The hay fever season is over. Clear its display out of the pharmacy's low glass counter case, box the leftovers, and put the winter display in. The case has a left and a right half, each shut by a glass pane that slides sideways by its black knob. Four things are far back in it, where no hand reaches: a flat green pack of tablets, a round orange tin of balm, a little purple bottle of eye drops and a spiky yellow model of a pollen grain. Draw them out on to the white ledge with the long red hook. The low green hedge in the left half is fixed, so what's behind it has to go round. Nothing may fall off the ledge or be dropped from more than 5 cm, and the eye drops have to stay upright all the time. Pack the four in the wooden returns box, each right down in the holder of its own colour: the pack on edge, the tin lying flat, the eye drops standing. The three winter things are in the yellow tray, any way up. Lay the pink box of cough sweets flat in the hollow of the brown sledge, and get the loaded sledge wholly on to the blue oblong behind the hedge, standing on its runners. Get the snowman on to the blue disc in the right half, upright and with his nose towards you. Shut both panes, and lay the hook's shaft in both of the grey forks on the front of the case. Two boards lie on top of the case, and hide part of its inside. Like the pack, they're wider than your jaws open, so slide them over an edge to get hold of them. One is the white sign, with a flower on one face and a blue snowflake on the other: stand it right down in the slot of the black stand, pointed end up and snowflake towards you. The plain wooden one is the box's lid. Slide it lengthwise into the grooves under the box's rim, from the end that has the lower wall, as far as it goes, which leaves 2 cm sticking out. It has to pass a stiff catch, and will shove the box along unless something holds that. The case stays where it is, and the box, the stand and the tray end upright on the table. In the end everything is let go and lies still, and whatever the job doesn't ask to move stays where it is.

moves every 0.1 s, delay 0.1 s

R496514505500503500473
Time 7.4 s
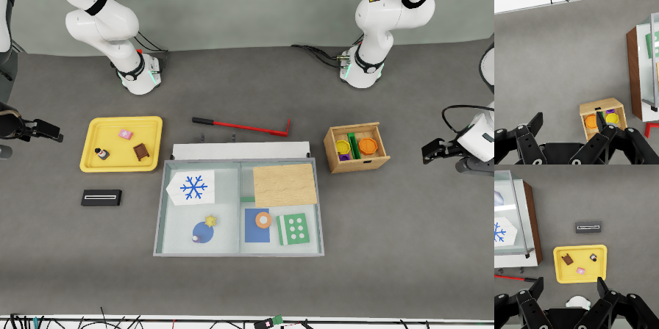C569 R354656326502599512400501505089e352598435 L617676313501600497401502512089e615598435

R491528510499505500473
R485547518498509501475
R480561527497513501491
R477567535496515501500
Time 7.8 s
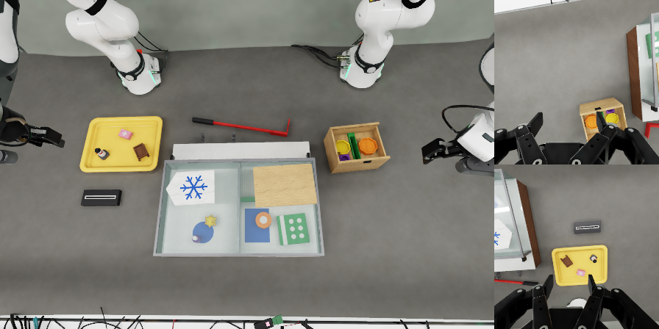C569 R351667326502599512401501511062e351598438 L617676313501600497401502512089e615598435

R476569541496515502500
R476567543496515502500
R477566542495515502500
R477566540495515503500
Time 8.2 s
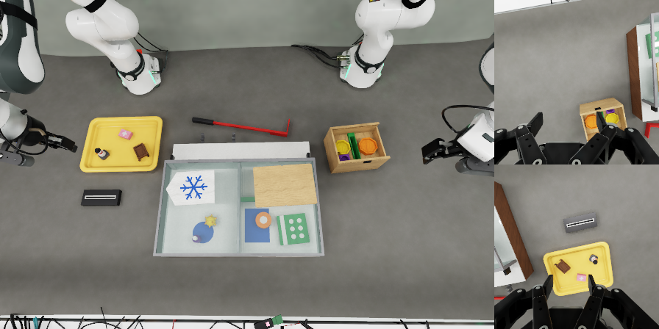C569 R345687334503599510403501524062e350597444 L617676313501600497401502512089e615598435

R477566539495515503500
R477565538496515503500
R477565537496515503500
R476564536495515503500
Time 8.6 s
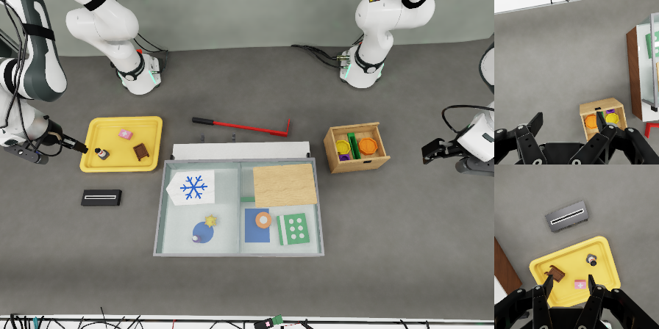C569 R337711344503600507408500539062e349596449 L617676313501600497401502512089e615598435

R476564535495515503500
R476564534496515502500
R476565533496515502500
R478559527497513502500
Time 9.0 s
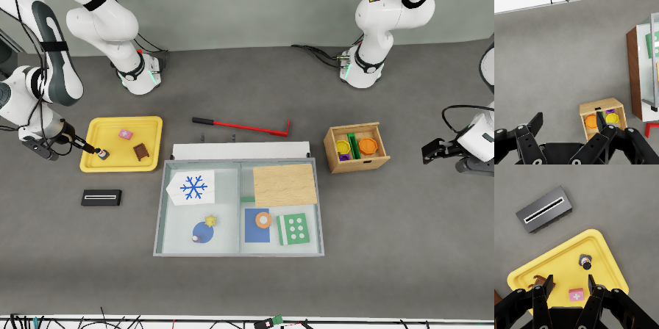C569 R331731353502600502415501552062e348596447 L617676313501600497401502512089e615598435

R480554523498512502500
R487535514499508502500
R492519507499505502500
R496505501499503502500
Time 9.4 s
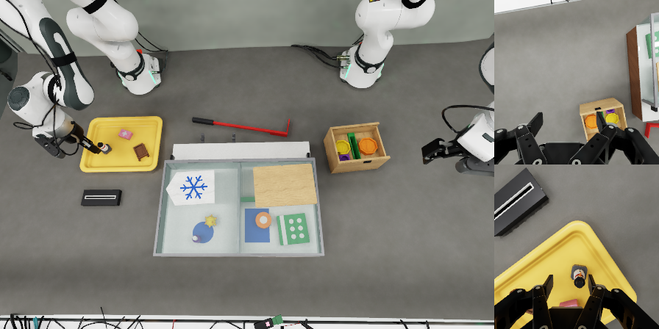C569 R326745359502600501420501559062e347597442 L617676313501600497401502512089e615598435

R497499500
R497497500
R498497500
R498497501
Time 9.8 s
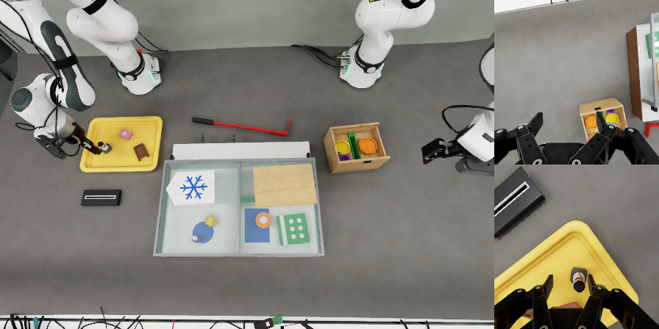C569 R326745359501600501420500560062e347597441 L617676313501600497401502512089e615598435

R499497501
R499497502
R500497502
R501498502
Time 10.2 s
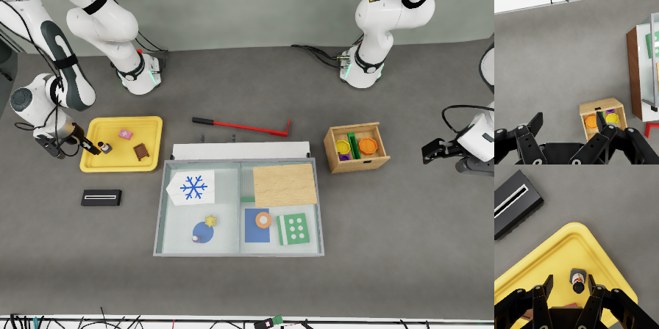C569 R325745358500600501421500561062e347597441 L617676313501600497401502512089e615598435

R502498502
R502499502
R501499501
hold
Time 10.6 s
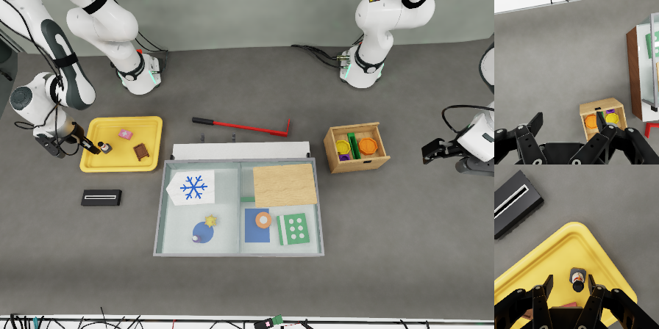C569 R326744359500600500421500561062e347597442 L617676313501600497401502512089e615598435

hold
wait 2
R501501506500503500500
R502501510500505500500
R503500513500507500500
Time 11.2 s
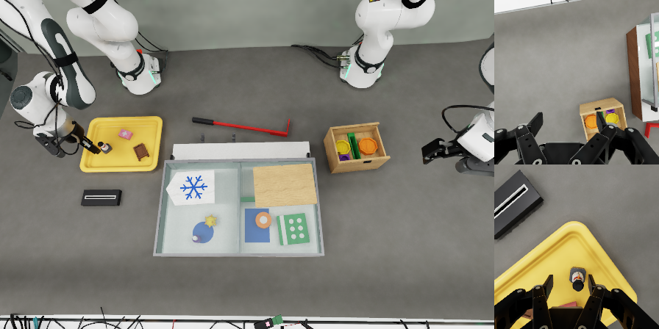C569 R326744360500600500421500562062e347597442 L617676313501600497401502512089e615598435

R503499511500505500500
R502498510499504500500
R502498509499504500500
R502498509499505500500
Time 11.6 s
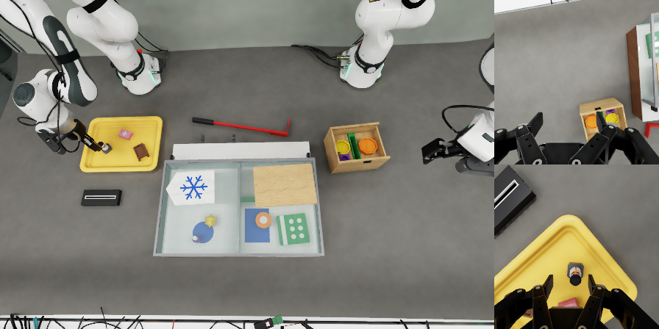C569 R326745363500600501425500566062e347597445 L617676313501600497401502512089e615598435

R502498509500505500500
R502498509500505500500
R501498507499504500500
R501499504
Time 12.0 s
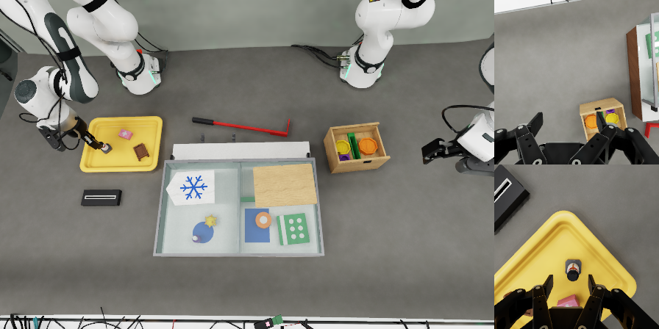C569 R327744366500600501429500570062e347596447 L617676313501600497401502512089e615598435

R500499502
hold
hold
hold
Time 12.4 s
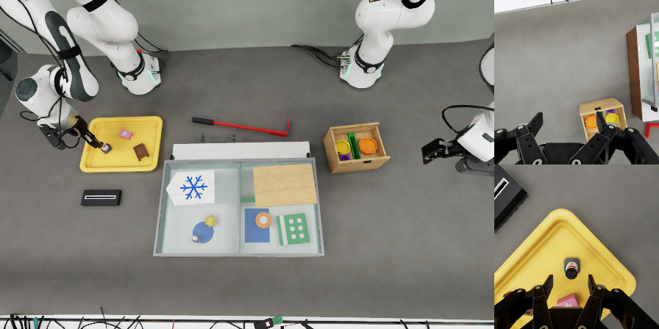C569 R327744366500600500429500571062e348596448 L617676313501600497401502512089e615598435

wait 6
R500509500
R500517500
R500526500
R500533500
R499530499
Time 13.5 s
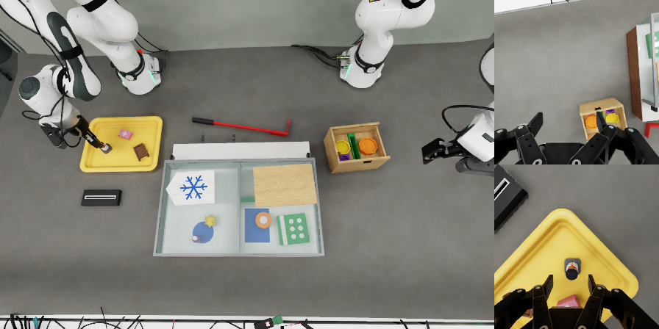C569 R327747367500600498429501571062e347597446 L617676313501600497401502512089e615598435

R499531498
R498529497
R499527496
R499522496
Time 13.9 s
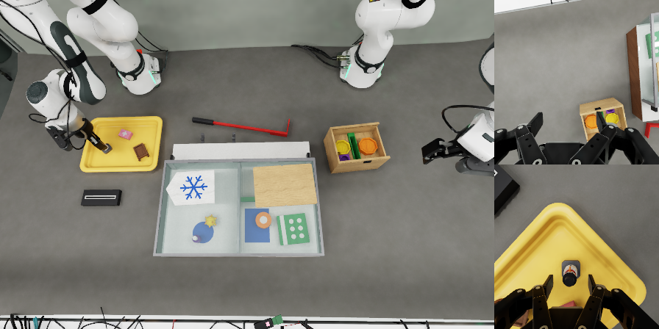C569 R327753367499600498429501571062e346598440 L617676313501600497401502512089e615598435

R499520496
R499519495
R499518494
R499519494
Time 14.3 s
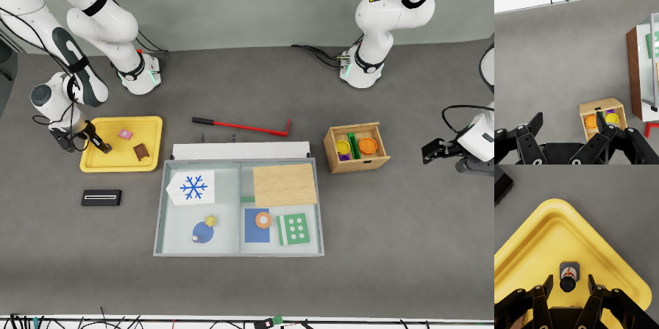C569 R327756368499600498430501571062e346598436 L617676313501600497401502512089e615598435

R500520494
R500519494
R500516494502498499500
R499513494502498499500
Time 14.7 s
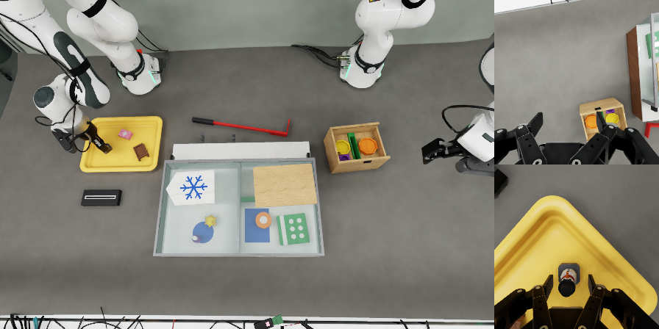C569 R327759368499600498430501572062e345599433 L617676313501600497401502512089e615598435

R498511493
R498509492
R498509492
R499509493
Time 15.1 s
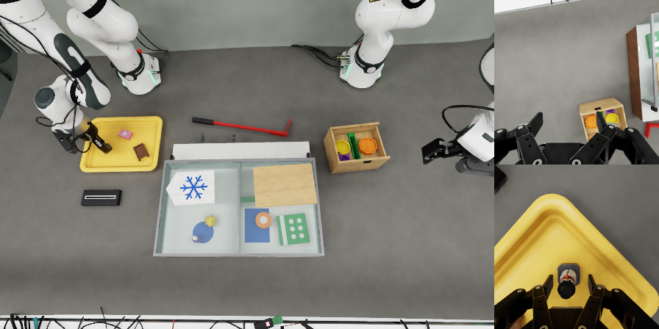C569 R327760367500600498430501571062e345600431 L617676313501600497401502512089e615598435

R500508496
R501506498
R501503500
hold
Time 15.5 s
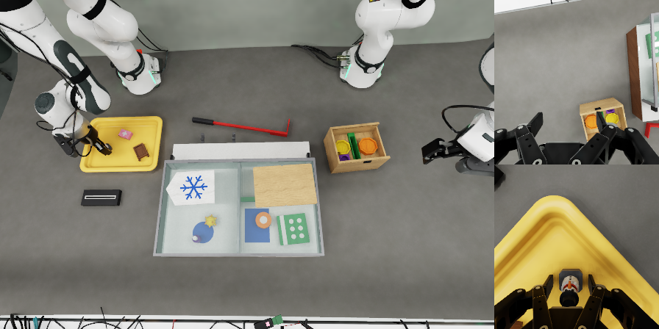C569 R327763366500600500429500571062e345601427 L617676313501600497401502512089e615598435

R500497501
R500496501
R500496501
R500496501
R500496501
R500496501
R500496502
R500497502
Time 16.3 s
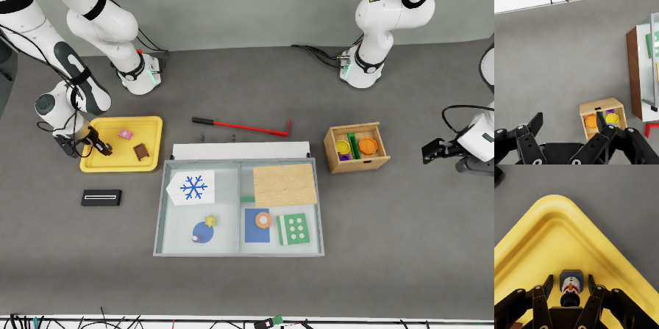C569 R327763366500600500429500570062e345601427 L617676313501600497401502512089e615598435

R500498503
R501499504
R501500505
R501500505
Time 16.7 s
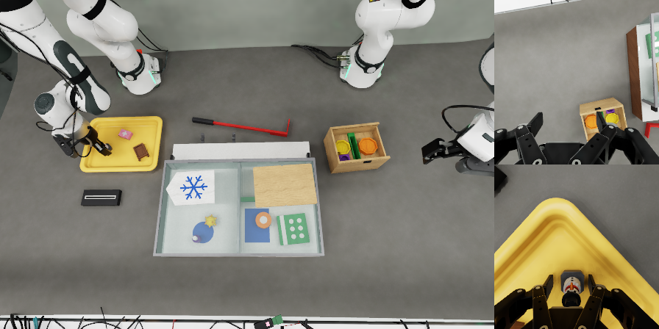C569 R327762365500600499429500571062e345601428 L617676313501600497401502512089e615598435

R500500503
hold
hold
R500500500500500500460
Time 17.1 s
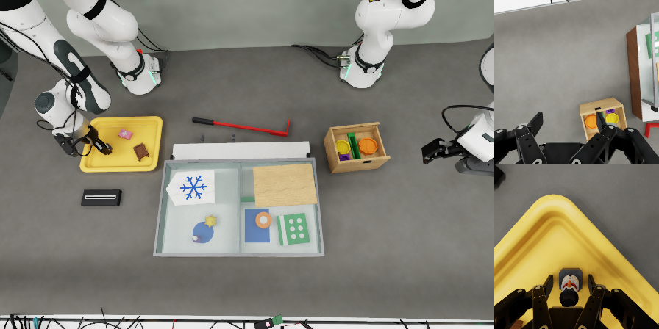C569 R327762366500600500429500571062e345601428 L617676313501600497401502512089e615598435

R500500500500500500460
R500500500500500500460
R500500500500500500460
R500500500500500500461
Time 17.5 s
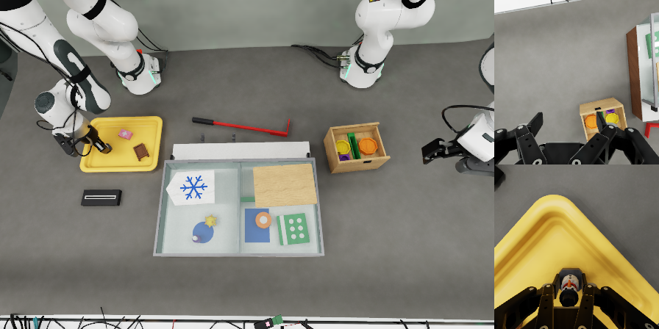C569 R327762366500600500429500571040e345601428 L617676313501600497401502512089e615598435

R500500500500500500461
R500500500500500500461
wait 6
R502485500500496500490
R503469500500492500490
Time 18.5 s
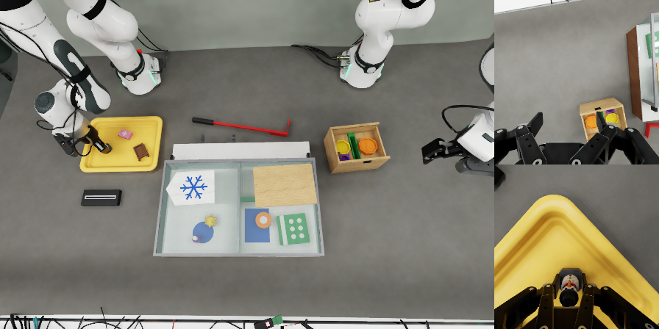C569 R327762367500600500429500570040e345600431 L617676313501600497401502512089e615598435

R507446499500486500490
R509427498499482500490
R521425496498475501490
R531429494498470501490
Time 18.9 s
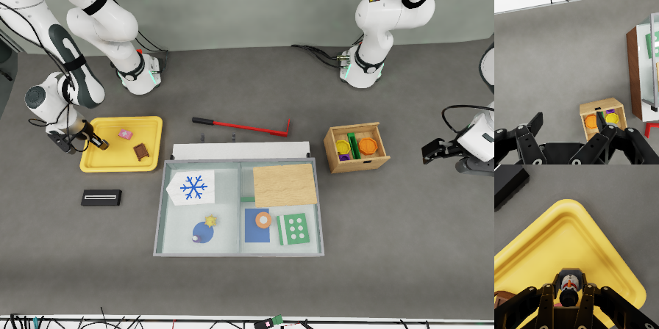C569 R329749366502600501420501561040e347598442 L617676313501600497401502512089e615598435

R543445492498465502490
R550460491499462502490
R553471489499461502490
R553475488500461502490
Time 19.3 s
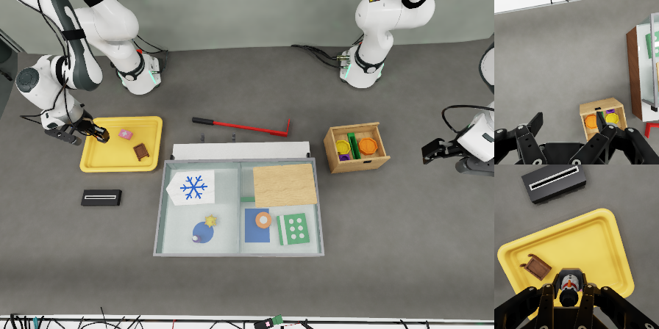C569 R342732365503600500404502529040e349596461 L617676313501600497401502512089e615598435

R552475485500461502490
R552472482500461502490
R553469480500461501490
R555468480500461501490
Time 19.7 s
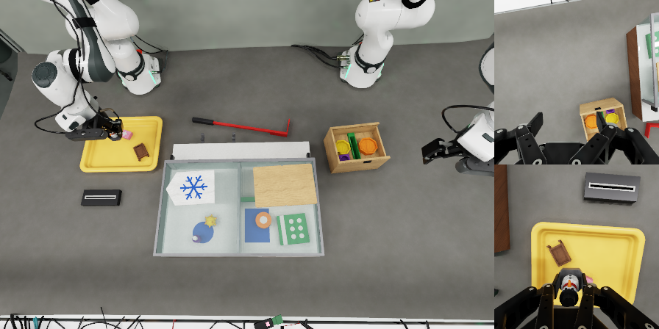C569 R360725363501600500401501483040e349597465 L617676313501600497401502512089e615598435

R557471480500461501490
R558473481500461501490
R559479482500461501490
R560484482500462500490
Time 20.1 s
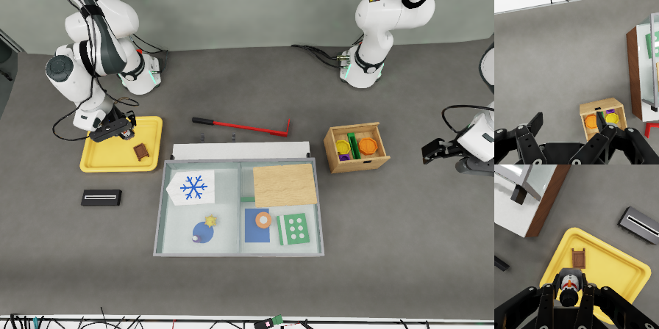C569 R377716361501600500417500445040e348597465 L617676313501600497401502512089e615598435

R562491482501462501490
R563497482502462501490
R565502482502461502490
R566505481502461502490
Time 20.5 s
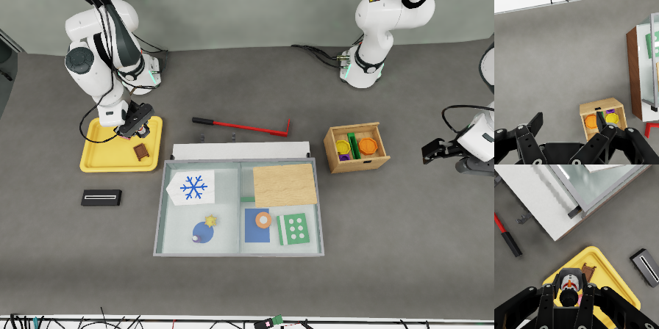C569 R394713360501600498446499416040e349596461 L617676313501600497401502512089e615598435

R567507481502461502490
R569507481502462501490
R569506481502462501490
R570506481502462501490
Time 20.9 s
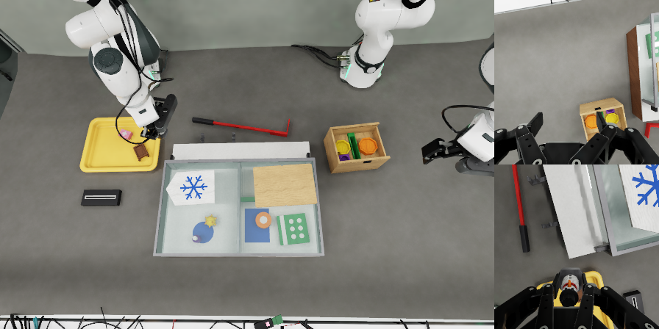C569 R409713359501600499479499402040e353596454 L617676313501600497401502512089e615598435

R570507481502462501490
R571508482502462501490
R572510483502461501490
R573512484502461502490
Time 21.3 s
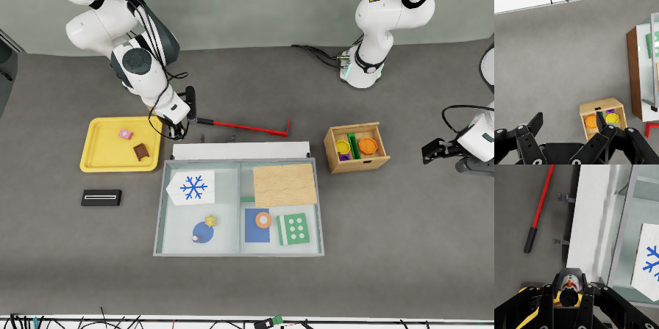C569 R430712357501600498525498403040e361597445 L617676313501600497401502512089e615598435

R574514484502461502490
R575516484502461502490
R575518483502461502490
R574520483501461502490
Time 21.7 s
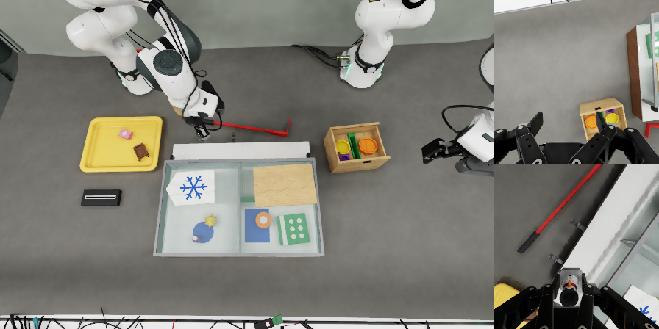C569 R449713358502600500562499421040e369600436 L617676313501600497401502512089e615598435

R574521482501461503490
R574522482500461503490
R575522483500462502490
R576523483500462502490
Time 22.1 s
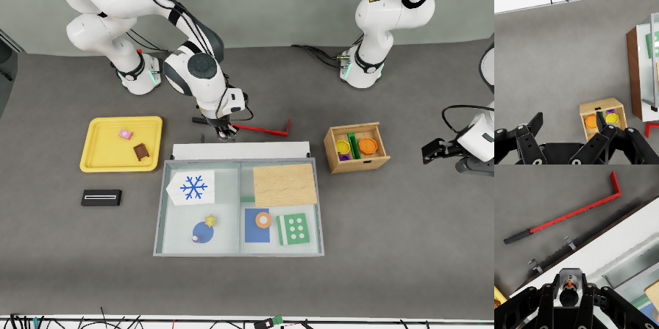C569 R466715357501600500586499448040e378605428 L617676313501600497401502512089e615598435

R575523483501462502490
R574523483501463502490
R568534481501471501490
R562544479501478501490
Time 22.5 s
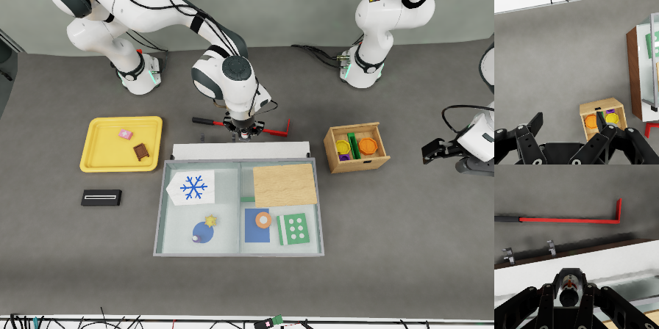C569 R485717357500600500599500486040e388614419 L617676313501600497401502512089e615598435

R550554478500488501490
R541559479500494501490
R528547482
R519533484
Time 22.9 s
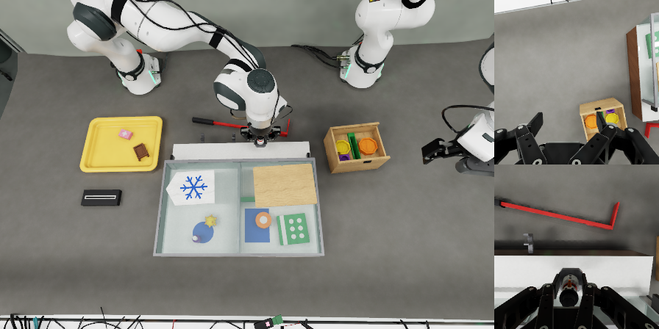C569 R498728355499600501600500500040e398624413 L617676313501600497401502512089e615598435

R513520485
R509513487
R507512489
R506513492
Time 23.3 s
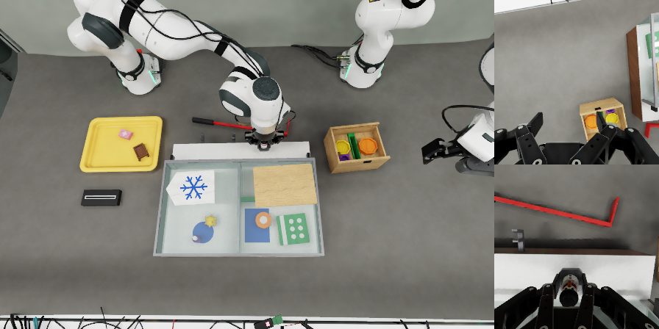C569 R500731352500600501600500501040e401629410 L617676313501600497401502512089e615598435

R505513495
R504510497
R503504499
hold
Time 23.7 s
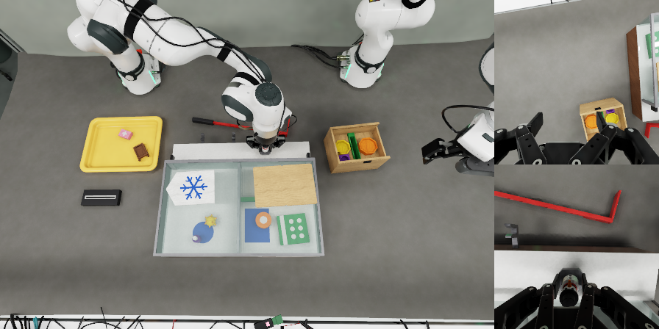C569 R501735350499600501600501502040e402632409 L617676313501600497401502512089e615598435

R500496502
R498496502
R497497502
R496498502
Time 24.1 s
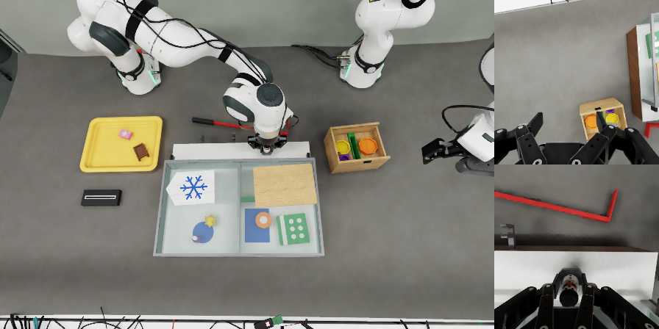C569 R503735350500600501600500501040e403633408 L617676313501600497401502512089e615598435

R496498501
R496498501
R496498501
R497498501
R497499501
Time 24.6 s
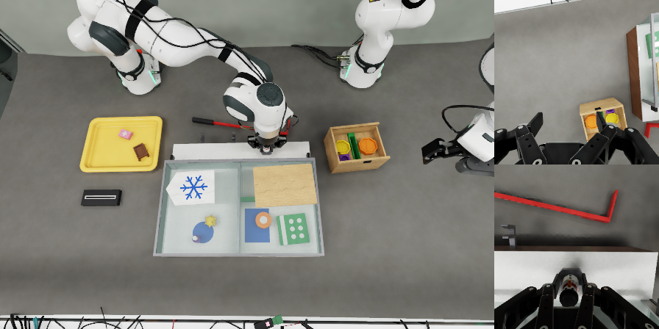C569 R502734351500600501600500500040e403633408 L617676313501600497401502512089e615598435

R497500501
R497501501
R497502501
R498502501
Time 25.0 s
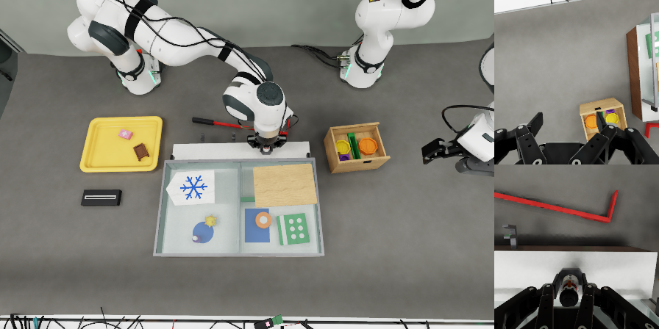C569 R502734351499600501600501500040e402633409 L617676313501600497401502512089e615598435

hold
hold
hold
hold
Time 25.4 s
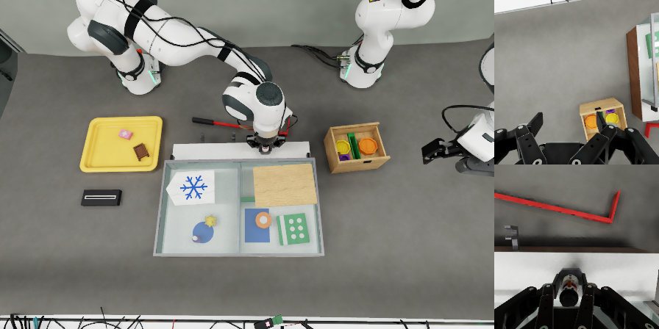C569 R501735351499600501600501501040e402632409 L617676313501600497401502512089e615598435

hold
hold
hold
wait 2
R500504499501500500490
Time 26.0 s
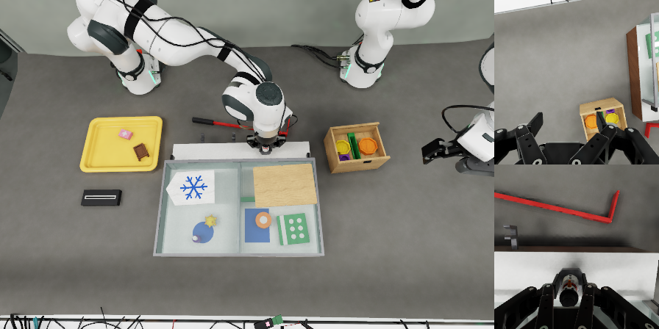C569 R502735351499600501600501501040e402632409 L617676313501600497401502512089e615598435

R501507499502500500490
R501510499503500500490
R503512500504500499490
R504514500504500499490
R505514501504500499490
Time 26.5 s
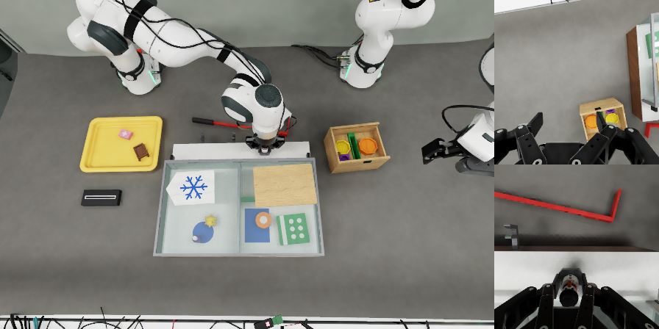C569 R501736350499600501600501500040e402633408 L617676313501600497401502512089e615598435

R507514502503499499490
R508510502503499498490
R509507501503499498490
R508505501503499498490
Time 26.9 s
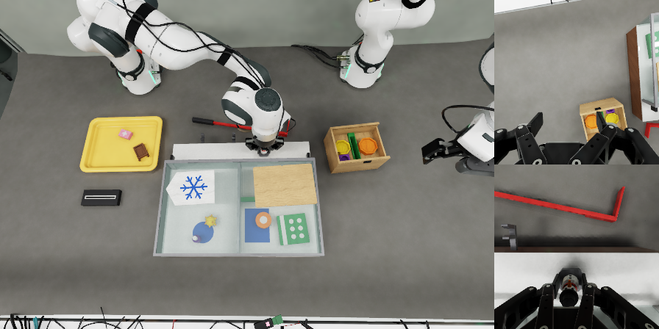C569 R500738350498600502600502500040e402634407 L617676313501600497401502512089e615598435

R508504501503499498490
R508504501503499498490
R508504501503499498490
R508504501503499498490
R508503500
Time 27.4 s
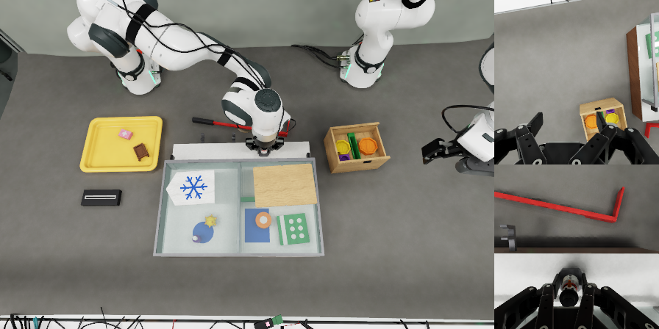C569 R500739351499600503600501500040e402634407 L617676313501600497401502512089e615598435

R506501499
R504500499
hold
hold
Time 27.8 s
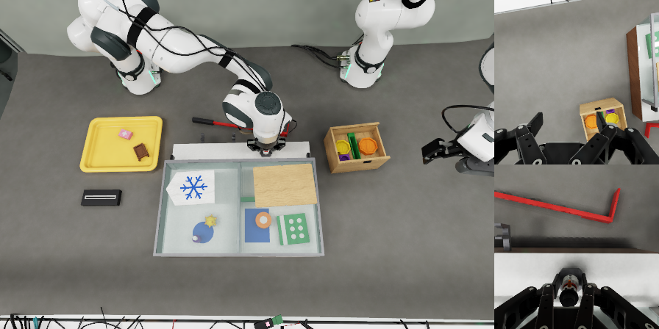C569 R502740350501600504600499500040e403636406 L617676313501600497401502512089e615598435

R498500502
R498500502
R498500502
R498501502
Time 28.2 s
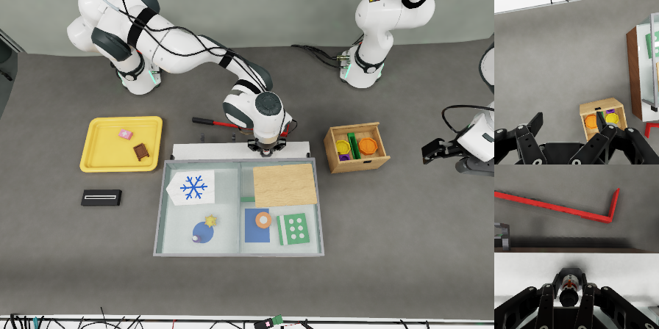C569 R502740350501600505600499501040e403636406 L617676313501600497401502512089e615598435

hold
hold
hold
R499500501499500501519
R499500501499500501519
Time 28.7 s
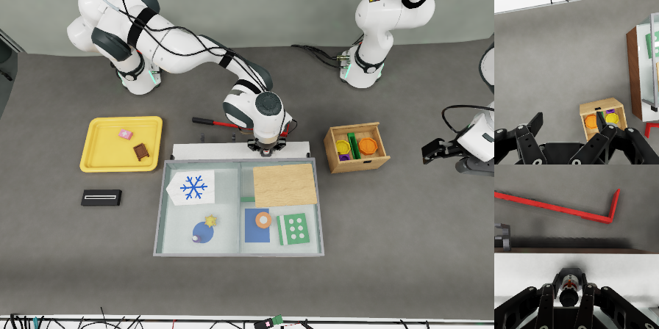C569 R502740351500600505600500501040e403636406 L617676313501600497401502512089e615598435

R499500501499500501519
R500500500499500500512
hold
R500499498
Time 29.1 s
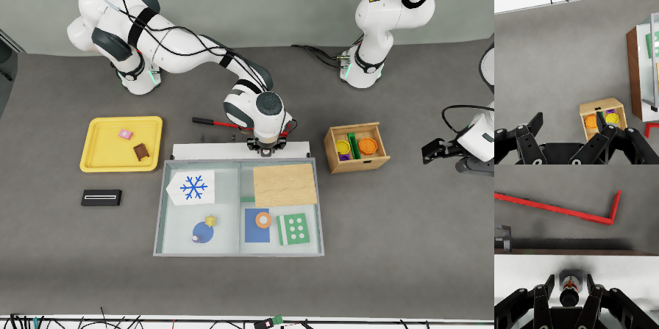C569 R502740351500600505600500501059e403636406 L617676313501600497401502512089e615598435

R500499498
R500499498
R500499498
R499499498
R499500498
R498500499
R498500499
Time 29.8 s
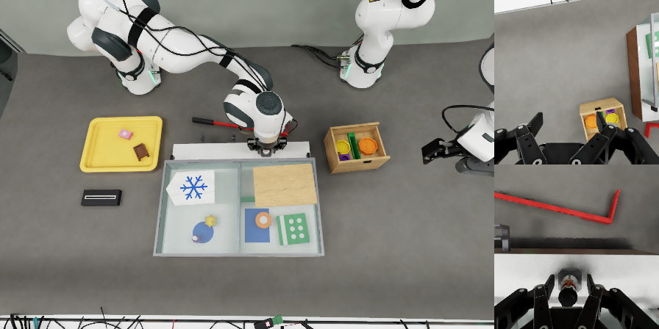C569 R503740351500600505600500501059e403636406 L617676313501600497401502512089e615598435

R498500500
R498500500
R498485500
R498469500
R498446500
R497429502
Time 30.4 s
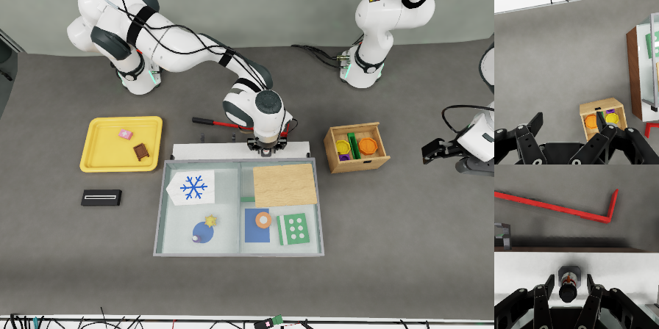C569 R503735350501600503600499501059e402633408 L617676313501600497401502512089e615598435

R491431497502507501500
R487440491503514500500
R482462485505521498500
R479481481506525497500
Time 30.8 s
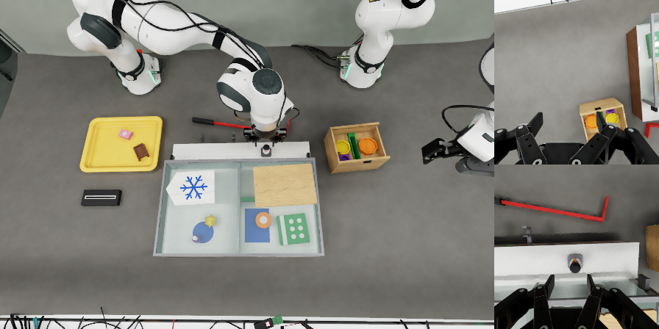C569 R500717348500600501600500493059e399628410 L617676313501600497401502512089e615598435

R476492479506527497500
R475496480506527497500
R475495482506527497500
R476492484505527496500
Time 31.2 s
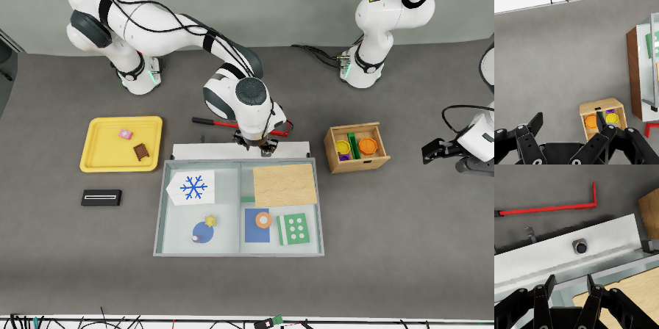C569 R492714339503600504593499464059e395626408 L617676313501600497401502512089e615598435

R476490484505528496500
R476490485505528496500
R476490484505528496500
R476491484504527496500
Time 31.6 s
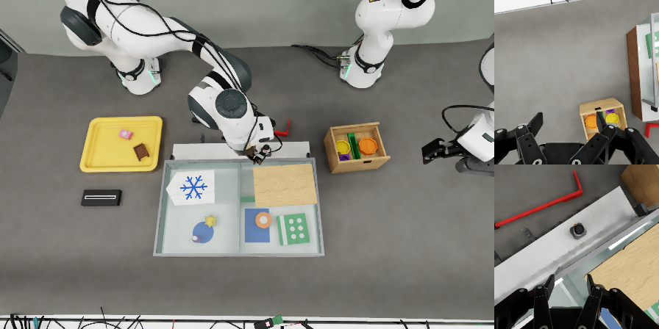C569 R484712332507600505579498439059e391623407 L617676313501600497401502512089e615598435

R476491484504527496500
R477491484504527495500
R477491484504527495500
R477491484504527495500
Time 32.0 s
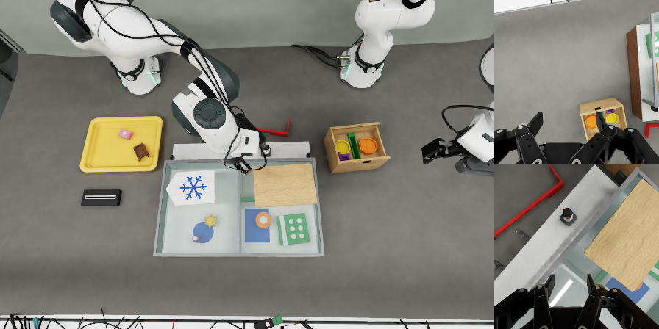C569 R476710324511599504560497420059e387621407 L617676313501600497401502512089e615598435

R477491484505527496500
R478491484505527496500
R478490483504527495500
R479491483504528495500
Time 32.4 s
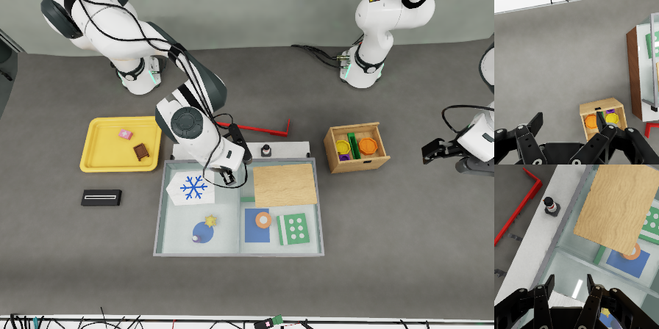C569 R469709318513599503539498408059e384619407 L617676313501600497401502512089e615598435

R480495484504527495500
R480500485504526495500
R488514491503518496500
R495527498503510497500
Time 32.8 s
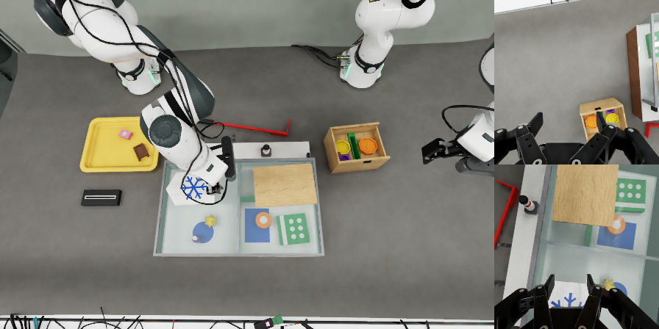C569 R461709311517599500510499401059e381618407 L617676313501600497401502512089e615598435

R502523503503505497500
R506515505502502497500
R508506503502501497500
R508501502502501497500
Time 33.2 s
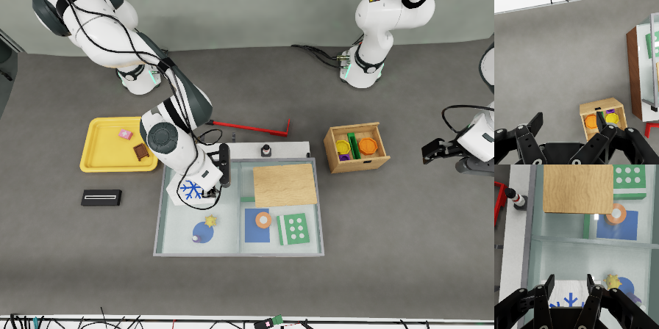C569 R459715311516599500507499400059e381618406 L617676313501600497401502512089e615598435

R509499501502501497500
R509499501502501497500
R507499501
R506499500
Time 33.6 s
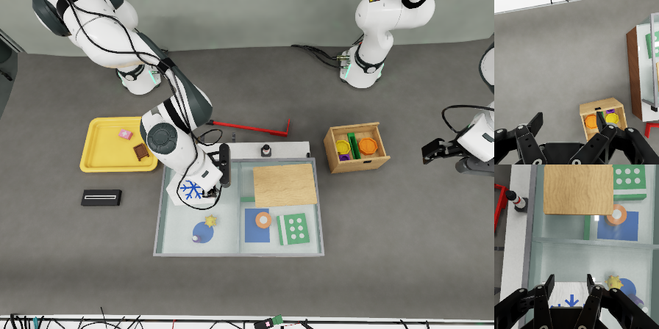C569 R460715312518598502506500400059e381618406 L617676313501600497401502512089e615598435

R504499499
R503500498
R502500497
R501500497
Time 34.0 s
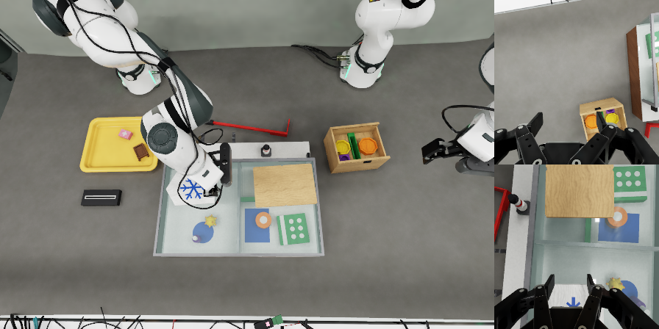C569 R461715312519598502506501400059e381618406 L617676313501600497401502512089e615598435

R501500497
R501501498
hold
hold
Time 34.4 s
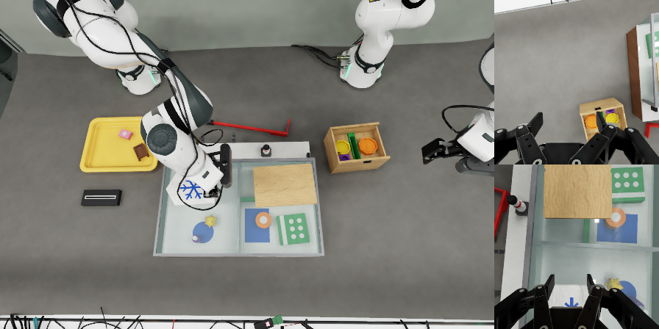C569 R461715311519598502505501400059e381619406 L617676313501600497401502512089e615598435

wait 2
R498499501
R498499501
R498499501
R498499501
hold
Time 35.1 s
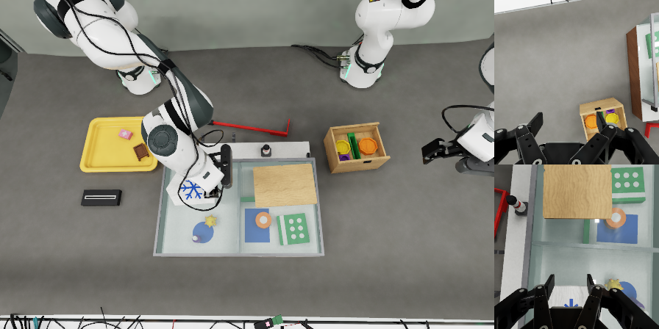C569 R462715311519598502506501400059e381619406 L617676313501600497401502512089e615598435

R499507501
R499515500
R500518500
R500519500
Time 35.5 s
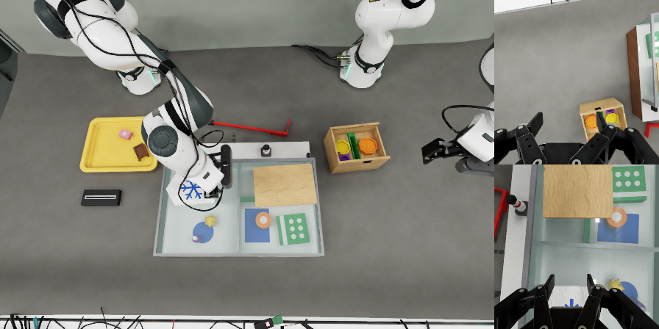C569 R461716312519598503506502400059e382620405 L617676313501600497401502512089e615598435

R500516499
R500513499
R500510499
R500509500
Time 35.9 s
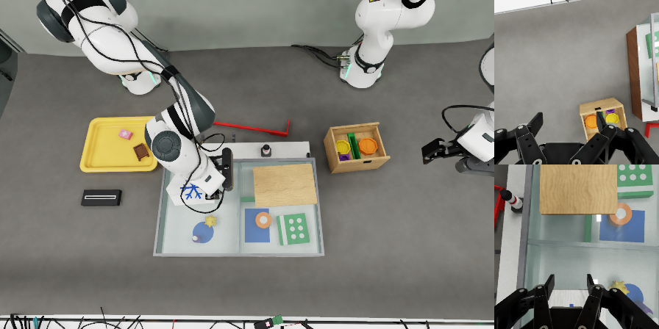C569 R462720312519598504505503400059e382621404 L617676313501600497401502512089e615598435

R500508500
R500506500
R497505500
R494504500
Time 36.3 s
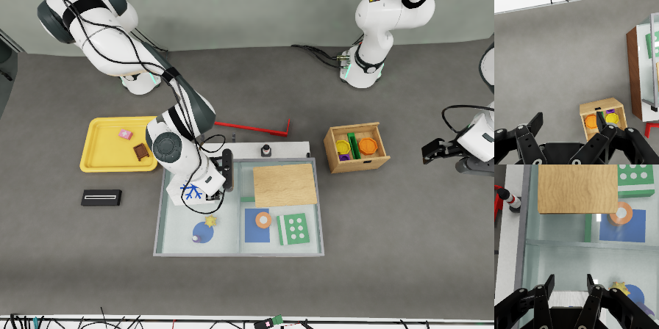C569 R462721311519598504505503400059e382621404 L617676313501600497401502512089e615598435

R489504500
R485504500
R482504501
R480503503
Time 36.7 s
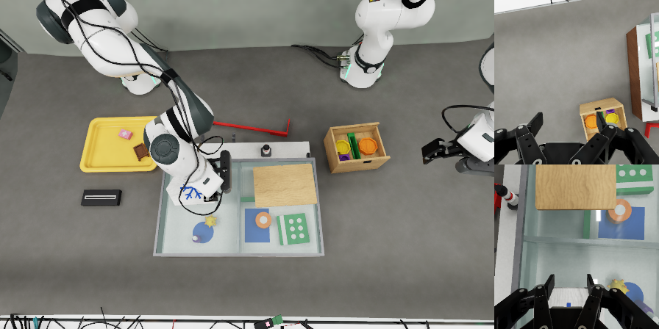C569 R459722310519598503505502400059e381621403 L617676313501600497401502512089e615598435

R479502505
R477502507
R477502508
R476502509
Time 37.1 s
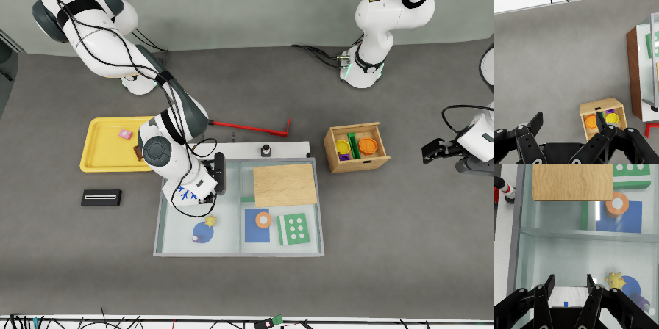C569 R455722309519598503505502400059e380620403 L617676313501600497401502512089e615598435

R476502509
R476502509
R477502509
R477502509
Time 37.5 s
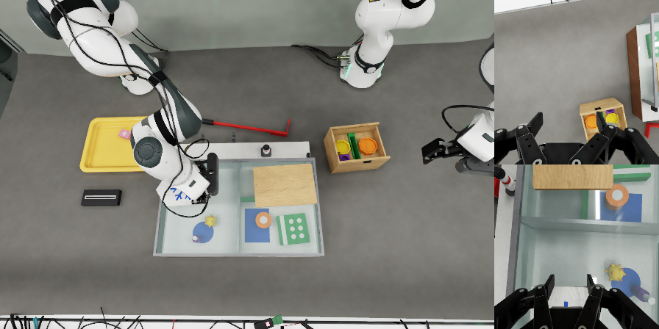C569 R450722308519598503505502400059e378619404 L617676313501600497401502512089e615598435

R477502509
R477502508
R476502508
R476502508
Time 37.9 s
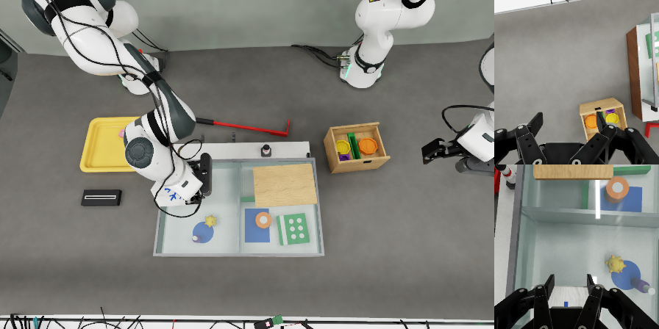C569 R445722308519598503506502400059e376617405 L617676313501600497401502512089e615598435

R481502508
R486502509
R493486509
R497470509
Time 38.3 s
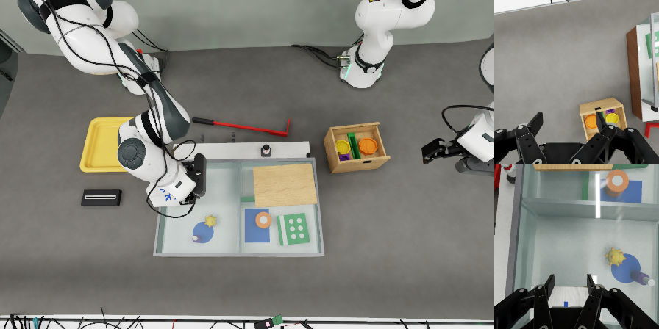C569 R442721308519598503505502400059e374616406 L617676313501600497401502512089e615598435

R491462509504504496476
R484459509509508492476
R476468506514512489478
R471479502516514487494
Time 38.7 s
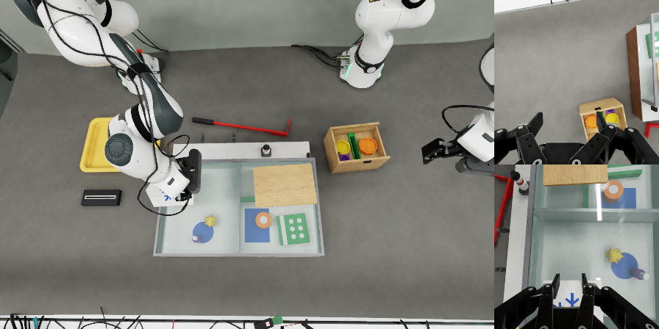C569 R440712310523597507501507400038e372614408 L617676313501600497401502512089e615598435

R470488500517514486500
R472493500518514486500
R475495500518514486500
R477495498518514486500
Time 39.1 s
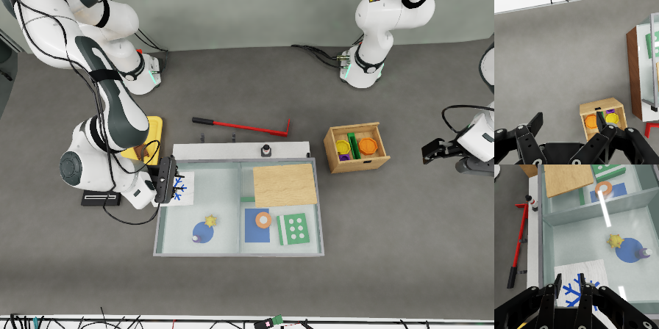C569 R429707311541589522487529405035e365613406 L617676313501600497401502512089e615598435

R478496497518515486500
R478496496518515486500
R477496495519516486500
R476496495520516487500
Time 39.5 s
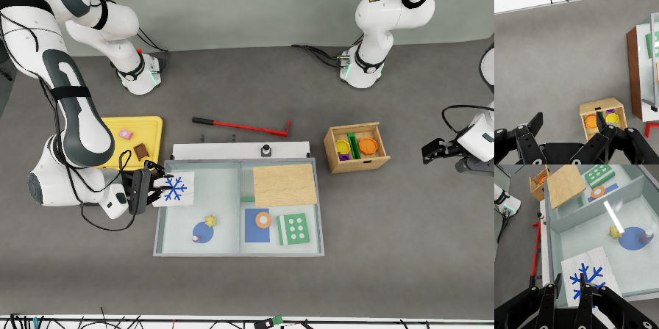C569 R423704311555578530481546413035e359615403 L617676313501600497401502512089e615598435

R476496495520516487500
R476496495520516488500
R476496495520517488500
R475496495521517488500
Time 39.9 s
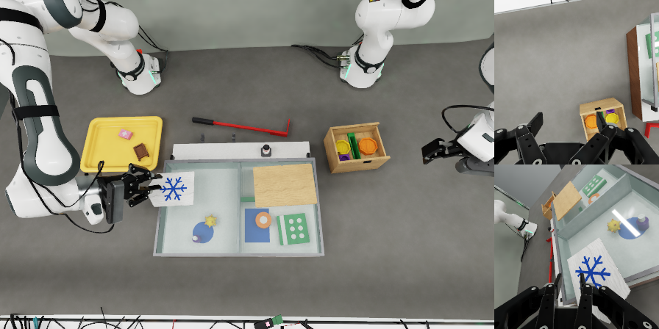C569 R414702310572560534477567429035e352619399 L617676313501600497401502512089e615598435

R475495496521517488500
R474496496521516488500
R474497496521516488500
R474498497522516488500
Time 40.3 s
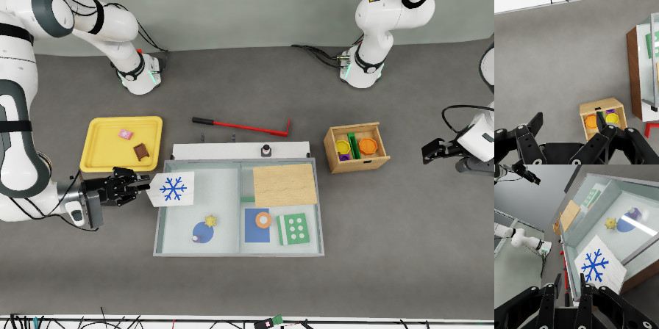C569 R406698309585542532479582447035e346621396 L617676313501600497401502512089e615598435

R475502498522517488500
R476507500522517487500
R477515502522517487500
R477522503523516487500
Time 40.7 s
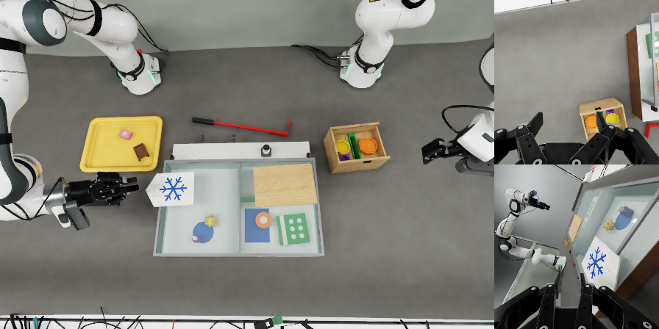C569 R399697307593526526484592465035e340624394 L617676313501600497401502512089e615598435

R480526503522515489500
R484527503519513491500
R489524503516511493500
R492520504514508495500
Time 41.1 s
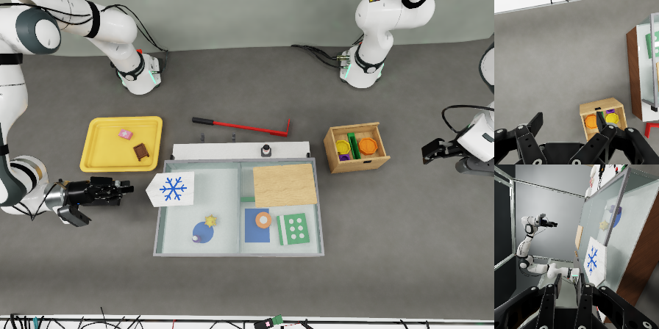C569 R392703306598510516493598483035e335628392 L617676313501600497401502512089e615598435

R496514504510506497500
R497511504509505498500
R497511504509505498500
R496512505509505498500
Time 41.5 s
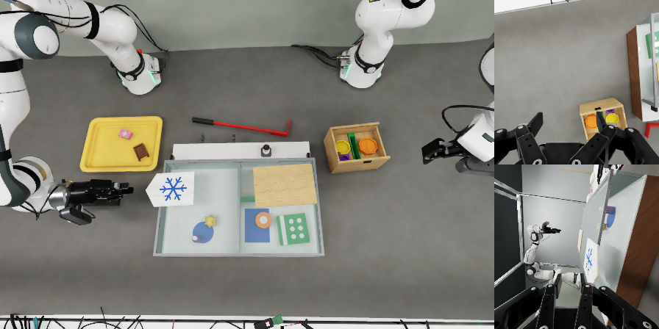C569 R390706306599503511498600491035e332631391 L617676313501600497401502512089e615598435

R495514505509505498500
R494515505510505498500
R495513505509505498500
R497511505508504499500
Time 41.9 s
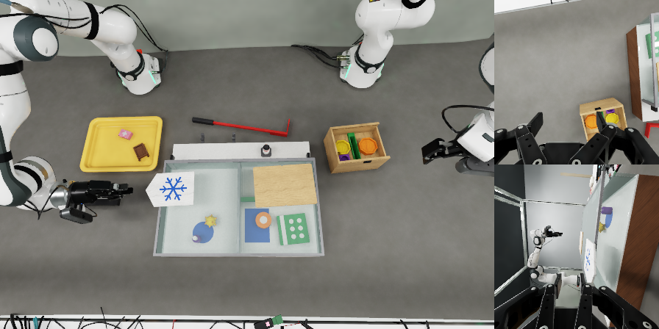C569 R389708306600500509500600495035e331632391 L617676313501600497401502512089e615598435

R499509505506503500500
R501507505505502501500
R502506505505502501500
R502506505505502501500
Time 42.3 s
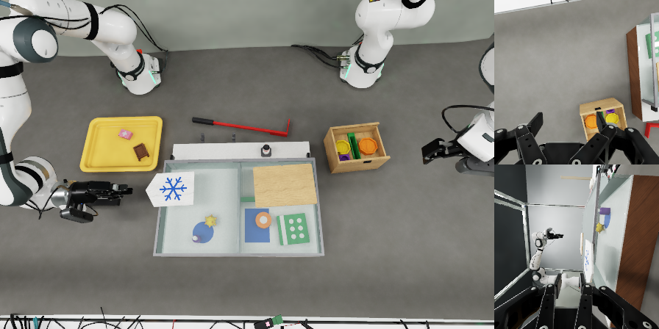C569 R388709306600499507502600497035e331632390 L617676313501600497401502512089e615598435

R501506505504502501500
R501504503503501502500
R501502502
hold
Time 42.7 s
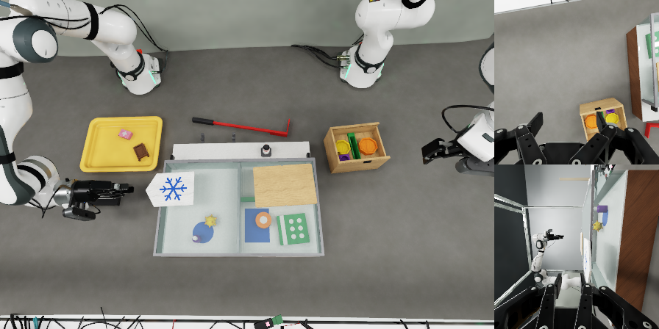C569 R388710307600498506502600501035e331632390 L617676313501600497401502512089e615598435

R502499499
R502499500
hold
hold
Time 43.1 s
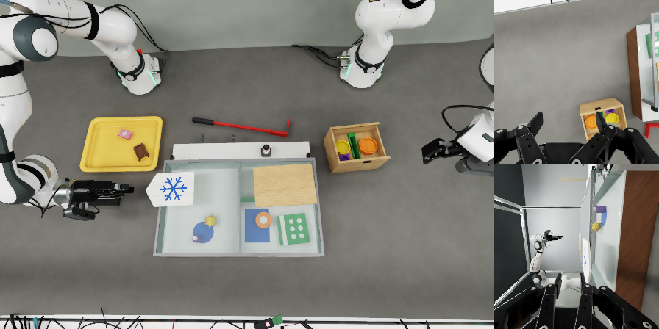C569 R389710307600500506500600501035e331631391 L617676313501600497401502512089e615598435

hold
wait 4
R500510499
R502520500499501499500
R505529500
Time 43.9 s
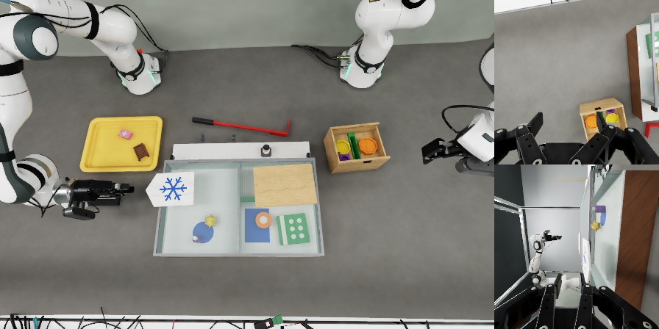C569 R389711307600500505499600502035e331632391 L617676313501600497401502512089e615598435

R509535500
R518528500
R526519499
R523509498
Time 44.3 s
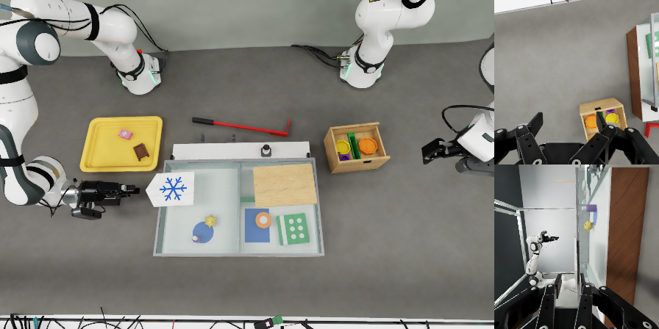C569 R392719308600500505500600503035e332634389 L617676313501600497401502512089e615598435

R524503498
R521500498
R519500499
R514500500
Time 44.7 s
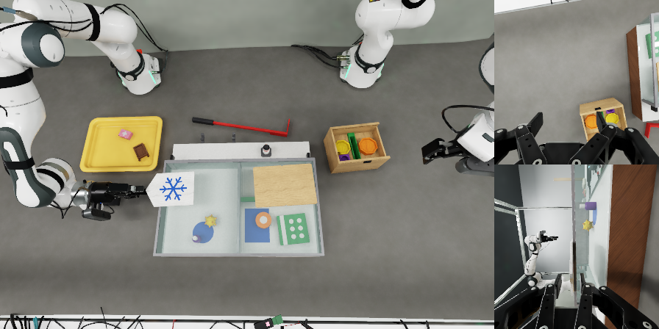C569 R398720308600500505500600502035e334635388 L617676313501600497401502512089e615598435

R512500500
R511499500
R511499500
R512499500
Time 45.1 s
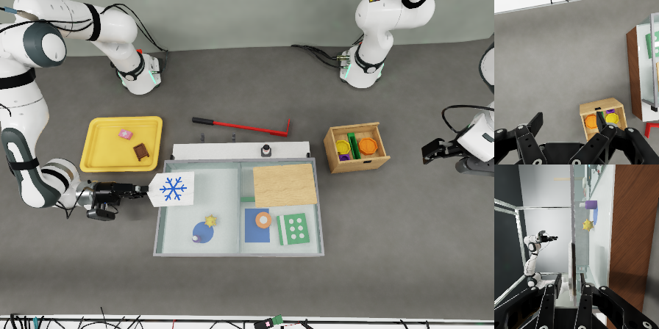C569 R401720308600500505500600503035e335635387 L617676313501600497401502512089e615598435

R513499501
R513499501
R510498501
R506498500
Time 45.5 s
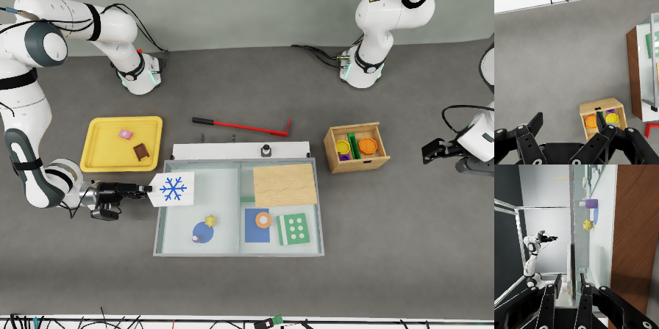C569 R405721308600500505500600503035e336635387 L617676313501600497401502512089e615598435

R503497500
R502497500
R501497500
R501497500
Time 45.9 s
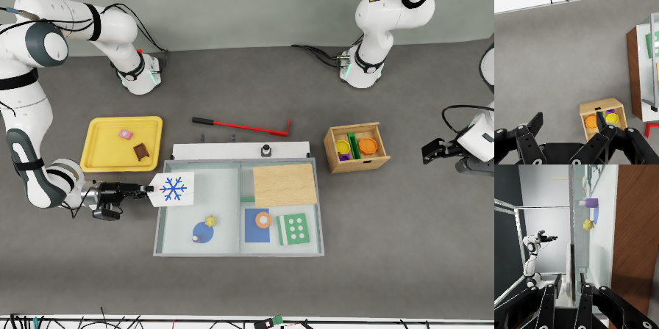C569 R405721308600500505500600502035e337635387 L617676313501600497401502512089e615598435

R501497500
R501498501
hold
hold
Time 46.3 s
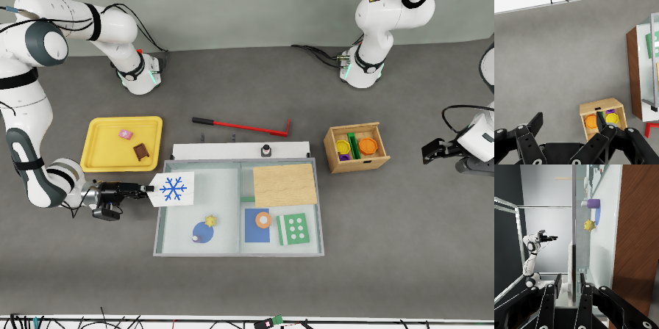C569 R406720308600500505500600500035e337634387 L617676313501600497401502512089e615598435

hold
hold
hold
hold
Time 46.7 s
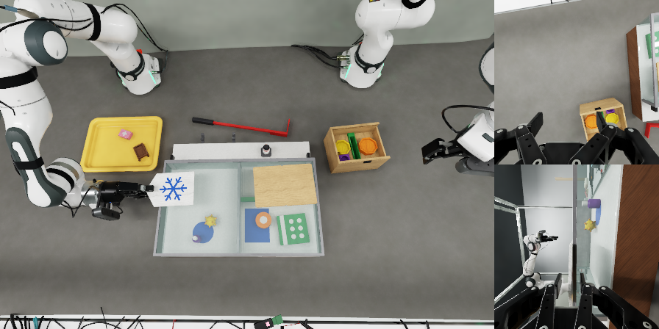C569 R405720308600499505501600500035e336634388 L617676313501600497401502512089e615598435

hold
hold
R501500500500500500465
R500500500500500500465
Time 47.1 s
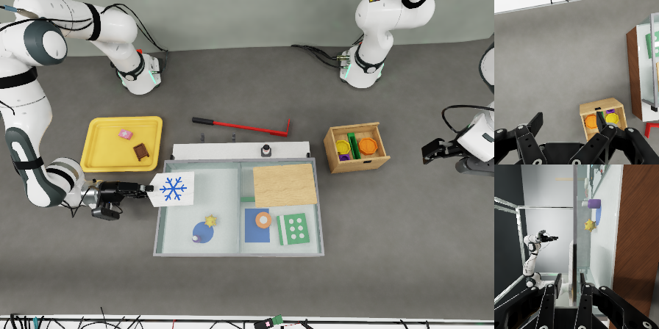C569 R405720308600499505501600500034e336634388 L617676313501600497401502512089e615598435

R500501499500500501467
R500501499500500501484
R500501499500500501495
R500501499500500501495
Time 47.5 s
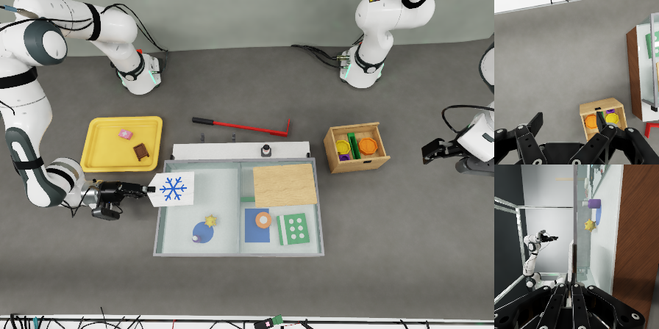C569 R405720308600499505501600500006e336633388 L617676313501600497401502512089e615598435

R500501499500500500495
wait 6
R497485500
R494469500
R482461501496495505495
R471456503492491509495
R462463508489486514495
R457471508487483516495
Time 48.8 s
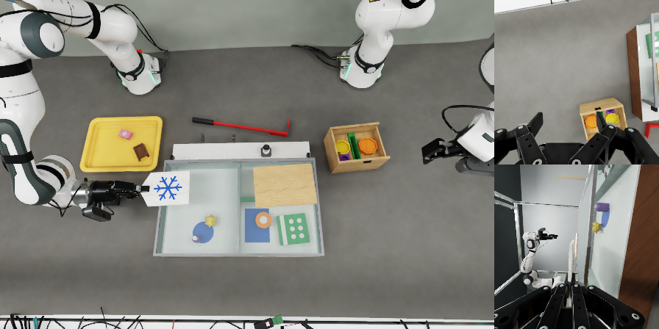C569 R400711308599507509494599491006e336629391 L617676313501600497401502512089e615598435

R457479507487482516495
R458485506486481516495
R459489506486481516495
R458490506485481516495
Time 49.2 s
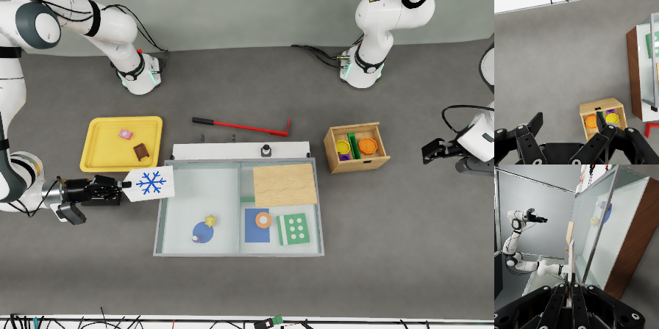C569 R388705309594526521479594474006e336625395 L617676313501600497401502512089e615598435

R458489506485480516495
R457488507485480516495
R457489506485480517495
R458490506485481517495
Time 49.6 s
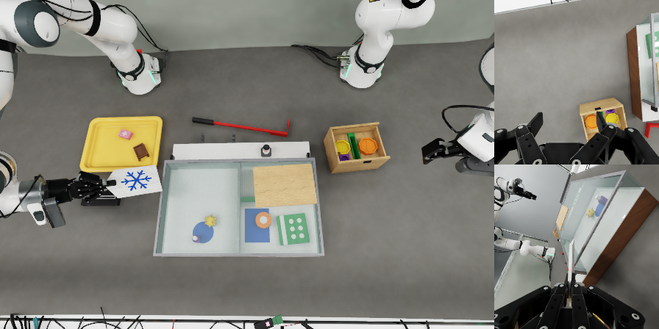C569 R376702309584545530471584454006e336623396 L617676313501600497401502512089e615598435

R459491506485481518495
R460493506485481518495
R462495506486481518495
R463496505486481518495
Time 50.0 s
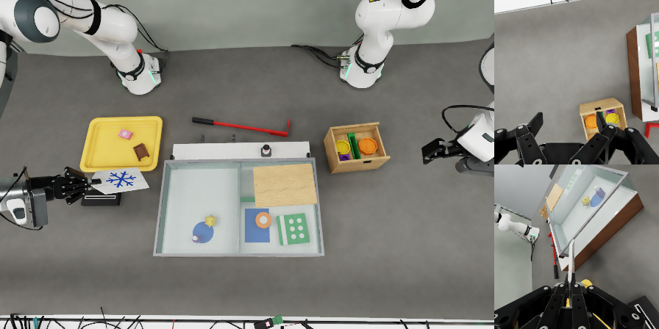C569 R365699310570564533468569435006e338621398 L617676313501600497401502512089e615598435

R464500503485482518495
R464502502485482519495
R466503502485482519495
R467504504485482519495
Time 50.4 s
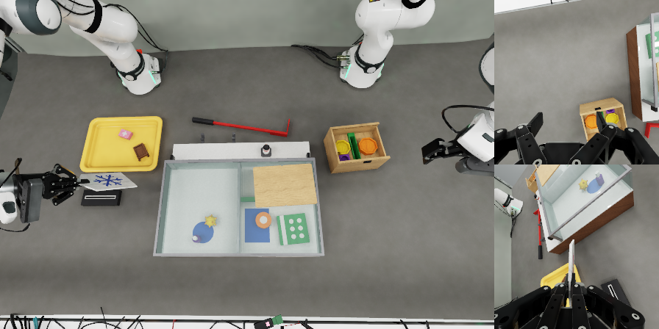C569 R356699308552580531470551419006e340617401 L617676313501600497401502512089e615598435

R468506506486483518495
R468506508486483518495
R467506510486483518495
R467506511486483518495
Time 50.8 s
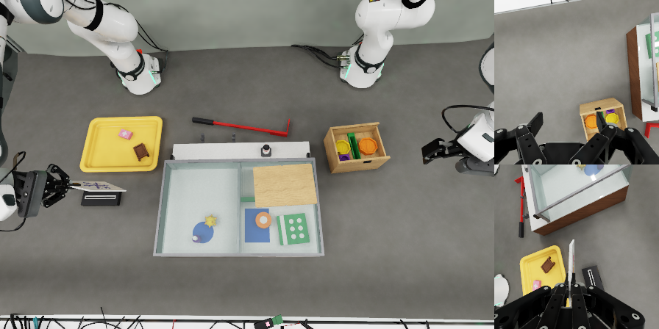C569 R349700306535591524476533409006e343613405 L617676313501600497401502512089e615598435

R468505511486483518495
R468505512486483519495
R468510512486483518495
R469515512486484518495
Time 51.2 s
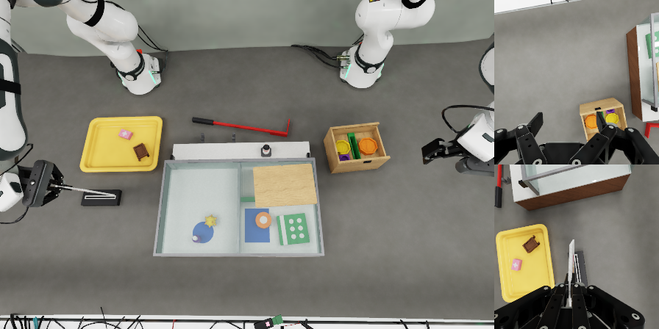C569 R339702305514599509489511401006e346607414 L617676313501600497401502512089e615598435

R475530513490487514495
R482544514494491510495
R488551513498495506495
R490552510500497504495
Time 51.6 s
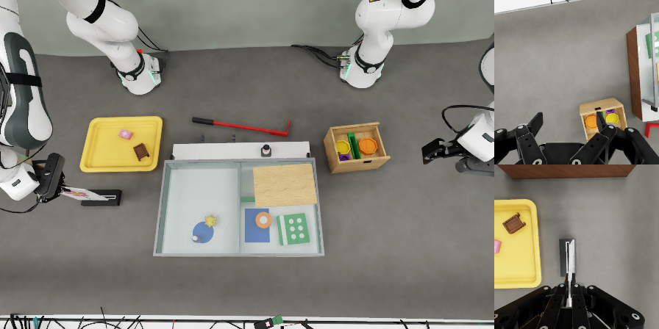C569 R335713306503600499498499400006e347604419 L617676313501600497401502512089e615598435

R491536507501498504495
R492520503502498503495
R492508500502498503495
R493501499502498503495
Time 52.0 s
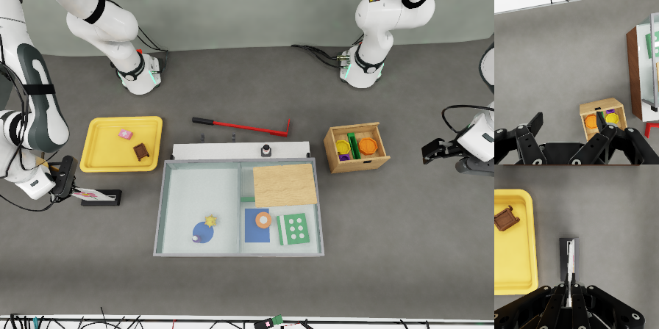C569 R335722308503600499498499400006e347605418 L617676313501600497401502512089e615598435

R493500499502498503495
R493500499502498503495
R494500499
R495500499
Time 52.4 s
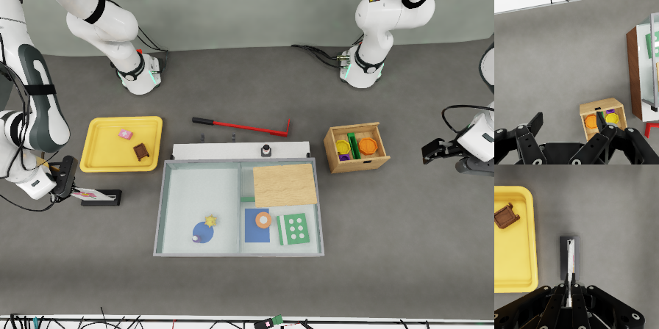C569 R334722308501600499500499400006e347605418 L617676313501600497401502512089e615598435

R497500499
R499501498
R500502498
R500502498
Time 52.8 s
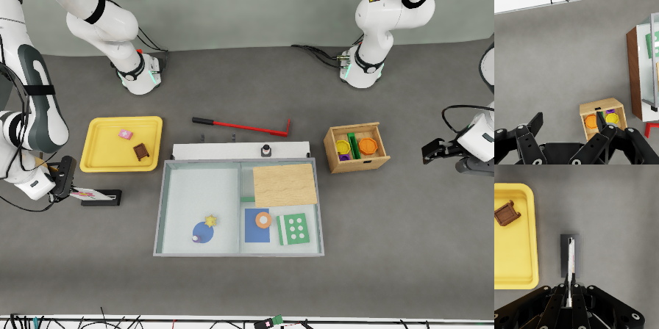C569 R333721308500600500500500400006e347605417 L617676313501600497401502512089e615598435

hold
hold
hold
hold
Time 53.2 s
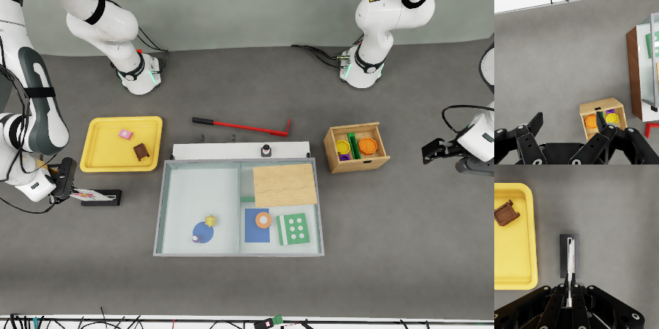C569 R333722307500600501500501400006e347606416 L617676313501600497401502512089e615598435

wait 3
R500500504
R500500506
R501501508
R501502511
R501503512
R501505513501501499495
R501506512
R501507510
R502507509
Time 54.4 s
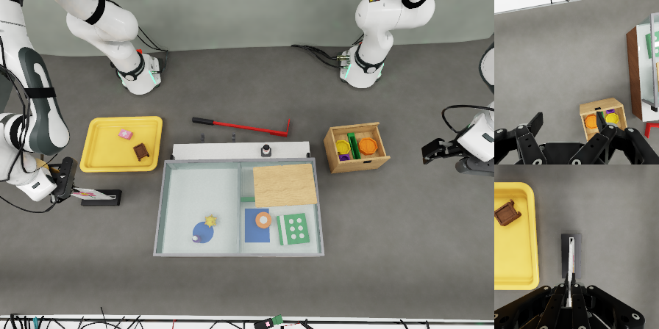C569 R332723309500600502500502400006e347606416 L617676313501600497401502512089e615598435

R502508508
R502509506
R502511506
R502511506
R502511506
R502511506
R502511506
R502511506
R502511506
R502511506
R502511506
R502511506
R502511506
R502511506
R502511506
R503511506
R502508505
R501504503
R501500502
R500497501
R502496503
R504496505
R504496505
R504496505
R504496505
R504496505
R504498505
R504499505
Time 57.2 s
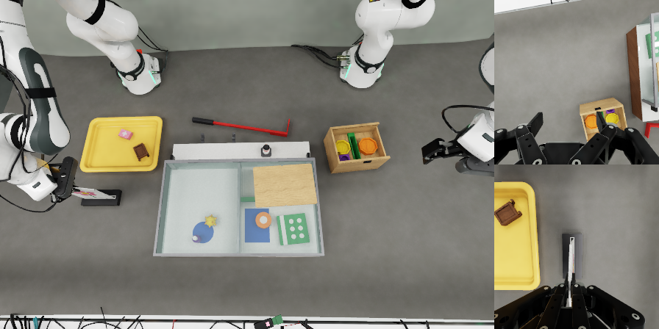C569 R332723310500600502500502400006e347606416 L617676313501600497401502512089e615598435

R503501504
R502503502
R502504500
R502505500
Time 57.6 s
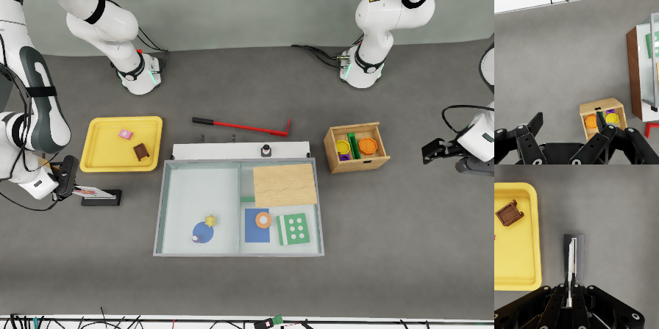C569 R333724311500600503500503400006e347605417 L617676313501600497401502512089e615598435

R502507500
R502508500
R502507500
R502507500
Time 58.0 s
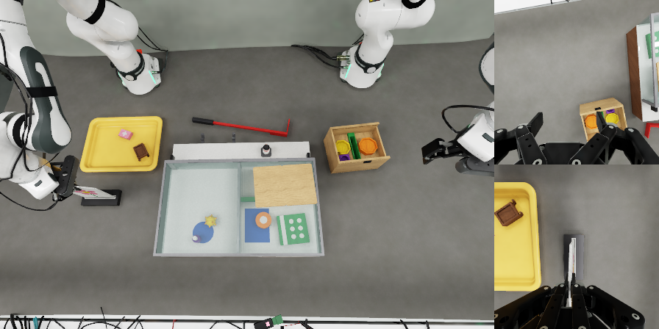C569 R333724311500600502500502400006e347605417 L617676313501600497401502512089e615598435

R501505499
R501504499
R501504498
R501503498
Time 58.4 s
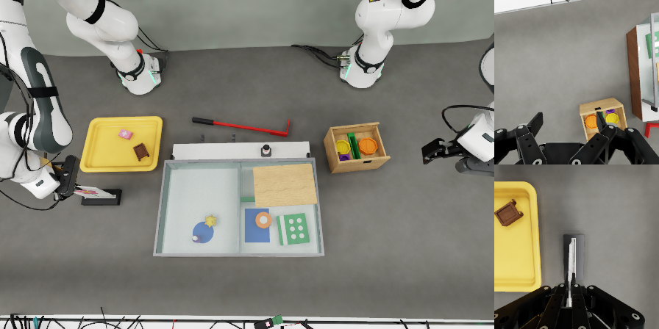C569 R333725311500600502500502400006e347605417 L617676313501600497401502512089e615598435

R501503498
R501502498
R501501497
R501501497
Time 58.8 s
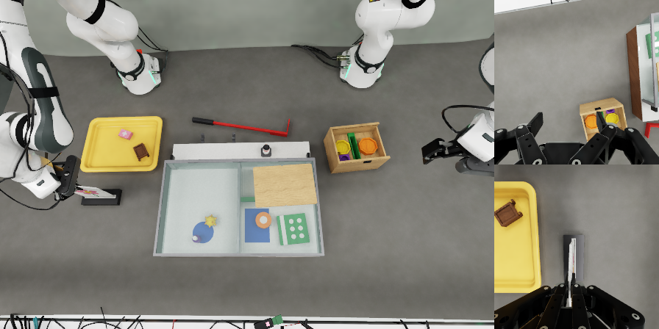C569 R333726311501600502499502400006e347606417 L617676313501600497401502512089e615598435

R501501497
R500501498
R500500498
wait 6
R500501499
R499503499
R499505499
R499507500
R499506500
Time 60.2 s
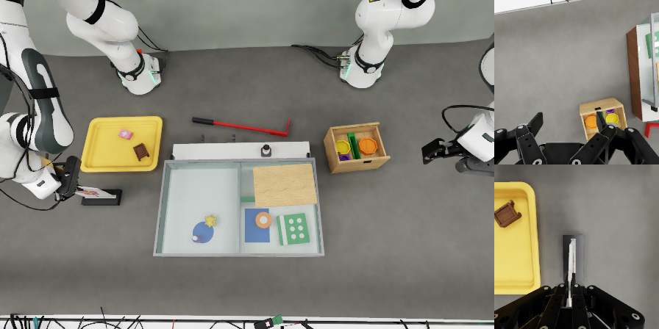C569 R333727311501600502499502400006e347606416 L617676313501600497401502512089e615598435

R499504500
R499502500500500501519
R498501501500500501519
R498501501500500501519
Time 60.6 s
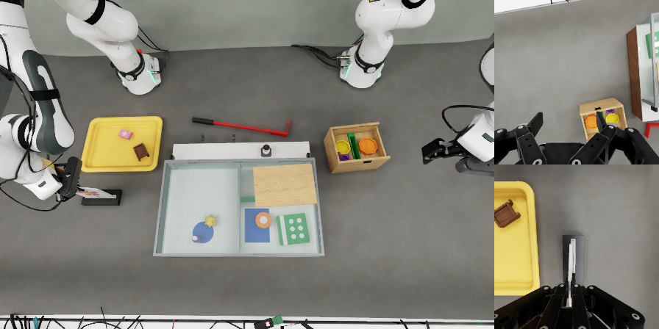C569 R333727311501600502499502400018e347606416 L617676313501600497401502512089e615598435

R498501501500500501507
R499501502
R499501502
R499501502
R499500502
R499500502
R499500502
R498500502
R499500502
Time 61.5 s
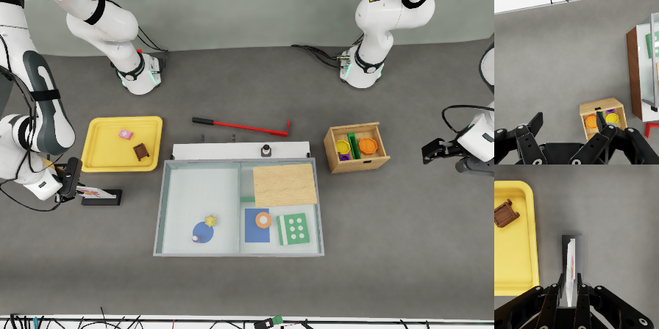C569 R333728310501600502499502400025e347606416 L617676313501600497401502512089e615598435

hold
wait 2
R500484501
R500468501
R501451505500504500540
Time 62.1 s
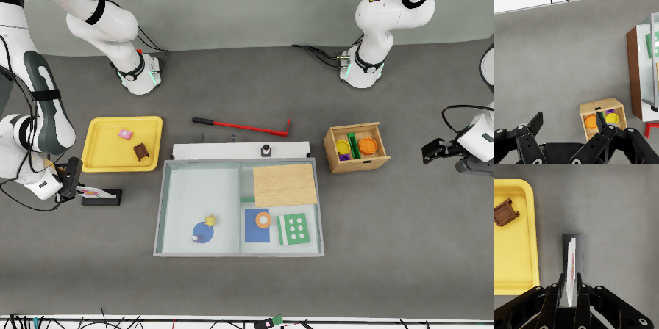C569 R333727311500600501499501400025e347606417 L617676313501600497401502512089e615598435

R502438511501508500540
R503448519501516500540
R504464526501521500531
R505482530501524500519
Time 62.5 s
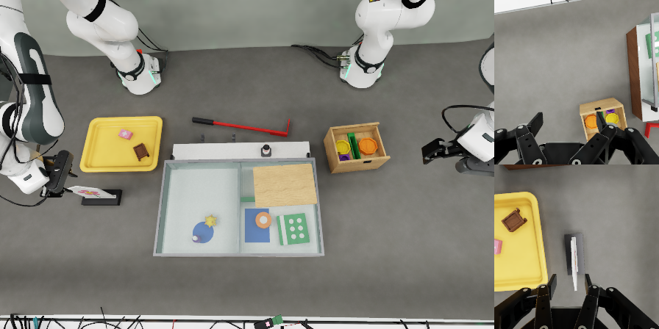C569 R333712313500600501486501401064e348602424 L617676313501600497401502512089e615598435

R505494535502526501506
R505498537502526501500
R505497537501526501500
R506494536501526500500
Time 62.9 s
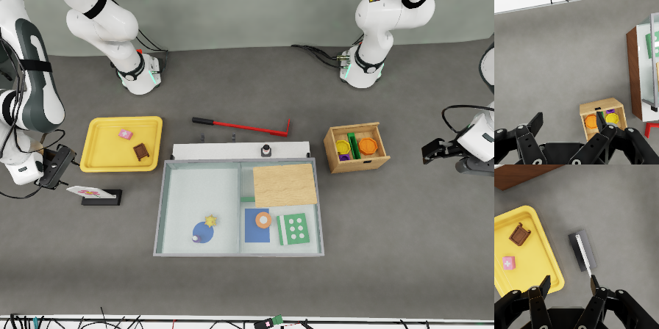C569 R334712322499600503459502409070e348600431 L617676313501600497401502512089e615598435

R505492535500527500500
R505492535500527501500
R505492535499527501500
R505492535499526501500
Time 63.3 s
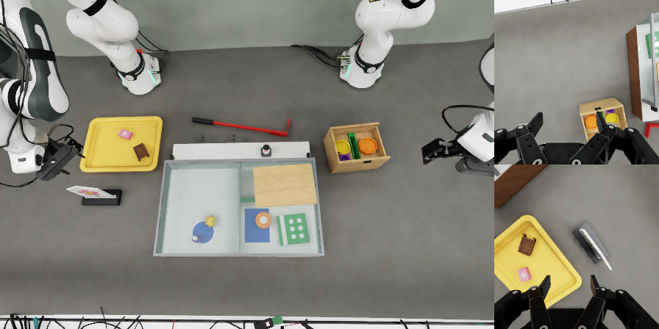C569 R335712331499600504435503424070e349598438 L617676313501600497401502512089e615598435

R506492535499526501500
R506494535499526501500
R507497536499527501500
R508501537499527501500
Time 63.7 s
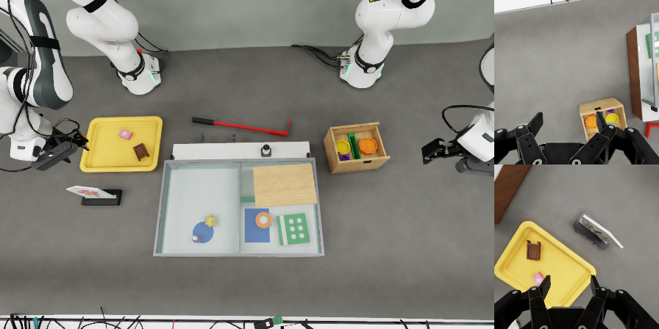C569 R336711340499600505416502445070e350596446 L617676313501600497401502512089e615598435

R509505539499527501500
R510511541499526501500
R510515543499526501500
R510519545499527501500
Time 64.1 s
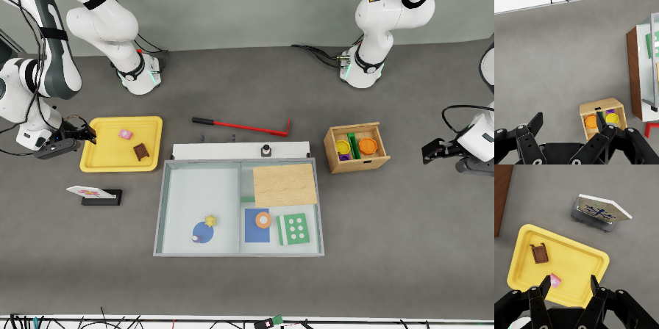C569 R339716351499600506404501471070e351596454 L617676313501600497401502512089e615598435

R511522547499527501500
R512524547498527500500
R513524547498527500500
R514524547498528500500
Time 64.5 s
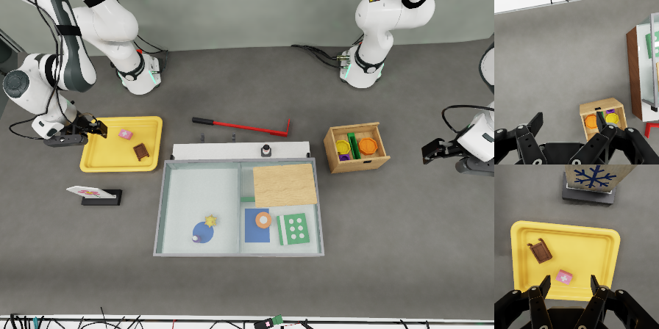C569 R342725364498600508400498498070e353596461 L617676313501600497401502512089e615598435

R515523547498528499500
R514529544497527499500
R513534541497525499500
R509539530497518499500
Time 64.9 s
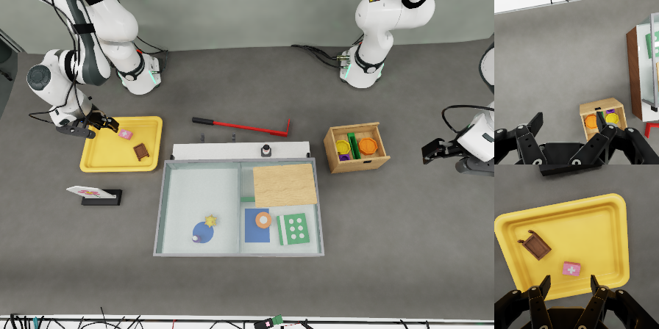C569 R345734376499600508402497521070e355597466 L617676313501600497401502512089e615598435

R506542519498511499500
R503529508499506499500
R503517500500503498500
R502507496501502498500
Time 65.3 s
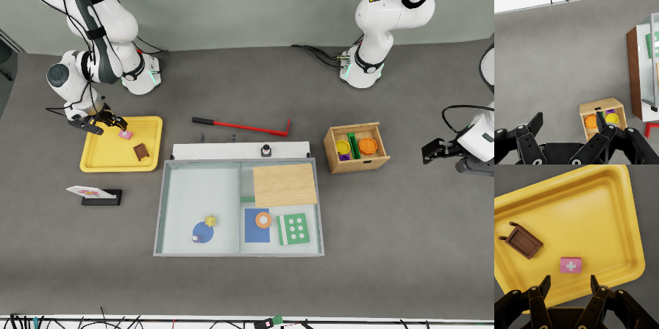C569 R346746384499600506405497532070e356597464 L617676313501600497401502512089e615598435

R502501493
R502499493
R502498492
R502498493
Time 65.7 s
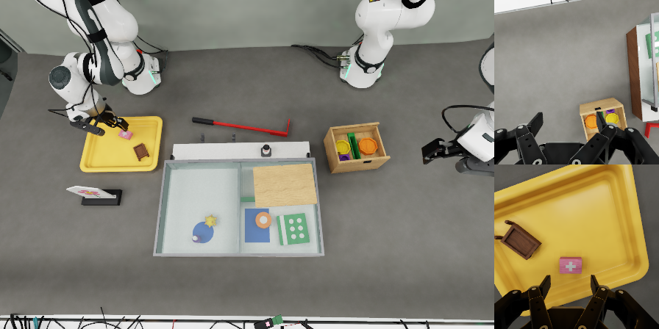C569 R347746383499600506406497533070e355596462 L617676313501600497401502512089e615598435

R501499494
R501500497
hold
hold
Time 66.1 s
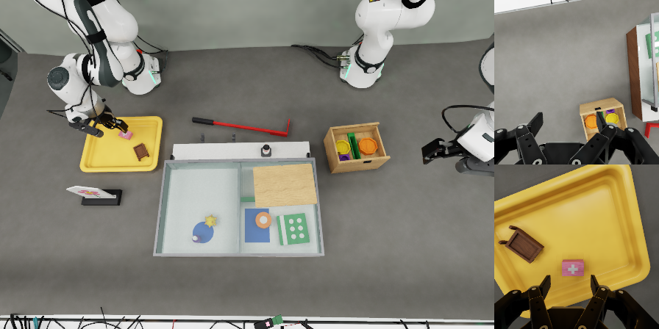C569 R347746382500600506406498534070e356596461 L617676313501600497401502512089e615598435

R500500502
R500499502
R500499502
hold
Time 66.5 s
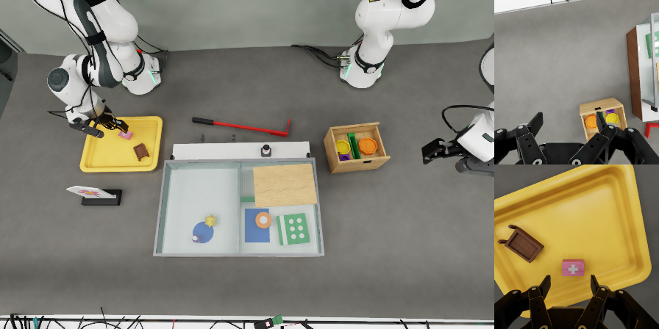C569 R347746382501600507406498533070e355596460 L617676313501600497401502512089e615598435

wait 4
R499508501
R499517502
R499524502
R499529503
R499530505
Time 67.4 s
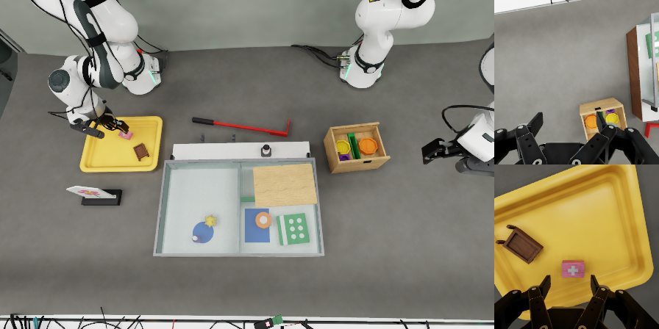C569 R347749382501600506406499534070e355596456 L617676313501600497401502512089e615598435

R499525505
R499521504
R499517503
R499515502
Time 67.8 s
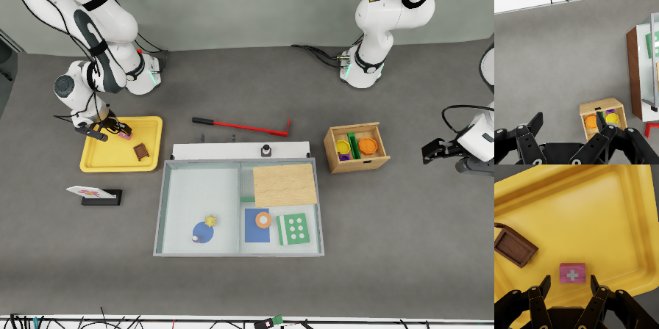C569 R347755383502600507406499534070e353596448 L617676313501600497401502512089e615598435

R498515502
R498515502
R498515503
R499513503
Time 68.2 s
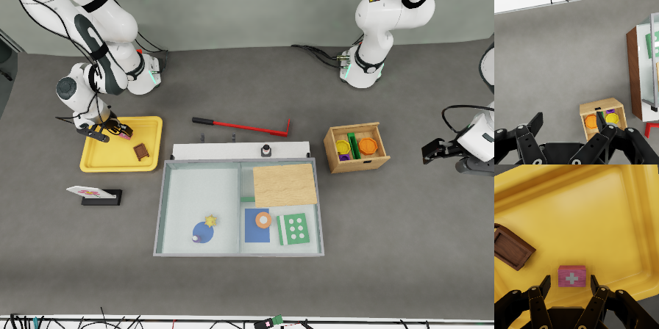C569 R347757383502600507406499534070e352597445 L617676313501600497401502512089e615598435

R500510502
R500507502
R500505501
R500504501
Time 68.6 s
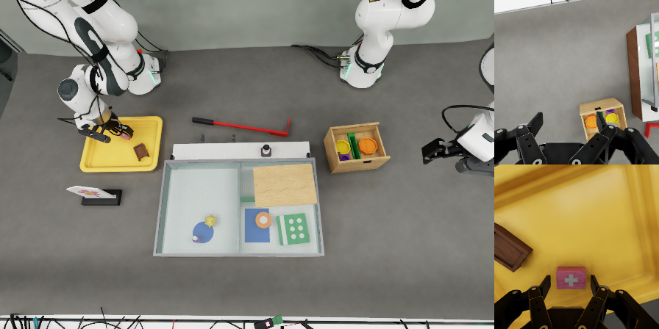C569 R347759383502600507406499534070e352597442 L617676313501600497401502512089e615598435

R500504501
R500504501
R500504503
R500503503
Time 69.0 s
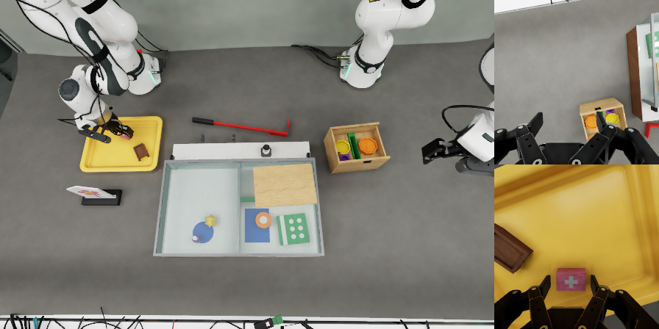C569 R347760383501600507406499533070e352597441 L617676313501600497401502512089e615598435

R500502503
hold
hold
hold
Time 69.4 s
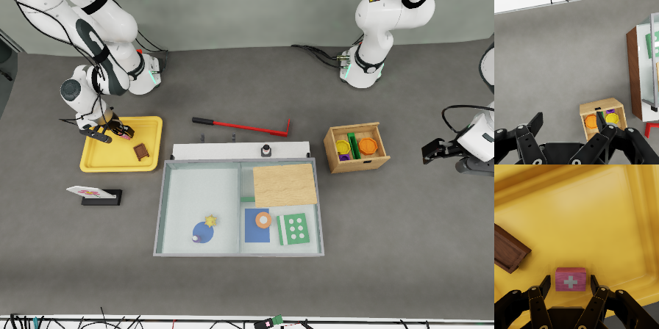C569 R347760383501600507406498533070e351597440 L617676313501600497401502512089e615598435

hold
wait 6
R500498500500501500460
R500498500500501500460
R500498500500501500460
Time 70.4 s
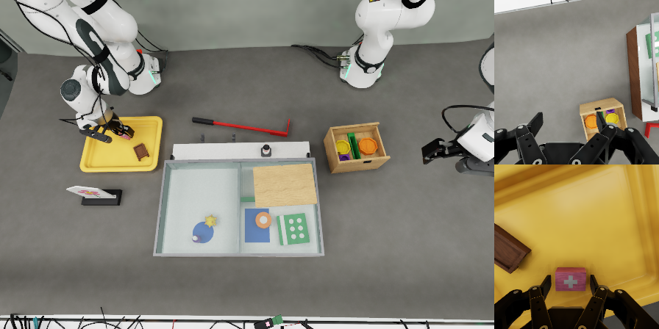C569 R347760383501600507406498534052e351597441 L617676313501600497401502512089e615598435

R500498500500500500460
R500498500500500500460
R500498500500500500460
R500498500500500500460
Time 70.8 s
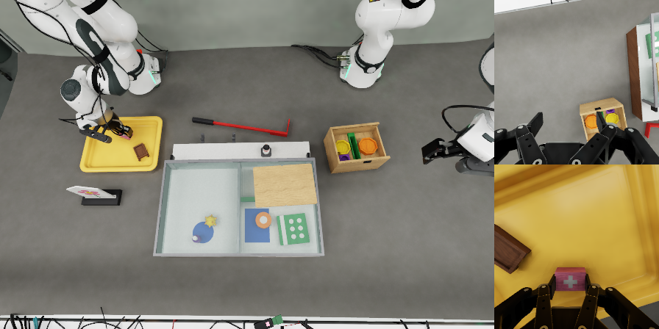C569 R347760383501600507406498534050e351597441 L617676313501600497401502512089e615598435

hold
hold
hold
hold
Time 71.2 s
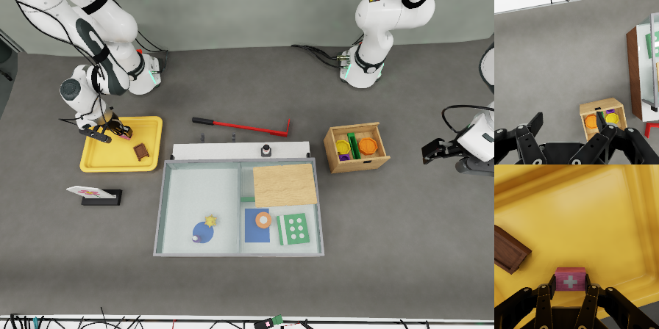C569 R346760383501600506406498534050e351597441 L617676313501600497401502512089e615598435

hold
hold
R502487499
R503473498
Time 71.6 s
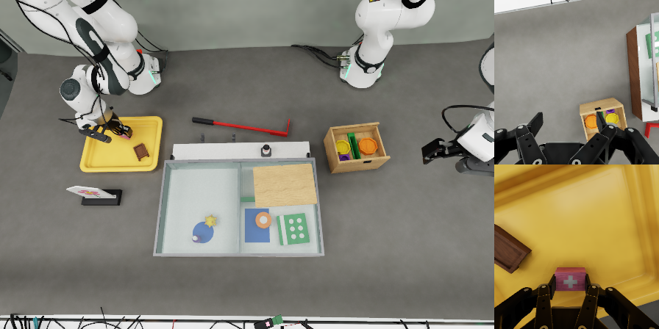C569 R346760384501600507406498534050e352597444 L617676313501600497401502512089e615598435

R512466490499507500490
R520463481498512500490
R528472475498518500490
R532483472498522499490
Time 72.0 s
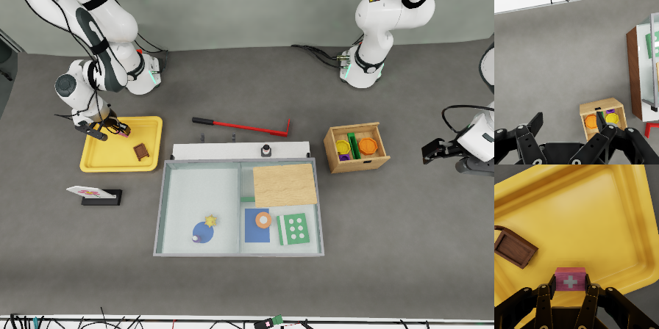C569 R349751382500600507410497543050e355596452 L617676313501600497401502512089e615598435

R533493471499524498490
R533499470500525497490
R534502469501526497490
R534505469501525497490
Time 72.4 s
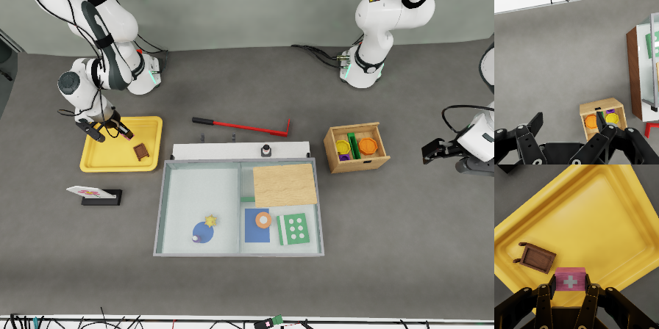C569 R357747375501600503424499565050e357596455 L617676313501600497401502512089e615598435

R529507474502518497490
R527508477502516496490
R525508478502514496490
R523508479502513496490
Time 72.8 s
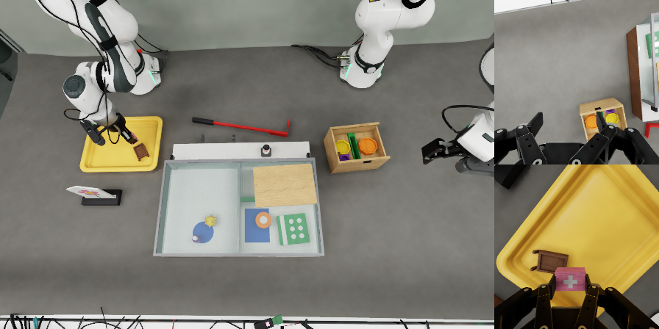C569 R363747371502600502437499577050e357596451 L617676313501600497401502512089e615598435

R522508480501512497490
R519508483501508497490
R517510485501506497490
R515513485501505497490
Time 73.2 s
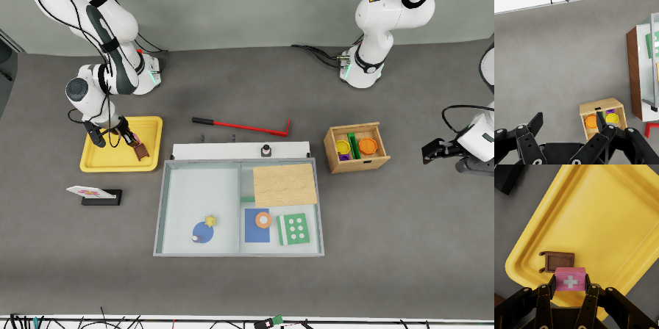C569 R366747369503600502444499583050e358596449 L617676313501600497401502512089e615598435

R515515485501505497490
R515517485501505497490
R514517485501504497490
R512515486501503497490
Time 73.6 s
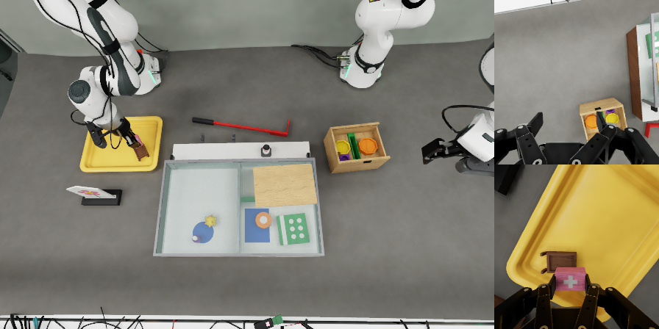C569 R367748368503600503448500585050e357597446 L617676313501600497401502512089e615598435

R511512486
R509510487
R509509487
R508509488
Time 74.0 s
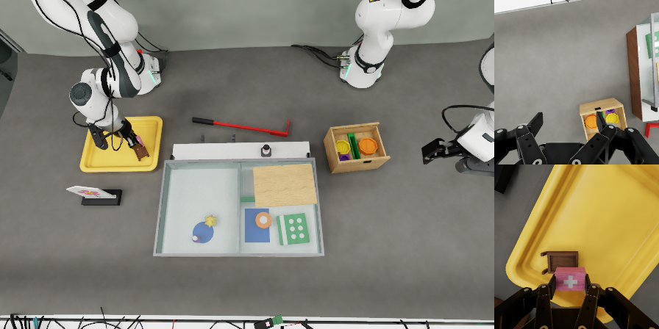C569 R368749368504600503449499586050e357597444 L617676313501600497401502512089e615598435

R508509488
R508509491
R506509495
R504508499
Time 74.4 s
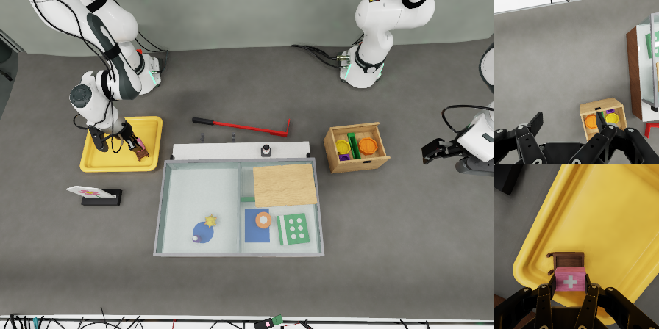C569 R370750364505600502449501586050e356597441 L617676313501600497401502512089e615598435

R501505501
R499502502
R498498502
R497497502
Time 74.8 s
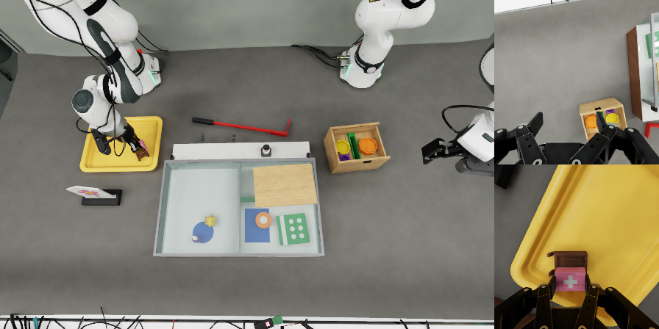C569 R371752364506600504450500586050e356598437 L617676313501600497401502512089e615598435

R498496501
R498496502
R498496502
R498496502
R498497502
R498497502
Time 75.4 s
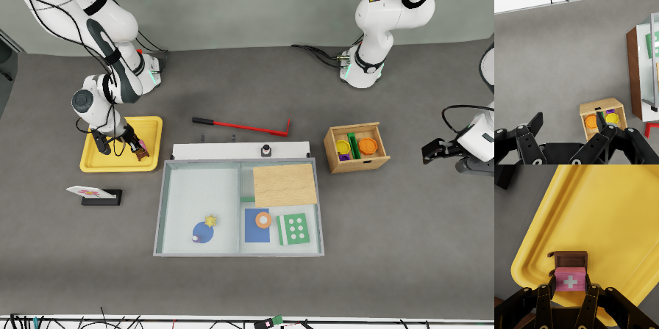C569 R371752364506600503449500586050e356598438 L617676313501600497401502512089e615598435

R498498503
R498499504
R498500505
R499501504
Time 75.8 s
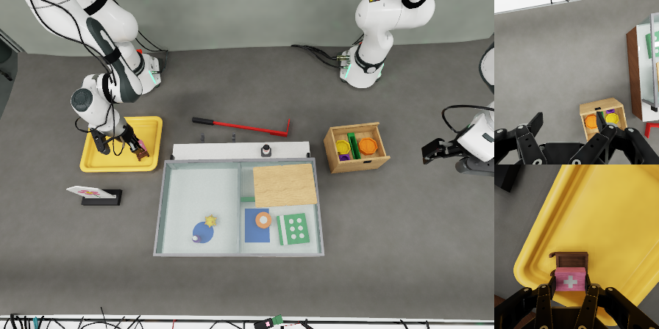C569 R370751364506600503449501586050e356598439 L617676313501600497401502512089e615598435

R499501503
hold
hold
hold
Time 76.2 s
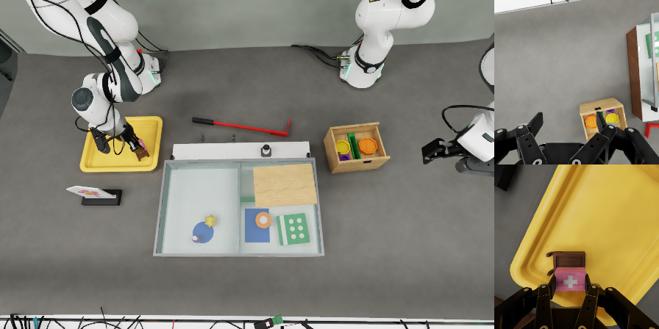C569 R370751365506600503449500586050e356598439 L617676313501600497401502512089e615598435

hold
R498501497503500499490
R496502496506500499490
R495503494508499498490
R495503489509499497490
R495506486510499496490
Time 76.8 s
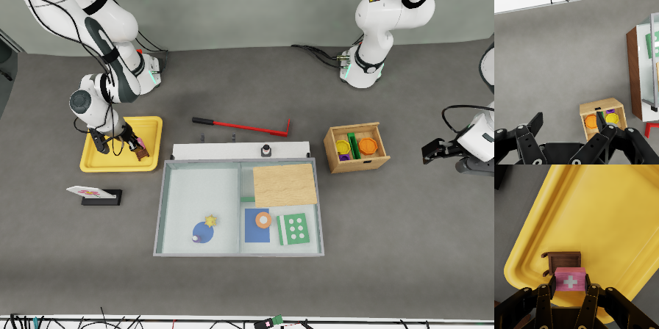C569 R368751366505599509450495586050e355598438 L617676313501600497401502512089e615598435

R496509485510499495490
R498512486508499496490
R499513487505499496490
R501512489503498497490
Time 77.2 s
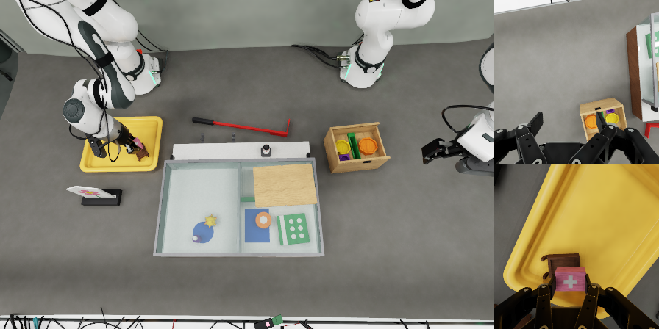C569 R367750365507599516450490586050e354598436 L617676313501600497401502512089e615598435

R502511491502498497490
R502509491502498497490
R501508491501498497490
R501507492501499497490
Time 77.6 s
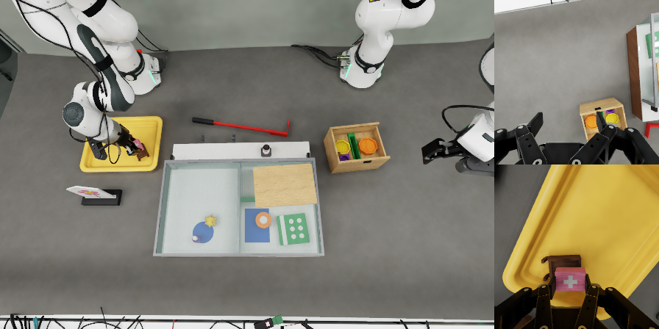C569 R367751364507598517449490585050e353599433 L617676313501600497401502512089e615598435

R501507495
R503505497
R504502499
R504499500
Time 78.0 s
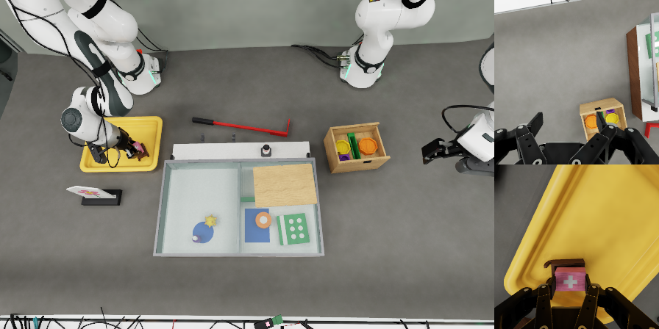C569 R366753362509598518448489585050e352600430 L617676313501600497401502512089e615598435

R503497501
R502497501
R500497501
R499497501
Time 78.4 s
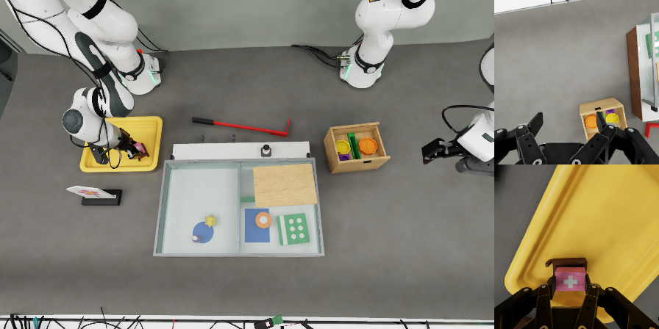C569 R368754362510598518448489585050e352600429 L617676313501600497401502512089e615598435

R499497501
R498497501
R499497501
R499498502
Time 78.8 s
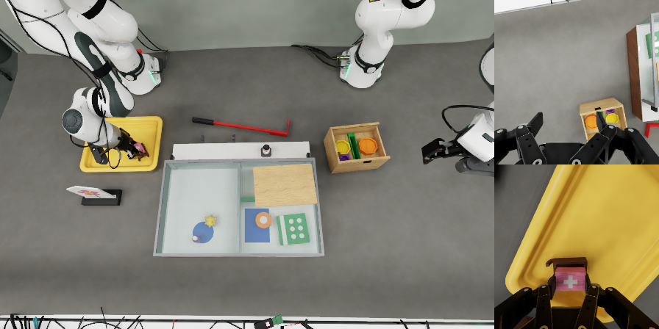C569 R368753362510598518449490585050e352600429 L617676313501600497401502512089e615598435

R499499503
R499500504
R499500504
R499501503
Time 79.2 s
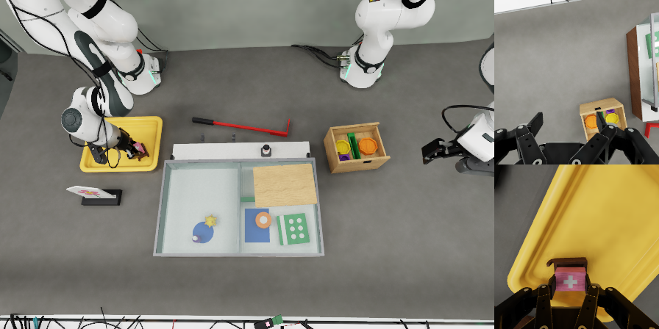C569 R367753362510598517449490585050e353600430 L617676313501600497401502512089e615598435

hold
hold
hold
hold
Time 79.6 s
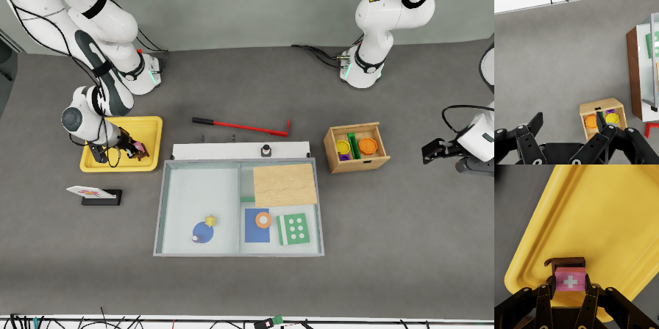C569 R367753363510598517449490585050e353600430 L617676313501600497401502512089e615598435

hold
R500502500
R501504500
R501506500
R501507500
R501508499
R501510499
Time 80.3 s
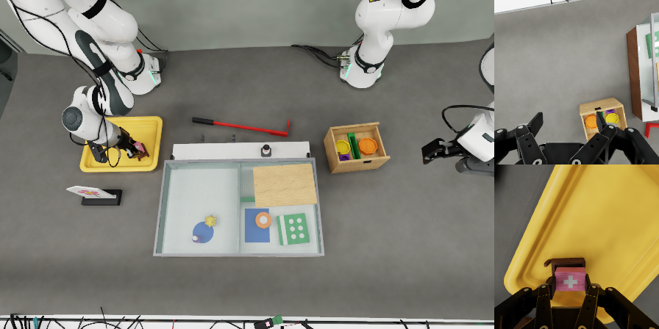C569 R367754363509598517449490585050e353600430 L617676313501600497401502512089e615598435

R501509497
R501509495
R500508493
R500508492
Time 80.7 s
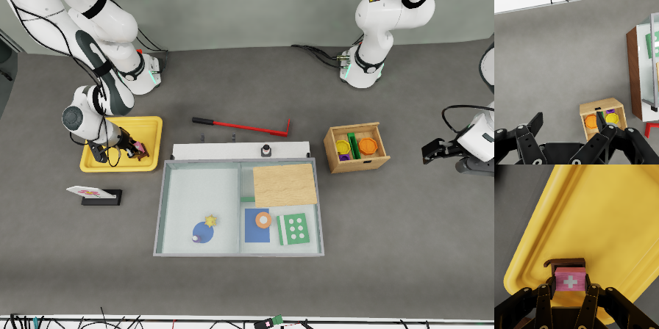C569 R367754362509598516449491585050e353600430 L617676313501600497401502512089e615598435

R499508491
R499508489
R498508488
R498508486
R498509487
R498509488
R498509490503499500514
R498509491503499500514
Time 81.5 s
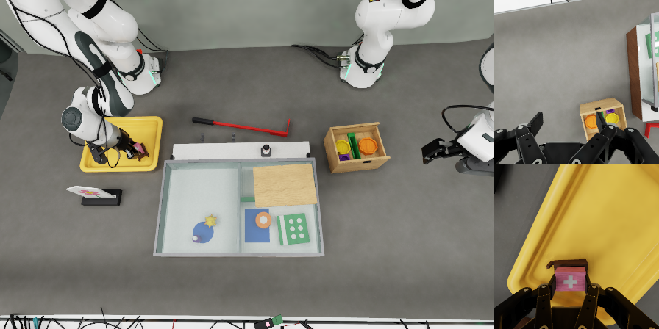C569 R367754361510598516449491586050e352600429 L617676313501600497401502512089e615598435

R498508491503499501514
R498508492503499501508
R499508494
R500506497
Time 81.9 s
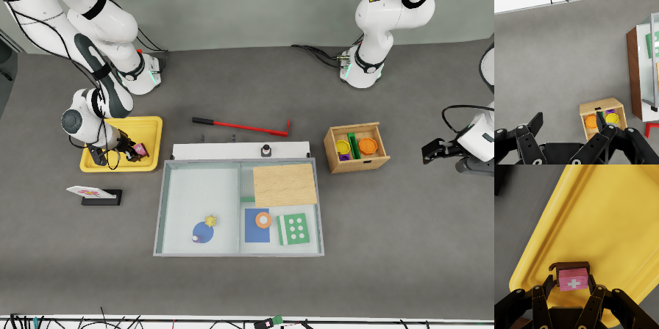C569 R366755360509598517448491585064e352601427 L617676313501600497401502512089e615598435

R501504499
hold
R501498501
R500497503
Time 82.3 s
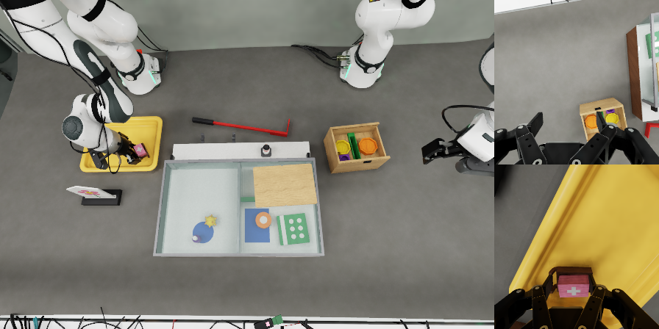C569 R366756359509598519448489585064e351602424 L617676313501600497401502512089e615598435

R500498503
R500498503
R500498503
R500498503
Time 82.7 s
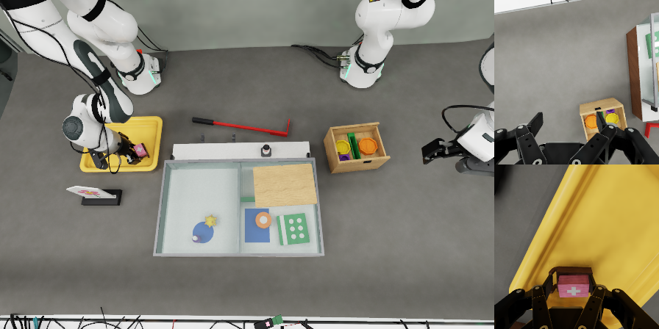C569 R367756359509598519448488585064e351602424 L617676313501600497401502512089e615598435

R500498503
R499487501
R498477500
R497467498
R497461496
R499469495
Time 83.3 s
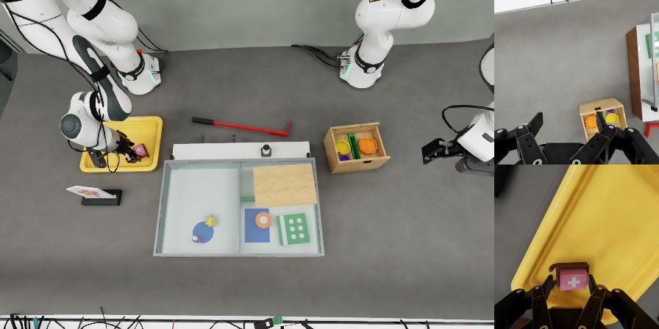C569 R366752359508598520448487585064e352601427 L617676313501600497401502512089e615598435

R501479495
R502490496
R504497497
R504500498500501497500
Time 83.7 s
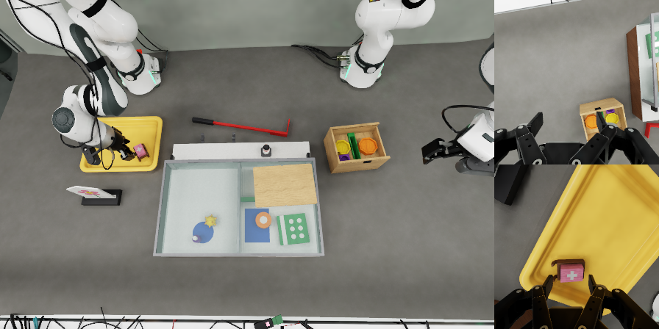C569 R365745358506598518448488585064e353599433 L617676313501600497401502512089e615598435

R504500498500501497500
R504500498
R502500498
R501500498
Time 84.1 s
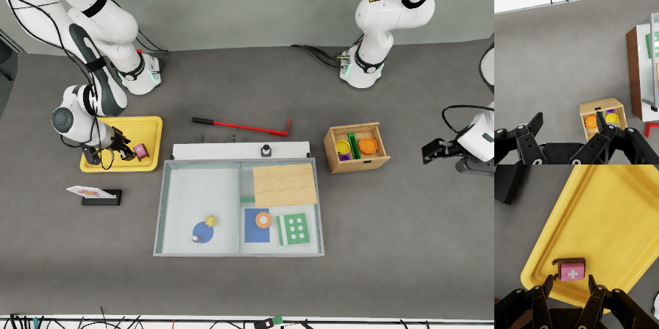C569 R366745358508598518449488585064e353599433 L617676313501600497401502512089e615598435

R501501498
R500501498
R500501498
R500501498
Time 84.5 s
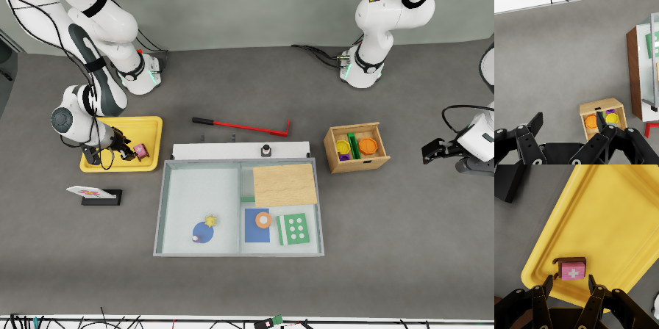C569 R366745358509598518449489585064e353599433 L617676313501600497401502512089e615598435

hold
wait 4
R500501500499495500500
R500501501498490499500
R500501502497481499500
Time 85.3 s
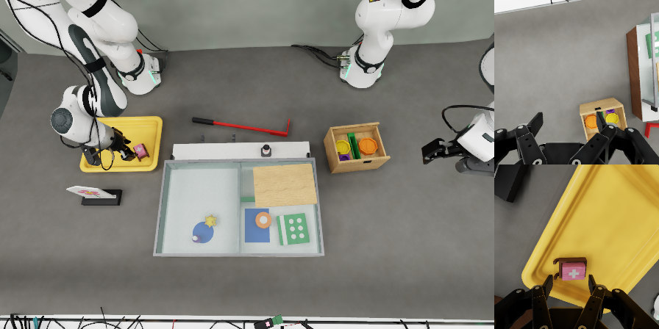C569 R366745358509598518447489584064e353599433 L617676313501600497401502512089e615598435

R500501503496474499500
R500501504494468500500
R500501506493463500500
R499502508493461501500
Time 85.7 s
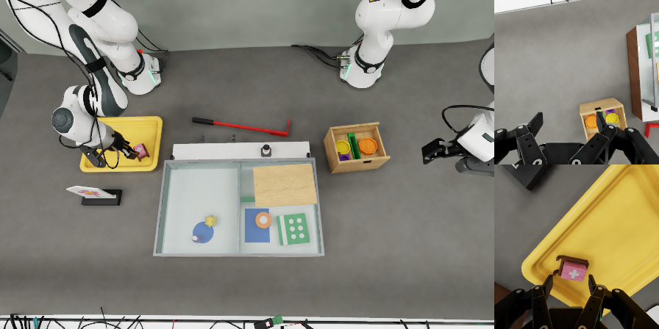C569 R367746358508598517424495564064e353599433 L617676313501600497401502512089e615598435

R498501511492460501500
R497500512492460502500
R496498513491460502500
R496496513491460502500
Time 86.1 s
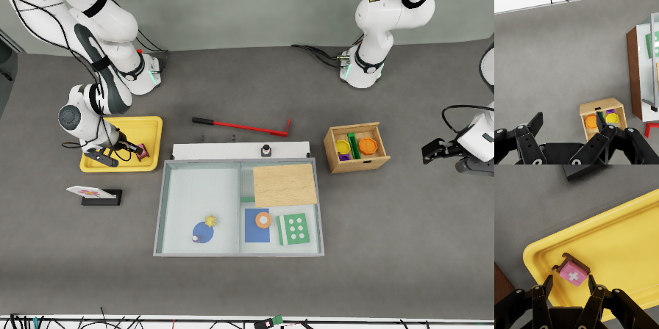C569 R367748358505599514404501530064e354599434 L617676313501600497401502512089e615598435

R496494514491459502500
R496494514491459502500
R495494514490459502500
R495494514491461502500
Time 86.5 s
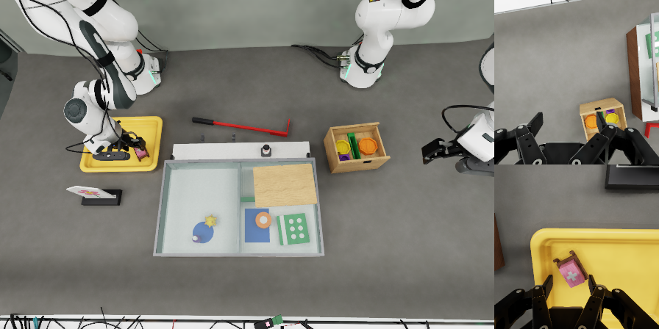C569 R368748360503600509401504489064e355598436 L617676313501600497401502512089e615598435

R494494514491463502500
R494493513492470502500
R495493511493475502500
R495493510494484502500
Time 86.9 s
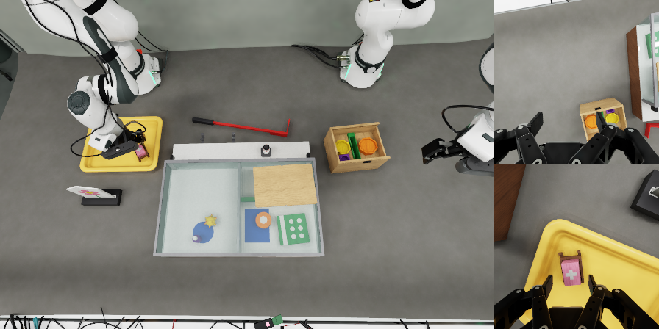C569 R367748361502600504410504457064e355597439 L617676313501600497401502512089e615598435

R496493509496491502500
R496493508496496502500
R496494507497498502500
R496494507497498502500
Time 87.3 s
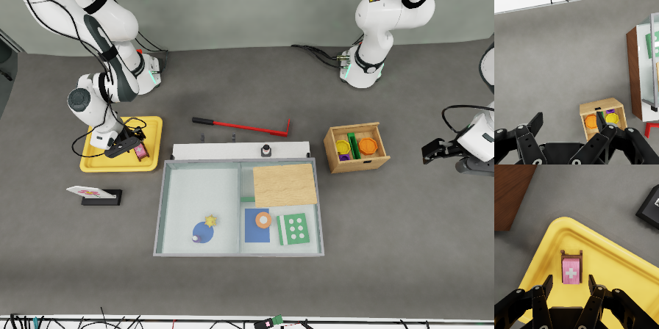C569 R367748361502600503413503451064e355597441 L617676313501600497401502512089e615598435

R497494508497498502500
R497494507497499502500
R497494506497499502500
R497496503
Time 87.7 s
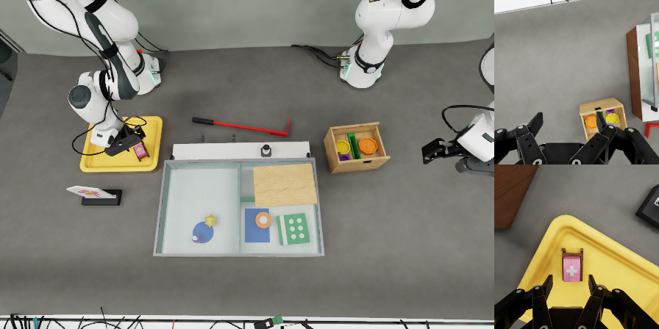C569 R367747363501600501413501450064e356597443 L617676313501600497401502512089e615598435

R498498501
hold
R501502498
R501502497
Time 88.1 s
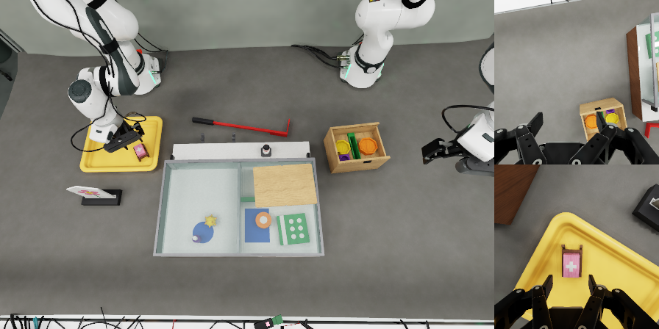C569 R366746364500600499414499449064e356596446 L617676313501600497401502512089e615598435

R502502497
R502502497
R502502497
R502502497
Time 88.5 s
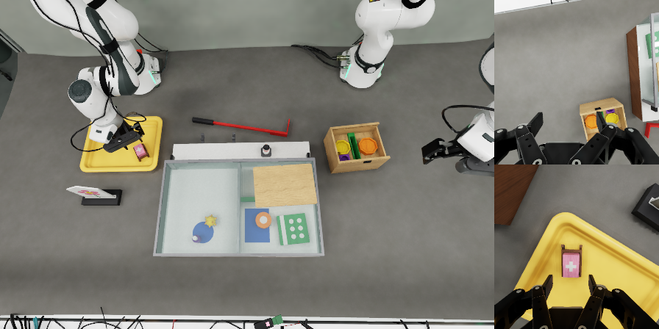C569 R366746364500600499413499450064e356596446 L617676313501600497401502512089e615598435

R502502497
R502502497
R502512497
R502522498
R501530499
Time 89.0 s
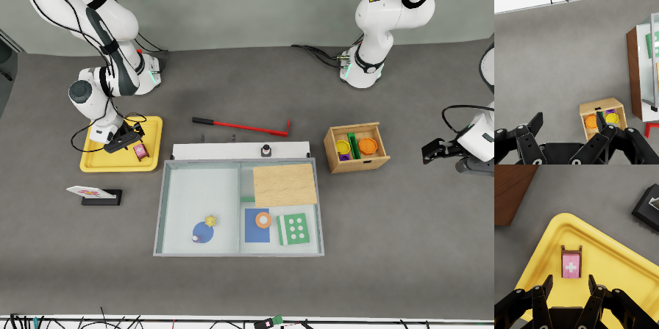C569 R366747363500600499414499450064e356597443 L617676313501600497401502512089e615598435

R501532500502501499500
R499529500
R498520499
R496514497
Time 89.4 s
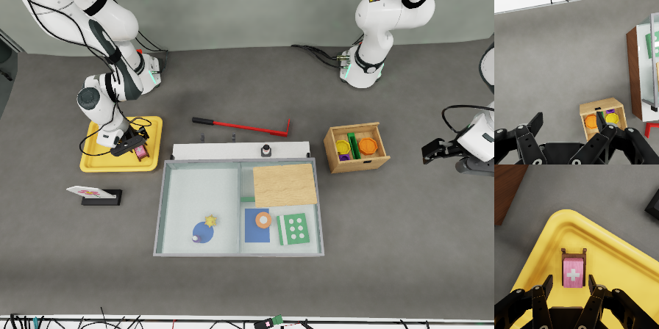C569 R367756364500600500413500450064e355599435 L617676313501600497401502512089e615598435

R496510497
R496509497
R496509498
R496510499
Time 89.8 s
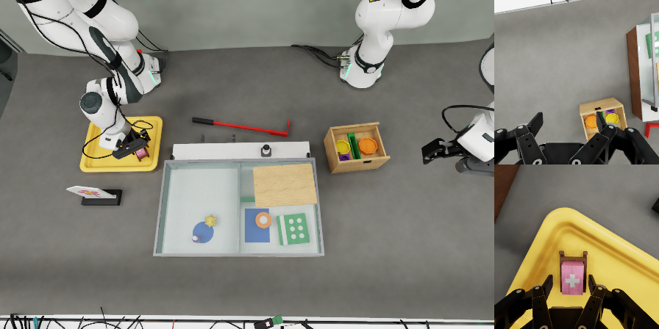C569 R367759364500600500413500450064e354600430 L617676313501600497401502512089e615598435

R496511499
R497509499
R497506499
R497503499
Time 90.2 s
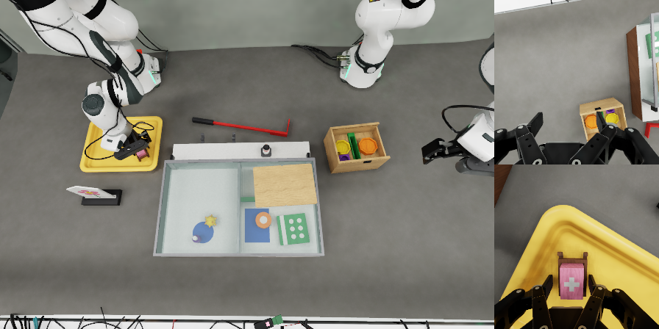C569 R367762364500600501413501450064e354601427 L617676313501600497401502512089e615598435

R497501499
R497500499
R497499499
R497499499
R497500500
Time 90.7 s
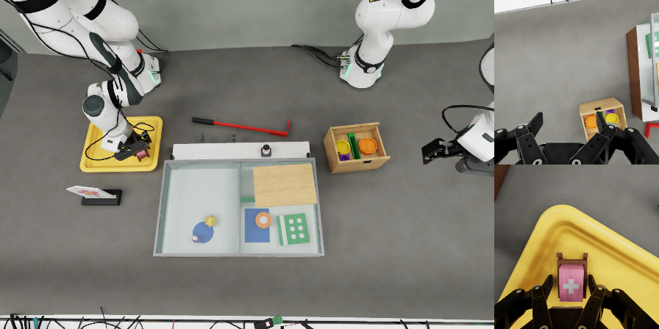C569 R367762363500600501413501451064e353601426 L617676313501600497401502512089e615598435

R498500500
hold
hold
hold
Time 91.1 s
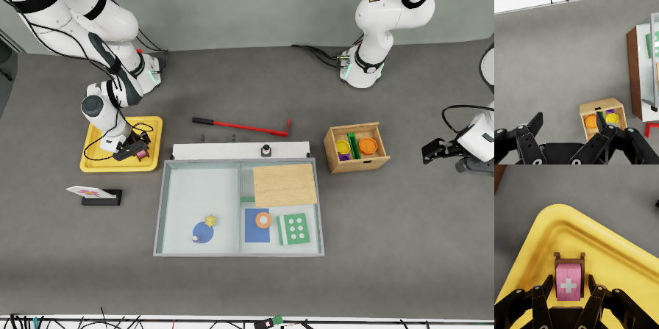C569 R366762363500600500413500451064e353601426 L617676313501600497401502512089e615598435

hold
R501500501500500500460
R501500501500500500460
R501500501500500500460
R501500501500500500460
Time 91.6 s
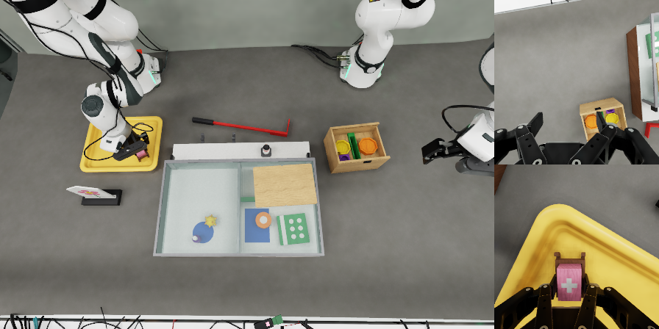C569 R366762363500600500413500451046e353601426 L617676313501600497401502512089e615598435

R501500501500500500460
R501500501500500500460
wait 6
R502484501
R502469501
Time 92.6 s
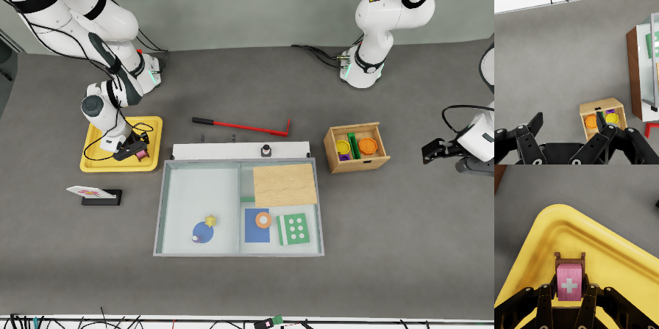C569 R367762363500600500413500451046e354601428 L617676313501600497401502512089e615598435

R504446500
R503425499
R510412496499502501490
R519409494498504500490
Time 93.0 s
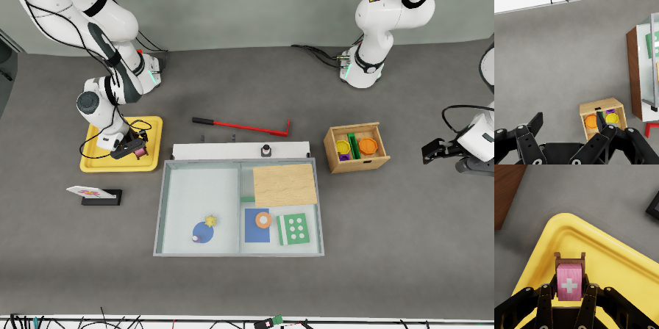C569 R368749362500600502412501452046e356598439 L617676313501600497401502512089e615598435

R534415491498507499490
R545424488499511498490
R554433485500513498490
R559439482501514497490
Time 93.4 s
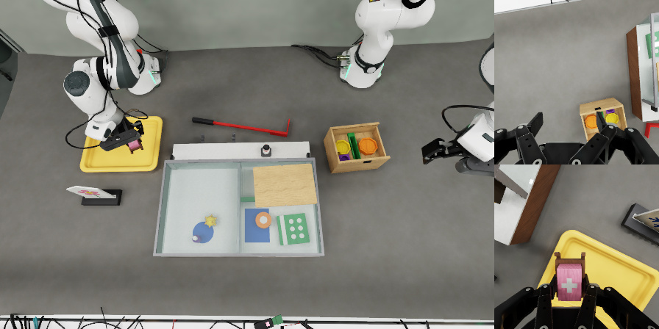C569 R377726358498600499409498459046e358596456 L617676313501600497401502512089e615598435

R564446479501513497490
R567451477501513496490
R573461476502512496490
R577471474503512496490
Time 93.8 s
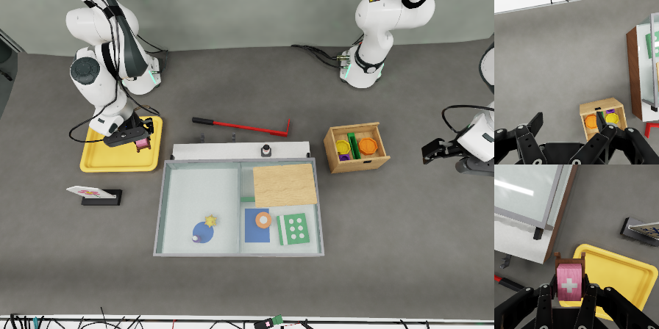C569 R395711351498600496404497472046e360596457 L617676313501600497401502512089e615598435

R579483472504511497490
R579492470504510497490
R580498468505509498490
R580501468505508498490
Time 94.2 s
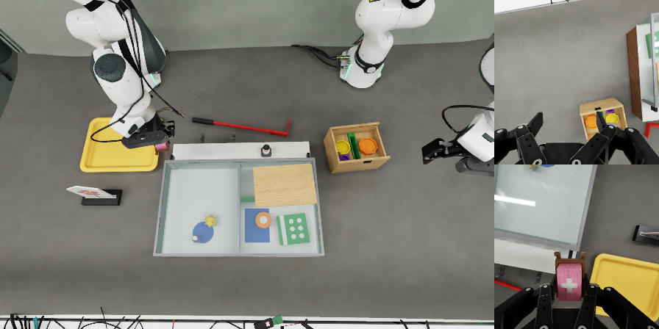C569 R414706346499600496402498481046e362597447 L617676313501600497401502512089e615598435

R580502468505508498490
R580501468504508498490
R580501468504508498490
R580500469504508499490
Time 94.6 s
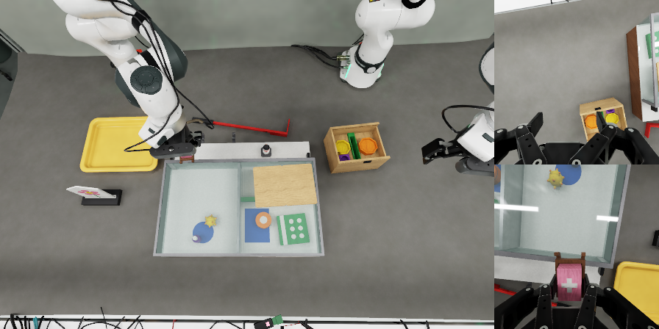C569 R437707338500600497401499489046e365602428 L617676313501600497401502512089e615598435

R579502470504508499490
R578504470504507500490
R571512473503506500490
R564519477503504501490
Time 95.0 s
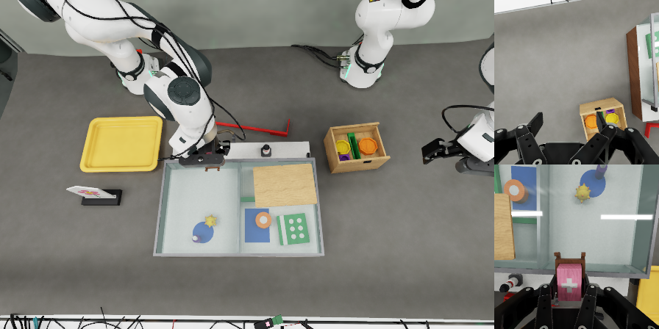C569 R462708330501600498400501497046e374613411 L617676313501600497401502512089e615598435

R555525482503502501490
R548526486503501501490
R532518490
R519509493
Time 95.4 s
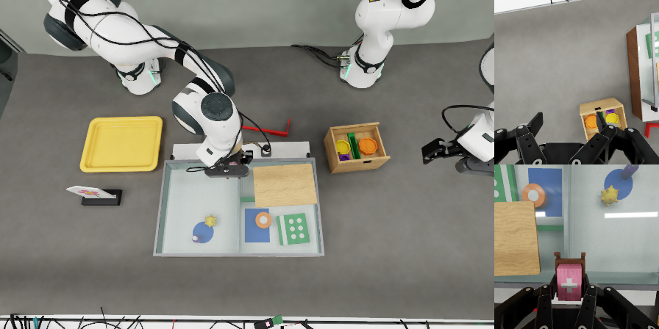C569 R475715326502600499400502499046e382623402 L617676313501600497401502512089e615598435

R508501495
R502497497
R500496499
R501497501
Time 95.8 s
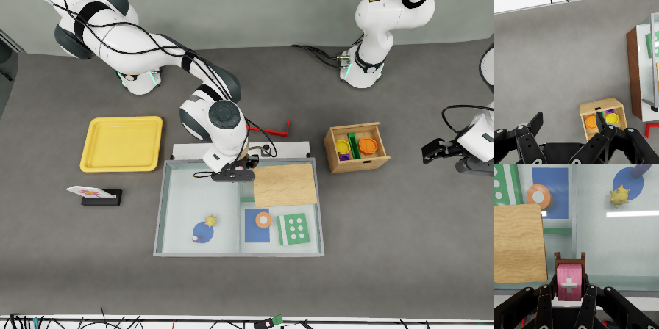C569 R478716324502600500400502500046e386627400 L617676313501600497401502512089e615598435

R502499502
R502500502
R502502501
R501502500
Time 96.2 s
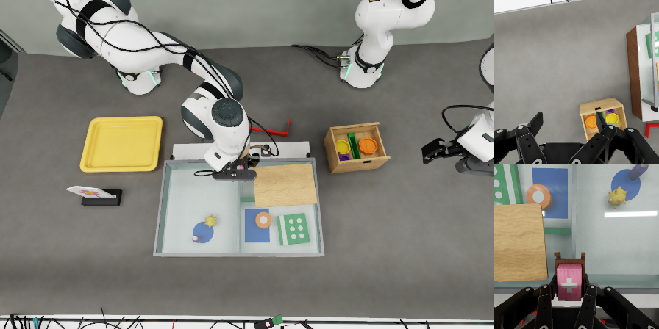C569 R479715325500600500400500499046e387627400 L617676313501600497401502512089e615598435

hold
hold
hold
hold
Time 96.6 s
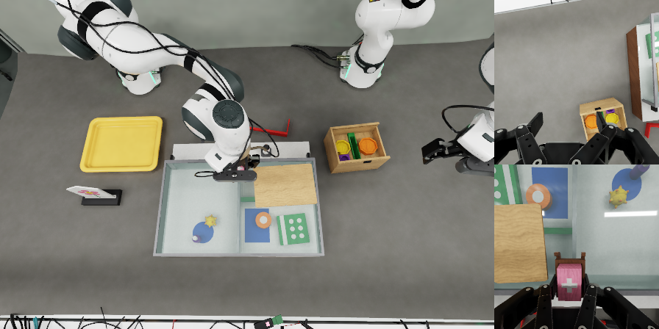C569 R479716325500600500400500499046e387628400 L617676313501600497401502512089e615598435

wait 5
R500504501
R500507501
R500510501502500499490
R500512501
R500513501
R500512500
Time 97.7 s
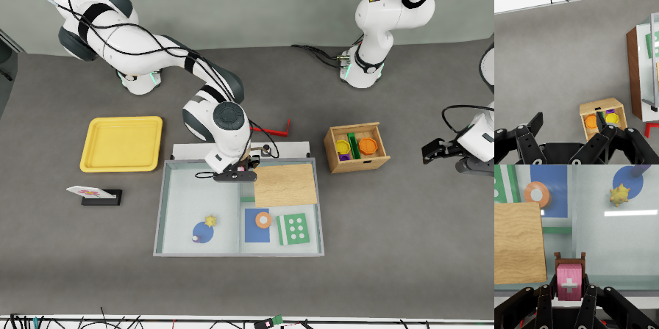C569 R479718325500600501400500500046e387629399 L617676313501600497401502512089e615598435

R500512500
R501509499
R501506499
R501505499
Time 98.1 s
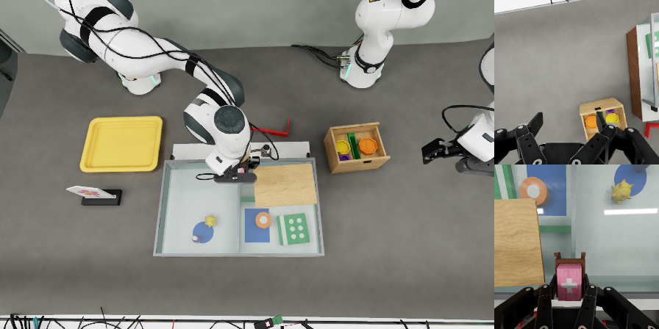C569 R478720325499600502400499500046e387629399 L617676313501600497401502512089e615598435

R501504499
R501503499
R501503499
R500504499
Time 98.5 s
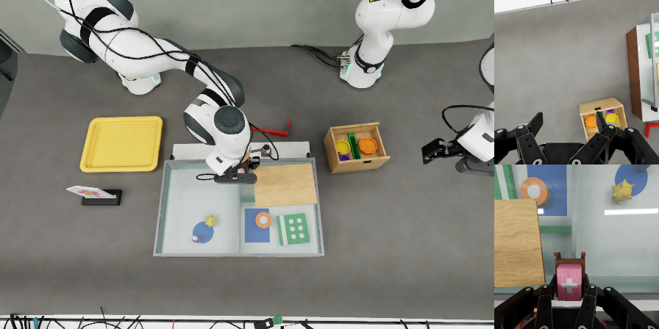C569 R479720325500600502400500500046e387630399 L617676313501600497401502512089e615598435

R499503500
R498503501
R499501502
R499500502
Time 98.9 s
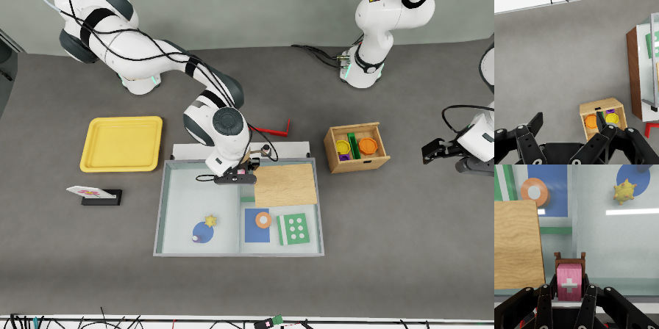C569 R479721325501600502400501500046e387630399 L617676313501600497401502512089e615598435

R499500502
R499500502
R499500502
R499500502
R499500502
R499500502
R498500502
R498500502
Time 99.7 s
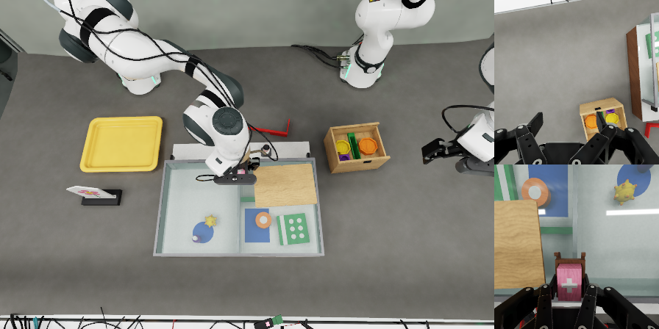C569 R479721325501600501400501499046e387629399 L617676313501600497401502512089e615598435

hold
hold
hold
hold
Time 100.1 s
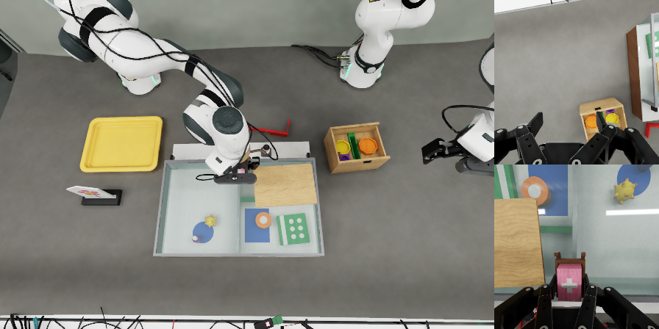C569 R479721325501600502400501499046e387629399 L617676313501600497401502512089e615598435

hold
R499500499500501500516
R499500499500501500516
R499500499500501500516
R500499499500500500510
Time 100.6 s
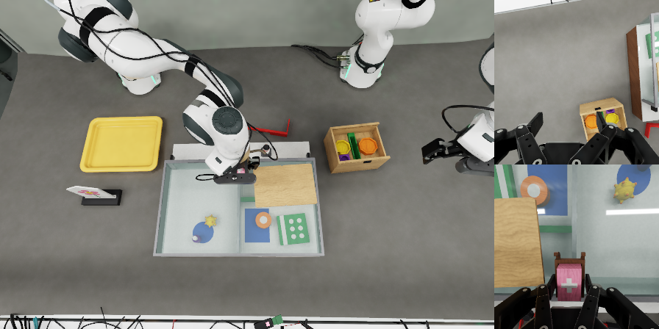C569 R478721325501600502400501499057e387629399 L617676313501600497401502512089e615598435

R502497498
R503496498
R503496498
R503496498
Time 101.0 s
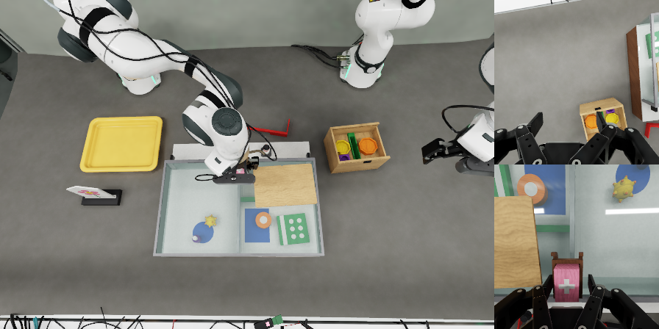C569 R478722325501600502400501499062e387629399 L617676313501600497401502512089e615598435

R503497498
R503499499
R503500499
R503500499
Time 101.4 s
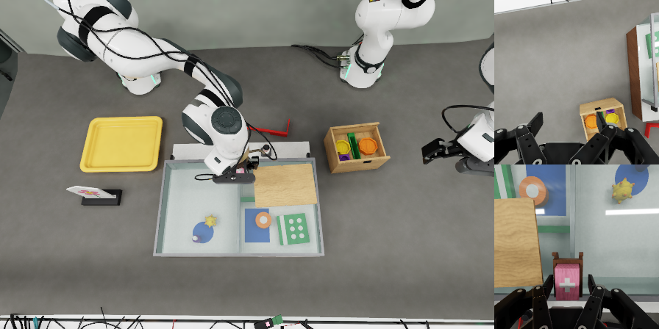C569 R478721325501600502400501499062e386629399 L617676313501600497401502512089e615598435

R503500499
R503500499
R502501499
R502486499
R501472499
R489457504
R476447511
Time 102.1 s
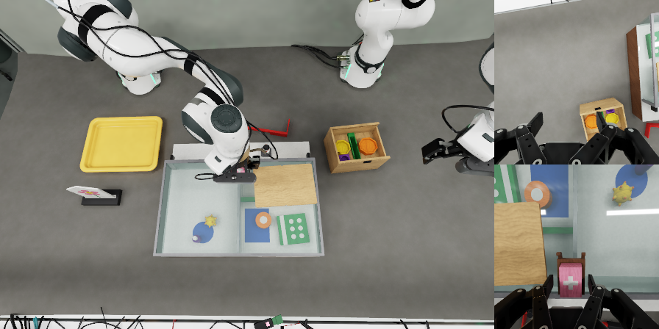C569 R479716324502600501400502500062e386627400 L617676313501600497401502512089e615598435

R454457521
R435472529
R419490537
R411501541
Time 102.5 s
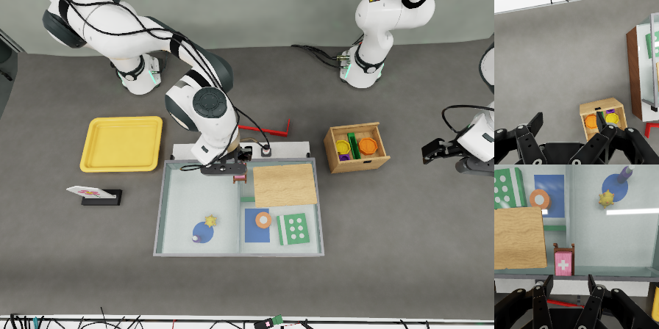C569 R469703328504600503400504499062e379617407 L617676313501600497401502512089e615598435

R408508543497501501500
R408510544495501500500
R408513543493501498460
R408515542491502496460
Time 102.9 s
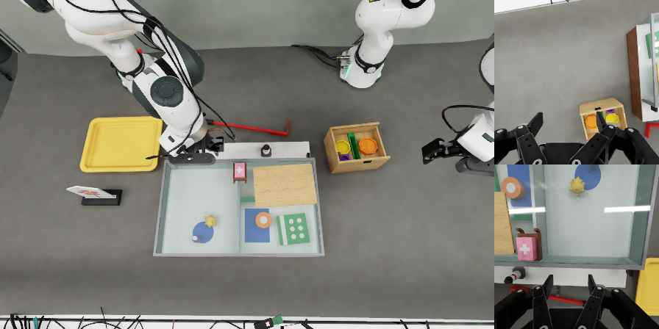C569 R448704336507600502400507499061e368605423 L617676313501600497401502512089e615598435

R408519539488502494460
R407522536486503492460
R407524535484503491472
R409525534484504490481
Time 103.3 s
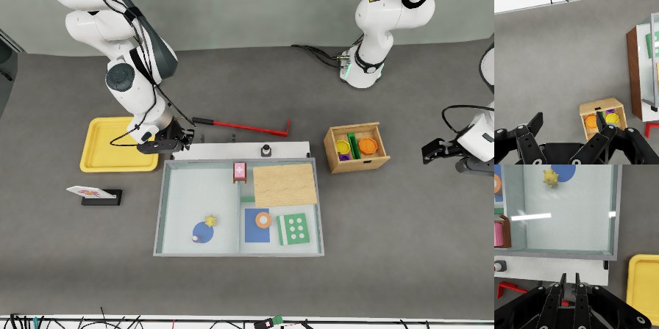C569 R426710344519598493402519499004e362598444 L617676313501600497401502512089e615598435

R424532526486503493500
R441538518489503495500
R465541508493502498500
R483543499497500500500
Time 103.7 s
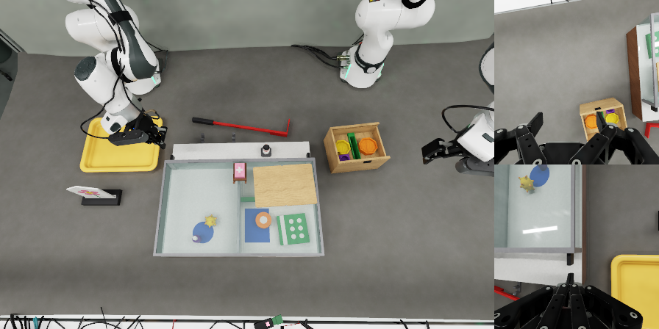C569 R407720348527594480404527500001e359596454 L617676313501600497401502512089e615598435

R494532497
R499522497
R500512499
R501504499
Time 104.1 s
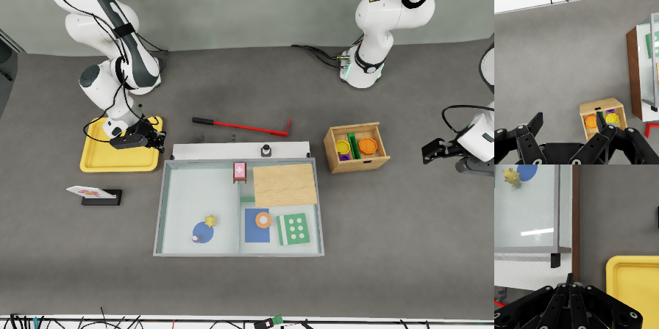C569 R405727348526594480404526500001e359596450 L617676313501600497401502512089e615598435

hold
hold
hold
hold
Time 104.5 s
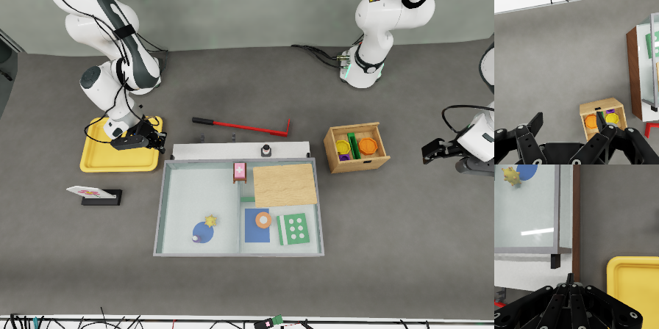C569 R406727347526594480404527500001e359596449 L617676313501600497401502512089e615598435

hold
R501506493
R503510486
R508513482
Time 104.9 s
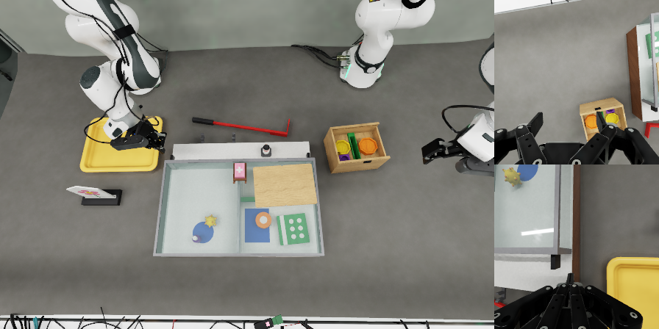C569 R406728346526594479404527499001e359597447 L617676313501600497401502512089e615598435

R513514480
R524512484
R533508488
R543505493
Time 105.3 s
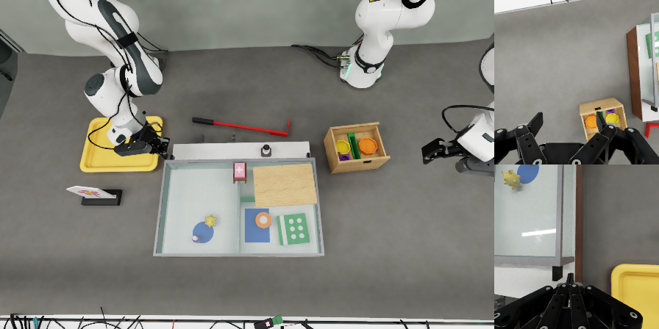C569 R409730342527594479404527499001e360597442 L617676313501600497401502512089e615598435

R550502497
R554501499
R556501499
R556501499
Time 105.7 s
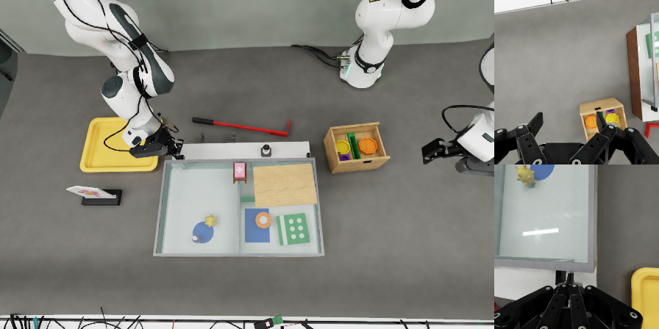C569 R424731342526594479404526498001e363599436 L617676313501600497401502512089e615598435

R555501498
R555502497
R555502497
R555502497
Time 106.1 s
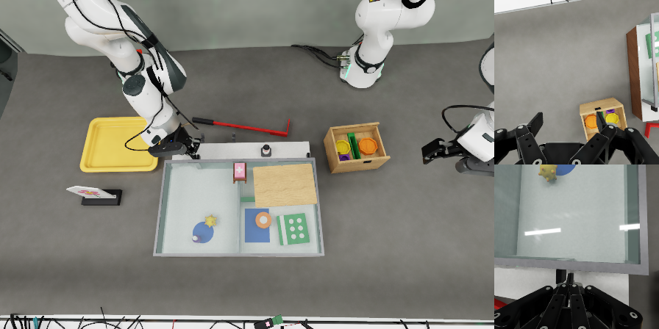C569 R439731342526594479404526498001e366601431 L617676313501600497401502512089e615598435

R555502497
R554502497
R553502497
R548502497
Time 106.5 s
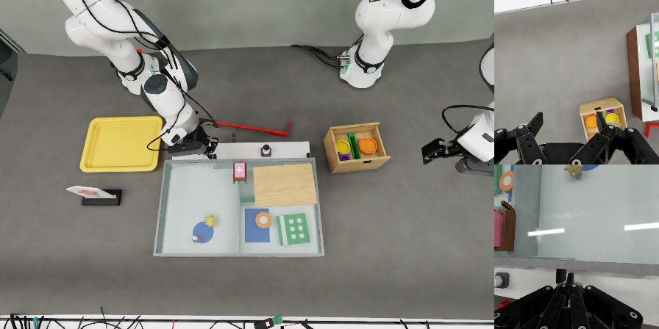C569 R455731342527594479404528498001e371604426 L617676313501600497401502512089e615598435

R544503497
R536503497
R529503497
R524502496
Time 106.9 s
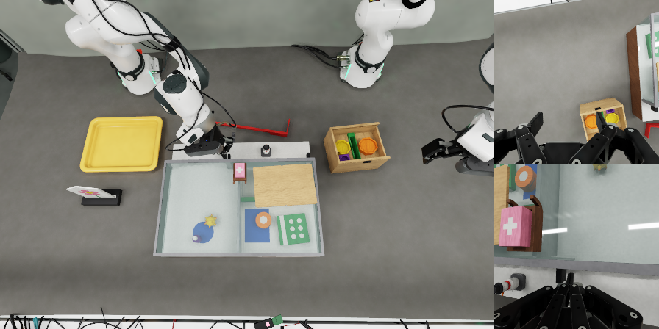C569 R466731343528594480404528498001e376607422 L617676313501600497401502512089e615598435

R521502496
R514501497
R509501497
R497492501
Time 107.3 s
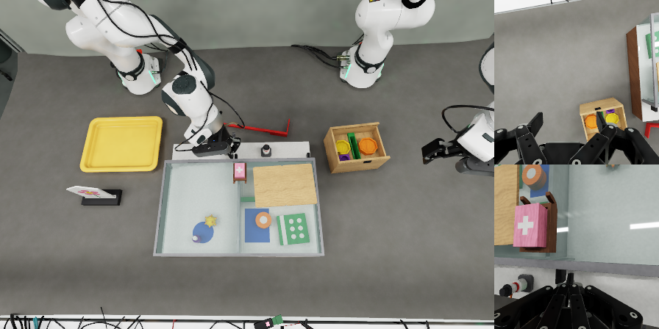C569 R471731342528594480404528498001e378608421 L617676313501600497401502512089e615598435

R490483505
R485464513
R481447521500502502500
R476445538505501508540
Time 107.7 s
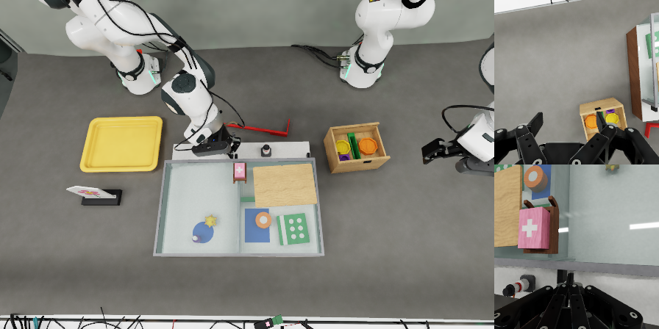C569 R471726342528594480404528499001e376606424 L617676313501600497401502512089e615598435

R470451552508500513540
R469467554510499515538
R473481548510500514525
R479493532507501510513
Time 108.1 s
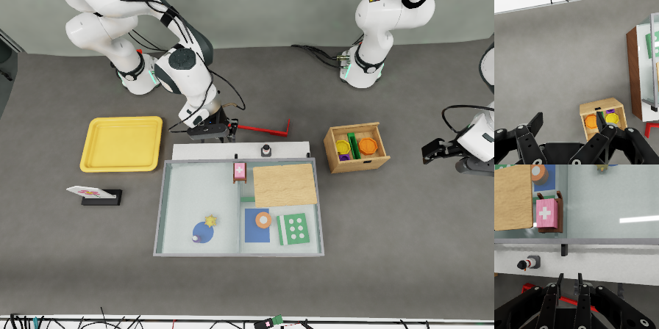C569 R465713356516598488401516498040e371601433 L617676313501600497401502512089e615598435

R485499518504502506500
R490501508502502503500
R491500505501503502500
R492500504500503502500
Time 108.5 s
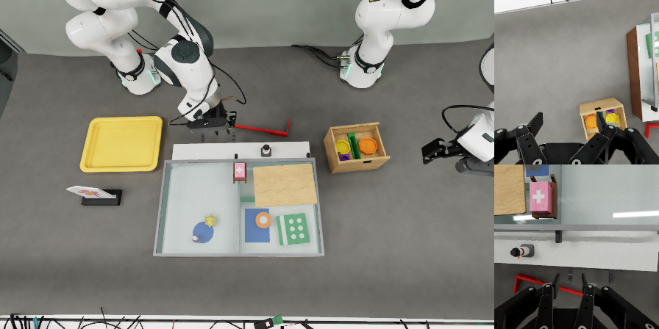C569 R464713359513599491401513498041e370600435 L617676313501600497401502512089e615598435

R492500504500502502500
R492500504500502502500
R493499503
R494498502
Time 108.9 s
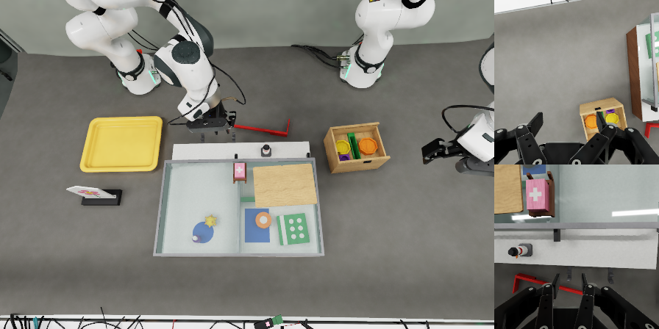C569 R463714360512599492401512500041e370600436 L617676313501600497401502512089e615598435

R495498500
R496498499
R497498499
R498499499
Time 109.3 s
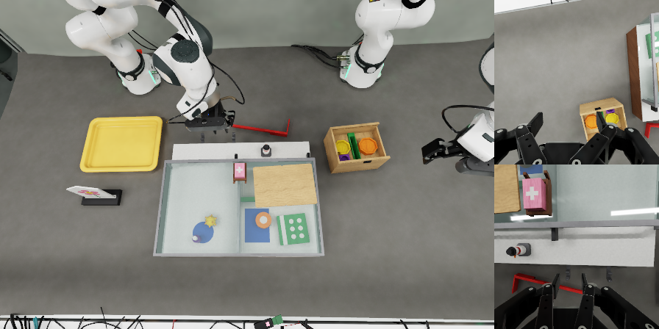C569 R462713360511599492401511501041e370600436 L617676313501600497401502512089e615598435

hold
hold
hold
hold
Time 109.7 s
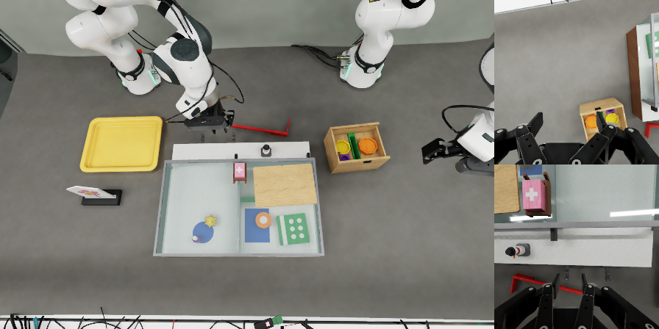C569 R461713360511599491401511500041e370600437 L617676313501600497401502512089e615598435

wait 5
R501502500e501500499
R500505503500496500500e501500500
R497510507499491501500e500500502
R495516512498485502500e500499504
R493520516497479502500e499498506
R490524520497475502500e498498509
R486526524496471502500e496497512
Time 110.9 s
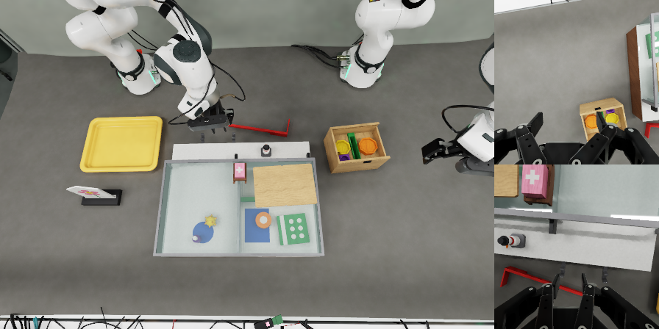C569 R459719365509599492402508484041e370600437 L617676313501600497401502512089e615598435

R482527527496467502500e494496514
R479527531495465501500e491495517
R477526533495463501500e489494518
R475526536496462501500e488494518
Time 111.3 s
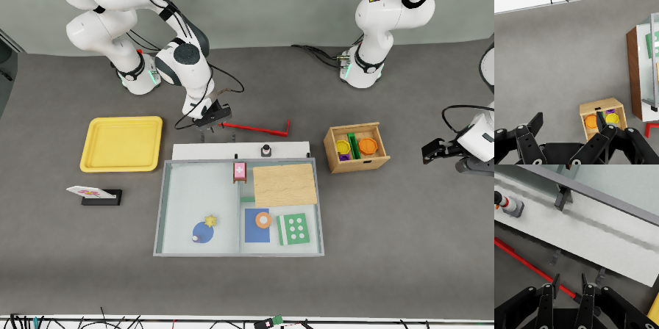C569 R454728373509599492412504452041e369599439 L617676313501600497401502512089e615598435

R473525537496462501500e486494517
R473523538496462500500e485495516
R474521538497463500500e484495515
R475519538497465499500e483495513
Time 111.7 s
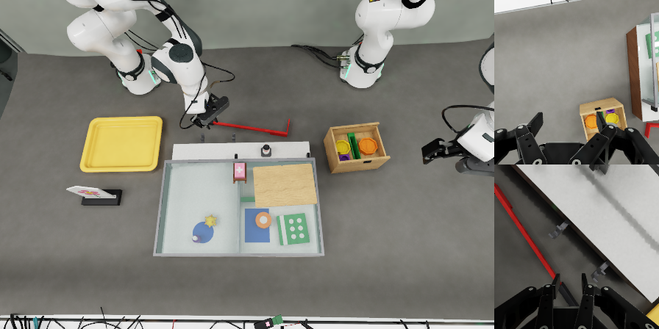C569 R446738383508599492437499423041e367598442 L617676313501600497401502512089e615598435

R477516537498467499500e482496511
R479514535499470498500e482496509
R481511531499473498500e483497508
R484508527499477497500e484497507
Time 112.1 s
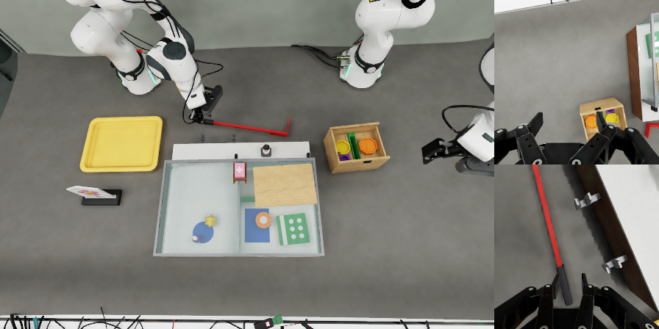C569 R440744392509599493461497408041e365598444 L617676313501600497401502512089e615598435

R487505521499482497500e486497506
R492501515500487497500e487498505
R496497508500493497500e489498504
R500495504500496497500
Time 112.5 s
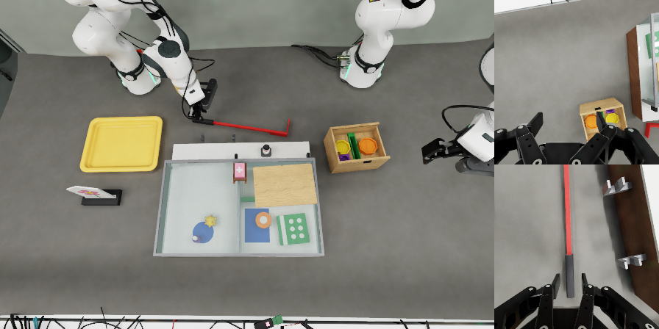C569 R435747398509599494478496403041e363597445 L617676313501600497401502512089e615598435

R502494502500498497500
R502494501500498497500
R502495501500498497500
R501495501500499497500
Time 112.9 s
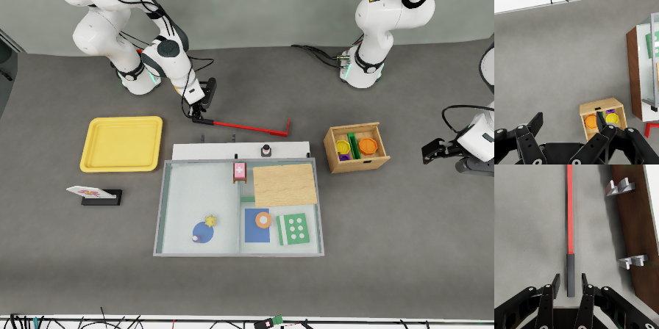C569 R435747398511599494479496402041e363597445 L617676313501600497401502512089e615598435

R500497501
R500498501
hold
hold
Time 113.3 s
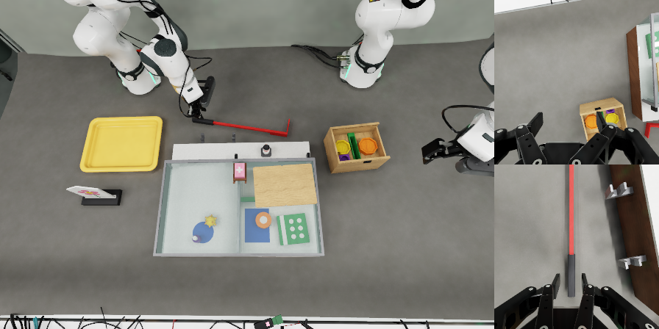C569 R435746398513599494479497402041e361597446 L617676313501600497401502512089e615598435

hold
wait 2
R502512499
R503523499
R503532498
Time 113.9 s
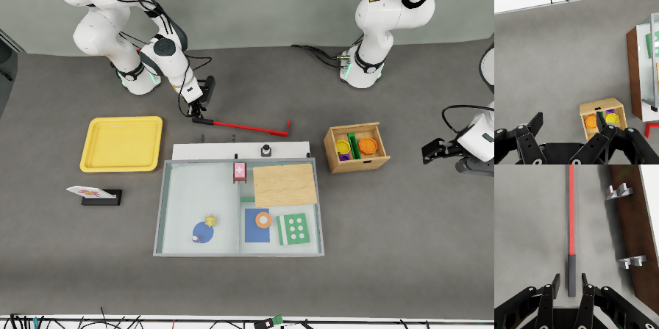C569 R436746398514599494479497402041e363597446 L617676313501600497401502512089e615598435

R503538497
R503538496500499503500
R504530495500499503500
R507524495
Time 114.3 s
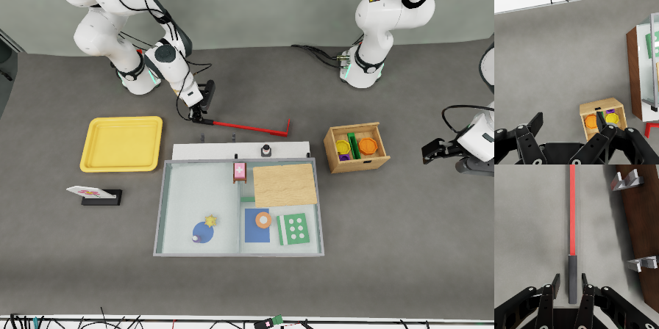C569 R434754399514599495479498402041e370599443 L617676313501600497401502512089e615598435

R510520495
R510518495
R508518494
R507518494
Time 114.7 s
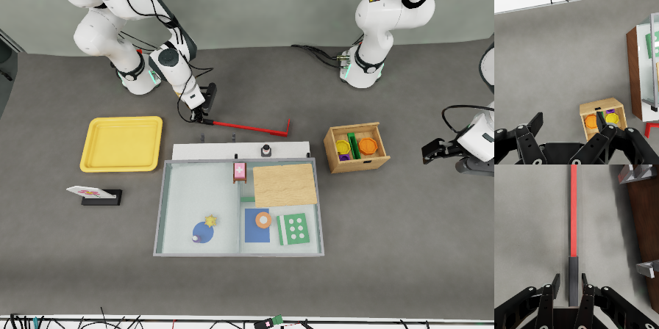C569 R435757399514599494480497402041e375600442 L617676313501600497401502512089e615598435

R507519494
R507518494
R507516495
R507513495
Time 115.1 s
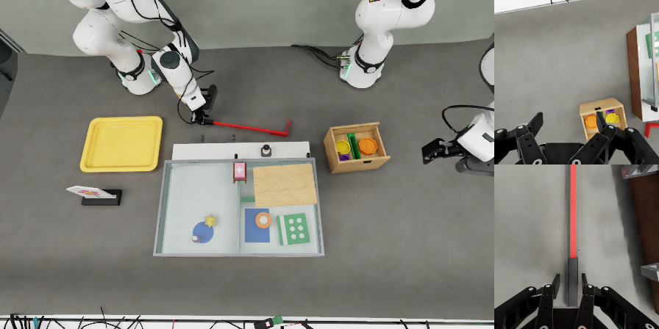C569 R435760399514599494480497402041e378601441 L617676313501600497401502512089e615598435

R507511495
R507509496
R507508496
R507508496
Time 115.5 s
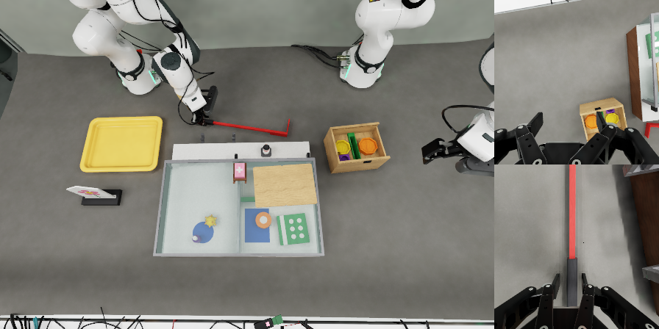C569 R436761398513599494480497402041e379602440 L617676313501600497401502512089e615598435

R506508497
R504507497
R502505499
R500502500
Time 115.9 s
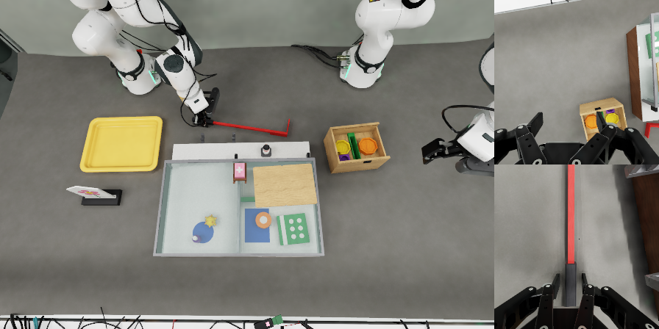C569 R437762397513599495480497402041e381603439 L617676313501600497401502512089e615598435

hold
R498500502
R498500502
R498500502
R498500502
R498500502
R498500502
R498500502
R498500502
R498500502500500501460
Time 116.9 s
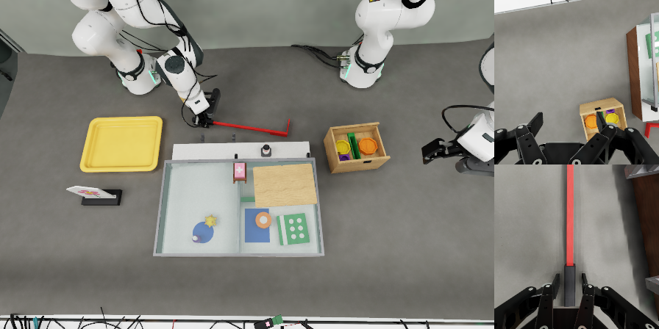C569 R438763397513599495480497402041e382603438 L617676313501600497401502512089e615598435

R498500502500500501460
R498500502500500501462
R496498502500501501478
R496498502500501501482
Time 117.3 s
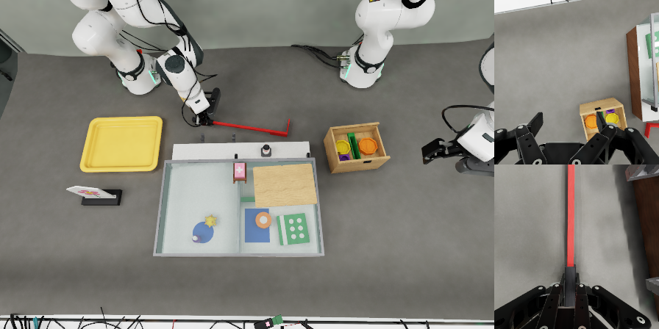C569 R438762397513599495480497402019e382603438 L617676313501600497401502512089e615598435

R496498502500501501482
R496498502500501501482
R496498502
R496498502
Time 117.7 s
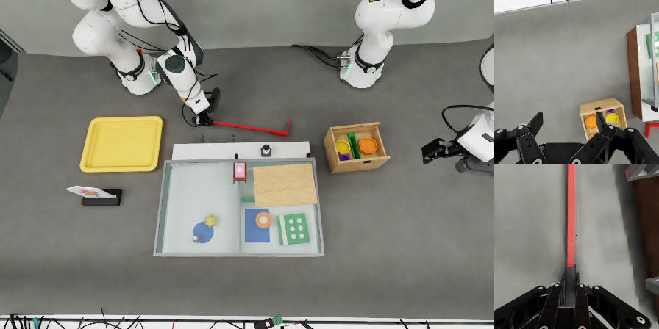C569 R438762397512599494480497402019e382603439 L617676313501600497401502512089e615598435

R496498502
R496498502
R497498502
R499498502
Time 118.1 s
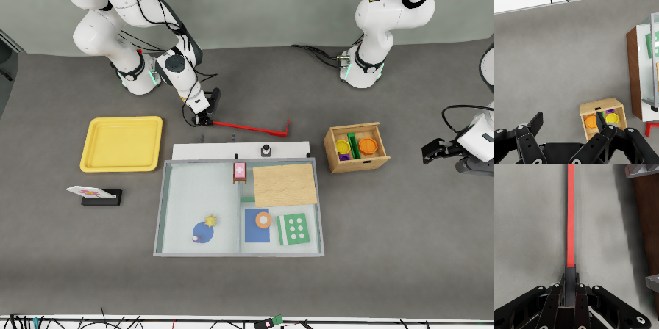C569 R437762397512599494479497402019e382603439 L617676313501600497401502512089e615598435

R500498501
R502498500
R503498500
R503498499
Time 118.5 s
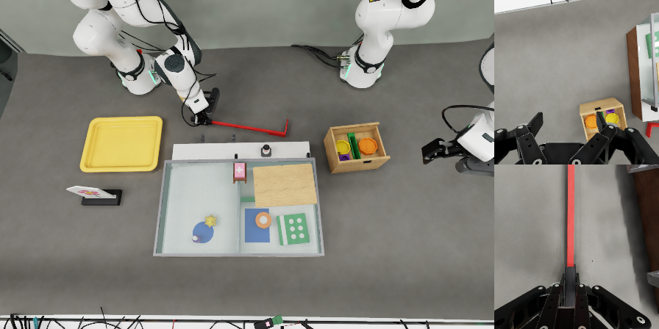C569 R436762398511599495479497402019e380602440 L617676313501600497401502512089e615598435

R504483500
R504468501
R504467501
R504457505500502497490 L491501502500500500481
R503453509500503497490 L481501504500499500481
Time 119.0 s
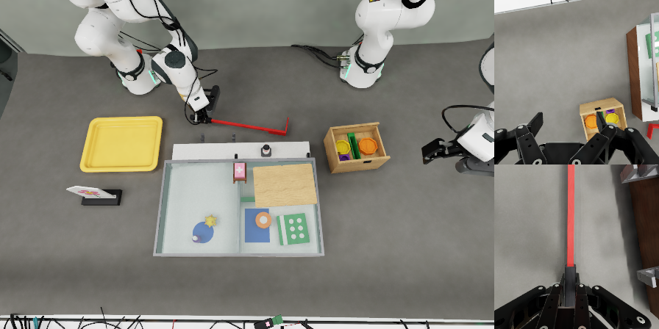C569 R437757398510599494480496402019e375601442 L617676313501600497401502512089e615598435

R502449511500505497490 L472502506500499500481
R502456508500504497490 L474502507
R502458513500508496490 L468503510
R500460518500511497490 L463504513501497500500
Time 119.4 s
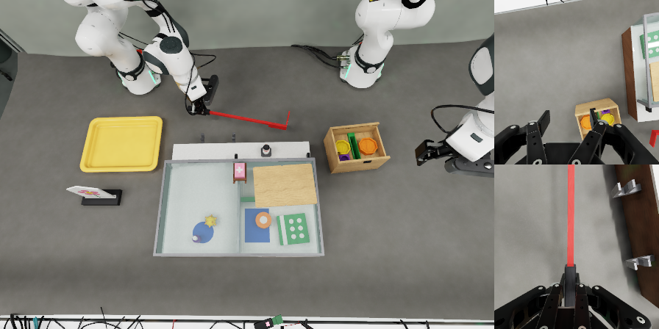C569 R437745402510599495476497403019e360597446 L611676313501600496401502512070e614598435

R500459524500514497490 L456504515501497500500
R501466519499512497490 L464503514
R503465518499513497490 L463502516
R505464518499514497490 L463502517501497500500
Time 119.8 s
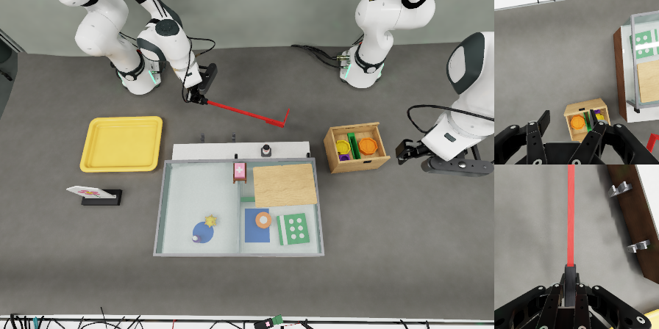C569 R436735410510599495463499407019e346596452 L598677314501600497401501511070e612598435

R507461520499516497490 L459502518501497500500
R508467515498513497490 L467502517
R510468515499513497490 L465502517501497500500
R511469515499515497490 L463503518501497500500
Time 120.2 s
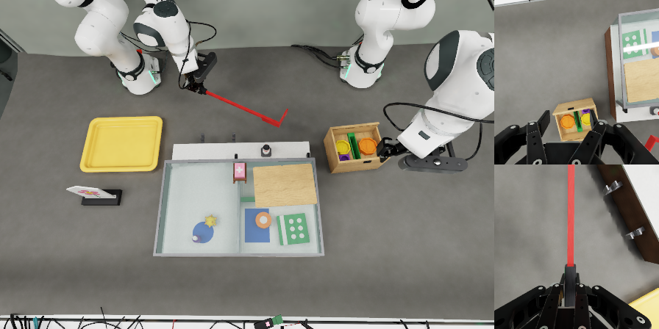C569 R436727416509599493452498413019e338597457 L587678316501600497400501510070e611598436

R513468517500517497490 L459503518501497500500
R514472514500514497490 L466503516
R516472514501514497490 L465505515
R517473515501515497490 L463506514501497500500
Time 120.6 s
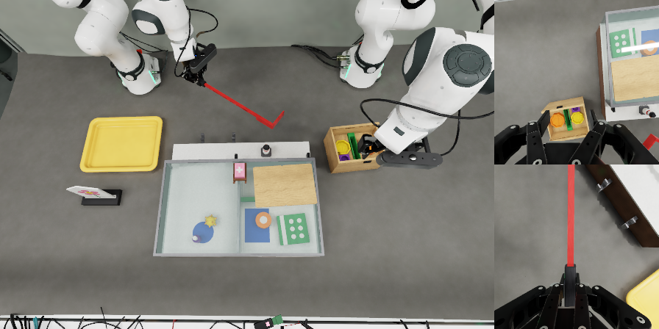C569 R437721422508599490438497422019e331599461 L575678320501600498400501508070e609598436

R518473517501517497490 L458508514501497500500
R517476514501513497490 L466508511501497500500
R516479514501513497490 L463510509
R515481515501515497490 L462512507
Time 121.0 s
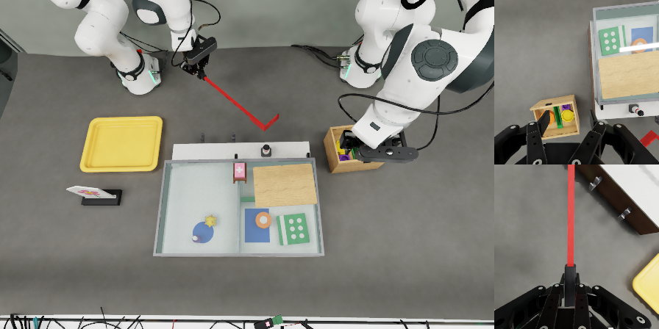C569 R438717426508599488428497430019e329600464 L565679323500600498400501506070e607598436

R515482517501517498490 L457513506501497500500
R515484514501513498490 L464511503
R516486513502513498490 L461511501
R517488511502514497490 L459511499
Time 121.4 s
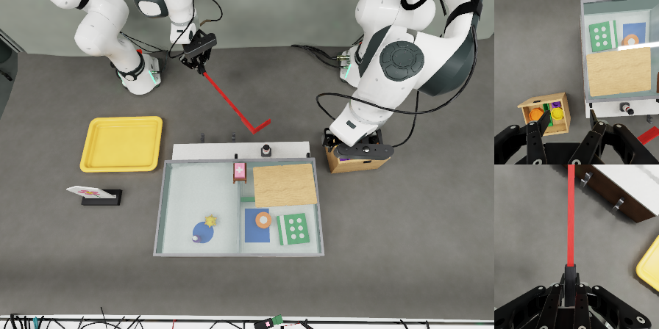C569 R438715431506599486418497443019e328600466 L553682327500600499400500505070e605599434

R517489511502516497490 L455512499500498500500
R517490510502513498490 L463510498
R519490508502513498490 L461511497
R521490507502515498490 L460512496499498499500
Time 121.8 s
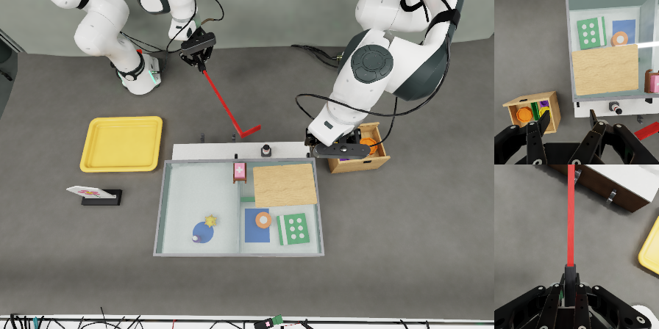C569 R439714433505599485411498455019e329601468 L541685329499600500400499504070e602601431

R523491506502517498490 L456514496499497499500
R523493506503513499490 L464512496
R524496506503513499490 L463513496
R526499505504514499490 L461513495
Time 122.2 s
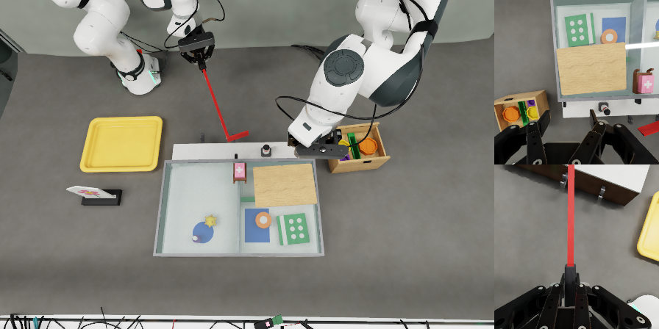C569 R440713433504598483405499469019e330600469 L530689331498600501400498502070e599603427

R527501505504516499490 L456514496
R526501505504512500490 L463511495
R526504507504513500490 L461513495499498498500
R525507509504514500490 L460513495
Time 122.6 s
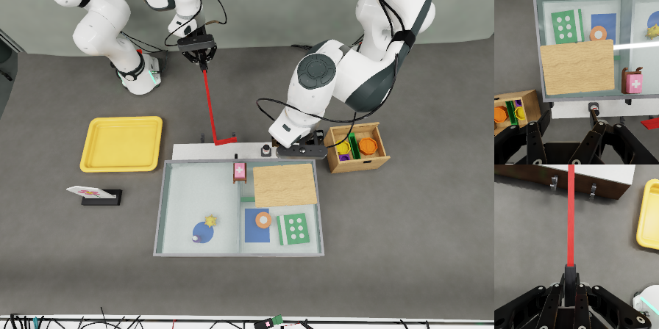C569 R442714432502598482401499483019e334600470 L519692332499600501400499502070e594606423

R524509511504516499490 L455515496
R523508510504512499490 L463512496
R522513511504516499490 L461513497500498499500
R522518512504519498490 L462512496
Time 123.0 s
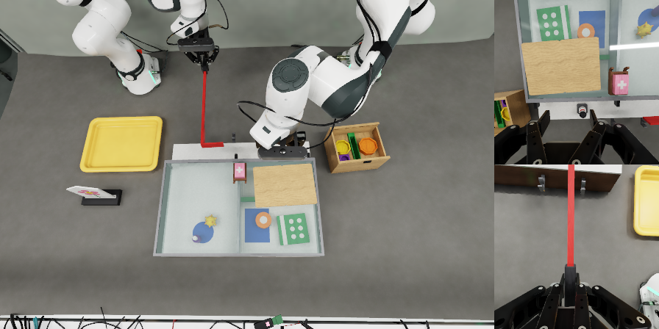C569 R442717433499598482400498497019e338599470 L508695333499600501400499501070e590609419

R523517511504516498490 L470509495
R522522508505513498490 L480506495
R521524505505511498490 L490503495
R520524502505510497490 L497501495499499497500
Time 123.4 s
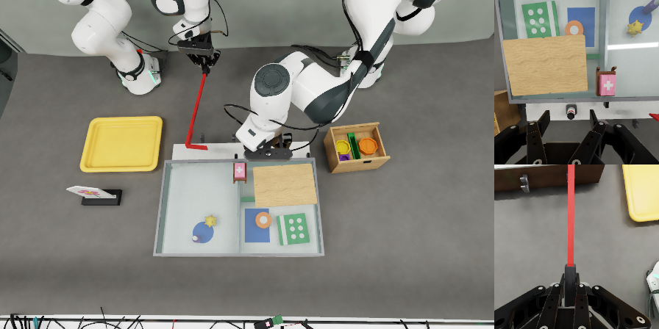C569 R442722434496598482401498515019e343598469 L500698333498600501400498500070e586613416

R519519503505507498490 L500499495499499497500
R517518503504504498490 L499499497
R516515503504502498490 L497501498
R516514502503501497490 L498502499
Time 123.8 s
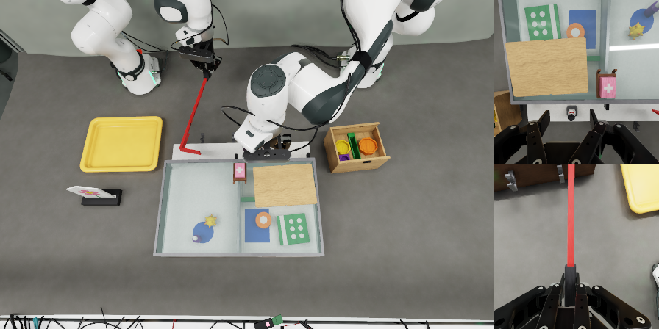C569 R443727433494599485402498521019e348597467 L500698332500600500400500499070e585614415

R516513502503501497490 L499502500
R515513501502500497490
R514513501502500497490
R514513501502500498490
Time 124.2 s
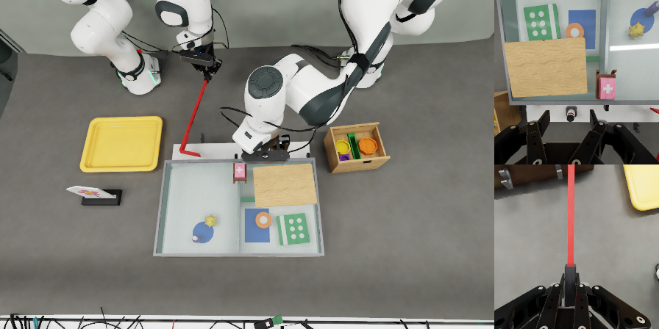C569 R442730433495599486403498522019e350597465 L499698331500600501400500499070e585614414

R514511501
R515509502
R516506502502499498490
R517505502501499497490
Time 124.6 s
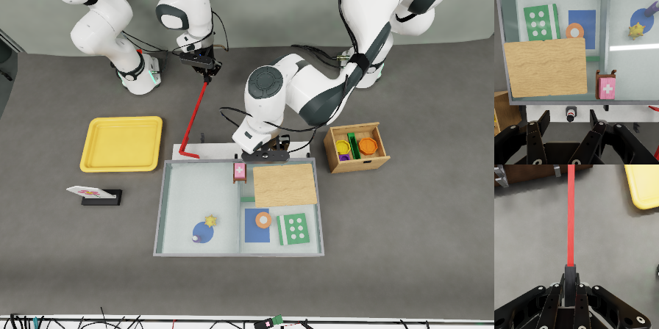C569 R442732433494599486403498523019e351597465 L499698331500600500400500499070e585614414

R517504502501499497490
R516503502501499497490
R513503502
R510502502
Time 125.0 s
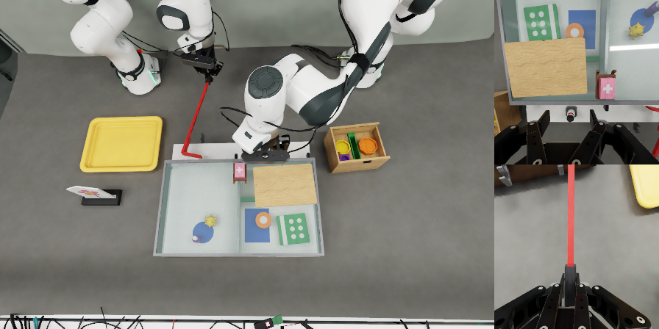C569 R444733433497599486402500522019e353597464 L499698331500600500400500499070e585614414

R508500501
R506499501
R504498501
hold
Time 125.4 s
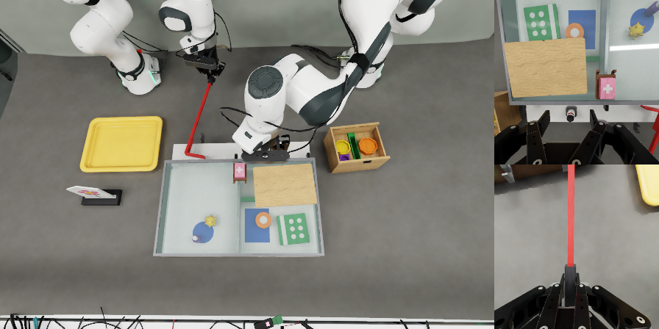C569 R446733433497599487402500522019e355596463 L499698331500600500400500499070e585614414

hold
R498499500
R497499500
R497499500
R497499500
R497499500
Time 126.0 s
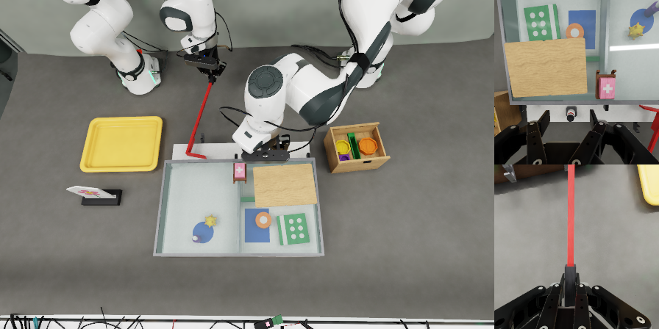C569 R447733433497599487402500522019e355596463 L499698331500600500400500499070e585614414

R498499500
R498499500
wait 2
R495499488501499500490
R492499476
R488500463502497500490
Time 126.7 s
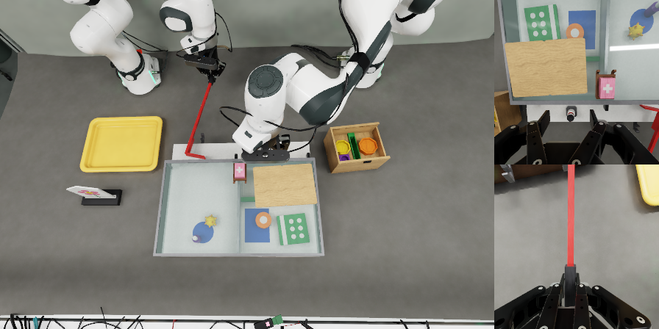C569 R446733432497599488403500522019e355596463 L499698331500600500400500499070e585614414

R485500454502496500490
R483501451502495500490
R483502451501494499490
R485503457500494499490
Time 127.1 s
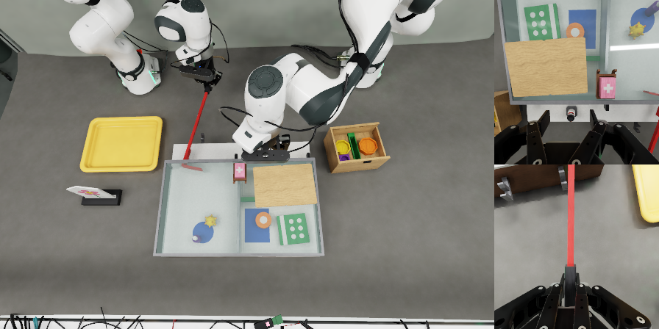C569 R442732418496599491402499521019e355596461 L500698332500600501400500499070e585614414

R486503457499493499490
R486504457499493499490
R487505457499493499490
R488506454500493500490
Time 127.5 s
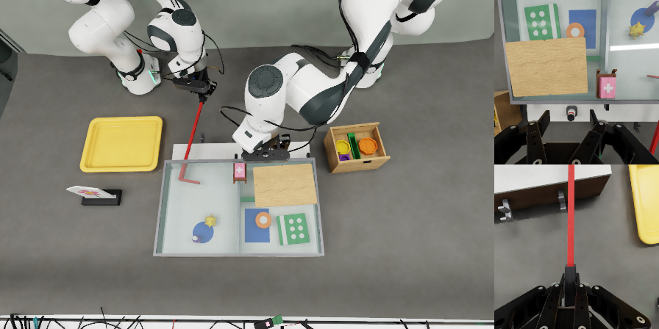C569 R437732406498600490401499517019e355596458 L500698332500600500400500499070e585614414

R489507452500493500490
R492507454500493500490
R496507452500494500490
R499508450500495500490
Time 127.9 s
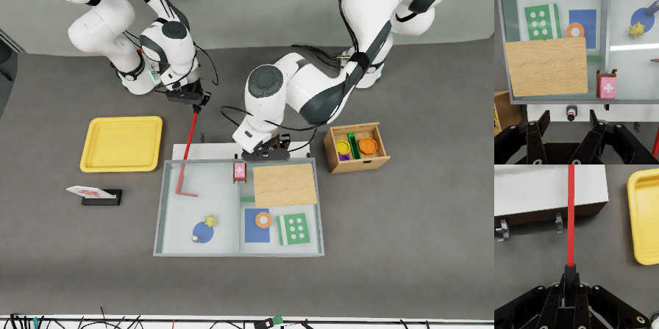C569 R433732393498600491401499513019e356596455 L500698332500600501400500499070e585614414

R501508457500495500490
R502508456500495500490
R502508458500496500490
R503508461499496500490
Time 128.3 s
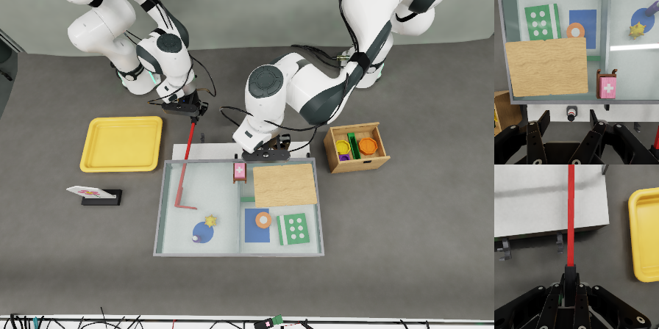C569 R432732383499600491401500512019e358596451 L500698332500600501400500499070e585614414

R503508464499496501490
R503508468499496501490
R503508472500497501490
R503508477500497501490
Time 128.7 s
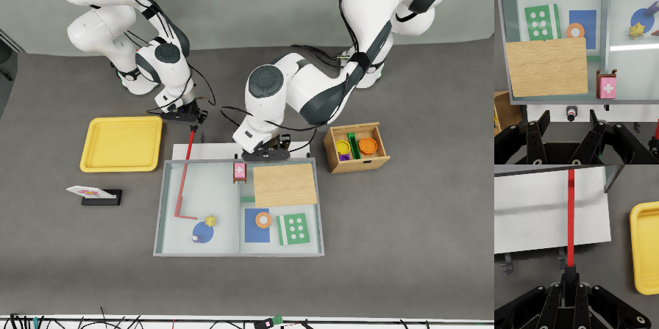C569 R432732374499600491401500511019e361597446 L500698332500600500400500499070e585614414

R502507480500497501490
R501507482500497501490
R501507483500497501490
R500507483500497501490
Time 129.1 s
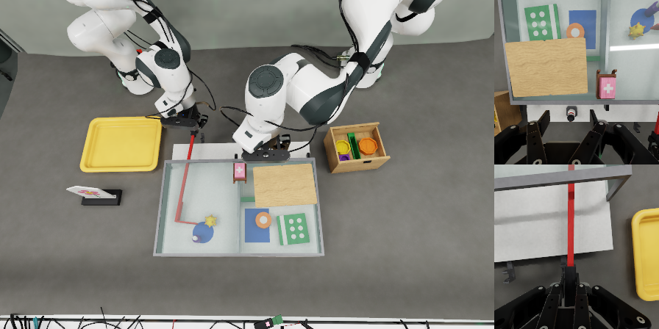C569 R432732370499600491401500511019e363597444 L500698332500600500400500499070e585614414

R500507483500497501490
R500507484500497501490
R501507487500497501490
R501507490500497501490
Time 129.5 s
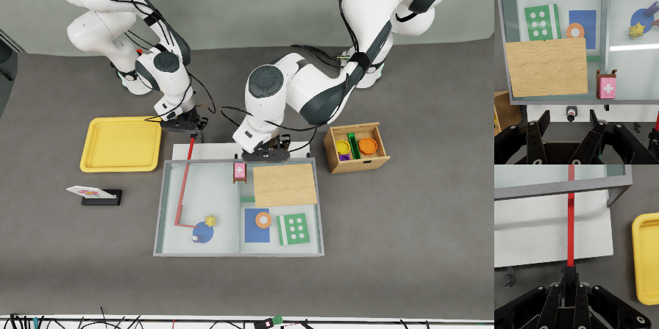C569 R432732368499600491401500511019e364598442 L500698332500600500400500499070e585614414

R501507492500497501490
R500507493500497501490
R500507493
R500507493
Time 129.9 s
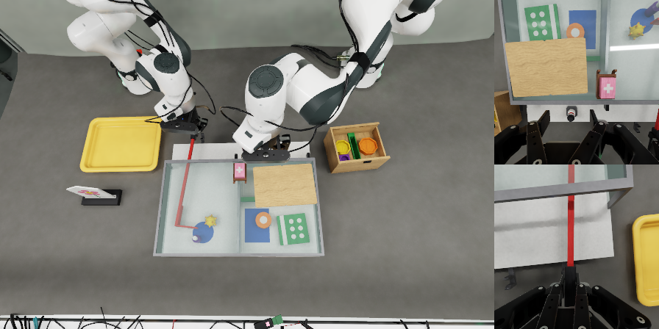C569 R433732367499600491401500510019e364598442 L500698332500600500400500499070e585614414

R500506493
R501505494
R501503496
R502501498
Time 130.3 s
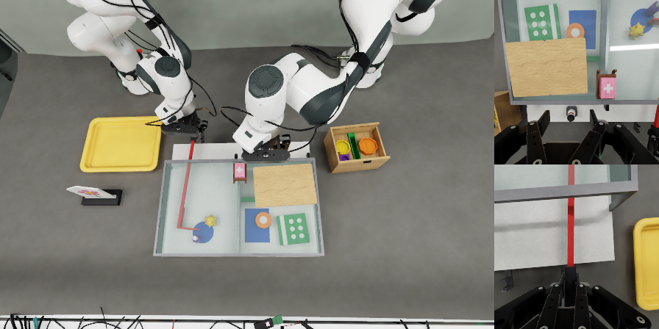C569 R432734366498600492400499509019e365598440 L500698332500600500400500499070e585614414

hold
R500498501
R500498502
R500498502
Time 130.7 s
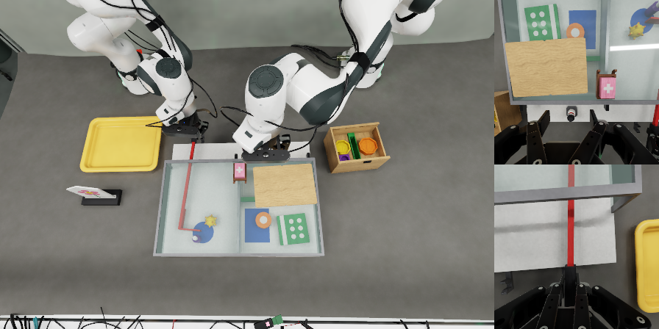C569 R433734365499600491400499508019e366599439 L500698332500600500400500499070e585614414

R499498502
R499498502
R499498502
R499498502
R499498502
R504499501
R509500500
R517500498
R524500497
R529501496501501501490
R532504495
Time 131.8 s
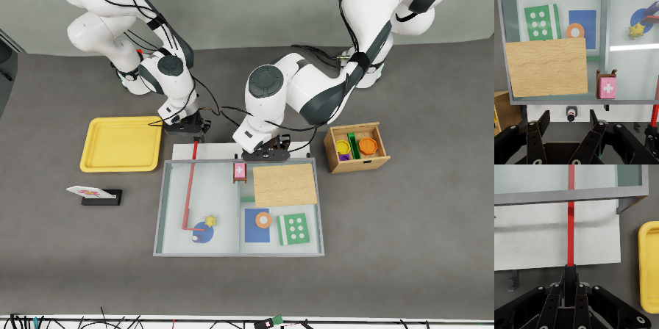C569 R437732365500599490400501506019e367599439 L500698332500600500400500499070e585614414

R533507495502502502490
R533509495502502502490
R524510500502500502490
R514509505502499502490
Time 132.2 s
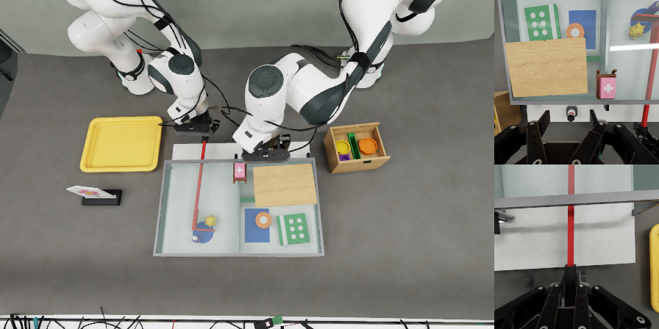C569 R445732365500599490400501506019e370600437 L500698332500600500400500499070e585614414

R502508515502497502490
R494506522502496502490
R489505531502495502490
R485503539502494502490
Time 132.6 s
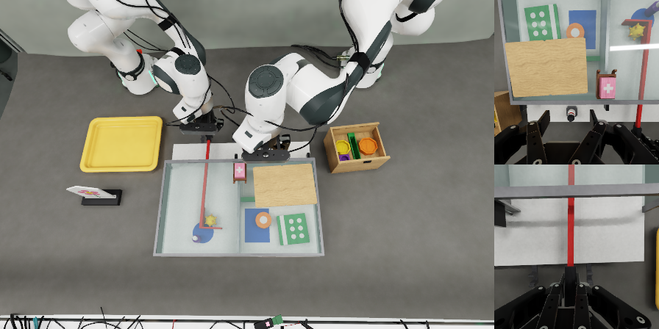C569 R447734368499600491400500502019e371600437 L500698332500600500400500499070e585614414

R483500545502494501490
R483499549501494500490
R486498553501495500490
R489499556501496499490
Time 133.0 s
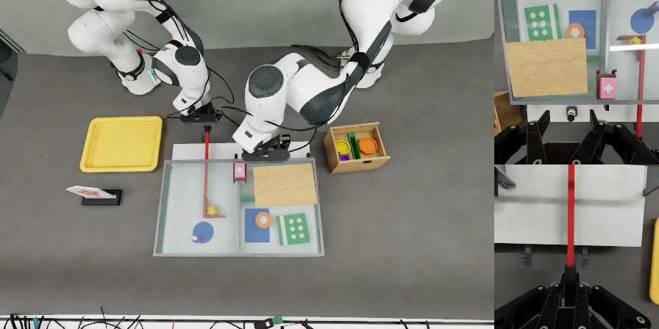C569 R444734380498600492400498496019e368599442 L500698332500600500400500499070e585614414

R492499542
R494499543
R495499545
R496500536502502498490
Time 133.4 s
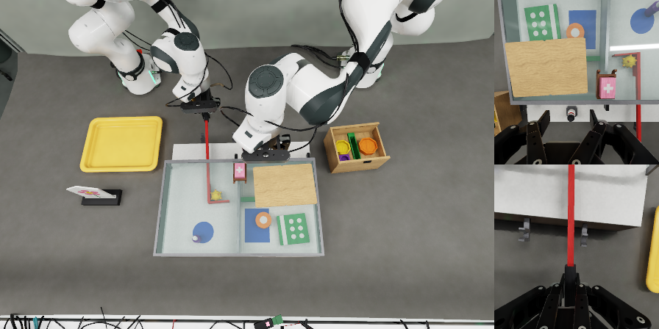C569 R442734390498600492400497491019e364597447 L500698332500600500400500499070e585614414

R496499541502502498490
R496499545
R496499536501502499490
R495499542
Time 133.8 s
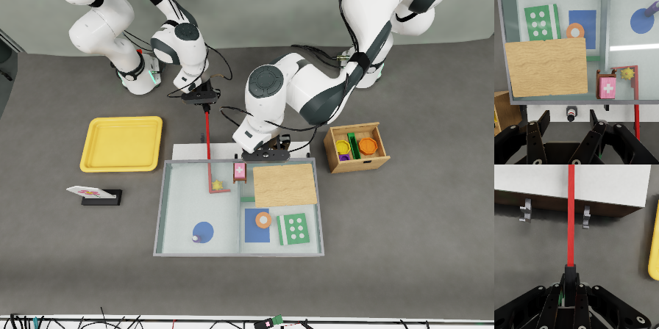C569 R442734400498600492401498490019e361596451 L500698332500600500400500499070e585614414

R495499545
R495499536502502499490
R494498538502502498490
R494498537502502499490
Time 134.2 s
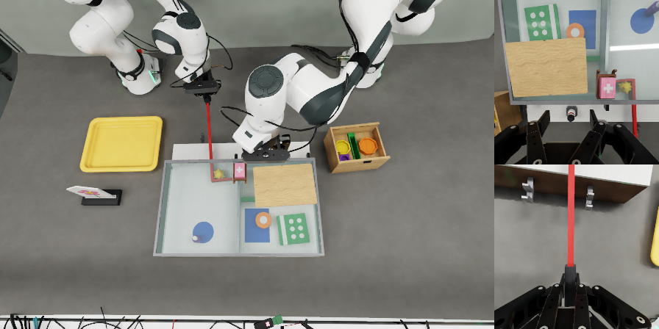C569 R442734411499600493401498489019e358596456 L500698332500600500400500499070e585614414

R494498535501502499490
R494499534
R494499530501503499490
R494498526502503499490
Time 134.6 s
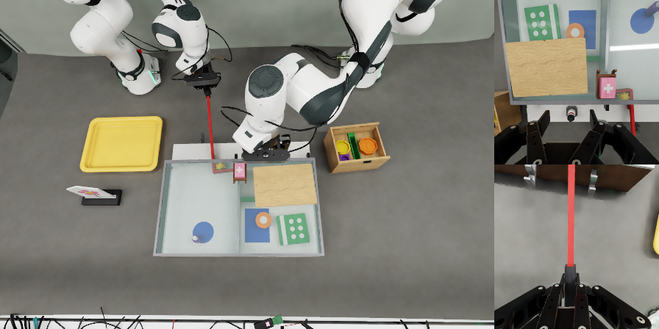C569 R442734420499600493401498488019e355596458 L500698332500600500400500499070e585614414

R495498522502503499490
R495498519501503499490
R495499518501504500490
R495499517501504500490
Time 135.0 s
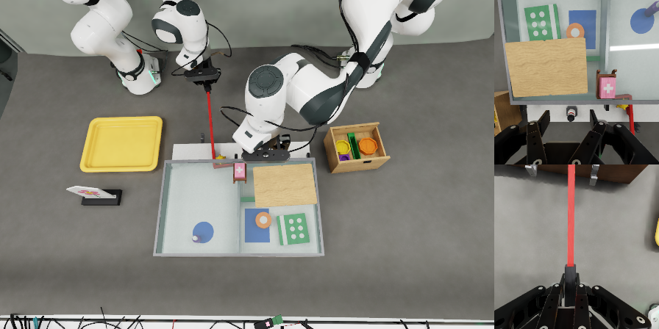C569 R442734424499600493401499487019e353596460 L500698332500600500400500499070e585614414

R495498517502503500490
R495498517502503500490
R495498515502503500490
R494498512501503500490
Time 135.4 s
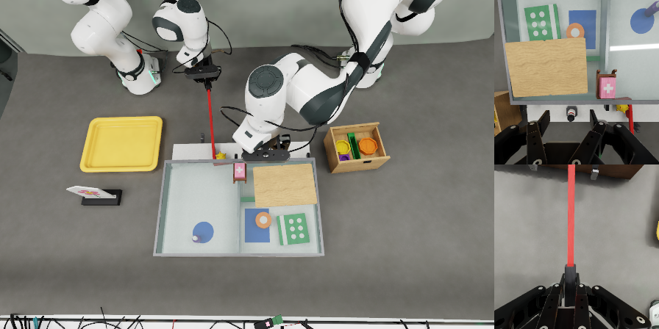C569 R442734427500600494401499488019e353596460 L500698332500600500400500499070e585614414

R494498510501503500490
R494498508501504500490
R494498507501504500490
R494498507501504500490
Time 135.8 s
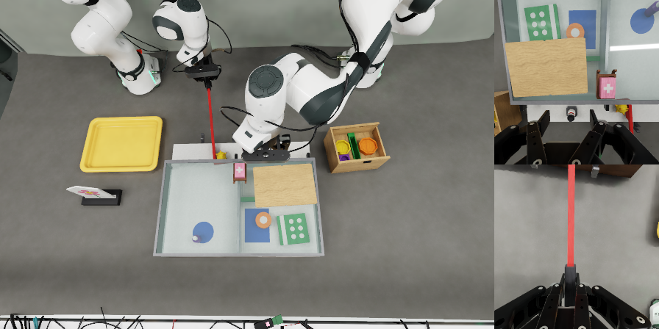C569 R442734428500600494401499488019e352596461 L500698332500600500400500499070e585614414

R494498506
R495499504
R497499502
hold
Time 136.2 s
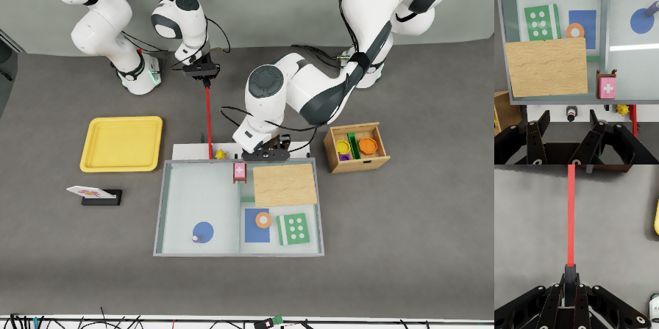C569 R441734429499600494400499491019e351596462 L500698332500600500400500499070e585614414

hold
R502501500
R502501500
R502501500
R502501500
R502501500
R502501500
R502501500
R502501500
R500501498499501500490 L486501504
R497501496498503499490 L472502509
R497501496498505499490 L459502513
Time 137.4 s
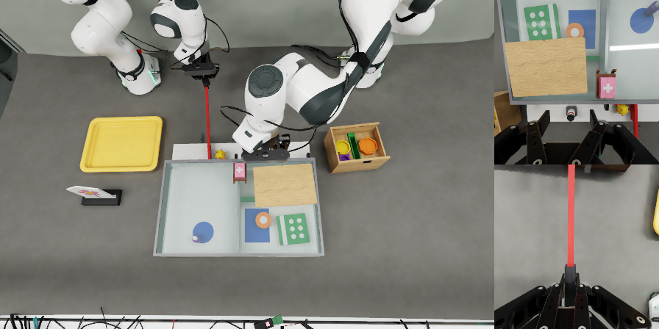C569 R440734429499600494400499492019e350596463 L498698333500600501400500500070e584615414

R495501496497507499490 L449503514
R495500496497507499490 L445504512
R494500496497508499490 L446506510
R493499495497508499490 L448508507499498498500
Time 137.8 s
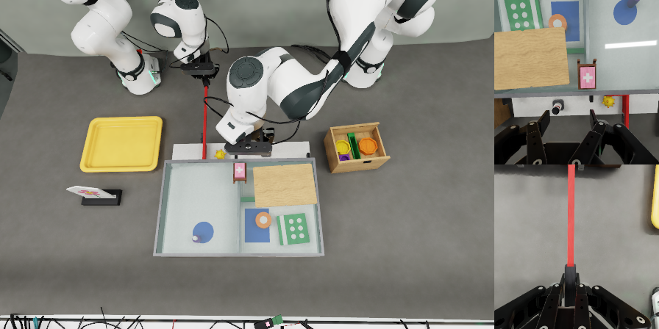C569 R440734430499600494400499499019e350596463 L484698339498600502400498501070e578618414

R492499494497508499490 L449509505498498497500
R491498494497508499490 L454517504498498497500
R490497495497508499490 L457524503497498496500
R490497496497508499490 L461530502497498496500
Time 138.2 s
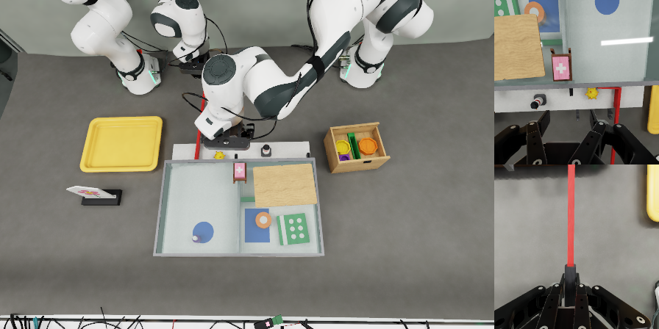C569 R439734430498600493400499507019e350596463 L470701344496600503400496501070e570626411

R489497496497508500490 L468537500496498496500
R489497496498508500490 L476539498496498496500
R489497496498507500490 L482537496496498496500
R490497496498506500490 L486532494495498497500
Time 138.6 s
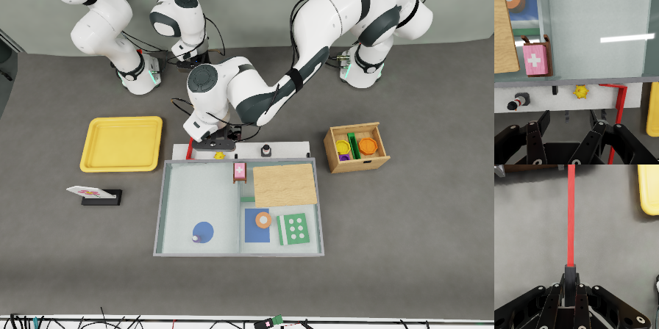C569 R438734431498600492401499514019e349597464 L463711348498600505400498502070e564633410

R491497496498504500490 L489521492494498497500
R492497496499503500490 L491517492494498497500
R493496496 L492514492494498497500
R493497496 L492513492494498497500
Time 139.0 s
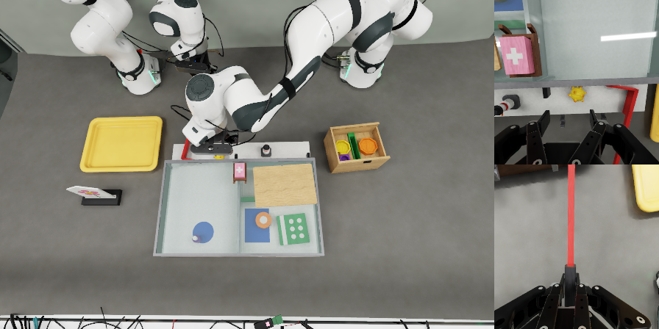C569 R438734431498600492402499518019e348597465 L460718348498600505400498501070e562637409

R493497496 L493513492494498497500
R494497497 L493513492494498497500
R496497498 L493513492494498498500
R498498499 L493513492494498498500
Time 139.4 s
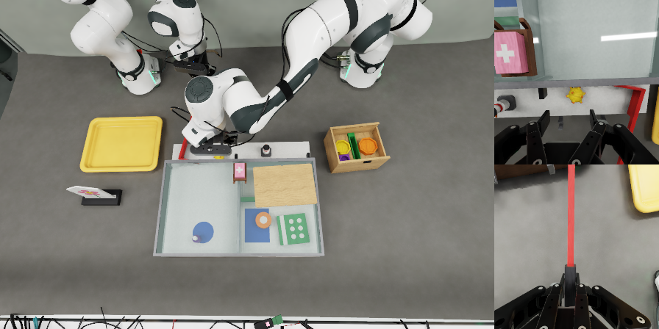C569 R436734430497600491402499519019e347597466 L459721349498600505400498501070e561638409

L494513493494498497500
L496511493495499497500
L496508493494499497500
L496505492494499497500
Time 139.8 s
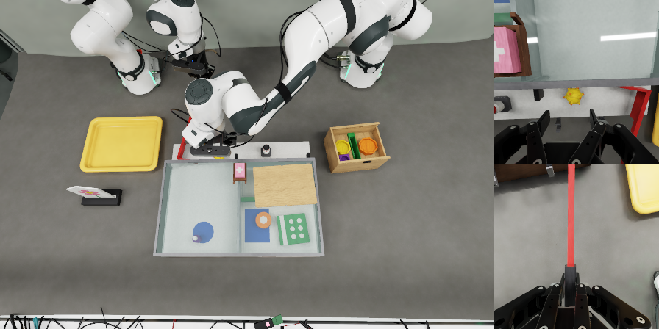C569 R436733430498600491402500519019e346597467 L458723349498600505400497501070e561639409

L497504491494499497500
L498504492494498497500
L498503491494498497500
L497503493496499498500
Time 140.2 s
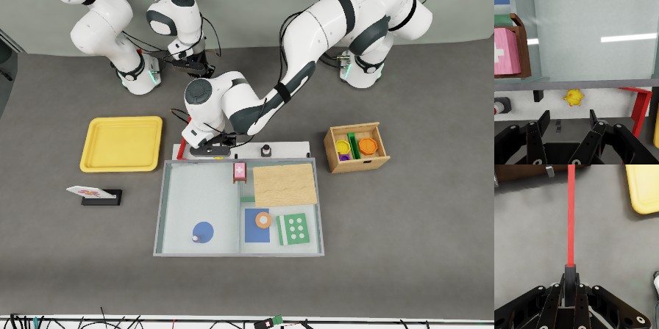C569 R436733429498600491402500519019e346597467 L458724348499600502400499500070e560640409

L496502496497499499500
L497502497
L500501498
hold
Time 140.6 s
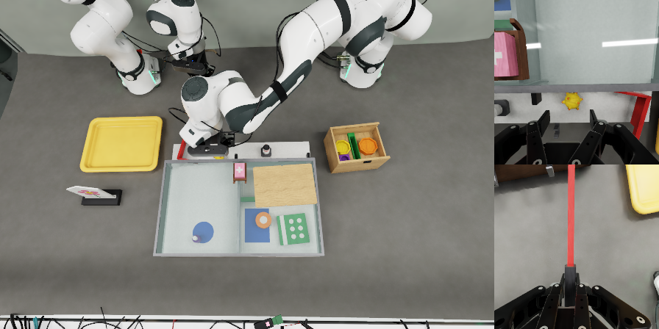C569 R436733430498600491402500519019e346597467 L457725347500600499400500500070e559641410

L502499500
L502499501
L502499501
L502499502
L502499502
L502499502
L502499502
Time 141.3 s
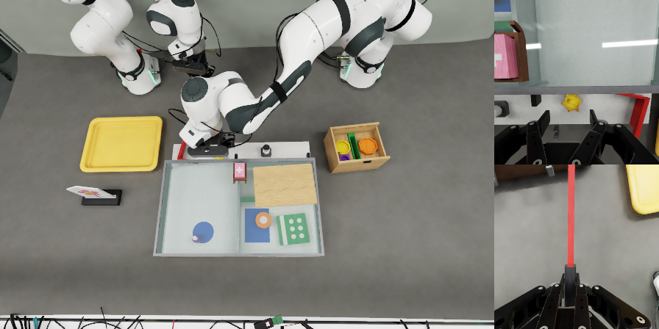C569 R436734430497600491402499519019e346597467 L457725347500600499400500500070e558642410

L502499502
R502499500 L502499502
R502499500 L502499501
L501499501
L501499501
hold
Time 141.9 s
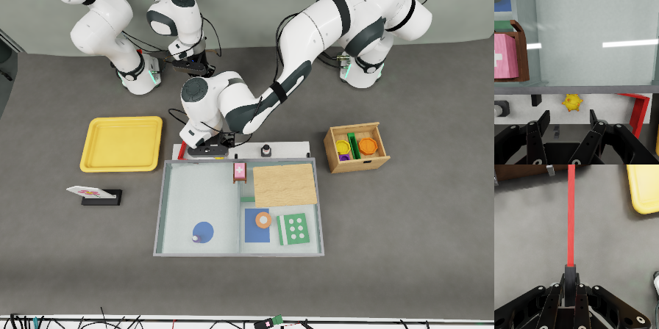C569 R436734430498600491402499519019e347597466 L457725347500600500400500499070e558642410

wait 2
L499508499
L498517496
L498517496
L497523496
L496526496
L495526496
L495522496
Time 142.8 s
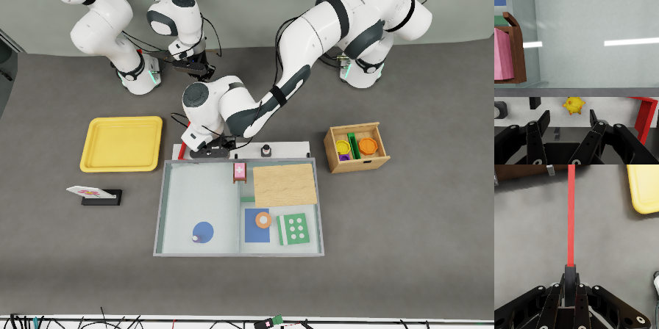C569 R436734430498600491402499519019e347597466 L458730347501600501400501499070e558644409

L495519495
L496517495
L496516495
L496517495
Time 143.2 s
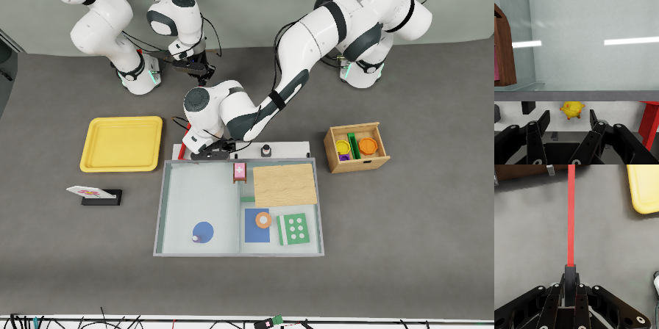C569 R436734430498600491402499519019e347597466 L458733347501600501400501499070e558645408

L497518495
L497518495
L497515495
L497512495
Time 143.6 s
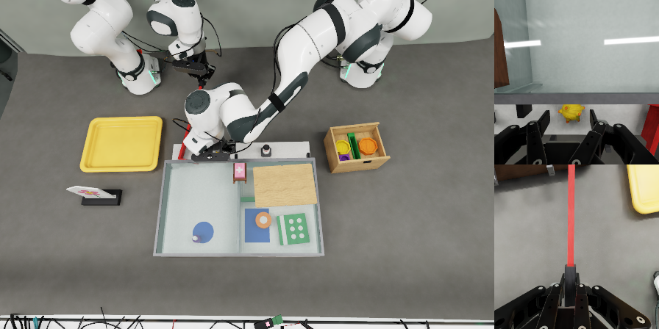C569 R436734430498600491402499519019e347597466 L457735347501600502400501499070e557646408

L497509494
L497508494
L498507495
L499506497
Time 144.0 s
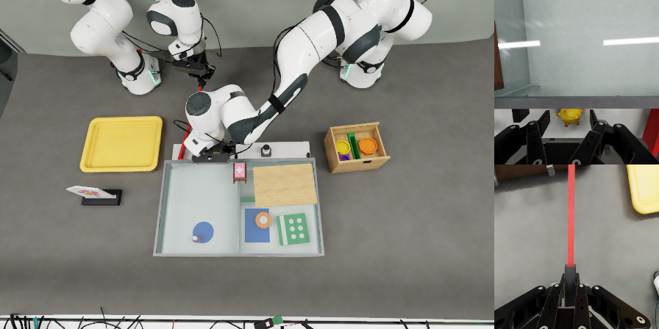C569 R436734430498600491402499519019e347597466 L457737346500600501400500499070e557646408

L499503499
hold
hold
L499498501
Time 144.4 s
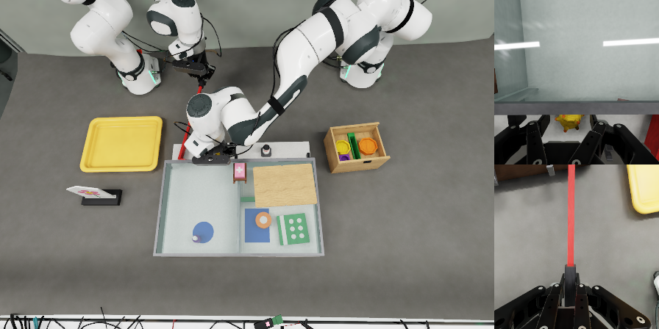C569 R436734430498600491402499519019e347597466 L457739346500600500400500499070e557647408

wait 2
L500498499
L501498499
L501498499
L500498499
L500498500
L500498500
L500498500501500500460
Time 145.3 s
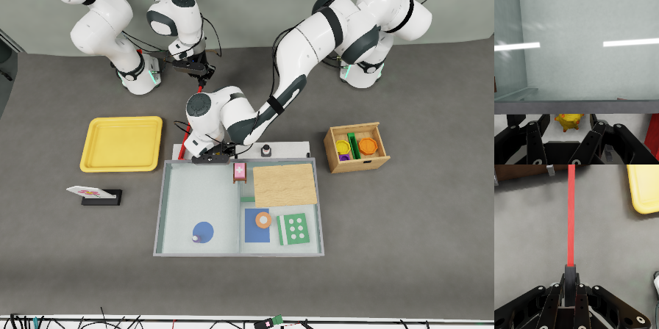C569 R436733430498600491402499519019e347597466 L457739346500600500400500500070e557647408

L500498500501500500460
L501499501501500500460
L501500501501500499460
L501500502501500499460
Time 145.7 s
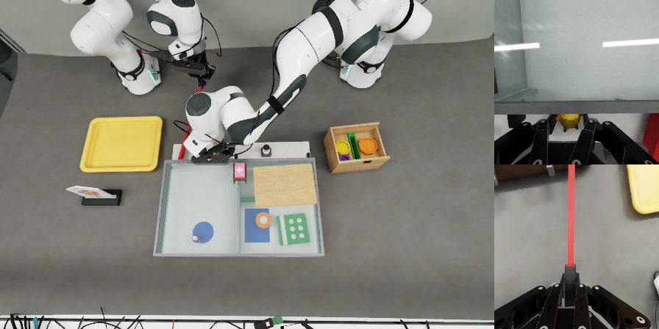C569 R436733430498600491402499519019e347597466 L457738345500600499400500500047e557647408

L501500502501500499460
L500500501501500500460
hold
L499501501
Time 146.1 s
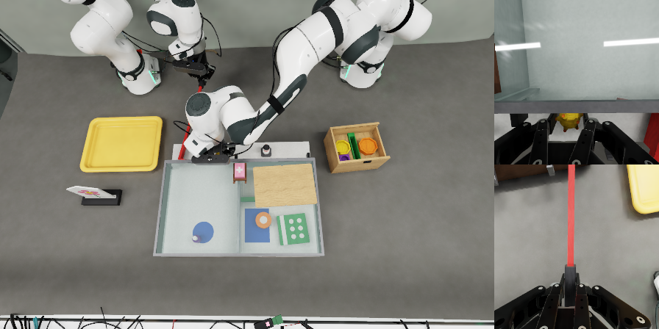C569 R436733430498600491402499519019e347597466 L457738345500600500400500500047e557647408

L499501501
L499501501
L498501501
L498501501
L498501501
L498501501
L498502501
L498502501
L499487502
L500471504
L502457505
L504448506
L508443508500499500490
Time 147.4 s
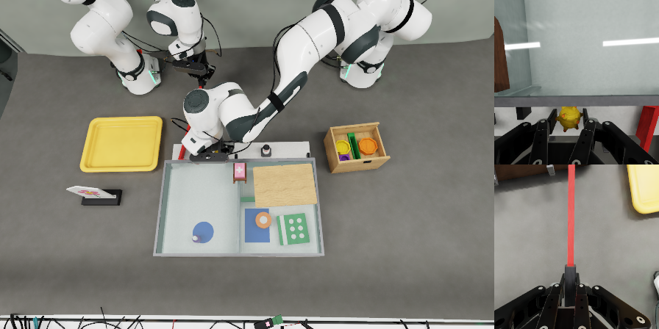C569 R436733430498600491402499519019e347597466 L456730346500600500400500500047e557645409

L508456507
L520463508500494499490
L530470509500490499490
L539474510500486499490
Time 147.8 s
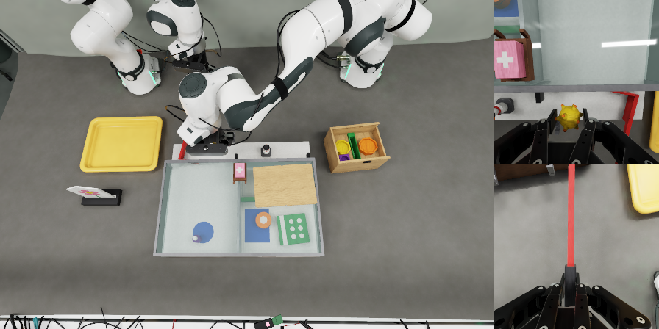C569 R436733430498600491402499519019e347597466 L457718347499600500400499497047e560639410

R496500491499499500490 L552483509500483499490
R492500483499498500490 L560490509500480499490
R489500478498497500490 L562497509500480499490
R485500469497496501490 L565502510500479499490
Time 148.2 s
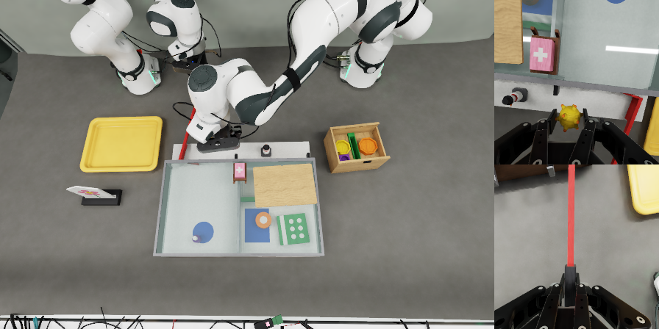C569 R436733428498600492402500518019e347597466 L467713347499600501402499482047e567629412

R482500463496495501490 L566504512499478499490
R481500463496495501490 L562504512499479499490
R480499458497495501490 L564503513499479499490
R480499454497495501490 L565502514499478500490
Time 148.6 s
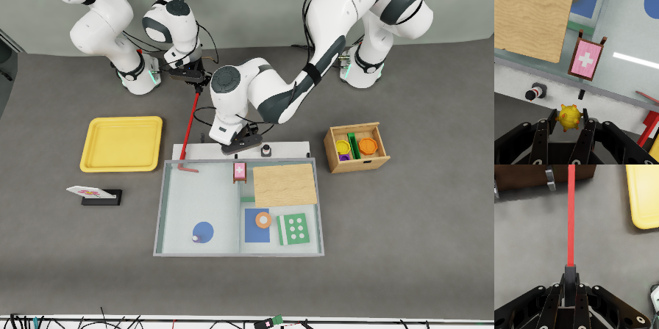C569 R432734419498600491401499514019e347597465 L481715348500600501406501465047e575619416

R481499455497495501490 L561502513498479500490
R481500453497495501490 L562502513498478500490
R482501452497495501490 L563502514498478500490
R484502453498495501490 L561502514499479501490
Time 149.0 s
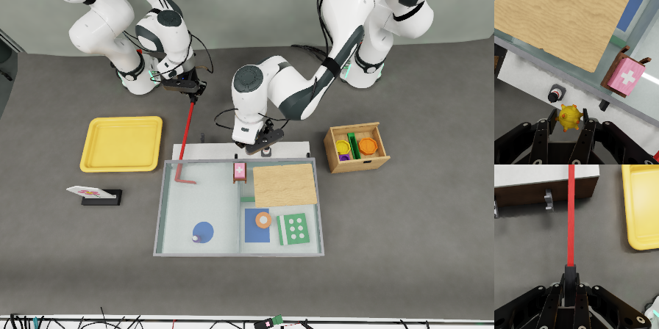C569 R427733406499599490401500511019e347597463 L494716349501600501415501448047e582612421

R485502453498496501490 L563502514499478501490
R488502452499496502490 L564502513499478501490
R491501455499496502490 L561502513498479500490
R494501456499497502490 L561503514498478500490
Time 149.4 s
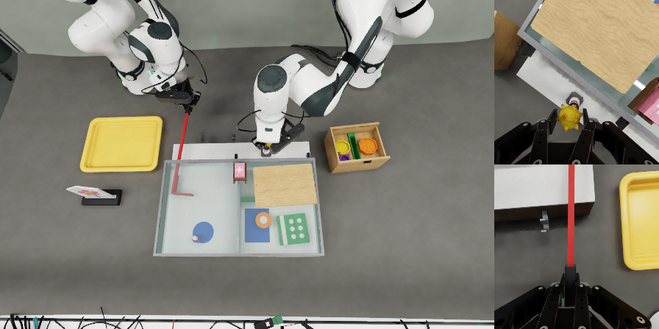C569 R423733394500599490400501508019e349596460 L508717350501600502426502433047e588606426

R495501456499497502490 L562503515498477501490
R496501460499497502490 L558503515498479501490
R496501459499497502490 L560503515498478501490
R496501458499497502490 L562502515498478501490
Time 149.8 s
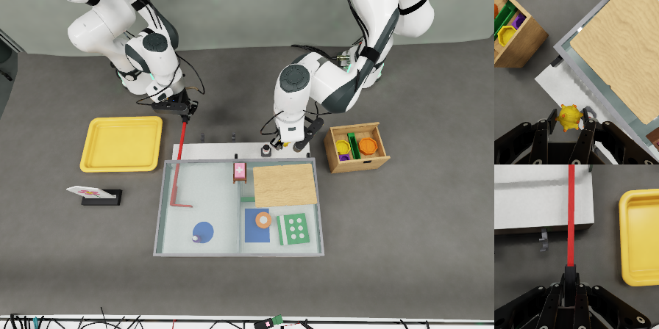C569 R422733384500600490400501506019e353596455 L521718351502600501439502421047e594603431

R495501460499497502490 L558502515498479501490
R495501460499497502490 L560503516498478501490
R495501461499497502490 L560503516498477501490
R495501464499497502490 L557503516498479502490
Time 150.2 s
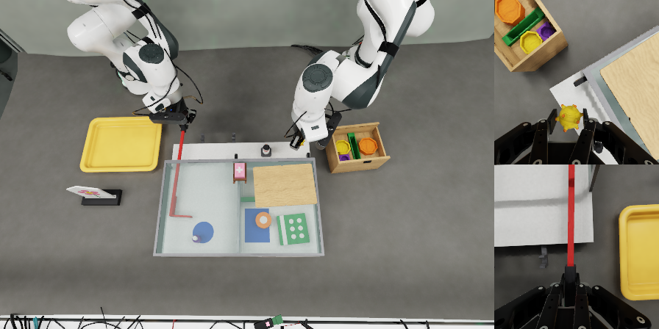C569 R421733376501600490400501505019e355596450 L533719352502600501453502412047e599600435

R497501473499498502490 L558503516498478502490
R498501482499498502490 L559503517498478502490
R499501489 L556503517498479501490
R498500492 L557503518498478501490
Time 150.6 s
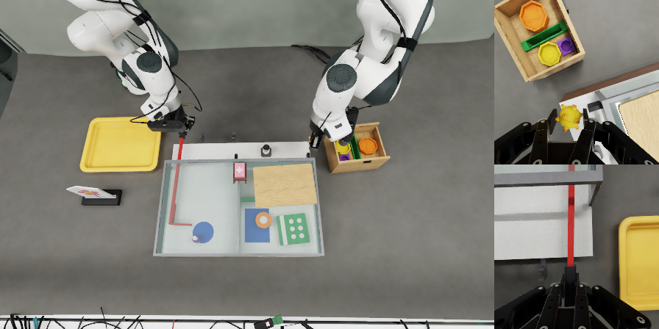C569 R421734370500600491400501504019e358597447 L548720352502600502472502404047e604598441

R498499493 L557504518498477501490
R498499493 L554504518498479501490
R498499494 L554508518497479501490
R498500495 L554513518497479502490
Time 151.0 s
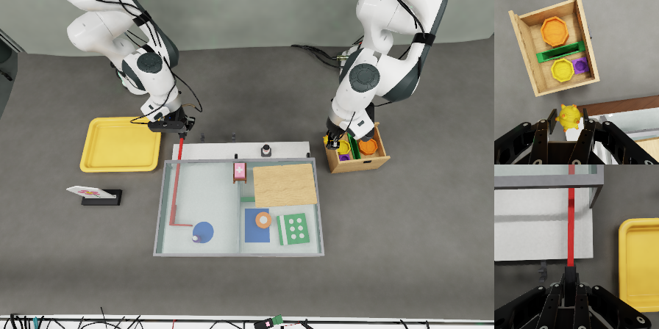C569 R420734368500599490400500503019e358597446 L562721353502600502491502400047e608596445

R499500498 L550515518497480501490
L542523518498485501490
L532528517498489501490
L523530515498492501490
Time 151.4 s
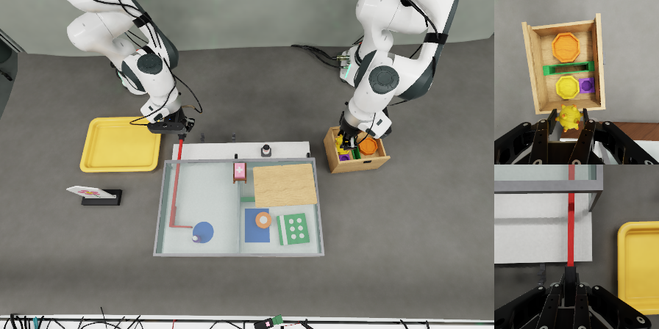C569 R420734368499599489400500502019e359597446 L573726355501600502504502400047e610596447

L518527514498494501490
L514526512499495501490
L512524510499495500490
L511523509499496500490
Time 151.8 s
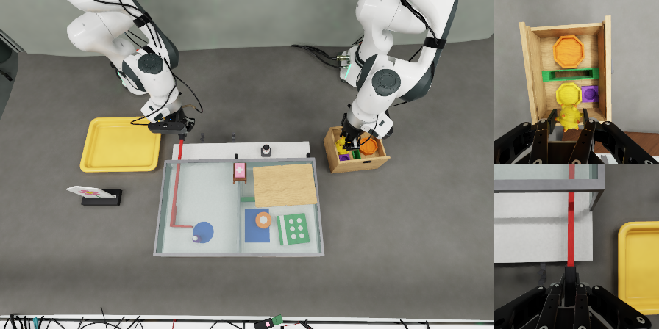C569 R420734368499599490400499502019e359597446 L575732356501600501506501400047e610596445

L511521509499496500490
L511520509499496500490
L511518509499496500490
L511518509499496500490
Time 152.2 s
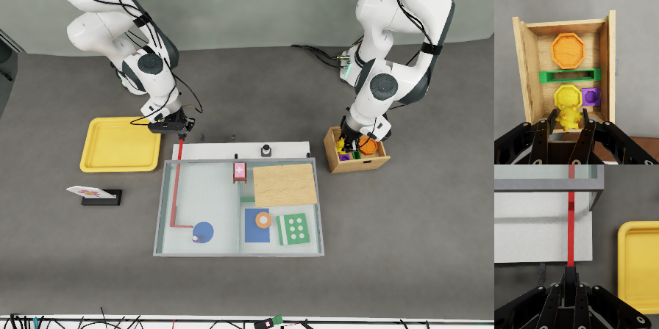C569 R420734368499599490400499502019e359597446 L575736356501600501507501400047e609597443

L511517509499496500490
L511514509499496500490
L511511510499497500490
L510508510499497500490
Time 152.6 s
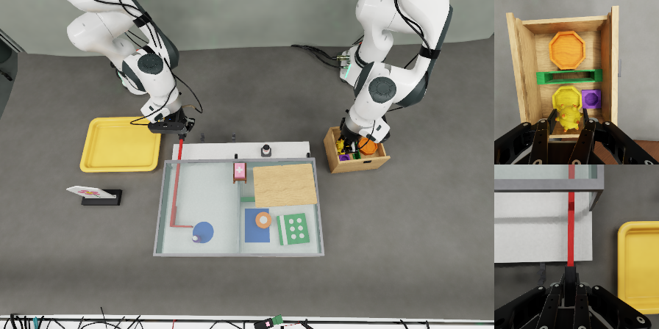C569 R420734368499599490400499502019e359597446 L576738356501600501507501400047e609597441

L510507510499497500490
L510507510499497500490
L510507510499497500490
L509506509499497500490
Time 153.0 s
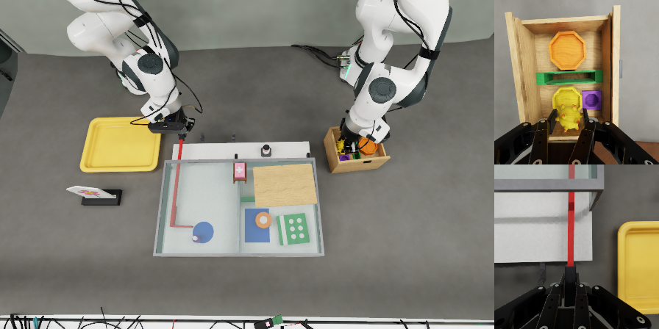C569 R420734368499599490400499502019e359597446 L576739356501600501507500400047e609597441

L507503508
L504499505
L501496502
L500494501
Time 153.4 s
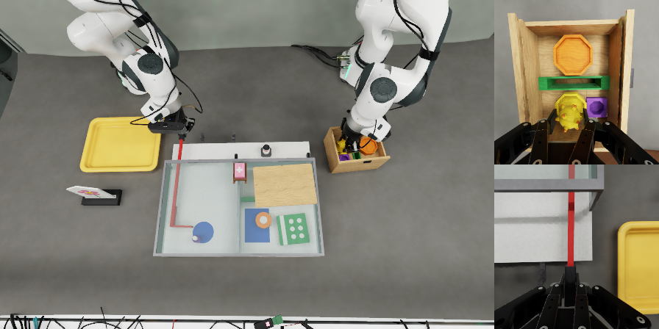C569 R420734368499599490400499502019e359597446 L578742358501600500510500400047e609597441

L500494500
L500495501
L500497502
L500499502
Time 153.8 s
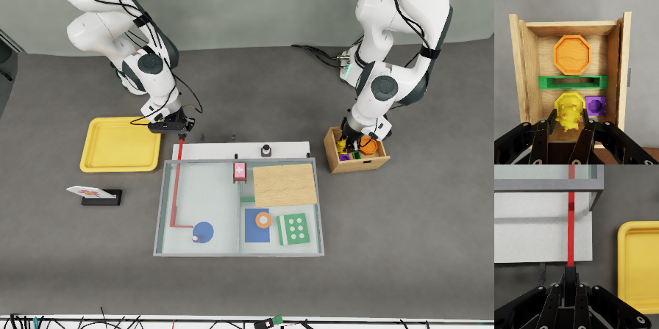C569 R420734368499599490400499502019e359597446 L578740358501600499510499401047e609597442

L500500502
hold
hold
hold
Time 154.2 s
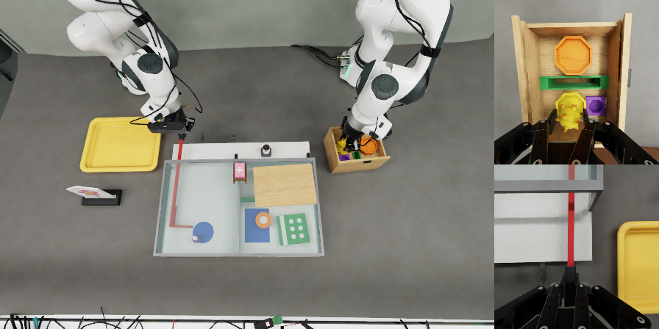C569 R420733368499599490400499503019e358597446 L578740358501600499510499401047e610597443

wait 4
R499502497 L502502498
R498502493 L503504498
R498502487 L503506498
R498502481 L503508498
R499503476 L503510498
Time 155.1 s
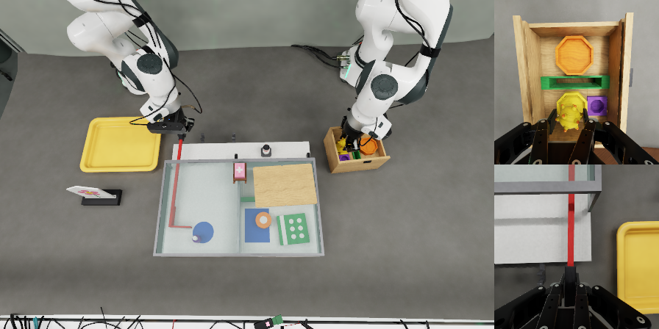C569 R420733367499599490400499503019e358597446 L578740359501600500510500400047e609597443

R500504473 L503512498
R501506471 L503514498
R502508471 L502515497
R502509472502498501490 L502514496
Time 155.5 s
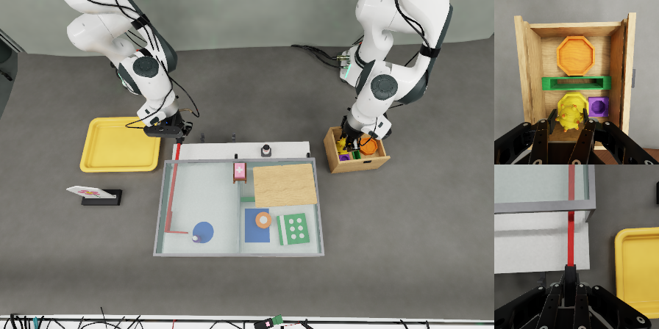C569 R419732361500599488400500505019e359597444 L578741360501600500510500400047e609597443

R503510474502498501490 L502513495
R503509477502498501490 L501512494
R503509482502497500490 L501512494
R503509484502497500490 L501511494
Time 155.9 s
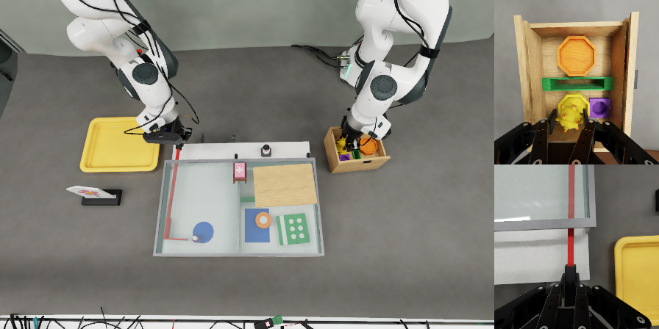C569 R419732356499599488400500505019e361598441 L578741359501600500510500400047e609597442

R503509485502498500490 L502511495
R503508484 L502508496
R503508484 L501504497
R503508485 L500500497
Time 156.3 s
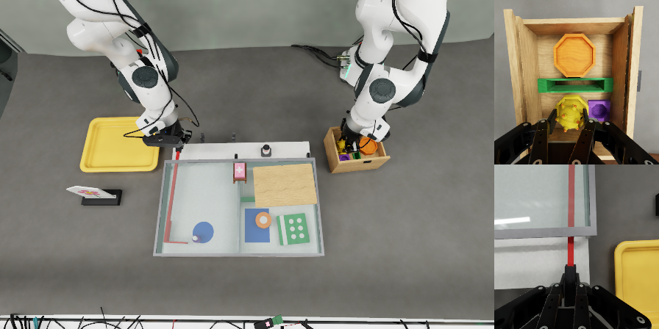C569 R419732353499599488400499504019e362598439 L579745359501600500510500401047e608597439

R503509488502498500490 L500497497
R504509491502498500490 L499496497
R504509493502498500490 L500496498
R503509494502498499490 L500497499
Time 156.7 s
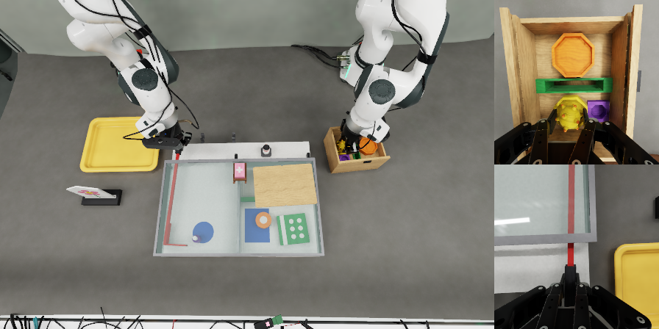C569 R419732352499599488400499504019e363598438 L579745358501600499510499401047e608598439

R503509494502498499490 L501498501
R503508494 L501499502
R503506494 L501499502
R502504496 L501499502
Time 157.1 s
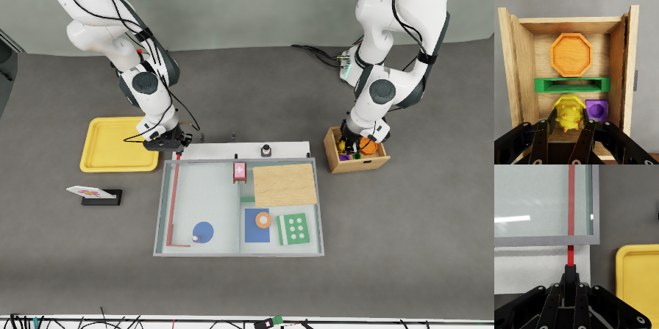C569 R419734351499600490400499503019e364599437 L579744358501600499510499401047e608598439

R502502499 L500499502
R501500501 L500498502
hold
R500499502
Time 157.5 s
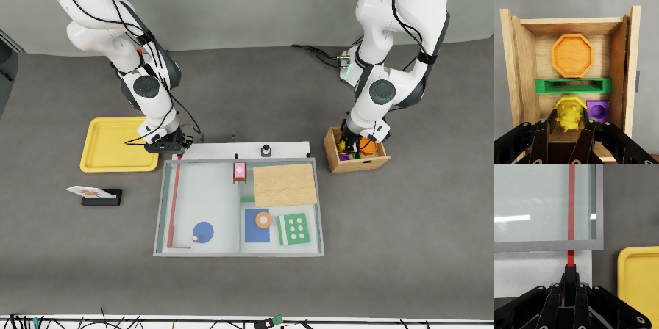C569 R420734350499600490400499503019e365599435 L579745358501600500510500401047e608598439

R499499502
R499499502
R499499502
R499499502
R499499502
R499499502
R499499503
R499499502
R499499502
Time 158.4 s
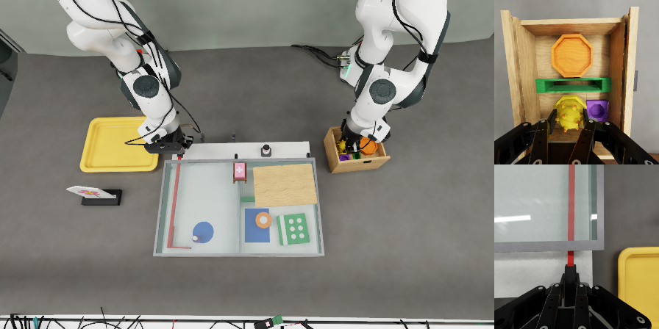C569 R420735350500600490400500502019e365599435 L579744358501600500510500400047e608598439

R499498502
R499498502
R505498502 L500503501
R512499502501500500490 L500504501
R521499502 L499506501
R529499502 L499507501
R532499500 L499507501
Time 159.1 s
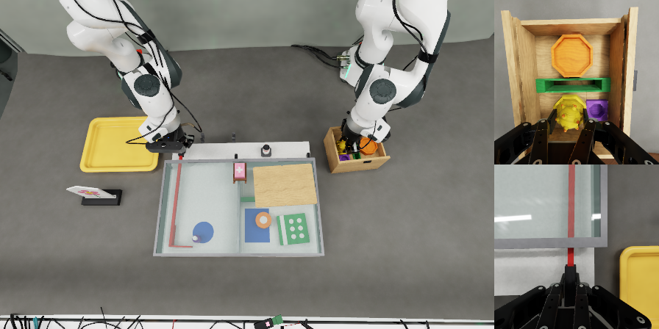C569 R422734351500600490400500502019e365599436 L579744358501600500510500400047e608597439

R533500498 L499507501
R530503496502501502490 L499507501501500501514
R527505494503501502490 L499507501500500501509
R526506493503501502490 L499507500500500501509
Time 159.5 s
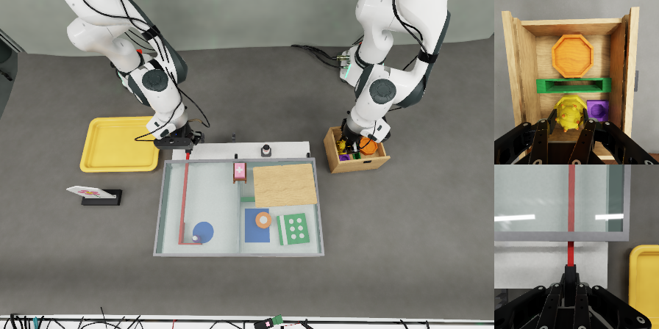C569 R429733353501599490400501500019e367600435 L579744359501600500509500400051e608597439

R525507493502501502490 L498506499500499501505
R522507496502501502490 L498505498
R519507500502500502490 L498504498
R513506505502500502490 L498488498
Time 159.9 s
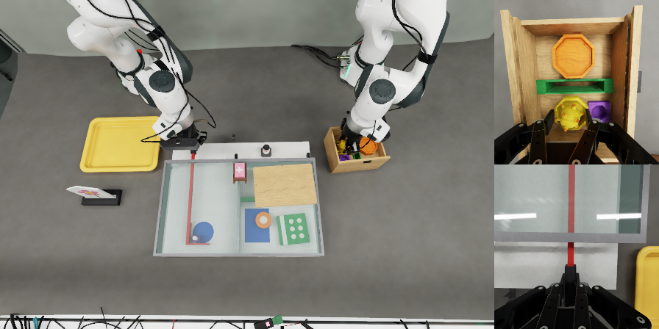C569 R434733353502600491400501498019e369600434 L579745359501600500509500400056e608598439

R508505509502499502490 L498472498
R505505507 L498470498
R503505510 L499457500
R501504514502499502490 L500448502
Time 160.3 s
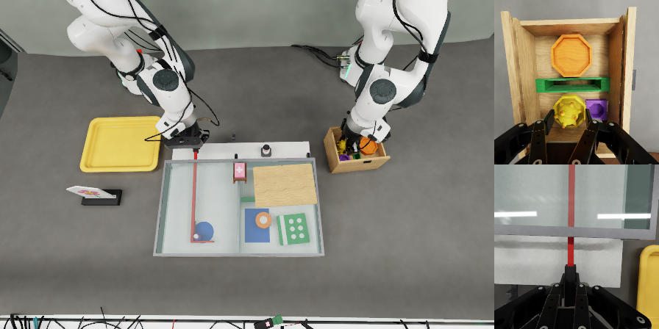C569 R435733355501600491400501497019e369600434 L579742357501600500509500400056e609597441

R500504518 L500440503
R500502516 L500448504
R499501520501498501490 L497447503500503501494
R498500522 L493447503500506501494
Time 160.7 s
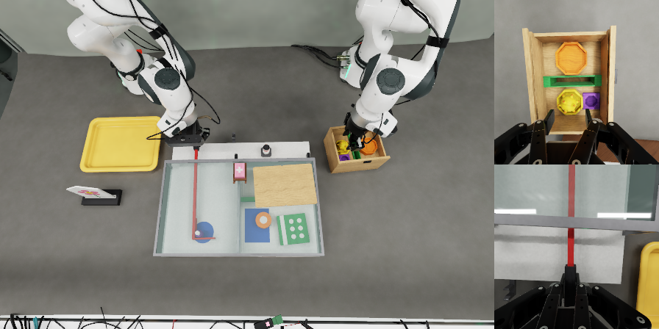C569 R435734358501600492400500495019e369600435 L579729357501600499509499400056e612596449

R498500522501498501490 L491451503501508501494
R498499527 L483458501501514501500
R499499531501498501490 L477466500501519500500
R501499537 L472473499501523500500
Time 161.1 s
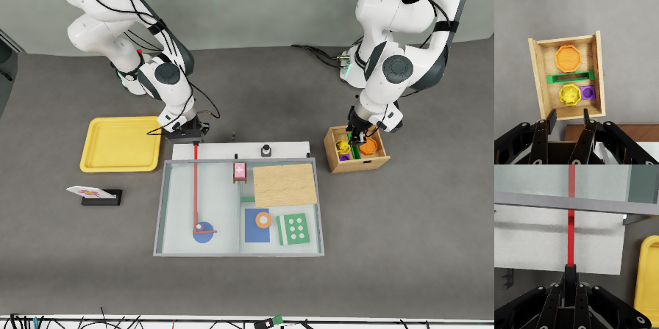C569 R434735364500600493400500493019e367599438 L576719356501600499496499400050e614595454

R503499542501499500490 L469476498502525500500
R505498545 L469477496502526500500
R506498546 L469478494502527500500
R507498545 L469480493502527500500
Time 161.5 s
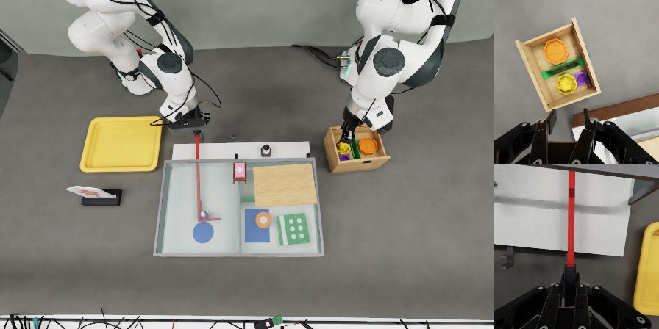C569 R434735376500600494400499490019e364598443 L567713355500600498469498405050e613595454

R507498545500501500490 L469482492502527500500
R507498544 L468483492503526499500
R507497544 L468483491503526499500
R507497544 L468482491503526499500
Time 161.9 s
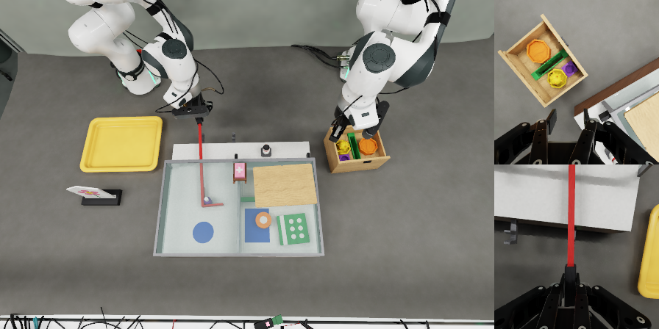C569 R436735389500600495401499489019e361597448 L559709353500600498444498417050e612595452

R507497544500501499490 L468481491503527499500
R507496544 L466481490503527499500
R507496543 L465482490502527499500
R507496541500501500490 L459483488502525499500
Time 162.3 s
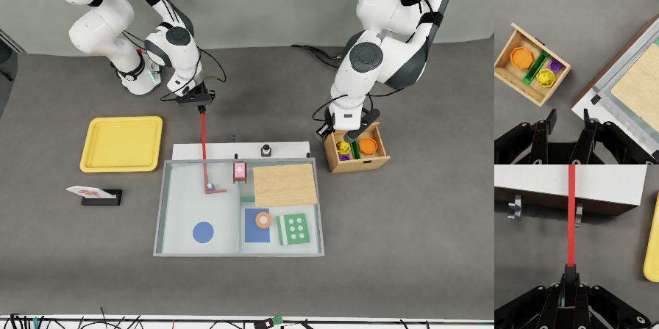C569 R437735400500600496401499489019e358596452 L552706351500600498425499434050e609596448

R507496540 L455485487502524499500
R506496531 L461488488502519499500
R505496528 L460490487502517498500
R505496526 L458491486502515498500
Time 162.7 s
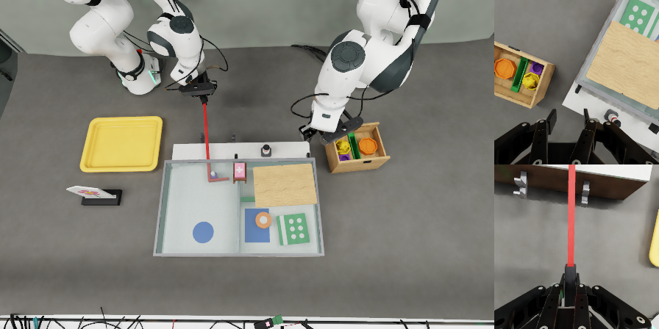C569 R439735411500600496401500488019e356596456 L539703348499600498411498455050e604597442

R505496528 L455491484502516498500
R504496522 L465491486502512498500
R503496522500501500490 L464492485502511498500
R503495522 L463492484501512497500
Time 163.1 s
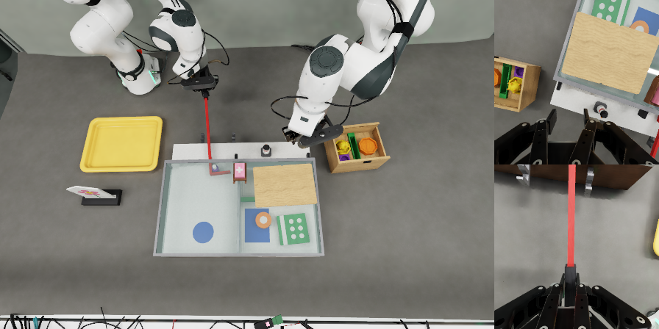C569 R440735418500600496401500488019e354596458 L527702345498600500405498468050e599600436

R504495525 L458491482501513497500
R503495521 L466491485500511497500
R503495520 L464492483500511497500
R502495518 L464492481499512496500
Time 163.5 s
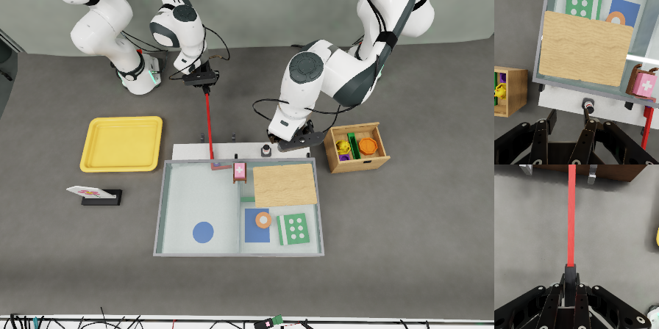C569 R441735423501600496401500487019e353596459 L515702342497600501402497479050e593603429

R502495517 L463491481499512496500
R502495515 L467491482499511496500
R501495514 L471491483499509496500
R501495513 L477492484499508496500
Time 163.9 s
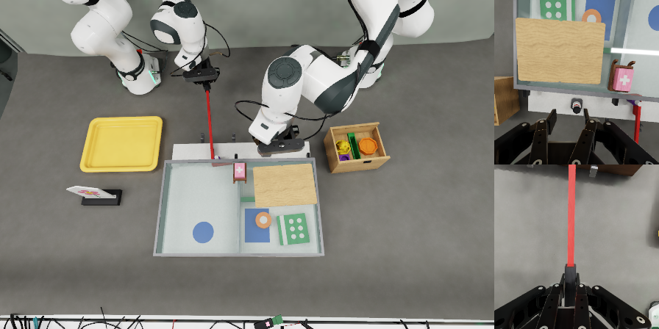C569 R441735426501600496401500487019e353596460 L504701339497600501401497490050e588608423

R501495512 L481491485499507497500
R501495511 L485491486499506497500
R501495510500502501490 L489491487498505497500
R501495509 L491490489498504496500
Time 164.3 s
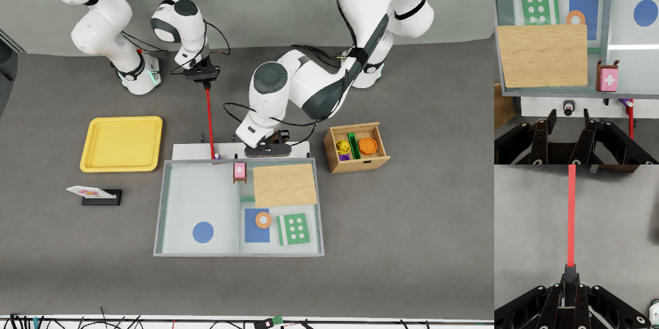C569 R441735428501600496401500487019e352596461 L498701337497600502400497497050e584611420

R501495508 L495490491498503496500
R501495511 L498491492498502496500
R501495513 L500491493498501497500
R501495515 L503491493499501497500
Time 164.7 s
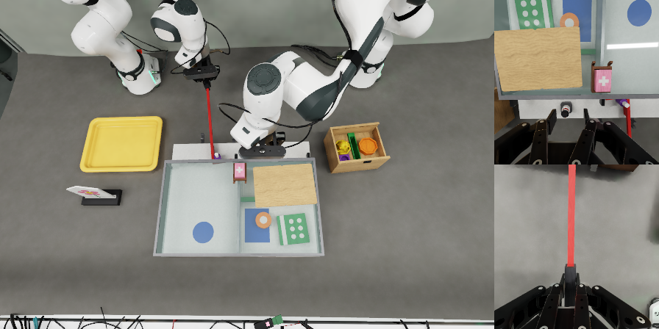C569 R441735429501600496401500487019e352596461 L496701336497600501400497499050e583613418

R501495514 L503491494499500497500
R501495511 L503491494499500497500
R501495508 L502493494499500497500
R501495506 L501496496
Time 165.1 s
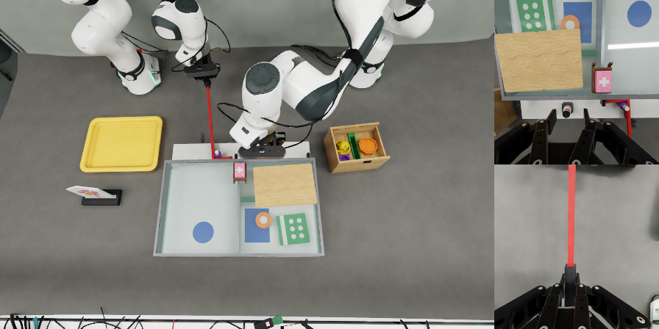C569 R441735431500600497401500487019e351596461 L497700335499600501400499499050e582613418

R501495506 L500499498
R501495505
R502496504
R502497502
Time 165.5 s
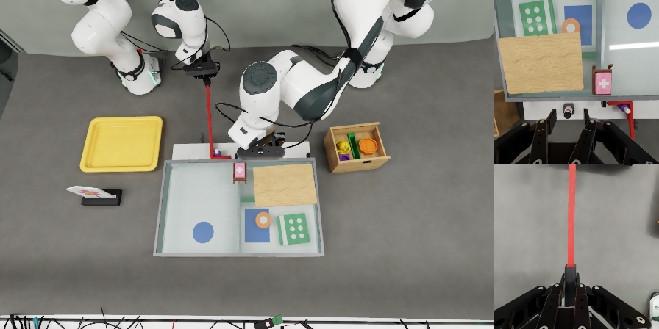C569 R441734432500600496401499489019e351596462 L497699334500600501400500500050e582614417

R502499500
hold
hold
hold
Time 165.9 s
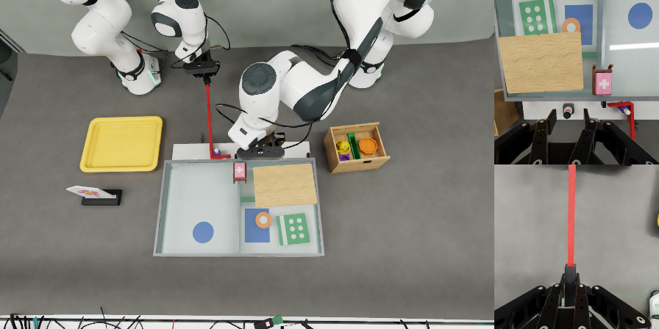C569 R441734432500600496401499489019e350596462 L497699334501600501400501499050e581614417

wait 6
R498501497500501500490 L488499504
R495501495499503499490 L476498508
R492501495499506499490 L462499511
R489501496498507499490 L452501511
R486501497498507500490 L449504510
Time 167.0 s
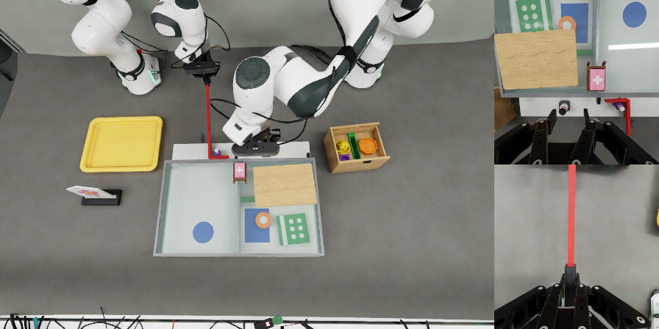C569 R441734432500600496400500492019e350596462 L492697337500600501400500499050e580615417

R483501498498507500490 L446508509
R482500499498508499490 L445510508
R481499498498508499490 L447510507
R484497502497508499490 L449517507
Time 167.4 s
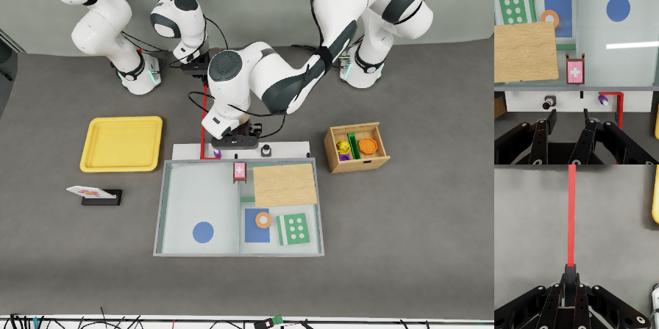C569 R439735432499600496400499500019e349596463 L477698342500600501400501499050e571623415

R487496505497509499490 L450524507
R490496508496509499490 L454528508
R497496513496509499490 L460535508
R502497516496508499490 L467537507
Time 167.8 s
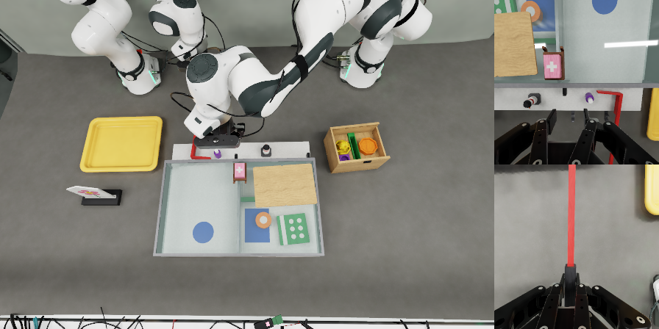C569 R438734434499600495400499508019e348597464 L466703345501600501400501499050e564631413

R504497517496507500490 L473535506
R506497515497506500490 L477530504
R506496510498504500490 L481521501
R507496508498504500490 L483518501497501502500
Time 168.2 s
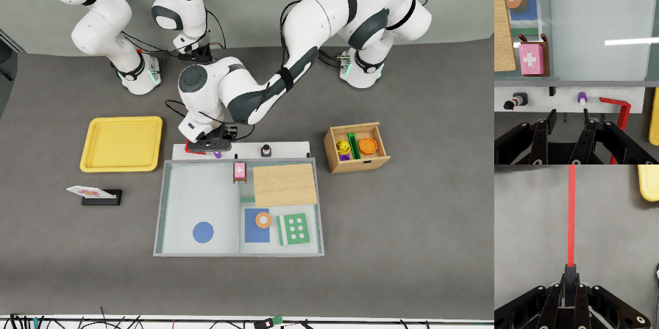C569 R440734439498600493401499515019e348597466 L461712347502600502400502498050e559638412

R507497508498504500490 L485515501497502502500
R507499508498504500490 L486515502497502501500
R507500508498503500490 L488515503
R507501507499503501490 L488516503
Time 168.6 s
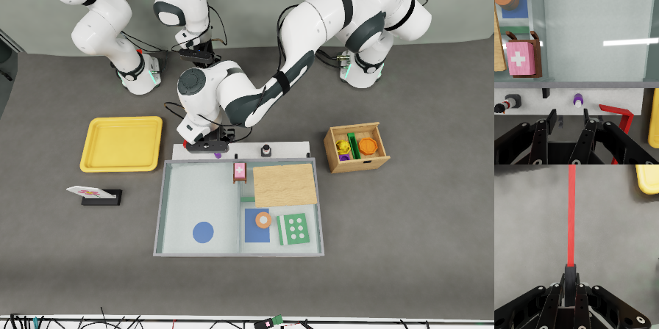C569 R442733443499600491402501519019e348597467 L458716347501600502400501499050e558640412

R507501506 L488516503
R507502506499503501490 L488516502
R507503505 L488514501
R505503503 L489511501
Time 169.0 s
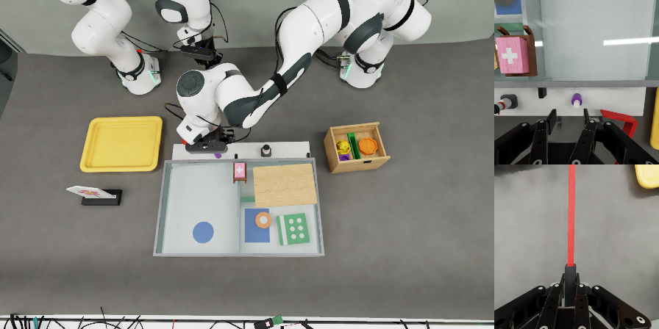C569 R444732445499600491403501522019e349597467 L457719348501600502400501499050e557642412

R503503500 L490508500
R501503498 L490506500
R501503497 L491506500
R501503497 L491506500
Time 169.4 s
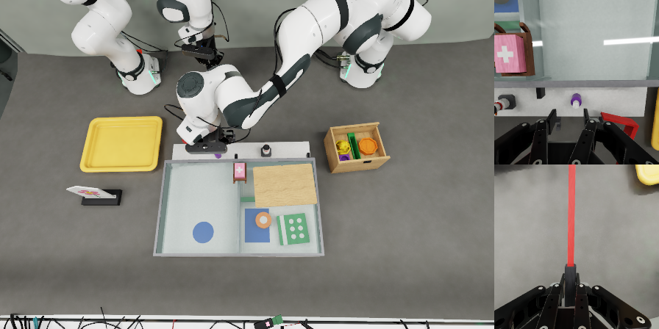C569 R444732446499600491403501523019e349597467 L457719348501600501400501499050e556642412

R501502497 L492505500
R501502497 L494504499
R501501498 L497502499
L499500498
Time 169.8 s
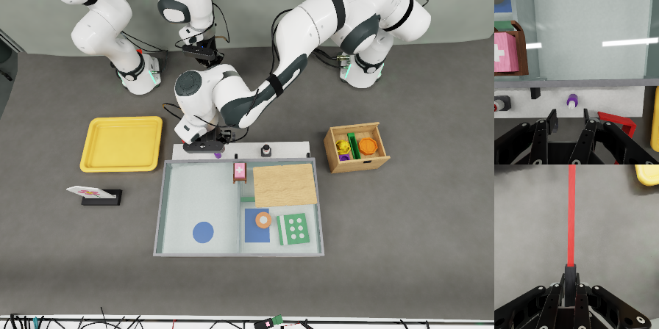C569 R444733445498599490403500523019e350597467 L454721349501600500400501500050e555643412

L501499498
L502499498
hold
hold
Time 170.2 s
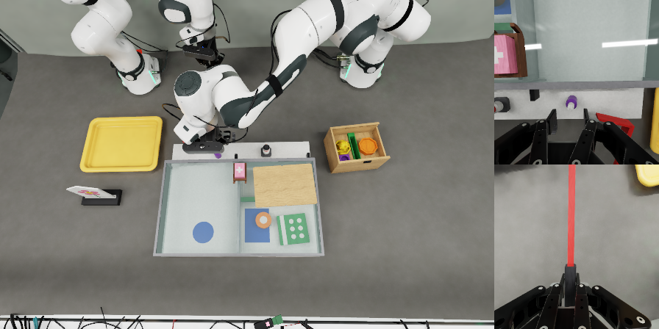C569 R445733445497599490403500523019e351597466 L454721348500600499400500500050e555644412

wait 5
L501509502
L501518502
L501525502
L501528502
L501525502
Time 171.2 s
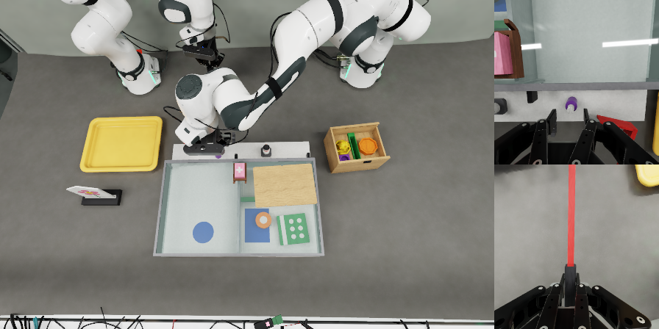C569 R445733445497599490403500523019e351597466 L454726348501600499400501500050e555645412

L502517502
L502512502
L502509502
L502510502
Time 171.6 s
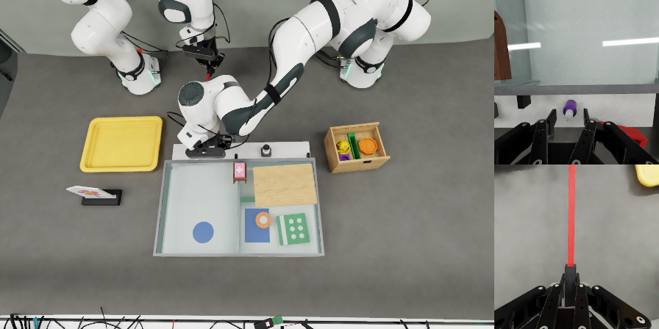C569 R445733445497599490403500523019e351597466 L454730348501600500400501500050e555646412

L502511502
L502512501
L502512501
L502509501
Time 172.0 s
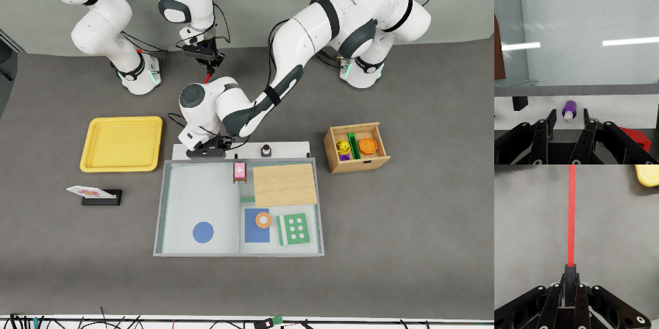C569 R445733445497599490403500523019e351597466 L454733348500600500400500500050e555646411

L502506501
L502503500
L502502500
L502501500
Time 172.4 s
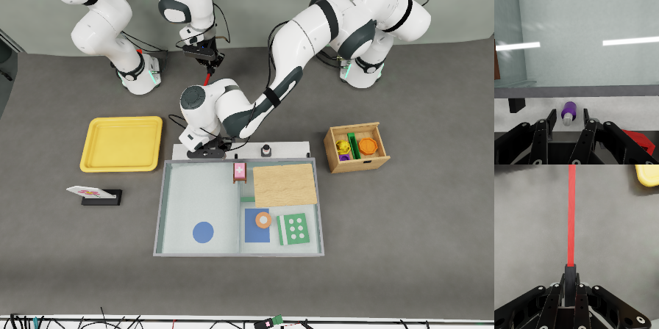C569 R445733445497599490403500523019e351597466 L454734348500600500400500500050e554647411

L503501500
L503501501
L503499501
L503498501
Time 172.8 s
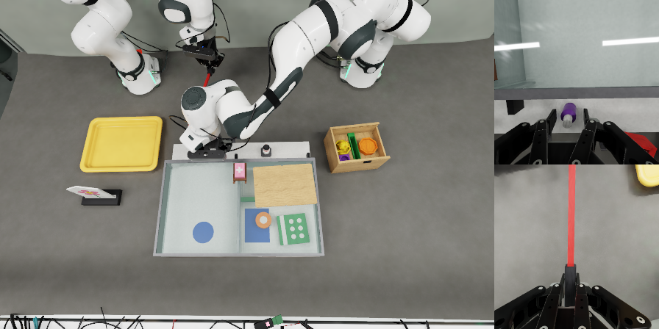C569 R445733445498599490403500523019e351597467 L454735348500600500400500500050e555647411

L502496501
L502496501
L502496501
L502498501
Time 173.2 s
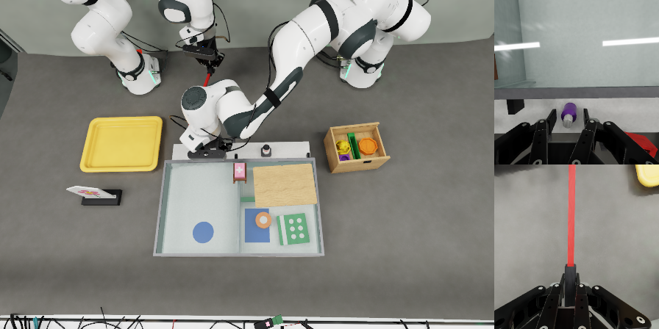C569 R445733445498599490403500523019e351597467 L454735348500600500400500500050e555646411

hold
hold
hold
hold
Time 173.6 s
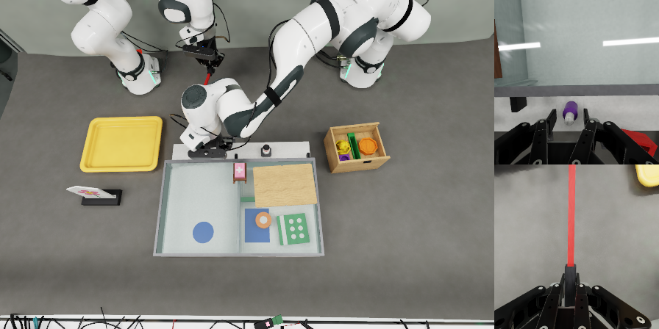C569 R445733445498599490403500523019e351597467 L455734349501600500400501500050e555645411

hold
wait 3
L499500499501500500460
L499500499501500500460
L499500499501500500460
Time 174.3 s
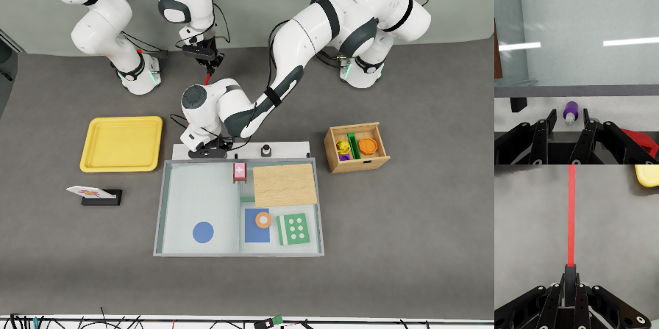C569 R444733445498599490403500523019e351597467 L455735349501600500400501500033e555645411

L498500500501500500467
L498500500501500500475
L498500501501500500475
L498500501501500500475
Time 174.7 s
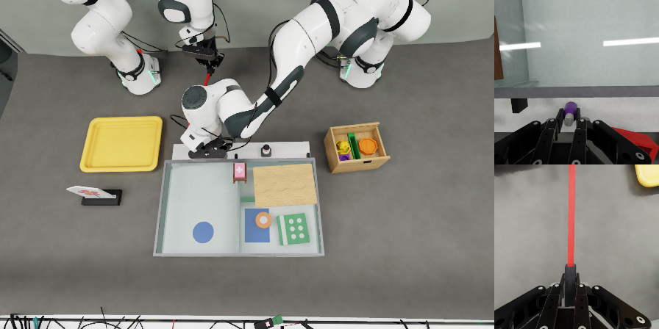C569 R444733445498599490403500523019e351597467 L456734348501600500400501500025e555645411

L498500500
L497501500
L497502501
L497503501
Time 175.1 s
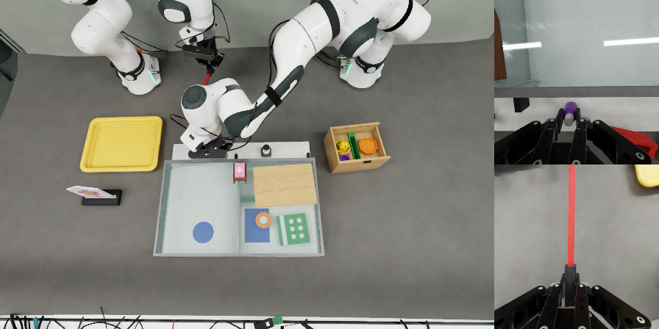C569 R444733445498599490403500523019e351597467 L456734348501600500400501500025e555646411

L497503502
L497501502
L499484503
L500468505
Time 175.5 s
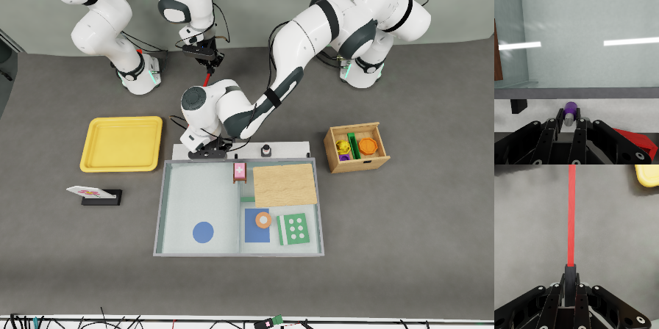C569 R444733445498599490403500523019e351597467 L455734348501600500400501500025e555646411

L505446506
L511428508
L525434508
L538446508
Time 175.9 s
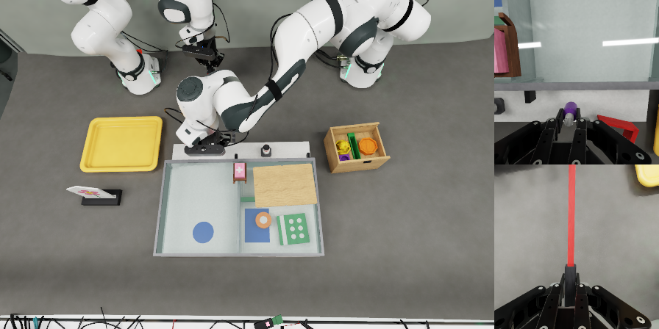C569 R444733445498599490403500523019e351597467 L455719348500600500400500499025e557642412

L550463508501499500490
L547482509
L552494508
L554501509
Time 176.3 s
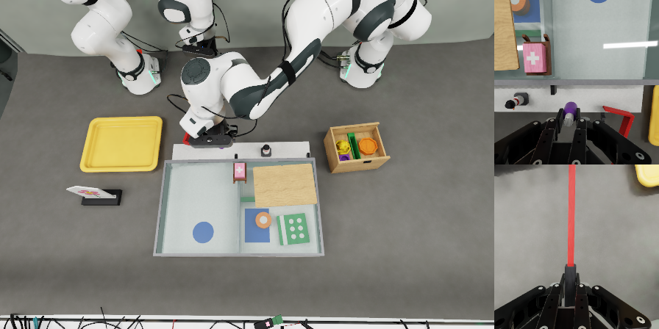C569 R444733445498599490403500523019e351597467 L463710348501600499400501498025e562632414

L559505509
L553503510
L556501510501499500490
L558500511
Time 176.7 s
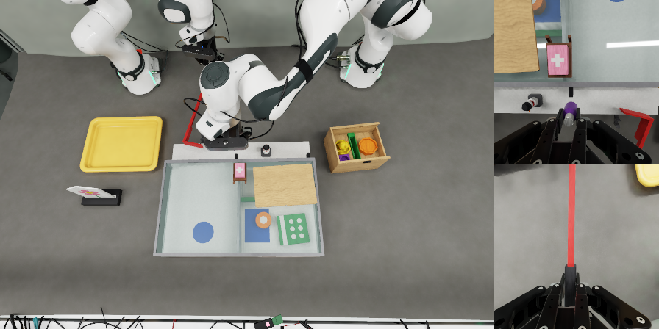C569 R444733445498599490403500523019e351597467 L474712347501600500400501498025e570623416

L562501511
L554501511
L556501510500499502490
L558501510
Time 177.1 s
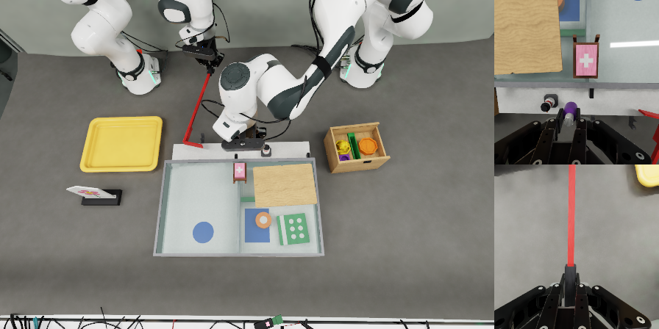C569 R444733445498599490403500523019e351597467 L486713347502600500400502498025e577616418

L562502509
L555501510500498501490
L557500510
L558500511
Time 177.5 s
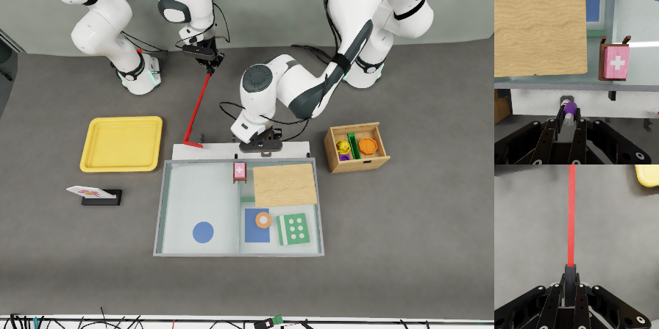C569 R444733445498599490403500523019e351597467 L499714346502600500400502497025e583610422

L561502510
L553501511
L555501511499498502490
L556501511499498502490
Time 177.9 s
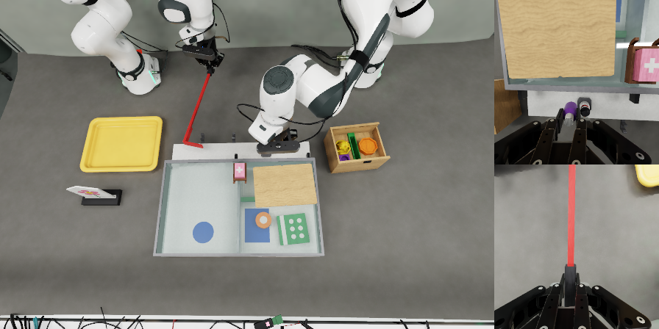C569 R444733445498599490403500523019e351597467 L511714345503600500400503496025e589606425

L560502511500498502490
L553502512
L554502512500498503490
L555502512499498503490
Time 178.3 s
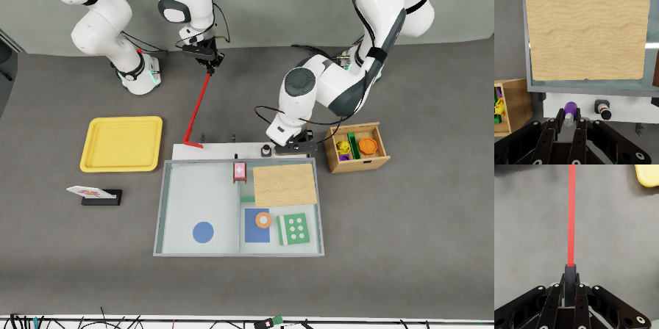C569 R444733445498599490403500523019e351597467 L525715344503600501400503495025e594603429

L559502512499498503490
L552501513
L553501513
L554502513
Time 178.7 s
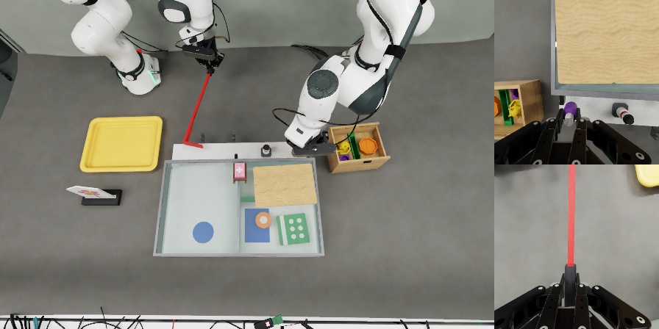C569 R444733445498599490403500523019e351597467 L536716344503600501400503494025e598601432

L558503513
L550502514499498502490
L551502514499498502490
L551502515499498503490
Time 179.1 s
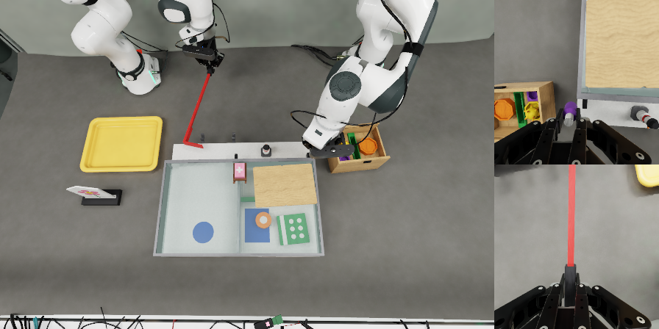C569 R444733445498599490403500523019e351597467 L548717343503600501400503493025e602599436

L555503514499498503490
L548503514499498503490
L549506515499498503490
L548510515499499503490
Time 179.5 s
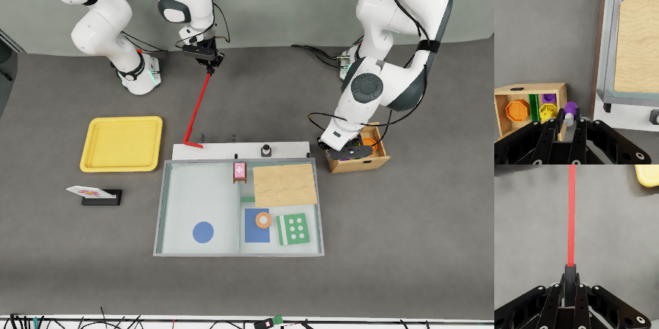C569 R444733445498599490403500523019e351597467 L562718342503600501400503492025e606598438

L551514515499499503490
L545524516499499503490
L536529516498499503490
L526531517498499502490
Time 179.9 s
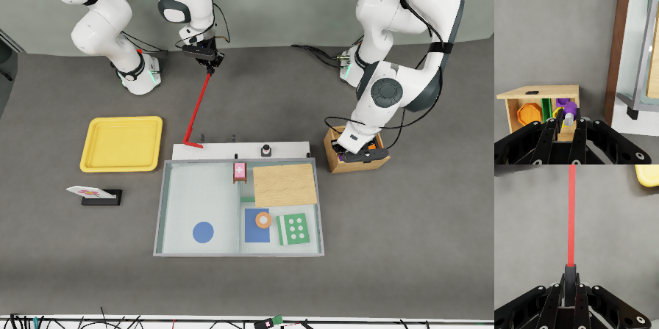C569 R444733445498599490403500523019e351597467 L573723342503600501400503491025e608598439

L517527517
L513525515
L512523512
L512522510
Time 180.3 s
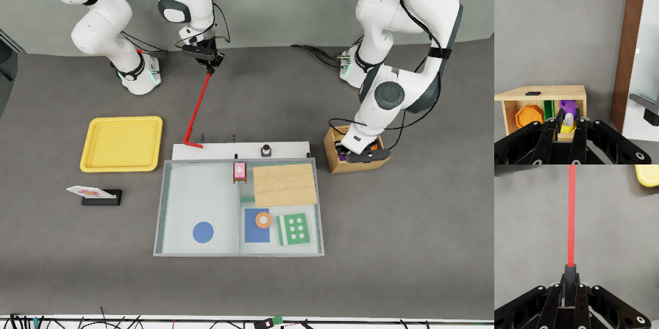C569 R444733445498599490403500523019e351597467 L576730344502600500400502491025e608598438

L512520509
L512518509
L512517510
L512516510
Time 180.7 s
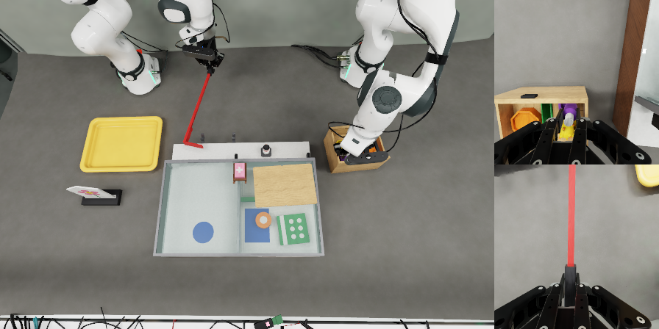C569 R444733445498599490403500523019e351597467 L576733344502600500400502491025e607598436

L512516511
L512513511
L512510511
L511508510
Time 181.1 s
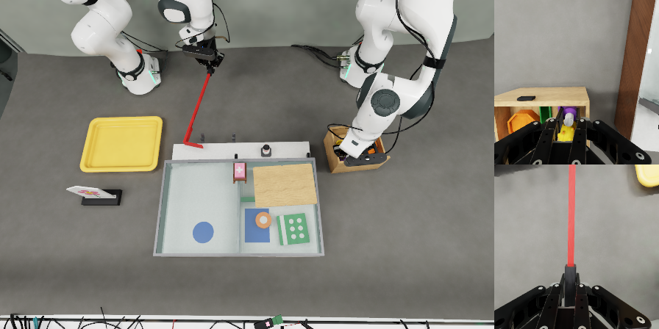C569 R444733445498599490403500523019e351597467 L577736344502600500400502491025e607599434

L511506510
L510505510
L507502510
L503499508
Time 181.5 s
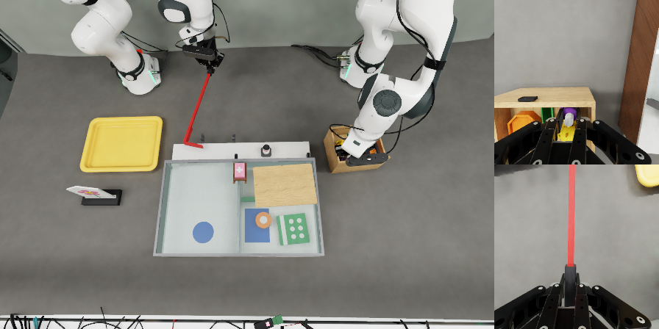C569 R444733445498599490403500523019e351597467 L579739345502600500400502490025e607599434

L500496505
L499494503
L499494502
L499496502
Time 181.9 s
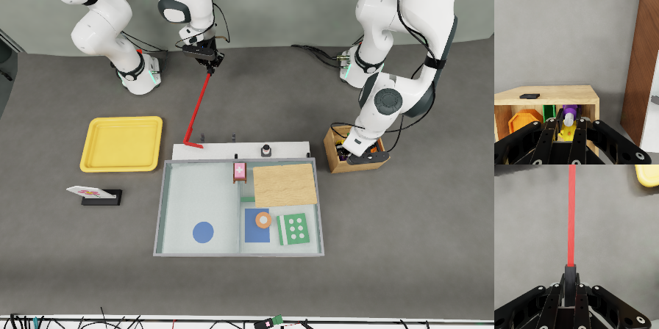C569 R444733445498599490403500523019e351597467 L580738346501600499400501490025e608599435

L499498502
L499500502
L499502501
L498502501
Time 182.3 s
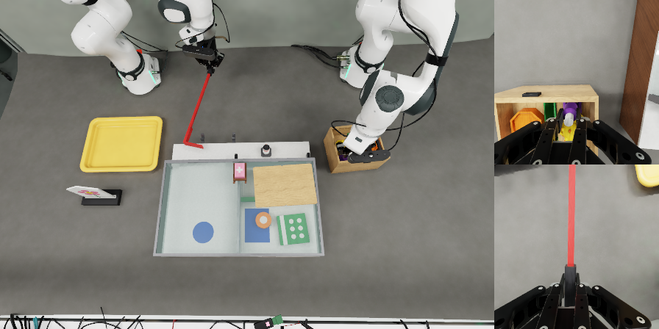C569 R444733445498599490403500523019e351597467 L580737346501600499400501490025e608598436

L498501500
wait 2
L498501499
L499501499
L499501498
L499501498
L499501498
L499503497
L499505496
L499506496
L499508496
L499510496
L499512496
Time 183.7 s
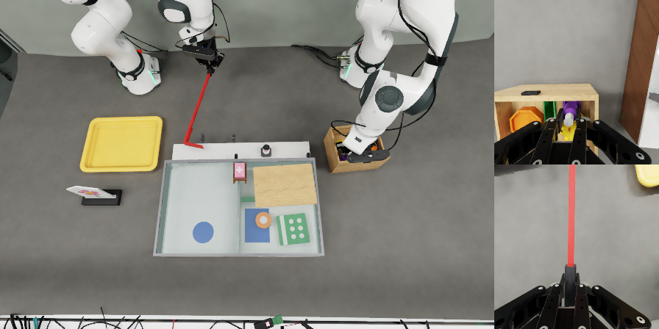C569 R444733445498599490403500523019e351597467 L580738347501600500400501490025e608598436

L499513496
L499513495
L499513494
L499513494
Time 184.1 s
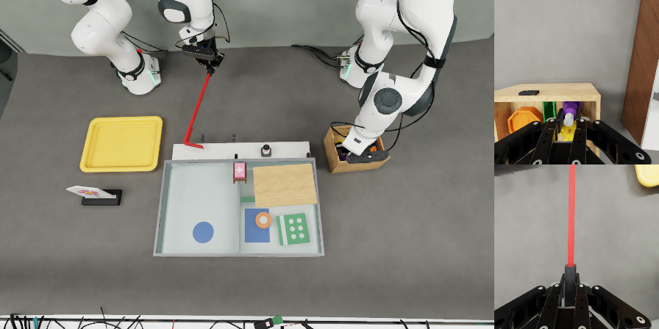C569 R444733445498599490403500523019e351597467 L580740347502600501400502490025e608599435

L499511494
L499509494
L499508494
L499508494
L499508495
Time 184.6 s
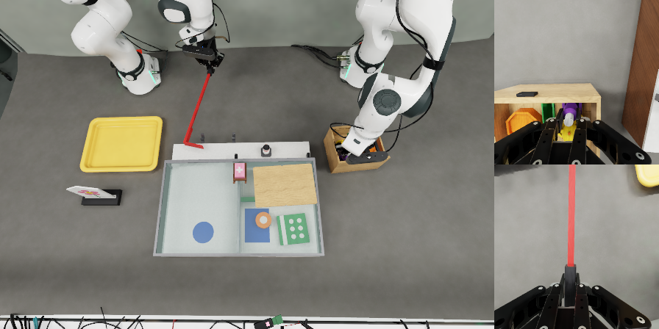C569 R444733445498599490403500523019e351597467 L580740347501600500400501490025e607599434

L499508496
L499508496
L499508497
L499508497
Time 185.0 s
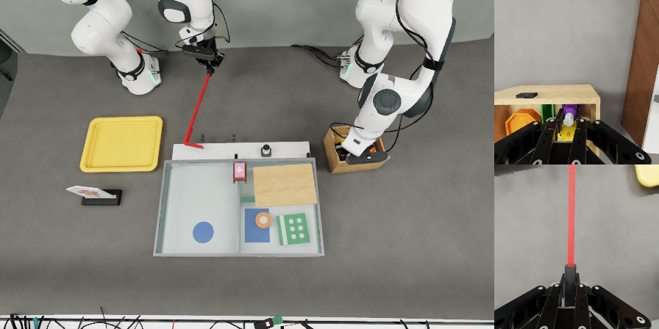C569 R444733445498599490403500523019e351597467 L579741346501600500400501490025e607599434

L500508497
L500508497
L500508497
L500508497
L500508497
L500508497
L500504498
L500499499
L500497497
L500496496
L500496496
L500496496
L500496497
L500496498
L501497498
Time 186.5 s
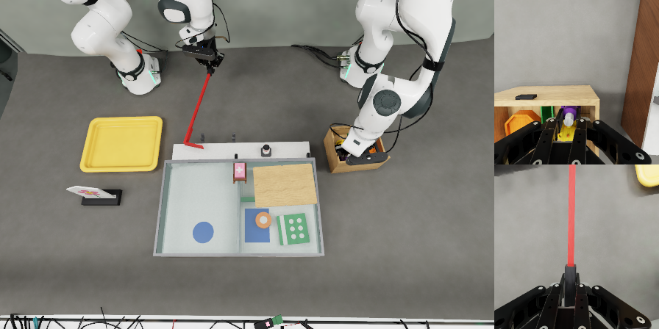C569 R444733445498599490403500523019e351597467 L579741346501600499400501490025e607599433

L501499498
L501500498
L501502499
L501504499
L501505499
L501506499
L501507499
L501504499
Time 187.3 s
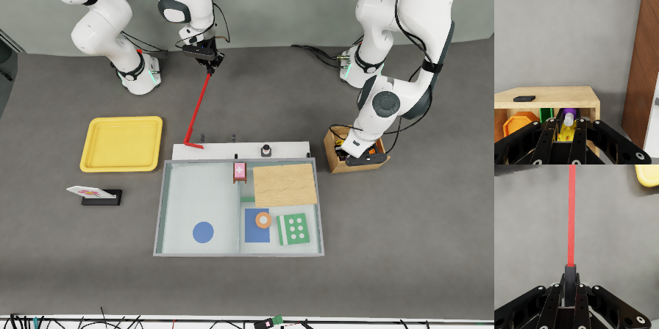C569 R444733445498599490403500523019e351597467 L579742346501600500400501490025e607600432

L501502499
hold
hold
L501498499
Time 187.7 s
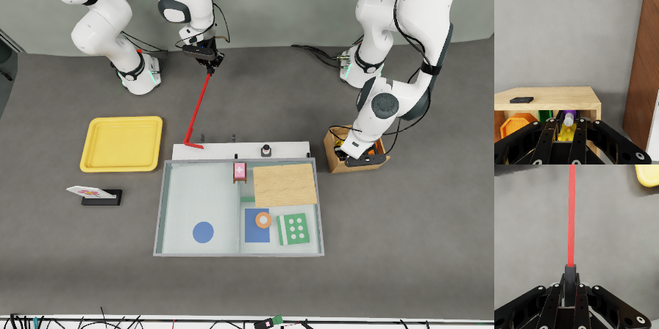C569 R444733445498599490403500523019e351597467 L579743345501600500400501490025e606600431

L501498499
L501498499
L501498499
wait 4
L500500501
L500502501
L500504502
L500506502
L500506502
L500506502
L500506502500500500514
L500506502500500500511
L500505502500500500511
L500504502500500500506
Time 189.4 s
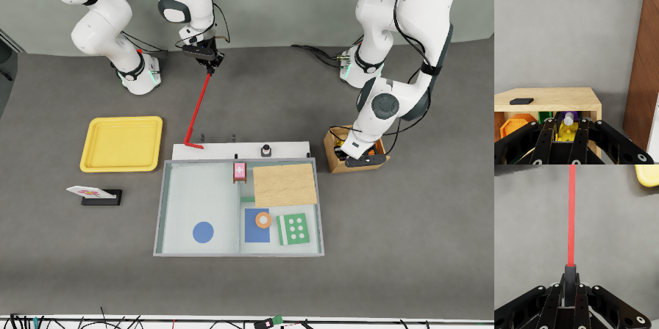C569 R444733445498599490403500523019e351597467 L579744345501600499400501490034e606600431

L501503503
L501502504
L501502504
L501501504
L501501504
L501501504
L501501504
L500501503
L500501503
L500501503
L500501503
L500501503
L500485503
L500470503
L500446503
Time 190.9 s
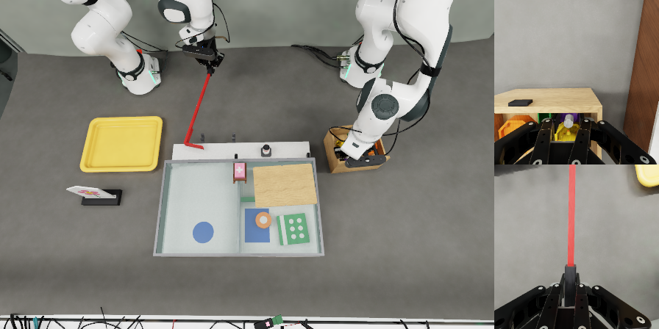C569 R444733445498599490403500523019e351597467 L580744345501600500400501490036e607600432

L500423502
L487411502499500501526
L474409504499500501526
L454425509499500501526
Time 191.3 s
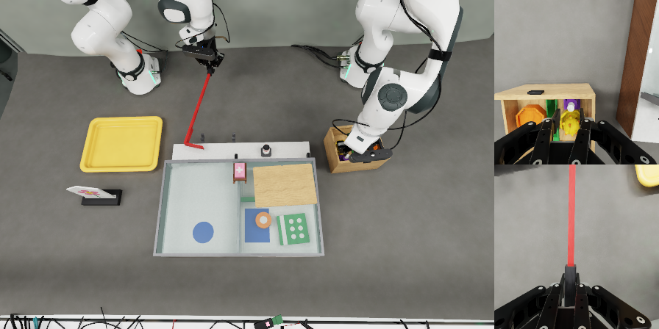C569 R444733445498599490403500523019e351597467 L577726346501600500400501491050e609597441

L438442513499499500512
L427458513
L422467512
L420474508501500500500
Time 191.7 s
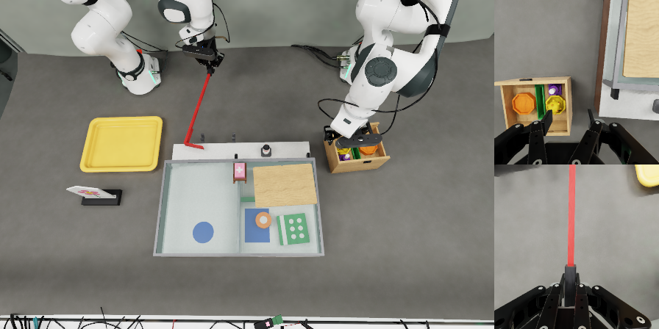C569 R444733445498599490403500523019e351597467 L562714350500600499400500492062e609596448

L420479502
L419488497502501499500
L417495494502502499500
L416500492502503499500
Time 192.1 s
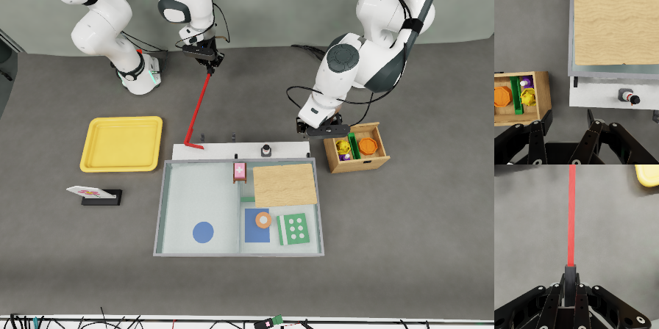C569 R444733445498599490403500523019e351597467 L536710354499600498400499495062e603598443

L416501490502503498500
L422512489501502498500
L428522487500502497500
L445532486499501496500
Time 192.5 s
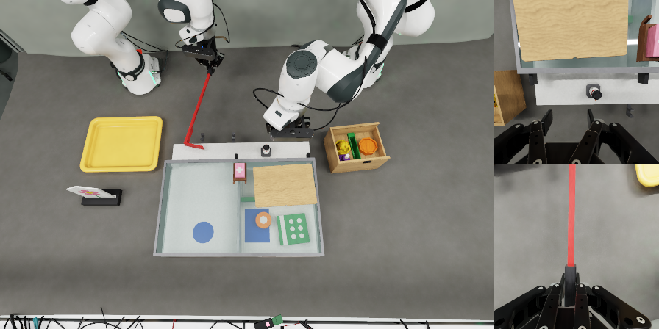C569 R444733445498599490403500523019e351597467 L512714355497600502400497500062e594602432

L458537485498501496500
L474525483497500497500
L486510483497499497500
L493495484496499497500
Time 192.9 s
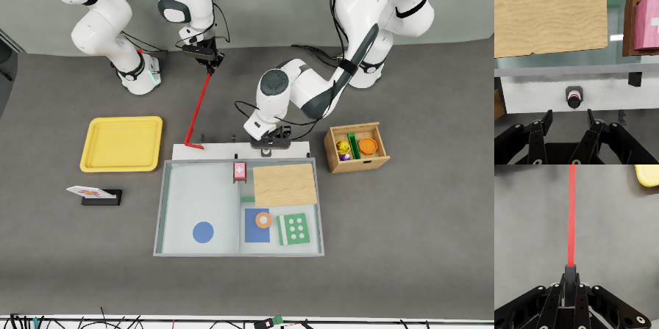C569 R444733445498599490403500523019e351597467 L503726355498600504400498502062e587608424

L496487485495499497500
L498485486495499497500
L499486488495499497500
L500489491497499497500
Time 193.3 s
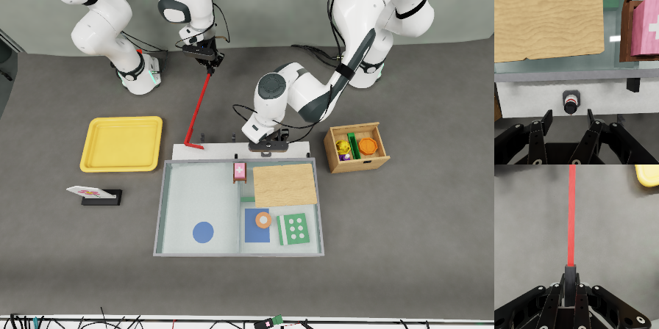C569 R444733445498599490403500523019e351597467 L502726352498600502400498501062e586609422

L501493496498499498500
L501497498
hold
L502501500
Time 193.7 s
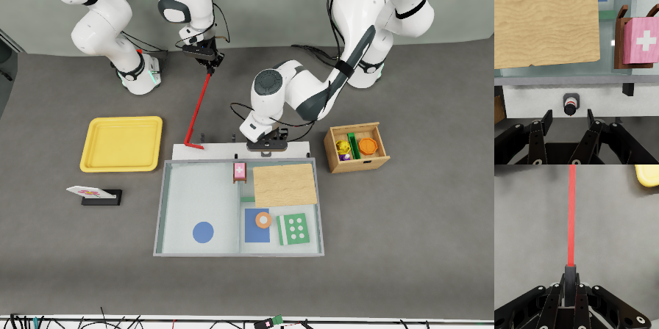C569 R444733445498599490403500523019e351597467 L502724351500600500400500500062e586609422

L502501501
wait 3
L501511501
L500522501
L500531501
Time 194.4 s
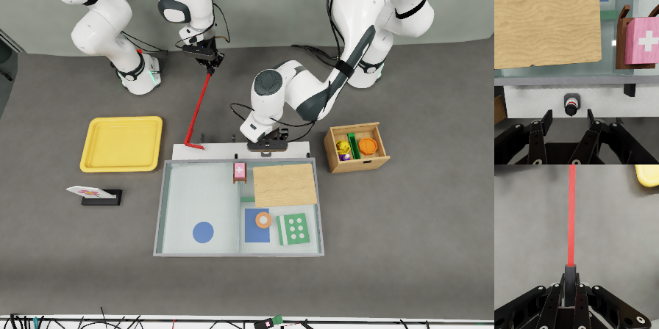C569 R444733445498599490403500523019e351597467 L502724351501600500400501500062e585609422

L498534500
L497533499
L497524499
L497519499
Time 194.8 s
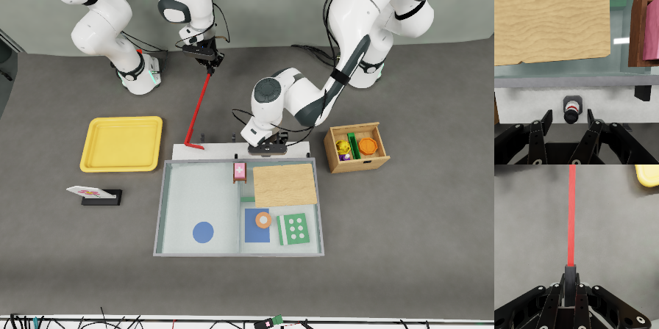C569 R444733445498599490403500523019e351597467 L503733351501600501400501500062e584611420

L498514498
L498513498
L498513499
L498514499
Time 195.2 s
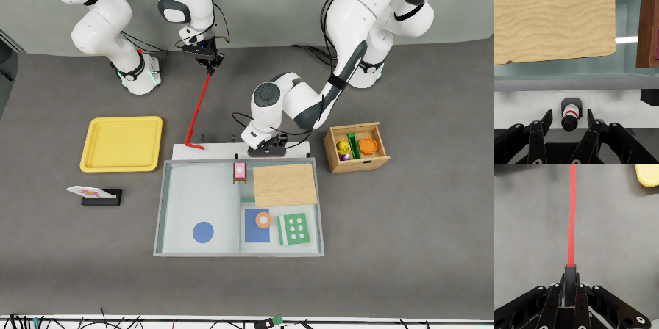C569 R444733445498599490403500523019e351597467 L502736351501600501400501500062e583613419

L498515499
L498514499
L498511499
L498508499
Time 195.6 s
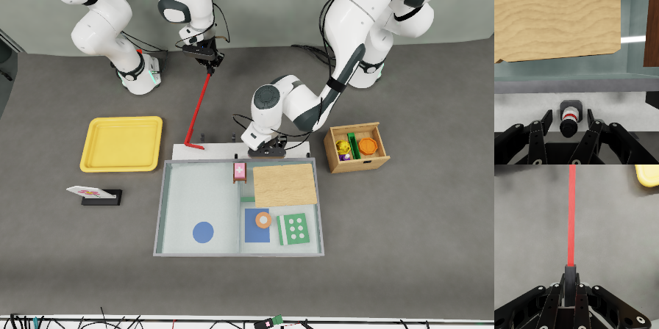C569 R444733445498599490403500523019e351597467 L502739351501600501400501501062e582613418

L498506499
L498505499
L499504499
L499503500
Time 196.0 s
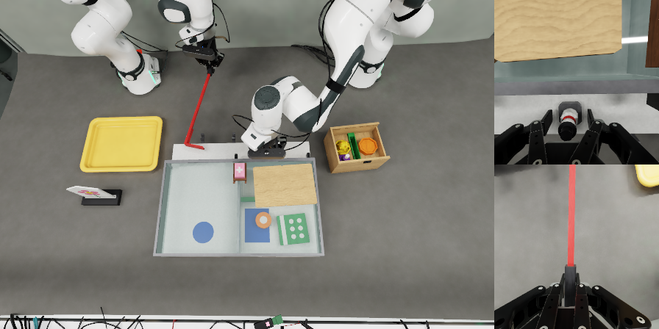C569 R444733445498599490403500523019e351597467 L502740351500600500400500500062e582614418

hold
hold
hold
hold
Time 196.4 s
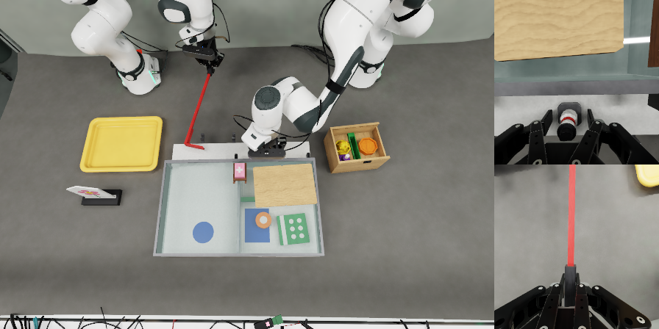C569 R444733445498599490403500523019e351597467 L502740351500600500400500500062e582614417

L500500500500499500460
L500500500500499500460
L500500500500499500460
L500500500500500500460
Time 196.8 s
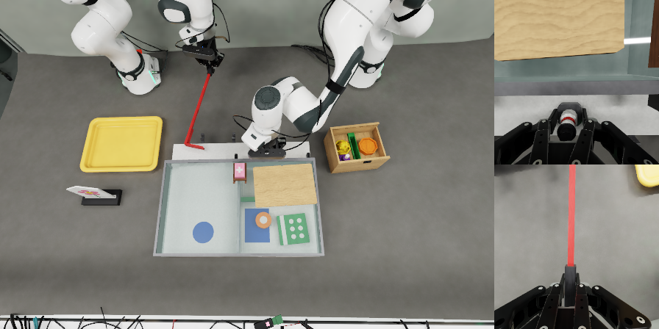C569 R444733445498599490403500523019e351597467 L502740351500600500400500500042e582614417

L500500500500500500461
L500500500500500500461
L500500500500500500461
hold
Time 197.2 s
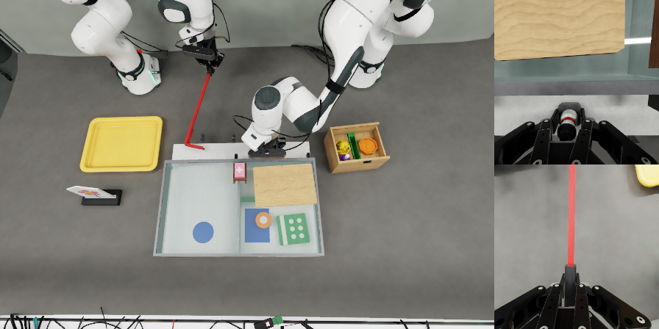C569 R444733445498599490403500523019e351597467 L502740351500600500400500499040e582614418

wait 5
L498486503
L496472506
L481469506500501500490
L469467507500502499490
L460471508501503499490
L454480506501503499490
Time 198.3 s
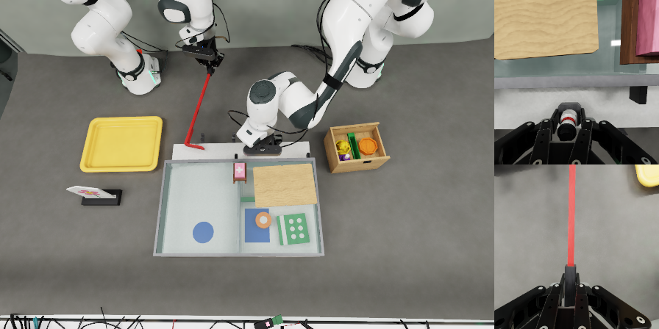C569 R444733445498599490403500523019e351597467 L497735352499600499400499501040e581613419

L450489502502504499490
L447498498502504499490
L459502496502503499490
L458504495502502499490
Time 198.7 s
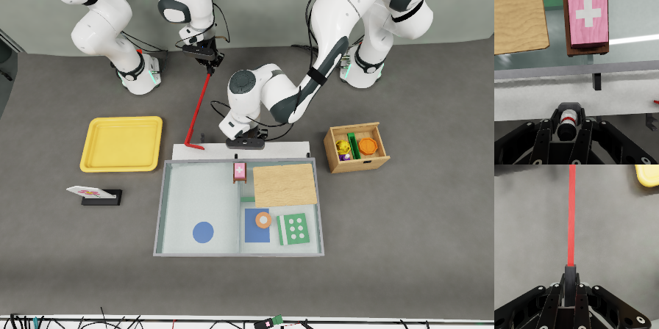C569 R444733445498599490403500523019e351597467 L482730355500600498400500505040e575618418

L456502495502502499490
L451499496502503499490
L459497496502503499490
L460500494
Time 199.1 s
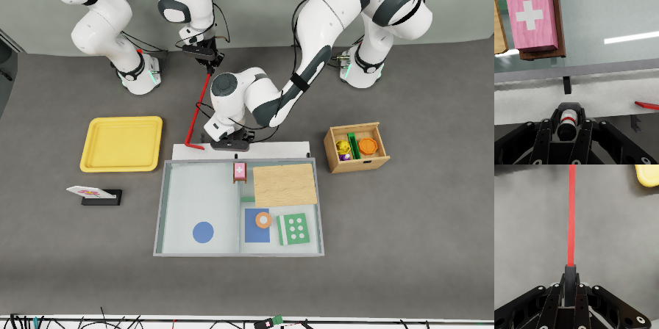C569 R444733445498599490403500523019e351597467 L471731354500600498400500508040e568625415

L463502492
L466503490502501500490
L468503490
L477502491
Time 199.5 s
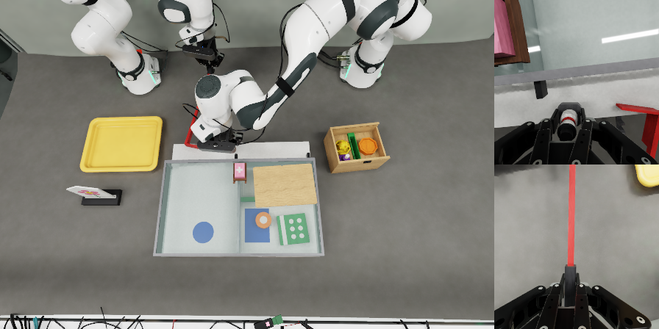C569 R444733445498599490403500523019e351597467 L462733353500600499400500510040e562633413

L482502491
L485501490
L487500490
L488500490
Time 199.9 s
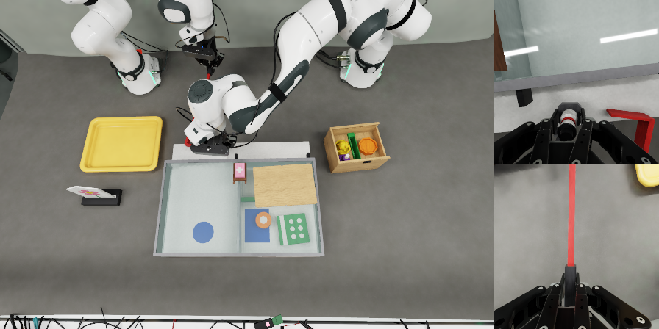C569 R444733445498599490403500523019e351597467 L458734352500600499400500510040e558639412

L489501491
L489501492
L490501492
L491500493
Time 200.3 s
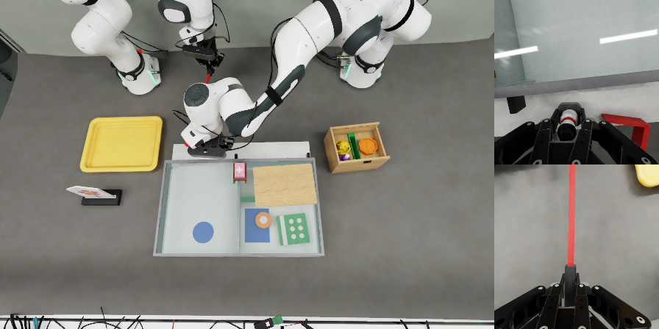C569 R444733445498599490403500523019e351597467 L455736350500600499400500509040e556644411

L494499494
L496497495
L498496495
L499495496
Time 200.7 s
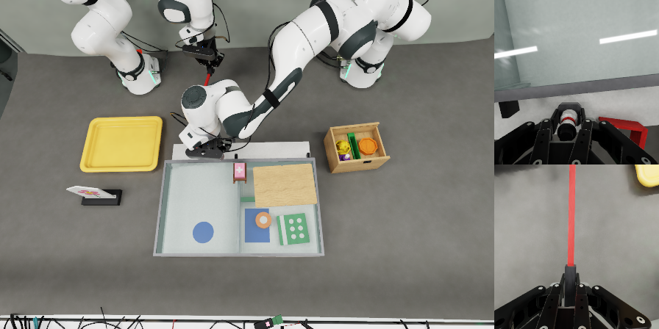C569 R444733445498599490403500523019e351597467 L454737349500600499400500509040e555646411

L500495496
L499496497
L498498498
L498499499
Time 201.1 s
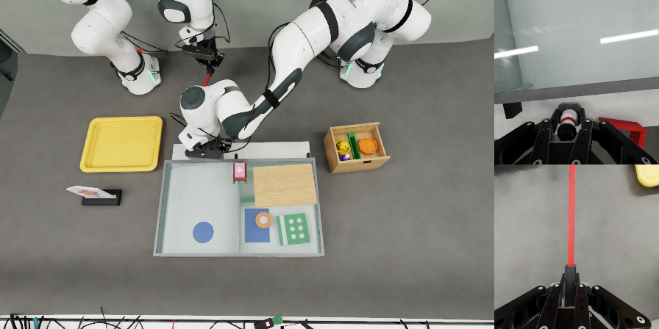C569 R444733445498599490403500523019e351597467 L454735348501600500400501509040e555648411

hold
hold
hold
L500499502
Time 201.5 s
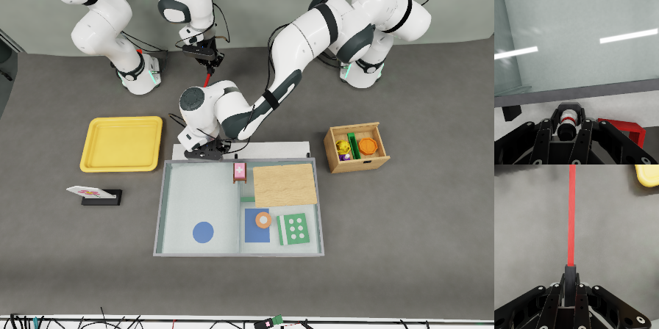C569 R444733445498599490403500523019e351597467 L454736348501600500400501510040e554649410

L500499502
L500499502
L501499502
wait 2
L501503502
L501507502
L501510502
L501512502
L501513501
L500513501
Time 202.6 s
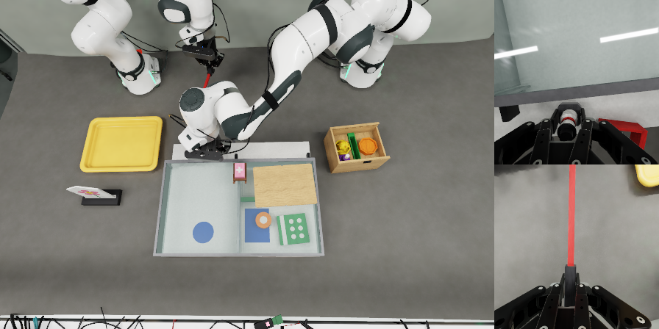C569 R444733445498599490403500523019e351597467 L454737349501600500401501510040e554649410

L500513500
L500510500
L500508500
L500505500
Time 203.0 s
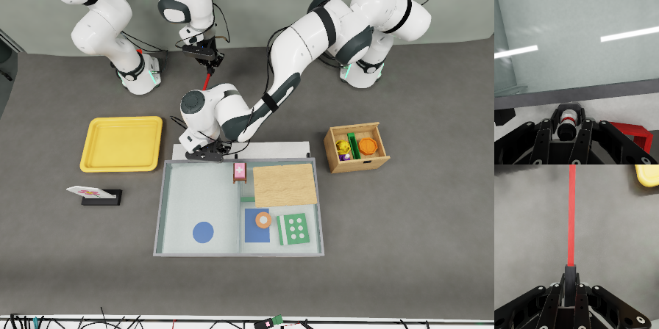C569 R444733445498599490403500523019e351597467 L454739349501600501401501510040e554650410

L500504499
L500504499
L501503500
L502502500
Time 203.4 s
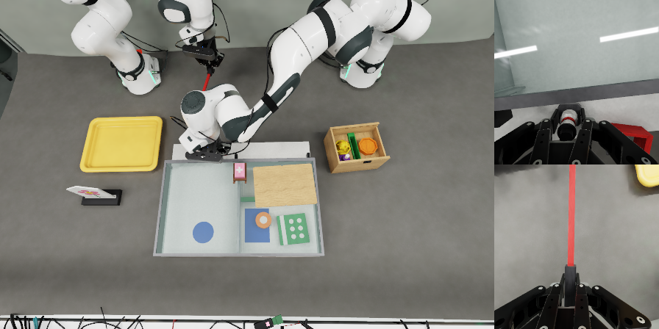C569 R444733445498599490403500523019e351597467 L453740349500600500401500510040e554650410

L502501499
L503501500
L503501500
L503501500
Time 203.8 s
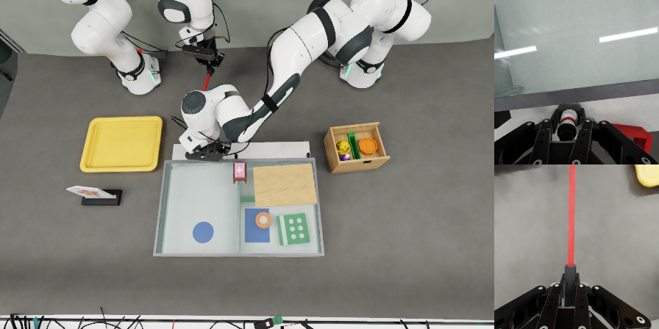C569 R444733445498599490403500523019e351597467 L453740349500600500401500510040e554650410

L503501500
L503501500
L503501500
L503501500
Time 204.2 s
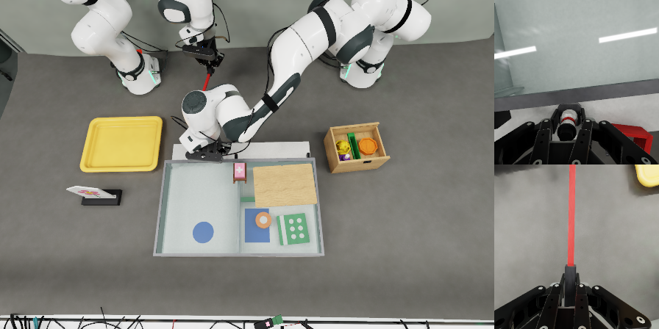C569 R444733445498599490403500523019e351597467 L453740349500600500401500510040e554649410

L502501500
hold
hold
hold
L501501501500500499518
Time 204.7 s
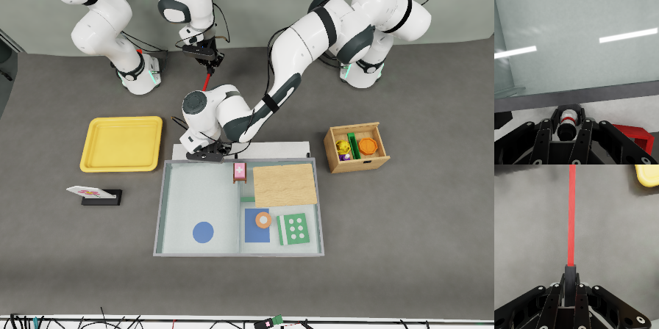C569 R444733445498599490403500523019e351597467 L453740349500600500400500510040e554649410

L501501501500500499518
L501500501500501499518
L500500501500501499514
L496496501
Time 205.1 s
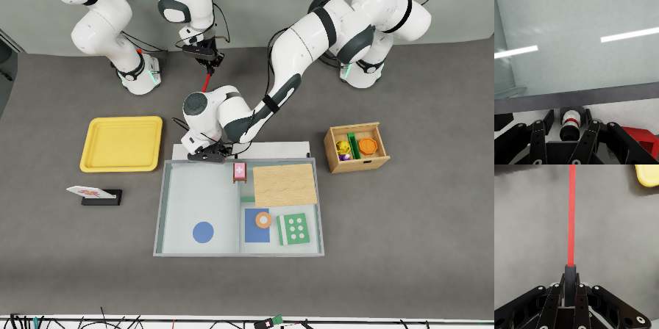C569 R444733445498599490403500523019e351597467 L455741349501600500400501510058e554649410

L496496501
L496496501
L496496501
L496496501
L495496500
L496497499
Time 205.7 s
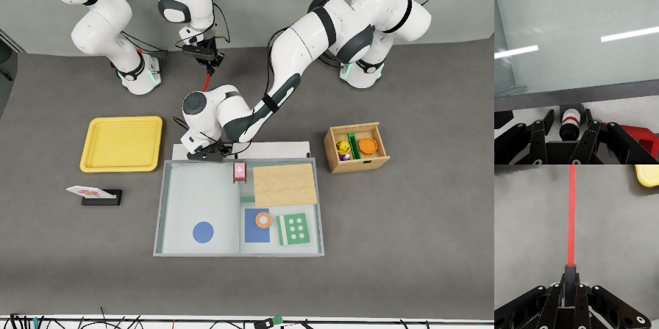C569 R444733445498599490403500523019e351597467 L454741349501600500401501510058e554649410

L498498498
L499500497
L500502498
L500503498
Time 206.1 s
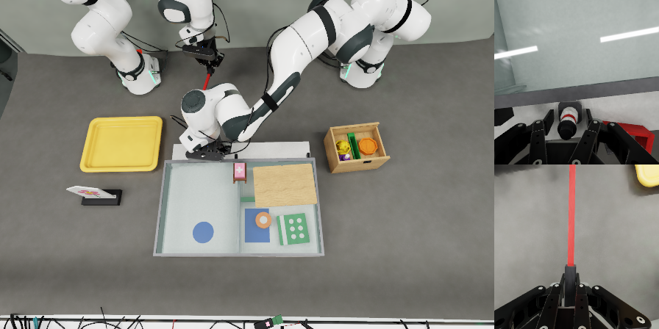C569 R444733445498599490403500523019e351597467 L454739349501600500401501511058e554649410

L500488498
L500473498
L500473498
L499464500
L500458503
L500452504
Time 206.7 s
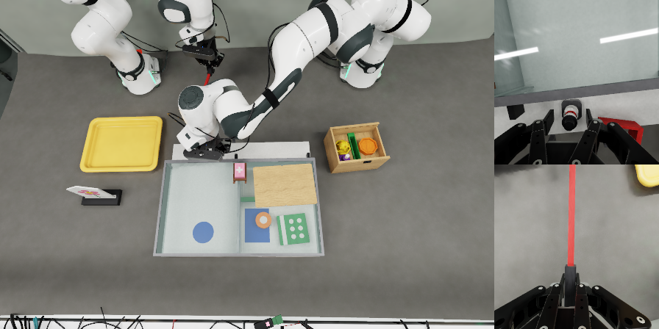C569 R444733445498599490403500523019e351597467 L454731348501600500401501511058e554648411

L500460504
L507464505499498504460
L508476506499498505460
L519475508498497509460
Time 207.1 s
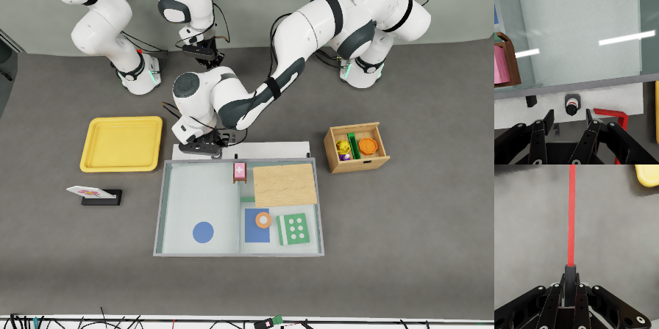C569 R444733445498599490403500523019e351597467 L453720347499600497401499511041e556643412

L523480510499496509460
R495501504498496500490 L535484514499494512476
R495501504498496501490 L537490517499494510483
R490503507497493501490 L547494520497493514500
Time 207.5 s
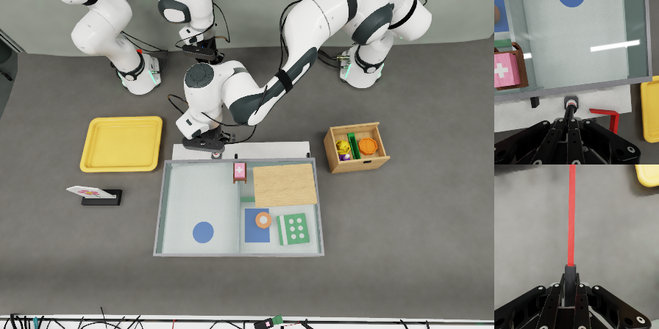C569 R444733445498599490402500521019e351597467 L455714345488599494401489509001e564631414

R490502506497494501490 L542498521498494510500
R492502505496493500490 L549498523497493514500
R495501503496492500490 L555497523496492518500
R497500501496493499490 L547497521497493515500
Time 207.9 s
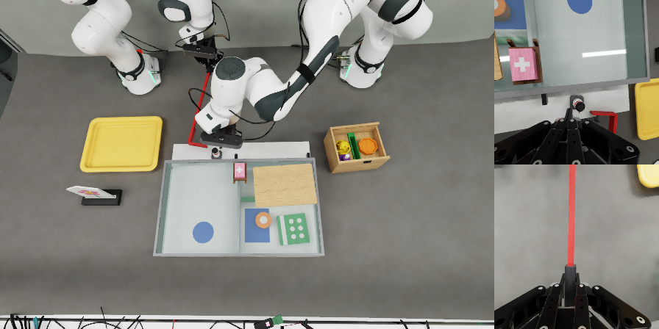C569 R443734448497599489401499517019e350597467 L462714346477597489403477506000e574619418

R506499499497494499490 L556501520496493515500
R513499497497496499490 L558503518494493516500
R513499497497497499490 L546503516495494514500
R517500498498497499490 L540514512496495508500
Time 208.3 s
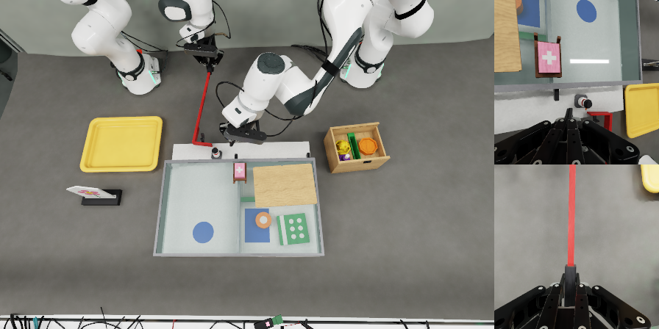C569 R444734448497599487401499512019e351597467 L471714348461590483408461502000e584610423

R520500498 L530520509498497504500
R521501498 L520521505499498503500
R518501499 L514518504499498503500
R517501499 L510518501500498503500
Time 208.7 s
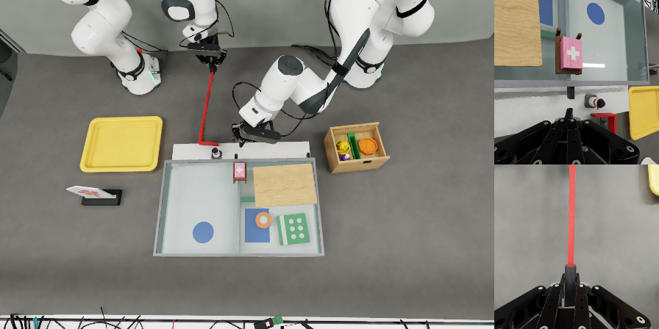C569 R448734448498599486400499509019e354597466 L479719349458588480410457501000e587607425

R516501499 L507517501500498503500
R515500499 L506517500
R514500499499500500490 L505515500
R513500499 L505514501
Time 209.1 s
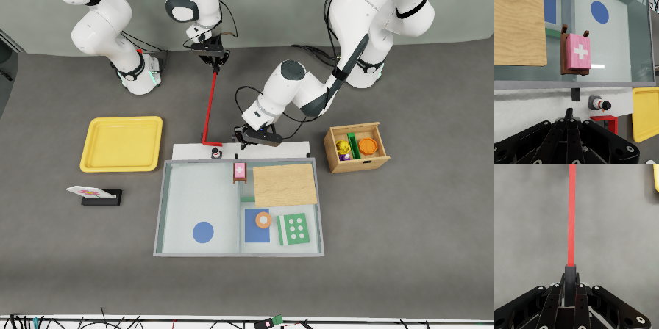C569 R451734448498599487400499509019e357597464 L480724348457588479410456501000e586608423

R512500499 L505513501
R511500499 L505512500
R510500498 L505510500
R508499498 L505508500
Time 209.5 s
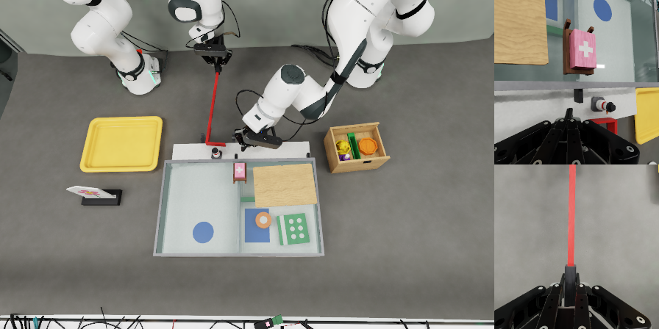C569 R453734448498599487400499508019e359597463 L480726348457588480410456501000e585609422

R506499499 L505505500
R505499499 L505503501
R504499499 L504502501
R504499499 L504502501
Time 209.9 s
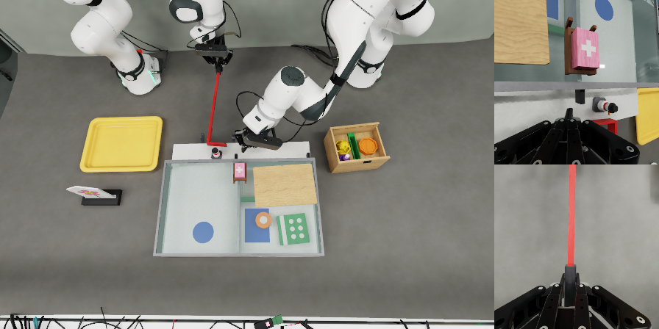C569 R453734448498599487400499508019e360597462 L480727348457588480410456500000e585610421

R504499499 L505503502
R502500499 L504503503
L503502503
L502500502
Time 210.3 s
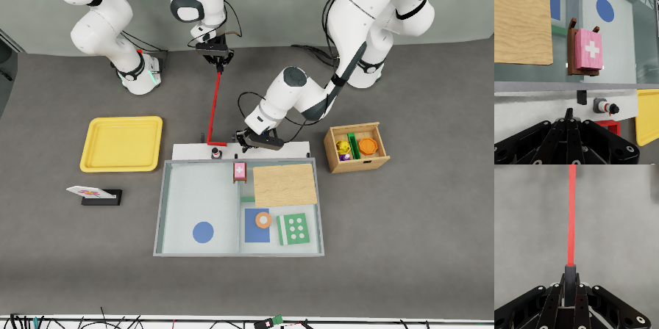C569 R454734447499599486400500509019e360597462 L481728348456587479411455500000e585610421

L501499501
L500498501
L500498500
L500498500
L501498500
L501498500
L501498500
L501498500
hold
R500500499
R500500497501500499490
R499500495502500499490
R499501494503500499490
R499501494503500499490
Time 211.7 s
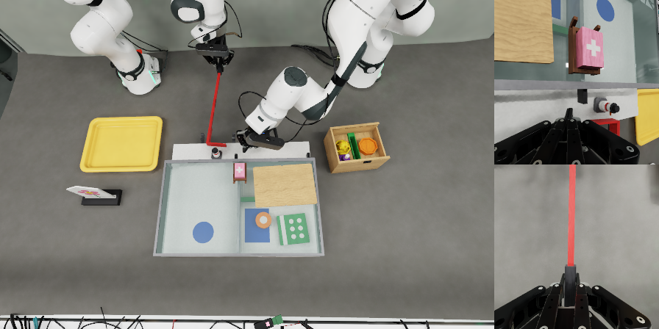C569 R454734447498599486400499510019e361597462 L481728348455587479411454500000e586610421

R499501496503499499490
R499501499503499499490
R499501500502499499490
R499501501502499499490
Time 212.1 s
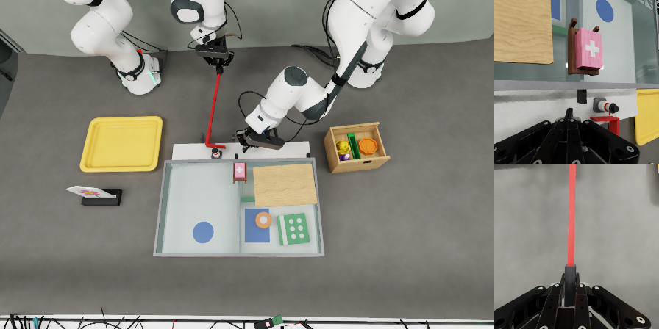C569 R454734446498599486400499510019e361597462 L481727348455587479411454500000e586610421

R499501501502499499490
R499501501502499499490
R499501500
hold
R499501499
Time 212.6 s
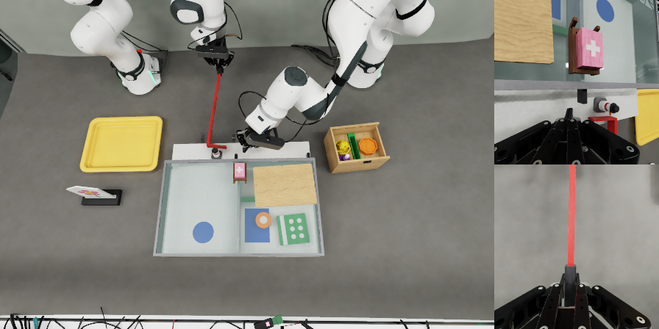C569 R454734446498599488400499509019e361597462 L481728348455587479411454500000e586610421

R498501500
hold
hold
hold
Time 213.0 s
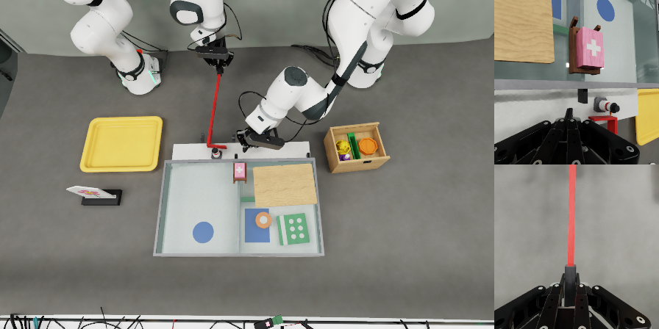C569 R454735446499599488400500509019e361597462 L481728348456587479411454500000e586610421

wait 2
R499499497501500499490
R498499493
R497499489
R497499487501500500490
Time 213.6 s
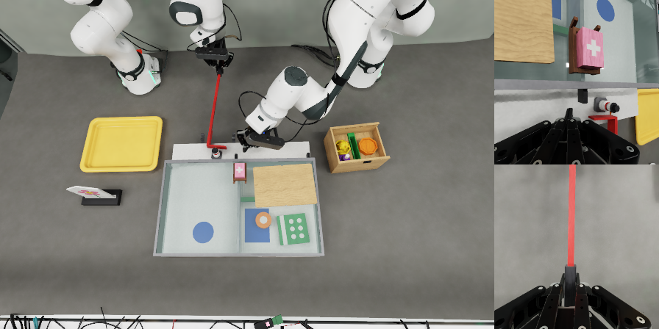C569 R454735444499599490400500509019e360597461 L481728348456587479411455500000e586610421

R496499484
R496498482501499500490
R495498479
R494498477501499499490
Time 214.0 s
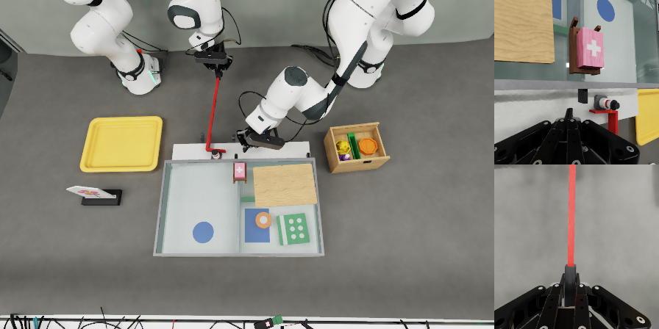C569 R453735440499600491400500508019e360597460 L481728348456587479411455500000e586610421

R493498474
R492498472
R492498471500499500490
R492498471
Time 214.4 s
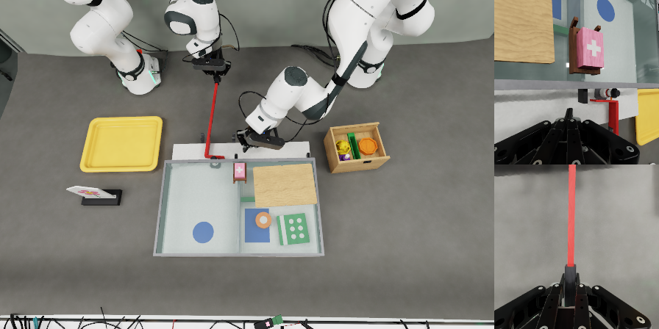C569 R451735433500600492400500508019e360596459 L481728348456587479411455500000e586610421

R492498471
R492499471500498500490
R492499471
R492499471
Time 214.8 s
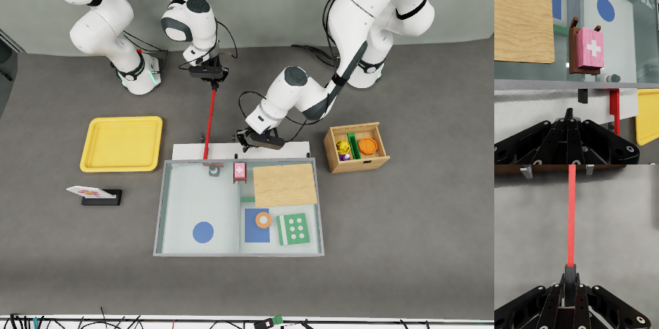C569 R449735425500600493400500507019e360596458 L481728348456587479411455500000e586610421

R492499471
R493500471500499500490
R493500470
R493500470500498501490
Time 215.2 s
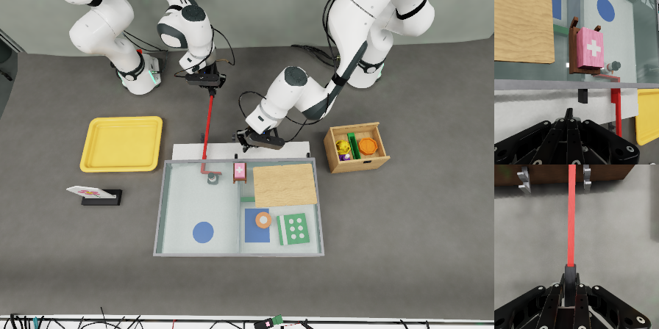C569 R447734417501600494400501506019e359596457 L481728348456587479411455500000e586610421

R493501470
R494501469
R496501469500498501490
R497502467
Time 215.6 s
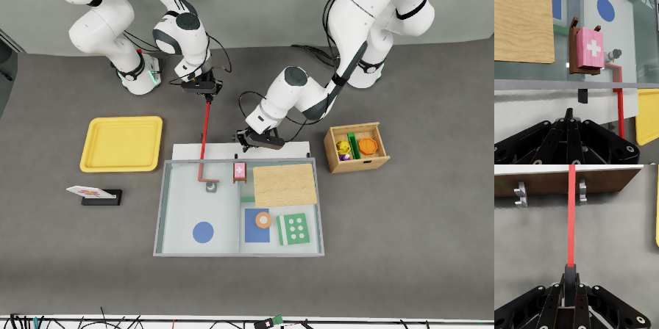C569 R444734410501600495400501505019e359596455 L481728348456587479411455500000e586610421

R498502467
R499503466500498501490
R500503465
R500504465500498502490
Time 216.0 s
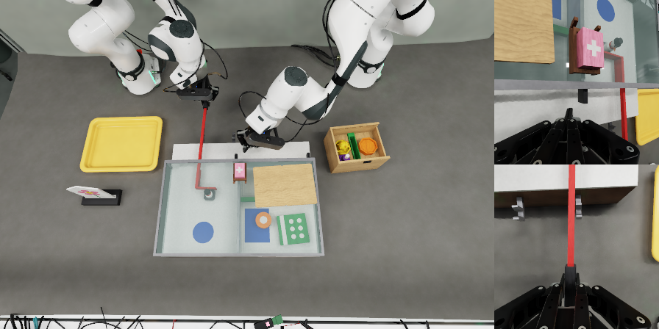C569 R441733401502600495400502503019e359596454 L481728348456587479411455500000e586610421

R500505464500498502490
R500506464501498503490
R500506463501497503490
R499506463501497503490
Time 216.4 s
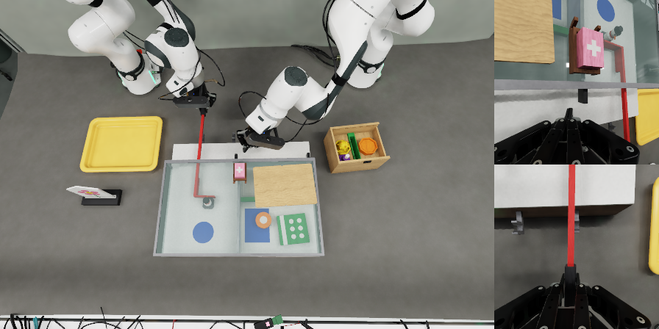C569 R440733394503600496400503503019e360596452 L481728348456587479411455500000e586610421

R498506463501498503490
R497506463501498503490
R497506464501498503490
R497506465501498504490
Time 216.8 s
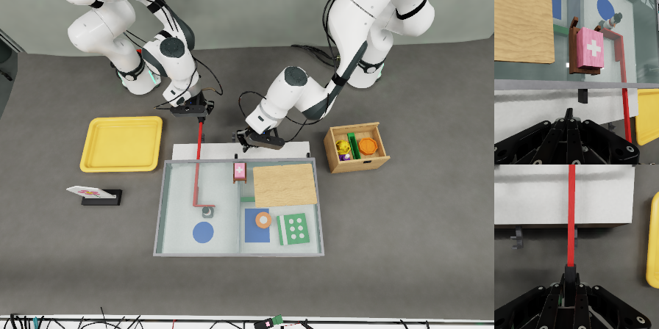C569 R438733385504600496400504501019e361597448 L481728348456587479411455500000e586610421

R498506467501498504490
R498506469501498504490
R499506476501499504490
R499506478502499504490
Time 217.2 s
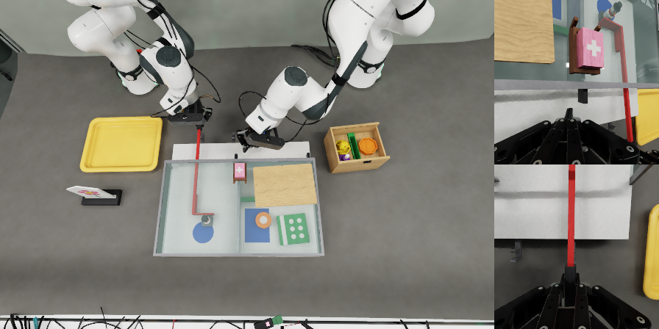C569 R437733378504600496400504500019e363597445 L481728348456587479411455500000e586610421

R499506480502499504490
R499506481502499504490
R499506484502499504490
R499506484502499504490
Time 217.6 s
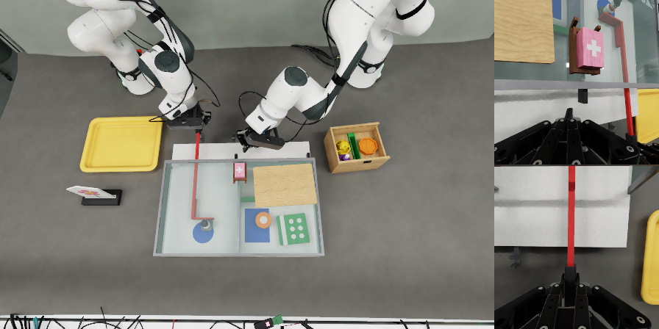C569 R436733375504600497400504499019e364598443 L481728348456587479411455500000e586610421

R499506484502499504490
R499506483502499503490
R499507483502499503490
R500507486502499503490
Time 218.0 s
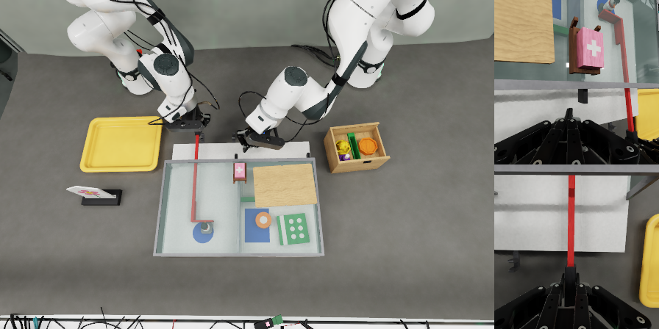C569 R435733372503600497400503499019e365598442 L481728348456587479411455500000e586610421

R501507489502500503490
R502506492502500503490
R502506493502500503490
R502506493502500503490
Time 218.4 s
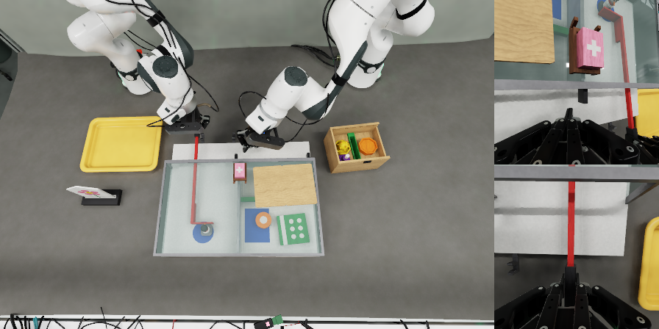C569 R435733371503600497400503498019e365598441 L481728348456587479411455500000e586610421

R502506493502500503490
R502506493502500503490
R501506494
R500504496
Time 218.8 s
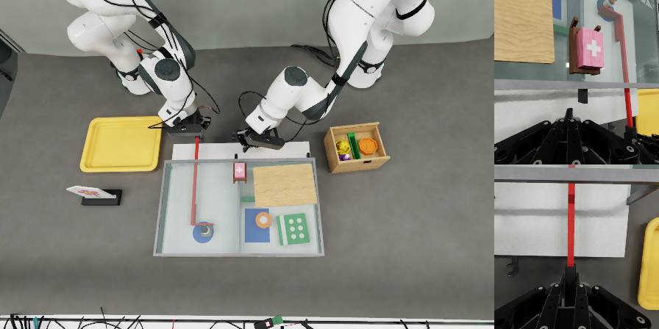C569 R436734370502600499400502499019e366599440 L481728348456587479411455500000e586610421

R499502498
hold
R498498502
R499497502
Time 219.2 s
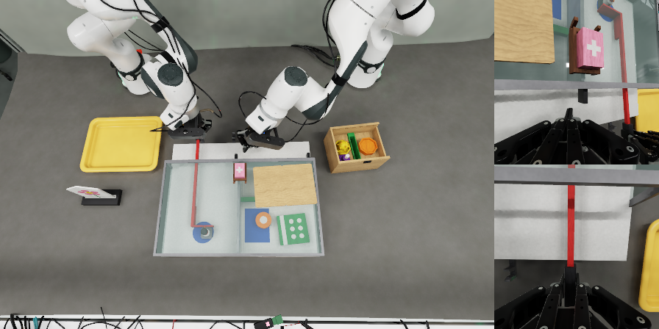C569 R436736368500600500400500499019e368599437 L481728348456587479411455500000e586610421

R499497502
R499497502
R499497502
R499497501
R499497501
R498497501
R498497502
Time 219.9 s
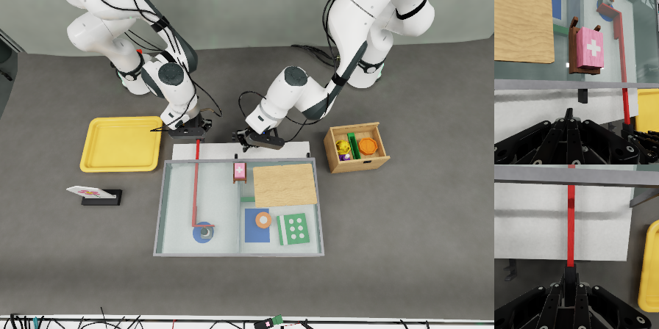C569 R436735368500600499400500498019e368599438 L481728348456587479411455500000e586610421

R498498502
R498500503
R498501503
R498502502
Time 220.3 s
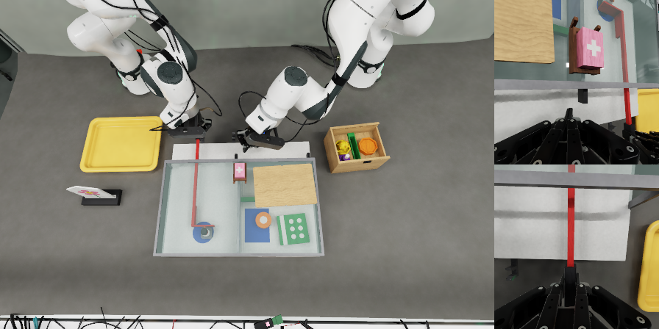C569 R436734369500600499400500498019e367599438 L481728348456587479411455500000e586610421

R499501501
hold
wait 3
R506498507
R510496513499500502490
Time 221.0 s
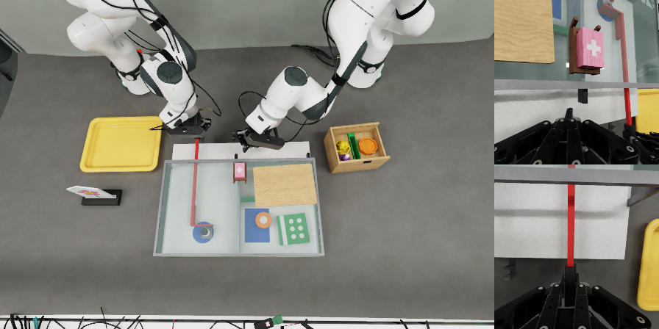C569 R435735369500600499400500498019e367599439 L481728348456587479411455500000e586610421

R521496513
R529497512499499501490
R534497507
R534498502499499501490
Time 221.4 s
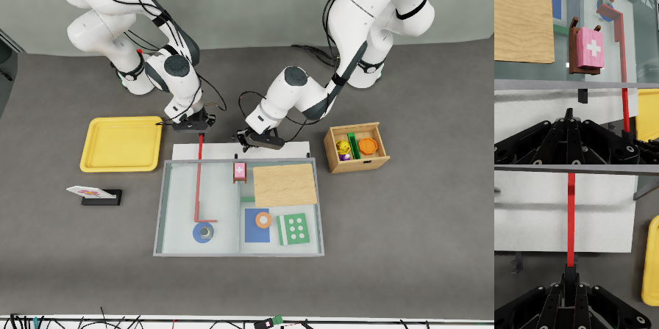C569 R441733374500600497400500498019e368599440 L481728348456587479411455500000e586610421

R531500497
R528503495
R526507495
R523508494
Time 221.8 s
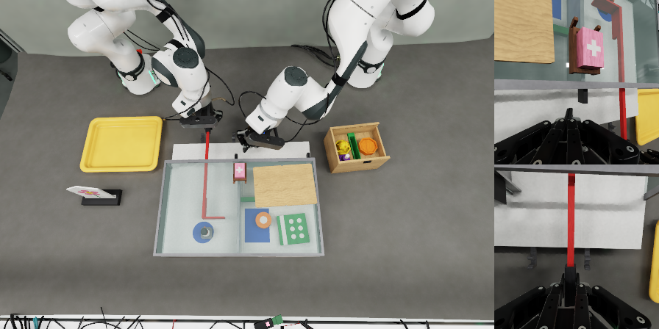C569 R447731374500600495400500498019e369599440 L481728348456587479411455500000e586610421

R520509495
R519508495
R519507496
R519507496
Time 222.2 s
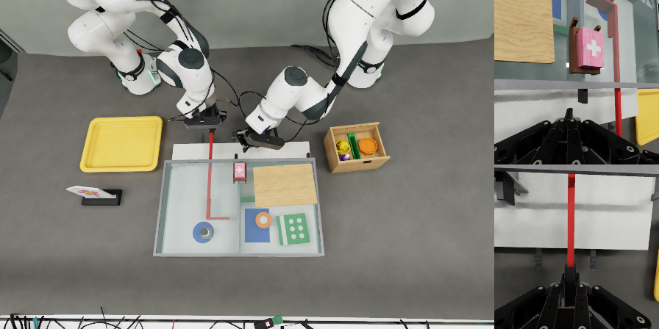C569 R450732374500600495400500498019e371600438 L481728348456587479411455500000e586610421

R520507496
R517507496
R514507496
R511508496
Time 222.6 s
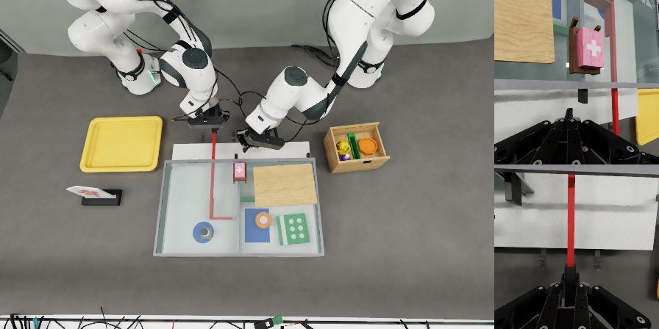C569 R453731374500600495400500498019e373601437 L481728348456587479411455500000e586610421

R510507496
R509507496
R509507496
R507506497
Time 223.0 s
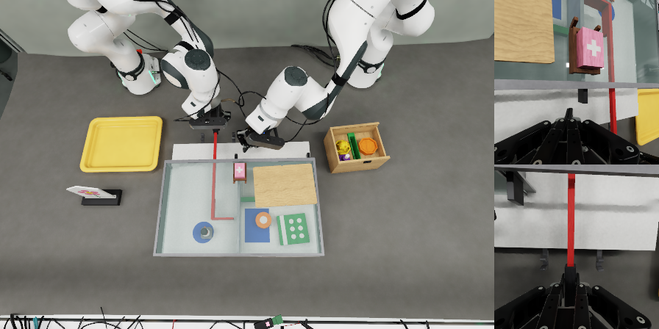C569 R454732374499600496400499498019e374601436 L481728348456587479411455500000e586610421

R503504497
hold
R498498499
R497497501
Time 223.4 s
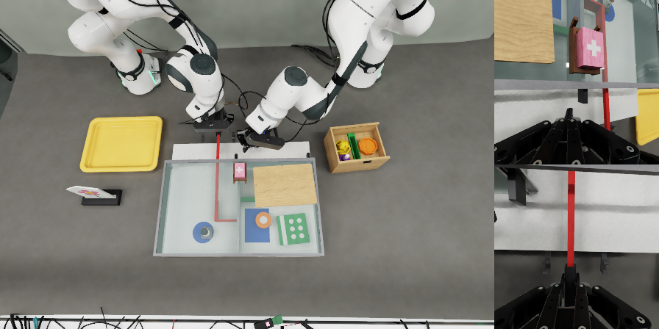C569 R456734373498600497400498498019e376602434 L481728348456587479411455500000e586610421

R498496502
R498497502
R498497502
R497497502
R497497501
R497497502
R497498502
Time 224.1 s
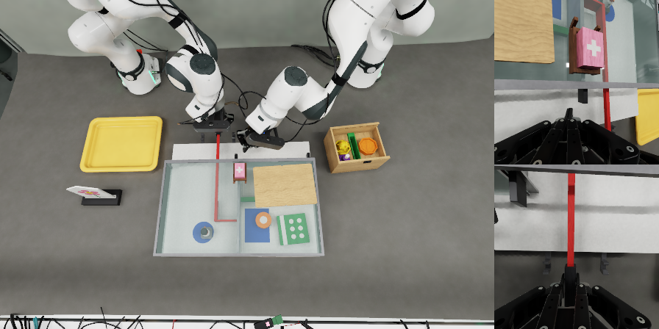C569 R456733373498600497400498498019e376602434 L481728348456587479411455500000e586610421

R497500502
R498501502
R498502502
R499502501
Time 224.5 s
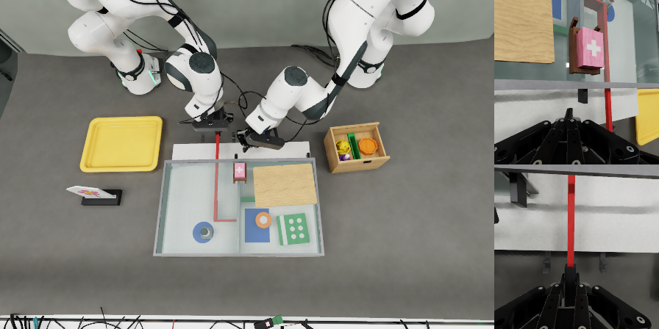C569 R455733373498600497400498498019e376602435 L481728348456587479411455500000e586610421

hold
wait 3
R503499494
R504499488
R505499482
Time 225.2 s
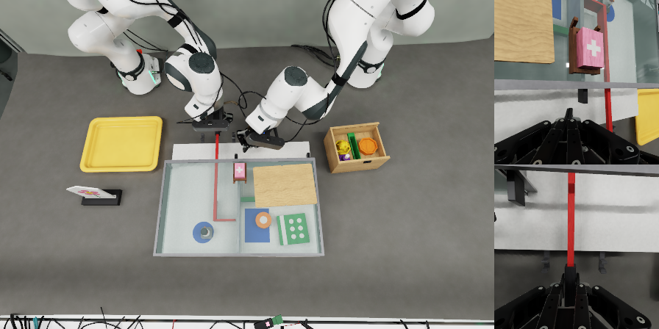C569 R455733373498600497400498498019e376602435 L481728348456587479411455500000e586610421

R506499477
R507500473
R508502471
R508505470
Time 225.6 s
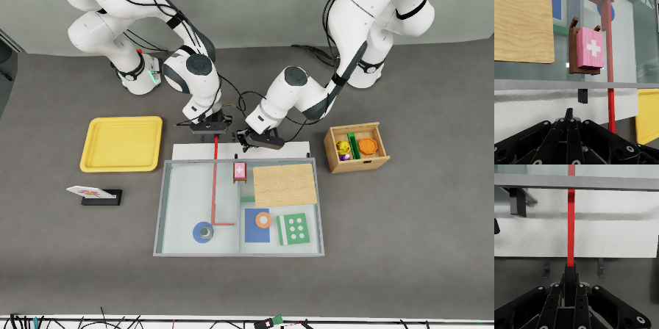C569 R455731368499600495400499499019e376602434 L481728348456587479411455500000e586610421

R508507470
R508508470502499501490
R508508471503500501490
R508509477504500501490
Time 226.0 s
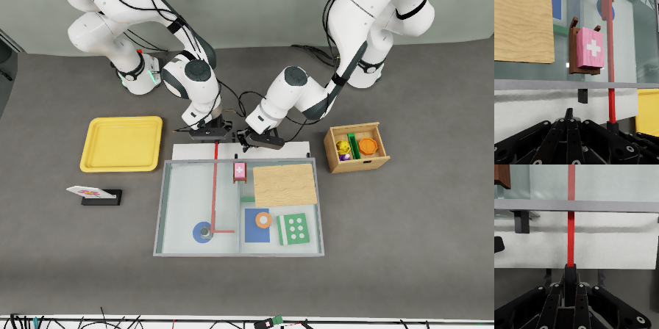C569 R455731362500600495400500499019e377603432 L481728348456587479411455500000e586610421

R508509483505500501490
R507509489506500501490
R507509493507500501490
R504508495506500500490
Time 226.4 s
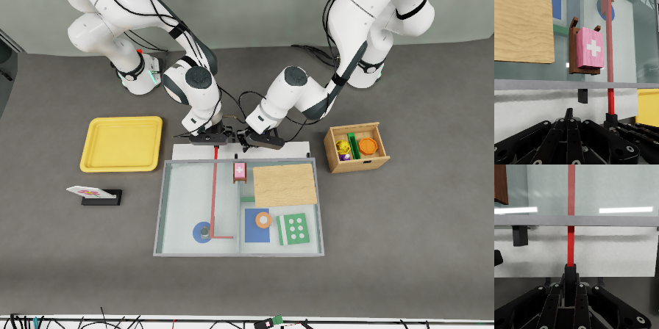C569 R455732358498600496400498500019e378605429 L481728348456587479411455500000e586610421

R501507495506499500490
R499507496505499499490
R497506496505500499490
R497506497505500499490
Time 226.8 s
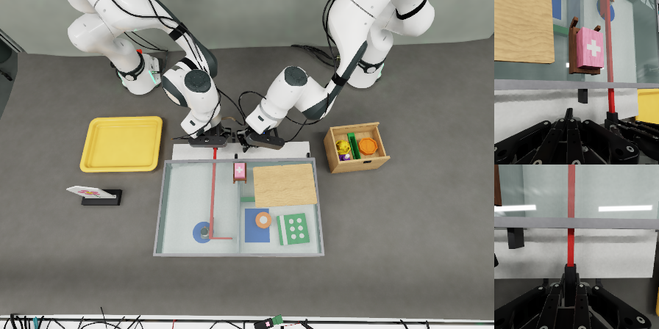C569 R454732358498600498400498500019e378605429 L481728348456587479411455500000e586610421

R495506499505500500490
R494506501505500500490
R493506501505500499490
R495505502504500499490
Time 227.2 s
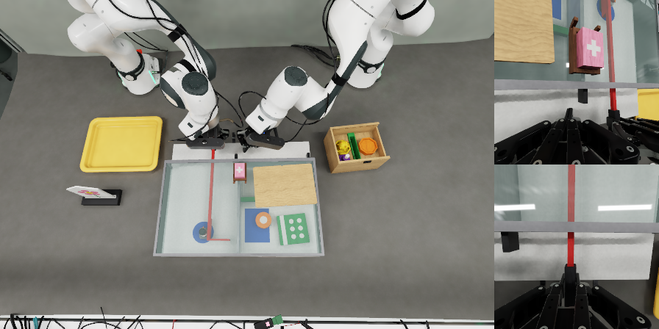C569 R452733357498600499400498500019e378605428 L481728348456587479411455500000e586610421

R497505502504500499490
R502504503503500499490
R505504504
R506504504
R509504504501500499490
R512504504
R512503504
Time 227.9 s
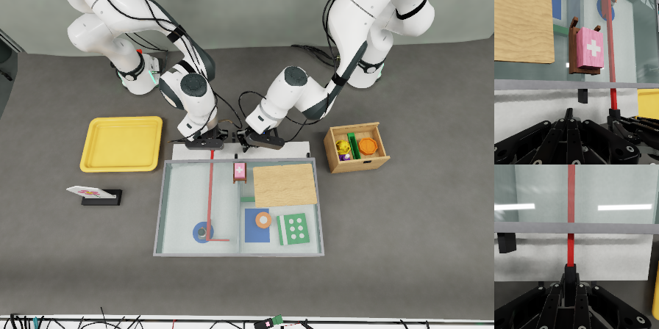C569 R452733357498600499400498499019e378605428 L481728348456587479411455500000e586610421

R510504502
R508504500
R507504499
R507504499
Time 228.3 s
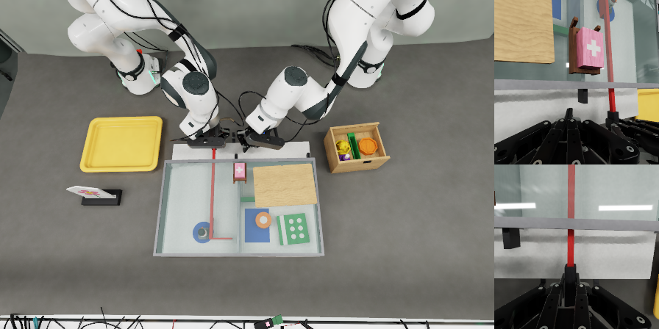C569 R453733358498600499400498498019e378605428 L481728348456587479411455500000e586610421

R506504499
R506504499
R506504499
R506504499
R505503498
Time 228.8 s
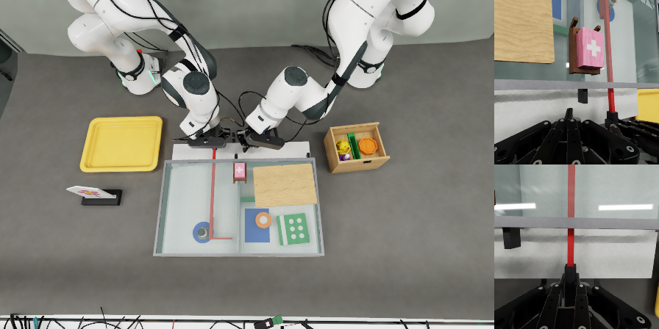C569 R453733358498600499400498499019e379605428 L481728348456587479411455500000e586610421

R503502497
R501500497
R500499499
hold
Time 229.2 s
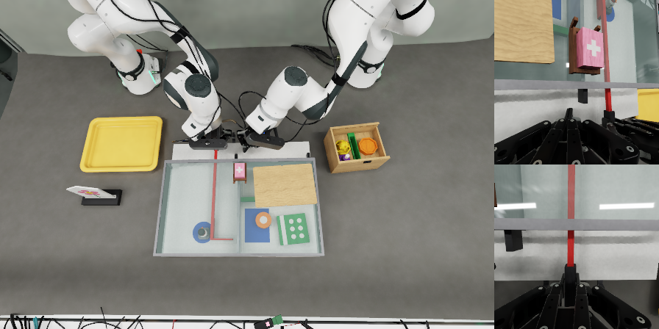C569 R454734357499600500400499500019e380606427 L481728348456587479411455500000e586610421

R499499501
R498499502
R498499501
R498499501
R498499501
R498499501
R498499501
R501499504499499500490
R503499507498499500490
R503499519
R502498530
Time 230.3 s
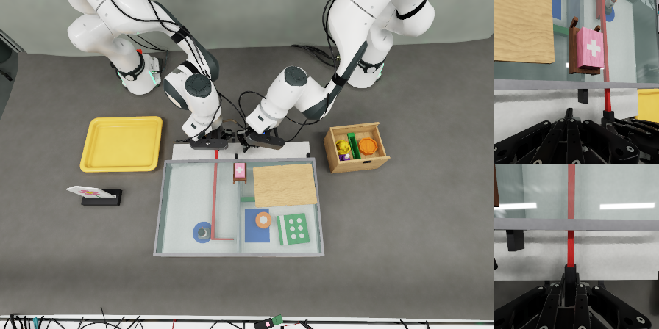C569 R455734358499600500400499499019e380606427 L481728348456587479411455500000e586610421

R499498539
R496497546497500500490
R494497550496501500490
R493496553496502500490
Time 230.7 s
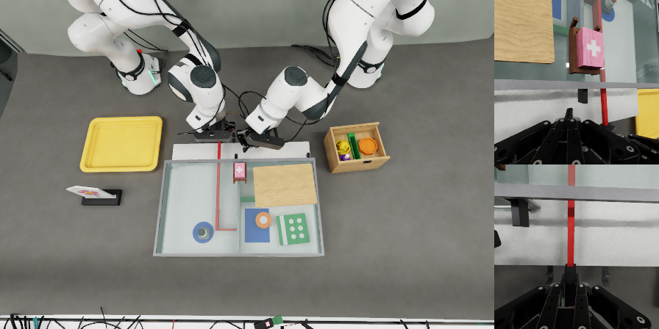C569 R457734367499600500400499498019e379604430 L481728348456587479411455500000e586610421

R493496548495503500490
R493496548495503500490
R493496547495503499490
R494496548495504499490
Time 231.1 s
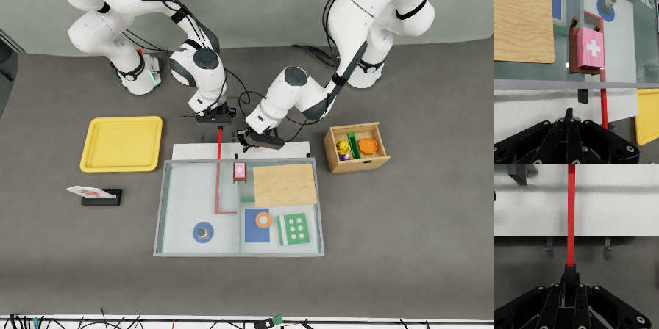C569 R458734382498600500400498501019e376602437 L481728348456587479411455500000e586610421

R493496536496503499490
R493496537496503499490
R494496538496503499490
R496496544496504499490
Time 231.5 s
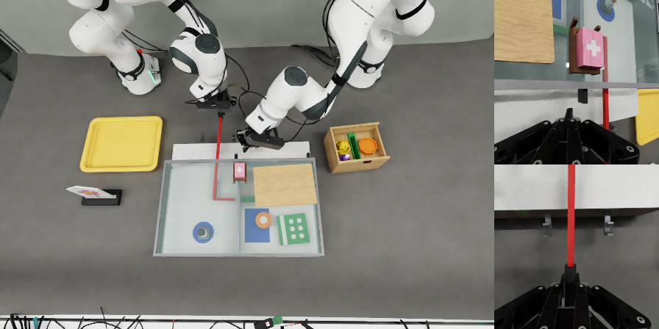C569 R458734394498600499400498503019e373600442 L481728348456587479411455500000e586610421

R496496536496503499490
R497496538496503499490
R497496539496503498490
R498497544496504498490
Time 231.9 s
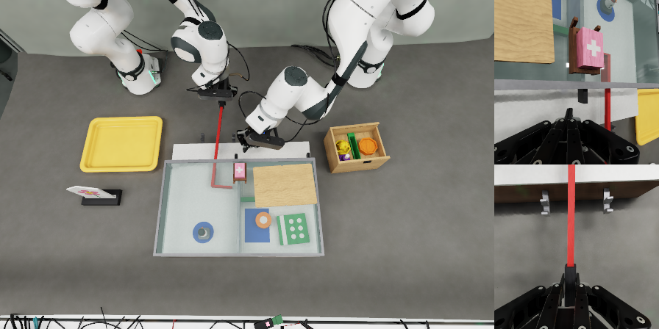C569 R458734407497600499400497507019e371599446 L481728348456587479411455500000e586610421

R497497536496503498490
R498496538497503498490
R499496539497503498490
R500496543497503498490
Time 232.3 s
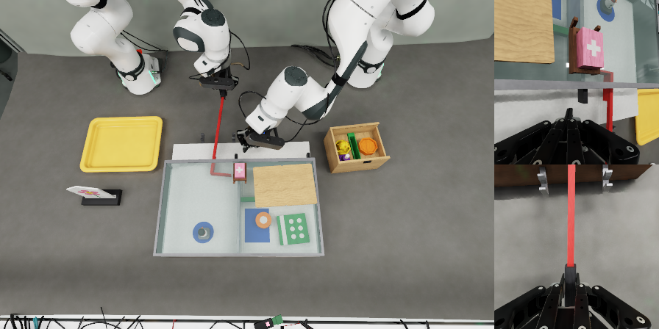C569 R459734417497600498400497508019e369598449 L481728348456587479411455500000e586610421

R499497536498503498490
R499497538498503498490
R499496540498504498490
R500496545498504498490
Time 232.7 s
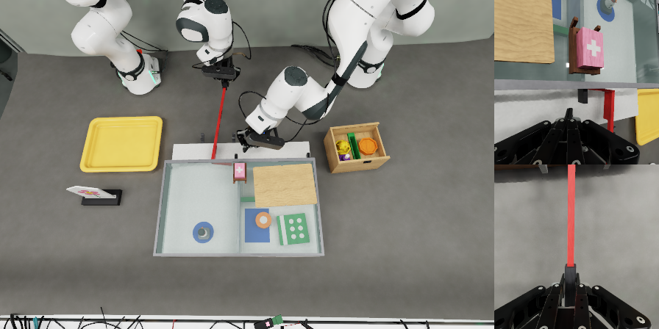C569 R461734430496600497401497511019e369598452 L481728348456587479411455500000e586610421

R499496537498503498490
R506496535498502498490
R513496532498502498490
R515496528499502498490
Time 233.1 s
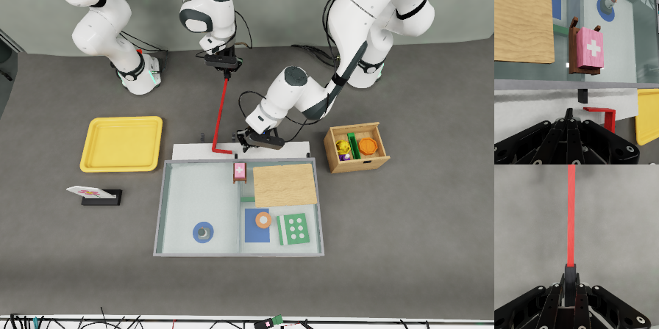C569 R463734441497600497401497512019e369598454 L481728348456587479411455500000e586610421

R529496521499501498490 L497504493
R540498514499499499490 L495508487
R536501507 L495508486
R541504503499498501490 L489510484
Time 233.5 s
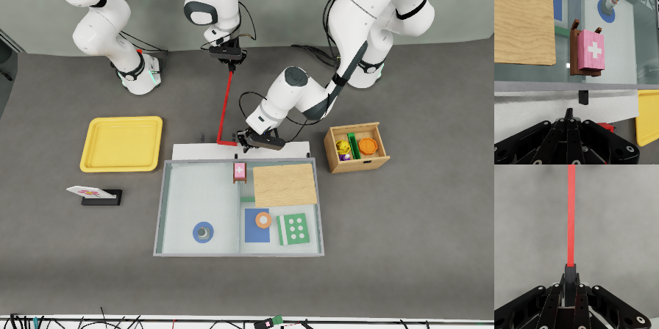C569 R471731447499600497401500511019e372598454 L482728347456587478411455499000e585610421

R544507501499497501490 L483513483
R549506501499496501490 L469513486
R552505501498496501490 L458512489
R553505500498496501490 L449511492
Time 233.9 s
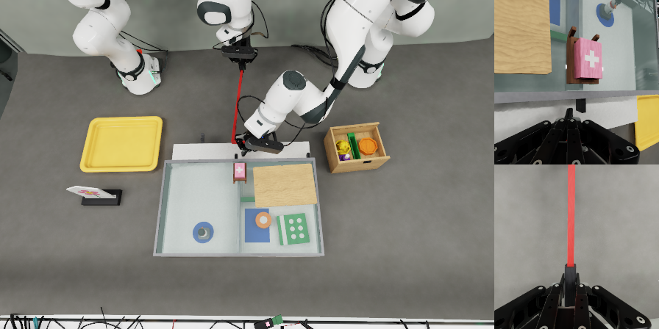C569 R482732448499600497400500507019e381602450 L477728344455587478411454499000e582612419

R554505499498496501490 L444510494
R540506498498497501490 L456510493
R540506497497497501490 L455510493
R541506496497496501490 L454511492
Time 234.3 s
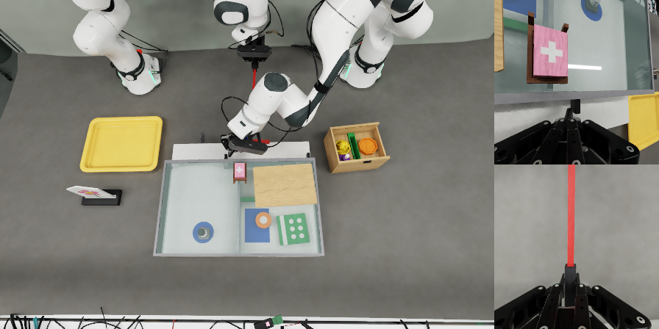C569 R493732449499600498400499504019e390606447 L466728344455587478411454500000e576617418

R533504497497497501490 L463510492
R533504494497496500490 L458510492
R532504490496496500490 L454511492
R524504490496496500490 L463511492
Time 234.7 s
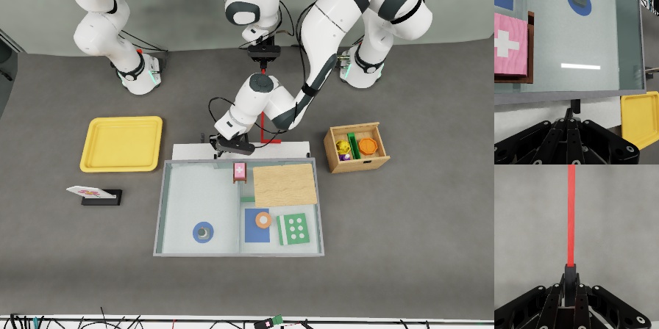C569 R502732449499600498400499502019e396609445 L456728344455587479411454500000e571621417

R517504492497497501490 L458511492
R510505495497497501490 L454511492
R506504496497498501490 L463511491
R504504496496498500490 L458511491
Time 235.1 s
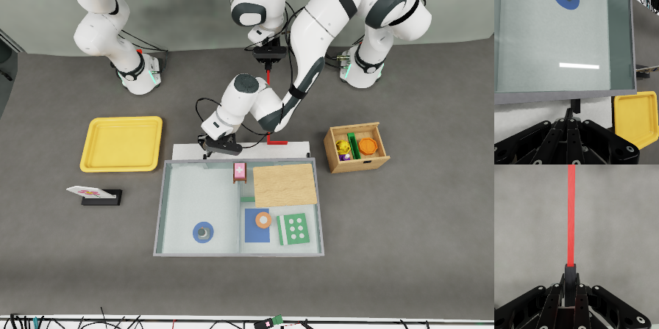C569 R506732447499600498400499501019e399612444 L446728344455587479411454500000e565627417

R503503496496498500490 L454511491
R503503497497498500490 L463511490
R503503499 L458511490
R502502499 L454511490
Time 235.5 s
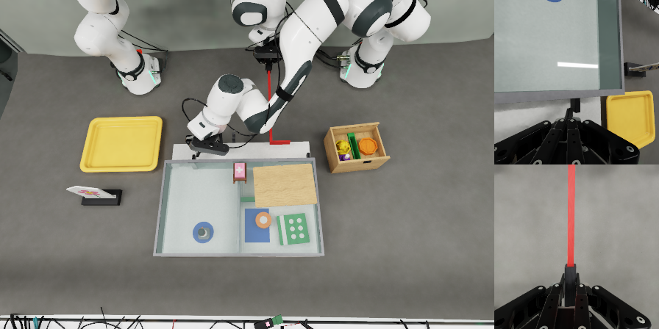C569 R507733447499600495400499498019e400612445 L434728344455587480411454500000e559634416

R501501499 L463511490
L463511489
L464512489
L468512488
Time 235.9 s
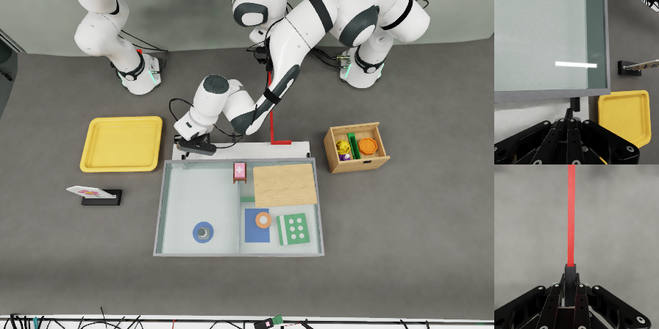C569 R507733446499600495400499498019e401613445 L425728345455587480411454500000e553643416

L470512488
L472512488
L475512488
L482512488
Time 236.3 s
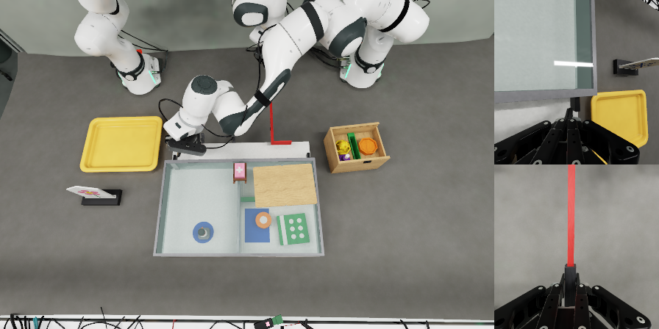C569 R507733446499600495400499498019e401613445 L418728345455587481411454501000e549651416

L489512488
L493511488
L494511488e495527496
L494511488
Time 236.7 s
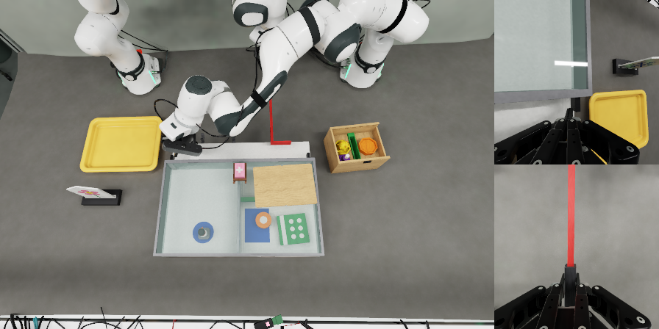C569 R507733446499600495400499499019e401613445 L416729345456588481410456501000e548655416

L494510489
L502500493
L510490497
L515477502
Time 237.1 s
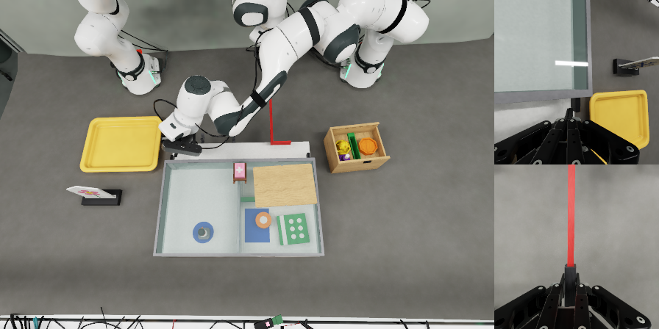C569 R507733446499600495400499499019e401613445 L416728344456588481410456500000e548654416

L520465507
L527458512
L528470511
L538480510501499497500
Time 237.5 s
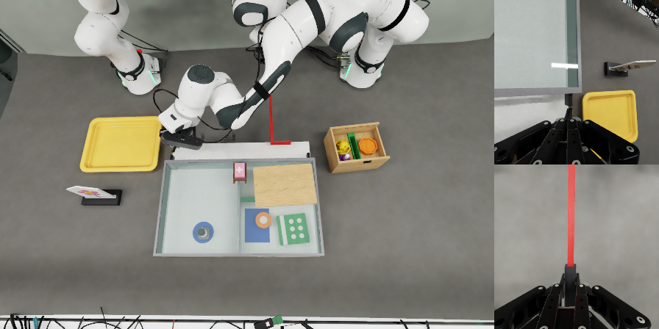C569 R507733447499600495400499499019e401613445 L418716347453586479412452501000e551644418

L548490508501499497500
L556494506501499497500
L551498505501499497500
L554497507501500497500
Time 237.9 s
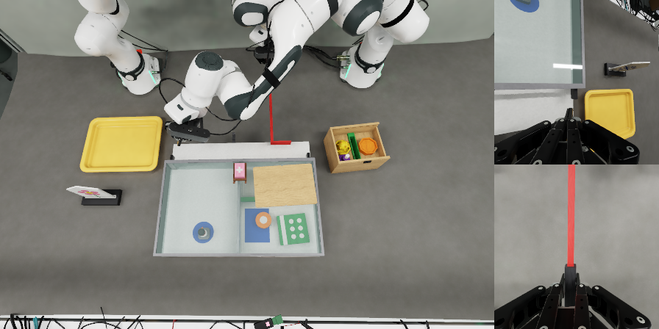C569 R507733447499600495400499499019e401613445 L427711348455586478412453500000e558632421

L555497509
L558496510
L551498509
L553499509502502497500
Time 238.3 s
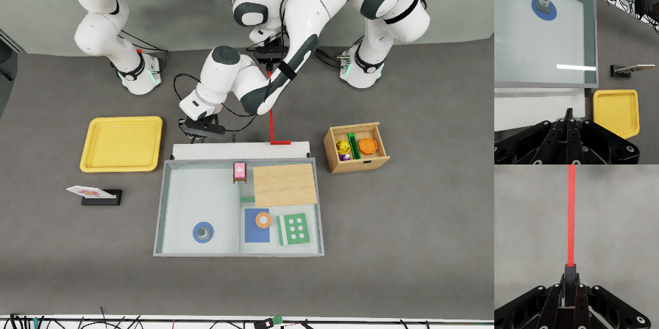C569 R507733447499600495400499499019e401613445 L438708349456587477411454499000e565623423

L554500509502502496500
L556501509502501496500
L547502509502501497500
L548503509502501497500
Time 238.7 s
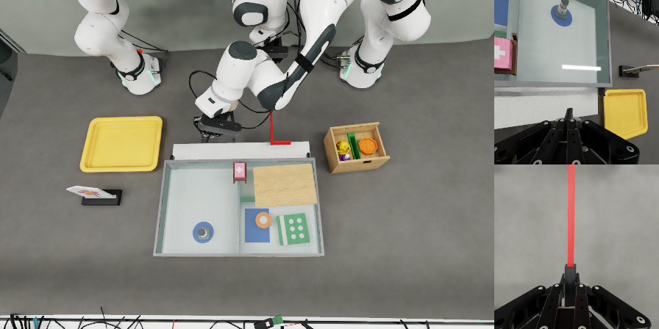C569 R508733447499600495400499499019e401613445 L453707349459589477409458499000e573614426

L550505509502502496500
L554506508502502495500
L546506507501502496500
L548506507501501495500
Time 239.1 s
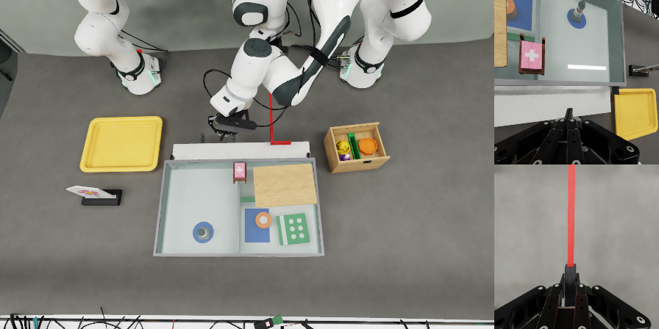C569 R507733447499600495400499499019e401613445 L465708350463590478407462499000e580609429

L550506507501501494500
L554507506501501493500
L547506505501502494500
L550506504501502493500
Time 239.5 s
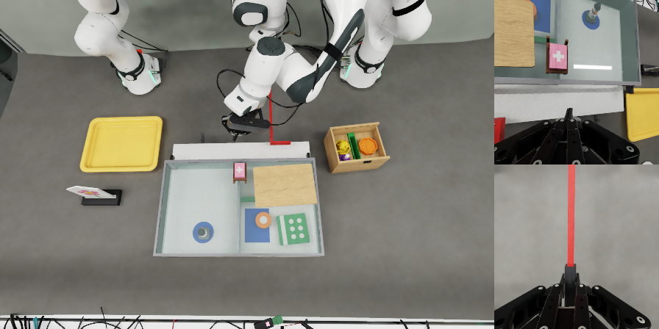C569 R507733447499600495400499499019e401612445 L477709351467592478406466499000e585605432

L553506505501502493500
L557506505501501492500
L549505505501501493500
L550504505500502493500
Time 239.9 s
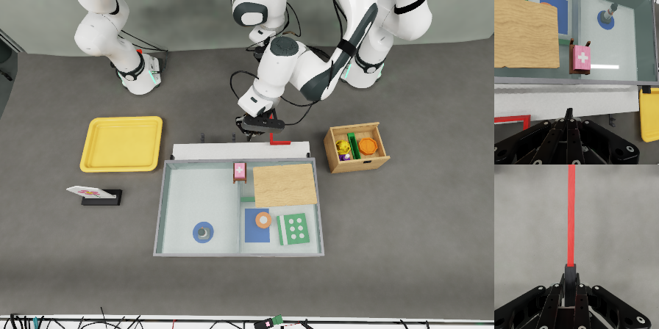C569 R507733447499600495400499499019e400612445 L487710351472593478404471498000e589603434

L552504504500502492500
L557506504500502491500
L550505503500502492500
L551504503499502492500
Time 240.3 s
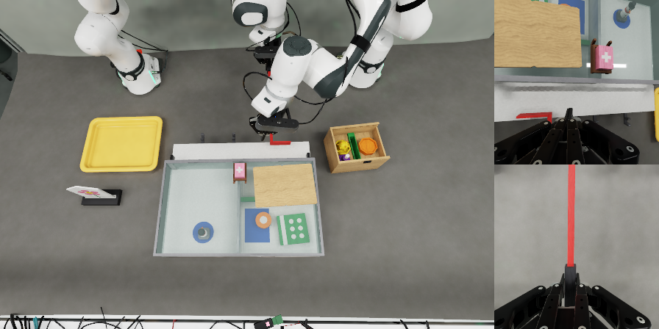C569 R507733447499600495400499499019e400612445 L499711352477595479403476498000e594600438

L553504503499503491500
L557505503499503491500
L549503502499502492500
L551503502499502492500
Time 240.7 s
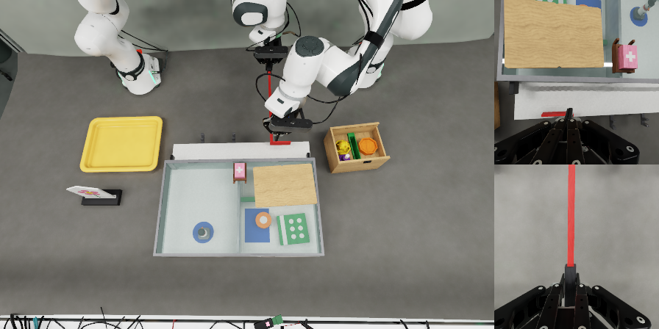C569 R507733447499600495400499499019e400612445 L513713352483596480402482498000e599598441

L553503503499502491500
L557504503499503491500
L549503503499503492500
L551502503499502492500
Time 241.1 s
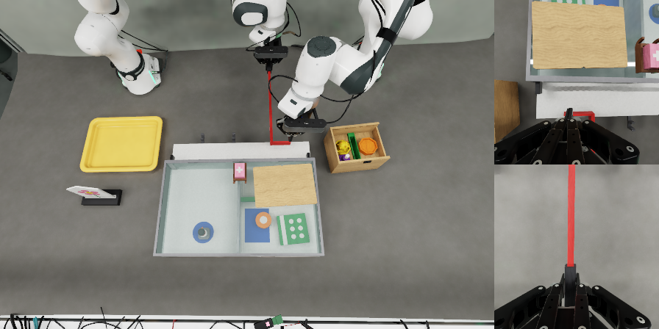C569 R507733447499600495400499499019e400612445 L526714352489597480401488498000e604597444

L553502503499502491500
L557503503499502491500
L548502502499503492500
L542509500499503493500
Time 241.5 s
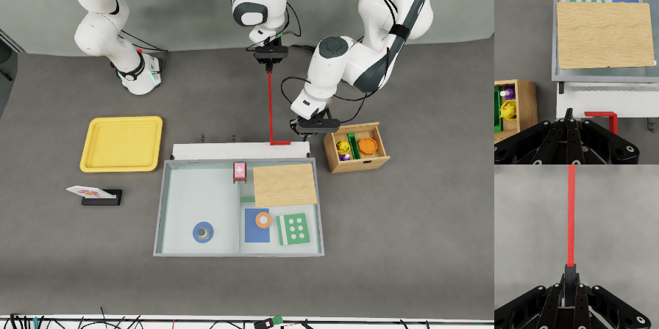C569 R507733447499600495400499499019e400612445 L536716352494598480400493497000e607596447

L535515497499503494500
L531519496499502494500
L525518494499502495500
L517518492499503496500
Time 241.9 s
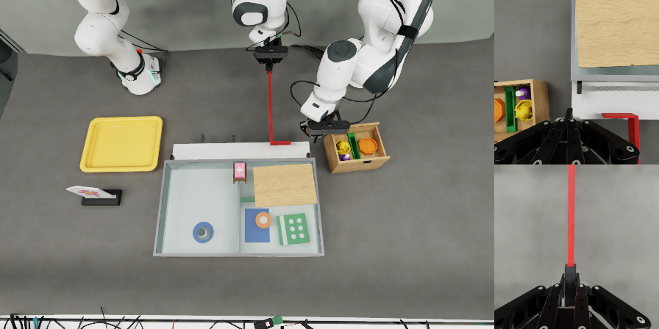C569 R507733447499600495400499499019e400612445 L546720352498598480400498497000e609596448

L511517490499503497500
L507518489499503498500
L505518489499503498500
L505519489499503497500
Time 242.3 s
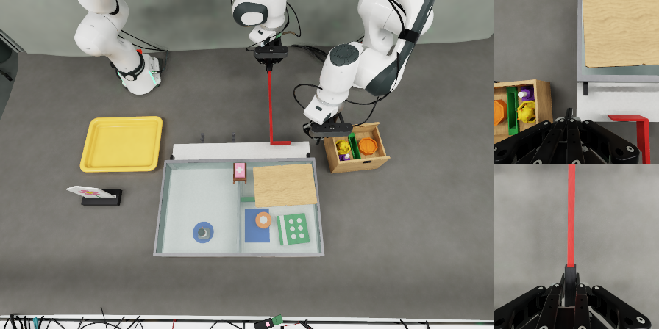C569 R507733447499600495400499499019e400612445 L548722352498598480400498498000e608596447

L505518489499503497500
L505517489499502497500
L505516489499502498500
L505512490499502498500
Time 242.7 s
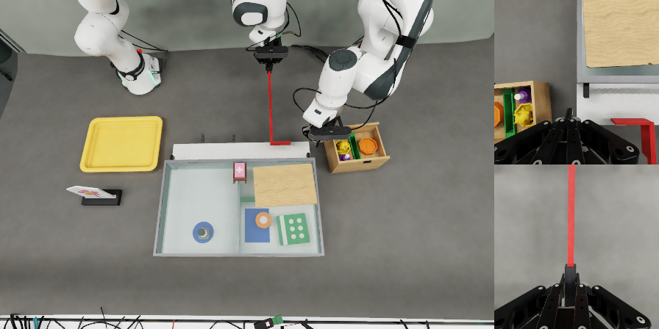C569 R507733447499600495400499499019e400612445 L548725351499598480400498498000e607597445

L504510491499502498500
L504508492499502498500
L504507492499502498500
L504506492499502497500
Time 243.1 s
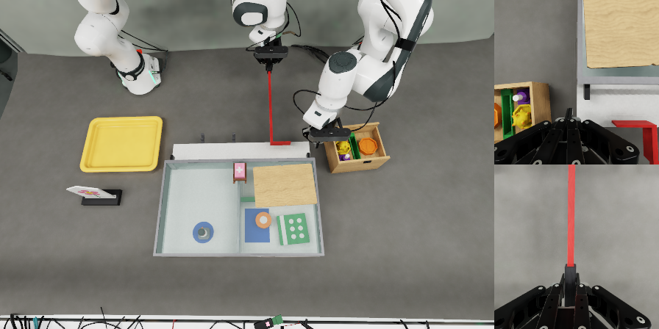C569 R507733447499600495400499499019e400612445 L548726351498598480400498498000e606597444

L504507492499502497500
L503506493
L501505494
L498502496
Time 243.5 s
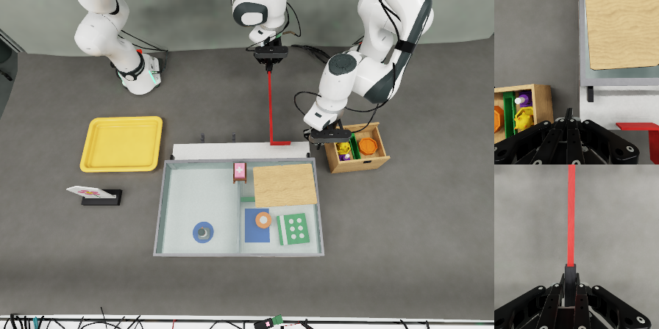C569 R507733447499600495400499499019e400612445 L550728349500598480400500500000e606597443

L497499497
L497498498
L499498500
hold
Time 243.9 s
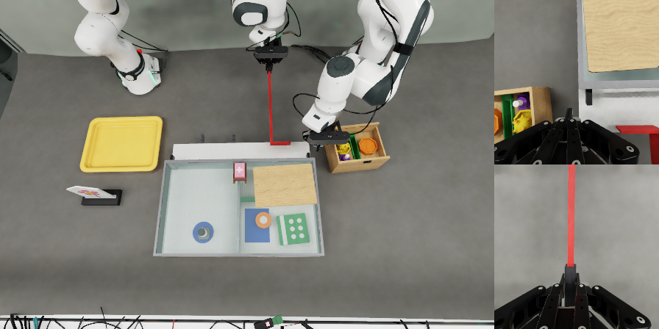C569 R507733447499600495400499499019e400612445 L548728348500598479400500500000e605597442

L502499502
L502499502
L502499502
L502499502
L501499502
L501499501
hold
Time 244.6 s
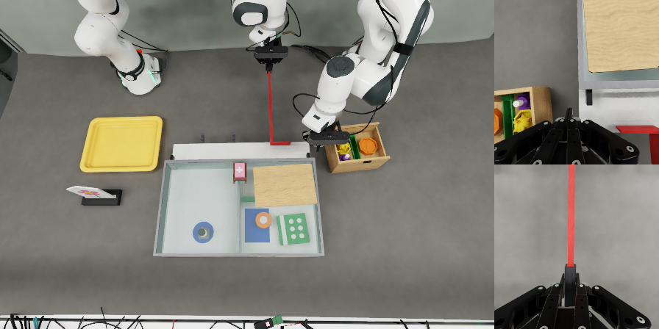C569 R507733447499600495400499499019e400612445 L549728348501598480400501500000e605597441

hold
L498503494
L496507487
L492509482
L487512479
L475512482
L465511487
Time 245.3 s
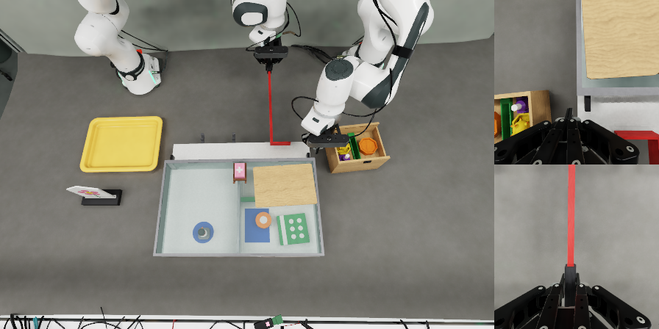C569 R507733447499600495400499499019e400612445 L547729345501598479400501499000e603598439

L454509492
L447507496
L443506497
L440505497
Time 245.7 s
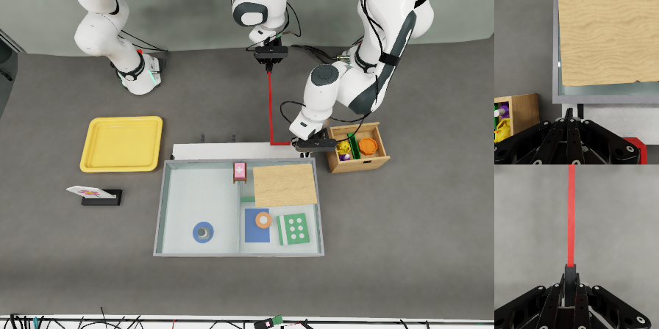C569 R507733447499600495400499499019e400612445 L535730343501598479400501499000e597601434

L440506497
L441506497
L441506497
L441506497
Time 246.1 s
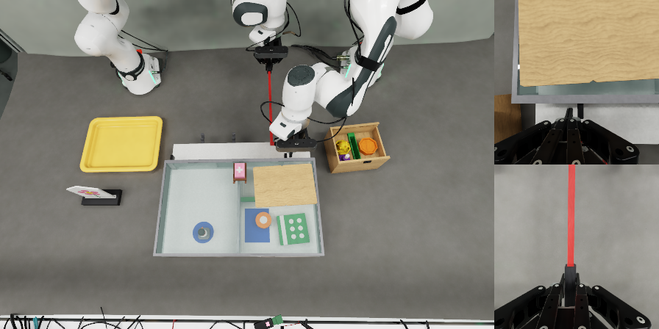C569 R507733447499600495400499499019e400612445 L522730343501598479400501499000e592603430

L441506497
L440506497
L440506496
L439506496
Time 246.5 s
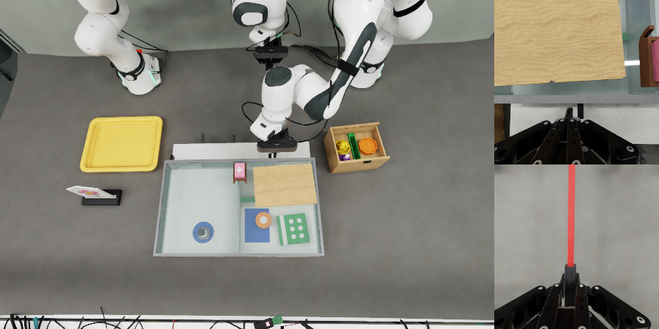C569 R507733447499600495400499499019e400612445 L506730343501598480400501499000e584608426

L443506496
L446506496
L455506496
L461506497
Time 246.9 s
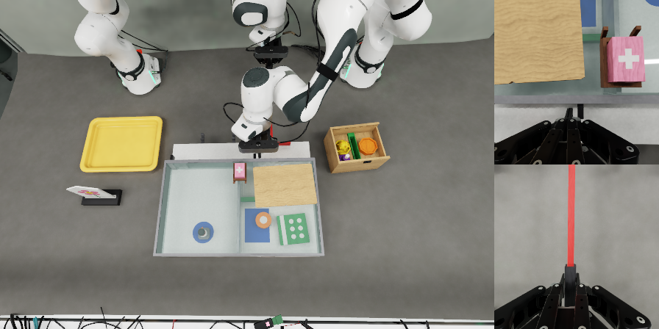C569 R507733447499600495400499499019e400612445 L494730343501598480400501499000e578612423

L467506497
L469506498
L476506499
L481505499
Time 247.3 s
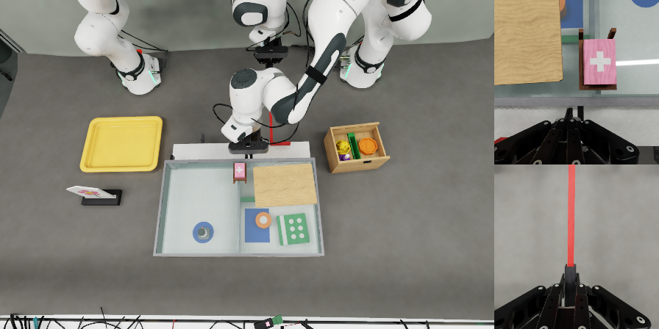C569 R507733447499600495400499499019e400612445 L487730342501598480400501499000e574616422

L493494504
L503483509
L512462517
L520444524
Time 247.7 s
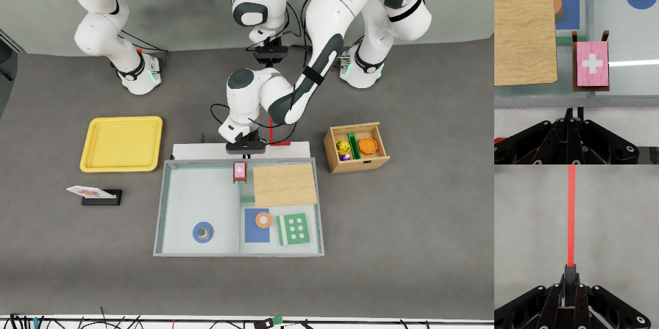C569 R507733447499600495400499499019e400612445 L486729342501598479400501499000e574616422

L540439526
L558443526
L574456520501502502500
L583467515502503504500
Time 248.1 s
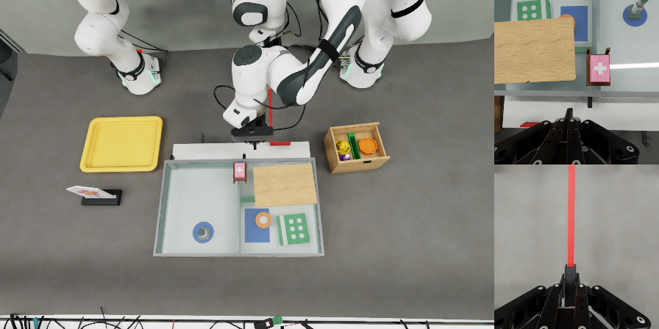C569 R507733447499600495400499499019e400612445 L496709345502597477400502498000e584607430

L585478506503503508540
L582484501504503512540
L578491493504503517540
L574495487503502519530
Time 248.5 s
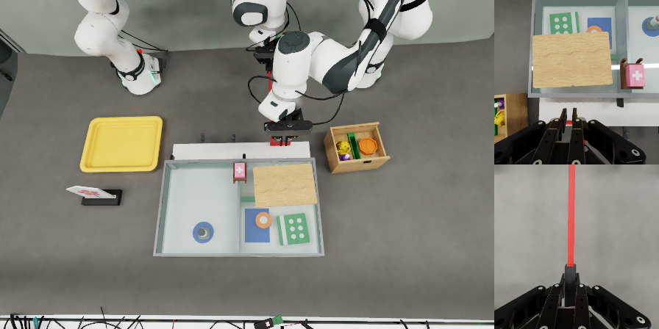C569 R507733447499600495400499499019e400612445 L521702341496598479400496498028e599599439

L571497483503502521517
L569497481502502522500
L567496479501502522500
L566495477500502522500
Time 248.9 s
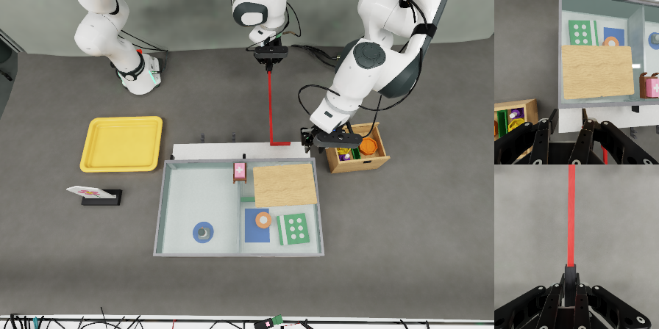C569 R507733447499600495400499499019e400612445 L544701332478596482403478499044e609597444

L558495480500501520500
L549494482499501518500
L528495491499501513500
L509496500499501509500
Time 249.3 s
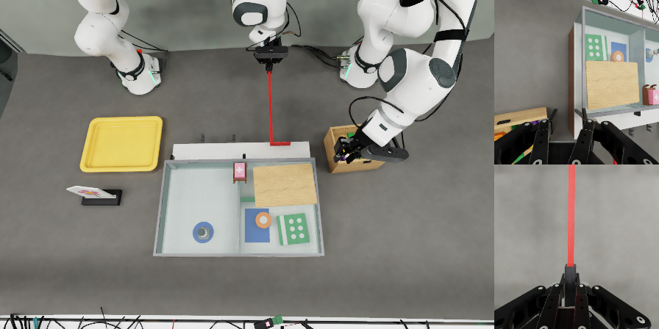C569 R507733447499600495400499499019e400612445 L563701325464592482407463499044e614596444

L496496505499501507500
L491496507499502506500
L492496506499502505500
L493497506499501505500
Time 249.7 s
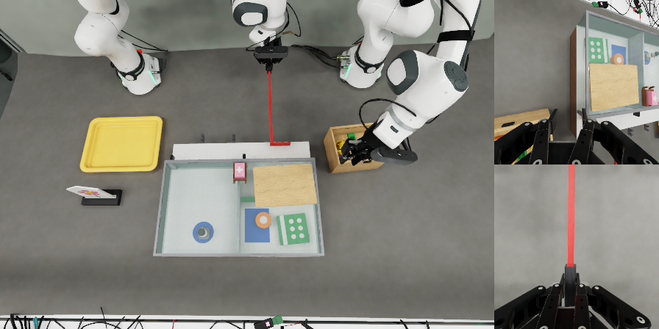C569 R507733447499600495400499499019e400612445 L564700324462591482408461499044e614596444

L494497506500501504500
L496498506500500503500
L498498504
L500499502
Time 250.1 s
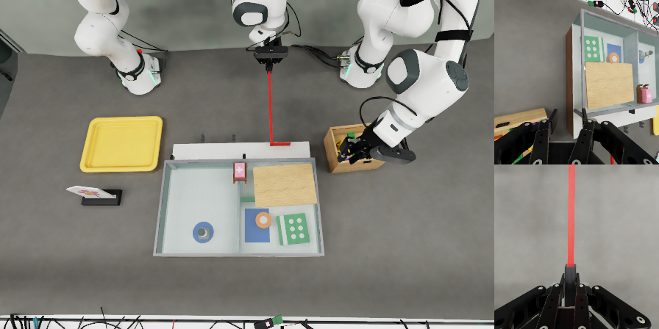C569 R507733447499600495400499499019e400612445 L562700326459590483409458500044e615596445

hold
L502500499
L501501498
L500501498
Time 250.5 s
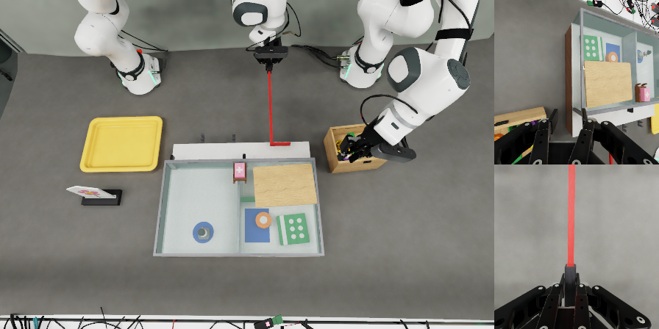C569 R507733447499600495400499499019e400612445 L562699326458589483409458499044e615596446

L500501498
L500501498
L500501498
L500501498
L500501498
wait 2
R500500487
R500500474
R500500460
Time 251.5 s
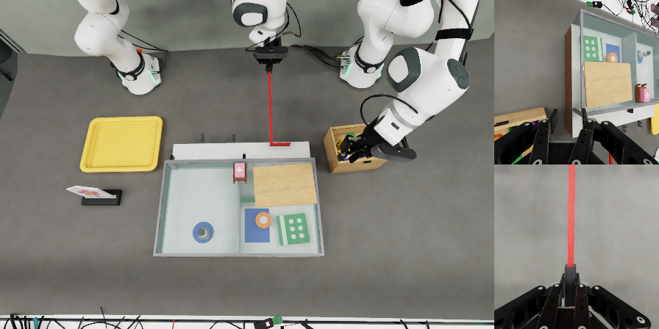C569 R507733444499600495400499499019e400612444 L562699326458589482409458500044e615596446

R500500453499499501490
R500500452
R502500454
R504499455
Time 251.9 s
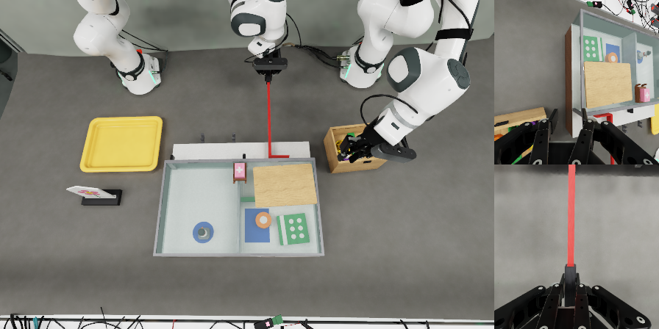C569 R506734429498600493400498500019e400613441 L562699326458589482409458500044e615596446

R505499454499499500490
R506499465
R506498465
R507497463498499500490
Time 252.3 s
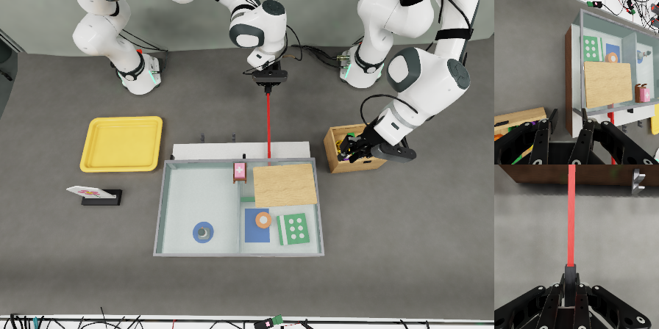C569 R506734417499600492400499500019e400614438 L562699326458589482409458500044e615596446

R507496459
R507496456497499501490
R507496454497499501490
R507497454
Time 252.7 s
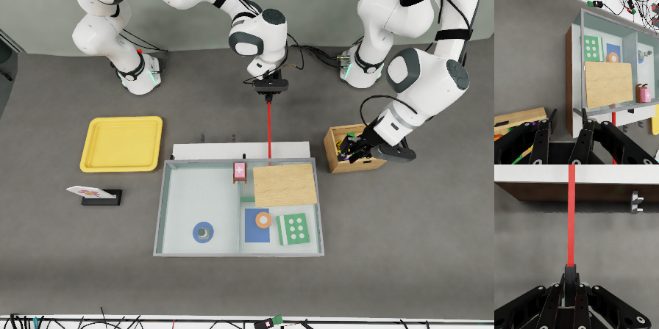C569 R506733404499600490400499500019e401615435 L562700326459589482409458499044e615596445

R506498455
R506498454
R506498454
R506498454
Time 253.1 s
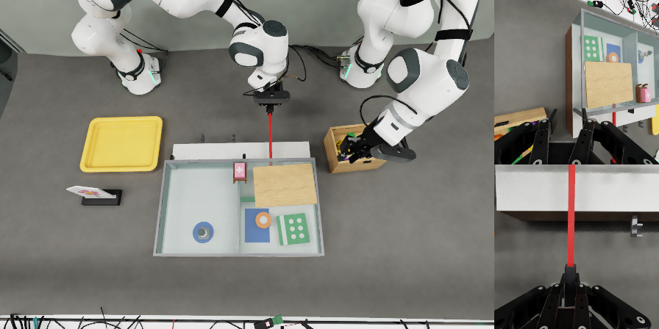C569 R507732391500599489400500500019e402618431 L562700326459589482409458499044e615596445

R506498455
R506498456
R507498456
R507498457501500501490
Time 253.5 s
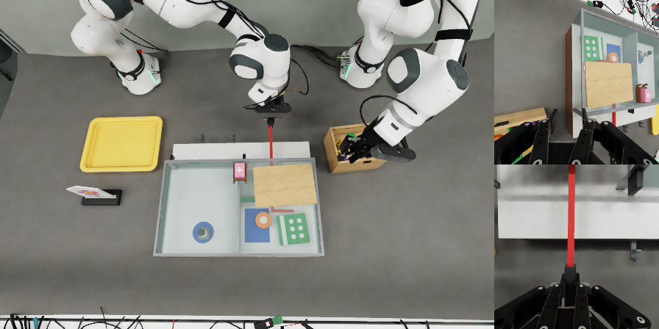C569 R507732377499599488400499500019e404621426 L562700326459589482409458499044e615596445

R508498457
R508499458
R508499471
R508499475503500501490
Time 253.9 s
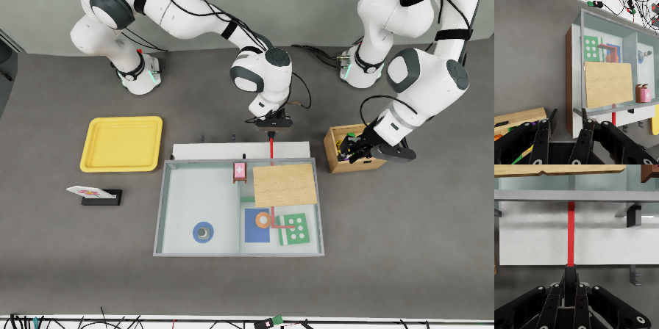C569 R508732363499599487400499501019e406625422 L562700326459589482409458499044e615596445

R508499478503500501490
R507498479503500501490
R507498484
R507498486
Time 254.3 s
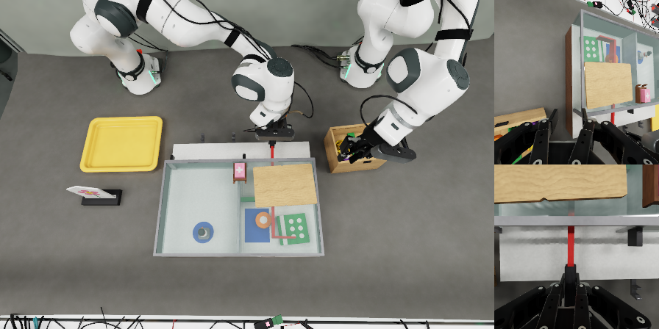C569 R508732357498599487400499501019e407629419 L562699326459589482409458500044e615596445

R506498489
R506498490
R505498491
R505498491
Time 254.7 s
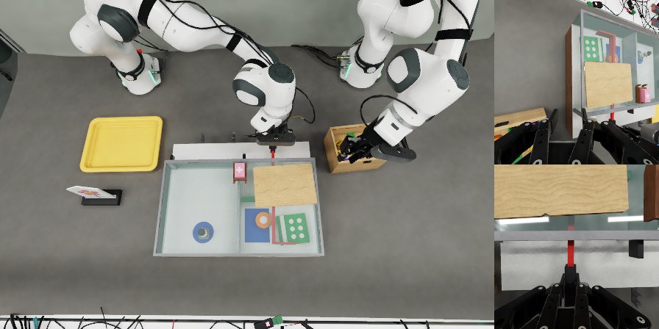C569 R509732353498599487400498501019e409632417 L562700326459589482409458500044e615596445

R505498492
R505498492
R505498494
R505498497
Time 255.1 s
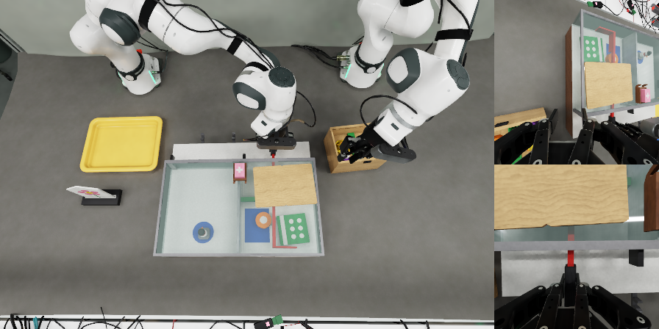C569 R509732350498599487400498501019e409633416 L562700326459589482409458499044e615596445

R504499500
R504498502
R504498503
R504498503
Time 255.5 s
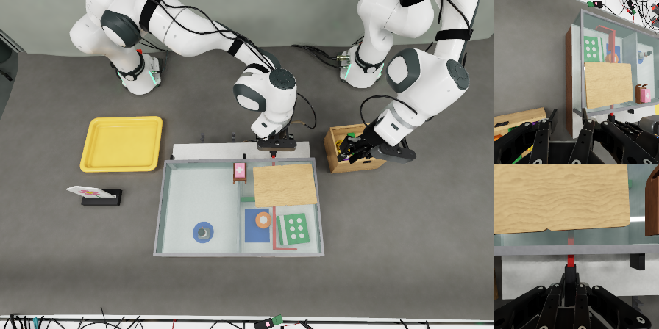C569 R509732349498599488400498501019e410634416 L562700326459589482409458499044e615596445

R504498502
R503499501
R502500501
hold
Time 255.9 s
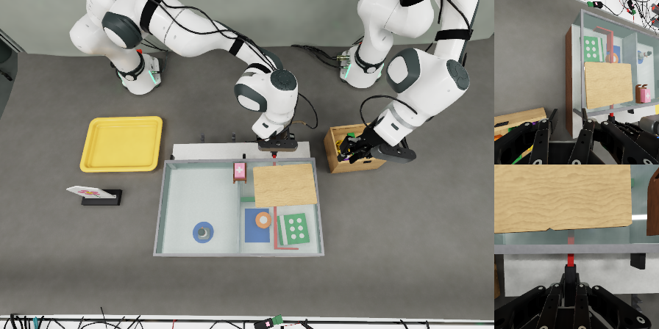C569 R510732349498599489400498501019e410635415 L562700326459589482409458499044e615596445

hold
hold
hold
hold
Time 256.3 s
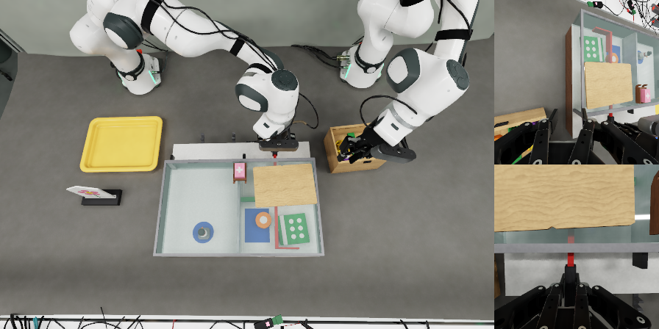C569 R510732350498599489400498500019e410636415 L562700326459589482409458499044e615596445

hold
R498502499
R497504498499501500490
R497505499500501500490
R497506499502501500490
R498506500503501500490
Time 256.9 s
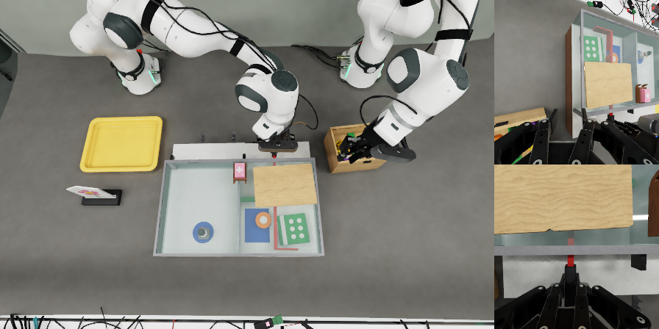C569 R510732349498599489400498501019e410636415 L562700326459589482409458499044e615596445

R499506500504501500490
R501504500504500499490
R502503500504500499490
R504502504503499499490
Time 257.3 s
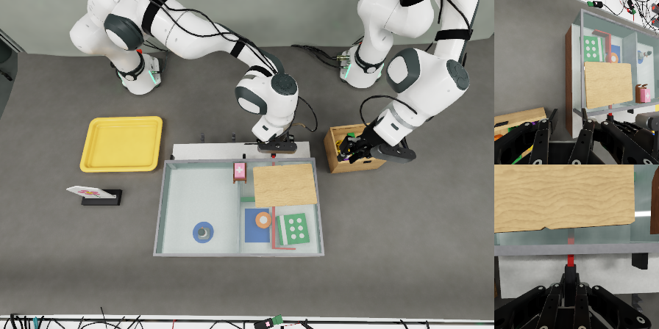C569 R509733350497600493400498502019e411637415 L562700326459589482409458499044e615596445

R506502508503499499490
R508502514
R509501518502498499490
R509501521
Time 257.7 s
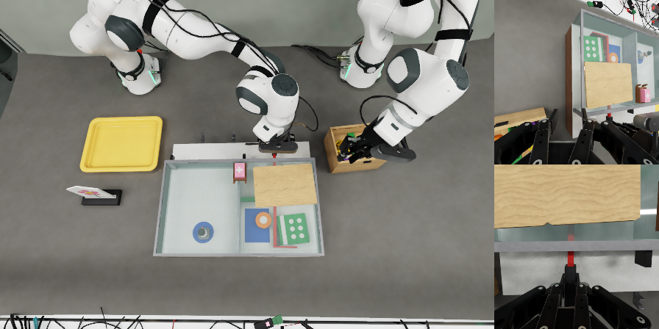C569 R510734352498600494400498501019e411637415 L562700326459589482409458499044e615596445

R508501524
R506501525502499500490
R503501524
R500501523
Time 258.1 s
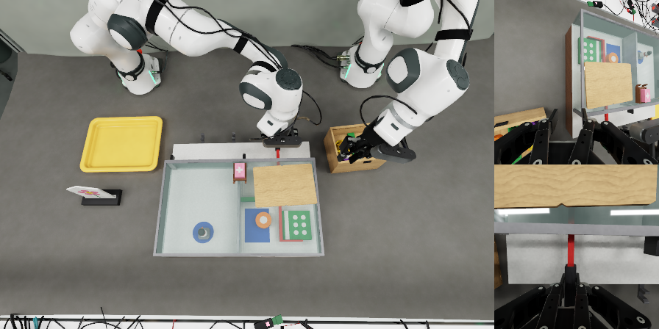C569 R514734357498600495400498498019e412637417 L562700326459589482409458499044e615596445

R498501518
R496501517
R495501516
R494500518
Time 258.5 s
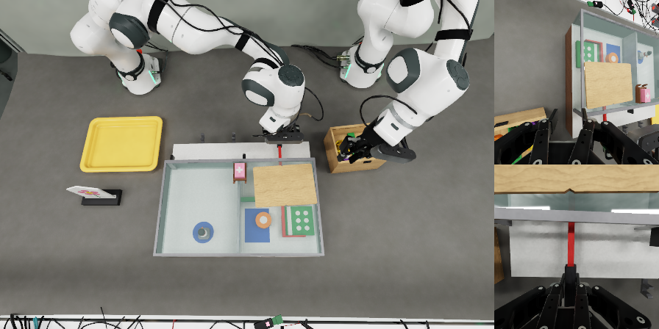C569 R515734360498600495400498497019e413637418 L562700326459589482409458499044e615596445

R494500519
R495499520
R494499518
R494498515
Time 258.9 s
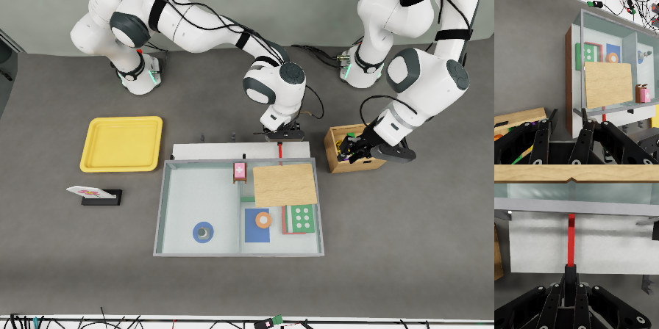C569 R515734363498600496400497497019e413637418 L562700326459589482409458499044e615596445

R493498511
R493498509
R493499508
R493499508
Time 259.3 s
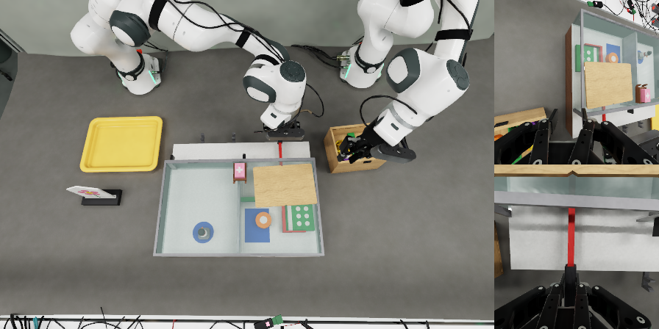C569 R516734364498600496400498498019e413636419 L562700326459589482409458499044e615596445

R493500508
R492502507
R492505505
R494507502
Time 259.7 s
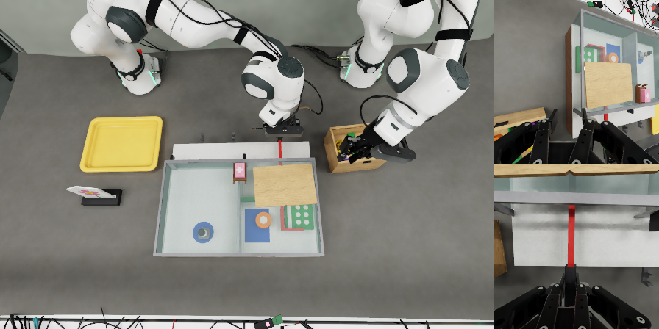C569 R515732366499600496400499499019e411633420 L562700326459589482409458499044e615596445

R496507500
R499505499
R501502498
R502500498
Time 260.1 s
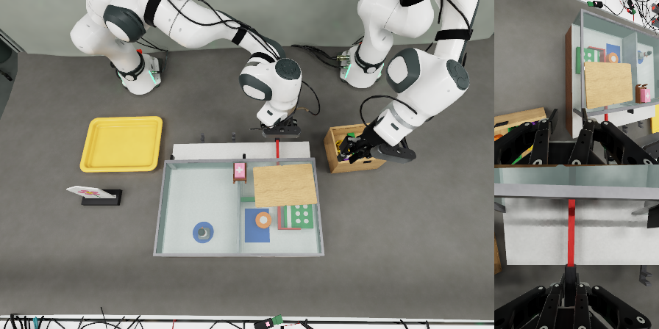C569 R513734366498600497400498499019e411633420 L562700326459589482409458499044e615596445

R502500498
R502500498
R502500498
R502500498
R502500498
R502500498
R502500498
R502500498
R503499497500499500490
R505499495501499500490
R507500497
R508501500
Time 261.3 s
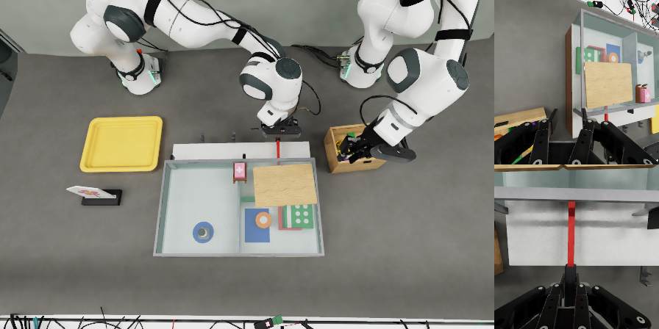C569 R514733366499600496400499499019e411633419 L562700326459589482409458499044e615596445

R506503506
R503503512502498501490
R500502521
R498501529
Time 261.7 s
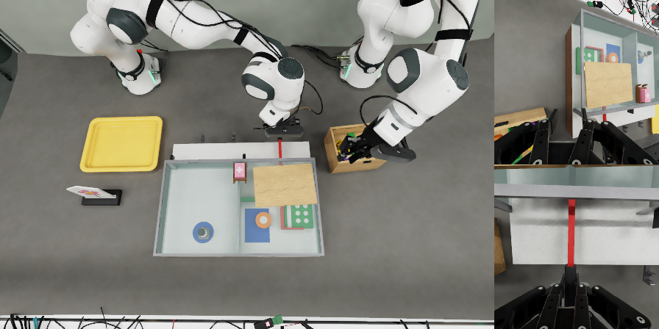C569 R516733367499600497400499499019e412634420 L562700326459589482409458499044e615596445

R495501536502499501490
R492501541
R489500544
R487498544502500501490
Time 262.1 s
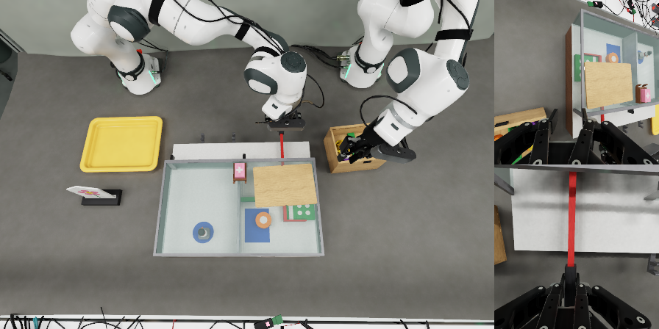C569 R517734376498600498400498498019e412632422 L562700326459589482409458499044e615596445

R487497546
R487497547
R487498549
R486498551502501500490
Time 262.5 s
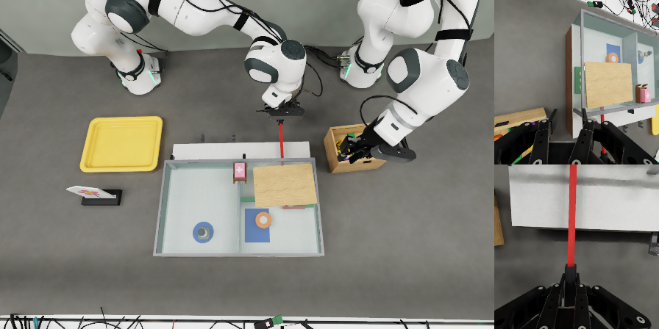C569 R517734388497600499400497497019e411628426 L562700326459589482409458499044e615596445

R486498552
R485497553
R485497554503502499490
R485497554503502499490
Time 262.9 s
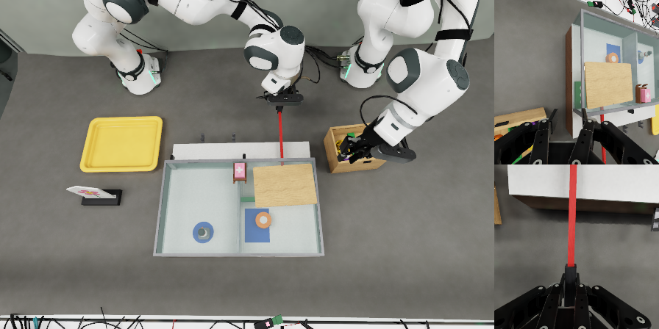C569 R516734402497600499400497497019e409624431 L562700326459589482409458499044e615596445

R484497554503502499490
R484498554503502499490
R485498552503502500490
R485498547503502500490
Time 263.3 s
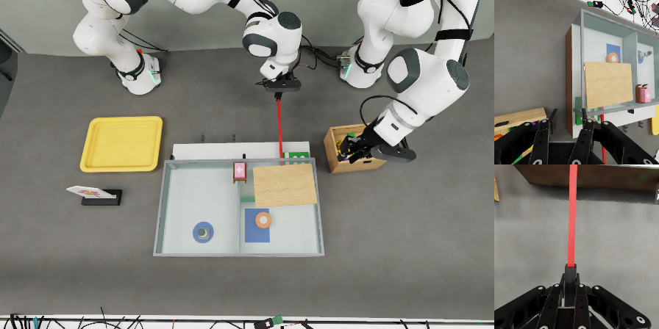C569 R515734416497600500400498496019e408621436 L562700326459589482409458499044e615596445

R486498534503502500490
R487498528502502499490
R488498524502502499490
R488498520502502499490
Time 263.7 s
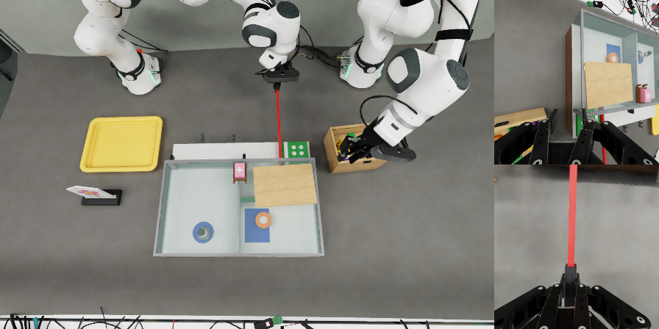C569 R515734425497600501400497496019e407619439 L562700326459589482409458499044e615596445

R488498520503502499490
R489497519503502499490
R489497518503502500490
R489497515502502500490
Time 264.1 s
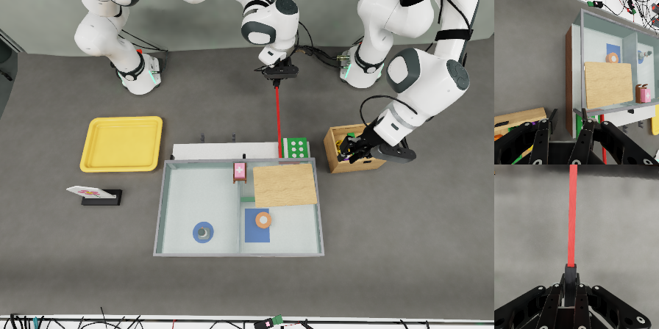C569 R514734429498600501400498496019e407619440 L562700326459589482409458499044e615596445

R489498514502502500490
R488498515502502500490
R488498515502502500490
R488498516502502500490
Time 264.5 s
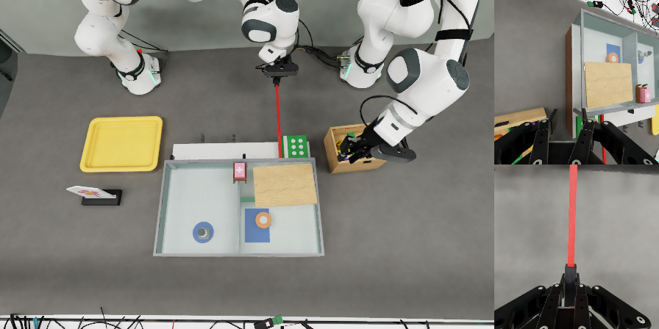C569 R515734431497600501400498496019e407618441 L562700326459589482409458499044e615596445

R489497513502502500490
R489497510502502499490
R489497508502502499490
R489497506502502499490
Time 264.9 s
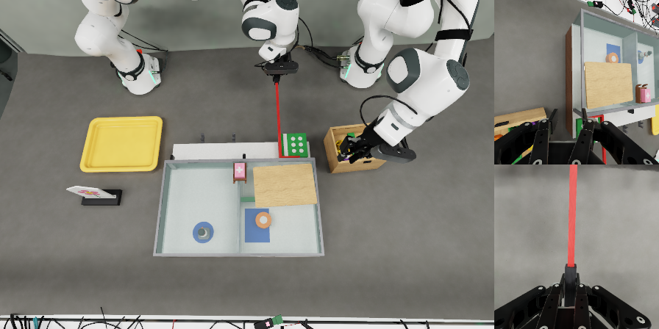C569 R515734433498600501400498496019e406618441 L562700326459589482409458499044e615596445

R489497506502502500490
R489497506502502500490
R489498505
R491499503
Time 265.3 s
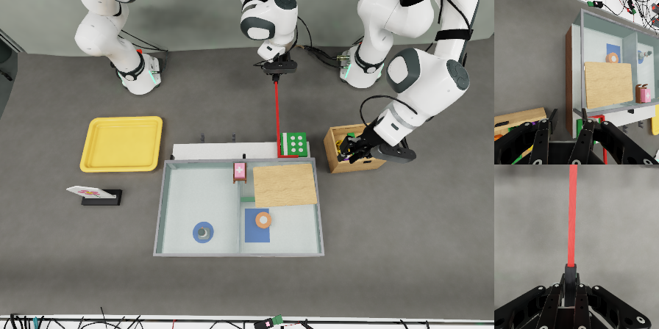C569 R514734434498600503400498497019e406617442 L562700326459589482409458499044e615596445

R494501501
R498501499
R501501499
R503501499
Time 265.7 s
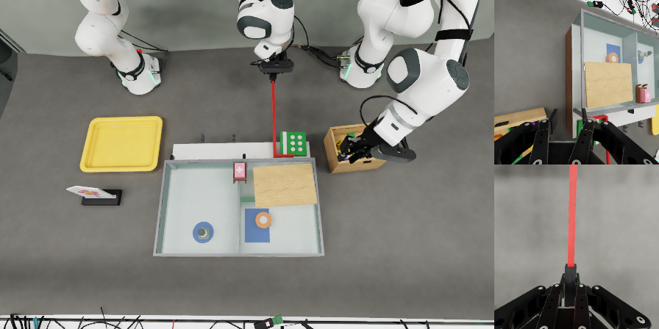C569 R511733435498600503400498498019e404616442 L562700326459589482409458499044e615596445

R503501499
R503501499
R503501499
R503501499
R503501499
R503501499
R503501500
R497501495499499500490
R491502491497499500490
R481502481497500500490
R471501473496500500490
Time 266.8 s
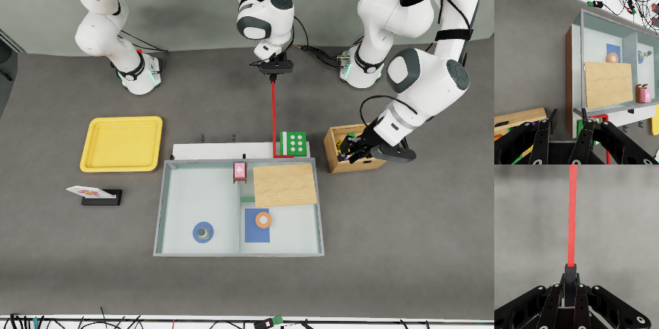C569 R511734434498600503400498499019e404615442 L562700326459589482409458499044e615596445

R462499466496501501490 L498505515502504496500
R457496462496501501490 L497509529505507492500
R459493463497501500490 L495513541507509490500
R463493465497501500490 L494513548507510489500
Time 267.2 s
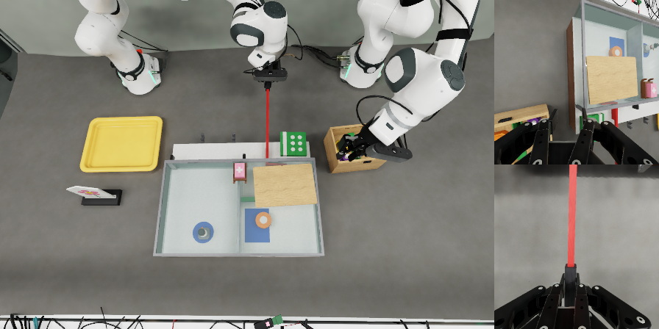C569 R503735423497600500400497501019e400613441 L561702331465593489407465503044e615596446

R466493469 L494512551507510489500
R473494471497501500490 L497512555506510488500
R478494471 L499511558506510488500
R482495472 L500509557506510489500
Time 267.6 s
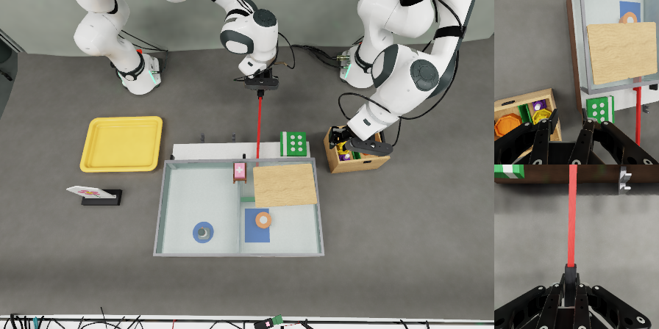C569 R497734413497600499400497504019e396610440 L560708343478598500403478510044e614596447

R485495471497500500490 L503508557505511488500
R488495470497500500490 L505508557505511487500
R489494473497500500490 L506507553504510489500
R491494470497499501490 L507507553503511488500
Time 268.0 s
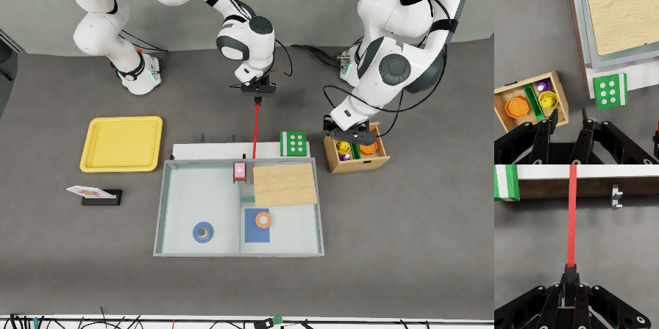C569 R495734406498600498400498505019e395610438 L561711356492599508402491518044e614596449

R493494467497499501490 L510507554503512486500
R495494469497498501490 L510505549502511488500
R497494465497498501490 L512505550501511486500
R498496462 L515505551501513485500
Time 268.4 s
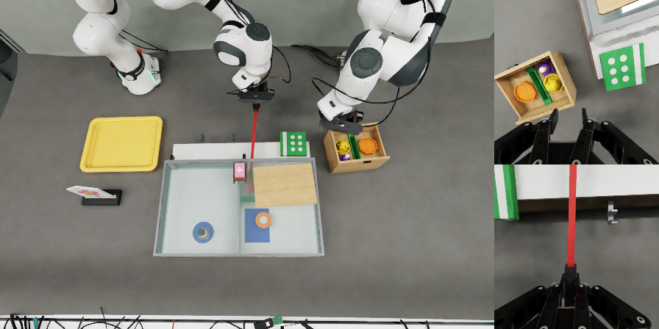C569 R493732397498600497400498506019e395610437 L564714369511599513404507529044e614595453

R499498469 L513504542500510488500
R499500465 L515503542499512487500
R499501462 L519503542498513485500
R499501456 L523503543497515482500
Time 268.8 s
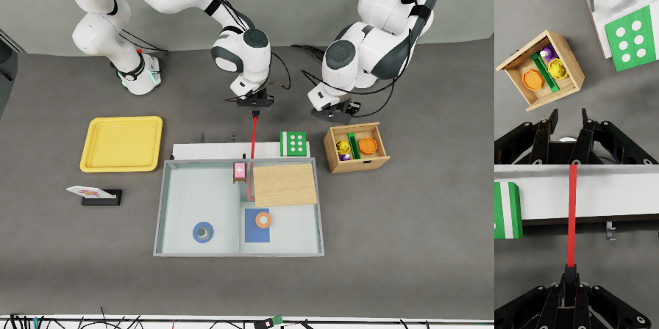C569 R493731388499600496400499505019e395611434 L569715379530595511411523539044e614595456

R500501452 L524502542496516480500
R500501451 L523501537495517480500
R501501452 L522501532494518481500
R501501455 L521500525492518482500
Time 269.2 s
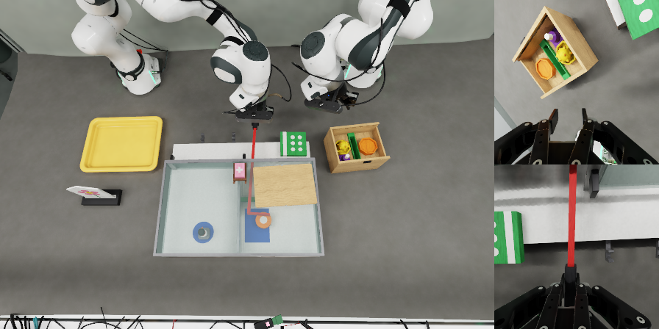C569 R492731376499600495400499505019e397613431 L574716387550587503423542548044e613595458

R502501457 L520499520491518482500
R502501470 L517498515489519483500
R503502482 L514498512489520484500
R503502493 L509499508488520485500
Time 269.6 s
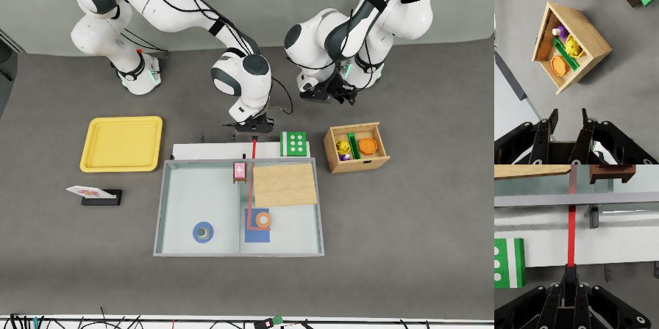C569 R492731364498600494400499505019e399617426 L579714390567572482446564555044e612595460

R502501499 L506499505488520485500
L501500501487521486500
L496502498487521487500
L490505496487521488500
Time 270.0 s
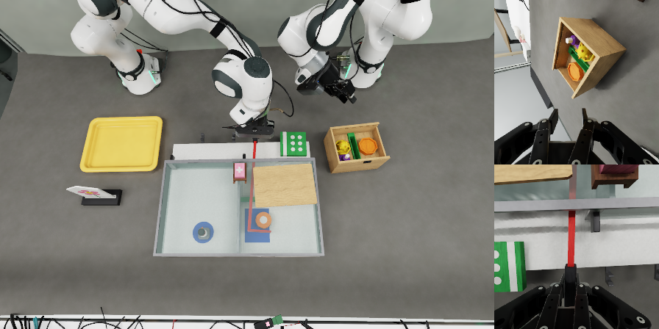C569 R492731364498600494400498504019e399618426 L579712388571559461464577553044e611596462

R502501499 L486507495487521489500
R501502499 L480508494486521490500
R500502499 L476509495486522490500
L471510496486522492500
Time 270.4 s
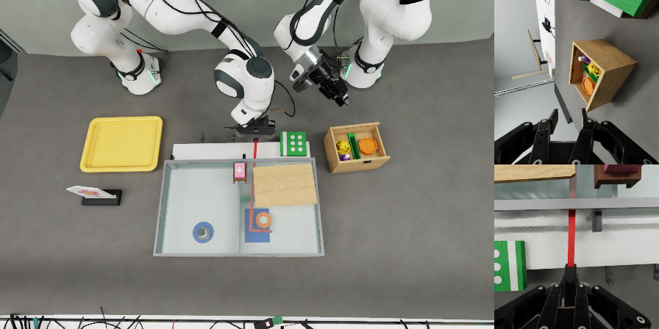C569 R493731364497600495400497504019e400618425 L572710383564541435485590542044e605596460

L468511497487523493500
L464512498487523494500
L462512499487523495500
L459513502487523496500
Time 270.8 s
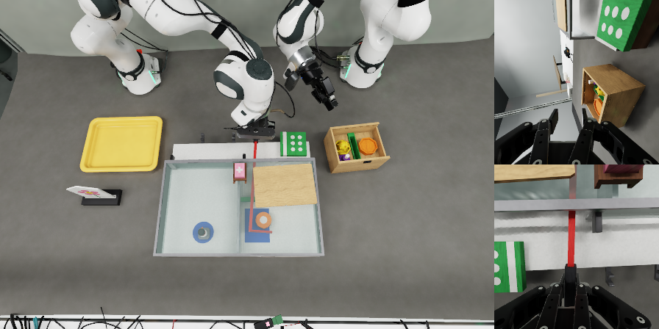C569 R493732363497600495400497504019e400619425 L560710380547526416497596528044e597597455

L457514505488523497500
L469513507493516497500
L469514509494515498500
L465513509493516499500
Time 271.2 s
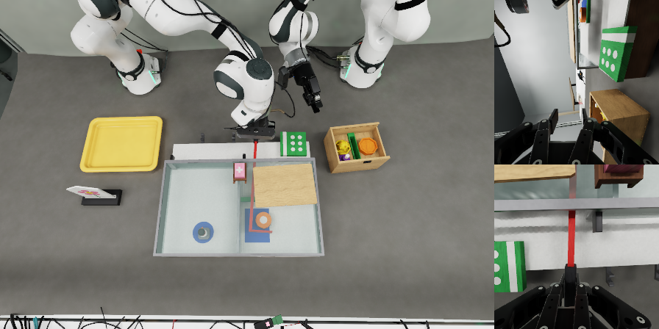C569 R493732364497600495400497504019e400619425 L548712380529515405501599516044e589600451

L470511508494514499500
L467513510494516499500
L464515511493517499500
L469514510494515499500e473515484
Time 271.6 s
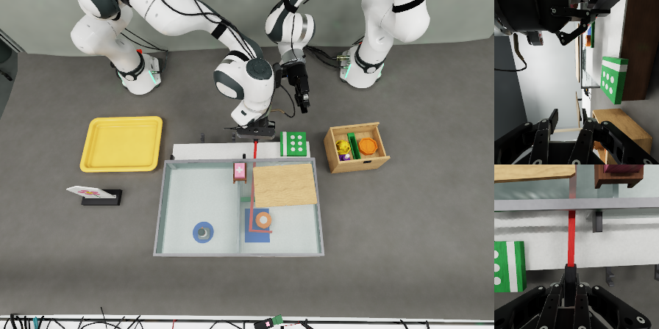C569 R493732364497600495400497504019e400619425 L535712381512506401500600506044e583603448

L474522508495512499500e467520479
L479528505497509498500
L484532500498506497500
L490531498499504497500
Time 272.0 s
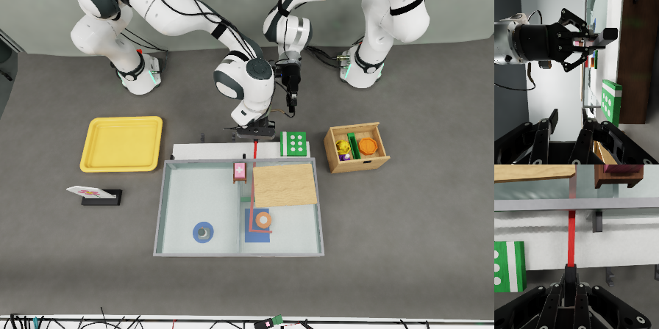C569 R493732364497600495400497504019e400619425 L525715383498500400497600500044e575607443

L495530496500501496500
L500527495501500496500
L502524495501499496500
L503520496501499496500
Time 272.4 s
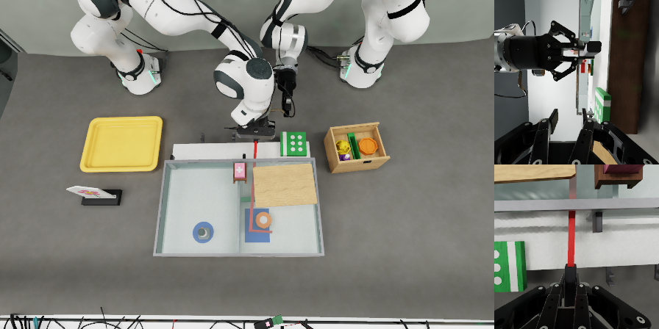C569 R493731364497600495400497504019e400618425 L522721381497499400497600499044e569612439

L504519497501499495500
L505518498501500495500
L505518498501500495500
L506517499501500495500
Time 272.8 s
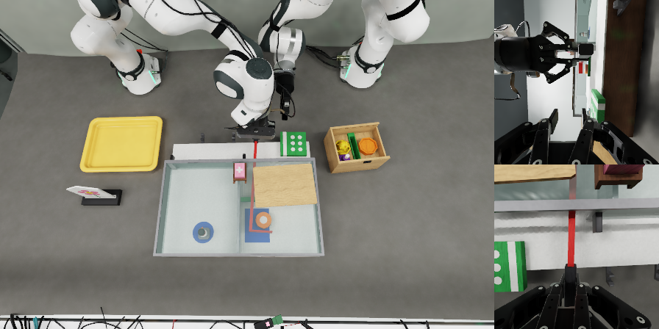C569 R493731364497600495400497504019e400618425 L521724380497499400497600499044e567614436

L506515500501500495500
L507512501501500496500
L507510501501500496500
L508509501500500496500
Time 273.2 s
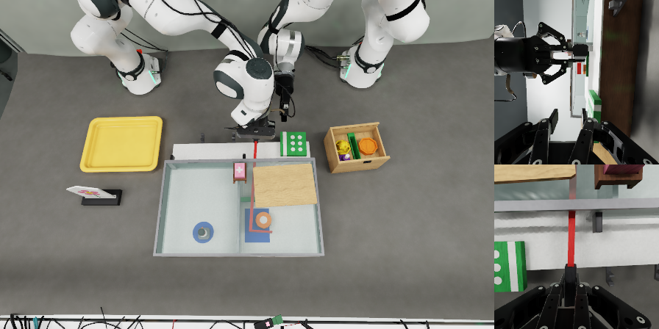C569 R493731364497600495400497504019e400618425 L520725380497500400497600500044e565616436

L508508501500500495500
L508508501500500495500
L507508502500500495500
L505505503500500496500
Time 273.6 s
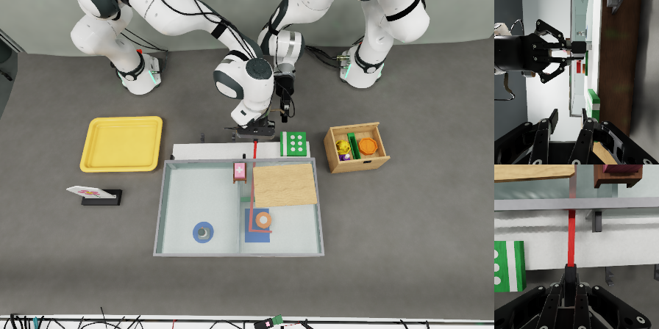C569 R493731364497600495400497504019e400618425 L522727379498500400498600500044e565616435

L503502503500500497500
L502498503
L502496502
L502496501
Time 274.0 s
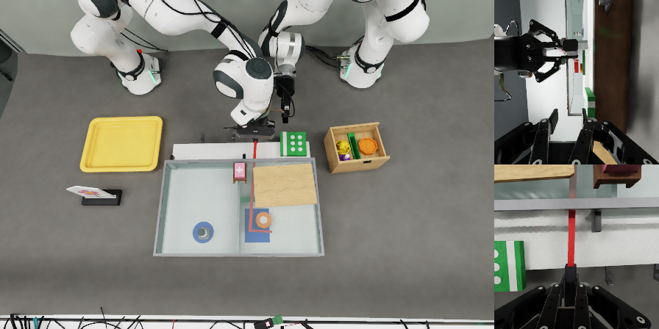C569 R493731364497600495400497504019e400618425 L522728380497500400501600500044e564617435

L503496500
L503497500
L503497500
L503497500
L503497500
L503497500
R501504498501501499490 L503509500
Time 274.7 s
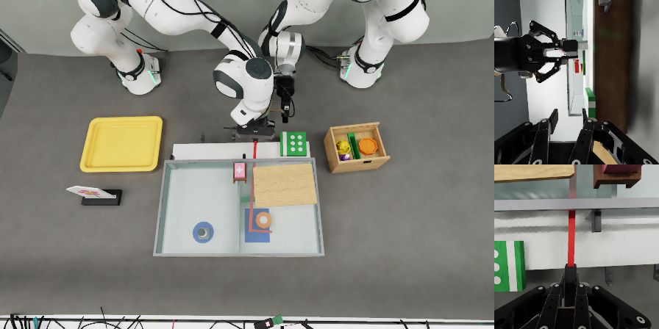C569 R493731364497600495400497504019e400618425 L522728380497500400501600500044e563617435

R501508497502501499490 L502521500
R500509497503501499490 L501531496
R501509498505501499490 L500541492
R503508498506500498490 L497537484
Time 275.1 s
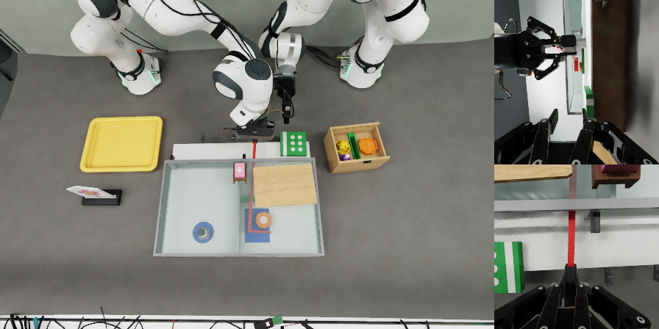C569 R492732363497600495400497504019e400618425 L524730379498500400502600500044e563618435

R505508500506500498490 L492530478
R506507501506500498490 L489522475
R507506502505500498490 L488516480
R508506503505500499490 L488514482
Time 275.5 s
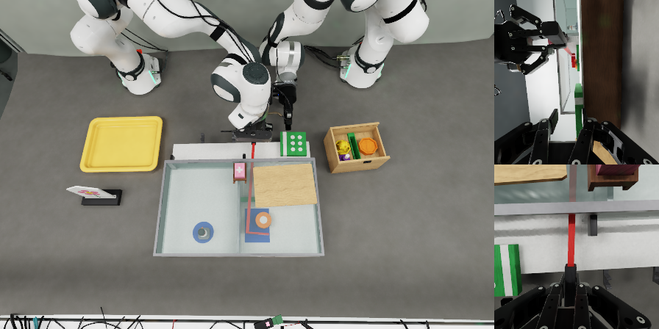C569 R491733362497600497400497505019e399619424 L525735374499499400503600499044e560622432

R508505503505500499490 L488515484501502502500
R507505501504500499490 L489516484502502502500
R506503498 L490517484502501502500
R504501497 L491517483502501502500
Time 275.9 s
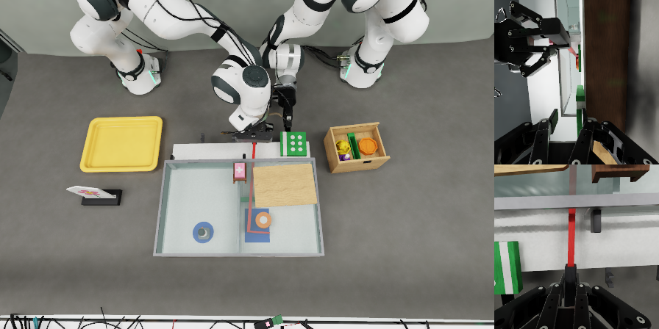C569 R492734363498600500400498504019e400619423 L524734372499498400502600498044e560622431

R503499498 L490517483502502501500
L490517483502502501500
L491518486502502501500
L491517489502502501500
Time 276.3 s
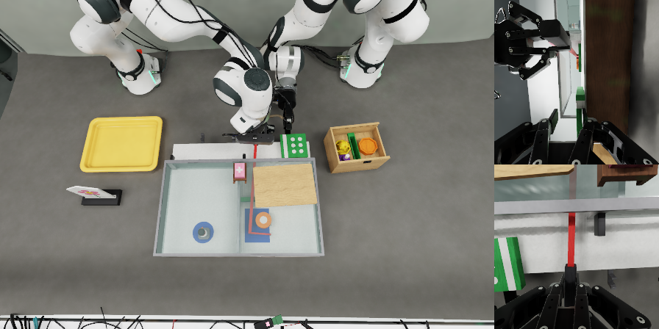C569 R493734363498600501400498505019e401620422 L524734368500498400501600498044e560622430

L490517491502502501500
L490517492503502501500
L490517493503502501500
L490517493502502501500
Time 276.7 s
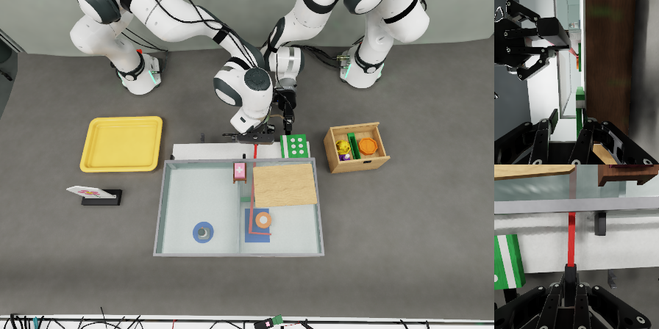C569 R493734363498600501400498505019e401621422 L524735368499499400501600499044e560623429

L493515493
L496512495
L498509498
L498503501
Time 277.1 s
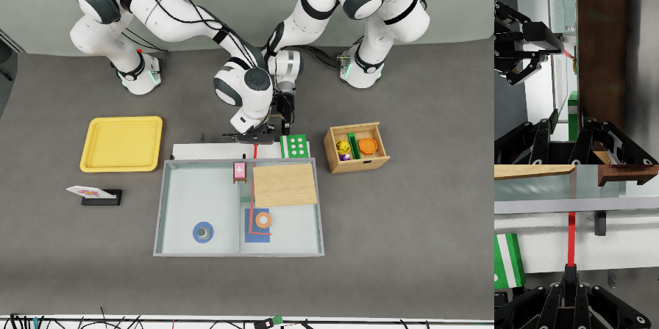C569 R493734363498600501400498505019e401621422 L523739366498501400501600501044e559625427

L498498502
L499495503
L500494503
L500494503
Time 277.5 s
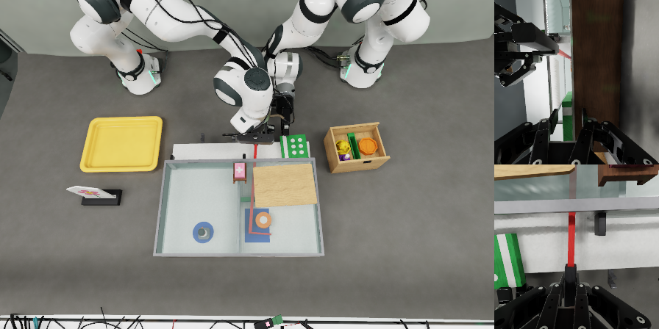C569 R493734363498600501400498505019e401621422 L522740366498501400501600501044e559626426

L500495502
L501496502
L501496502
L502497501
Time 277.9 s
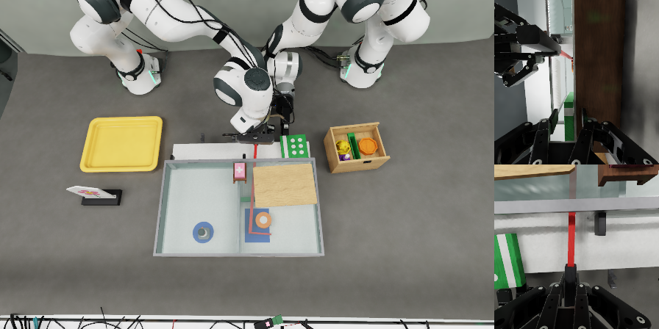C569 R493734363498600501400498505019e401621422 L522739366498500400500600500044e559626426

L502497501
L502497501500500500460
L502497501500500500460
L502497501500500500460
L502497501500500500473
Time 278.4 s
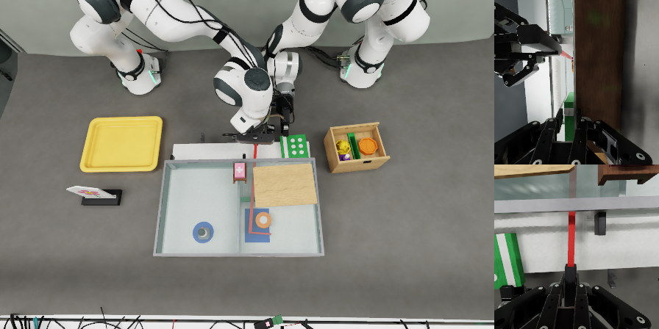C569 R493734363498600501400498504019e401621422 L522739366498500400500600500016e559626427

L502498501501500500484
L501498500501500500484
L501498500500500500484
hold
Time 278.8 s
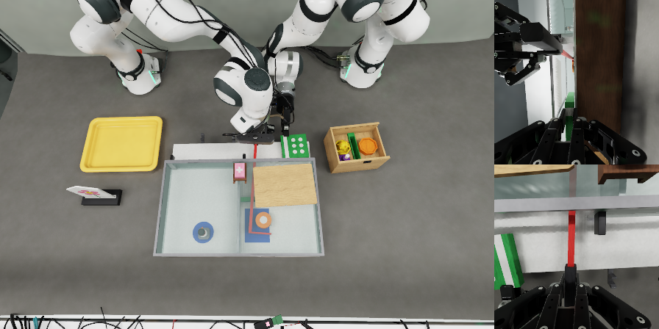C569 R493734363498600501400498504019e401620422 L522739366498500400500600500016e559626427

hold
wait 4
L502486506
L504472513
L515453518501496499490
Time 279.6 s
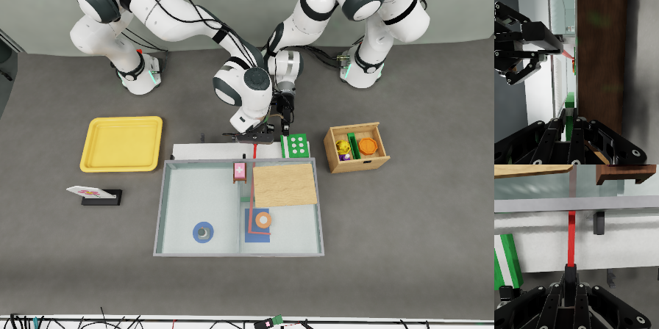C569 R493734363498600501400498504019e400620422 L522738367497500400500600500016e560624428

L526438521503492498490
L535441513504488497490
L542449503505486497490
L547460494505484497490
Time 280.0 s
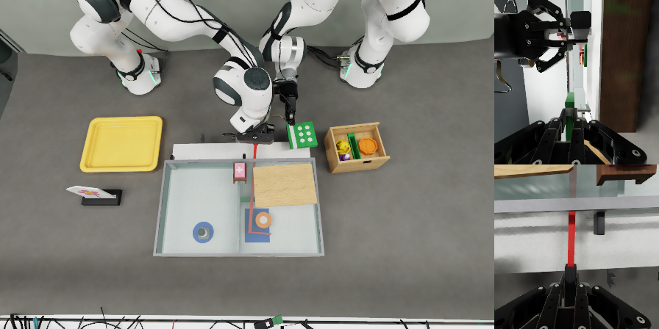C569 R493734363498600501400498504019e400620422 L530722373507502400500600502016e570612436

L537477491505487497490
L537483491505486497490
L538485492506484497490
L541484494507483497490
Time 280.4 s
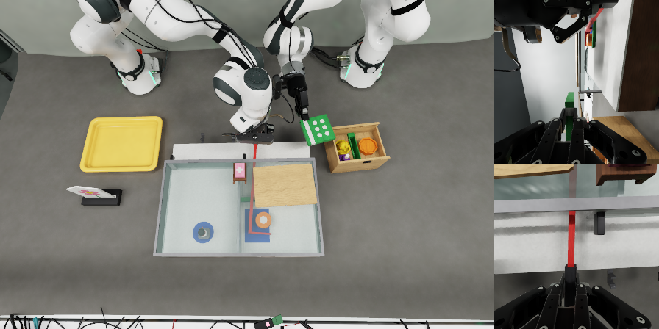C569 R493734363498600501400498504019e400620422 L542715370521506402500600506016e581604442

L543480494508482498490
L544476495508481499490
L541476497507483499490
L541475499508482500490
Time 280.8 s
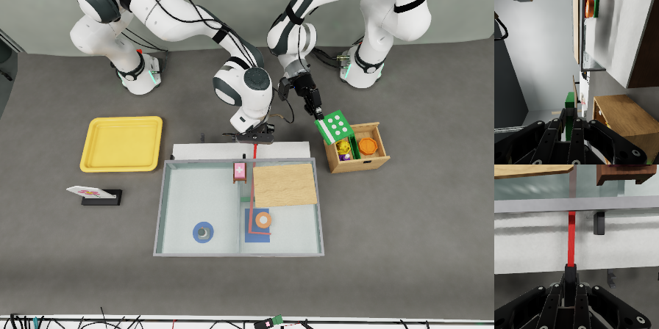C569 R493734363498600501400498504019e400620422 L554711370539513409498599513016e589601447

L543477501509481501490
L537481501509483500490
L538480501510482502490
L541481503511480503490
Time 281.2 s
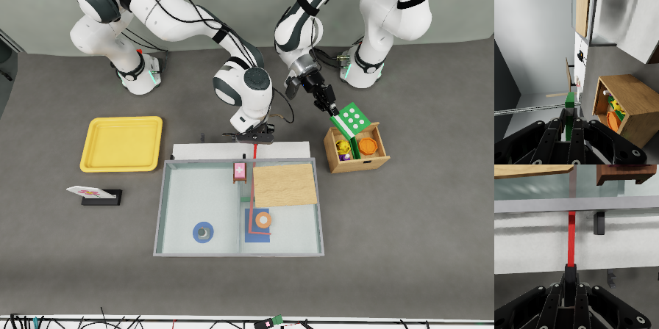C569 R493734363498600501400498504019e400620422 L566705371554520418493598519016e598597453

L542482505513478505490
L542482506514477506490
L536484507514477508490
L531486507514477510490
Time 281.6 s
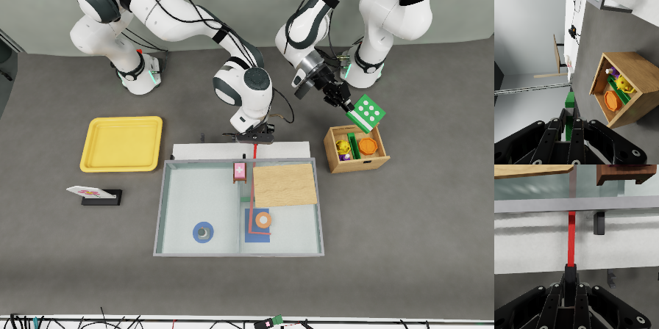C569 R493734363498600501400498504019e400620422 L578701374569533435480594527016e606596459

L523489506514478512490
L517491504514478513490
L510493502514479514490
L505495501513479515490
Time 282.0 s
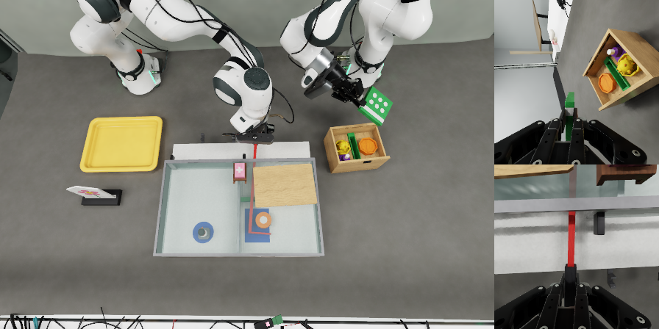C569 R493734363498600501400498504019e400620422 L585700377575548454463588531016e612596463

L498498498513480516490
L494499496512481517490
L489500491511482518490
L486501488511482519490
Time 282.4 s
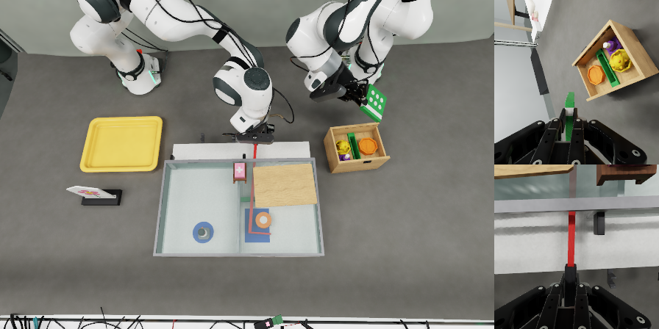C569 R493734363498600501400498504019e400620422 L586701379570567476439574529016e615595463

L482502484510483520490
L479502481509483520490
L476503476508484521490
L473504472507485521490
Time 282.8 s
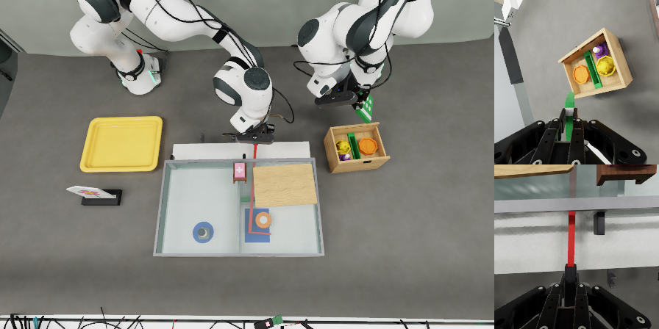C569 R493734363498600501400498504019e400620422 L580702376555583492420556521016e616595462

L470505466506485521490
L469506461505486521490
L468505456504486521490
L469505453503487521490
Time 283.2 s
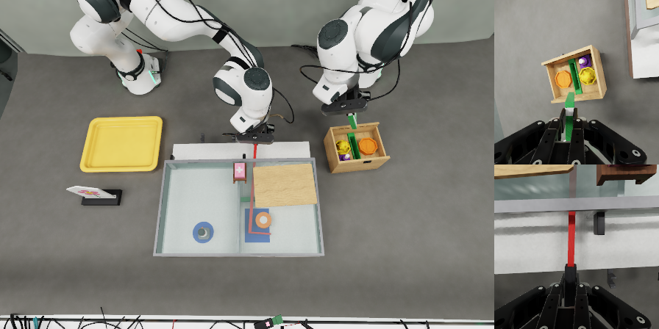C569 R493734363498600501400498504019e400620422 L572703368533594499406533509016e616595459

L478505462504491514490
L481504463503492512490
L483503466503494511490
L482503466502494511490
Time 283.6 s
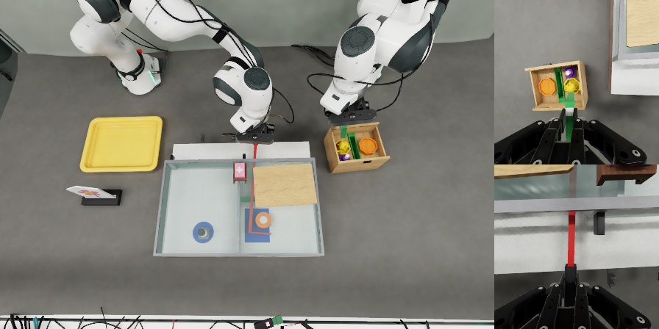C569 R493734363498600501400498504019e400620422 L567702361518598500402518500016e615595456

L485503468502495509490
L491504474502497505490
L492504476503498504490
L492504478503498504490
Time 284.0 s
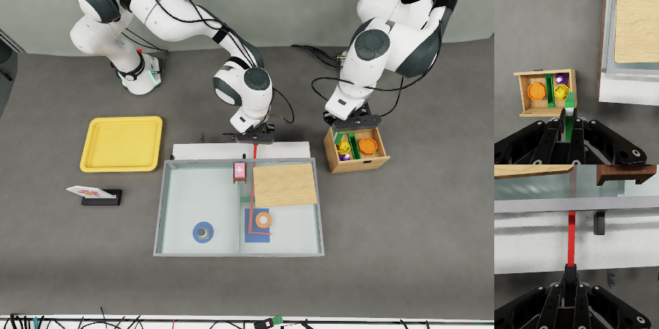C569 R493734363498600501400498504019e400620422 L563702355508600499400508494016e615595454

L492504477503498504490
L493505477503498504490
L493506477503499503490
L493506477503499503490
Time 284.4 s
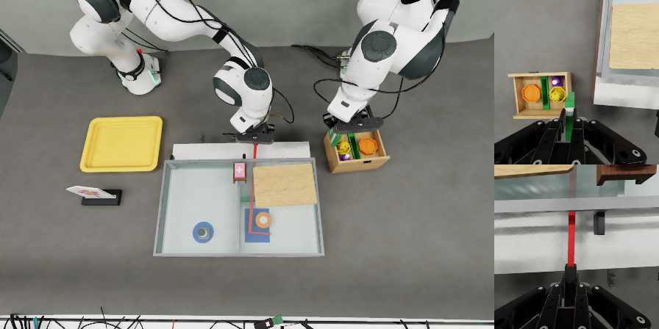C569 R493734363498600501400498504019e400620422 L561701353503600498400503491016e615595454

L494506479503499503490
L495506481503500502490
L497506484503500500490
L498506485503501500490
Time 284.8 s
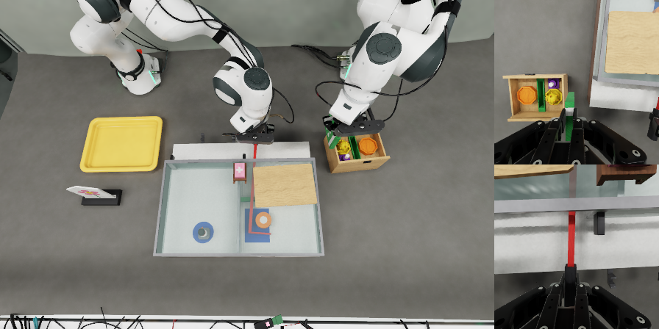C569 R493734363498600501400498504019e400620422 L560701351499600498401499490016e614595452

L498506486503501499490
L498507486503501499490
L499507487503500499490
L498507491503500499490
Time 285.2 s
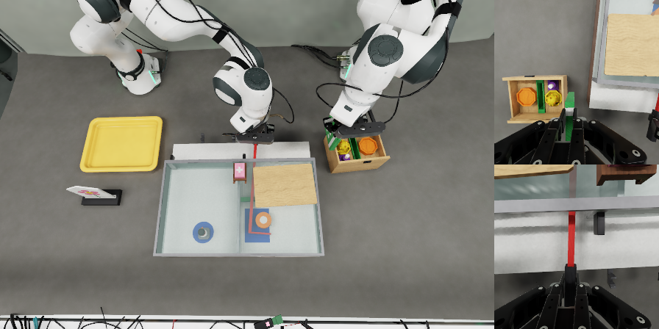C569 R493734363498600501400498504019e400620422 L560701348499600498401499490016e613596451

L498505496503500499490
L498503500
L499499502
L501497503
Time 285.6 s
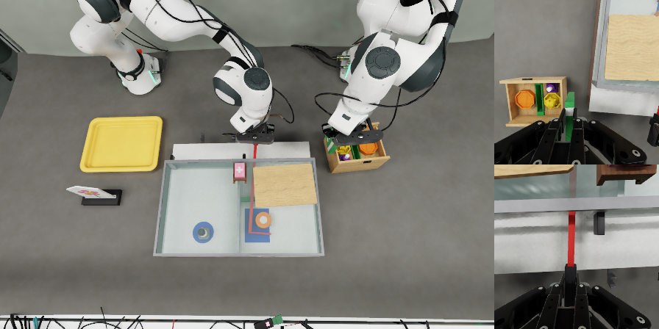C569 R493734363498600501400498504019e400620422 L559703346500600501401500490016e611596447

L502497503
L503497503
L503498503
L502498504
L502498504
L501498504
L501498504
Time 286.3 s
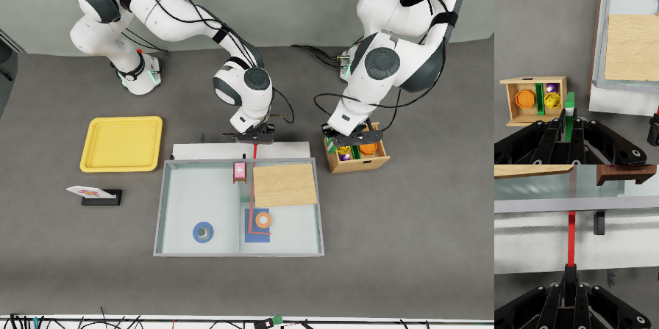C569 R493734363498600501400498504019e400620422 L559703346500600501401500490016e611596447

L501499504
L501500503
L501502503
L501502502
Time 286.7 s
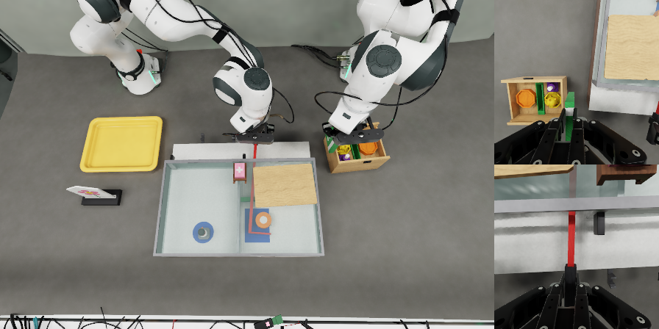C569 R493734363498600501400498504019e401620422 L559702347500600501401500490016e611596448

hold
hold
L499500498
L499500498
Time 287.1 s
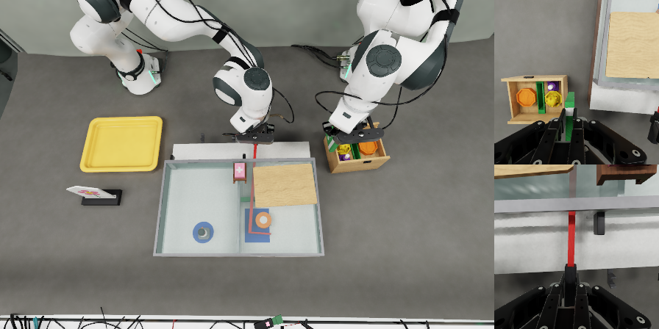C569 R493734363498600501400498504019e401620422 L560702348500600501401500490016e611596448

L499500498
L499500498
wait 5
R505500502 L513501500501500500490
R510500505 L526502500502500501490
R515500505 L540503501503501502490
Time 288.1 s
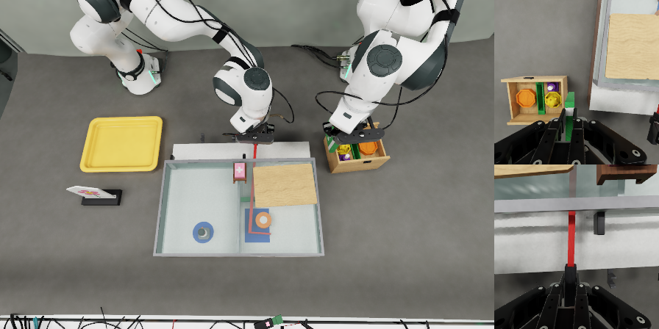C569 R493734363498600501400498505019e401620422 L560703347500600501401500490016e612596448

R520500505501500500490 L549502502504501502490
R521500503 L549501504505501502490
R522500501 L549500506505500502490
R522499500 L548500507505500502490
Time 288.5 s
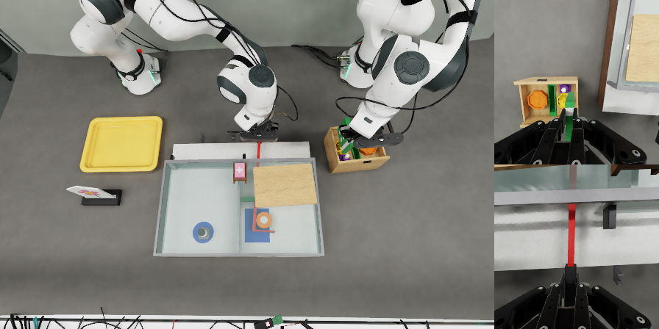C569 R497734365499600501400499505019e403622423 L575704346497600505401498490016e615596450

R522498500 L546500507505501502490
R525498500 L541511507505501502490
R527498501 L536522506505501502490
R523498501 L524522506504501501490
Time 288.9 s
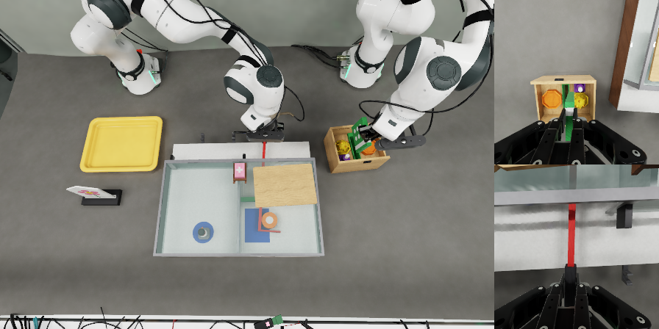C569 R502734365499600501400499505019e406625422 L587706347495600508401496490016e617595451

R524499501 L513530503
R525499501502499500490 L505535499
R520498500 L501530497
R522498501 L501532496
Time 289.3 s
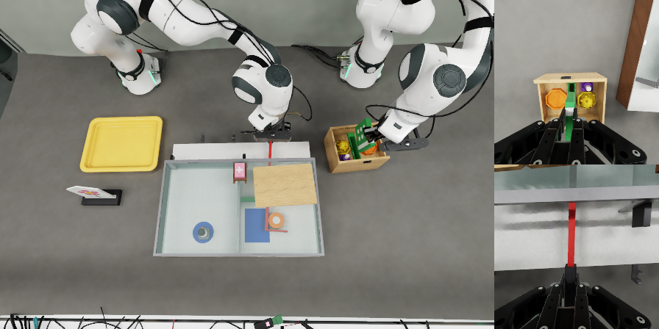C569 R509734365499600501400499504019e409630421 L592714350494599510401495490016e617596450

R522498501 L501531494
R520498502 L501527494
R521498502 L501520494
R521498503 L502513494
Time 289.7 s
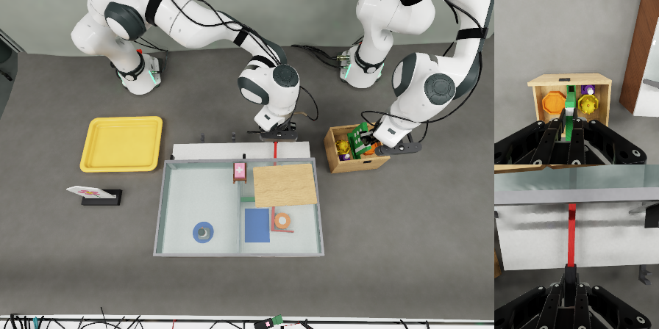C569 R513734365499600501400499504019e412634421 L592720350494599510401495490016e616596447

R520498502 L501508494
R516498502 L501505494
R515498502503499500490 L501505495
R514498502 L501505495
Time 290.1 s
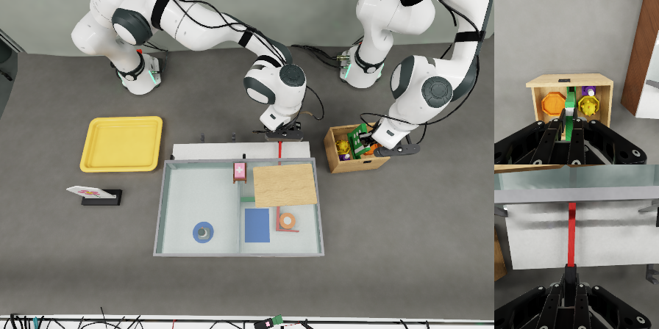C569 R517735365499600501400499504019e415638420 L592721350494599510401495490016e616596446

R514498502 L501505495
R515498503 L501504495
R515499504 L501502495
R512499504 L501500495
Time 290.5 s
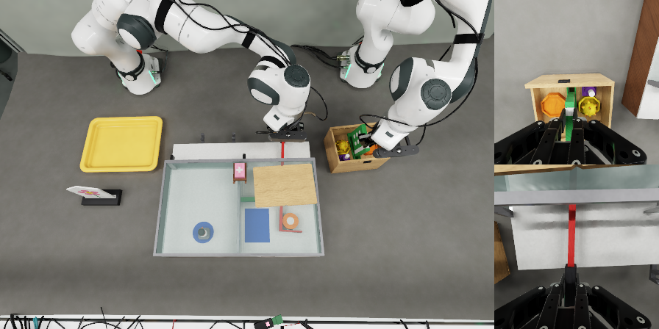C569 R520734365498600501400498504019e417642419 L592723349495599511401496490016e615596444

R509499504 L500498496
R507498503 L500498499
R505497503 L500498501
R504498504 L500498503
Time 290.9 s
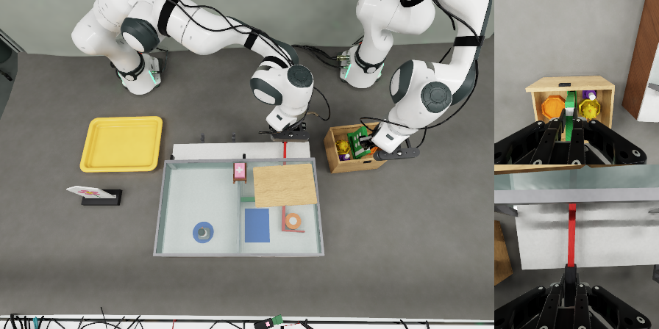C569 R521734365498600501400498503019e418644419 L592723347495599510401496490016e614596443

R503499503 L500499503
R502500502 L500499503
L500499503
L500499502
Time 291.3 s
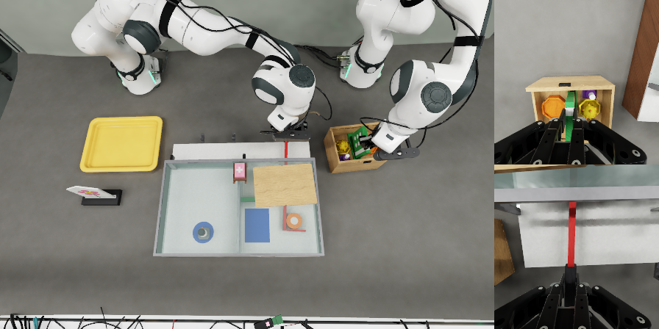C569 R522734366498600503400498504019e418645419 L592723348495599511401496490016e614596443

L500498502
L500498501
hold
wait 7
R494500505500497500490 L499501501
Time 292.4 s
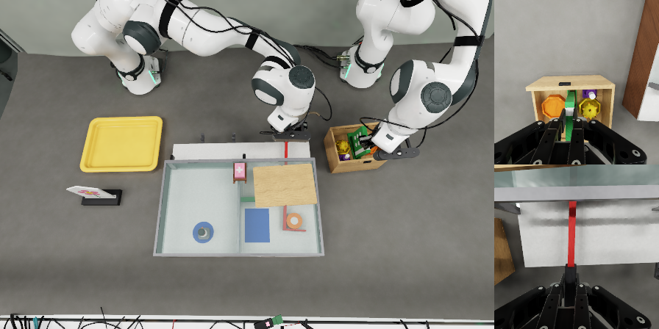C569 R522734366499600503400499503019e418645419 L592723348495599511401496490016e614596443

R488499510501495500490 L499503501
R482499519501493500490 L498506501
R477497527502493500490 L498508501
R474494535501493500490 L499510501
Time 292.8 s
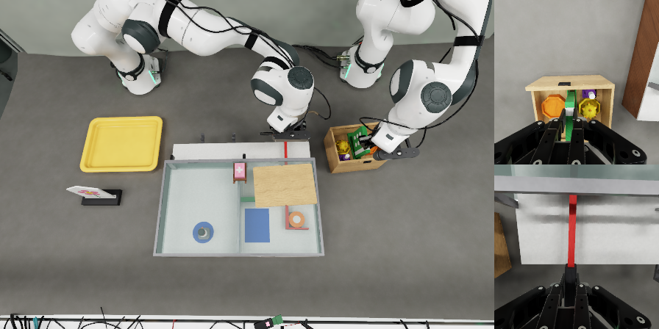C569 R521736368498600504400498498019e417643419 L592723348495599511401496490016e614596443

R472493540501494500490 L499512501
R472493544500494500490 L500514500
R472493546500495500490 L500516499
R474494549499496500490 L500516497498500500490
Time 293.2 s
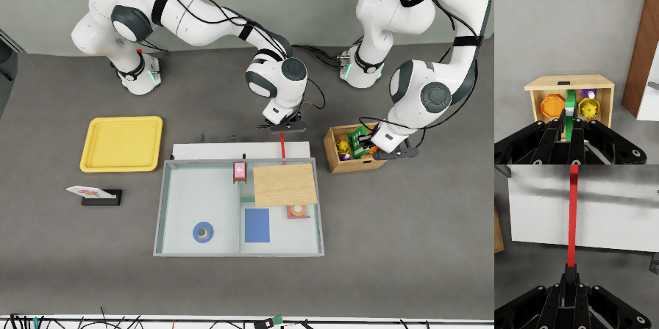C569 R517735378498600507400499491019e413634423 L592723348495599511401496490016e614596443

R476494550499497500490 L500517495
R478495551499497500490 L500517498495500499490
R479495550 L500518501492500499490
R480495549499499500490 L500517504490500499490
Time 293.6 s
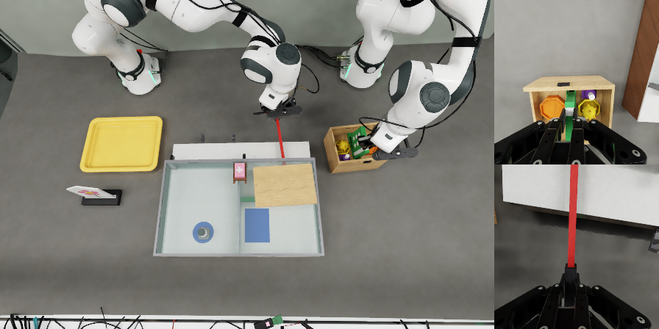C569 R512735394497600508401498484019e409625429 L591725348494599509401495490016e614596443

R481494549 L500515507489500498490
R481494548499501499490 L500509508492500498490
R482494548498501499490 L501504506494500498490
R482494546498501499490 L502501505495500498490
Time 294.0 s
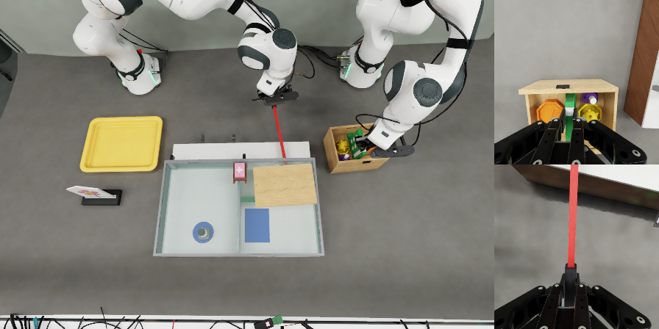C569 R510735407496600509402498482019e407621433 L591728348494600503401494491016e615596444

R482494542498501499490 L502501504496500497490
R484494531 L502501504497500497490
R486494525 L502501503497500497490
R488494520499503499490 L502501503497500498490
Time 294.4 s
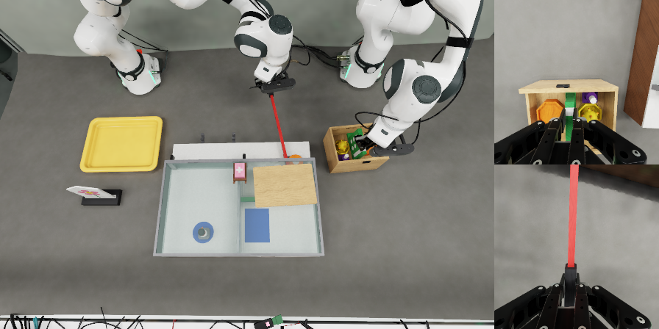C569 R507735420496600509402498479019e404617438 L591728349494600501401494491016e615596446

R490495516499503499490 L503501503
R492495515499503499490 L503501502
R493495514498503499490 L502500501
R494495513498503499490 L502501500
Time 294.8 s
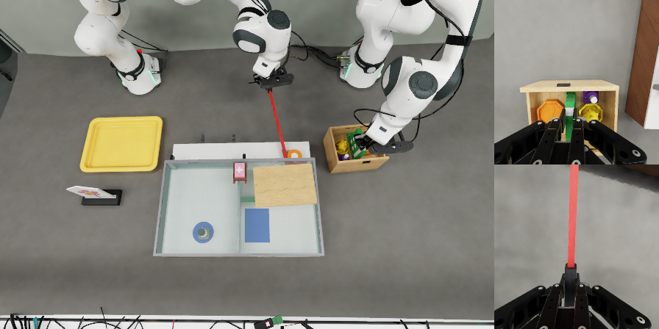C569 R506735425495599510402497478019e403616439 L591728350495600498401495491016e616596447

R494495510498503498490
R494495509498504498490
R493494508498504498490
R493494509498504499490
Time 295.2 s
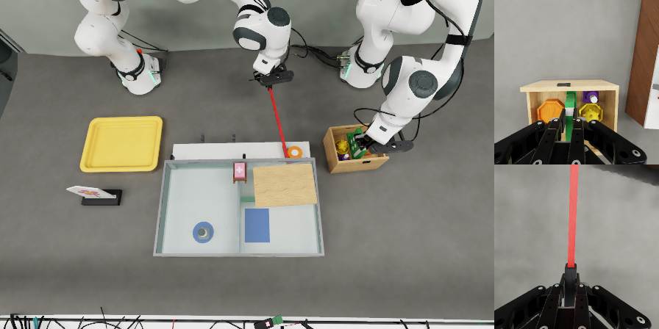C569 R506735428495599510402498478019e403615440 L591728350495600498401495491016e616596447

R493494509498504499490
R493494507498503499490
R493494504498503499490
R493494502498503499490
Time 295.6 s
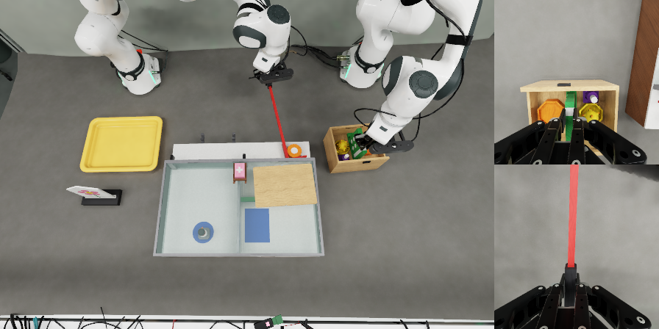C569 R506735430495599510402497478019e403615441 L591728350495600498401495491016e616596447

R493494501498504499490
R493494501498504499490
R493494501498504499490
R494494500498503498490
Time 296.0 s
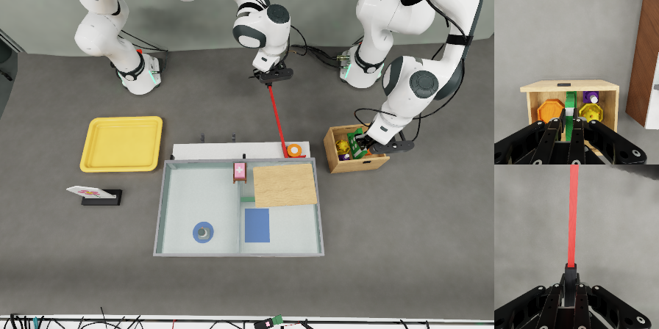C569 R506735430495599509402497479019e402615441 L592729350495600498401495491016e616596447

R495496499
R497498498
R498500498
R501501498
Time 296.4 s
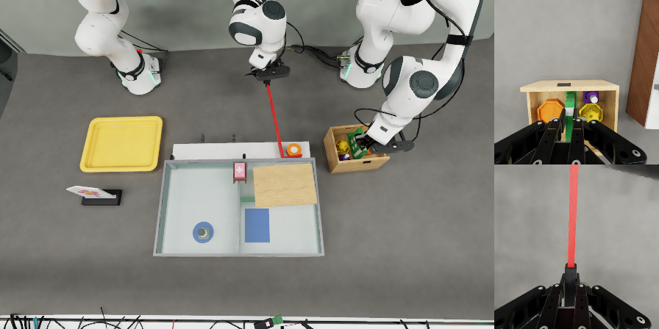C569 R504733431497600508402499482019e400613442 L592729350495600498401495491016e616596447

R502502498
R503502499
R503502499
R503502500
R503502500
R503502500
R503502499
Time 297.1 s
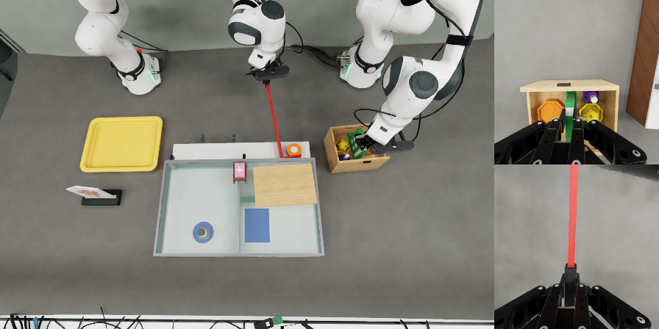C569 R504733430497600508402499482019e400612442 L592729350496600499401496491016e616596447

R503502499
R503502499
R503501499
R503500499
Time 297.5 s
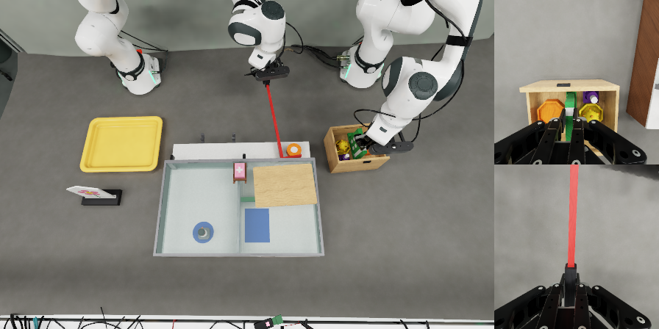C569 R504734430497600508402499482019e400612442 L591729350496600499400496491016e616596447

R503499499
R502499499
hold
hold
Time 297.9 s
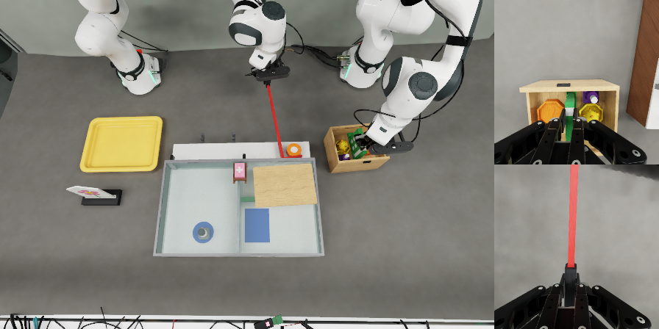C569 R505734430498600508402499482019e400613442 L591729350496600499400496491016e616596447

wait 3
L500493500
L500486500
L500469500
L500453500
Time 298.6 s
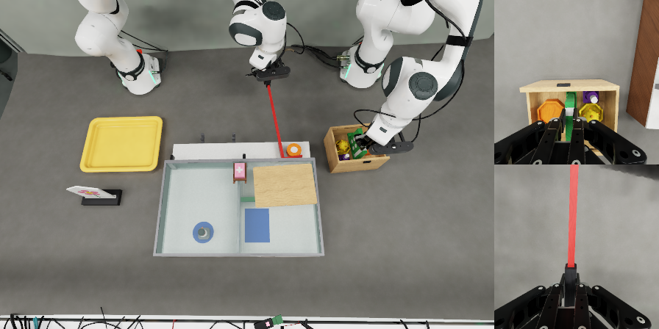C569 R505734430497600508402499482019e400613442 L592728350496600500400496491016e616596448

L497436500
L494425501
L479436501497499501490
L465452502497498500490
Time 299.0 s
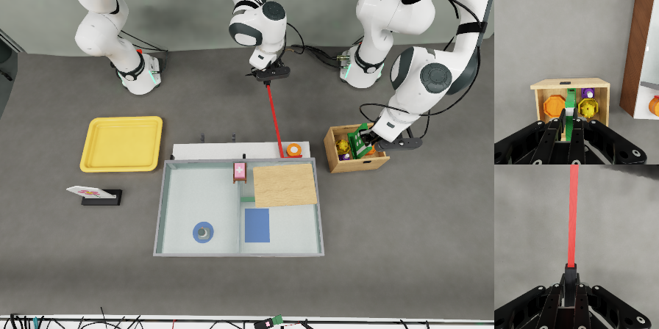C569 R504734430497600508402499482019e400613442 L591715348496600502400496492016e618595452

L454468502498498500490
L461482502
L459488500
L459491497499497500490
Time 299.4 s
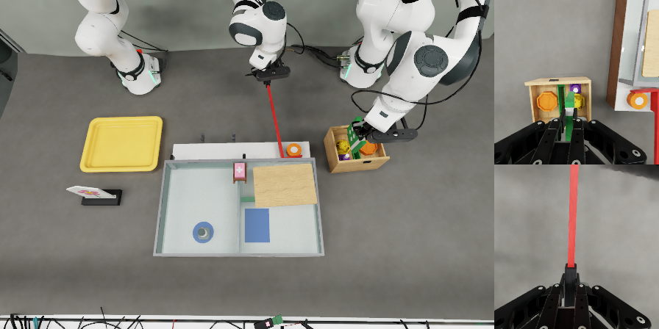C569 R504734430497600508402499482019e400613442 L580705349496600500400496494016e618595455

L457492496500496500490
L458493495500496500490
L466494496500497501490
L471494496500497501490
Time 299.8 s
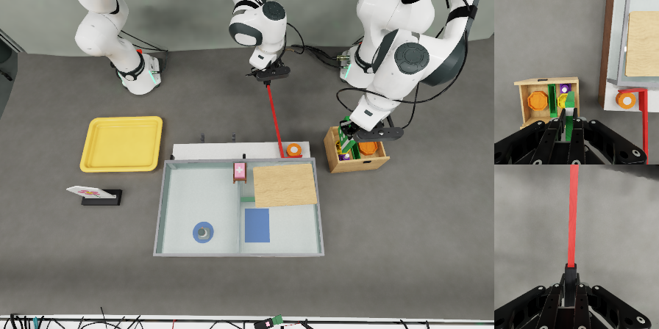C569 R504734430497600508402499482019e400613442 L570704348497600499400497494016e616595453

L474494497501497502490
L475493498501496502490
L476493499501496502490
L476493499500496502490
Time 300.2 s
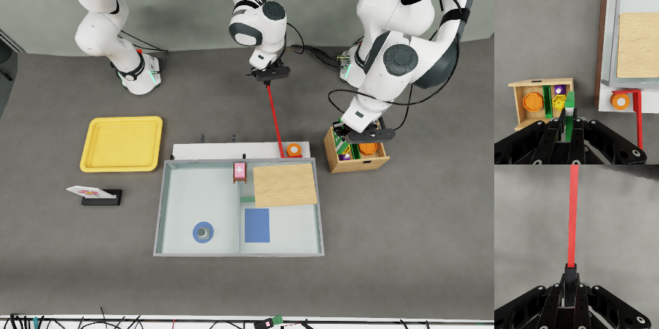C569 R504734430497600508402499482019e400613442 L567704347498600499400498494016e614595451

L477494500500496503490
L478494500501496503490
L478494500501496503490
L479494500501496503490
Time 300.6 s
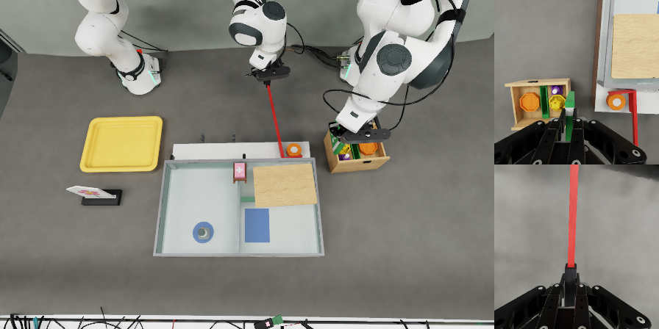C569 R504734430497600508402499481019e400613442 L564703347498600499400498494016e613596450

L482495501501497503490
L484495502501497503490
L486495502501496503490
L486495502501496503490
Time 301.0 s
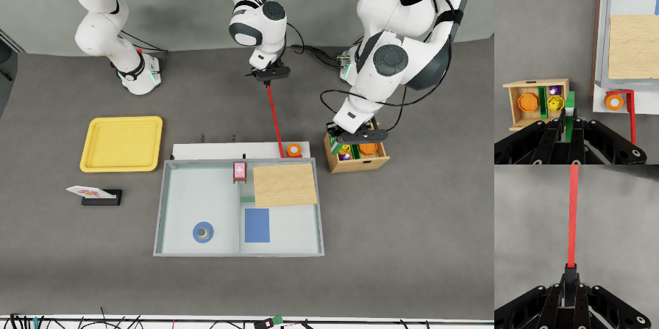C569 R504734430497600508402499482019e400613442 L562703346499600499400498494016e613596449

L486495502501496503490
L489496502501497502490
L493497501
L497499500
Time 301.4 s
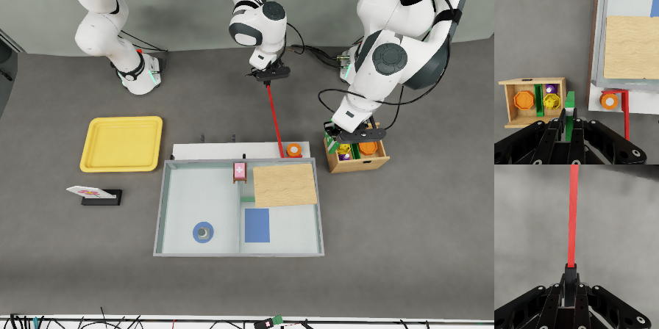C569 R504734430497600508402499482019e400613442 L560702347497600499400496491016e612596449

hold
hold
hold
hold
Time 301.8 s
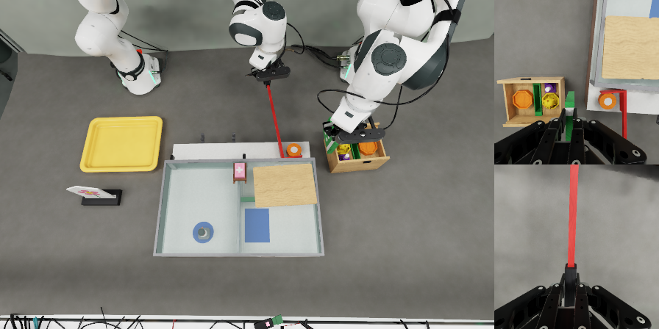C569 R504734430497600508402499482019e400613442 L559702347496600500401496490016e612596449

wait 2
L514501500501500500490
L527501501502501501490
L541502501504501501490
L551502502505502501490
L552502504505502501490
L551501506505502502490
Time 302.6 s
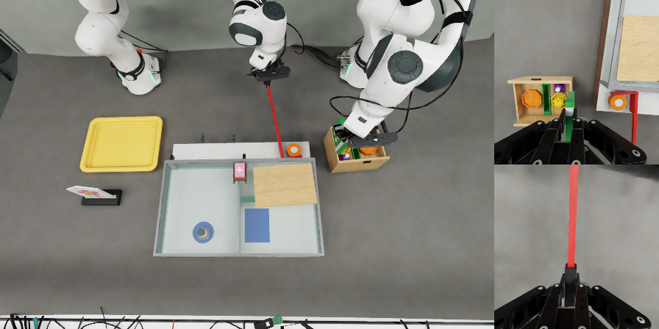C569 R504734430497600508402499482019e400613442 L569703346497600504401497489016e613596448

L549501508504503502490
L547500509504503502490
L542511510503503502490
L537520510503503502490
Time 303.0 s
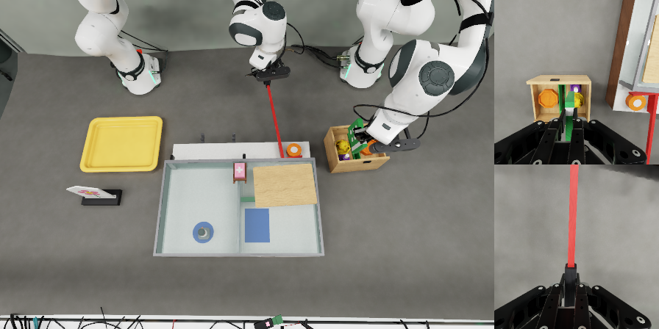C569 R504734430497600508402499482019e400613442 L585705345496599511401498489016e615596448

L527522511502503502490
L516527509
L507529505
L502530503
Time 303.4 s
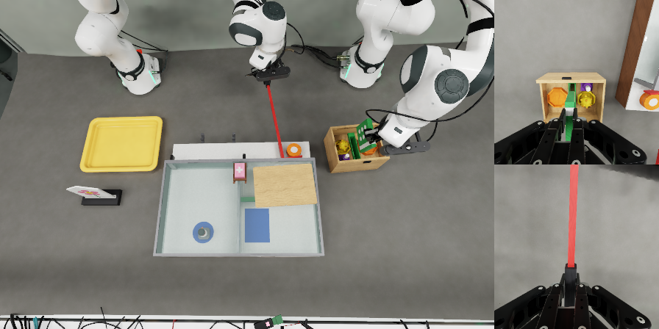C569 R504734430497600508402499482019e400613442 L591710347496599514401497490016e616596447

L501526502
L502523502
L502519502
L502516502
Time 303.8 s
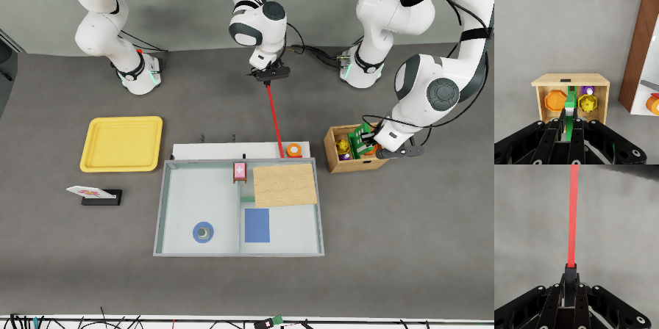C569 R504734430497600508402499482019e400613442 L591716347496599514401497490016e615596444

L502515503
L502515503
L502515503
L502514503
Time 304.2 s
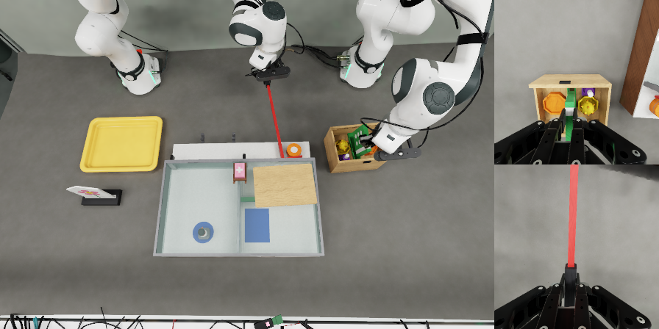C569 R504734430497600508402499482019e400613442 L591719347496599514401497490016e614596443

L502511503
L502508503
L502506502
L502505502498502502490
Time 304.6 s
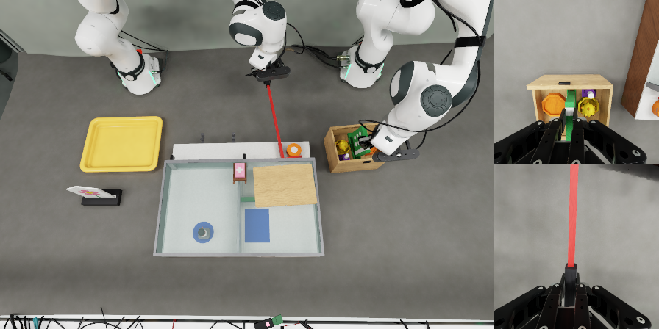C569 R504734430497600508402499481019e400613442 L591721347496599514401497490016e614597442

L503504503
L503502503
L502500503
L501497502
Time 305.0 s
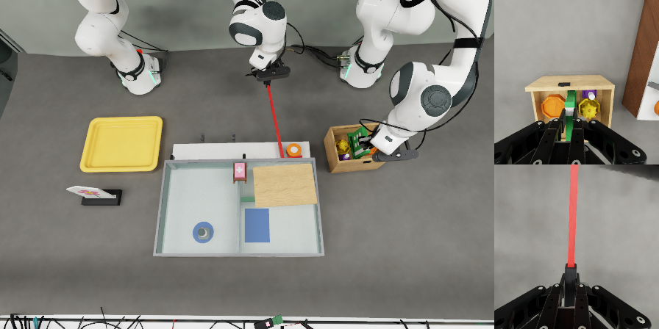C569 R504734430497600508402499481019e400613442 L592723348495599513400496492016e614597442

L500496502
L500496502
L500496502
L500496502
L500497502
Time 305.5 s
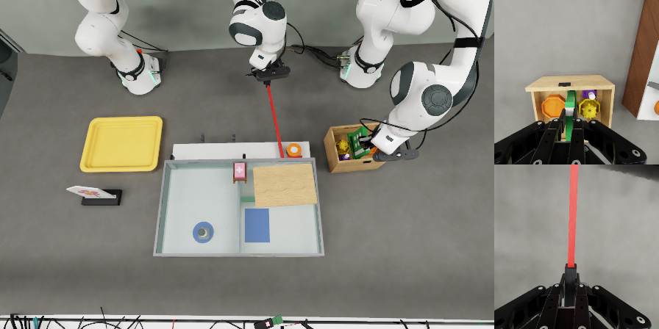C569 R504734430497600508402499481019e400613442 L592723348495599512400496492016e614597442

L500499502
hold
hold
hold
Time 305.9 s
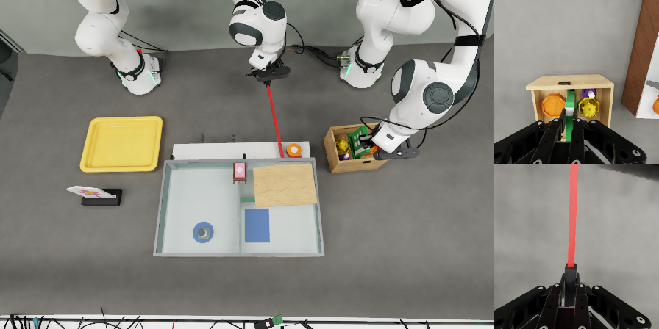C569 R504734430497600508402499481019e400613442 L592722348494599512400495492016e615596443

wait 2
L500502499
L500504499
L500507499
L500509499
L500510498
L500511497
L499512495
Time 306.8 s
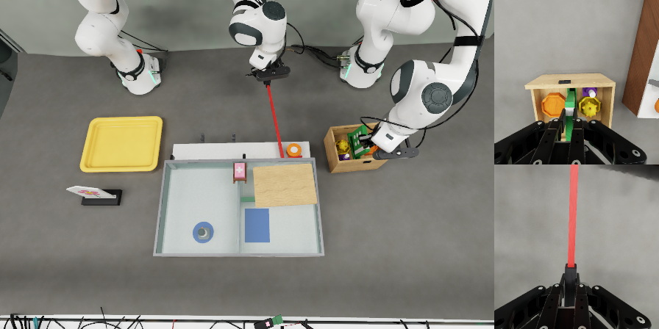C569 R504734430497600508402499481019e400613442 L592723349494599512400495492016e615596443

L499512494
L500513494
L500513493499500499490
L499514495496500499490
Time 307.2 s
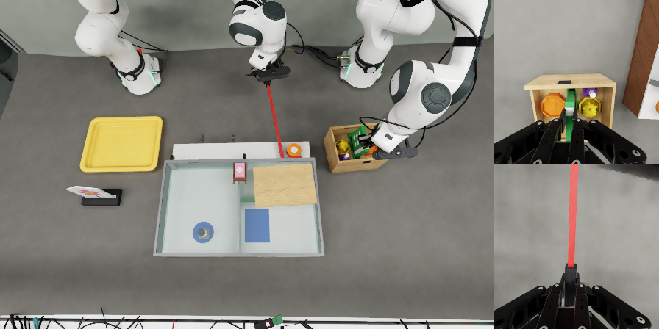C569 R504734430497600508402499481019e400613442 L592724349494599512400495491016e614596443

L499514498494500499490
L499513502492500498490
L499510505491500498490
L500505506493500498490
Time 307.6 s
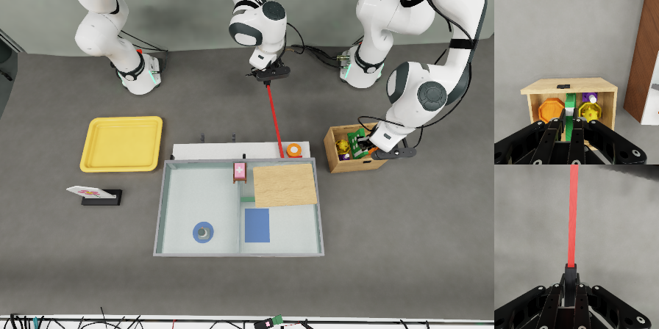C569 R504734430497600508402499481019e400613442 L592728348494600506401494492016e615596444

L500501505495500498490
L501499504497500497490
L501499503498500497490
L501499502499500497490
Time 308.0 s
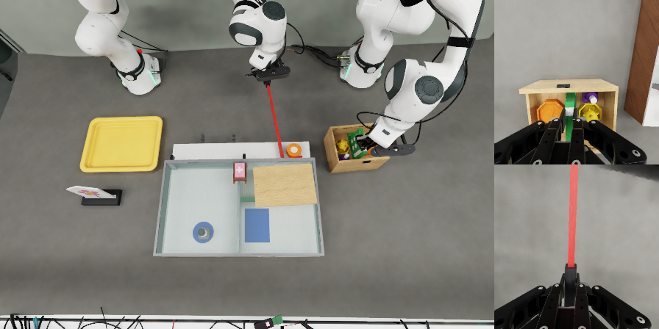C569 R504734430497600508402499481019e400613442 L591728349493600502401493492016e615596445

L501500502499500497490
L501500502
L501500502
L501500502
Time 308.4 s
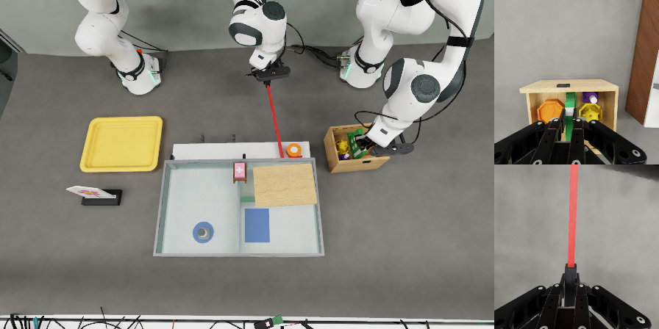C569 R504734430497600508402499481019e400613442 L591728349496600501400496492016e615596446

L502500501
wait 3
L501494501
L501488501
L501471501
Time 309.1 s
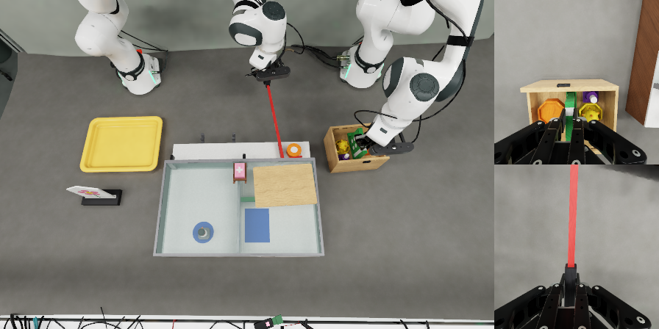C569 R504734430497600508402499481019e400613442 L591728349496600501400496492016e616596447

L501455500
L497439498
L494430496
L478442493
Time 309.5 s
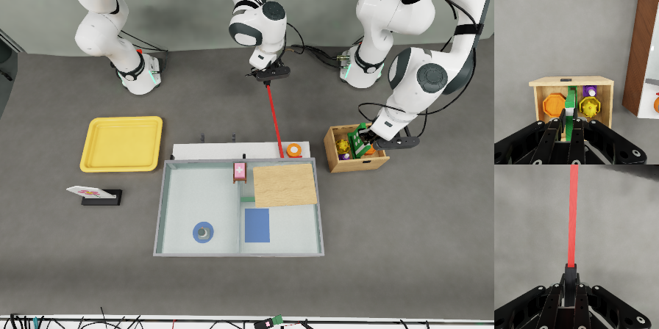C569 R504734430497600508402499481019e400613442 L592715351496600502400496492016e619595454

L464458491
L452475490
L459488490
L455493489
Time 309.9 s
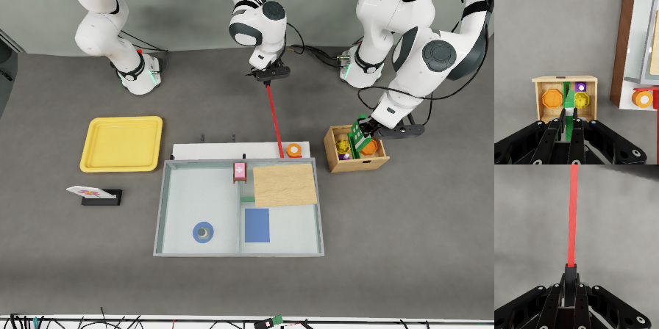C569 R504734430497600508402499481019e400613442 L583704351496600499400496492016e620595459

L455496487
L453497486
L452498485503500501490
L460500486503500501490
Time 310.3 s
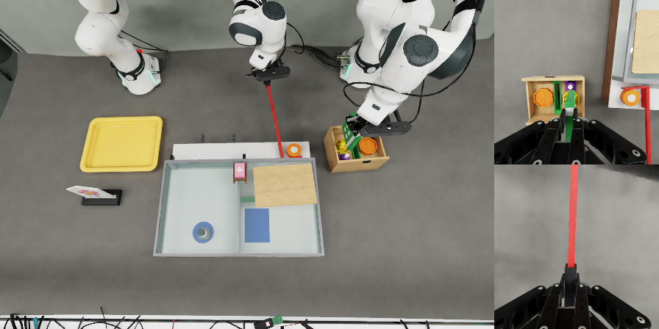C569 R504734430497600508402499481019e400613442 L576702351497600498400497492016e619595458

L464501487504500502490
L467501488504500502490
L468500488504499502490
L468500489504499503490
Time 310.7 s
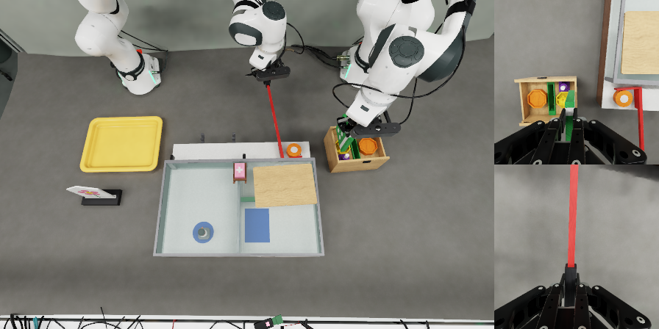C569 R504734430497600508402499481019e400613442 L570702350499600498400498493016e617595455

L468500490504499503490
L469501491504500503490
L470501491504500503490
L469501491504499503490
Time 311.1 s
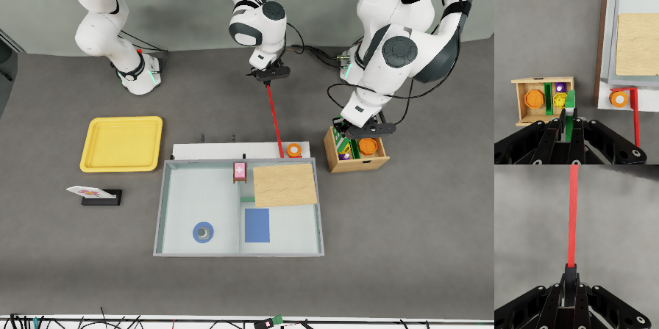C569 R504734430497600508402499481019e400613442 L566701349499600498400499493016e616595453

L471502492504499504490
L474502492504499504490
L477503492504499504490
L479503492504499503490
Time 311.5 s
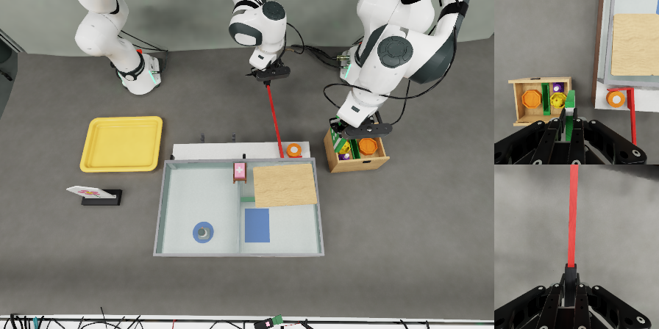C569 R504734430497600508402499481019e400613442 L565701349499600498400499493016e615595453

L479503492504499503490
L479502492504500503490
L481503492503500503490
L486503493
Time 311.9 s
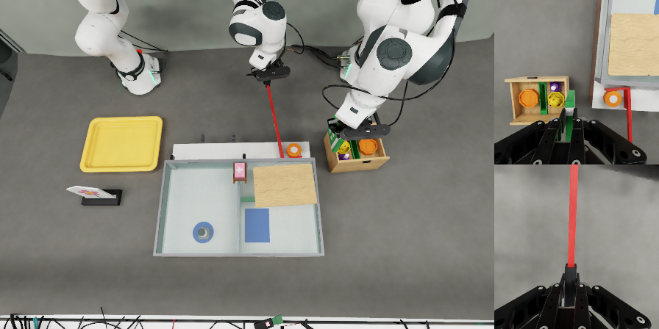C569 R504734430497600508402499481019e400613442 L562701348497600500400497492016e614595451

L493502495
L498501497
L501499500
L503497501
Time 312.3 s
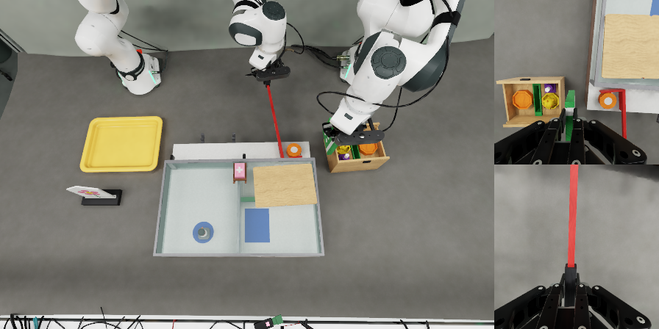C569 R504734430497600508402499481019e400613442 L558703346496600501400496491016e612596447

L503497502
L503497502
L503498502
L503498502
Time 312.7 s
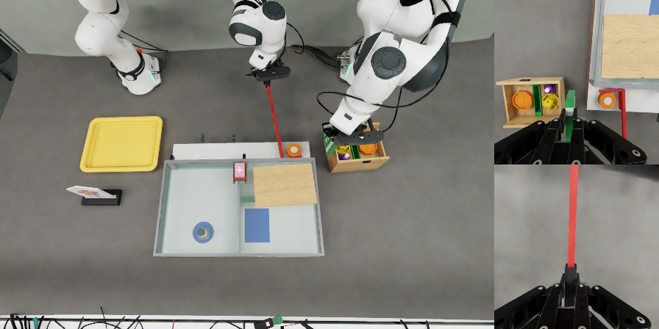C569 R504734430497600508402499481019e400613442 L559702346496600501400496492016e612596447

L503498503
L503498503
L502498503
L502499503
L502500503
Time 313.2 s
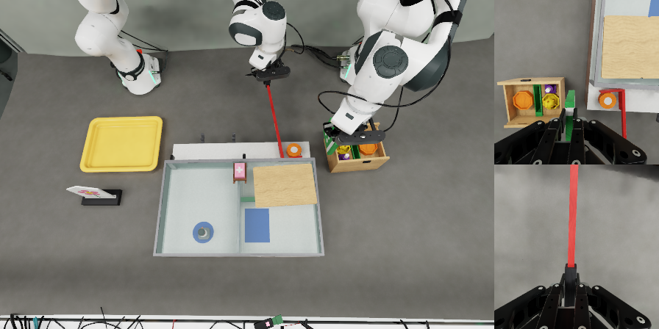C569 R504734430497600508402499481019e400613442 L559701346496600501400496492016e612596448

L502502503
L501502502
L501502501
hold
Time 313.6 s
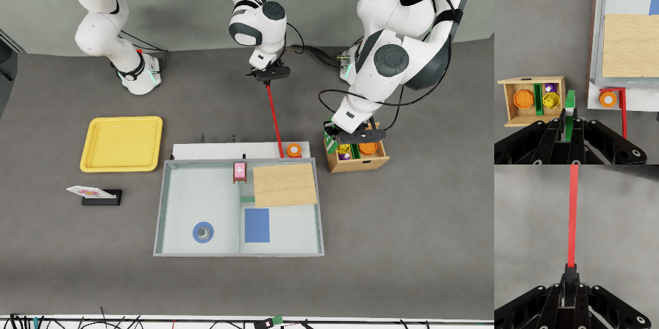C569 R504734430497600508402499481019e400613442 L559702347496600502400496492016e612596448

hold
hold
hold
hold
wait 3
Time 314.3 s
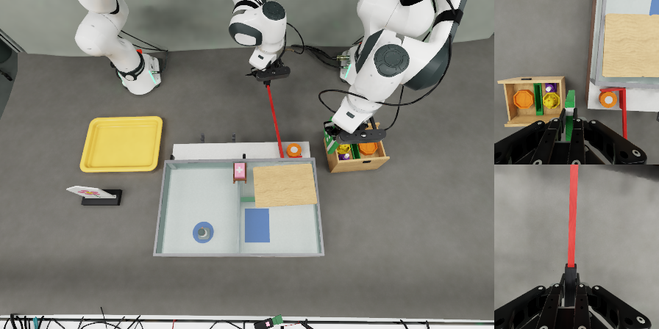C569 R504734430497600508402499481019e400613442 L559702347496600501400496492016e612596448

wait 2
L513501501502500500490
L526502501504500500490
L539503502506500500490
L548502503507500500490
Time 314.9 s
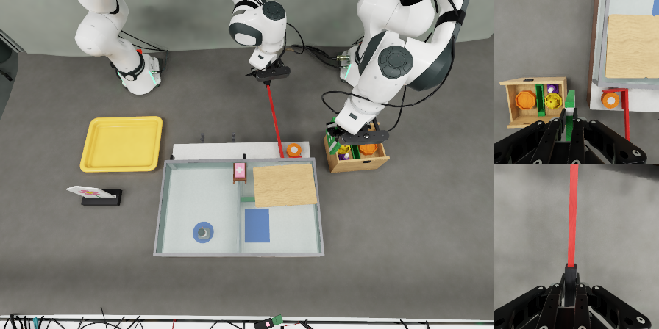C569 R504734430497600508402499482019e400613442 L564703346496600503400496492016e613596449

L547501505507499500490
L546501506507499500490
L545501507508500500490
L543501507508500500490
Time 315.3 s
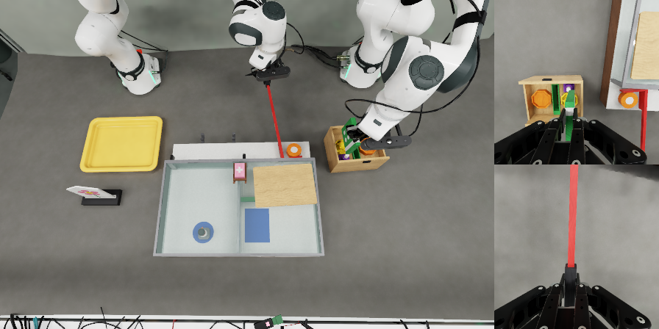C569 R504734430497600508402499482019e400613442 L580704346496600509400496492016e615596449

L538512506507500500490
L531521505506500500490
L521523504505500499490
L511528502504500499490
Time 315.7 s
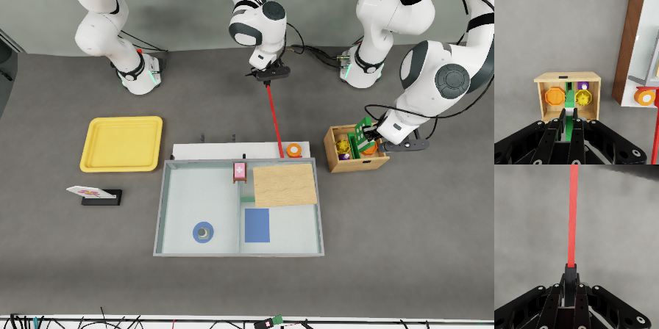C569 R504734430497600508402499482019e400613442 L591707349495599514400496492016e617596448

L503529498
L500530495
L499527494
L499524494
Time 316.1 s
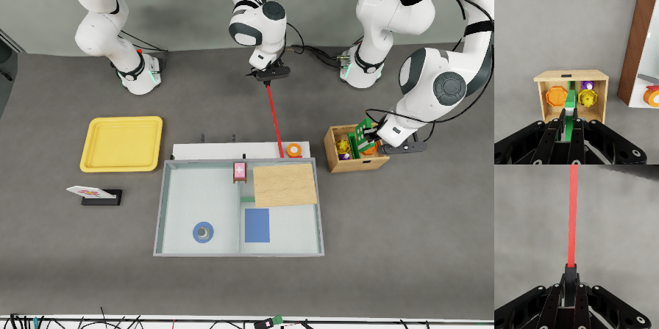C569 R504734430497600508402499482019e400613442 L592714350495599515400496492016e616596447

L499520494
L500517494
L500516494
L500516494
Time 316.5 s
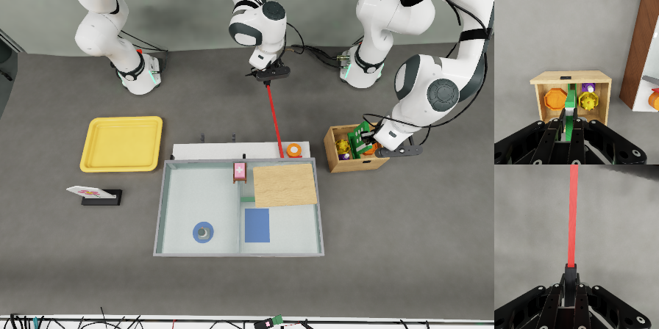C569 R504734430497600508402499482019e400613442 L592717349495599515400496492016e615596445

L500517494
L500516495
L500513495
L500510495
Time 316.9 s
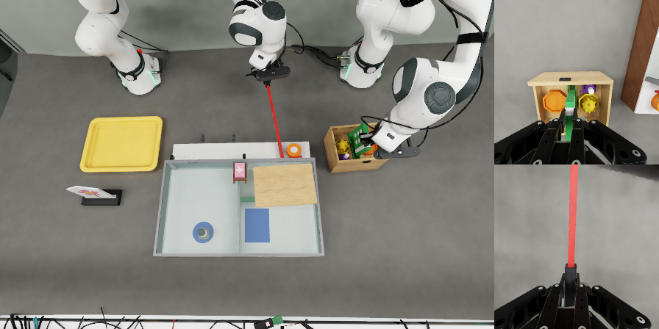C569 R504734430497600508402499482019e400613442 L592720349495599515400496492016e615596443

L500507494
L500507494
L500506494
L500504495
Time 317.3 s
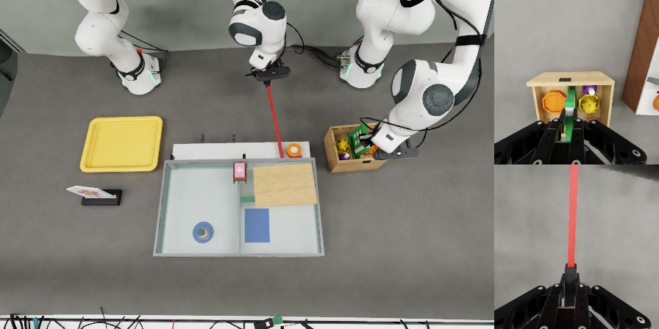C569 R504734430497600508402499482019e400613442 L592721349495599516400496492016e614597442

L499501495
L499499495
L499498497
L499498500
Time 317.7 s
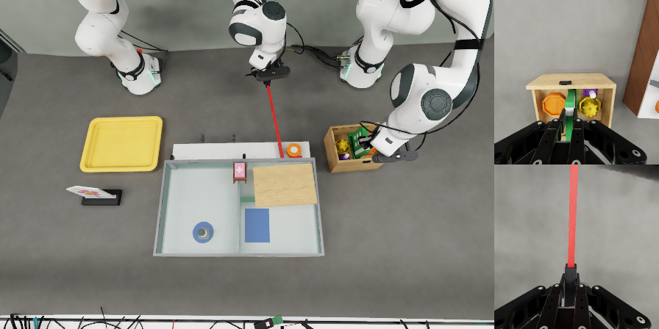C569 R504734430497600508402499482019e400613442 L592722348496599516400497491016e613597440

L499498502
L499498503
L499498504
L499498503
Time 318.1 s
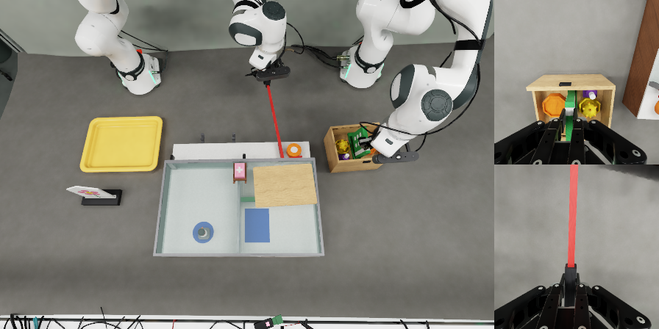C569 R504734430497600508402499482019e400613442 L592722347496599516400497491016e613597440

L499499503
L500499502
hold
hold
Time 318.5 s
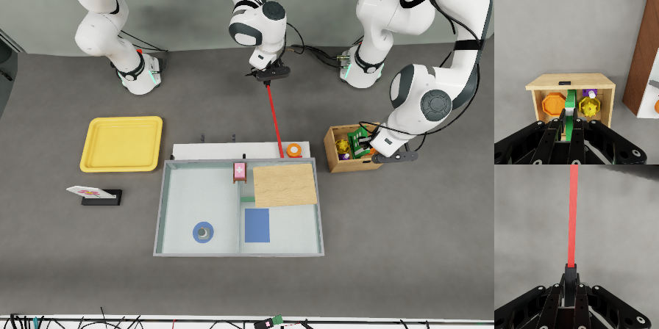C569 R504734430497600508402499482019e400613442 L591722348496598517400497492016e613597440

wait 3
L499501501
L499503502
L499506502
L499508501
L500511501
L500513501
L501515499
L501515495
L501516497495500500490
L500516499492500499490
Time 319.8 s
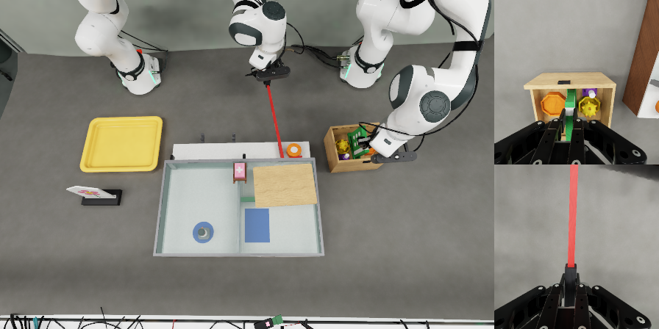C569 R504734430497600508402499482019e400613442 L591724348495598517400497491016e613597440

L500514502493500499490
L500511506492500499490
L501507508490500499490
L501504508491500499490
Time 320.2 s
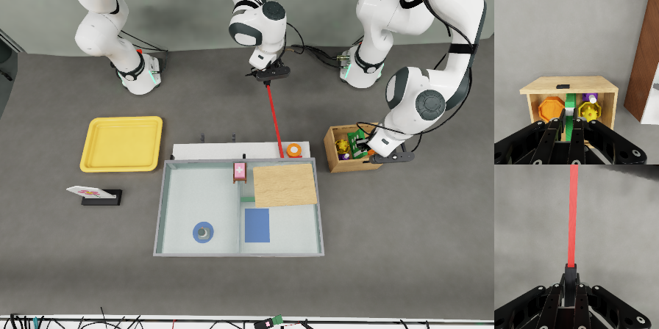C569 R504734430497600508402499482019e400613442 L591728348495599512400496492016e613597440

L501501507492500498490
L501500506494500498490
L501500505496500497490
L501500505496500497490
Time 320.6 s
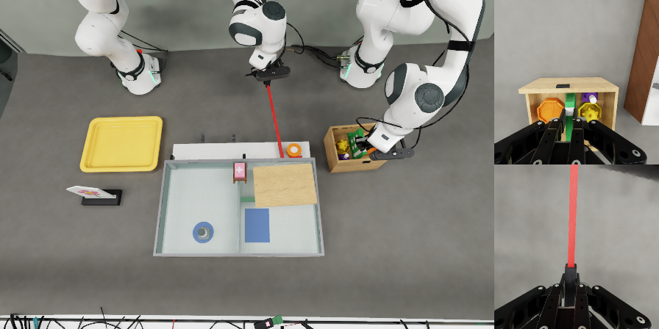C569 R504734430497600508402499482019e400613442 L591728349494599508401494492016e614597442

L501500504497500497490
L502499504497500498490
L502498503
L503499503
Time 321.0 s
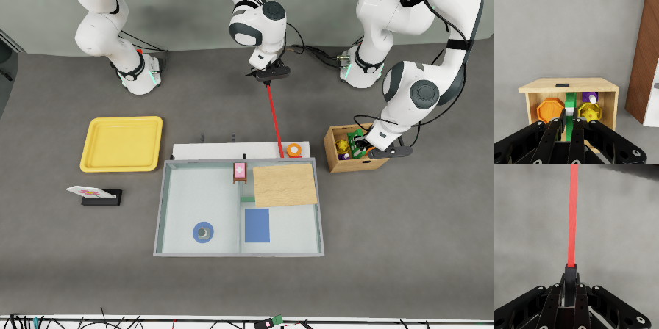C569 R504734430497600508402499482019e400613442 L591728349496600505400496492016e614596444

L503499502
L503500501
L503501501
L502501500
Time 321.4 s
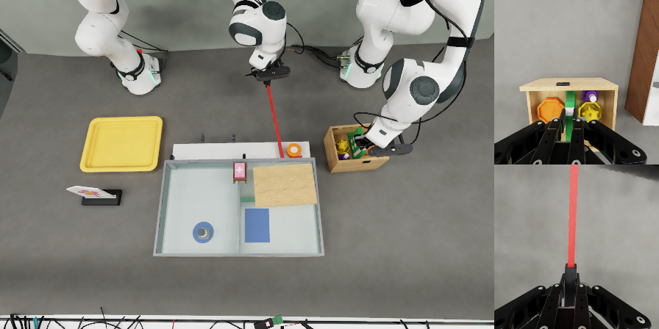C569 R504734430497600508402499482019e400613442 L591728350496600504400496492016e615596445

L502501500
L502501500
L502501500
L502501500
L502501500
L502501500
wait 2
L501495500
L501488500
L500471499
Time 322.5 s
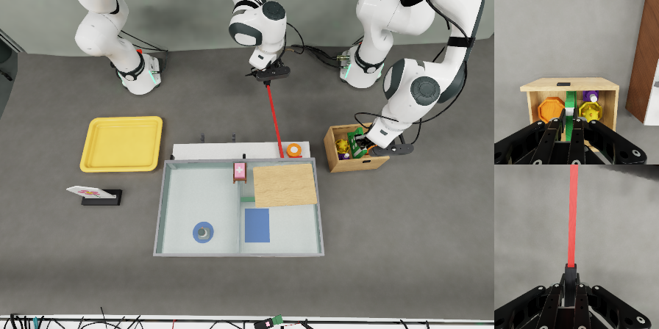C569 R504734430497600508402499482019e400613442 L591728350496600505400497491016e616596446

L499455498
L495438496
L492428495
L477440493497500501490
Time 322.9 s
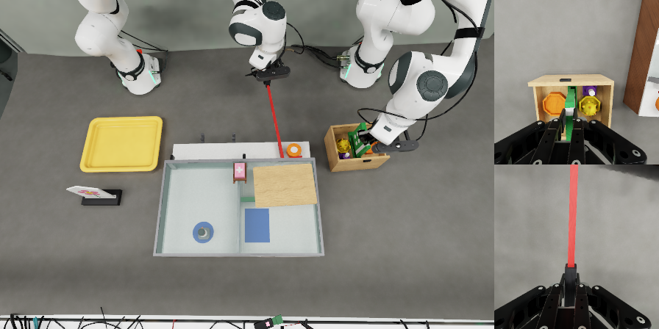C569 R504734430497600508402499482019e400613442 L592718351497600508400498492016e617596449

L463457492497500501490
L452474491
L458488492
L453493491
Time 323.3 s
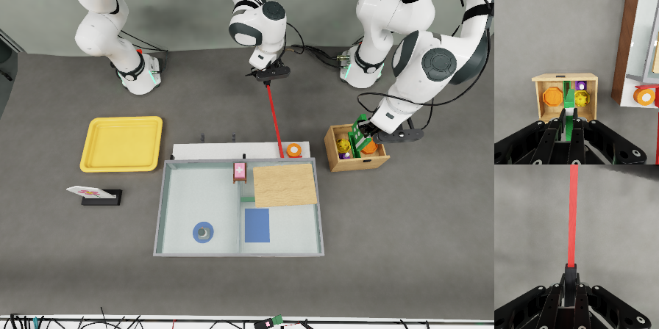C569 R504734430497600508402499482019e400613442 L584704351498600505400498492016e619595455

L452495489
L450496487
L450497487
L458499487
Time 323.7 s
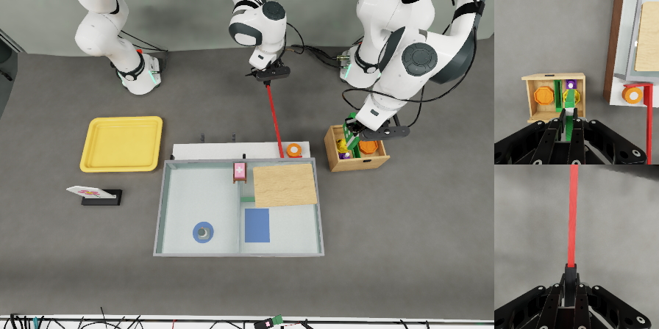C569 R504734430497600508402499482019e400613442 L576703351499600504400499493016e617595454

L462499488501499503490
L465499489501499504490
L466498490501499504490
L466498491501499504490
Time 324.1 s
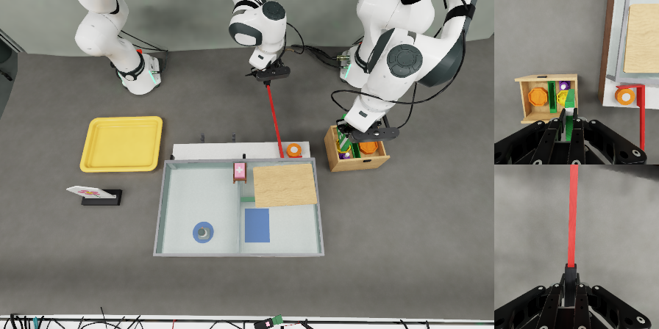C569 R504734430497600508402499482019e400613442 L570702350500600504400501493016e615595451

L467498492501499505490
L467499492501499505490
L468499493502499505490
L468499493502499505490
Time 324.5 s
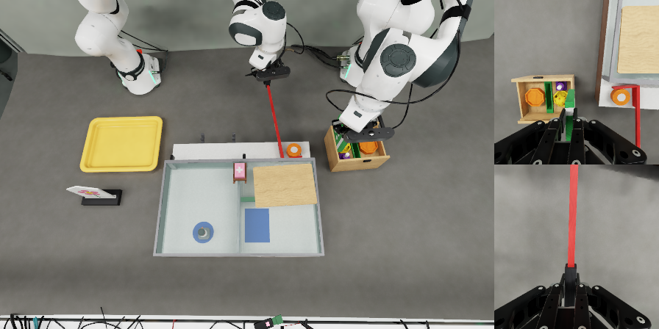C569 R504734430497600508402499482019e400613442 L567702349500600504400501493016e614596450

L470500493502499505490
L473500493501499504490
L475501493501499504490
L477500494501499504490
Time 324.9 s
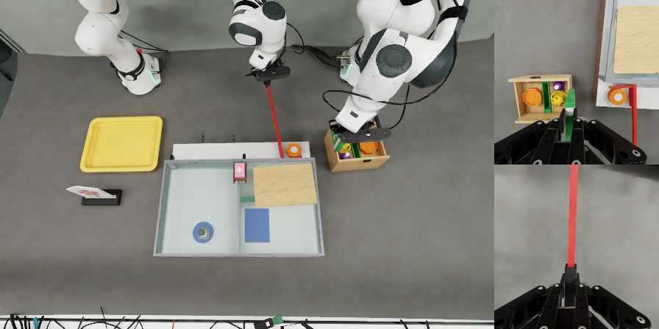C569 R504734430497600508402499482019e400613442 L565702349500600504400501493016e613596449

L478500494501499505490
L478500493501499505490
L481501493501499504490
L487502494
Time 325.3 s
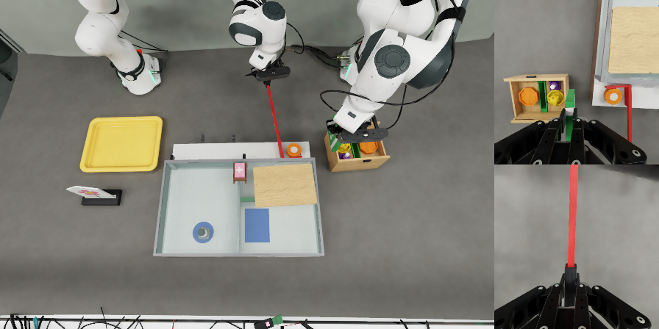C569 R504734430497600508402499482019e400613442 L561701349498600505400499492016e612596448

L494502495
L499501497
hold
L502498500
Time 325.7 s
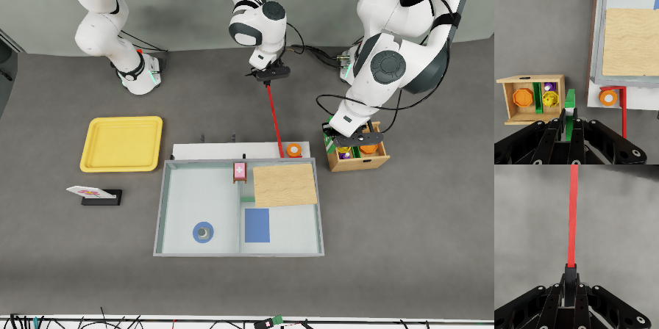C569 R504734430497600508402499482019e400613442 L559702347497600506400497492016e611596446

L501498502
L500498502
L500498503
L501498503
L501498503
L501498503
L501498503
L514500503501501500490
L527501504503501500490
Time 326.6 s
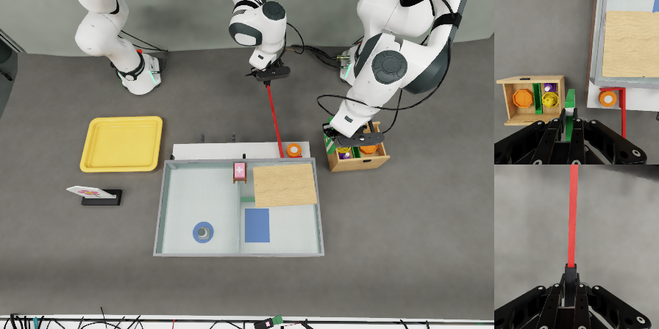C569 R504734430497600508402499482019e400613442 L559702347496600505400497491016e611596446

L542503505505501500490
L552505506506501500490
L553505506507500501490
L553504507507500501490
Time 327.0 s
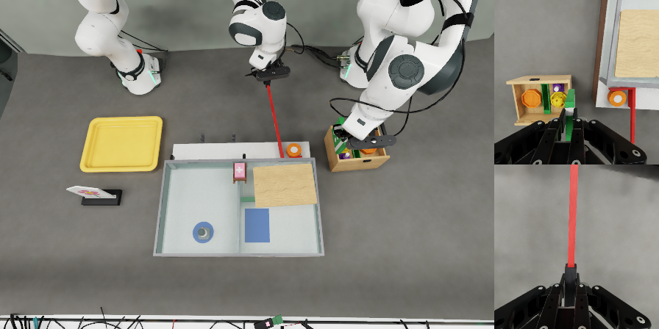C569 R504734430497600508402499482019e400613442 L570703346496600509400497492016e613596446

L552504508507500501490
L549504508507501500490
L543515508506501500490
L537524508505501500490
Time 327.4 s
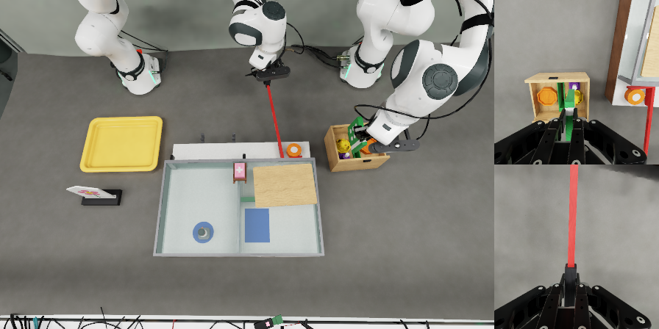C569 R504734430497600508402499482019e400613442 L585704347495599515400496492016e615596447

L527526507504500500490
L517530504
L509531501
L505531499
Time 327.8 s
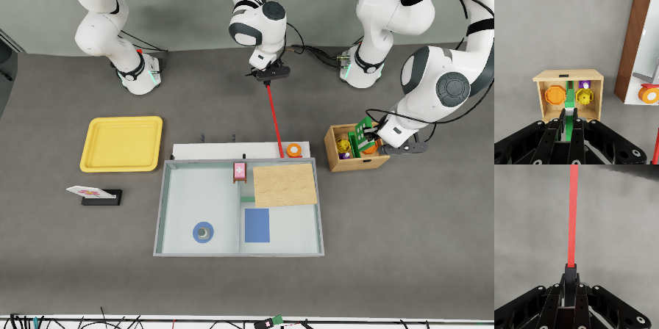C569 R504734430497600508402499482019e400613442 L590710349494598517400496492016e616596446

L504529497
L504526497
L504523496
L504521496
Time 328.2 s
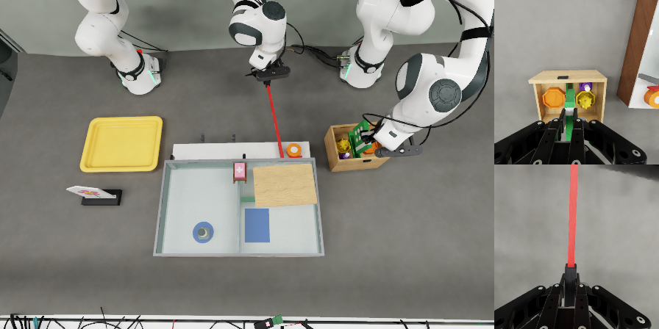C569 R504734430497600508402499482019e400613442 L590715350494598517400496492016e615596444

L504519497
L504519497
L504519497
L505518497
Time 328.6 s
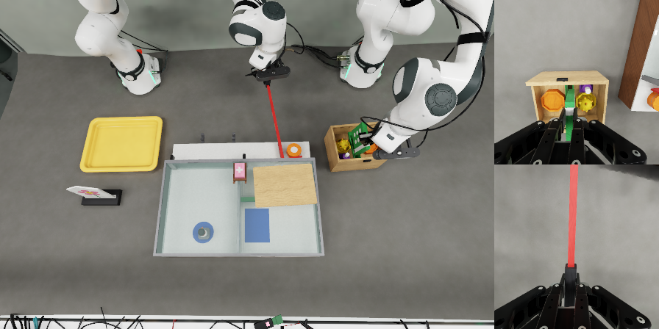C569 R504734430497600508402499482019e400613442 L590719349494598517400496492016e614597443

L505515497
L505512497
L505510497
L505509497
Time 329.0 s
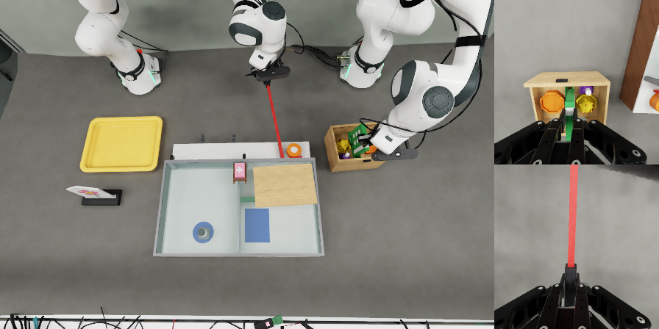C569 R504734430497600508402499482019e400613442 L590720349495598518400496492016e614597441

L504508498
L503506498
L500503499
hold
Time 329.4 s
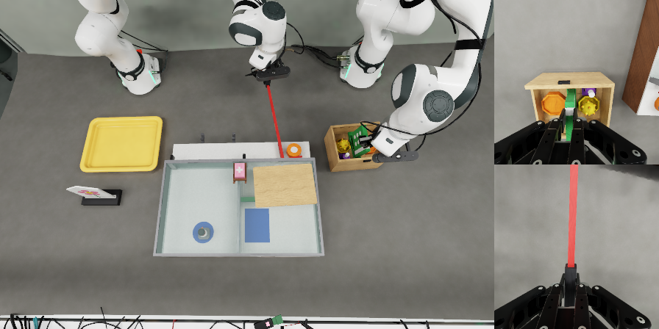C569 R504734430497600508402499482019e400613442 L592723349495598518400496492016e613597440

L498498499
L499497498
L499497498
L499497499
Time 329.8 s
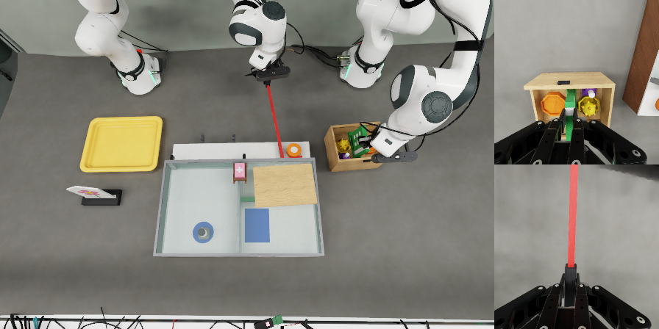C569 R504734430497600508402499482019e400613442 L592723349495598518400496492016e613597440

L500498499
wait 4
L501501503
L502503504
L502505505
L502507506
L502509506
L502511506
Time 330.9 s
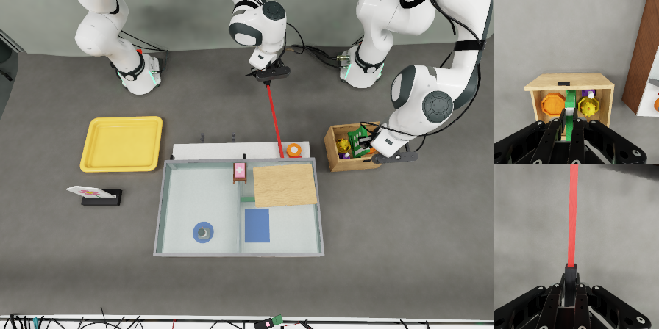C569 R504734430497600508402499482019e400613442 L592723349495598518400496492016e613597439

L502512504
L501513502
L501513500
L501512499498500500490
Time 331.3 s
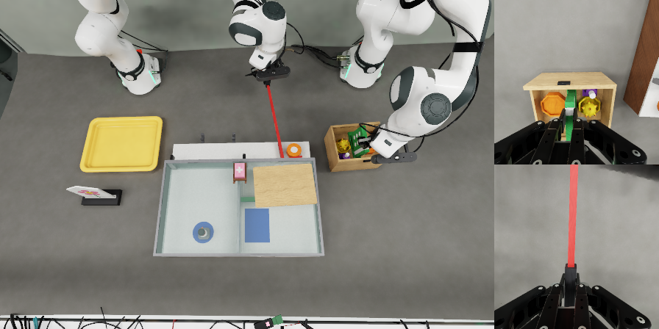C569 R504734430497600508402499482019e400613442 L592724349495598519400497492016e612597439

L501511502495500500490
L501511505492501500490
L501510510491501500490
L500508512489501499490
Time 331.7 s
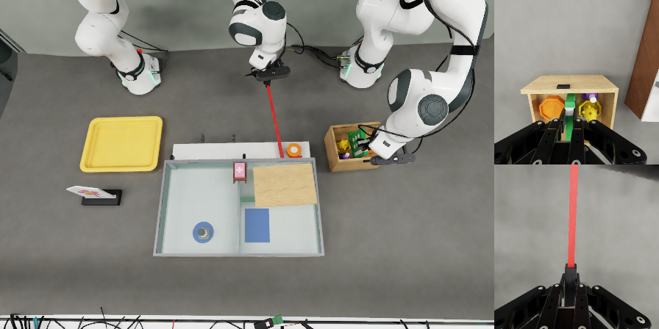C569 R504734430497600508402499482019e400613442 L592728348495599516400496492016e612597439

L501502512490501499490
L502502512492501499490
L502502512495501498490
L501502512497501498490
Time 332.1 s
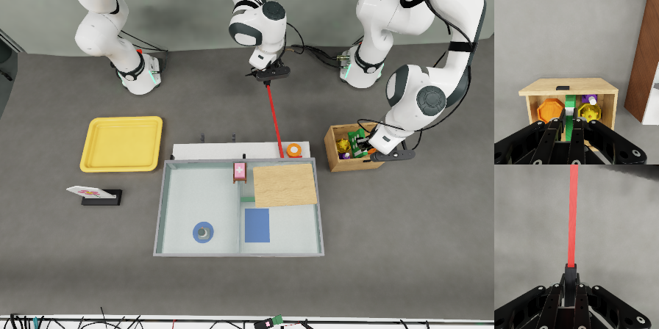C569 R504734430497600508402499482019e400613442 L592728348494599510401495491016e614597441

L501502512498501497490
L501502512498501497490
L501502512
L502502512
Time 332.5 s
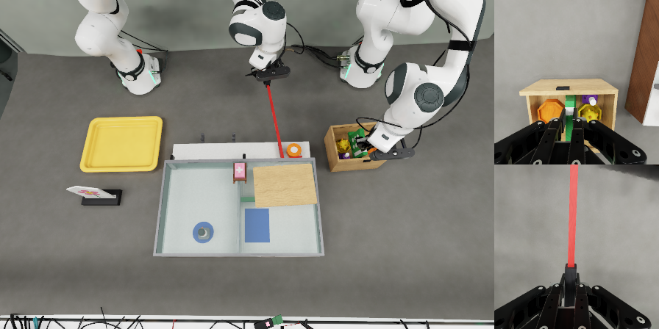C569 R504734430497600508402499482019e400613442 L591728349495600507400496492016e614597443

L503502510
L503502507
L502502504
L502502501
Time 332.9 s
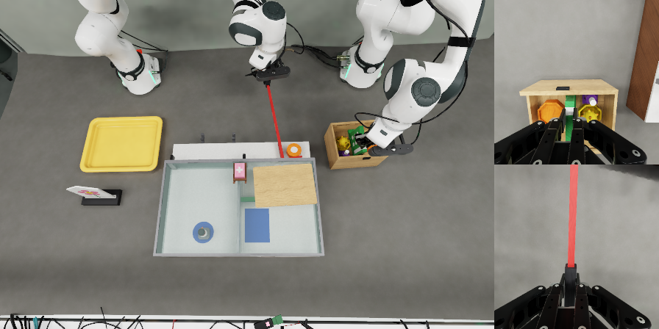C569 R504734430497600508402499482019e400613442 L592728351496600506400496493016e615596445

L501502499
L501502499
L501502499
L501502499
L501502499
L501502499
L501502499
L501502499
L501502499
L502501499
L502499499
L502499500499500499490
L502499501497500499490
L502499502496500499490
L502499503494500499490
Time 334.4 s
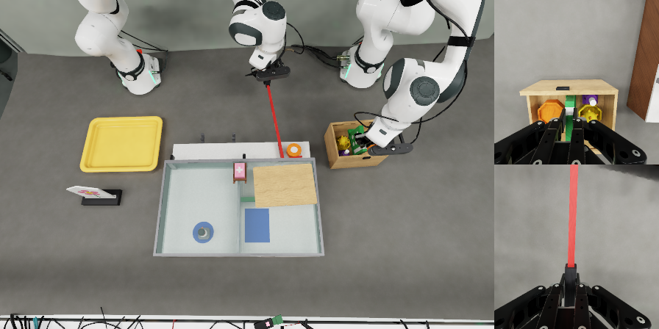C569 R504734430497600508402499482019e400613442 L591728351497600505400497493016e616596446

L502500504494500499490
L502500506493500499490
L501500507494500499490
L501500508494501500490
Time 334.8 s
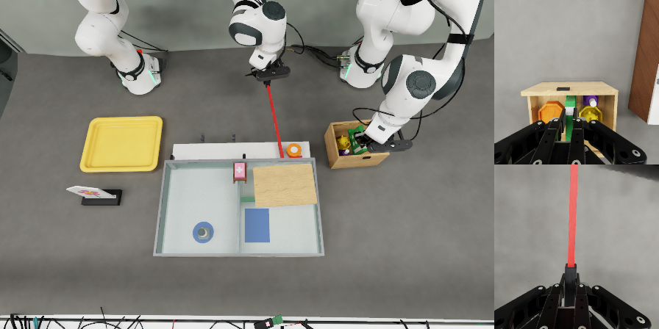C569 R504734430497600508402499482019e400613442 L592728352499600500400499492016e617596449

L500500508494501500490
L500501508494501500490
L500501509494500499490
L500501509494500499490
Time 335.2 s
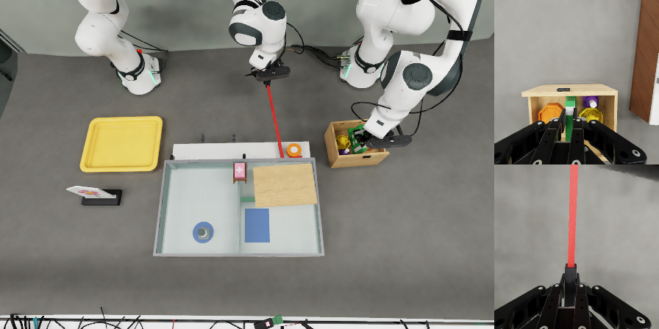C569 R504734430497600508402499482019e400613442 L592728353499600494400499493016e618595452

L500501509494500499490
L500502509494500500490
L501502508496500500490
L501502507
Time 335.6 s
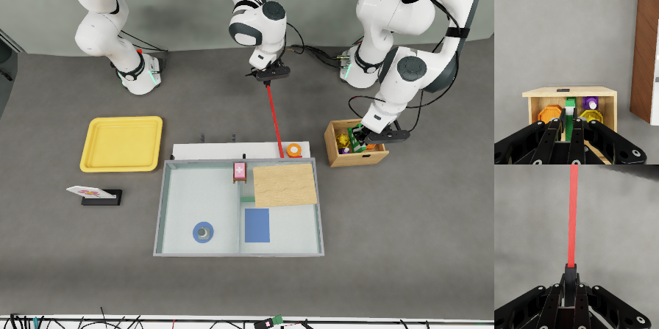C569 R504734430497600508402499482019e400613442 L591728353501599489400500494016e619595454

L502502506
L502502505
L502502504
L502502504
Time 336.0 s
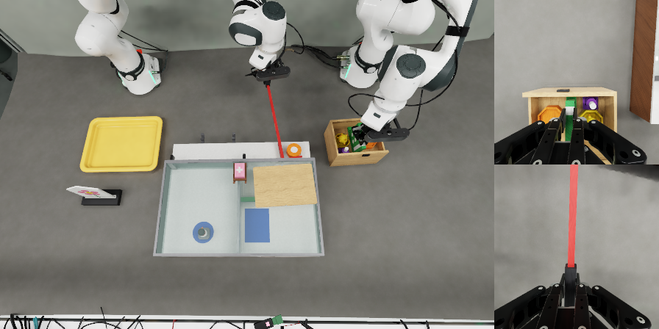C569 R504734430497600508402499482019e400613442 L591728354500599488400500494016e620595456

L502502504
L502502504
L502502504
L502502504
L502502504
L502502504
L502502504
L502500503
L502498503
L502496502
L502494501
L502493500
L502492499
L502492497
L502492496
L502492496
L502492496
L502492498498500500490
L502492499496500500490
L502493501494500500490
L502493502492500500490
L502494503490500501490
L502494503490500501490
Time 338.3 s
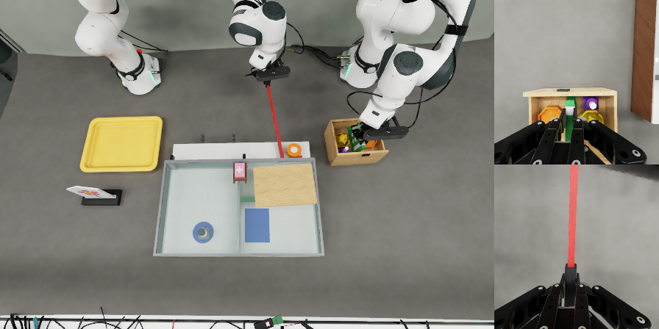C569 R504734430497600508402499482019e400613442 L591728355502599484400501495016e620595458

L502493503490500501490
L502492502490500501490
L501492501490500501490
L501492500490500501490
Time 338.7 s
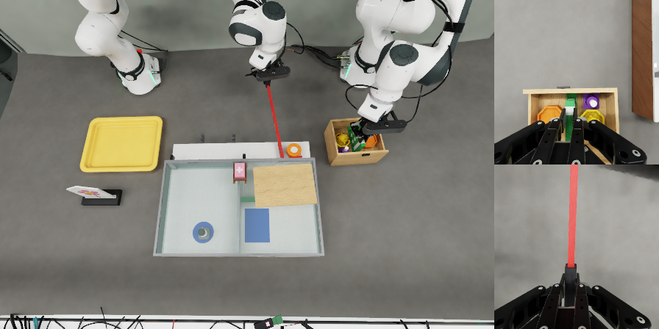C569 R504734430497600508402499482019e400613442 L591729357502597478400500495016e620596462

L501492498492499501490
L502491496494499501490
L502490494495499501490
L501490494496500501490
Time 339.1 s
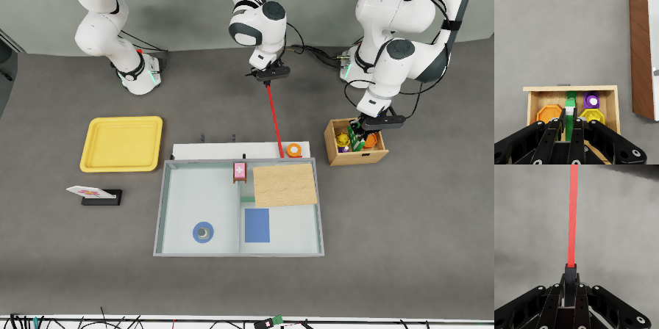C569 R504734430497600508402499482019e400613442 L591729359502597474400500495016e620596464

L501490494496500501490
L501491493496500501490
L501492494497500501490
L501494495
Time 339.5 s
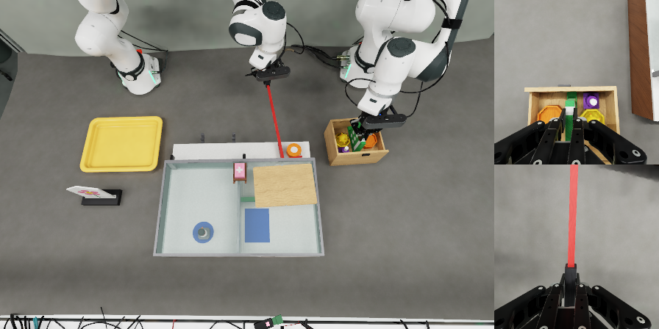C569 R504734430497600508402499482019e400613442 L591728358501596472400500494016e620596465

L500495495
L500496495
L499498496
L499499497
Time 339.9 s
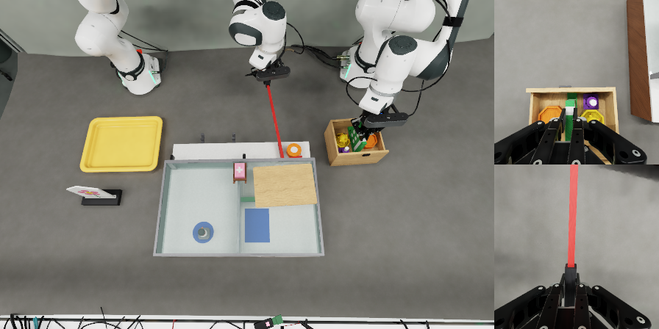C569 R504734430497600508402499482019e400613442 L592727358501596471400499494016e621596466

L499499497
L499499497
L499499497
L499499497
L500500497
L500500498
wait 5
R496500497499501501490 L500507500
R492500494498503501490 L501514500
R487500495498506501490 L501519501
R481499497498509501490 L501525501
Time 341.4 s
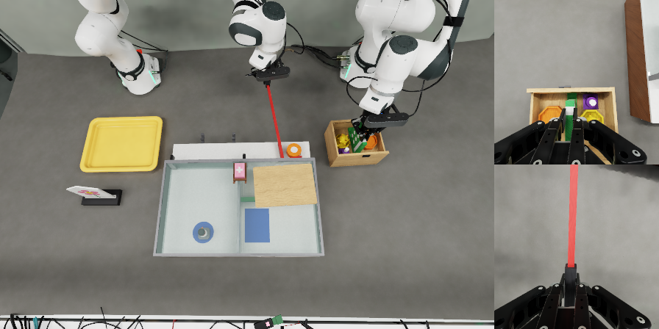C569 R504734429497600508402498482019e400612442 L592726356500595470400499495016e620596465

R477497504497510500490 L501530503
R474494511497510500490 L502534505501498500490
R473491522496509499490 L502533506
R472488530496507499490 L501531508
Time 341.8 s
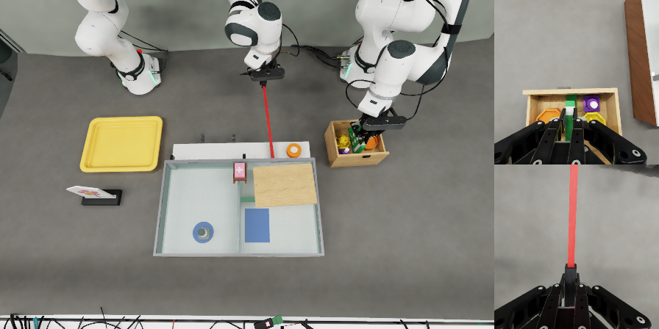C569 R499734431496600507401497489019e397610444 L592731355500595468400499496016e618595461

R472487535496506499490 L500527508
R471486537496505499490 L500525509503498500490
R472487535496505499490 L500525511503498500490
R473487534496504499490 L500525511504498501490
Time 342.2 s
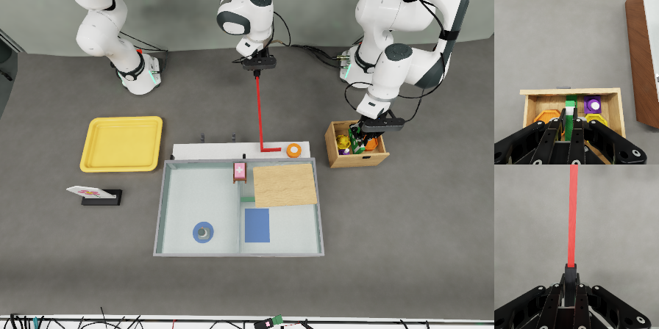C569 R492731442496600505400497493019e391606448 L592733354500594466400499497016e617595458

R480490522496503499490 L500525512505497501514
R487493510496503499490 L500525513505497501509
R493496501497503499490 L500525513505497501509
R496498496497503499490 L500524512505498501500
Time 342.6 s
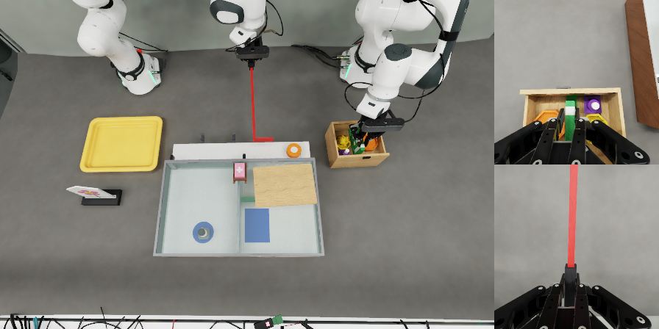C569 R488729449496600505400497494019e386603451 L592734355501594467400499496026e616595456

R498499495497502499490 L499518510504498500500
R498499495497502499490 L498510506
R498499496497502499490 L499501503
R498498497 L500495499
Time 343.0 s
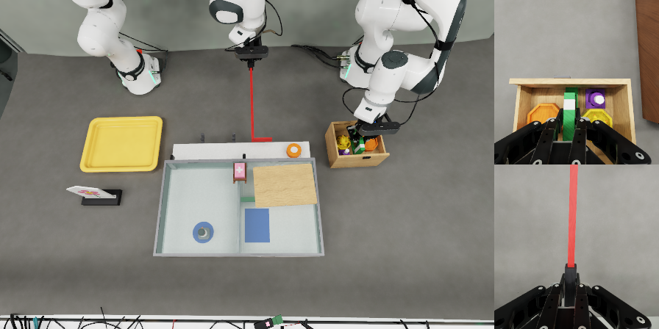C569 R488729448497600503400497496019e385603451 L592741358500596471400499494025e615595451

R498498498 L501492497
R499498499 L502492497
L501493498
L502494499
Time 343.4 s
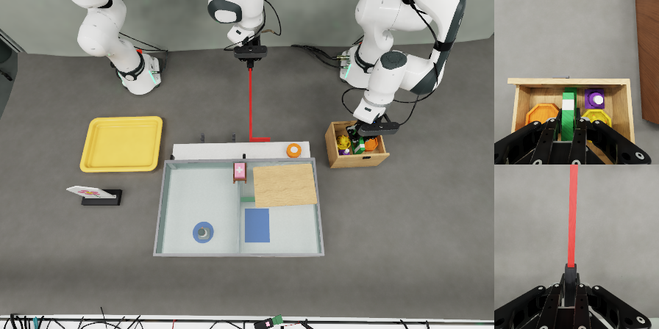C569 R487728448497600502400498496019e385603451 L592740357500596471400499494025e615595451

L502495501
L502496502
L502497503
L502499503
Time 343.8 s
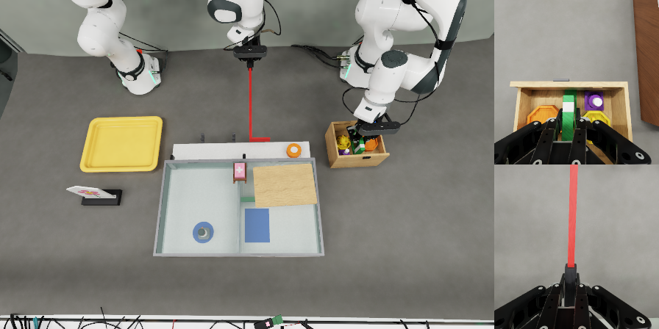C569 R487728448497600502400498496019e384603451 L592739356501595470400499494025e615595453

L501486504
L500472504
L498472503
L493462502
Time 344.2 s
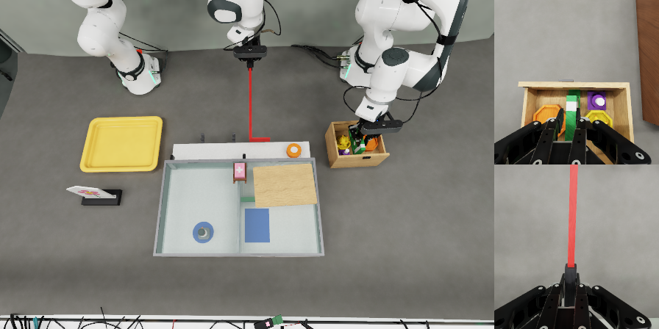C569 R487728448497600502400498496019e384603451 L593736357503595470400501493025e616595457

L490457503501502503500
L488453503502502503500
L488462502502502503500
L474471500504502504540
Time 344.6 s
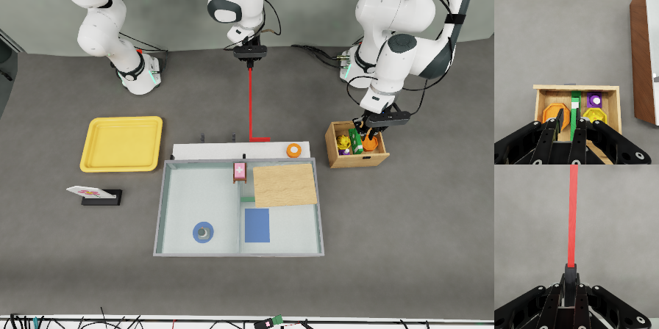C569 R487728448497600502400498496019e384603451 L594723357504595469400502493025e621596469

L461481499507503504540
L449487497510504504540
L455492495510504503534
L451496493511504502520
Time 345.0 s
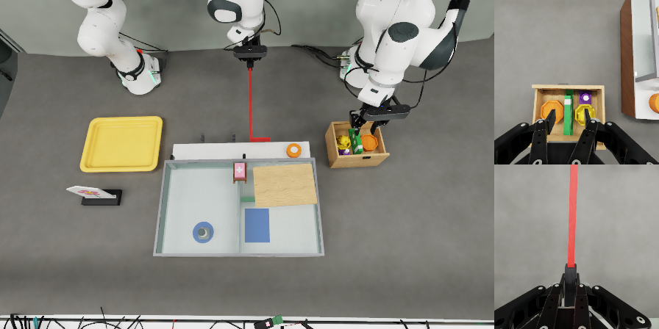C569 R487728448497600502400498496019e384603451 L585714358502596473400501494065e625597473

L448500491512503502507
L442503489513503502500
L448506489512503502500
L446507488512503501500
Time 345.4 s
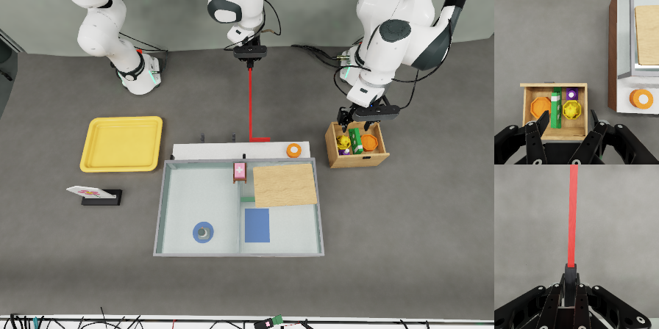C569 R487729448497600502400497496019e384603451 L575710357502598479400501495072e623596468

L444507489513503501500
L438505489514503502500
L445506490512503502500
L443512490511503502500
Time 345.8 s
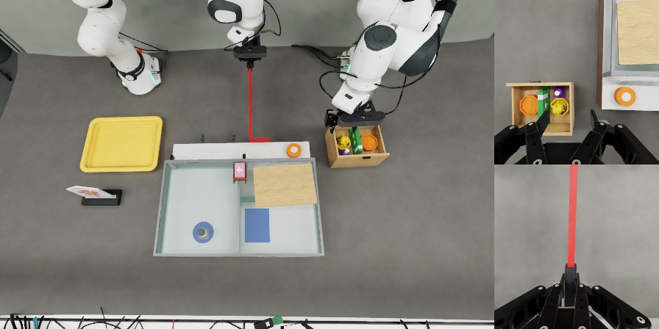C569 R487729448497600502400497496019e385603451 L563708355502599487400501496072e618595459

L442517490511503502500
L437521492512502502500
L445521493510502502500
L445528492509501502500
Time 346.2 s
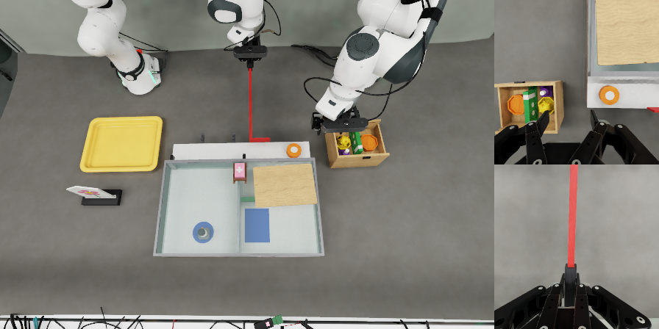C569 R487729448497600502400497496019e385603451 L552709354502600493400502499072e612596451

L448534493507501502500
L449537495507500502500
L451536496506500502500
L458531496505500503500
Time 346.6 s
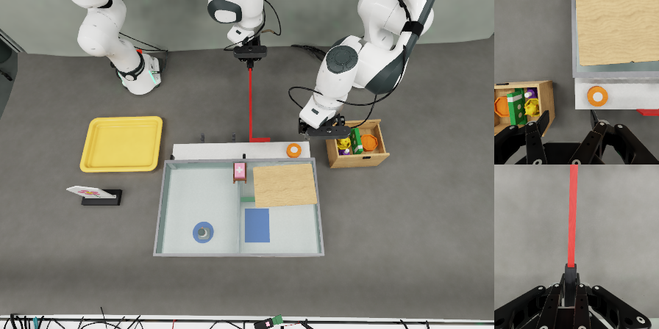C569 R487729448497600502400498496019e385603451 L543714353503600496400503500072e606597444

L462529495504500503500
L466527496504499504500
L468526496504499504500
L469525497504499504500
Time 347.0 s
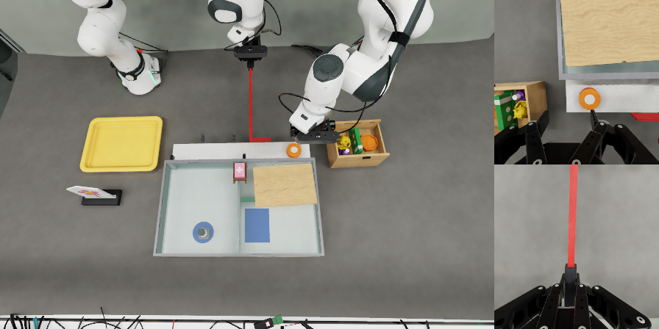C569 R487729448498600502400498496019e385603451 L538717352503600497400503500072e602598440

L470525498503499503500
L470524498503499503500
L471524499503500503500
L472524498503500503500
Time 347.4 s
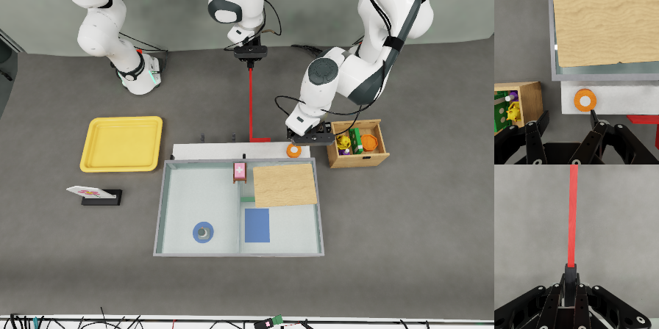C569 R487729448498600502400498496019e385603451 L535719352503600497400503499072e600599438

L474523498503500503500
L476522498503499503500
L478520498503499503500
L479519498503500503500
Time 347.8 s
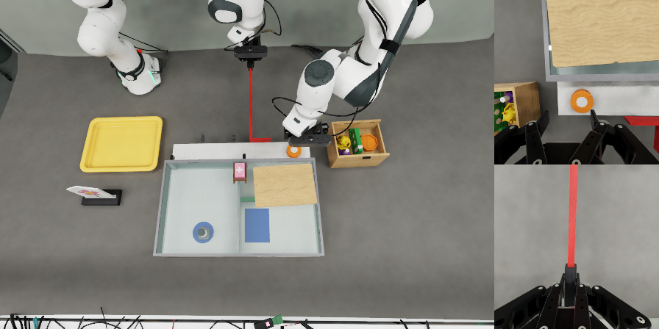C569 R487729448498600502400498496019e385603451 L534721352503600497400503499072e599599437

L480518499503500503500
L480518499503500503500
L483518499504500502500
L489516500503500501500
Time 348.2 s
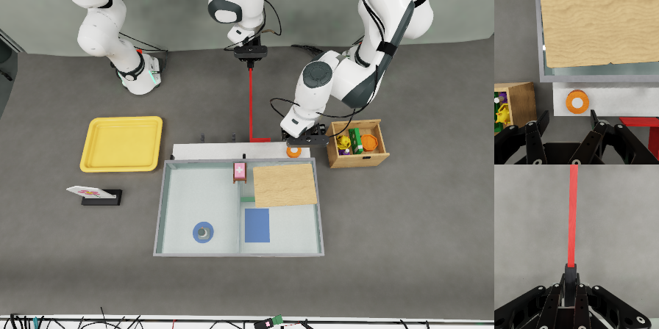C569 R487729448498600502400498496019e385603451 L530722352500600498400500499072e597600435

L495512499
L500506499
L503500500
L504496500
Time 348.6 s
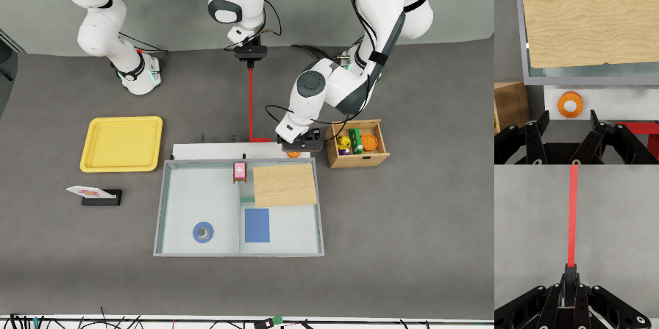C569 R487729448498600502400498496019e385603451 L528727351500600500400500499072e594602432

L503495502
L502495503
L502496504
L502496504
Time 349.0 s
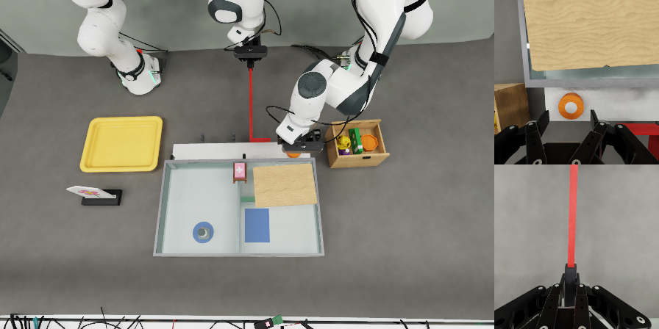C569 R487729448497600502400498496019e385603451 L528726350500600500400500499072e594602432

L503496504
L503497504
L504498504
L504500504
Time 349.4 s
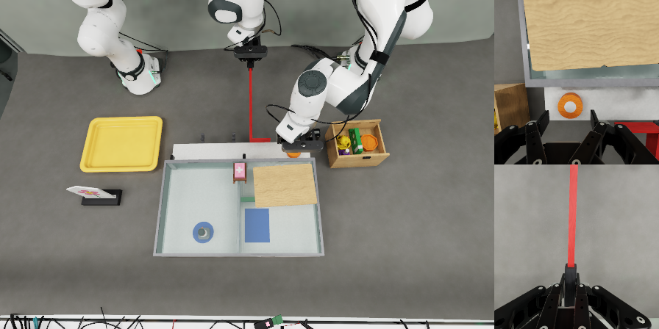C569 R487729448497600502400497496019e385603451 L528725350500600499400500499072e595602433

L504501504
L503502503
L502501502
hold
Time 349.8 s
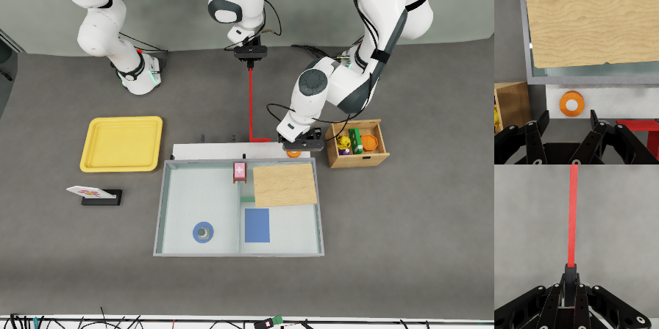C569 R487729448497600502400497496019e385603451 L529725351500600500400500499072e595601433

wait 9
L499509499
L499518499
L499526499
L498530498
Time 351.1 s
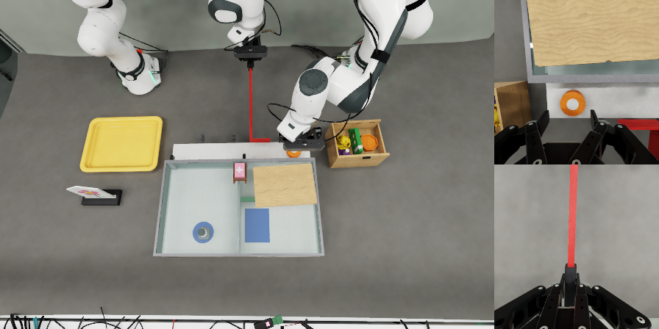C569 R487729448497600502400497496019e385603451 L530727352500600500400500499072e595601433

L497530497
L496525495
L495522495
L495519495
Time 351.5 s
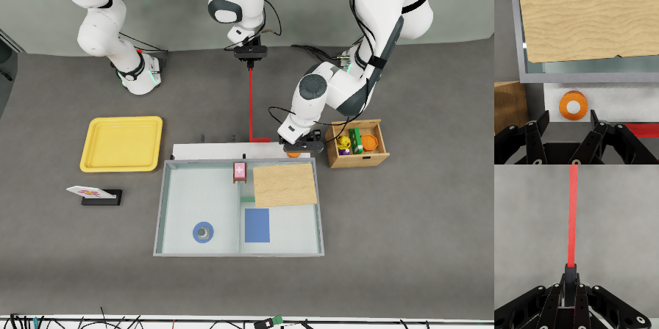C569 R487729448497600502400497496019e385603451 L530732353500600500400500499072e594602432

L495518495
L495519495
L496519495
L496520496
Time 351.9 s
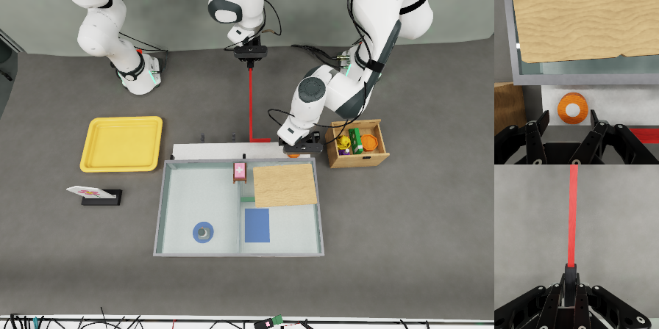C569 R487729448497600502400497496019e385603451 L530735352500600500400500499072e593603430

L496517496
L496514496
L496511495
L496510495
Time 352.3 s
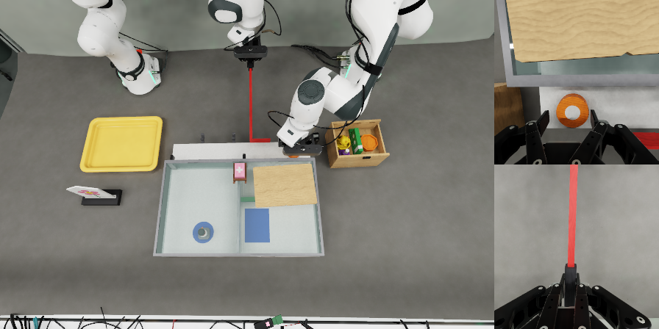C569 R487729448497600502400497496019e385603451 L530737352500600500400500499072e592604429

L496509496
L496506496
L497503497
L497500497
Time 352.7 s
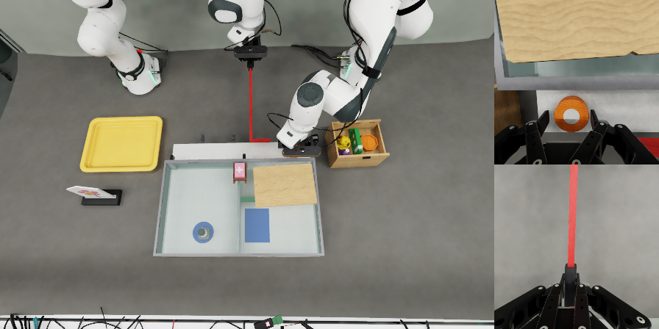C569 R487729448497600502400497496019e385603451 L530739352500600500400500499072e591604428

L497498497
L498497498
L500498499
hold
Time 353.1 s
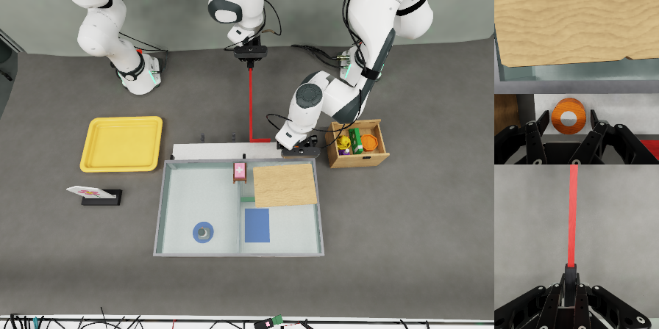C569 R487729448497600502400497496019e385603451 L528739351500600499400499499072e591605427

L502500501
L502500502
L502500502
hold
hold
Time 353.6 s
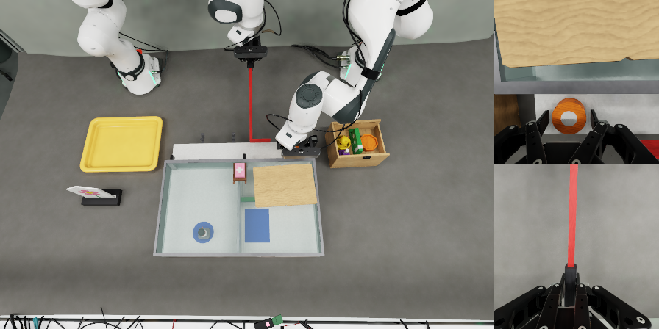C569 R487729448497600502400497496019e385603451 L529739351500600500400500499072e591605427

hold
hold
L500499500500501500460
L500499500500501500460
L500499500500501500460
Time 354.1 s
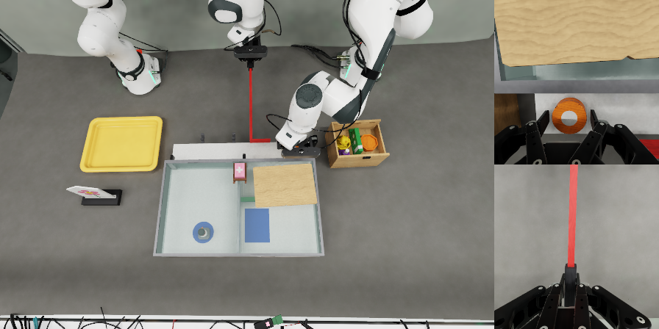C569 R487729448497600502400497496019e385603451 L529739351500600500400500499064e591605427

L500499500500501500460
L501499499500501500460
L501499499500501500460
L501500499
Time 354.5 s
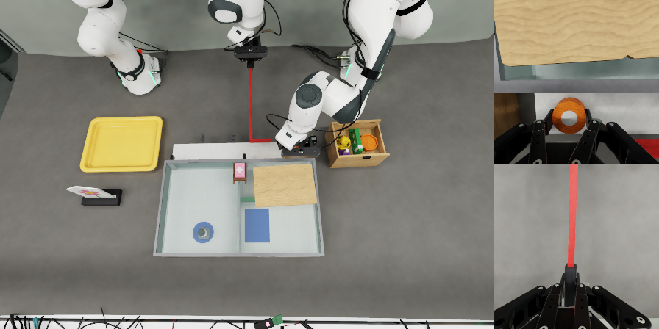C569 R487729448497600502400497496019e385603451 L529739351500600500400500499056e591605427

L500500500
L500500500
hold
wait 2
L501484502
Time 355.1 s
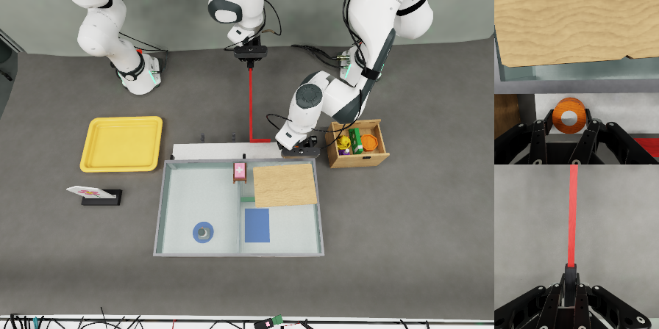C569 R487729448497600502400497496019e385603451 L529739351500600500400500500056e591605428

L502469504
L509448507500503500490
L516430511499506500490
L529440512499513501490
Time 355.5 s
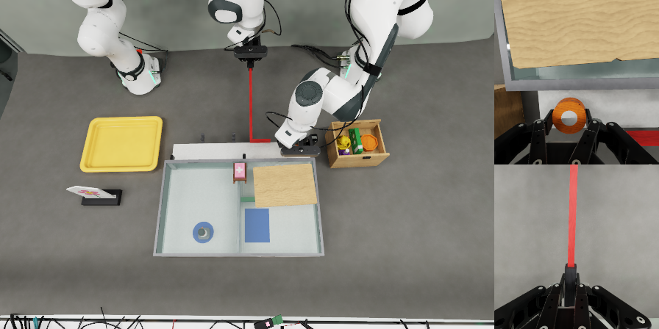C569 R487729448497600502400497496019e385603451 L529730352501600501400501502056e594603431

L540457513499519501490
L548480514499524501490
L553498516499526501490
L553505516499526501490
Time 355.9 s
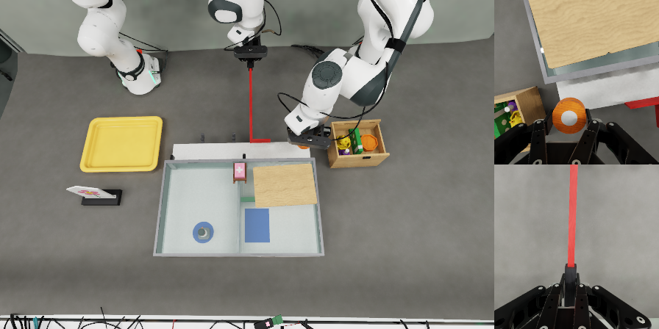C569 R487729448497600502400497496019e385603451 L540719353501600501403500525056e602598439

L551505515498526501490
L549503514498526502490
L548500513497527502490
L549499513497527502490
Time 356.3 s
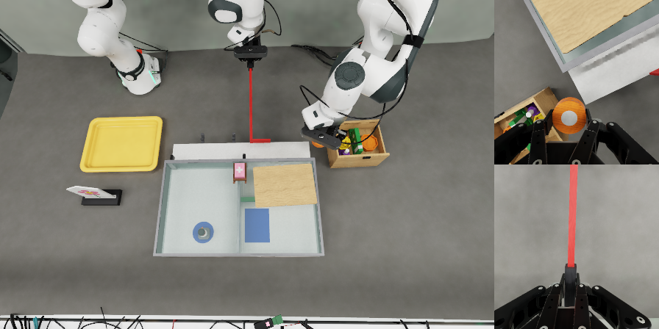C569 R487729448497600502400497496019e385603451 L554722355501600503414499550056e607597444

L549499513497527502490
L549500513497527501490
L549500513496527501490
L548500513496527501490
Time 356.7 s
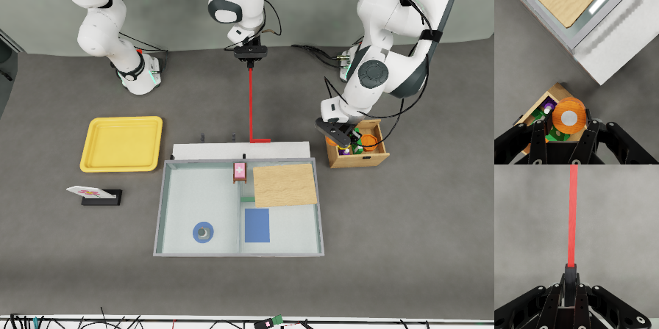C569 R487729448497600502400497496019e385603451 L567722357501600503431498573056e613596448

L547500513496528502490
L547500513497528502490
L546501513497528502490
L546501513497527502490
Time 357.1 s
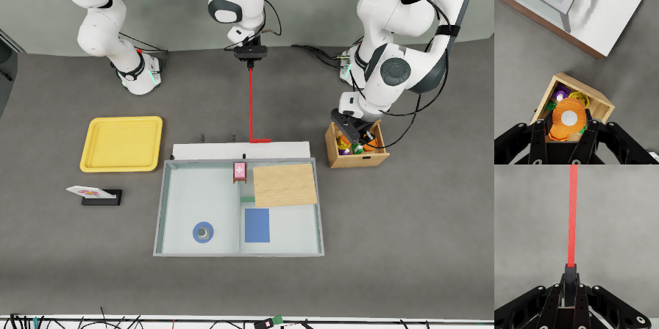C569 R487729448497600502400497496019e385603451 L580723358501600503452498587056e617595453

L544501514497527502490
L544503514497527502490
L543504514496528503490
L534515512496521503490
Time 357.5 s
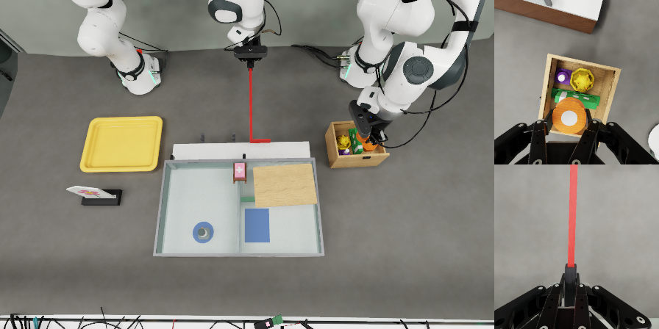C569 R487729448497600502400497496019e385603451 L596724360502600504481497598056e623596457

L524523511496515503490
L515528511497509502490
L508526509498507501490
L505524506498504501490
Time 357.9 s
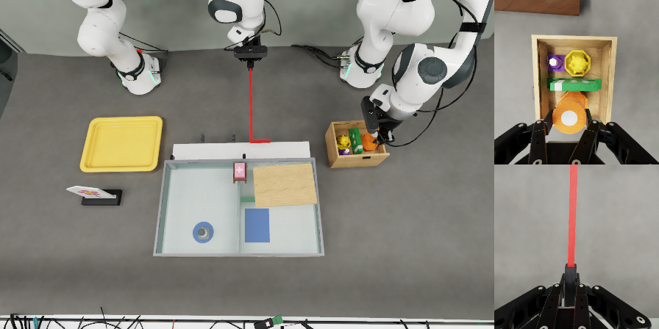C569 R487729448497600502400497496019e385603451 L602729362500600502493498600056e625596458

L503523503498503500490
L502522501
L502520502
L501519502
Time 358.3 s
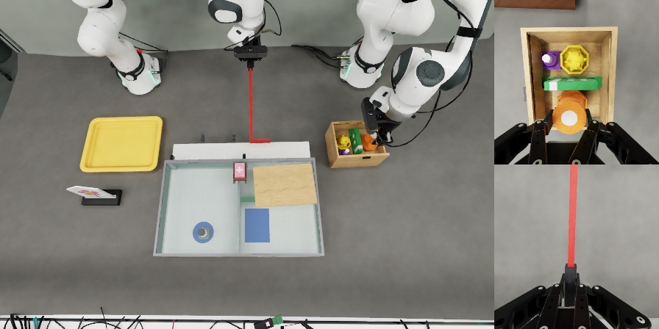C569 R487729448497600502400497496019e385603451 L604734363500600501495498600056e624596455

L501517502
L500517502
L499516502
L498513503
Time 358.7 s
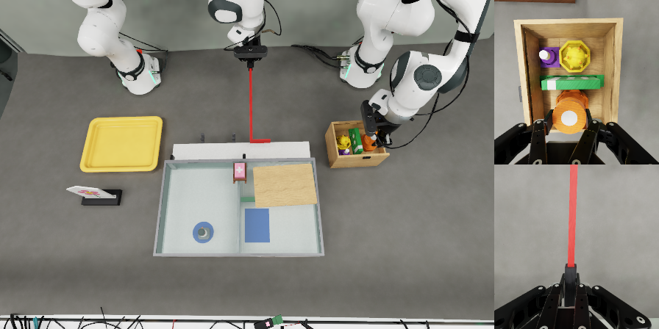C569 R487729448497600502400497496019e385603451 L605737363501600501496499600056e623596452

L497511503
L496508503
L496507503
L495506503
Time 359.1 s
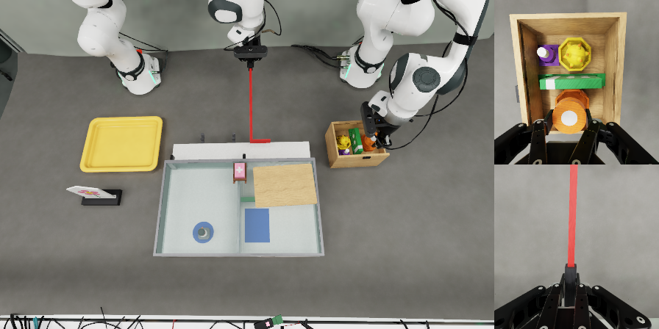C569 R487729448497600502400497496019e385603451 L606739363501600502496499600056e622596451

L495506503
L496505503
L497504503
L498502502
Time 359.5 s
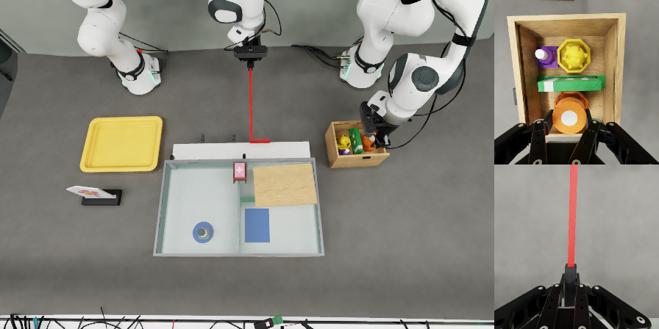C569 R487729448497600502400497496019e385603451 L605740363500600501496499600056e622596451

hold
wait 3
L501501499
L501503499500499501490
L501505499
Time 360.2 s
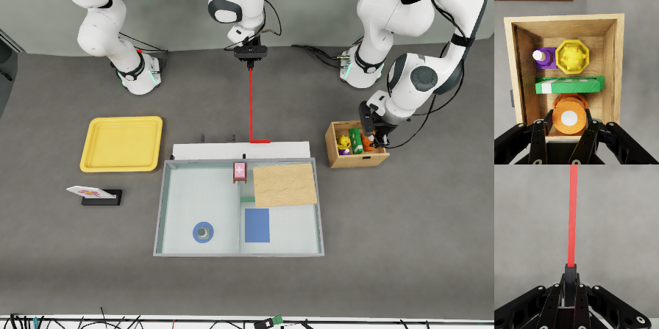C569 R487729448497600502400497496019e385603451 L604740363500600500497500600056e622596451

L501507500
L500509501
L499509501
L498509501
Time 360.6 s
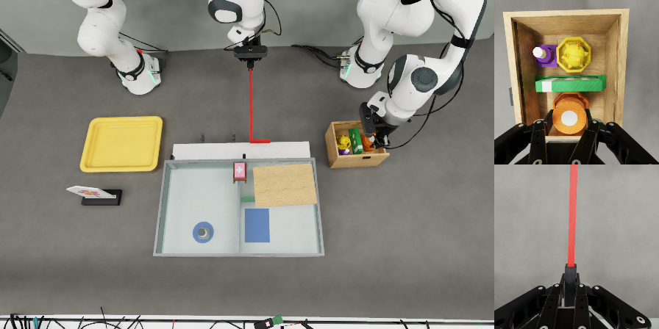C569 R487729448497600502400497496019e385603451 L605742363500600500496500600056e622596449

L498509501
L497506501
L498505501
L498505501
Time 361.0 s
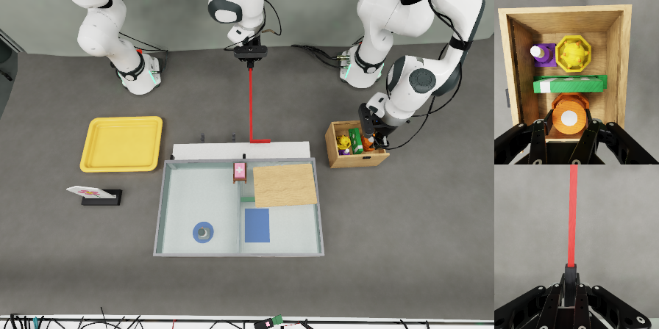C569 R487729448497600502400497496019e385603451 L605743363500600500496500600056e621596448

L498505501
L498505501
L498505501
L498505501
L498505501
L499505501
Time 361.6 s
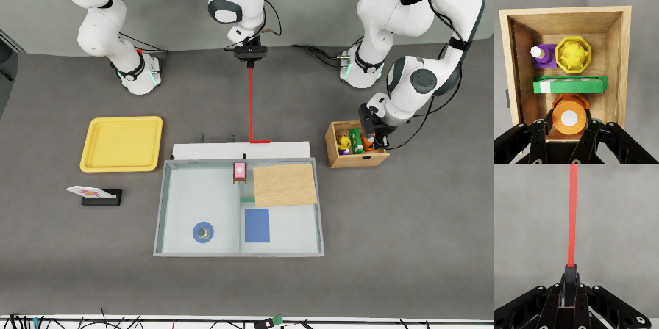C569 R487729448497600502400497496019e385603451 L605743363499600500496500600056e621596448

L499504501
L501503501
hold
hold
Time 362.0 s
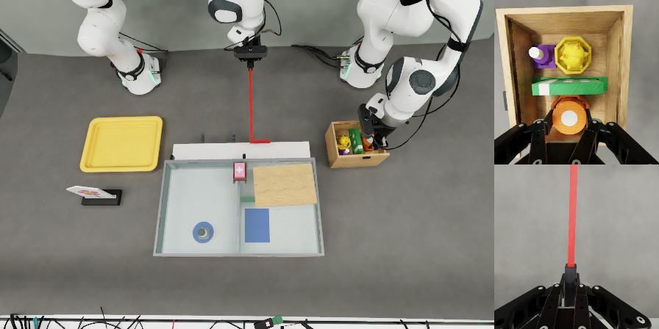C569 R487729448497600502400497496019e385603451 L604744363499600500496500600056e621596447

hold
hold
L500501501
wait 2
L500501501500500499514
L500501501500500499512
L500501501500500499512
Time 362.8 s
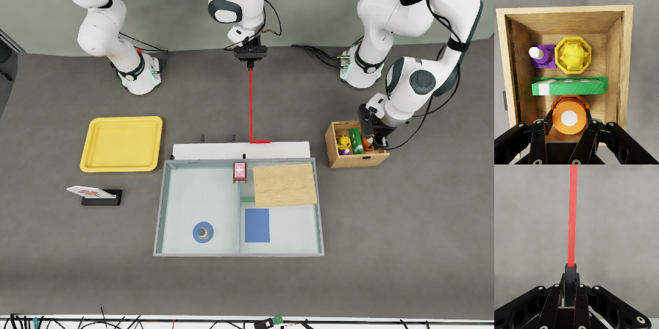C569 R487729448497600502400497496019e385603451 L604744363499600500496500600058e620596447

L500501500500500499509
L499498498
L498496497
L498496497
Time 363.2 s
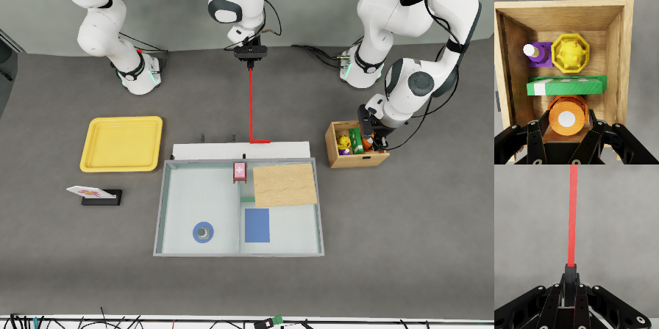C569 R487729448497600502400497496019e385603451 L605745364499600501496499600068e620596446

L499496497
L500496498
L500496499
L501496499
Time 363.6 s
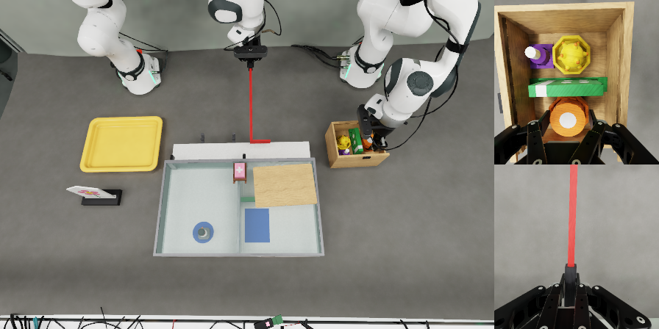C569 R487729448497600502400497496019e385603451 L604745364499600500496500600068e620596446

L501496499
L501496499
L501497499
L501497500
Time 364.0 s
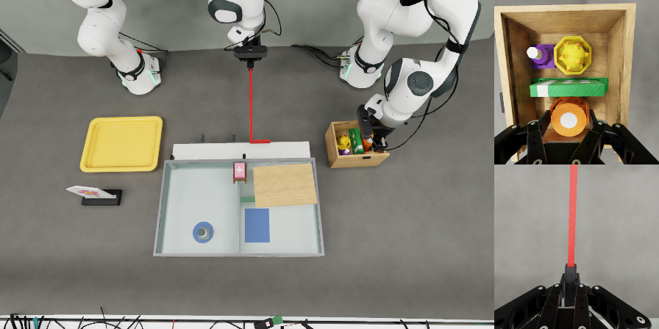C569 R487729448497600502400497496019e385603451 L604745363499600500495500600068e620596446

L501482501
L501466502
L500442502
L500424503
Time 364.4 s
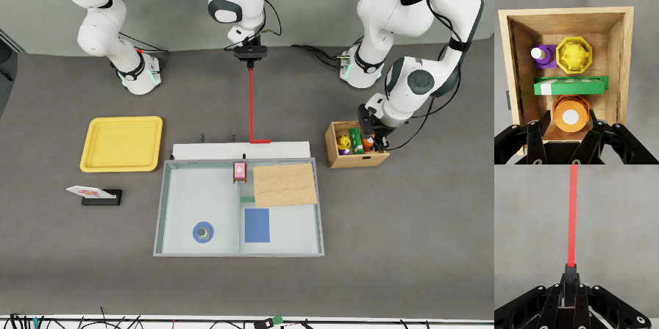C569 R487729448497600502400497496019e385603451 L605741363501600500496500600068e622596449

L487421498500494502500
L474426494499489503500
L457444487499482502500
L443462481501478501500
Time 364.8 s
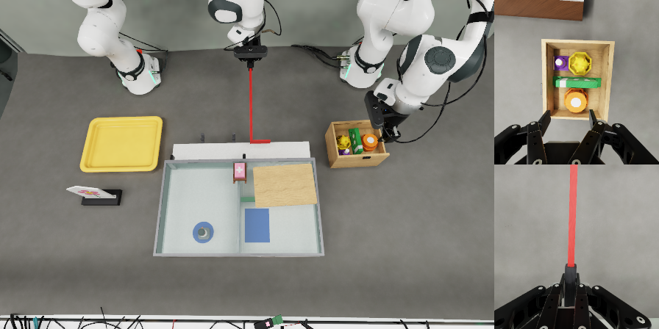C569 R487729448497600502400497496019e385603451 L602719360500600499488501599068e629597464

L432475478503475501500
L425482475504474502500
L422487472505473502500
L422490470506473502500
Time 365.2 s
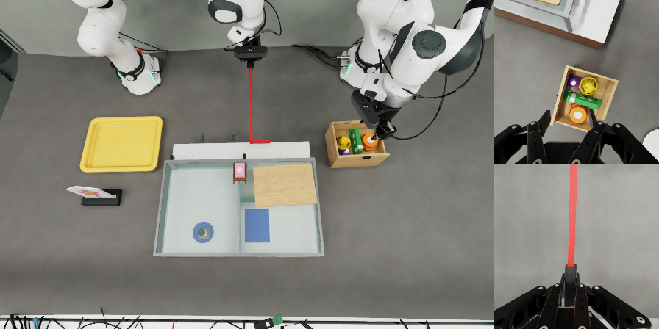C569 R487729448497600502400497496019e385603451 L583705353500600495460505591068e625596462

L419493470506473502500
L417496470506473502500
L413500472506473502500
L410503474506473502500
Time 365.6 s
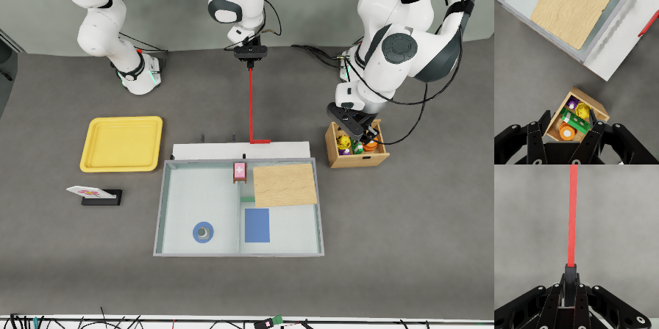C569 R487729448497600502400497496019e385603451 L565700346500600495438504578068e617596452

L408508477506474502500
L406512479506475502500
L405516481506476502500
L405518482506476502500
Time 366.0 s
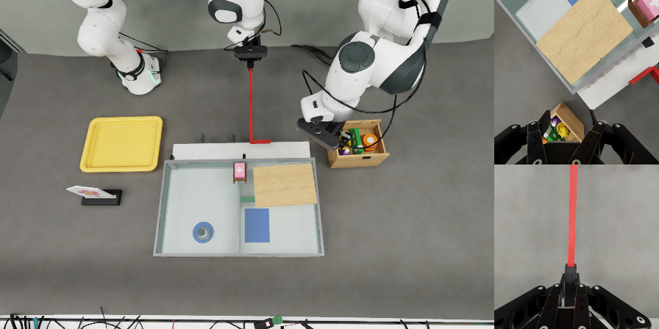C569 R487729448497600502400497496019e385603451 L542698339501600495419504558068e604598440

L405520483506477502500
L405520483506477502500
L405520483506477502500
L404520483505477502500
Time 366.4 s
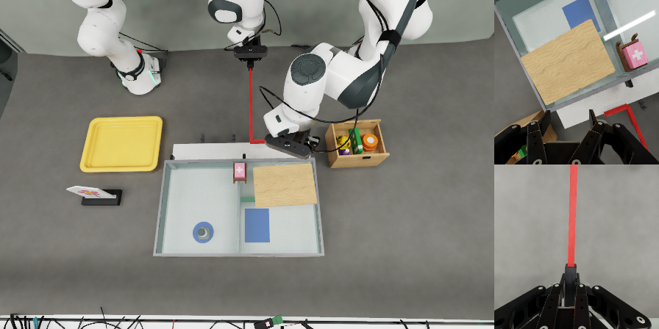C569 R487729448497600502400497496019e385603451 L516700334501600495406503533068e589606428

L403521484505477502500
L402522485505477502500
L410522487505480502500
L417523488505483502500
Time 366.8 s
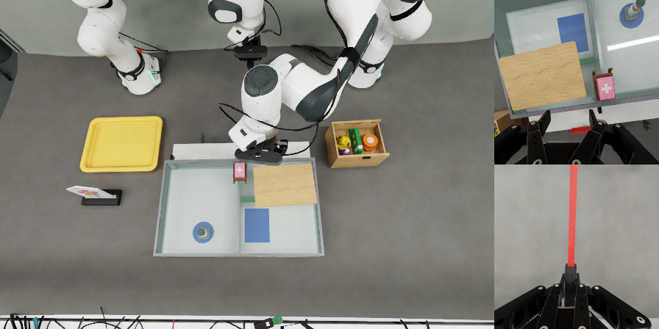C569 R487729448497600502400497496019e385603451 L493701329502600495400502508068e575618418

L439521492505490502500
L458520497505495503500
L473517501505499503500
L482514506505501503500
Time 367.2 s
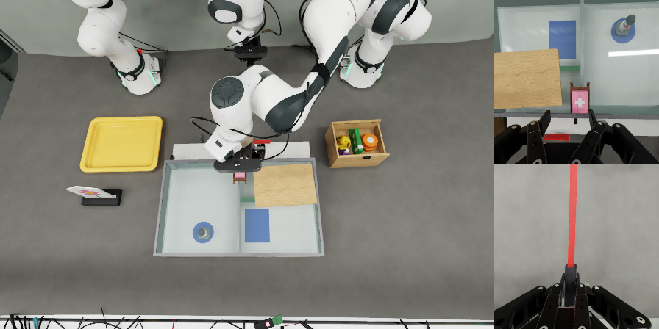C569 R487729448497600502400497496019e385603451 L482704325502600495400502498068e566630412

L486512508505501502500
L487513509505501502500
L488514507504502502500
L490513504503502501500
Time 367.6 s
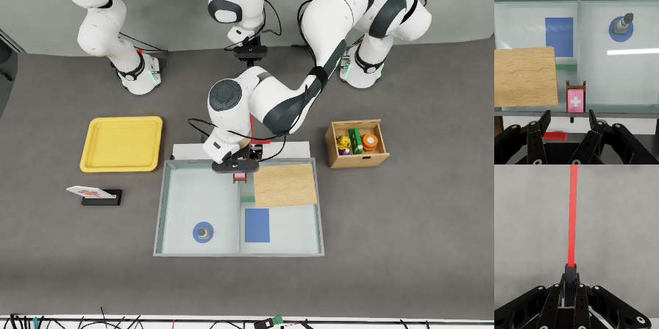C569 R487729448497600502400497496019e385603451 L480704326501600498400501497068e565632411

L494508502
L497502500
L500498500
L502496500
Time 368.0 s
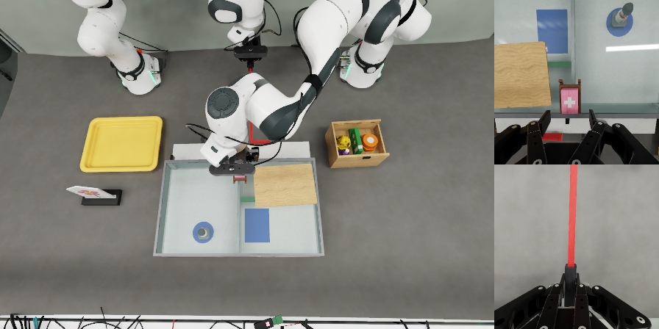C569 R487729448497600502400497496019e385603451 L477708326500600500400500499068e563635409

L503496500
L503498501
L503499502
L502499502
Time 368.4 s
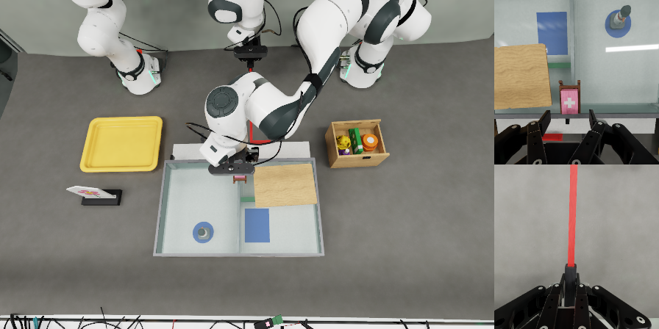C569 R487729448497600502400497496019e385603451 L478707326500600500400500499068e563635410

L502499502
L502499502
L502499502
L502509502
L502518502
L502526502
L501528501
L500526501
L499518501
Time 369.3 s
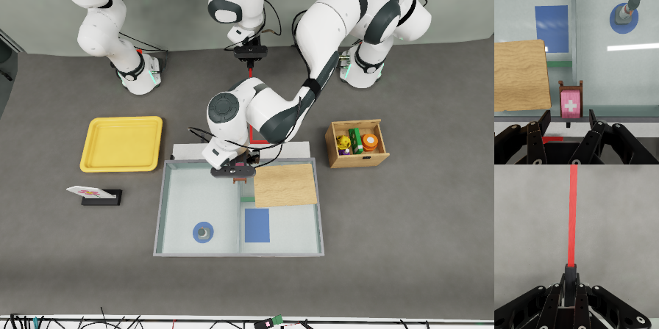C569 R487729448497600502400497496019e385603451 L479714327501600501400501499068e563635410

L499515500
L498512500
L498512500
L498513500
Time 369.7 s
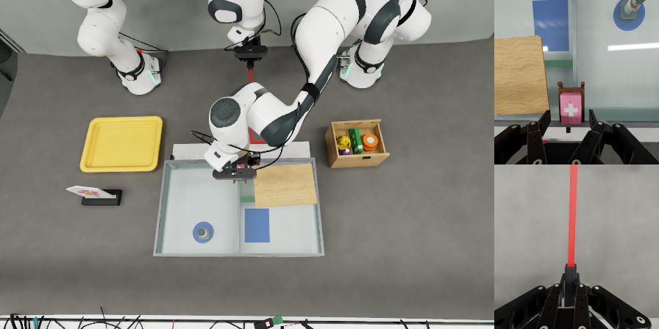C569 R487729448497600502400497496019e385603451 L479717327501600501400501499068e563635410

L497513500
L497513500
L497511500
L497508500
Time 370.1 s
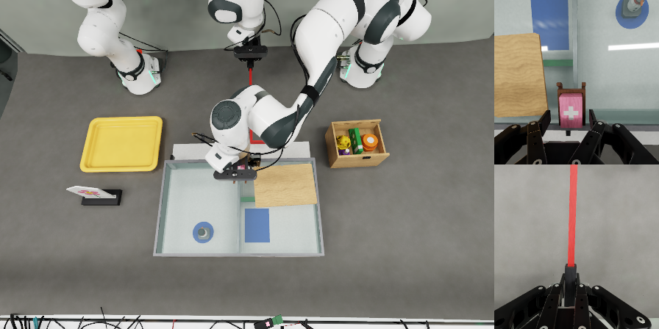C569 R487729448497600502400497496019e385603451 L479719327501600501400501499068e563635410

L497506500
L496505499
L496504499
L496504499
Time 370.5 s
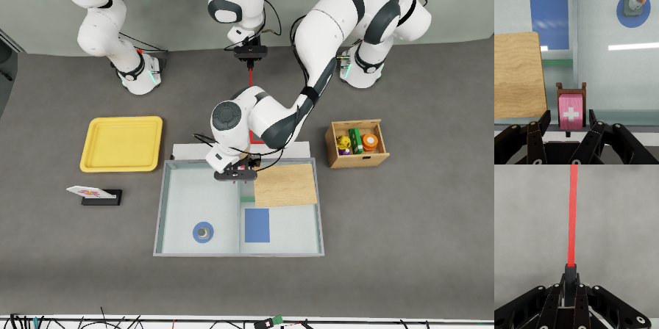C569 R487729448497600502400497496019e385603451 L479720327501600501400501499068e563635410

L497504499
L500503499
L501501498
L502500498
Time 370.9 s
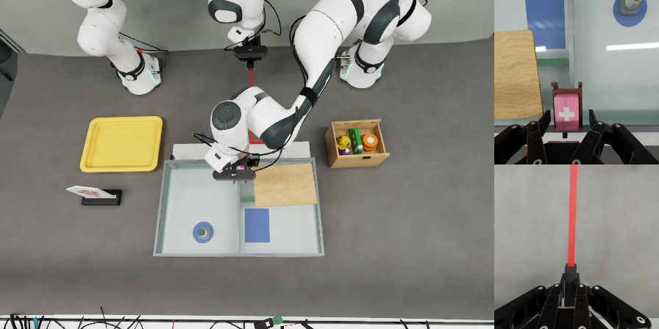C569 R487729448497600502400497496019e385603451 L478721327500600501400500500068e563635410

L502499498
L502499498
L502499499
L501499499
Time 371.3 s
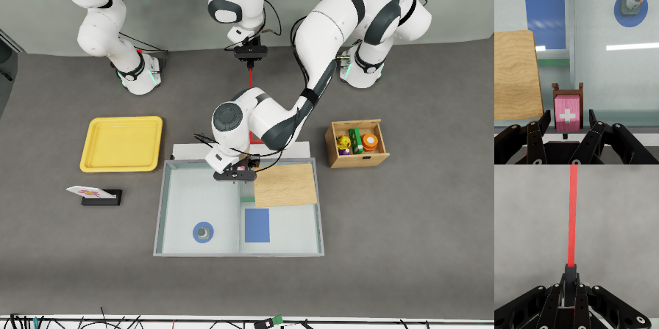C569 R487729448497600502400497496019e385603451 L478721327499600501400500499068e563635409

hold
hold
hold
hold
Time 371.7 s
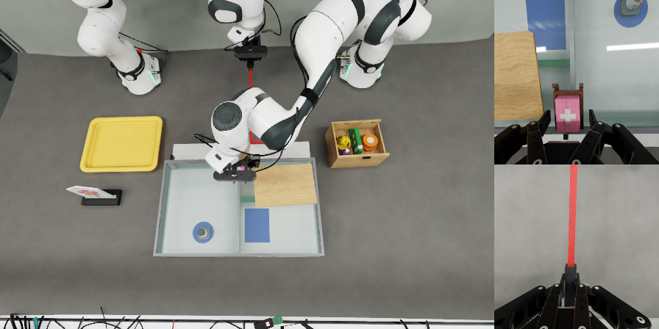C569 R487729448497600502400497496019e385603451 L478721327500600500400500500068e563635409

L501499500500500500460
L500499500500500500460
L500499500500500500460
L500499500500500500460
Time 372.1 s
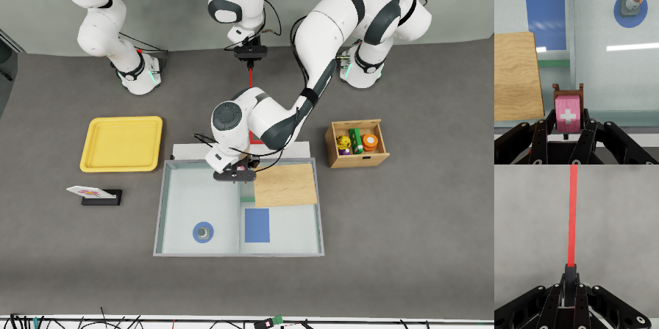C569 R487729448497600502400497496019e385603451 L478721327500600500400500500046e563635409

L501500500500500500460
L501500500500500500460
L501500501500500500460
hold
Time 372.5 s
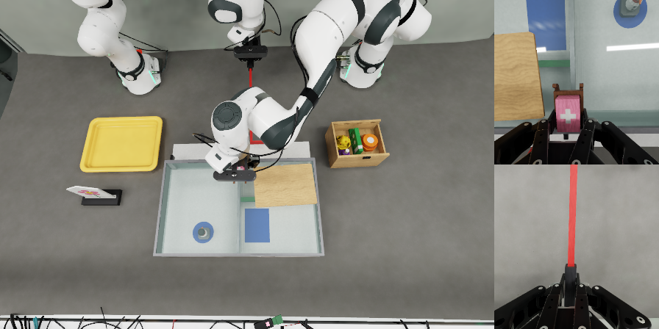C569 R487729448497600502400497496019e385603451 L478721327500600500400500500046e563635409

hold
hold
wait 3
L501486503
L503473507
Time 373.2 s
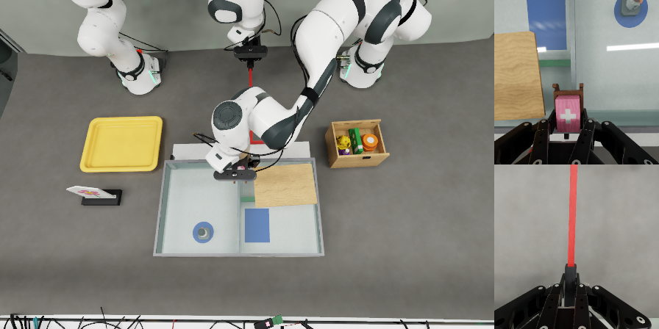C569 R487729448497600502400497496019e385603451 L478721327500600500400500500046e564634410

L515473515
L529478523
L541487530
L547495532
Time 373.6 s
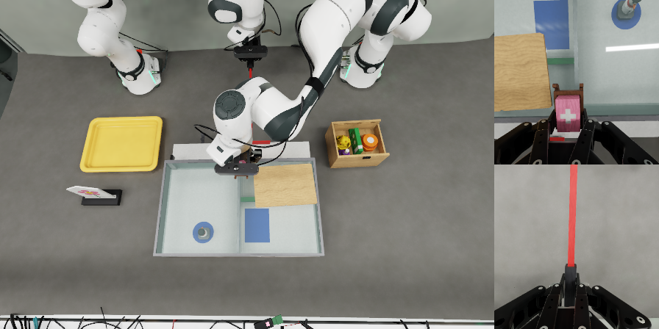C569 R487729448497600502400497496019e385603451 L482714330500600499400500500046e568627414

L549499534
L549501534
L537501525
L536500524
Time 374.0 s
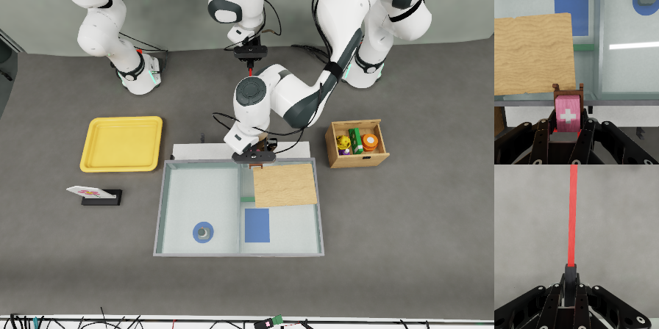C569 R487729448497600502400497496019e385603451 L494714338500600500400500499046e576616420

L536499523
L540499524
L531498517
L533497518
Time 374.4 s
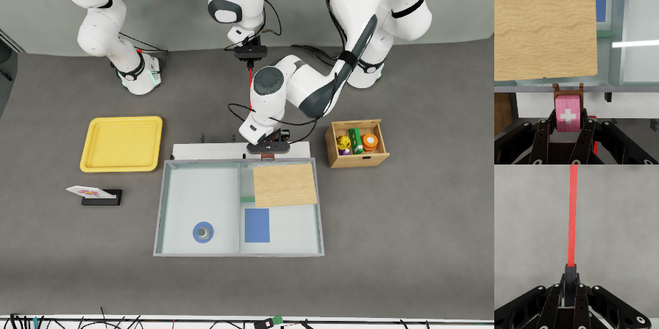C569 R487729448497600502400497496019e385603451 L505715347501600501400501499046e584608427

L535496519
L539497521
L530497516
L529506513
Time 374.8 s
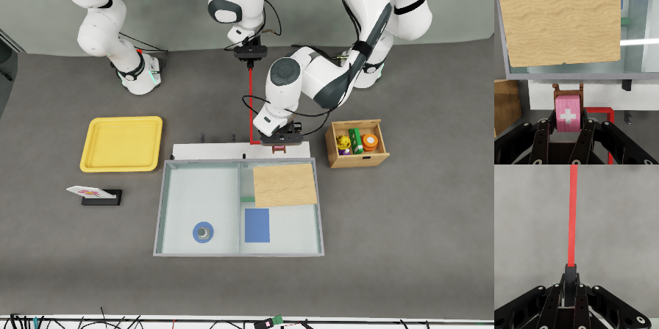C569 R487729448497600502400497496019e385603451 L514715353501600501400501499046e590603432

L527516510
L523519506
L515525499
L507525493
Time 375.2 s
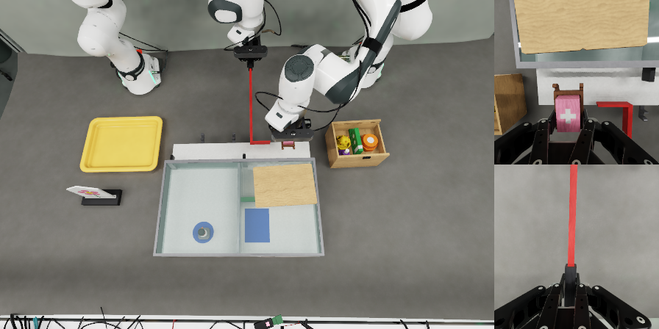C569 R487729448497600502400497496019e385603451 L522721358501600501400501499046e595601436

L501524489
L498520487
L496520485
L494519484
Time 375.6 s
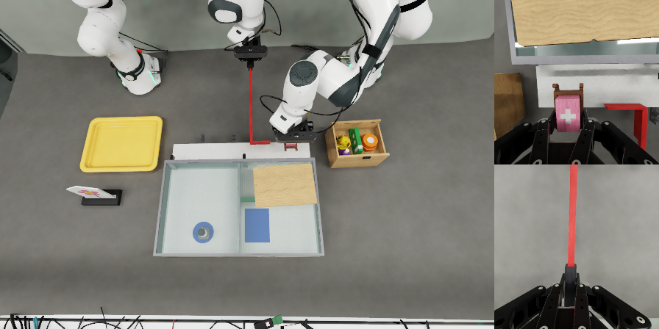C569 R487729448497600502400497496019e385603451 L524727359500600500400500499046e594601435

L494518484
L494516484
L494514484
L494513484
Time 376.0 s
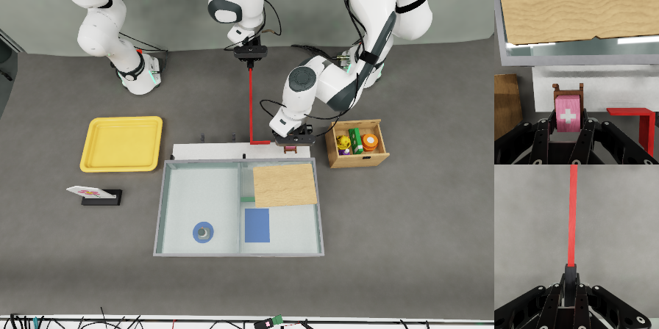C569 R487729448497600502400497496019e385603451 L524731358500600500400500499046e593602433

L494513485
L495512485
L495509485
L495507486
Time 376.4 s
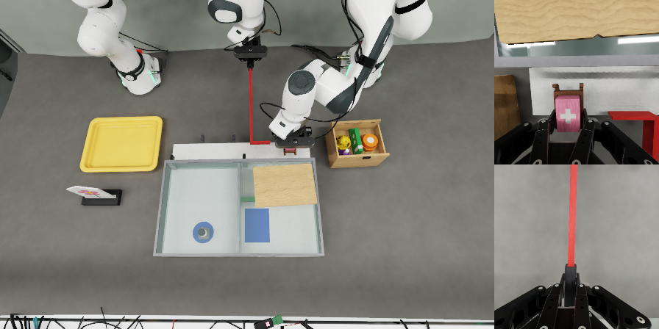C569 R487729448497600502400497496019e385603451 L524734358500600500400500499046e592603432

L495505486
L494503486
L494503486
L494503486
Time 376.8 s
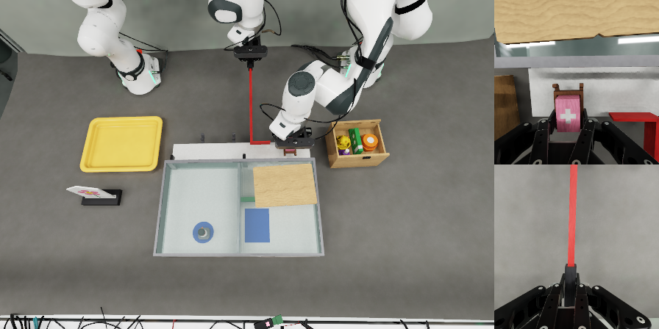C569 R487729448497600502400497496019e385603451 L524734357500600500400500499046e591603432

L494503487
L494503489
L495502493
L496501497
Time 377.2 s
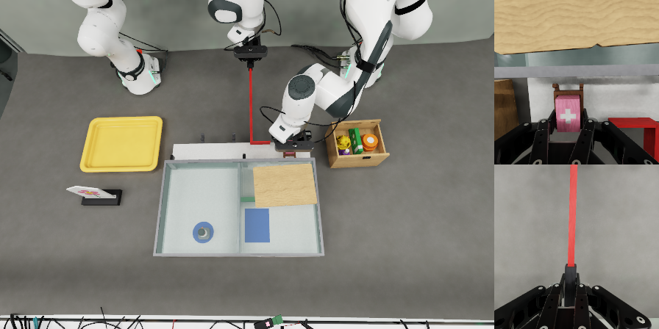C569 R487729448497600502400497496019e385603451 L523735354500600499400500500046e590604430

L498499500
L500498502
L501497504
L501497504
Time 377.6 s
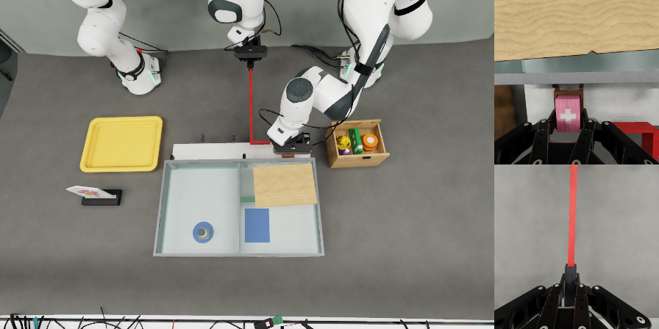C569 R487729448497600502400497496019e385603451 L522736353500600500400500500046e589605429

L501498504
L501497504
L501497504
L501497503
L500497503
L500497503
L500501502
L500505501
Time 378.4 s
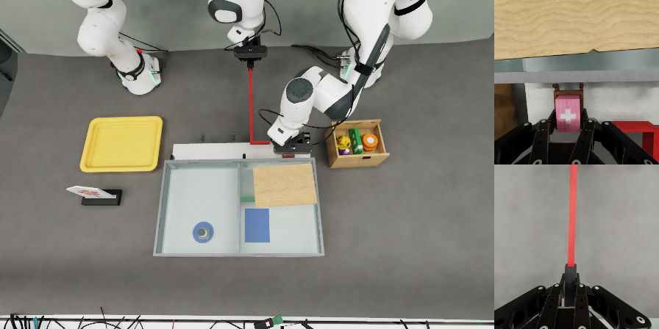C569 R487729448497600502400497496019e385603451 L523735353500600500400500500046e589605429

L500509500
L500511499
L500514498
L500516498
L500519498
L500518498
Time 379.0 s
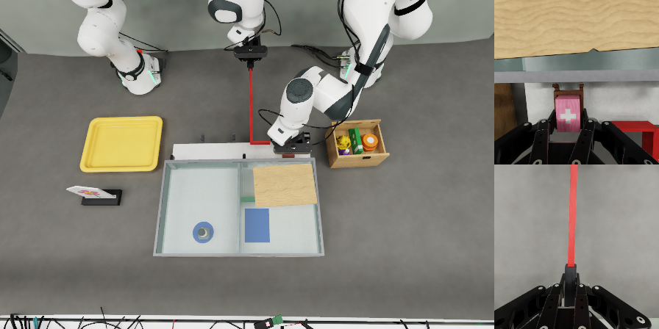C569 R487729448497600502400497496019e385603451 L523736354501600501400501500046e589605429

L500516497
L499513497
L499512496
L499511496
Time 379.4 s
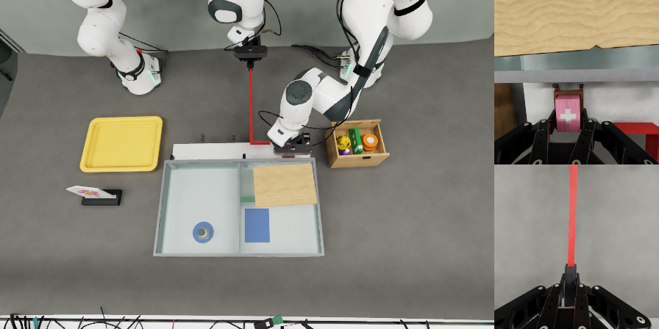C569 R487729448497600502400497496019e385603451 L523737354501600501400501500046e588605428

L499511496
L500510497
L500508498
L501504498
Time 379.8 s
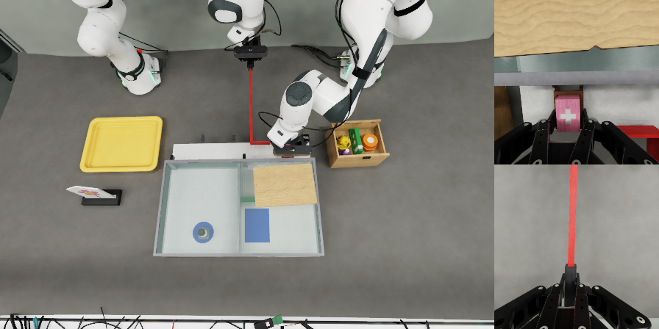C569 R487729448497600502400497496019e385603451 L522740353500600500400500500046e588606427

hold
hold
L501500499500500500516
L501500499500500500516
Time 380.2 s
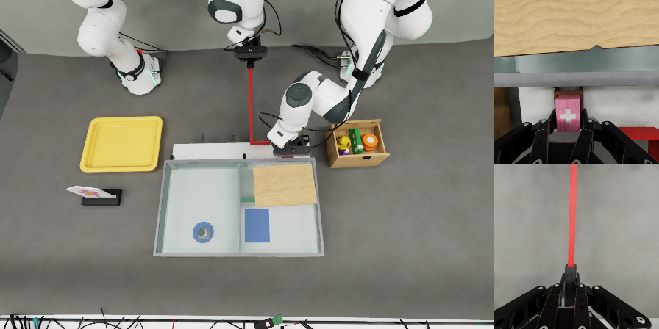C569 R487729448497600502400497496019e385603451 L522740353500600500400500500046e587606427

L501500500500500500516
L500500500500500500513
hold
hold
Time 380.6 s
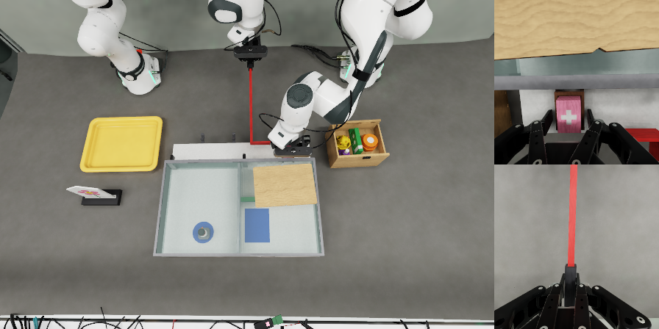C569 R487729448497600502400497496019e385603451 L523740353500600500400500500062e588606427

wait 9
L500484501
L500468500
L501444500
L503424499
R507510503497500499490 L516424485498499504460
R515520506493500499490 L530432470497499508460
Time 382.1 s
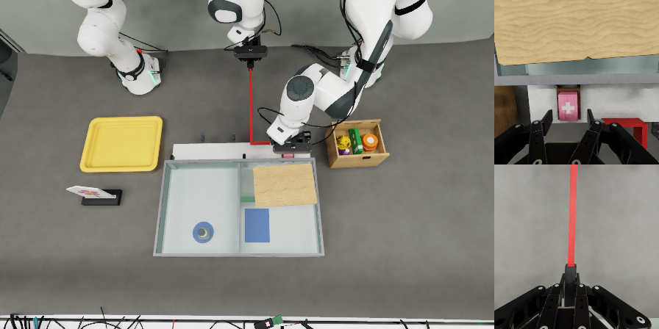C569 R487729448498600502400498496019e385603451 L522729352499600500400499500062e591604430

R525520505493501499490 L544451455496499511460
R535518505495501500490 L555466446496498512460
R544514502497501501490 L557476444495498513472
R551509498 L554480444495498514478
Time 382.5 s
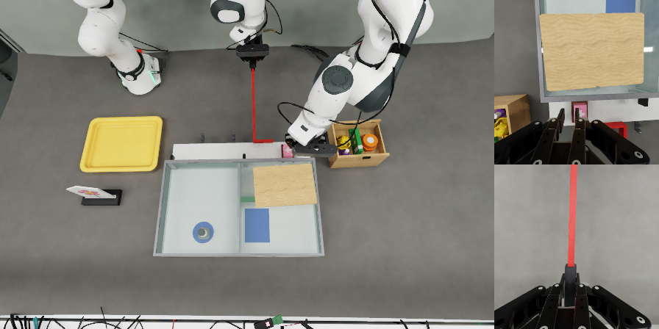C569 R492732450500600498400500496019e389605451 L534712335486599495401486499007e600600434

R553507495497501502490 L550479446494498514493
R552508495497501503490 L548477447494499514500
R551508496497501503490 L547474445494499514500
R551509496497501503490 L546472442494499515500
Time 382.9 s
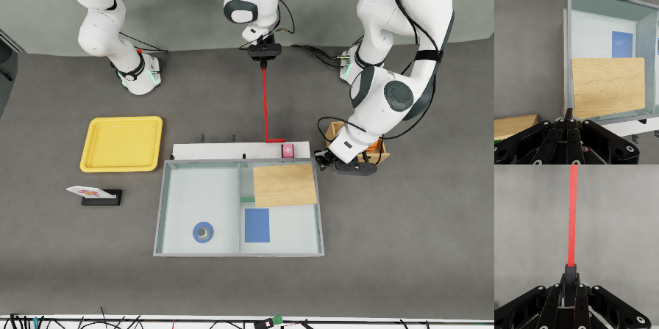C569 R505732450501600499400501496019e397610450 L550707319471595489404470499000e604600432

R550509496497501503490 L540475445494499513500
R549509495497501503490 L535480449496499511500
R538509495497501503490 L520490466498500506500
R526510495496501502490 L507496478500500503500
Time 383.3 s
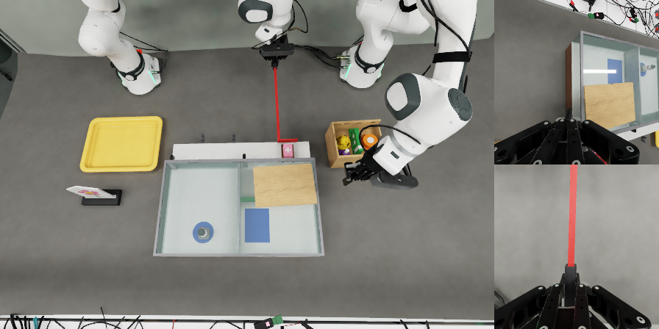C569 R516732450500600500400500496019e405615450 L563700305459589481409458499000e607600430

R516510495496501502490 L498500488
R509508495496501503490 L495501493
R507507496496501503490 L496500495
R506506496496501503490 L496499495
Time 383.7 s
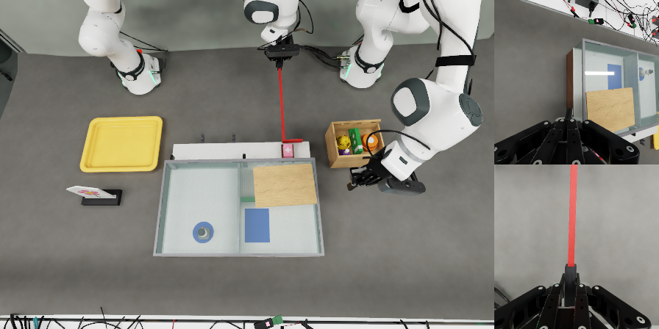C569 R518732450500600499400500496019e408618450 L563700303459589481409458499000e607601428

R508506497497501502490 L497499496
R507505498 L498500496
R505503498 L500501498
R502500498
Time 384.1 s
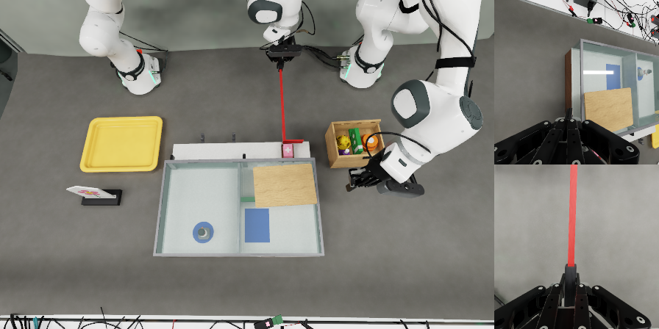C569 R520734450498600496400498497019e410620450 L562700302458589482409458500000e606602426

R500498499
R498497500 L502499501
R498497500 L502499501
R497498500 L502499501
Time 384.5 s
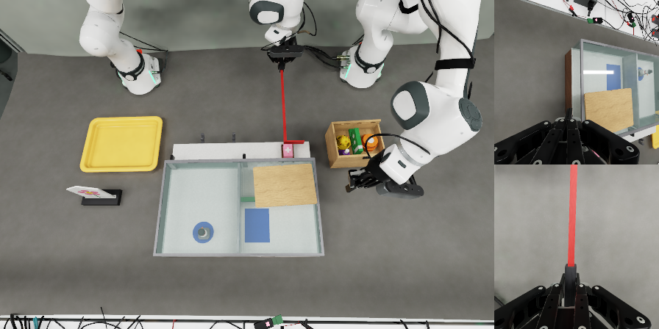C569 R521734449498600496400498497019e411621450 L562700302458589482409458500000e606602426

R497498500 L501499501
R497498500
R497498500
R497498500
R497498500
R497499500
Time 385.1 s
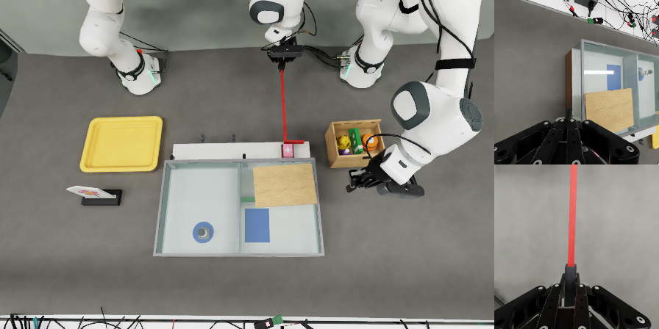C569 R521734449498600496400498497019e411621450 L562700302458589482409458499000e606602426

R497499501
R497500501
R497501501
R497501501
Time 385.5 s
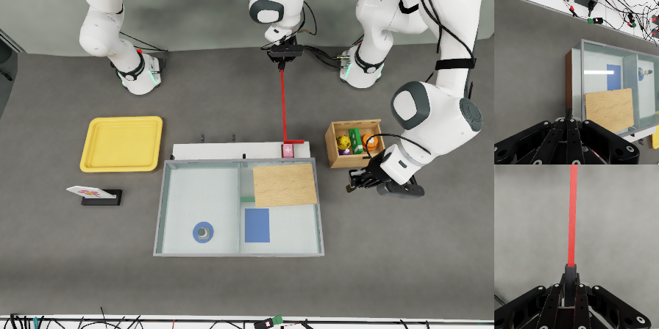C569 R520734449498600496400498497019e410620450 L562700302458589482409458499000e606602426

R498501501
hold
hold
hold
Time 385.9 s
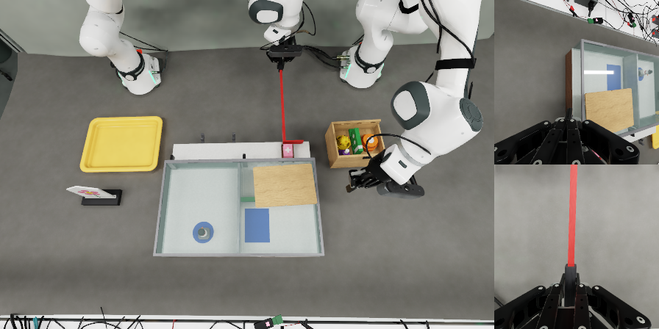C569 R519734449497600496400497497019e410620450 L562700302458589482409458499000e606602426

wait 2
R506501497500501499490
R509502493501502499490
R509502486
R509503480502503500490
R511503474502503500490
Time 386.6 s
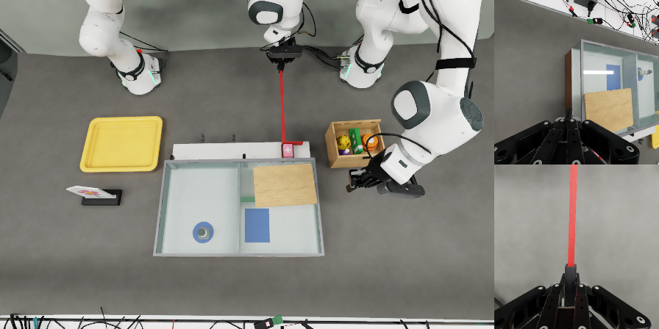C569 R520734446498600496400498499019e410620449 L562700302458589482409458499000e606602426

R513503471502503500490
R515503469502502500490
R517504469503502500490
R518505469503501500490
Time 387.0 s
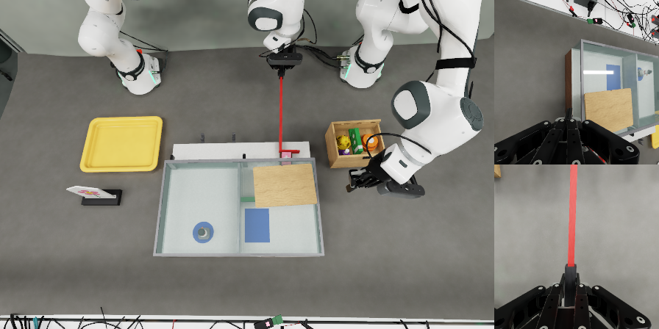C569 R520733437499600496400499503019e410621446 L562700302458589482409458499000e606602426

R518506469503501501490
R518506469503501501490
R518506469503502501490
R518506469503502501490
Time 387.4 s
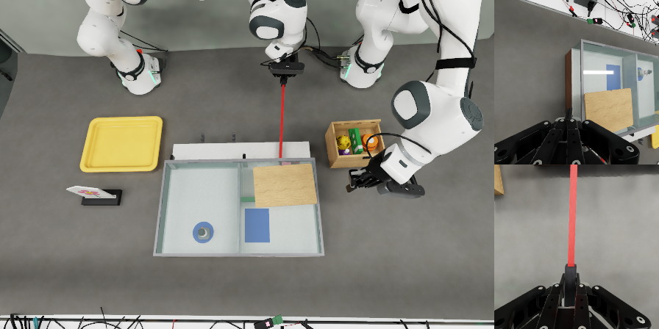C569 R523733427499600497400499506019e412623443 L562700302458589482409458499000e606602426

R518506469503502501490
R518506469503501501490
R518506469502501501490
R517506469502501501490
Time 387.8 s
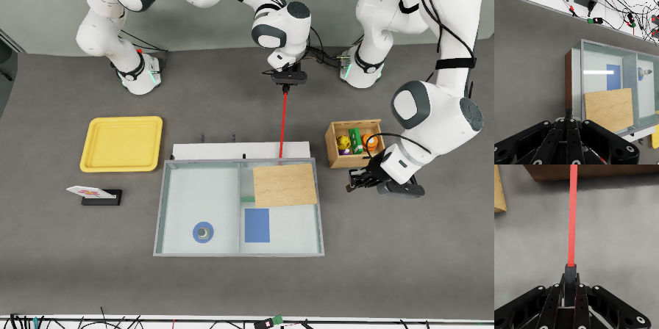C569 R524733418499600498400499509019e413625440 L562700302458589482409458499000e606602426

R516506469503501501490
R516506469503501501490
R515506468503501501490
R515506468503501501490
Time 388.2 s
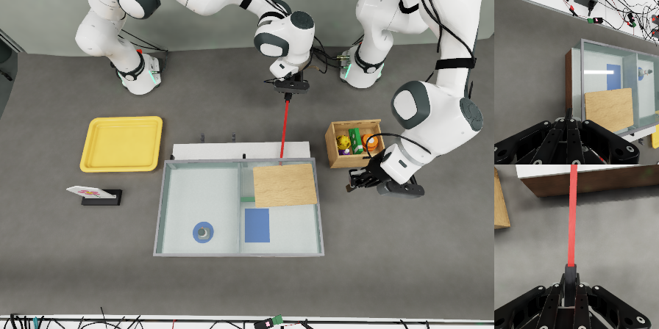C569 R526733408499600498401499512019e415629437 L562700302458589482409458499000e606602426

R514506468503501501490
R513506469503501501490
R511507469
R508507470502500500490
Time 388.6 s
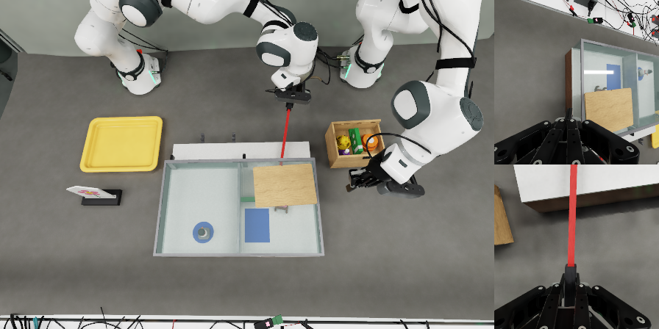C569 R527733398498600499401499515019e417633433 L562700302458589482409458499000e606602426

R505507471
R503507473502499500490
R503506477
R504505481503499501490
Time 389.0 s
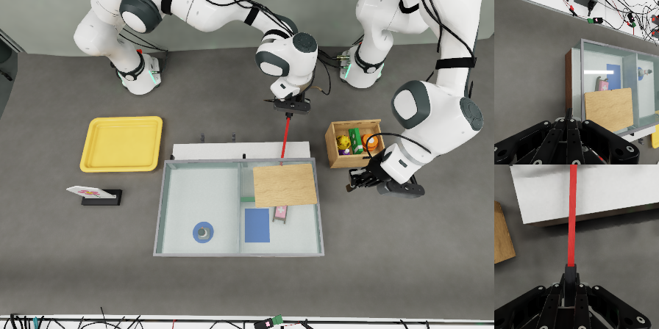C569 R526733389499600499401499516019e417635430 L562700302458589482409458499000e606602426

R505506488503499501490
R506506491
R506507492
R505507492
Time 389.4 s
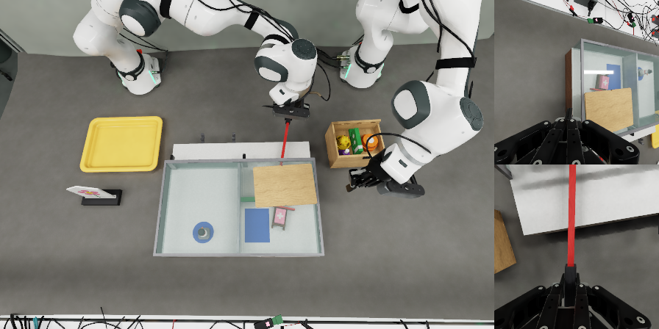C569 R525733384499600500401499517019e417636428 L562700302458589482409458499000e606602426

R505507491
R505506490
R505506490
R506506493
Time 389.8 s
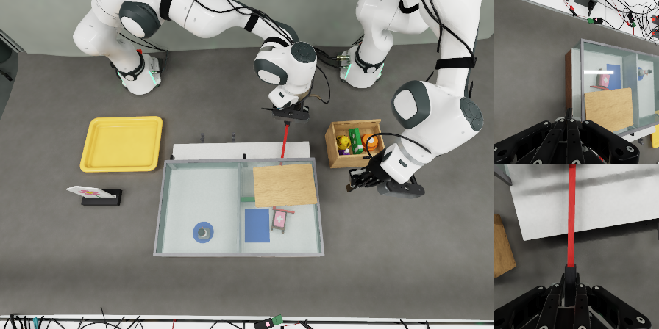C569 R524733381499600500401499517019e417637427 L562700302458589482409458499000e606602426

R506507496
R507507499
R507507501
R507506501
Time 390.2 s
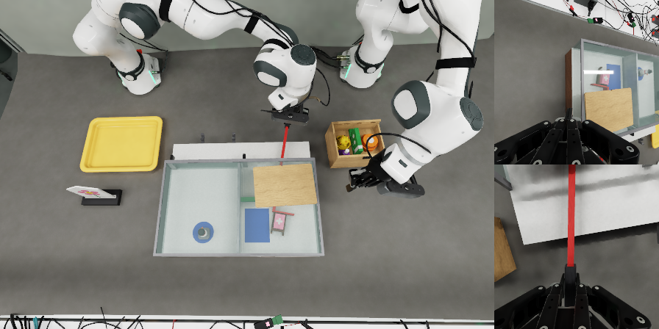C569 R524733380499600500402499517019e417638426 L562700302458589482409458499000e606602426

R507506501
R508505500
R509502500
R509497499
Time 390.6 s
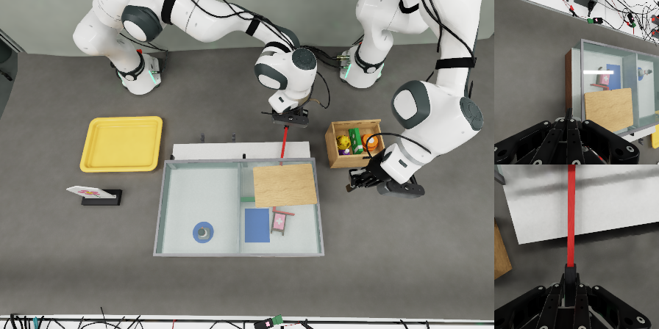C569 R524736380497600503401497516019e419640426 L562700302458589482409458499000e606602426

R507494499
R504493499
R500494498
R498497499
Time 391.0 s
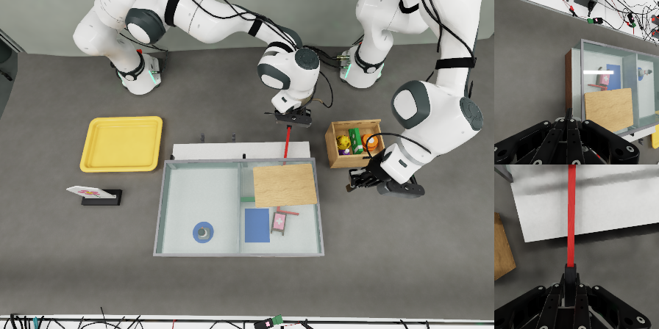C569 R527735381498600502401498515019e420642426 L562700302458589482409458499000e606602426

R497499499
R497500500
R497500501
R497500501
R497500501
R497500501
R497500501
R497500501
R498499501
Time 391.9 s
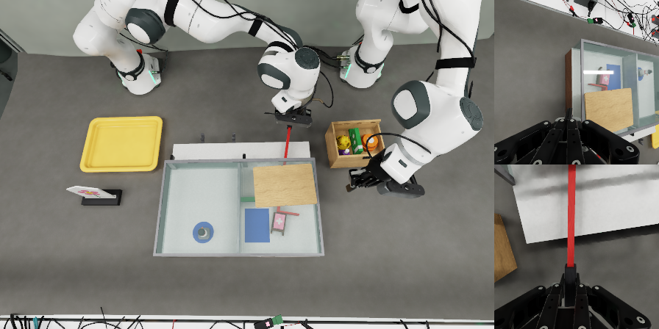C569 R527735380498600502401498515019e420642426 L562700302458589482409458499000e606602426

R498498501
R499498500
hold
hold
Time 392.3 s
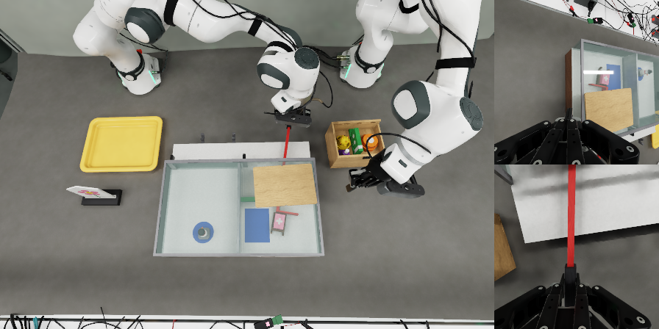C569 R526734380498600502401498515019e419641426 L562700302458589482409458499000e606602426

hold
hold
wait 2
R501500505
R501499510500499500490
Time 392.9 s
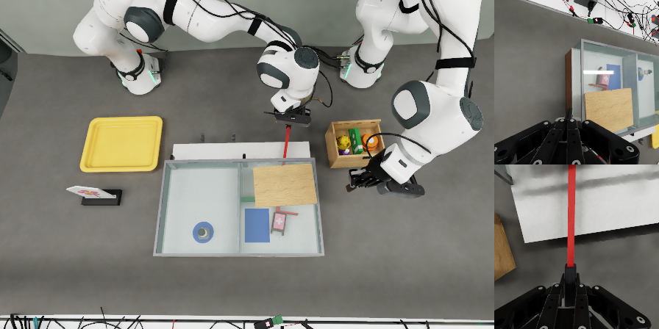C569 R526734380498600502401498515019e419641426 L562700302458589482409458499000e606602426

R500498512
R498497513499496500490
R495496511498493500490
R493496510498492500490
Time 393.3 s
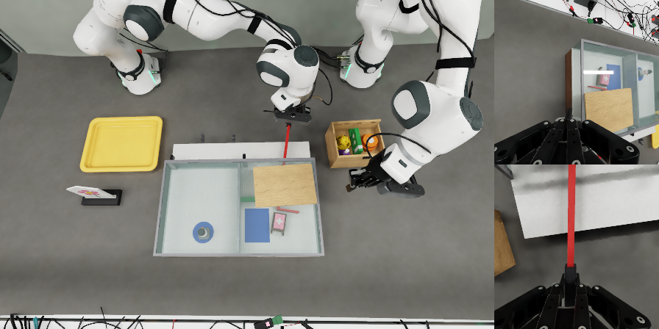C569 R526734383499600502401498513019e419639427 L562700302458589482409458499000e606602426

R490496507497490501490
R489496504496488501490
R492497502496489501490
R496498501497490501490
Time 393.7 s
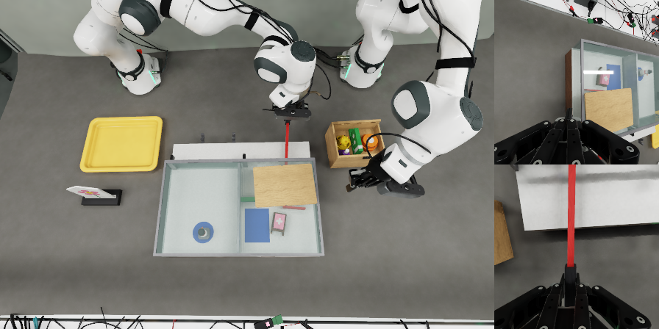C569 R524734385499600500400499504019e417636428 L562700302458589482409458499000e606602426

R498498501497493501490
R500499500498495501490
R500499499498497500490
R500499499498498500490
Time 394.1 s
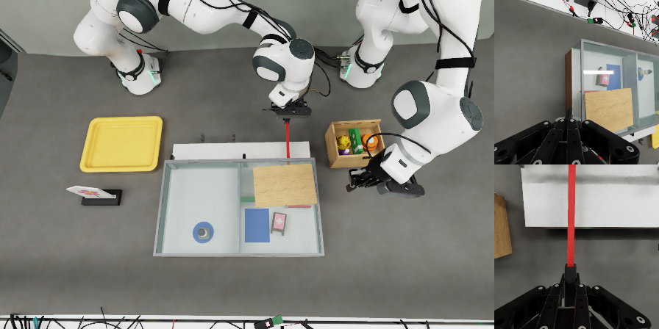C569 R523733385498600500400498500019e416634429 L562700302458589482409458499000e606602426

hold
hold
hold
hold
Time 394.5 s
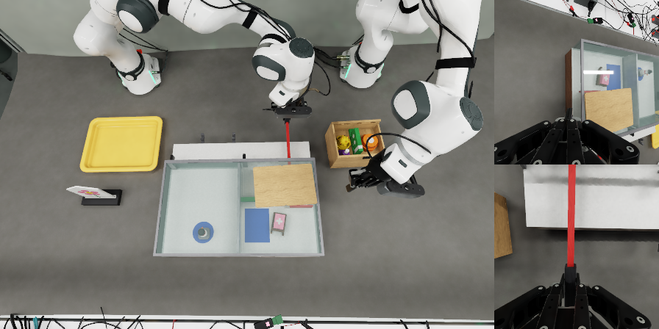C569 R523733385498600498400498499019e416634429 L562700302458589482409458499000e606602426

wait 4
R501501493
R501501487499500500490
R501500481
R502501476498500500490
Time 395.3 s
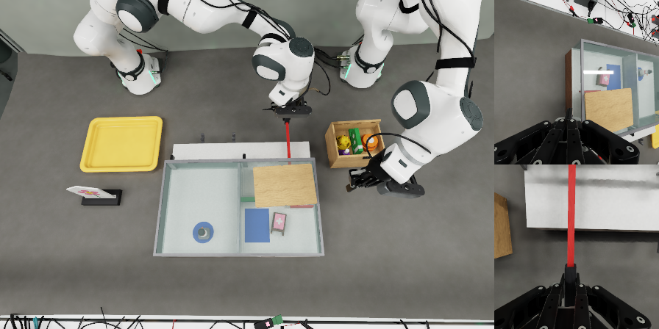C569 R523733384498600498400498498019e416634429 L562700302458589482409458499000e606602426

R504501473
R506501472
R508502471
R509504469
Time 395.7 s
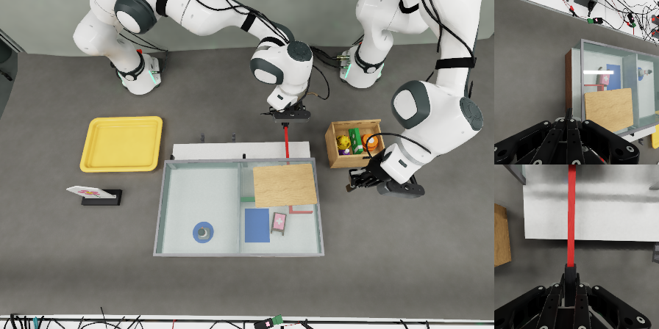C569 R522732378498600496400498498019e416634427 L562700302458589482409458499000e606602426

R508506468
R508506467
R508507467502500501490
R508506468
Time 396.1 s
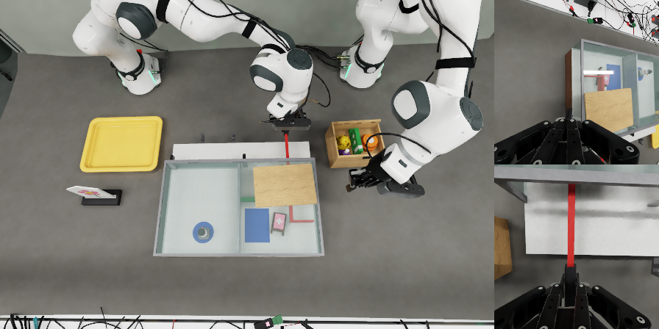C569 R521732369499600495400498498019e417638424 L562700302458589482409458499000e606602426

R508507474504500500490
R507507481505500500490
R505507490506500500490
R504507497507500499490
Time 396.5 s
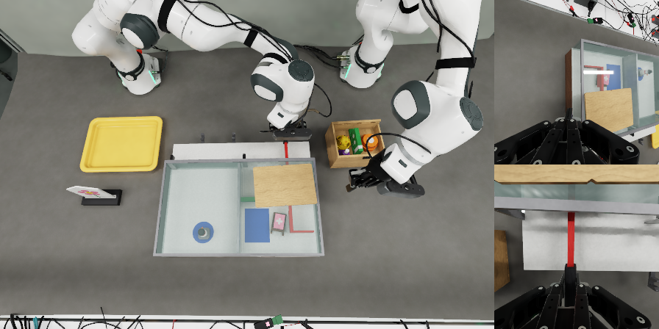C569 R520733362497600496400497497019e418643420 L562700302458589482409458499000e606602426

R500505501507501499490
R496504503506501499490
R489503503506501499490
R483503505505500499490
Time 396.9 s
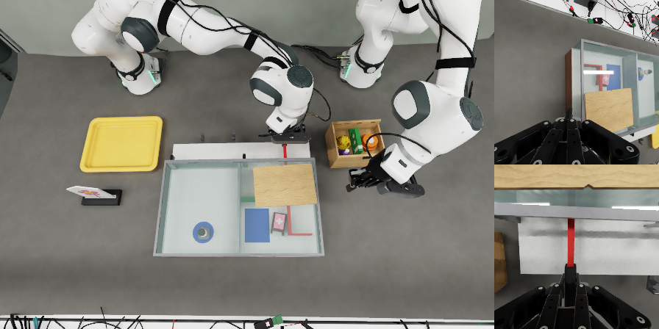C569 R519734361497600498400497498019e417643419 L562700302458589482409458499000e606602426

R478502506505500499490
R475501508505501498490
R472500509505501499490
R471500509505502499490
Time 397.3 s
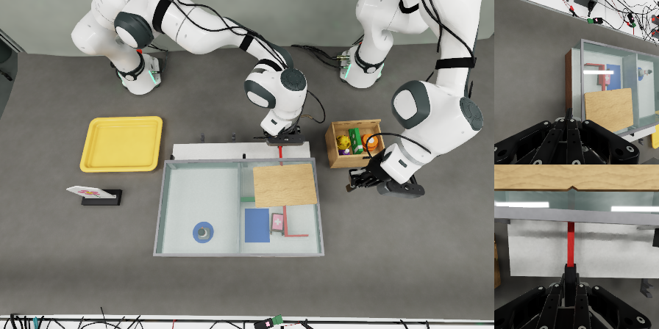C569 R514735360497600499400497497019e414638419 L562700302458589482409458499000e606602426

R471500509505502499490
R472500508504502498490
R472500507504501498490
R472500507504501498490
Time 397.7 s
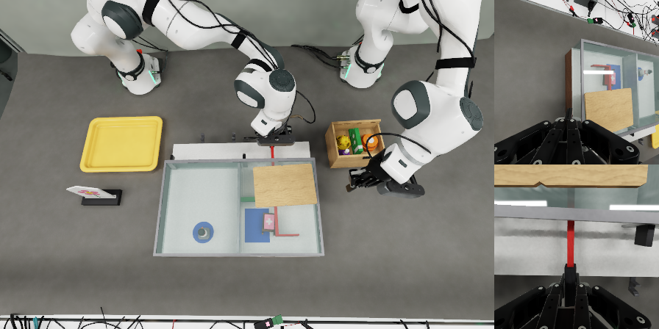C569 R507734360497600500400497497019e410632420 L562700302458589482409458499000e606602426

R479499507504501499490
R481499506504502499490
R484499505504502498490
R486500504503502498490
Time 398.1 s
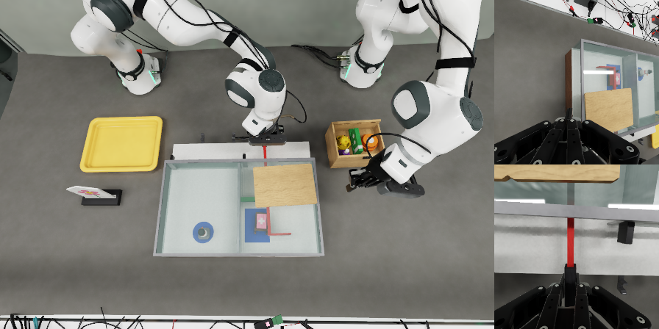C569 R500734361496600501400497496019e406626421 L562700302458589482409458499000e606602426

R490500503503502498490
R493500503503502498490
R497500502503502498490
R503499502502502498490
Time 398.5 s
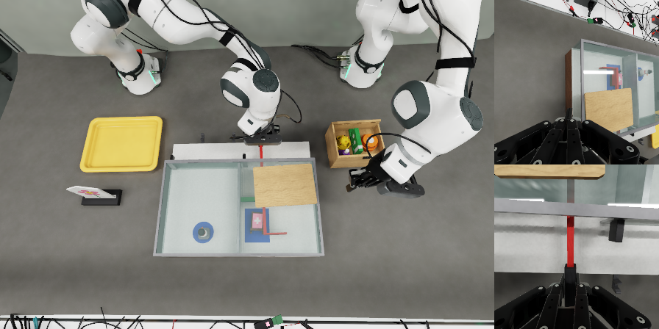C569 R497734362497600501400497496019e404624422 L562700302458589482409458499000e606602426

R507499501
R508499501501502498490
R511499501
R514499501500502498490
R514499501
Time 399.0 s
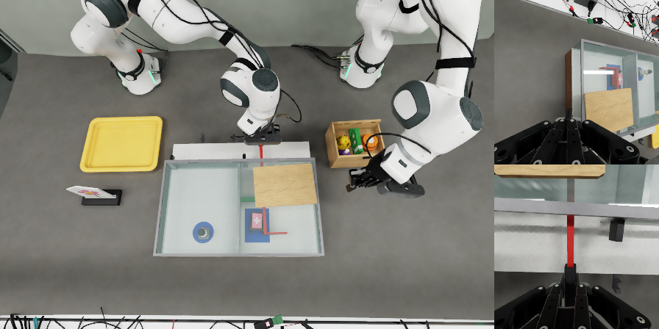C569 R497734362497600501400497496019e404624422 L562700302458589482409458499000e606602426

R512500500
R510500498
R509500496500503499490
R508500496500503499490
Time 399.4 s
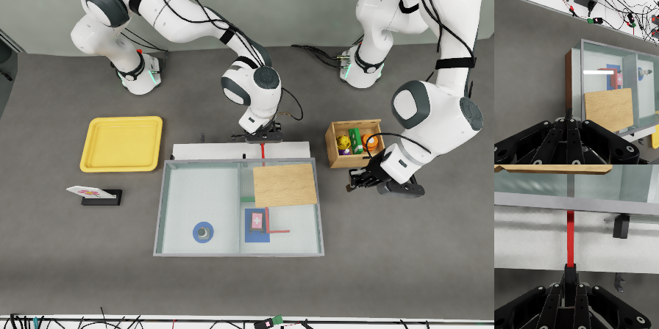C569 R498734363498600500400498495019e405624423 L562700302458589482409458499000e606602426

R508500496500503499490
R508500497
R507501498
R506502498
R504503499
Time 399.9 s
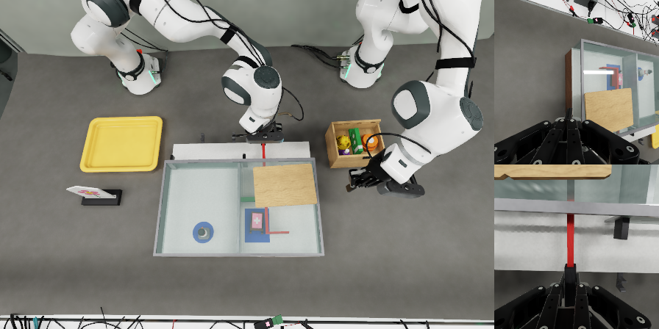C569 R500733362499600500400499497019e405624423 L562700302458589482409458499000e606602426

R502503499
hold
hold
R498498501
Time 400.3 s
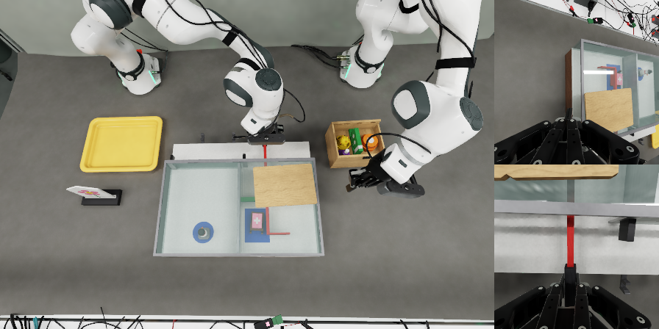C569 R501735362499600500400499498019e406626422 L562700302458589482409458499000e606602426

R498498502
R498498501
R498498501
R498499501
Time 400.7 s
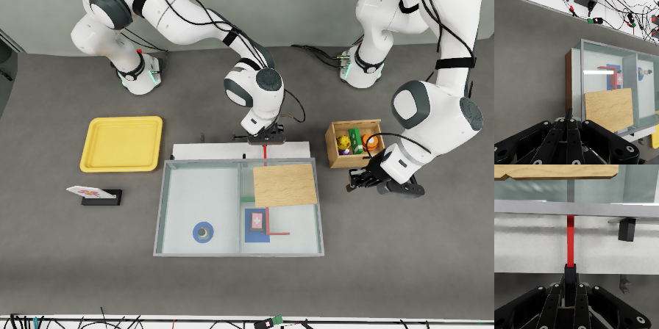C569 R501735362499600500400499498019e406626422 L562700302458589482409458499000e606602426

R498499501
R498499501
R498499501
R510497504501500500490
R522496506503500501490
R532496516502499501490
R540499524501497500490
R531505542500496499490
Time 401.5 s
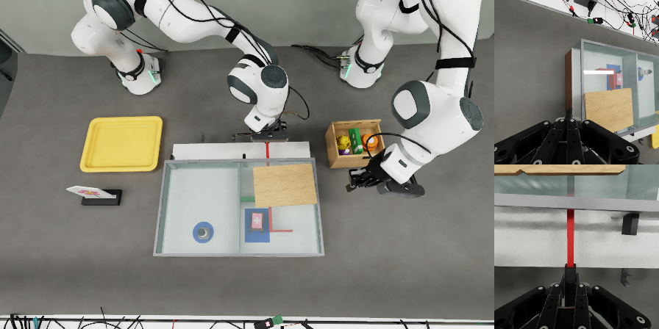C569 R506731366498600502400498497019e408627424 L562700302458589482409458499000e606602426

R518508557500496500490
R504507568500496500490
R493505573499496499490
R484501577499496499490
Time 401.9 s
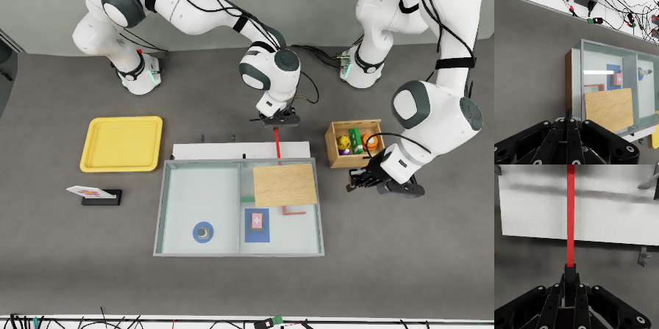C569 R512734384497600503400497492019e410626429 L562700302458589482409458499000e606602426

R478498578499496499490
R475496579498496499490
R475496578498496499490
R476498577498496499490
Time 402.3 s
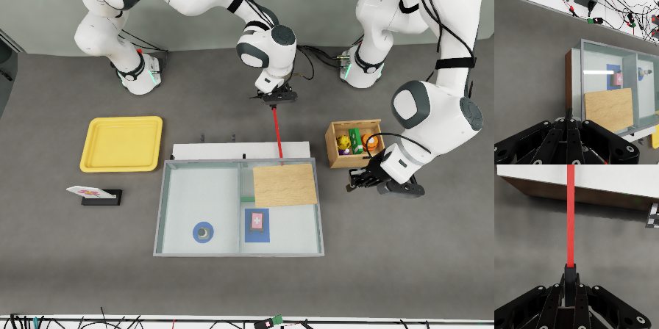C569 R509734408497600504401497489019e406619438 L562700302458589482409458499000e606602426

R476499575497495499490
R465498567497492498490 L492500512501501497500
R454497558496488498490 L483500524502501494500
R436494540496483498490 L470499542504501490500
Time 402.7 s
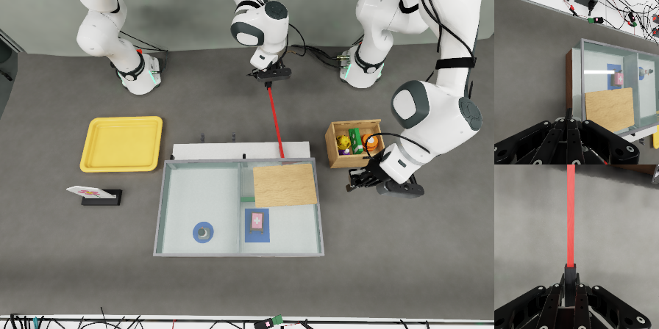C569 R504733429497600504401497484019e400612445 L562700303460590483409459500000e606602427

R422491524495479498490 L461497557505501488500
R413489510496475497490 L456494567505501487500
R409488502496473497490 L457493572506501487500
R408489493496472496490 L461494574507502486500
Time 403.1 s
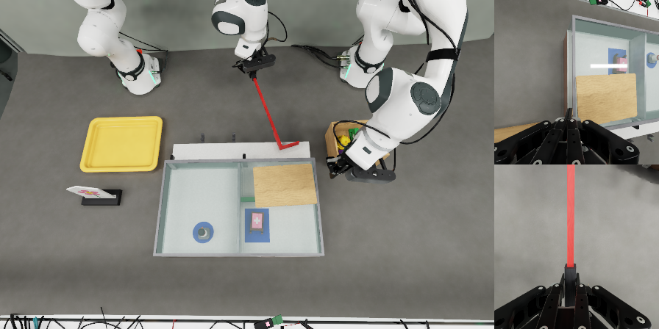C569 R483732438496600502407497463019e384603450 L547701318474596488404474499000e604600433

R409490487496472496490 L464495572507502486500
R412492478496472496490 L463497568506501486500
R415494470497471496490 L461500564505501487500
R420495462497471496490 L454504556504501489500
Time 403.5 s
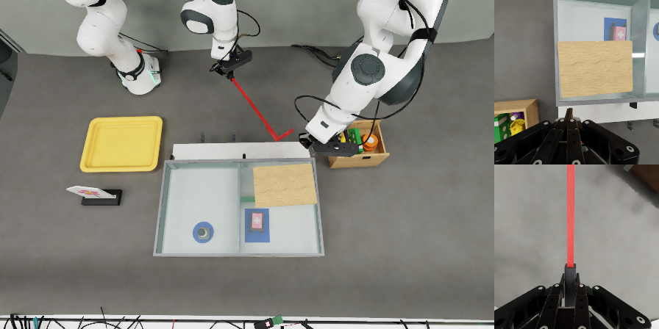C569 R459730434496600501420498440019e365597452 L533700338488599494401488499000e603598439

R424495457497470496490 L449507549502501490500
R431496451497470496490 L443511535500500493500
R437496448497470496490 L437516522498500495500
R446498442497470496490 L431521508497500498500
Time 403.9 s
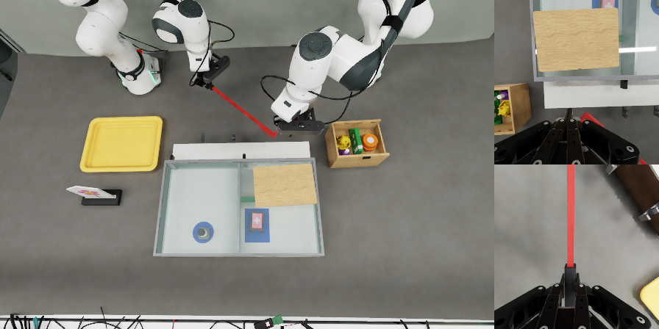C569 R440730422497600501437499423019e350596453 L519702352495600494400495500000e599599440

R453500437497470497490 L426526498495499501500
R462504433497470497490 L423529493494499502500
R468507430497470498490 L422530492494499502500
R473510427497471498490 L421529492494500502500
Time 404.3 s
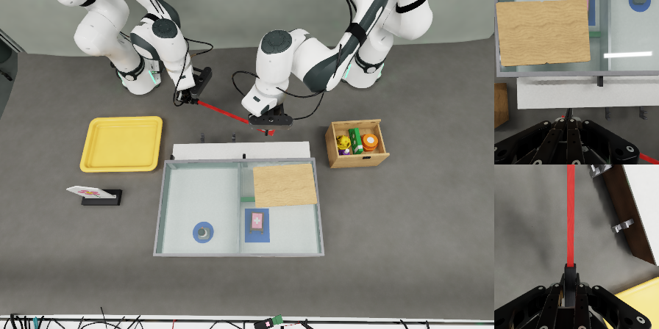C569 R426730403499600501460501408019e343597452 L499708354494599487400494500000e591602435

R477512424497471500490 L421528492494500503500
R480514423497472501490 L436534487495499502500
R482515422496473502490 L451541483496499501500
R489522440496480503490 L470545478
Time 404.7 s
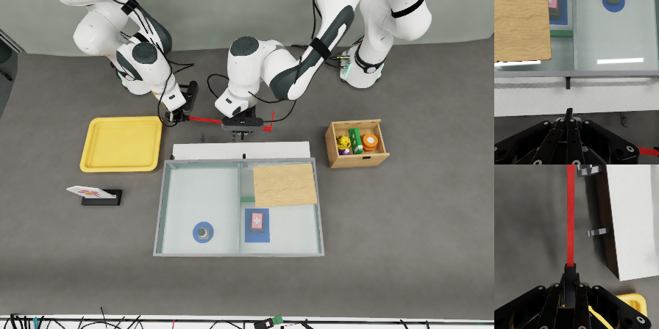C569 R418732383502600501486502401019e345597447 L479716354491598480400491500000e579610428

R496529460497486502490 L484545475
R502524479497492502490 L492532479
R505517489498494502490 L495518484
R506508493498496501490 L496506489
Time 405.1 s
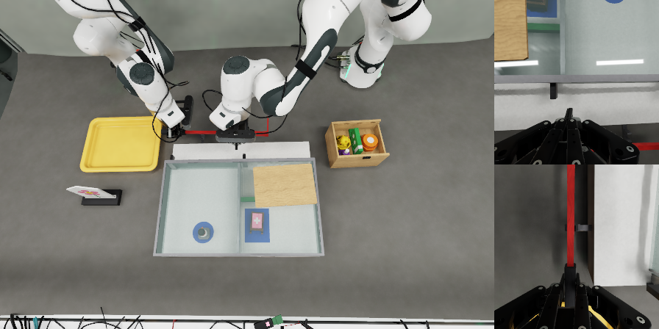C569 R414740372499600500498500400019e355597442 L474729350491597479400491500000e573616423

R507501495498496499490 L497499492
R507498495498497498490 L498498493
R506499496499497498490 L499500494
R505499497499497499490 L500502495
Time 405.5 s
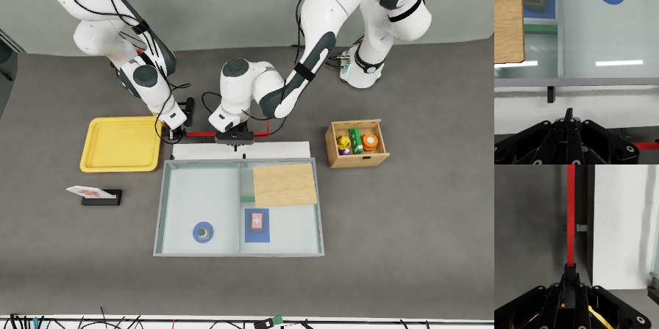C569 R415740371499600499499499400019e358597441 L473728349490597479400490500000e572617422

R503500498 L500503496
R502500499 L500504498
L499503499
hold
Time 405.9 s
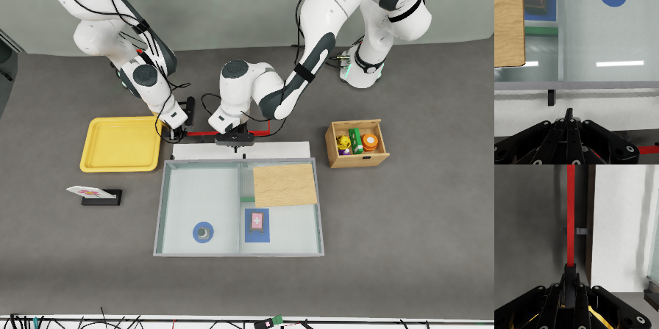C569 R416740371500600499501499400019e358597441 L473729348491597479400491500000e571618422

R499501499
R499501499
R499501499 L500499501
hold
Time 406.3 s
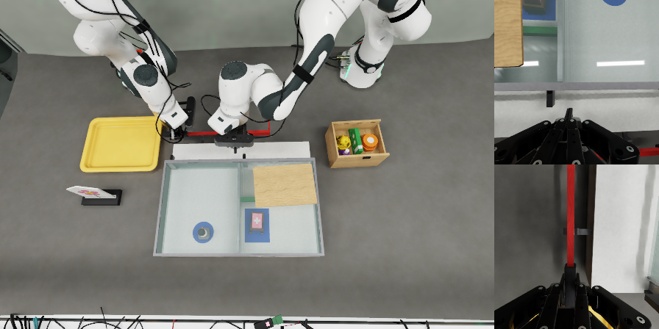C569 R416740370500600499501499400019e358597441 L473729348492597479400491500000e571618421

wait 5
R499506500498500500490 L503503494
R498511500495500501490 L505506487
R498515500495500501490 L510508483
R496518503497501502490 L513509482
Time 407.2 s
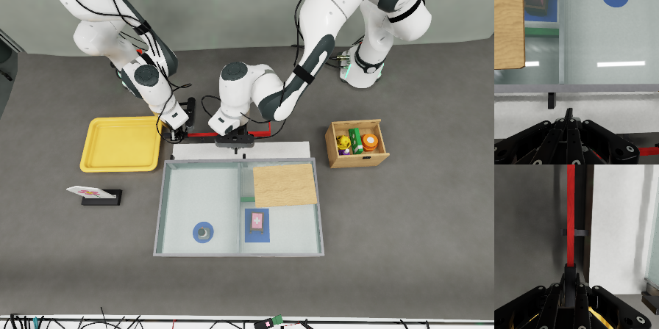C569 R417741369500600495502495400019e360598440 L474729346493597478400492499000e571618421

R496518505 L523508486
R496516505499501502490 L533506491
R497511505 L543504496501503502500
R497508505 L554502501501503502500
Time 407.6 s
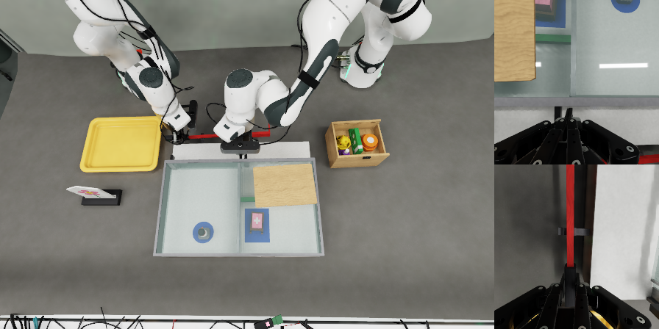C569 R416745369498600494503494400019e363598439 L480732341493597478400492498000e573618420

R497505505 L561498505
R497504504 L564494509
R497504504 L564493511
R497504504 L563493511
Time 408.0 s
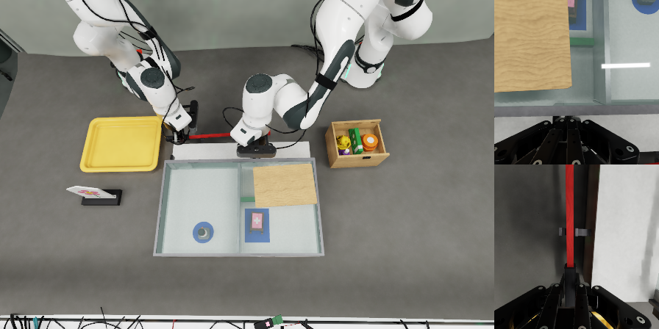C569 R416746369498600494503494400019e364598438 L494733340493597478400493499000e579613421

R497504504 L562493511
R497503504 L561493511
R498502502 L561493511
R499500501 L560493511501501503500
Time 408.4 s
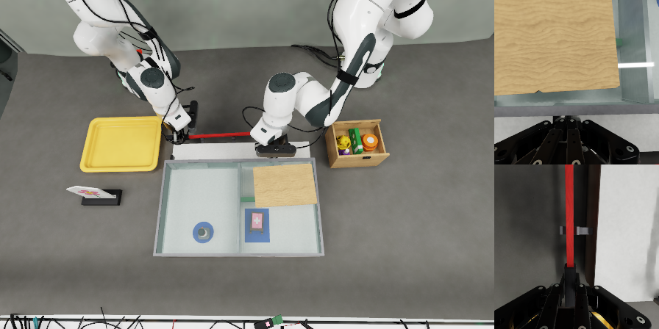C569 R416747370498600494501494400019e364599438 L510733340494597478400494500000e587608424

R500498500 L560493511501501503500
R500497500 L559493511501500503500
R500497500 L554493511501500503500
R500497500 L549493512501500503500
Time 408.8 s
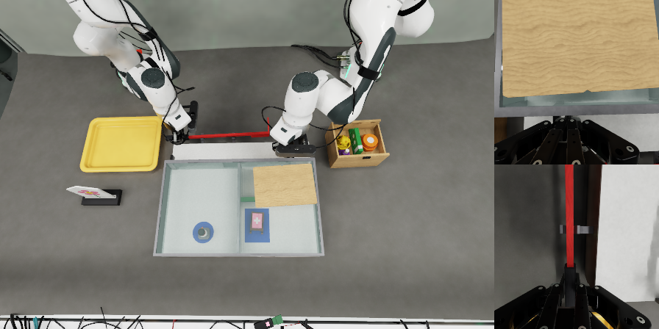C569 R415747370497600494501494400019e365599438 L525733340494597479400494499000e593604428

R501497500 L540493512501501503500
R501497501 L534494512501501503500
R501497501 L530494511501501503500
R501497501 L528495511500500503500
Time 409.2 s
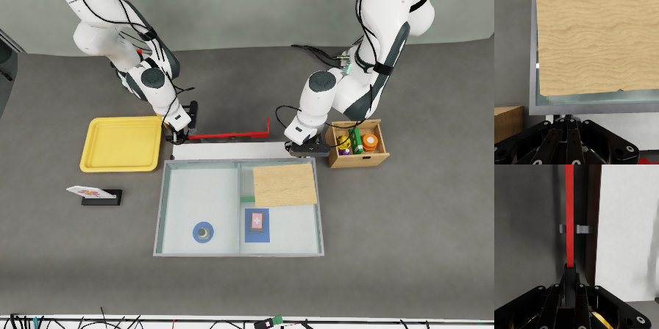C569 R415747370497600494501494400019e365599438 L533732340494598479400494500000e597602430

R501497501 L522495510500500503500
R501497501 L517495510500500503500
R501497501 L514496510
R500498501 L514496510
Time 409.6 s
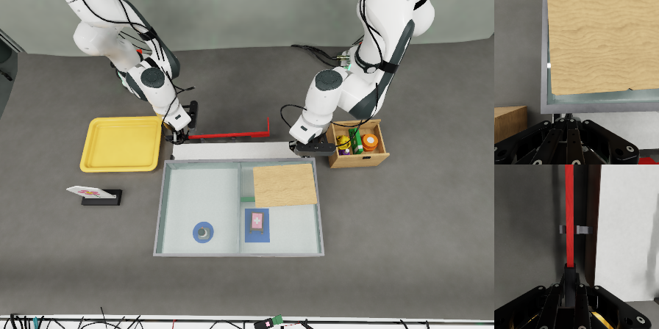C569 R416747370498600494502494400019e364599438 L535732340493597478400493500000e598601432

L514496510
L514497510
L507489513
L499482516
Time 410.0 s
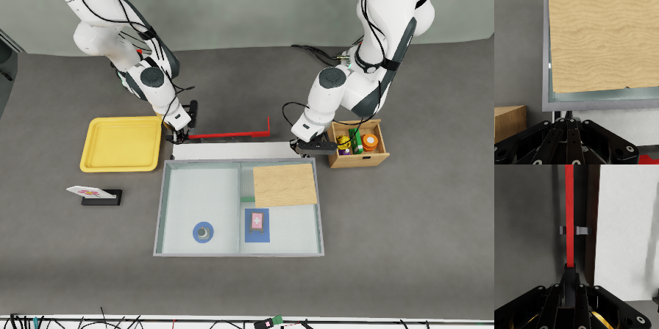C569 R416746370498600494501494400019e364598439 L535730341491597478400491500000e600600434

L495471519502501499500
L491461521
L487454521502502500500
L489465517
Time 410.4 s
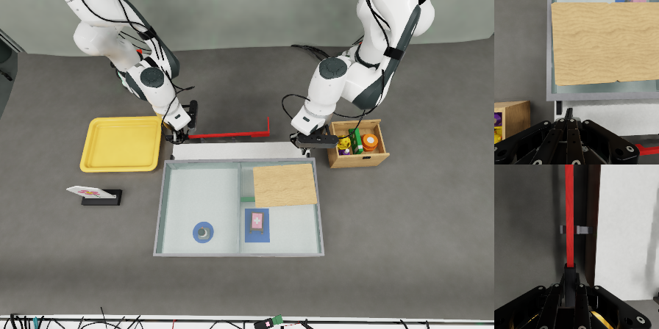C569 R416747370498600494501494400019e364598439 L535723344492597478400492500000e602599438

L484467505503509499540
L478469495505516498540
L477477492505515498540
L473477484506517498540
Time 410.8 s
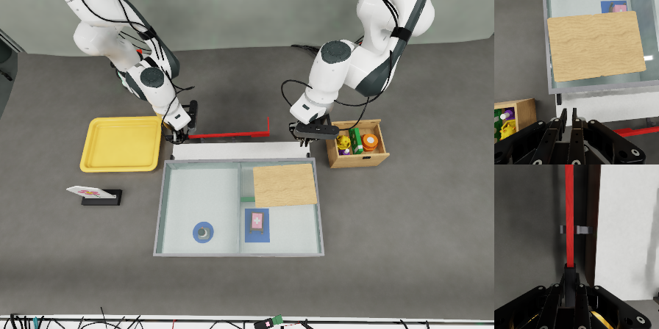C569 R416747370498600494501494400019e364598439 L533712346492598480401493509021e605597444

L470479480507520497533
L465481474508524497520
L462482469508525496507
L459488466508526497500
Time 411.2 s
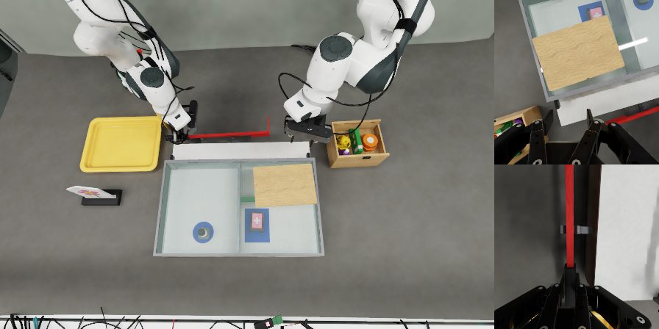C569 R416747370498600494502494400019e364598439 L529702342492599486404496529060e603598442

L458493465507526497500
L456500466506527499500
L455505468504527500500
L453510471503527501500
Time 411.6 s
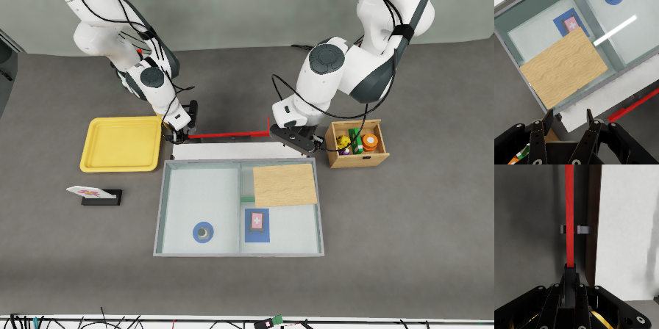C569 R415747370498600494502494400019e364598439 L520696333492599492417498556060e597602432

L453514473502527502500
L453516474502527502500
L454517474501527503500
L455517474501527503500
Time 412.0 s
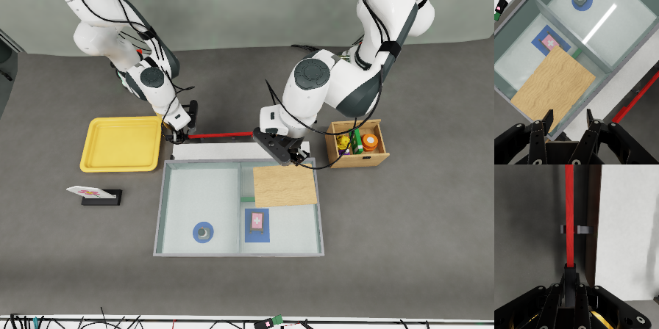C569 R415747370498600494502494400019e364598439 L512698327490599493434499575060e592606424

L455517473501527503500
L456517473501526503500
L456518473501526503500
L456519472500526503500
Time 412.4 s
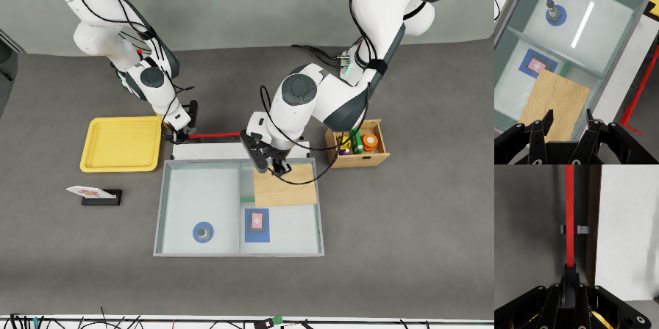C569 R415747370498600494502494400019e364598439 L502700321486599495457499590060e588612416

L456519472500527503500
L460522473500525503500
L465524475500521502500
L471525477499517502500
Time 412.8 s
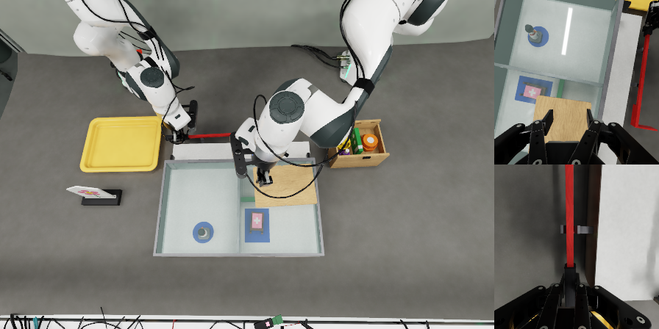C569 R415747370498600494502494400019e364598439 L491703315482598498485499599060e583621407

L479526481500511501500
L486526486500506500500e486527484
L491524490500503499500e489521488
L493521492
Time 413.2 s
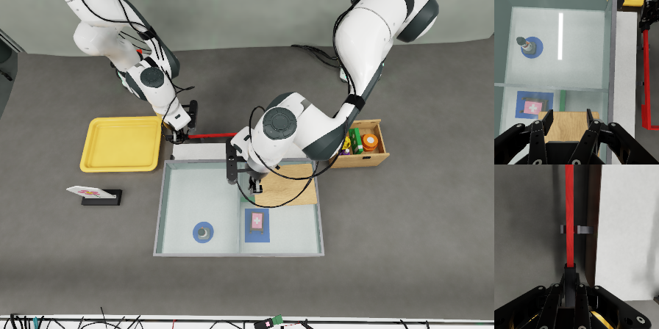C569 R415747370498600494502494400019e364598439 L488708312480598500493499600060e580626403

L492520494
L491520494
L491521494
L491521494
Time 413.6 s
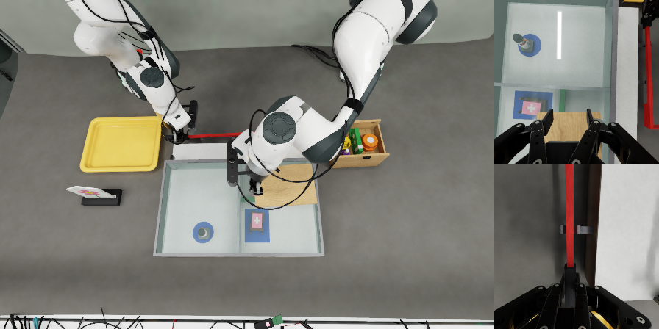C569 R415747370498600494502494400019e364598439 L488710312481598500494498600060e580627402

L491519494
L491516494
L491514495
L492513495
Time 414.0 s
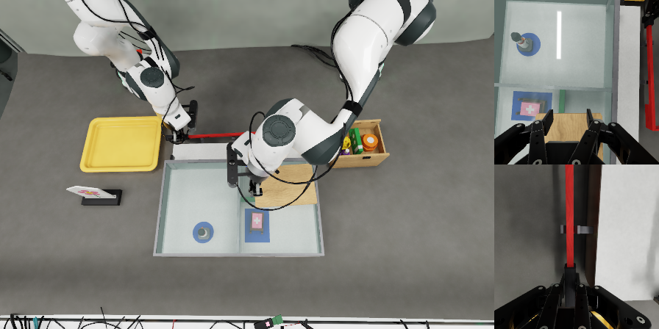C569 R415747370498600494502494400019e364598439 L488712312481598501494498600060e580628402

L492513495
L492512494
L494509494
L496505495
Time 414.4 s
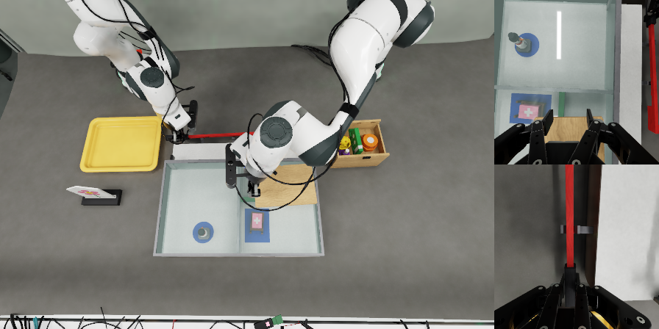C569 R415747370498600494502494400019e364598439 L486714312481598500494499600060e579629401

L499500496
L501498498
L502496500
L502497502
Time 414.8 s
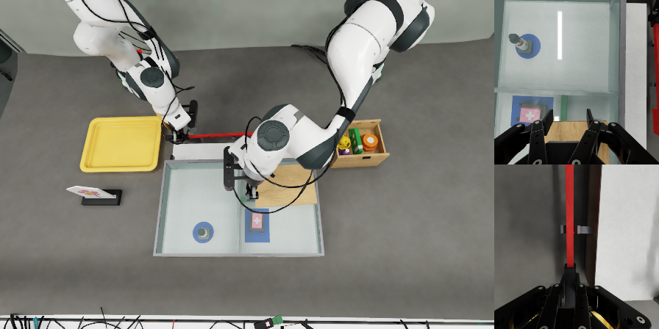C569 R415747370498600494502494400019e364598439 L485715310481598499495500600060e578632400

L502499503
L503500503
L503500503
L503500503
L503500503
L502500503
L502499503
L502499502
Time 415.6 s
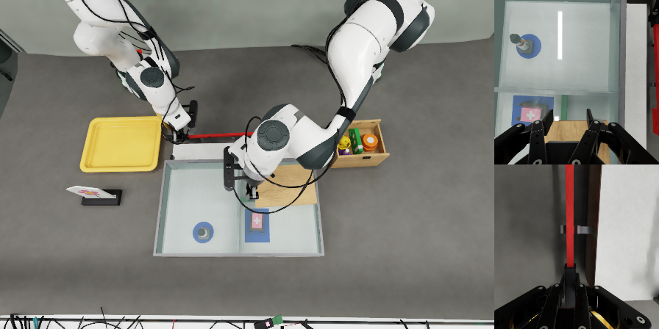C569 R415747370498600494502494400019e364598439 L485715310481598499494499600060e578632400

L502499502
L501506502
R500500501500501500490 L501514502
R500501501500502500490 L501517502
L500517500
R500502501500502501490 L499514498
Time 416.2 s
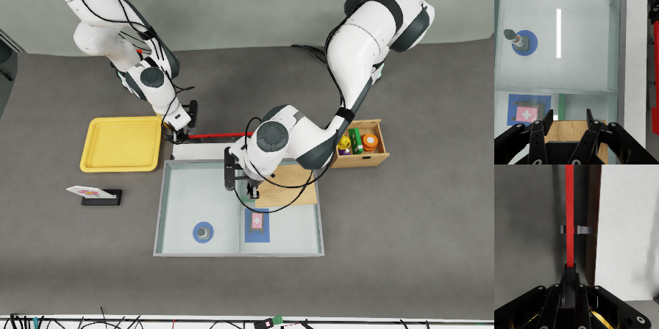C569 R416747370498600494502494400019e364598439 L486718312482598501495498600060e578632400

R500504501500503502490 L498512496
R500505501500502503490 L498511495
R499507500500502504490 L497511495
R499507499500501504490 L497509495
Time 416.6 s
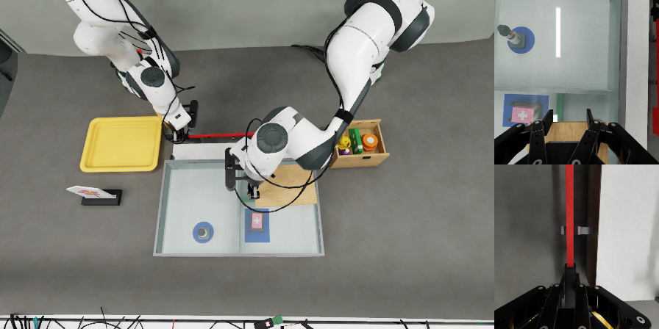C569 R416747371498600494500494400019e364598439 L486720312482598501494498600060e578632400

R498506499500501504490 L497508495
R498506498500500504490 L500507495
R498506498500500504490 L503506495
R498506498500500504490 L507505495
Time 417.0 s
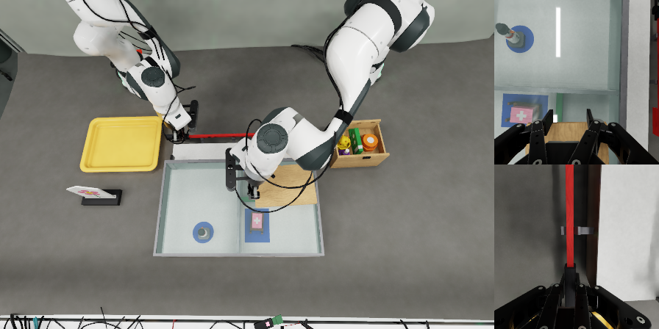C569 R416747371497600494500494400019e364599438 L487721312483598501494498600060e578631400

R499506498500500503490 L512504496
R499504498 L516502497
R500502498 L519500499
L521500501
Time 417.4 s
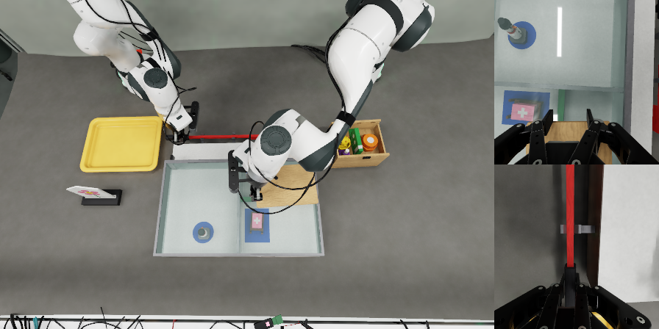C569 R415749371495600494500494400019e366599438 L490722311482598500493499600060e579630400

R501498498 L522500502
R502498499 L522500503
R502499499 L521500504500502502500
R501499499 L520500505500502502500
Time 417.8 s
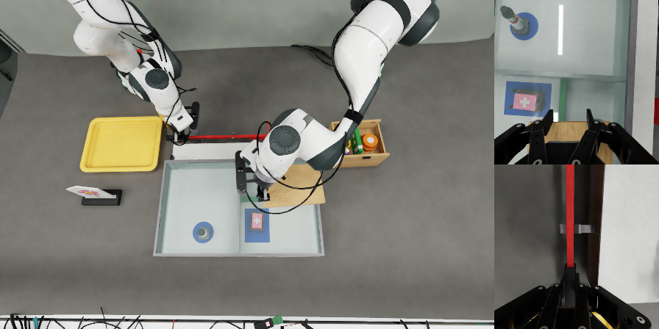C569 R415749371494600494500494400019e367599438 L496722310483599499492500600060e582627401

R501499499 L519500505500502503500
R501499499 L514500505500502503500
R500499499 L508500505501502503500
L501485505501502503500
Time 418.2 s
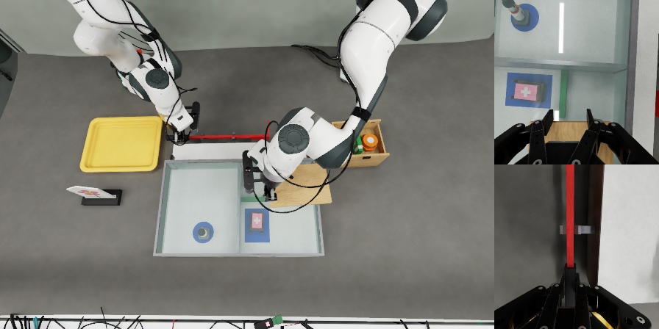C569 R415749371494600494500494400019e367599438 L500722310484599499492500600060e584624403

L496470504501502504500
L495469504501502504500
L503465504506498508476
L510465503511494512476
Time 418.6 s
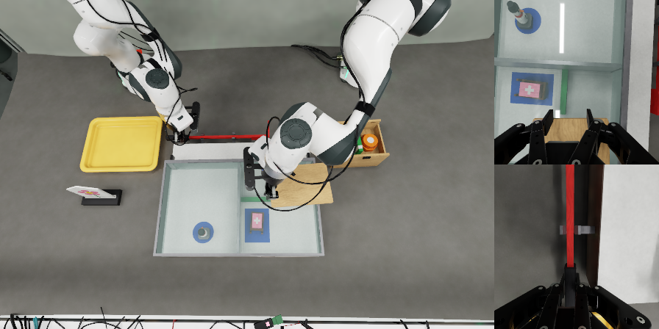C569 R415749371494600494500494400019e367599438 L501716311484599498492501600060e586622404

L518472501516490517476
L523477498518488519493
L525483498519487521500
L524486500519487521500
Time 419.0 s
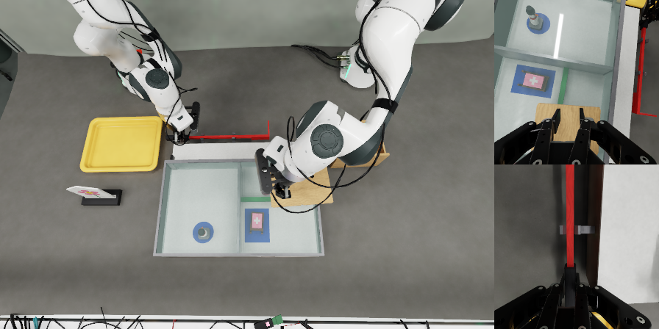C569 R415749371494600494500494400019e367599438 L507709310472596508482486597036e591620404

L523486503518487521500
L522485505518486521500
L522482505517486520500
L523481505517486520500
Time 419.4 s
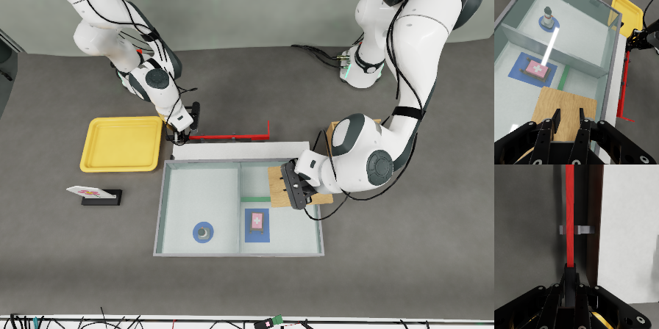C569 R415749371494600494500494400019e367599438 L516707309454586520471464589036e600619401

L523482504516486521500
L524483502516486521500
L525486501516485521500
L526488500516485521500
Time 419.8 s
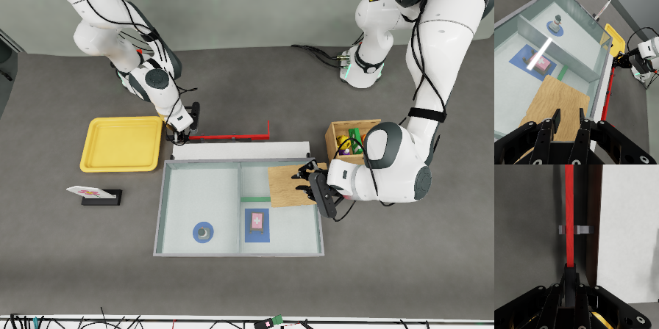C569 R415749370494600494500494400019e367599438 L525704310437573526466444576036e607618401

L526490499515484521500
L527492498515484521500
L528495496515484521500
L528498495515483521500
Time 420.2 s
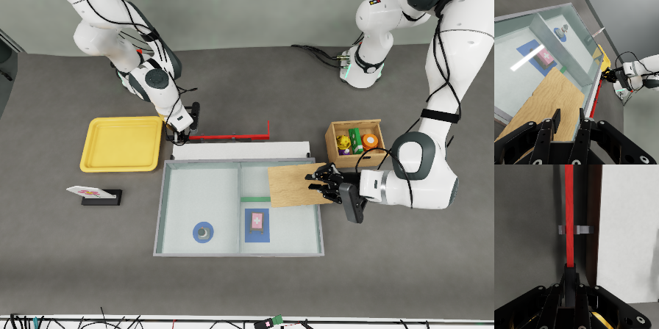C569 R415749370494600494500494400019e367599438 L536703310421555526466424556036e616618400

L529501492515483521500
L529504490515483521500
L530506488515483522500
L531507486515482522500
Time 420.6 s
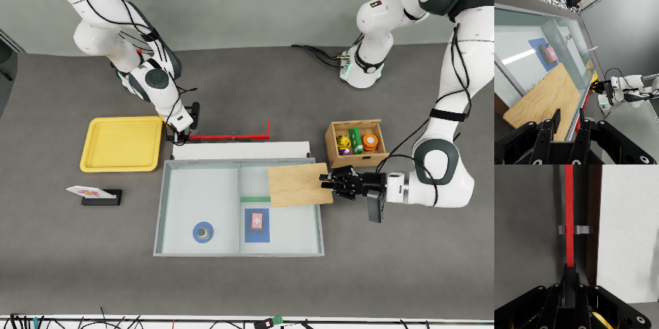C569 R415749370494600494500494400019e367599438 L546705310410538521471411536036e623619400

L532507485515481522500
L531507484514482520500
L523503485510486516500
L520502485508487514500
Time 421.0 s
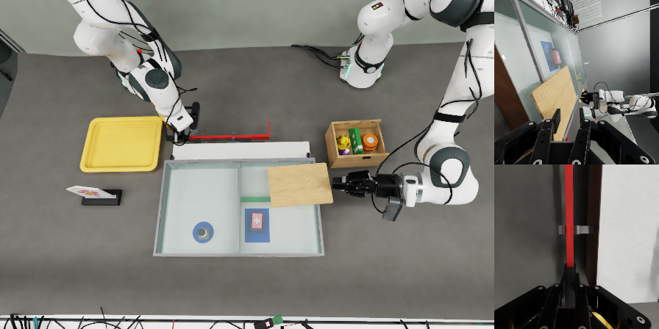C569 R415749370495600494500494400019e367599438 L556709310403520512482403518036e630623398

L516499485507487513500
L515499485507487513500
L515499486507488512500
L512499487505490509500
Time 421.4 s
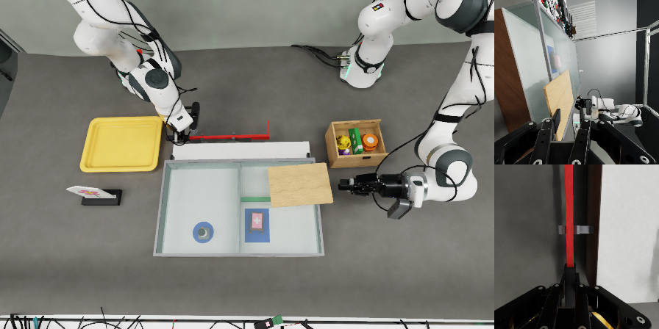C569 R415749370495600494500494400019e367599438 L560710309401511505490401509036e634625397

L511498486504491508500
L510498486504491508500
L510497486504491509500
L511499486504491509500
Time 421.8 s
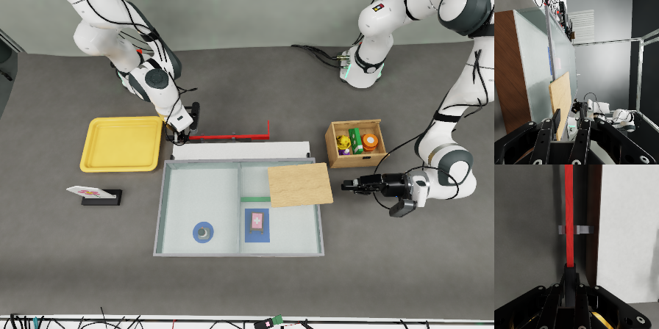C569 R415749370495600494500494400019e367599438 L563710308400507502493400504036e636626397

L512499486504491509500
L511499486503492508500
L508498486501493506500
L506497486500493505500
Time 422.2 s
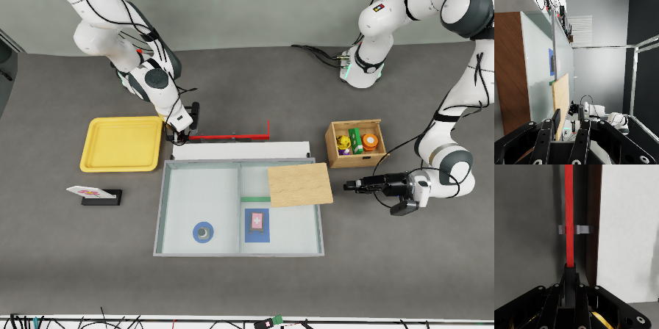C569 R415748370495600494500494400019e366599438 L565711308400504499496400500036e637626397

L504496486500494505500
L503496487500494505500
L503496487500494505500
L503498490499495504500
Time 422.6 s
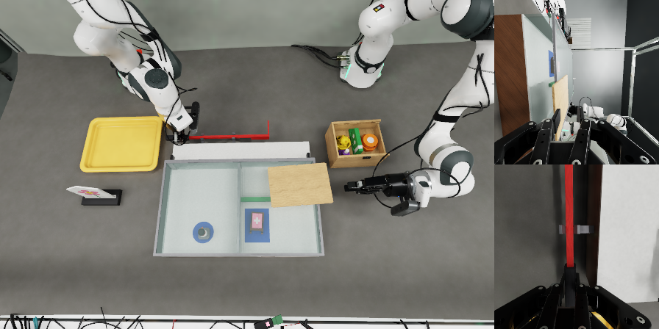C569 R415748371495600494500494400019e366599438 L565710307400501497499400499036e638627396

L503499493499497502500
L502500496
L500500498
hold
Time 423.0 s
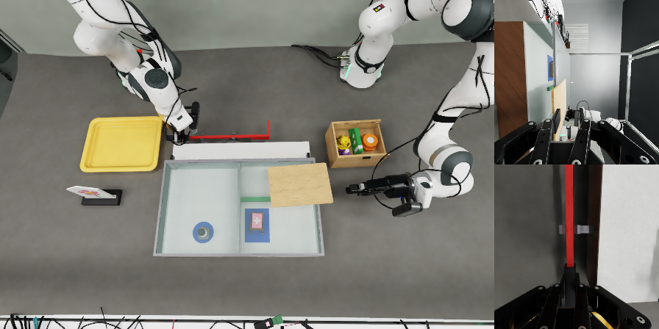C569 R415748371495600494500494400019e366599438 L566710305400499494501400499036e638627396

L498499499
hold
hold
hold
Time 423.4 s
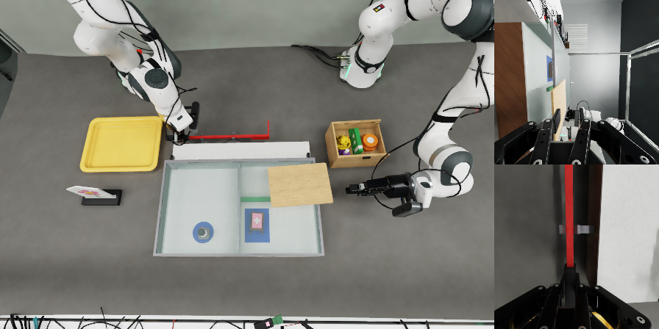C569 R415748371495600494500494400019e366599438 L566710305400499494501400500036e638628396

hold
hold
hold
R501500500500500500514 L501511499
R501500500500500500512 L502521499500499500500
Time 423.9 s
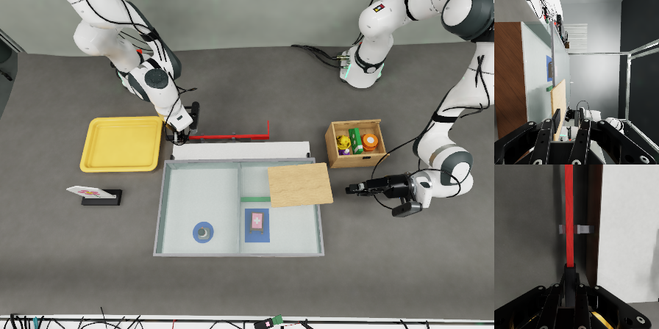C569 R415748371495600494500494400019e366599438 L566710305400499494501400500036e638628396

R501500500500500500512 L501530499500498500500
L500536499
L490528498
L481518496
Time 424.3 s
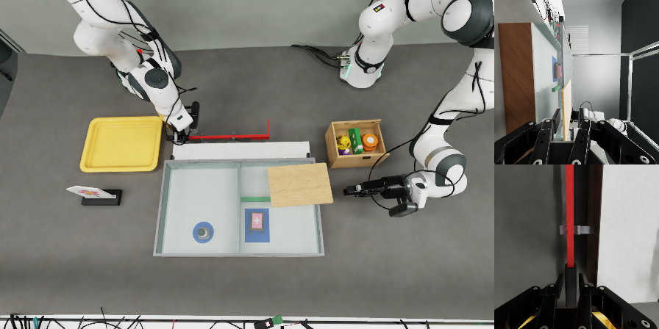C569 R416748371495600494500494400031e366599438 L566718306400499492501400500036e639631394

R500487501 L472509494
R500474502 L466504494
R499461503 L467502495
R500454503 L472502496
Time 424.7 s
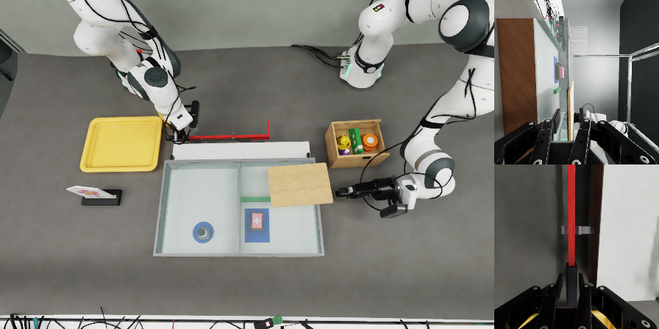C569 R415745371495600494501494400031e362598440 L558720305400498492502400500036e638633392

R500455502 L479503496
R500461501 L484503497
R499474499 L490504497
R499481498499502502500 L493504497
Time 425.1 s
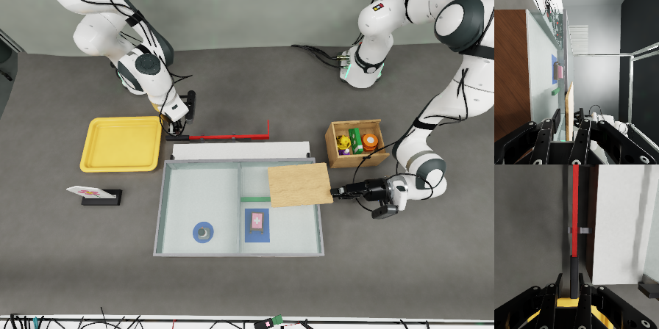C569 R416733373497600495502495400031e351597444 L553720304400498492502400500036e635633391

R499485497499502503500 L495504497
R499487497499502503500 L496504497
R500487496498502503500 L496504497
R500487495498503503500 L497503498
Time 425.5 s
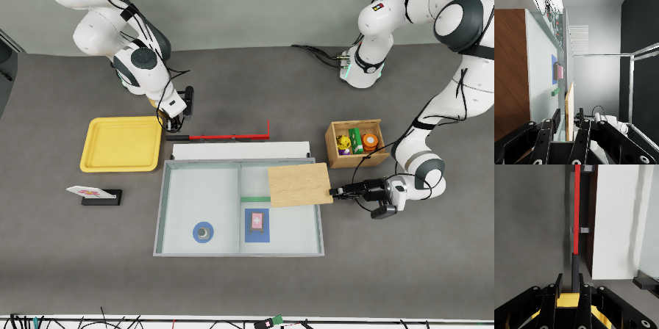C569 R416729373497600495502495400031e347597446 L552720304400499492501400500036e635633391

R500487496498503503500 L498503499
R500487496499503503500 L499502499
R499488495499502502500
R499491495499502502500
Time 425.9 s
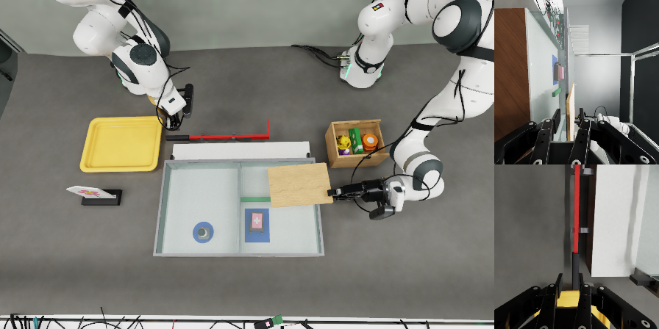C569 R416726374496600495501495400031e345597447 L551721303400499492501400500036e634634390

R499494495499502502500
R499496495499502502500
R500497495499502503500
R500498495499502503500
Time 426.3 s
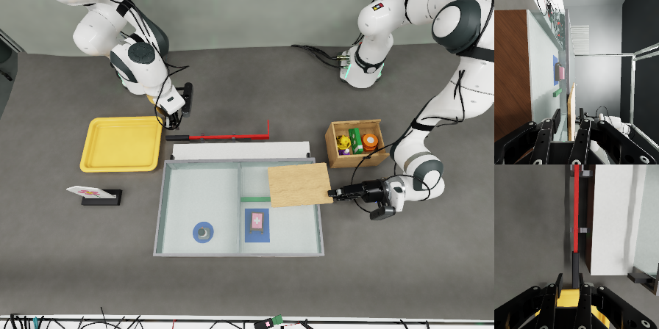C569 R415725374497600495501495400031e344597448 L551721303400500492500400500036e634634390

R500498495499502503500
R501498495498502502500
R501499496
R501501498
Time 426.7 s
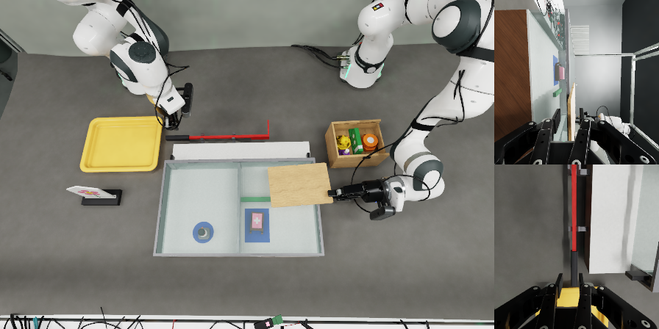C569 R415724373495600494500494400031e344597448 L551721303400499492500400500036e634634390

R501502499
R501502500
R501502500
R501502500
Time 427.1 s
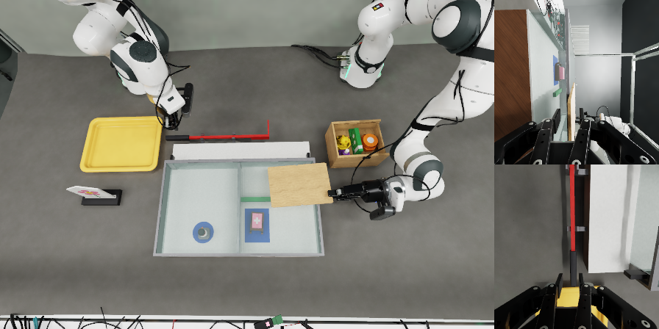C569 R415724373495600494499494400031e344597448 L551721303400499492501400500036e634634390

R501502500
R501502499
R501502499
hold
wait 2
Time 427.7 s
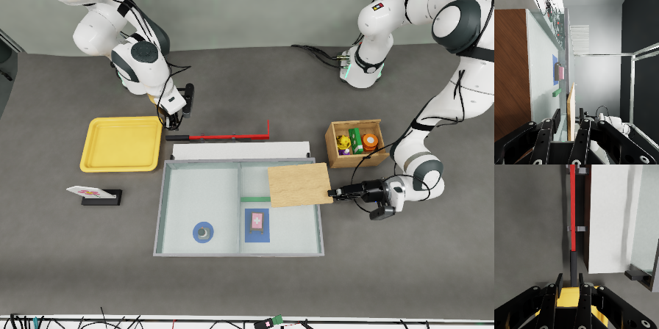C569 R415725373494600494499494400031e345597447 L551721303400499492501400500036e634634390

hold
hold
hold
L501500501500499500464
L501500501500499500464
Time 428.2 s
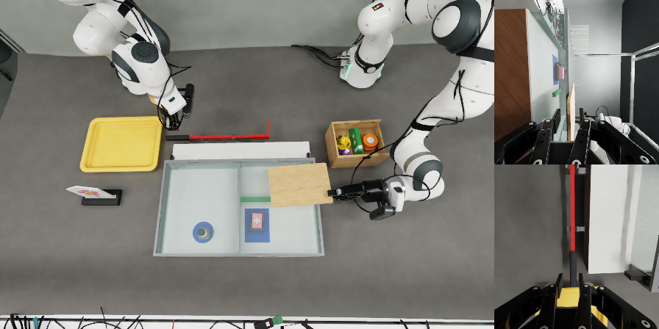C569 R415725372494600494499494400031e345597447 L551721303400499492501400500036e634634390

L501500501500500500465
L501500502500500500482
L501501502500500500494
L501501502500500500494
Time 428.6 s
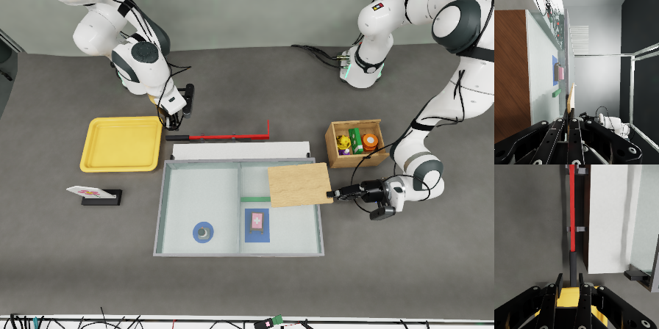C569 R416725372494600493499493400031e345597447 L551721303400499492501400500006e634634390

L501501502500500500494
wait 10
R515496499500500497469 L504485501
R531493498500501493469 L509470502
R553488496500502489472 L526461509
R568484492500503486488 L542454516
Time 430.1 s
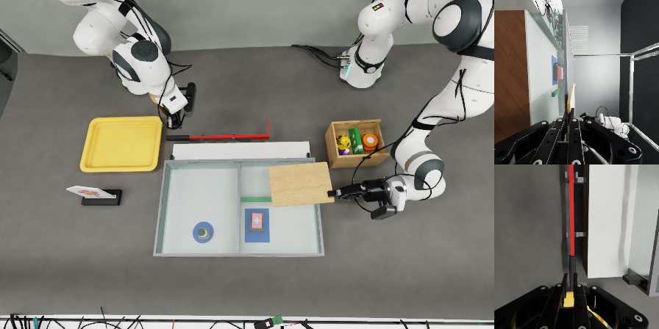C569 R422723373501600493498493400000e346597447 L554717304400498492502400501006e635631393

R577482489500503486500 L558466525
R580483486500502486500 L569481532502501498495
R581484485500502486500 L572495538503503497495
R581485484500502486500 L571502539503503498495
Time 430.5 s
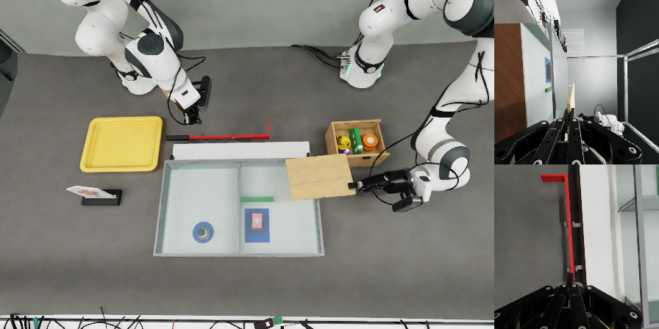C569 R442717372516598493493494400001e352597445 L570710309401497489503400502006e639625399

R581485483499502486500 L569504537502504498495
R581485484499501485500 L567505536501504498495
R582486485498501485500 L567504535500504498495
R583488486498501486500 L567504535500504498495
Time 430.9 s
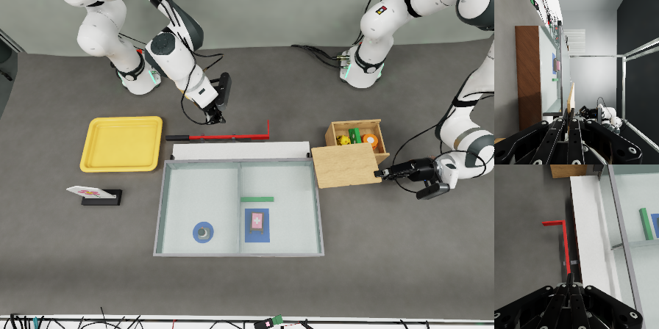C569 R469711369534594492488496401001e366598443 L595712320401497489503400500006e647623404

R585493486498501486500 L567504535500504498495
R587497487499501486500 L568504534500505498495
R588503486499501487500 L569505532500505498495
R588508486498501488500 L571506530500505497495
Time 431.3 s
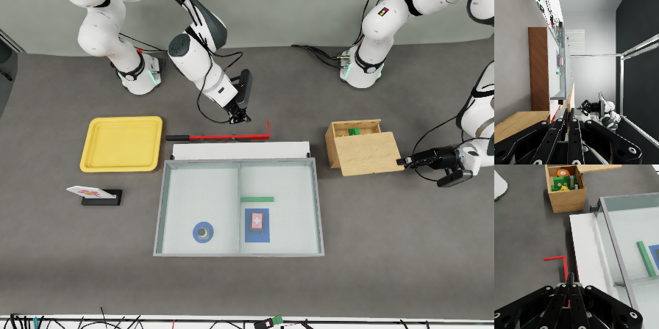C569 R492708368548587490484497401001e380602441 L615713332401497489503400501006e654624409

R587513485498502488500 L572508528500505498495
R587517484499502488500 L573511528501506498495
R587521484499501488500 L574514528501506499495
R587522484499501488500 L575516528501506499495
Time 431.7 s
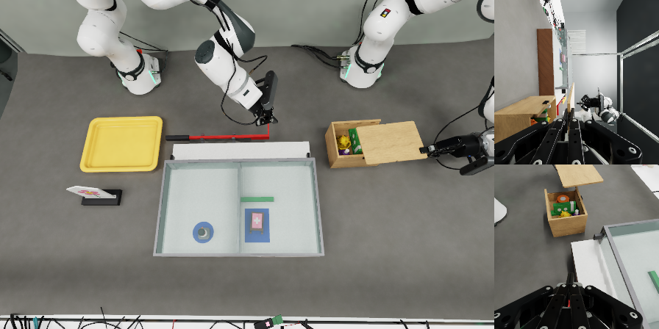C569 R516712367558581487481498402001e396611439 L636713342401499489501400501006e661626413

R588522484499501487500 L575517527501506500495
R589522484499502487500 L576517528501507500495
R585524485499501488500 L574522526501507499495
R580527485500501489500 L573527525501507499495
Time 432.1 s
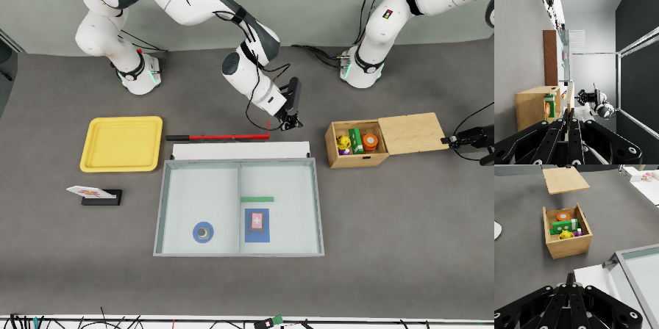C569 R539718366565574486480499402001e410624434 L657715351401498489502400502006e670634415

R565531486500501491500 L560540518501507499495
R552534487501502493500 L549551512502507499495
R540534488501502494500 L529556505502507499495
R533533490502502495500 L515556502502507499495
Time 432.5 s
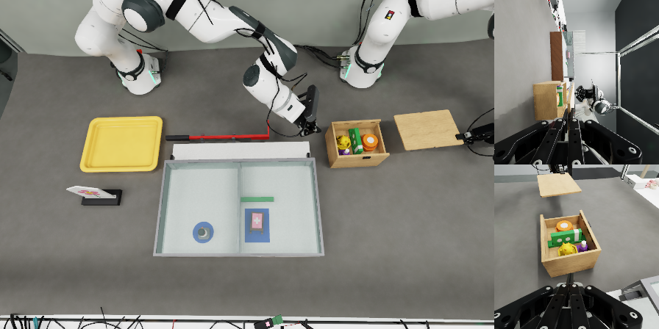C569 R554728365569571485480498402001e420639431 L672725355401498489502400502006e678645416

R523521491502501496500 L500542500502507499495
R516511492502501496500 L491528501501507498495
R510502492502501497500 L486516500501507497495
R507497493502501497500 L484510500502506496495
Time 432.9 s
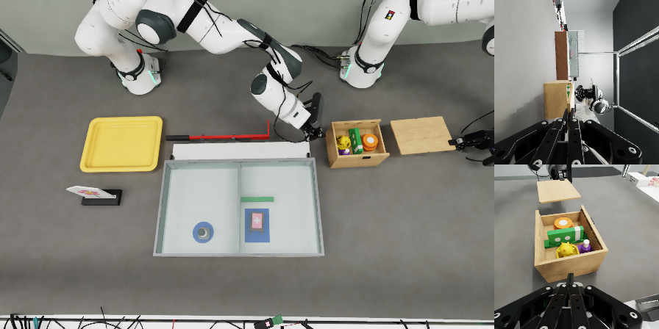C569 R559734364570570485480499402001e424647429 L671734355401495490505400502006e680654414

R505497494502501497500 L487508501502506495495
R504498495502501498500 L490507503502505495495
R503501496 L494506504502505495495
R502502498 L496505505503504495495
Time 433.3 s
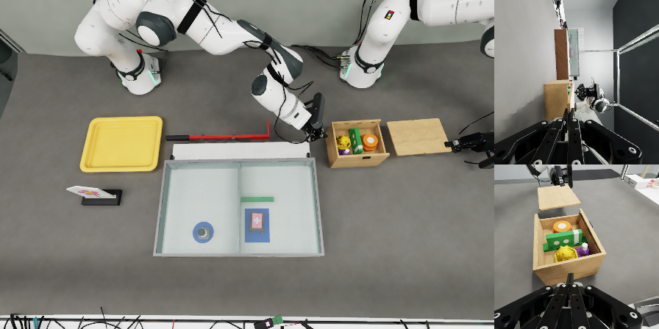C569 R560733362571569484479500402001e424648429 L669734354400495492505400503006e680654413

R502503500 L497504505503504495495
R502502502 L496504505503504495495
R501501502 L496503503502504496495
L497501501502503498495
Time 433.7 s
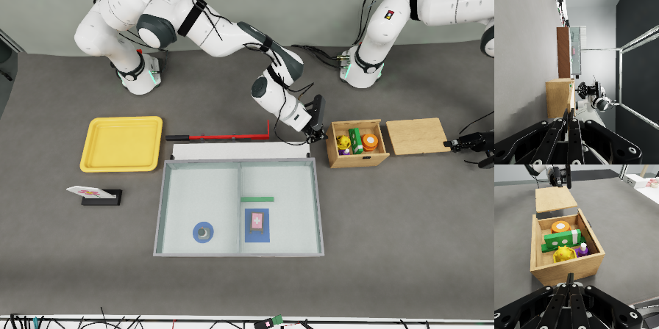C569 R560734362571569485478501402001e424649428 L669735355400498494502400501006e679653413

L498501500
hold
hold
hold
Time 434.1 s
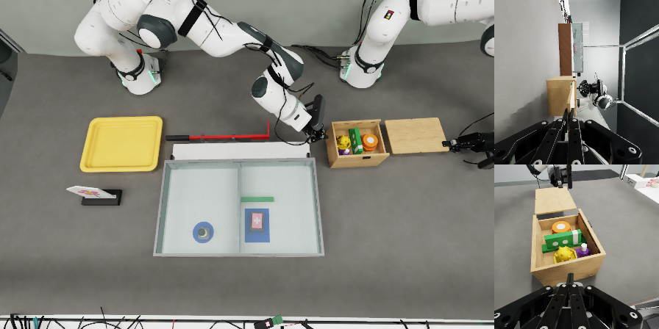C569 R561734362571569485478501402001e424649428 L668735355400500496500400501006e679652412

hold
hold
hold
hold
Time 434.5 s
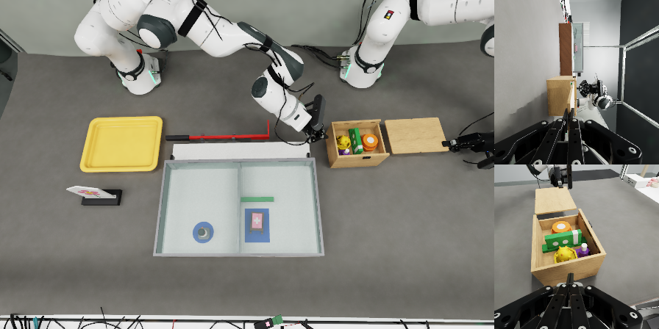C569 R561734362571569485479501402001e424649428 L668735355400499496501400500006e679652412

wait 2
R503504500 L499501499
R505508500 L496501499
R507511500 L494501498
R508511499 L494501498
R509511498 L493500497499499501495
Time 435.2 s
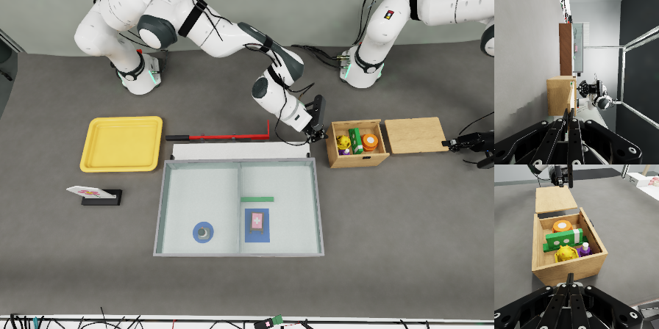C569 R561735363571569486479502402001e424650428 L667735356400499496501400499006e679652412

R511510498 L491500497
R511510497 L490500496
R510508497 L491499496
R511507497 L493498496
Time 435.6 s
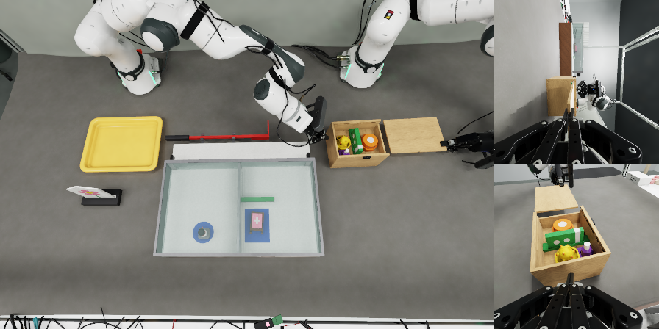C569 R563737363571569486479502402001e426653428 L666736356400498496502400499006e679652412

R512507497 L495497496
R510506497 L496497496
R508505497 L496497496
R506505497 L496497496
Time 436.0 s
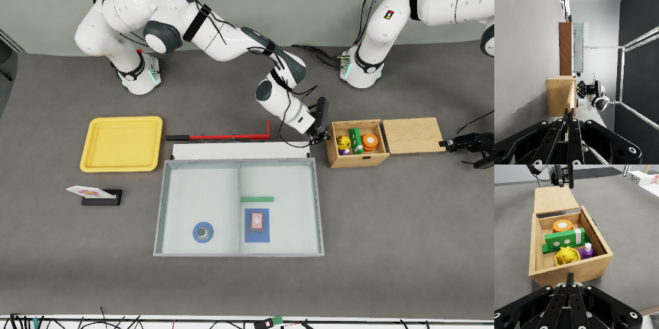C569 R564738363571569486479502402001e426656428 L665736356400498496502400499006e678652412

R504504497 L497497497
R503503497 L498497498
R503503497 L499497498
R503503498 L499498498
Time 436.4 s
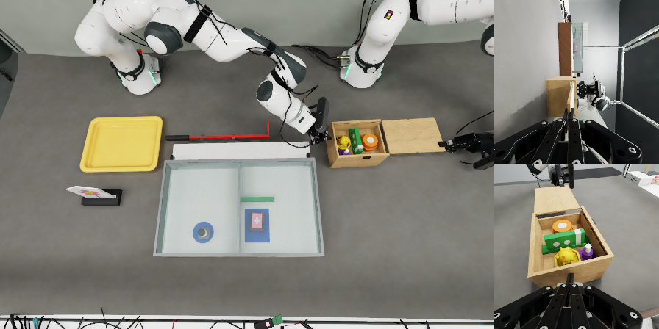C569 R565738363571569486479502402001e427657428 L665736355400498496502400500006e678651412

R502503499
R501502499
hold
hold
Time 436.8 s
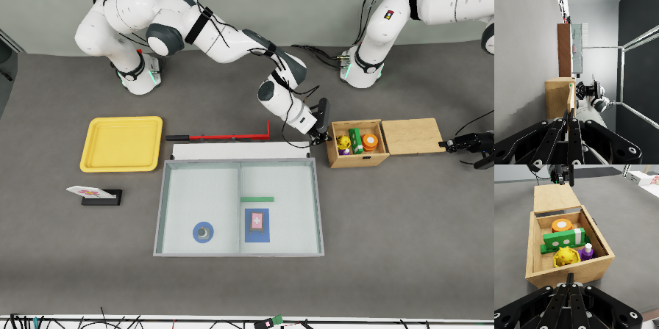C569 R566739363571569485479501402001e427658428 L664735355400498495502400501006e678651412

hold
hold
hold
hold
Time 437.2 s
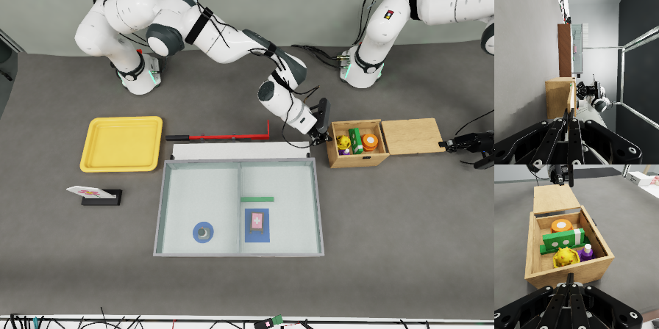C569 R566739363571569485479501402001e427659428 L664736355400498495502400500006e678651412

L498500500
L496500500
L494500500
L492500500
L489499500
L488499500
L489498500
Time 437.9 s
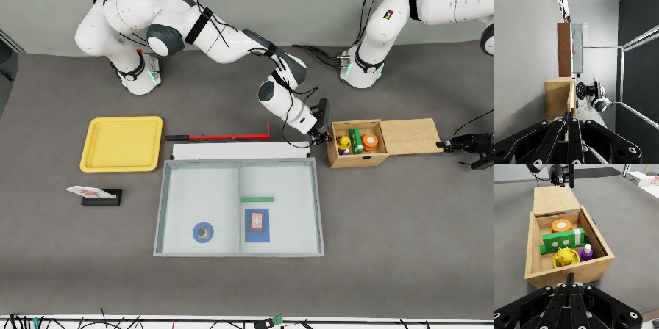C569 R566739363571569485479501402001e427659428 L662736355400498495502400500006e677650411

L489498500
L489498500
L489499500
L491499500
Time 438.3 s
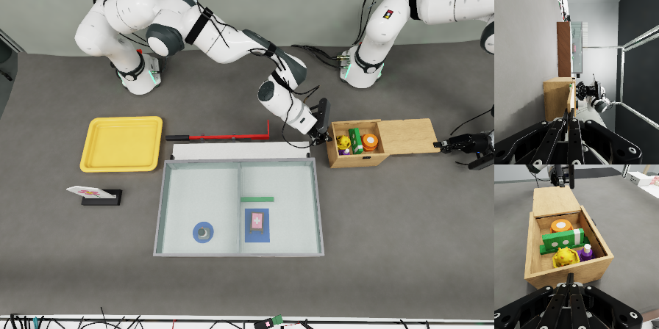C569 R566739362571569485479501402001e427659428 L659736355400498495502400500006e676648411

L494499501
L497499501
L498499500
hold
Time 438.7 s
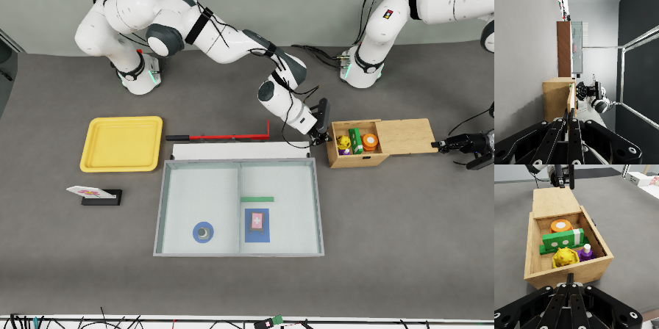C569 R566739362571569485479501402001e427659428 L658736355400498495502400500006e675647411

hold
hold
hold
hold
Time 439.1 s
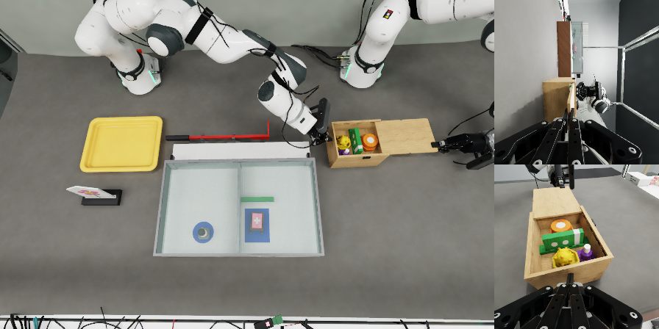C569 R566739362571569485479501402001e427659428 L658736355400498495502400500006e675647411

hold
hold
hold
hold
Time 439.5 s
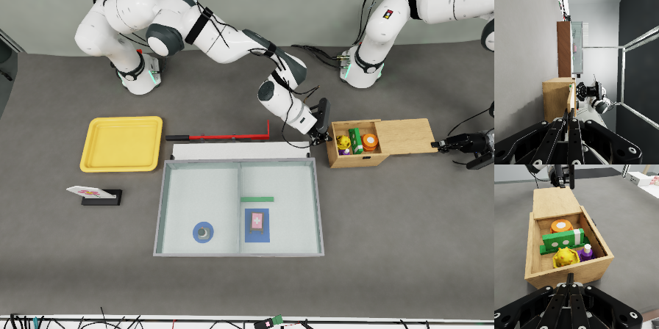C569 R566739363571569485479501402001e427658428 L657735355400498495502400500006e675646411

hold
hold
hold
hold
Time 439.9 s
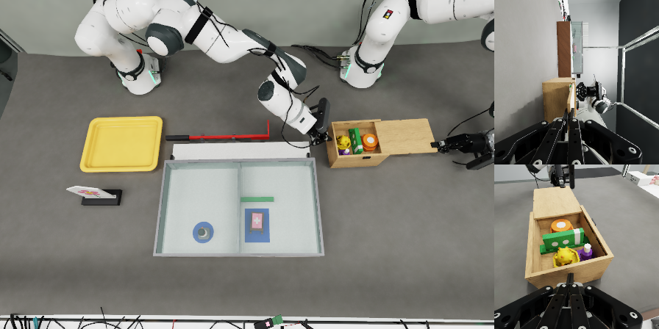C569 R565739363571569485479501402001e427658428 L657735354400498495502400500006e675646411

L495500501
L489500500
L482500500
L478499500
L477499500
L476498500
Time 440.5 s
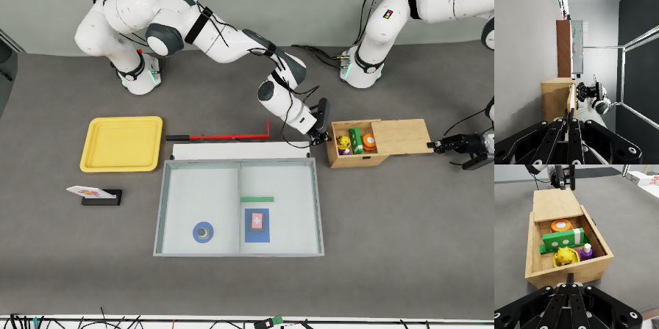C569 R565739363571569485478501402001e427658428 L652736354400498495502400500006e674645411

L482498500
L488497499
L494497499500499500514
L498497499500499500511
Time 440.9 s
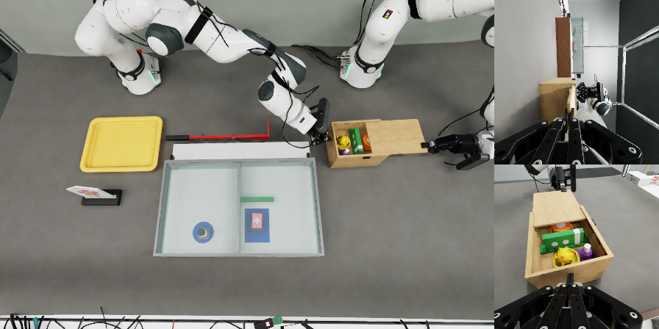C569 R565739363571569485478501402001e427658428 L648736354400498495502400500006e673643410

L499498499500499500511
L499498499
hold
hold
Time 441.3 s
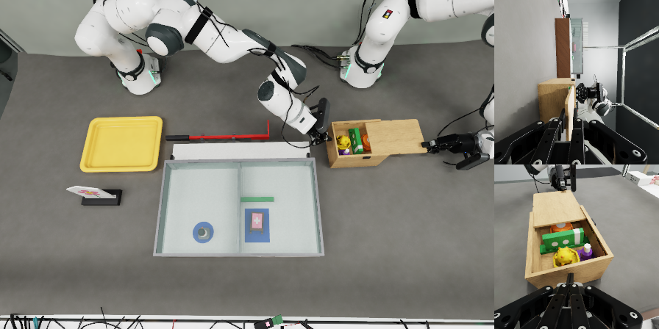C569 R565739363571569485478501402001e427658428 L648735354400498494502400500016e672642410

hold
hold
hold
hold
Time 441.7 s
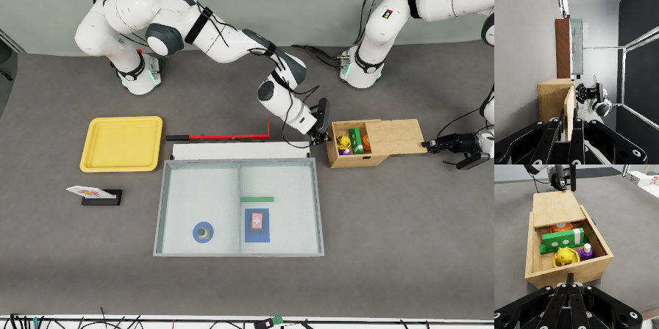C569 R565739363571569485479501402001e427658428 L648735354400498494502400500016e672642410

hold
L510501500
L519501501
L528502501
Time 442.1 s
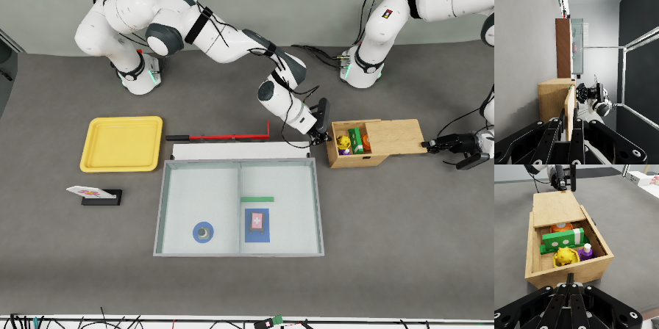C569 R565739363571569485479501402001e427658428 L649736355400499494501400500016e672642410

L534501501500502500500
L528501500500502501484
L520503500500503501484
L513506501501503502484
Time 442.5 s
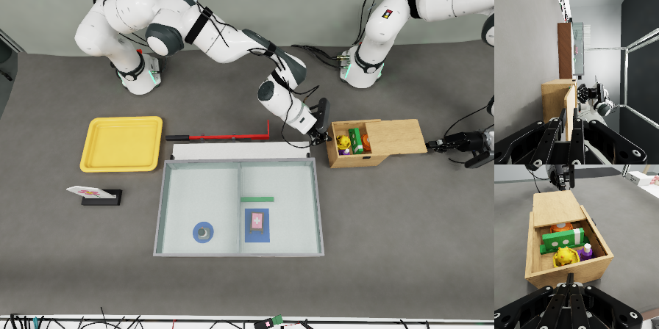C569 R565739363571569485479501402001e427658428 L655734354400501492498400501002e672642411

L509508502502503503500
L508508503502503503500
L508507503502503503500
L508507503501503502500
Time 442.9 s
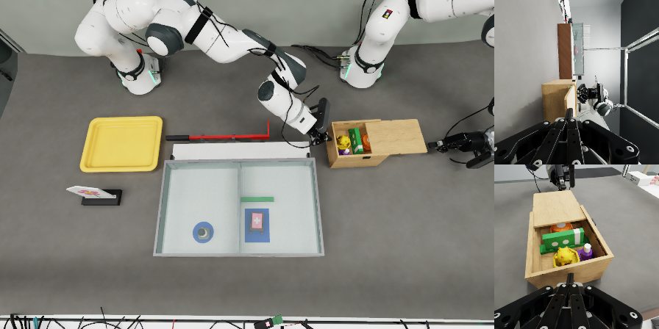C569 R565739363571569485479501402001e427658428 L655735354400500493500400501001e673643411

L508505502
L507503500
L505500499
L502498499
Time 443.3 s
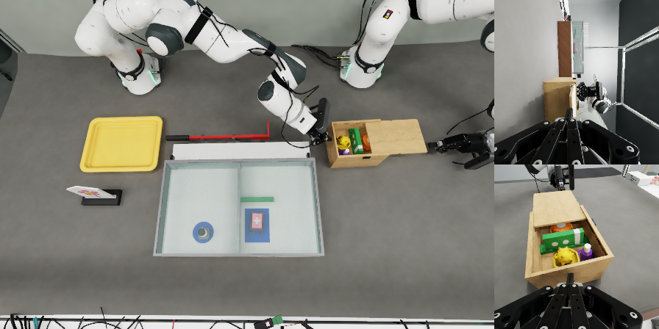C569 R565739363571569485479501402001e427658428 L657737355400498495502400500001e675647411

L493497499
L486497499
L480498500
L476499501
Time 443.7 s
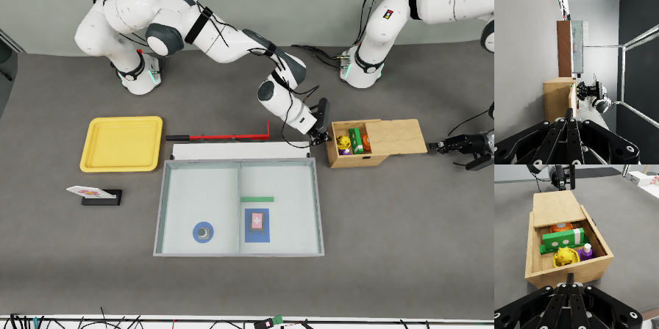C569 R565739363571569485479501402001e427658428 L657736354400498496502400501001e675647411

L473500502
L471500503
L470499502501498497500
L469497502500498497500
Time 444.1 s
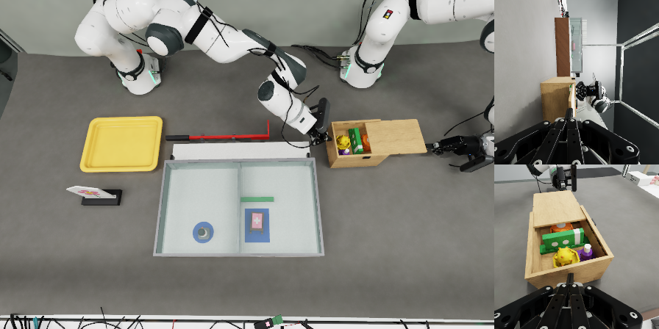C569 R565739363571569485479501402001e427658428 L652737354400496497504400500000e675647410

L465497502500498497500
L460497502500498498500
L454497501500497498500
L450498501499497498500
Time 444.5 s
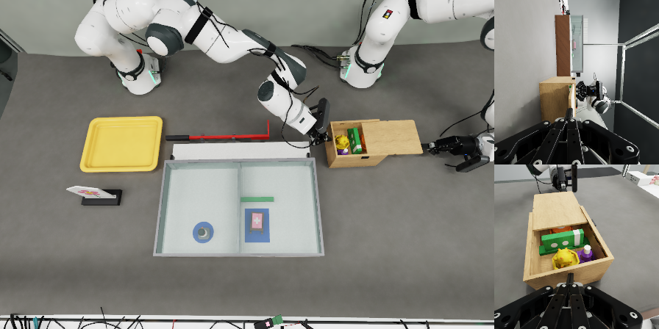C569 R565739362571569485479501402001e427658428 L647736354400497498503400499000e673645410

R502499501 L500500500500500500500
R502499501 L500500500
R502499501 L503500501
R502499501 L502501502
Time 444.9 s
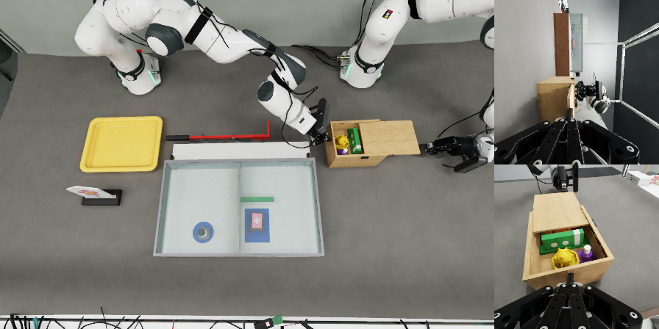C569 R565739362571569485479500402001e427658428 L647736353400497499503400500000e673644409

R502499501 L500502502
R502499501 L499502502
R502499501 L499502502
R502499501 L499501502
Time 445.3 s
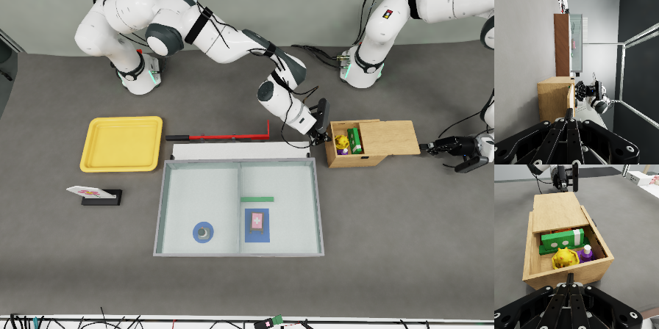C569 R565739362571569485479500402001e427658428 L647736353400497498503400499000e673644409

R502499501
R502499501
R502499501 L498500500
R502499501 L498499500
R502499501 L498499500
R502499501 L495501501499499499500
R502499501 L493502502499498497500
R503499501 L491502502499498497500
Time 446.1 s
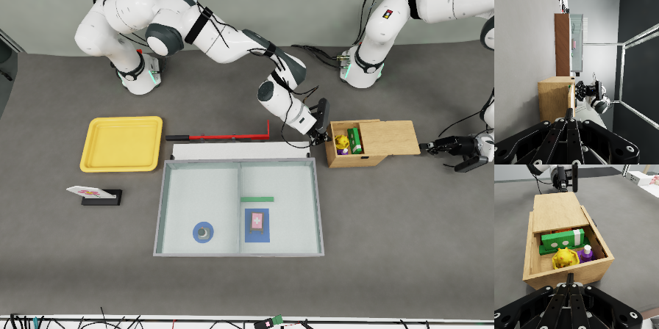C569 R565739363571569485479501402001e427658428 L647736354400496498504400499000e673645409

R504499500 L489502501499498497500
R505499500 L487500500499498497500
R506500499 L486499499498498497500
R506500499 L483499499498498497500
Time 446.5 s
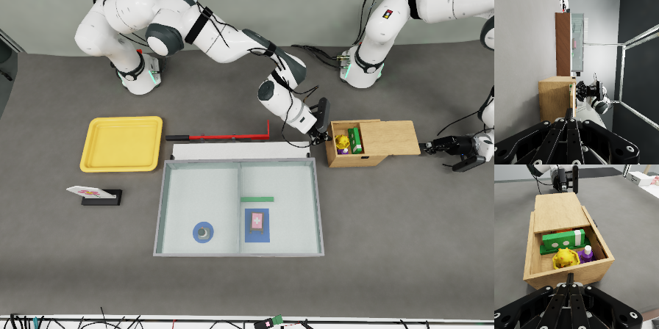C569 R565739363571569485479500402001e427658428 L646737355400497498504400498000e673644409

R506500499 L481499498498498497500
R506500499 L483499498499498497500
R506500499 L485499498499498497500
R506500499 L485499498
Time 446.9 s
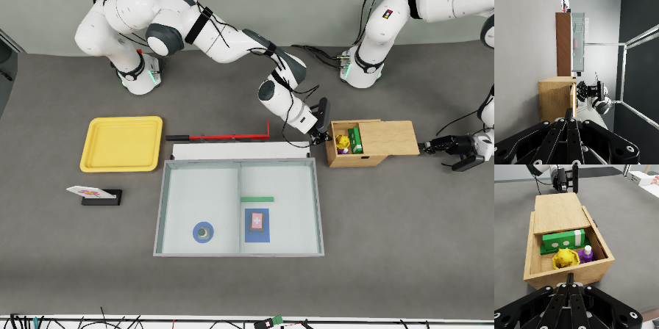C569 R566739363571569485479501402001e427658428 L645737355400498498502400499000e672643410

R505500499 L484499498
R505500499 L484499498
R505500499 L484499498
R505500499 L484499498
R505500499 L484499498
R505500499 L484499498
R505500499 L484499498
R505500499 L484499498
R505500499 L484499498
R505500499 L484499498
R505500499 L484499498
R505500499 L484499498
R505500499 L484499498
R505500499 L484499498
R505500499 L484499498
R505500499 L484499498
R506500499 L483498498
R507500499 L481498497499499499500
R507500499 L480497496
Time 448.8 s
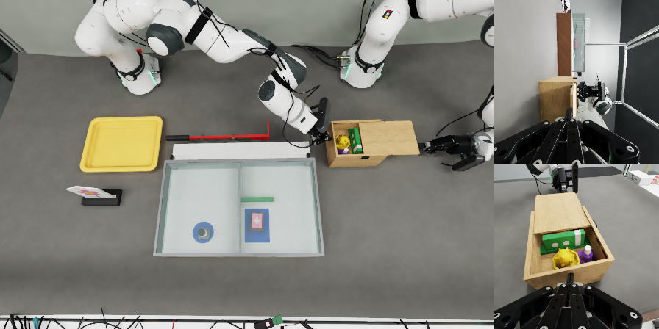C569 R566739363570569485479501402001e427658428 L646737355400498498502400499000e672643410

R507500499 L478497496499500499500
R506500499 L478497496
R506500499 L479497496
R506500499 L480497497
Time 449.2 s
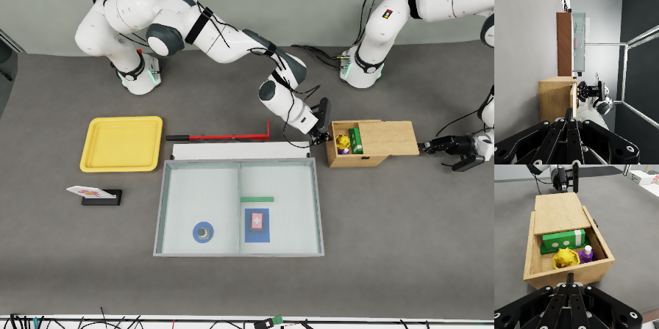C569 R566739363570570485479501402001e427659428 L645737354400499498501400499000e672643409

R506500499 L481497497
R505500499 L479497497
R505500499 L477497497
R504500500 L472497497
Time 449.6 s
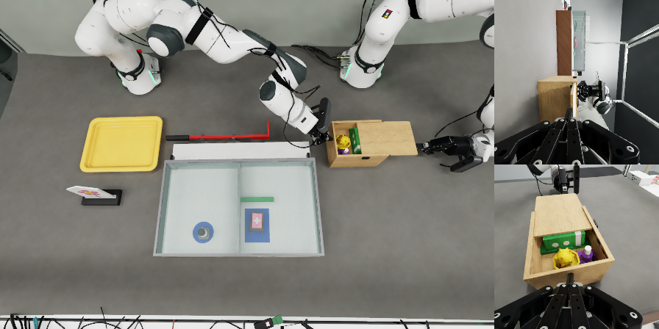C569 R566739363571569485479501402001e427659428 L644737354400498499502400498000e671642409

R504500500 L467497497
R504500500 L463496497
R504500499 L461496496
R504500499 L460495496498498499500
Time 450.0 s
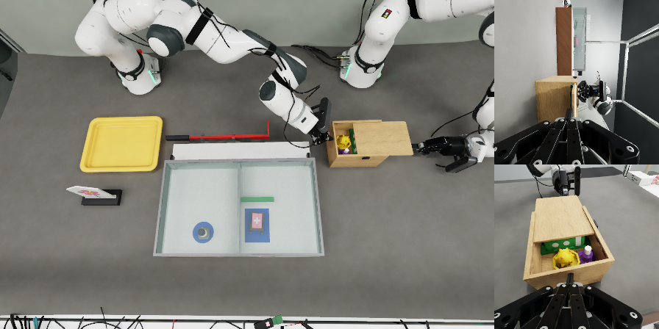C569 R567739363571569485479501402001e427659428 L639737354400498500502400498001e670641408

R502501499 L461495496498497499500
L463494496498497499500
L464494497498497499500
R498501499 L468494497499497499500
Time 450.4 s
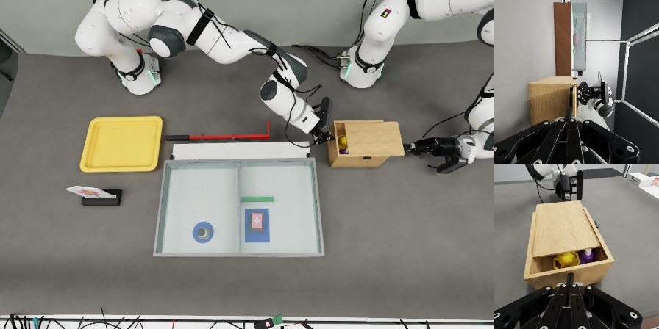C569 R568738363571569485479501402001e428661429 L630737354400498501502400498001e667639407

R498502499 L471494497499497498500
R497502498 L473494497499497498500
R497502498 L475494498498497498500
R497502498 L476494498498497499500
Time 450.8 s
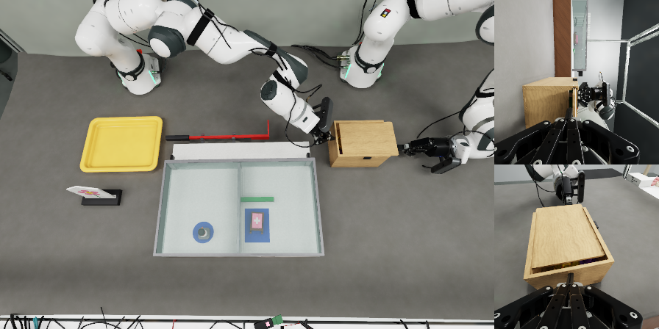C569 R568738363571569485479501402001e428661429 L626737354400498500502400498000e665637406

R497502499 L476494498498497499500
R497502499 L478495498498497499500
R497502499 L478495497498497499500
R497502499 L479495496499497498500
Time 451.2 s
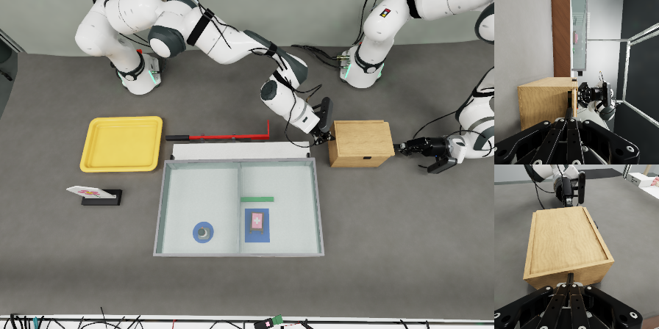C569 R568738363571569485479501402001e428661428 L622737354400498500502400499000e664636406

R498501499 L478495496499497499500
R498501499 L478495496499497499500
R498501499 L478495497499497499500
R498501500 L479495497
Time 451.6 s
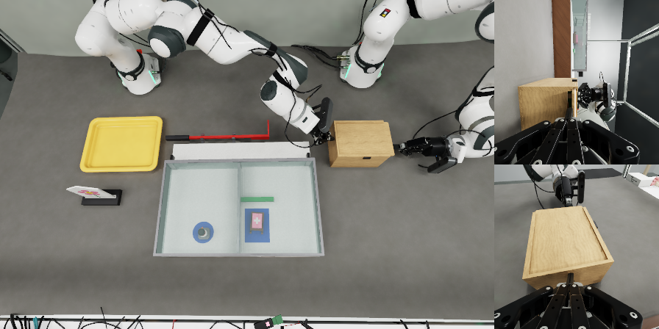C569 R568739363571569485479501402001e428661428 L622737354400499500501400499000e664635406

L479495497
L479495497
L479495497
L480495497
L480495497
L480495497
L480495497
L480495497
L480495498
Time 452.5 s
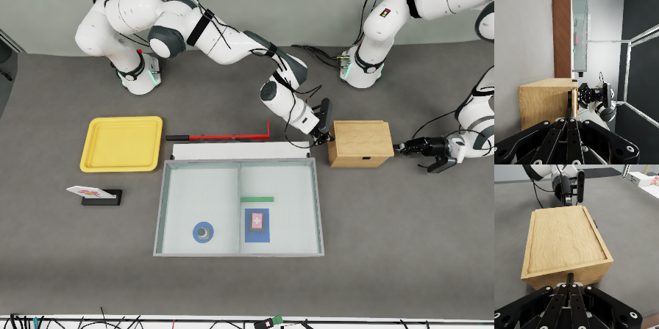C569 R567739362571569485478501402001e428661428 L622737354400499499501400499000e664635407

R500499502 L481495499
R501498502 L482495500
R501497502 L483496502
R502497503 L483496503
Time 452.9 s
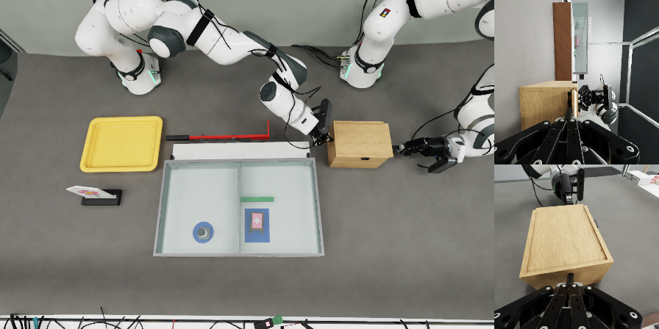C569 R567740362571569485478501402001e428661428 L621737352400501497499400499000e663633407

R502497503 L484497503
R502497503 L484497504
R502497503 L484497504
R502497503 L484497504
R502497503 L484497504
R502497503 L484497504
R502497503 L484497504
R502497503 L484497504
R502497503 L484497504
R502497503 L494498503
R502497503 L505499502
R495491505500503499500 L519495501500501502540
R487486507500507499500 L532491500500501502540
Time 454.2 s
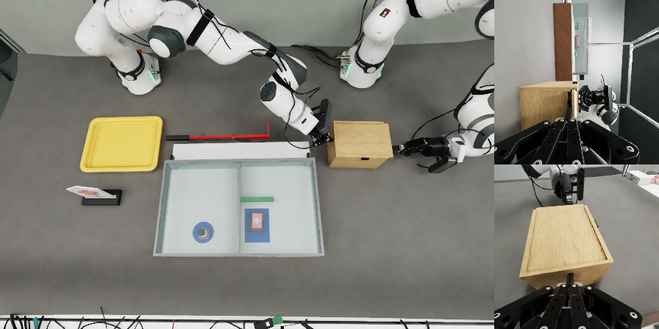C569 R567740362571569485478501402001e428659429 L621737352400501497499400500001e663633407

R481469508500508499500 L544476500500501502540
R475455510500507500500 L553465499500501501540
R470442509501505501540 L553461500501501500532
R465434505501503501540 L549462503502501499519
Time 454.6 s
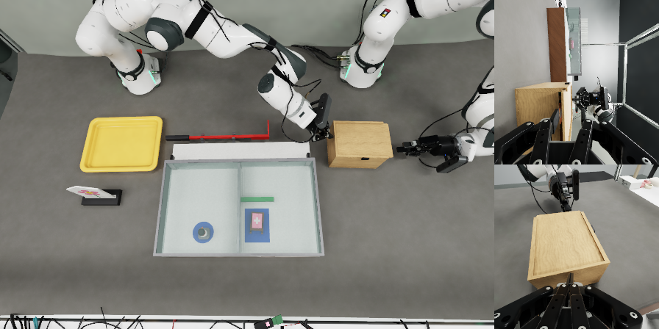C569 R565732364571567480473500404001e426653431 L628730351400498496502400501047e663633408

R459433503501502502540 L537474505502502498507
R454437504501501502540 L526486507502502498500
R455448505501501503533 L518496508503502498500
R458458506501500503520 L515501508503502499500
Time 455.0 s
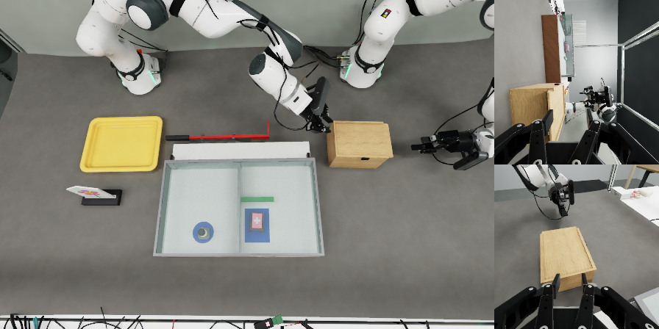C569 R557710363572566478470500404053e419635435 L635722350400498496501400502060e664630411

R468476506501500503508 L514502508503502499500
R478490505501500503500 L514502508503502499500
R485499504 L514501506
R491503502 L512500503
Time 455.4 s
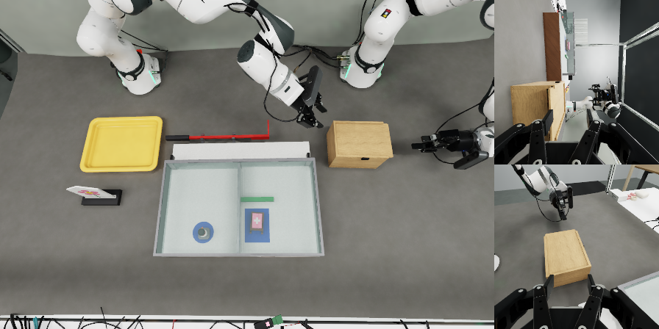C569 R551703365571567479471501404061e413627436 L637722352400500497500400500060e664629412

R493502501 L508500501
R494500500 L503501499
R496498499 L499502498
R497497500 L498503498
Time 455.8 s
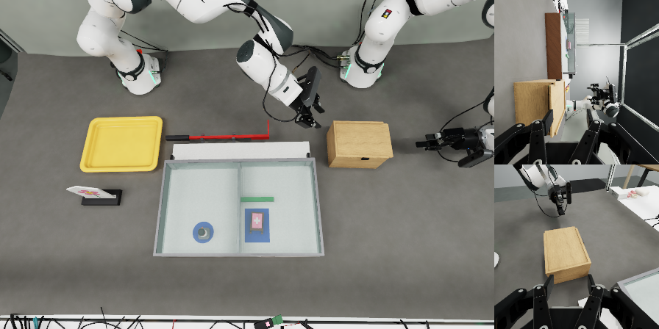C569 R550704365570568478470500404061e413626437 L639721352400500497500400499060e665630413

R498497501 L498503498
R498498501 L498503498
L498501498
L498500499
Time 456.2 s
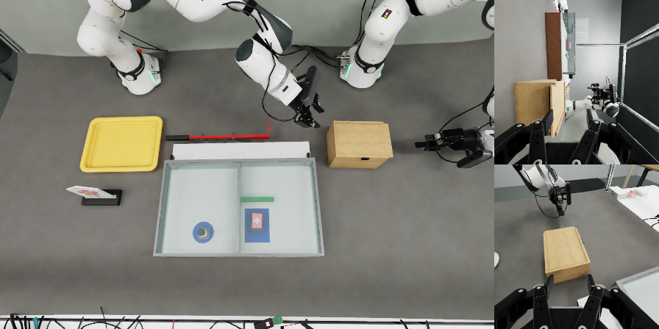C569 R549703365570568479470500404061e413625437 L639722352400499497501400499060e665630412

hold
hold
hold
hold
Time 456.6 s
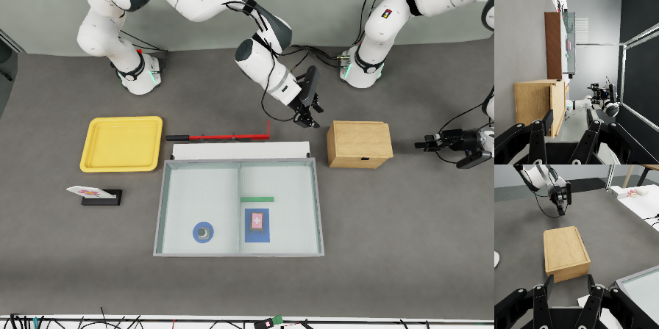C569 R549704365570569479470500404061e412625437 L639722352400499498501400499060e665631412

hold
hold
hold
hold
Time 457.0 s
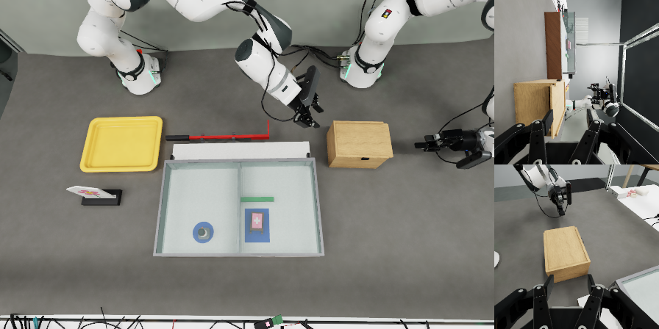C569 R549704365570569479470500404061e412625437 L639722352400499498501400499060e665631412

hold
hold
hold
hold
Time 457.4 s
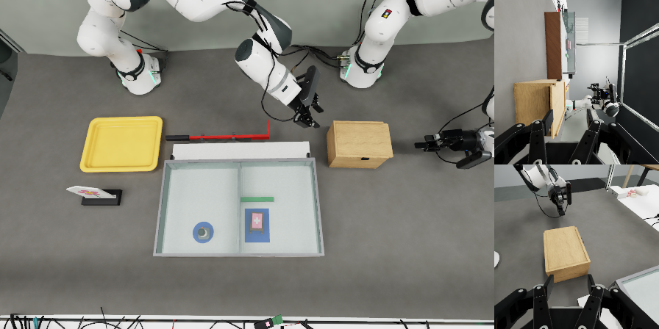C569 R549704365570569479470500404061e412625437 L639722352400499498501400499060e665631412

hold
hold
hold
hold
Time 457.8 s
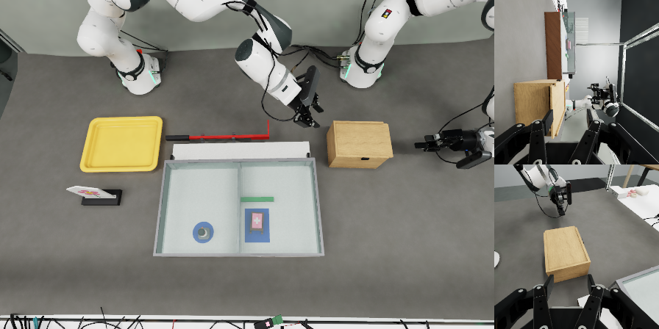C569 R549704365570569479470500404061e412625437 L639722352400499498501400499060e665631412

done
